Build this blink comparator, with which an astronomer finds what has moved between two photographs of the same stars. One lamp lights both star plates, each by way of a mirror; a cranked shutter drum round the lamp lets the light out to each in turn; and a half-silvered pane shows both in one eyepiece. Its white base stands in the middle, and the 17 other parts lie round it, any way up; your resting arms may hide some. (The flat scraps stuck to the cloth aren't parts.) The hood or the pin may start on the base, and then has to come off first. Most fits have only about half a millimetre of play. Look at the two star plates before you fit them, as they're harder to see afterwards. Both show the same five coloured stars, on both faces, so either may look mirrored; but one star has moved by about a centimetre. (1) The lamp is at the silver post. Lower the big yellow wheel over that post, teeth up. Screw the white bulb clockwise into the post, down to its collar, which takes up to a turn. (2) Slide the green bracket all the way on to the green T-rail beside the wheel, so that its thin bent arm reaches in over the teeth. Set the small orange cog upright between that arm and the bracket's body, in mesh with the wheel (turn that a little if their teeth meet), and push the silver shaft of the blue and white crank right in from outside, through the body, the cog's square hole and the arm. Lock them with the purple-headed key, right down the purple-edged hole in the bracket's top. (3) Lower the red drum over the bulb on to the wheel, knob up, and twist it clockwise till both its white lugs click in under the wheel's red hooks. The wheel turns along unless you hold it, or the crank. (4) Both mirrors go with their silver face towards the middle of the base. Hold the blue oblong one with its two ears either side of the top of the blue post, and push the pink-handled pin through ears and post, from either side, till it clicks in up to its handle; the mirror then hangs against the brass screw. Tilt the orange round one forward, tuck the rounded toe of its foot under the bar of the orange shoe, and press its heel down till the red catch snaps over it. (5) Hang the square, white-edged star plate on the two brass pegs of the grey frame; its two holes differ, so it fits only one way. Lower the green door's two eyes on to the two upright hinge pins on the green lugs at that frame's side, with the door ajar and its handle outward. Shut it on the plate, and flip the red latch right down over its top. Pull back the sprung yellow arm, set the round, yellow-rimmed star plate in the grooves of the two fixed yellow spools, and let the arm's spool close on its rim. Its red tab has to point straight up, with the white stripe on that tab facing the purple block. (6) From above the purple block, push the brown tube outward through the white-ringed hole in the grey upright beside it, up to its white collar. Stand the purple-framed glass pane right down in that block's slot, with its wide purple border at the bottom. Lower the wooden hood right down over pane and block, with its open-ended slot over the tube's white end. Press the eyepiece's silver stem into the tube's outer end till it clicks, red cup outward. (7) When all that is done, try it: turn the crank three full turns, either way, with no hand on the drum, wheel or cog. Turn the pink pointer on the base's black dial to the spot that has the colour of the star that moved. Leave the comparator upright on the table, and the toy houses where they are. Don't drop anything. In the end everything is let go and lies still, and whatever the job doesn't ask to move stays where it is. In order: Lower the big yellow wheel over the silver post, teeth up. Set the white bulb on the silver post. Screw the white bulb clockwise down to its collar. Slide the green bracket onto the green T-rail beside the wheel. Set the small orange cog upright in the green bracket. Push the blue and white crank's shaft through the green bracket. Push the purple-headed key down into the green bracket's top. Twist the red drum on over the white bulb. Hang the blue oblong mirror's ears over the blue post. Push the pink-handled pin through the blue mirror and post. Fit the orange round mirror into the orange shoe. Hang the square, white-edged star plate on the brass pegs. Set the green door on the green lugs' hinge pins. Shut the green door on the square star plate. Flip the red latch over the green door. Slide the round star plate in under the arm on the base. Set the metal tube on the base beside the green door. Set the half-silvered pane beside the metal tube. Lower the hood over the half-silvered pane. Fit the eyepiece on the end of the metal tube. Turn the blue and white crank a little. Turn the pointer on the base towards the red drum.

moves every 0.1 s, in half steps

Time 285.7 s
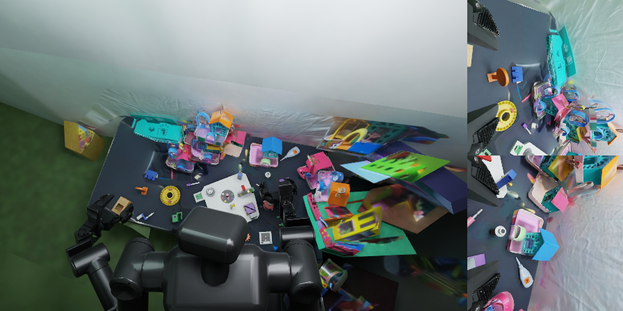C573 R550821323489562578599500514082e563768192 L385816304533559573591501458082e416763190

R504496490497486495500 L515496492492508509500
R507494480494472489500 L530492484481516518500
R517490475491466486500e600474510 L543488481477520523500e448452468
R515490473489468488500e599470514 L544488480479520521500e441446470
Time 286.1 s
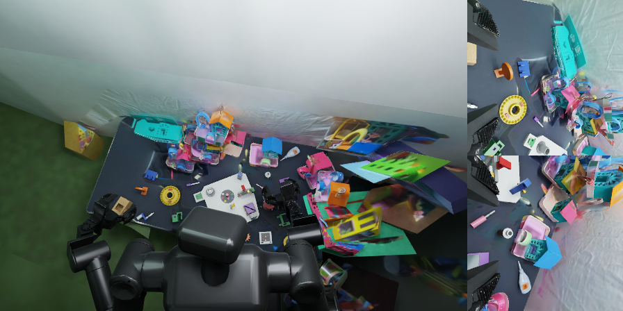C573 R551820319479567571595496532082e575765193 L391814301532571563586506449082e410758187

R518488473489468485500 L546490474477520520500
R513490469486468485500 L544490474476520522500
R515488471485468487500 L545488478477520523500
R514486472484470488500 L545488478479520521500
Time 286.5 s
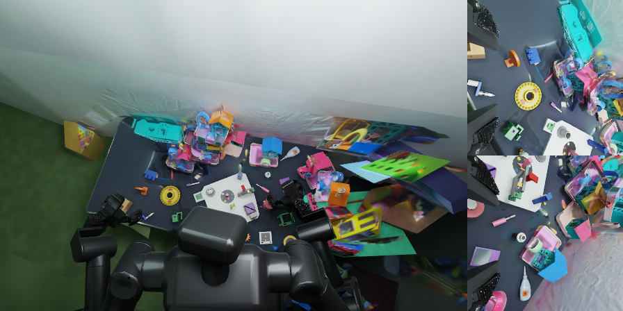C573 R553819312470576558584492553082e592758199 L398812297526585546577510437082e399750187

R518484473482470487500 L548488478479520521500
R518484470482470487500 L545490478479520521500
R521482470481474489500 L543490481480520517500
R519484466478476489500 L536492483481518515500
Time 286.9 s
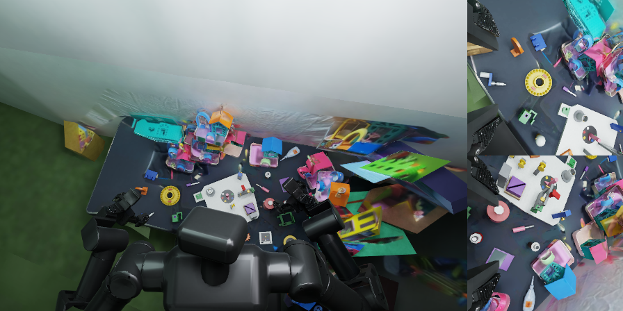C573 R557816305467586539571496570082e605750208 L406810292519594530568510427082e387745194

R520480465476476487500 L521494491491510511500
R521480460474478488500 L513498498
R520482462474484490500
R519484466477488493500
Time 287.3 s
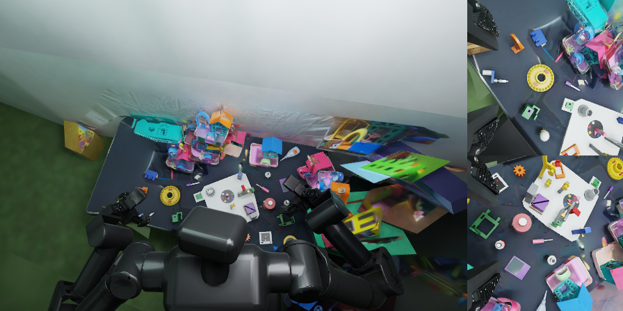C573 R561813297469594517561505579082e614742219 L408810292517595527565510425082e382743198

R514486472481490494500
R510492482488494495500
R509494487491498498500
R507494482491498498500
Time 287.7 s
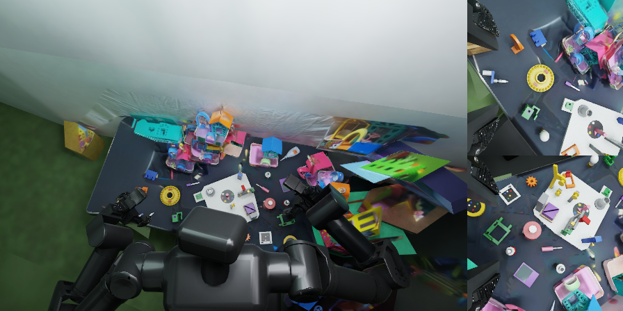C573 R563811293471595508559511580082e617738224 L408810292517595527565510425082e382743198

R509494487491498498500e511478518
R506494490494498498500e511480518
R510496495495500496500
R507496492494500498500
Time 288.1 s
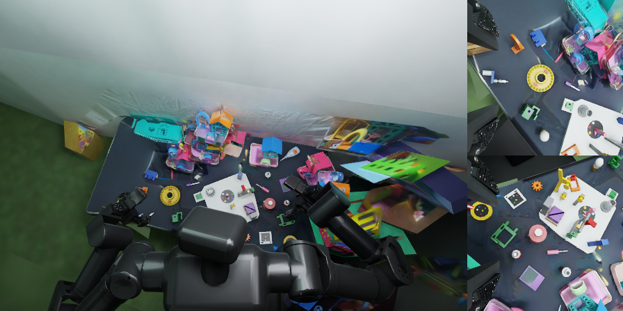C573 R564810290473596503558514580082e619735227 L408810292517595527565510425082e382743198

R505496491494500498500
R506496490494500498500
R504496493e508482509 Le508508497
Re508484507 Le508508497
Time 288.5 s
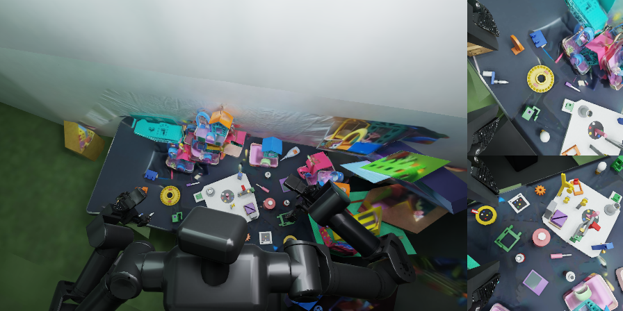C573 R564809288473596500558516580082e619733228 L408810292516595527565511425082e383744198

R506498505
hold
hold
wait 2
L506512508499516502469
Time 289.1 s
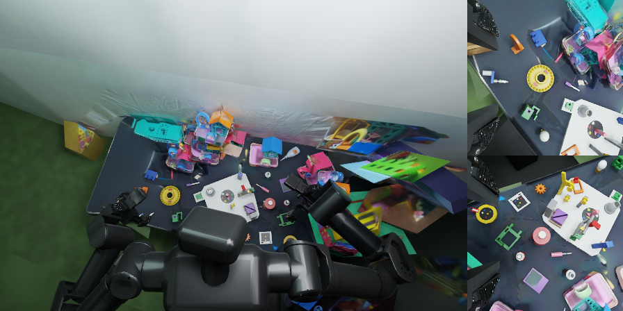C573 R565809289474596500558516580082e620733228 L408810292517595527563510423081e383744199

L512524516498532506469
L515532519496538510473
L518534521496538510485
L518534521496538510500
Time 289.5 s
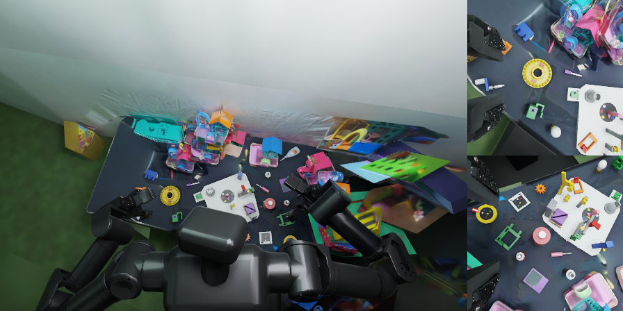C573 R565809289474596500558516580082e620733228 L412816296517596520541512410052e376741208

L517534523499538510500
L517534520499540510500
L517536520496540510500
L516536522496538510500
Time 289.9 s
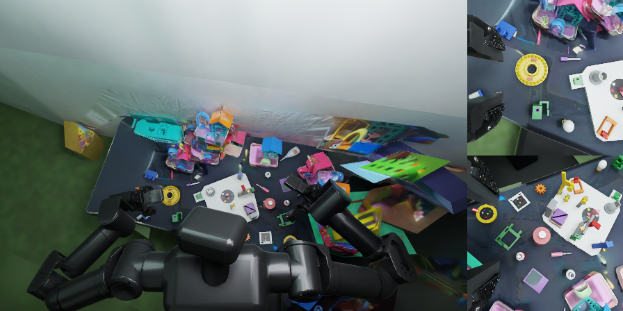C573 R565809289474596500558516580082e620733228 L416823300516598514514512402052e370737220

L514534523498538511500
L514534523499538510500
L516534522498538509500
L514536520496538510500
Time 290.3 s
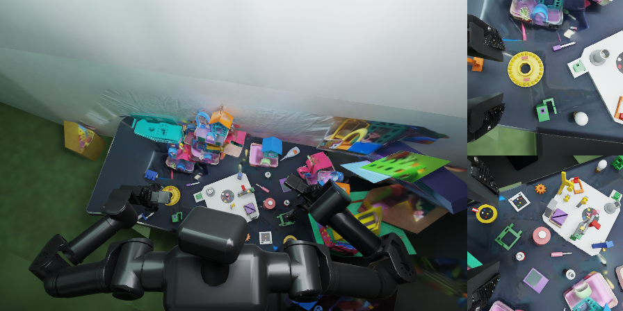C573 R565809289474596500558516580082e620733228 L419831304512599508486510402052e369738232

L514536523498538511500
L517536523499538510500
L518536521498538509500
L514536520498538509500
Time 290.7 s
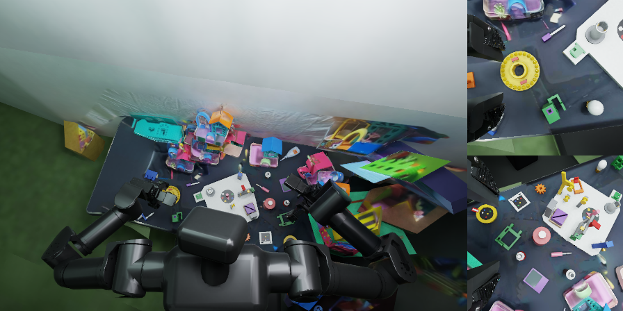C573 R565809289474596500558516580082e620733228 L422838307506600504458506409052e372744238

L513534519499534507500
L507522514499520504500
L505520510499518504500
L505520510500520506500
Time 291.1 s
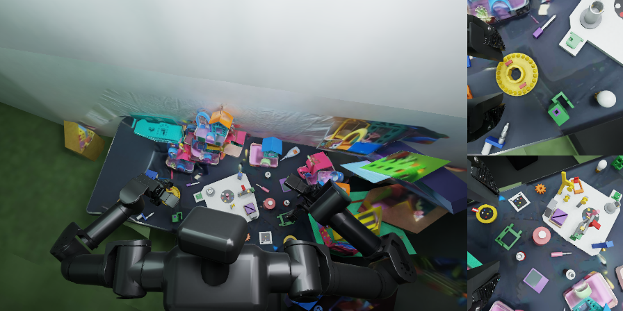C573 R565809289474596500558516580082e620733228 L423843310503600502443504418052e375748243

L508520507499520504500
L506516505499516504500
L502514504499512504500
L503512503499510502500
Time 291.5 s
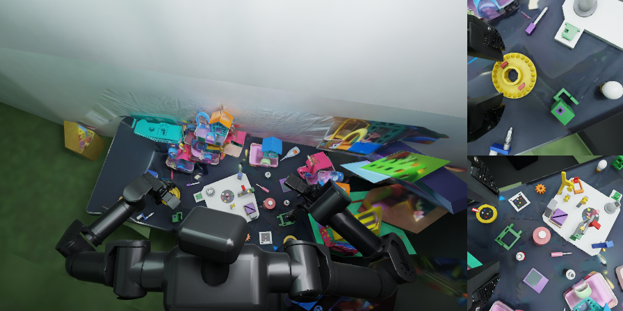C573 R565809289474596500558516580082e620733228 L424847310500600501434501425052e377750245

L500510503499510502500
L500510503500510503500
L502510504500510503500
L503508503499508502500
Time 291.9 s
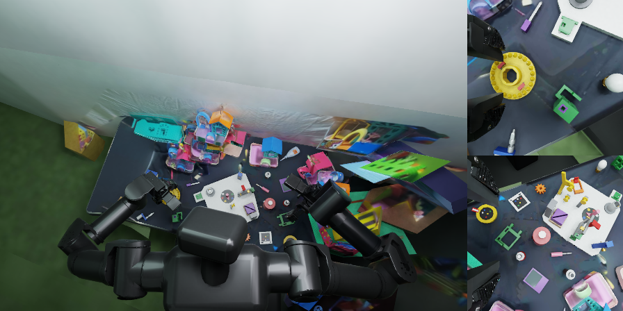C573 R565809289474596500558516580082e620733228 L424849311499600501429500429052e378751247

L500504503
hold
hold
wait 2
L501516498
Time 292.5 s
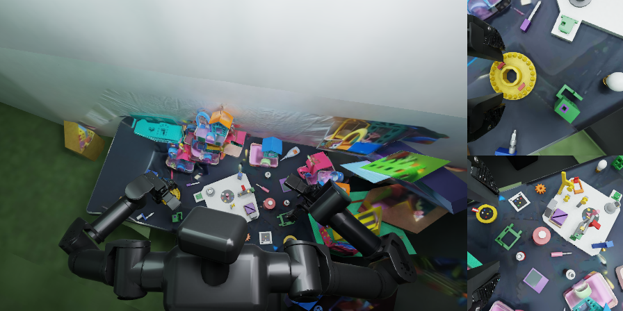C573 R565809289474596500558516580082e620733228 L424850311498600501429499430052e379752247

L503528500
L504530498
L503516500
L500514500
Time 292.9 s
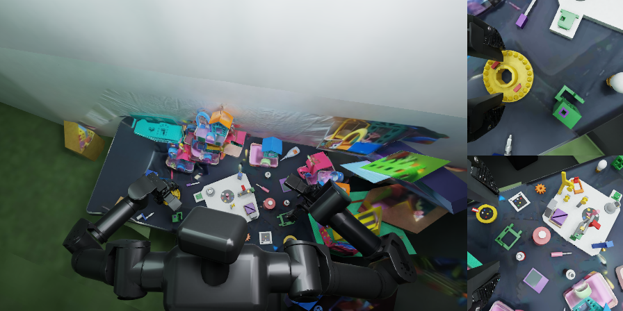C573 R565809289474596500558516580082e620733228 L424854311498600500428499430052e381754248

L502514501
L501514498
L502512501
L500510500
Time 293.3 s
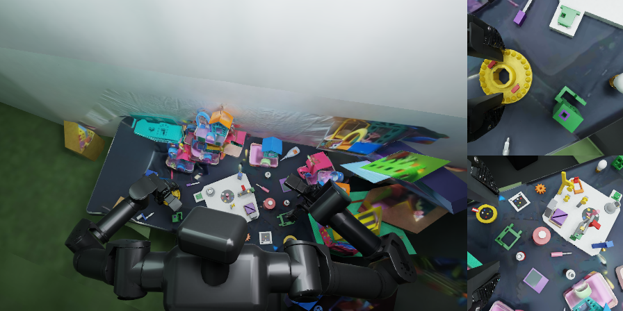C573 R565809289474596500558516580082e620733228 L424857311498600500429499430052e382755248

L502510501
L502510501
L500508500
L500504500503500500460
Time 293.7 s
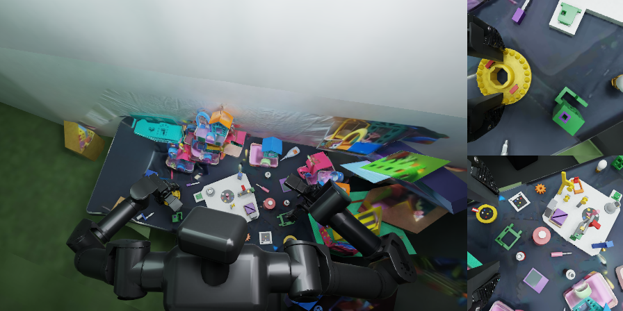C573 R565809289474596500558516580082e620733228 L424858311498600501428499430049e382755248

L502502501503500500460
L501500498500500500460
L500500497500498500460
L501500498500498500460
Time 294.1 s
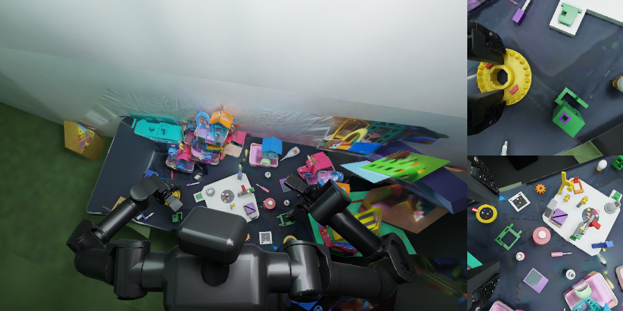C573 R565809289474596500558516580082e620733228 L424858311498600502429500430042e382755248

L501500498498500499460
hold
hold
hold
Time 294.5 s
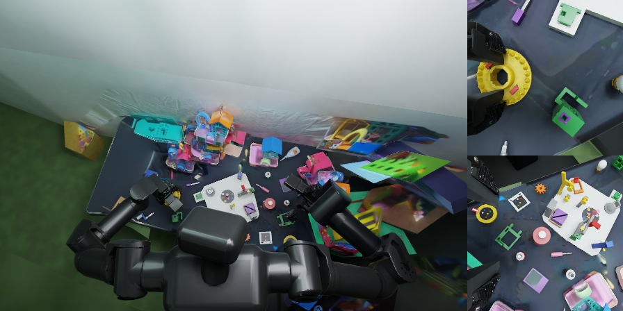C573 R565809289474596500558516580082e620733228 L425858311499600501429500430042e382755248

hold
L500478500
L500456500
L524438505502508501490
L550432506502516501490
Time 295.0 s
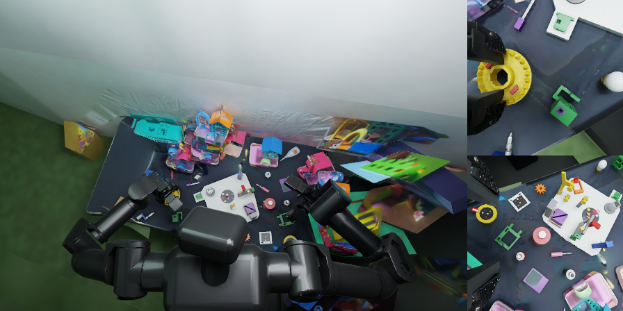C573 R565809289474596500558516580082e620733228 L427850310498600500426498432042e381754248

L572444509503520497490
L573462511503518497490
L564476505501514498490
L566480507500514500490
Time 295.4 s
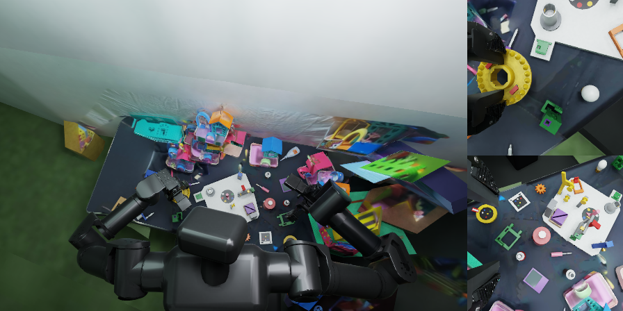C573 R565809289474596500558516580082e620733228 L440843311499600500419499441042e385757251

L570482508500516500490
L569484507501514498490
L566488507503514500490
L570490505502514501490
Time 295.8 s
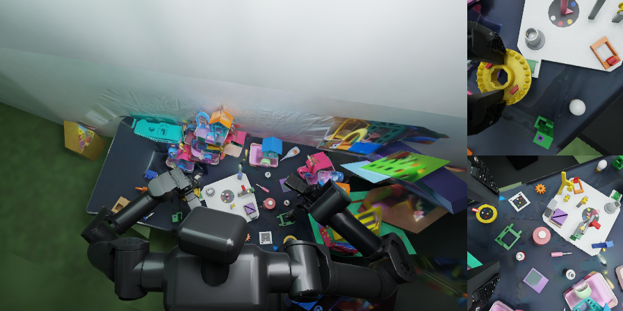C573 R565809289474596500558516580082e620733228 L454840312498600501414499450042e392761256

L567492505500514500490
L564496505501514498490
L557502507501512498490
L553502503500510500490
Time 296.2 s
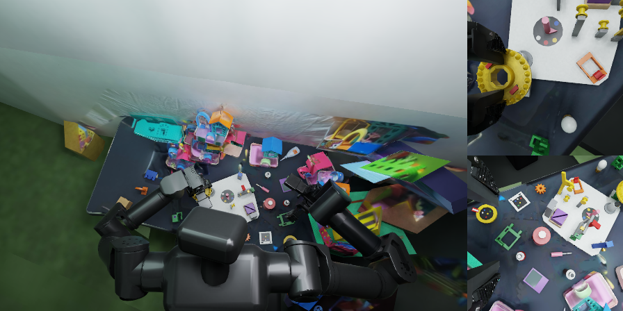C573 R565809289474596500558516580082e620733228 L466840313499600501409500458042e400765261

L541502504500508500490e522500530
L524500503e507492525
L514506505502506501490
L513512503
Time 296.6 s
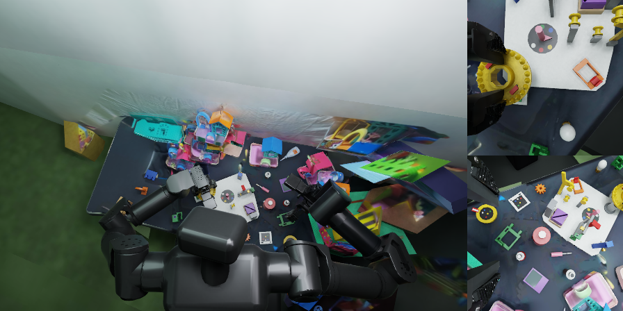C573 R565809289474596500558516580082e620733228 L471841313499600501408499461042e403765264

L517514502500504500490
L514510502500504500490
L511508502
L511506502501504498490
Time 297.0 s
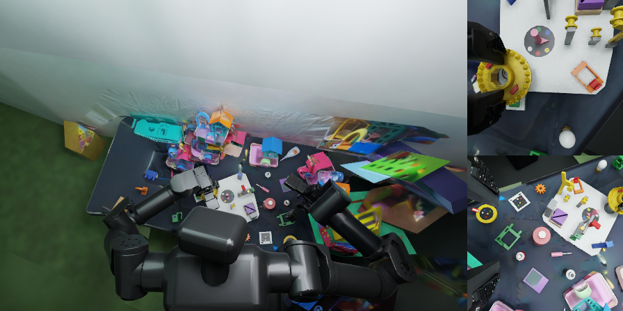C573 R565809289474596500558516580082e620733228 L474843313499600501407499464042e405766266

L509508502e498492514
L509506502e500492516
L506506502500502500490
L504504501
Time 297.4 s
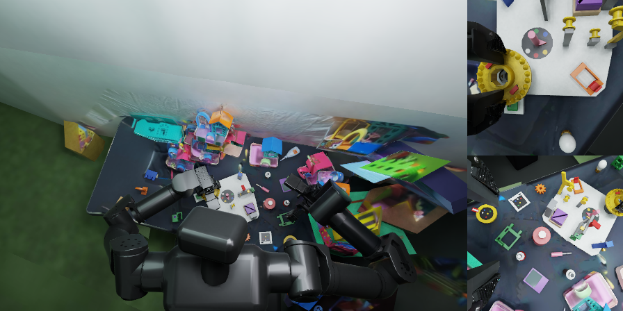C573 R565809289474596500558516580082e620733228 L475844314499600501406500465042e405765268

hold
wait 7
L502502501
L500506503502502501490
L497506503
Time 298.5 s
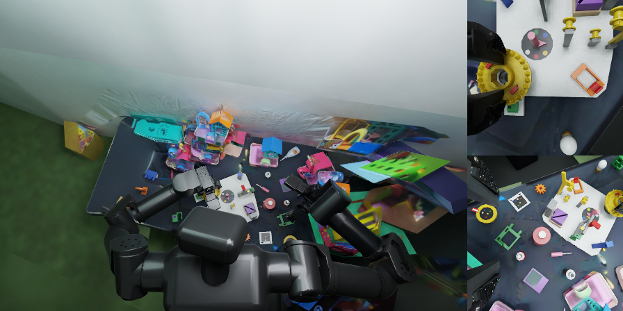C573 R565809289474596500558516580082e620733228 L475845314499600502406500466042e406765268

L497506503
L499504502
L500504500
L500506500
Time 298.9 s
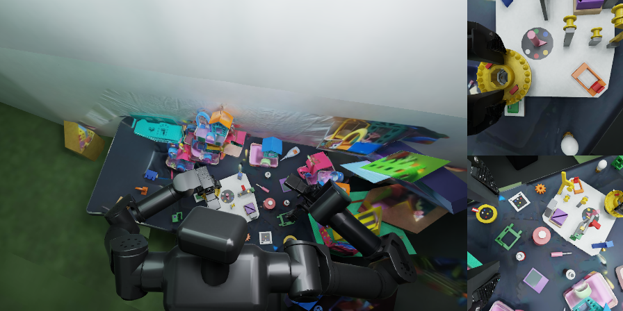C573 R565809289474596500558516580082e620733228 L475846314499600502406500466042e406765268

L498510499
L498510499
L498510499
L498508499e495494506
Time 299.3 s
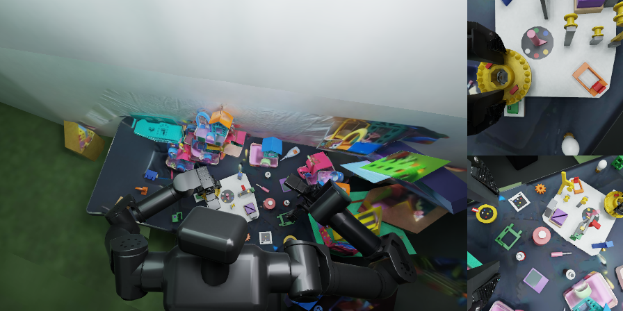C573 R565809289474596500558516580082e620733228 L475847314499600502406500466042e406765268

L498508499e495494506
hold
hold
hold
L501512498
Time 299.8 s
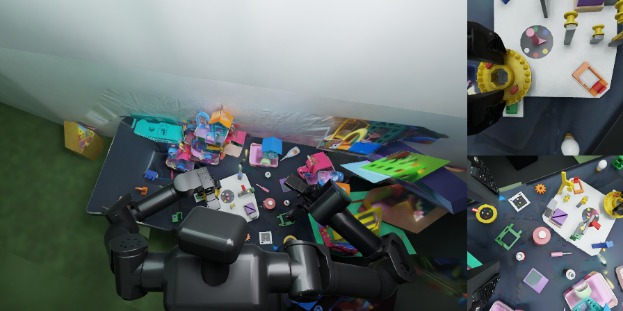C573 R565809289474596500558516580082e620733228 L475848314499600502406500466042e406764269

L500522497
L500522497
L500520497
L501518498
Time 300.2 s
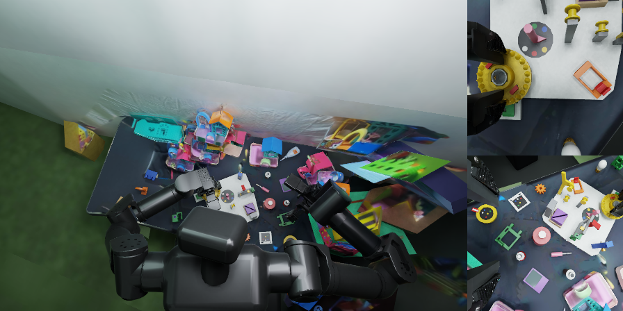C573 R565809289474596500558516580082e620733228 L475852314499600502406500466042e407765269

L501514498
L501512498
L500512500
L501508498
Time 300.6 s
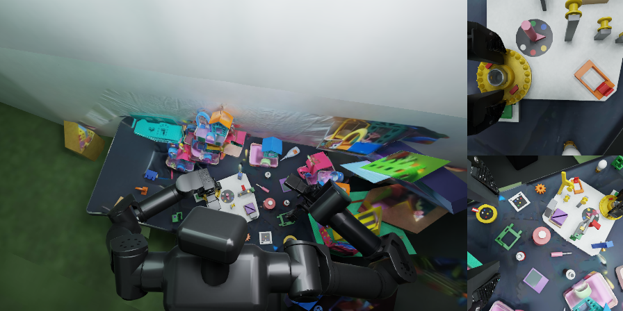C573 R565809289474596500558516580082e620733228 L475854314499600502406500466042e408765269

L500508500
L500510500
L500506500
hold
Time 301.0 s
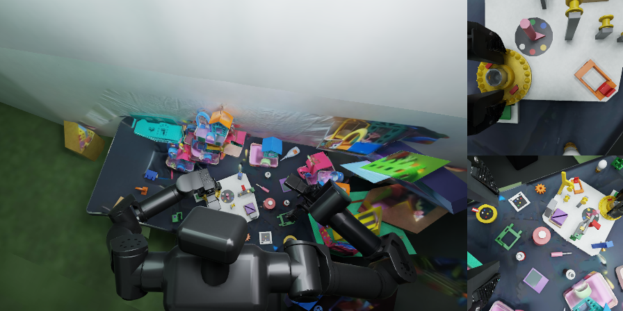C573 R565809289474596500558516580082e620733228 L475855314499600502406500466042e408765269

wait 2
L500502500503500500514
L500502500503500500512
L500500500500500500511
L498500499500500500505
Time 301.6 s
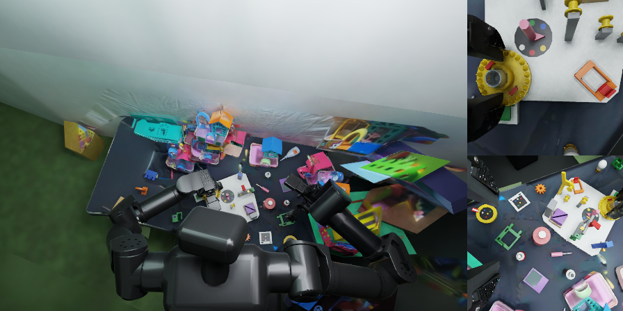C573 R565809289474596500558516580082e620733228 L476855314499600503406500466053e408765269

hold
hold
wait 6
L500480500
L500460500
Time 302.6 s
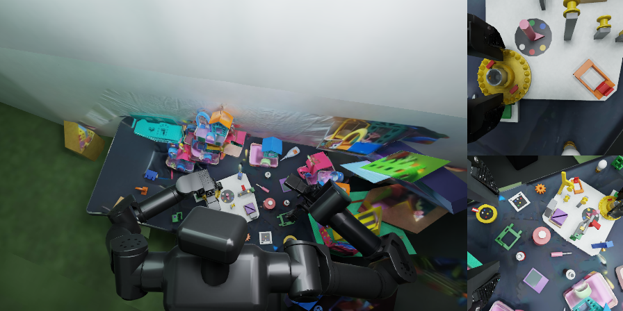C573 R565809289474596500558516580082e620733228 L475853314499600503406500466053e406765268

L489440480496504499488
L474430459491510498488
L467446447489512498490
L466466444491510498495
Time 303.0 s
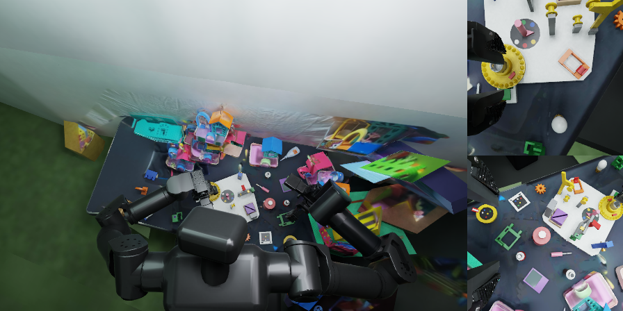C573 R565809289474596500558516580082e620733228 L471842305501600497404500472042e398761266

L471478448493508499500
L469484444493508499500
L467486440491510498500
L468490443491508498500
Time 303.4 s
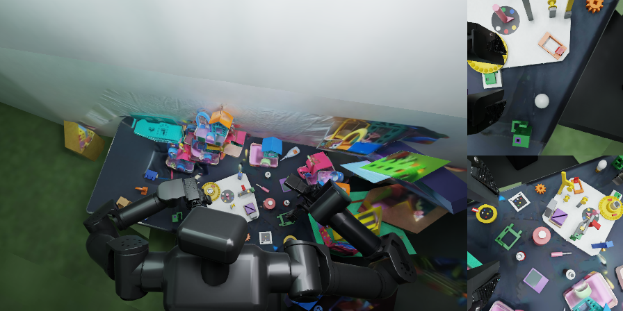C573 R565809289474596500558516580082e620733228 L464839294501600491402499478041e390758261

L469496447493508499500
L472502449493508499500
L475506452493508499500
L482504460496506499500
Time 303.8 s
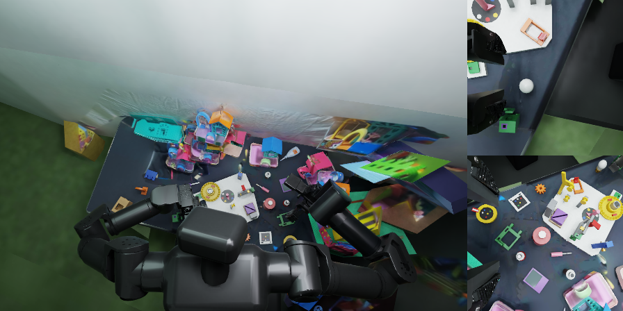C573 R565809289474596500558516580082e620733228 L459839285502599487401499483041e385755257

L487510470496504499500
L491514477496504499500
L492516482
L493514486497502500500
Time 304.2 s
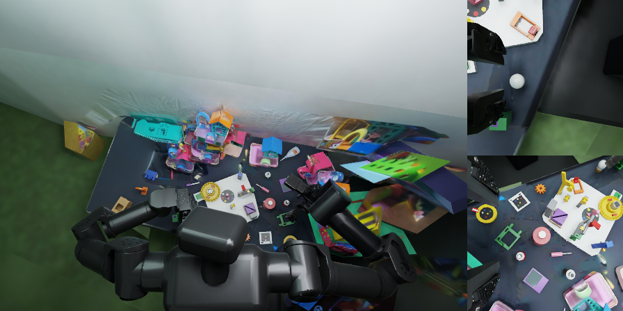C573 R565809289474596500558516580082e620733228 L458841280502599485401500485041e384754255

L494512489
L495508490497502500500
L495508490
L495508490
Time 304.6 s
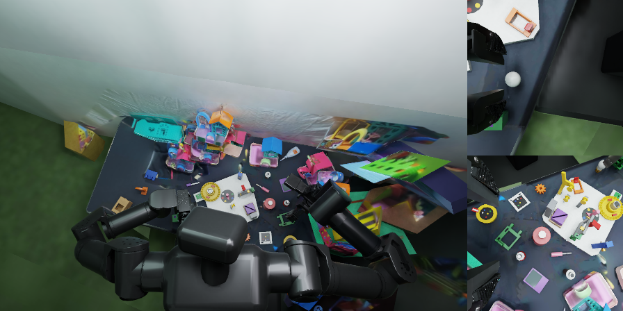C573 R565809289474596500558516580082e620733228 L457843279502599484401500486041e383754255

L495508490497502500500
L495506493
L498504499
hold
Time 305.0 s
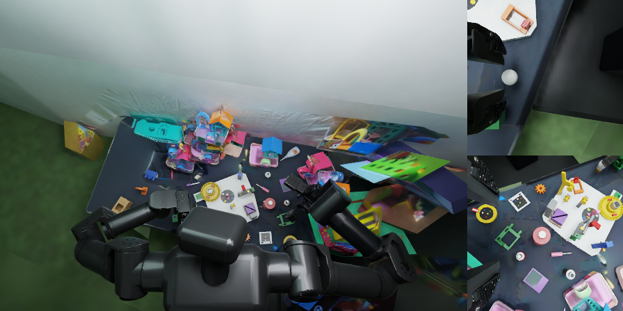C573 R565809289474596500558516580082e620733228 L456844278502598483401500487041e383754255

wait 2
L500516497
L500526494
L498528490
L500518494
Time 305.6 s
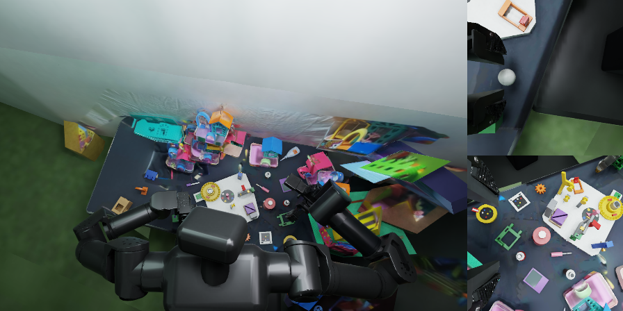C573 R565809289474596500558516580082e620733228 L456848277502598483401500487041e384755254

L500516494
L501516496
L500516494
L501512496
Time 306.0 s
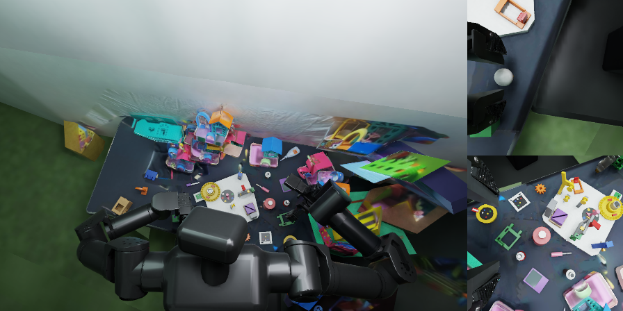C573 R565809289474596500558516580082e620733228 L456851276502598483401500487041e385756254

L500510497
L501510496
L498512496
L501510496
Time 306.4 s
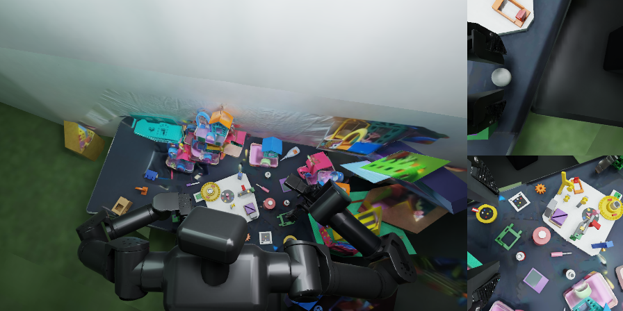C573 R565809289474596500558516580082e620733228 L456853276502598483401500487041e385757254

L500504497500502500460
L501502498500502500460
L498500499500500500468
L498500499500500500470
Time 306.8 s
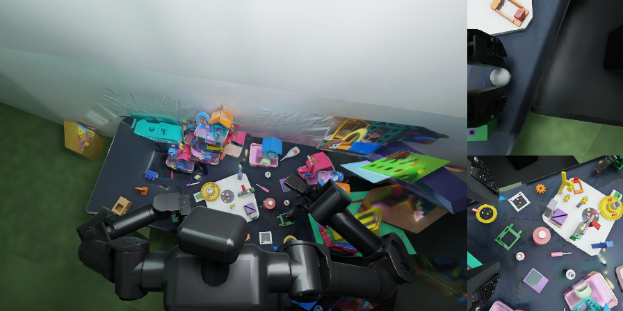C573 R565809289474596500558516580082e620733228 L456853276502598483401500488030e385757254

L498500499500500500470
L500500500500500500470
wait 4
R474514490503494503500 L500484500
R448526481508490507500 L500470500
R434530472508490509500 L499464502
R436528470508490507500 L507456522502496501490
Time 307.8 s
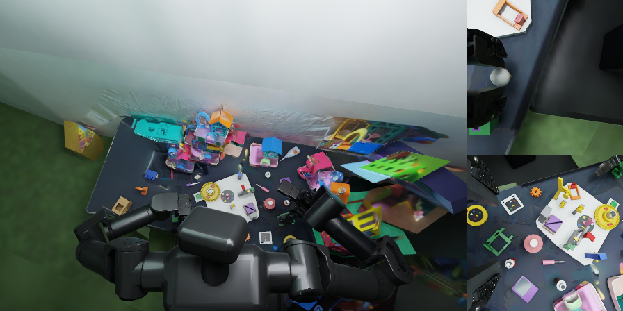C573 R556814286471596504553513584082e618736226 L456848275502598482401499488030e384755254

R434530472508488507500e492514493 L517448539502492501490
R436528473506488508500e497508497 L525446548503490497490
R440528474508490507500 L526458555501490498490
R437528475509490505500 L529468565500490500490
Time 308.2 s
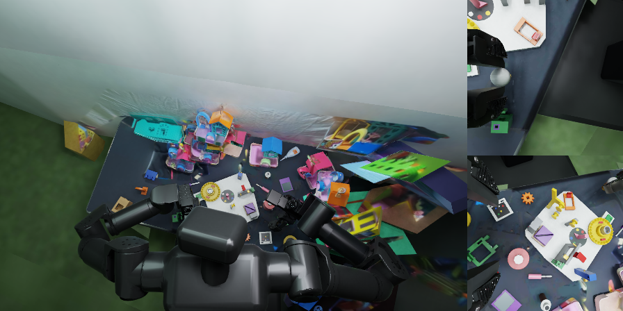C573 R545820282467594508547509588082e617739225 L461839284503598482402499481030e386756258

R433526471506490508500 L532472567501490498490
R433526473508488509500e493514502 L530478569503490500490
R434528475509488508500e492516503 L530484569502490501490
R440530472508490507500 L532486567500490500490
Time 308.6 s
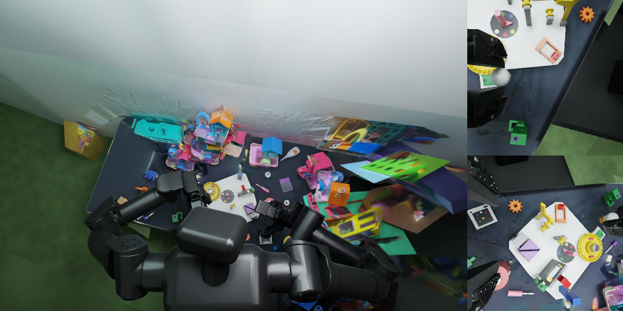C573 R532825277462592511539505592082e614743224 L467835297504598483403499475030e393758265

R437530472508490507500 L532492570501490498490
R440528474506490505500 L530498566503492500490
R446522477505492507500 L525500556502492501490e530494542
R458516484503494505500 L520500541e521488537
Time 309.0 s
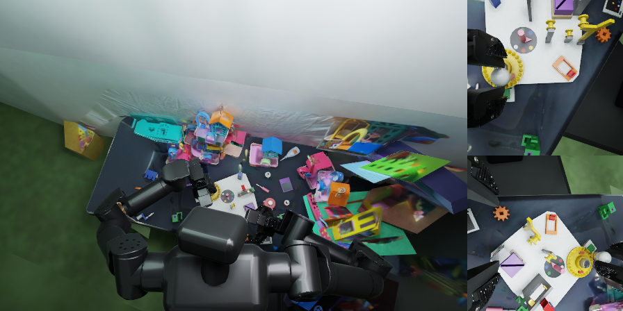C573 R522830273458590513534502594082e611747224 L473835308505598483405500469030e400759272

R468514485503494503500 L512508529500496500490
R471512491505494504500 L508512518
R474510490503496503500 L504512511
R481508494503498503500 L505510510500498500490
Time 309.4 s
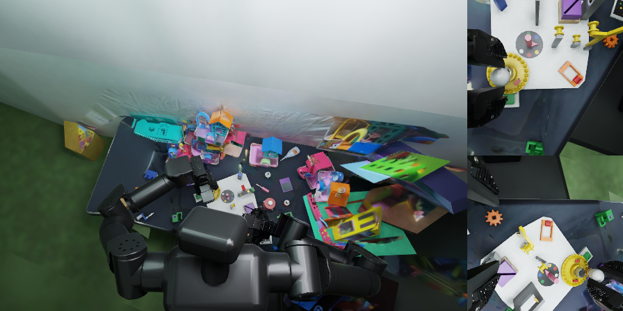C573 R517833271456589514530500595082e610750224 L474837312506598483405500468030e403758275

R483506496 L505508510
R488506495 L505506507e501490514
R488504495502498501500 L503506505e498488514
R489504501 L499506507502498501490
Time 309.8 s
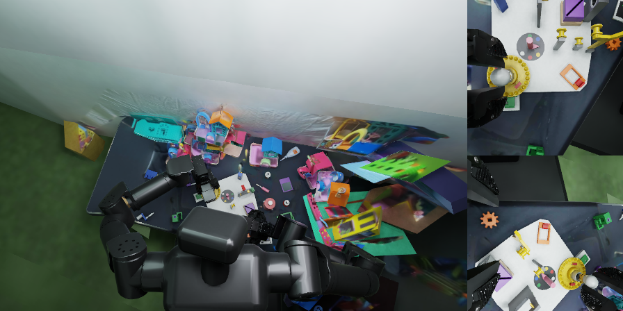C573 R515834270455588514529500596082e609751224 L475838313506598484406500467030e403757277

R487504499 L499506507
R489504498502498501500 L500506506
R493502499 L502502504
hold
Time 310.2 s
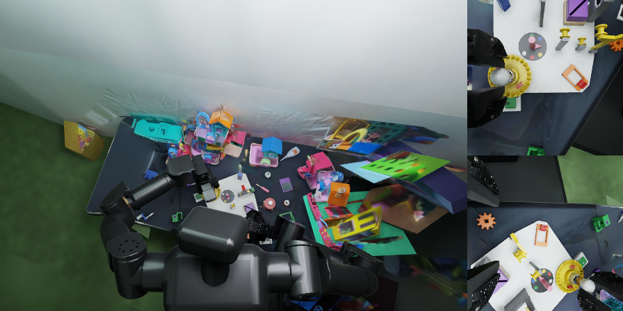C573 R513834269454588514528499596082e608752224 L475839314506599484406500466030e404757277

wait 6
L500502500
L502506501
L500508500497500500490
L500508500
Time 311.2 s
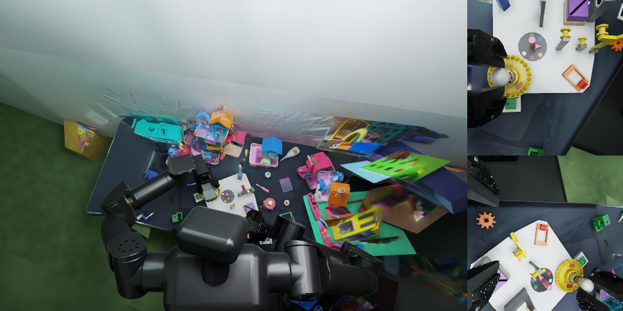C573 R513834269454588514528499596082e608752225 L475840314505598483406499466030e404757278

L500506500
L501504498
L501504498
L501508498
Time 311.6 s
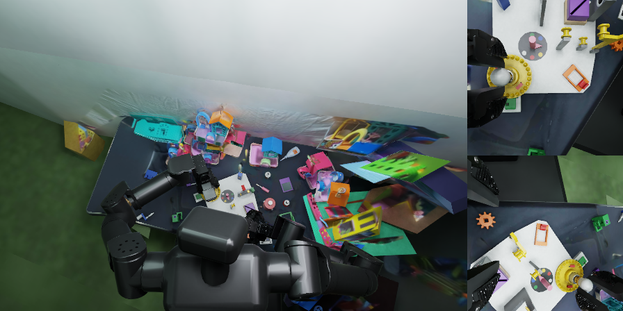C573 R513834269454588514528499596082e608752225 L475841314506598483406499466030e405757278

L501508498
L500508497e498494506
L500508497e498494506
L498508499
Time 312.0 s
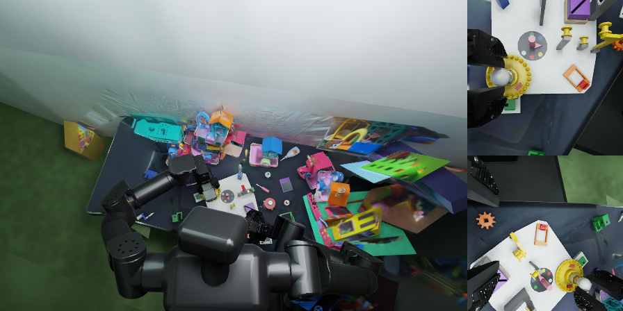C573 R513834269454588514528499596082e608752225 L475842314506598483406499466030e405757279

L498506499
hold
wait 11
L500502500500500500514
L500502500500500500512
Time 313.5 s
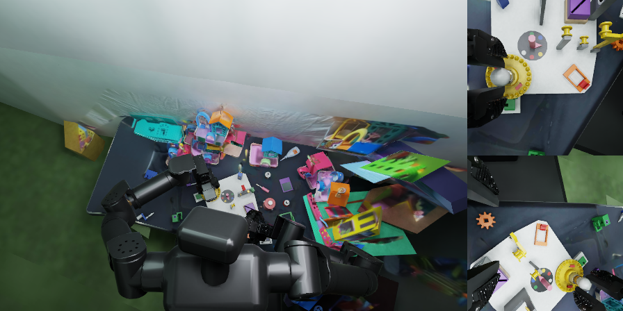C573 R513834269454588514528499596082e608752225 L475843314506598483406499466034e405757279

L500502500500500500511
L501500498
hold
hold
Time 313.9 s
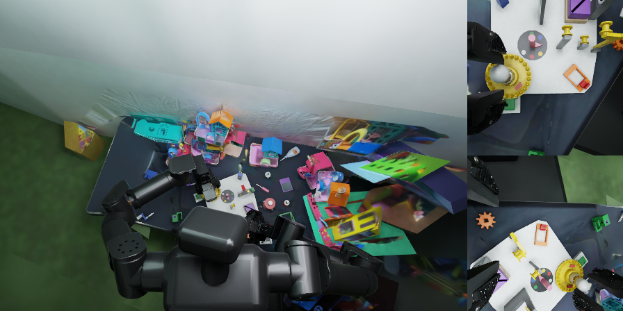C573 R513834269454588514528499596082e608752225 L475843314506598483406499466042e405756279

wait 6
L498472506
L495442512
L497414516
L498402511
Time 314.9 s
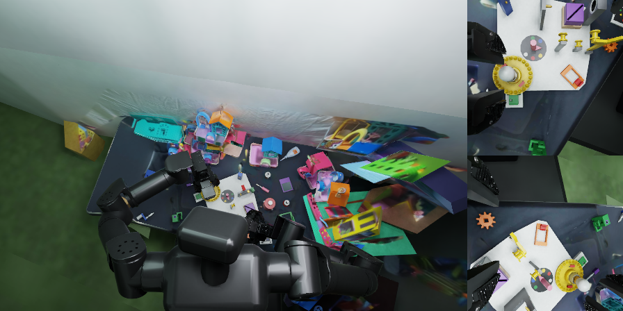C573 R513834269454588514528499596082e608752225 L475831314505598482406499466042e402754280

L502396507
L502396507
L502438507e484472515
L499478507e489480512
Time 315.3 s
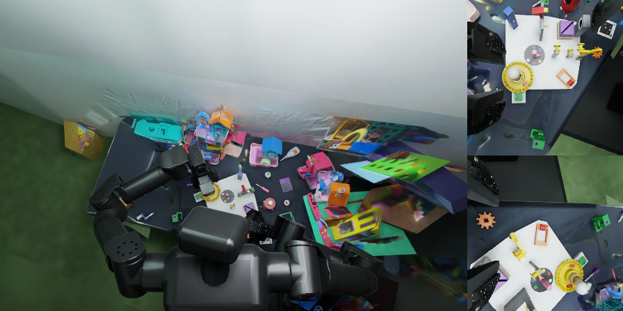C573 R513834269454588514528499596082e608752225 L475816315506598483406500466042e399750282

L496500502
hold
hold
hold
L506498500e500498503
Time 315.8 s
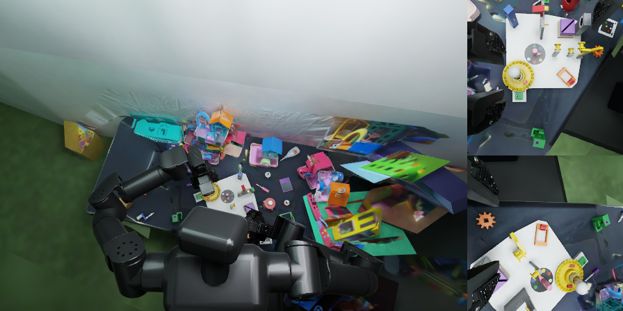C573 R513834269454588514528499596082e608752225 L475816315506598483406499466042e399749283

L522498496500502494500e506496508
L546498487499508492500e514490517
L565498480501512490500e520484528
L577498472501514487500e527478536
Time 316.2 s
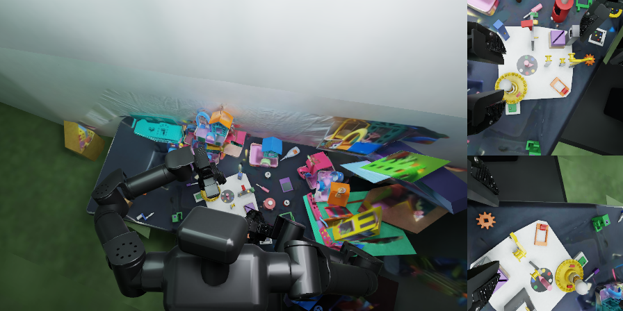C573 R513834269454588514528499596082e608752225 L485815312512598482404506471042e402746286

L583500463501516487500e531472540
L582504457501518490500e537464546
L575508451502520491500e540456548
L559516451502518494500e540448548
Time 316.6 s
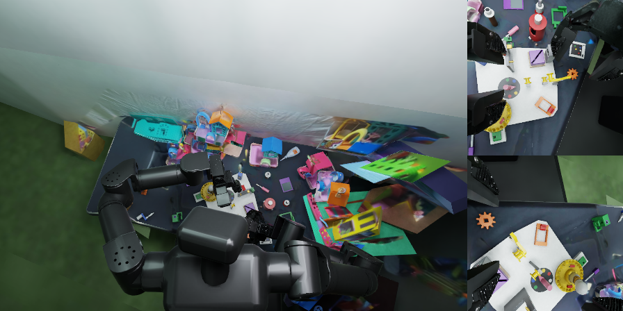C573 R513834269454588514528499596082e608752225 L502817303518596481403515482042e409739295

L539526452501516498500e542442547
L519536460503514503500e543436545
L494542473506512505500e541430541
L469546489508508509500e538424536
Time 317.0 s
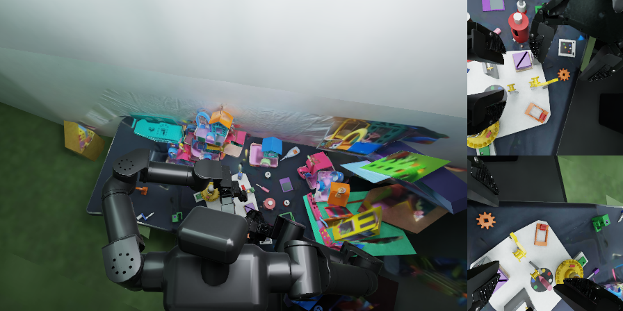C573 R513834269454588514528499596082e608752225 L506824296517597481402515490042e417727303

L448548508509504514500e538422530
L431548525514502515500e534424525
L418542540515500516500e531426519
L410534552515498516500e528428514
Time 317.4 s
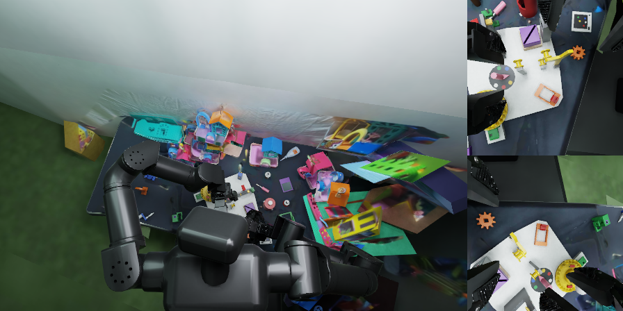C573 R513834269454588514528499596082e608752225 L493833300509599490401508491042e424712308

L409524562517496514500e525434508
L414514563517494514500e520442504
L425506556514496512500e517452502
L443502544512498508500e513464501
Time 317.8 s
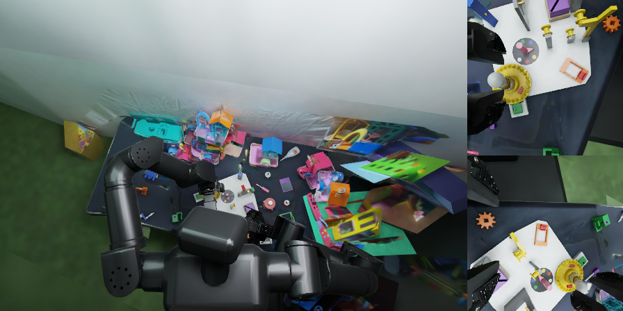C573 R513834269454588514528499596082e608752225 L478836312501600500401501488042e427702309

L464500527508498507500e506478500
L484498510e503492500
hold
hold
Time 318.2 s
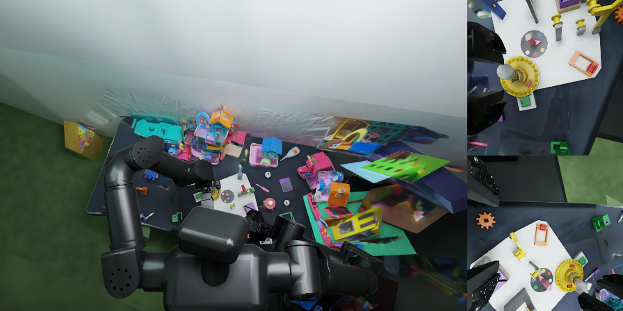C573 R513834269454588514528499596082e608752225 L475835314499600502401499488042e427701309

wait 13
L500500500498454499500
L500500500498408499500
L504502495500390497500
L511500491500390497500e454586486
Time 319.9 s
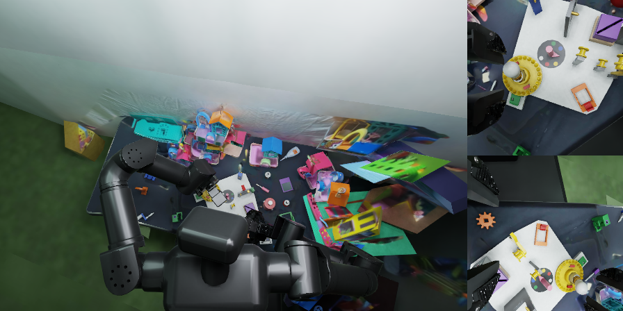C573 R513834269454588514528499596082e608752225 L474835315497600502427499432042e421709308

L511500491500392497500e459602480
L512500492498390496500
L511500494498388496500
L510500495498388496500
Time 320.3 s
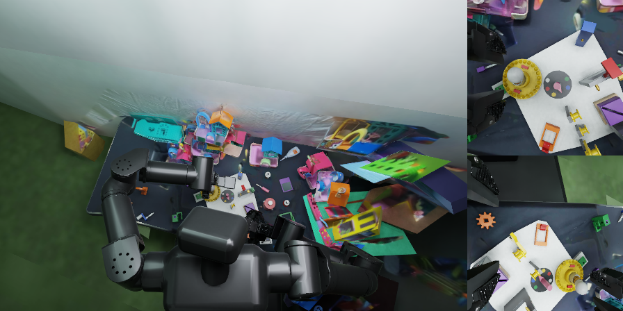C573 R513834269454588514528499596082e608752225 L474835316497600502495502400042e416731302

L509502489495388496500
L506504487494382495500
L501500490494366498500e475562449
L497498492493344499500e446548443
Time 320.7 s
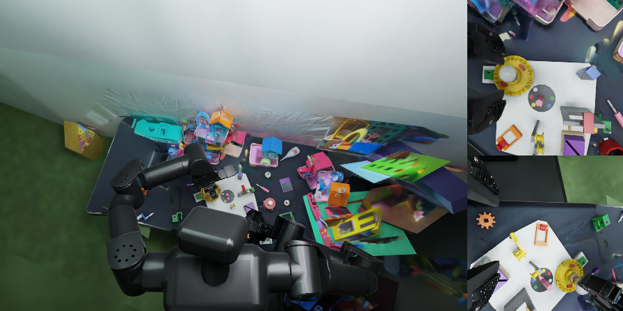C573 R513834269454588514528499596082e608752225 L479836315503600502546501411042e414746293

L479496497492324503500e423540433
L457498497486316509500e415540424
L445504487480324511500e422540419
L457506479482338508500e441540419
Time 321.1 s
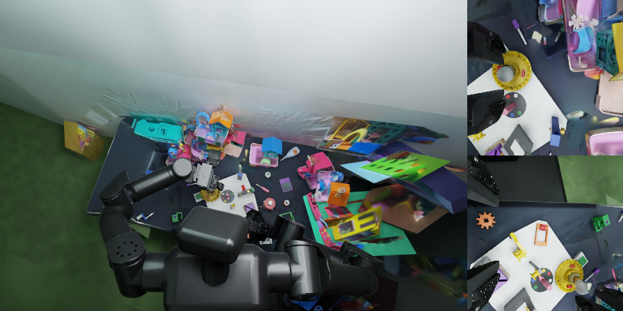C573 R513834269454588514528499596082e608752225 L479835317503600502599498483042e404752283

L469504478486346504500e459542425
L479504479490350502500e480544432
L485504481493350499500e503548442
L489502482496350499500e526552451
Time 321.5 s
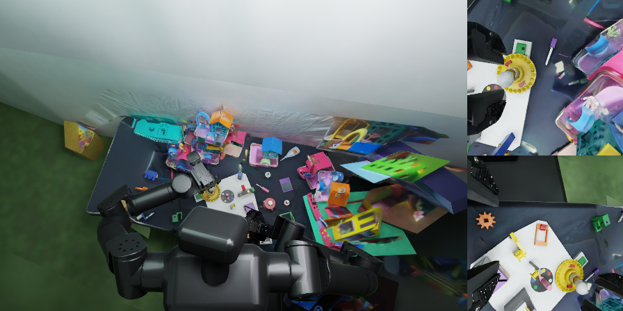C573 R513834269454588514528499596082e608752225 L476835317501600500581499559042e402758274

L493500483496348499500e549548471
L499500483495348496500e564532503
L503516481497392497500e552520511
L504526483498434499500e535510512
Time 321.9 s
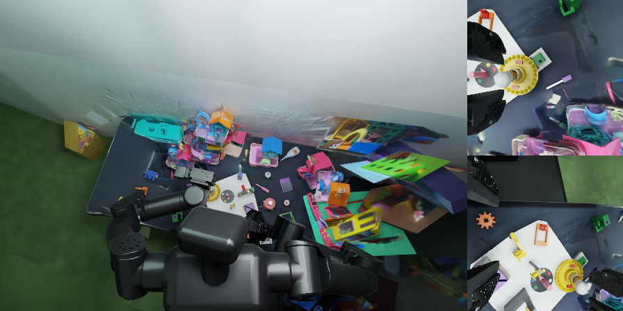C573 R513834269454588514528499596082e608752225 L475837315502600500523499597042e409763273

L502530489500476500500
L497524497
L497518497
L498516496e498488517
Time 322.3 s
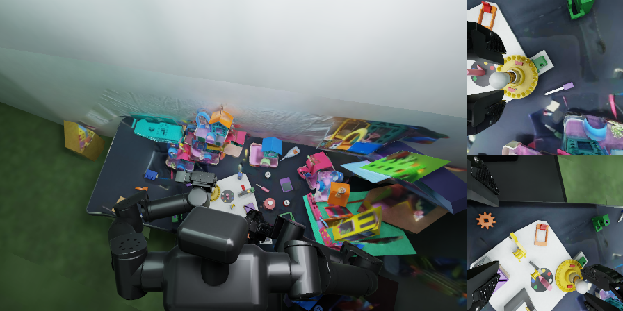C573 R513834269454588514528499596082e608752225 L476841314503600501517499599042e411764273

L498514499e497484521
L496510502
L497510500
L497512500
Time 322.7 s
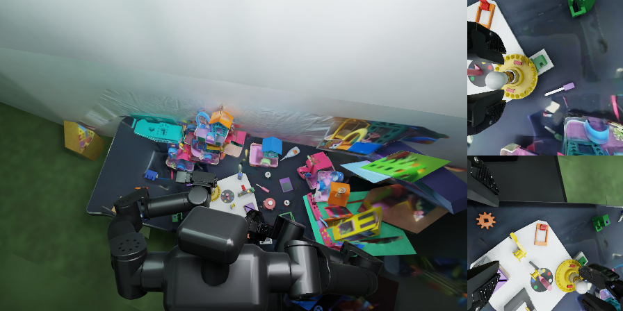C573 R513834269454588514528499596082e608752225 L476843314502600501517499599042e411762275

L498510499
L498506499497500500495e498492509
L498502499497500500495e498492511
L496500502500500500494
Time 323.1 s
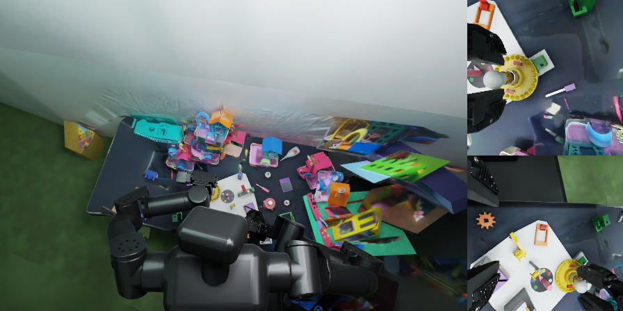C573 R513834269454588514528499596082e608752225 L476844314503600500517500598038e411762276

L496500502502500501494
L496502499500500500494
L498502499500500500494
L498502499500500500494
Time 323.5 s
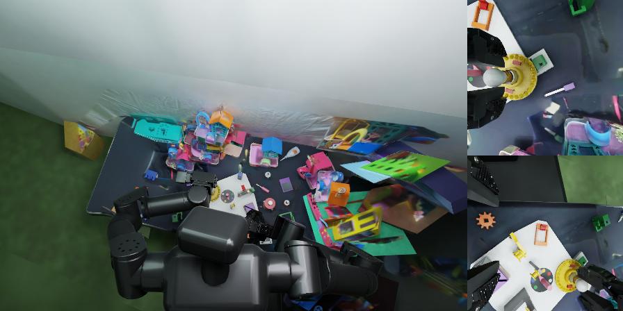C573 R513834269454588514528499596082e608752225 L476844314503600500517499598032e410762276

L498500499500500500494
L498500499499500502494
L498500499499500502495
L498502499500500500495
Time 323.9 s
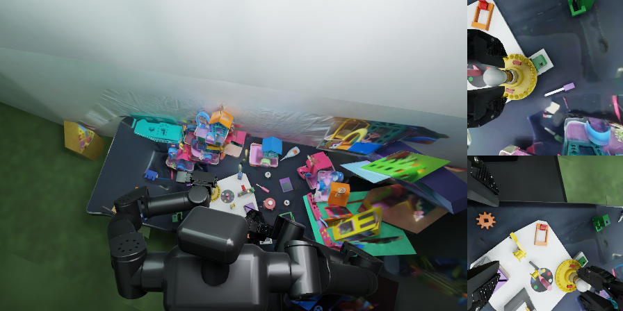C573 R513834269454588514528499596082e608752225 L476844314502600500517499598030e411762276

L498502499500500500507
hold
hold
hold
L498502499500518500500
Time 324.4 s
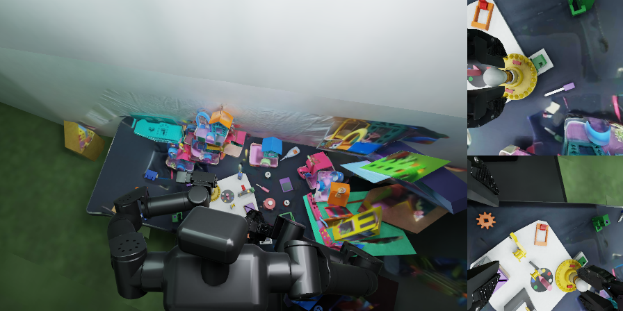C573 R513834269454588514528499596082e608752225 L476844314502600500520499598030e410761276

L498502499500538500500
L497502497499546502500
L496502499499546502500
L496502499500546500500e475462526
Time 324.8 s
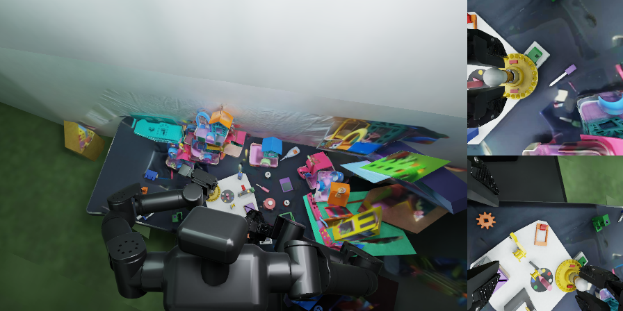C573 R513834269454588514528499596082e608752225 L476844314503600499549499587031e405757279

L496502499500546500500e478460528
L493502499500548503500
L493502502500546503500
L493502502502546501500
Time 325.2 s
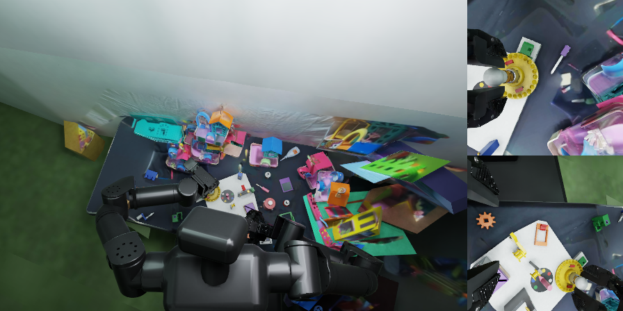C573 R513834269454588514528499596082e608752225 L476844314502600499576499565031e402750283

L493502502500546500500
L493502502500546500500
L495500503502544501500
L496500505502546501500
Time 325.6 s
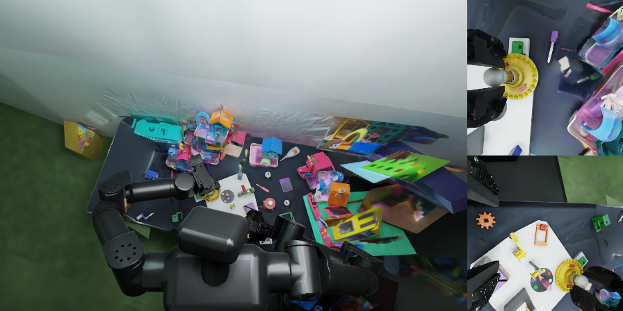C573 R513834269454588514528499596082e608752225 L476845314502600498593499537031e401745287

L497500503500546500500e509468529
L499500504500546500500
L499500504502546501500
L499500504502528501500
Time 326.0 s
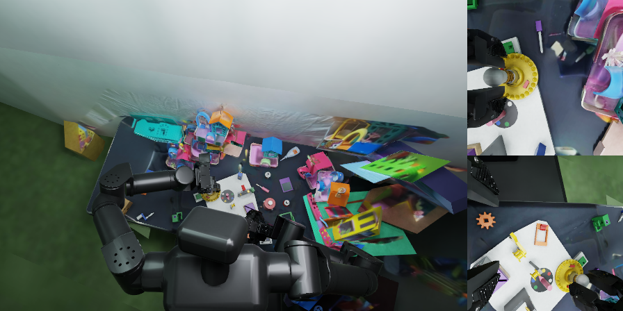C573 R513834269454588514528499596082e608752225 L476845314501600497600500507030e403740292

L499500504502508501500
L499500504
L499500504
L499500504
L499500504
L499500504
L499500504
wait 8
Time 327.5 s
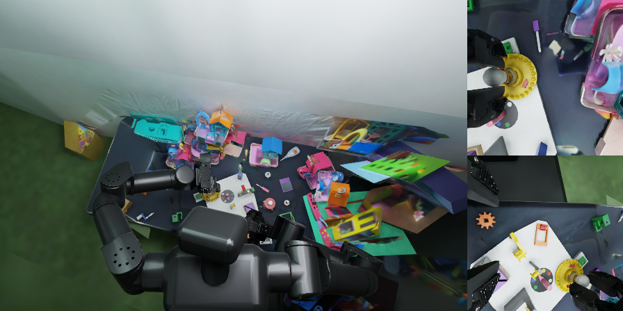C573 R513834269454588514528499596082e608752225 L476845314500600498600500505030e403740292

L500500500500500500514
L500500500500500500509
L504498495498500499506
L502498494
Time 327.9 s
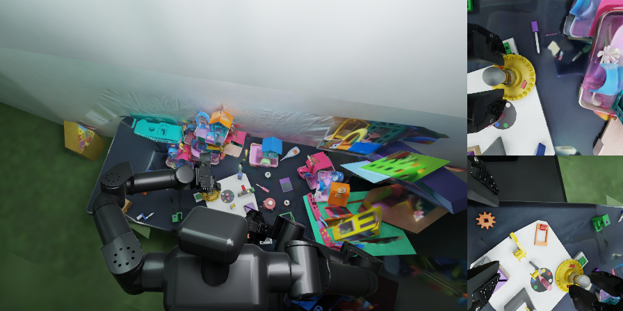C573 R513834269454588514528499596082e608752225 L475845315500600498600500506039e403740292

L504498495
L504500495
L504500495
L504500495
L504500495
L502500494
L501500496
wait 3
L501498498500492500500
L501498498500484500500
L500498497500482500500
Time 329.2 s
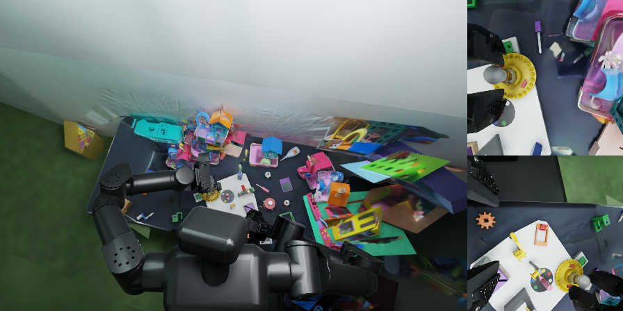C573 R513834269454588514528499596082e608752225 L476844315501600498599500512039e403741291

L498500499500482500500
L498498499500482500500
L498498499498482499500
L501498498498482499500
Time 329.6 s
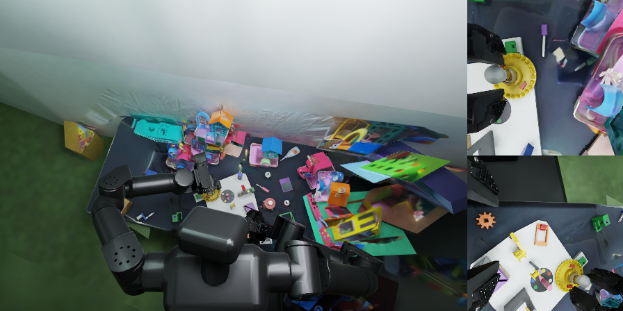C573 R513834269454588514528499596082e608752225 L476844315502600498597499525039e401742289

L500500500499480502500
L500500497499458502500
L501500496500436500500
L502500491498428499500
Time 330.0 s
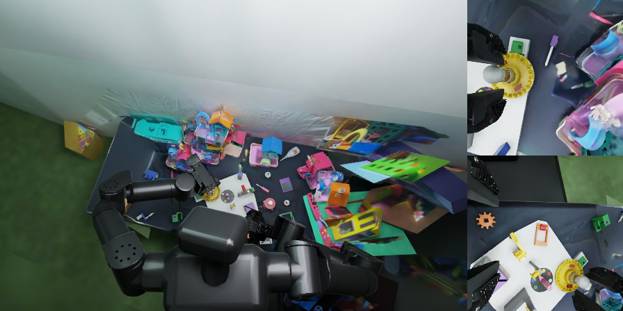C573 R513834269454588514528499596082e608752225 L475844316501600499582499557039e402747286

L502500491498426499500
L504500493498426499500
L506500490498428499500
L506502490498428499500e536536486
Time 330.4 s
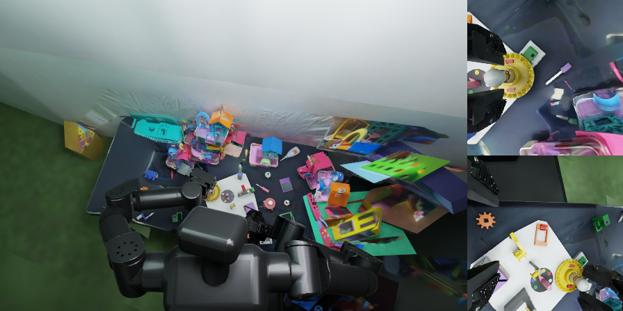C573 R513834269454588514528499596082e608752225 L474844315502600500541499591039e405754281

L507500492498426499500e542538486
L507500495498458499500
L507500498498488499500
hold
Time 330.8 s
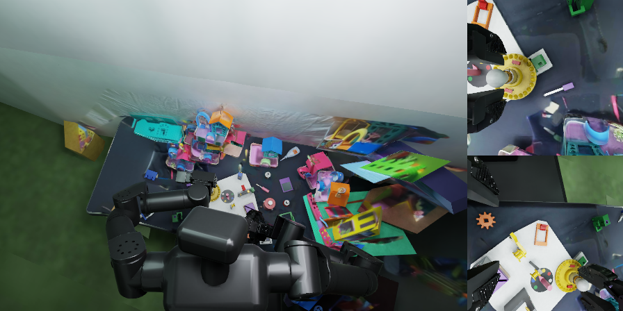C573 R513834269454588514528499596082e608752225 L475844315502600500517499598039e410759280

hold
hold
L501500498500500500495
L500500500500500500495
L500500500500500500494
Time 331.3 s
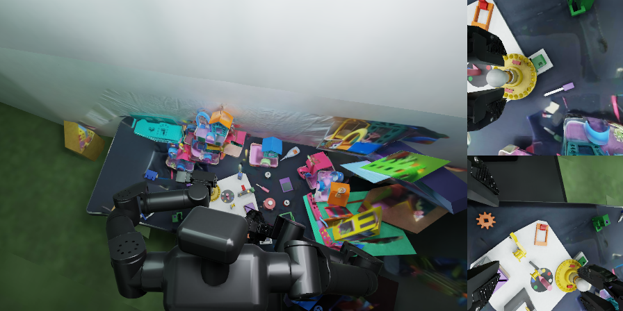C573 R513834269454588514528499596082e608752225 L475844315502600500517500599035e410759280

L500500500500500500494
L500500500500500500494
L500500500500500500494
L500500500500500500494
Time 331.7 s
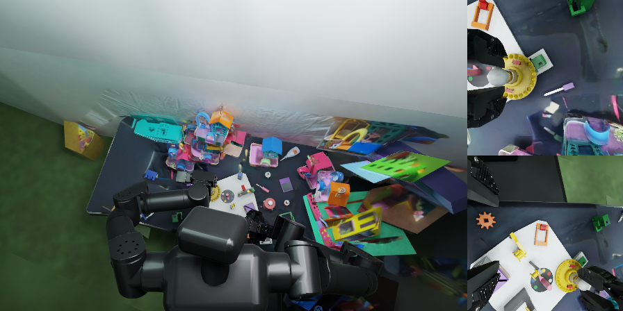C573 R513834269454588514528499596082e608752225 L475844315502600500517499599031e410759280

L500500500500500500495
L500500500500500500495
L501500498500500500507
hold
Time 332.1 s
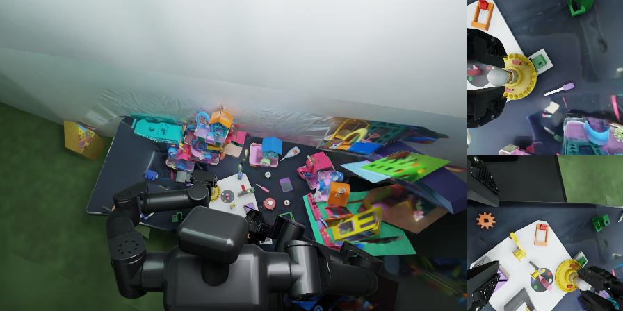C573 R513834269454588514528499596082e608752225 L475844315502600500517499599031e410758280

hold
hold
L500500500500522500500
L498502499500544500500
L498502499500554500500
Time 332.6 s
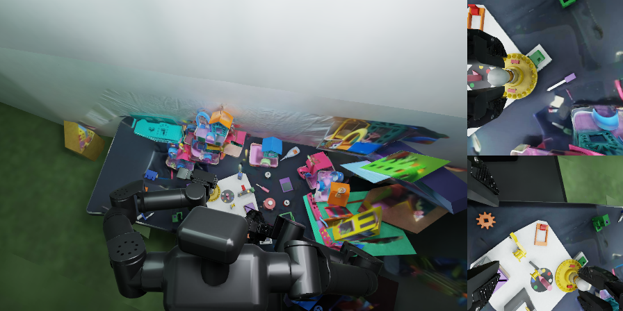C573 R513834269454588514528499596082e608752225 L476844315503600500536499593031e407756281

L496502499500552500500
L496502499500552500500
L494502500502552501500
L496502502502552501500
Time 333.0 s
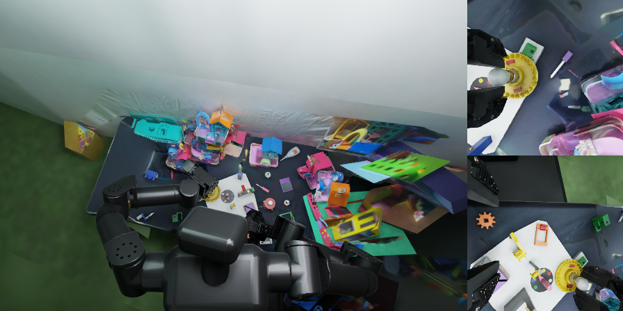C573 R513834269454588514528499596082e608752225 L476844314503600499568499573031e403750284

L496502502500552500500
L495504503500552500500
L495504503502552501500
L495502503502552501500
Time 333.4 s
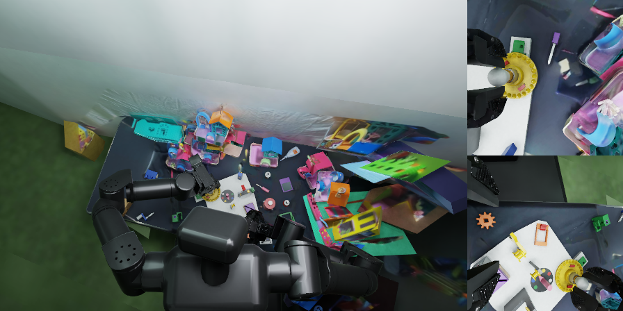C573 R513834269454588514528499596082e608752225 L476844314502600498591499543031e401744288

L496502502502552501500
L496502502502552501500
L497502503500552500500
L497502503500552500500
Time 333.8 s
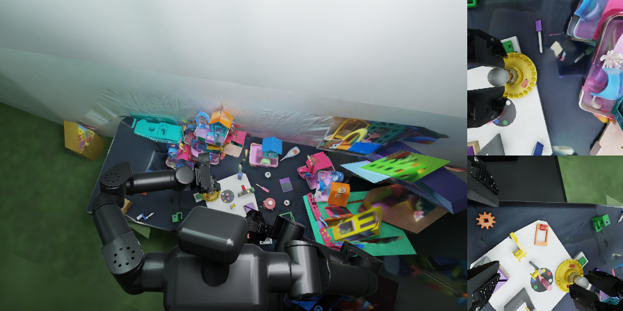C573 R513834269454588514528499596082e608752225 L476844314501600498600499506031e403739293

L497502503502552501500
L497500503502554501500e529468531
L497500500500554500500e532468530
L497500500499552502500
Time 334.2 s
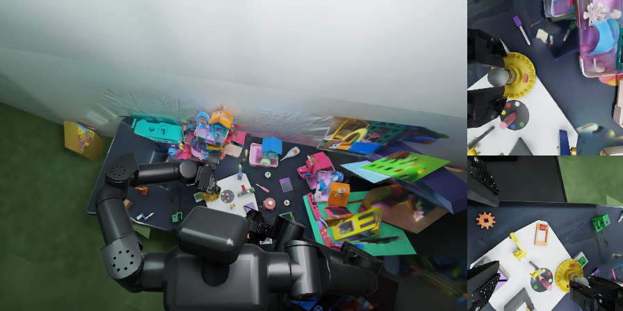C573 R513834269454588514528499596082e608752225 L476845314501600498595499468031e409733298

L497500500500552503500
L497500500502554501500
L497500500500554500500
L497498500499552502500
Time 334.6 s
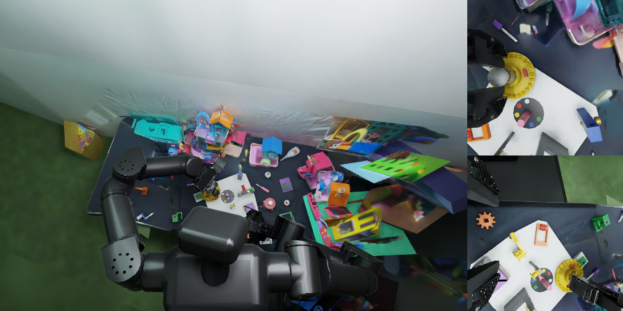C573 R513834269454588514528499596082e608752225 L476845314500600498576499435031e415729302

L497498500499552502500
L497498500500530500500
L497498500502508501500
hold
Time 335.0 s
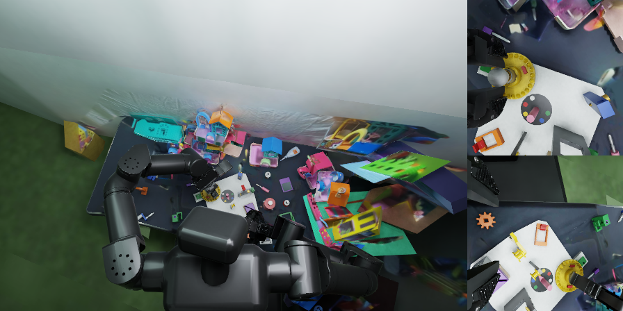C573 R513834269454588514528499596082e608752225 L476845314499600499564500423031e418727304

hold
hold
hold
L499500502500500500514
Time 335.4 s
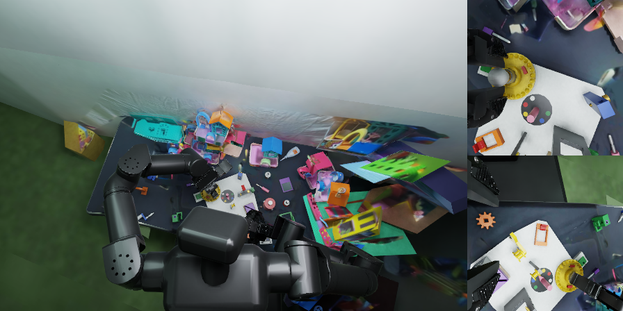C573 R513834269454588514528499596082e608752225 L476845314499600499564500423032e418727304

L499500502500500500508
L500500500500500500506
hold
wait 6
L500500497498490499500
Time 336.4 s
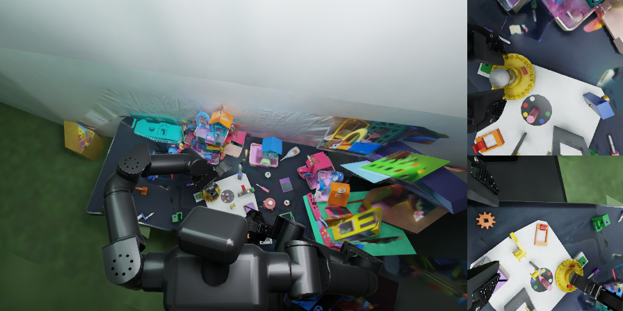C573 R513834269454588514528499596082e608752225 L476844314499600499564500423039e418727304

L500498497498482499500
L500498500500476500500
L502498501500476500500
L503498500500476500500
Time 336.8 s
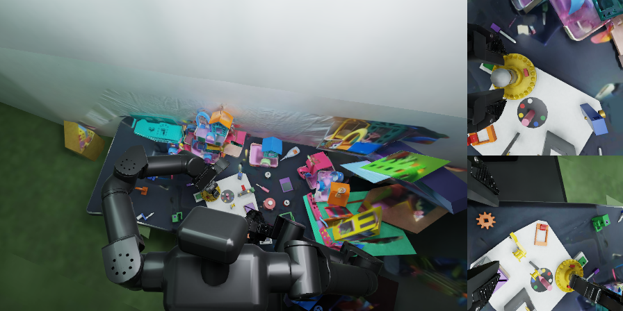C573 R513834269454588514528499596082e608752225 L475844314499600498576500435039e415729302

L503498500500476500500
L501500498498458499500
L500500500498438499500
L500502497498430499500
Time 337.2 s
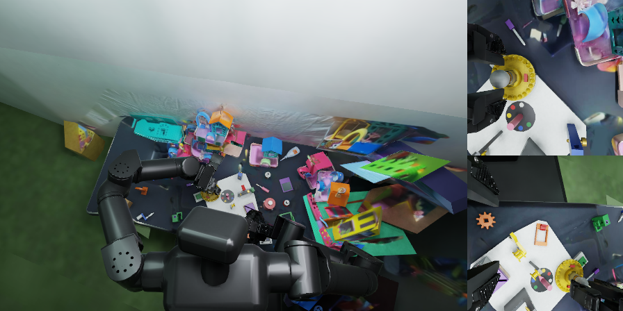C573 R513834269454588514528499596082e608752225 L475844315499600498593500464039e410732299

L502502494498430499500
L502502494498430499500
L501500496500430500500
L501500496498430499500
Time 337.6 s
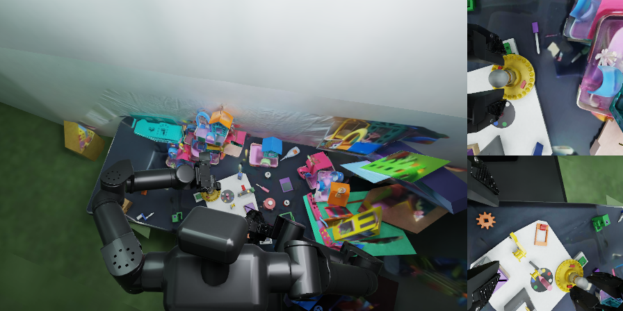C573 R513834269454588514528499596082e608752225 L475844315500600498599500514039e403738293

L502500494498430499500
L501502496500430500500
L504500493500430497500
L504500493498430499500
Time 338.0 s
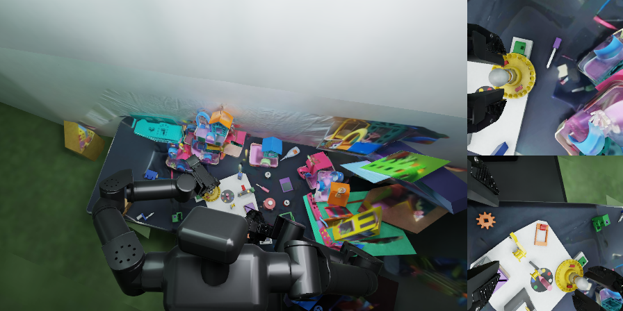C573 R513834269454588514528499596082e608752225 L475844315501600499579500561039e402745287

L501502496498430499500e513534482
L507500495498432499500
L504500495498432499500
L507500495500430497500
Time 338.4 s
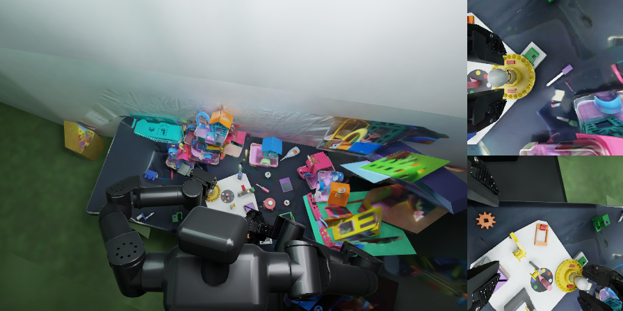C573 R513834269454588514528499596082e608752225 L475844315502600500540500592039e406752284

L507502495501430498500
L507500495498460499500
L505500497498488499500
L497500503
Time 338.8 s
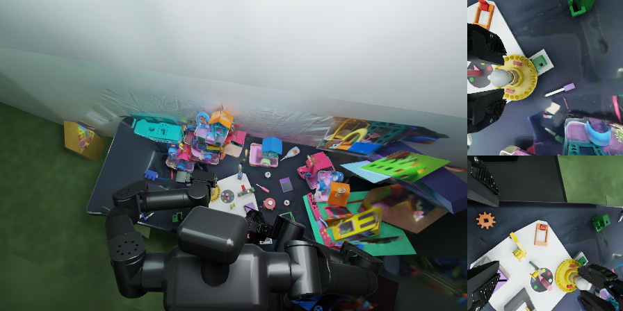C573 R513834269454588514528499596082e608752225 L476844314503600500518500598039e410757281

hold
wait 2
L500500503500500500495
L500500503500500500495
L500500500500500500494
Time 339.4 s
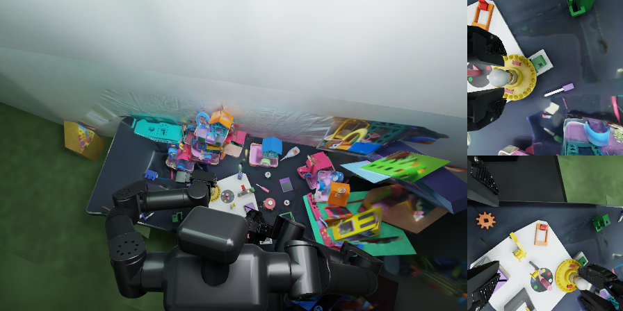C573 R513834269454588514528499596082e608752225 L475844314502600500517500599035e410757281

L500500500500500500494
L500500500500500500494
L500500500500500500494
L502500501500500500494
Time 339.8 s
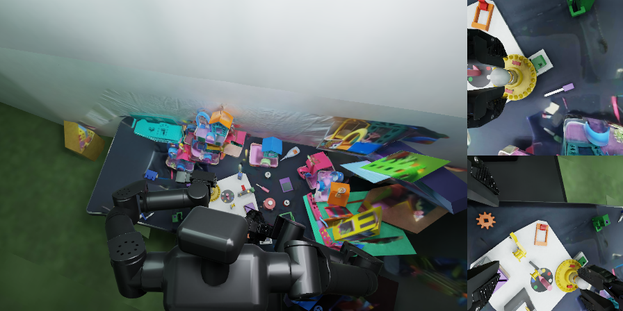C573 R513834269454588514528499596082e608752225 L475844314502600500517500599031e410757281

L500500500500500500495
L500500500500500500495
L500500500500500500507
hold
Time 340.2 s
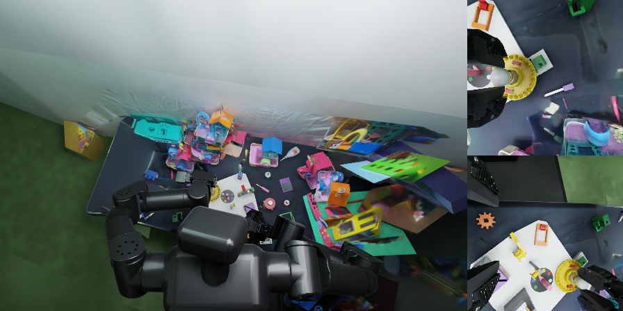C573 R513834269454588514528499596082e608752225 L475844314502600500517500599031e409757281

hold
hold
L500500500500522500500
L500500500500542500500
L498500499500550500500
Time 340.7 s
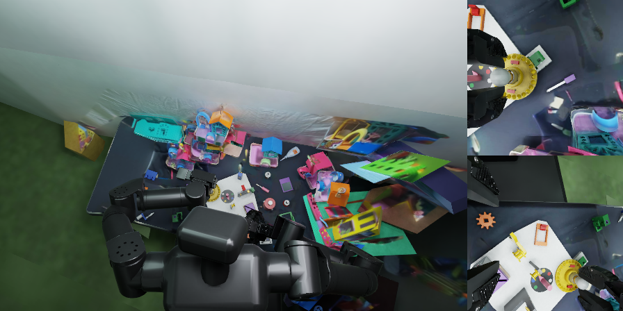C573 R513834269454588514528499596082e608752225 L476844314503600499535500594031e407754283

L498502499502550501500
L498502499502552501500
L498502499500552500500
L496502502500550500500
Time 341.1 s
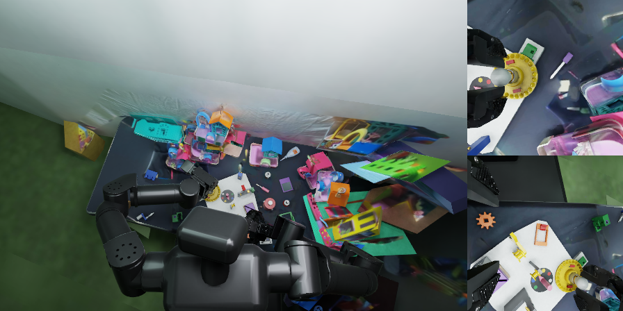C573 R513834269454588514528499596082e608752225 L476844314503600499566499575031e403748286

L496502502502550501500
L496502502502550501500
L496502502500550500500
L497502503500550500500
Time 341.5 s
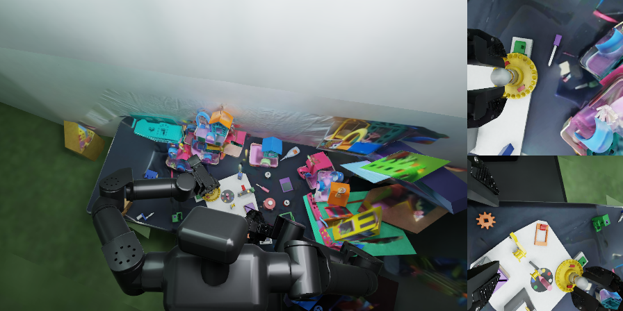C573 R513834269454588514528499596082e608752225 L476844314502600498588499547031e402743289

L497502503502550501500
L497502503502550501500
L497502503502550501500
L499502502502550501500
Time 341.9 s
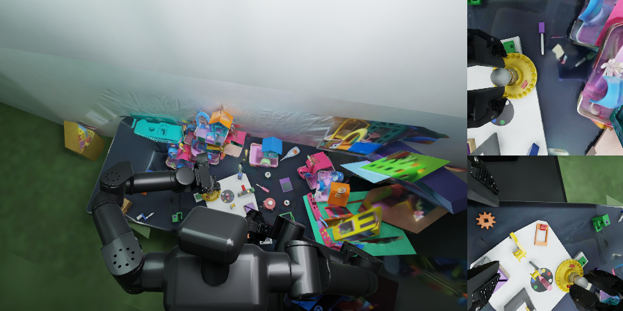C573 R513834269454588514528499596082e608752225 L476844314501600498599499512031e403738293

L499502502502550501500
L499502502500550500500
L499500502500550500500
L499500502500550500500
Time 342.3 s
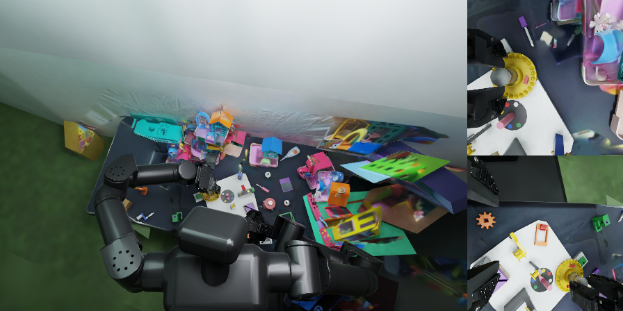C573 R513834269454588514528499596082e608752225 L476845314501600498597499476031e408733298

L499500502502552501500
L500500503502552501500
L500500503499550502500
L502500501500550500500
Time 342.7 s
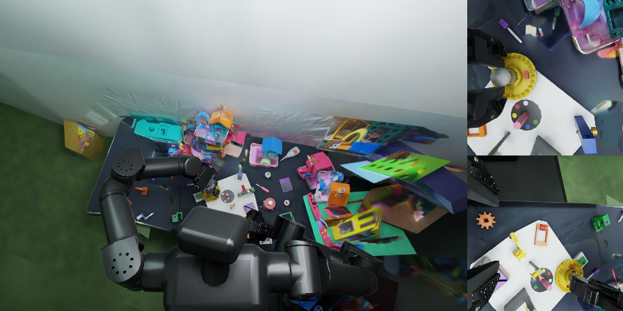C573 R513834269454588514528499596082e608752225 L475845314499600498582499443031e414729302

L502500501502550501500
L502498501502550501500
L503498503500550500500
L503498500500530500500
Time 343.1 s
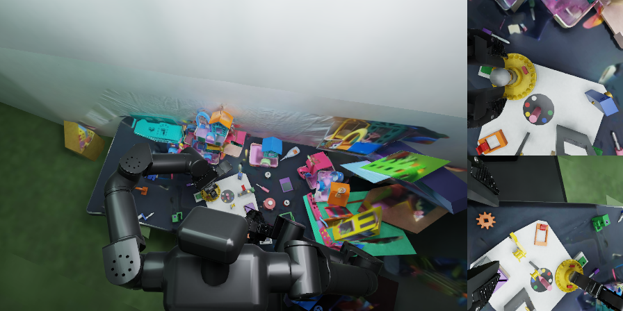C573 R513834269454588514528499596082e608752225 L475845314499600498559499419031e420726305

L503498500500510500500
hold
hold
L501498498500500500514
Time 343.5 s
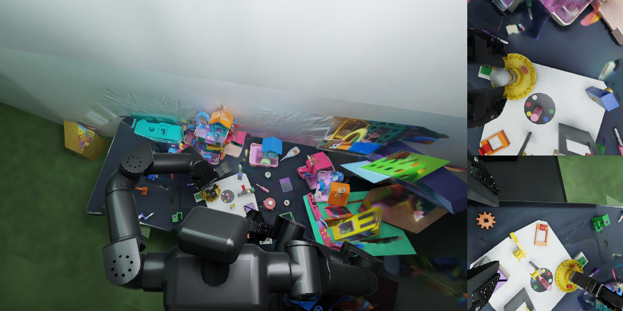C573 R513834269454588514528499596082e608752225 L476845314499600498557499418032e420725305

L501498498500500500510
L500500500500500500508
hold
hold
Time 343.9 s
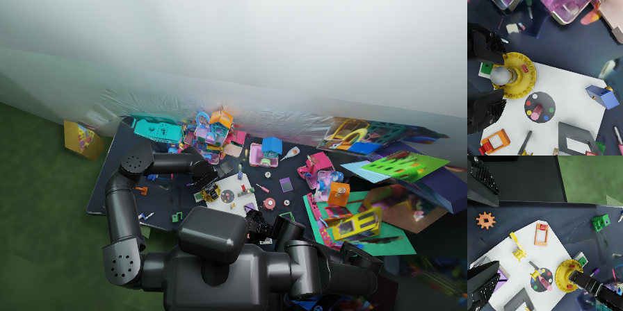C573 R513834269454588514528499596082e608752225 L476845314499600498557499418040e420725305

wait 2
L500470503
L502438501
L502452504
L500482506
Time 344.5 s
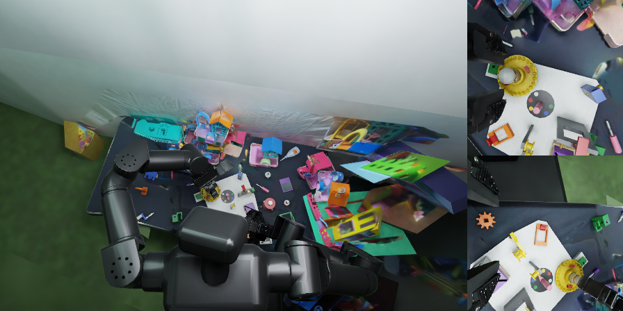C573 R513834269454588514528499596082e608752225 L476837314499600498557499418041e418721306

hold
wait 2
R471502506500496503500 L469498499
R443502514500490506500 L439494500
R429502515501488508500 L422494501
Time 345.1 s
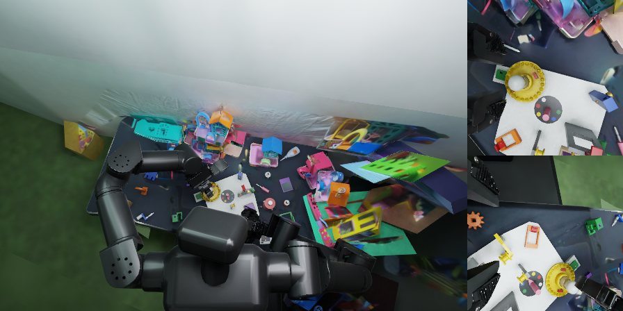C573 R506834271451586513524500597082e604757228 L469836315499600498557499418041e412719304

R433506516502490507500 L425494501
R432506515500490506500 L425494501
R433506513500488506500 L425492501
R432506515502488507461 L425492501
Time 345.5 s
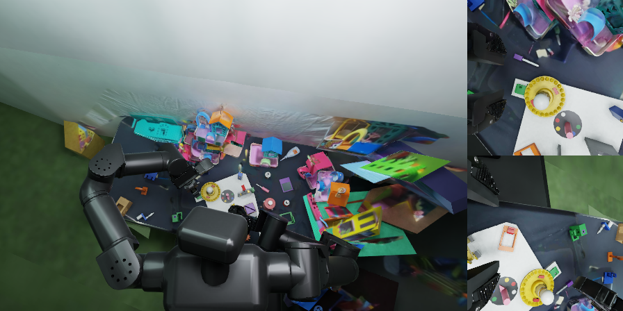C573 R492835274446584509517500599081e596764235 L454835315499600498557499418041e401716300

R430508513501488508461 L425492501
R429508515499488507465 L425494501
R430510516500488506479 L425494501
R429508518502488507494 L425492501
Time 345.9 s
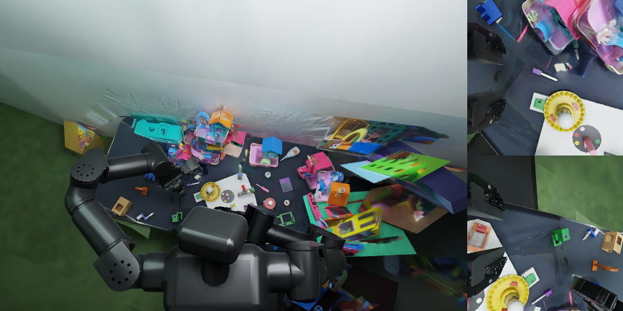C573 R477836277441581505509501600045e586769242 L439834315499600498557499418041e391712294

R432510515500490506500 L425492501
R432510515500490506500 L433494500
R430510513502488507500 L439494500
R432514515502488507500 L443494498
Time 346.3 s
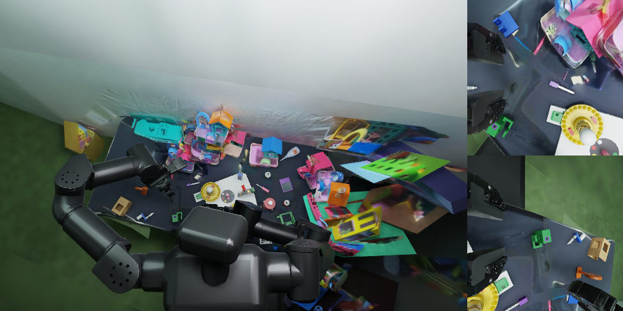C573 R462838280436577500501500600044e576773249 L426832316499600498557499418041e384710288

R433516513500488506500 L466498500
R436516513500490506500 L489500498
R445516511502492504500
R459514507500492503500
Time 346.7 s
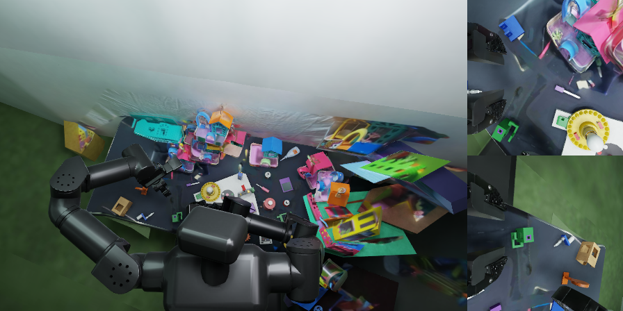C573 R450840282433574496494500600044e567774254 L423832316498600498557500418041e382709286

R469514505500494503500
R475514505500496503500
R479514500500496500500
R480510501500496500500
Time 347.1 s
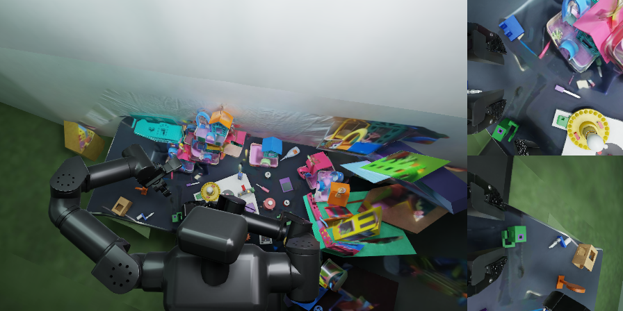C573 R444843282432573494491500600044e562775256 L423832316498600498557499418041e382709286

R485508502
R489508501500498503500
R490506499
R492506501500498500500
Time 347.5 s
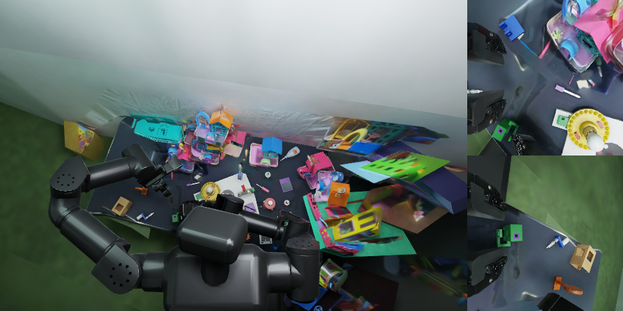C573 R442844283432573493490499599044e560775256 L423832316499600498557499418041e382709286

R490506499
R489504501502496501500
R493504499
hold
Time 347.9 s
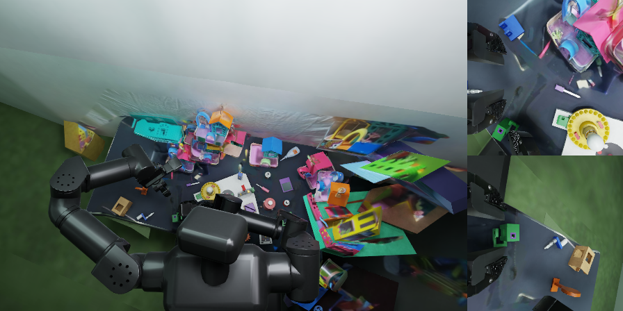C573 R440844283431572493488499599044e558775257 L423832316499600498557499418041e382709286

hold
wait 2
R489510498
R481520497
R481522494
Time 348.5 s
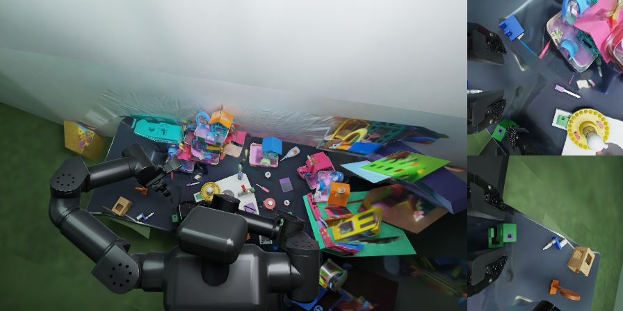C573 R438846283431572493488499599044e556775257 L423832316499600498557499418041e382709286

R490518496
R491514495
R490514496
R490514496e488496511
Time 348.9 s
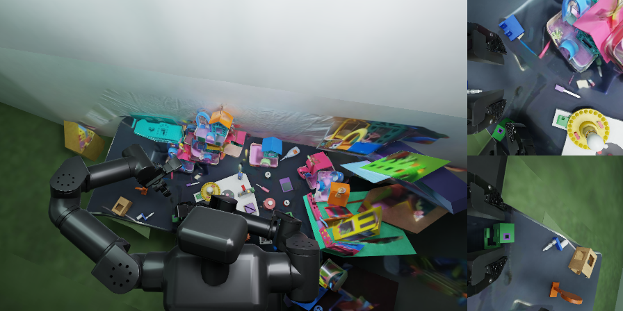C573 R436849282431572492488499599044e553775257 L423832316499600498557499418041e382709286

R490514496e488496514
R496508502
R494506500
R493508499
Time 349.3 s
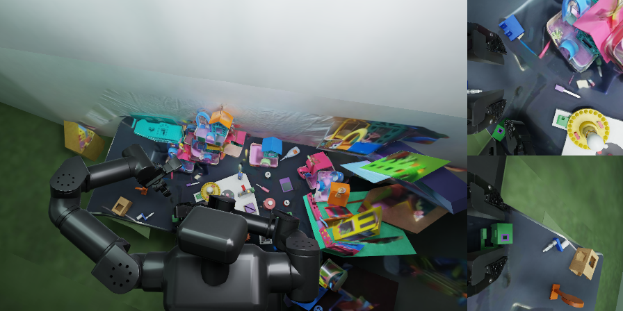C573 R434851282431572492488499599044e552775258 L423832316499600498557499418041e382709286

R493506499498500499460
R498504499498500499460
R500500500500500500464
R503502500500500500467
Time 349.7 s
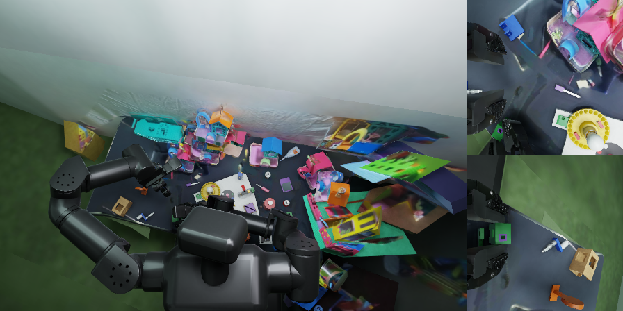C573 R433851282432572492488499599034e551775259 L423832316499600498557499418041e382709286

R503502500500500500467
R503502500500500500467
hold
R504502501
R504502501
R504502501
R504502501
R504502501
hold
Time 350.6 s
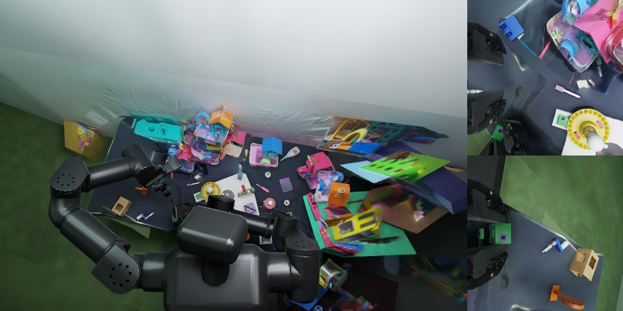C573 R434851282431572492487499599034e551775259 L423832316499600498557499418041e382709286

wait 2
R500478500
R500456500
R513442527
R531442556
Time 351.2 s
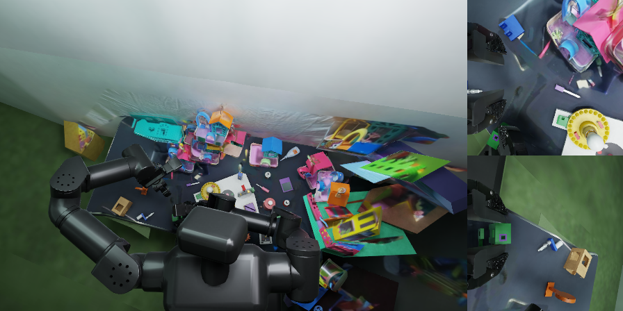C573 R436844284432572491487500599034e554774261 L423832316499600498557499418041e382709286

R545470573502494501490
R540490567502486501490
R541506562501486498490
R539512558501488498490
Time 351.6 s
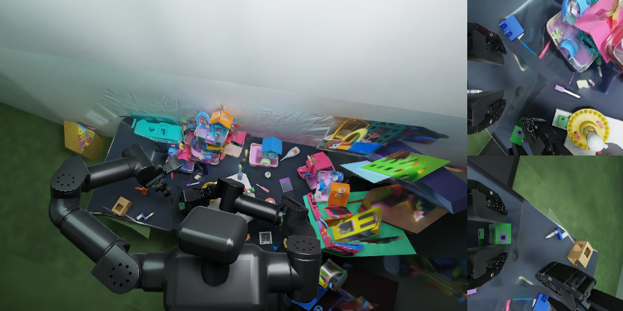C573 R444841296432572485478499598034e559769269 L423832316499600498557499418041e382709286

R536516547501488498490
R532520539501490498490
R525518529500492500490
R520514523498492499490
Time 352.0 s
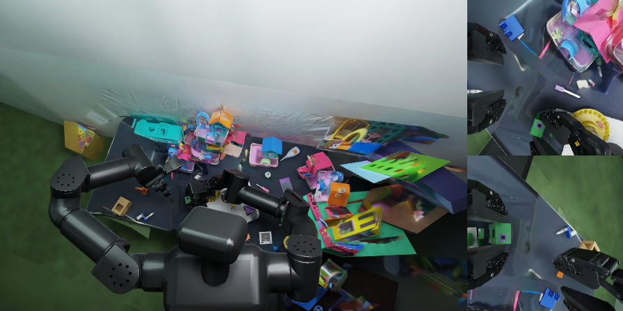C573 R450845303434572480471499596034e560767273 L423832316499600498557499418041e382709286

R509508514e497488519
R503506508500496500490
R506508505
R509510505500496500490
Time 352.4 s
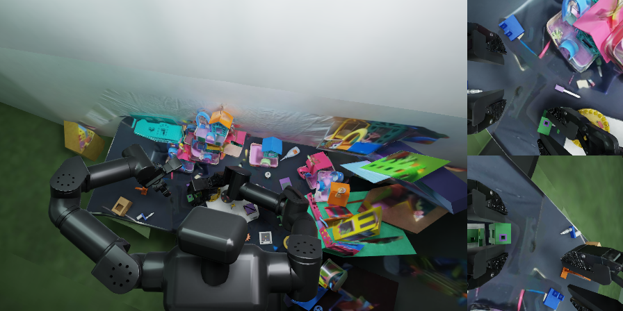C573 R452846305434572478468500595034e559765275 L423832316499600498557499418041e382709286

R508510507
R508510507500496500490
R506510505500494500490
R502506504
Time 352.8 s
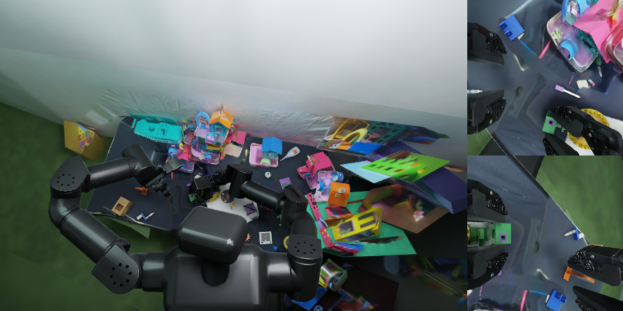C573 R454848306435572476466500594034e558764276 L423832316499600498557499418041e382709286

hold
hold
R496498499
R497498497
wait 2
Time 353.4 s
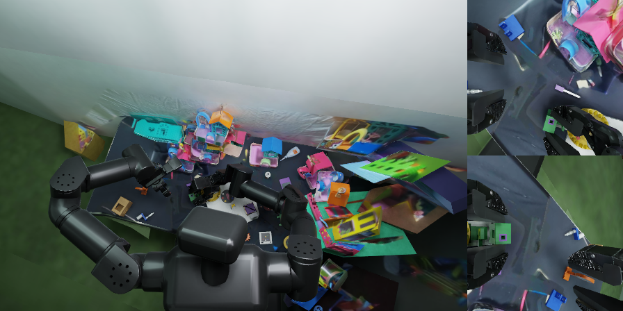C573 R454848306435572476465500594034e558764276 L423832316499600498557499418041e382709286

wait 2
R502504501
R504506501503502500490
R503504503
R501500498
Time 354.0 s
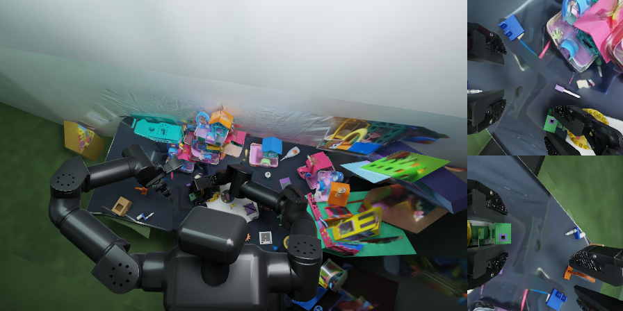C573 R454848306435572477466498594034e558764276 L423832316499600498557499418041e382709286

R504500501
R509500502
R510502504
R509502502
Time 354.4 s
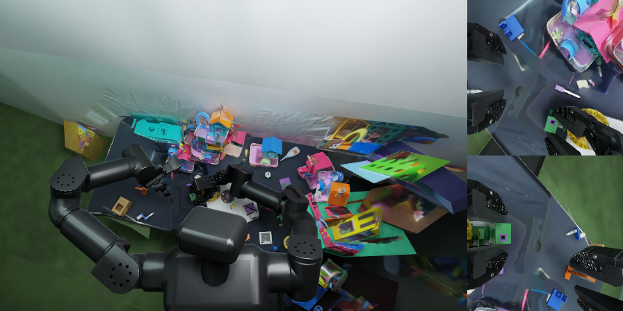C573 R455848306435572477465498594034e559764276 L423832316499600498557499418041e382709286

R507502504
R507504504
R507504504
R507504504
R507504504
R507504504
R507504504
R507504504
R506504502
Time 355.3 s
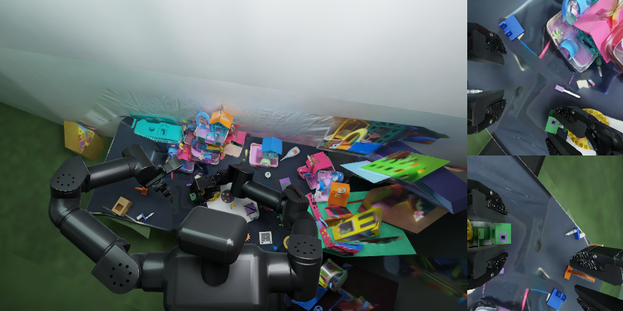C573 R455848307434572477466498594034e559764276 L423832316499600498557499418041e382709286

R504504501
hold
hold
hold
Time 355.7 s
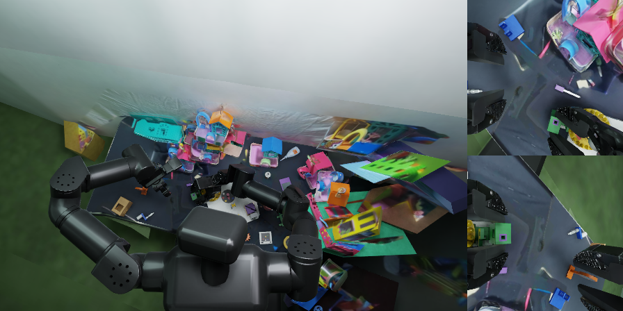C573 R456849307435573478466499594034e560764276 L423832316499600498557499418041e382709286

R497498497
R497498497
R504496501
R513496503
R509496502
R506496502
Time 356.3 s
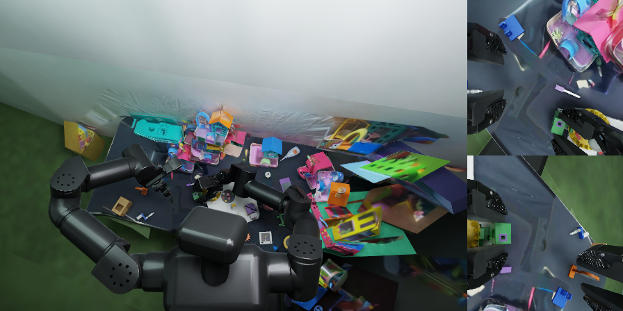C573 R458849308435573478466499594034e561764276 L423832316499600498557499418041e382709286

R507496504
R512496505
R506496502
R506496502
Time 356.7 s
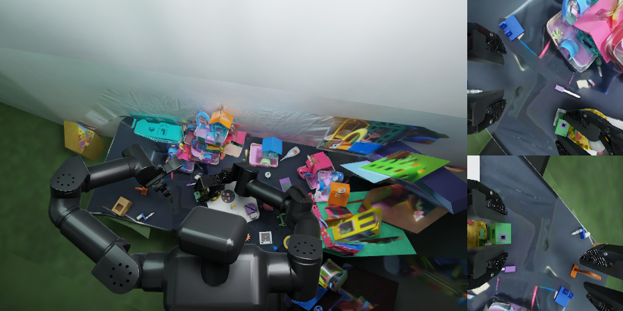C573 R460849309435573478466499594034e563764276 L423832316499600498557499418041e382709286

R507498504
R506498502
hold
hold
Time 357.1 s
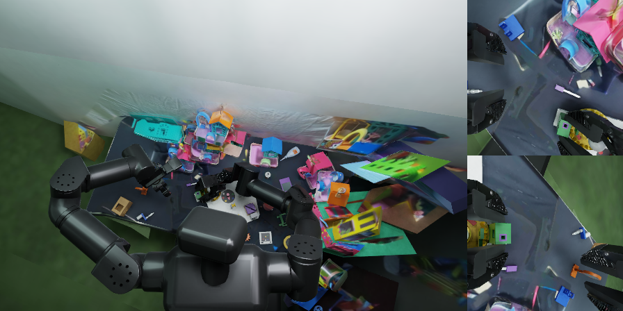C573 R461849309435572478466498594034e563764276 L423832316499600498557499418041e382709286

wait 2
R500498500500502500514
R500498500500500500512
R497498500500500500511
R491496498500500503505
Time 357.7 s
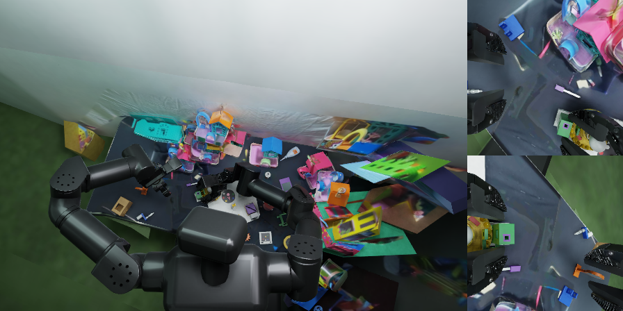C573 R463849309435573478467499594044e564764276 L423832316499600498557499418041e382709286

R491494498
R491494498
R491494498
R489494498
R489494498
R490496496
R490496496
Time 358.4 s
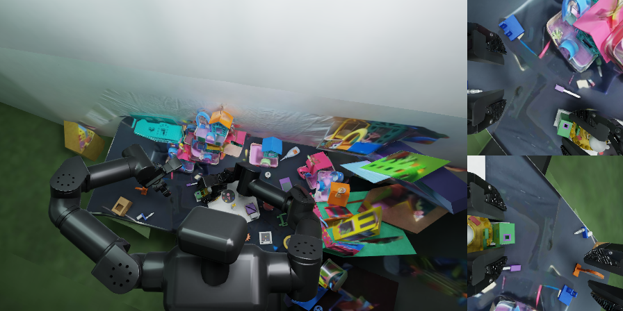C573 R462849309435573478467499594045e564764276 L423832316499600498557499418041e382709286

R490494496
R493496496
R496498499
hold
hold
R497498500
R496498499
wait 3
R512484505
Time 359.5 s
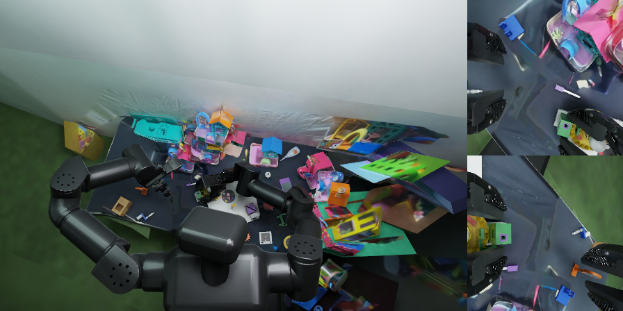C573 R461848309434572478467499594045e564763276 L423832316499600498557499418041e382709286

R526470510
R532460512511492499500
R523456507524482500500
R518454494531476501500
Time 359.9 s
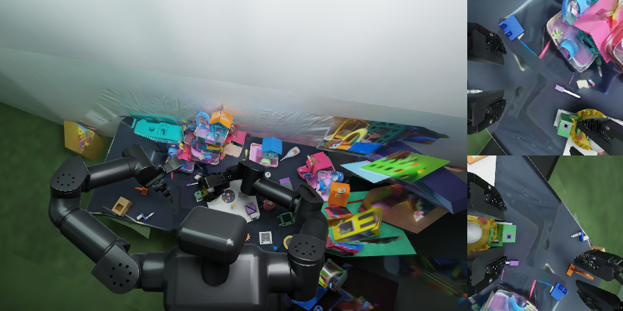C573 R466841310436574481460489591045e572760276 L423832316499600498557499418041e382709286

R523456488533478502500
R529460482533478502500
R530462478533476499500
R532466475533478499500
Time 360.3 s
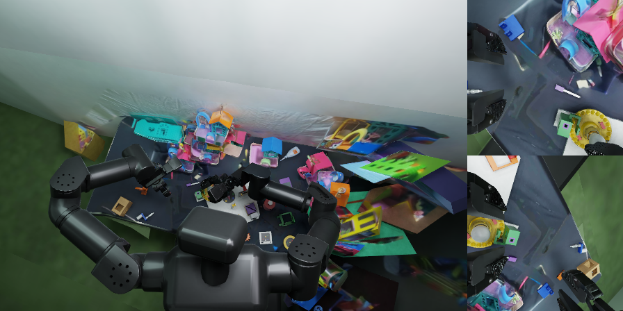C573 R472833308438578489446468578045e583756275 L423832316499600498557499418041e382709286

R534468474533478499500
R536474468533478499500
R535476466533480499500
R538482462531480498500
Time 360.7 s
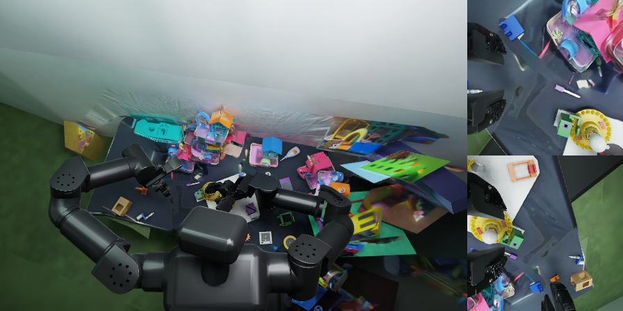C573 R479828303440580500436452560045e593751271 L423832316499600498557499418041e382709286

R538484462531480498500
R538486462532478496500
R538488459532478496500
R538490456530478497500e543482460
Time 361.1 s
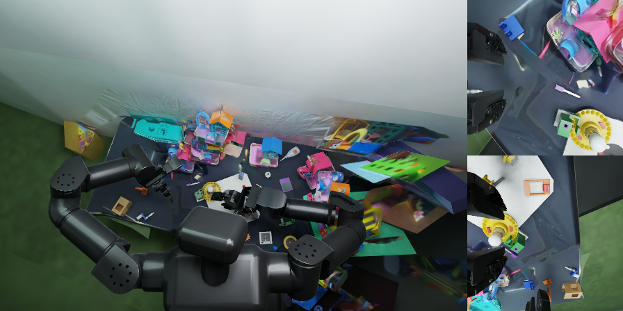C573 R487825297441580511427442536045e602746266 L423832316499600498557499418041e382709286

R541494456528478495500
R541498453528478495500
R541498453529478494500
R541502450527478494500
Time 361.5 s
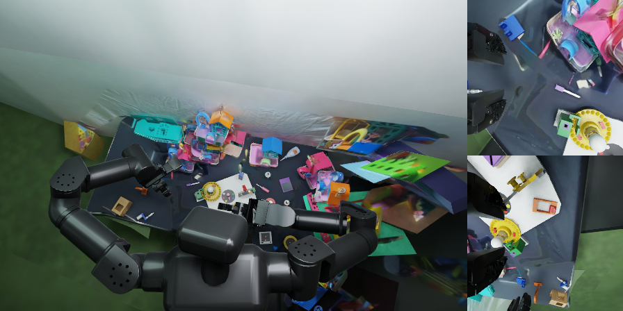C573 R495824289442579520421439510045e610742258 L423832316499600498557499418041e382709286

R541504450527476494500
R542508452525476493500
R541508453523476491500
R539510455522476490500
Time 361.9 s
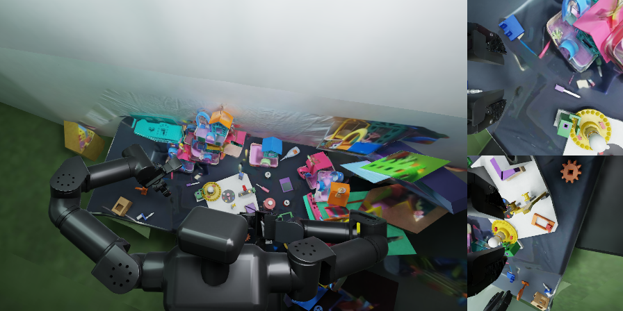C573 R503825281442577525419444484045e615736251 L423832316499600498557499418041e382709286

R541512453521476491500
R541516453521474491500
R544520453520472489500
R541522453520472489500
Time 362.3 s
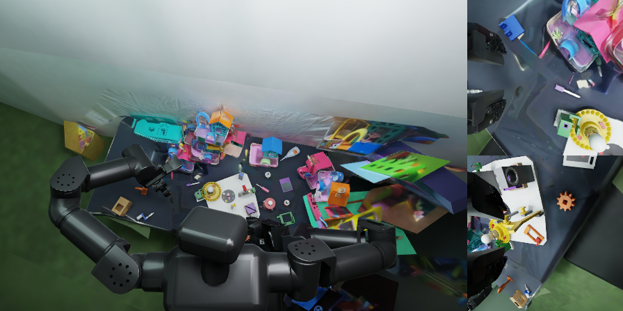C573 R510828273442577527421454459045e618732246 L423832316499600498557499418041e382709286

R539524455519472487500
R539530455517472486500
R538532459517470486500
R535536459517470486500
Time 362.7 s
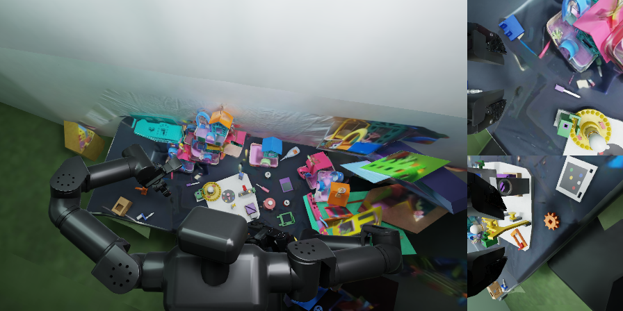C573 R517833266443578526429469437045e620730243 L423832316499600498557499418041e382709286

R534540464517470486500
R530546465516470485500
R526548470516472485500
R513530479508484491500
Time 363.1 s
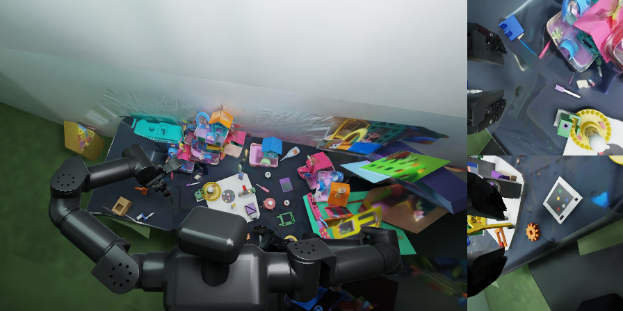C573 R522841260445580525441484421045e619731242 L423832316499600498557499418041e382709286

R509528484507486492500
R505528491511482491500
R506532490509484492500e493520496
R505524494507488495500e494516495
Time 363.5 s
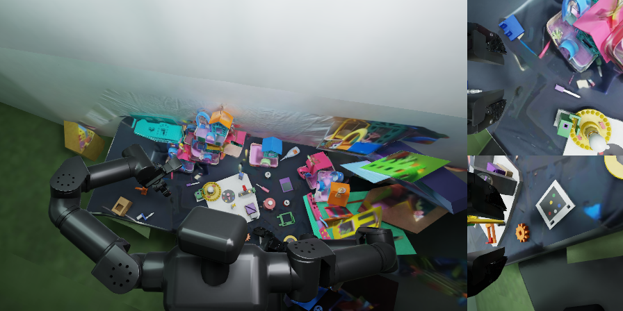C573 R522846258446581524449492414045e618734243 L423832316499600498557499418041e382709286

R504520495505492494500
R500516500507492495500
R498516499505492497500
R503518497504492495500
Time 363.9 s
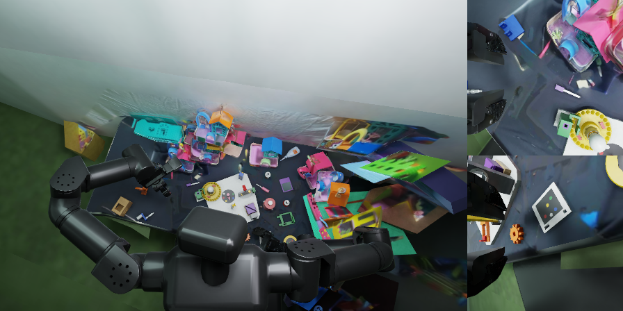C573 R522849259447581524454497411045e617736244 L423832316499600498557499418041e382709286

R501516496504490495500
R500512497504492495500
R502508501
R502502501
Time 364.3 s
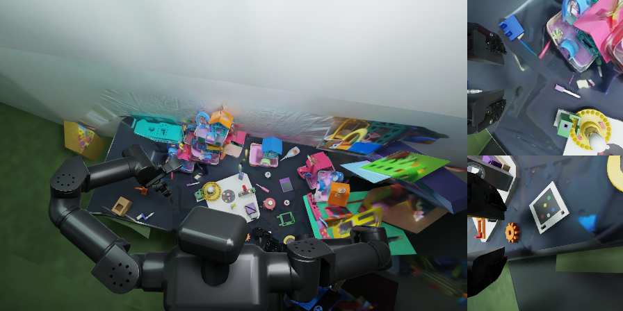C573 R522851258448582523458499409045e616738245 L423832316499600498557499418041e382709286

hold
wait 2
R495514506
R491524508
R488526508
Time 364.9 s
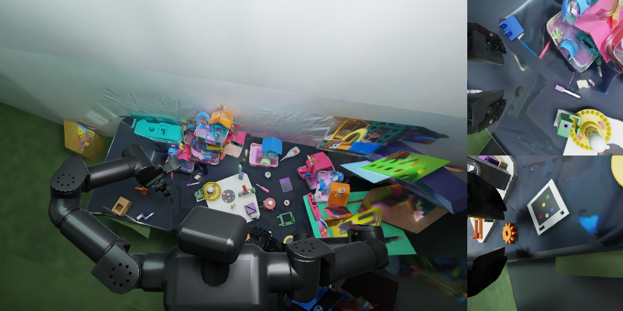C573 R521854259448582524458499409045e615740246 L423832316499600498557499418041e382709286

R493518505
R493514505
R493514505
R490514505
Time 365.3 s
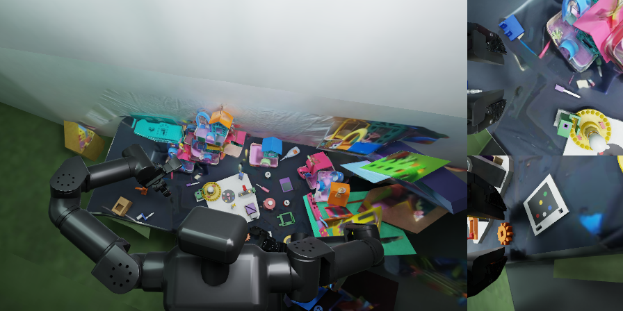C573 R519857260448582524458500409045e613743247 L423832316499600498557499418041e382709286

R493512505
R495508503
R496508502
R493510502
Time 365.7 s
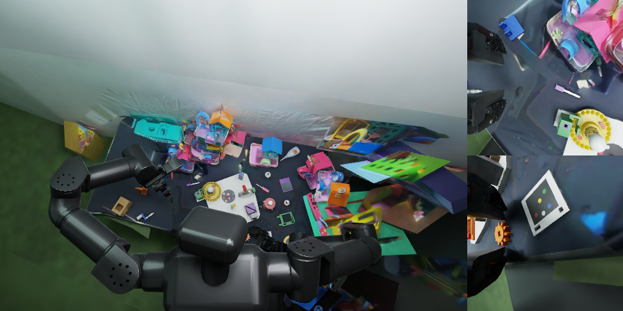C573 R518859260448582524458500409045e612745247 L423832316499600498557499418041e382709286

R496506502500502500460
R499502502500502500460
R500502500500500500462
R500502500500500500462
R500500500500500500462
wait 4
R500478500
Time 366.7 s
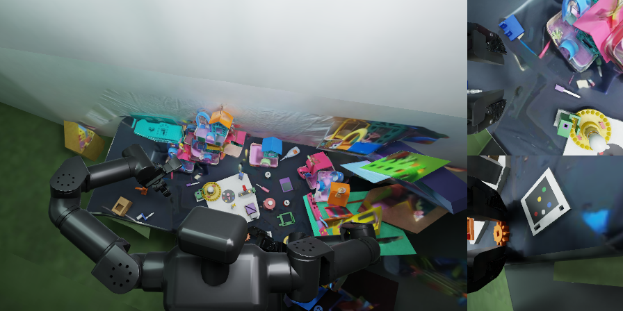C573 R518859260448582524458500409039e612744247 L423832316499600498557499418041e382709286

R500456500
R512440505496516502490
R522436506490530505490
R523434510489536504490
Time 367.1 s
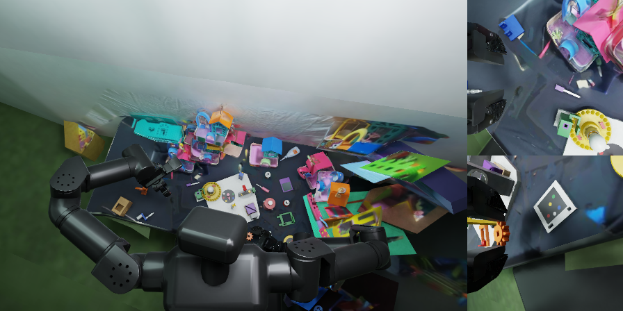C573 R522848261451583527445495416039e616737244 L423832316499600498557499418041e382709286

R516432512489536504490
R507428519489536504490
R506428524488536505490
R494428534488534505490
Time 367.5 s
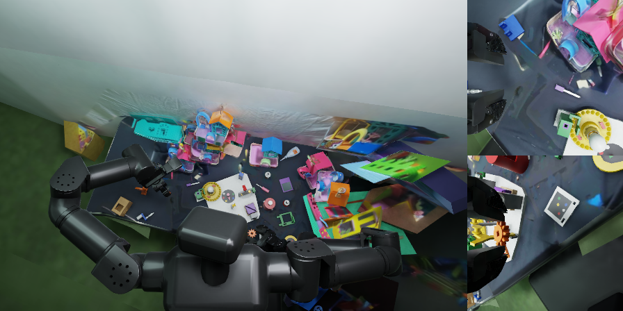C573 R524835264457585530426486435039e620730241 L423832316499600498557499418041e382709286

R490430542489534504490
R477432551488534505490
R473436556486534507490
R460442564488532508490
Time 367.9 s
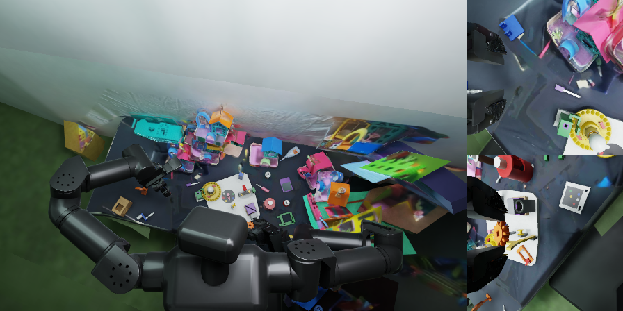C573 R520823272463588530412477458039e620729245 L423832316499600498557499418041e382709286

R455450564485530508490
R450462563482530508490
R452470567481530507490e469542545
R452478561479528506490e465544544
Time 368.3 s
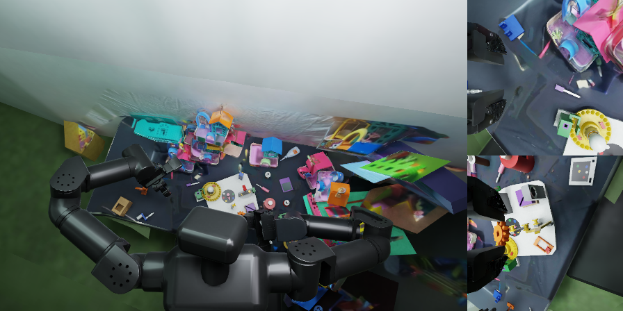C573 R511816282464591523407468481039e614736254 L423832316499600498557499418041e382709286

R452484559478528507490
R454492553476526506490
R457496555476526506490
R457500550475526507490
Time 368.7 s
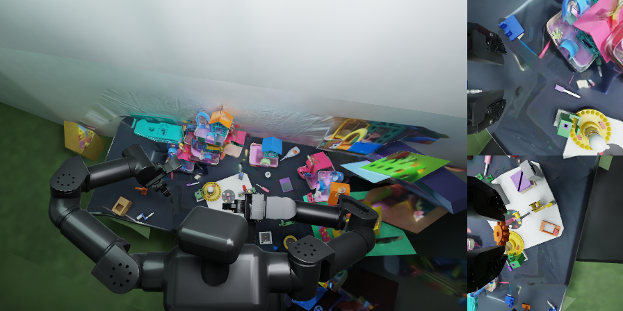C573 R501814291463592512408462505039e606743263 L423832316499600498557499418041e382709286

R459504547473526506490
R459508544472524508490
R459510544472524508490
R462514541472524508490
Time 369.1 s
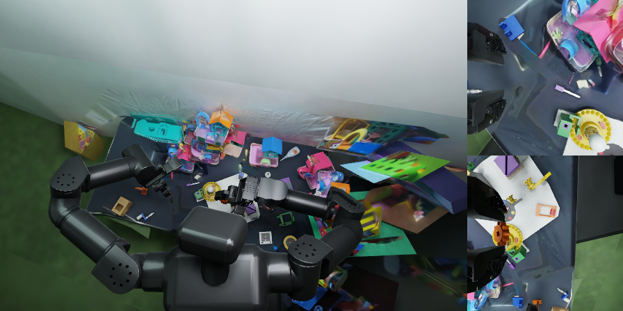C573 R492816298459591498413461529039e598748269 L423832316499600498557499418041e382709286

R462516538472522508490
R464520535472524508490
R464520532472524508490
R466524526471524509490
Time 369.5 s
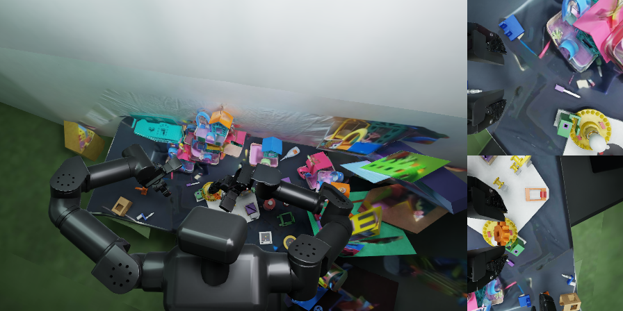C573 R484819303452587487421464549039e590752273 L423832316499600498557499418041e382709286

R466528526471524509490
R468532525469524508490
R468532522471524509490
R469534521471524509490
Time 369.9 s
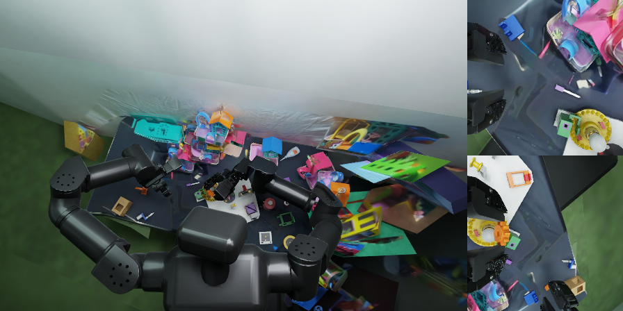C573 R477825307443579477433471568039e583757274 L423832316499600498557499418041e382709286

R470536516470524511490
R470536513470524511490
R474540512471524509490
R475538510474524509490
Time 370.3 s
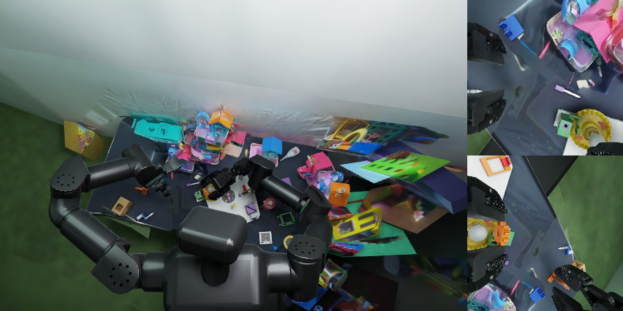C573 R471831309433569472447483583039e575762273 L423832316499600498557499418041e382709286

R479536509475522507490
R488528505482516506490
R490522505486514504490e479516487
R492518503489512504490
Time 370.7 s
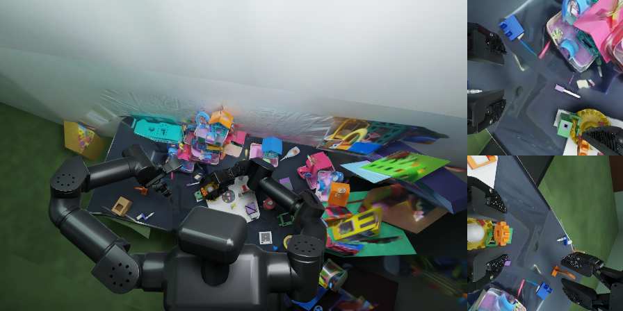C573 R468836310427563472457491590039e570765272 L423832316499600498557499418041e382709286

R489516501489510504490
R490516502489510504490
R493512502492508503490
R494512500493508502490
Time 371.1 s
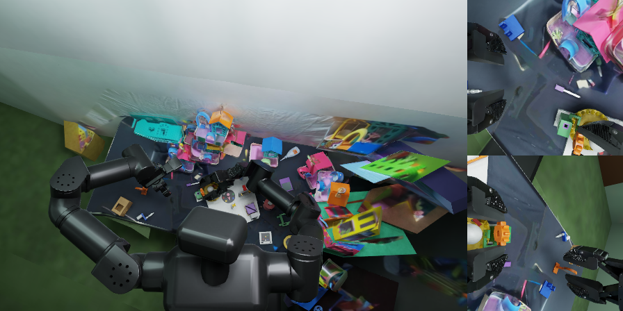C573 R467839310424559472463496593039e567766270 L423832316499600498557499418041e382709286

R493512502492508503490
R493512499493508502490
R497508500
hold
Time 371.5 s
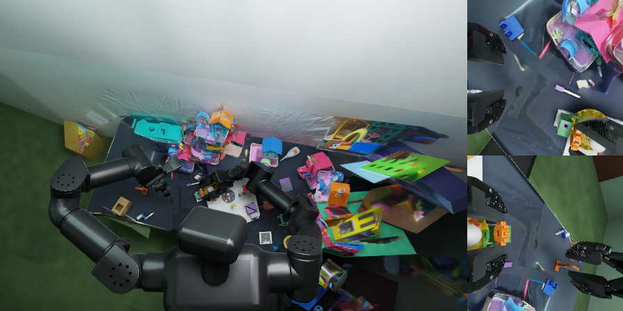C573 R466841310423558473466499594039e566767270 L423832316499600498557499418041e382709286

hold
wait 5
R500506500
R502512501
R502510501
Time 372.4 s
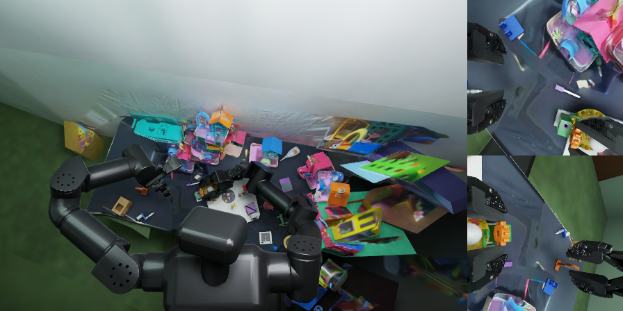C573 R465842310422557473467499594039e565767270 L423832316499600498557499418041e382709286

R503506500
hold
R500506500
R500512500
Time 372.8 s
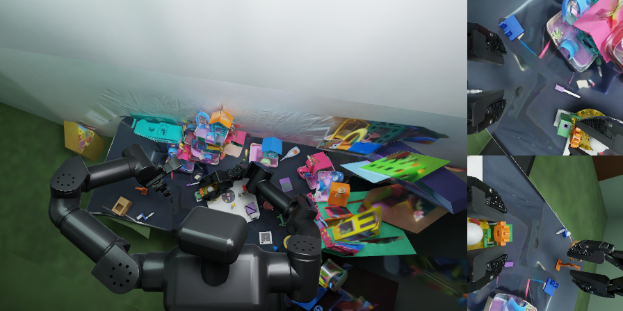C573 R465842310422557473467499594039e564768270 L423832316499600498557499418041e382709286

R503516500
R503516500
R506514500
R507512498e505494507
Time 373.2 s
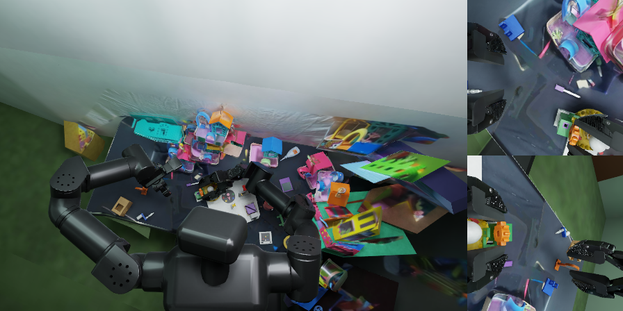C573 R464843311422556473467498594039e563768270 L423832316499600498557499418041e382709286

R507512498e505494507
R511514499
R513512501
R511512499
R511512499
R511512499
R511512499
R511512499
R511512499
R511512499
R511512499
R513506501
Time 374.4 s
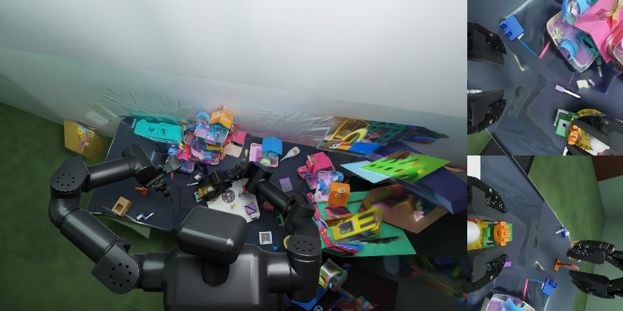C573 R464843311422556473467498594039e563767271 L423832316499600498557499418041e382709286

R513502501
R511498499
R504490498
R501492498
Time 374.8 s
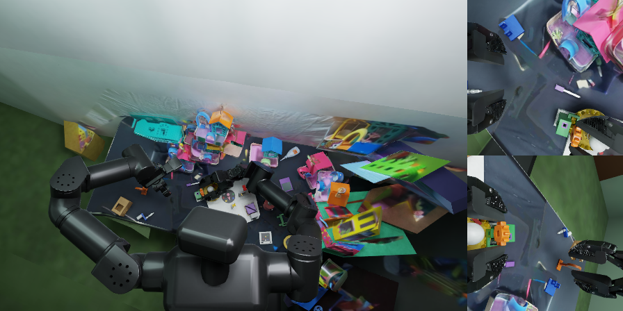C573 R466843311423558473467499594039e565767271 L423832316499600498557499418041e382709286

R500496497
R500504497
R501508498
R501510498
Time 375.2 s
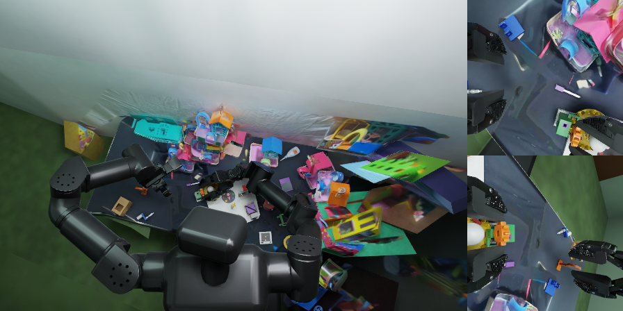C573 R466843311422557473467499594039e565767271 L423832316499600498557499418041e382709286

R501514498
R501510498
R501506498
hold
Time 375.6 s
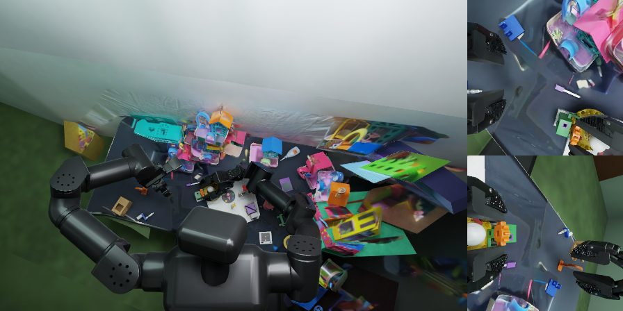C573 R466844310422557473467499594039e563767271 L423832316499600498557499418041e382709286

hold
R500510500
R500516500
R503518500
R504514501
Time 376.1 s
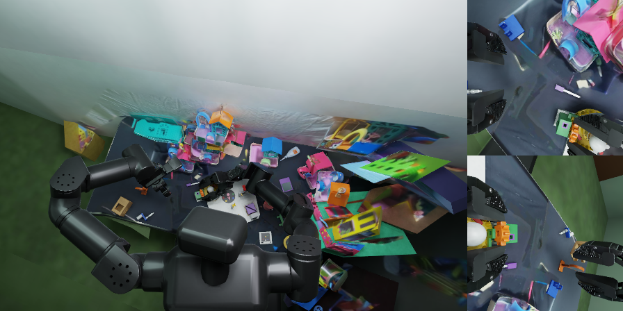C573 R465846310422557473467499594039e561767271 L423832316499600498557499418041e382709286

R503516503501500498490
R503514503
R503512503
R503512503
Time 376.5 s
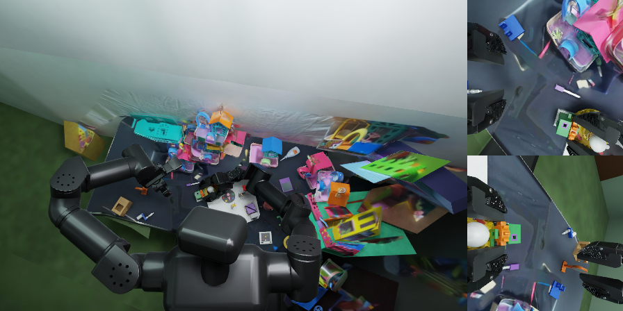C573 R465849310423557473467499594039e560767272 L423832316499600498557499418041e382709286

R503508503
R503504503
R503500503
R503500503
R503500503
R503500503
R503500503
R503500503
R503500503
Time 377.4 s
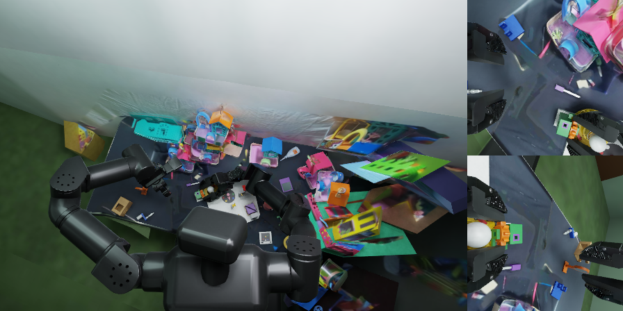C573 R465850310423558473467499594039e559767272 L423832316499600498557499418041e382709286

hold
hold
hold
R500498500500500500514
R500498500500500500512
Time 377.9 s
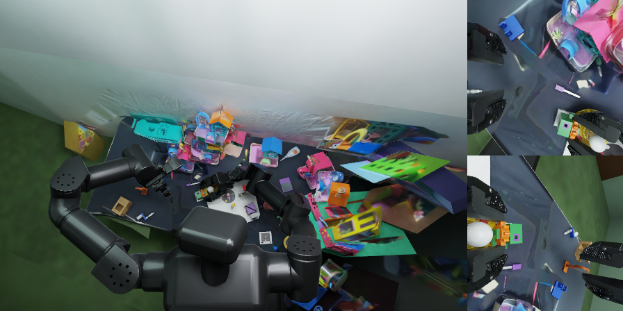C573 R466850310423558473467499594042e559767272 L423832316499600498557499418041e382709286

R500500500500500500511
R499500502500500500505
hold
R496498499
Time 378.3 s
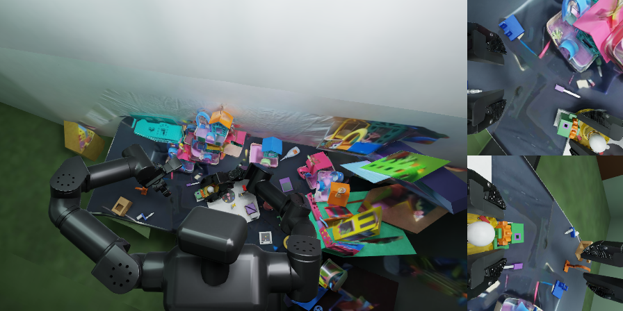C573 R466850311423558474467499594049e559767272 L423832316499600498557499418041e382709286

R495498496
R495498496
hold
hold
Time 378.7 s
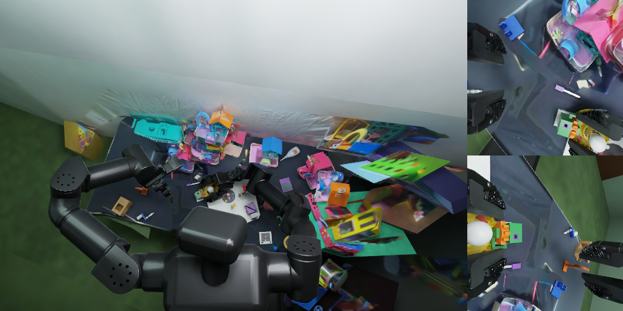C573 R466849311423558474467498594049e560767272 L423832316499600498557499418041e381709285

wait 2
R511492502 L520492480500490494510
R525484508 L540486458502482489510
R529478512 L549484447502480486508
R513484509 L547478446501476487500
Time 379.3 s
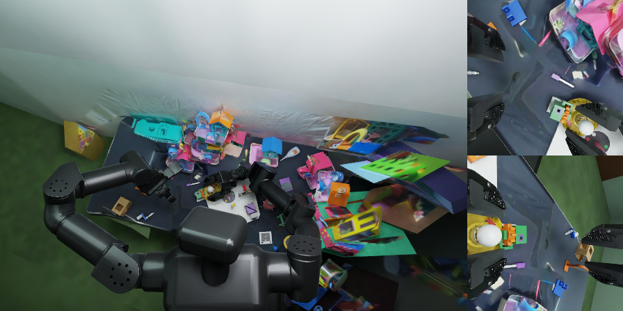C573 R470847312423558474467499594050e563767271 L431829308505600500567496426050e377710281

R502490504 L545472449502470489500
R497496503 L531478461502478491500
R500496503 L523480464505476494500
R499496502 L522474466508468497500
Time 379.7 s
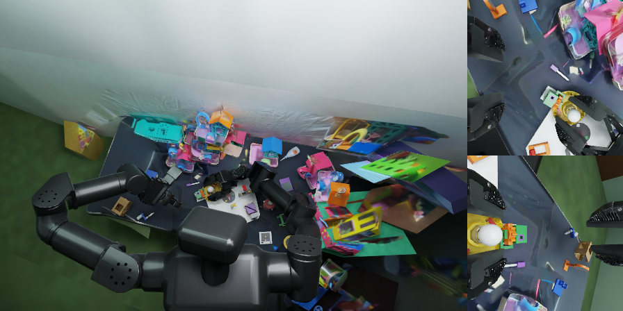C573 R470847312423558474467499594050e564767271 L437824301510599505580495440050e372711273

R497496503 L513480466510464498500
L504488480511464502500
R499496502 L499504492512464505500
R496494502e505492510 L500516497512466505500
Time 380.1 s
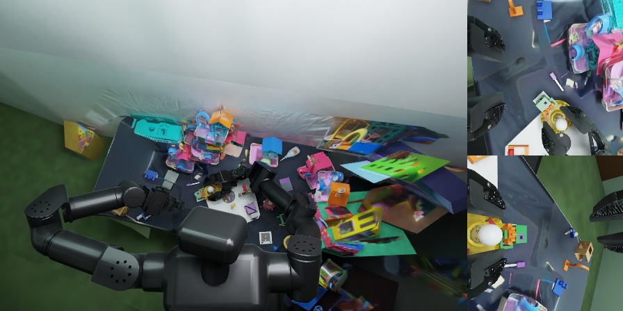C573 R470847312423558474467499594050e564767272 L437823299505598517593502462050e368713266

R497496503e504492511 L498528499510464504500
L498534499509464502500
L498538496506464500500
L497540492507464498500
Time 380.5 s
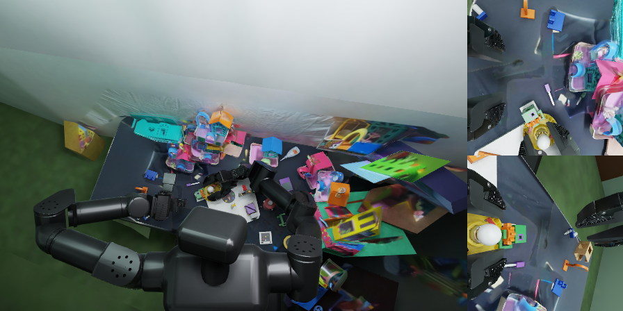C573 R470847312423558473467499594050e564766273 L437829301499597525599504488050e369718265

L489540488506464500500
L486540483503464497500
L482536484503464497500
L477534480503462497500
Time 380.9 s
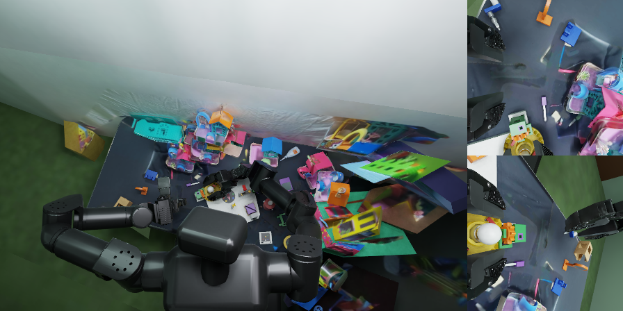C573 R470847312423558473467499594050e564766273 L434835300494596528599502515050e370724264

L474532478501462498500
L471532475501462498500
L470528477503462497500
L467524477503462497500
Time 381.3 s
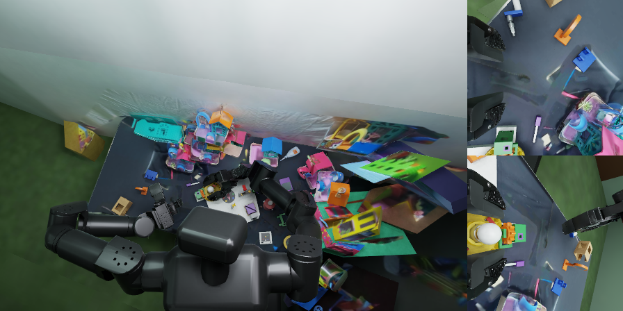C573 R470847312423558473467499594050e564766273 L428841296488595528591499542050e371729262

L466520478504464498500
L465520480504464498500
L465518480505462497500
L463514481505462497500
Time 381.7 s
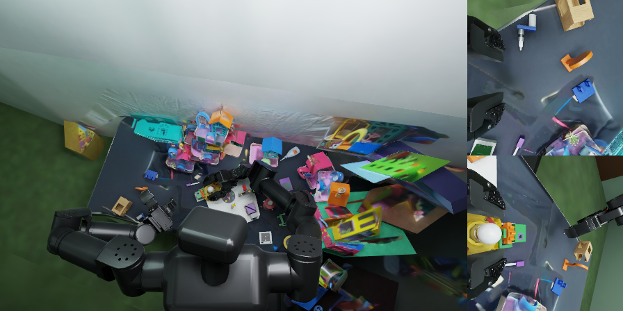C573 R470847312423558473467499594050e564766273 L421844293482594528576496564050e371733259

L463512481505464497500
Re505492510 L463510484505464497500
Re505492510 L462508486505462497500
R504504498 L464504487508462497500
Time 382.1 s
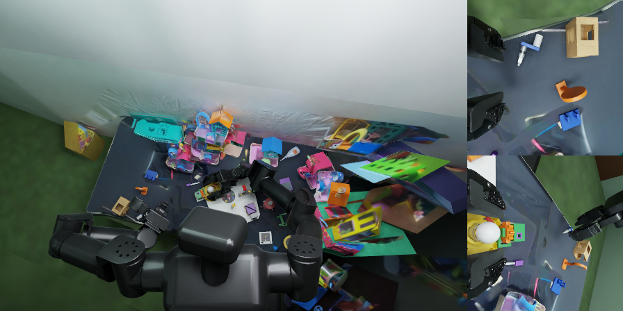C573 R469846312423558474467499594050e565765274 L413845290477593527556491582050e371735256

R503502497 L467502490510464495500
L468502491508464494500
L466498494508462494500
L467496498510462495500
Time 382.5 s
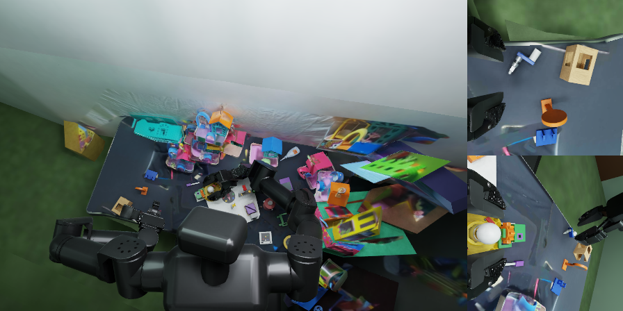C573 R470846312423558474467499594050e565765274 L406845289473593526533483593050e371737253

L470496501508464494500
L475496502509464492500
L476496506508462491500
L480498504506462490500
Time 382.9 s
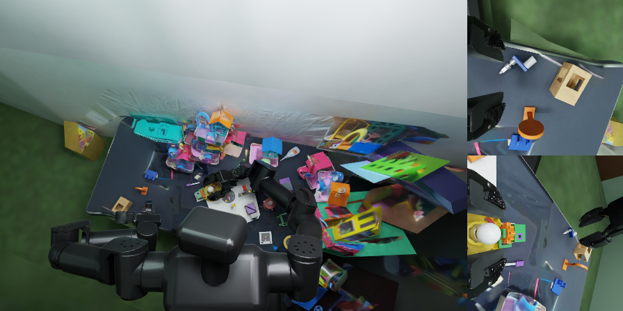C573 R470846312423558474467499594050e565765274 L401845290472593524506476597050e370738248

L482496511506464487500
L486498509506464484500
L491502513504466483500e497506452
L495504512501468480500e499510449
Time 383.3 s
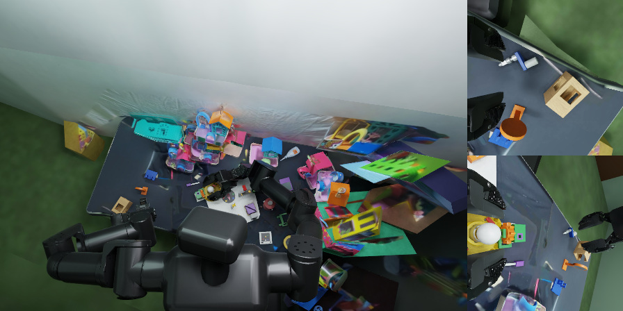C573 R470846312423558474467499594050e565765274 L399845292478595521480474595050e369739241

L495510506498468477500
L495510503495470475500
L490510499494472473500
L485512490494472473500
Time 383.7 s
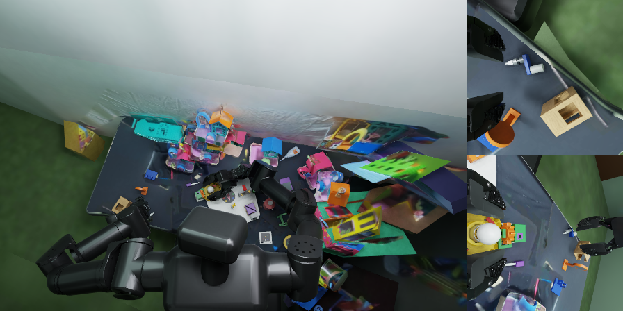C573 R470846312423558474467499594050e565765274 L399847293493599515458483589050e370740230

L477512477493474478500
L474510472493480481500
L476508476495484485500
L482504484495490490500
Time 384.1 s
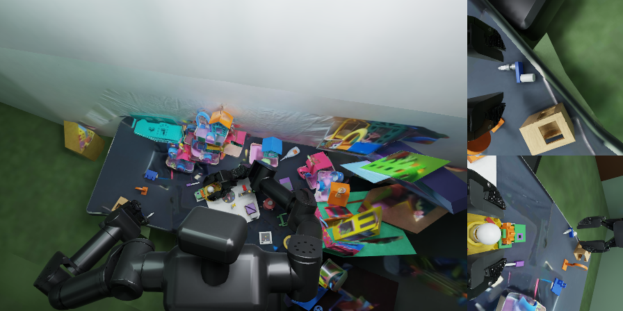C573 R470846312423558474467499594050e565765274 L396849288504599510445494583050e372741219

Re503494508 L488502487497494495500
Re502492510 L491502489498494496500e520518465
L491502486497494495500e526524461
L494502489498494496500
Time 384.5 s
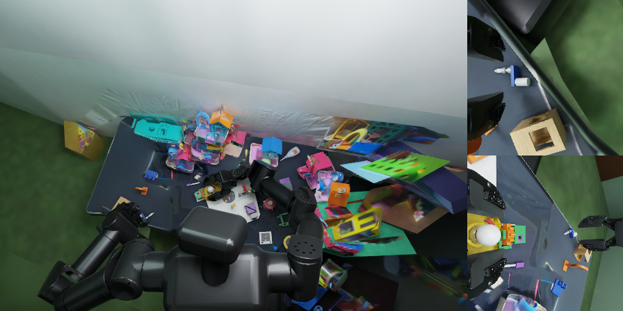C573 R470847312423558473467499594050e565764275 L394850286507599509442497581050e375743214

R502498504 L490502494500496497500
R502498504 L492502491498496496500
L492502488498496496500e524520473
L495500493e524520476
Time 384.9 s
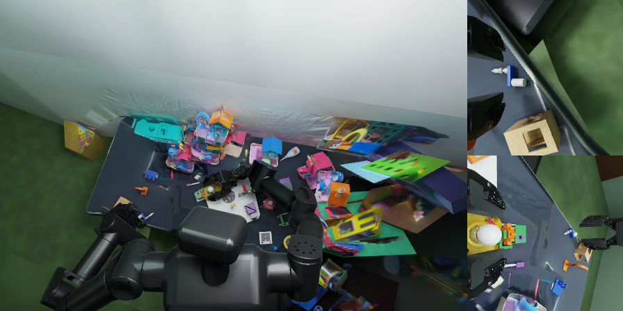C573 R470847312423558473467499594050e565764275 L393850285510599508440499580050e377745210

L498502496
hold
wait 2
L500516500
L500528500
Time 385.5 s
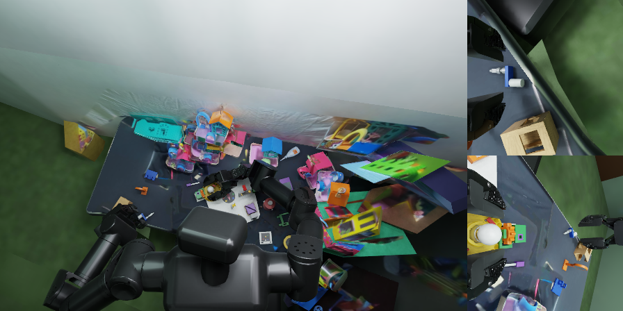C573 R470847312423558473467499594050e565764275 L393852284510599508440499580050e379747209

L503530500
L503520503e529532491
L503516503e532532488
L503516503
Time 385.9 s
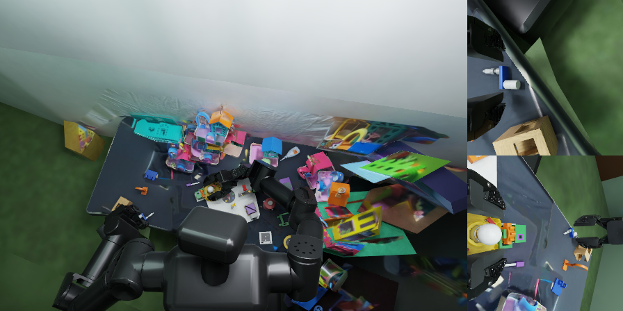C573 R470847312423558473467499594050e565764275 L393856284510599508440499580050e383751208

L502514504
L503512503
L503512503
L502512501e514514499
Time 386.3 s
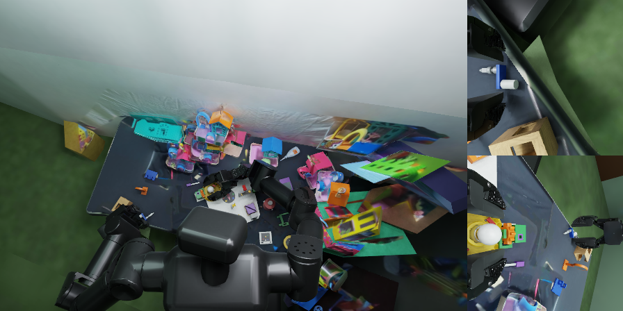C573 R470847312423558473467499594050e565764275 L393858285510599508440499580050e384753209

L502512501e515514498
L503508503
L500502503500500500460
L503500500500500500460
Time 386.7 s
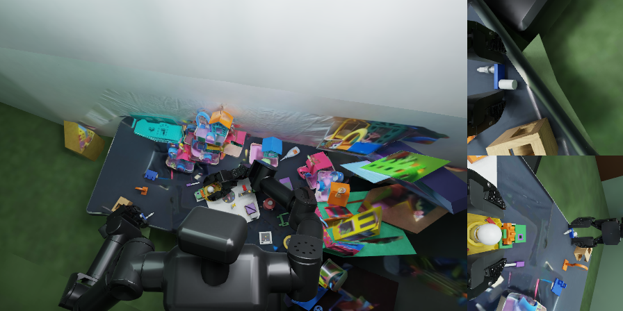C573 R470847312423558473467499594050e565764275 L393859285510599508440499580042e385754208

L503500500500500500460
L503500500500500500460
L503500500500500500460
L503500500500500500460
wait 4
L500478500
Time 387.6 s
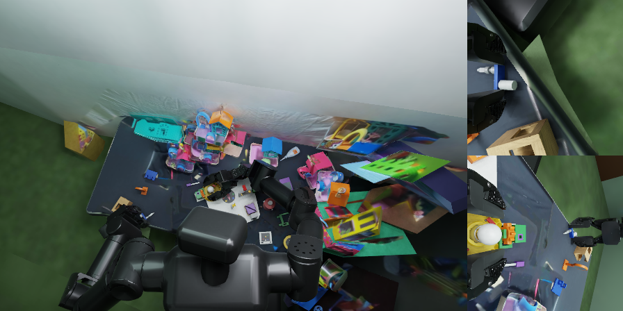C573 R470847312423558473467499594050e565764275 L394859285510599508440499580040e385754208

L500456500
L522444514506508502490
L550444525513514503490
L571466528514516502490
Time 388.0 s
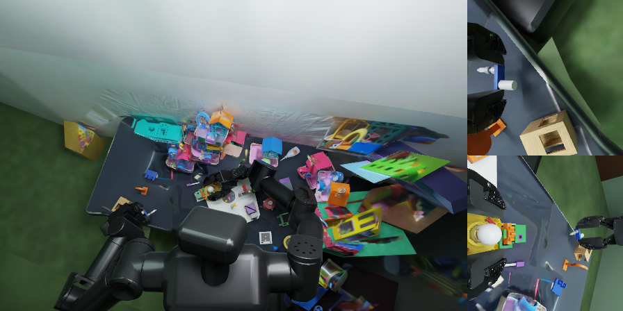C573 R470847312423558473467499594050e565764275 L400849288509599514445493583040e384752207

L570486526511514502490
L561494524509510502490
L561496527510510501490e519524509
L569500528511512502490e522528511
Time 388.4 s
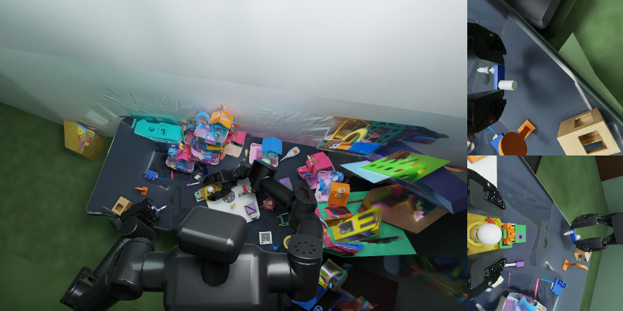C573 R470847312423558473467499594050e565764275 L412848294508598520451486586040e387756209

L567502524510510501490
L566502525510510501490
L566504528511512502490
L563504525510512501490
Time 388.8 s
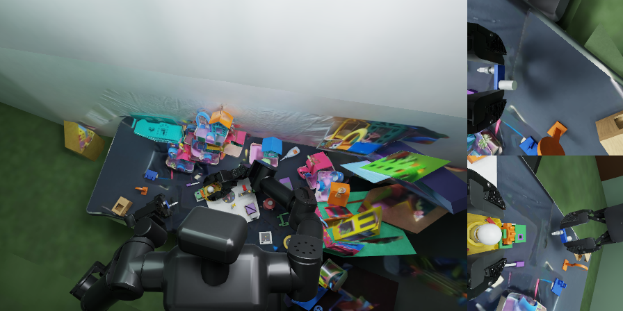C573 R470847312423558473467499594050e565764275 L425848299509596527458479588040e391761212

L560506523510510501490
L554506523509508502490
L552506519507508501490
L538504517506508502490
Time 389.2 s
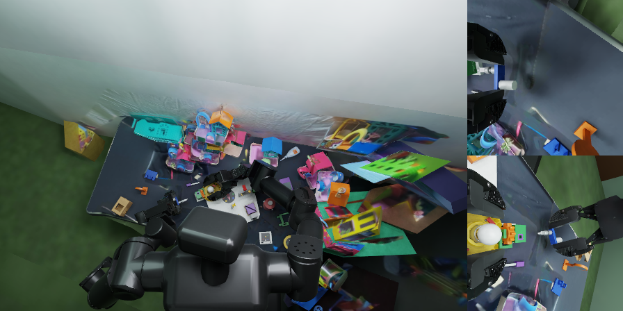C573 R470847312423558473467499594050e565764275 L436849303509594532464473589040e395765216

L531504513506506502490
L525502511504504501490
L520502507503504500490
L515502507
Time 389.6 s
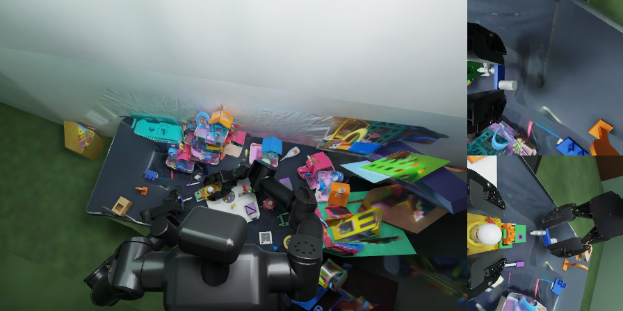C573 R470847312423558473467499594050e565764275 L441849305510593535467470589040e397767217

L513502506502502501490
L512502505502502501490
L509502502
L509502502503502500490
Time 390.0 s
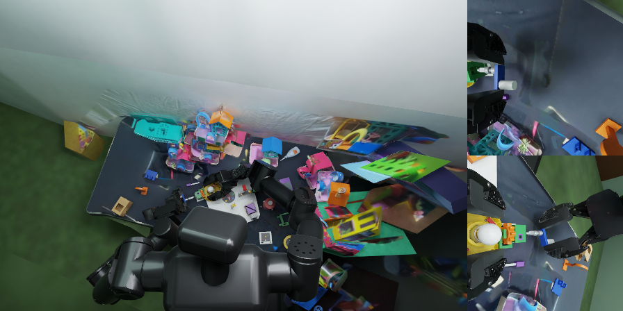C573 R470847312423558473467499594050e565764275 L443849306510593536468469589040e398768218

L507502504
L507504501
L503502500
hold
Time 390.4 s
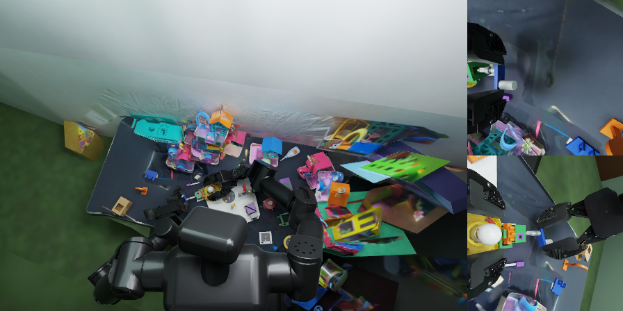C573 R470847312423558473467499594050e565764275 L444849307510592537468468589040e399768218

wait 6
L502504501501500498490
L503504503504498495490
L502504501
hold
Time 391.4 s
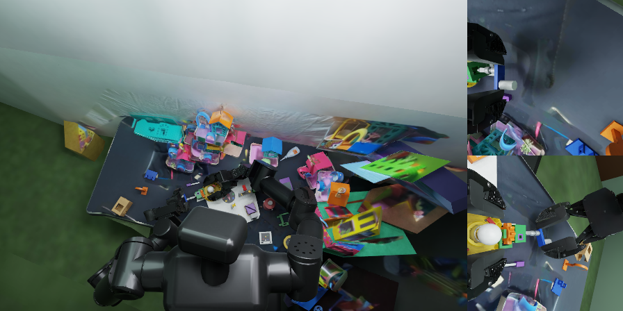C573 R470847312423558473467499594050e565764275 L445850307511592538467467589040e399768217

L507500504
L513500506
L518500507
L514500505
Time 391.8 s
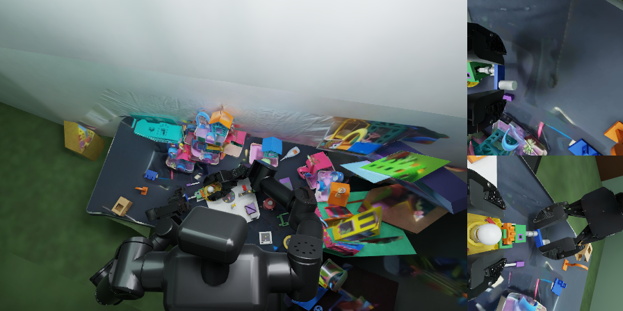C573 R470847312423558473467499594050e565764275 L446850308511592538467467588040e400769218

L513500503
L513500503
L513500503
L513500503
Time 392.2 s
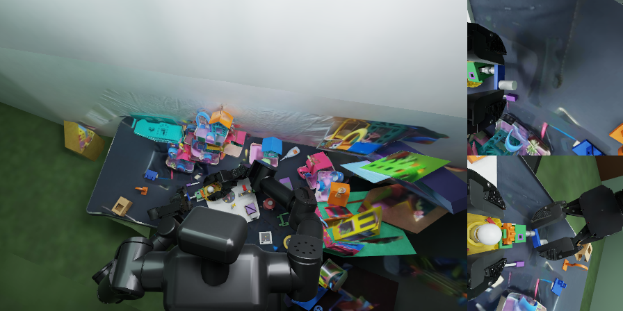C573 R470847312423558473467499594050e565764275 L448850308511592538467467588040e401770219

L509500502
L506500502
hold
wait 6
L510500504
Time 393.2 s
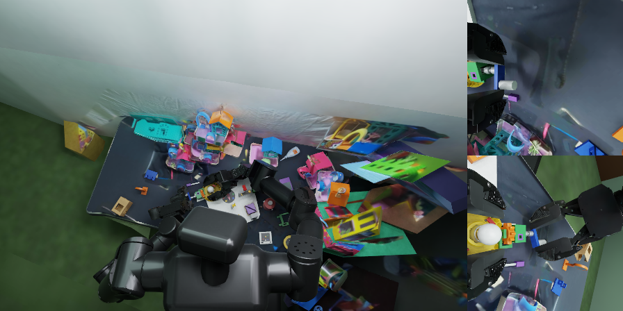C573 R470847312423558473467499594050e565764275 L449850309511592538467467588040e402770219

L519500506
L519500506
L517500504
L519502503500502497490
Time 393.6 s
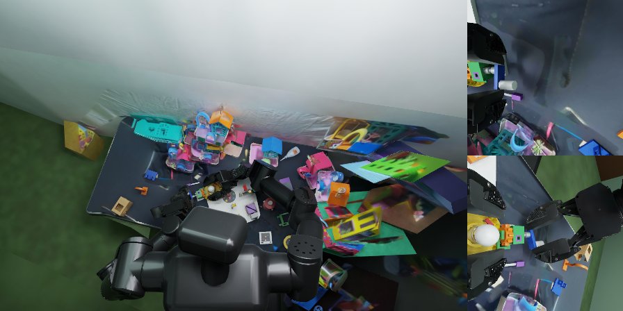C573 R470847312423558473467499594050e565764275 L452850310511592539467467588040e404772221

L520502501
L518502500
L513502501
L511502499
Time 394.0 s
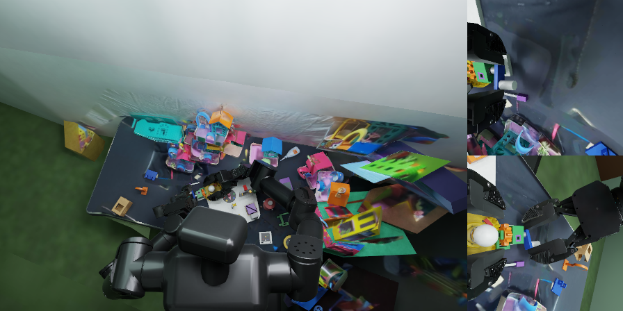C573 R470847312423558473467499594050e565764275 L454850311512591539467467588040e406772222

L511502499
L510502498
L507502498
L505502497
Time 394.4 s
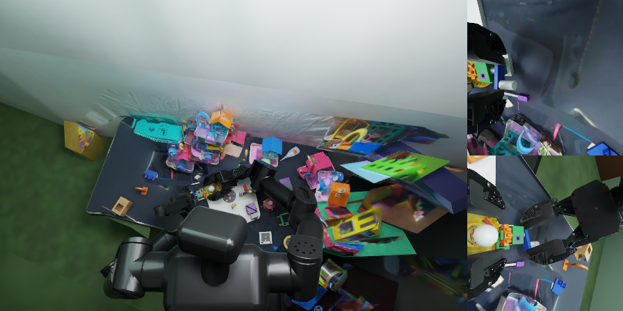C573 R470847312423558473467499594050e565764275 L455850311512591539467467588040e406773223

L505502497
L505502497
L505502497
L504502495
L503502497
L503502497
L503502497
L503502497
L503502497
L503502497
L501502496
L498502499497502500490
L494502500499504502490
L499502502
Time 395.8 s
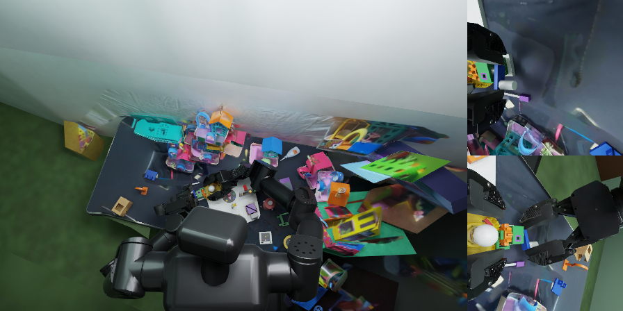C573 R470847312423558473467499594050e565764275 L456850312513592538469467589040e406773223

L503502503
L506502502
L509502502
L504502501
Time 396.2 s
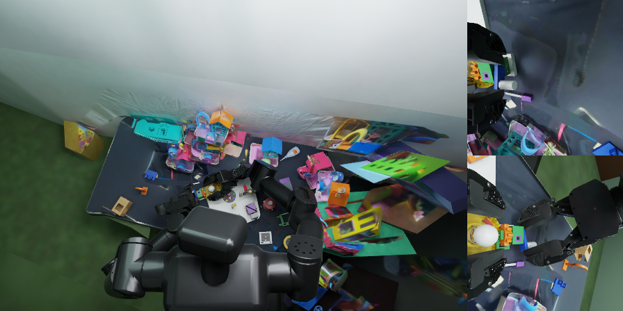C573 R470847312423558473467499594050e565764275 L457850312513592538469467589040e407773224

hold
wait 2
L498502499499500502514
L498502499499500502512
L500502500500500500511
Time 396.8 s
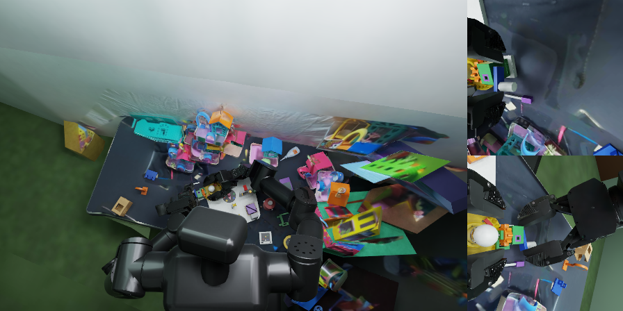C573 R470847312423558473467499594050e565764275 L457851311513592537469468590049e407773225

L499498504502498501505
L496496505
L496496505
L496496505
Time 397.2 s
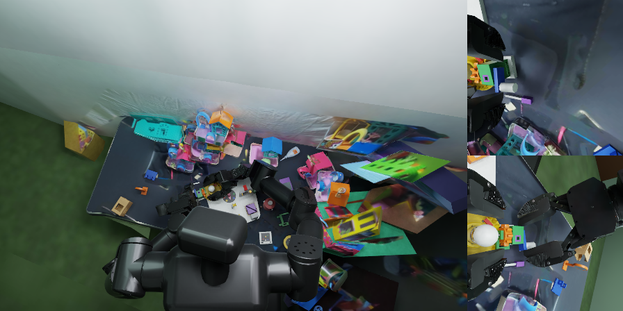C573 R470847312423558473467499594050e565764275 L457851311512592537469468589051e407774225

L498496506
L498496506
L499498504
hold
hold
L497498503
L497498503
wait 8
L498482493
L496462486
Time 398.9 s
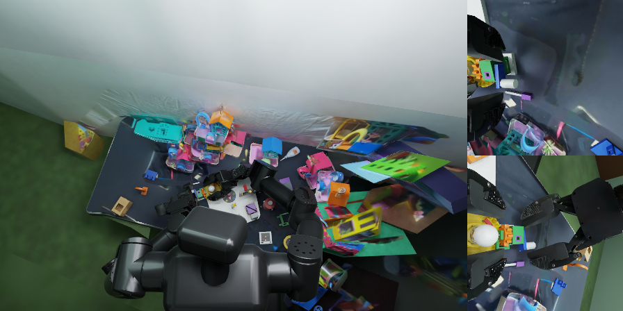C573 R470847312423558473467499594050e565764275 L456848312511592538468467589051e406773225

L481464497491508489500
L464474514480514480500
L440488541480510483470
L448498548485508484470
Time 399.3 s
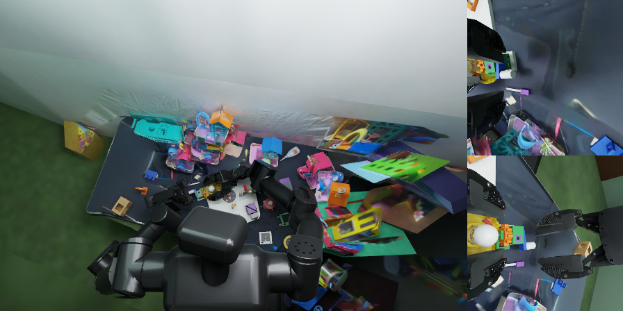C573 R470847312423558473467499594050e565764275 L450844314525593525473482595039e397769229

L465504531491504492476
L472508526492504493491
L486514519489508491500
L473512525491504492500
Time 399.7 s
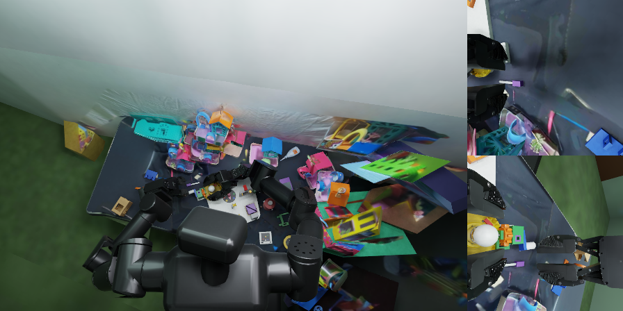C573 R470847312423558473467499594050e565764275 L445846319532593518476490597023e394767233

L484506518494502495500
L491510511494502495500
L496512507494504495500
L495512509495502496500
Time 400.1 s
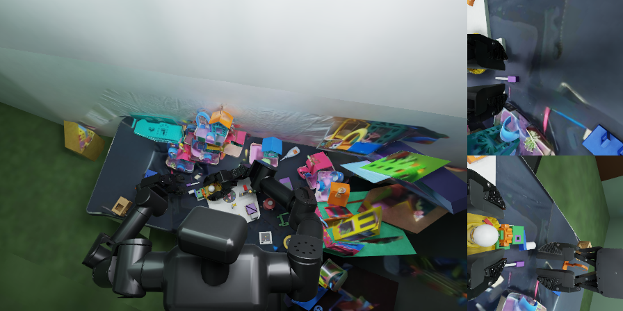C573 R470847312423558473467499594050e565764275 L443848322535593514477494597022e394767237

L498510509495502496500
L499510504495502496500
L499508504495502496500
L500508506495502496500
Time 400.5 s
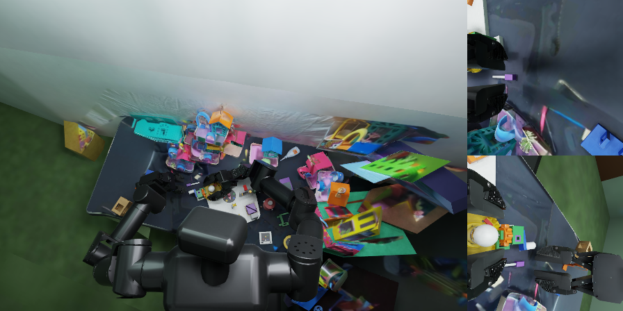C573 R470847312423558473467499594050e565764275 L443850323538592511479498598022e394767239

L499508507495502496500
L500506503
hold
L505500497
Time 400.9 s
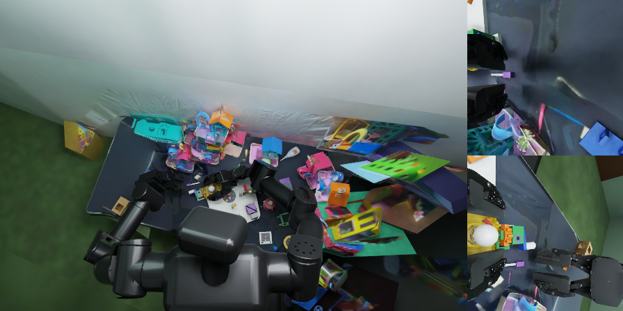C573 R470847312423558473467499594050e565764275 L442850324539592509479499598022e394767240

L505500497
L505500497
L505500497
L505502497
L503502497
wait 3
L506516500
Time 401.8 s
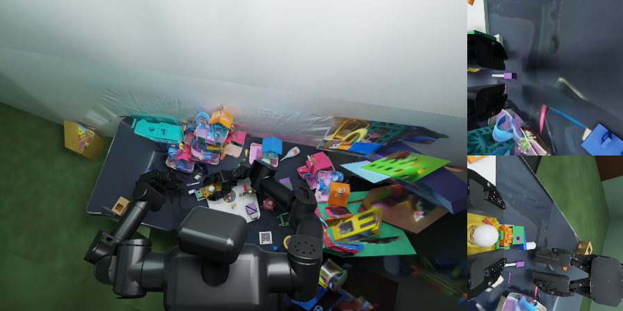C573 R470847312423558473467499594050e565764275 L443851324539592509479499598022e394767240

L508526499
L510528498
L506518500
L506514502
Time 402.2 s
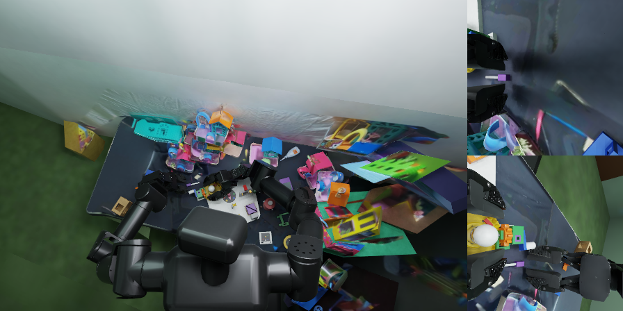C573 R470847312423558473467499594050e565764275 L444855323539592508479500598022e396768241

L507514504
L506514502
L504512501
L503510503
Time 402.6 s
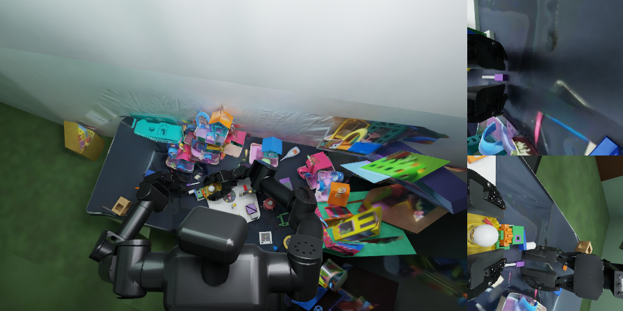C573 R470847312423558473467499594050e565764275 L445858323539592508479500598022e398769242

L506510502
L506510502
L504506501
L502504501503502500477
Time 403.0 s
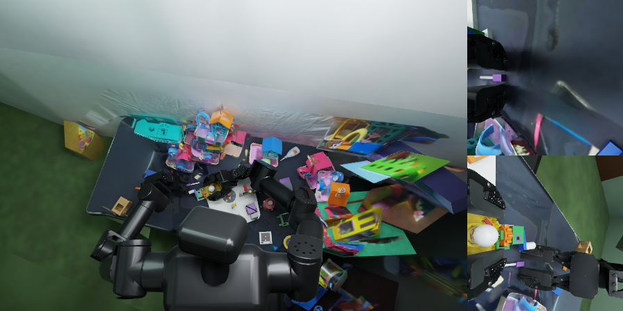C573 R470847312423558473467499594050e565764275 L446859324539592509480499598019e398769242

L500502503503502500477
L497502500500500500485
L496502499499500502489
L496502499499500502489
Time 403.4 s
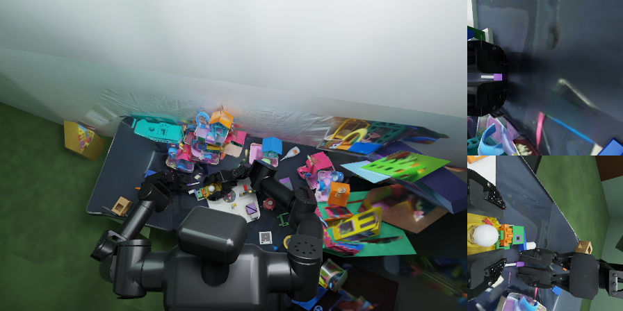C573 R470847312423558473467499594050e565764275 L446859324540591509480499598011e398769242

L496502499500500500489
hold
hold
hold
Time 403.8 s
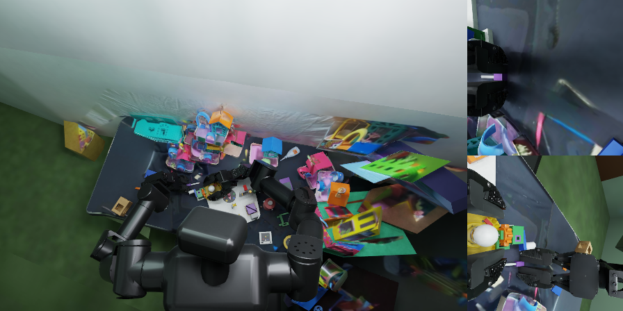C573 R470847312423558473467499594050e565764275 L446859324540591509480499598011e398769242

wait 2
L497480500
L498458499
L504438501501502498490
L507432501501504496490
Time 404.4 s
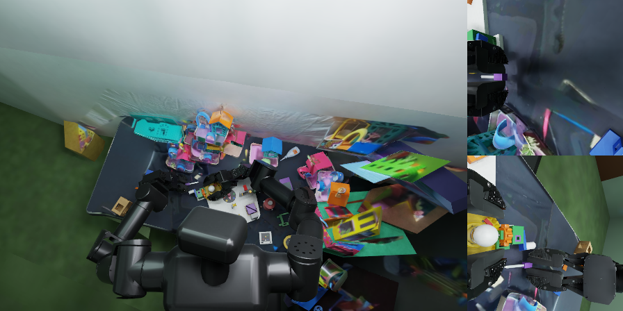C573 R470847312423558473467499594050e565764275 L446851323540591508481499598011e396768240

L507446501511506502490
L507460501524506513490
L508476494528504516490
L511482491531504516490
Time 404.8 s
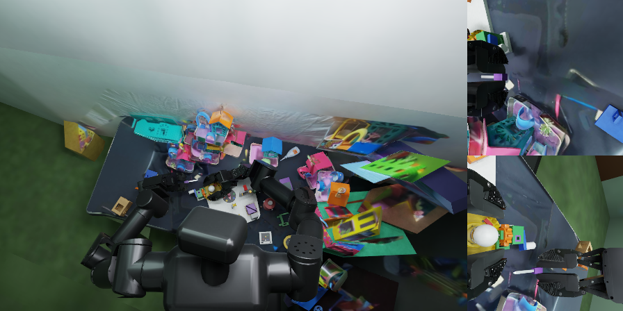C573 R470847312423558473467499594050e565764275 L446843325532592524484481597011e393766235

L509488489532504518490
L511488488532504518490
L512488489531502516490
L512488489531502516490
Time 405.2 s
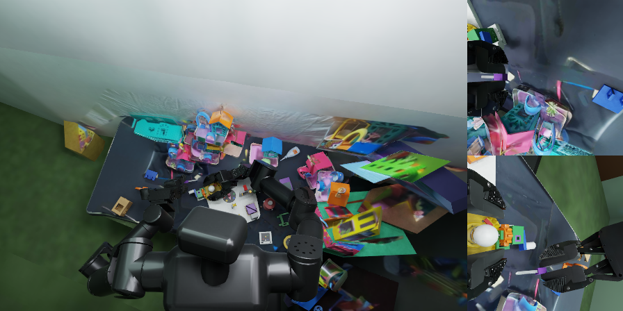C573 R470847312423558473467499594050e565764275 L446841325520587545489456589011e392765226

L512488489532504515490
L513488488532504515490
L511490491531502516490
L514490491530504518490
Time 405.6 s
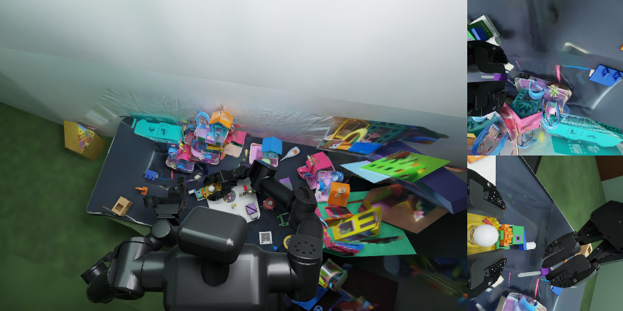C573 R470847312423558473467499594050e565764275 L446837324510575565498435576012e394765219

L512492489530506518490
L512492489528506519490
L511492491527508521490
L512490492528510519490
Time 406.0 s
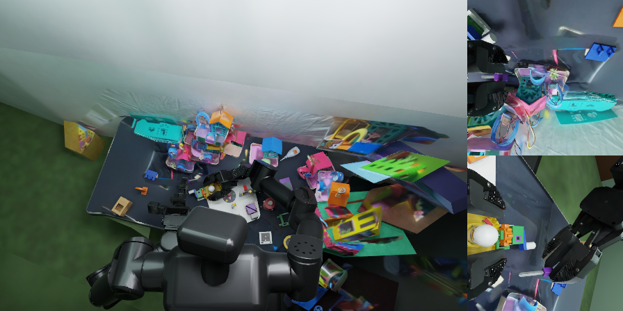C573 R470847312423558473467499594050e565764275 L447835324504560580512420559012e397766215

L509492492527512521490
L509492492526512522490
L509490492526514522490
L509490492526514522490
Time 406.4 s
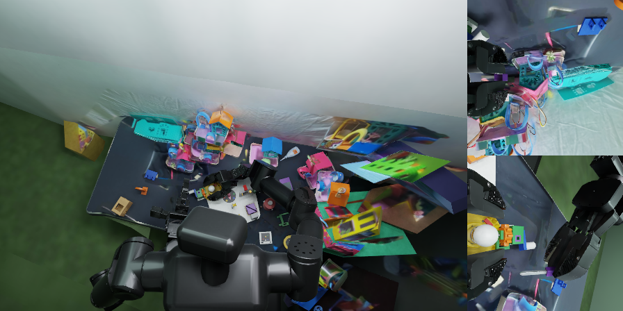C573 R470847312423558473467499594050e565764275 L448832323503543590531414540012e399767213

L508492494523516523490
L510492495522518524490
L508488497522518524490
L508488497522520524490
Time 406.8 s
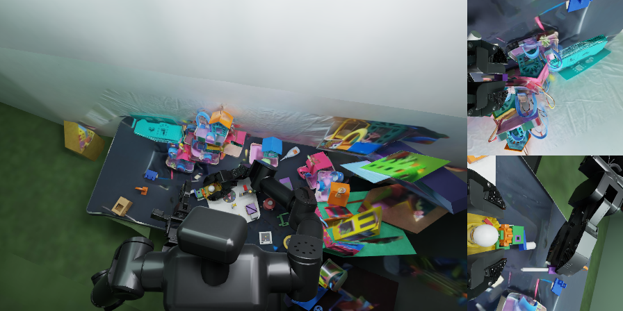C573 R470847312423558473467499594050e565764275 L450830322509529595549416521012e399767214

L508488497520522523490
L505490497520522523490
L507488498520522523490
L507488498519522524490
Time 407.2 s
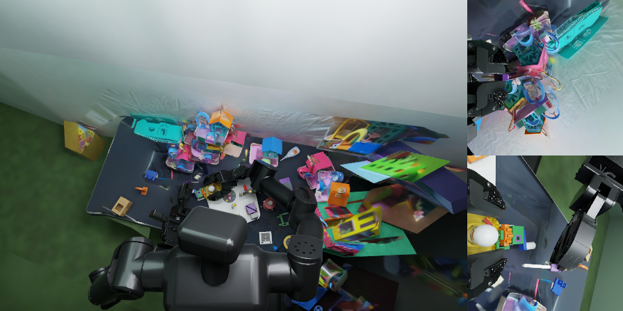C573 R470847312423558473467499594050e565764275 L451828321521518596565424500012e396766216

L507488498519524524490
L507488498519524524490
L507488498517524523490
L508488497517526523490e474488530
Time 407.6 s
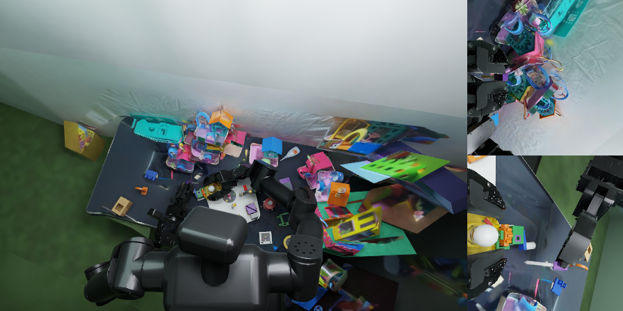C573 R470847312423558473467499594050e565764275 L452825320535510593575437479012e392764219

L508490497516526524490e471486533
L511488496516528524490
L511486496516528522490
L508490497513528522490
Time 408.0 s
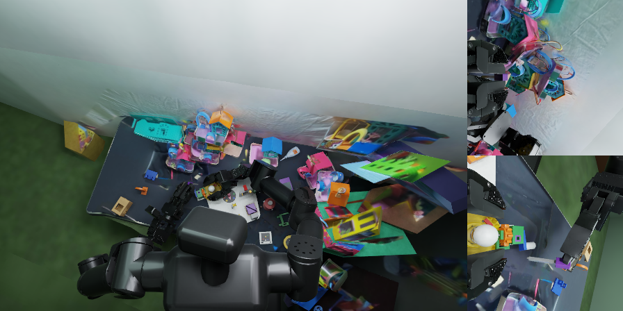C573 R470847312423558473467499594050e565764275 L454823319551508586578453458012e387761225

L508490497513528522490
L508488497514528523490
L510490495513528522490
L511490496511530520490
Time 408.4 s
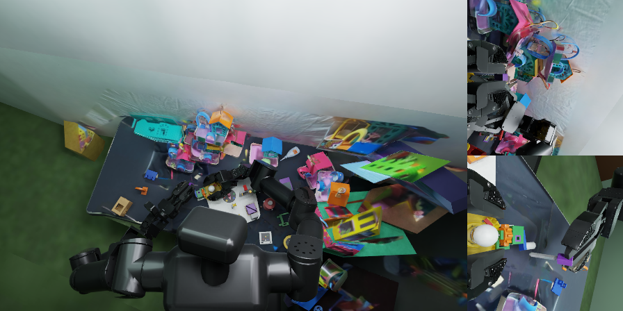C573 R470847312423558473467499594050e565764275 L456822317566510574573470439012e381756229

L511490496510530522490
L510488498512530523490
L512490495511530520490
L512492495510530519490
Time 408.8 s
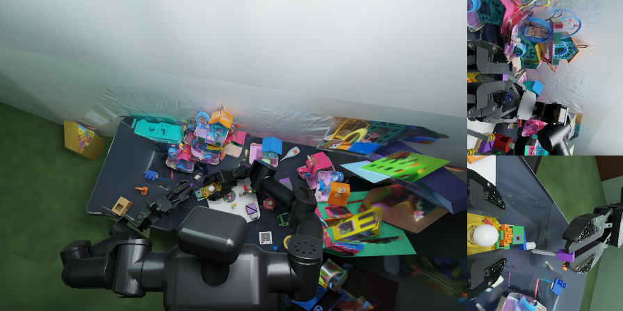C573 R470847312423558473467499594050e565764275 L458821316578517560562486423012e376750235

L514492493509532521490
L512492495507532522490
L514494496506530521490
L515498495506530521490
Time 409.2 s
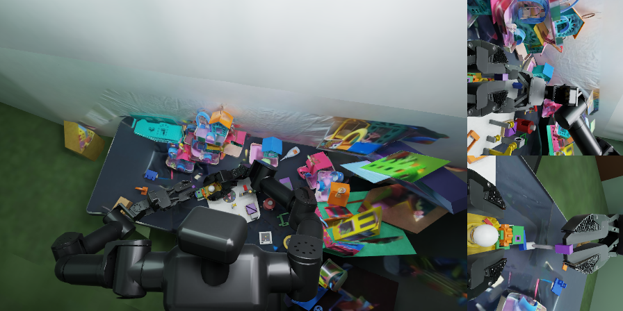C573 R470847312423558473467499594050e565764275 L460821314586528542544498410012e373745240

L512504495503530521490
L511506496502530523490
L511512499501516514490
L510516501
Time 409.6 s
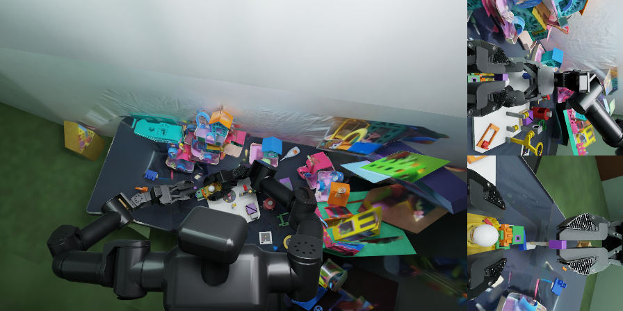C573 R470847312423558473467499594050e565764275 L461824313588539529530503405012e372742243

L508522497497500500490
L507518498
L507512498499498502490
L507510498e502500507
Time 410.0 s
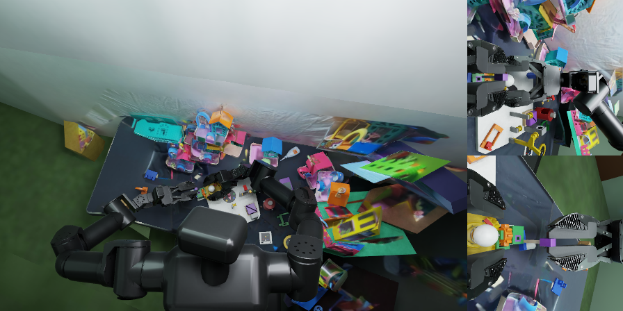C573 R470847312423558473467499594050e565764275 L462827312587540529531502405012e373744244

L507508498
L506508500497500500490
L506508500
L507506498
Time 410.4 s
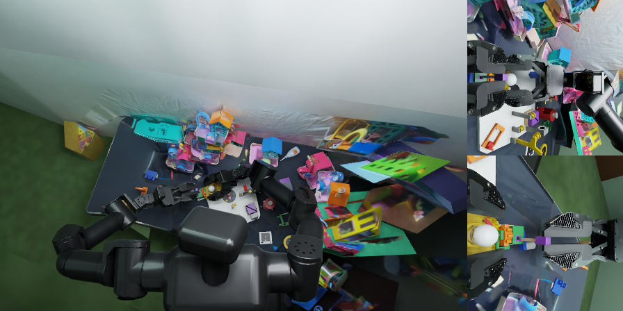C573 R470847312423558473467499594050e565764275 L462830312586541529531501405012e373745244

L506504500
L506500500
L506498500
L506496500
L506496500
L506496500
L506496500
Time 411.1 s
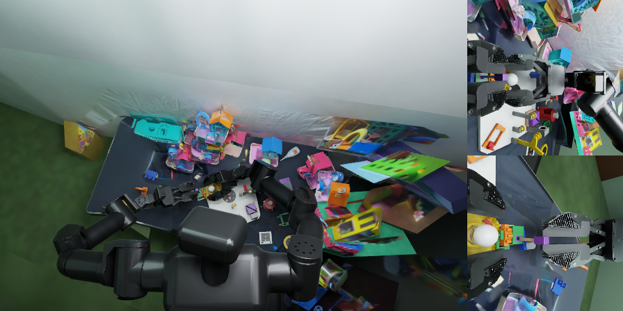C573 R470847312423558473467499594050e565764275 L462830312586541529531501405012e374745244

L506496500
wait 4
L500502500
L500504500500496497490
L498506499
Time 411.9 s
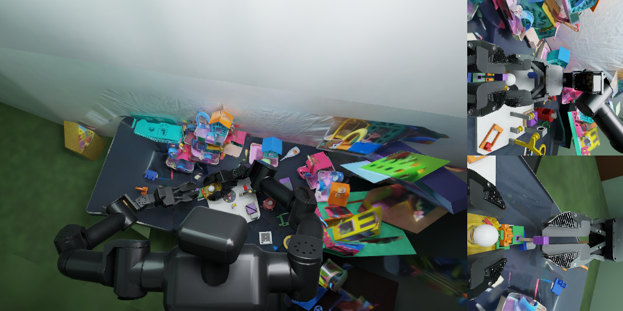C573 R470847312423558473467499594050e565764275 L463830312587540530532501405012e374746244

L498506496
L498508499
L498510499
L498512499
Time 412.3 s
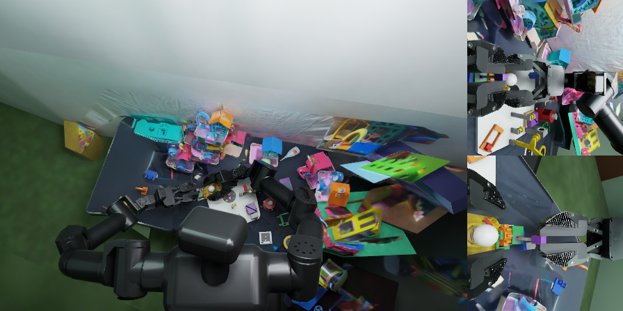C573 R470847312423558473467499594050e565764275 L463831312587540530533501406012e375747244

L498512499
L498508499
L498506499
L498504499
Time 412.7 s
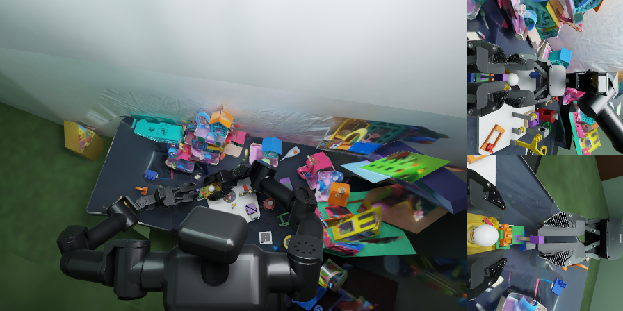C573 R470847312423558473467499594050e565764275 L463832312587539530533501405011e375748244

hold
hold
L498514499
L498526499
L501530498
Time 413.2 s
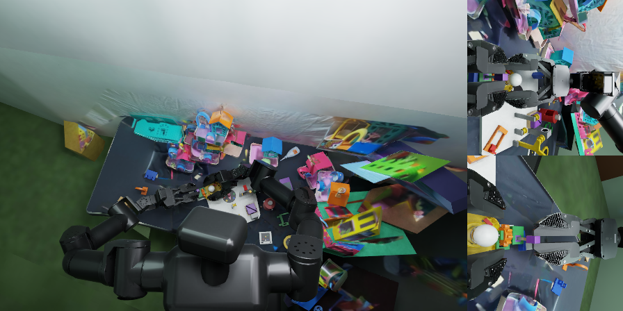C573 R470847312423558474467499594050e565764275 L463835312587540530533501406012e377750244

L500526500
L500516500
L500514500
L500512500
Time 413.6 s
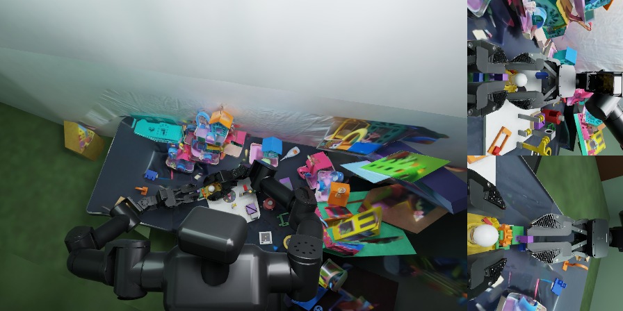C573 R470847312423558474467499594050e565764275 L463839312587540530533500406012e379753245

L498514499
L500512500
L500510500
L500508500
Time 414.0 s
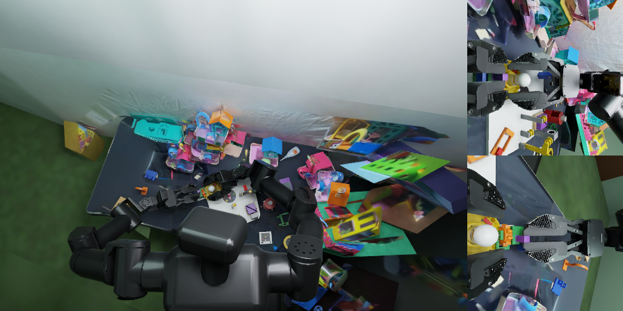C573 R470847312423558474467499594050e565764275 L463841312587540530533500406012e381754245

L500510500
L500508500
hold
hold
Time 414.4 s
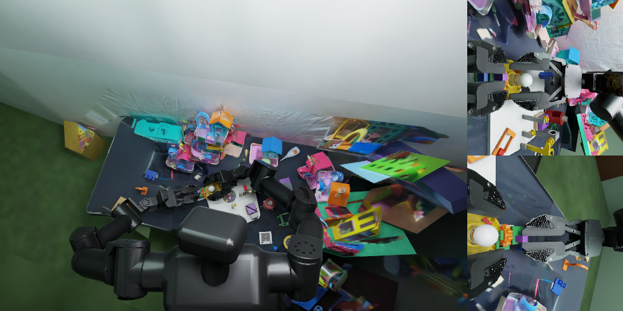C573 R470847312423558474467499594050e565764275 L463842312587540530533500405012e381755245

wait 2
L500500500501500498514
L500500500501500498512
L498500499500500500510
hold
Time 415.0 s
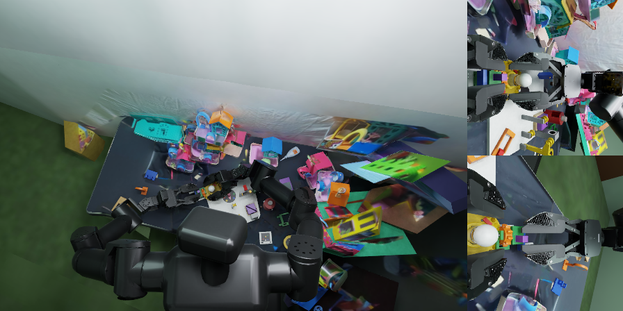C573 R470847312423558474467499594050e566763275 L463842312587539530533501405022e382755245

hold
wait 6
R503484500507490498500 L483492496
R507466498513480498500 L465486488
R517450499517472496500 L473490492
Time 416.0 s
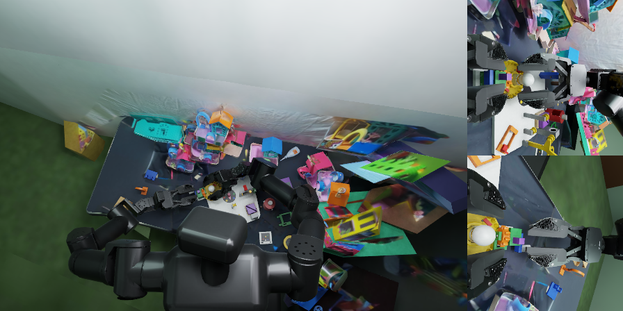C573 R471842312426561470458494591050e568761277 L458841311587540530533501405022e380754244

R528448495520470496500 L491496498
R536448495520468496480 L503496500
R542452491520466496480
R545456491522466496484
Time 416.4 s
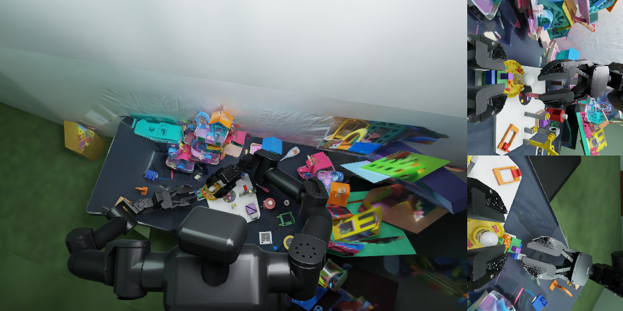C573 R479833310436568463438484577034e575755281 L458840310587540530532501405022e379753244

R549460490522468496493
R550462488520468496500
R552464489520466496500
R553468491520466496500
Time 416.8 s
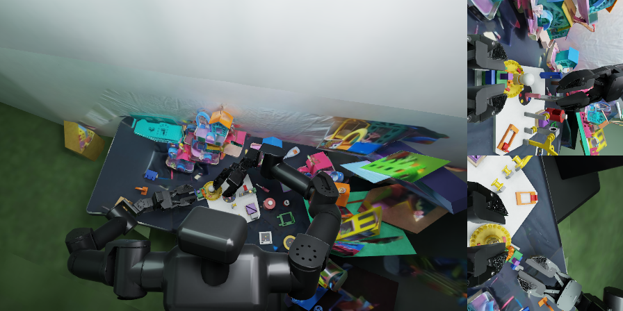C573 R489826308448575460422477558030e582749283 L458840310587539530533501405022e379753244

R556470490521468494500
R557472489521468494500
R557472489520466496500
R559476487520466496500e527482494
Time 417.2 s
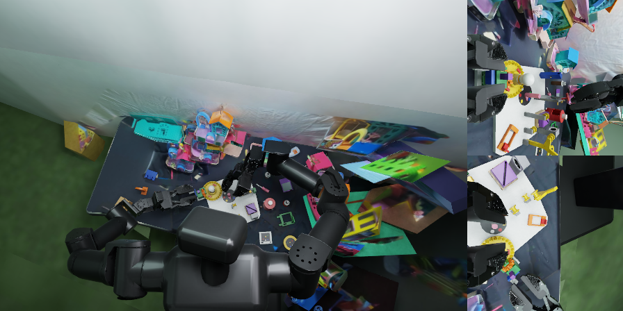C573 R501820306460583460410473534030e588743283 L458840310587539530533501405022e379753244

R560480489521468494500e529484491
R557480489520468496500
R559480490520466496500
R562484490521468497500
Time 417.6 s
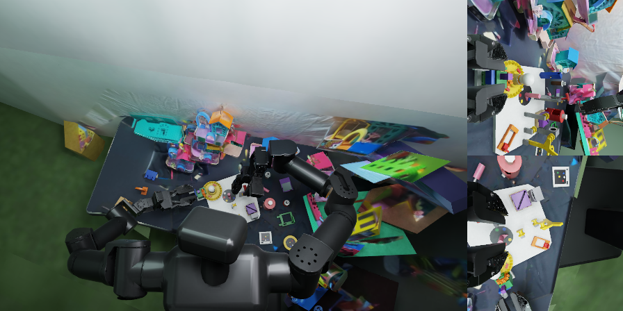C573 R514817304472589465404473508030e593740282 L458840310587539530533501405022e379753244

R561488487520468496500
R561490487520468496500
R560490489520466496500
R561496487520468496500
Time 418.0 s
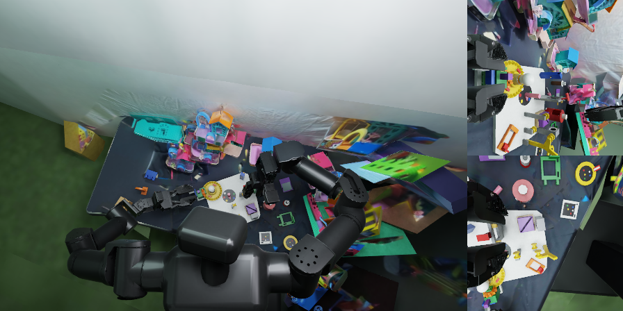C573 R527816301483595473404477482030e599735279 L458840310587539530533501405022e379753244

R559498490520468496500
R559506487520468496500
R556512488520468496500
R553522485518466497500
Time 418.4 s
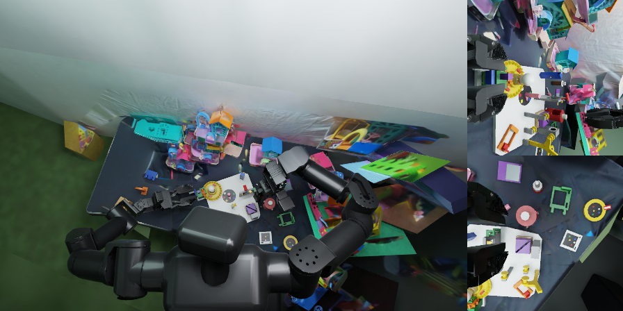C573 R539818300492598484411486457030e604733274 L458840310587539530533501405022e379753244

R546528487518468497500
R526518488510482498500
R514520491507486498500
R514528496510482498500
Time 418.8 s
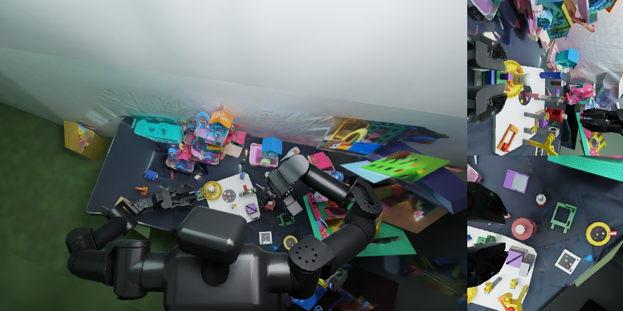C573 R545823299496600493418492443030e606734271 L458840310587539530533501405022e379753244

R511528491508482499500
R509522492506486500500
R505518494506490500500
R503514497504492498500
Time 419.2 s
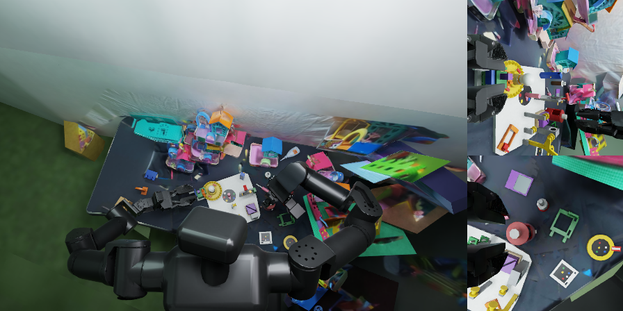C573 R547827298497600497424496435030e607736269 L458840310587539530533501405022e379753244

R500512494503492500500
R500512497503494500500
R498510496503494500500e503490503
R498510499503494500500e503488505
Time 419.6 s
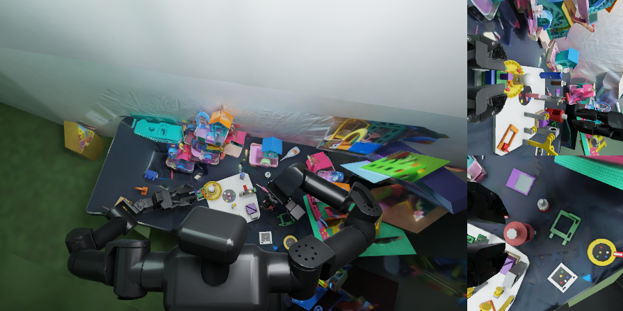C573 R547830298498600500427498432030e607737268 L458840310587539530533501405022e379753244

R501510498504494498500
R503508497
R500504494
hold
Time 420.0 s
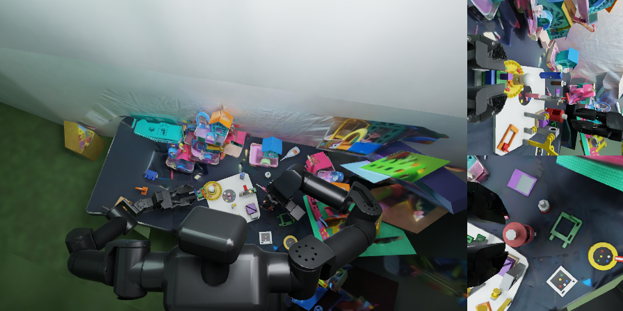C573 R547831298498600501428500430030e607736268 L458840310587539530533501405022e379753244

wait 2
R501516496
R501528496
R498530493499498502500
R495522496
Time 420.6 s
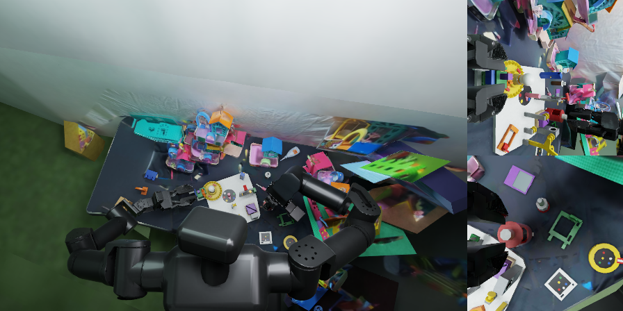C573 R547835298498600501429500430030e607738268 L458840310587539530533501405022e379753244

R497518497
R497516497
R497516497e495496509
R498516499e496496510
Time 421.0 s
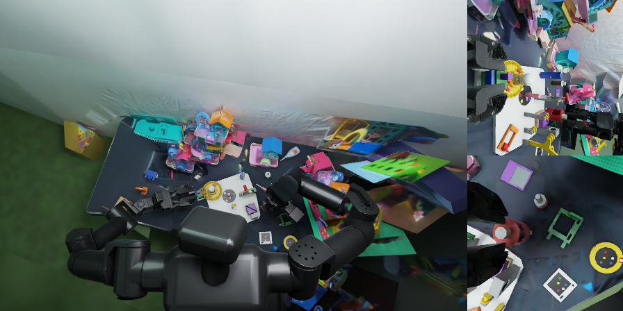C573 R547839297498600501429499430030e606738268 L458840310587539530533501405022e379753244

R500510503
R499508502
R496510502
R497508500500500500469
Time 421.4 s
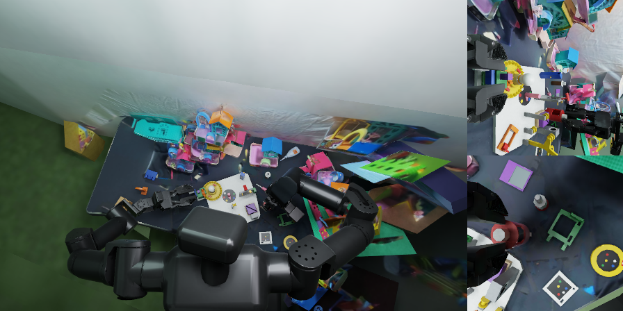C573 R547840297498600501429499430026e606738269 L458840310587539530533501405022e379753244

R497504497498500499469
R497500500500500500478
R497500500500500500481
R498500499500500500481
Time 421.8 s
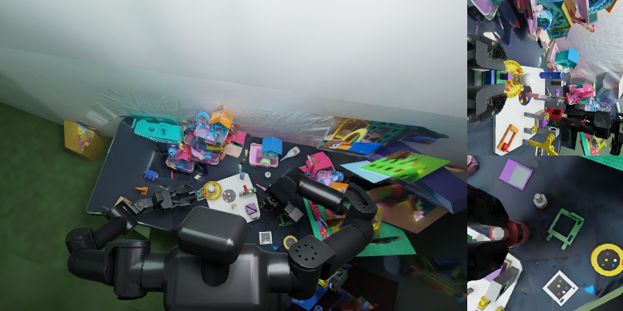C573 R547840297498600501429500430020e606738269 L458840310587539530533501405022e379753244

R498502499500500500481
R500502500
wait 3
R500478500 L483502501494502516500
R500456500 L465502501489502531500
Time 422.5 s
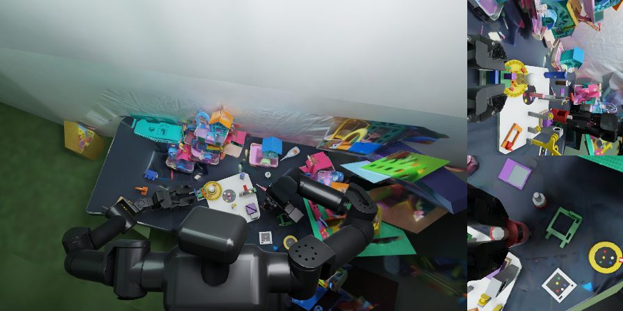C573 R547838296498600500428499430020e606738269 L456841310584547529532500405022e377749244

R492436509502502501490 L461496506491502532500
R485430514502506501490 L470498501492502527500
R483426514503506500490 L473502500493502526500
R474432517503506500490 L477504502493502523500
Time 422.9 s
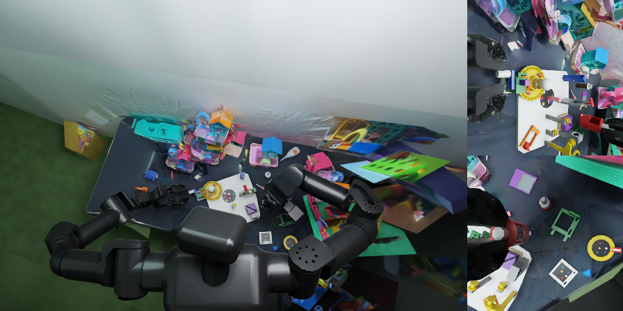C573 R544824297498600500426499433020e607733271 L449842311573564524531500405022e370739246

R463438518503508500490 L485506502493502520500
R456440517503508500490 L488508505494500519500
R472464510 L493504505498500511500
R467470514502502501490
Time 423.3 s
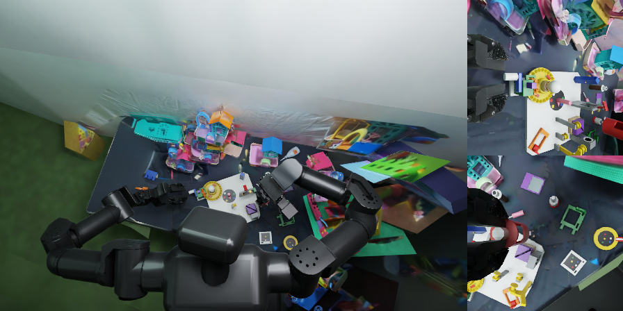C573 R538815299498600501422499437020e605731275 L447842311566572522531501405022e369737247

R453462515500506500490
R439454521502508501490
R466472515
R463478515500504500490
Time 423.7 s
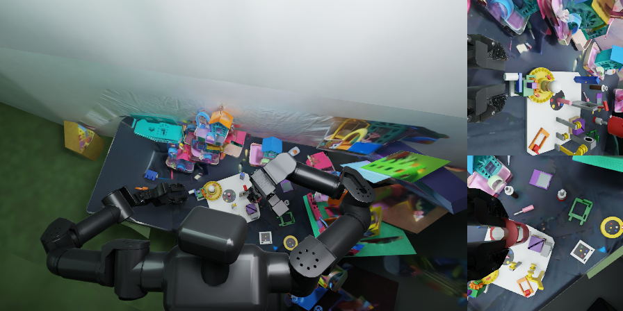C573 R529808302498600501420499440020e600730281 L447843311566572522531501405022e369737247

R449474516500506500490
R432466520503506500490
R461480514
R457484513500504500490
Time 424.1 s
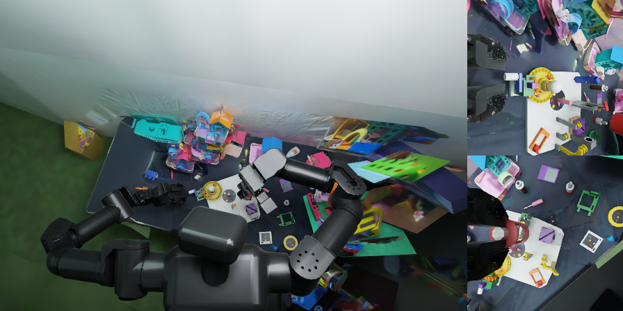C573 R519803304498600501417499444020e594729287 L447843311566572522531501405022e369737247

R446484517500506500490
R428478522502506501490
R458486514
R456492514500506500490e465482528
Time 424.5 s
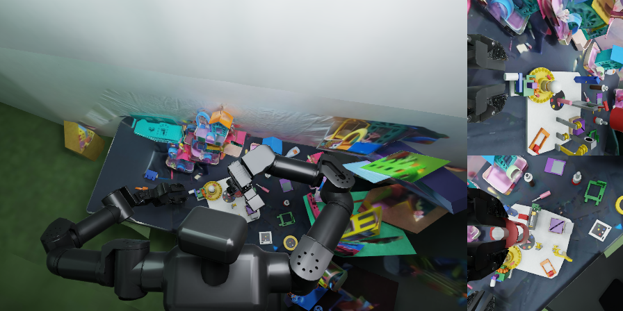C573 R508800307498600501415499447020e585729293 L447843311566572522531501405022e369737247

R442494518500508500490e451480535
R428492522501506498490
R458496514
R457504513500504500490
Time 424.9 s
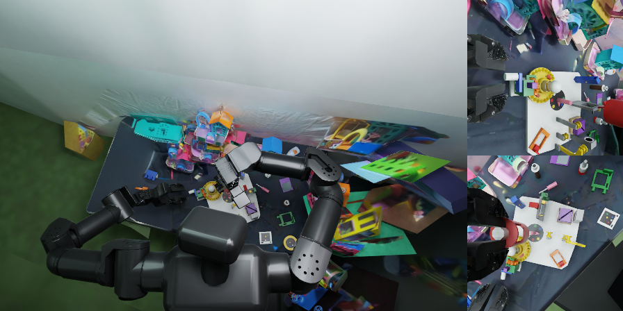C573 R497800310498600501413499450020e576727298 L447843311566572522531501405022e369737247

R445512518500508500490
R428516519500508500490e433496522
R458512511e460488516
R467522514501504498490
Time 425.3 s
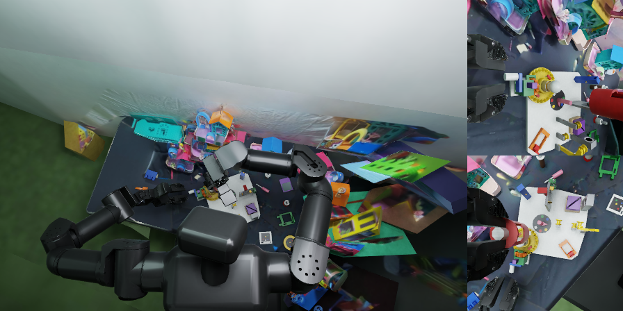C573 R487802313499600502411499454020e566727301 L447843311566572522531501405022e369737247

R461536514500506500490
R455540509500506500490
R467532508500506500490
R479530503
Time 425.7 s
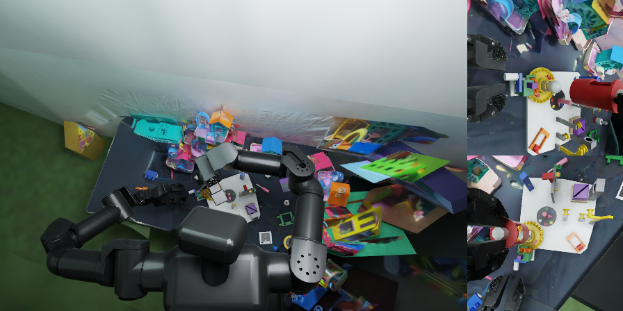C573 R480809315499600502409499458020e559730301 L447843311566572522531501405022e369737247

R490530502500504500490
R494526500
R493520499499502502490
R493516499
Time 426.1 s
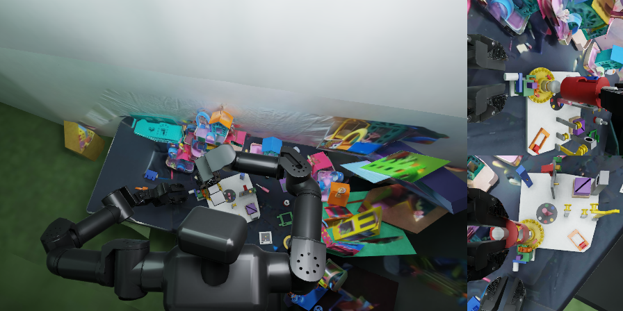C573 R479814316498600502409499460020e557732301 L447843311566572522531501405022e369737247

R494514500500502500490
R493512499
R494512500
R496510499
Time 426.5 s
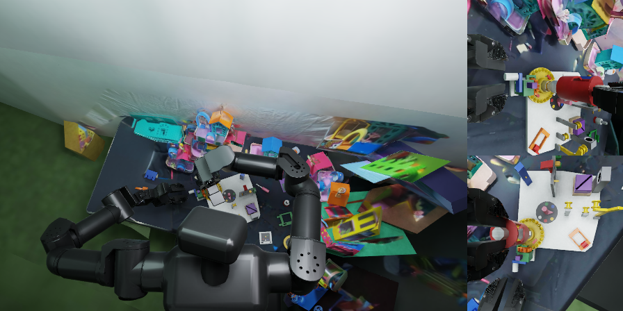C573 R478816316499600502408499460020e557733300 L447843311566572522531501405022e369737247

R496510499500502500490
R496506499
R496504499
hold
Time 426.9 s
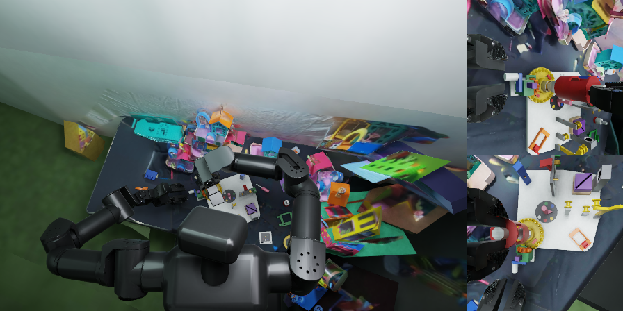C573 R478817316499600502408500461020e556734300 L447843311566572522531501405022e369737247

hold
hold
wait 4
R500504500 L513516503
R500510497 L526530510
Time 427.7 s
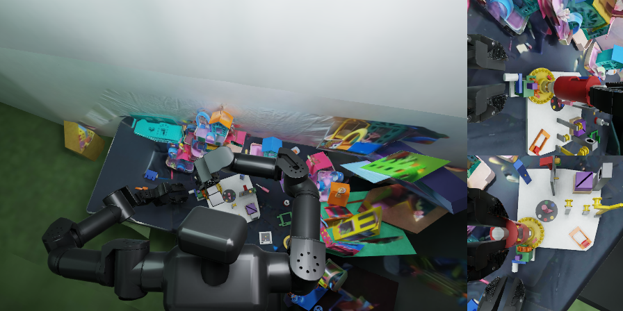C573 R478818316498600502408499461020e556734300 L448845312565572522531501405022e370738247

R500524497 L530530508
R500536497 L525524508
R501540498 L516518506
R503534497 L510512504
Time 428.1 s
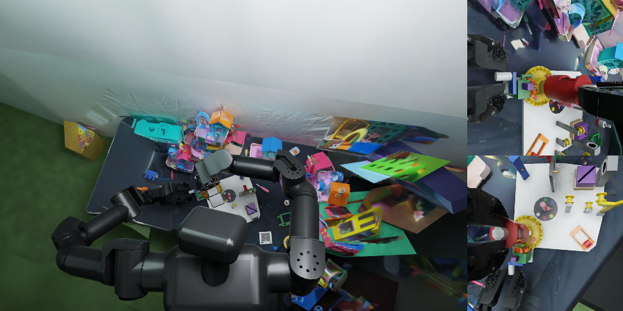C573 R477824316498600502408499461020e555737299 L453849313566572522531501405022e373743249

R501526498 L506508502
R503514500 L503504503
R501512498 L502502501500500500478
R500512500 L500500500500500500478
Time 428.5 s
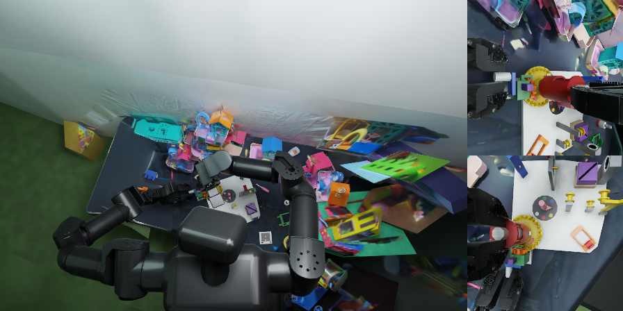C573 R478828316498600502408499461020e554738299 L453849313566572522531501405015e374744249

R501514498 L500500500500500500484
R501512498e501514493 L500500500500500500486
R501512498e501514493 L500500500500500500486
R498510499 L500500500500500500486
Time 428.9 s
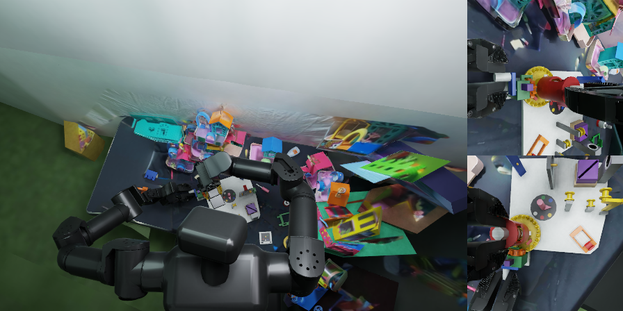C573 R478831315499600502408500461020e553740298 L453849313566572522531501405014e374744249

R499508502
R500504500
hold
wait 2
R500508497
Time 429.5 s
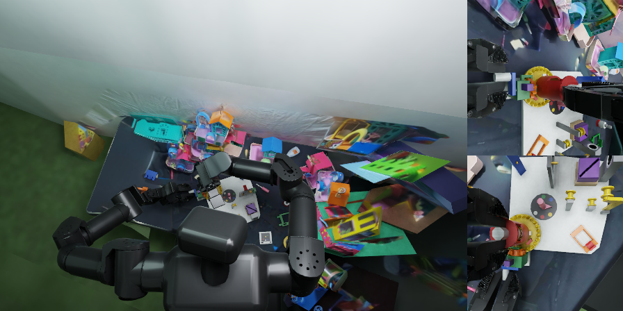C573 R478832316498600502408499461020e553740297 L453849313566572522531501405014e374744249

R500514497
R500512497
R501510498
R500512500
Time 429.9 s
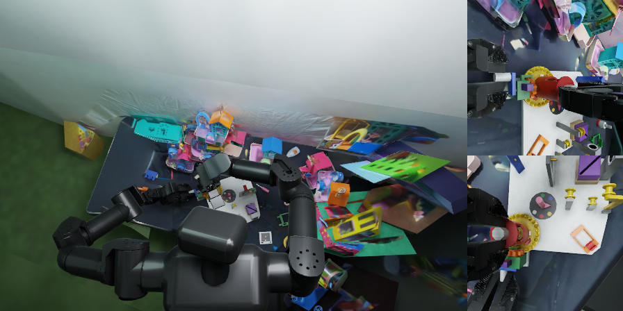C573 R478834315498600502408499461020e552741297 L453849313566572522531501405014e374744249

R501510498
R500508500
R500510500
R500508500
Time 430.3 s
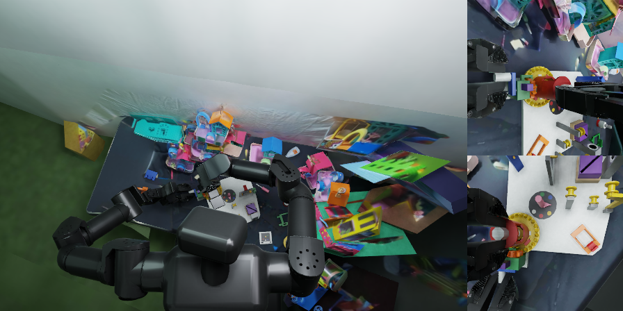C573 R478836315498600502408499461020e552742297 L453849313566572522531501405014e374744249

hold
hold
hold
R501502498500508500490
R501502498500518500490
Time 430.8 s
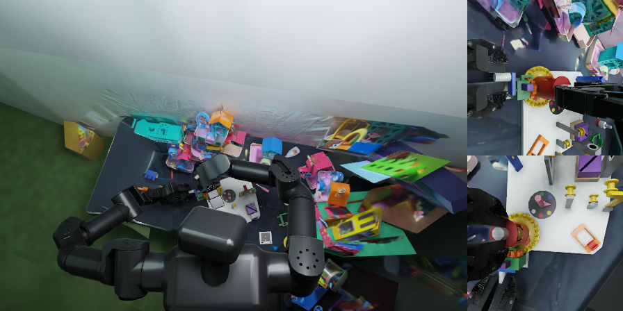C573 R478836315499600502407500464020e552742296 L453849313566572522531501405014e374744249

R501504498500530500490
R501504498500536500490
R501504498499538502490
R501504498499538502490
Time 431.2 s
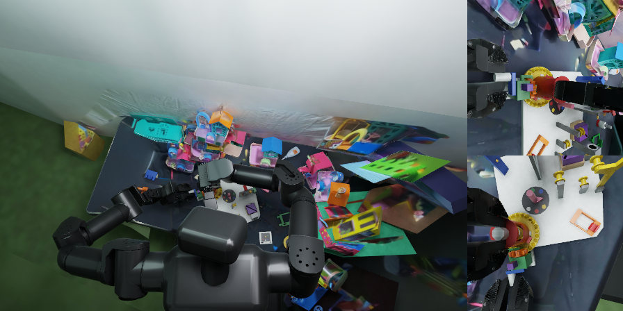C573 R478836315499600503401500488020e555747293 L453849314566572522531501405014e374744249

R501504498500538500490
R501504498500536500490
R501502498499536502490
R500502497499538502490
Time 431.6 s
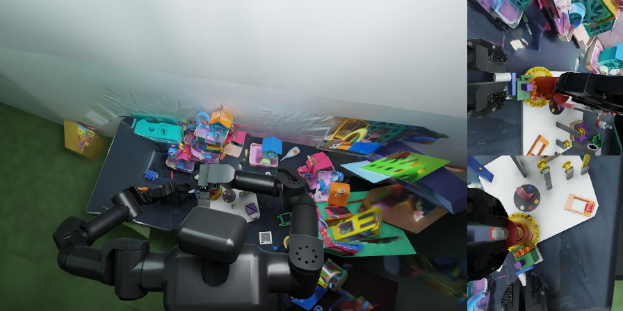C573 R478836315500600503401500514020e557751290 L453849314566572522531501405014e374744249

R500502497500538500490
R498502496500536500490
R500502497500536500490
R500502497499536502490
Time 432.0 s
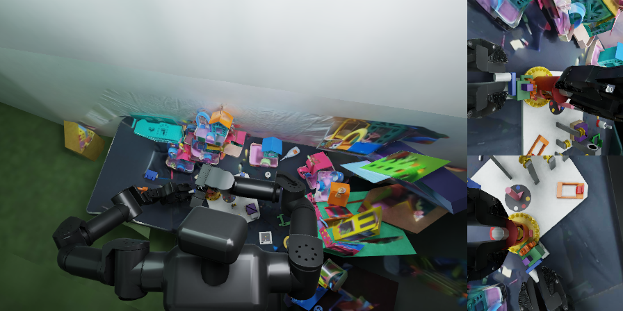C573 R478836315501600503408500539020e556755287 L453849314566572522531501405014e374744249

R500502497499522502490
R498502499500508500490
hold
hold
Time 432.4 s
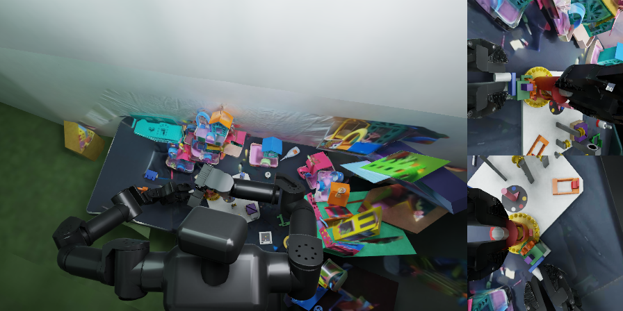C573 R478836315501600503411500545020e556756285 L453849314566572522531501405014e374744249

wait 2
R500502500499500502514 L501502498499500502514
R500502500499500502512 L501502498499500502512
R501502498500500500510 L500500500500500500510
L502496504
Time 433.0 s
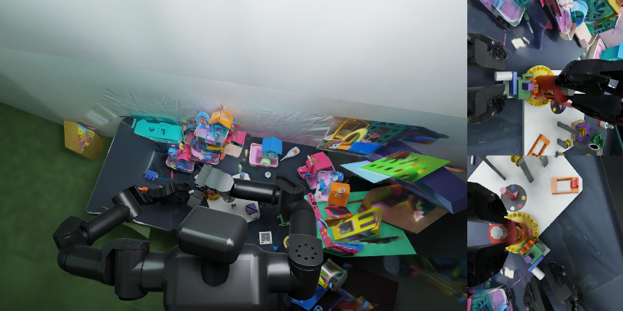C573 R477836315500600503411499545030e556756285 L453850313565573522531501405024e374744249

L502496504
L500498503
L500498503
L500498503
L500496506
L500496506
L499498504
L499498504
L499498504
L502496504
L502496504
L500498503
L500498503
L500498503
L500498503
L500498503
R499476502 L484482500
R499454502 L468464494
R505434504501502514486 L456464496497488503516
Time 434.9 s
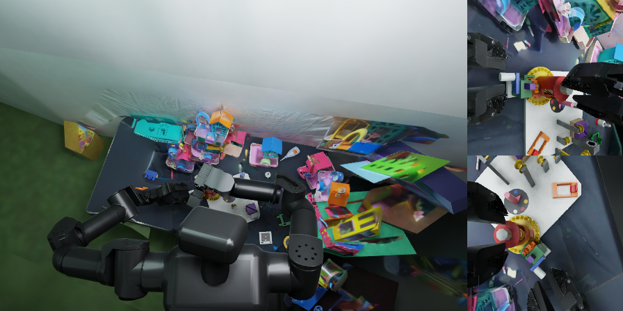C573 R478830315500600503411499545029e559755286 L449846312565573523533501405027e371740248

R514430505500504524486 L457472500493478505516
R522436506502504525488e579478497 L462478501490478505512
R520436501500502527495e577476493 L462480507492478506505
R529432507502502525500 L460484513491476508500
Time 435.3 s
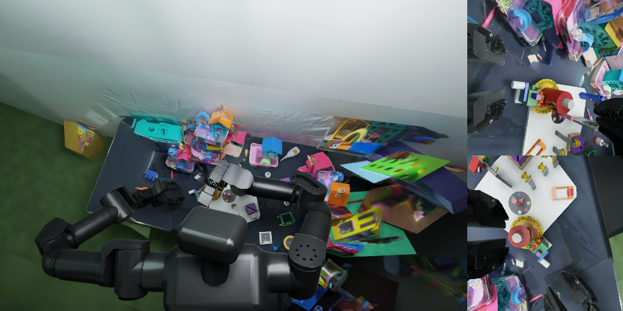C573 R483818316483599503414484548017e574752284 L441842313557577528548496412040e367733246

R530434508502504525500 L461486511491478508500
R531436503500502527500 L460486516491478508500
R537436503500502527500 L457488519489478509500
R537438506502504525500 L459488520491478511500
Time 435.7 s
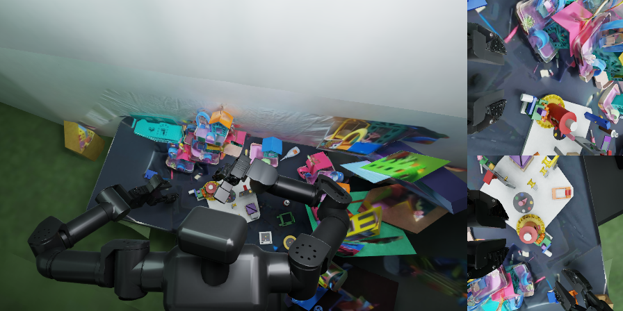C573 R491806316466594503419469550017e590747278 L433840315547583530562493421040e366728246

R536438505503504527500 L460488521491478511500
R539438507502504528500 L460490521489478509500
R540440509502504525500 L459490523491478508500
R540442509502504525500 L459492523492478509500
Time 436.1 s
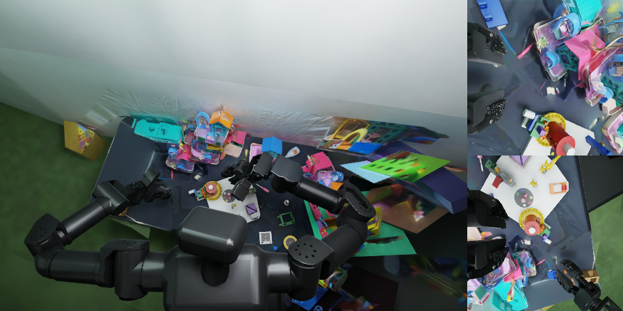C573 R499794317449586505428454552017e604741269 L425839318537588530574492433040e365727247

R543442506500504527500 L453494523491478511500
R546444508500504524500 L458494524491478508500
R545444510502504525500 L454496529491472508500
R545442510502504525500 L445498529489468509500
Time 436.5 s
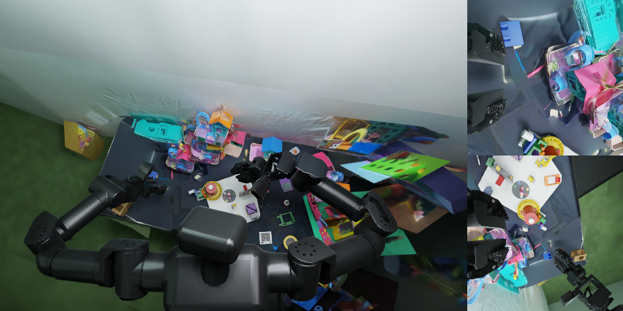C573 R507782318434575506439441553017e614733260 L415839322526592528585492448040e366727249

R535464509501504517500 L462496522495478506500
R513486506502502507500 L459502528500486506500
L449512528502490504500
L443512529503490505500e502496510
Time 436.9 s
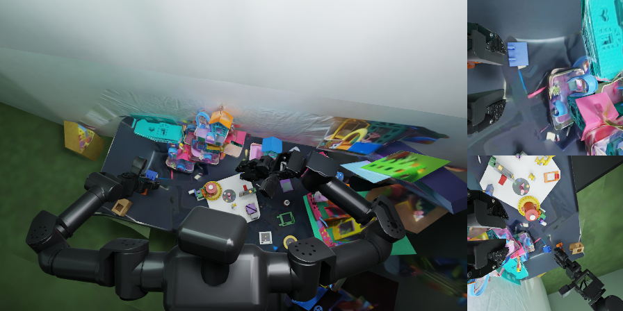C573 R511779319430571508442438553017e616729256 L406840327519593530590495457040e366728250

L453510523503490505500e501496508
L466516515502492504500
L477520512502494504500
L488520508
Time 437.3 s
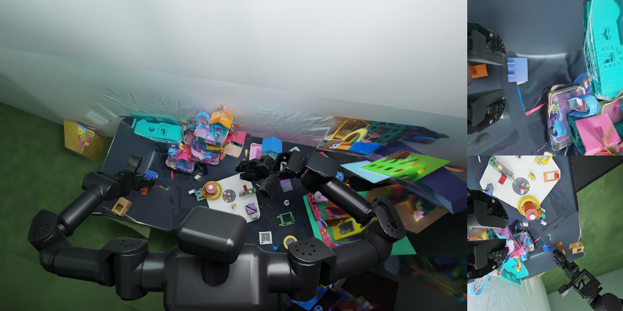C573 R510779319430571508443438553017e616729256 L399843331515593532592499462040e367729251

L490518505502496501500
L489516504
L492514501
L493510502
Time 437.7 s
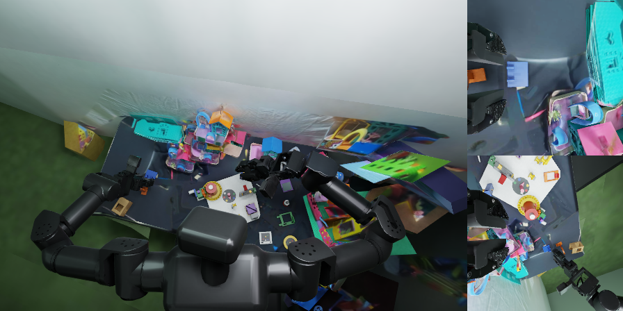C573 R510779319430571508443438553017e616729256 L397846331514593533593499463040e368730252

L496510502500498500500
L495510503
L495510503502498501500
L496506502
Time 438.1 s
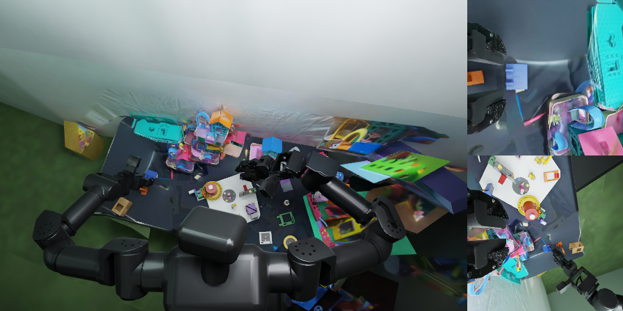C573 R510779319430571508443438553017e616729256 L396848332513593534593500464040e368732252

L498504499
hold
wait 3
L502514504
L503526505
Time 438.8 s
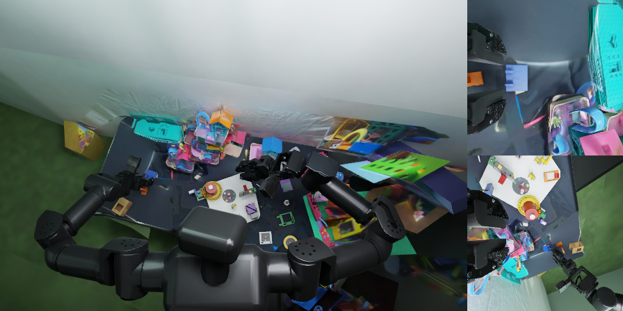C573 R510779319430571508443438553017e616729256 L396850333512593534593501465040e369733252

L506530505
L503520505
L505514507
L503510508
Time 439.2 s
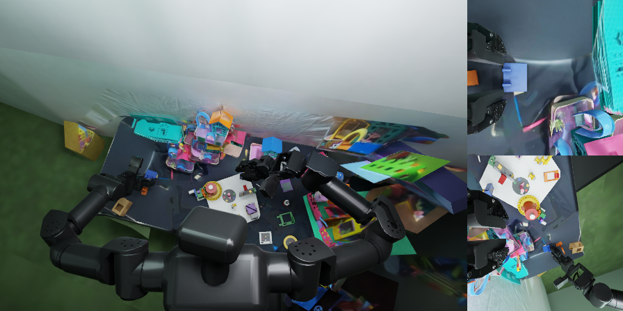C573 R510779319430571508443438553017e616729256 L397854333512593534593501465040e371736254

L505510507
L503510505
L503508505
L503508505
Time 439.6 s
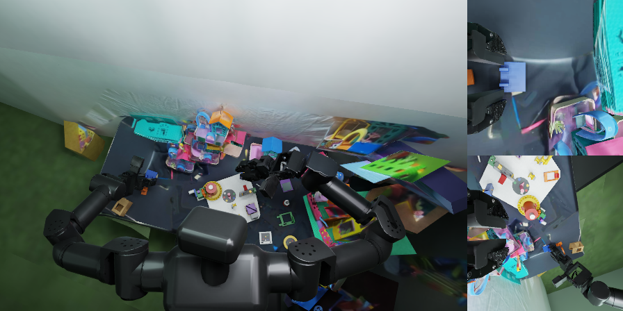C573 R510779319430571508443438553017e616729256 L397856334512593534593501465040e372738255

L502508507
L503506505
L503502503500500500460
L502498501500500500460
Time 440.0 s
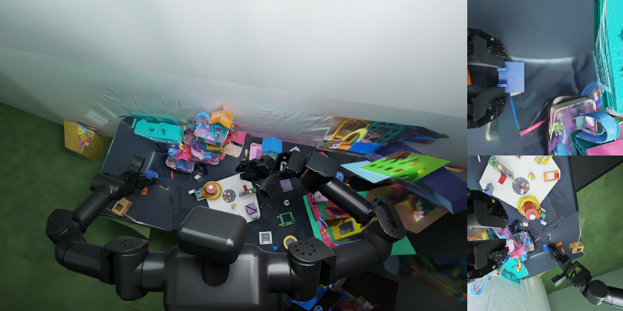C573 R510779319430571508443438553017e616729256 L397857335512593534594501465031e373739255

L502498501500500500468
L502498501500500500471
L502498501500500500470
L502498501500500500470
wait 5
R483518501 L500478500
R466536502 L500456500
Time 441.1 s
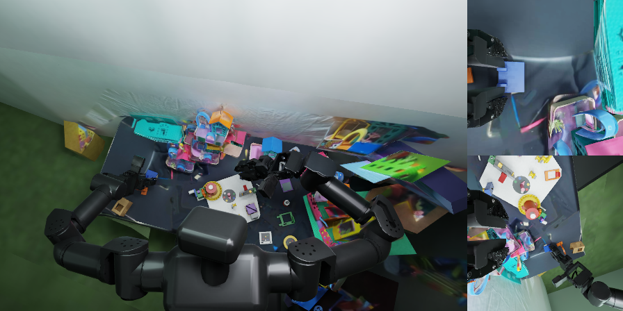C573 R508781319430571508443437553017e616730257 L398855334512593534594500465030e372738255

R473528498 L517442502498506493490
R491512498 L537440500495512485490
L547440498494514482490
L549446498495512485490
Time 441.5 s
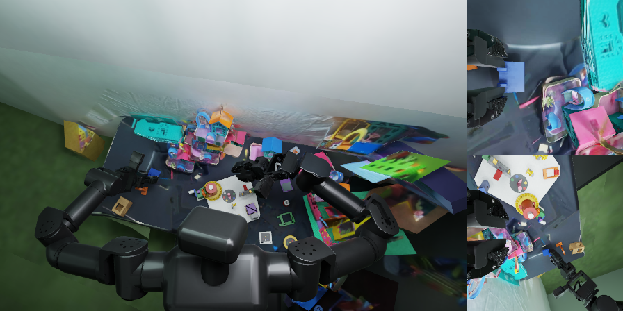C573 R506783319430571508443438553017e614733258 L405844333524593528590490458030e369732255

L556452496495512485490
L562454496495512485490
L534470500498508490490
L535472499498508490490
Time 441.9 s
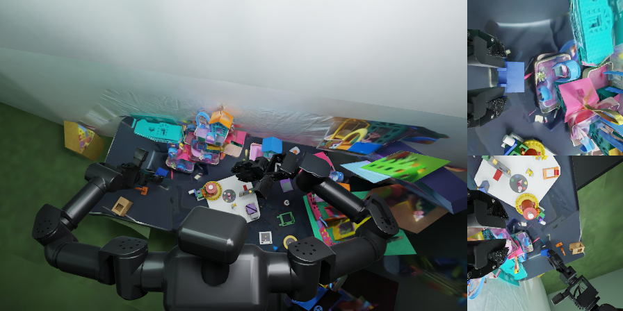C573 R506784319430571508443438553017e614733258 L415837332534591523585480452030e369730256

L548466494495510488490
L563456494493512483490
L538472502498508490490
L540474500498508490490
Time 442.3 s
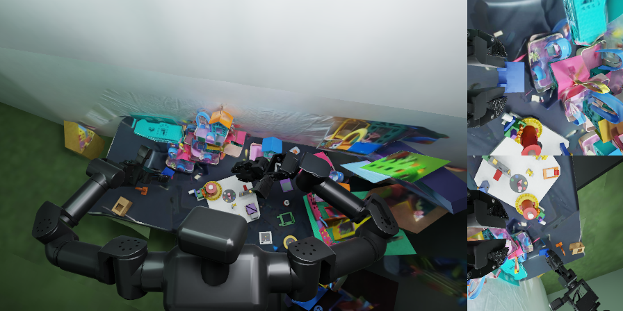C573 R506784319430571508443438553017e614733258 L425831330543589517580472447030e369730257

L553468493496510486490
L569460494494512482490
L540474497496508489490
L541474499498508490490
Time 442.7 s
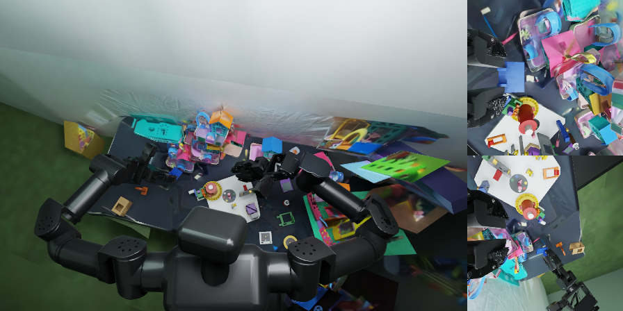C573 R506784319430571508443438553017e614733258 L435825329552585511573463443030e370731260

L552468495495510488490
L569460494493512483490
L540474500498508490490e506494518
L540476497498508490490e506494518
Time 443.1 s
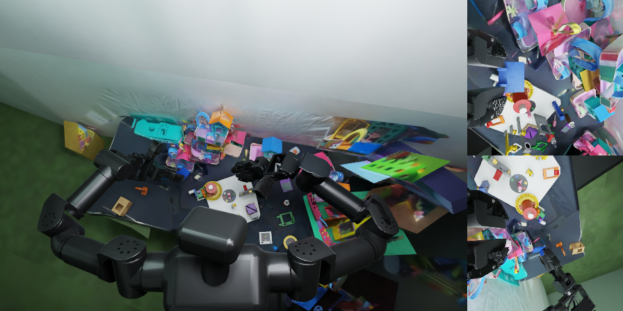C573 R506784319430571508443438553017e614733258 L445819328559580504566455440030e372731263

L550472491495510488490
L566464491493512483490
L541478496496508489490
L538478496496508489490
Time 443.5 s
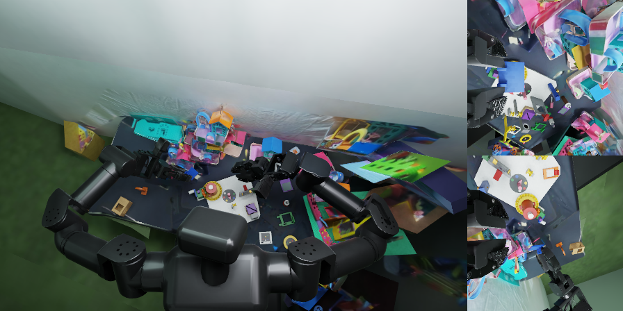C573 R506784319430571508443438553017e614733258 L455813326566575497557447437030e374732267

L552472492493510486490
L568464492493512483490
L541480496497508492490
L538480496497508492490
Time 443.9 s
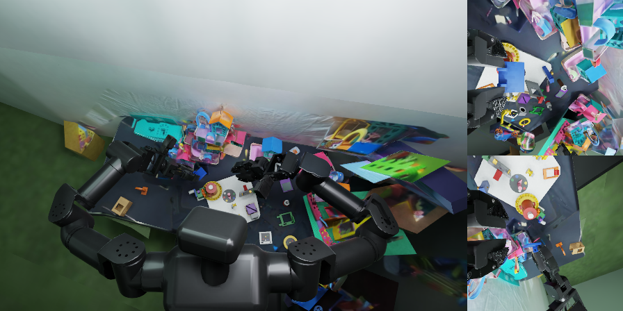C573 R506784319430571508443438553017e614733258 L465808324572569490548440436030e378734271

L550472491495510488490
L567464490493512483490
L539480494495508490490
L541480496496508489490
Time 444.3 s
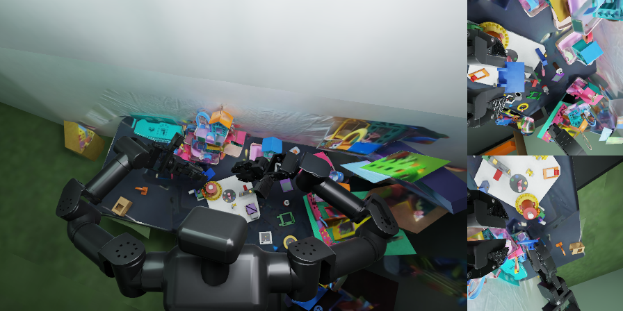C573 R506784319430571508443438553017e614733258 L475803323577562482538434435030e382736276

L548476494495510488490
L556472490493510486490
L541480496495508490490
L532484496497506492490
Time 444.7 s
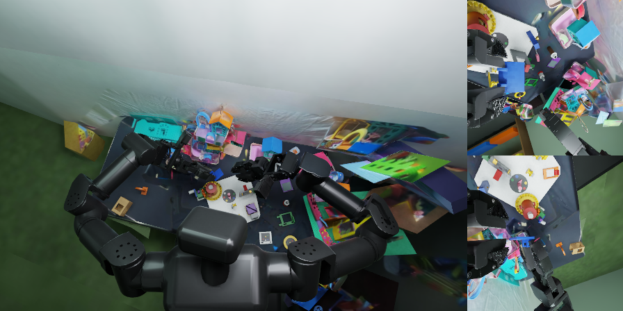C573 R506784319430571508443438553017e614733258 L485798321580555475528429435030e386738280

L527486497498506493490
L524488497498504493490
L520490499497504495490
L515492498498502496490e506494511
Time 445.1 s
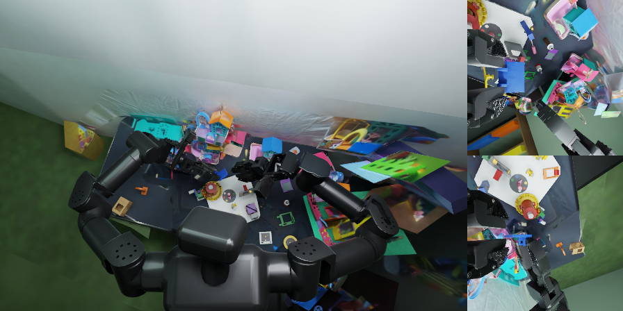C573 R506784319430571508443438553017e614733258 L489795320582551472523427436030e389739282

L511494499500502497490
L508496499500502497490
L510496501
L511496499497502497490
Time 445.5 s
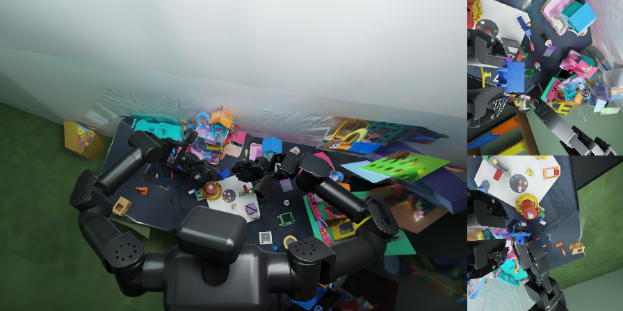C573 R506784319430571508443438553017e614733258 L491794320582549471521426436030e390738283

L508496499
L506496500
hold
hold
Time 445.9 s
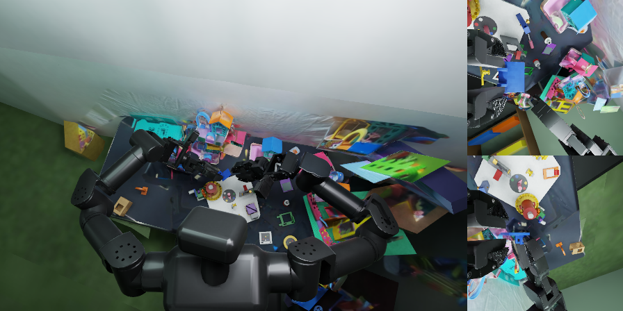C573 R506784319430571508443438553017e614733258 L492794320582548470520426436030e391738284

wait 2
R489510501
R480518501
R479520500
R490514499
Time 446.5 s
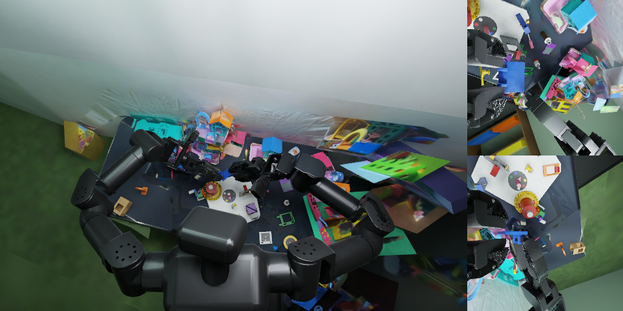C573 R503786320430571508443437553017e612736260 L492794320582548470520426436030e391738284

R491512498
R490512499
R489512498
R490512499
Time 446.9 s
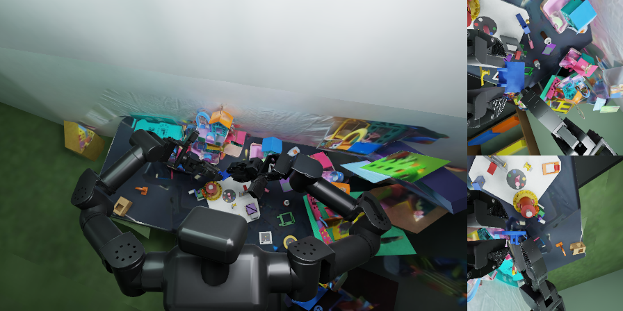C573 R501788320430571508443437553017e611737261 L492794320582548470520426436030e391738284

R494510498
R494510498
R493510499
R494506498499498502483
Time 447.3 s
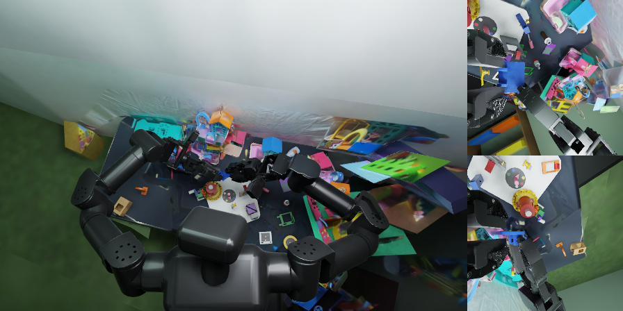C573 R500790320430571508443437553014e610738261 L492794320582548470520426436030e391738284

R497504497499498502483
R501502498500500500489
R500500497500500500494
R500500497500500500494
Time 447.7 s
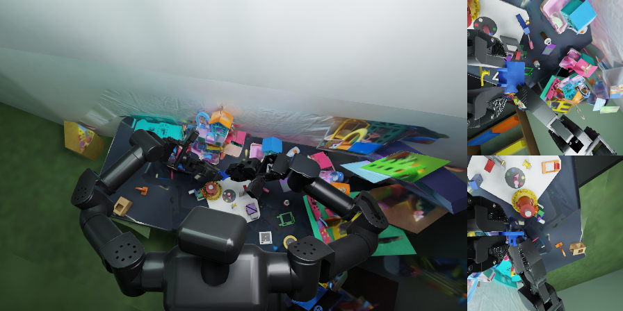C573 R500790320430571508443437553006e610739261 L492794320582549470521426436030e391738284

R500500497500500500494
hold
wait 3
L501500498501502498514
L501500498501502498509
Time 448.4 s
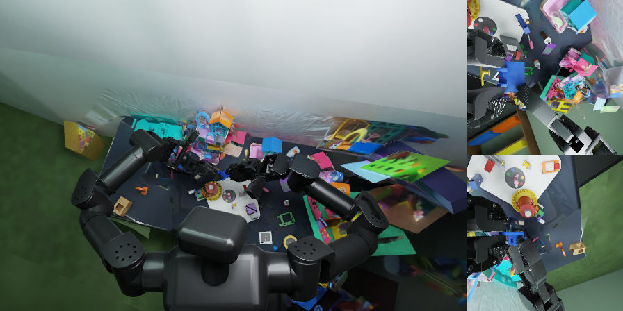C573 R499790320430571508443437553006e610739261 L492794320582548470520426436033e391738284

L501500498500500500508
hold
L499504502
L499504502
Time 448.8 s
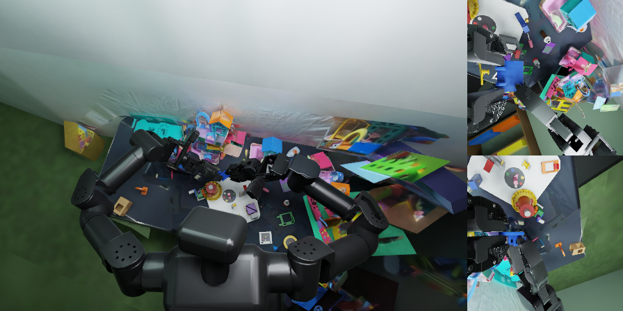C573 R499790320430571508443437553006e610739261 L493794320582548469519426436038e390738284

L497504503
L497504503
L497502500
L497502500
L497502500
L497504503
L497504503
L496504502
L496504502
L497504503
L496504502
L497502500
hold
L497502503
L497504503
L496504502
L496504502
L497504503
L483496507
L471488509
L463484515
L463484515
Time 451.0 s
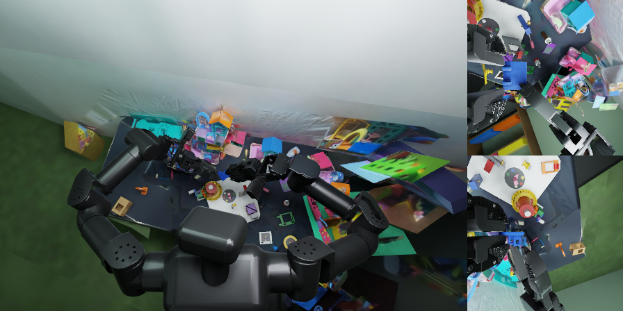C573 R499790320430571508443437553006e610738261 L488791321582548469519426436038e389736283

R520478499497502503494 L477490512
R538454496495506506494 L489500506
R536458502498506506494 L496502502
R516472500493510515494 L496502502
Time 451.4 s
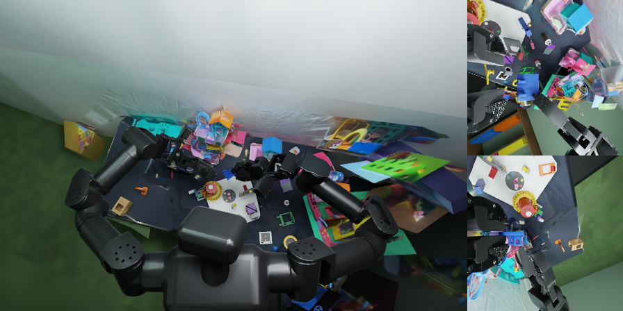C573 R505783319427567508448437557006e614733257 L486790322582548469519426436038e388735283

R507480498485518524495 L496502502
R513484501482522524495 L497502503
R511484499482520524494 L497502503
R508484499482520524494
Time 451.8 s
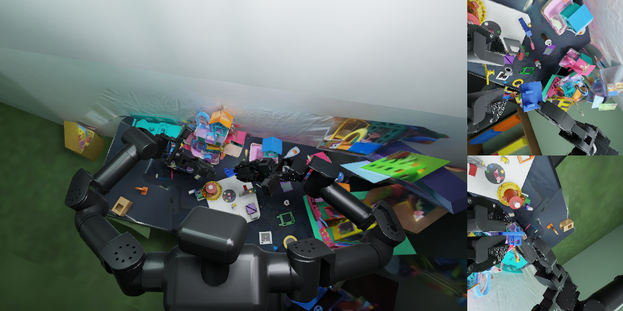C573 R507779319417554511469438572006e618730252 L486790322582548469520426436038e388735283

R508484499482522524494
R507482498480522525494
R504482495480520525495
R501482496482520524494 L499500502513500498516
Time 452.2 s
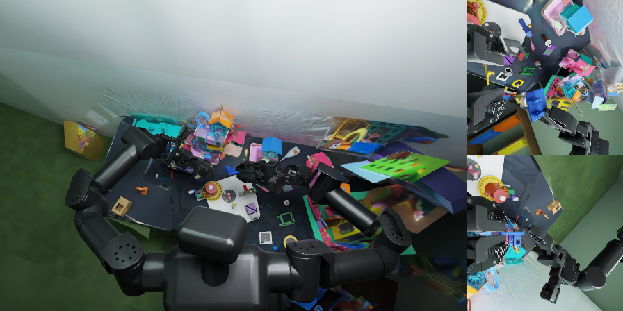C573 R508775319410540518492445583006e620728247 L486790322582549470520427435040e387735282

R498482496482520524495 L497500500525500493516
R491482495482520527494 L497502497533500492513
R487486494480520525494 L497504495538500493506
R484494491480520525494 L498502493538502493500
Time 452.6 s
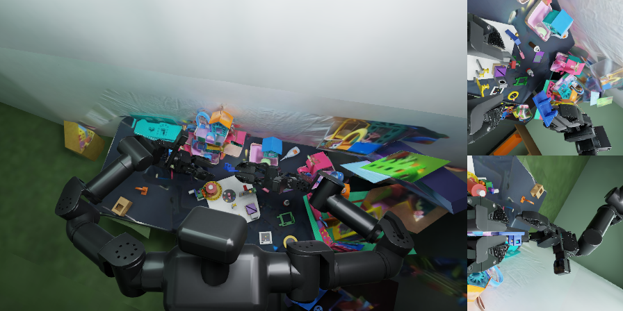C573 R507771319408526528515457589006e621727243 L486790323585550482516444419054e380735275

R480498493480520525494 L497502495536502492500
R478506492480518525494 L497502495538500490500
R475506492480518525495 L498504493536500492500
R480512496479520527495 L498506490536500492500
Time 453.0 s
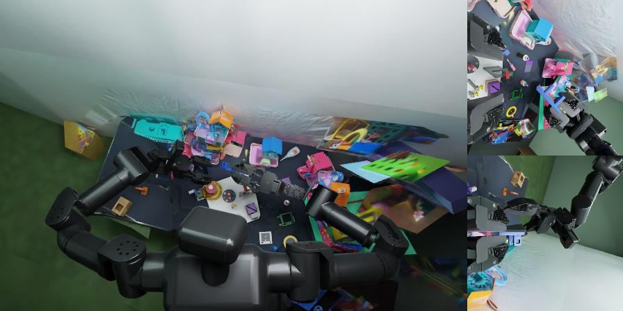C573 R503772319409514539534473590006e619732241 L485790323588548496513468406055e375734266

R481514494479520527495e483546480 L499504492536500492500
R483518496479520527495e481550476 L498508490535500493500
R486516498482522527494 L499506489535500493500
R487518499482522527494 L499506489536500492500
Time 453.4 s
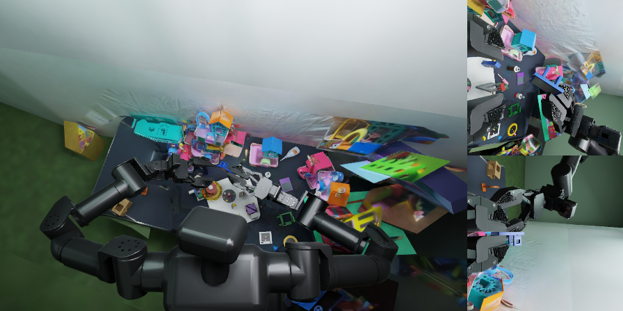C573 R500774319414503551551493586006e616741237 L485790322590542508512494401055e371734259

R487522497479520527494 L499506489536502492500
R490522496479520527494 L499508489536502492500
R490522496480520525495 L498508493536500492500
R490522496479520527494 L498510493535500493500e499506492
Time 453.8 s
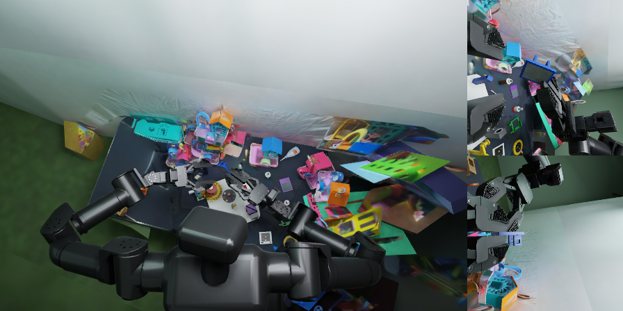C573 R499778319423496564562515577006e610750233 L485790321593533518511521403055e371735255

R491522498479520527494 L498508493535500493500e501508496
R493522496480522525494 L501506493536500492500
R494522498480522525494 L502506494538500490500
R493528496486512517495 L502506491528500492500
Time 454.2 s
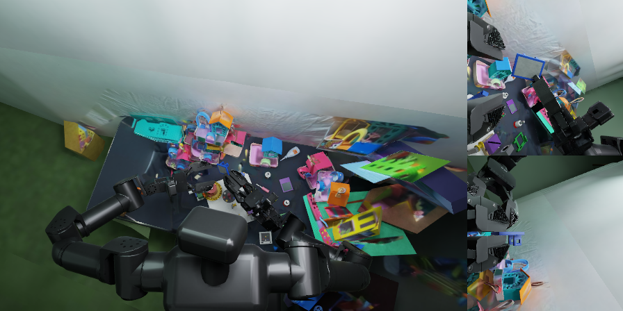C573 R498782319434492575568536564006e603758228 L485791321594522525513545412055e372738254

R494532498495504506495 L501506496517500496500
R497528500e479518487 L501502498511500496500
R494524498499502502495 L500500500510500498500
R497518500 L500500500507500498500
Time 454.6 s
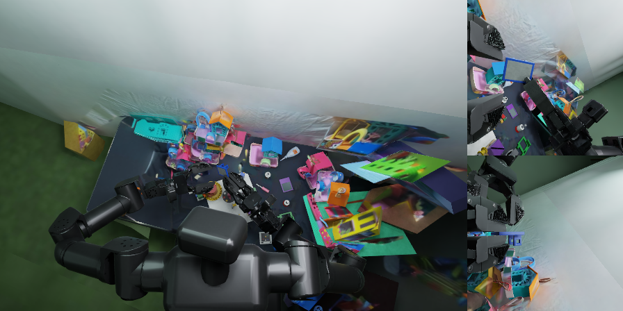C573 R497788319435492576568538562006e600761225 L485791320595518527514552416055e373740254

R497512500 L502498501507500498500
R497510500 L502498501505500497500
R496510499500500503495 L500498500504500498500
R496510499 L500500500504500498500
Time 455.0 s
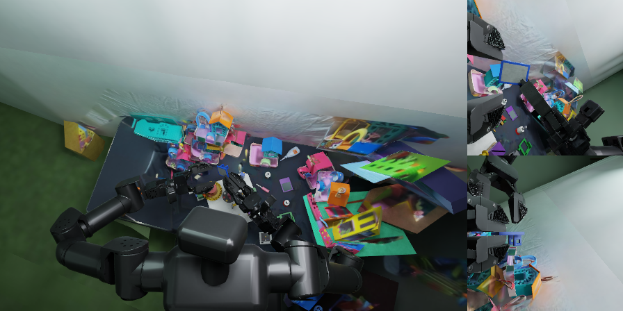C573 R497790319436492576568539562006e598762225 L486791320595516527514555418055e374741254

R496508499
R496502499 L503498500518498494500
R496498499 L503496500533498492500
R496498499 L503502497532500494500
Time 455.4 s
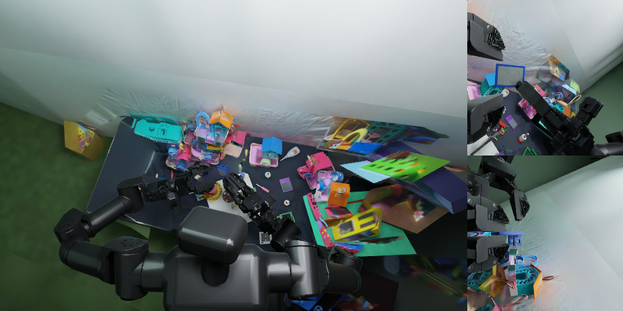C573 R497791319436492576568539562006e597763225 L486791320595508529516567428055e375744254

R496498499 L502502501527500494500
R496498499 L502500501514500496500
hold
hold
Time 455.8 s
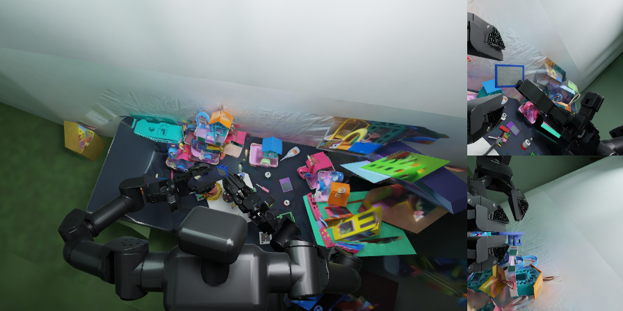C573 R497791319436492576568539562006e597763225 L486791320595504530518573434055e377746255

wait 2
L514498505501502498500
L526500510
L528500511503502497500
L516502506
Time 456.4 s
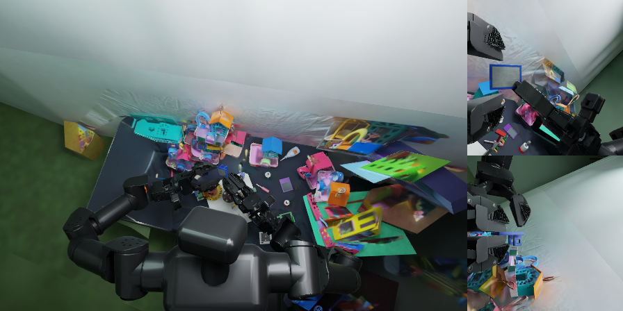C573 R497791319436492576568539562006e597763225 L490791322596502529518573434055e379749257

L513500503
L513500503
L516500503
L514500502
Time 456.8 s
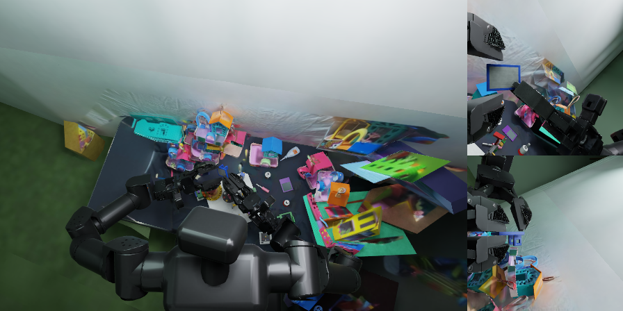C573 R497791319436492576568539562006e597763225 L493791323596502529518573435055e381750257

L513500501
L513500501
L513502501
L508500499
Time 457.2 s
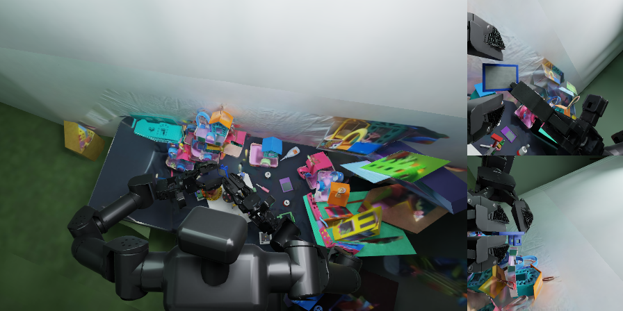C573 R497791319436492576568539562006e597763225 L495791323596502529518573435055e382751258

L504502498499500502460
L501502498499500502460
L501502498500500500460
L501502498500500500460
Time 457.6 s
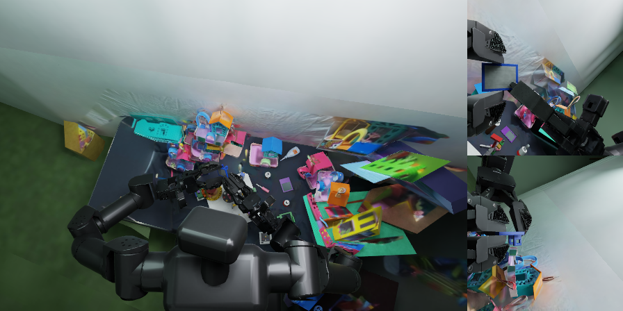C573 R497791319436492576568539562006e597763225 L495791323596502529518573434044e382751258

L501502498498500499460
L501502498498500499460
hold
hold
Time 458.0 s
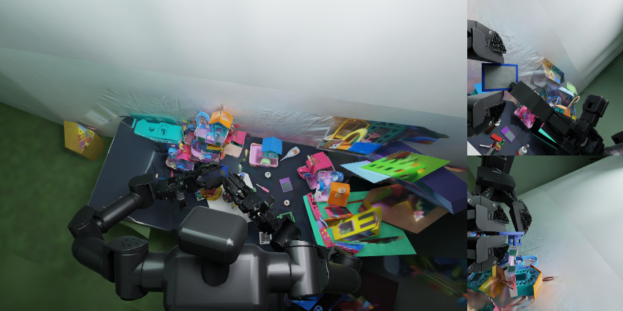C573 R497791319436492576568539562006e597763225 L495791323596502529519573434044e382751258

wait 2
R500500500500500500514
R500498500500500500509
R500500500500500500507
hold
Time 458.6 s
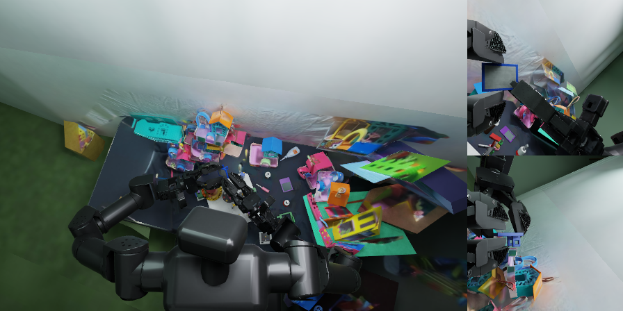C573 R496791319436492576568539562013e597763225 L495791323596502529519573434044e382751258

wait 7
R511500488
R521502476
R526506467
R526506467
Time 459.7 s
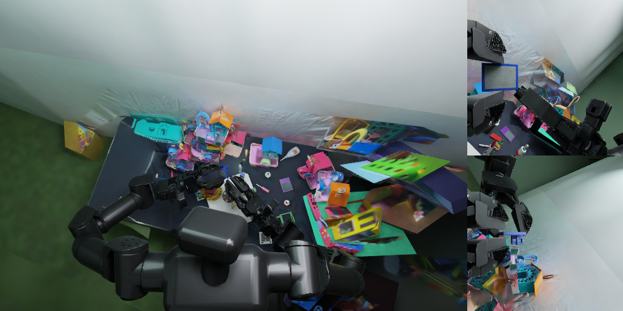C573 R500791314436491576568539562013e601759223 L495791323596502529519573434044e382751258

R532516469491496486510
R538524472484490473510
R543528481482488469508
R542528491482488469500
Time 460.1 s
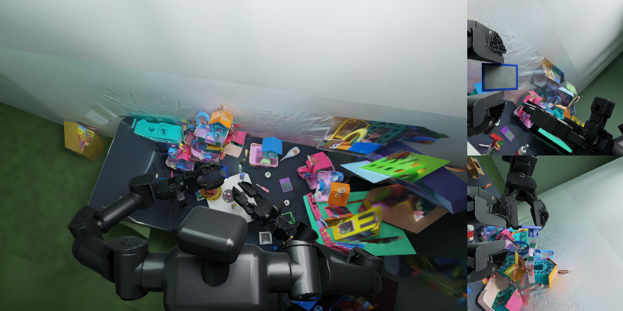C573 R508798309431512572571534562022e611748225 L495791323596502529519573434044e382751258

R541532499482488469500
R540532503485488468500
R540534503485488468500
R540536506484490467500
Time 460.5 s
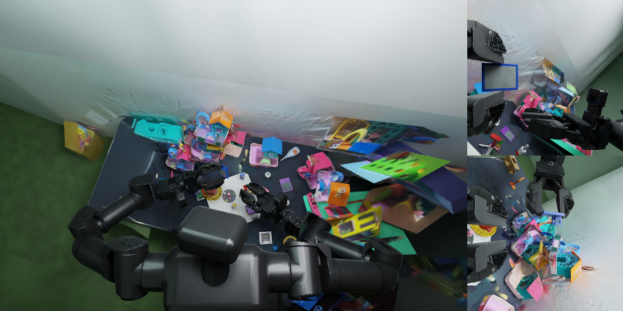C573 R516806309431537563572526564023e619735230 L495791323596502529519573434044e382751258

R539534507484488467500
R537534509485488468500
R538536512485488468500
R538538512484488467500
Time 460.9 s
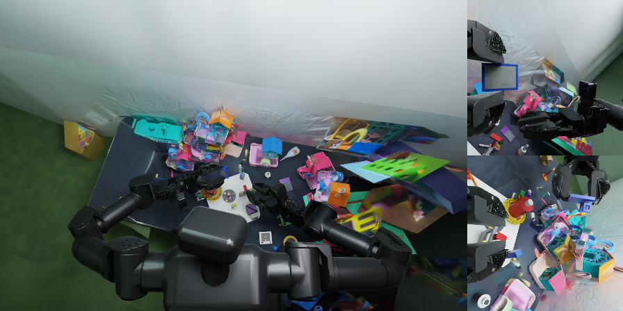C573 R524815309438560550572518567023e621729235 L495791323596502529519573434044e382751258

R538534514484488467500
R538534514485488468500
R532534515487488470500
R534538516485490468500
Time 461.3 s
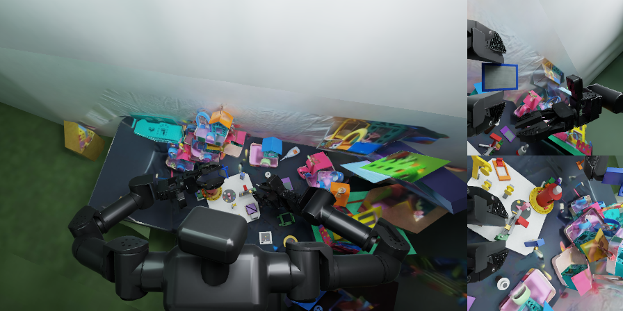C573 R532824310451579537569510572023e619732240 L495791323596502529519573434044e382751258

R534540516482490469500e473550537
R535540517484488470500e468554543
R535540520485488468500
R535540517484490467500
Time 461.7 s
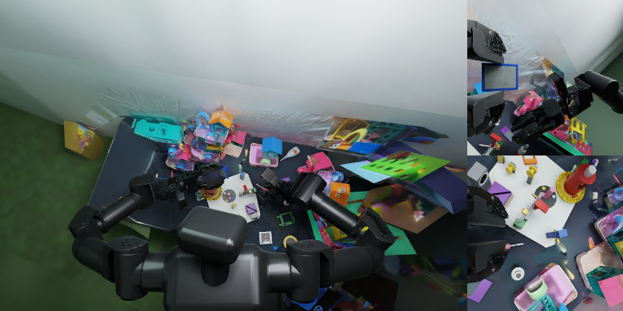C573 R539833312468592522564504577023e613741249 L495791323596502529519573434044e382751258

R531542513482490469500
R531544513484490470500
R519528509490494481500
R513524506490494484500
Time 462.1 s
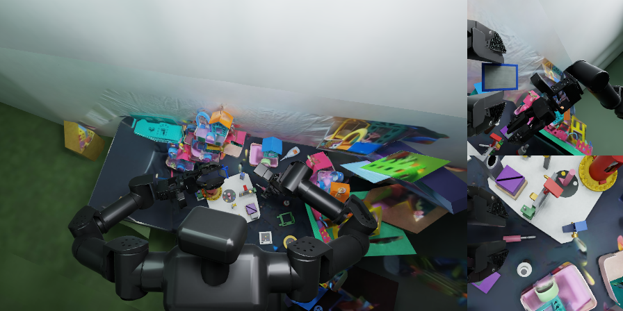C573 R544841314484598511560501580023e604747261 L495791323596502529519573434044e382751258

R517526504490494481500
R513524506492494482500
R513520503493496486500e480492538
R509518502494496489500e484488537
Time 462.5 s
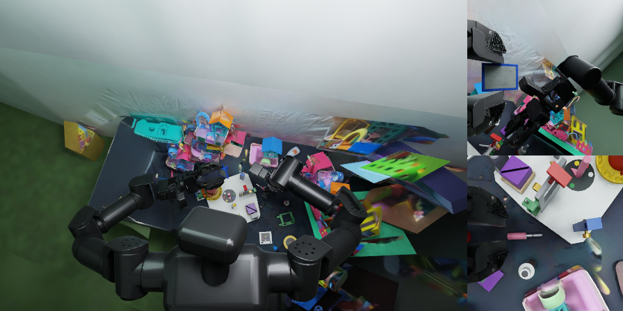C573 R546845314494600505557500582023e599748268 L495791323596502529519573434044e382751258

R510516506495496490500
R507514504495496490500
R507514501495496490500
R504514501495496490500
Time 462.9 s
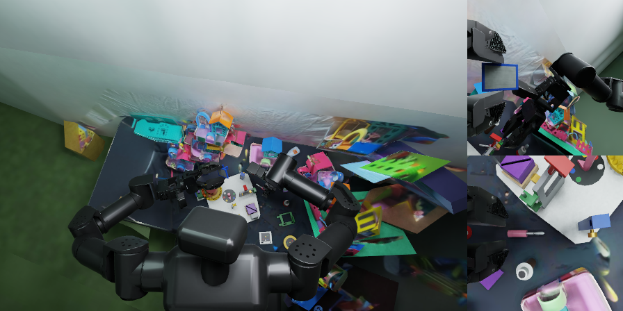C573 R547848315500600501555499584023e595748273 L495791323596502529519573434044e382751258

R507512501497498492500
R504506501e494486519
Re501484514
R508498507
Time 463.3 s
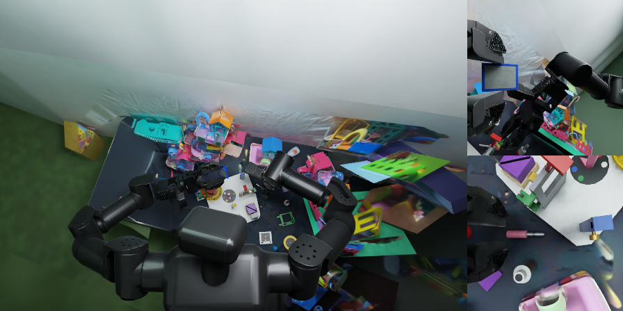C573 R547849315502600500554499584023e593747276 L495791323596502529519573434044e382751258

R509500502
R504500501
R504500501
R504500501
R504498501
R504498501
hold
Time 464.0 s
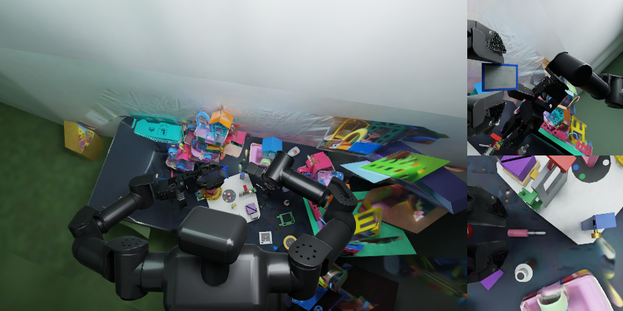C573 R547849315503600500554499584023e593747276 L495791323596502529519573434044e382751258

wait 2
R500516500
R500528500
R498532493
R497524492
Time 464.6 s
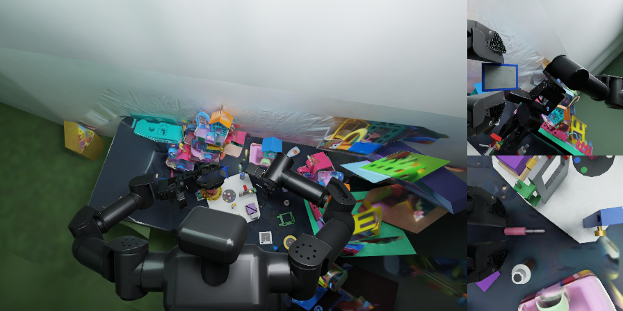C573 R548853315503600500554498584023e593747276 L495791323596502529519573434044e382751258

R497520495
R497518497e495492512
R497520495e495492512
R502514501
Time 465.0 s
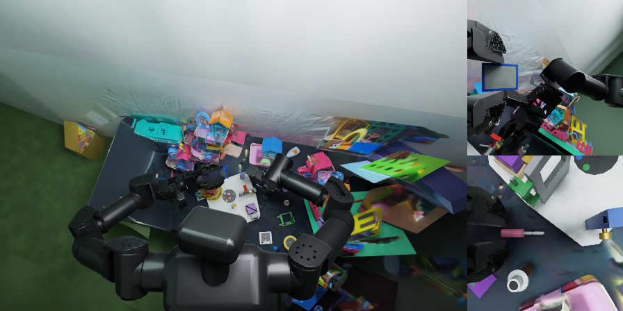C573 R548857314503600500554499584023e592747277 L495791323596502529519573434044e382751258

R500512500
R497512500
R497510497
R495510496
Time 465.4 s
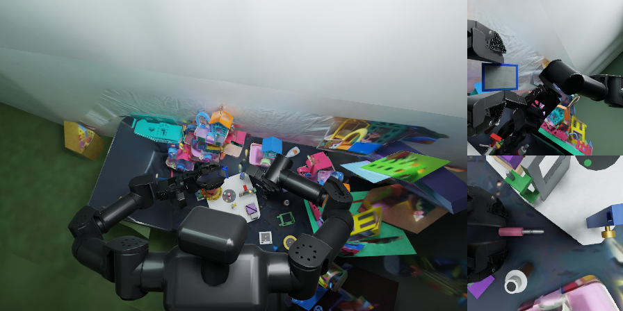C573 R548858315503600500554498584023e591747277 L495791323596502529519573434044e382751258

R497506497499500502476
R495504496499500502476e498494509
R498502499500500500484e498494509
R501502498500500497487
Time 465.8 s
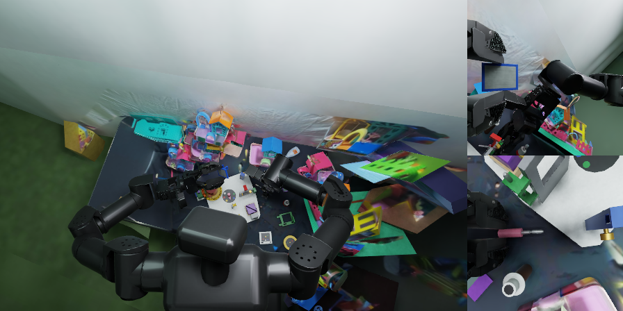C573 R547859315503600500554499584014e591746278 L495791323596502529519573434044e382751258

R503502500498500499487
R501502498500500500487
hold
R500502497
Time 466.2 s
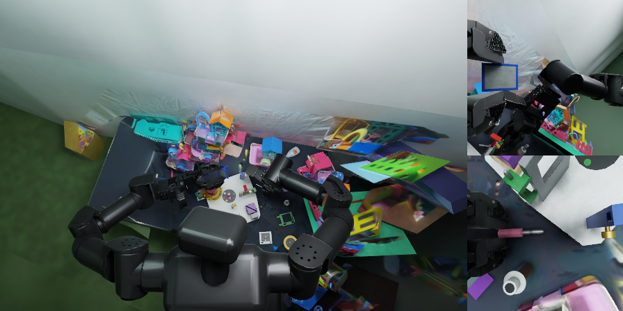C573 R548859315503600500554498584014e591746278 L495791323596502529519573434044e382751258

R498502496
R498502496
R498502496
R500502497
R500502497
R500502497
R500502497
R500502497
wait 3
R500484497 L507530501501500514490
R500464497 L516558500502502525490
R499464504 L514548496501502520490
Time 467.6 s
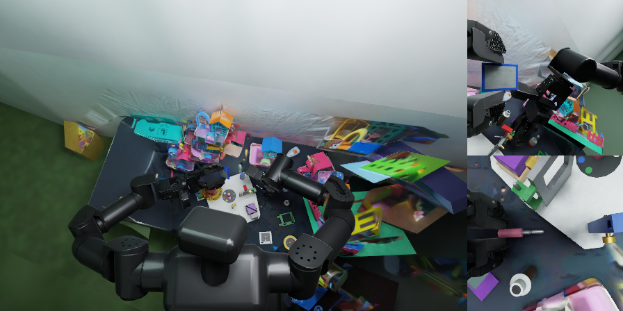C573 R548856313503600499554499584014e592745278 L496798324595512529511575435044e382751258

R489450519503494500490 L517542496501500517490
R480436520500490500490 L521550497500500521490
R475424529502488501490 L522556496502502523490
R483452520503492500490e500462527 L515530498502502513490
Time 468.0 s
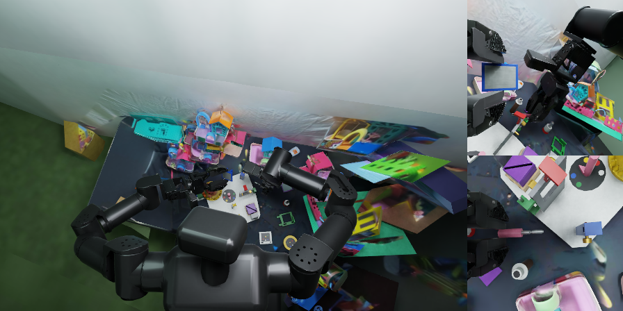C573 R545845316503600499550500587014e592741282 L499808324592525529500576436044e384753259

R469464523503490500490e485466535 L517538499500502516490
R458464533503488500490 L524556500500502524490
R457466534503490500490 L527548497501502520490
R481482518 L530546499501500520490
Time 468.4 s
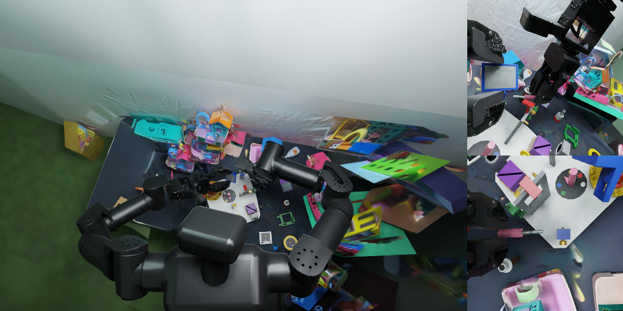C573 R538839320503600500544499590014e588736288 L503818324588538529488576436044e387755261

R498494506e497476516 L530556502502500525490
Re501472514 L531546498501502520490e526512522
R505496512 L528536501501502517490e524508524
R502498507 L524534505501502517490
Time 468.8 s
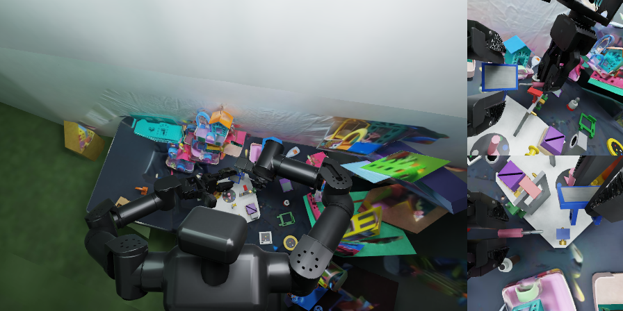C573 R538839320503600500544499590014e588733290 L508827325581550530477574437044e391757264

R499498504 L524528503499502513490
R498496506e499480510 L520522501499500510490
R498496506e498476511 L514520502501500508490
R503498508 L511512499500500506490
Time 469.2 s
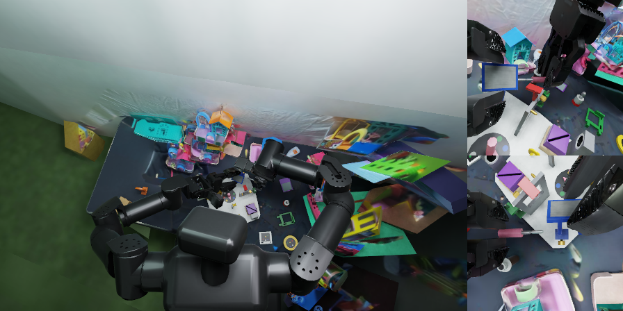C573 R537838320503600500544499590014e587731291 L511831326578556530472572437044e395759266

L508510499500500506490
L508510499
R497498503 L513508498499502504490
R499498504e498482509 L510510501
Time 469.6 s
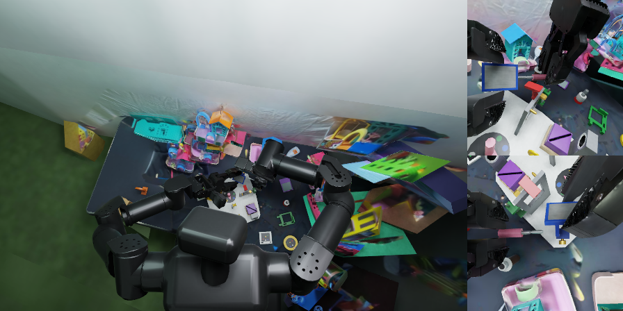C573 R537839320503600500544499590014e587730291 L513833326576558529470571437044e397760267

Re499478510 L510508504500500506490
R503498505 L507510501
L508504497
L505502497
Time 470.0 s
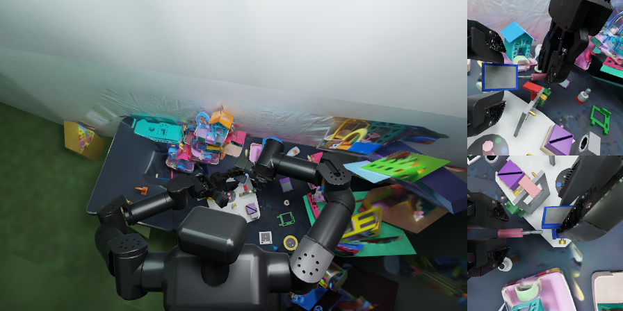C573 R538839320503600500544498590014e587728292 L514834327574560530468571437044e399761268

hold
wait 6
L498500499499502502490
hold
L501500498
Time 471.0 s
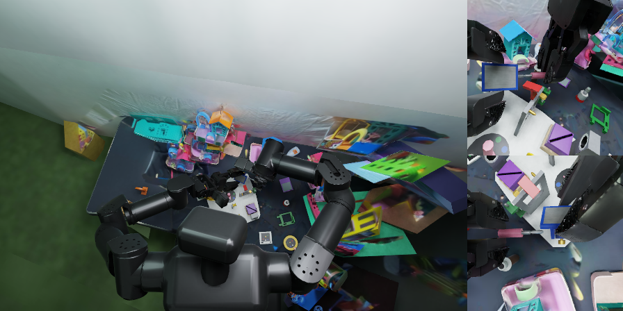C573 R537838321503600500544498590014e587728292 L514834327574561529467570437044e399761268

L501504498
L501506498
L501506498
L501506498
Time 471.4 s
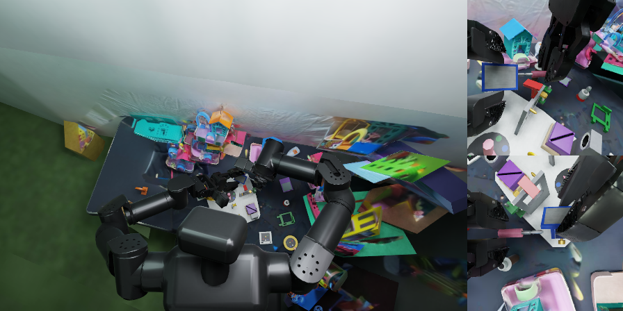C573 R537838321503600500544498590014e587728292 L514836327574561529467570437044e399761268

hold
hold
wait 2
R496500502 L501506498
R493500502500502500490 L500510500
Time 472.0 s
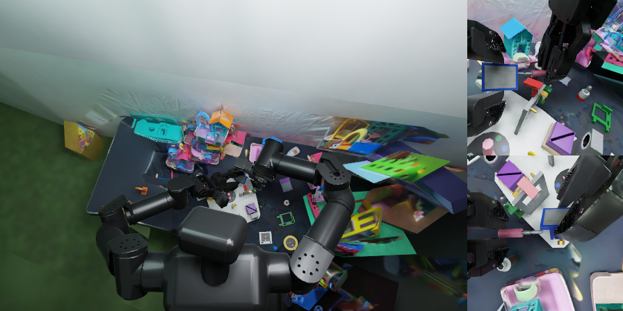C573 R537838321503600500544498590014e587728292 L514837327574561529467570437044e400761268

R493500505 L501512498
R497502503 L501506498
R496502502500504500490 L503506500
R493500502 L502508501
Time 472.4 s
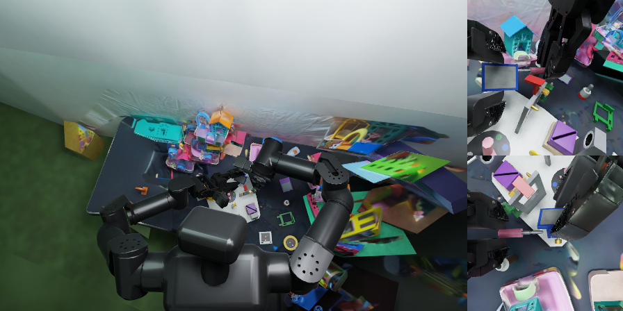C573 R536838321503600500545498589014e585728293 L514838327574561529467570437044e400762268

R490500505500504500490e492490509 L502510501
R495502503e495486509 L502506501
R505500507
R506500502
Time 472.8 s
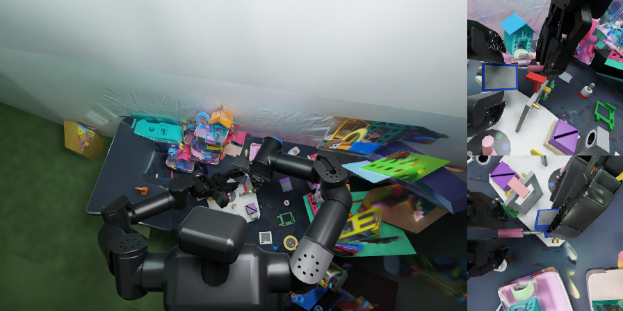C573 R535838322503600500546498589014e584727294 L514840327574561529467570437044e401762268

hold
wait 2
L500498500500498500490
L499498502
R496502502
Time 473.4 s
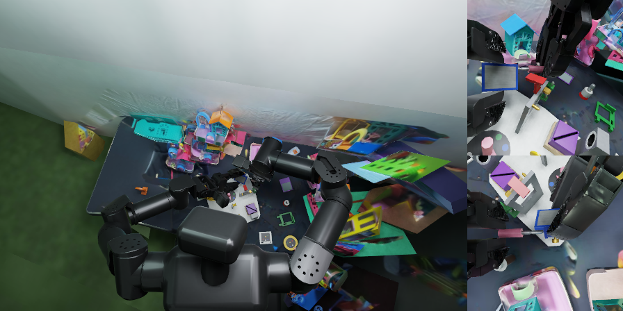C573 R535838322503600500547498588014e584727294 L514839327574561529467570437044e401762268

R492502503
R488500505
R488500505
R488500505
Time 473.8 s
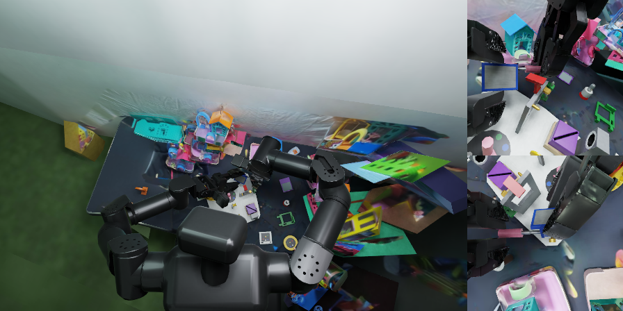C573 R533838323504600500547498588014e583727295 L514839327574561529467570437044e401762268

R488500505
R490500505e493490508
R495500503e498490506
hold
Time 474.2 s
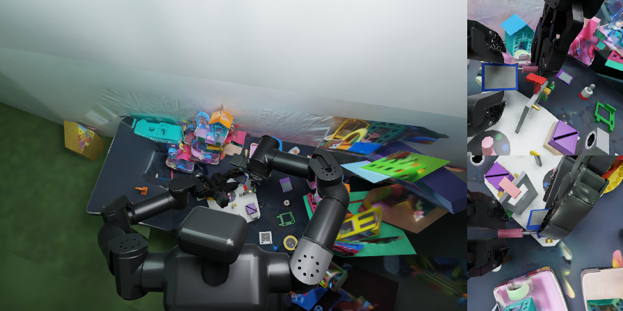C573 R532838323503600500547498588014e581726296 L514839327574561529468570437044e401762268

hold
hold
R495500503
R489500506 L500502500
R490500505
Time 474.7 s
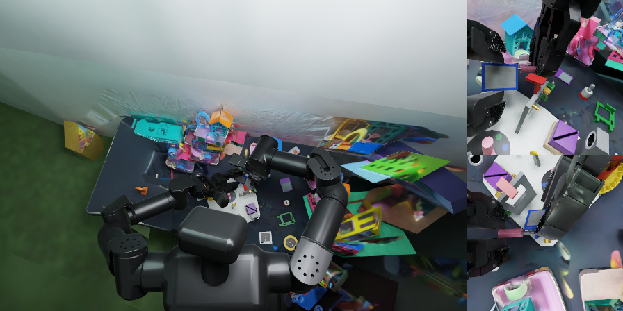C573 R531839324504600500547498588014e580727296 L514839327574561529468570437044e401762268

R492500506502500501490
R492498506
R489498506
R488500508
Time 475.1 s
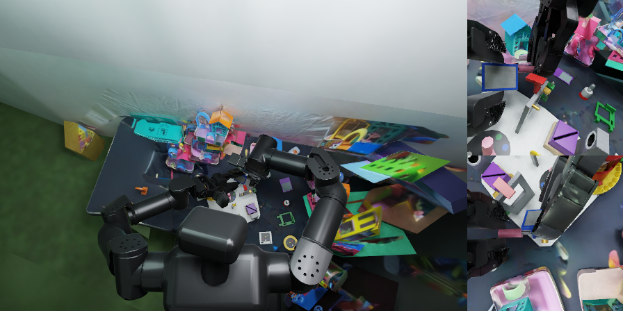C573 R530839324503600500547498588014e579727297 L514839327574561529468570437044e401762268

R485500508
R489500506
R493498505
R497498503
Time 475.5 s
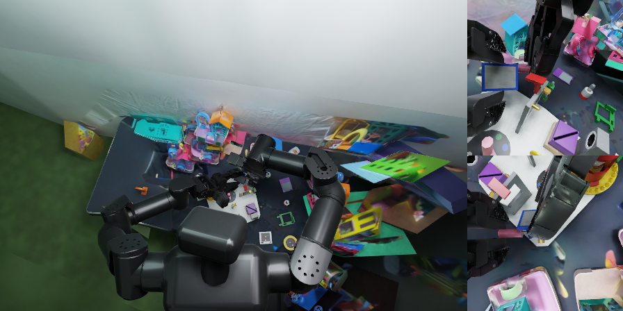C573 R529839325503600500547498588013e578727297 L514839327574561529468570437044e401762268

R497498503
R497498503
R497498503
R497498503
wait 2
R495500503
R490500505 L500498500
R490500505
R492500503
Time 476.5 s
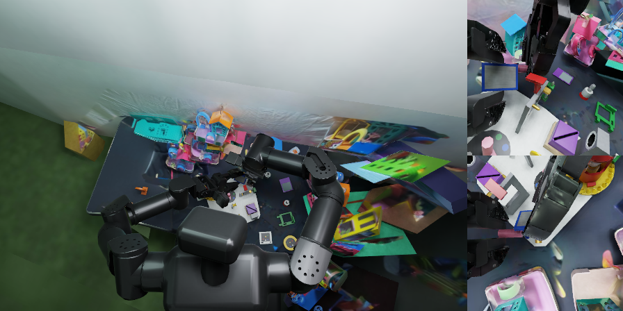C573 R528838325503600500547498588013e577727298 L514839327574561529468570437044e401762268

R489500506
R489500506
R490500505
R492500503 L504498495
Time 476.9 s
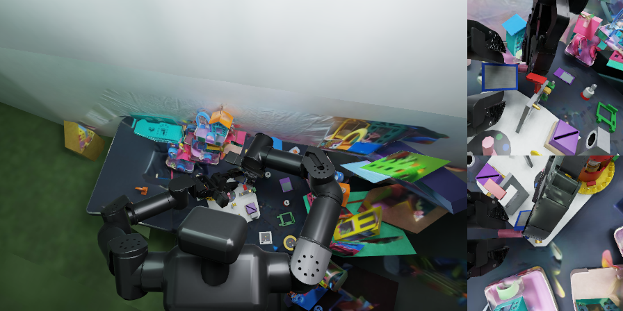C573 R527839326504600500547498588013e576727298 L514840328574561530468570437044e401762268

R492500503 L504498495
R492500503 L504498495
R492500503 L504498495
R492500503 L504498495
R493500502 L504498495
R493498502 L504498495
R493498502 L503498497
R492500503 L503498497
R492500503 L503500497
R493500502 L503500497
R493500502 L503500497
R497500503500498500490 L501498498
R502500501 L501498498500500500490
R504500501500498497490 L500498500
R504500501
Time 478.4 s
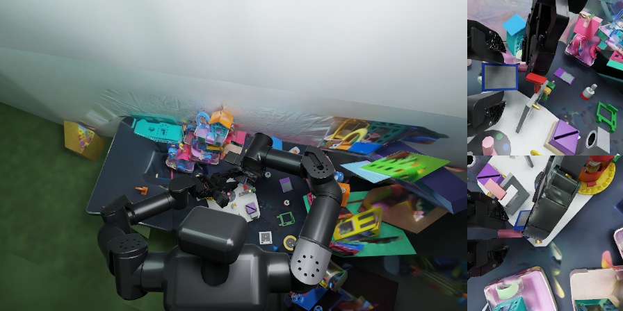C573 R527838326504600500546498589013e575727298 L513839328573561530468570437044e401762268

hold
hold
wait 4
R499502502
R493502502
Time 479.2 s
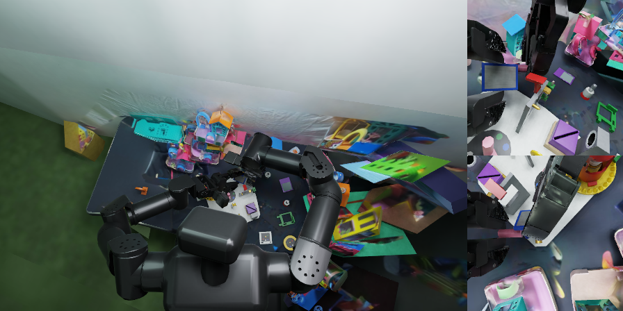C573 R527838326505600500546498589013e575727299 L513839327573561530468570437044e401762268

R493502502
R489502504
R486500507
R486500507
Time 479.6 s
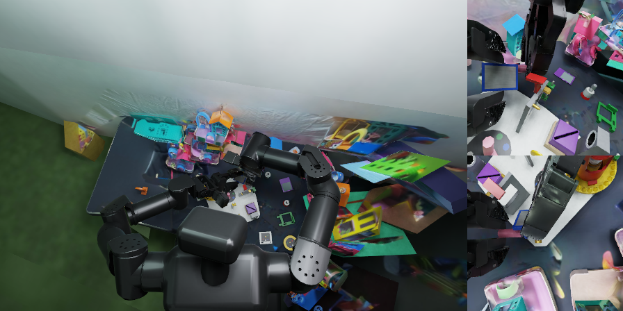C573 R527839326506600499546498589014e573727299 L513839328573561530468570437044e401762268

R488500505
R492500503
R492500503e502492501
R492500503
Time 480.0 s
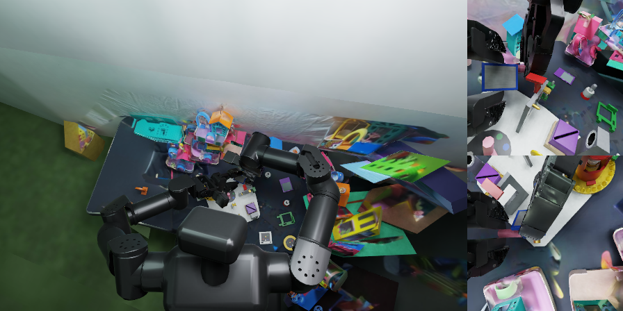C573 R526839326506600499546498589014e573727299 L513839328573561530468570437044e401762268

R492500503
R493500502
R493500502
R493500502
R493500502
R493500502
R493500502
R496498502
R496498502
R496500502
R496500502
R496498502
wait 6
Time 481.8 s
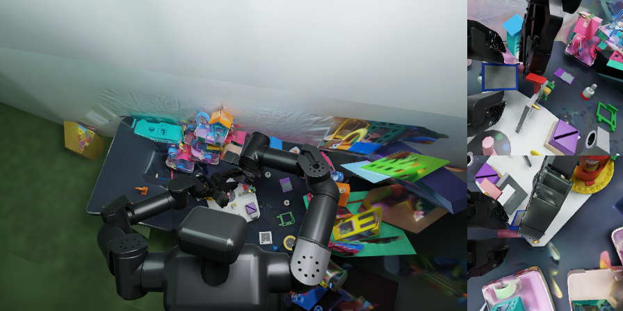C573 R526839327505600500546498589014e573726299 L513839328573561530468570437044e401762268

R497500500500500503514 L501500498500498500514
R497500500500500503505 L501500498500498500512
L501500498500500500511
R509502489 L485510511
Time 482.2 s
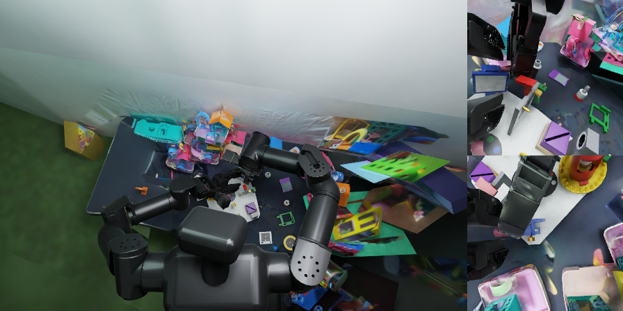C573 R524838328503600501546497589019e573726299 L516837326575560529468571437055e401762268

R511504488 L481514513
R509504489 L481514513502496504500
R508504491 L481514513502496504500
R508504491 L482514511499496504500
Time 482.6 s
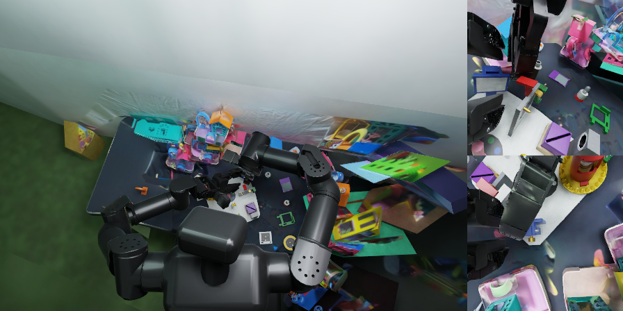C573 R524838328503600501546498589018e573726299 L516837326575559529468571437056e401762268

R508504491 L481514510499496504500
R508504491 L482514511500496506500
R508504491 L482512511502496504500
R507502492 L482512511
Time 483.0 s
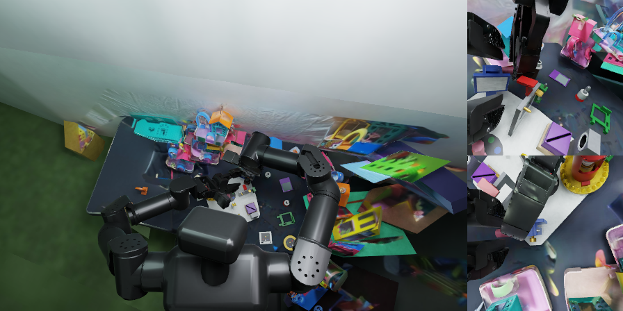C573 R525838328504600501546498589018e573726299 L516838326575559529468571437056e401762268

R505502494 L482512511
R504502495 L481514510500496506500
R503502497 L480514511500496506500
R501502496 L481514510
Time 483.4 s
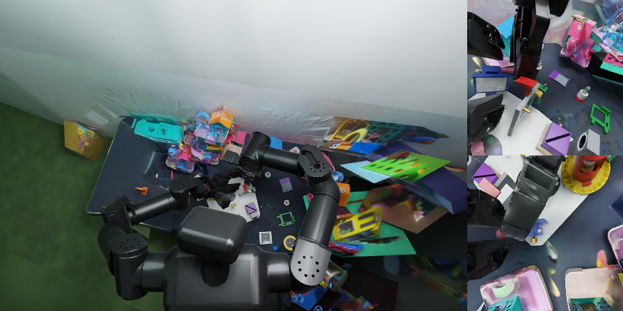C573 R525838327504600500546498589018e573726299 L516837326575559529468571437056e401762268

R501502496 L481514510
L481514510
L481514510
L480514511
L480514511
L485512508
L488510508
L488510508
L488510508
L488510508
L489508506
L489508506
L489508506
L489508506
L489508506
L489508506
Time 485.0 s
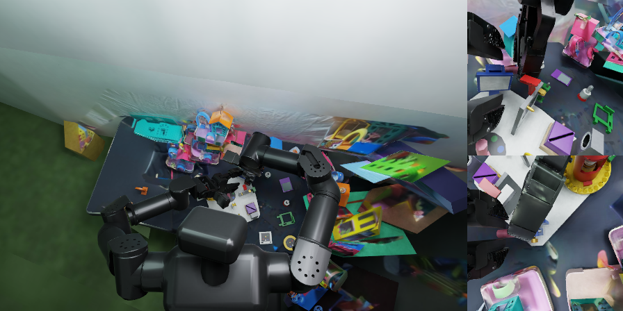C573 R525839327504600500546498589018e573726299 L515838327574560530468571437056e401762268

L490508505
L493506505
L496502502
hold
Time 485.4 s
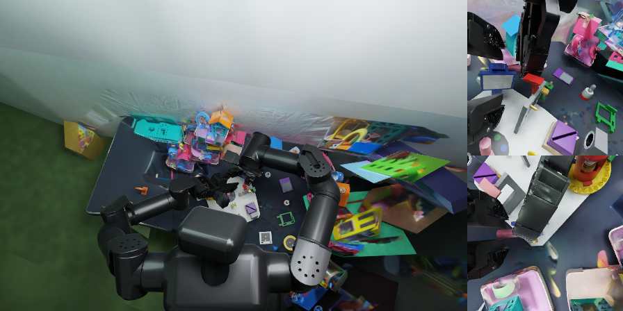C573 R525839327504600500546498589017e573726299 L514839327573561530468570437056e400762268

hold
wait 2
R500480500 L481488494
R500460500 L465472488
R496466507 L450460488489492498506
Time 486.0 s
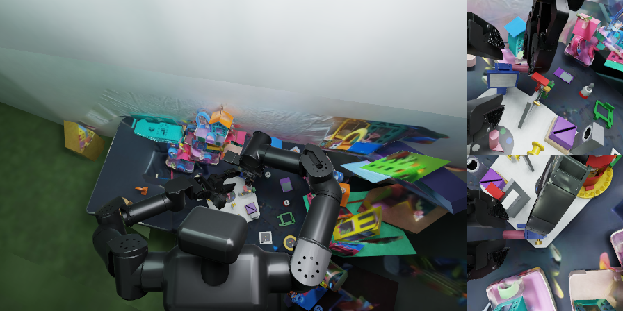C573 R526835325504600498546499589018e574725299 L509836325573562530468569435056e396760266

R494482513 L447454491477486499506
R500494516 L456458496480488499505
R500494516 L450466496480488499500
R500494516e496484507 L437474493475484502500
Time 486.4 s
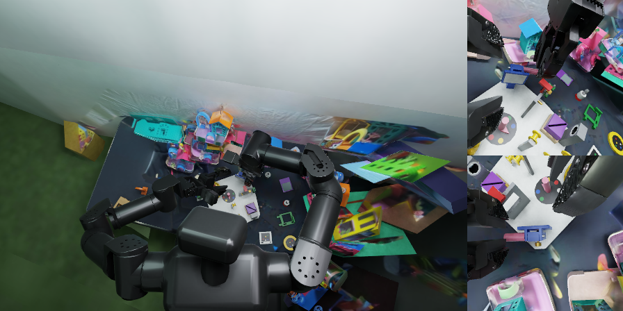C573 R525834325504600498546500589018e575724300 L499829323571566526475557422061e387754263

R500494516e496482507 L444480497479486503500
R501494520506498500500 L447480497479488503500
R500494516 L436484495473486503500
R500494516 L448486502480486501500
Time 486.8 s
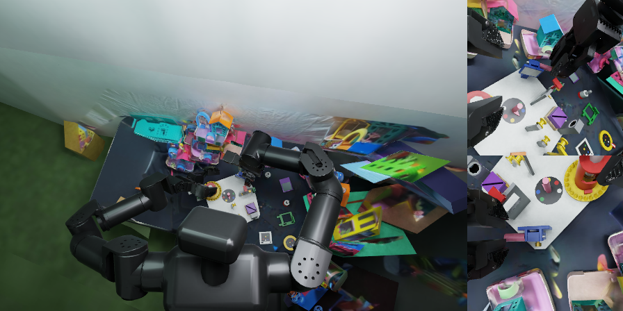C573 R525834325504600498545500589018e574722300 L487826322567572520482542411061e380748260

R501494517 L448488502480486501500
R501494517 L439488494473486503500e473462498
R501494517 L448490502480488504500e477468502
R501494517 L451490502480488504500
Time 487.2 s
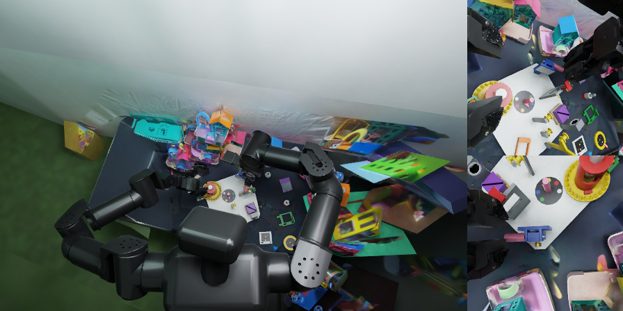C573 R525834325504600498545500589018e574722300 L476824321564576514489527404061e376742259

R501494517 L440492493472486505500
R501496517 L451492505482488503500
R499496513e493488505 L452492506482486503500
R501498508e493488505 L439496497473482503500
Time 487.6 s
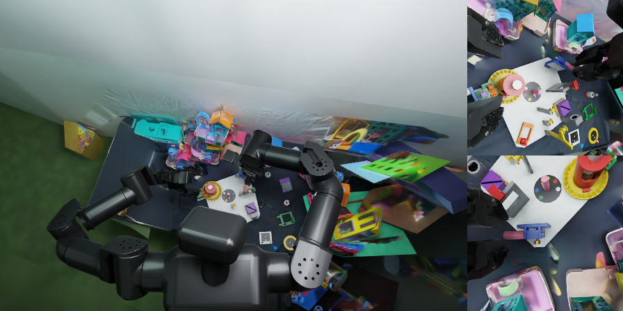C573 R525834326504600499546499589018e574721300 L466823319561579506498509400061e373738258

R501498508 L451496505482486503500
R499498504 L452496506482486503500
R496498505 L442496497473482500500
R496498505 L422496504470476503500
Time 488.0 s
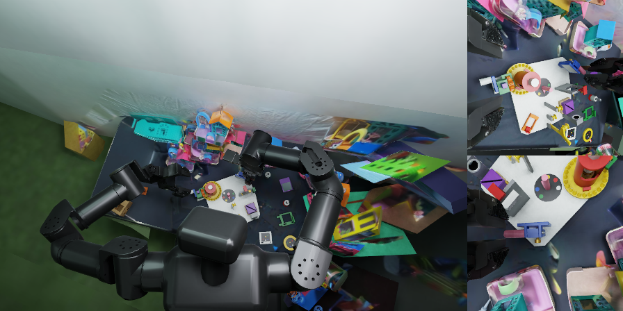C573 R525834326504600500546499589018e574721301 L455823318559580499510491401061e371734257

R496498505 L424498502469476502500
R499498504 L426498502470474501500
R499498504 L424500502472472499500
R499500504 L425500501473472498500
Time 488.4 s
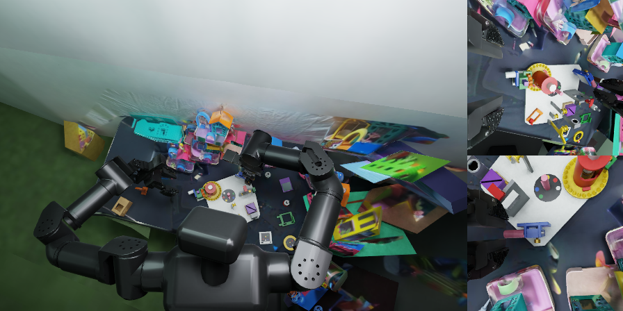C573 R525834326504600500546499589018e574720301 L440823317561579492527470409061e369731256

R499500504 L425504501473472500500
L423506500474470499500
L425504501474470496500
L421508500476468497500
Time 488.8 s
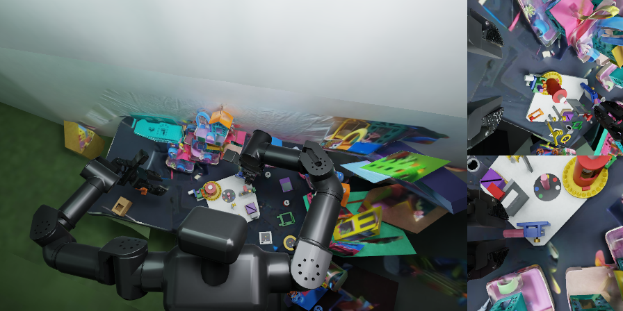C573 R525834327504600500545498589018e574720301 L425824316564576489543453423061e368729255

L426510499477468496500e496486499
L453506499487480497500
L452508500489480498500
L443508501486472495500
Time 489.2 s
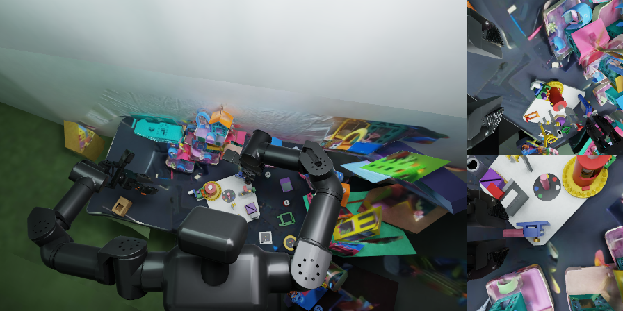C573 R525834327504600500545498589018e574720301 L415825316568573492554443438061e367727255

L450510499489478498500
L450510499490478496500
L442512500487472494500
L449514501491478498500
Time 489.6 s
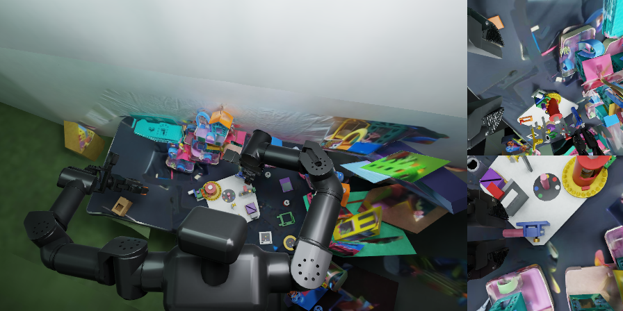C573 R525834327504600500545498589018e574720301 L403827315571571498562437453061e367728254

L455516500493476496500
L448518502492470493500
L452518498494476498500
L465520501497480497500
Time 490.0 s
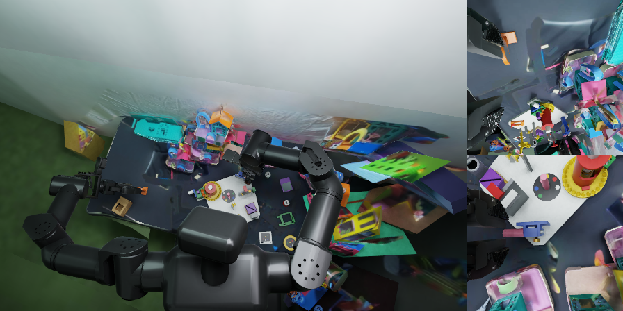C573 R525834327504600500545498589018e574720301 L395831315573568507566433467061e368730253

L466522505497478497500
L465524501497478497500
L475518502498484499500
L485520502498486499500
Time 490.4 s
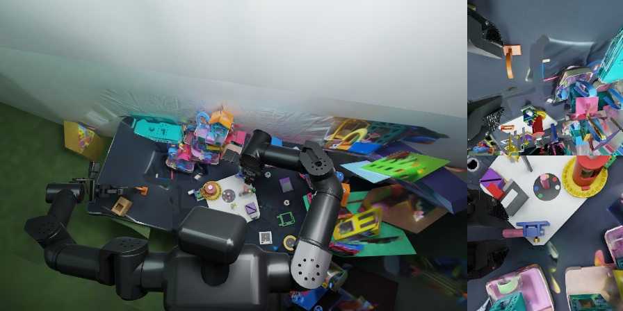C573 R525834327504600500545498589018e574720301 L389835315572568515569431477061e369732253

L492520506500488497500
L496520505500490497500
L497514503501492498500
L499512504501494498500
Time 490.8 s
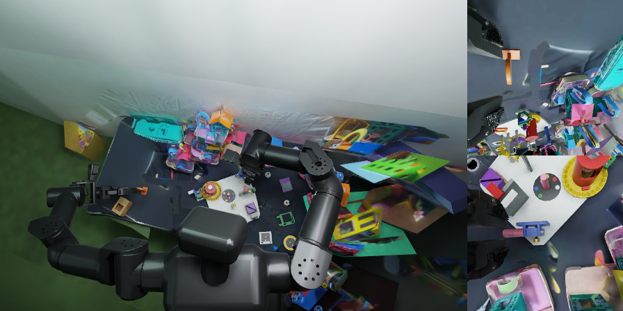C573 R525834327504600500545498589018e574720301 L388838315572566519569430481061e370735253

L497512503500494500500
L499510504498494499500
L496510505501492498500
L499508504
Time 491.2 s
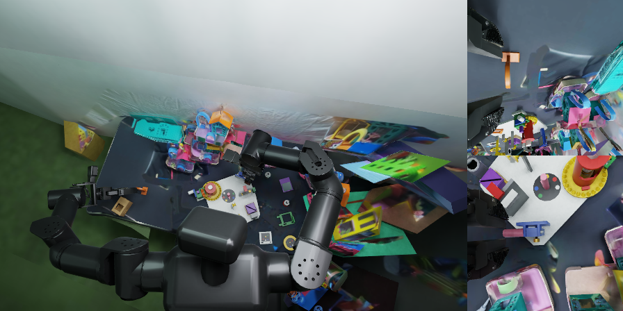C573 R525834327504600500545498589018e574720301 L388840316572566522569429484061e370736253

L499506502
hold
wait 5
L510510504498502499500
L517518504
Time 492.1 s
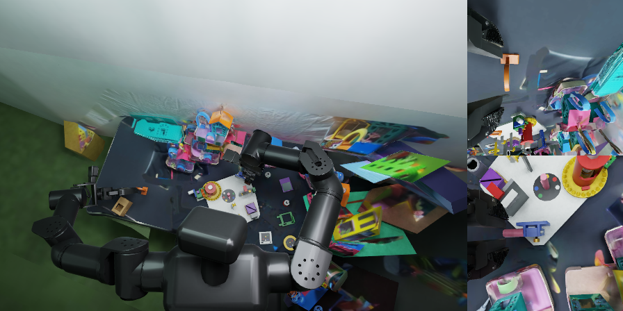C573 R525834327504600500545498589018e574720301 L388842316572566522569429484061e371737254

L524518505500504500500
L513512501
L511510502
L511510502
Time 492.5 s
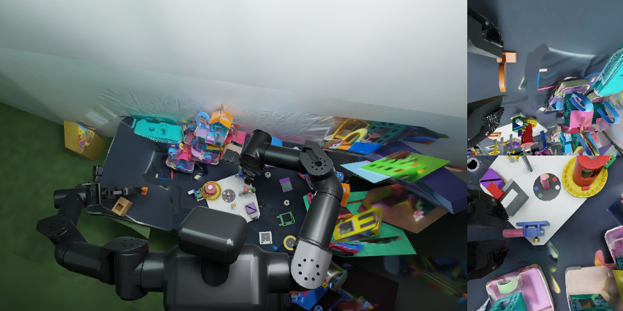C573 R525834327504600500545498589018e574720301 L391844317572566522569430483061e373739255

L511510502
L507508501
L507508501
L507508501
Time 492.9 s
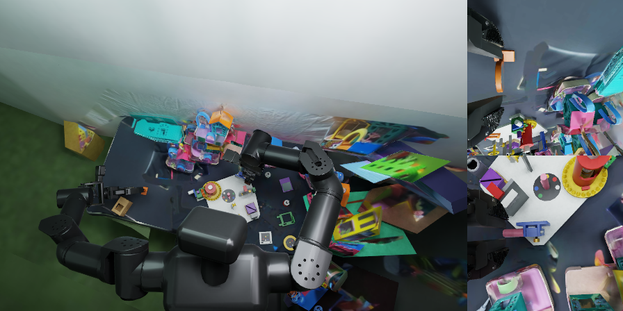C573 R525834327504600500545498589018e574720301 L393846318572566522569430483061e374741255

L509508502
L506506502
L503502500500500500460
L498500499500500500460
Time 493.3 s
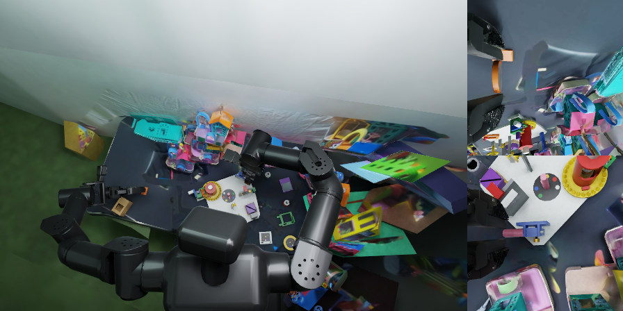C573 R525834327504600500545498589018e574720301 L394847318572566522569430483053e374741256

L498500499500502500460
L498500499500502500460
L501500498498500499460
L501500498498500499460
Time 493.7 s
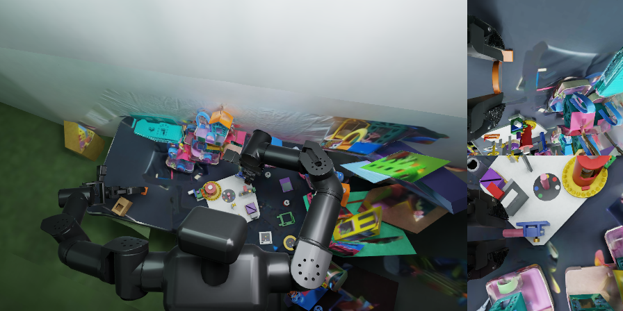C573 R525834327504600500545498589018e574720301 L394847318572566521569429483051e374741256

hold
hold
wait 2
R501476480500490500500 L501478498
R503454460500480500500 L500456500
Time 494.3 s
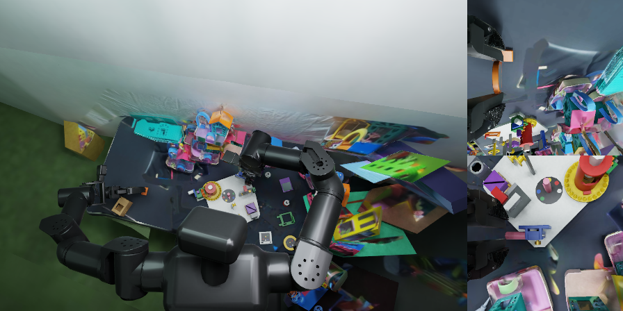C573 R525831324504600500541498591018e575719300 L394844318573565521568429484051e373740255

R505458449500480500500 L521450491497502503490
R503472444500482500500 L545458481495504503490
R503482444500484500500 L561462476494506500490
R506488439500482500500 L561474476494506500490
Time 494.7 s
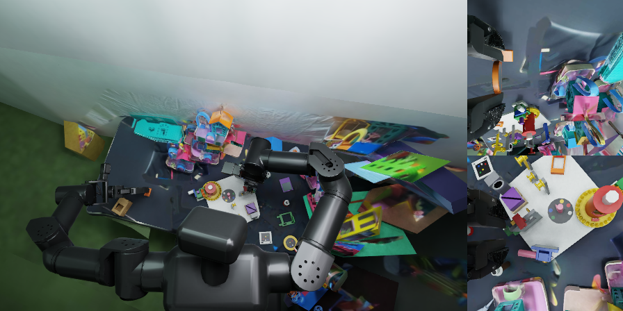C573 R526825314504600502529497596018e580716299 L403836315572567517570430485051e368731250

R508492430497478500500 L565482474494504500490
R508492424497478500500 L569486473493504502490
R508496427500478500500 L567486471495506503490
R508500424500478500500 L568488474496506502490
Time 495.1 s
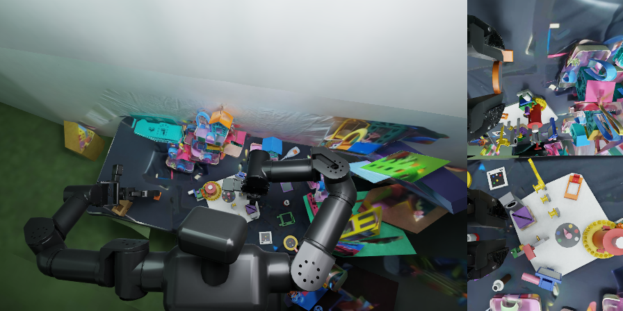C573 R527824301503600502515497599018e584716297 L416834309571569512570431485051e366727248

R509504423497480500500 L568490474494504500490
R509506423497480500500e504502498 L569492473493504502490
R510510424498478499500e500504500 L570492474493506502490
R508510424498478499500 L570492474494506500490
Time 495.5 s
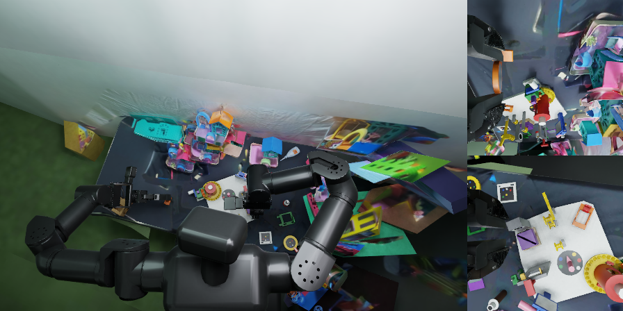C573 R528826287503600502500498600018e585717297 L430833304570571506571431487051e366727248

R505516425497478500500 L571494477494504500490
R508522424497478500500 L572496475494504500490
R508524424497478500500 L572496472494506500490
R506530439497480500500 L573498471494506500490e507512514
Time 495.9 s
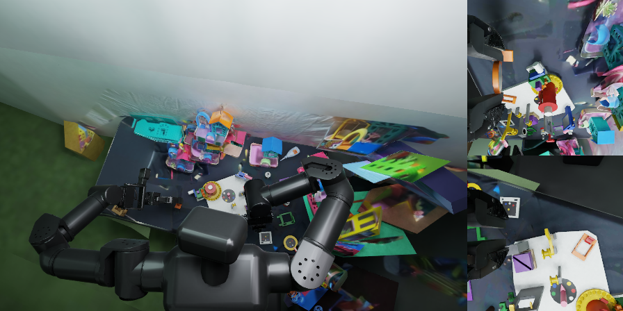C573 R529830274502600502485498599018e583722296 L444833299569572501572431487051e367730249

R504538453498482499500 L573500471493504502490e510514516
R507540458498484499500e478524504 L572498472493504502490
R505524473498490499500e485508505 L572498475494504500490
R506508487 L572500475494506500490
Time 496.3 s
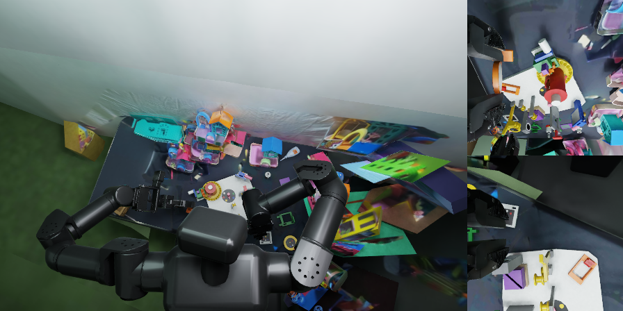C573 R529836267502600502476499597018e580726297 L457833294568573496573432488051e369734252

L572502472494506500490
L573502474494504500490
L573504474494504500490
L572506472493504499490
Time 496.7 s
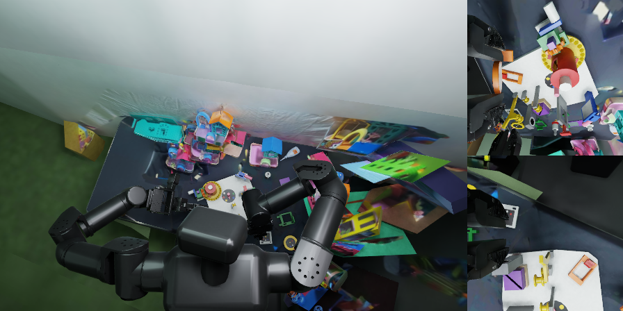C573 R530836267503600502476499597018e580726297 L471834289567574491573433489051e374742254

L570508474492506501490
L567510478493504502490
Re496490505 L558508482496504502490
Re495490506 L543508484e520516517
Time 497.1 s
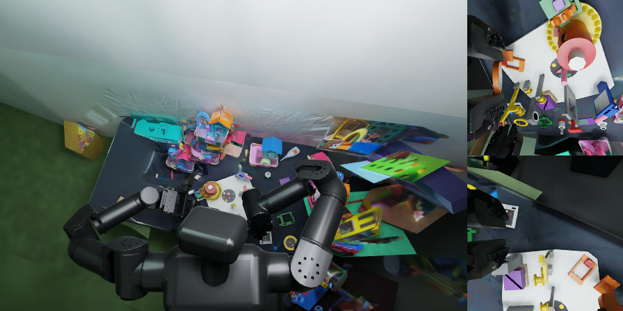C573 R529836267502600502476499597018e579726297 L484836284566574486573433490051e380749257

L533510489497502500490e517512517
L525512490
L523512491497502500490
L518510494
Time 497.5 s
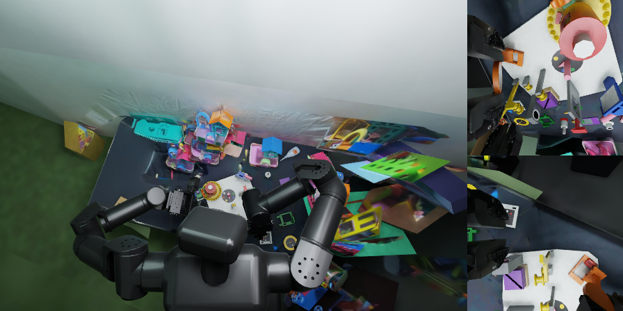C573 R530836267503600502476499597018e579725297 L489838283565574484573433490051e383751260

L515508495
L511506496499500502490
L508506497
L508504497
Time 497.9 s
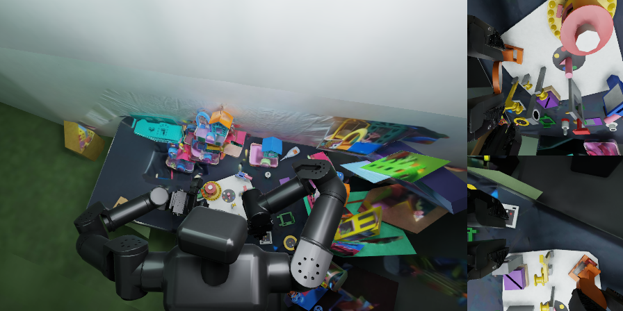C573 R530836267503600502476499597018e579725298 L491839282565574483574433490051e385753260

L508506497497500500490
L510506495
L505504497
hold
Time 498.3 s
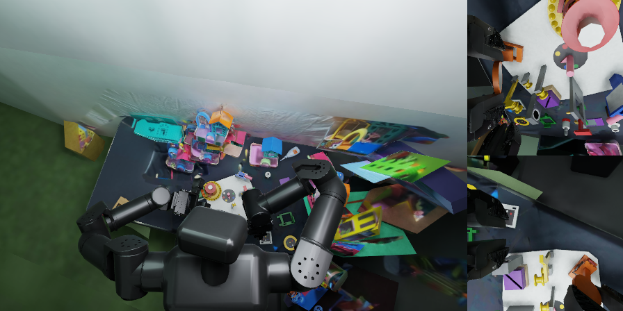C573 R530836267503600502476499597018e579725298 L493840281565574482574433491051e386754261

hold
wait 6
L500504500500502500490
L500508500
L502510501501504498490
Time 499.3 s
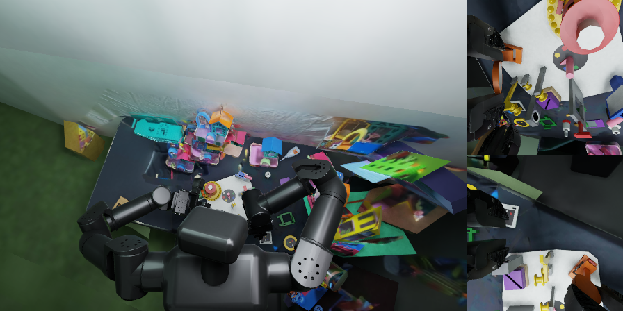C573 R530836267503600502476499597018e579725298 L492841281565574482574433490051e387755261

L500510500
L500506500
L500506500
L502508501
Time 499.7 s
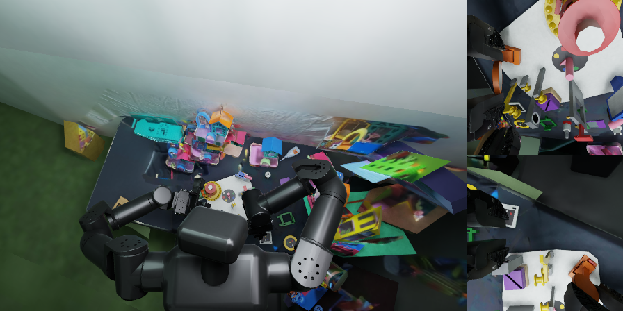C573 R530836267503600502476499597018e579725298 L493843282565574482573433489051e388755262

L502508501
hold
hold
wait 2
L500500500504500498490
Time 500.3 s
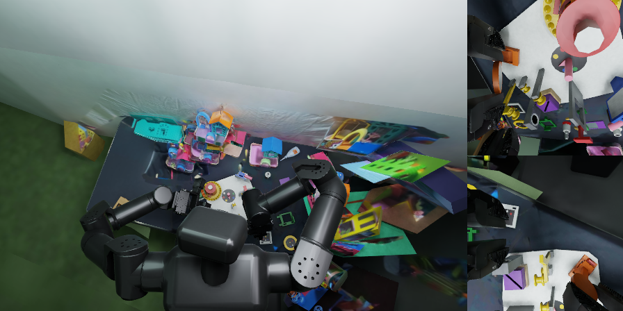C573 R530836267503600502476499597018e579725298 L493844282565574482573433488051e388755262

L502500504508500497490
L502500504511500494490
L502500504512500495490
L500500500508500497490
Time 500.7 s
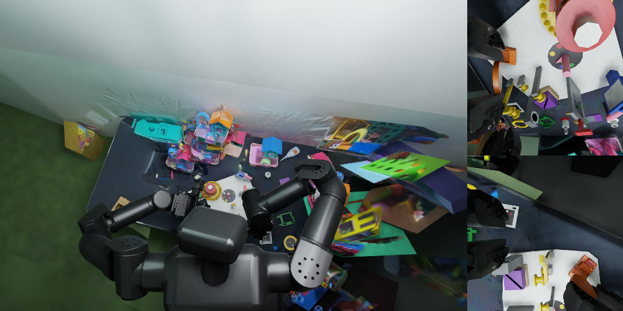C573 R530836267503600502476499597018e579725298 L493844282567573487571431483051e386755260

hold
hold
hold
hold
L498500499505498497490
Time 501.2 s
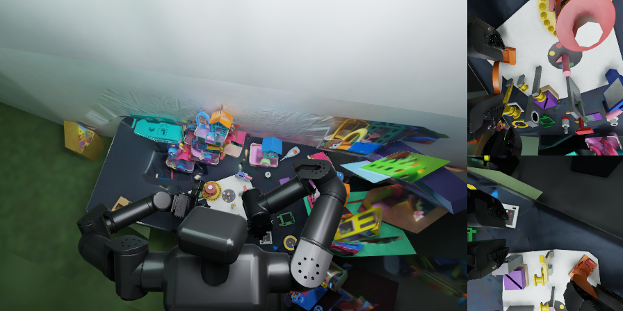C573 R530836267503600502476499597018e579725298 L493844283568572488570431482051e386755259

L500500494511498494490
L497500492515500492490
L497500492515500492490
L498502490515500492490
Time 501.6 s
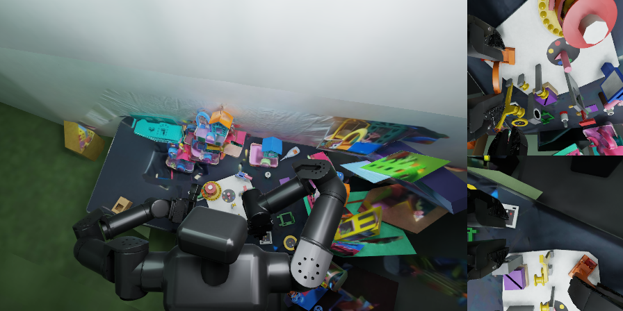C573 R530836267503600502476499597018e579725298 L492844281572569495566429475051e383754255

L496502489517500493490
L498502493510500495490
L498502493510498495490
L497504492515498492490
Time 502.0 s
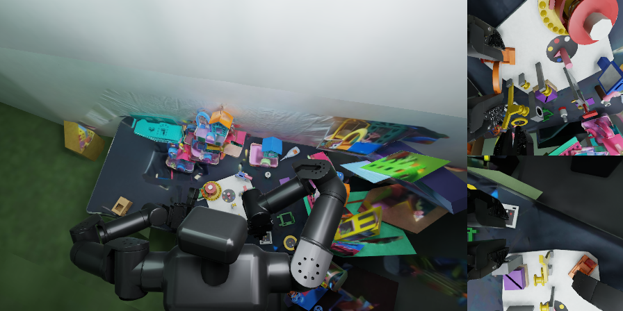C573 R530836267503600502476499597018e579725298 L492844280575566502563429469052e381753251

L498504493510500495490
L498502496
hold
hold
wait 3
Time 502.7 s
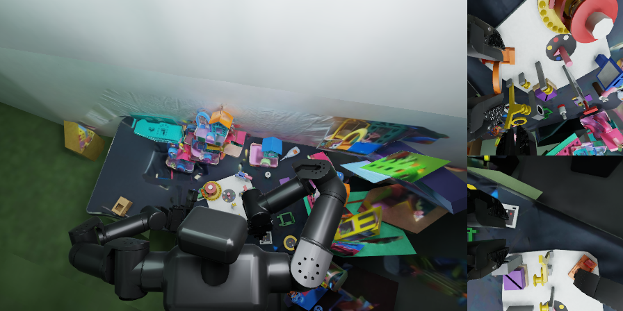C573 R530836267503600502476499597018e579725298 L492844280576565503562429467052e380752250

L498502499500500500514
L498502499500500500512
L498502499500500500510
L500498503500500500505
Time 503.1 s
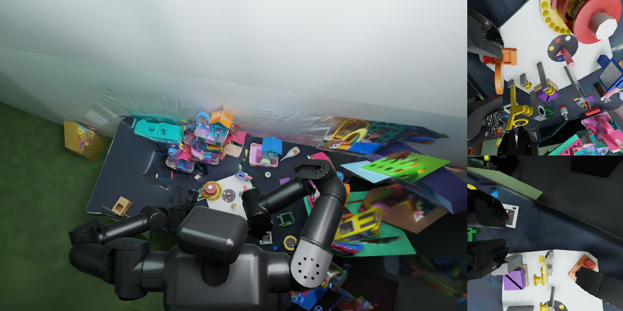C573 R530836267503600502476499597018e579725298 L492845279576565503562429467062e380752250

L500498503
L502498504
L502498504
L502496504
L502496504
L502496504
L502496504
L502496504
L500498506
L500498506
L500500503
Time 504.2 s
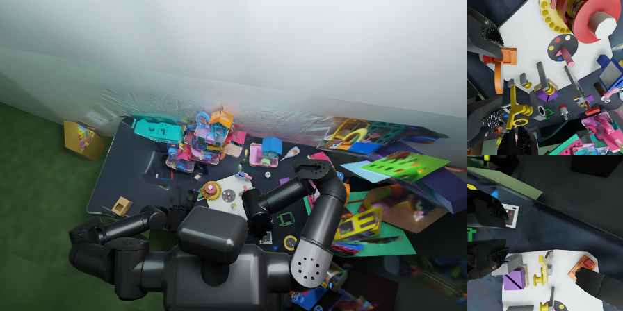C573 R530836267503600502476499597018e579725297 L492844279576565503562429467063e380752250

hold
hold
R504504498500516500540 L486488501
R510506495500532500540 L473476500
R512510492500540500540 L466470500
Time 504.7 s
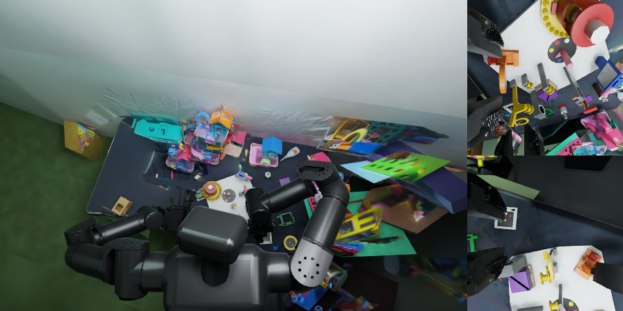C573 R531836267503600502490499600049e583727295 L488842279576565503562429467063e377749249

R511512491500540500524 L467470498
R512512492499540502513 L475468502514508496505
R512512492499538502505 L483464507528516495505
R514512491500538500500 L494464510532518494500
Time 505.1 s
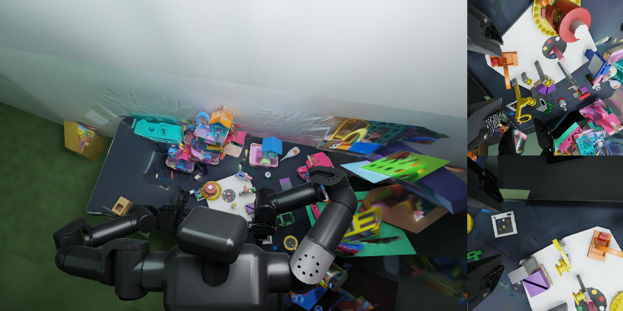C573 R533838265503600501518499598067e590730289 L484835281577563506558433453066e373743248

R514512491500540500500e541522459 L504464511531518492500
R514512491500540500500e542522455 L509466514532518494500
R512514489500540500500 L512464516532520494500
R512514489500540500500 L517464517532520494500
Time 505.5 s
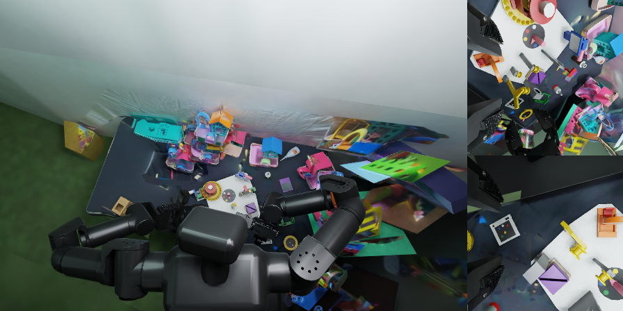C573 R535841263503600501544498590067e598733282 L485828284581558509547444432067e371740247

R515512489500540500500 L517466520532518494500
R515512489499540502500 L518466519532518494500
R513512488497538500500 L520468520532520494500
R512514489498538499500 L521468521532520494500
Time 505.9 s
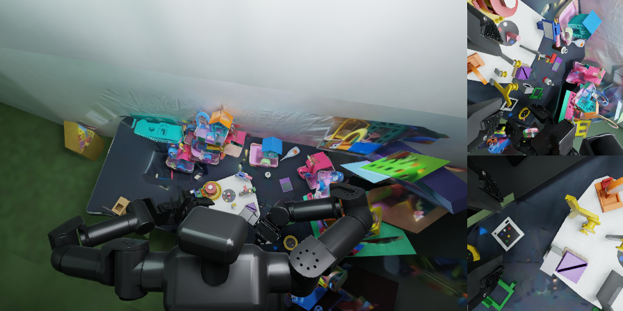C573 R537843262503600499567499574067e604734274 L489821288585552511534461415067e371740248

R512514492500540500500 L521470521532520494500
R515514489500540500500 L523472520532518494500
R514514491500538500500 L523472520532518494500
R511514488500538500500 L523470520532520494500
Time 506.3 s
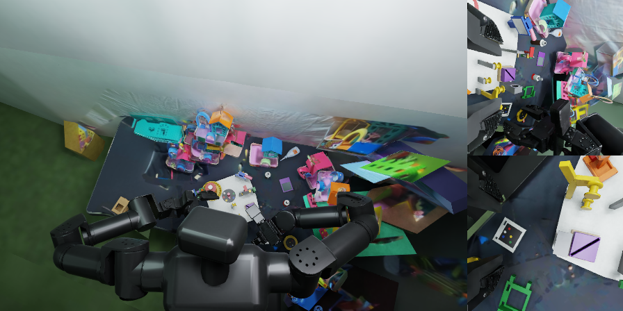C573 R540846261502600500585498553067e608735267 L493815292589545510521481404067e372741250

R512514489498540499500e521512455 L521472521531520495500e507504522
R511516488497540500500e518512455 L523472523532518494500
R509516492500540500500 L524472521532520494500
R509516492500540500500 L524474521532520494500
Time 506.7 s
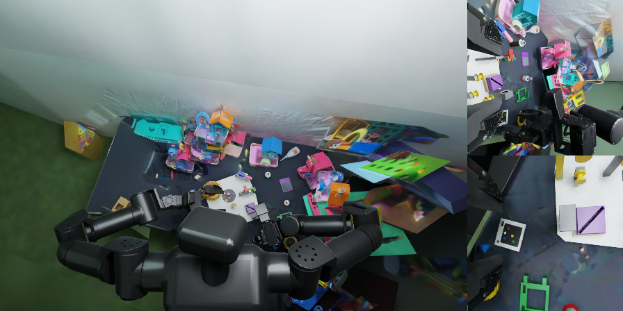C573 R541849260502600499596499527067e611737260 L498810296592539507506503400067e374743254

R511518491498538499500 L524472524532518494500
R508516494500534500500 L524472524532518494500
R505512497500528500500 L523472523531518495500
R504508495500516500500 L514482517520512496500
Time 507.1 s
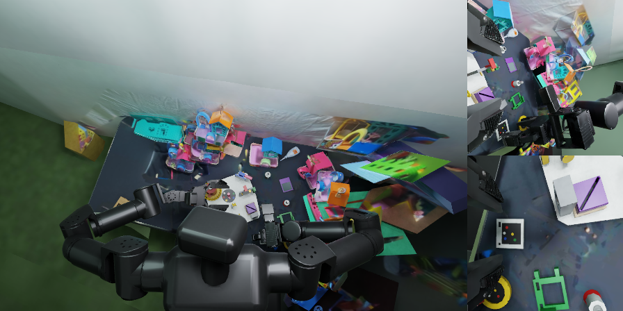C573 R542851259502600498600499506067e612739256 L502804300594534503495523403067e377745257

R503504497 L511486515517510496500
L512488513518510497500
L515484513518510497500
L512486511514508496500
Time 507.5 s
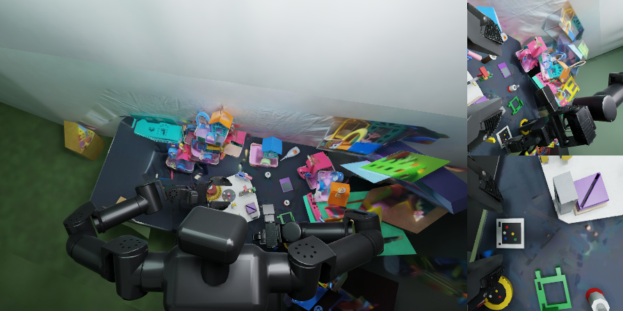C573 R542852258502600498600498504067e612739255 L505802302595532501489535407067e379747259

L508490509513506498500
L506492508510506498500
L506492508510506498500
L506492508510506498500
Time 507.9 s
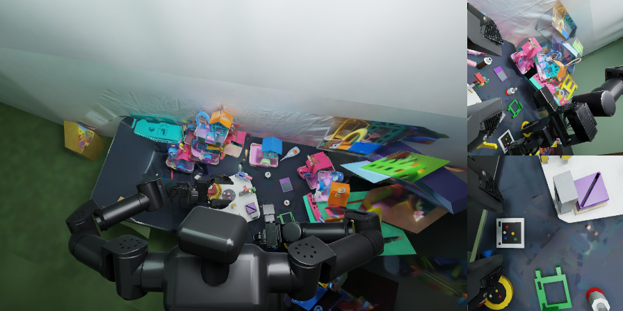C573 R542852258502600498600498504067e612739255 L506800303595531499486542410067e381748261

L508492507508506499500
L508494507508504499500
L505496504
hold
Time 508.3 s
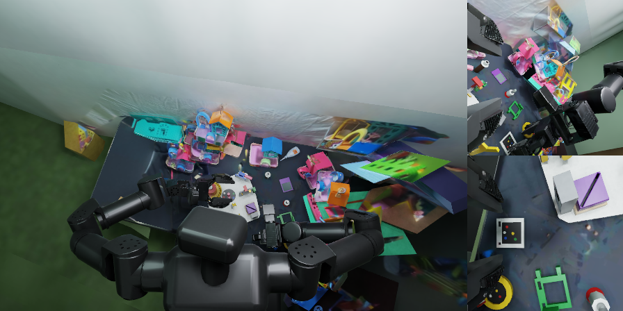C573 R542852258502600499600498504067e612739255 L507800304595530498484545412067e381748262

hold
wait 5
R500516500
R498528499
R497532497
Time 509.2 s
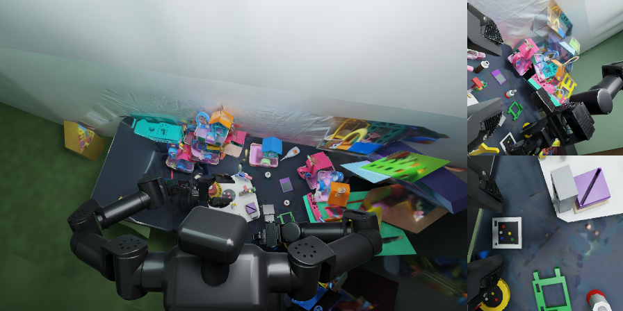C573 R542855259501600499600499504067e611740256 L507800304595530498484546412067e381748262

R498522496
R500518497
R500516497
R498518496
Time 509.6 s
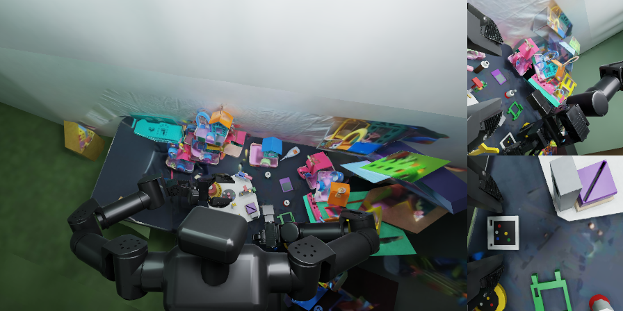C573 R542859259502600499600498504067e610742256 L507800304595530498484546412067e381748262

R498516496
R498510496
R498510499
R497512497
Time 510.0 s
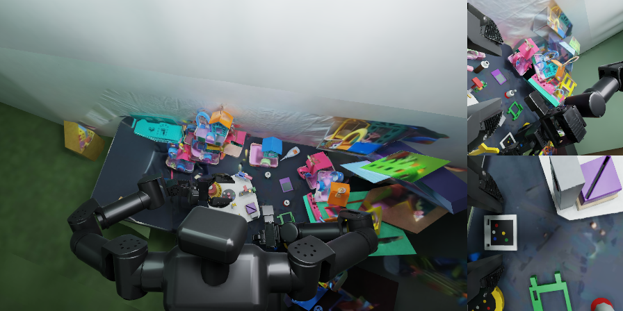C573 R542861259502600499600498504067e609743256 L507800304595530498484546412067e381748262

R497508497497500500475
R498504496497500500475
R497502500500498500480
R501500498500498500486
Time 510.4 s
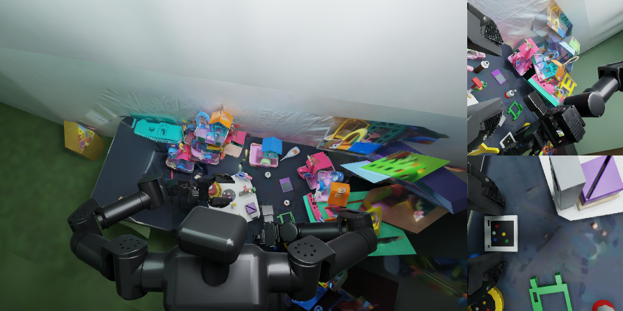C573 R542861259502600498600499504058e609744257 L507800304595530498484546412067e381748262

R500498497500500500486
R500498497500500500486
hold
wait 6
R500478500 L524506500
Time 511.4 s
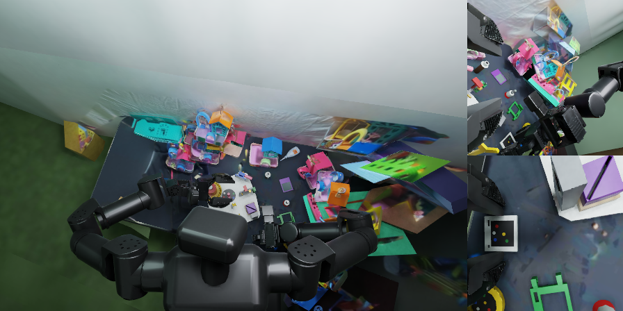C573 R542860258502600498600498504057e610743256 L508800304595530498484546413067e382749262

R500456500 L548514500
R494448510502514507490 L535510496
R489448519501528514490 L511506496
R489452528501534517490 L497504500
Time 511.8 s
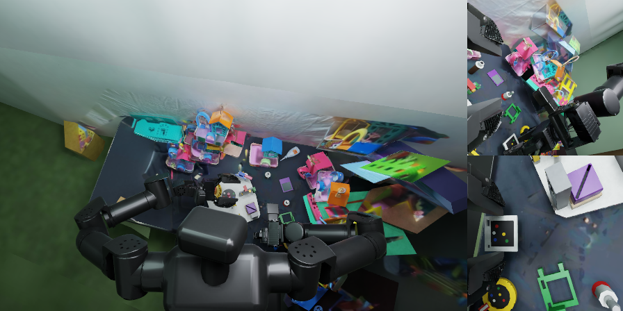C573 R542851260496600498600504491057e614737253 L513801304595530498484546413067e385751264

R485454532502536515490
R484456537502536515490
R483456535504534517490
R484458539504534517490
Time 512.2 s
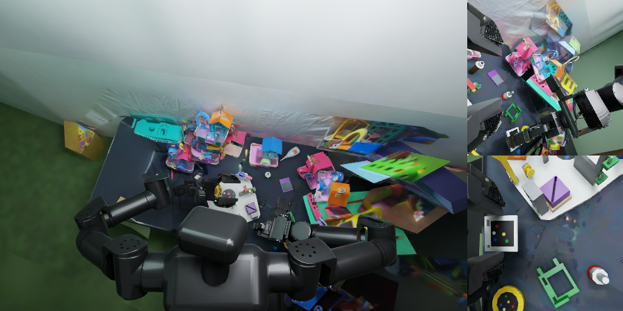C573 R539842266485599502593515467057e618731248 L513801304595530498484546413067e385751264

R484458537502534515490
R486458541502534515490
R484460539502534515490
R484460542502536515490
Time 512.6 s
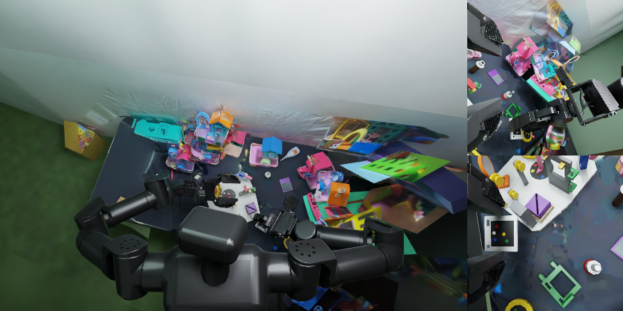C573 R536834274476597508580525445057e621727244 L513801304595530498484546413067e385751264

R483460541502536515490
R484460542502534515490
R483460541502534515490
R484462542504534514490
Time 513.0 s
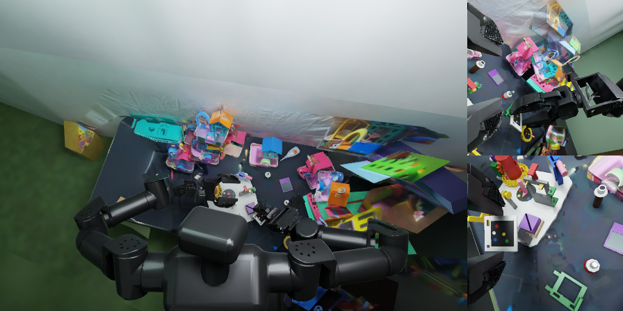C573 R533827282468594516560533427057e622724243 L513801304595530498484546413067e385751264

R483462541502534515490
R484462542504534517490
R485460545505534515490e500506494
R484462542502534515490e498512496
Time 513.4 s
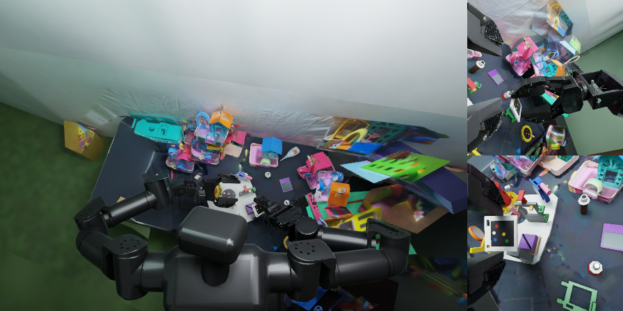C573 R531820290464590526536539415057e622724242 L513801304595530498484546413067e385751264

R482462542502534515490
R481460547504534517490
R479460543504532517490
R488474529503520508490
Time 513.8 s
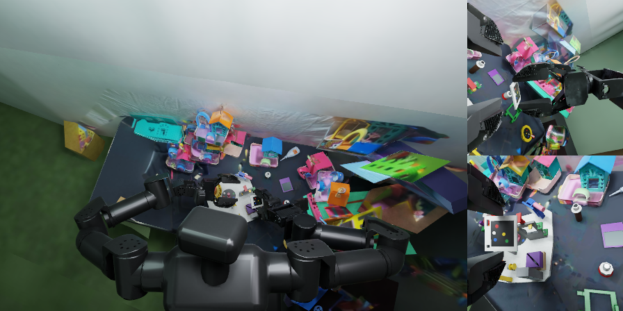C573 R528813297462586535512543410057e621727243 L513801304595530498484546413067e385751264

R486478525502516507490
R487480524502518510490e491530492
R486476528505518510490e490534484
R493484518501516508490
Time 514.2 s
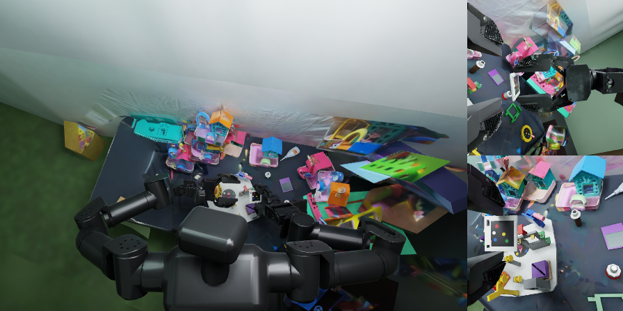C573 R527810301462583541499543410057e619732243 L513801304595530498484546413067e385751264

R491486516500512506490
R494488516502510504490
R492488512500508506490
R495490509500508506490
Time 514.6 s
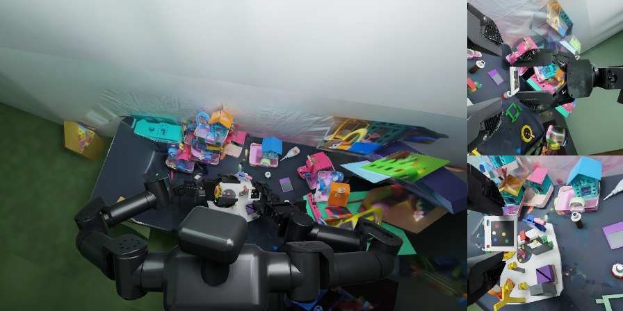C573 R526807304463582543492544410057e618736241 L513801304595530498484546413067e385751264

R495492509502508504490
R494492510502508504490
R495492509502508504490e486532480
R496494505e489526482
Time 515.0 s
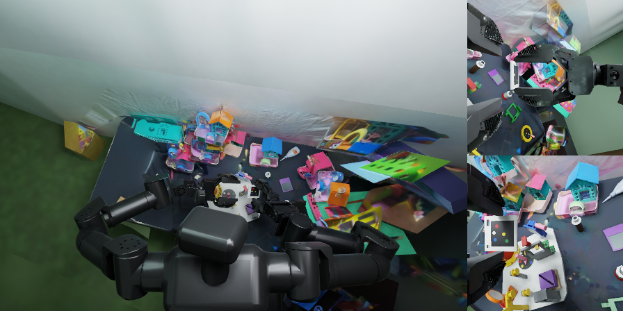C573 R525806305463581546486544411057e616739239 L513801304595530498484546413067e385751264

R497502497
hold
hold
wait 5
L517502499
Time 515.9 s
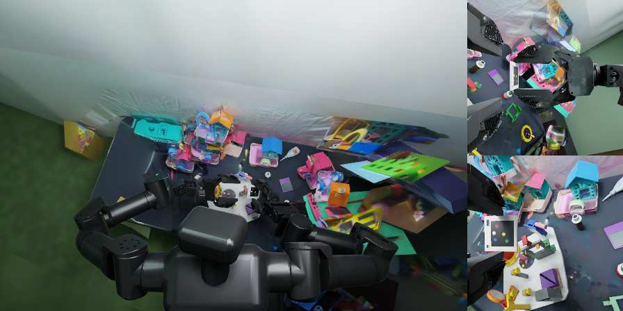C573 R525806305463581546486544411057e616741238 L513801304595530498484546412067e385752264

L530504499
L534502498
L523502501
L517504502
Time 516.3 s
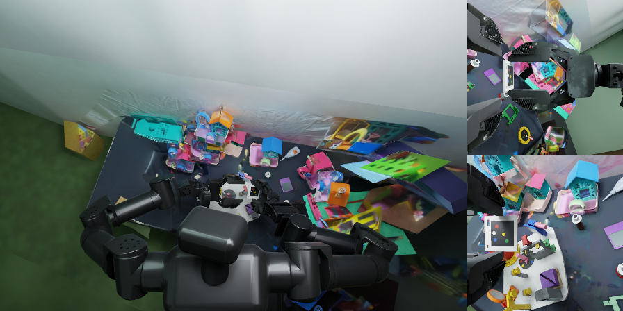C573 R525806305463581546486544411057e616741238 L518802303595530498484545412067e388754265

L516504503
L514504502
L511504502
L511504502
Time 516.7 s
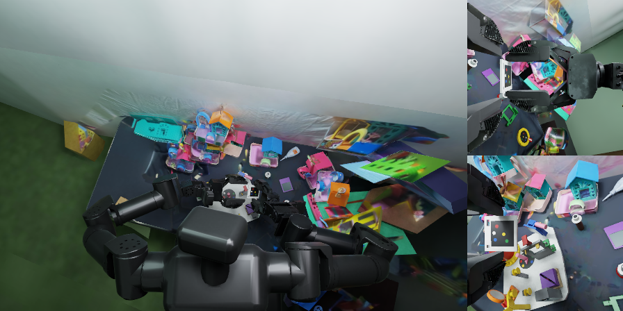C573 R525806305463581546486544411057e616741238 L521803303595530498484545412067e390755266

L511504502
L511502502
L509502502
L505502504500500500475
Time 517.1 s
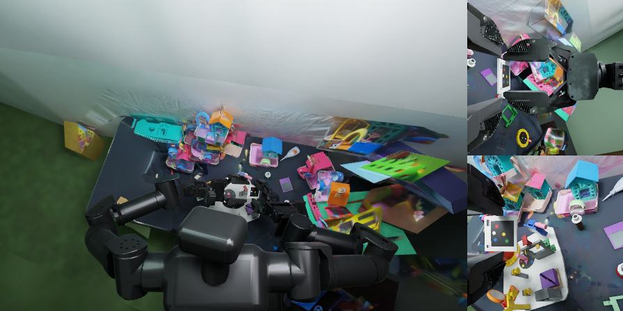C573 R525806305463581546486544411057e616741238 L522803303595530498484545412066e391756266

L500502503500500500475
L502500501501500498480
L501498498501500498487
L501498498500500500487
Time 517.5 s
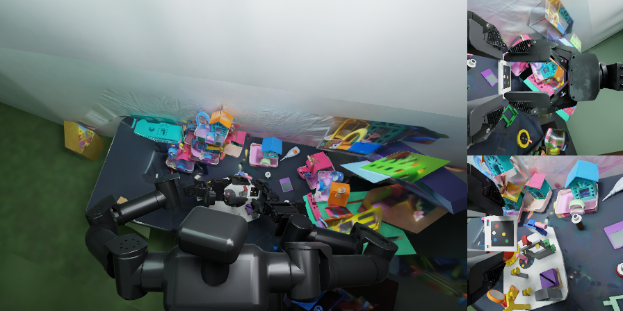C573 R525806305463581546486544411057e616741238 L522803304595530498484546413057e391756266

L501500498500500500487
hold
hold
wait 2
R500498500500500500514
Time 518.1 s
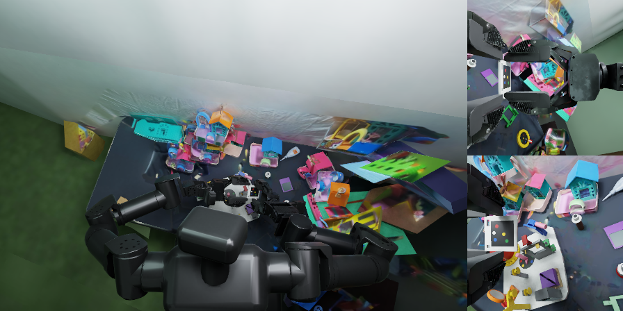C573 R525806305463581546486544411058e616741238 L522803304595530498484546413057e391756266

R500498500500500500509
R500500500500500500507
hold
hold
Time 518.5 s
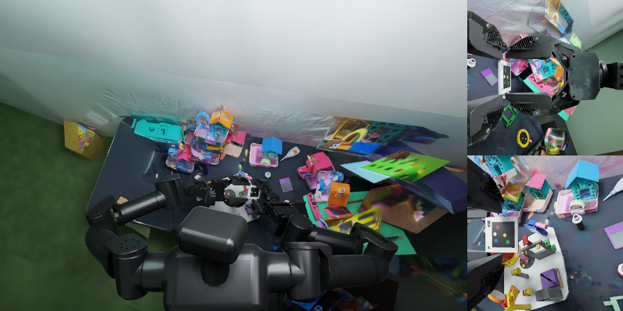C573 R525806305463581546486544411065e616740238 L522803303595530498484546413057e391756266

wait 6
R505486491
R510474485
R514466483
R516466482e509486468
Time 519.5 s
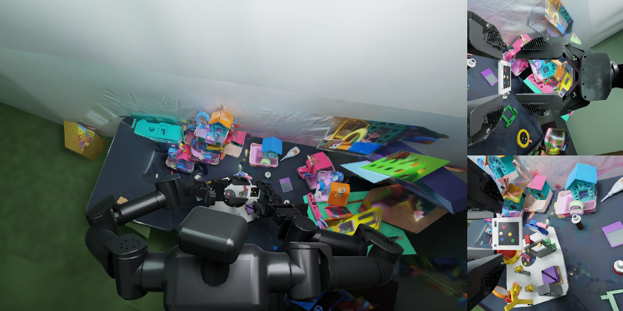C573 R527801303463581546486544411065e618737236 L522803303595530498484546413057e392756267

R521482473504490490500e512476474 L502520494502504507490
R524502457503480481500 L505544488505508515490
R523530449504484480500 L503542487507512522490
R521550449509490481500 L502526491509514523490
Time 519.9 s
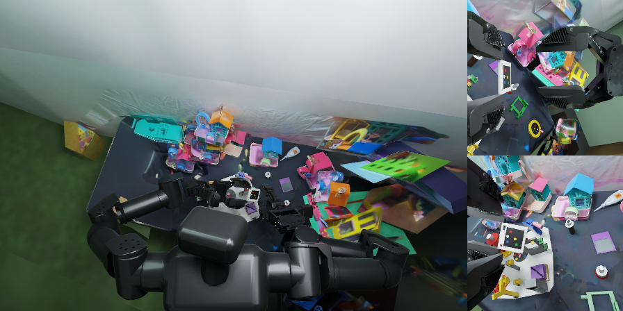C573 R532802297468581549499551414065e620732233 L523811302591541494473546415057e393756269

R516556448503494484500 L503510497510514519490
R518560449503488481500 L503514497509516523490
R517560456508482475500e488526474 L501522496509518529490
R515566452507478471500e487530473 L503518497513520530490
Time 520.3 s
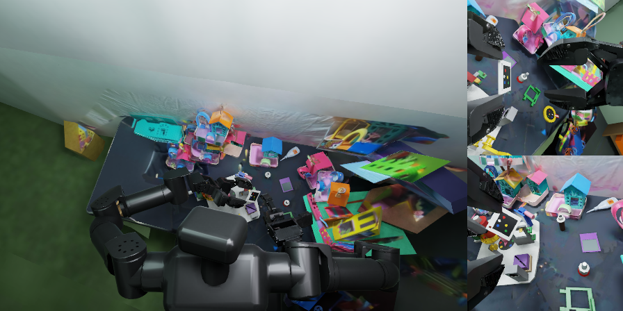C573 R535812291476582553516557419065e619735229 L523815301581558487455545423057e396754275

R513568448504478471500 L503520497513520530490
R514560459505478473500 L503520497512520532490
R513556464505478473500 L501522498512520532490
R515550468507476471500 L501520498512520532490
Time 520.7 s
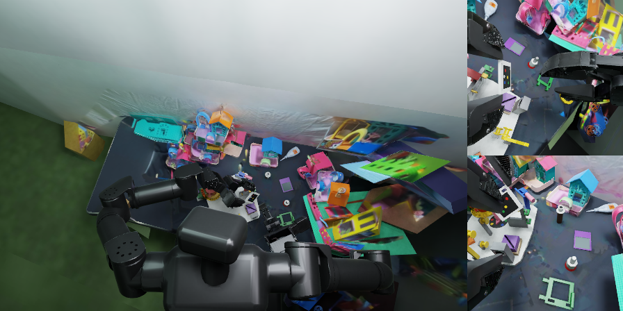C573 R538822284484582555539556427065e616741226 L523820301563576483436538434057e404752283

R513550469507476471500 L500522500512520532490
R512548471505476473500 L499522502512518532490
R511546472504476471500 L499524502512518532490
R514544475505476470500 L499524502512520532490e561474545
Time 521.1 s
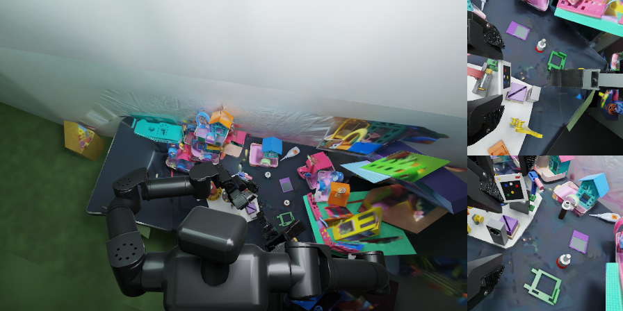C573 R540830279491582557562549439065e614744225 L522825301542589482420527446057e414749291

R511544478507476471500 L497524503512520532490e565472544
R513542479505476473500 L495524506514520533490
R513542479505476473500 L495526506514520533490
R513538482507474471500 L496524507512520532490
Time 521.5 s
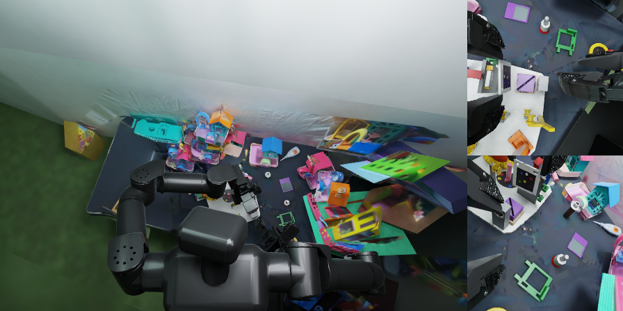C573 R542838275497580560580538454065e612747224 L522829301518597486409511460057e428745297

R511540481505474473500e489512488 L495524509512518532490
R510538482505476473500e489512488 L490536521509514523490
R513536482507478474500 L488546529505508515490
R509524489503486484500 L485534527503502508490
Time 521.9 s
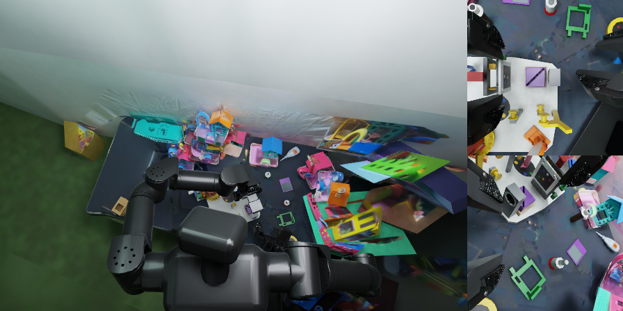C573 R543845272500577563592525469065e609750223 L520836305504599490405500467057e438743299

R510526485502484483500 L495512509
R506528487506480478500
R506522490503486484500 Le498516490
R507520492502488486500 Le496518489
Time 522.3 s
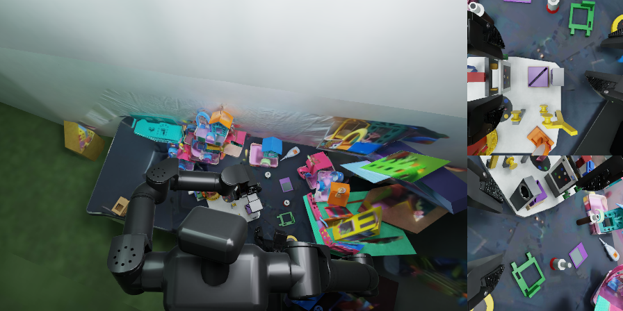C573 R544849270502576565597514480065e608752223 L520837306503600491405500468057e439744298

R507518495505486486500
R507520492505486486500
R507516492502488489500
R504512495501490490500
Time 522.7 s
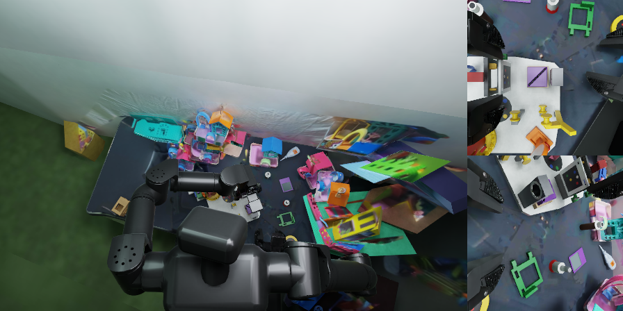C573 R545853268503574567599506490065e607753223 L520837306503600491405500468057e438746297

R503510497502492491500
R503510497502492491500
R504510495502492491500 Le499512492
R504510495502492491500 Le498514490
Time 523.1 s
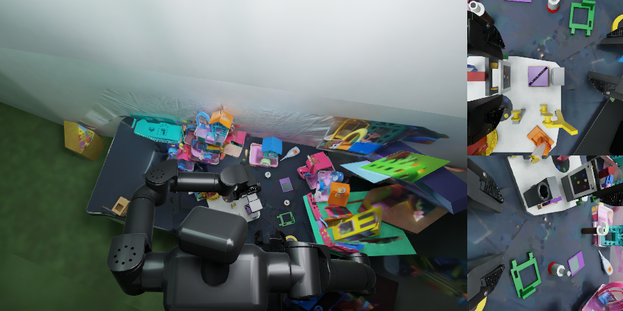C573 R546854268503572569600500496065e607754223 L520837306503600491405500468057e438746297

R503506497501496496500
hold
hold
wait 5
L500502503
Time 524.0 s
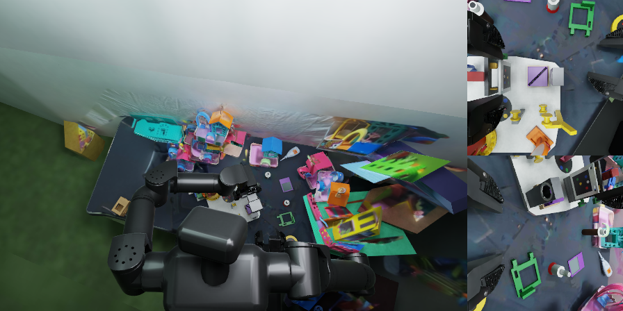C573 R546855267503572569600499497065e606754223 L520837306503600491405500468057e438747296

L500502506
L502500504
L503498503
L502498504
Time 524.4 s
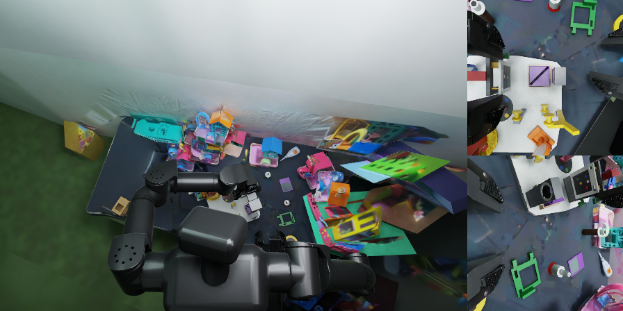C573 R546855267503572569600499497065e606754223 L519838307503600491405499468057e438747296

L502498507
L502498507
L501498508
L501498508e500508494
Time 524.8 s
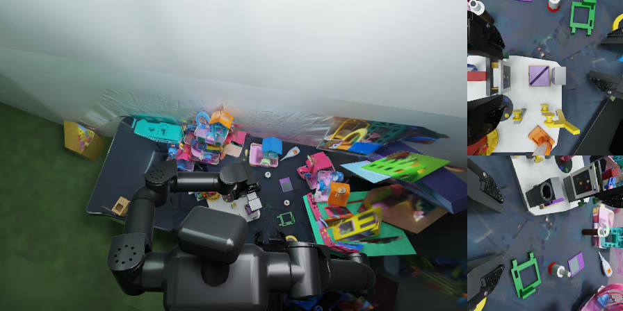C573 R546855267503572569600499497065e606754223 L519838307503600490405499468057e438747296

L501498508e500508494
hold
hold
hold
L499500504
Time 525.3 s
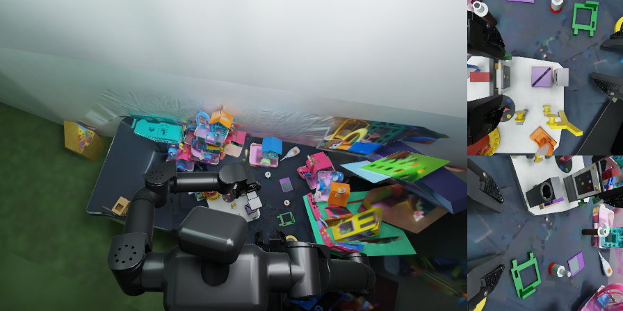C573 R546855267503572569600499497065e606754223 L519837308503600491405500468057e438748296

L498500509
L498500509
L498500506
hold
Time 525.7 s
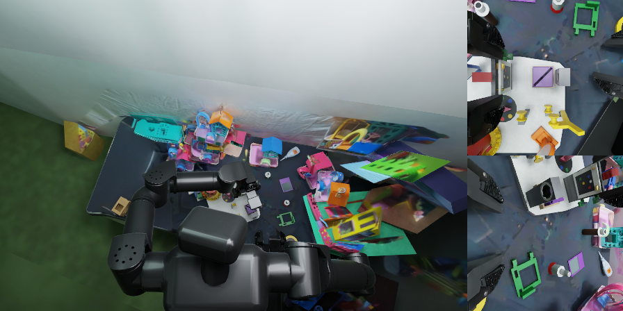C573 R546855267503572569600499497065e606754223 L519837309503600491405500468057e438748296

hold
hold
L500500503500500500514
L500500500500500500507
L500500500502500501505
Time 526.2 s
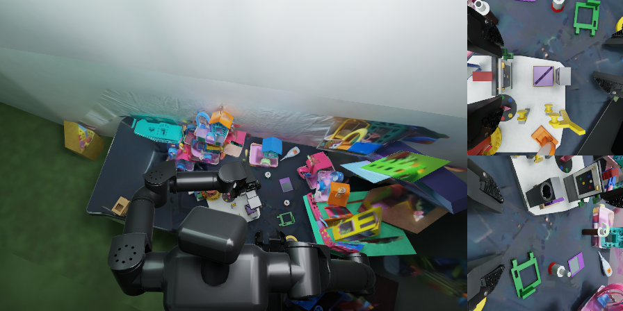C573 R546855267503572569600499497065e606754223 L519838309503600490405499468063e437748296

hold
hold
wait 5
R506498505495512503500 L502480504
R513494509489526509500 L500460506
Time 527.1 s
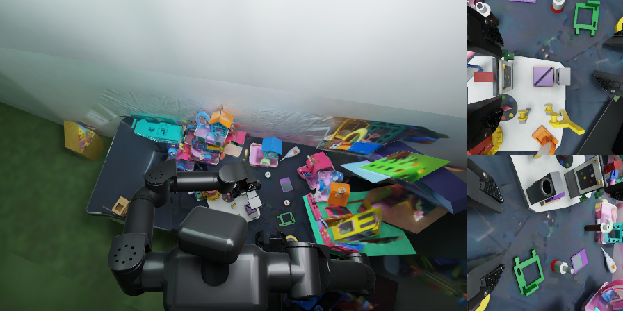C573 R547855267506575566600500491065e607754223 L519835309502600491405499468063e437747297

R512488516489532512500 L490442505504512495500
R512488516488532511500 L482436503508526491500
R512488513487532512500 L470434501511532491500
R512486516488534514500 L466434500511532491500
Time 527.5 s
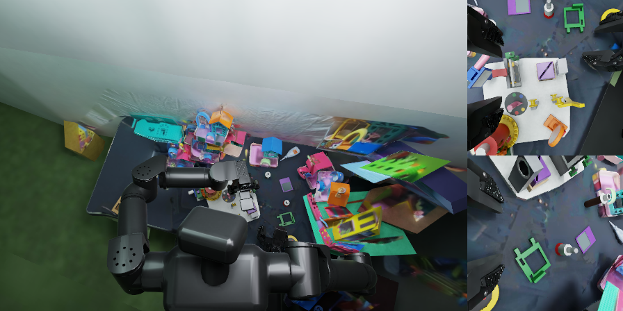C573 R550854269514582556594506467065e607753224 L515823309507600496401506486063e428741300

R514486517489534512500 L461438496509532492460
R513488519488532511500 L460438497511532491460
R515488519488532511500 L459440496511532491460
R516486522489532512500 L457440494511532491476
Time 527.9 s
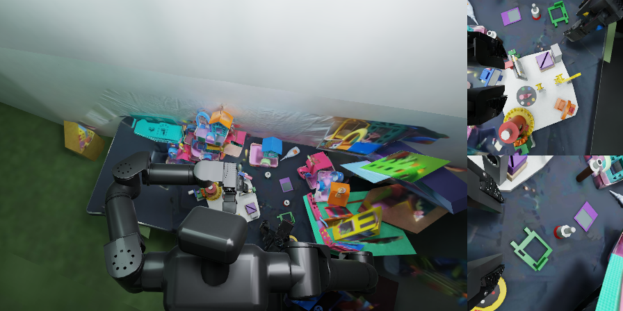C573 R554852272520588543583508445065e608752225 L507811307513599501401513510023e415733300

R515488519489532512500e503496497 L457442494511532491488
R514488520491532511500e503498497 L457442494512532489495
R515490516488532511500 L456442493512532489500
R515492516488532511500 L456442493511532491500
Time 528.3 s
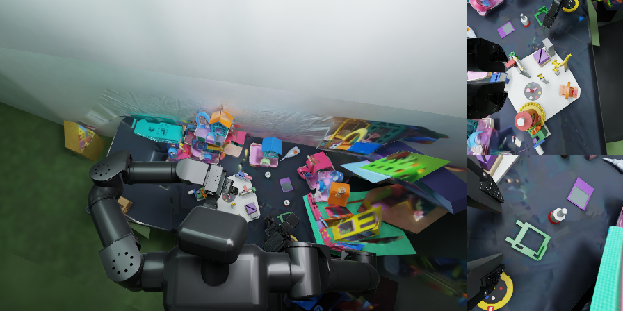C573 R557851274521593530568508427065e609751226 L499800305521598504408518534015e403725299

R516490522491532511500 L457444494511530491500e445448484
R513492519492528509500 L461450496509526492500e451452484
R510494516495520506500 L469466497507518495500
R509496514493518508500 L474474496505516497500
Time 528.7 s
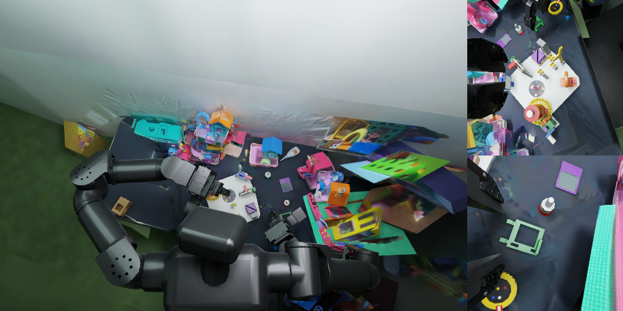C573 R560850276520596520553506415065e609751228 L492792303526596505416520550015e395718296

R511496512493518508500 L479476497504514495500
R510494516496516505500 L483476498504512495500
R505496512496514505500 L486482498505510497500
R505500510495516506500 L493490499504506498500
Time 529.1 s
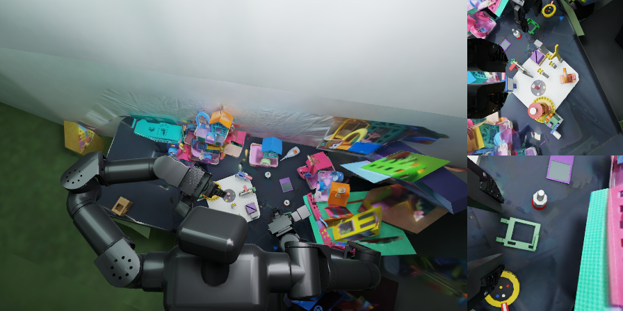C573 R562850277519597512542503409065e610750229 L489788303529595506421521557015e391715294

R505502512495518506500 L496496502
R507502514495518506500
R504502511496514505500
R504504511496514505500
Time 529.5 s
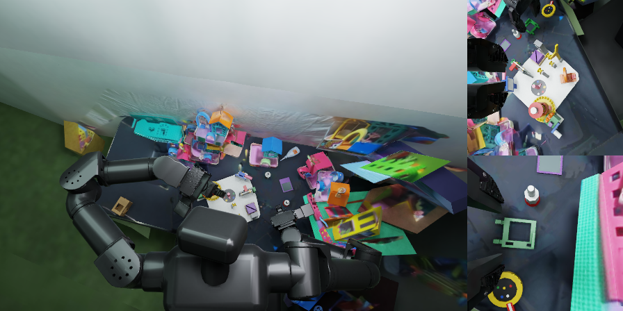C573 R564851278516599506532500405065e610750230 L489788303529595506421521558015e391715293

R501508508495516506500
R502506510498516506500
R499502507499508504500
hold
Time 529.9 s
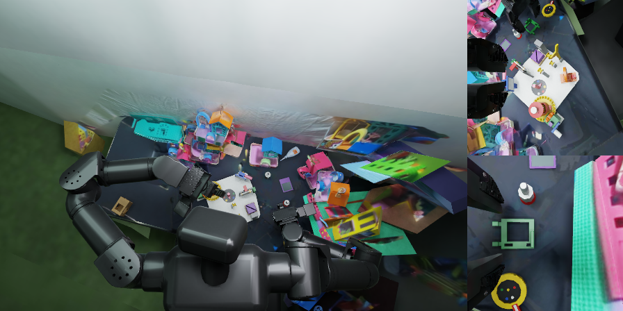C573 R564852279513599502524499403065e609751230 L489788303529595506421521558015e391715293

hold
hold
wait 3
R500516500
R500528500
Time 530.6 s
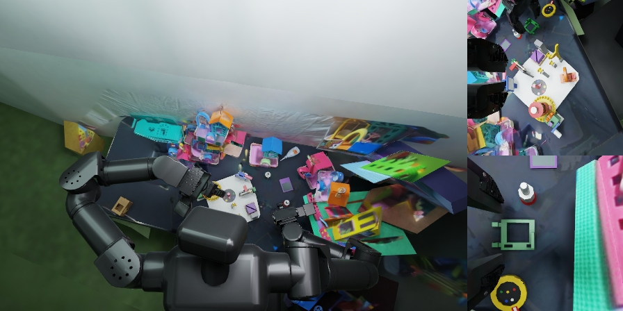C573 R564854280513599503524499403065e609751230 L489788303529595506421521558015e391715293

R503530497
R503520497
R503518497
R501516498
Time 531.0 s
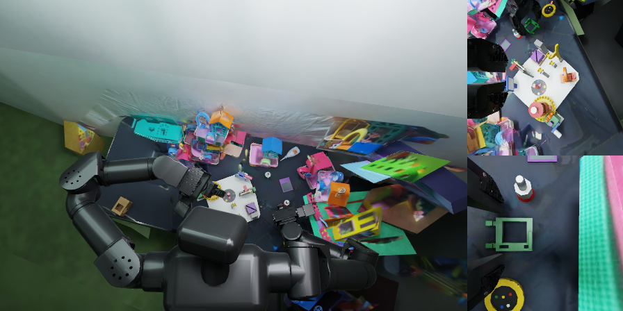C573 R564858280513599503524499403065e608753230 L489788303529595506421521558015e391715293

R501516498
R501516498
R500510500
R500508500
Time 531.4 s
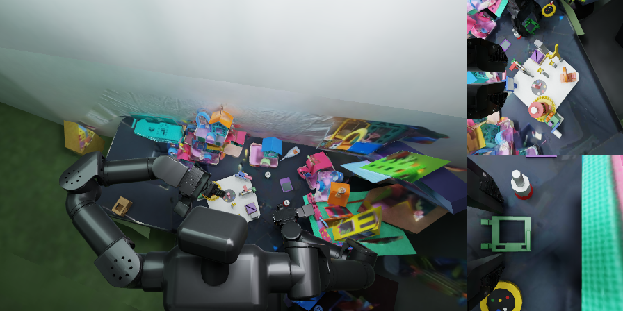C573 R565860280513599502524499403065e607754230 L489788303529595506421521558015e391715293

R500510500
R502508501500500500460
R500504500500500500460
R499498502500500500460
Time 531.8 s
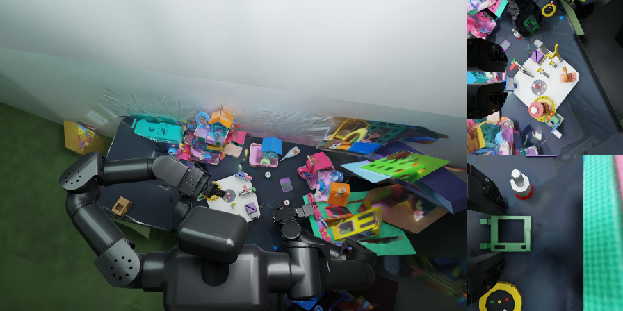C573 R565861280513599502524499403057e607754230 L489788303529595506421521558015e391715293

R501500498500500500460
R500498497500500500460
R500498497500500500460
hold
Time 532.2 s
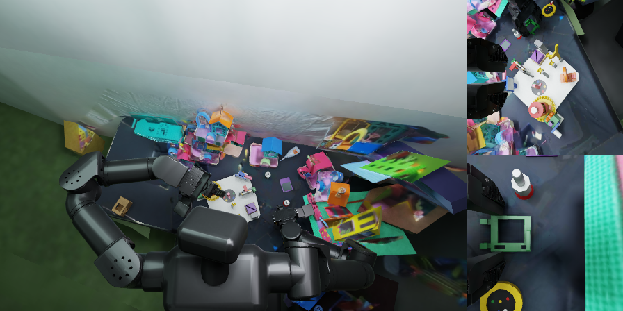C573 R565861280513599502524499403057e607754230 L489788303529595506421521558015e391715293

hold
hold
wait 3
R500478500
R500456500
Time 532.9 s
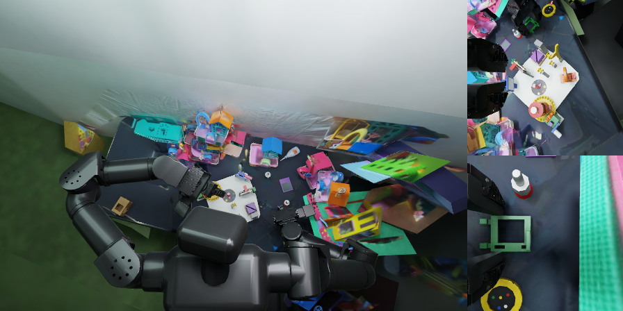C573 R565858279513599502524499403057e608753230 L489788303529595506421521558015e391715293

R494440516
R489434528503500503490
R489432540507500504490
R484432539506498505490
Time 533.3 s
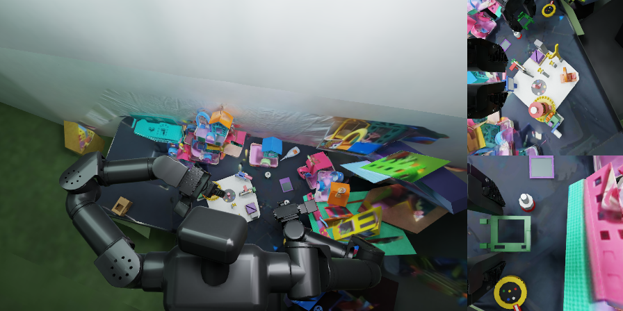C573 R564846283512599503524500403057e611749232 L489788303529595506421521558015e391715293

R477434538508498507490
R473434540508498507490
R483458525505498504490
R479458530506498505490
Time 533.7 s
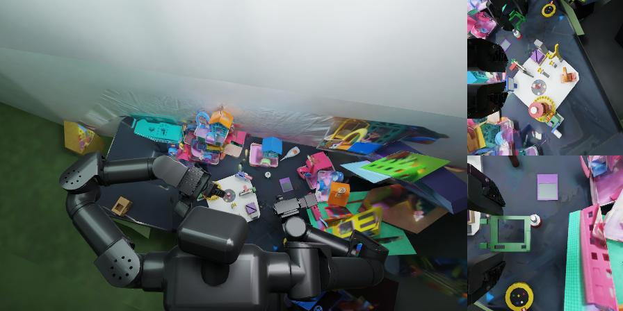C573 R560835288508599506526504403057e612746234 L489788303529595506421521558015e391715293

R471450530505498507490
R463438539508498509490
R476462527505498507490
R475468523516492503490
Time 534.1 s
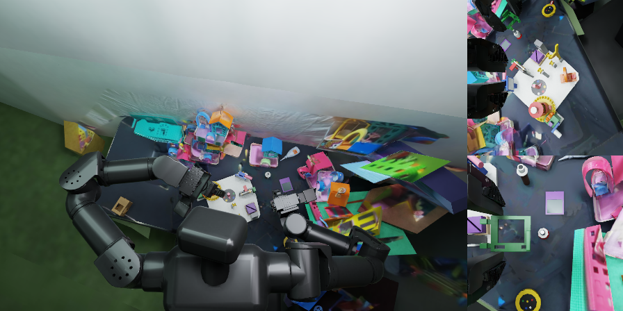C573 R554826294504599511527510404057e613746236 L489788303529595506421521558015e391715293

R471462525528486498490
R467466516531482498490e504494498
R472478508530480497490e505494494
R478482507531480492490
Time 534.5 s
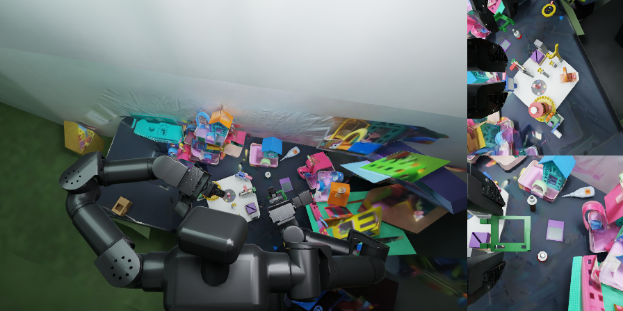C573 R550819299505593535539531413057e613745234 L489788303529595506421521558015e391715293

R478484504529482494490
R475488502528482492490
R478486504529480491490
R475488505529480491490
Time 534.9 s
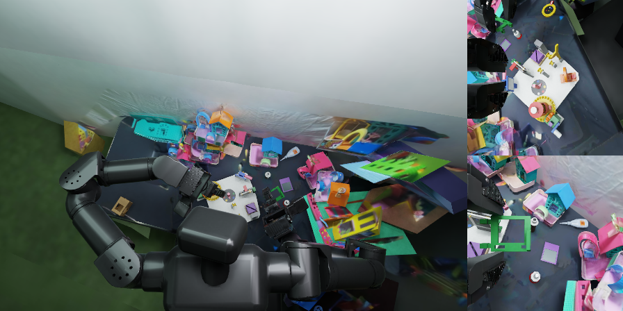C573 R545815301504582557553546429057e613746230 L489788303529595506421521558015e391715293

R478488504528480490490
R476490503526480488490
R476490506527480487490
R476490506527480487490
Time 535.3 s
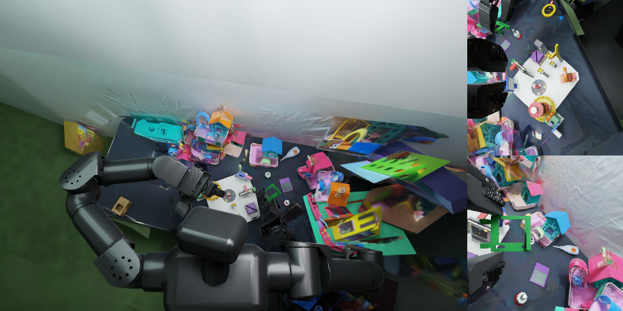C573 R541811304501568573566554448057e612748227 L489788303529595506421521558015e391715293

R476490506527480487490
R476490506526480485490
R478492507524480484490
R478492507526478483490
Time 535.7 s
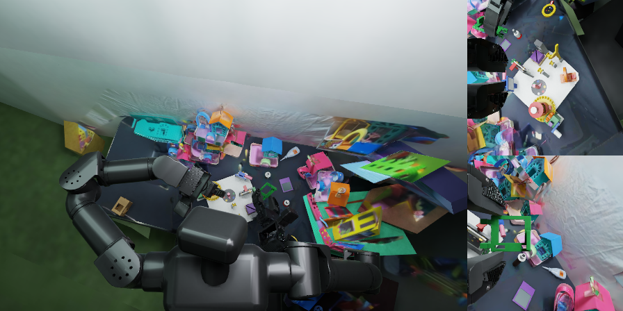C573 R536807305496552585578555470057e610749226 L489788303529595506421521558015e391715293

R478492507526478483490
R478494507523478483490
R477492509524478481490
R488496508515488489490e497504492
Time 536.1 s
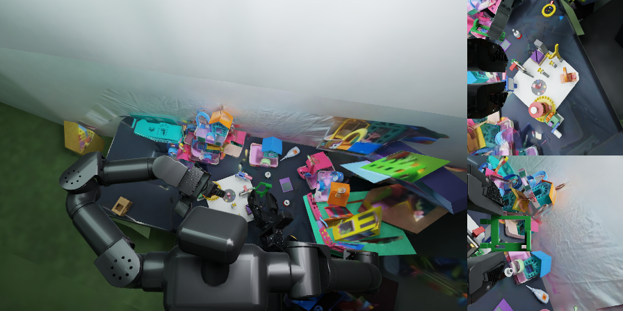C573 R532805307488538592587548491057e610750226 L489788303529595506421521558015e391715293

R489498506512490489490e498502490
R486492507513486488490
R486494507513486488490
R495496506509492492490
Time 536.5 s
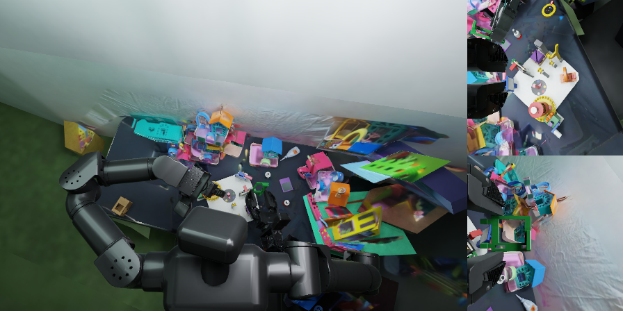C573 R530804307483531594591542502057e610750225 L489788303529595506421521558015e391715293

R495498506508494494490
R492496506509492492490
R491496508511490491490
R491494508511490491490
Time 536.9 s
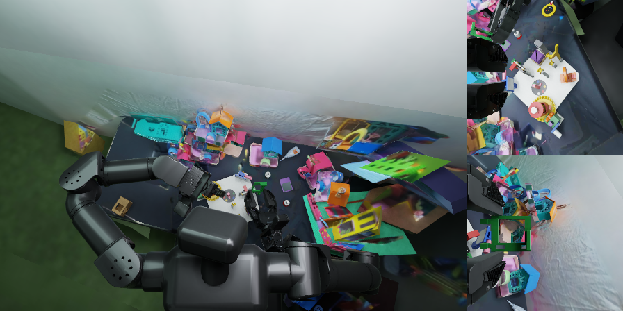C573 R528803308479526594592537510057e610750226 L489788303529595506421521558015e391715293

R492496506509492492490
R496498505505496494490
hold
R499498504
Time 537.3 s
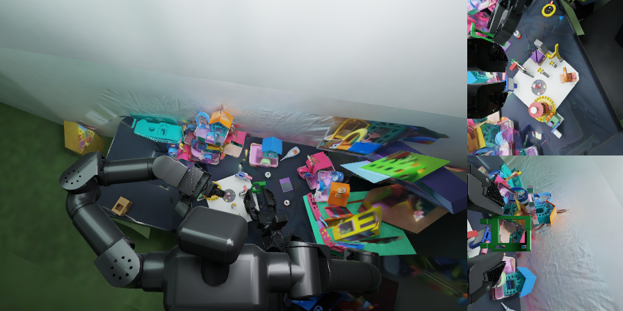C573 R528803308477524594593534514057e610750226 L489788303529595506421521558015e391715293

R499498504
R499498504
R500498503
R500498503
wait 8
R490496505509490492490
R481490507520482483490
R479492509523480477490
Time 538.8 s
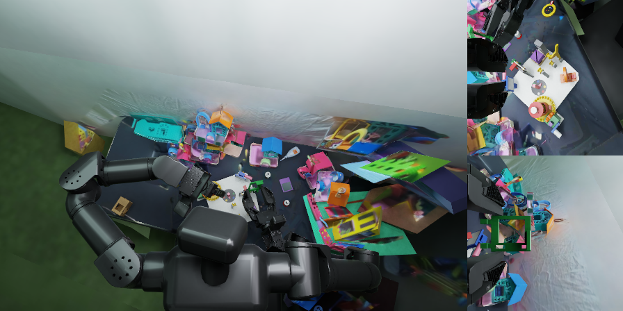C573 R525801309471517594594524525057e610750227 L489788303529595506421521558015e391715293

R479492509523480477490
R479492509523478477490
R479494509523478477490
R479494509523480477490
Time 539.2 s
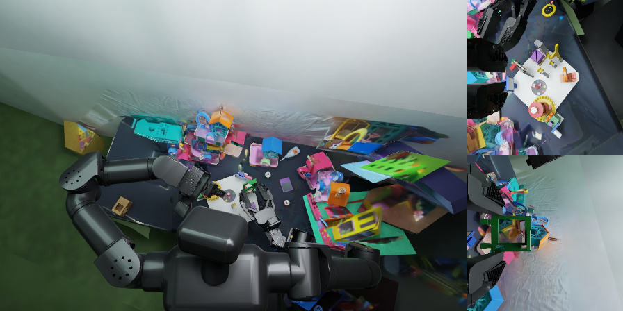C573 R520799311458507591591504541057e611749230 L489788303529595506421521558015e391715293

R479492509523480477490
R479494509523480477490
R479494509524480476490
R478496507522482474490
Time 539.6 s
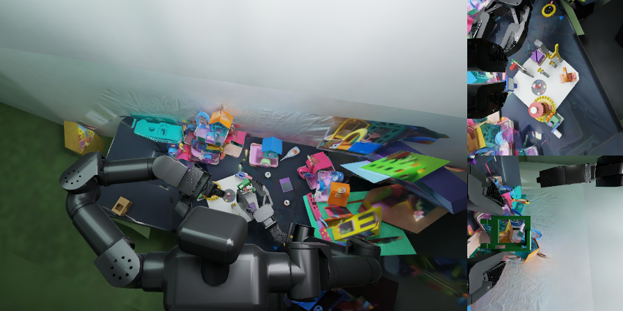C573 R515798312446500584583481553057e611749233 L489788303529595506421521558015e391715293

R478496507521482476490
R476496506523480477490
R478498507524482476490
R479500506522482474490e500500506
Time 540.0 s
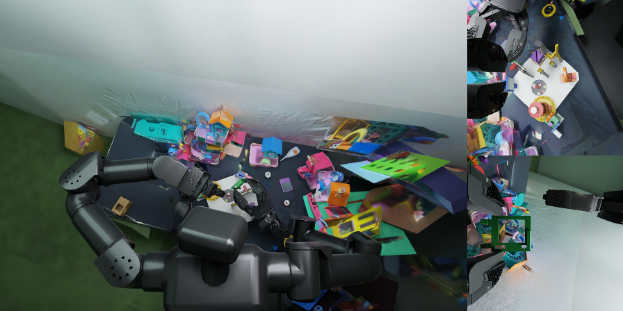C573 R509797313435497576570459559057e611748236 L489788303529595506421521558015e391715293

R476500503522482474490e500500506
R476502503523484477490
R473502503523482477490
R475506502524482476490
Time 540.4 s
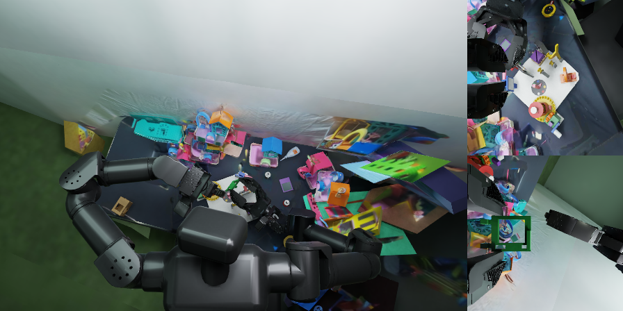C573 R504797313425497566553438558057e611748238 L489788303529595506421521558015e391715293

R476508500524484476490
R476512497522484474490
R476514495522484474490
R478516492521484476490
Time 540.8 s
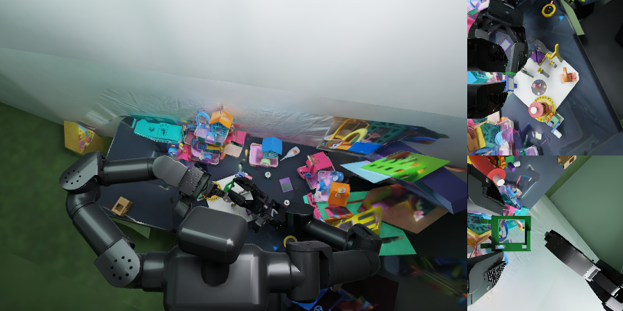C573 R500800312417502556533420551057e611748241 L489788303529595506421521558015e391715293

R481518489520484475490
R485520487521484473490
R489522485522484474490
R493526486522486474490
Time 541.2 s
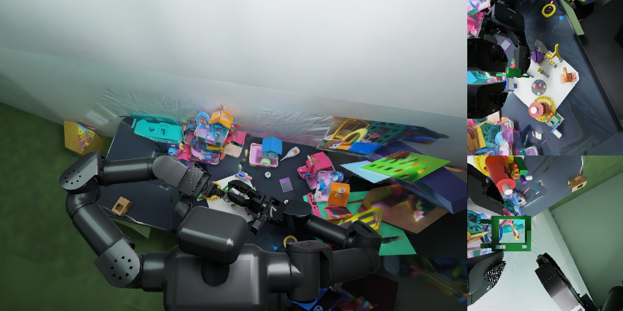C573 R496804310413509548511409539057e611747243 L489788303529595506421521558015e391715293

R496526486521486473490
R499518489514490481490 L503510500
R501508493508496491490 L506518500
R500506494502498494490 L505520497
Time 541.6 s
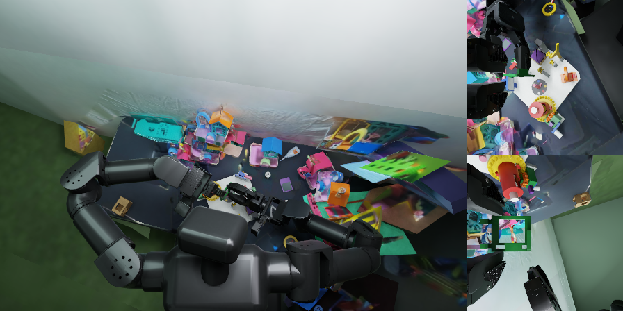C573 R496807308411515544499405530057e611746244 L490789303529595507421520558015e391716293

R500506494501498496490 L505516497
R501506496503496497490 L504514498
R501506496503498497490 L504514498
R501504496501498496490 L504514498
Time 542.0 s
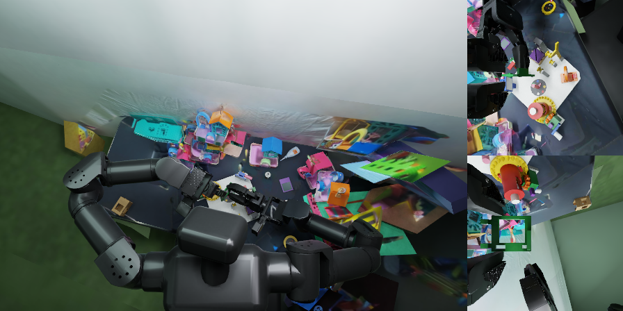C573 R496808308411516543496404528057e611746244 L490792303529595507421520558015e392717294

R500504494 L505512497
R501504496503498497490 L505510497
R501504496 L503508497
R501504496 L501504498
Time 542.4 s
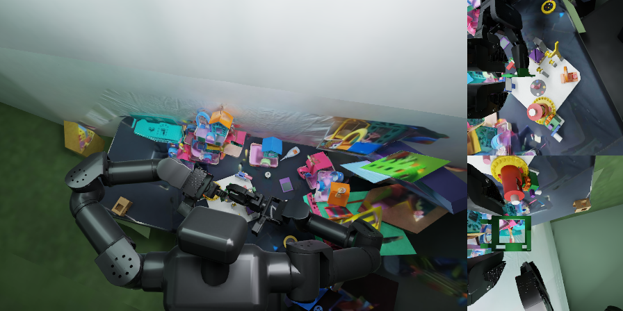C573 R496808308411517542494404527057e611746244 L491793303529595506421520558015e393718294

R501504496
R501502496
R500502497
R500502497
R503504497
R501504496
R500502497
R500502497
R501502496
R501502496
R500502497
R500502497
R501502496
R501502496
R500502497
R500502497
R501502496
R501502496
R500502497
R500504497
R501504496
R501502496
R500502497
R500502497
R501502496
R501502496
R500502497
R500502497
R501504496
R501504496 L506514500
R500502497 L508524499
R500502497 L507524498
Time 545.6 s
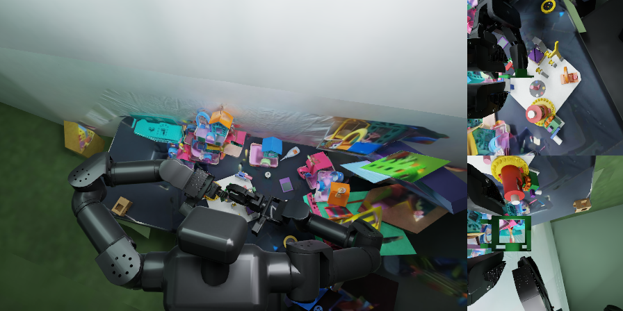C573 R496808308411517542494404526057e611746244 L492796303529595506421521558015e394720294

R501502496 L506520500
R501502496 L504516501
R500502497 L503514500
R500504497 L503512500
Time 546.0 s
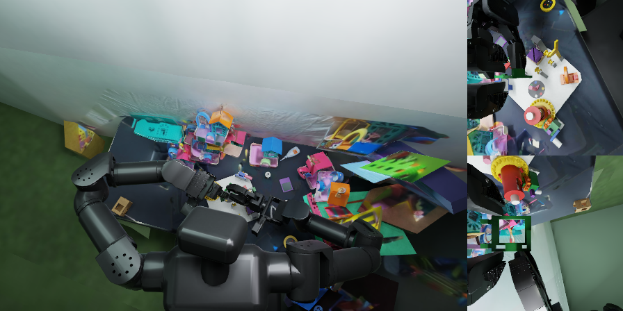C573 R496808308411517542494404526057e611746244 L493799303529595506421521558015e395721295

R501504496 L503510500
R501504496 L503510500
R500502497 L503510503
R500502497 L502508501
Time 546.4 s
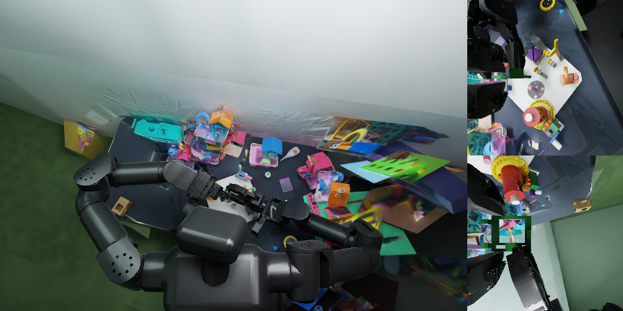C573 R496808308411517542494404526057e611746244 L493801303529595506421521558015e395722295

R501502496 L502504501500500500485
R501504496 L500502500500500500485
R500504497 L500500500500500500490
R500502497
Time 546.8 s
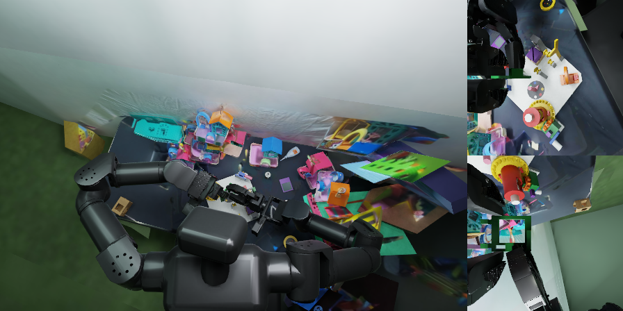C573 R496808308411517542494404526057e611746244 L494802303529595506421521558005e396723295

R500502497
R501504496
R501504496
R500502497
R500502497
R500504497
R501504496
R501502496
R500502497
R500504497
R500504497
R501502496
R501502496
R500502497
R500504497
R500504497497500500514
R501502496497500500509
R501502498498500499508
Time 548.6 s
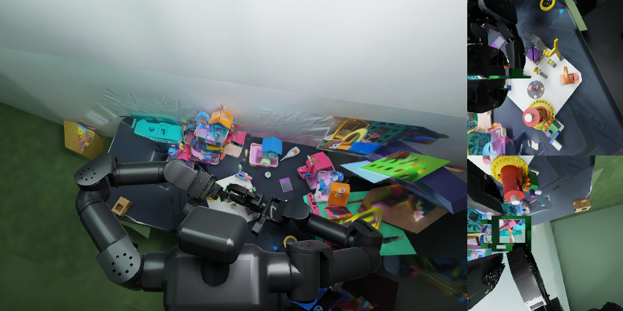C573 R496808308411517542494404527064e611746244 L494802303529595506421521558005e395723295

R500502497
hold
R503502497
R503504497
R503504497
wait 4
R515500492
R529496485
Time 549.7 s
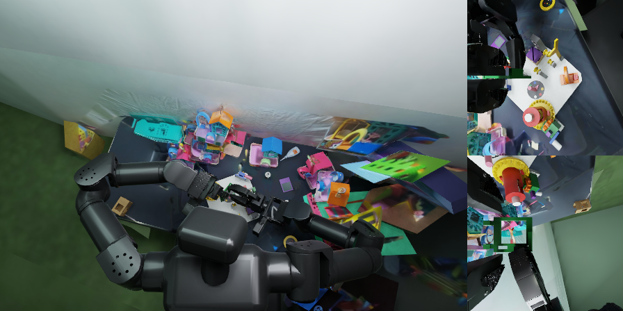C573 R498808307411518542494404527065e613744243 L494802303529595506421521558005e395723295

R534492482
R531490482
R543496490492502488500
R554502499485502474500
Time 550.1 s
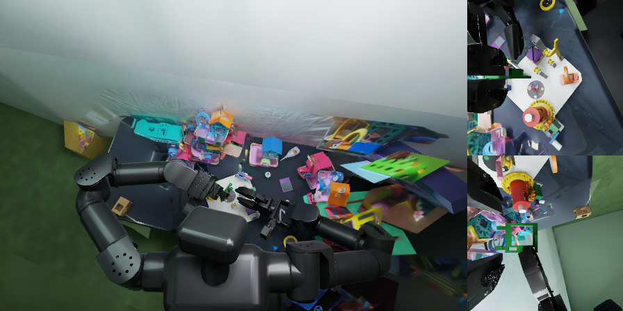C573 R507809304413526542487406532065e617737241 L494802303529595506421521558005e396723295

R549502511485502474500 L522510484
R538500517490502478500 L543522466
R534502519491502479500 L553528451
R534504522490502481500 L551534454502500501496
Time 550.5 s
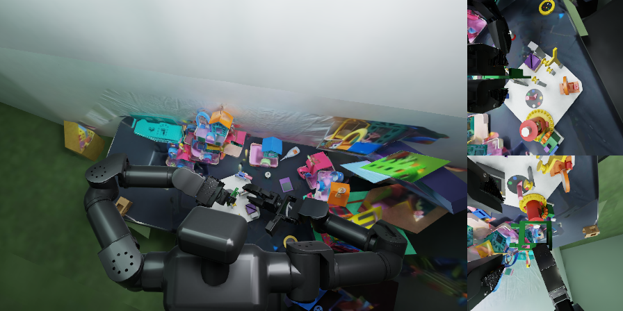C573 R516811306419544540473413540065e621729240 L501805298529595507421520557005e402728297

R533506523490502481500 L553540461504498501496
R534506522491502479500 L551544460504498501496
R533506523491502479500 L549550468509496502496
R531506525490504481500 L548554478513494506496
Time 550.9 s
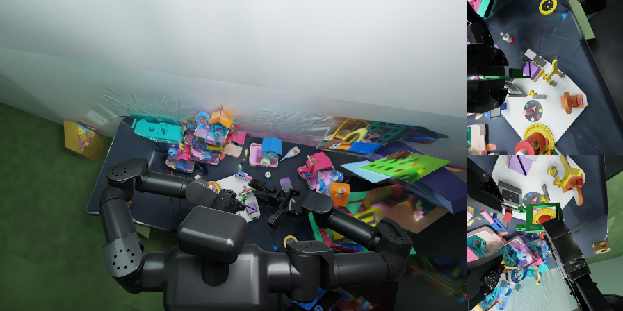C573 R523813310428559537461421548065e622726241 L512814293528595514419515556005e412737298

R529504525490504481500 L547556480513496506496e568540501
R529506525490502481500 L542556497514496505496e564534500
R530506526490502481500 L535560515516494506496
R527506526492502482500 L533558520513494506496
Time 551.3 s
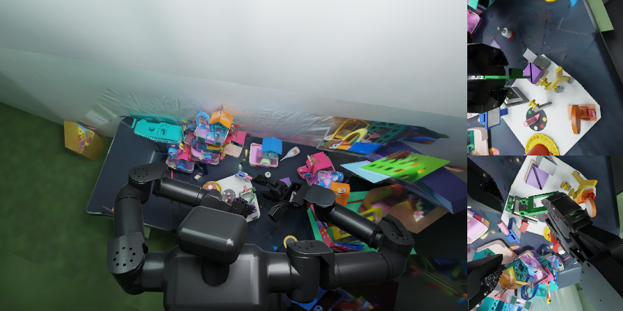C573 R530816313438571533451432555065e621725243 L520825294524594526416506555005e424743298

R532508530490502478500 L522546524512494505496
R539514534487502473500 L509534535512494505496
R543514542485504471500 L501524535509496505496
R544514544485504471500 L501516533507498504496
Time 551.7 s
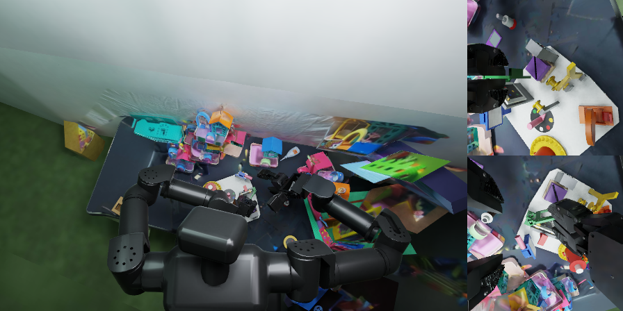C573 R539820319455586524440450562065e620728247 L522831300520592533415500552005e430746297

R546514545487504470500 L500508518
R544514544487504470500 L500502506e497512492
R543516542485504471500 Le495516490
R543516542485504471500e468540543
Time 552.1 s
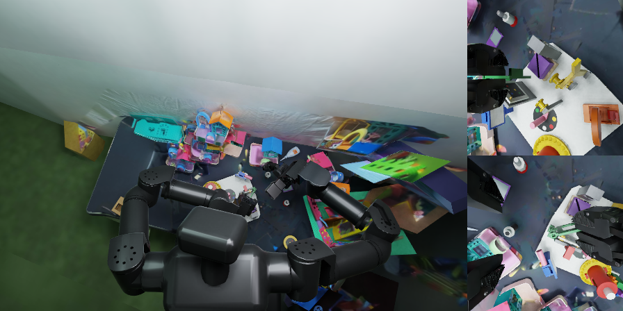C573 R549824326476596515432473568065e615733255 L523832301520592534415499552005e430748296

R525510529492504482500e476528527
R516506524493502486500
R524510521490502484500
R520510523492502485500
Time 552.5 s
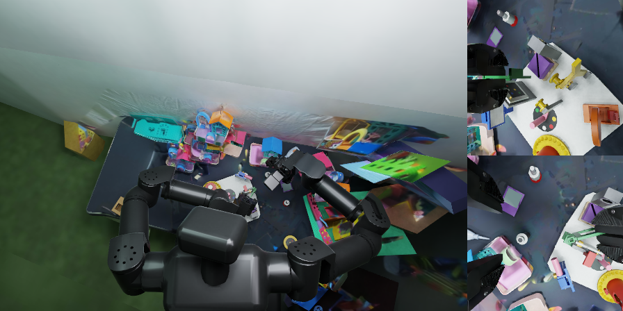C573 R554826331488599509431485571065e611737260 L523832302520592534415499552005e430748296

R518508519493502486500 Le495512490
R511506515494500489500 Le495514490
R509504514495500490500
R508504509497500492500
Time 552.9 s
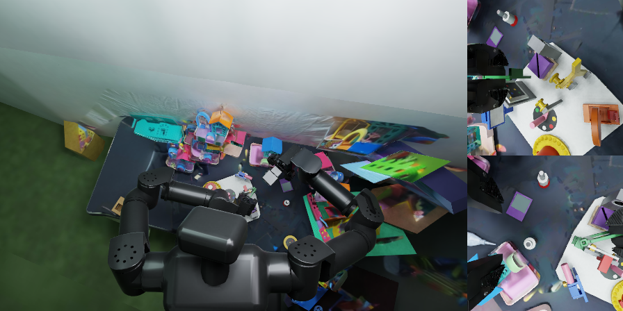C573 R557828333496600504431494572065e608739264 L523832302520592534415499552005e430749294

R505502510497500495500
R503502508497500495500
R505502510497500495500
R505504507497500495500
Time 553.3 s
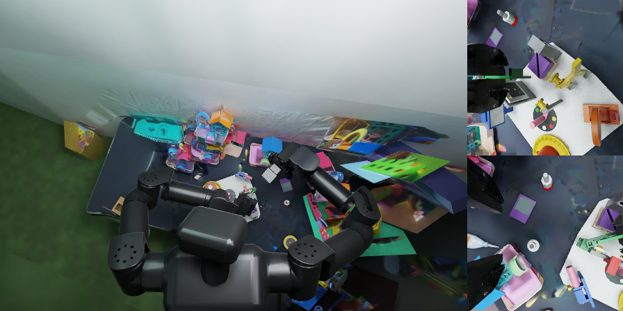C573 R559829334500600502431499572065e606740267 L522832302520592534415499552005e429750294

R503502505 Le497510492
Le497510492
R496498502
R496498502
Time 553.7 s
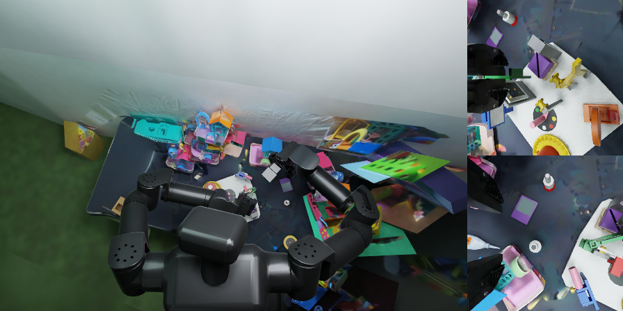C573 R559829335501600502431500572065e606740267 L522832302520592534415499552005e429751293

R496498502
hold
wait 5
L502504501
L502508501501500498496
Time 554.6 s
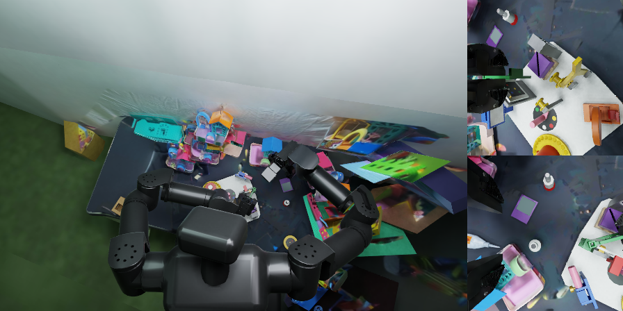C573 R559829335501600502431500572065e605740267 L522832302520592535415499552005e429751293

L503508500
L501506496
L500506497
L500510497
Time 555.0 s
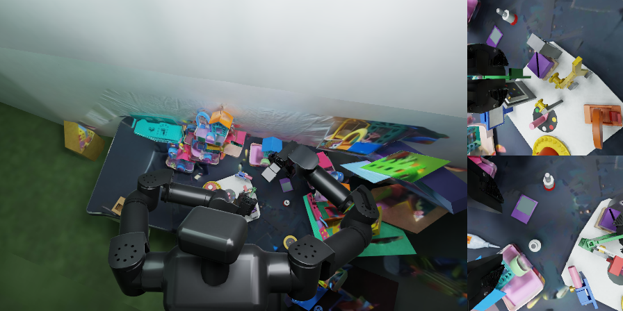C573 R559829335501600502431500572065e605740268 L523833302520591535415499552005e429752293

L500512497
L500510497e499514489
L500508500e498512490
hold
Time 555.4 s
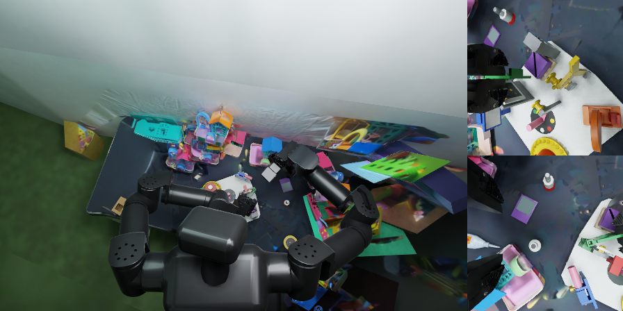C573 R559829335501600502431500572065e605740268 L523835302520591535415499552005e429753291

hold
hold
L500504500
L500508500
L500512500
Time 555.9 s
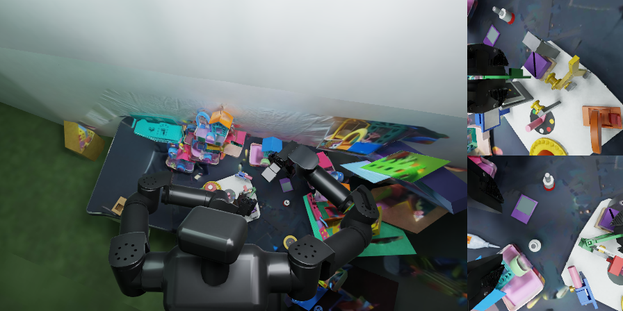C573 R559829335501600502431500572065e605740268 L523836302520591535415499552005e429753291

L500510500
L500506500
hold
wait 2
L500502500500500500514
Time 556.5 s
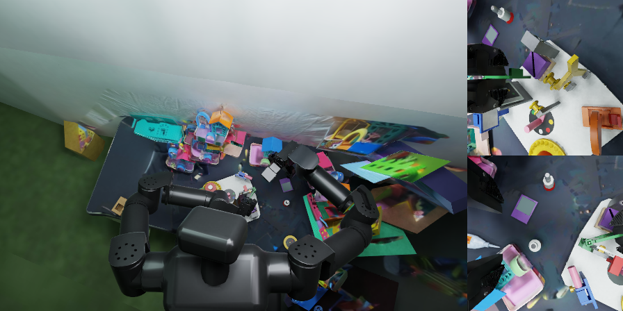C573 R559829335501600502431500572065e605740268 L523836302520591535415499552005e429754291

L500502500500500500509
L501502498500500500507
hold
L503500497
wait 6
R524472500 L495476490
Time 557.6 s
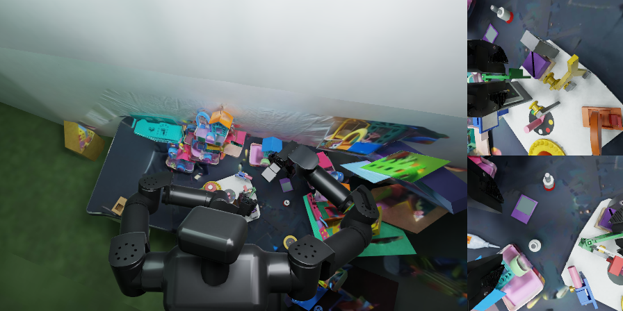C573 R559828335501600501430500572065e606739267 L522836301520592535415499552013e429754291

R549442498 L489452482
R564430505 L494460489494488498487
R554436505 L501480498490476496487
R543450503 L503492500490476496492
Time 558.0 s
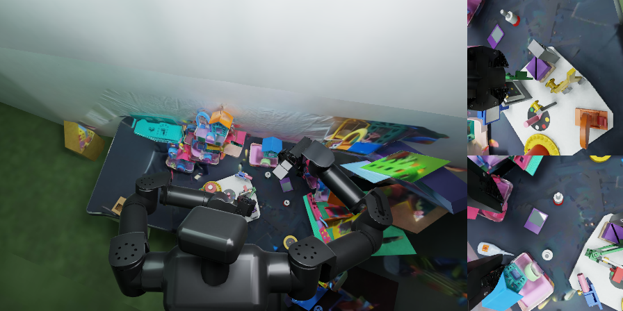C573 R569816334501600501431500572065e612732264 L522830299518593532410502543000e427754291

R539458504 L506496500490478496500
R533464502 L504498501489480498500
R530468502 L504498501491482498500
R521474503 L504498501494486498500
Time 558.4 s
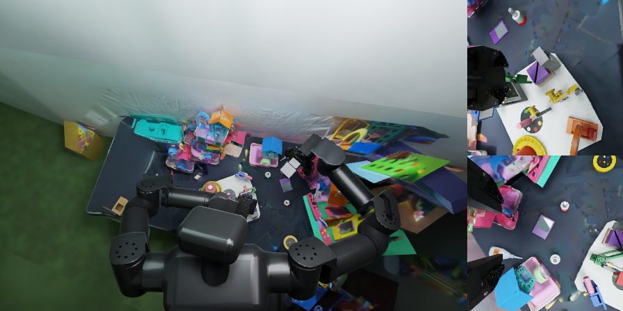C573 R575810334501600501431500572065e614728261 L523830299516595529405507531000e429756289

R511486502 L507498501489478498500
R506494502 L509498502484468497500
R503498500 L513498503483464496500
R504498501 L513502501483466496500
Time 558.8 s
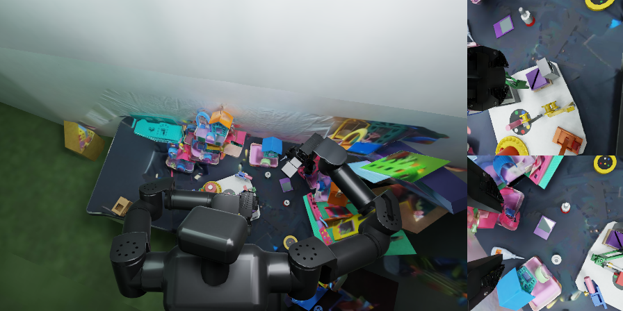C573 R576809335501600501430500572065e615728261 L525829299513597521401511509000e431759286

R504498501 L513502501483466496500
R504498501 L510502501483466496500
R504498501 L506502500489478498500
R504498501 L504502501489480498500e511498502
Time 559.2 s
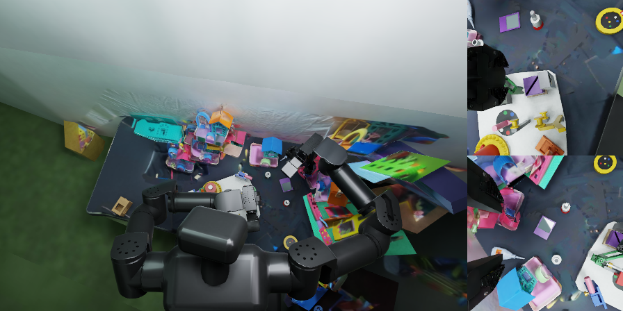C573 R576809335501600501431500572065e615728261 L526830299512598514402514489000e434762283

R503498500 L507504501486472498500e513500501
L506502505491480498500
L503504500491482498500
L502506501489478498500
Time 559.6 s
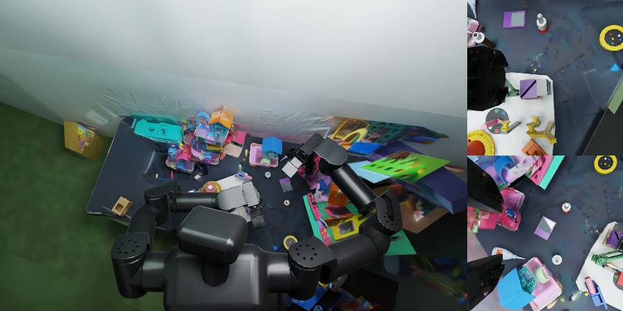C573 R576809335501600502431500572065e615728261 L528831299512599508405514473000e435763283

L500504500493486499500
Le502496504
Le499494507
hold
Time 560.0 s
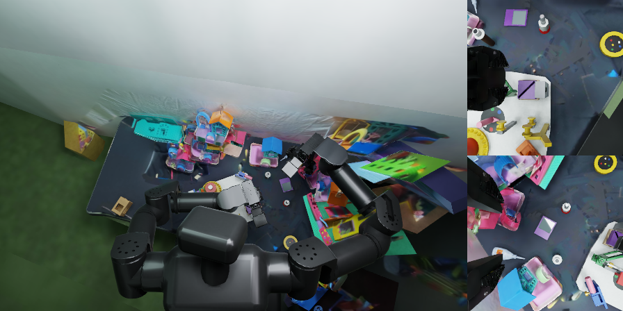C573 R576808335501600502431500572065e615728261 L528831299512599507406513469000e436763282

hold
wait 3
L502518501
L503534503
L490528502
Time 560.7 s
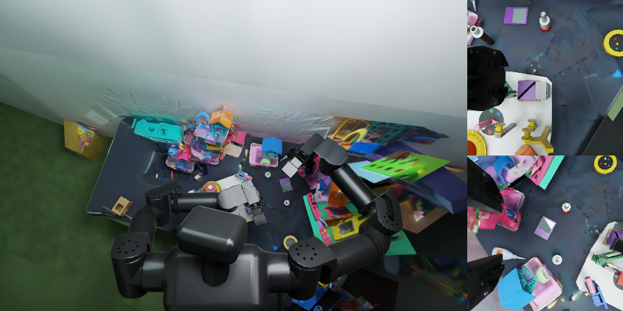C573 R576809335501600502431500572065e615728261 L528834300512599507406514469000e436763282

L482510506
L474506509
L470506511
L468508512
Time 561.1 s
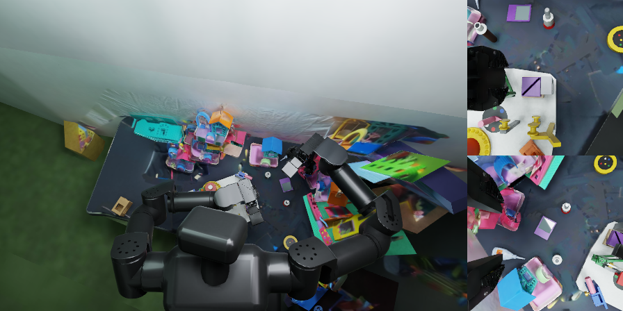C573 R576809335501600502431500572065e615728261 L524834302513599507406515469000e433762283

L471508515e478488513
L474508515e481488513
L479508509
L483508504
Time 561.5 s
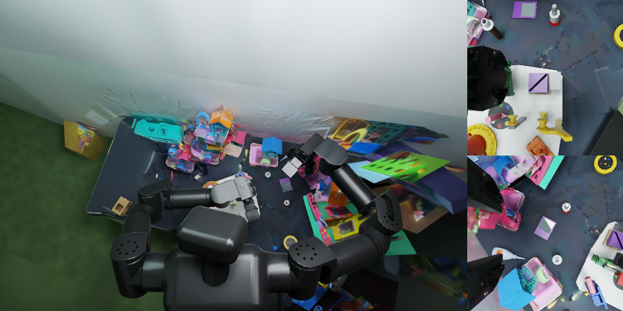C573 R576809335501600502431500572065e615728261 L521834305513599507406515469000e430761284

L485508505
L483508507
L482508508
L483508507
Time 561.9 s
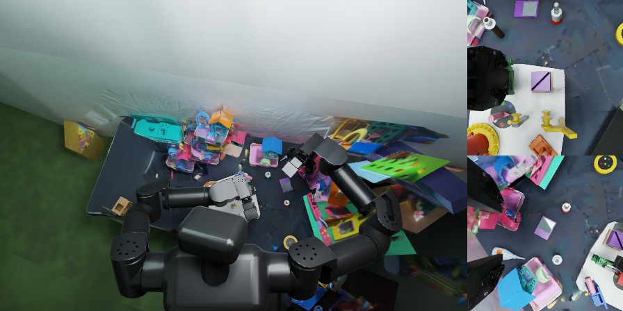C573 R576809335501600502431500572065e615728261 L520834306513599507406515469000e429760285

L486508507
L486508509
L486508509
L488508508
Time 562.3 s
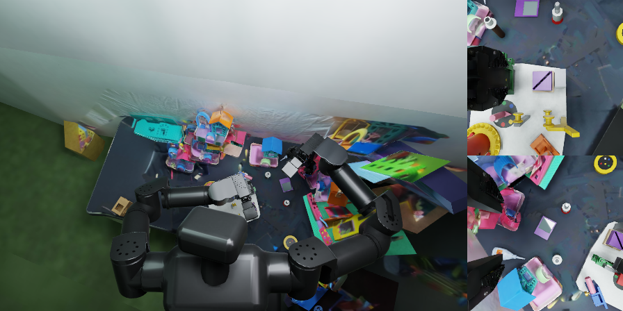C573 R576809335501600502431500572065e615728261 L520834307513599507406515469000e428760285

L489508506
L490508505
L490508505
L490508505
L490508505
L490508505
L490508505
L489508504
L489508504
L490508505
L490508505
L489508504
L491488498
L494470492
L500454497
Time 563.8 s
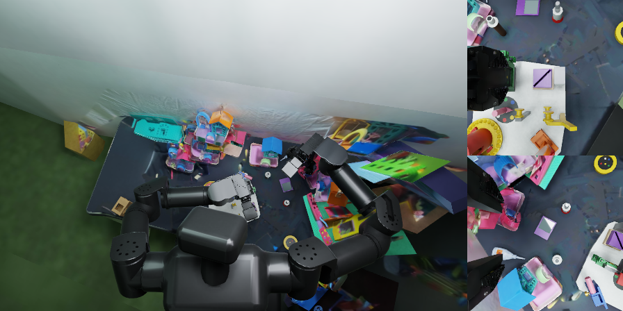C573 R576809335501600502431500572065e615728261 L519831306512599506406513469000e428759286

L501448508
L495466527
L493486539e493474523
L488498545e492472525
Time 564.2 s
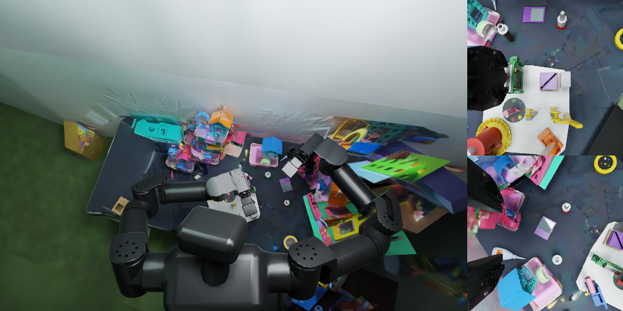C573 R576809335501600502431500572065e615728261 L518825310512599506406514469000e427756289

L486498546
L487502542
L490502539
L492520527
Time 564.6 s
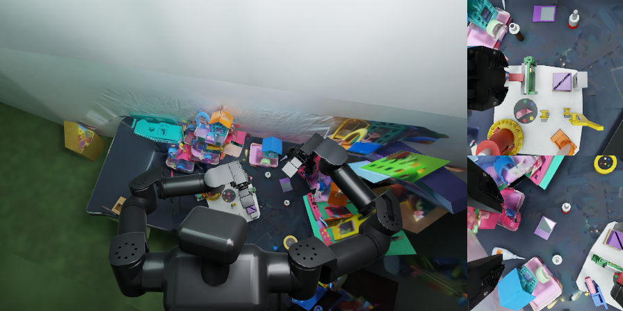C573 R576809335501600502431500572065e615728261 L516826318512599507406514469000e426753291

L494538516
L502530486
L510512467
L512500471
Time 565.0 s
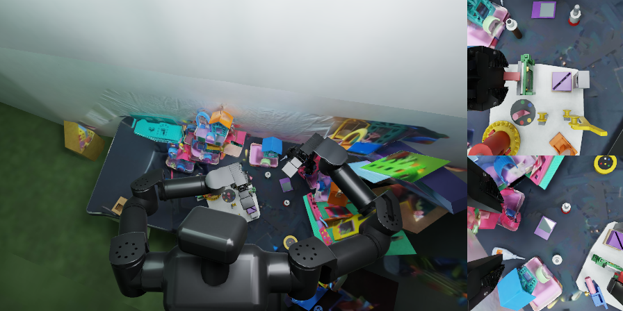C573 R576809335501600502431500572065e615728261 L516830316512599507406514468000e427754290

L508500475
L507502477
L508502475e504500501
L507502480e503498503
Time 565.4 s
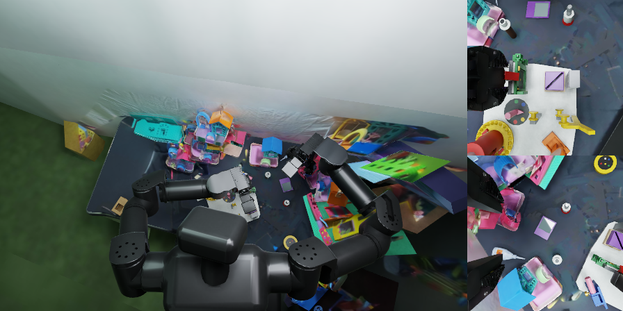C573 R576809335501600502431500572065e615728261 L517831312512599507406513468000e427755289

L507500485
L506498487
L506498487
L505500486
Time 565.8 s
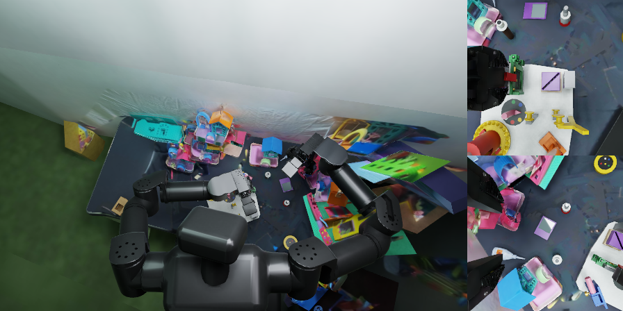C573 R576809335501600502431500572065e615728261 L518830310512599507406514468000e428755289

L505502486
L504502490
L502500491
L502500494
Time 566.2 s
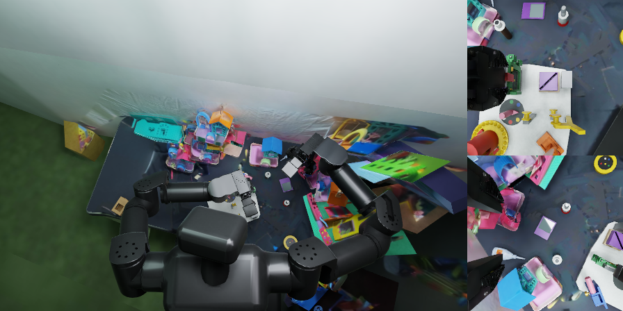C573 R576809335501600502431500572065e615728261 L519830309512599507406514468000e428756289

L501500496
L501502496
L501502496
L501502496
L501500496
L501500496
L501500496
L501500496
L501500496
L501502496
L502502494
L502500491
L502500491
L504500493
L502502494
L502502494
L502502494
L502502494
L502502494
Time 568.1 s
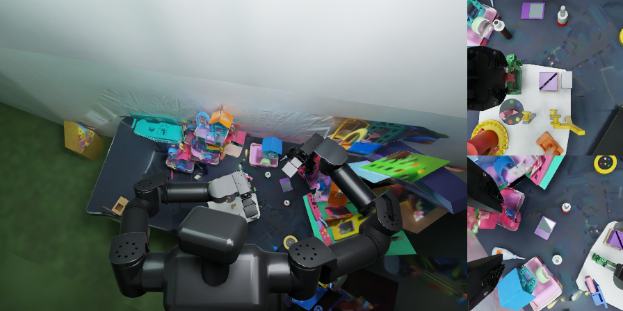C573 R576809335501600502431500572065e615728261 L519830309512599507406513468000e428756289

L501502496
hold
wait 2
R495504472494498500512 L499486502
R490510441490496502512 L497472503
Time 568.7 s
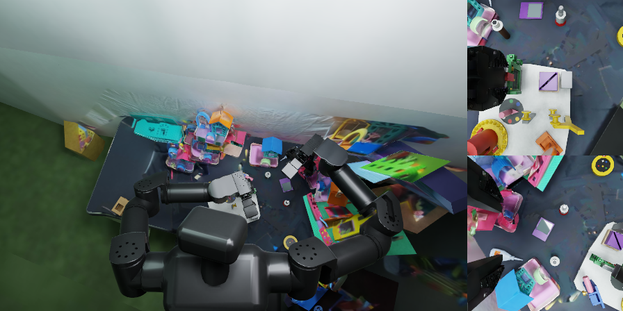C573 R576809331501600500430501572070e616727260 L519829308512599506406513469000e427755289

R489514427487494502510 L498462509
R488520431487488499505 L481450515501510496517
R489522437489480498500 L461440524502520494517
R492520448491480498500 L458446530502518494515
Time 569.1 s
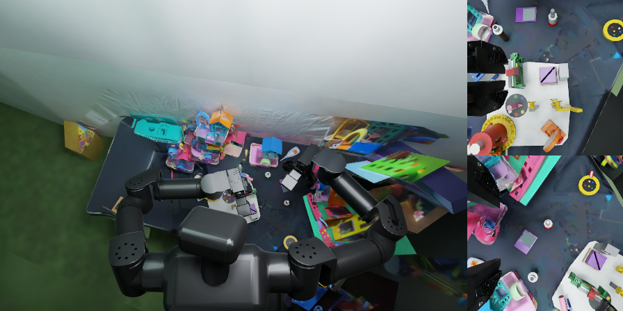C573 R573812318501600492424506564077e617726256 L515821307515599503403515479013e421751291

R496518456491478498500 L455450524504518493506
R494518461491474498500 L445452521504522493500e431450512
R495516466493476499500 L443456522502520494500e435450510
R495516466493474499500 L441458523504520495500
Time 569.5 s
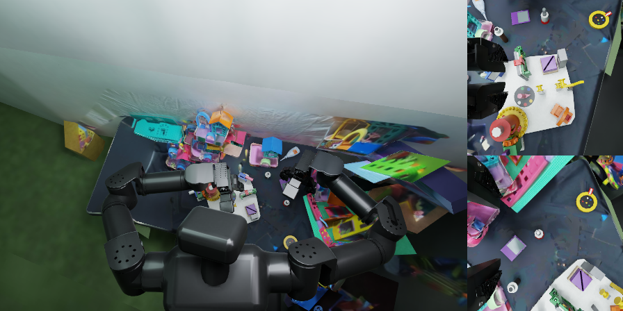C573 R573815311504599487414510550077e617727256 L505813307519598499402519495016e409743293

R495518464493472499500 L437456517502522494500
R492518467493476499500 L443460520502520494500
R494518468492476501500 L442460521505520494500
R493518465492472501500 L436460519504522493500
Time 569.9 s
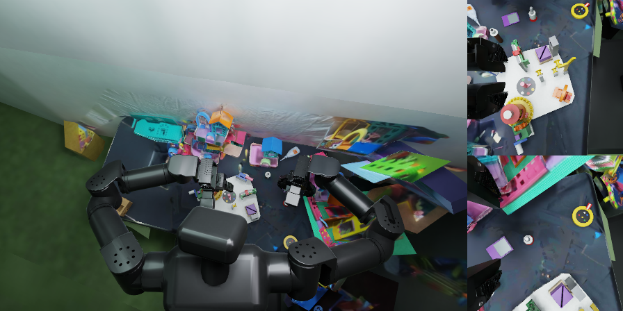C573 R572819304507598483406512533077e617728256 L493806307524597494404524512016e398736291

R495516469493474499500 L439462518504518495500
R495516469493474499500 L439464521504518495500
R495518466492472501500 L436462516504522493500
R495516469492476501500 L436466521504520495500e462454488
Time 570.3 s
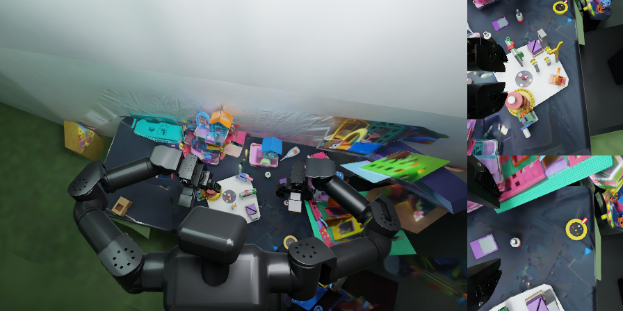C573 R571822298510597480402513515077e615730258 L481800307527596489408529528016e389729288

R495518472492476501500 L438466520504520495500e468456491
R495518469492472501500 L433466516502522494500
R495516472492476501500 L436470519504518495500
R495518466490472499500 L439468518504520495500
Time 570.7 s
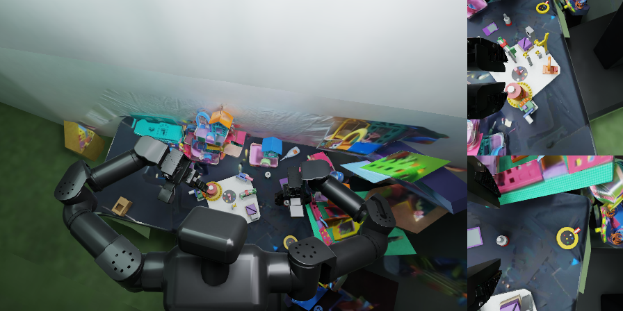C573 R570825291514596476401513496077e614733259 L470795306529594484416533543016e384723286

R496522462489466501500 L434466514504524493500
R493526457487462502500 L456478520504512495500
R494526458487462502500 L482490521
R494526458486464501500 L498494514
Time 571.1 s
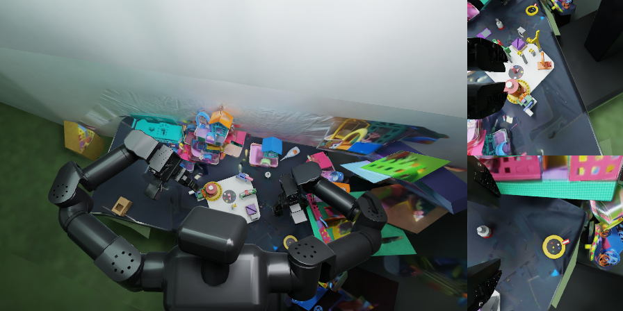C573 R569830283519594472405510470077e610737262 L463792307530594481421535550016e382720284

R496524459486464501500 L498494514
R497524460486464501500e475514529 L497496513
R496526462486464501500e474512530 L497496513
R497526463484464500500 L497496513
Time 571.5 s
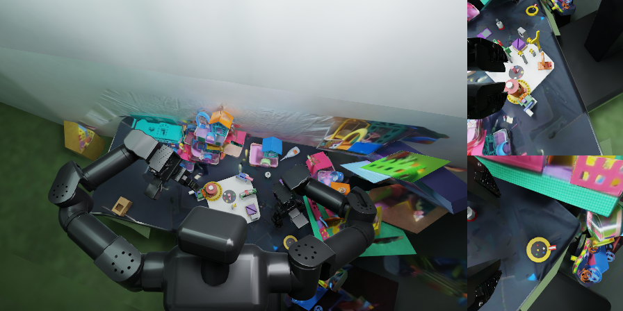C573 R568835275526591468416505446077e605740267 L463791307530594481421535550016e382720284

R496526462483464501500 L497496513
R497526463484464500500 L497496513
R499528462483464498500 L497496513
R500536452487472497500e466518524 L498498511
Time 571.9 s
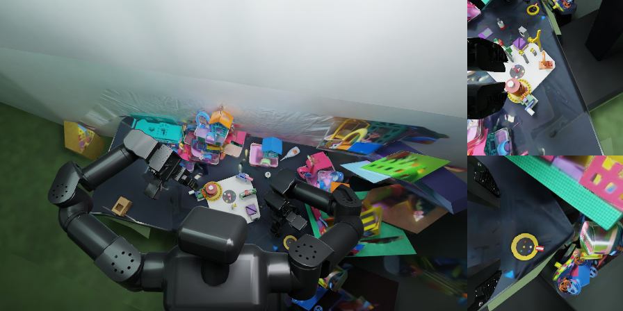C573 R568841267534587465431498427077e599746271 L463791308530594482420534550016e382720284

R501540450490482496500e474514515 L499498507
R500532457493488496500
R498520477495492496500
R501520480
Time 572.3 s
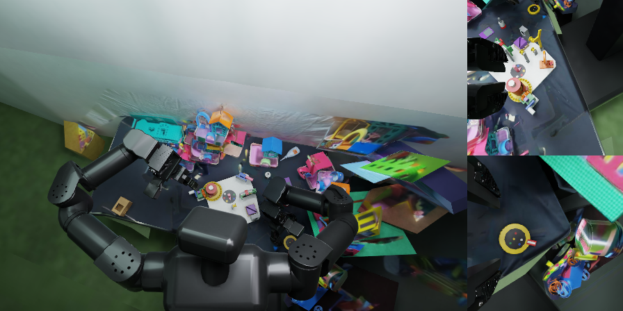C573 R568846260539585465437497422077e595749272 L463791308530594483420534550016e382720284

R503522487500500497500
R502522483e492500509
R499518489501500498500e491494516
R502512494
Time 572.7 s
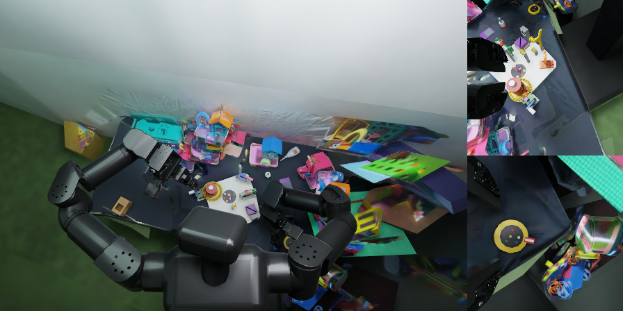C573 R569850257540584464436498423077e594749273 L463791308530594483420534550016e382720284

R501512493500498497500 Le500490503
R498510493 Le500490503
R500510494
R501510496e495494512
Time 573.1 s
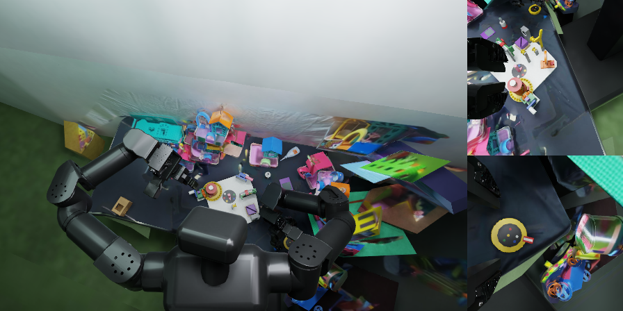C573 R569852255541584464437498423077e593750273 L463791309530594483420534550016e382719285

R498510493501500498500e493494515
R500506500
hold
hold
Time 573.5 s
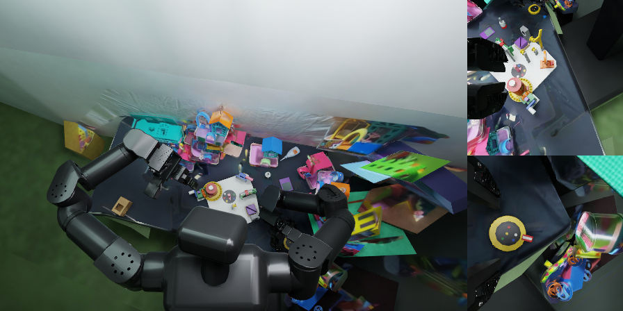C573 R569853254542584465437499423077e592749274 L463791308530594483420534550016e382719285

hold
hold
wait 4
R507514495
R512524492
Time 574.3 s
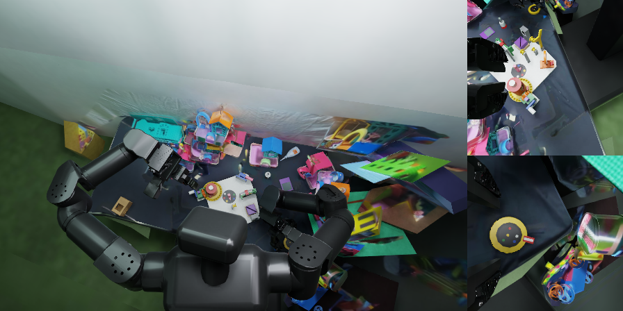C573 R570855255542584465437500422077e592750274 L463791308530594483420534550016e382719285

R512524486
R505516491
R505512491
R505512491e495496509
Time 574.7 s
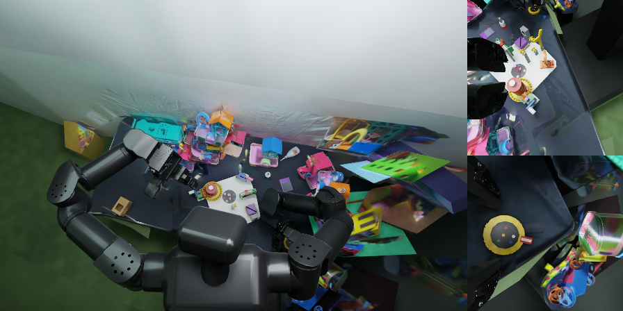C573 R571859253542584465437499423077e592751273 L463791308530594483420534550016e382719285

R506512490e496494510
R508512497
R505506497
R504506495
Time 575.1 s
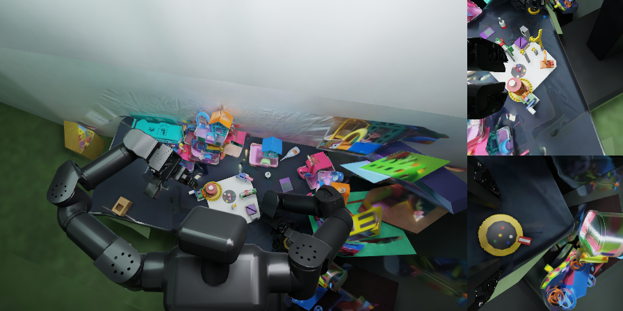C573 R572861253542584465437499422077e591751274 L463791308530594483420534550016e382719285

R504508493
R504506493500500500475
R500502494500500500475
R501500496500500500478
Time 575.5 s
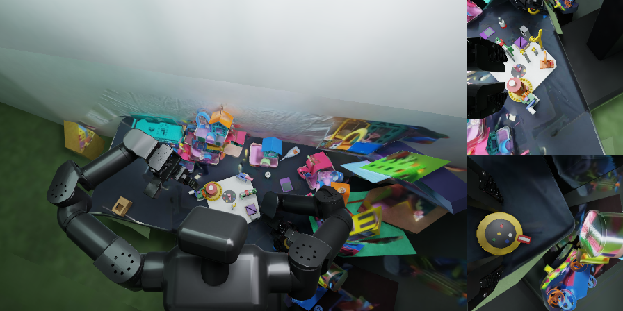C573 R573861252542584466437499422067e591751274 L463791308530594483420534550016e382719285

R501502496498500499486
R501502496498500499486
R501502496500500500486
R501502496
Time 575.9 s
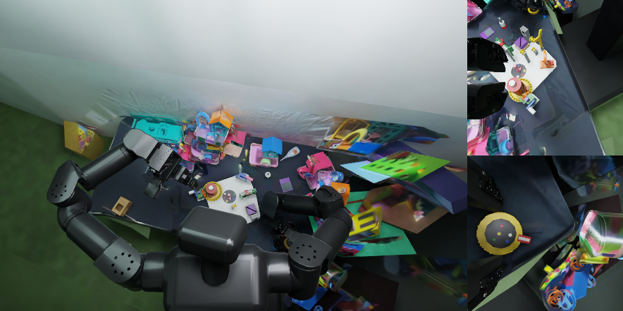C573 R573861252542584465437499422067e591751274 L463791308530594483420534550016e382719284

R501502496
R501502496
R501502496
R501502496
R501502496
R501502496
R501502496
R501502496
R501502496
R501502496
R501502496
R501502496
R501480496 L507524495
R501458496 L515548489
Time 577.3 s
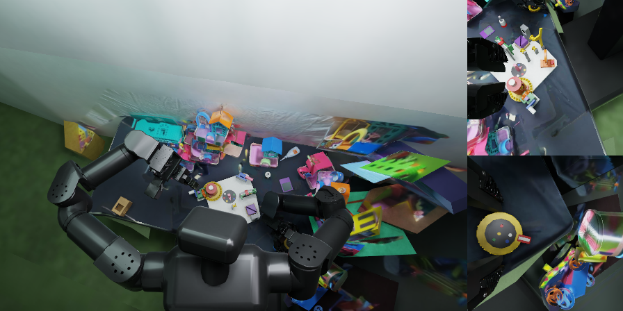C573 R573859252542584465437499422067e592750274 L463794308529594484420534550016e382720284

R493452505496508507490 L513534488
R481456513494516513490 L507510495
R471460525494522516490
R461462530494522516490
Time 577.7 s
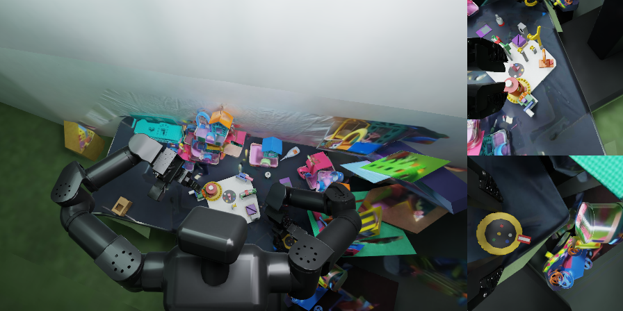C573 R568850254530585457429490430067e597744274 L464797307529594483420534550016e383722284

R456462536493524518490e510466519
R450462539491528519490e507466519
R474476530495518512490
R472478529495518512490
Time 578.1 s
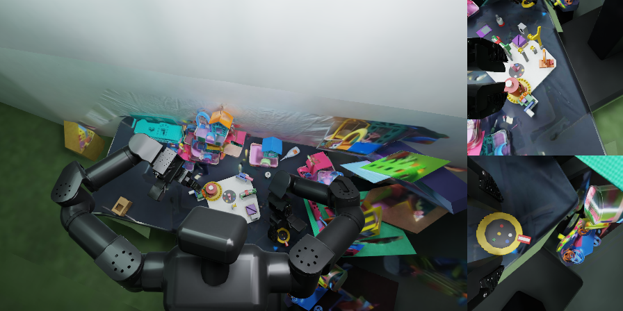C573 R559844259513585449421478443067e598739277 L464797307530594483420534550016e383722285

R455472530493524518490
R468478531497518513490
R468478528495518512490e499480513
R454472532491524516490e498480517
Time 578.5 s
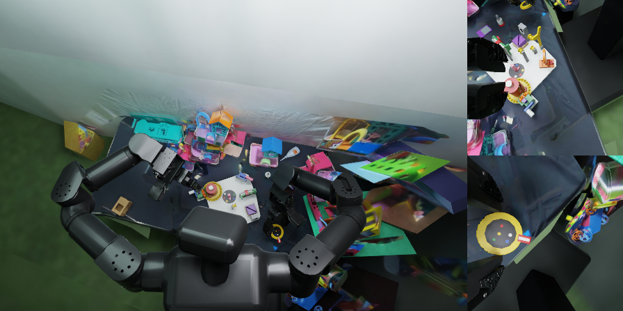C573 R551839265495583444417466457067e599737279 L464797307530594483420534550016e383722285

R468482531495516512490
R466482526495516512490
R451474529493524518490
R462480525494518513490
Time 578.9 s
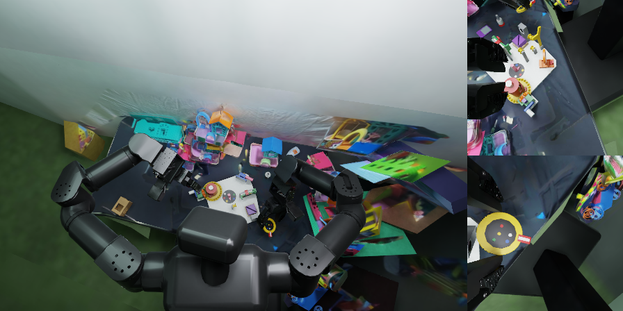C573 R542835271479579442415456470067e598735280 L464797307530594483420534550016e383722285

R465482525494518513490e495488512
R451476529491522519490e494488513
R468484528495516512490
R466486526495518512490
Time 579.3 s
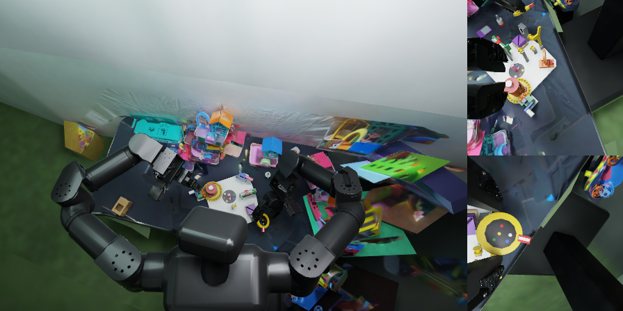C573 R535831276464573442418446483067e597734282 L464797307530594483420534550016e383722285

R447476531493524518490
R461484524495518512490
R462484522494518513490
R448478529490524518490
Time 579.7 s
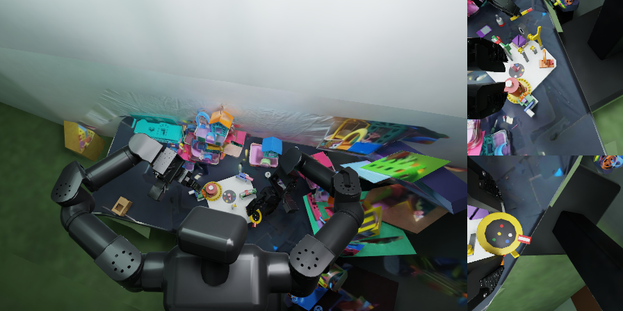C573 R525827281448566445422437498067e596735282 L464797307530594483420534550016e383722285

R461484524494518513490e492498509
R461486524494518513490e493498508
R451480526491522516490
R463488521495516512490
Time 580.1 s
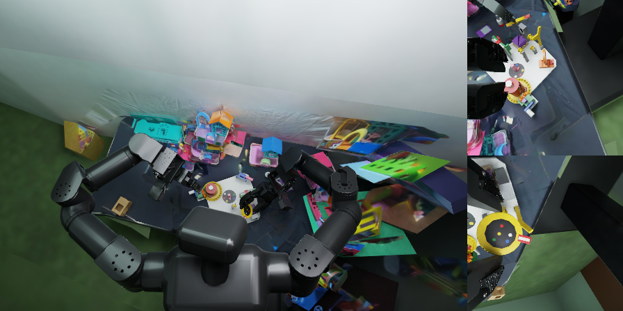C573 R516824286434557451430429512067e595736283 L464797307530594483420534550016e383722285

R462488520494516513490
R445480529491524519490
R459486520494518513490
R462488520492518512490
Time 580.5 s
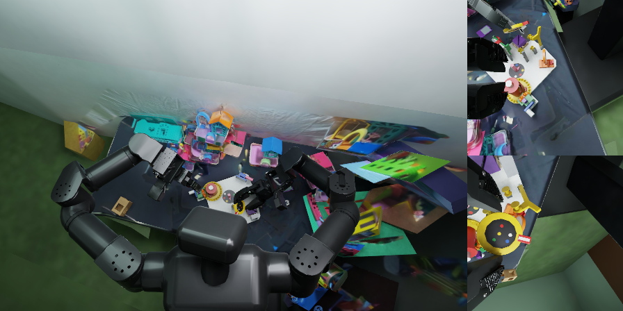C573 R508821291423548458440424524067e593738282 L464797307530594483420534550016e383722285

R447480528490524518490
R459488520494516513490
R459490517494516513490
R444482528493524518490
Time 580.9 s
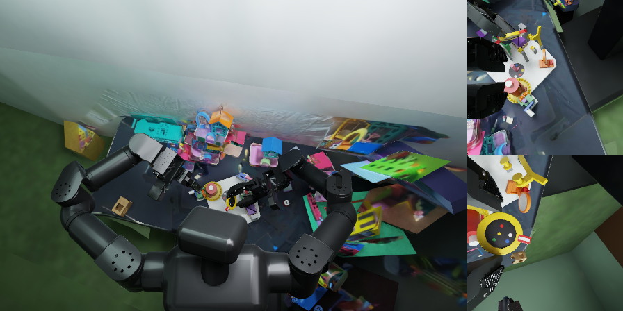C573 R498817296413537468453419535067e592742281 L464797307530594483420534550016e383722285

R459488517494518513490
R457488513493518515490
R442482524491524519490
R455488512492516512490
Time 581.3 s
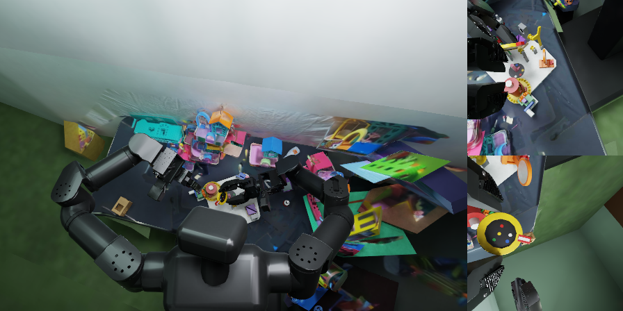C573 R488815300406526479467417545067e591746279 L464797307530594483420534550016e383722285

R457490510492516512490
R445486521493522518490
R457490507493516515490
R464492505492514512490
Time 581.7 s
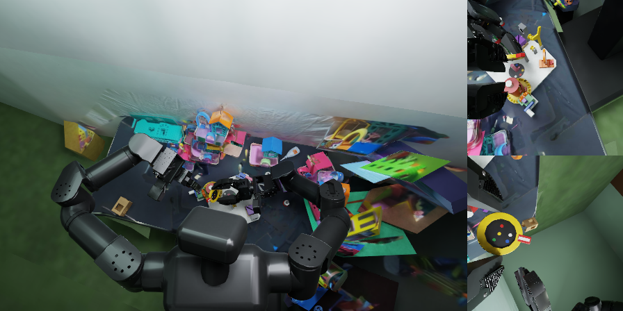C573 R480813304402516490481417552067e588750277 L464797307530594483420534550016e383722285

R461492511494516513490
R457492507494514513490
R468494504495512509490
R475496505496510507490
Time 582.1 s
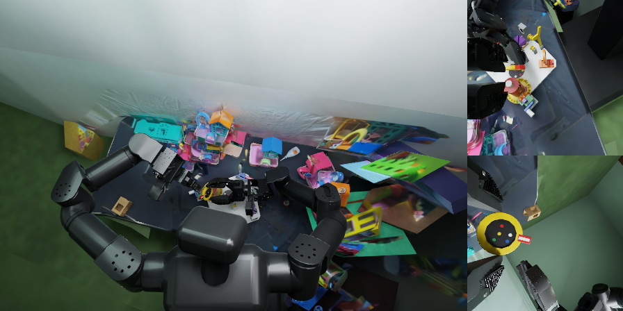C573 R473812305400509499492418556067e586754275 L464797307530594483420534550016e383722285

R479496500496508507490
R482496503498506506490
R487498502498506506490
R487496502498506506490e493516486
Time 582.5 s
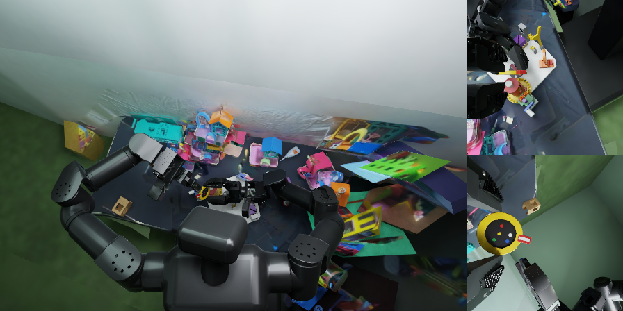C573 R469811306400505503498418557067e585756273 L464797307530594483420534550016e383722285

R489500501497504503490
R489500501497504503490
R487498502497504503490
R492498501
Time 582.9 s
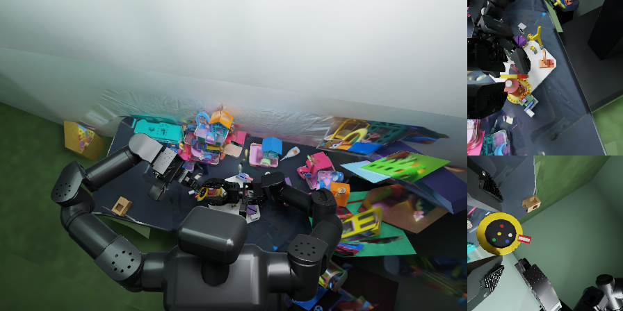C573 R467812306400503506500419559067e584758272 L464797307530594483420534550016e383722285

R496498502
hold
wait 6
L502514494
L505526491
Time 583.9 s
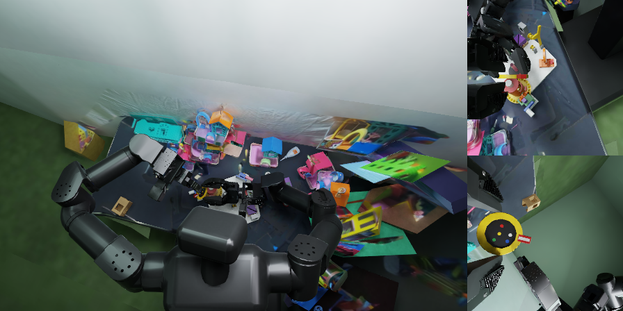C573 R467811306400503506501419559067e583758272 L465799307530594483420534550016e383723284

L506528490501500498500
L505518494
L504514495
L504514498
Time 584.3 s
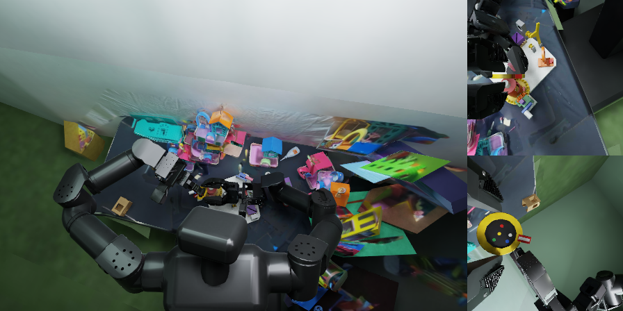C573 R467811306400503506501419559067e583758272 L465803306530594484420534550016e383725284

L505512497
L504510498
L504510498
L504510498
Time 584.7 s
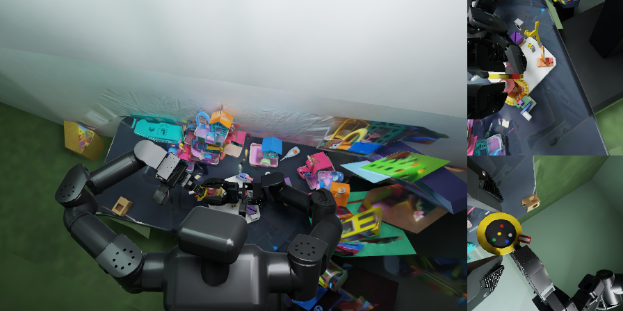C573 R467811306400503506501419559067e583758272 L466805305530594484420534550016e384726284

L504510498
L503508500
L502504501500498500484
L502500501500498500484
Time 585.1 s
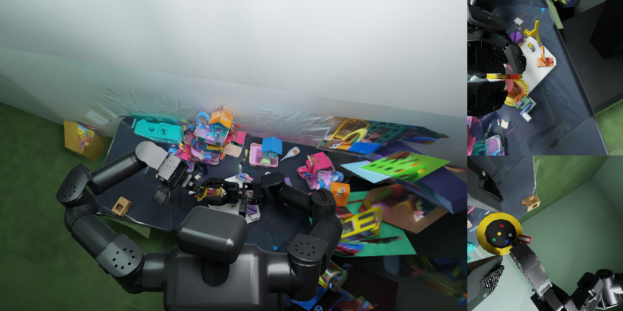C573 R467811306400503506501419559067e583758272 L467806305530594484420534550009e384727284

L500498500500500500489
L499500502502500501493
L499500502502500501493
L500500500500500500493
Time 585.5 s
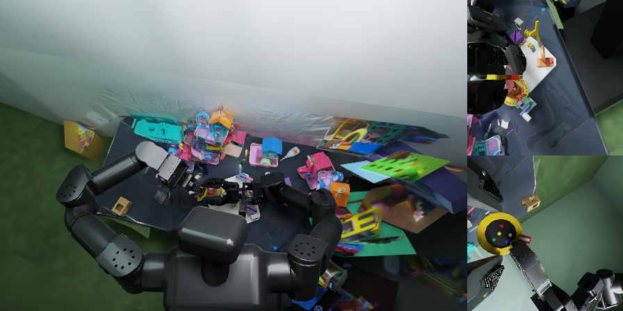C573 R467811306400503506501419559067e583758272 L467806305530594484420534550008e384727284

hold
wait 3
R500500500500502500514
R500500500500502500509
R501500498500500500507
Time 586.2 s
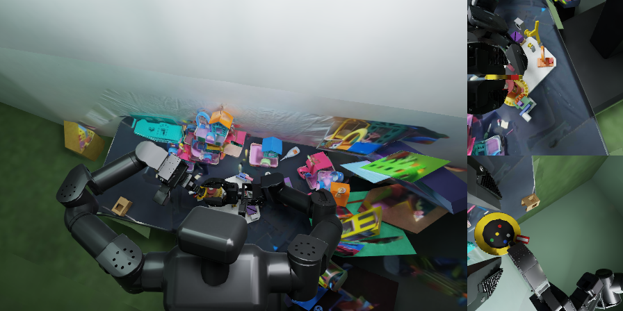C573 R467811306400503506502419559074e583758272 L467806305530594484420534550008e384727284

R503502503
R505502504
R503502503
R503500503
R502500504
R502500504
R502502504
R503502503
R503502503
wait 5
R517500502
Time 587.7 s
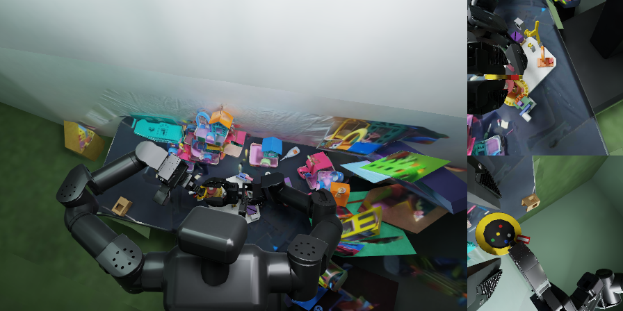C573 R467811306400503506502419559076e584758271 L467806305530594484420534550008e384727284

R534500500
R541500499
R538498499
R539498494496506499500
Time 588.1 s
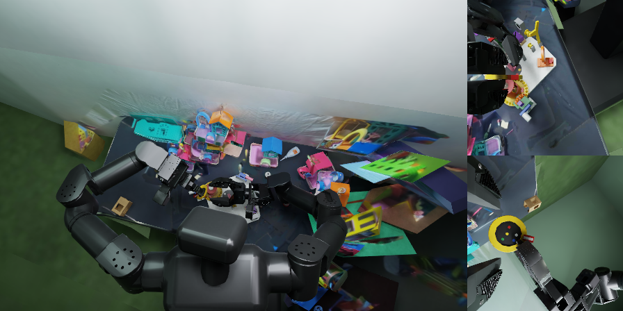C573 R475811306400503507502419559076e589756270 L467806305530594484420534550008e384727284

R542498491491514495500
R545500476485516490460 L518504494490492505493
R544498464484514488460 L539506489481482513493
R549498455482512484460 L547510485477480514493
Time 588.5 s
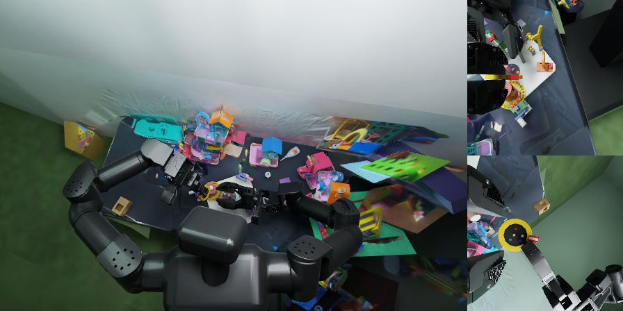C573 R485812303402513518502425566048e601751261 L472806304527594478415534540008e388728287

R553498448480510477465 L546512484477480514493
R535496459485506484479 L529510491484486510493
R528496458485502481488 L532510488484486510493
R538504453481502473495 L539512489478482513493
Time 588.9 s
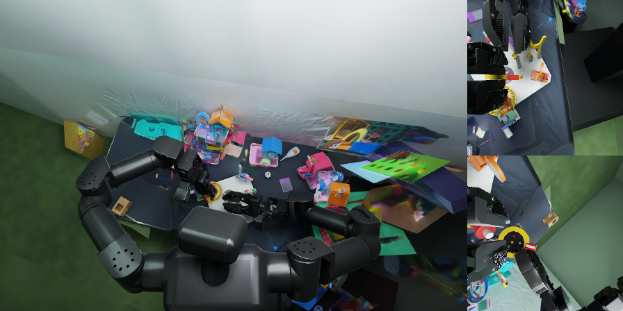C573 R495813295407531520494434575021e612741253 L480808302523592468408531524008e395730292

R548502451479502469500e545444454 L550514482475480513493
R539498452479498469500 L547516485477478514493
R538500453479496469500 L547518483476478516493
R537502455482496469500 L547520480474480515493
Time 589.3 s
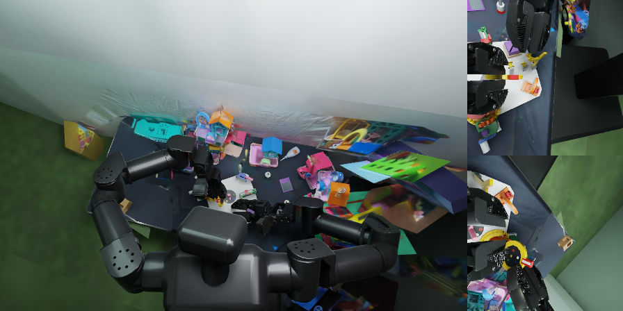C573 R504815285417555512479449584020e619730246 L490811299521588456403525504008e405733296

R538508453487496478500 L540518482478482513493
R540514448489494488500 L532516485482486511493e535508512
R549526444489494488500 L530514487484486510493e533506510
R530518462494496492500 L518510492490492505493
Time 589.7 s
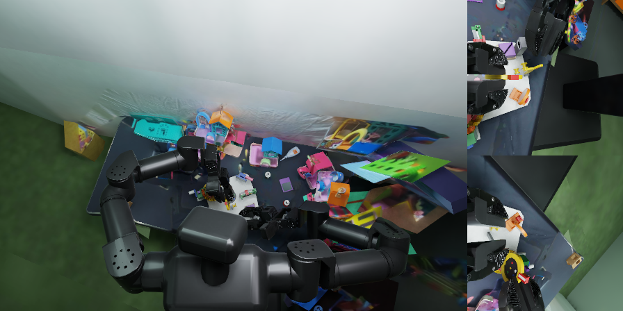C573 R513818277423564506471458586020e622725242 L497813296520583448402518491008e412736299

R518528473494500495500 L519512490489490506493
R517538475494500495500 L523516488485488508493
R518544473494502495500 L526516485485488508493
R510528482 L514512491489492506493
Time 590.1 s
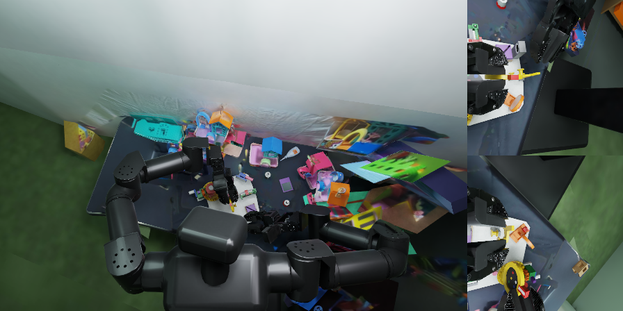C573 R517824273425567505471461587020e622725241 L501816294521579442402512482008e417738299

R503514487 L512514489489492506493
R500504494 L515518489488490508493
R497500495 L515518486489492506493
R495500496 L512514489490494505493
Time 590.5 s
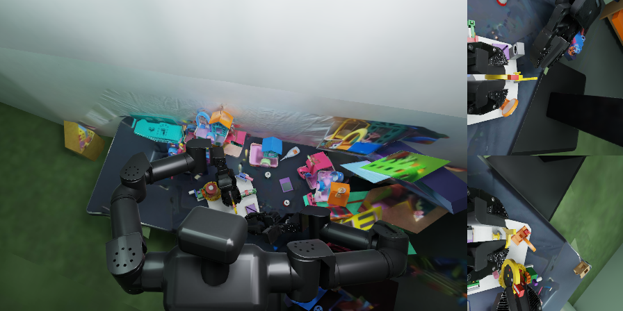C573 R517825272426567505471461587020e622725241 L504818293521576438403506475008e420740299

R495500496 L508510491493494505493
R495500496 L507510492493494505493
R497500497 L504510493495496503493
R497500497 L501512493495496503493
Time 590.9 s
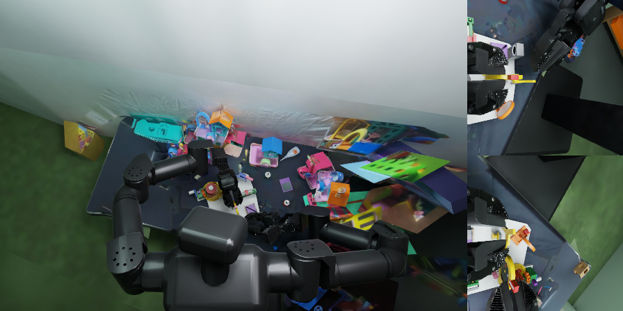C573 R517825272426567504471461587020e622726241 L506820292522574436404503471008e422742298

R498500496 L501512493495496503493
R498500496 L502510494495496503493
L501506496
L498502496
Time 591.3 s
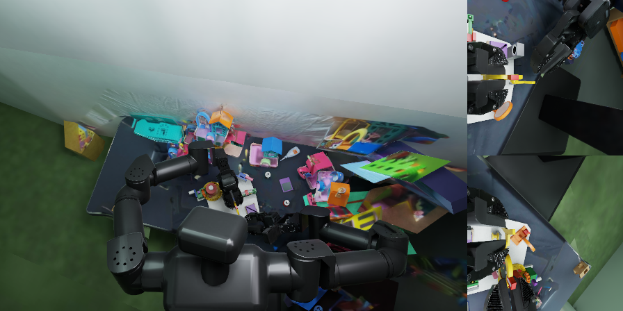C573 R517825272426567504471461587020e621726241 L506821291522573435405501468008e423743298

L498502496
L498500496
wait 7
R487510499
R479518500
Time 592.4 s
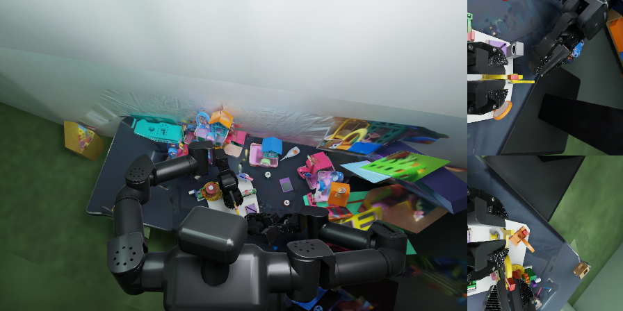C573 R515827271425566504471462588020e621727242 L506821291522572435405501469008e423743298

R477520499
R489516501
R492512501
R493512502
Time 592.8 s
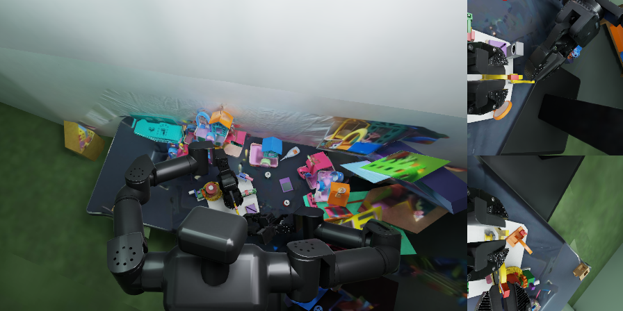C573 R512829271425566504471462588020e619731243 L506821291522572435405501469008e423743298

R490512502
R490512502
R493508502
R494506500
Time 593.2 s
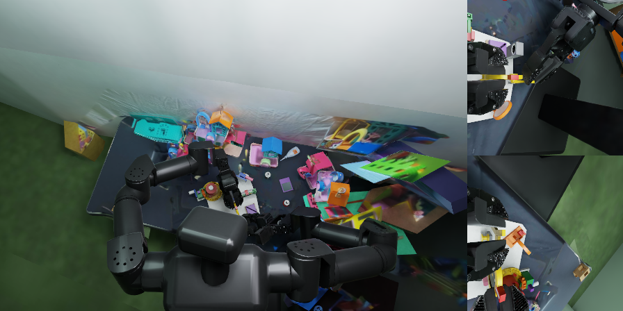C573 R510831271425566504471462588020e618733244 L506821291522572435405501469008e423743298

R494508500
R496506502501500498479
R500504503501500498479
R502500501500500500486
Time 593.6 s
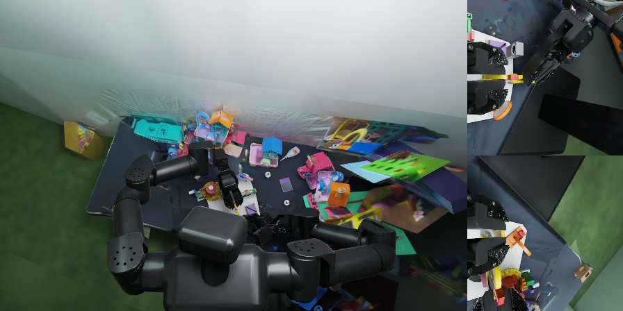C573 R509832271426567504470462587011e618734244 L506821291522572435405501469008e423743298

R500500503500500500489
R500500503500500500489
R500500503500500500489
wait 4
R504502493510500504490
R506504484519500506490
R509504484512502505490
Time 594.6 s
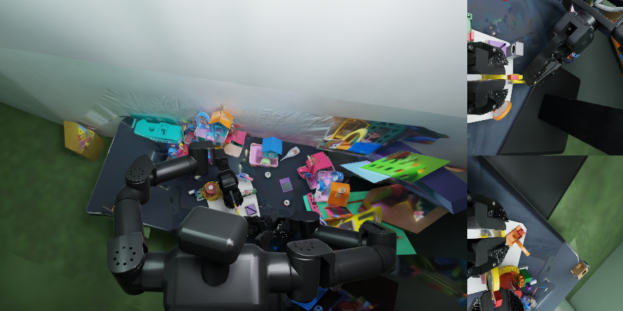C573 R509832270424564509471454584011e618734243 L506821291522572435405501469008e423743298

R507504485510502504490
R507504482514500505490
R507506482516500506490
R506504487510500504490
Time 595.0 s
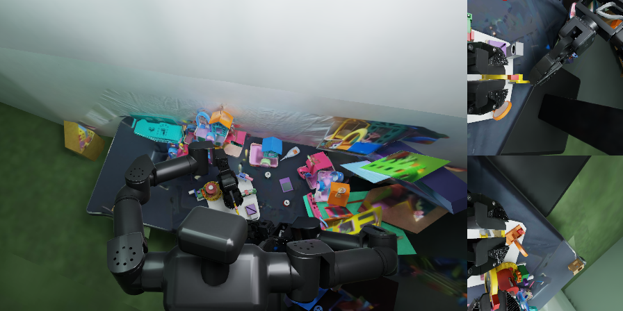C573 R510833268422560515473445579011e619733241 L506821291522572435405501469008e423743298

R506504487510500504490
R507506485514500505490
R507506485513500503490
R505504491
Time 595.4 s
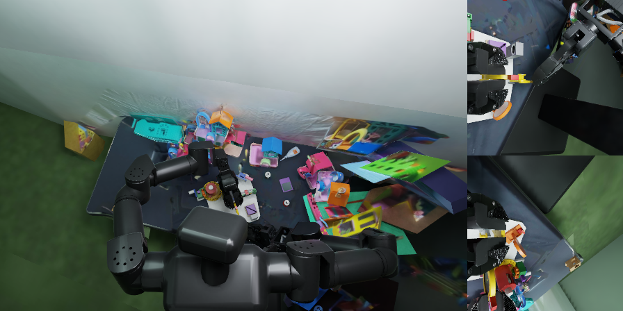C573 R511833266420556520475438574011e619734240 L506821291522572435405501469008e423743298

R504502495
R503502497
R503502497
R503502497
R503502497
R503502497
R503502497
R503502497
R503502497
R503502497
R503502497
R503502497
R503502497 L501512496
R503502497 L502522489499502502493
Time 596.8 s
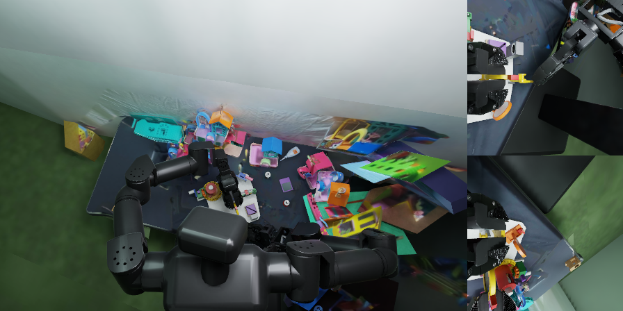C573 R511833266420556520475438574011e619734240 L506823290522572434405500469008e424744297

R503502497 L505528486
R503502497 L505526486
R503502497 L505526488498500499493
R503502497 L504526490
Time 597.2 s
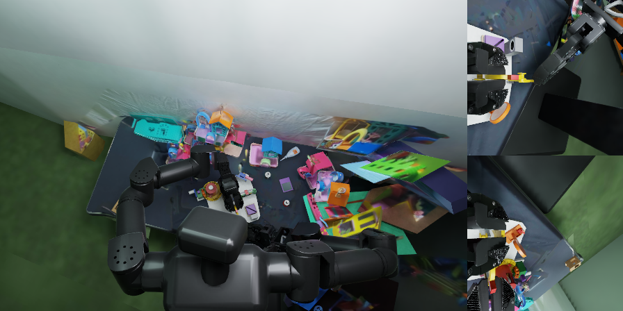C573 R511833266420556520475438574011e619734240 L507828288521572434405500469008e426746296

R503502497 L504524493
R503502497 L501524493
L501524493
L501524493
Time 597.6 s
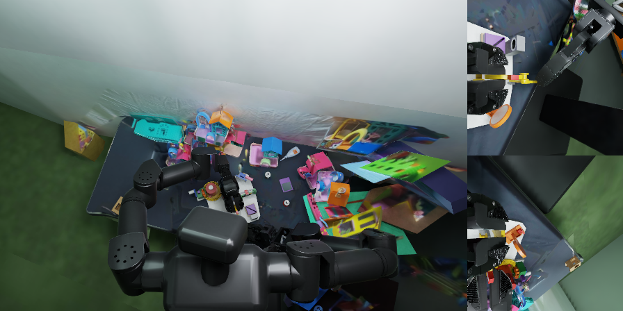C573 R511833266420556520475438574011e619734240 L507832287522572434405500469008e428748295

L500514494
L500512497
L498514499
L498516499
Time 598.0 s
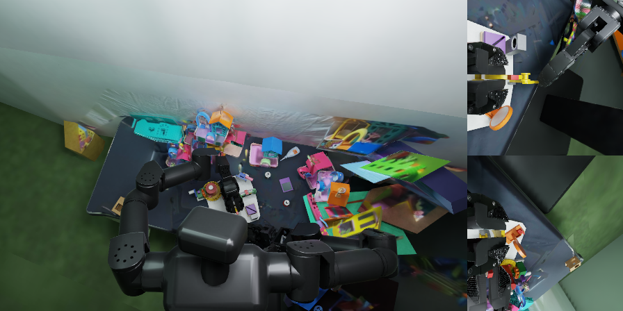C573 R511833266420556520475438574011e619734240 L507834287522571433405500469008e430750294

L497514500
L499512502
L499512504
L500512506
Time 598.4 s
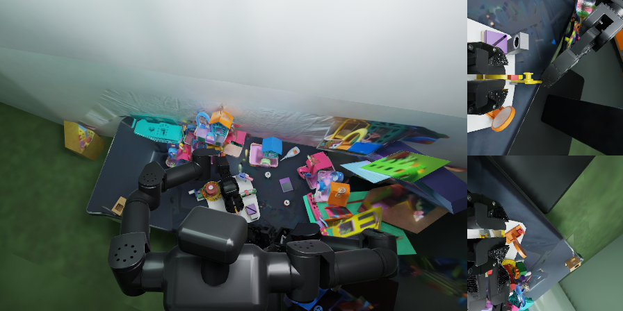C573 R511833266420556520475438574011e619734240 L507836287522571433405500470008e431751294

L499508504
L499504502
hold
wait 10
R499498504494502498490 L499502502
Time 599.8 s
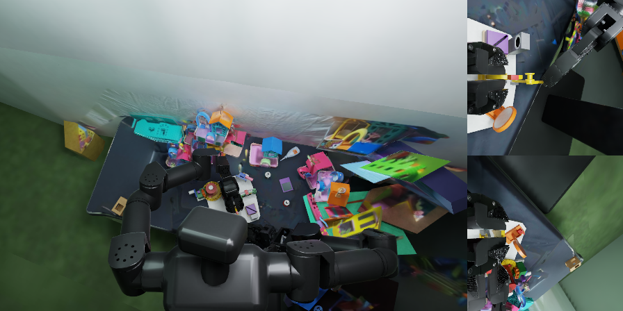C573 R511833266420557520475438575011e619734240 L507837287521571433405500470008e432751294

R495496509490502496490 L497502503503500503493
R494494513491500498490 L497502503
R494494510494500498490 L497502503504502501493
R494494513493500496490 L497502503
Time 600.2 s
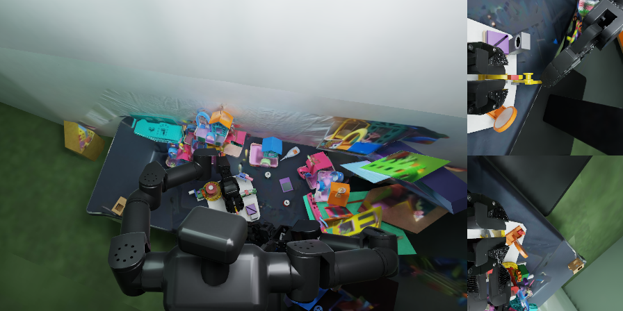C573 R511833267422560517474444579011e619733240 L507837287521572434404500470008e432750294

R494494513490500496490 L497502503
R494494510493500499490 L497502503
R494496510496500499490 L497502503
R495496509496500499490 L497502503
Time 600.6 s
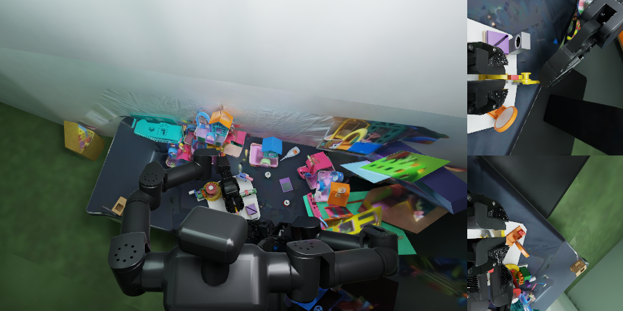C573 R511833268423562514473449582011e619733241 L507837287521573434404500471008e432750294

R493496508 L497502503
R495496506 L497502503
R495496506 L496502502
R495498506 L496502502
R495498506 L496502502
R495496506 L496502502
R495496506 L496502502
R495498506 L496502502
R495498506
R495498506
R495498506
R496498505
R495498503
R495498503500498500514 L497502500500500500514
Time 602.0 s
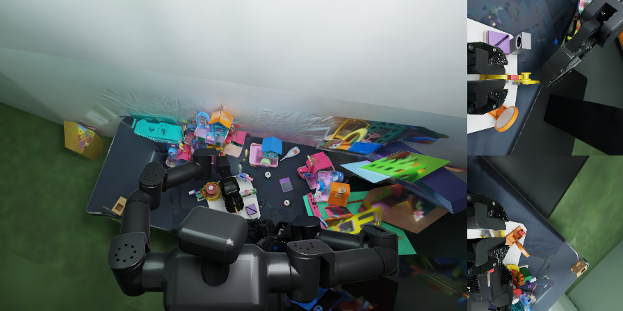C573 R510833268423563513473450582011e619733241 L507837288521573435404500471008e432750294

R496498505500498500512 L499502502500500500512
R496496505502500501510 L500500500499500502510
R492494506 L507494498
R492494503 L510494495
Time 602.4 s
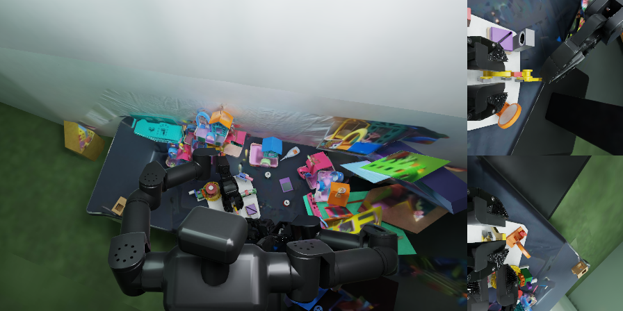C573 R511833268424564513472451582021e619733241 L505838288519573435404499470019e432750294

R492492503 L511494496
R492492503 L511492496
R492492503 L510492495
R492492503 L510492495
R492492503 L511492496
R492492503 L511492496
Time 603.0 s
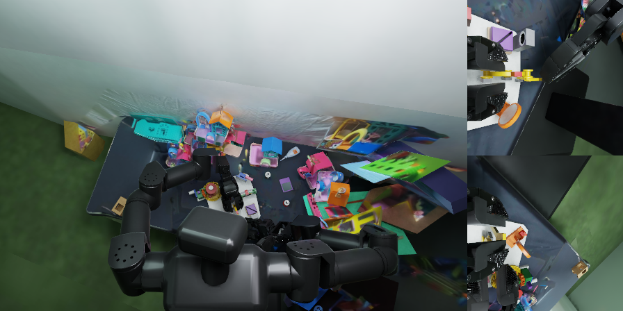C573 R511833268424563513472451582022e619733241 L505838288519573435404498470019e432750294

R492494503 L511492496
R495496503 L511492496
R495496503 L511492496
R496496502 L511492496
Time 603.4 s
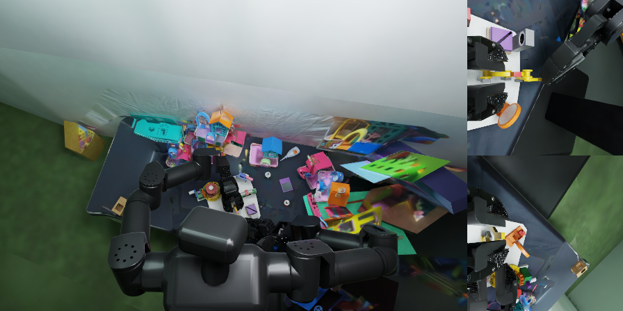C573 R510833268423563513473450582022e619733242 L506838288519573435404499471019e432750294

R496496502 L511494496
R497498503 L507496498
R497498503 L504498498
R497498503 L504498498
R497498503 L504498498
R497498503 L504498498
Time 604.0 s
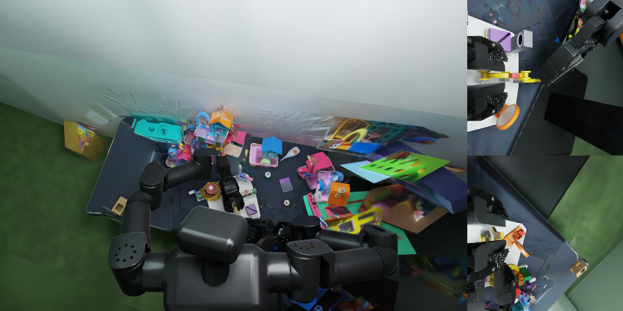C573 R510832268423563513473450582022e619733241 L506838288519573434404499471019e432750294

R497498503 L503498500
hold
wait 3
R517488499 L497486513
R532476496 L492472527
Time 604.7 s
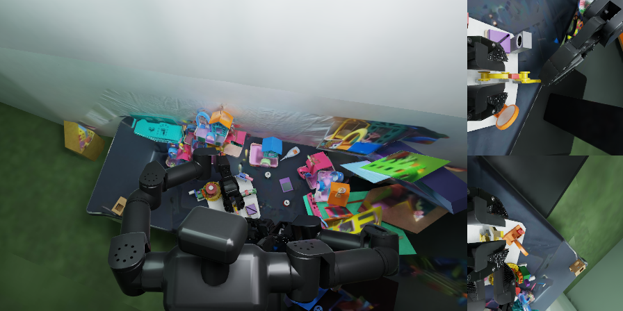C573 R512831268423563513473450582022e619732241 L506836289520572434404499471019e432750294

R512460511502498504508 L493476523
R477446523502496510508 L498490511
R472456523503496508506
R476456522503496508500
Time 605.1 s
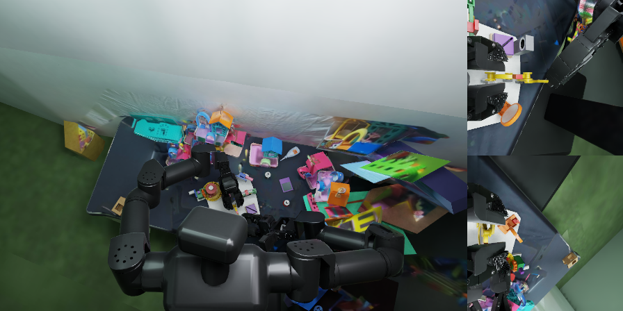C573 R509822272420558512474447581028e621728241 L506834291520573434405500470019e431749295

R470448522505496510500
R468444525506496511500
R470442522505496510500
R470438522505494510500
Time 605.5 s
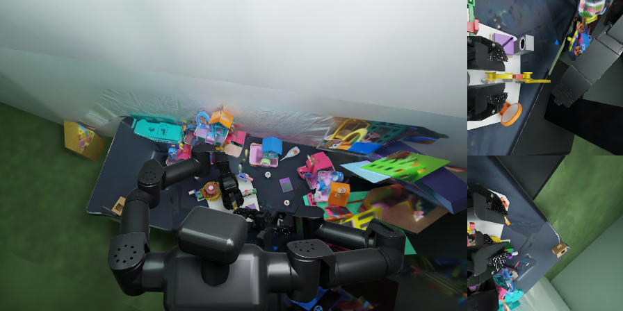C573 R502811277415552512475442578029e621727243 L506834291520573434404500470019e431749295

R470434522504494511500
R484460515502496507500
R484458512505496507500
R480444514506494508500 Le495508493
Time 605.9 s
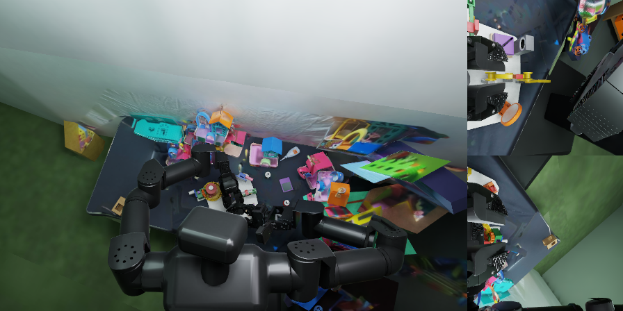C573 R498801280412546510476439575029e621727244 L506834291520573434404499471019e431749295

R474430517505492510500 Le495510493
R485456514503496505500
R487456512505496507500
R484442512505494507500
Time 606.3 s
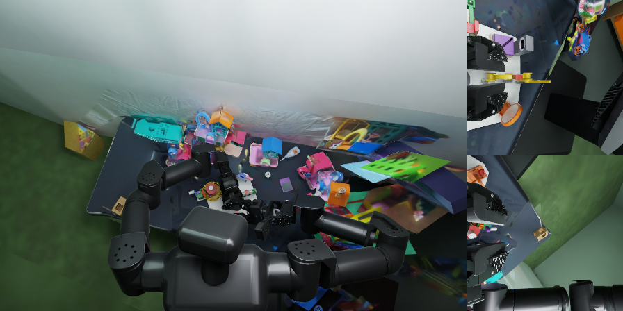C573 R494790283409541508477435573029e621725245 L506833291520573434404500471019e431750294

R480430517506494508500
R487454512505496507500
R491454513503496505500
R490442518506494505500
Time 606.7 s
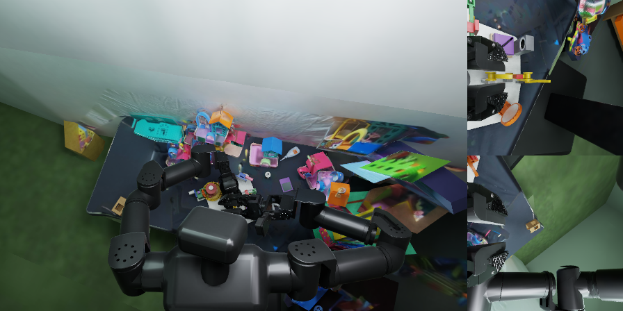C573 R491779286407537506478432570029e621724247 L506834291520573434404500471019e431750294

R486428522509494508500e500498503
R493454515505496504500e500502500
R494460522503498503500
R495452536503498505500
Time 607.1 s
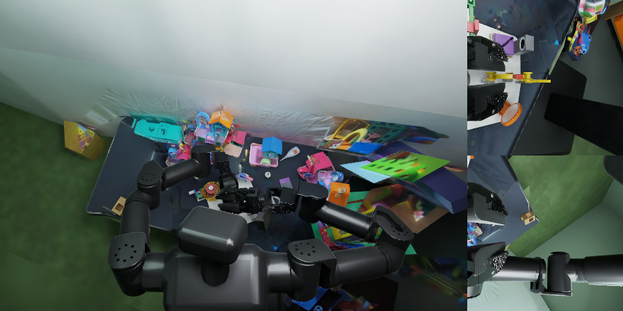C573 R489768290406533505479429567029e621724248 L506834291520573434404500471019e431750294

R493440547506500505500
R498464533
R501478541500506503500
R505484558496510507500
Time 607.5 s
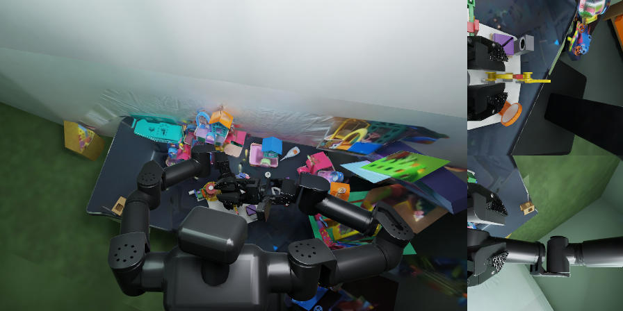C573 R488761298405530508483428567029e620723251 L506834291520573434404500471019e431750294

R509484574496514510500
R507492546498510506500
R504492544495514512500
R503488558489522522500 Le495508493
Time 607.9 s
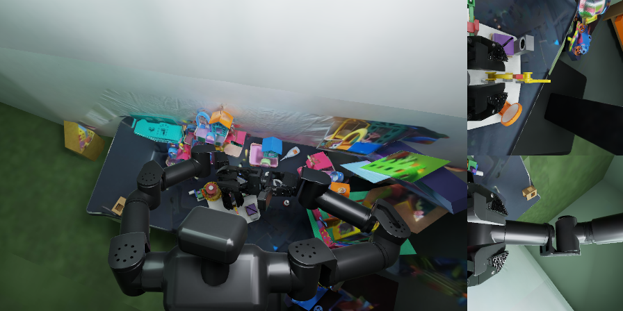C573 R489757310404521517497429570029e619726253 L506834291520573434404499471019e431750294

R504488559486524528500 Le495508493
R502488549488522529500
R501486541488522529500
R504484538488522529500
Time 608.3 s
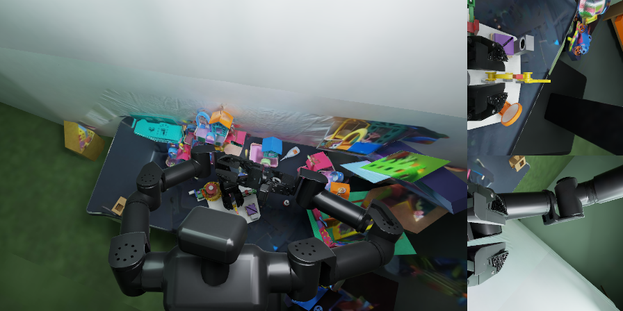C573 R489753320405503532523436574029e617731253 L506834291520573434404500471019e431751294

R508484533488522529500e489536488
R511484533489522531500e486538488
R515484534489524531500
R519486536489524531500
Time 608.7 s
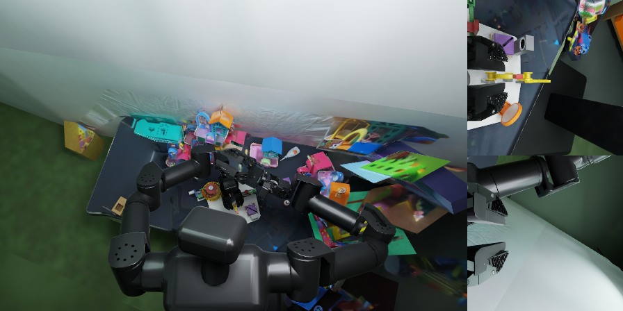C573 R492749328414485548548449571029e615737252 L506834291520573434404500471019e431751294

R521490531489520528500
R520494526490518523500
R518496521491516519500
R515500513493512515500
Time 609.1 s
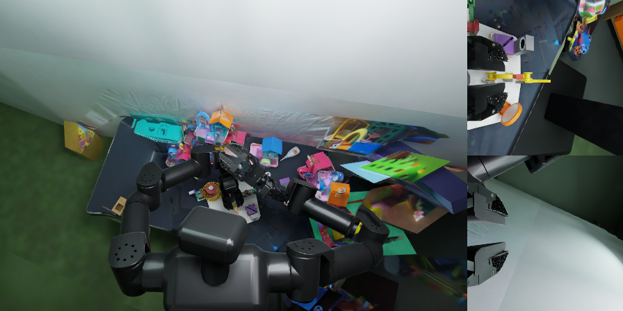C573 R496747333423475559564462567029e612741251 L506834291520573434404500471019e431751294

R514502512495508512500
R512502511498506509500
R511502509496506507500
R510502506496506507500
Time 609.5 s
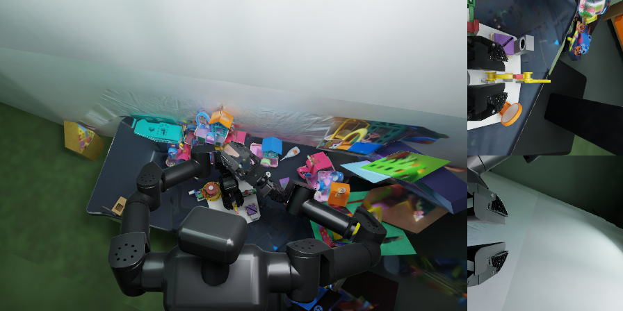C573 R498746335428472563569468564029e611743250 L506834291520573434404500471019e431751294

R510502506496506507500
R509502508498506506500
R508502507498506506500
R504502501
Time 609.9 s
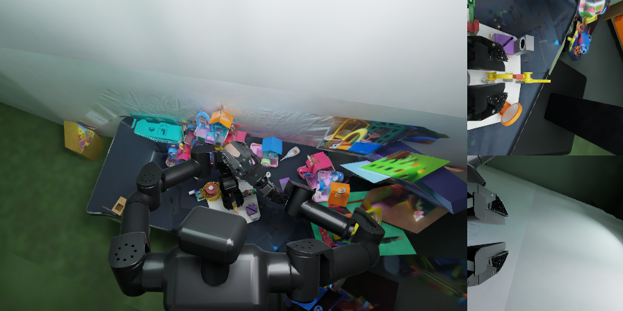C573 R499746336432470567573472562029e611745250 L506834291520573434404500471019e431751294

hold
hold
hold
R519504511495510512500
R537506524490520523500
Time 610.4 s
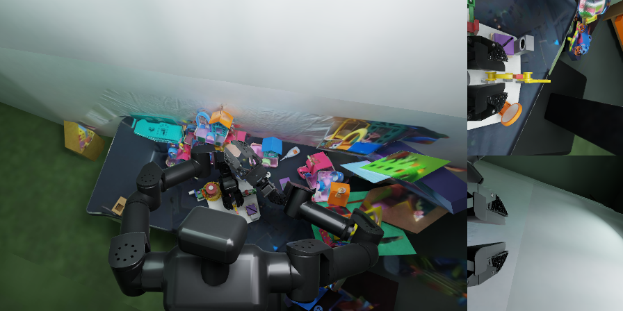C573 R502746338437467571578477559029e610746249 L506834291520573434404500471019e431751294

R546514527488524526500
R549518526488526526500
R553524525488526526500
R554530520486526525500
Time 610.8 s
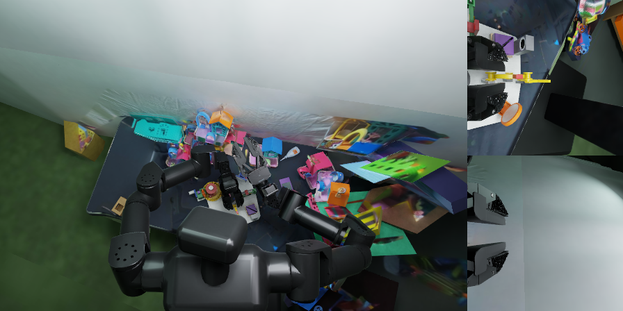C573 R512749343459463583590498544029e606753247 L506834291520573434404500471019e431751294

R558540516485528524500
R559544512486528525500
R536530507490516515500
R534534503489514512500
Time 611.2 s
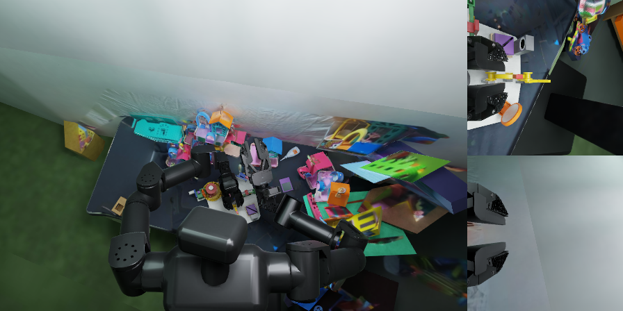C573 R522756345478466591595514529029e602758243 L506834291520573434404500471019e431751294

R550542504488520516500e480526472
R538542502491516513500e478526473
R540546500489518512500
R547552498488520514500
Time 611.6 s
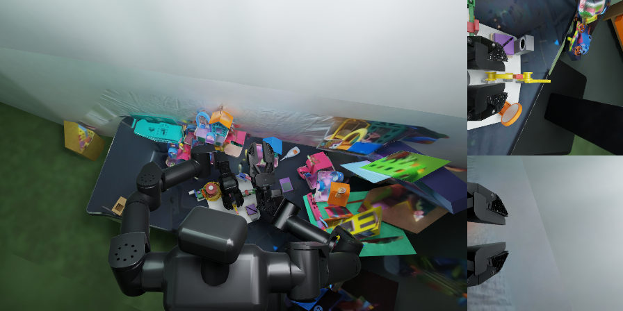C573 R530764345493471595596526515029e598762239 L506834291520573434404500471019e431751294

R544554496488518514500
R541558493488518511500
R540562490488518511500
R542566489486518509500
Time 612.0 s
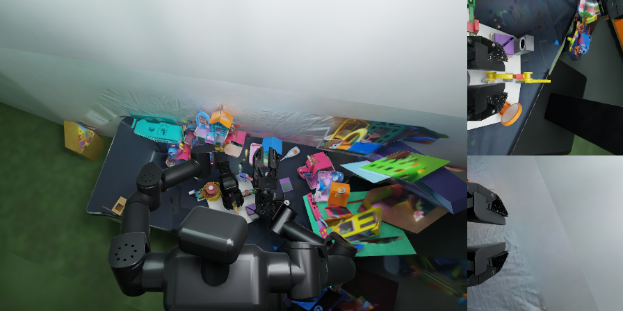C573 R539775344507479598594534500029e594765235 L506834291520573434404500471019e431751294

R527542494490510505500
R521542491492508503500
R527556487490512505500e478516476
R533574484488514505500e475518471
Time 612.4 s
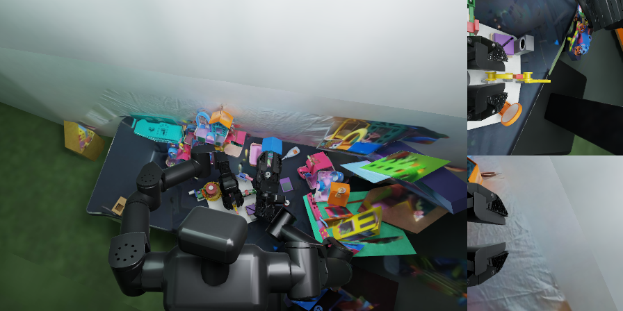C573 R544785342516486598592537490029e591767232 L506834291520573434404500471019e431751294

R523548488490508502500
R518548489490506499500
R519558487490506499500
R521576482489506498500
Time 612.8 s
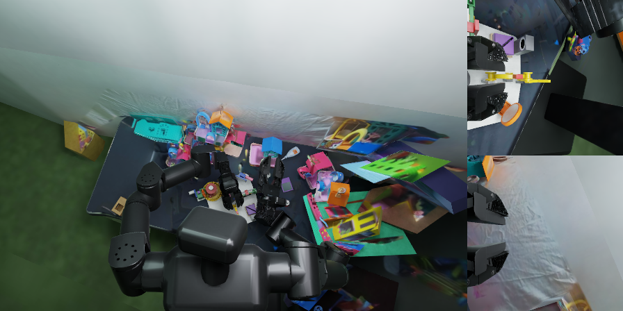C573 R548796339521492598591537483029e589769229 L506834291520573434404500471019e431751293

R512550486491504498500 Le495508493
R506552487491500495500 Le495508493
R505564486490498494500
R507580480487498491500e482510481
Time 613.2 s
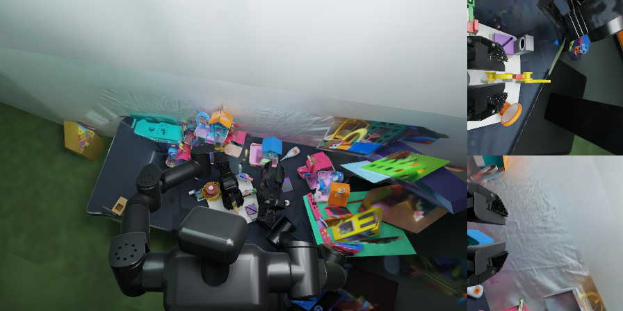C573 R550807336521498598593532481029e586770228 L506834291520573434404500471019e431752293

R503552487492498493500e485508484
R505552488491496492500
R502562489489492488500
R499576483488490487500
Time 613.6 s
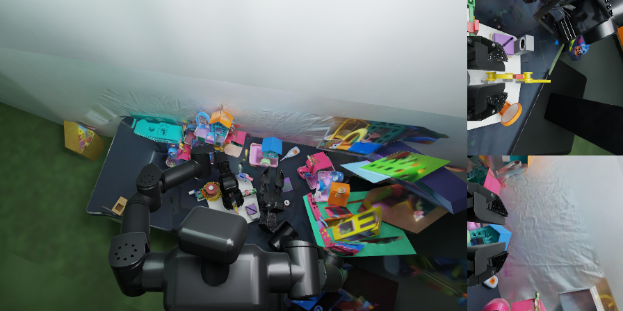C573 R550819334517503599595525483029e584772226 L506834291520573434404500471019e431752293

R498548490494494492500
R495546490492492491500
R491558489491486486500
R495564485491488486500
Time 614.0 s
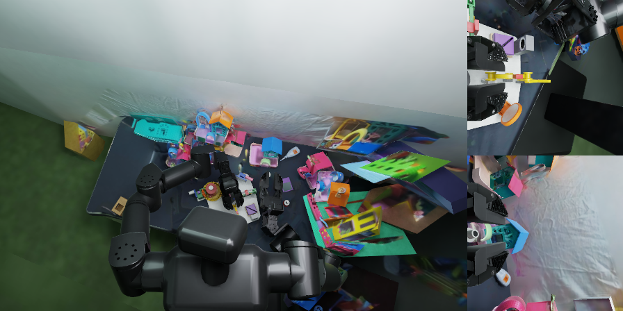C573 R549830331510508599598516489029e582773227 L506834291520573434404500471019e431752293

R495564485491488486500e484508494
R492566485488484487500
R502552486491490489500
R503544487492490491500
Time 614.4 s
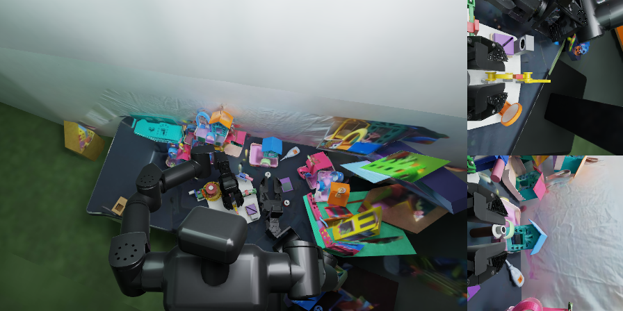C573 R548841328502514599600508497029e580774226 L506834291520573434404500471019e431752293

R495540488492488491500
R498540487492490491500
R498526493495494493500
R498522496495496496500
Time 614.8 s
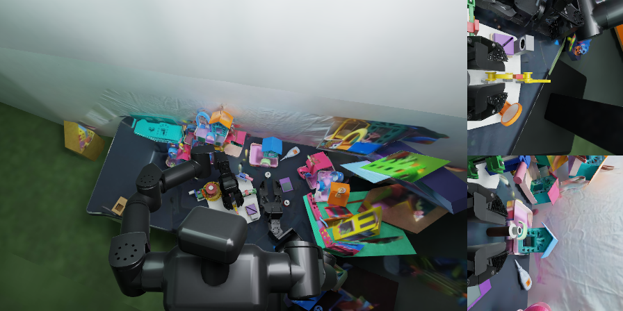C573 R548847326498518598600503502029e579774227 L506834291520573434404500471019e431752293

R497520495497494497500
R498520493497494497500
R500516494497496497500
R500514497
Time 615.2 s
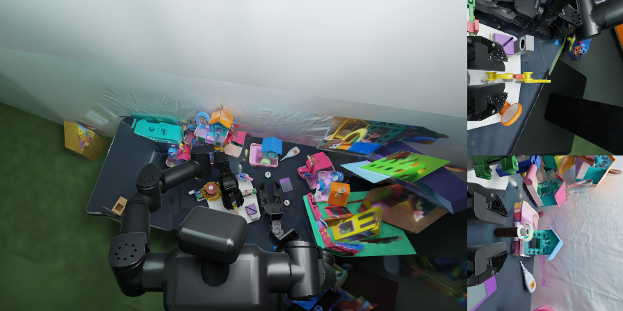C573 R548851325495520598600501505029e578774227 L506834291520573434404500471019e431752293

R497512497497498497500
R497512497
R498510499498496496500
R500510497
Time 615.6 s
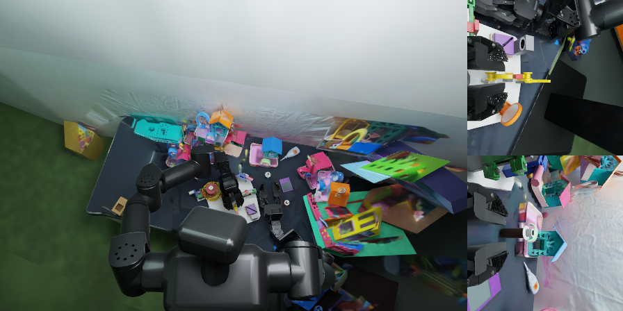C573 R548853325494521598600499506029e577775228 L506834291520573434404500471019e431752293

R498506499
hold
hold
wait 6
R500504516
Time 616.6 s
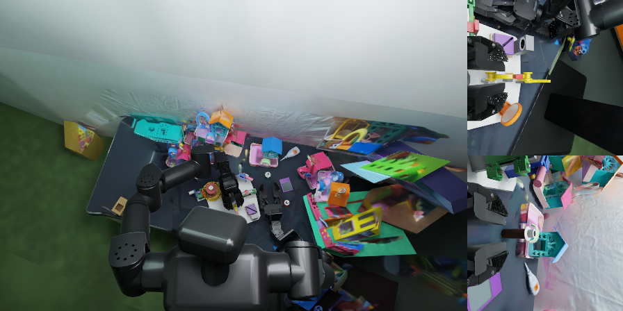C573 R547854325493521597600499507029e577775228 L506834291520573434404500471019e431752293

R498506527
R499506531
R503506521
R504504517
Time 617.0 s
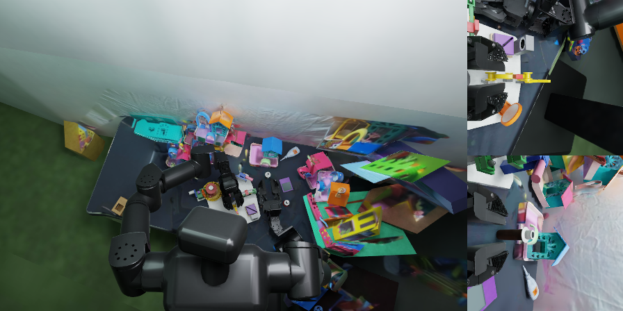C573 R547855329493521597600499507029e574776231 L506834291520573434404500471019e431752293

R502502515
R502502515
R502504515
R502504510
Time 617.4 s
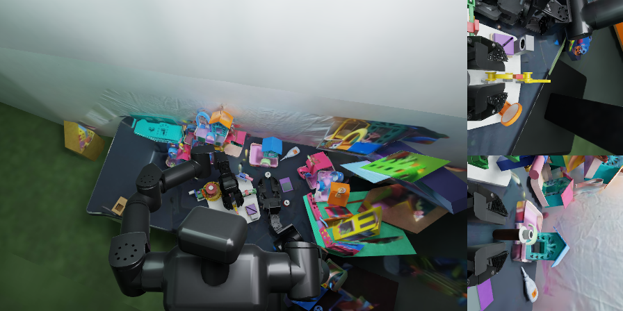C573 R546855332493521597600499507029e572777233 L506834291520573434404500471019e431752293

R502502510
R501502511
R502500510500500500471
R503500505500500500471
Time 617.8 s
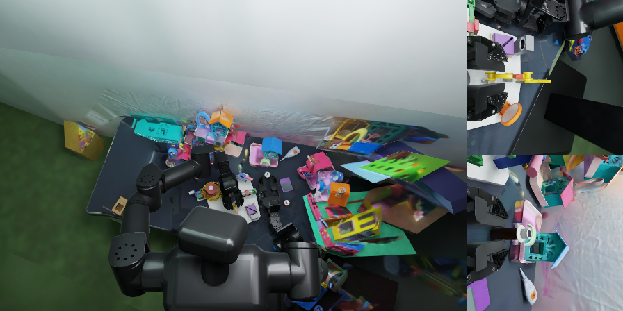C573 R546855334493521597600499507020e571777234 L506834291520573434404500471019e431752293

R504502501500500500479
R506502500498500499481
R506502500498502499481
R504502498500500500481
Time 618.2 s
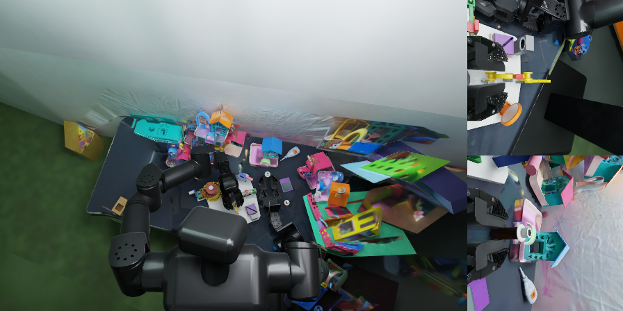C573 R546855334493521597600499507019e571777234 L506834291520573434404500471019e431752293

hold
hold
hold
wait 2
R503480500
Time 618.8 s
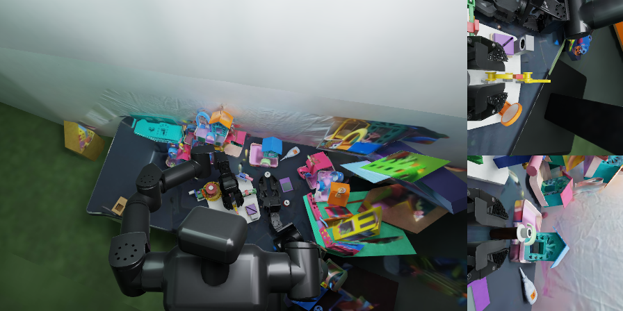C573 R547855334493521597600499507019e572776234 L506834291520573434404500471019e431752293

R501458498
R510438498499510507490
R511434496498520514490
R514438493496522517490
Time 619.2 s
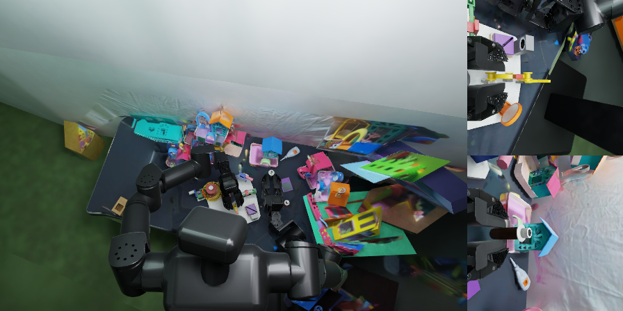C573 R550845333502523597600504497019e585771229 L506834291520573434404500471019e431752293

R515442495493520515490
R515442492488518511490
R512438489486516509490
R509436484479516509490e558454482
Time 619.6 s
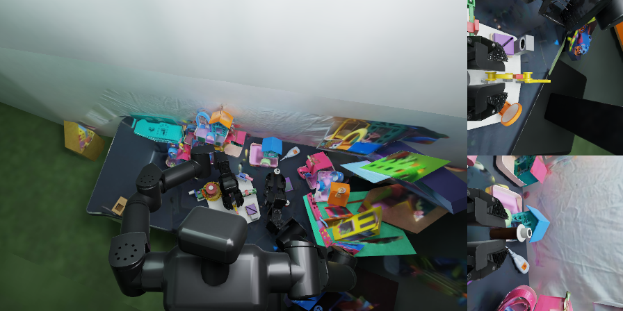C573 R555835331514534593598509482019e596764227 L506834291520573434404500471019e431752293

R507434480472516508490e560450489
R501432477468512506490
R497434476468506504490
R488442474467500501490
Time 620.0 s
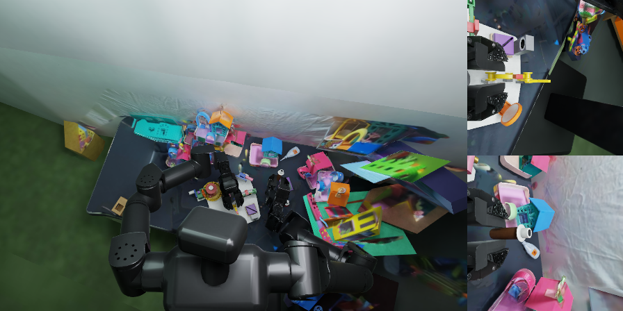C573 R557825325521557579596505471019e607754228 L506834291520573434404500471019e431752293

R485446474467498501490
R482454471466494500490
R481460473467492498490
R478470473469488499490
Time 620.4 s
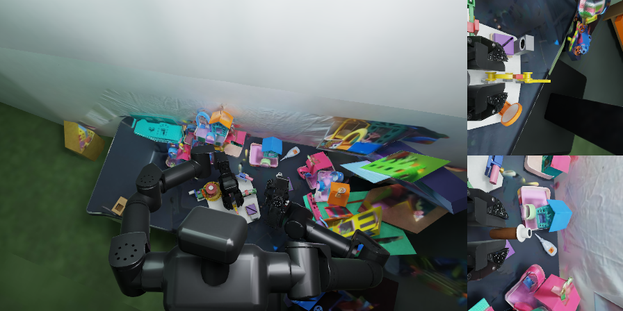C573 R553819317518577561597498474019e612747234 L506834291520573434404500471019e431752293

R475476473469486502490
R478484473469484502490
R477490475472482502490e503492524
R477498475473480503490e500496524
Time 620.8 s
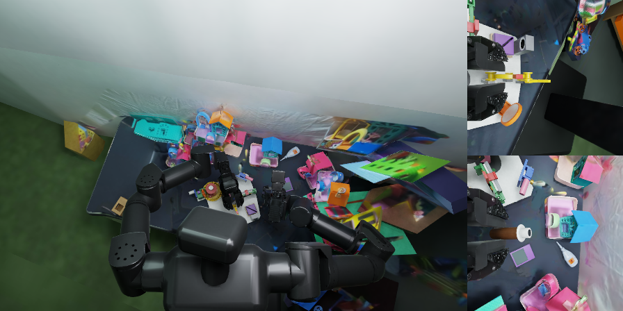C573 R548818309510590543599495487019e614743239 L506834291520573434404500471019e431752293

R474504475472480508490
R473508476472480510490
R473512476472480510490
R471520475474480512490
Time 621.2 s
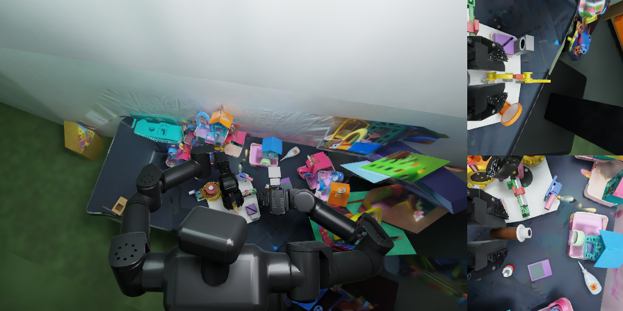C573 R542821302497597523600502503019e613744245 L506834291520573434404500471019e431752293

R471526475474480512490
R468532472474480515490
R465536473474478515490
R467544471475478513490
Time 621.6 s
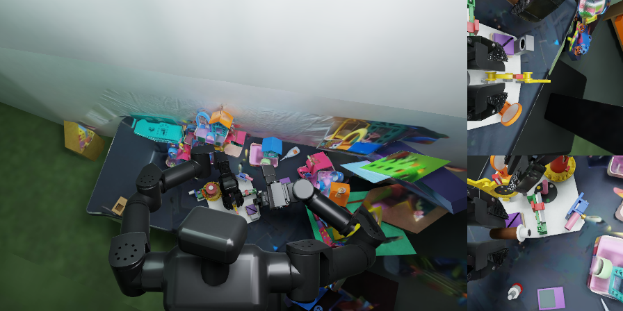C573 R535827296485599502597515517019e609747251 L506834291520573434404500471019e431752293

R467546477480478511490
R482530484488486505490
R485526490492490503490
R484528488492490503490
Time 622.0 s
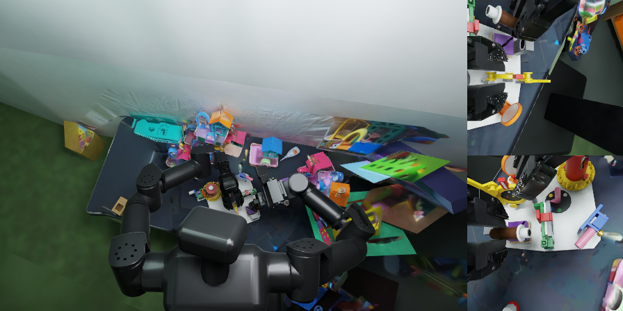C573 R530834292480598491594522525019e604751255 L506834291520573434404500471019e431752293

R484526488492490503490
R488522492493492502490
R491518495496492502490
R491516495497494500490
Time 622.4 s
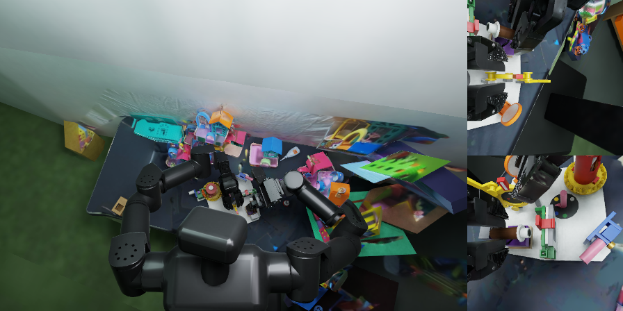C573 R527838291479597486592525530019e600754258 L506834291520573434404500471019e431752293

R495510496
R495510496498494499490
R495512496498492499490
R490512496500494500490
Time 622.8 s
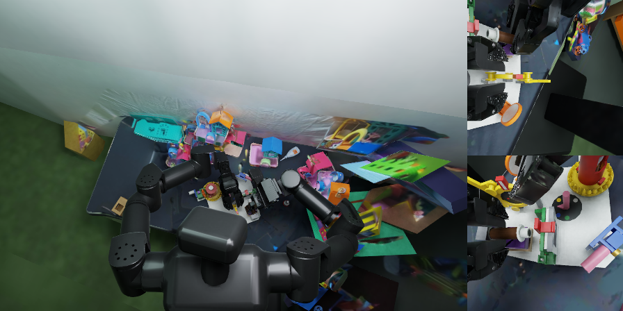C573 R526840290480597484591524533019e598755260 L506834291520573434404500471019e431752293

R494510498500496500490
R497506497
hold
hold
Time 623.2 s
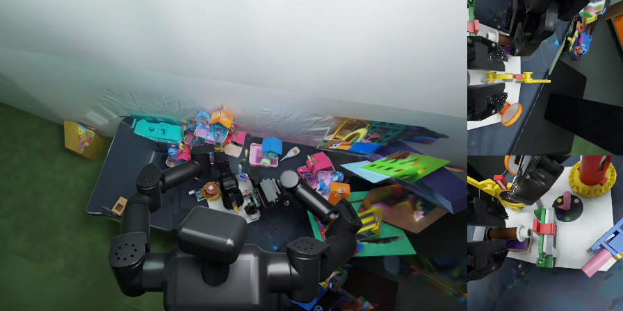C573 R526841290480597483591525534019e597756260 L506834291520573434404500471019e431752293

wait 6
R500500497502502501490
R501500496500502500490
R506502490494502498490
R508504491493502496490
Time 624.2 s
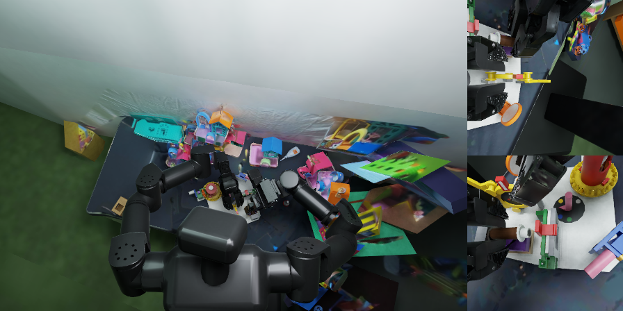C573 R526841289480596482591525533019e597756260 L506834291520573434404500471019e431752293

R508504491494502498490
R504502493
R501500496
R503500497
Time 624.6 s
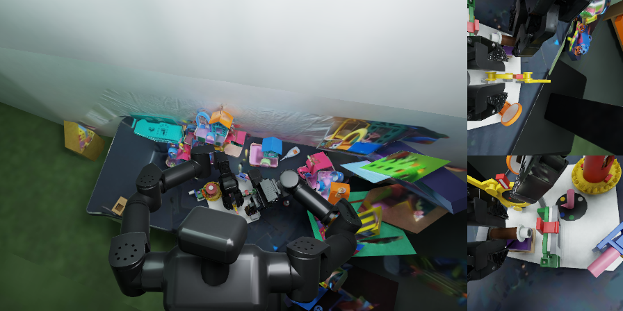C573 R526842288481596481592525532019e597756260 L506834291520573434404500471019e431752293

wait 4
R499500504503500500490
R496498510507500504490
R496498510507500504490
R500500506
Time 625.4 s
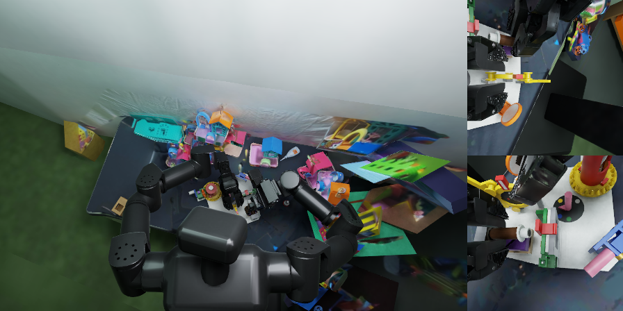C573 R526841289479596484591525533019e597756259 L506834291520573434404500471019e431752293

R499500504
hold
hold
hold
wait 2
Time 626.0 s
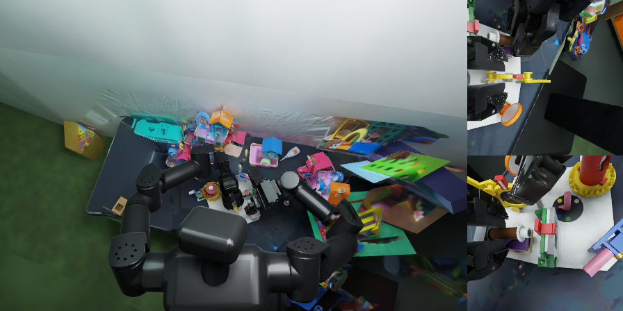C573 R526841289479596484591525533019e597756259 L506834291520573434404500471019e431752293

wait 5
R503502497497500500490
R504502493496500499490
R504500490494500498490
R502500489494500498490
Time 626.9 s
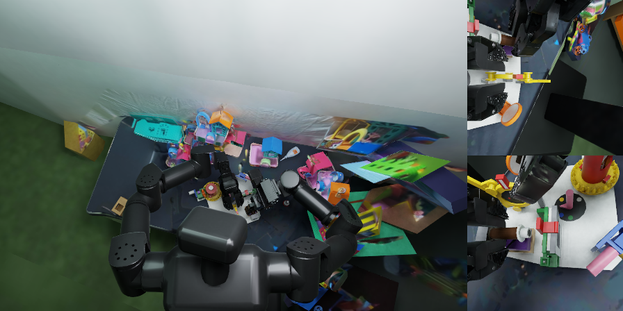C573 R526842288480596481592525532019e597756260 L506834291520573434404500471019e431752293

R502502494
hold
hold
hold
R500500494494498498490
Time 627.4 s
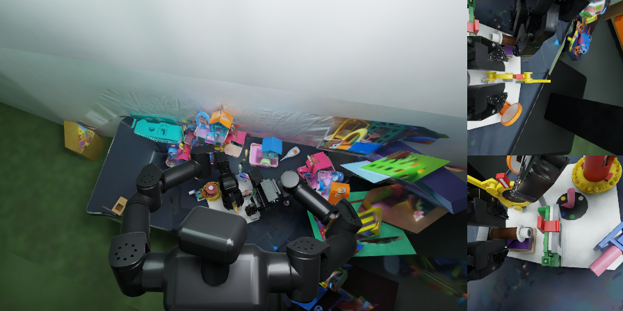C573 R526842287481596480592525531019e597756260 L506834291520573434404500471019e431752293

R502500491490498496490
R504502490490500496490
R504502490490500496490
R503502487494500498490
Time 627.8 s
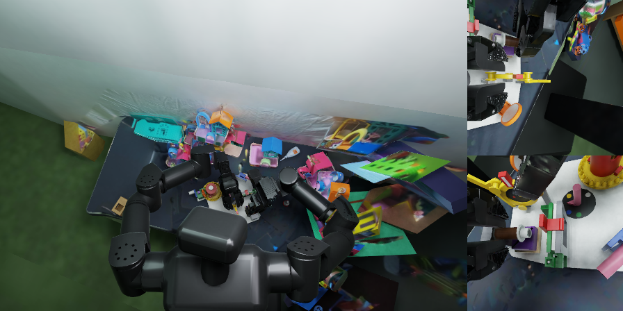C573 R527842286483595474592525530019e595756263 L506834291520573434404500471019e431752293

R503500487
R505500488
R503500487
R507500482
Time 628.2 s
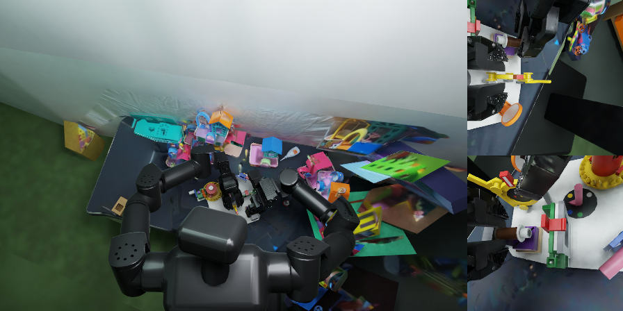C573 R527842284483595474592524530019e595756262 L506834291520573434404500471019e431752293

R506500484
R505500491
R502500494
R502500494
R502500494
R502500494
R502500494
R502500494
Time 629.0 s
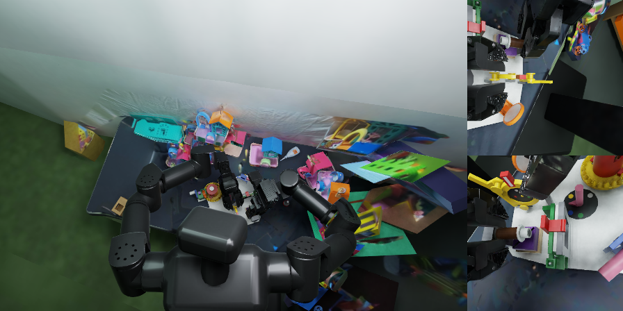C573 R528842283483595474592524530019e596756261 L506834291520573434404500471019e429752293

R503500497
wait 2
L474498496501486498500
L447496491501472498500
L426508491499466502500
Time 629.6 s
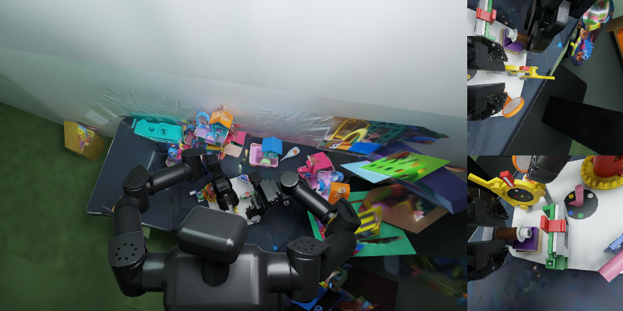C573 R528842283483595473592525530019e596756261 L499834290529573438409500458019e418751290

L431514488498468499500
L455512490500480500500
L455516490500480500500
L451520489500474497500
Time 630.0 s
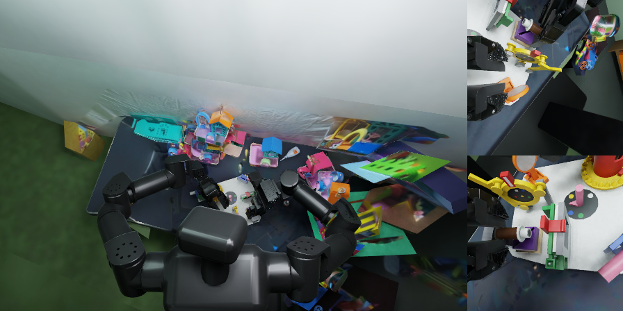C573 R528842283483595473592525530019e596756261 L489837289540573444418501443019e403750284

L451522492499480502500
L457520492499478502500
L456522493501474498500
L453524491499480502500
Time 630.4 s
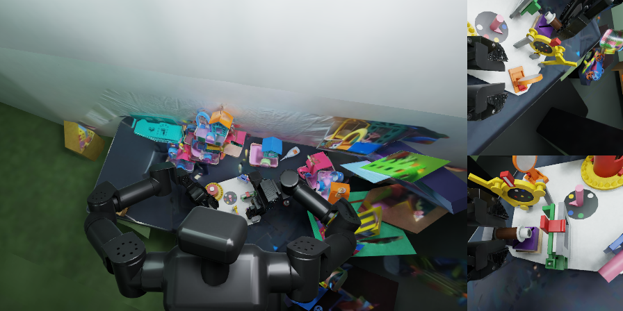C573 R528842283483595473592525530019e596756261 L479841287548573451428500430019e392749276

L465520491499482502500
L473518495501482498500
L463522494500482500500
L473518495498486499500
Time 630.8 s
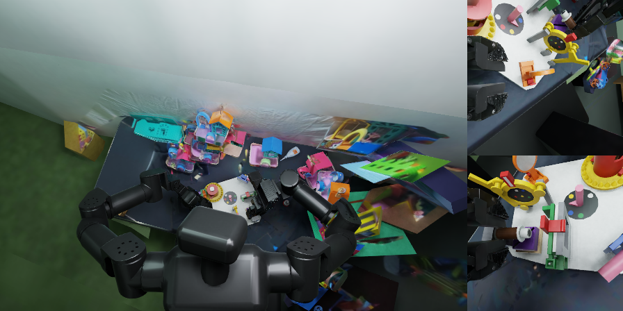C573 R528842283483595473592525530019e596756261 L473845286554573457437501422019e387748271

L481516497498488499500
L486514498500490500500
L489512498500492500500
L493510499500494500500
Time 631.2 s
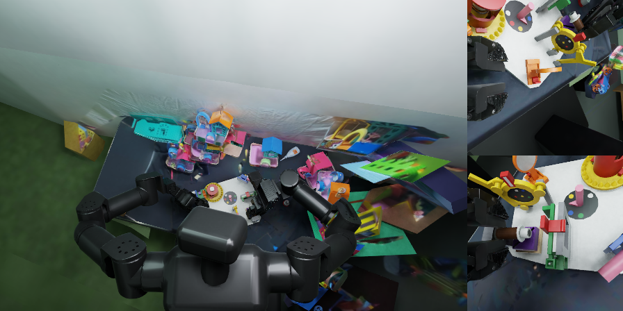C573 R528842283483595473592525530019e596756261 L470848286556572460442500418019e385748269

L494510500500494500500
L493508502500494500500
L492508501500494500500
L493508499500494500500
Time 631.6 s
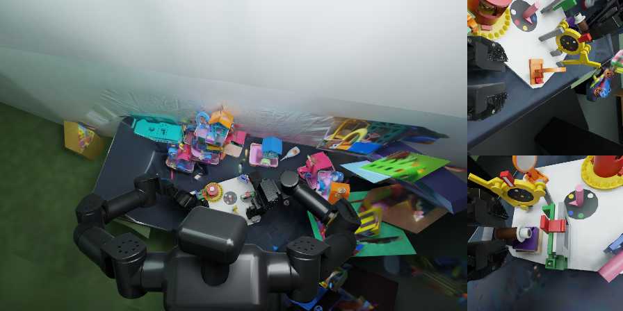C573 R528842283483595473592525530019e596756261 L469850286558572463445500416019e384748268

L496506499
Le499494507
hold
hold
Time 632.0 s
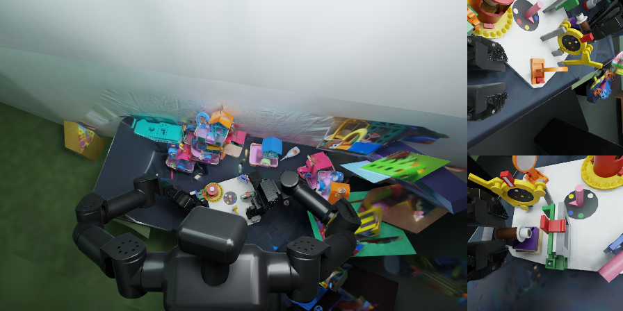C573 R528842283483595473592525530019e596756261 L468850285558572463446500416019e384747268

hold
hold
R500500500500500500518
R500500500500500500518
R500500500500500500516
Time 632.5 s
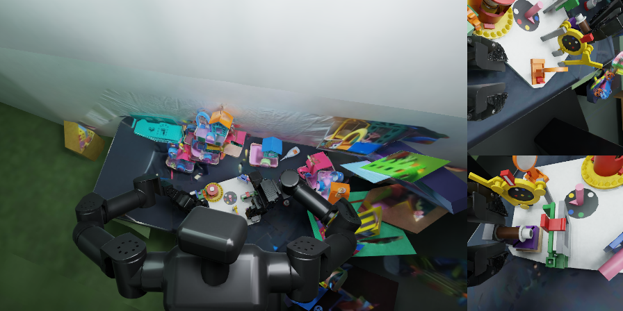C573 R528842283484595473592524530031e596756261 L468850285558573463446500416019e384747268

R497500500499500502507
hold
R496500499
R496500499
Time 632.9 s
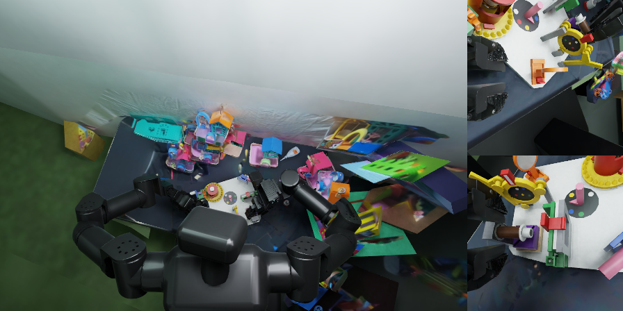C573 R529842283483595473592525530036e597756261 L468850285558572463446500416019e384747268

R494500500
R490502515507502504500
R484506528514504505500
R482504532514506505500
R485502529512504505500
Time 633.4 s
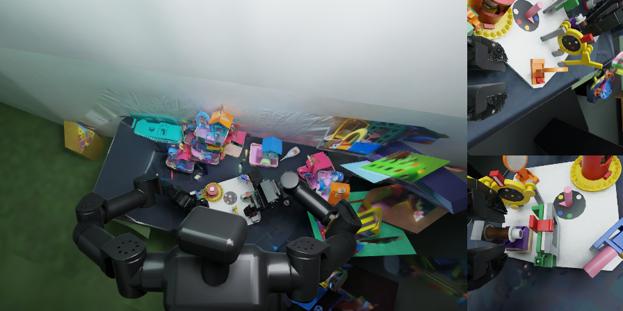C573 R527843287481596481592524530036e597756260 L469850285558572463446500416019e384747268

R489502525510504504500
R490500515506504502500
R491500511505502504500
R493500515506502502500
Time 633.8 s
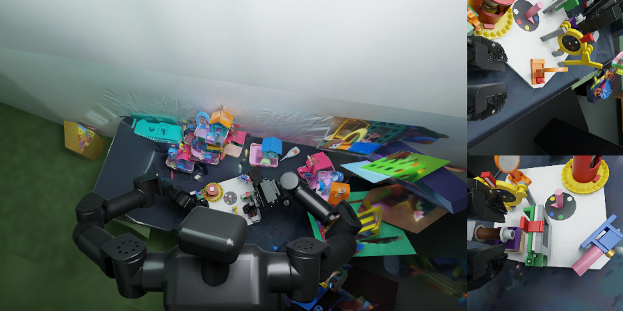C573 R525844290479597485592525530036e597757259 L469850285558572463446500416019e384747268

R494500516506504502500
R493502518506504502500
R493502518507504501500
R492500512506502502500
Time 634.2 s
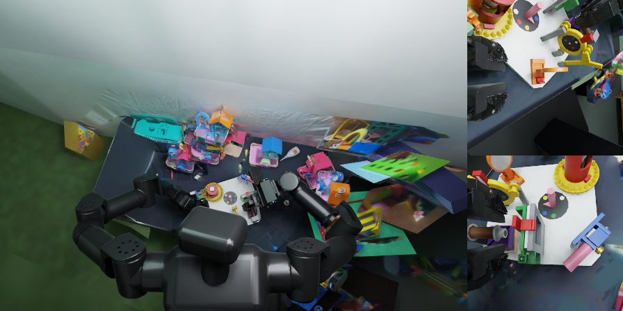C573 R524844293478597490593524529036e597757258 L469850285558572463446500416019e384747268

R493500505
hold
hold
hold
R500500503491502498494
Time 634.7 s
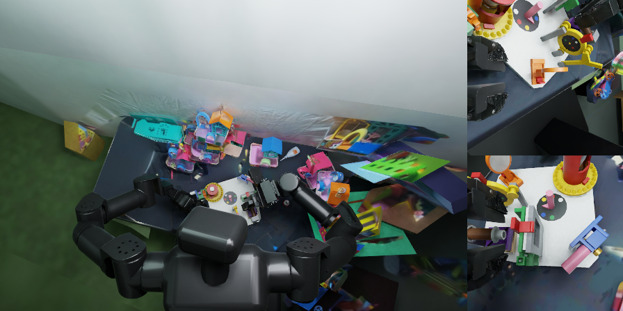C573 R524844293477597489592525529035e597757258 L469850285558572463446500416019e384747268

R500500503484502494494
R499500507490502496465
R500502506498500499468
R500500500500500500477
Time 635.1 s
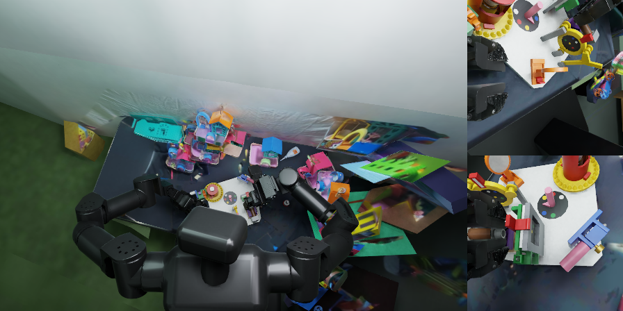C573 R524844294479596484593525527015e594757261 L469850285558572463446500416019e384747268

R499500502500500500485
R499500502500500500485
R499500502500500500485
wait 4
R500498500504500501490
R500496500509500502490
R500496497510500504490
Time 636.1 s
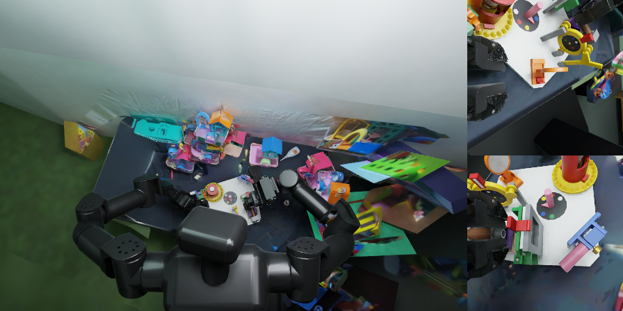C573 R524843294478597487593525528016e596757260 L469850285558572463446500416019e384747268

R501496496510500504490
R502498491
R502498489
R503500487
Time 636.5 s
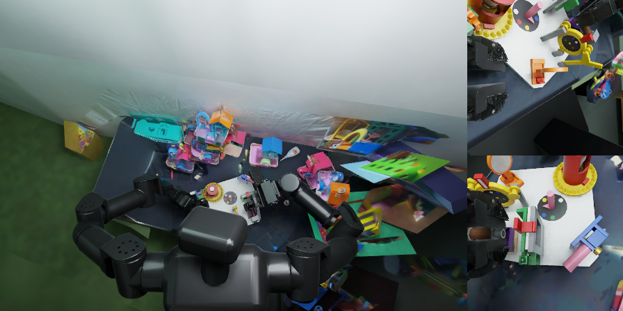C573 R524843293477597491593525529016e598757257 L469850285558572463446500416019e384747268

R503500487
R502500491
hold
hold
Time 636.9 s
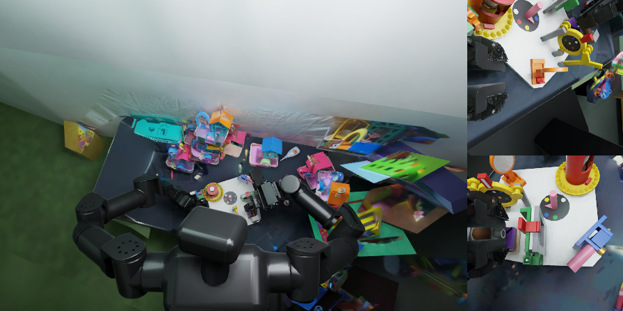C573 R525843292477597491593525529016e598756256 L469850285558572463446500416019e384747268

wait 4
R500500500500500500514
hold
hold
R500500500500500500495
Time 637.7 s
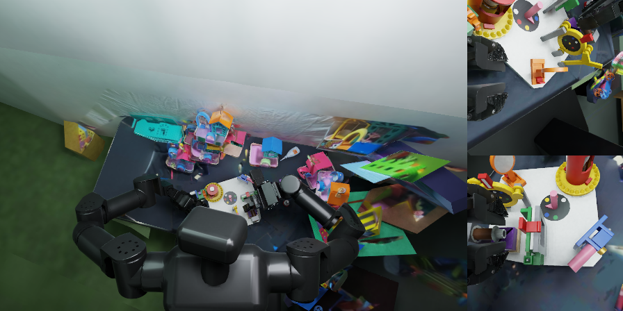C573 R525843292477597491593525529026e599756256 L469850285558572463446500416019e384747268

R500500500500500500491
R500500500500500500492
hold
hold
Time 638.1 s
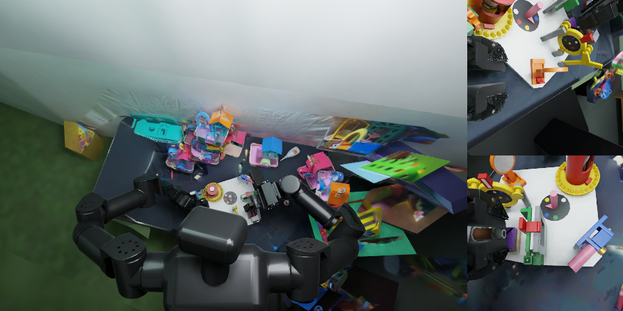C573 R525843292477597491593525529019e599756256 L469850285558572463446500416019e384747268

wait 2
R502500494
R504500490
R504500490
R504500490
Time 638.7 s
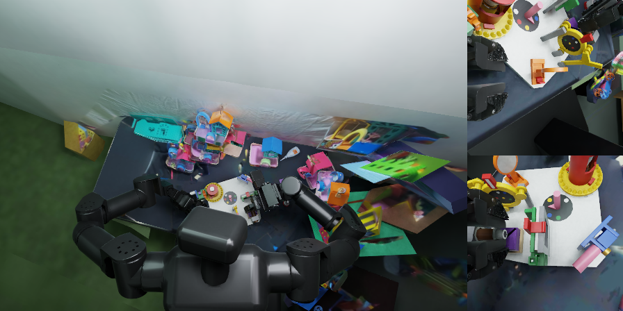C573 R525843290477597491592525529018e600756255 L469850285558572463446500416019e384747268

R505500488503500500500
R505500488
R501500493
hold
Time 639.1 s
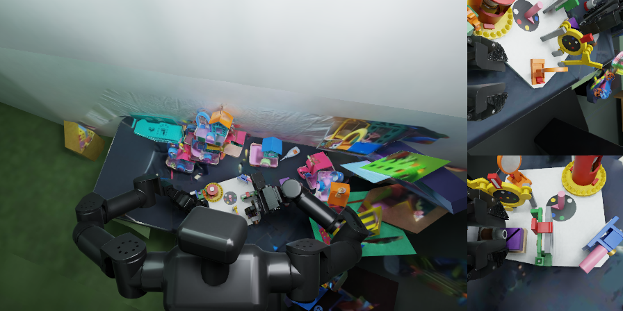C573 R526843288477597492592525529018e601756253 L469850285558572463446500416019e384747268

hold
hold
R504500493494500498500
R505502486489500498500
R503502487491500498500
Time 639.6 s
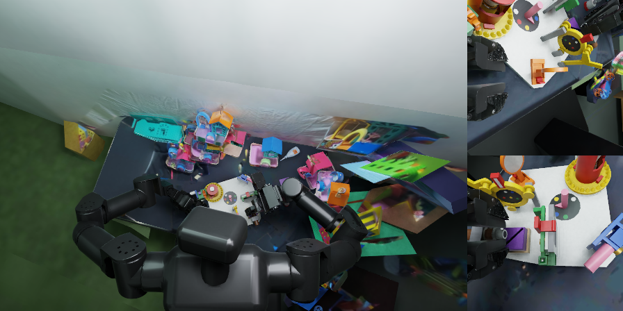C573 R526843287478597488593525528018e600756254 L469850285558572463446500416019e384747268

R505502488493500496500
R503500487490500496500
R503502487488498495500
R504502490494498498500
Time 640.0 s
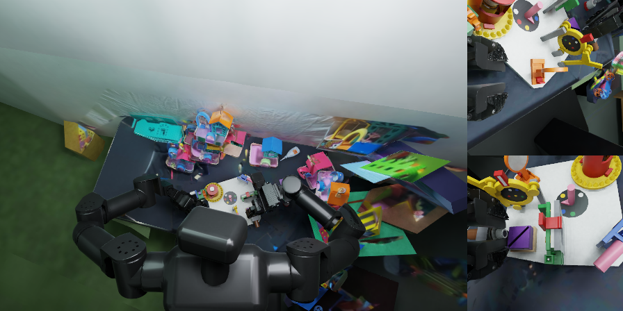C573 R527843284480596481593524526018e599756256 L469850285558572463446500416019e384747268

R501500490
R502500491
hold
hold
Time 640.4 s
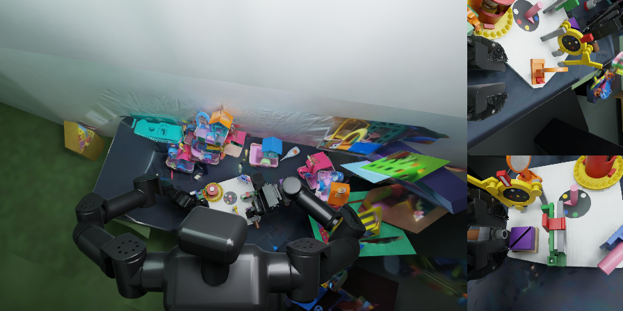C573 R527843283480596481593525526018e599756255 L469850285558572463446500416019e384747268

hold
R500500503
R499500504
R505472510
R508444512
R520446526510508495540
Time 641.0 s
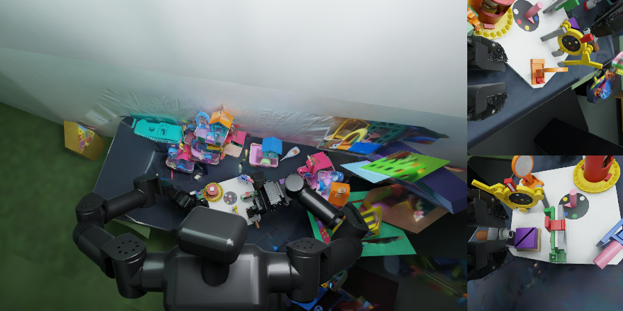C573 R529837285481596482594524525022e602753256 L469850285558572463446500416019e384747268

R525462532518516492540
R528478532519522487540
R531490535519524485533
R531498535519526485522
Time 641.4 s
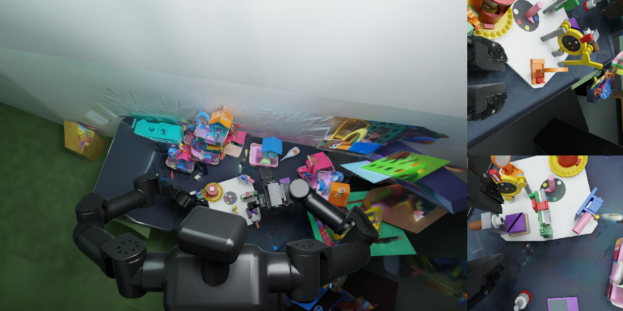C573 R535833293489599498599512512068e606750251 L469850285558572463446500416019e384747268

R531502535519526485513
R528504529517528486506
R526506528515530486500
R526508525513532488500
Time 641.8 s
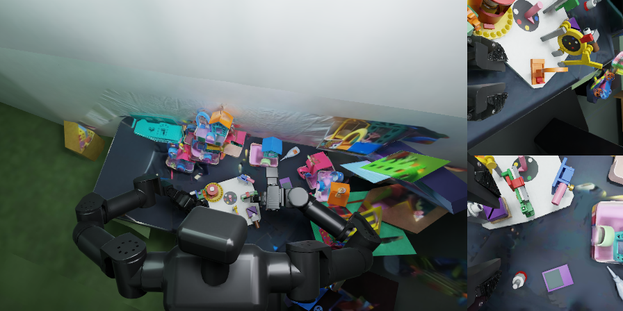C573 R542834300501599511600500491078e607751246 L469850285558572463446500416019e384747268

R520510526515532489500
R520510523514532491500e494510489
R518512521512532492500e492510493
R521514521512532492500
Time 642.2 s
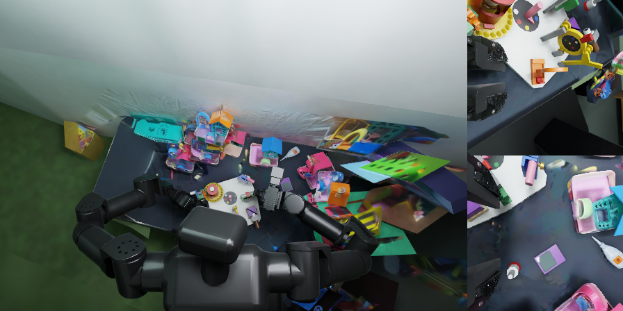C573 R547836306512597521595495468078e606753243 L469850285558572463446500416019e384747268

R520516520512534495500
R521518518512534495500
R523516523512534495500
R520518520512534495500
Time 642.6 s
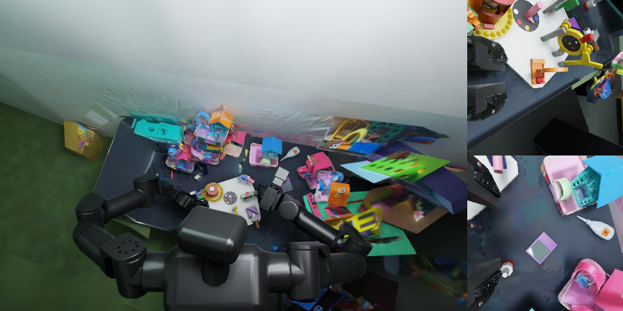C573 R552839311522594526584496446078e602758240 L469850285558572463446500416019e384747268

R523518520512536495500
R521520518511536496500
R524522521510536495500
R525524520508536494500
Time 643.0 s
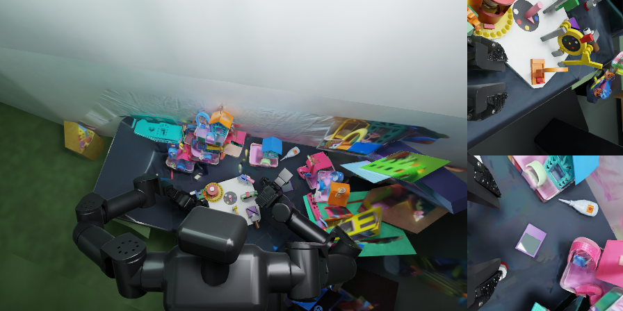C573 R557843316532590528567499426078e595764238 L469850285558572463446500416019e384747268

R524524518508536494500
R524524518508536494500
R525526517507536492500
R515516510502522494500
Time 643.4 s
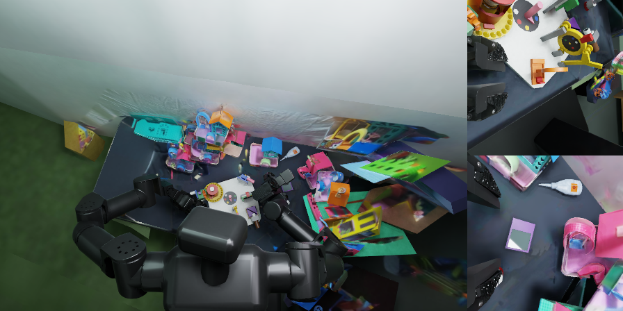C573 R562847319543587524548500412078e586770239 L469850285558572463446500416019e384747268

R512514511501518496500
R515514513502520494500
R512516511501520496500
R509512508500516497500
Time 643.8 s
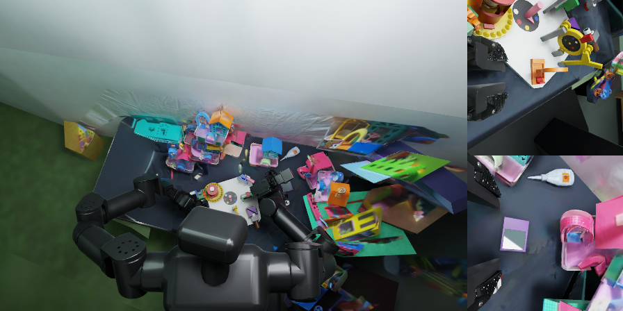C573 R564850322549585520537500407078e579773241 L469850285558572463446500416019e384747268

R509510505500514497500
R510516498498514499500e466512497
R511516499498514499500e473508503
R507512504500512497500
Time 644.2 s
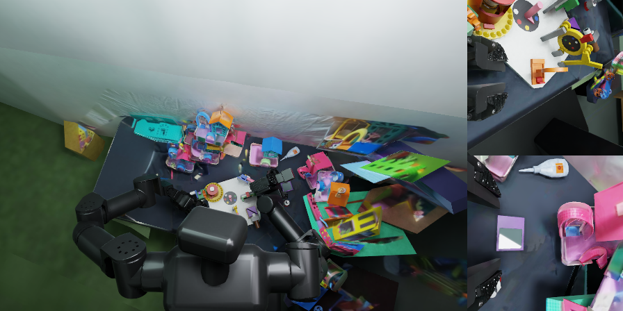C573 R567852322552584515529499404078e573776240 L469850285558572463446500416019e384747268

R503508505498510499500
R502504501
hold
hold
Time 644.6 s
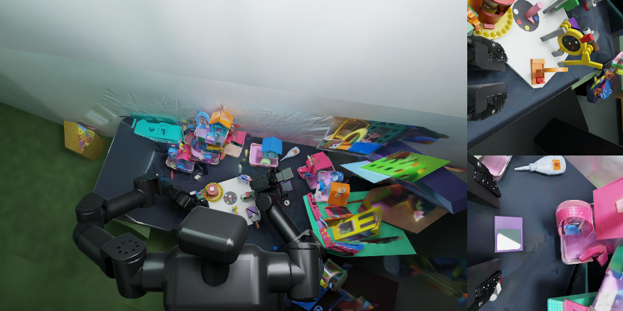C573 R567853322552584513525499403078e569777240 L469850285558572463446500416019e384747268

hold
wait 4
R507514504
R514524505
R516526503
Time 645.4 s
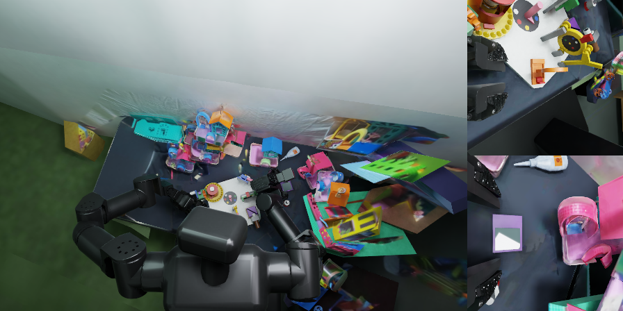C573 R569856322552584512525498403078e569777240 L469850285558572463446500416019e384747268

R510518504
R509514505
R508512507
R509512505
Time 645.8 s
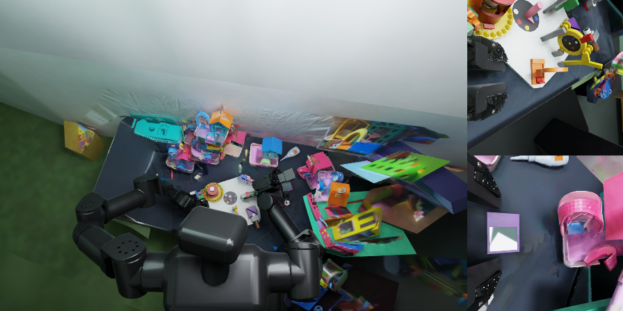C573 R571860323553584512525498403078e568777241 L469850285558572463446500416019e384747268

R506512505
R506506505
R505504507
R506506505
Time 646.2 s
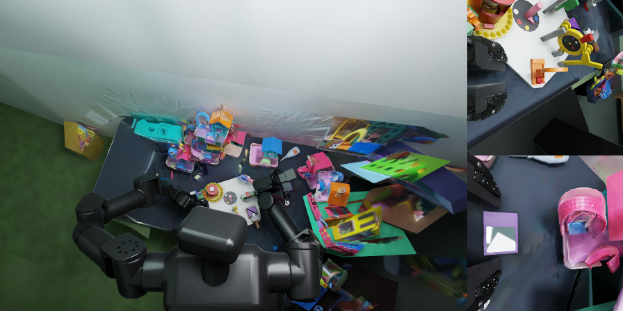C573 R572861323553584512525498403078e568777241 L469850285558572463446500416019e384747268

R505506504503498500475
R500502503502498501475
R500500500500500500478
R503504497500500500486
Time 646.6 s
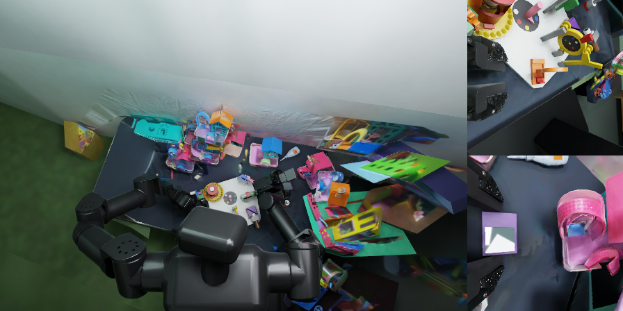C573 R572861324552584514526500403067e568777241 L469850285558572463446500416019e384747269

R503504497500500500486
R500502497500500500486
R500502497
R500504497
R500504497
R500504497
R500504497
R500504497
R500502497
R500502497
R500504497
R500504497
R500502497
R500502497
R500504497
R500482497 L519470509503512508494
R500460497 L538440517508526515494
R500458503505492494490 L554424526514526515495
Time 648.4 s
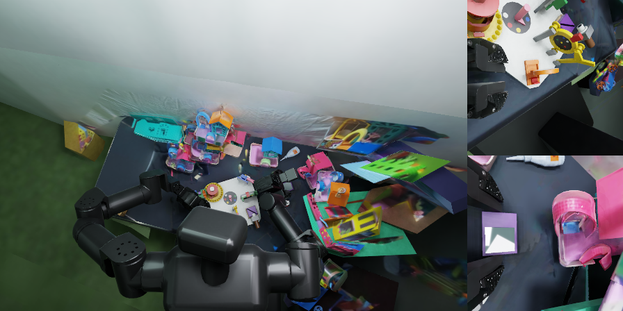C573 R572857323553584514526499404067e570777240 L473844287548578460438498422015e385745272

R499470504508486488490 L547434522514520515500
R497482497507484485490 L539440516511516515500
R497482500507484485490 L541442517512512513500
R496482499508484488490 L542440518515508513500
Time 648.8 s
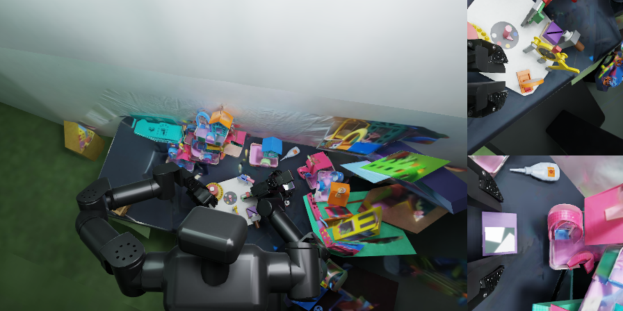C573 R572853324559577524537501407067e572776237 L481832291536586463431497428013e388742279

R496482499508486488490e497504470 L544440517515508513500
R497482497507484485490e492504469 L545438518516502512500
R492486493506484487490 L545438518518496510500
R494484495506484487490 L544440517516494509500e531480540
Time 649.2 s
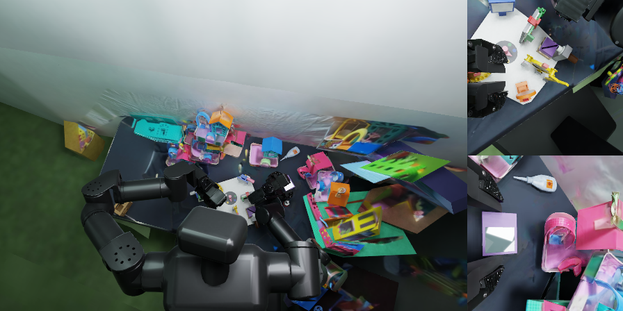C573 R571849323563569535547502412067e572777232 L489820294528592473432499427013e394739286

R493482496507484485490 L547440517514490505500e532482536
R493480496507482485490e498500469 L547442519514486502500
R491482495506480484490e495500464 L548442518513484498500
R491484489505482486490 L550440519511480494500
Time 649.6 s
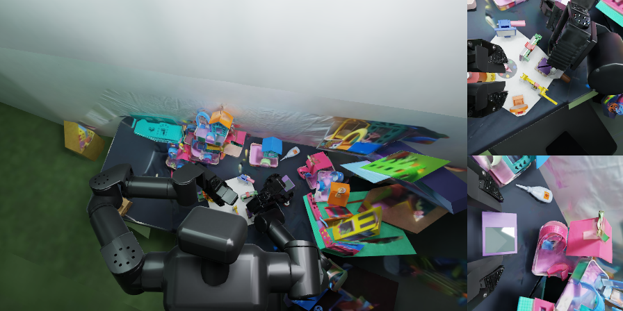C573 R570845322565560546558500419067e573776227 L498809298529595485440505420013e401738292

R488482492506480484490 L551440518511478491500
R490482494506482484490 L545450512508480491500
R488482492504480483490e498498466 L548454512505478488500
R487478491504476480490e497496460 L552452516502472486500
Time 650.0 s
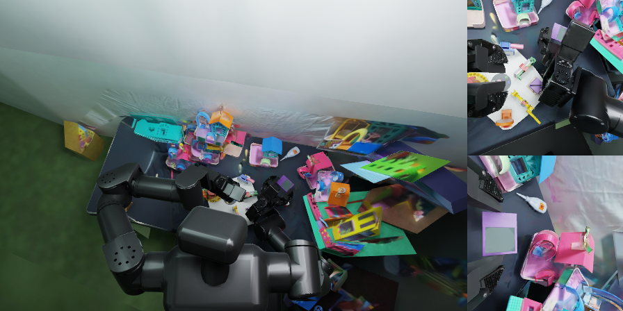C573 R567841321565549558569494428067e574775222 L507799302537593495455513412013e407741294

R491490486503484487490 L542464510501480487500
R491486492503482484490 L540482506499482489500
R488478492504476477490 L543496508499478489500
R482478487504472474490e512490468 L531498503498486493500
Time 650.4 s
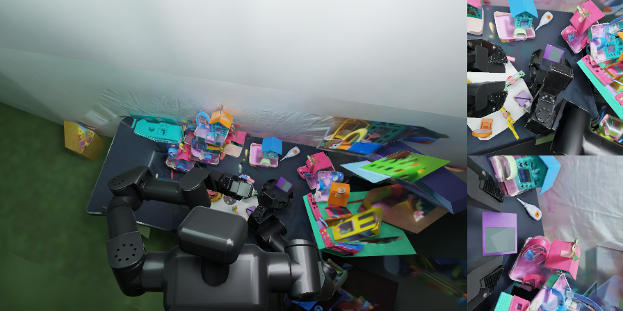C573 R565837320561538570578486439067e577774218 L515796304544590501469517406013e414747293

R481478486503472476490e509490465 L508500499497494497500
R483482483503474476490
R484476488502474473490
R481480486500472473490
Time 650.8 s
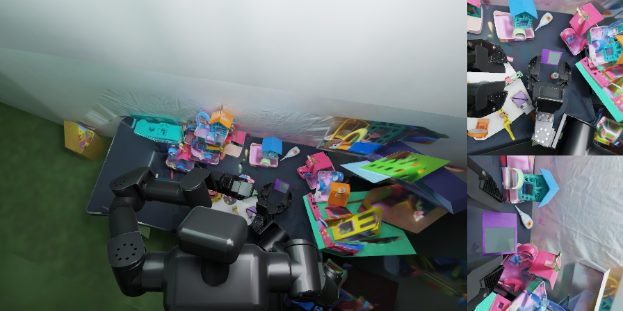C573 R562833317553526581584471454067e580771213 L516795304545589501471516406013e415748292

R479478487501472474490e518486479
R478480486502474473490e514486478
R482482484501478472490
R482480487501476472490
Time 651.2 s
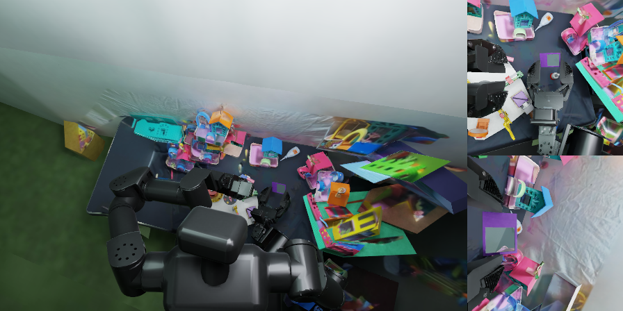C573 R557829314541515590584454469067e584769211 L516796304545589501471516406013e415748292

R479478487501474472490
R476480485501474472490
R475480486501476472490e519484487
R475480486501476472490e517484486
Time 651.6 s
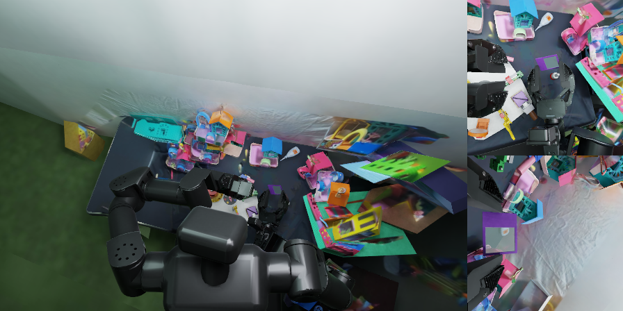C573 R553825312526507596576438484067e590765210 L516796304545589501471516406013e415748292

R479480484501478472490
R479480487501478469490
R475480486501478469490 Le498492506
R473480485501480469490 Le498490506
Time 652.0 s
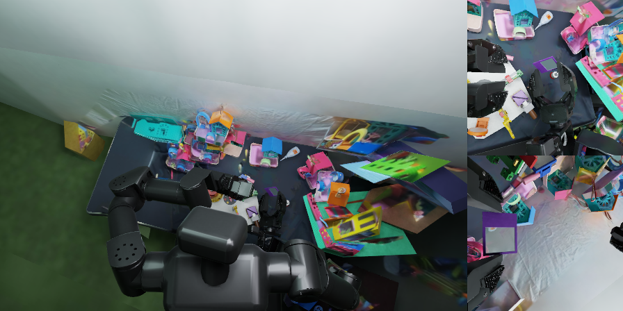C573 R548821309512502599562422494067e594762210 L516796304545589501471515406013e414747292

R473480485502480467490 L500498503
R471480485502480467490
R472480486502482467490
R471478488503482469490
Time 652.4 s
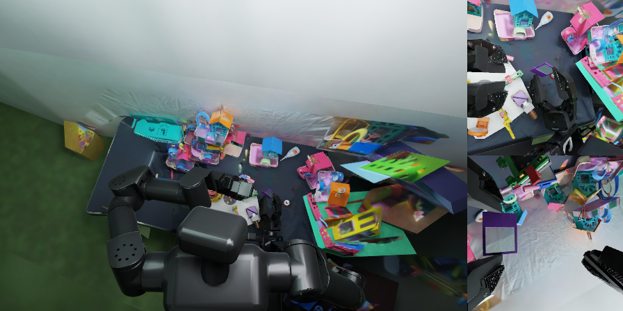C573 R543817306499499600541409499067e597759210 L516796304545589501471515406013e414747293

R471478488503482469490
R472478489502484467490
R469478489503486466490
R467478490503486466490
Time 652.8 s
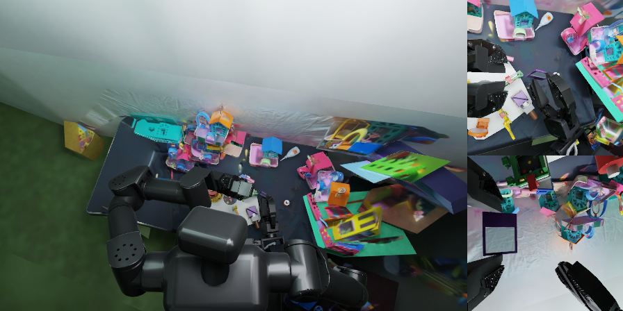C573 R537813303488498599517402501067e599758212 L516796304545589501471516406013e414747293

R467478490503486466490
R467478492506488466490
R467480495505490467490
R477490499503494481490
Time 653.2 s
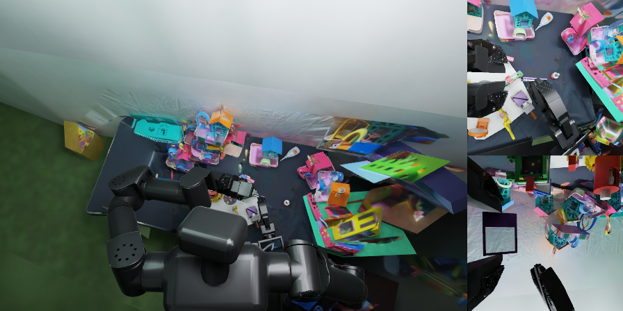C573 R531810302480499598494400498067e599759214 L516796304545589501471516406013e414747293

R480490504505494486490
R481490507504494480490
R481490507503496481490e493508505
R483492504503496487490e493506502
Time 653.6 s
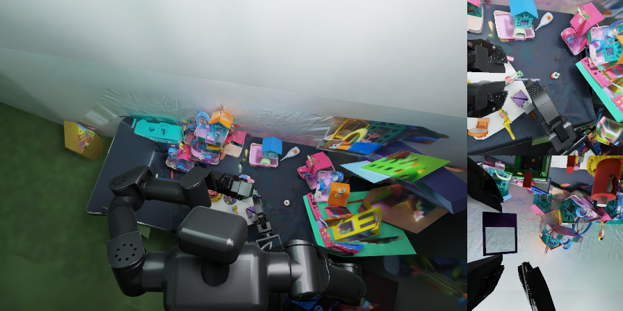C573 R527808303476499597482402495067e598760216 L516796304545589501471516406013e414747293

R492496506504498490490
R495500509502498489490
R492498512504498490490
R494496510504498490490
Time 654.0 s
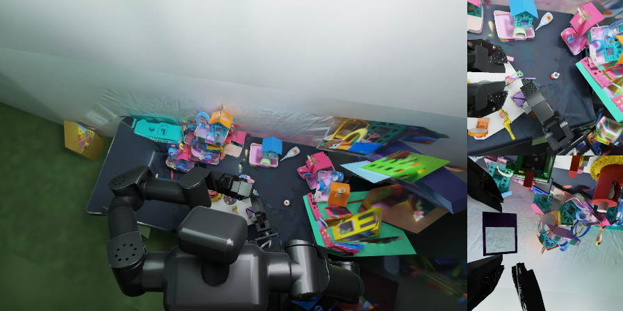C573 R526807305474500597474404493067e598761217 L516796304545589501471516406013e414747293

R494496510504498490490
R495498509501498493490 Le498490506
R496498505 Le498490506
hold
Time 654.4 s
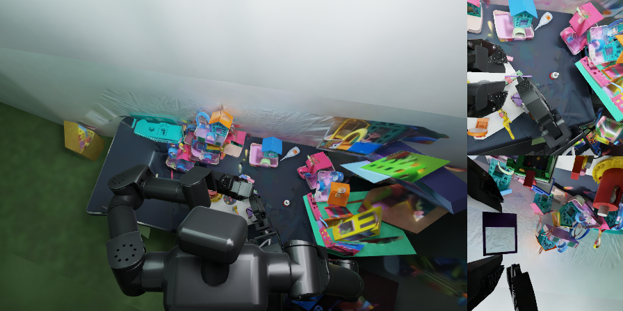C573 R525807306474500596470405492067e598762218 L516795304545589501471516406013e414746294

L499500504
hold
hold
hold
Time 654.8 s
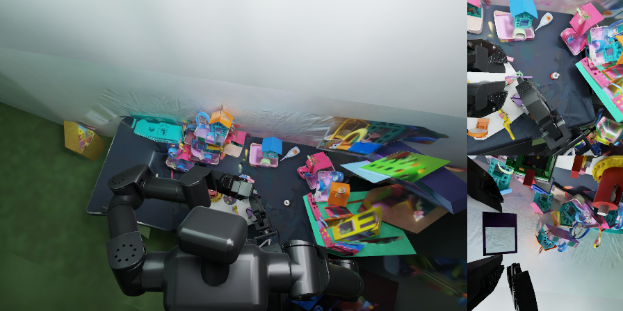C573 R525807306473500596470405492067e598762218 L516795304545589501471516406013e414746293

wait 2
L504514501
L507526501
L510530498498498499500
L508520497
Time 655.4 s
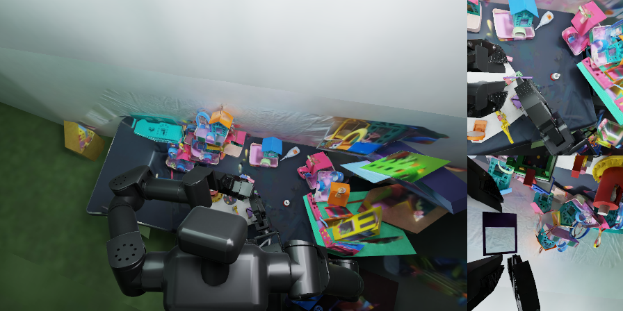C573 R525807306473500596470405492067e598761218 L517799305545589501472516405013e414747292

L507514498
L507514498
L507514498
L508512497
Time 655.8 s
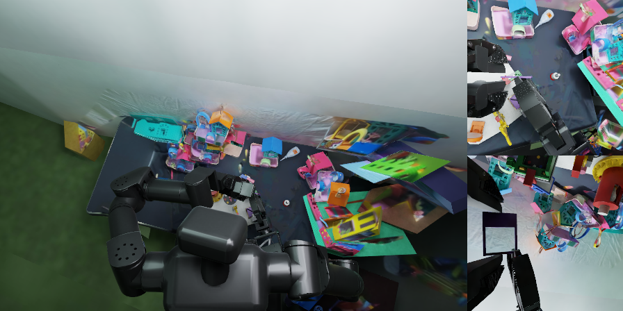C573 R525807306473500596470405492067e598761218 L518802305545589501472516405013e415748292

L508510499
L507510498
L507510498
L505508497
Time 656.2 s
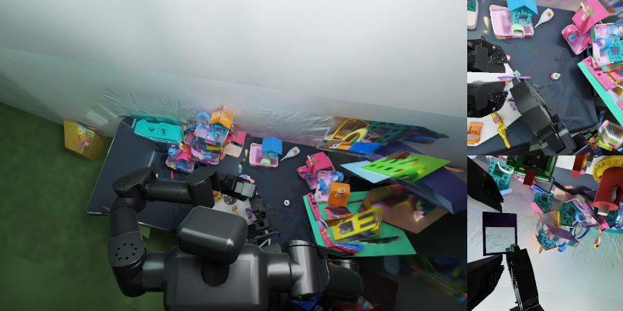C573 R525807306473500596470405492067e598761218 L519804305545589501472516405013e416749291

L504504498501500498486
L501502498501500498486
L501502498500500500492e499494504
L500500500e499492504
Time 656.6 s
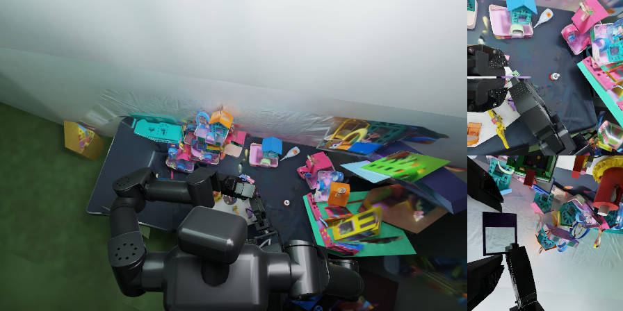C573 R525807306473500596470405492067e598761218 L520804304546589501472516405003e416749292

hold
hold
hold
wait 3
R500500500500500500514
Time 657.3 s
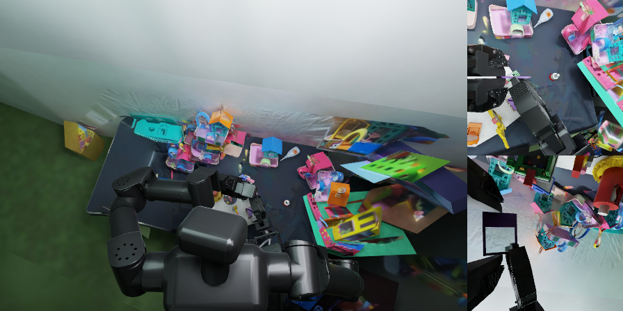C573 R525807306473500596470405492067e598761218 L520804304546589501472516405003e416749292

R500500500500500500509
R500500500500500500507
hold
hold
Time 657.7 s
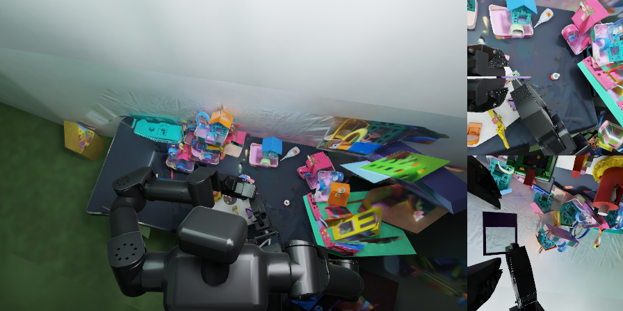C573 R525807306473500596470405492075e598761218 L520804304546589501472516405003e416749292

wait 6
R505500486
R509500468
R513504458
R513504458
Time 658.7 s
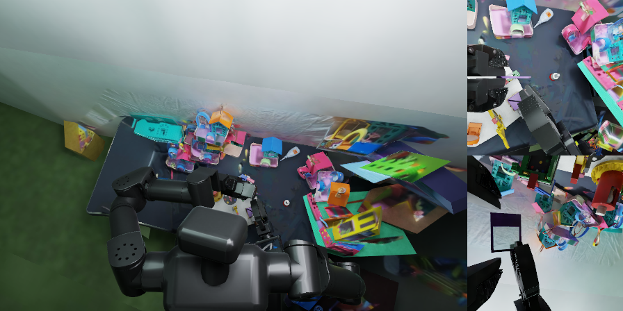C573 R527806300473499596470405491075e599760216 L520804304546589501472516405003e416749292

R521506482492504503500
R529506504483508507500
R538504514478510510500
R546504514474512512500
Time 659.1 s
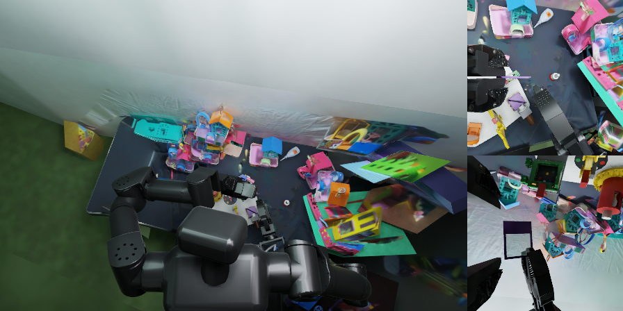C573 R534808301479511597475403505075e603756215 L520804304546589501472516405003e416749292

R544506507474510512500 L503526484496506505498
R540504500477510512500 L505552467492510509498
R535506496479508509500e523466491 L504562461491512511498
R533510489479508509500e522468490 L505562464494512513498
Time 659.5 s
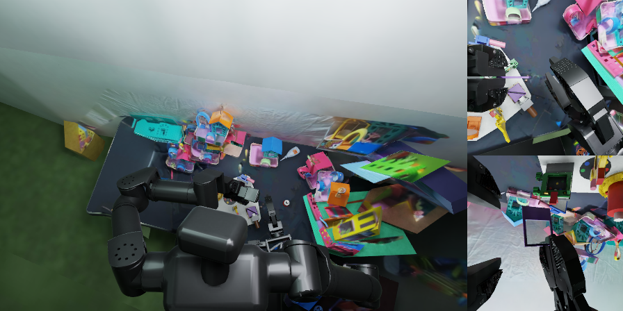C573 R542810301484525595483404523075e609748215 L521813299540591495465510407003e420749292

R534516482478510510500 L503566466497512519498
R530512481478510510500 L505562467497512519498e547492517
R528514471474512512500 L504562471500512521498e555490516
R530520460470512513500 L503564479503512524498
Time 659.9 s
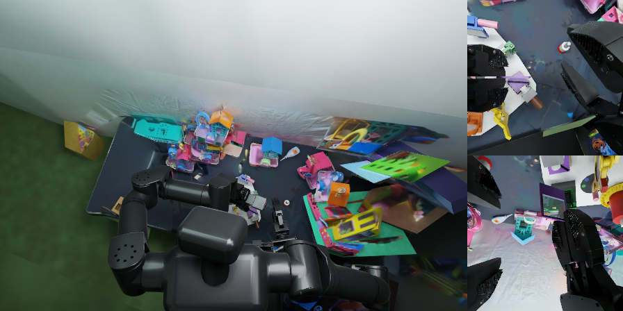C573 R548814295490541590493409541075e613742215 L522826293527596491457503410003e429749295

R525524453468514515500 L500552482503510518498
R519522453470514513500 L497536492502506515498
R514522451470514513500 L497526500502504513498
R514524451470514513500 L501522498502504510498
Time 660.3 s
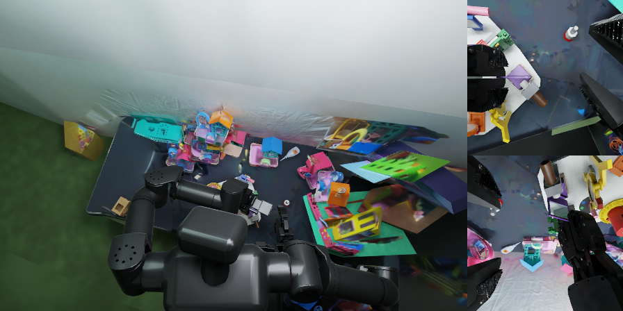C573 R552821285493561579507421561075e617735214 L522833291517598491453500412003e438748296

R509526450468514515500 L498514499503502505498
R505526451468514515500 L498506499
R500526455470514513500
R497528455470514513500
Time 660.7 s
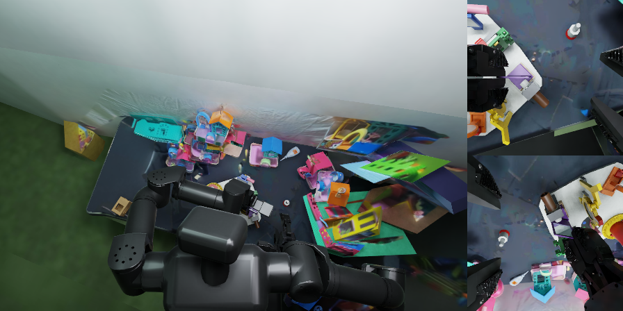C573 R553827274494577564522439576075e618731214 L522834291515599492452500412003e439748296

R494532455470514513500
R493534459470512513500
R489538461471514515500
R486538464470514513500
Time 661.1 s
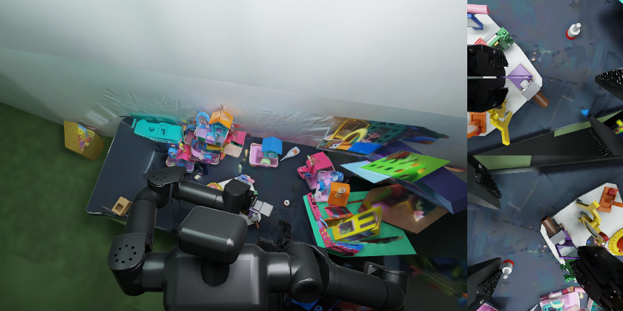C573 R551835264490589545535461585075e618731213 L522834291515599492452500412003e439748296

R483542464467514514500
R484540476473514513500
R492526491485510508500
R490524494486508507500
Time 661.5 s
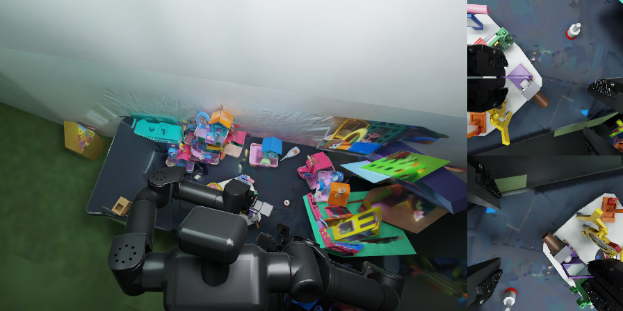C573 R548842259486594530544479587075e616736211 L522834291515599492452500412003e439748296

R485526490483508507500
R487526494485508505500
R491520495488506505500
R494512498492502503500
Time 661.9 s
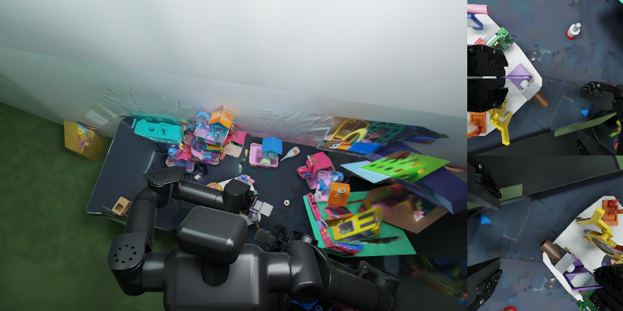C573 R545846257483596521549489587075e613740211 L522834291515599492452500412003e439748296

R496510499493502502500
R493510499493504502500
R493512496492504503500
R493510496495502503500
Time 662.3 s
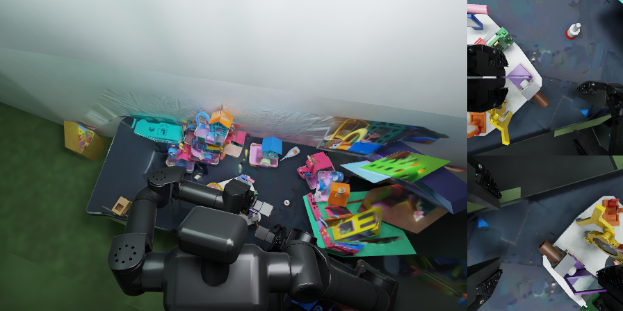C573 R544848257482597517551494586075e612743211 L522834291515599492452500412003e439748296

R496510499495502503500
R491510498493502505500
R493508499495502503500
R496504502
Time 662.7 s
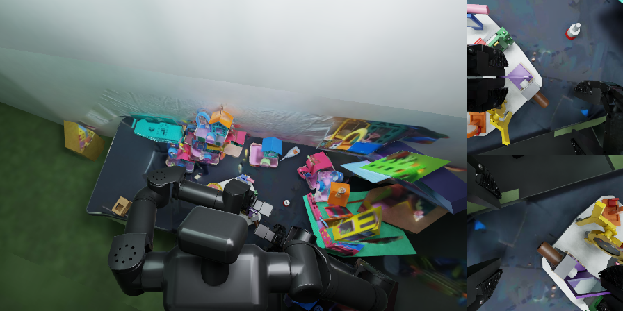C573 R543849257480597514552498586075e611744212 L522834291515599492452500412003e439748296

hold
hold
R498502496
R498502496
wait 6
L500504500
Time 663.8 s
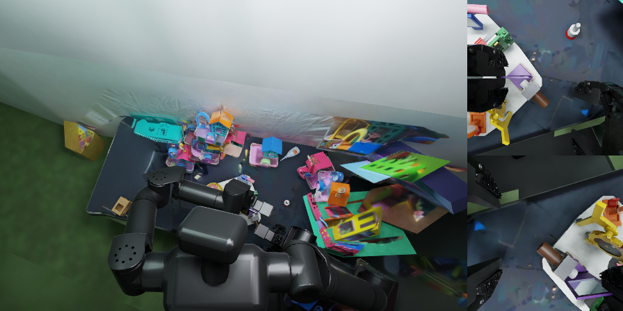C573 R543850257480597513552499586075e611744212 L522834291515599492452500412003e439748296

L500506500
L499506502
L499506502502498501498
L499504502
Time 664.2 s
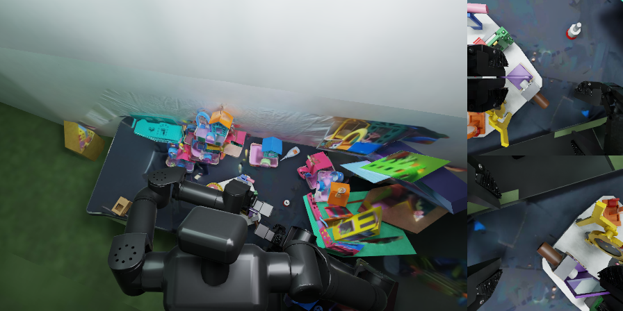C573 R543850257480597513552499586075e611744212 L522835291515599493452501412003e440749295

L500504500
L502506501
L500508500
L500508500
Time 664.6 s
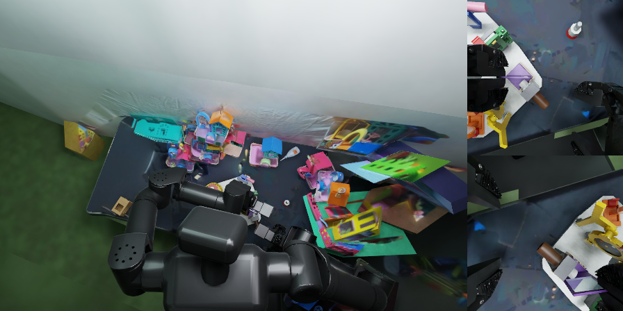C573 R543850257480597513552499586075e611744212 L522836291515599493453501412003e440749295

L499506502
L499504502
hold
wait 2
L500506500
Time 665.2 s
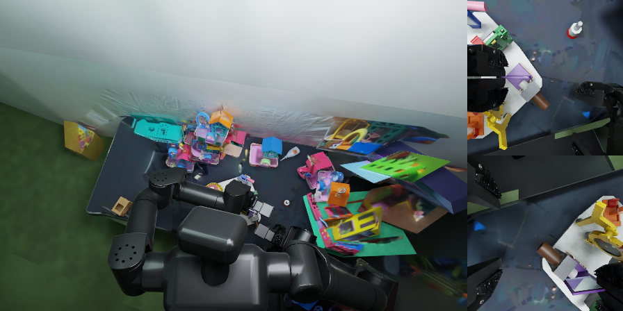C573 R543850257480597513552499586075e611744212 L522837291515599493453501412003e440750295

L500510500
L500512500
L500508500
L500508500
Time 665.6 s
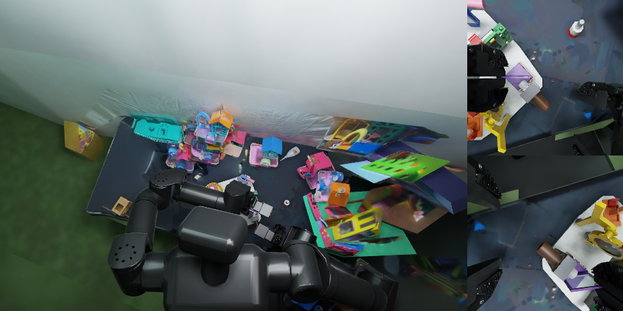C573 R543850257480597513552499586075e611744212 L522839291515599493453501412003e440750294

L500510500
L500508500
hold
hold
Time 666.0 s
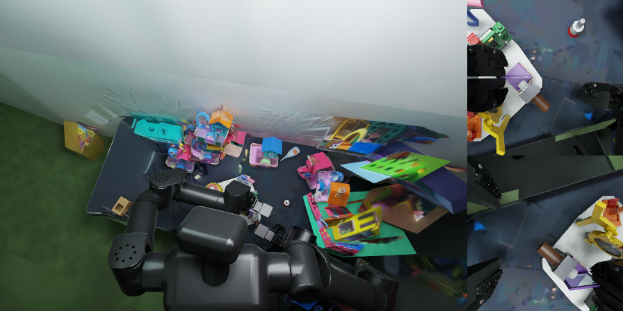C573 R543850257480597513552499586075e611744212 L522840291515599493453501412003e440751294

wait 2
L500500500500500500514
L500500500500500500509
L500500500500500500507
hold
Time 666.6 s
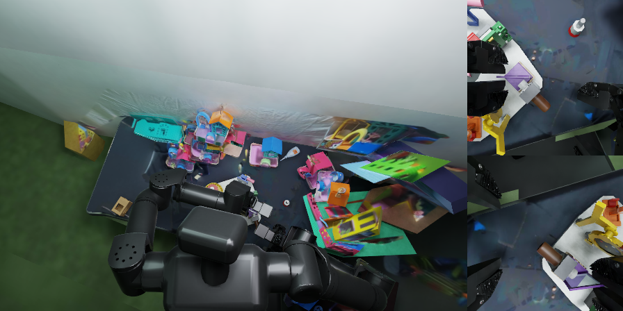C573 R543850257480597513552499586075e611744212 L522840291515599493453501412011e440750294

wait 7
L496476502
L492454503
L478442504488492492500
L463444503476486487500
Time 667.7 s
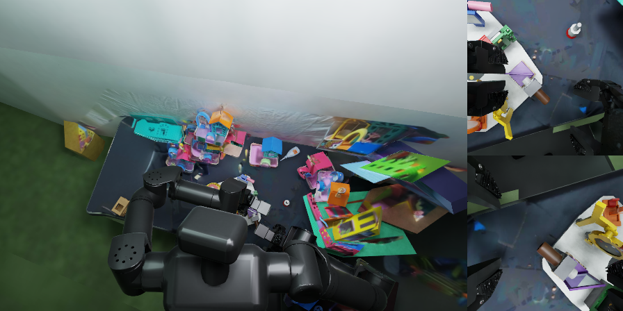C573 R543850257480597513552499586075e611744212 L519832290518598488455497411011e434748295

L442460505472482486540
L436470500471484485540
L452484500481488491540
L452488500484488491523
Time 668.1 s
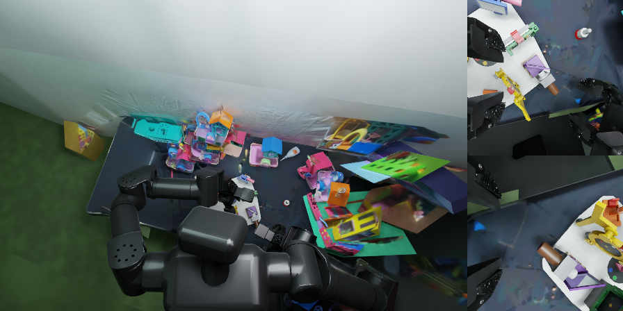C573 R543850257480597513552499586075e611744212 L508826291528593474463485408052e416748292

L443488493478488486512
L442494500482488490505
L445494500482488490500
L440492493481486486500
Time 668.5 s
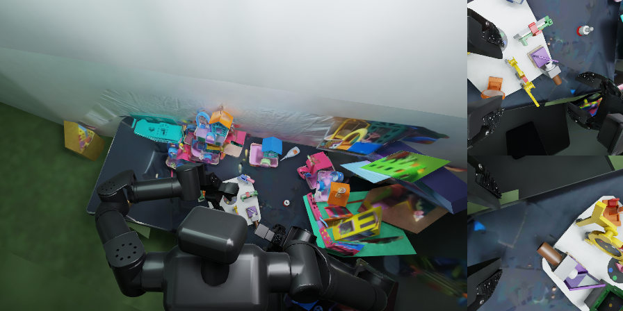C573 R543850257480597513552499586075e611744212 L497825290538585465469476408060e401747285

L435500502482484490500
L436500497484486488500
L435498496483486486500
L426502499484486488500
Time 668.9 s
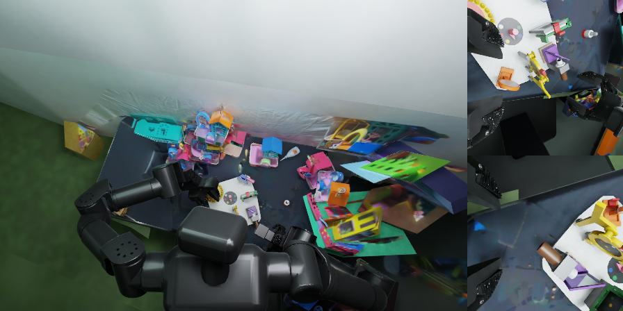C573 R543850257480597513552499586075e611744212 L484824289549577459475468409060e387744275

L428502498485486487500
L426502497486486485500
L420506497485484487500
L423506497488484487500
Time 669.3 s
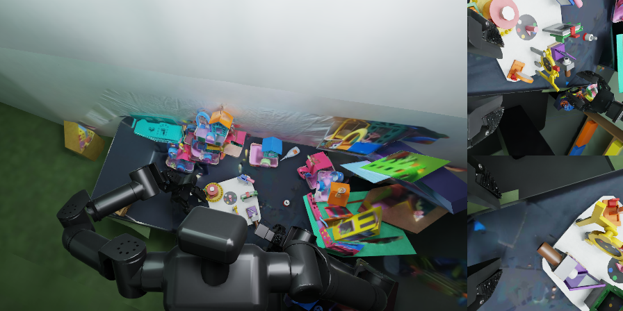C573 R543850257480597513552499586075e611744212 L470824289561567458480462410060e377739266

L423508497489484488500
L423506497491484486500
L452506498494490492500
L452506498495488493500
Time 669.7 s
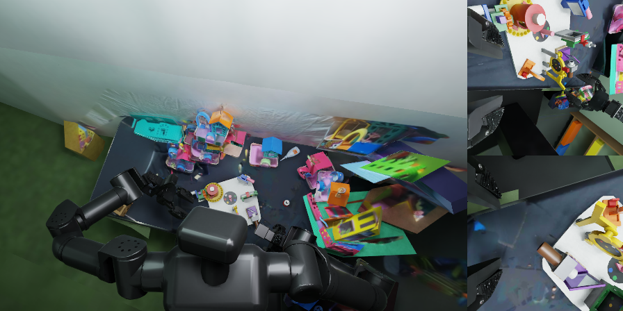C573 R543850257480597513552499586075e611744212 L458825288570559461484459410061e372736258

L443502498496486489500e483480477
L418512497494482489500
L450508494495488493500
L450510494500486494500
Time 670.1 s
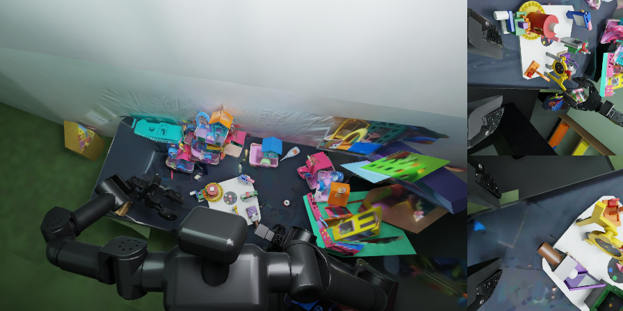C573 R543850257480597513552499586075e611744212 L447826288578553467490458410061e369733254

L442506497501484490500
L419514496499478492500
L453508493500488494500
L453510491501486496500
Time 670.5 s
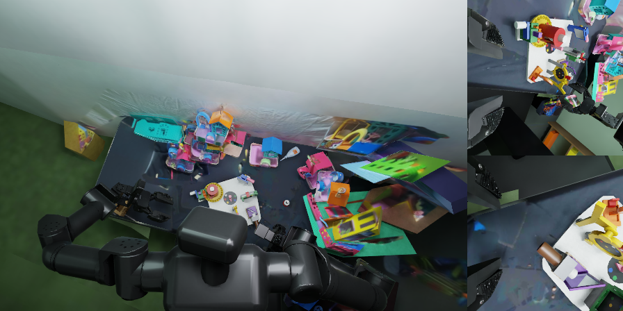C573 R543850257480597513552499586075e611744212 L436827288584548477498460409061e368732250

L442508497505478491500
L429516494502476494500
L431516491503476497500
L430512492507472495500
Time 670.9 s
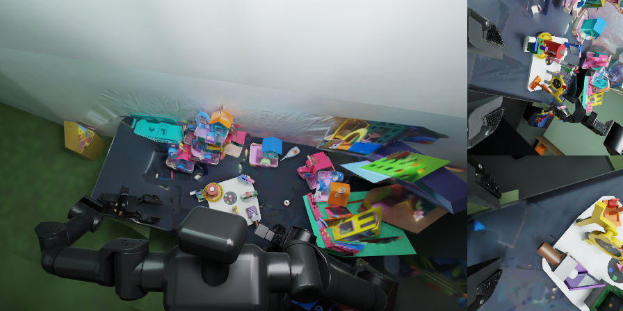C573 R543850257480597513552499586075e611744212 L424829289589544494512464408061e367733246

L444512491504478498500
L444516488504476501500
L437512496508470499500
L447516488503478500500
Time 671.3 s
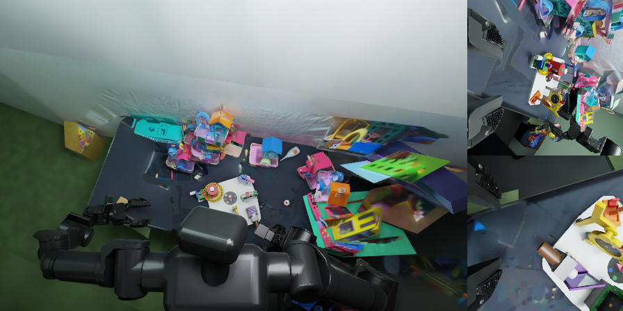C573 R543850257480597513552499586075e611744212 L412831288589544513529468410061e367734242

L448516489504480501500
L440514496509474502500
L447514491505478504500
L450516491505478504500
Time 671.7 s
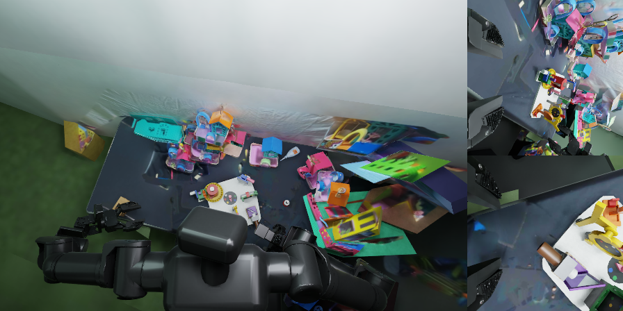C573 R543850257480597513552499586075e611744212 L401833288585544529543473414061e368737238

L439516497508474507500
L447516494505480507500
L447514494506480508500
L438516499509476511500
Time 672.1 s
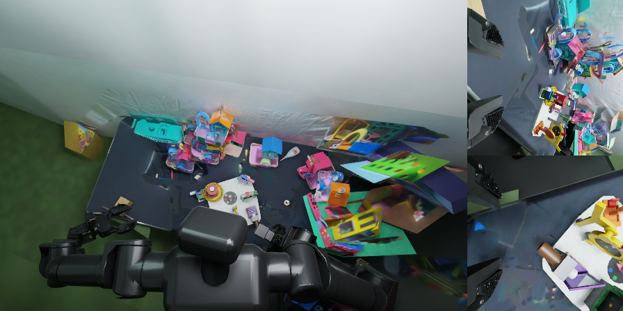C573 R543850257480597513552499586075e611744212 L389836288577546545558481421061e370740235

L443518493505480510500
L444518494504480511500
L435520496507476514500
L443518495505480512500
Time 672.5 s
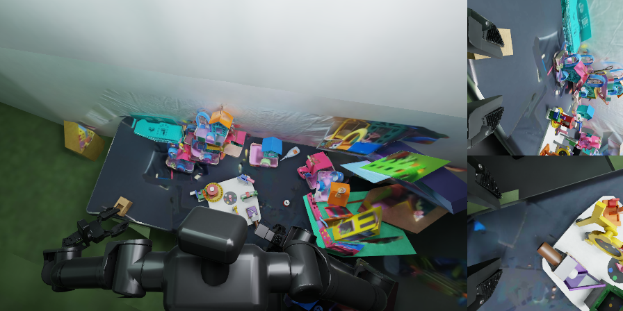C573 R543850257480597513552499586075e611744212 L377839287565550558571489430061e372744231

L449522495502480510500e512518492
L448520499501478511500
L456522496501482511500
L469514497502490507500
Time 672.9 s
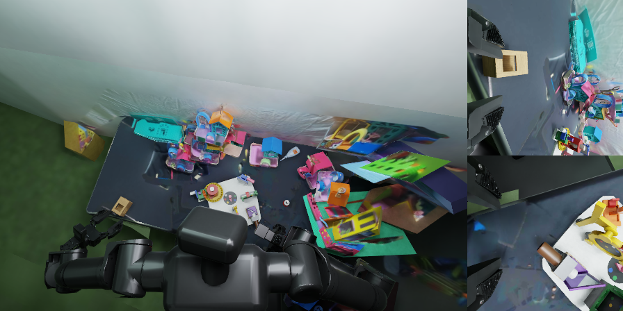C573 R543850257480597513552499586075e611744212 L368843287553553566580495440061e374747229

L477516496500490506500
L480518499498490506500
L484518497498494506500
L487514497499496504500
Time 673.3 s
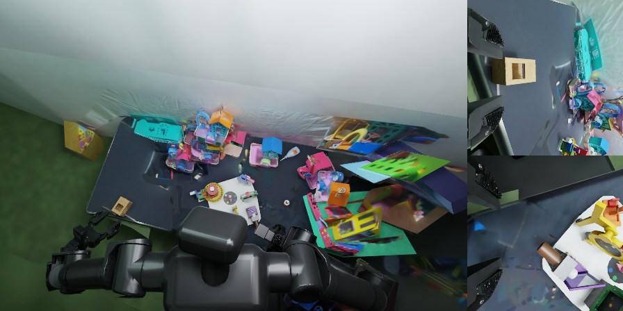C573 R543850257480597513552499586075e611744212 L364846286547556569583499445061e376750228

L490510499500494503500
L492508501
L493508499499496502500
L492508501499496504500
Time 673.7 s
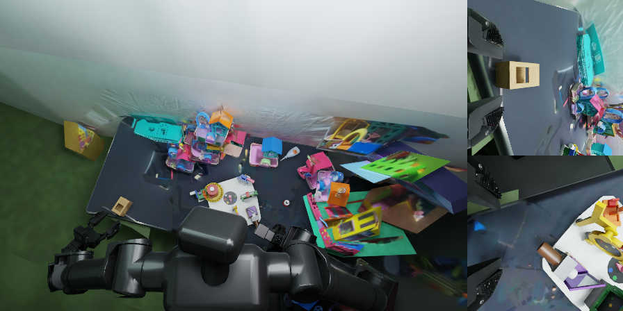C573 R543850257480597513552499586075e611744212 L362848286543557570585500448061e377751228

L491508498
L494506498499498502500
L496504502
hold
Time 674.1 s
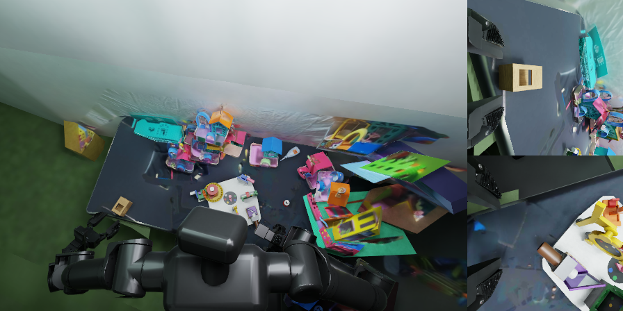C573 R543850257480597513552499586075e611744212 L361849286542558570586501449061e378752228

hold
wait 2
L508510509
L514516517
L517518520
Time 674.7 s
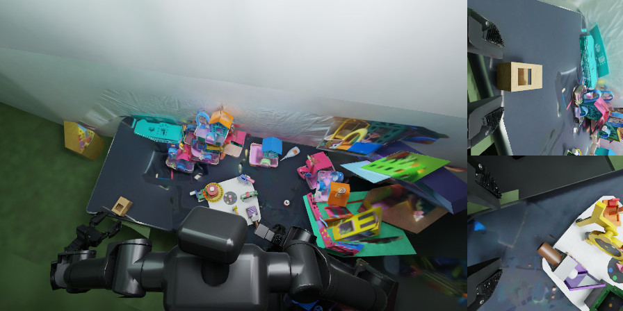C573 R543850257480597513552499586075e611744212 L362851288542558570586501449061e379753229

L507512514
L506510511
L505508512
L505506512
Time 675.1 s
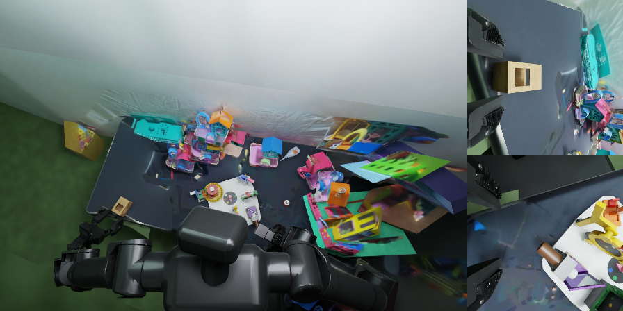C573 R543850257480597513552499586075e611744212 L364853291542558570586501449061e381755230

L505506510
L505506507
L505506507
L505508507
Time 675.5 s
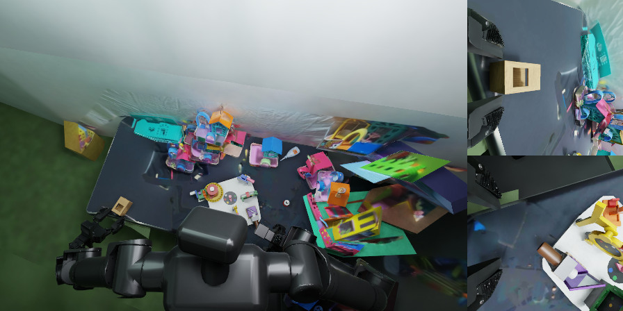C573 R543850257480597513552499586075e611744212 L364854292542558570586501449061e382757231

L503506505
L503502503500500500460
L499500502500500500460
L500500500500500500460
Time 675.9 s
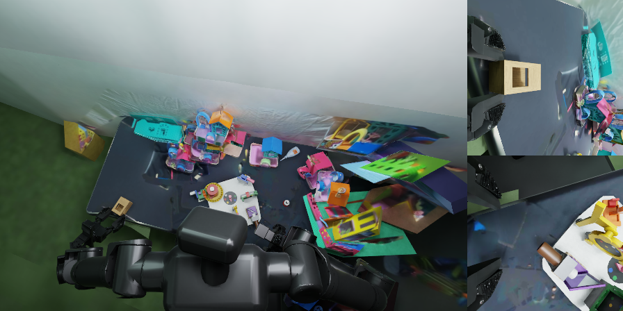C573 R543850257480597513552499586075e611744212 L365855292542558570586501448051e382757231

L499498502500500500460
L499498502500500500460
L499500502500500500460
hold
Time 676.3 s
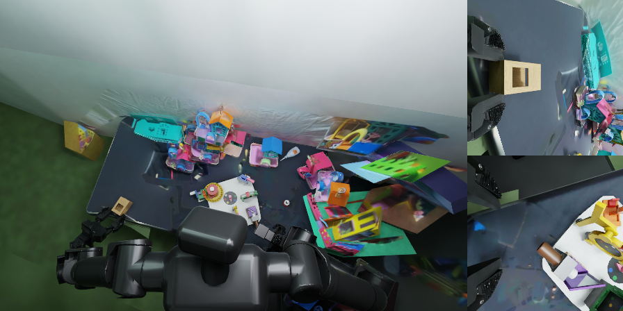C573 R543850257480597513552499586075e611744212 L365855293542558570586501448051e382757231

hold
hold
hold
L500476500
L500454500
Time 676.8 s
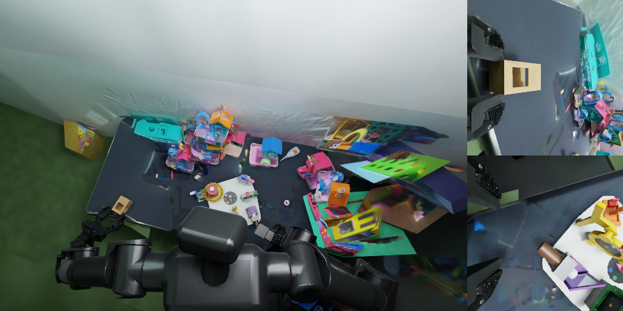C573 R543850257480597513552499586075e611744212 L365852293541557571586501449051e379753232

L514436493500518497490
L536432492498534493490
L552438498501538493490
L558444500504538495490
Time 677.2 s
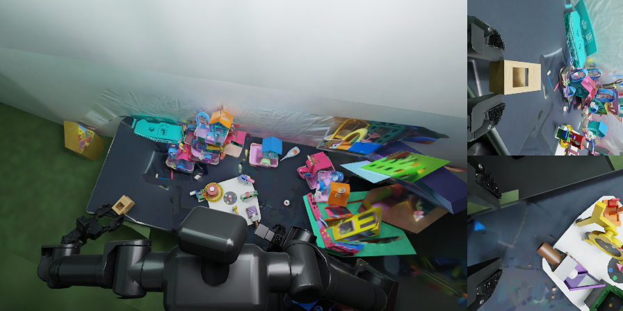C573 R543850257480597513552499586075e611744212 L373840292558556560573498431051e370740234

L568456498505538494490
L564460500505536494490
L541476501504522495490
L544478501505522497490
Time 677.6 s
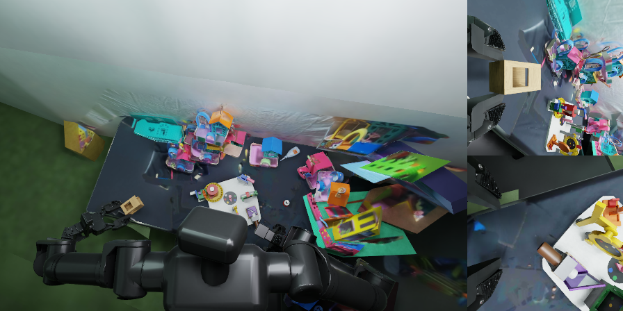C573 R543850257480597513552499586075e611744212 L384833292571552547556498417051e368737237

L559474496507530498490
L544478501507522498490
L541478504510524498490
L558476497511532496490
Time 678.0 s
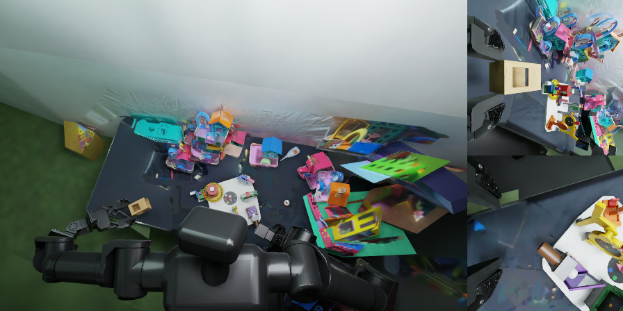C573 R543850257480597513552499586075e611744212 L394829291580549535539501408051e368736240

L567472502514536496490
L565474504515536498490
L565476504518536497490
L565476504520534496490
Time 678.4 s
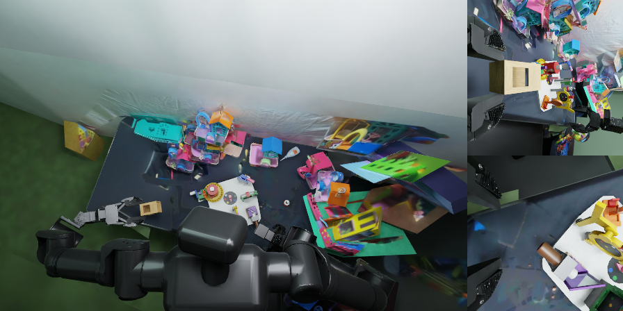C573 R543850257480597513552499586075e611744212 L408825290588544517514511402051e369737244

L563478504520534496490
L560480504521534497490
L557480505521534497490
L556480506521532497490
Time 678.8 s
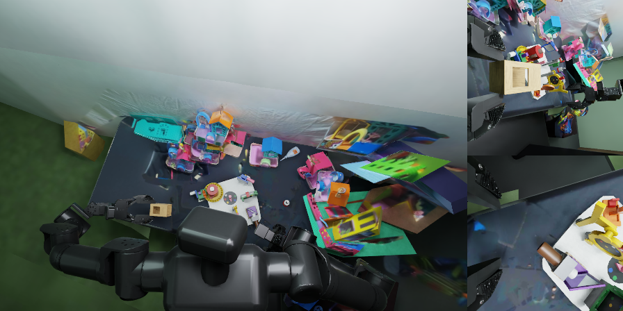C573 R543850257480597513552499586075e611744212 L420822289591542501490524403051e371739249

L556482503521534497490
L557482505522534496490
L558482503522532496490
L558482503522532496490
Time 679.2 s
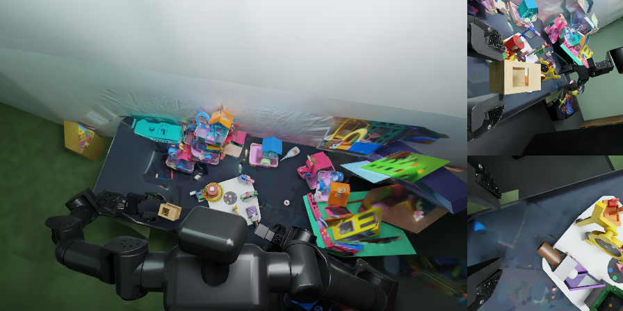C573 R543850257480597513552499586075e611744212 L431819289590541485468538413051e374742254

L558482503522534496490
L560482504521534497490
L556484503523534498490
L553484503523532498490
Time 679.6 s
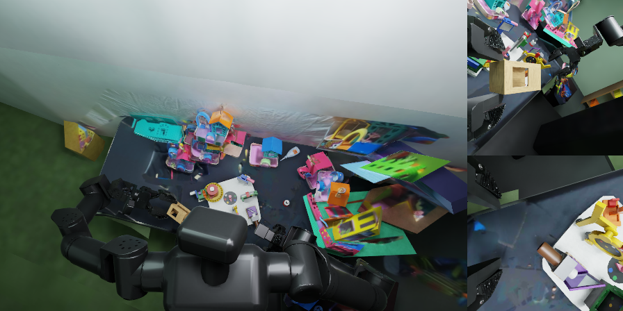C573 R543850257480597513552499586075e611744212 L442817289585544470449550430051e377743259

L548486502521530497490
L543488503518524497490
L536490502515520498490
L520492501510512498490
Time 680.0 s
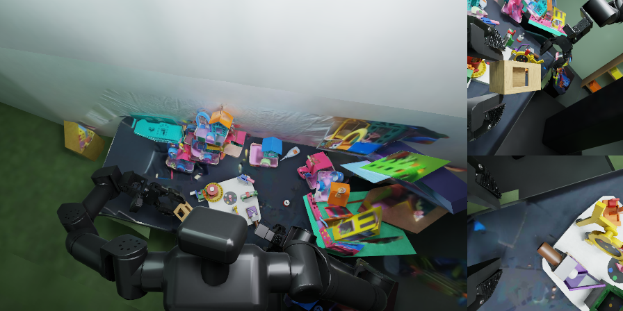C573 R543850257480597513552499586075e611744212 L449815289580547462440558445051e379744263

L518494500507510498490
L517496499508510499490
L520494499510510498490
L516494500507506498490
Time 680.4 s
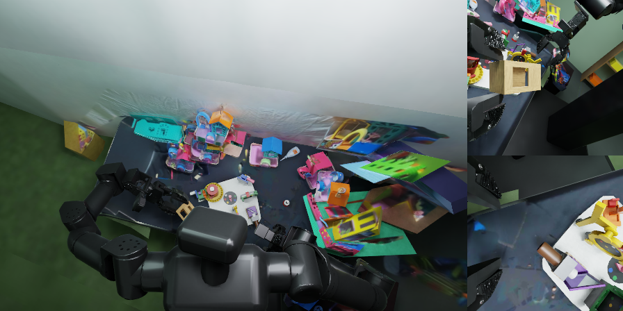C573 R543850257480597513552499586075e611744212 L452814289577549460437561452051e380745264

L513496498504506498490
L513498498504506498490
L511496499504508498490
L511496499506508500490
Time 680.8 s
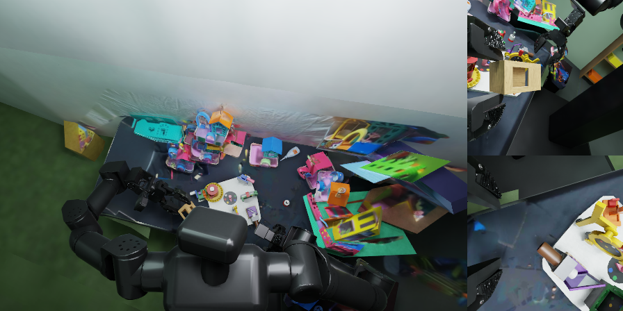C573 R543850257480597513552499586075e611744212 L454814289576550458435563457051e381746265

L508498499
L504498498
hold
hold
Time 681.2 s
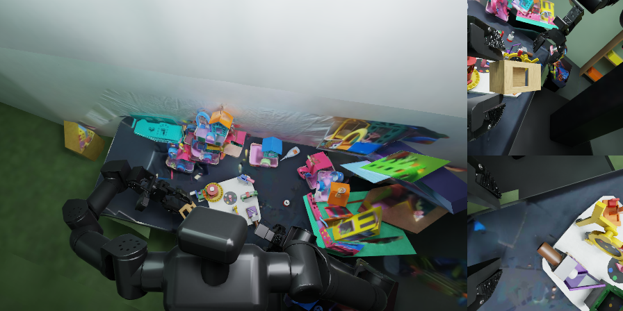C573 R543850257480597513552499586075e611744212 L455814289575550457434563458051e382746266

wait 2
L520498499510512498490
L538494499521524497490
L554488499527532494490
L551488502525532495490
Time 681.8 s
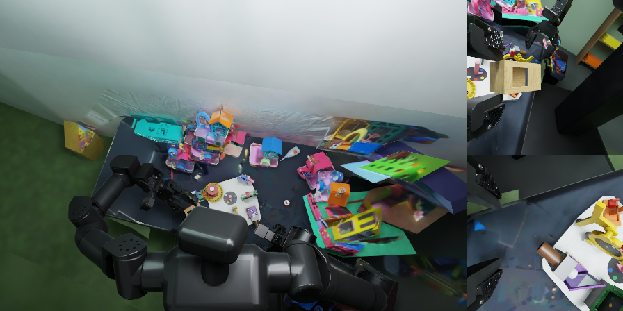C573 R543850257480597513552499586075e611744212 L462813288568555452430568479051e385748269

L554488502525530495490
L556488503527528494490
L555490500528528492490
L557490502529528491490e528504529
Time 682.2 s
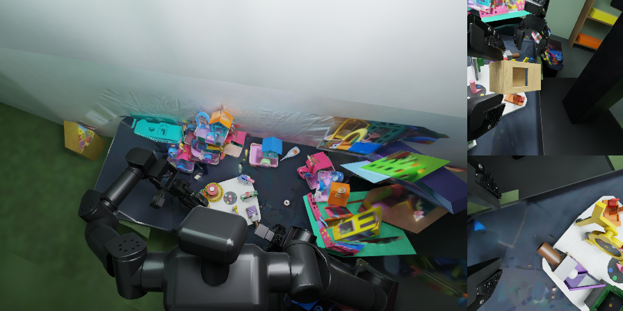C573 R543850257480597513552499586075e611744212 L472812288561562451431572506051e392751273

L555490500528528492490e526498531
L550492501530530497490
L549494498528528495490
L551492499529528494490
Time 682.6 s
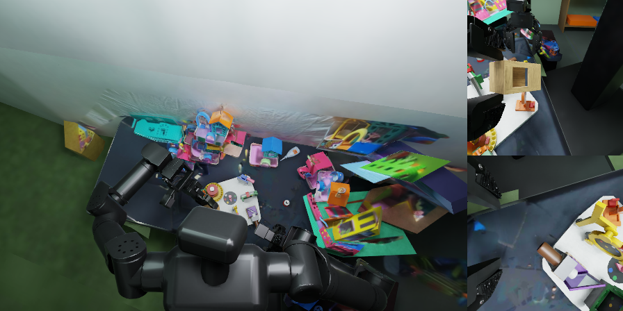C573 R543850257480597513552499586075e611744212 L482811288553570453437570534051e398752278

L552494501531526495490e524500521
L554494499532524494490e520494520
L552494501534522495490
L555496498532522494490
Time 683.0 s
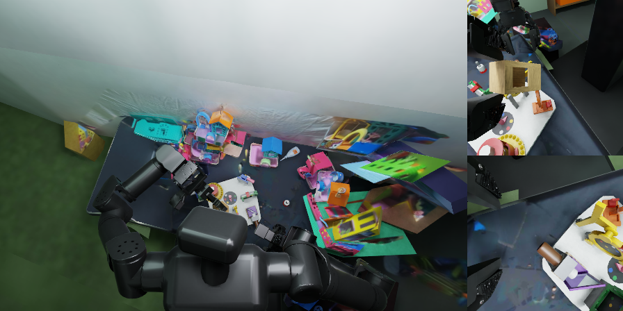C573 R543850257480597513552499586075e611744212 L492811289549579462447561559051e402752281

L557496499533520492490
L555496498533520492490e514496512
L556498496533518492490e507488517
L554500499538518493490
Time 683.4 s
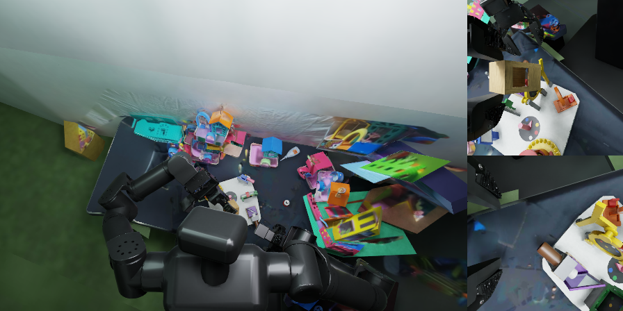C573 R543850257480597513552499586075e611744212 L504811290549584476458547578051e406753283

L558504495536516492490
L563502491535514491490e518502507
L565506493535512491490e512498511
L556510493535512493490
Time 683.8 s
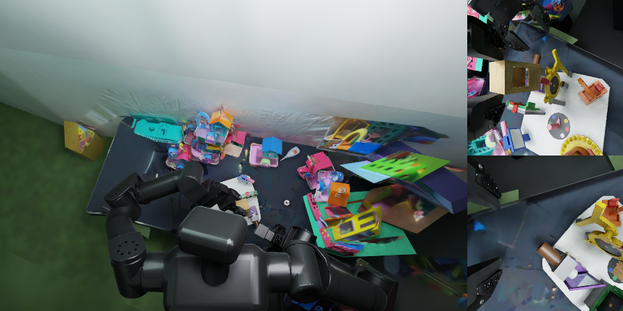C573 R543850257480597513552499586075e611744212 L516812290552585494468526591051e410755284

L535508491520506496490
L530510489517504496490
L531516498521502497490e513506501
L533516489518504497490e514506502
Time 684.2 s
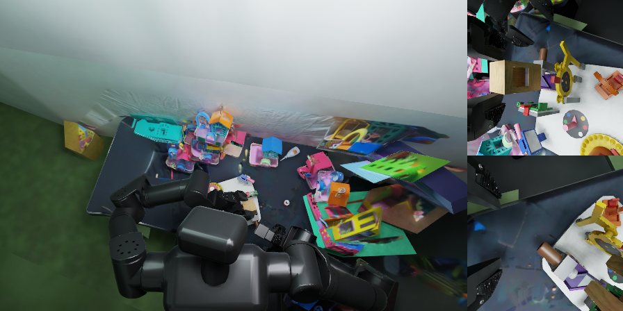C573 R543850257480597513552499586075e611744212 L523814290555583505470514594051e413757283

L522514493514504499490
L517514496513502501490
L511516494510502501490
L508514491508502499490
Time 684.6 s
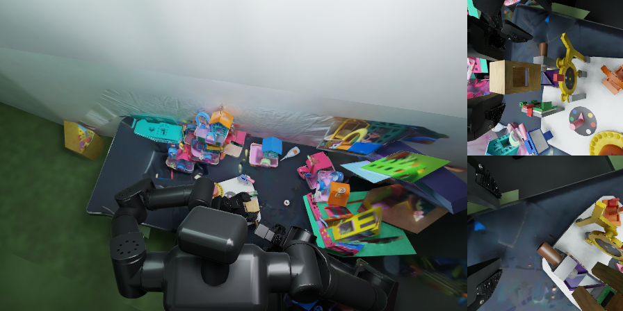C573 R543850257480597513552499586075e611744212 L526817290555583512471505596051e415759282

L505512494506500500490
L505512494506500500490
L505510497507500501490
L505510494507502501490
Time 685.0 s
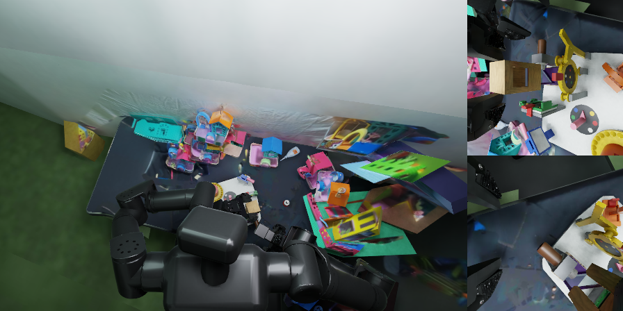C573 R543850257480597513552499586075e611744212 L526819290555582517471500596051e415760281

L505508494
L502506494
L503502497
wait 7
L501502498
L501504498
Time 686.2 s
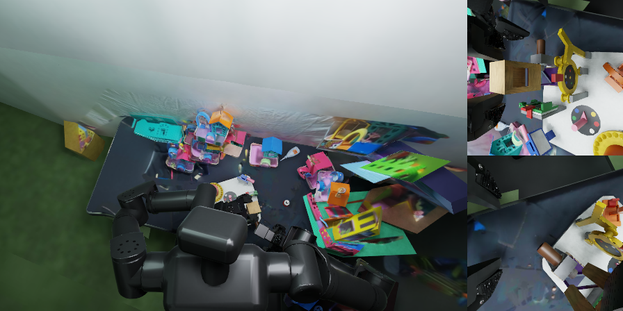C573 R543850257480597513552499586075e611744212 L527820289555582517472499596051e416760281

L498504499
L498504499
L498510499
L498514499
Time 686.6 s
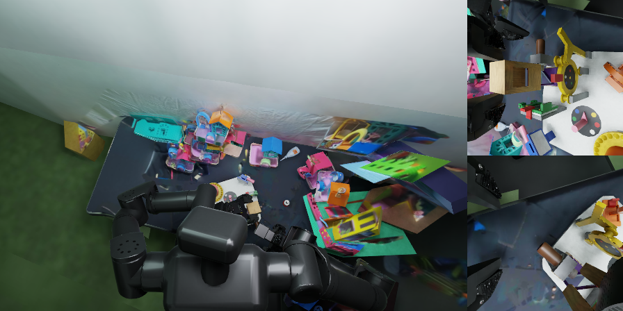C573 R543850257480597513552499586075e611744212 L527821289555582517472499596051e416760281

L497516497
L496510499
L498510499
L499510502
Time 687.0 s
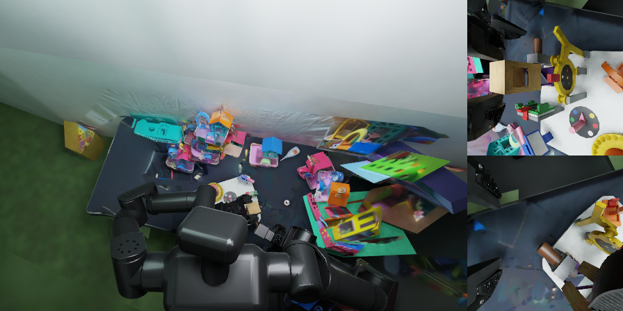C573 R543850257480597513552499586075e611744212 L527823289555582517472499596051e415760280

L498512499
L498510499
L498506499
hold
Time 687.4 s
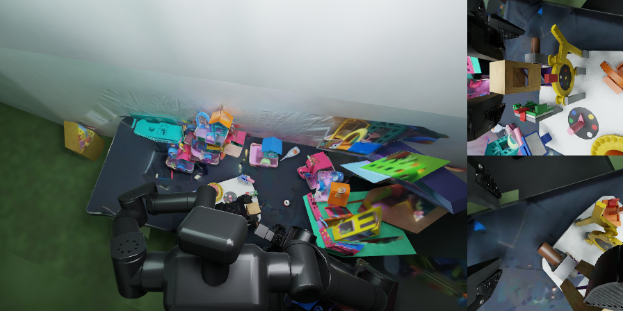C573 R543850257480597513552499586075e611744212 L527824289555582517472499596051e415761280

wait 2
L498512499
L497522500
L497528497
L497526497
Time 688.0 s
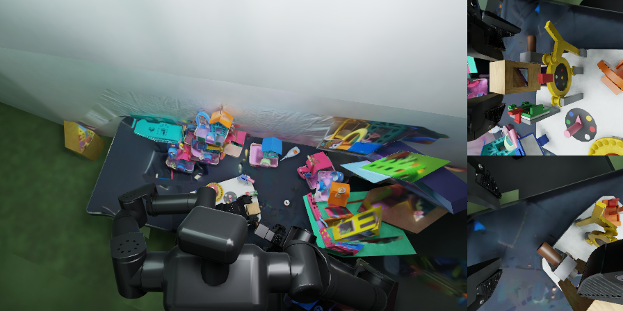C573 R543850257480597513552499586075e611744212 L527828289555582517472499596051e415761279

L497522497
L498514499
L498510499
L500510500
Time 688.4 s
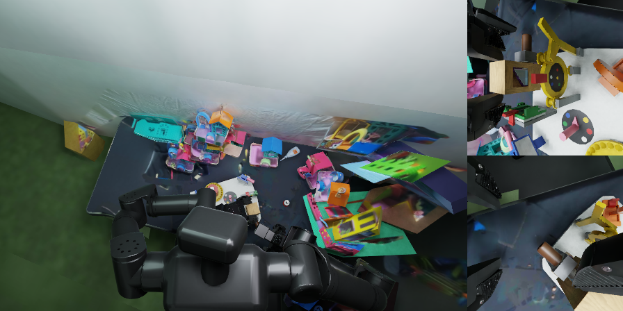C573 R543850257480597513552499586075e611744212 L527830289555582517472499596051e415762279

L498512499
L498512499
L498512499
L500510500
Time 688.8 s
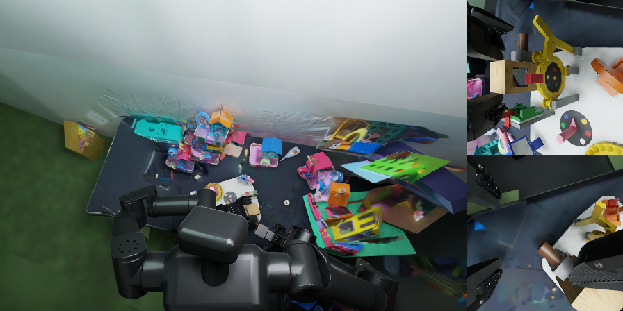C573 R543850257480597513552499586075e611744212 L527833289555582517472499596051e415762278

L500504500
L501500498
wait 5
L500500500
L500502500
L500502497
L500508497
L500510500
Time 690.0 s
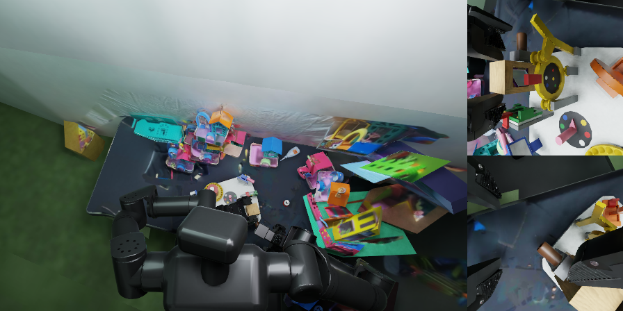C573 R543850257480597513552499586075e611744212 L527834289555582517472499596051e415762278

L497512500
L500508500
L500504500
hold
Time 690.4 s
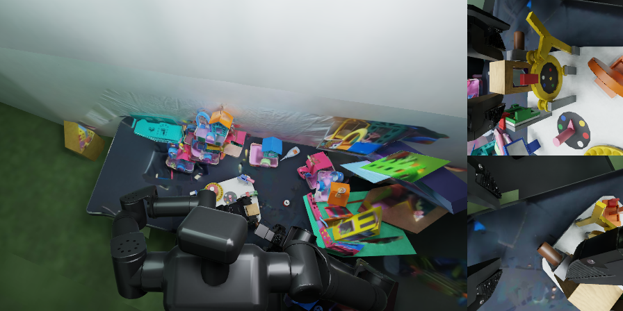C573 R543850257480597513552499586075e611744212 L527835289555582517472499596051e415762278

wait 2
L498506499
L498512499
L498510499
L498510499
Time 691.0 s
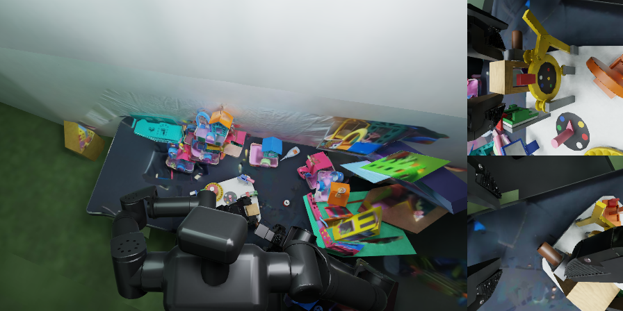C573 R543850257480597513552499586075e611744212 L527836289555582517472499596051e415762278

L500512497
L500510497
L498508499
L500510500
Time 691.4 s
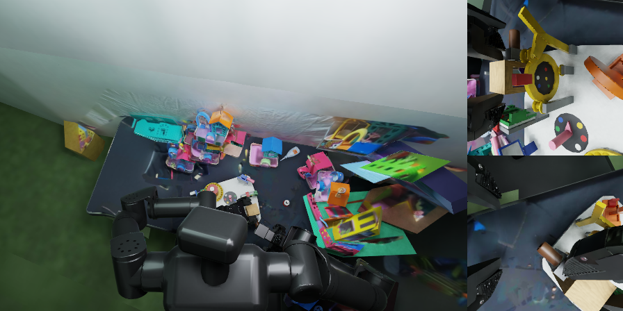C573 R543850257480597513552499586075e611744212 L527838289555582517472499596051e415763278

L498508499
L498504499
hold
hold
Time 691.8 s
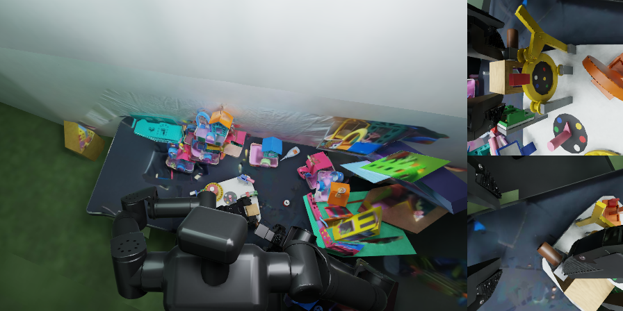C573 R543850257480597513552499586075e611744212 L527838289555582517472499596051e415763277

L500502500498500499514
L498502499498500499507
L498500499499500502506
hold
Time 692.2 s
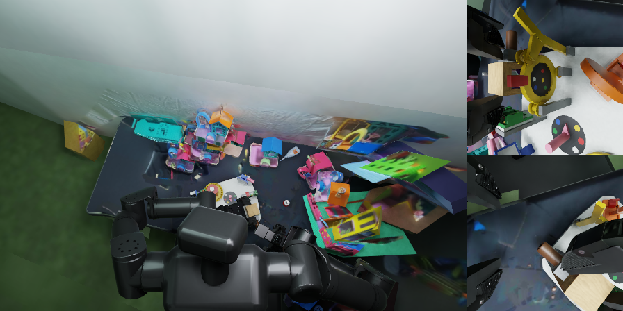C573 R543850257480597513552499586075e611744212 L527839288555582516472500596057e415763277

L502498504
L500498506
L500500506
L499498504
L499498504
L499498504
L499498504
L499498504
L499500504
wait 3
R508498512508488494460 L484476497
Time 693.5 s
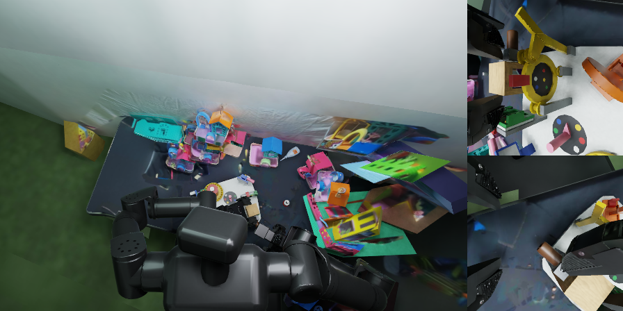C573 R543850257481597514551497586073e611744212 L526838288555582516472500596057e414762277

R517496526516476488460 L470452492
R519494524516472488465 L453450496
R514496517513476488481 L441462501
R511496515511480491494 L438474501
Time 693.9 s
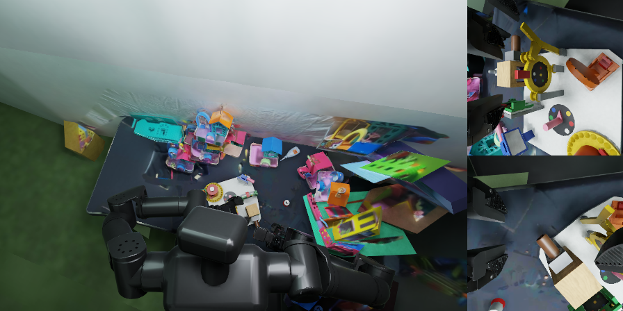C573 R547849263486596523535483592037e613743218 L516830288555582516471500596057e405758277

R514496515511476488500 L438482501
R518496521512472484500 L431488503
R511498512506482490500 L448496505e450464496
R511500512508480488500 L480498499e480480504
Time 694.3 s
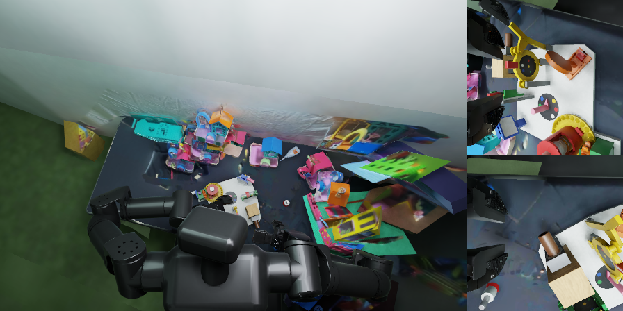C573 R550848267491595528518474595036e614743223 L506828289555582517471500596057e395752275

R518498521513474482500 L498498496
R521500521511470478500
R521502518508470478500
R520502517510470477500
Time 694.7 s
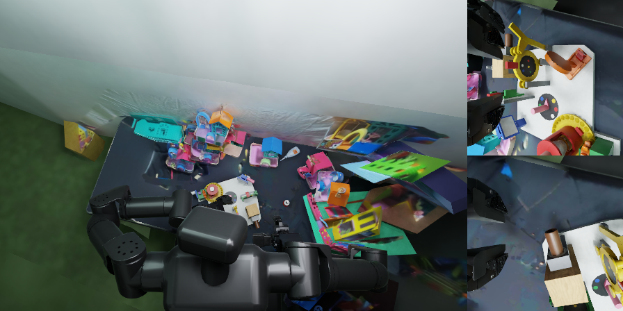C573 R554847273498593536494464593036e614744229 L506828289555582517472500596057e394752276

R520502517508472475500
R517504514508472475500
R515504519510472474500
R517506514508474473500
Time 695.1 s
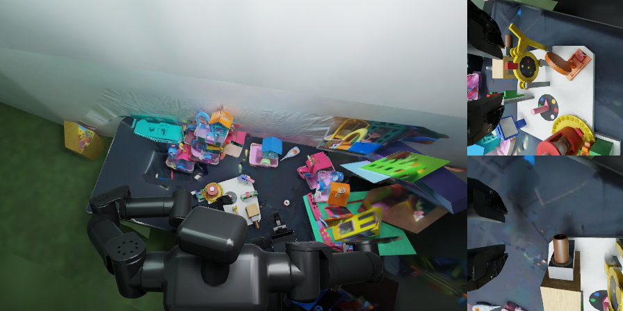C573 R557847278507590544469460586036e612747235 L506828288555582516472500596057e394752276

R518506516508474473500e485520511
R520506517507474471500e487518502
R521508513508476470500
R517506517509476471500
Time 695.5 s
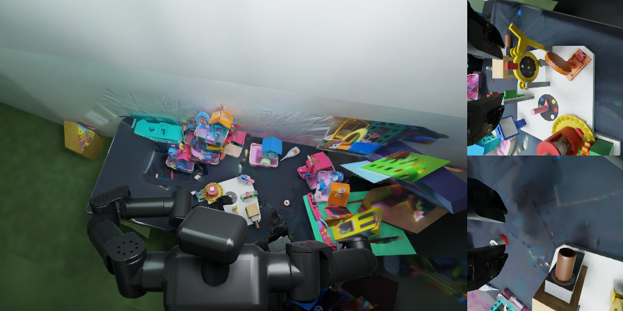C573 R560847282516584552447463576036e609751237 L506828288555582516472500596057e394752276

R518508516508476470500
R518506519509478468500
R515506519509478468500
R515506519509478468500e488514495
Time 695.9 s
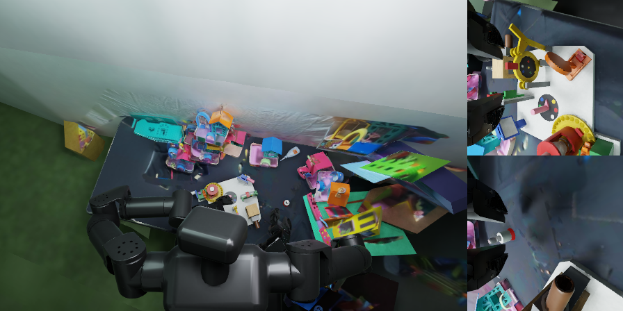C573 R562847286524576561428472563036e606755239 L506828288555582516472500596057e394752276

R517506520509478468500e490514494
R517508517509480468500
R514508517511482469500
R509506511506488481500
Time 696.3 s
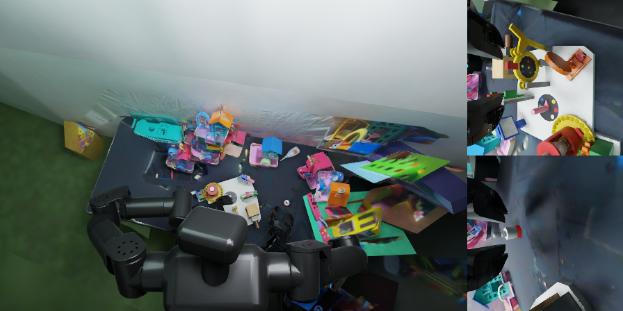C573 R564848290530566569416484551036e603757239 L506828288555582516472500596057e394752276

R509506508505490486500
R509504511507490482500
R508506509506490481500
R506506505503492487500
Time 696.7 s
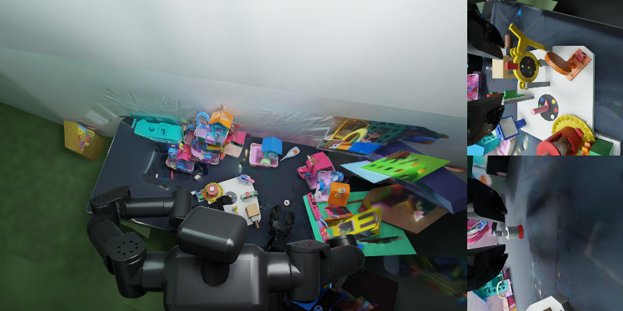C573 R565849291532559574411492545036e601759239 L506828288555582516472500596057e394752276

R508504507503492487500
R506506508506490484500
R503506508506490484500
R503504503502494491500
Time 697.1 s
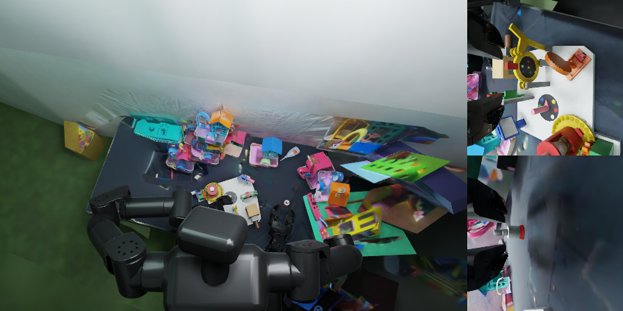C573 R566849293532554578408499539036e600760240 L506828288555582516472500596057e394752276

R503502497
R501502498
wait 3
R508506507489500504500
R511510515479500509500
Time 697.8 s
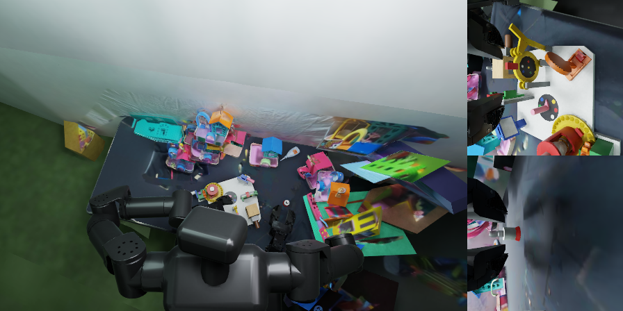C573 R567851293531559575408500539036e601759240 L506828288555582516472500596057e394752276

R510506525478500510500
R503504524478500510500
R500500516486500507500
R499500513
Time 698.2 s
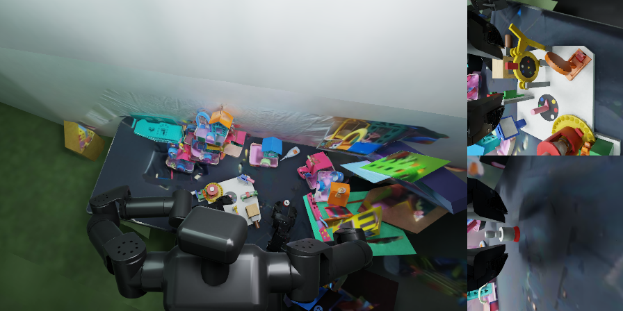C573 R568853297528569567408500539036e606753244 L506828288555582516472500596057e394752276

R502508510
R507510514
R502508515
R501504508
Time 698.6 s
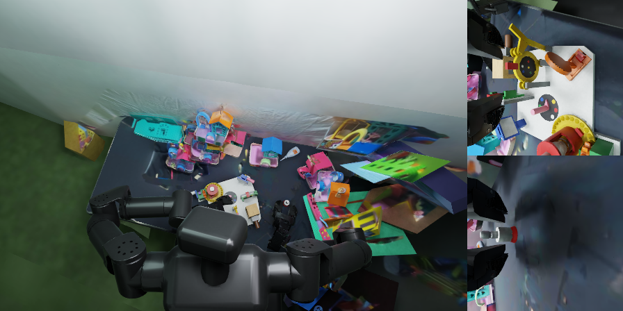C573 R569854299528569566408500539036e606753245 L506828288555582516472500596057e394752276

R501504508
R502508510
R501504508502500501464
R499500504503500500464
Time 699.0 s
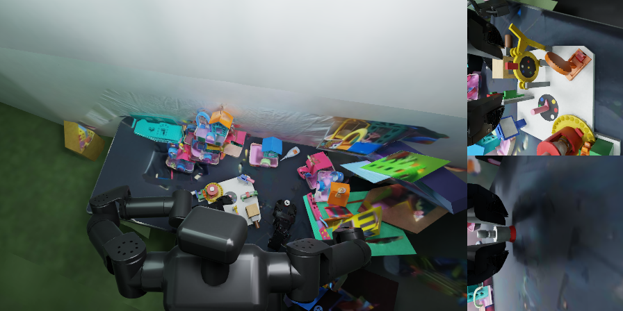C573 R570855300528569567408500539026e606753245 L506828288555582516472500596057e394752276

R497500503500500500473
R499500502500500500476
R499500502500500500476
R500500500500500500476
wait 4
R499478502
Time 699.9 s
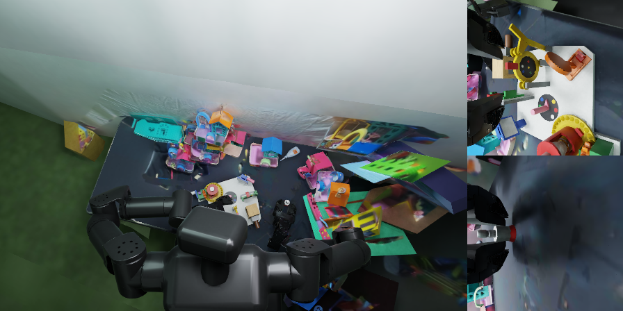C573 R570855300528569567408500539024e606752245 L506828288555582516472500596057e394752276

R499456502
R497448497486494501490
R491452489472488502490
R482452484468488504490
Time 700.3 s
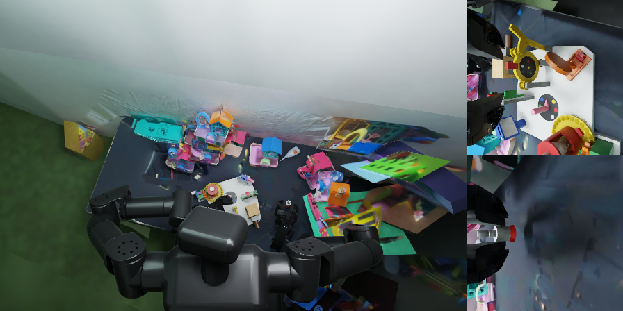C573 R570847297525578557406505534024e613743246 L506828288555582516472500596057e394752276

R473458479466488505490
R471466472468486504490
R471468475469486502490
R470474471466488502490
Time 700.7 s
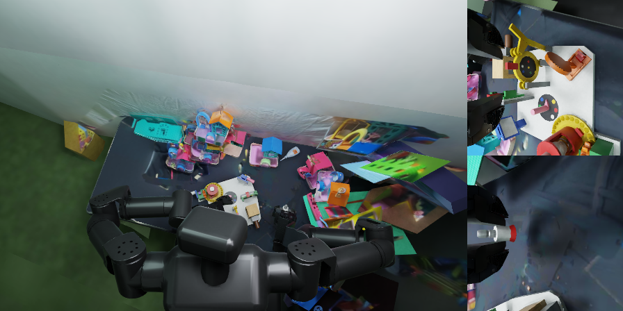C573 R564842289519591537403511524024e618733248 L506828288555582516472500596057e394752276

R473476474468488504490
R473480474469486502490
R474484472469486502490
R471488472469488502490
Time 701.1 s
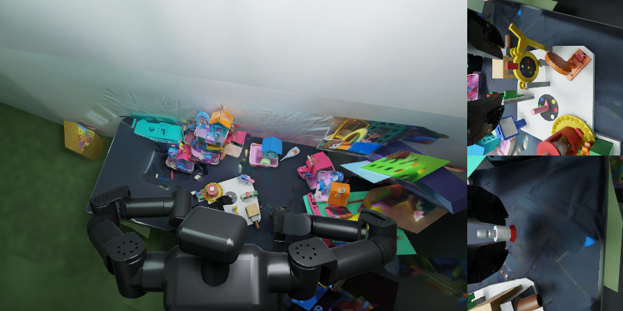C573 R559839281515598514402513512024e618730252 L506828288555582516472500596057e394752276

R471490472467488501490
R471492472467486501490
R473494474469486502490e480518533
R474496472469488502490e477524533
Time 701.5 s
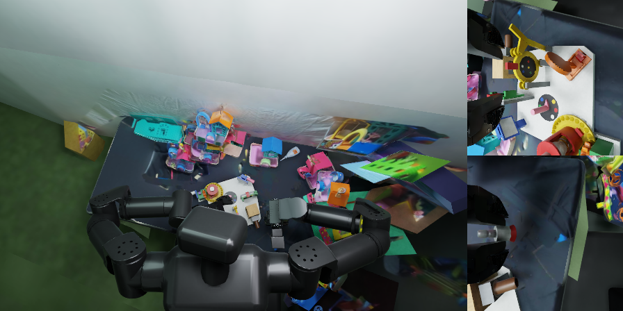C573 R553838273513599490401513499024e614732259 L506828288555582516472500596057e394752276

R474500469467488501490
R472502471467488501490
R472502471467488501490
R474504469466486500490
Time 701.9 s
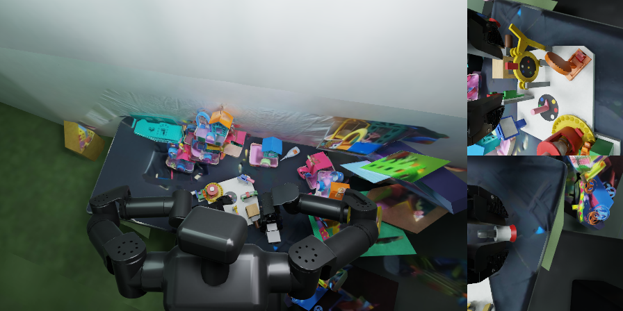C573 R546837265513593467401510488024e607738267 L506828288555582516472500596057e394752276

R474508469466486500490
R474510475467488501490
R479510479472490499490
R485510487480492499490
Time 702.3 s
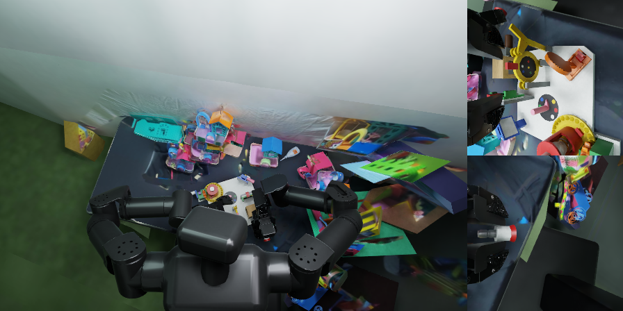C573 R540839259516584448403505478024e596744275 L506828288555582516472500596057e394752276

R487512494483494498490
R487512497484494500490
R489512498487494499490
R491510498489496498490
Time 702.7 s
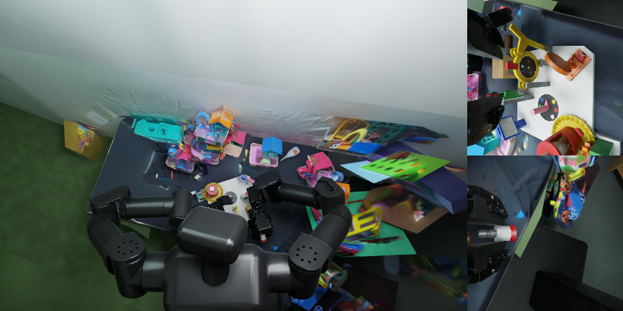C573 R537840258518578440403502474024e589747279 L506828288555582516472500596057e394752276

R493508496490496499490
R496508502490496499490
R498508506489496498490
R498510509490496499490
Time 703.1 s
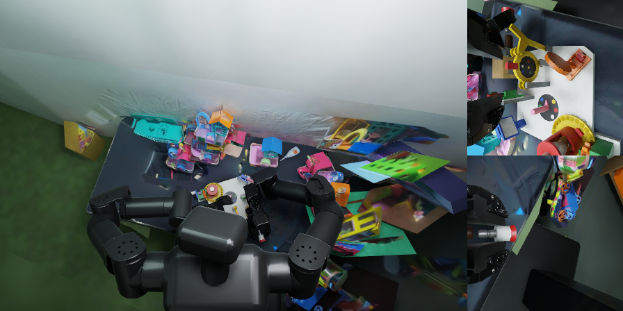C573 R535842258519573434404499471024e582750282 L506828288555582516472500596057e394752276

R502508507
R504504501
hold
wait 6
R499500504
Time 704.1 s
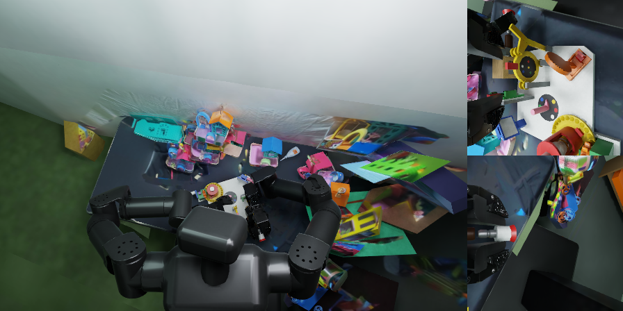C573 R536842259520572434404499471024e580750282 L506828288555582516472500596057e394752276

R499500507
R498498509
R499498507
R498498509
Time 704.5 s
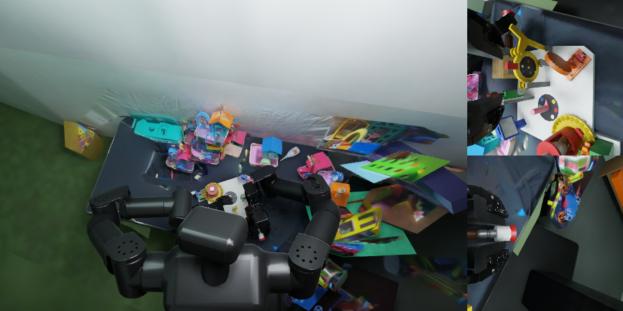C573 R535842260520572433404499471024e580750283 L506828288555582516472500596057e394752276

R496500510
R497500513
R498500511
R498500509
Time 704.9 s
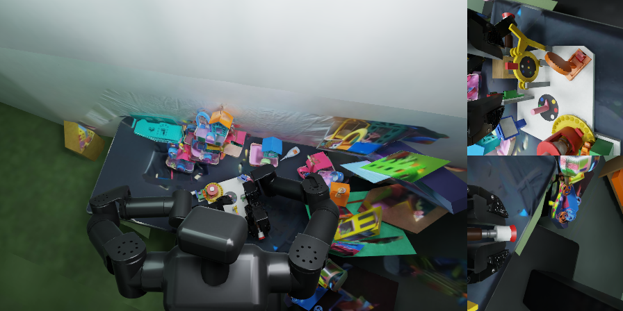C573 R535842261520572433404499471024e579750283 L506828288555582516472500596057e394752276

R498500506
R499500504
hold
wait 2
R496498510
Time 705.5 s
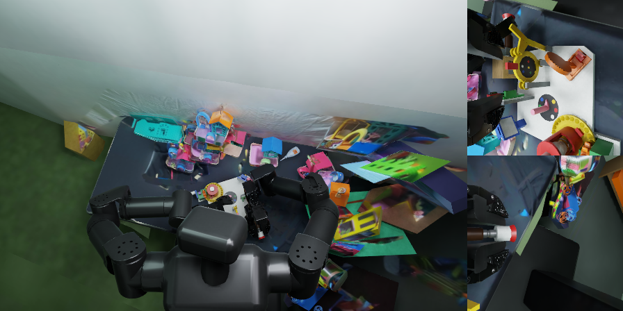C573 R535842262520572434404499471024e578751284 L506828288555582516472500596057e394752276

R496498517
R497498513
R498500511
R497500513
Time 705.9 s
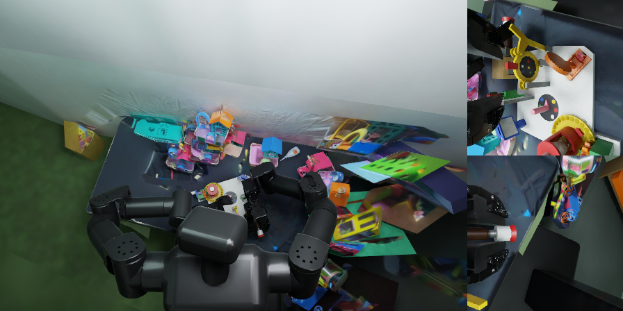C573 R534842264520572433404499471024e577750285 L506828288555582516472500596057e394752276

R497500513
R498500511
R496500510e489490512
R497500513e488490514
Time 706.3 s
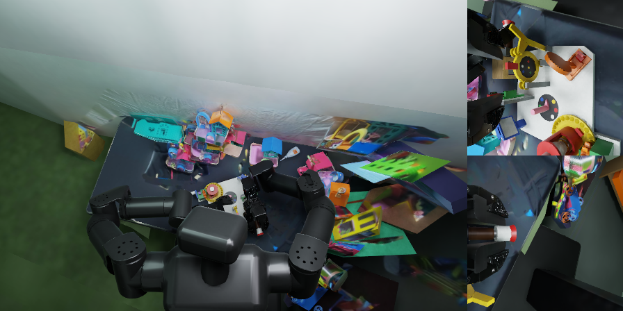C573 R533842266520572433404499471024e575750286 L506828288555582516472500596057e394752276

R498500514
R498500506
R499500504
R499500504
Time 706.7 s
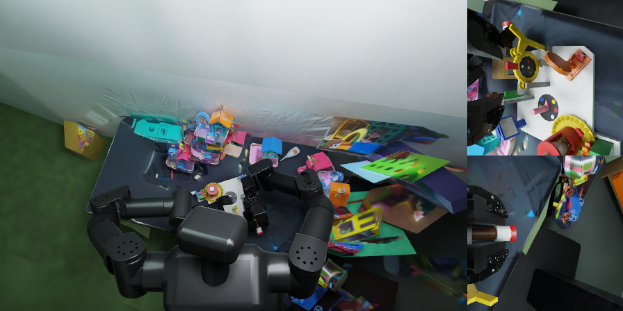C573 R533842266520572433404499470024e574749287 L506828288555582516472500596057e394752276

R499500504
R499500504
R499500504
R499500504
R499500504
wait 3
R501500498
R504500493
R504500493
R504500493
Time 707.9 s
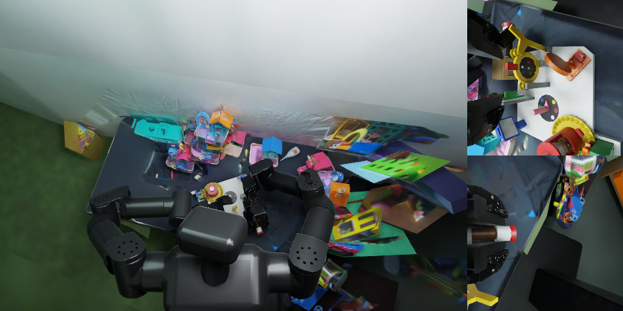C573 R533842267520573434404499471024e575749287 L506828288555582516472500596057e394752276

R502500494
R502500494
R504500493
R504500493
R502500494
R502500494
R504500493
R504500493
R502500494
R502500494
R504500493
R504500493497500500514
R504500493497500500512
R504502493498500499511
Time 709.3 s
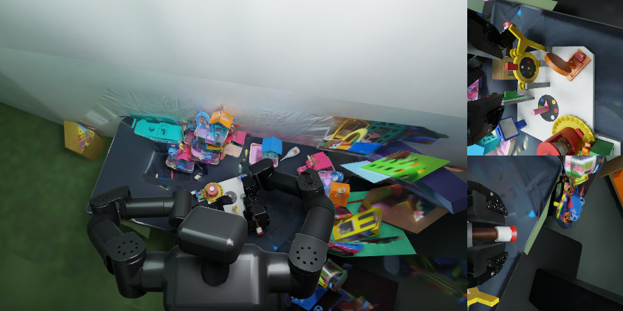C573 R533842267519572434404500472033e575749287 L506828288555582516472500596057e394752276

R502500491497498500505
R502500491
R502500491
R502500491
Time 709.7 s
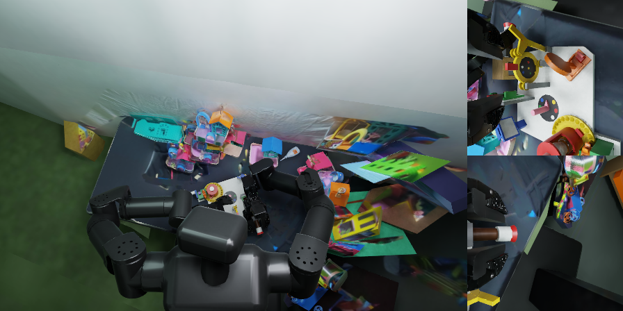C573 R533842267519572434404499471035e574749287 L506828288555582516472500596057e394752276

R502500491
R504500490
R504500490
R504500490
R504502490
R504502490
R502500491
R504500493
R504500493
R504500493
R504500493
R504500493
R502502494
R502502494
R502500494
R501500493
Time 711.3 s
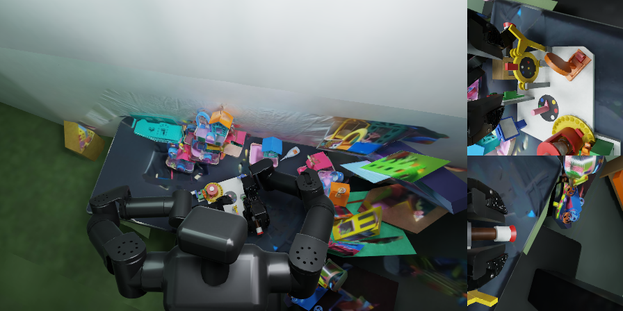C573 R533842266519572433404499471035e574749287 L506828288555582516472500596057e394752276

R501500496
R501502496
R501502496
R501500496
R501500496
R501500496
R501500496
R501500496
R501500496
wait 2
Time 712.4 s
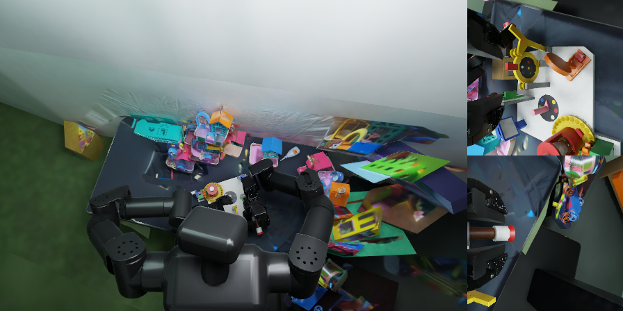C573 R533842266520572433404499471036e574749287 L506828288555582516472500596057e394752275

hold
hold
R498488511 L492502503490486496468
R493476523 L481504507481474494468
R491470535 L471506512478470494474
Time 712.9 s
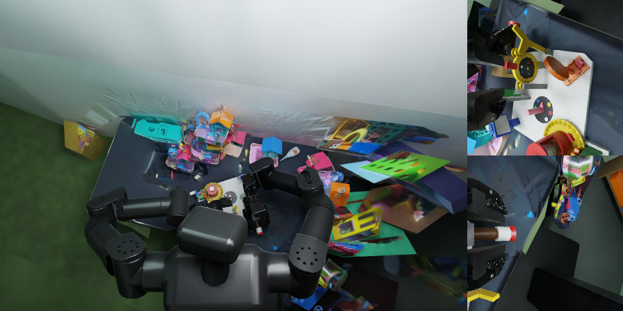C573 R533839268520571433404499471036e574748288 L503828289555582515461509592032e391751273

R488470535 L471504509477470493490
R493482523 L471506512477470493500
R496494510e493482515 L470508511477470493500
Re494484513 L470506511477468493500
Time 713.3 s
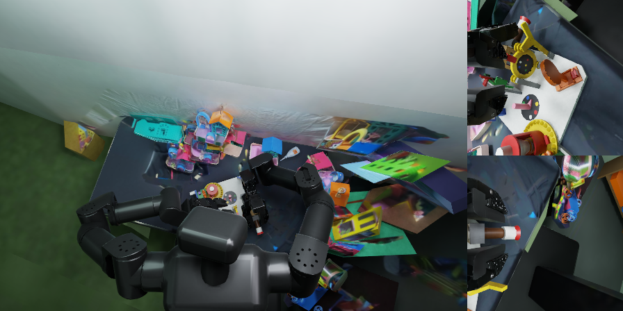C573 R532836271519571433404499471036e573745290 L498829290557581514444526579026e386750267

R500498506 L471506509477468493500
L470506511478470494500
L470506511478470494500
L470506511477470493500
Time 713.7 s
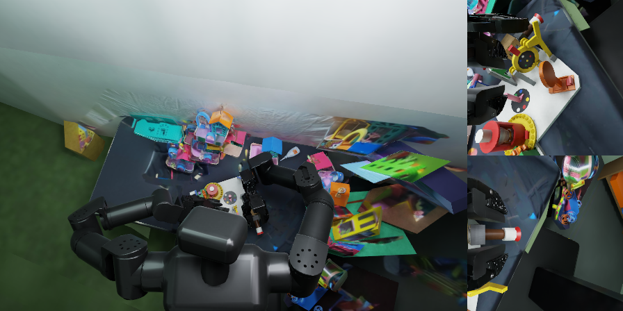C573 R532836272520572433404499471036e573744291 L492829292558580513431541560026e381748263

L470508511477470493500e479480487
R484480521513500503487 L472506510478472494500e482482490
R474460539523500507487 L473506506480476496500
R472456542523500510489 L479504506486482495500
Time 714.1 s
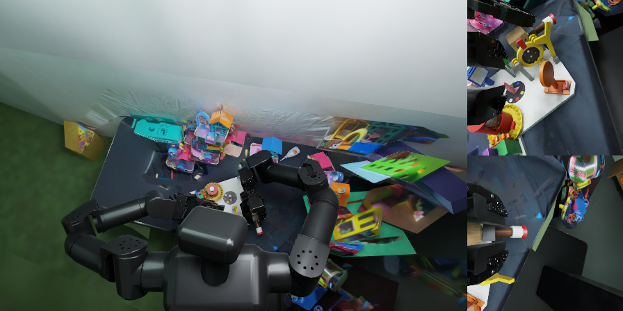C573 R529832276518578440404500471026e576740292 L487830294559580512424551540026e378745260

R465466544525500508495 L481506507486480495500
R458474548527500508500 L481506507483478496500
R458476545523500510500 L481504507484480497500
R456482547523500510500 L479504509486480495500
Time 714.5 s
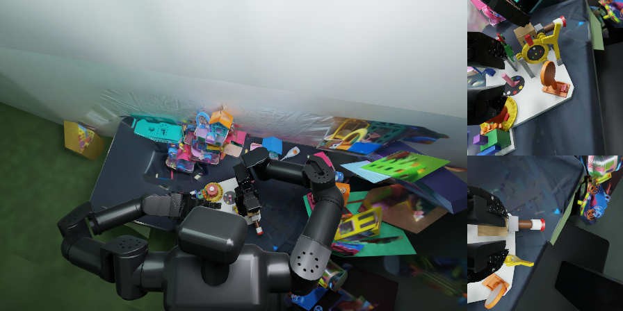C573 R521827285514588455405499470023e579735294 L484831295560579511421557523026e376743258

R451490553527500508500 L478504507484478494500
R454490547525500508500 L479506506486482495500
R451498545523498510500 L481504507486482495500
R448506550526500510500 L479504509483478496500
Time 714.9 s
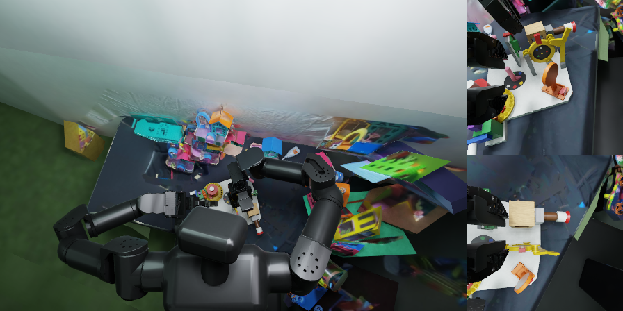C573 R512827296509596472405500470023e578734295 L480831296562578511421562505026e374742256

R450506542522500508500 L481506507484480497500
R454518537522500508500 L481506507486480495500
R452532540526500510500 L478504507484478494500
R458528530522500508500 L479504506484480497500
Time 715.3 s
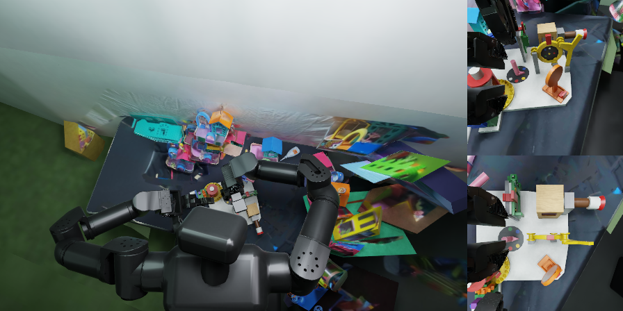C573 R503831305503599489405500470023e575736295 L476832297563577511424564486026e373740254

R470540519522500508500 L478506507483478496500
R477556517525500508500 L474506509481474494500
R489540498513500503500 L468508512478470494500
R498514490 L470506511477470493500
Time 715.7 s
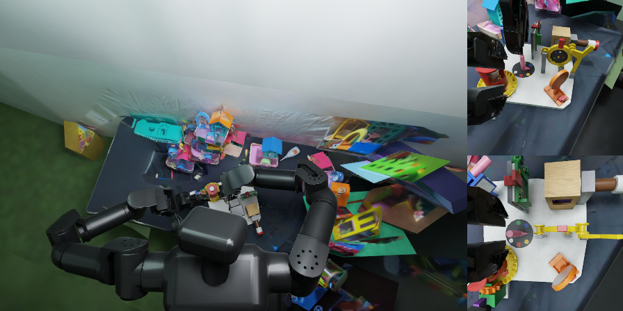C573 R500839307499600502405500470023e574740293 L472833299564576512432563463026e371738252

L470508511477470493500
L470508511477470493500
L472508510477470493500
L471508512477470493500
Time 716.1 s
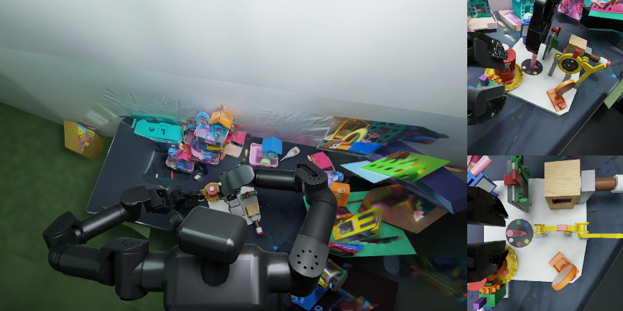C573 R500839307499600502405500470023e574740293 L466834301565575513445558440026e370736250

L470508511477470493500e494486500
L470508511478470494500e493486502
L470510511477472496500
L472508510477472493500
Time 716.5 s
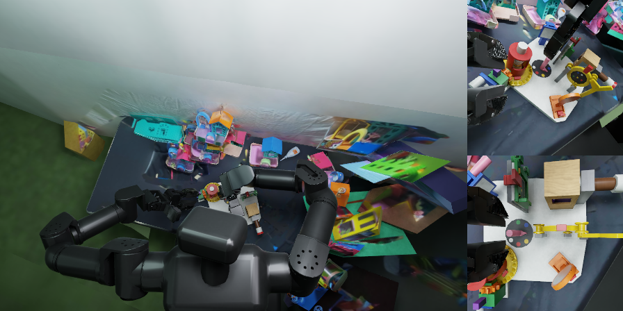C573 R500839307499600502405500470023e574740293 L461835303566574514463549421026e369734250

L470510511477470493500
L470510511477470493500
L471510512476470495500
L471510512477470496500
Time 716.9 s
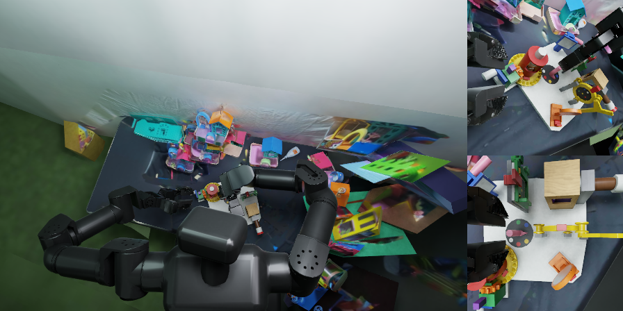C573 R500839307499600502405500470023e574740293 L455837305567573516483535408026e368734249

L472510510478470494500
L472512510477470493500
L473514513477470493500
L475514513478472494500
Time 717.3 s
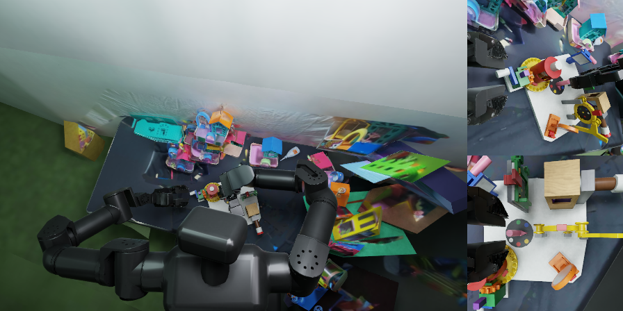C573 R500839307499600502405500470023e574740293 L450839308566572518505520402026e368733248

L486510507487484497500
L492508506490486496500
L492510506487484497500
L492512506487484497500
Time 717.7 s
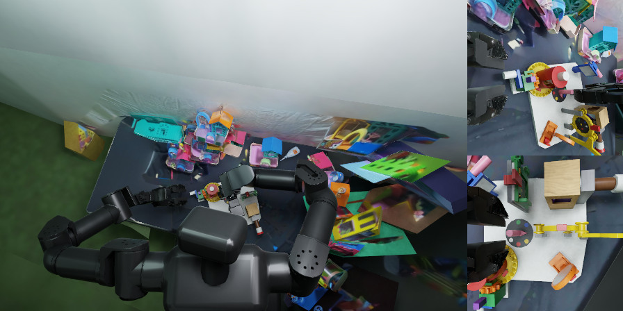C573 R500839307499600502405500470023e574740293 L448840309566573519517511402026e368734248

L495508506490488496500
L499508504490488496500
L502510504490488496500
L505510504490488496500
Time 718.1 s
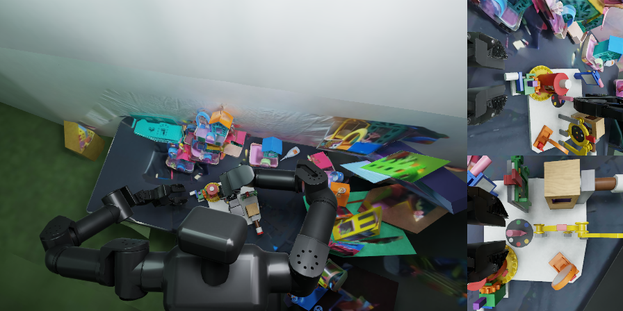C573 R500839307499600502405500470023e574740293 L448842310566572520525503403026e369735248

L502510504491490498500
L503504503497494500500
hold
hold
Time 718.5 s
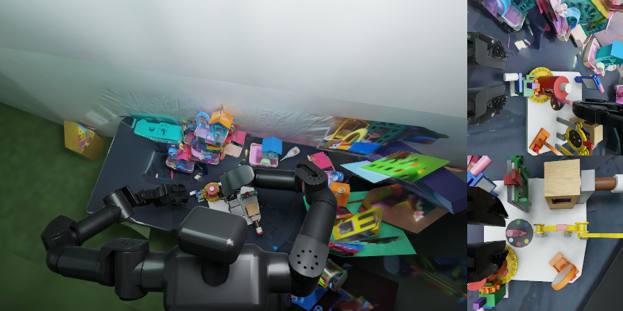C573 R500839307499600502405500470023e574740293 L448843310566573520529501404026e369736248

hold
hold
L509512505
L516520506
L522522506
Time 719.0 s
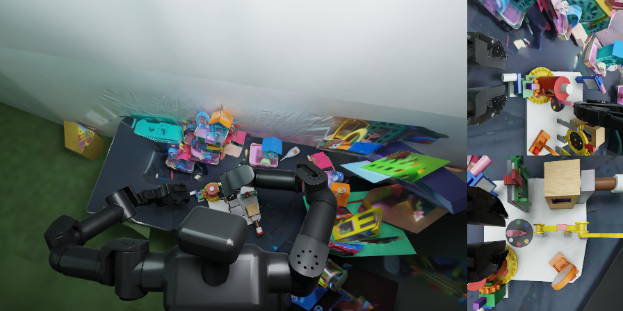C573 R500839307499600502405500470023e574740293 L450845311566573521529501404026e371738249

L513514503
L510512504
L510512504
L511512502
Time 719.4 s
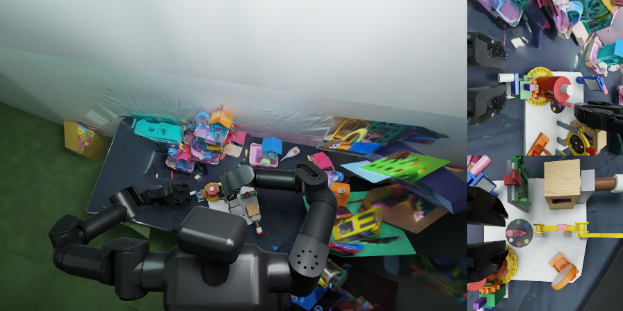C573 R500839307499600502405500470023e574740293 L452847312566573521529501404026e372741250

L509510502
L507510504
L509508502
L510508501
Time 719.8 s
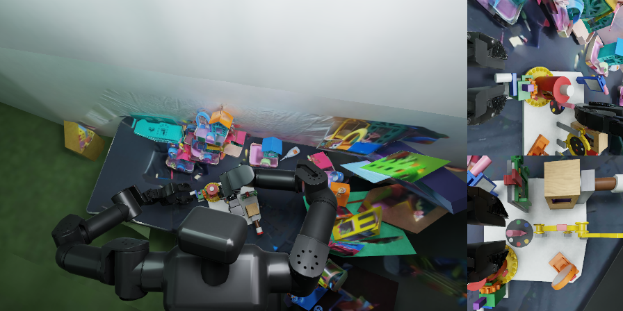C573 R500839307499600502405500470023e574740293 L454849312566573521529501404026e373743250

L506508500
L503504500498500499492
L500502500498500499492
L503500500500500500485
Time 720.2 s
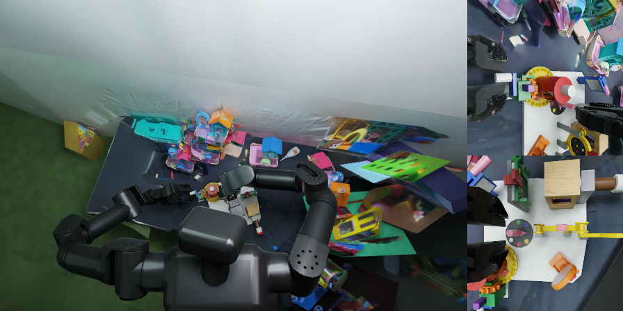C573 R500839307499600502405500470023e574740293 L454850312566573520529501404019e374743251

L503500500500500500487
L503500500501500498488
L502500501500500500490
L501502498500500500494
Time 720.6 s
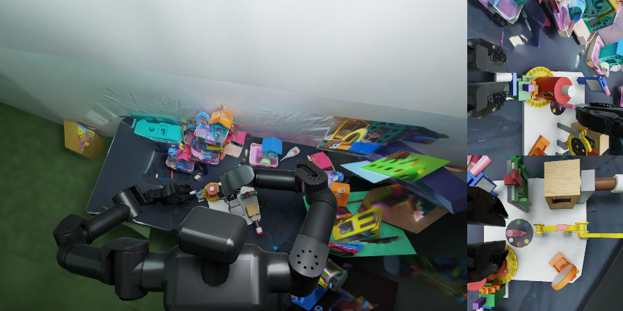C573 R500839307499600502405500470023e574740293 L454850312566573521529501404015e374743251

L503500500500500500494
L503500500500500500494
hold
hold
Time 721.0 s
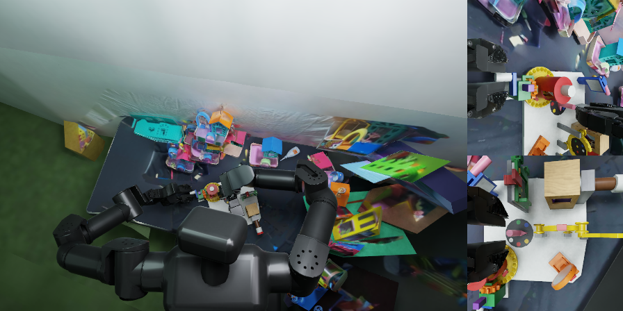C573 R500839307499600502405500470023e574740293 L454850312565573521529501404015e374744251

hold
L504514495
L505530491
L507532477
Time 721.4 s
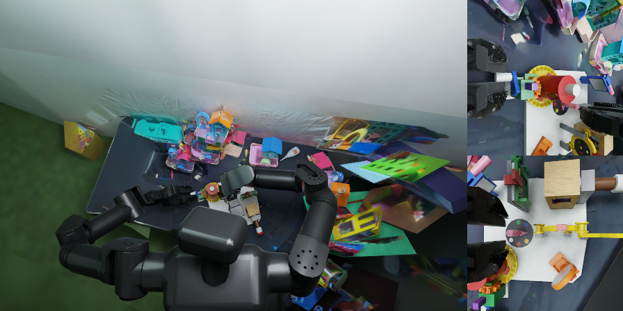C573 R500839307499600502405500470023e574740293 L454853311565573521529501404015e375745250

L511526469
L513512461
L514502457
L514488457
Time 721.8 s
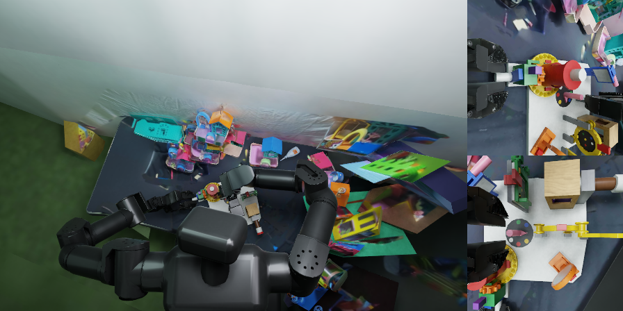C573 R500839307499600502405500470023e574740293 L457855305565573521529501404015e374745249

L512476465
L508466478
L505462488
L500462503
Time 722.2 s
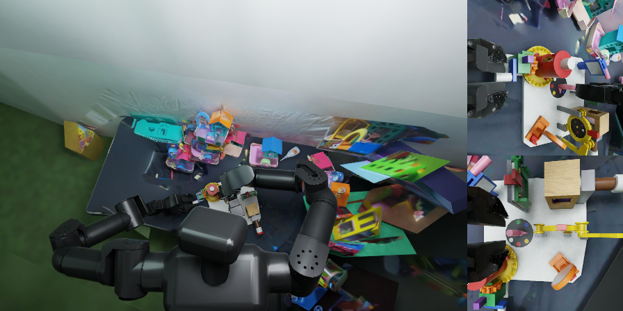C573 R500839307499600502405500470023e574740293 L458849301565573521529501404014e371741247

L495462514
L492470527
L490476536
L489490540
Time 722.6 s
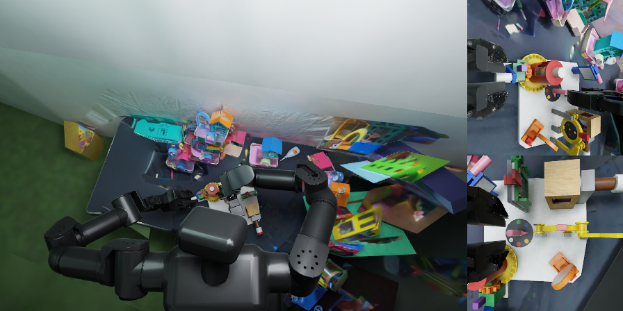C573 R500839307499600502405500470023e574740293 L456844305565573520529500404014e370738248

L487502542
L490518536
L492528530
L497536516
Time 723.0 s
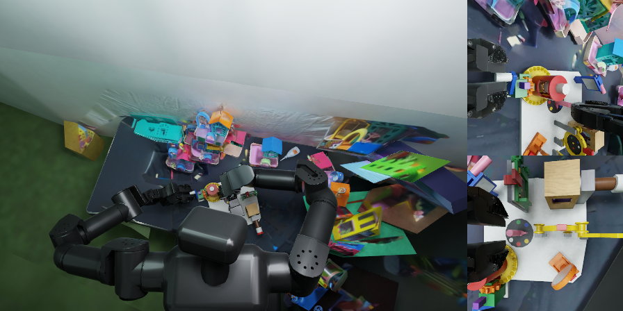C573 R500839307499600502405500470023e574740293 L454848312565573521529501404015e373742250

L499538504
L504536490
L507534480
L511526469
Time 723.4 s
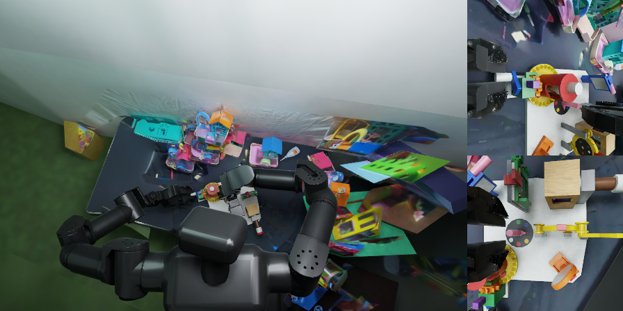C573 R500839307499600502405500470023e574740293 L455854310565573521529501404015e375745250

L512518462e501502498
L513502458e494490498
L514492457
L510478467
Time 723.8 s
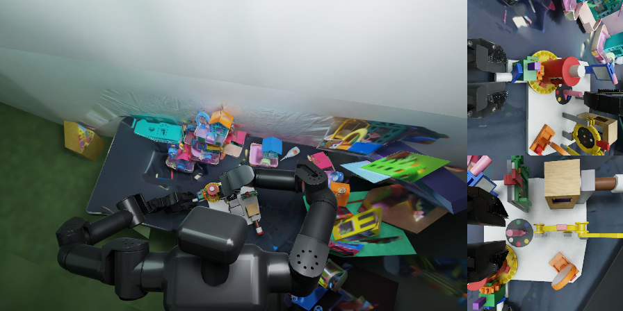C573 R500839307499600502405500470023e574740293 L457854303565573521529501404015e374744249

L510468474
L506462487
L503460497
L495462514
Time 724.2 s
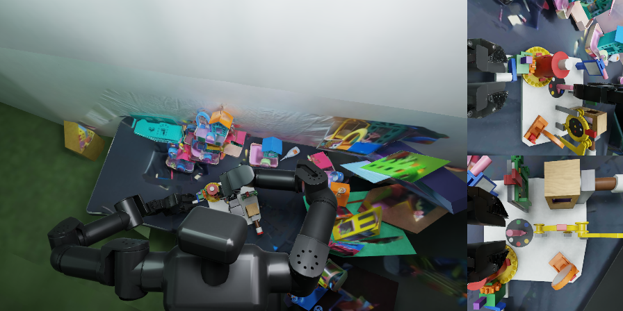C573 R500839307499600502405500470023e574740293 L458847301565573521529501404014e371739248

L493466523
L491478535
L490486539
L489502540
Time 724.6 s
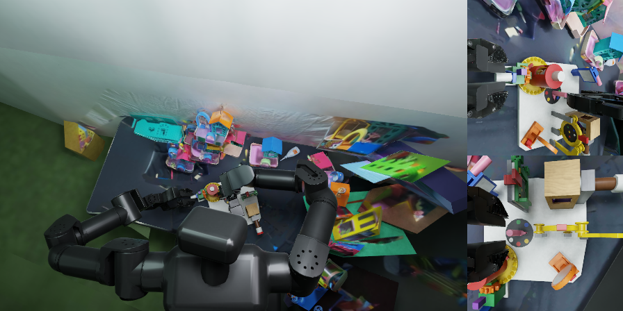C573 R500839307499600502405500470023e574740293 L456844307565573520529501404014e370738249

L489514540
L492526530
L494534519
L499538504
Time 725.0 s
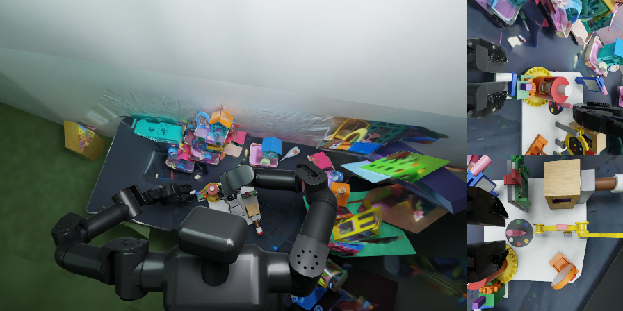C573 R500839307499600502405500470023e574740293 L454849312565573521529501404014e373742251

L502540494
L506534481
L509528471
L513516464
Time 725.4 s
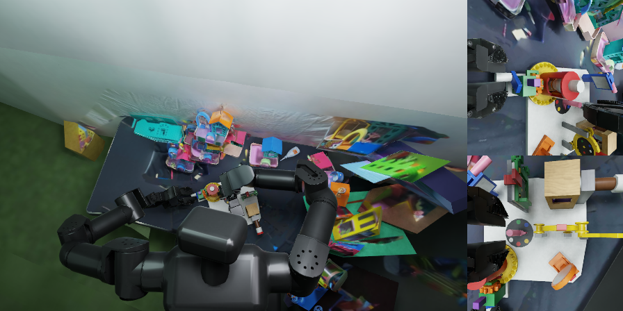C573 R500839307499600502405500470023e574740293 L455855309565573521530502404014e375745251

L514508457
L513492458
L513482461
L510470474
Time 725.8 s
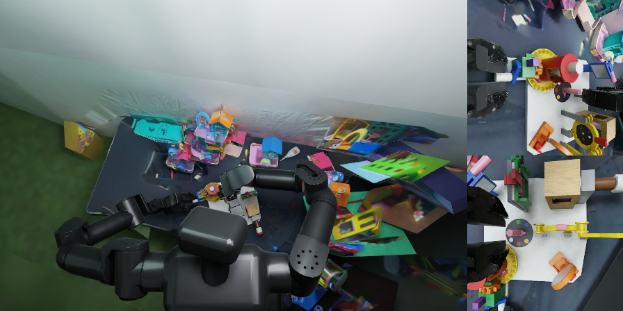C573 R500839307499600502405500470023e574740293 L457853302565573521529501404014e373743249

L507464482
L501460498
L498460509
L493466523
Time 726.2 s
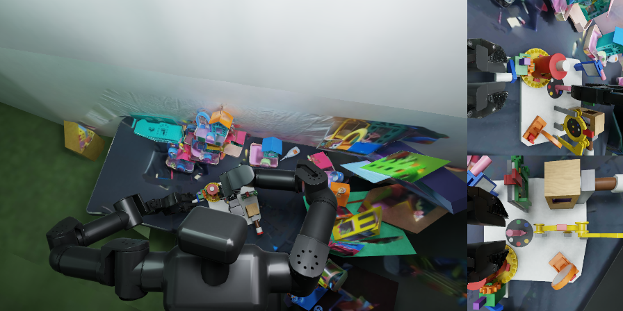C573 R500839307499600502405500470023e574740293 L457846302565573521529501404014e370739248

L491474532
L490486539
L489496540
L490512539
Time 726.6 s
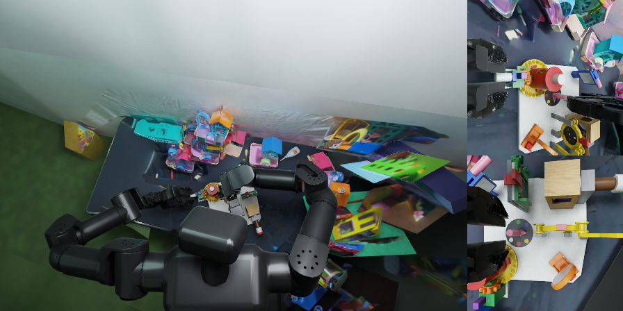C573 R500839307499600502405500470023e574740293 L455844309565573520529501404014e371738250

L491524535e514516523
L496516517e508508518
L498518506
L499522504
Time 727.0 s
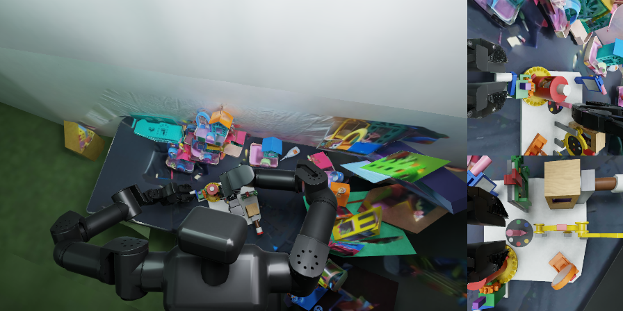C573 R500839307499600502405500470023e574740293 L454848312565573521529501404014e373740253

L500526503
L500516500
L501510496
L502510494
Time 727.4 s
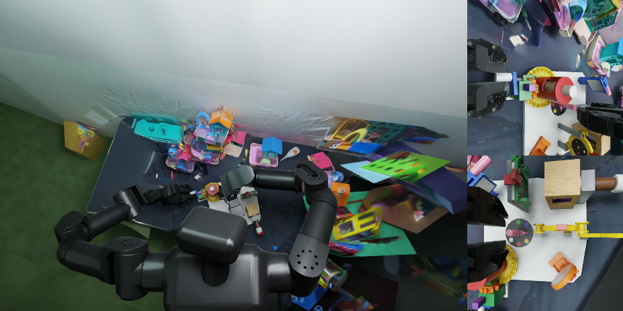C573 R500839307499600502405500470023e574740293 L454851312565573521529501404014e374743253

L504512493
L502512491
L502510491
L504510490
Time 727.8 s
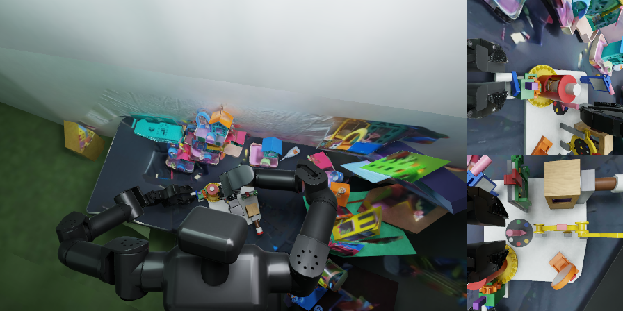C573 R500839307499600502405500470023e574740293 L455853311565573521529501404014e375744253

L502510491
L502506494
L501504496
hold
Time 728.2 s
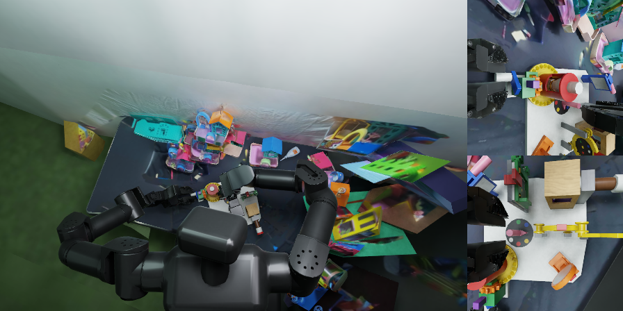C573 R500839307499600502405500470023e574740293 L455854311565573521529501404014e375744253

hold
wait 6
L500500500500500500514
L500500500500500500512
L500500500500500500510
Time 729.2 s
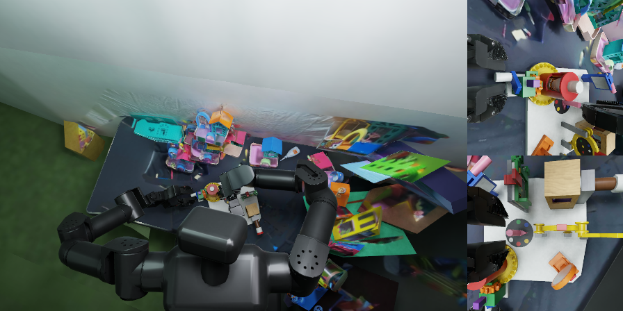C573 R500839307499600502405500470023e574740293 L455854310565573521529501404023e375744253

hold
hold
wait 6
R502514501 L490488496
R502526501 L481478494
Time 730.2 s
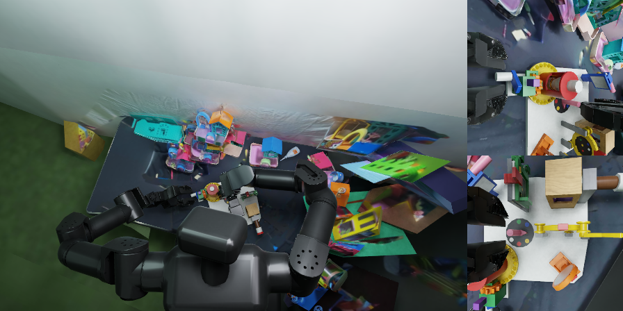C573 R499840308499600503405500470023e574740293 L454853310565573521529501404026e374743252

R503530497 L476476495
R503524497 L484482497
R503520497 L493490499
R501516498 L500494500
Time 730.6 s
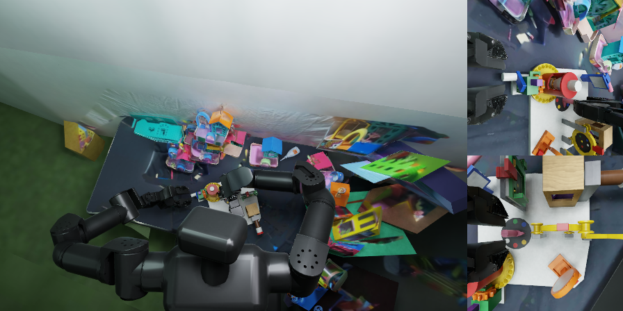C573 R500844307499600502405500470023e573742292 L451850309565573521529501404026e372740251

R501514498
R500514500
R501514498
R501512498
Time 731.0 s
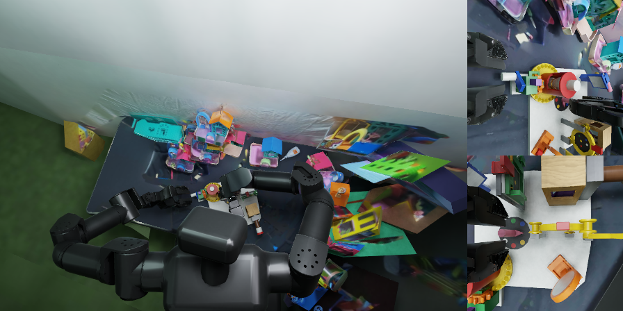C573 R500847307499600502405500470023e572743292 L451850309566573521529501404026e372740251

R501512498
R501510498
R501506498499500502492
R501502498500500500492
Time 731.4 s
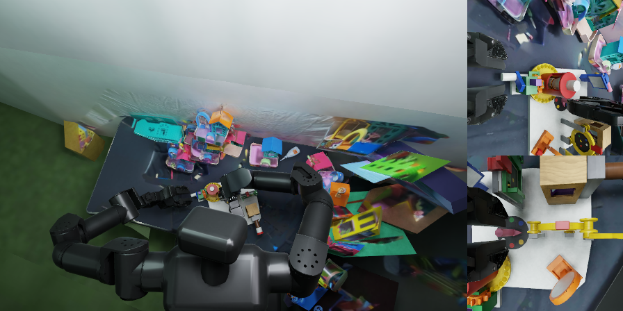C573 R500848307499600502405499470019e571744292 L451850309566573521529501404026e372740251

R503500500500500500486
R503500500500500500488
R500500500500500500490
R500500500500500500491
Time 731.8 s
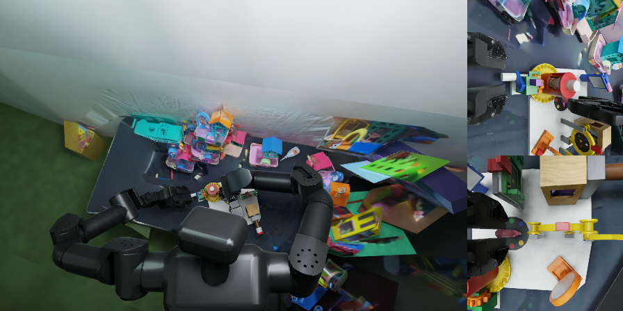C573 R500848307499600502405500470013e572744292 L451850309566573521529501404026e372740251

R500500500500500500495
R500500500500500500495
R500500500500500500495
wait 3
R500500500500538500490
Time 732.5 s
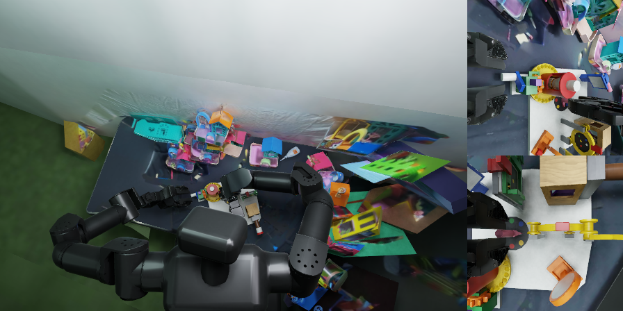C573 R500848307499600502403500475013e572745291 L451850309566573521529501404026e372740251

R501500498500574500490
R500500497502588501490
R498500499500590503490
R498500499499592502490
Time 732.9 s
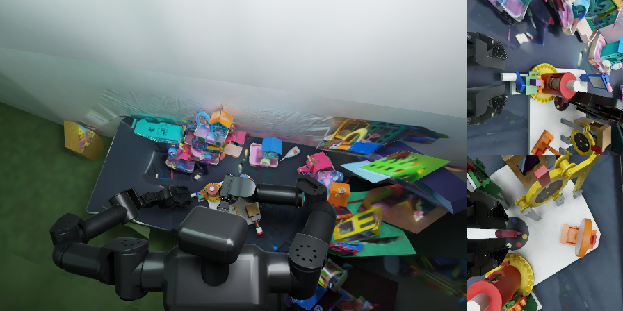C573 R500848307501600503406500535013e575754282 L451850309566573521529501404026e372740251

R498500499499592502490
R498500499502590501490
R498500499502590501490
R498500499500590500490e453550454
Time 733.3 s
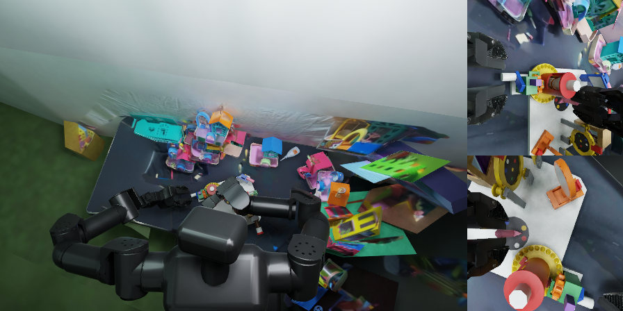C573 R500848307502600503447499585013e571763274 L451850309566573521529501404026e372740251

R498500499499590502490e443546459
R498502499499554502490
R498502499499516502490
hold
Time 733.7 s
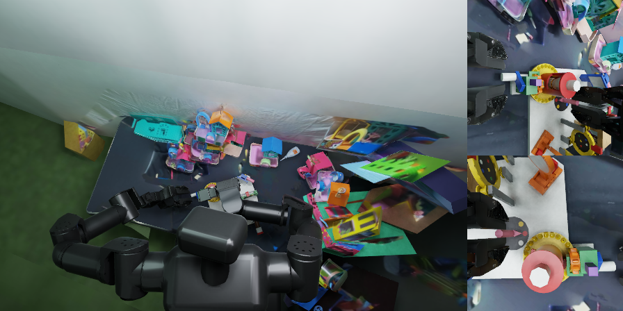C573 R500848307502600502476499597013e565768269 L451850309566573521529501404026e372740251

hold
hold
R498500499500500500514
R498500499500500500507
R498500499500500500505
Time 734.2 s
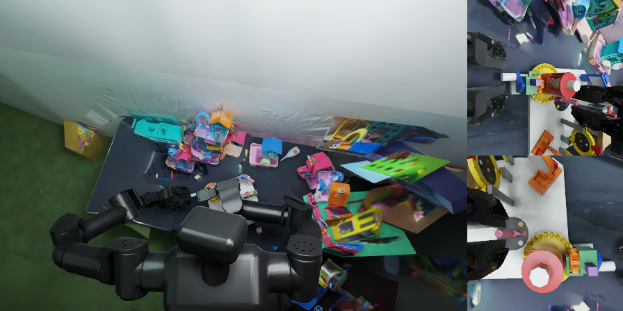C573 R500848307502600501476499597019e565768269 L451850309566573521529501404026e372740251

hold
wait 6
R500476500 L491480498
R500452500 L483458496
R500438506 L477446496
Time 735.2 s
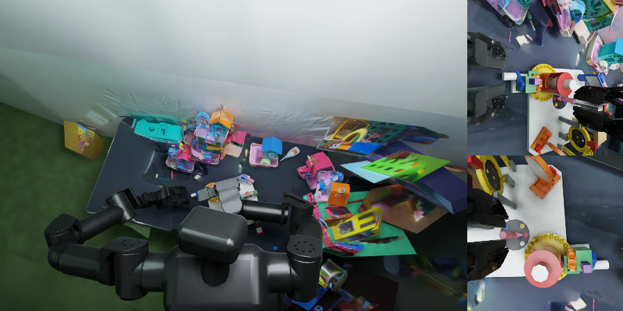C573 R500842306502600501476500597019e565766271 L449845308566573521529501404026e370736250

R503438505 L478446494
R503452505 L487468497
R503470505e509476529 L496490502
R503480503e506478527
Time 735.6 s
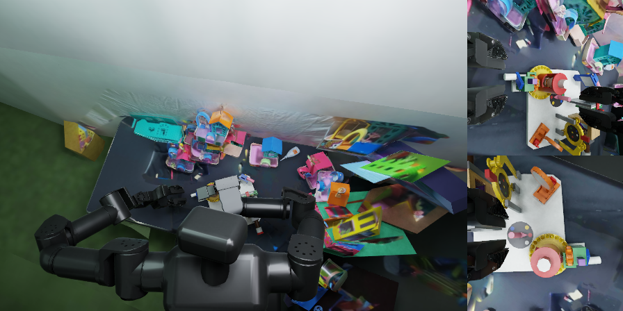C573 R500834306502600501476500597019e567763276 L447839308565573521529501404026e367731248

R505482507
R503486503
R505490504
R505488504
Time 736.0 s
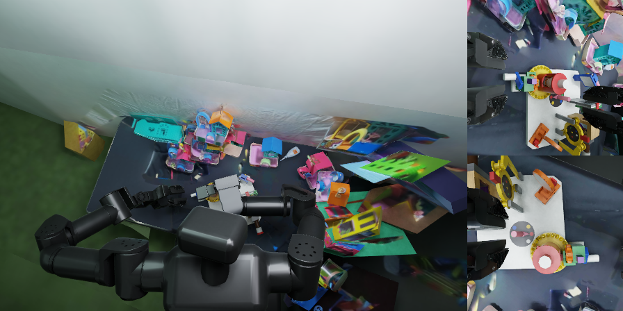C573 R500831306502600501476499597019e567761279 L447839308566573521529501404026e367731248

R503488503
R503490503e504482520
R503494503e504484517
R505496507
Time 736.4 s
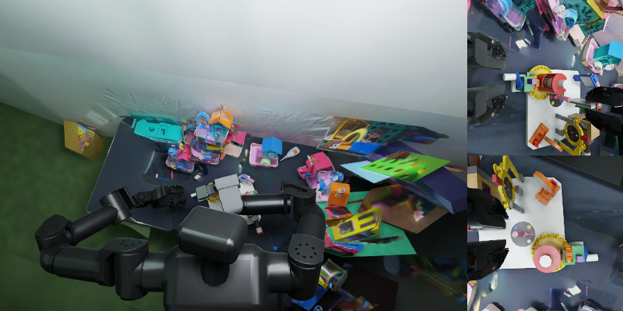C573 R499830306502600501476499597019e567759281 L447839308566573521529501404026e367731248

R505500504
R505500504
R503500503
R503500503
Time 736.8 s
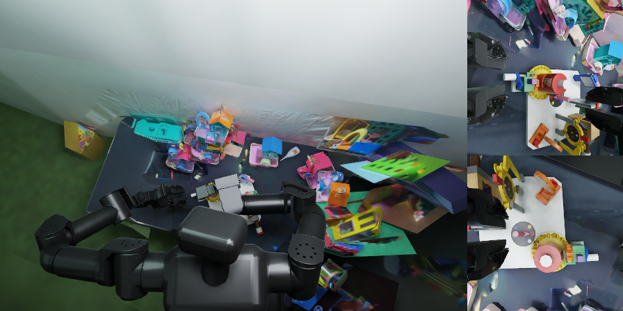C573 R500830306502600501476499597019e567758281 L447839308566573521529501404026e367731248

hold
hold
hold
hold
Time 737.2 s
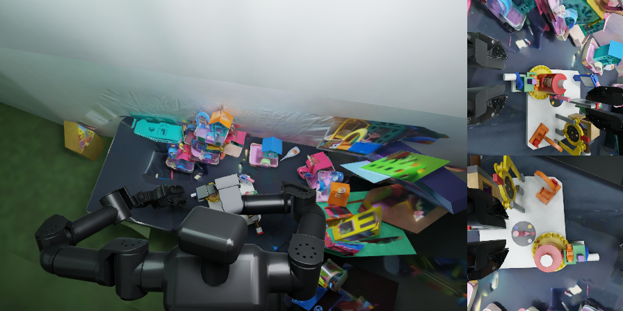C573 R500830307502600501476499597019e567758281 L447839308566573521529501404026e367731248

hold
hold
hold
hold
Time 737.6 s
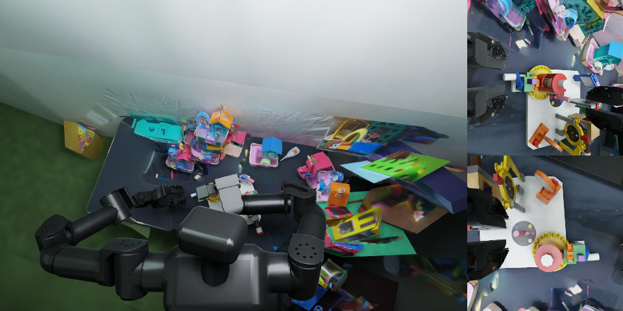C573 R500830307502600501476499597019e567758281 L447839308566573521529501404026e367731248

done
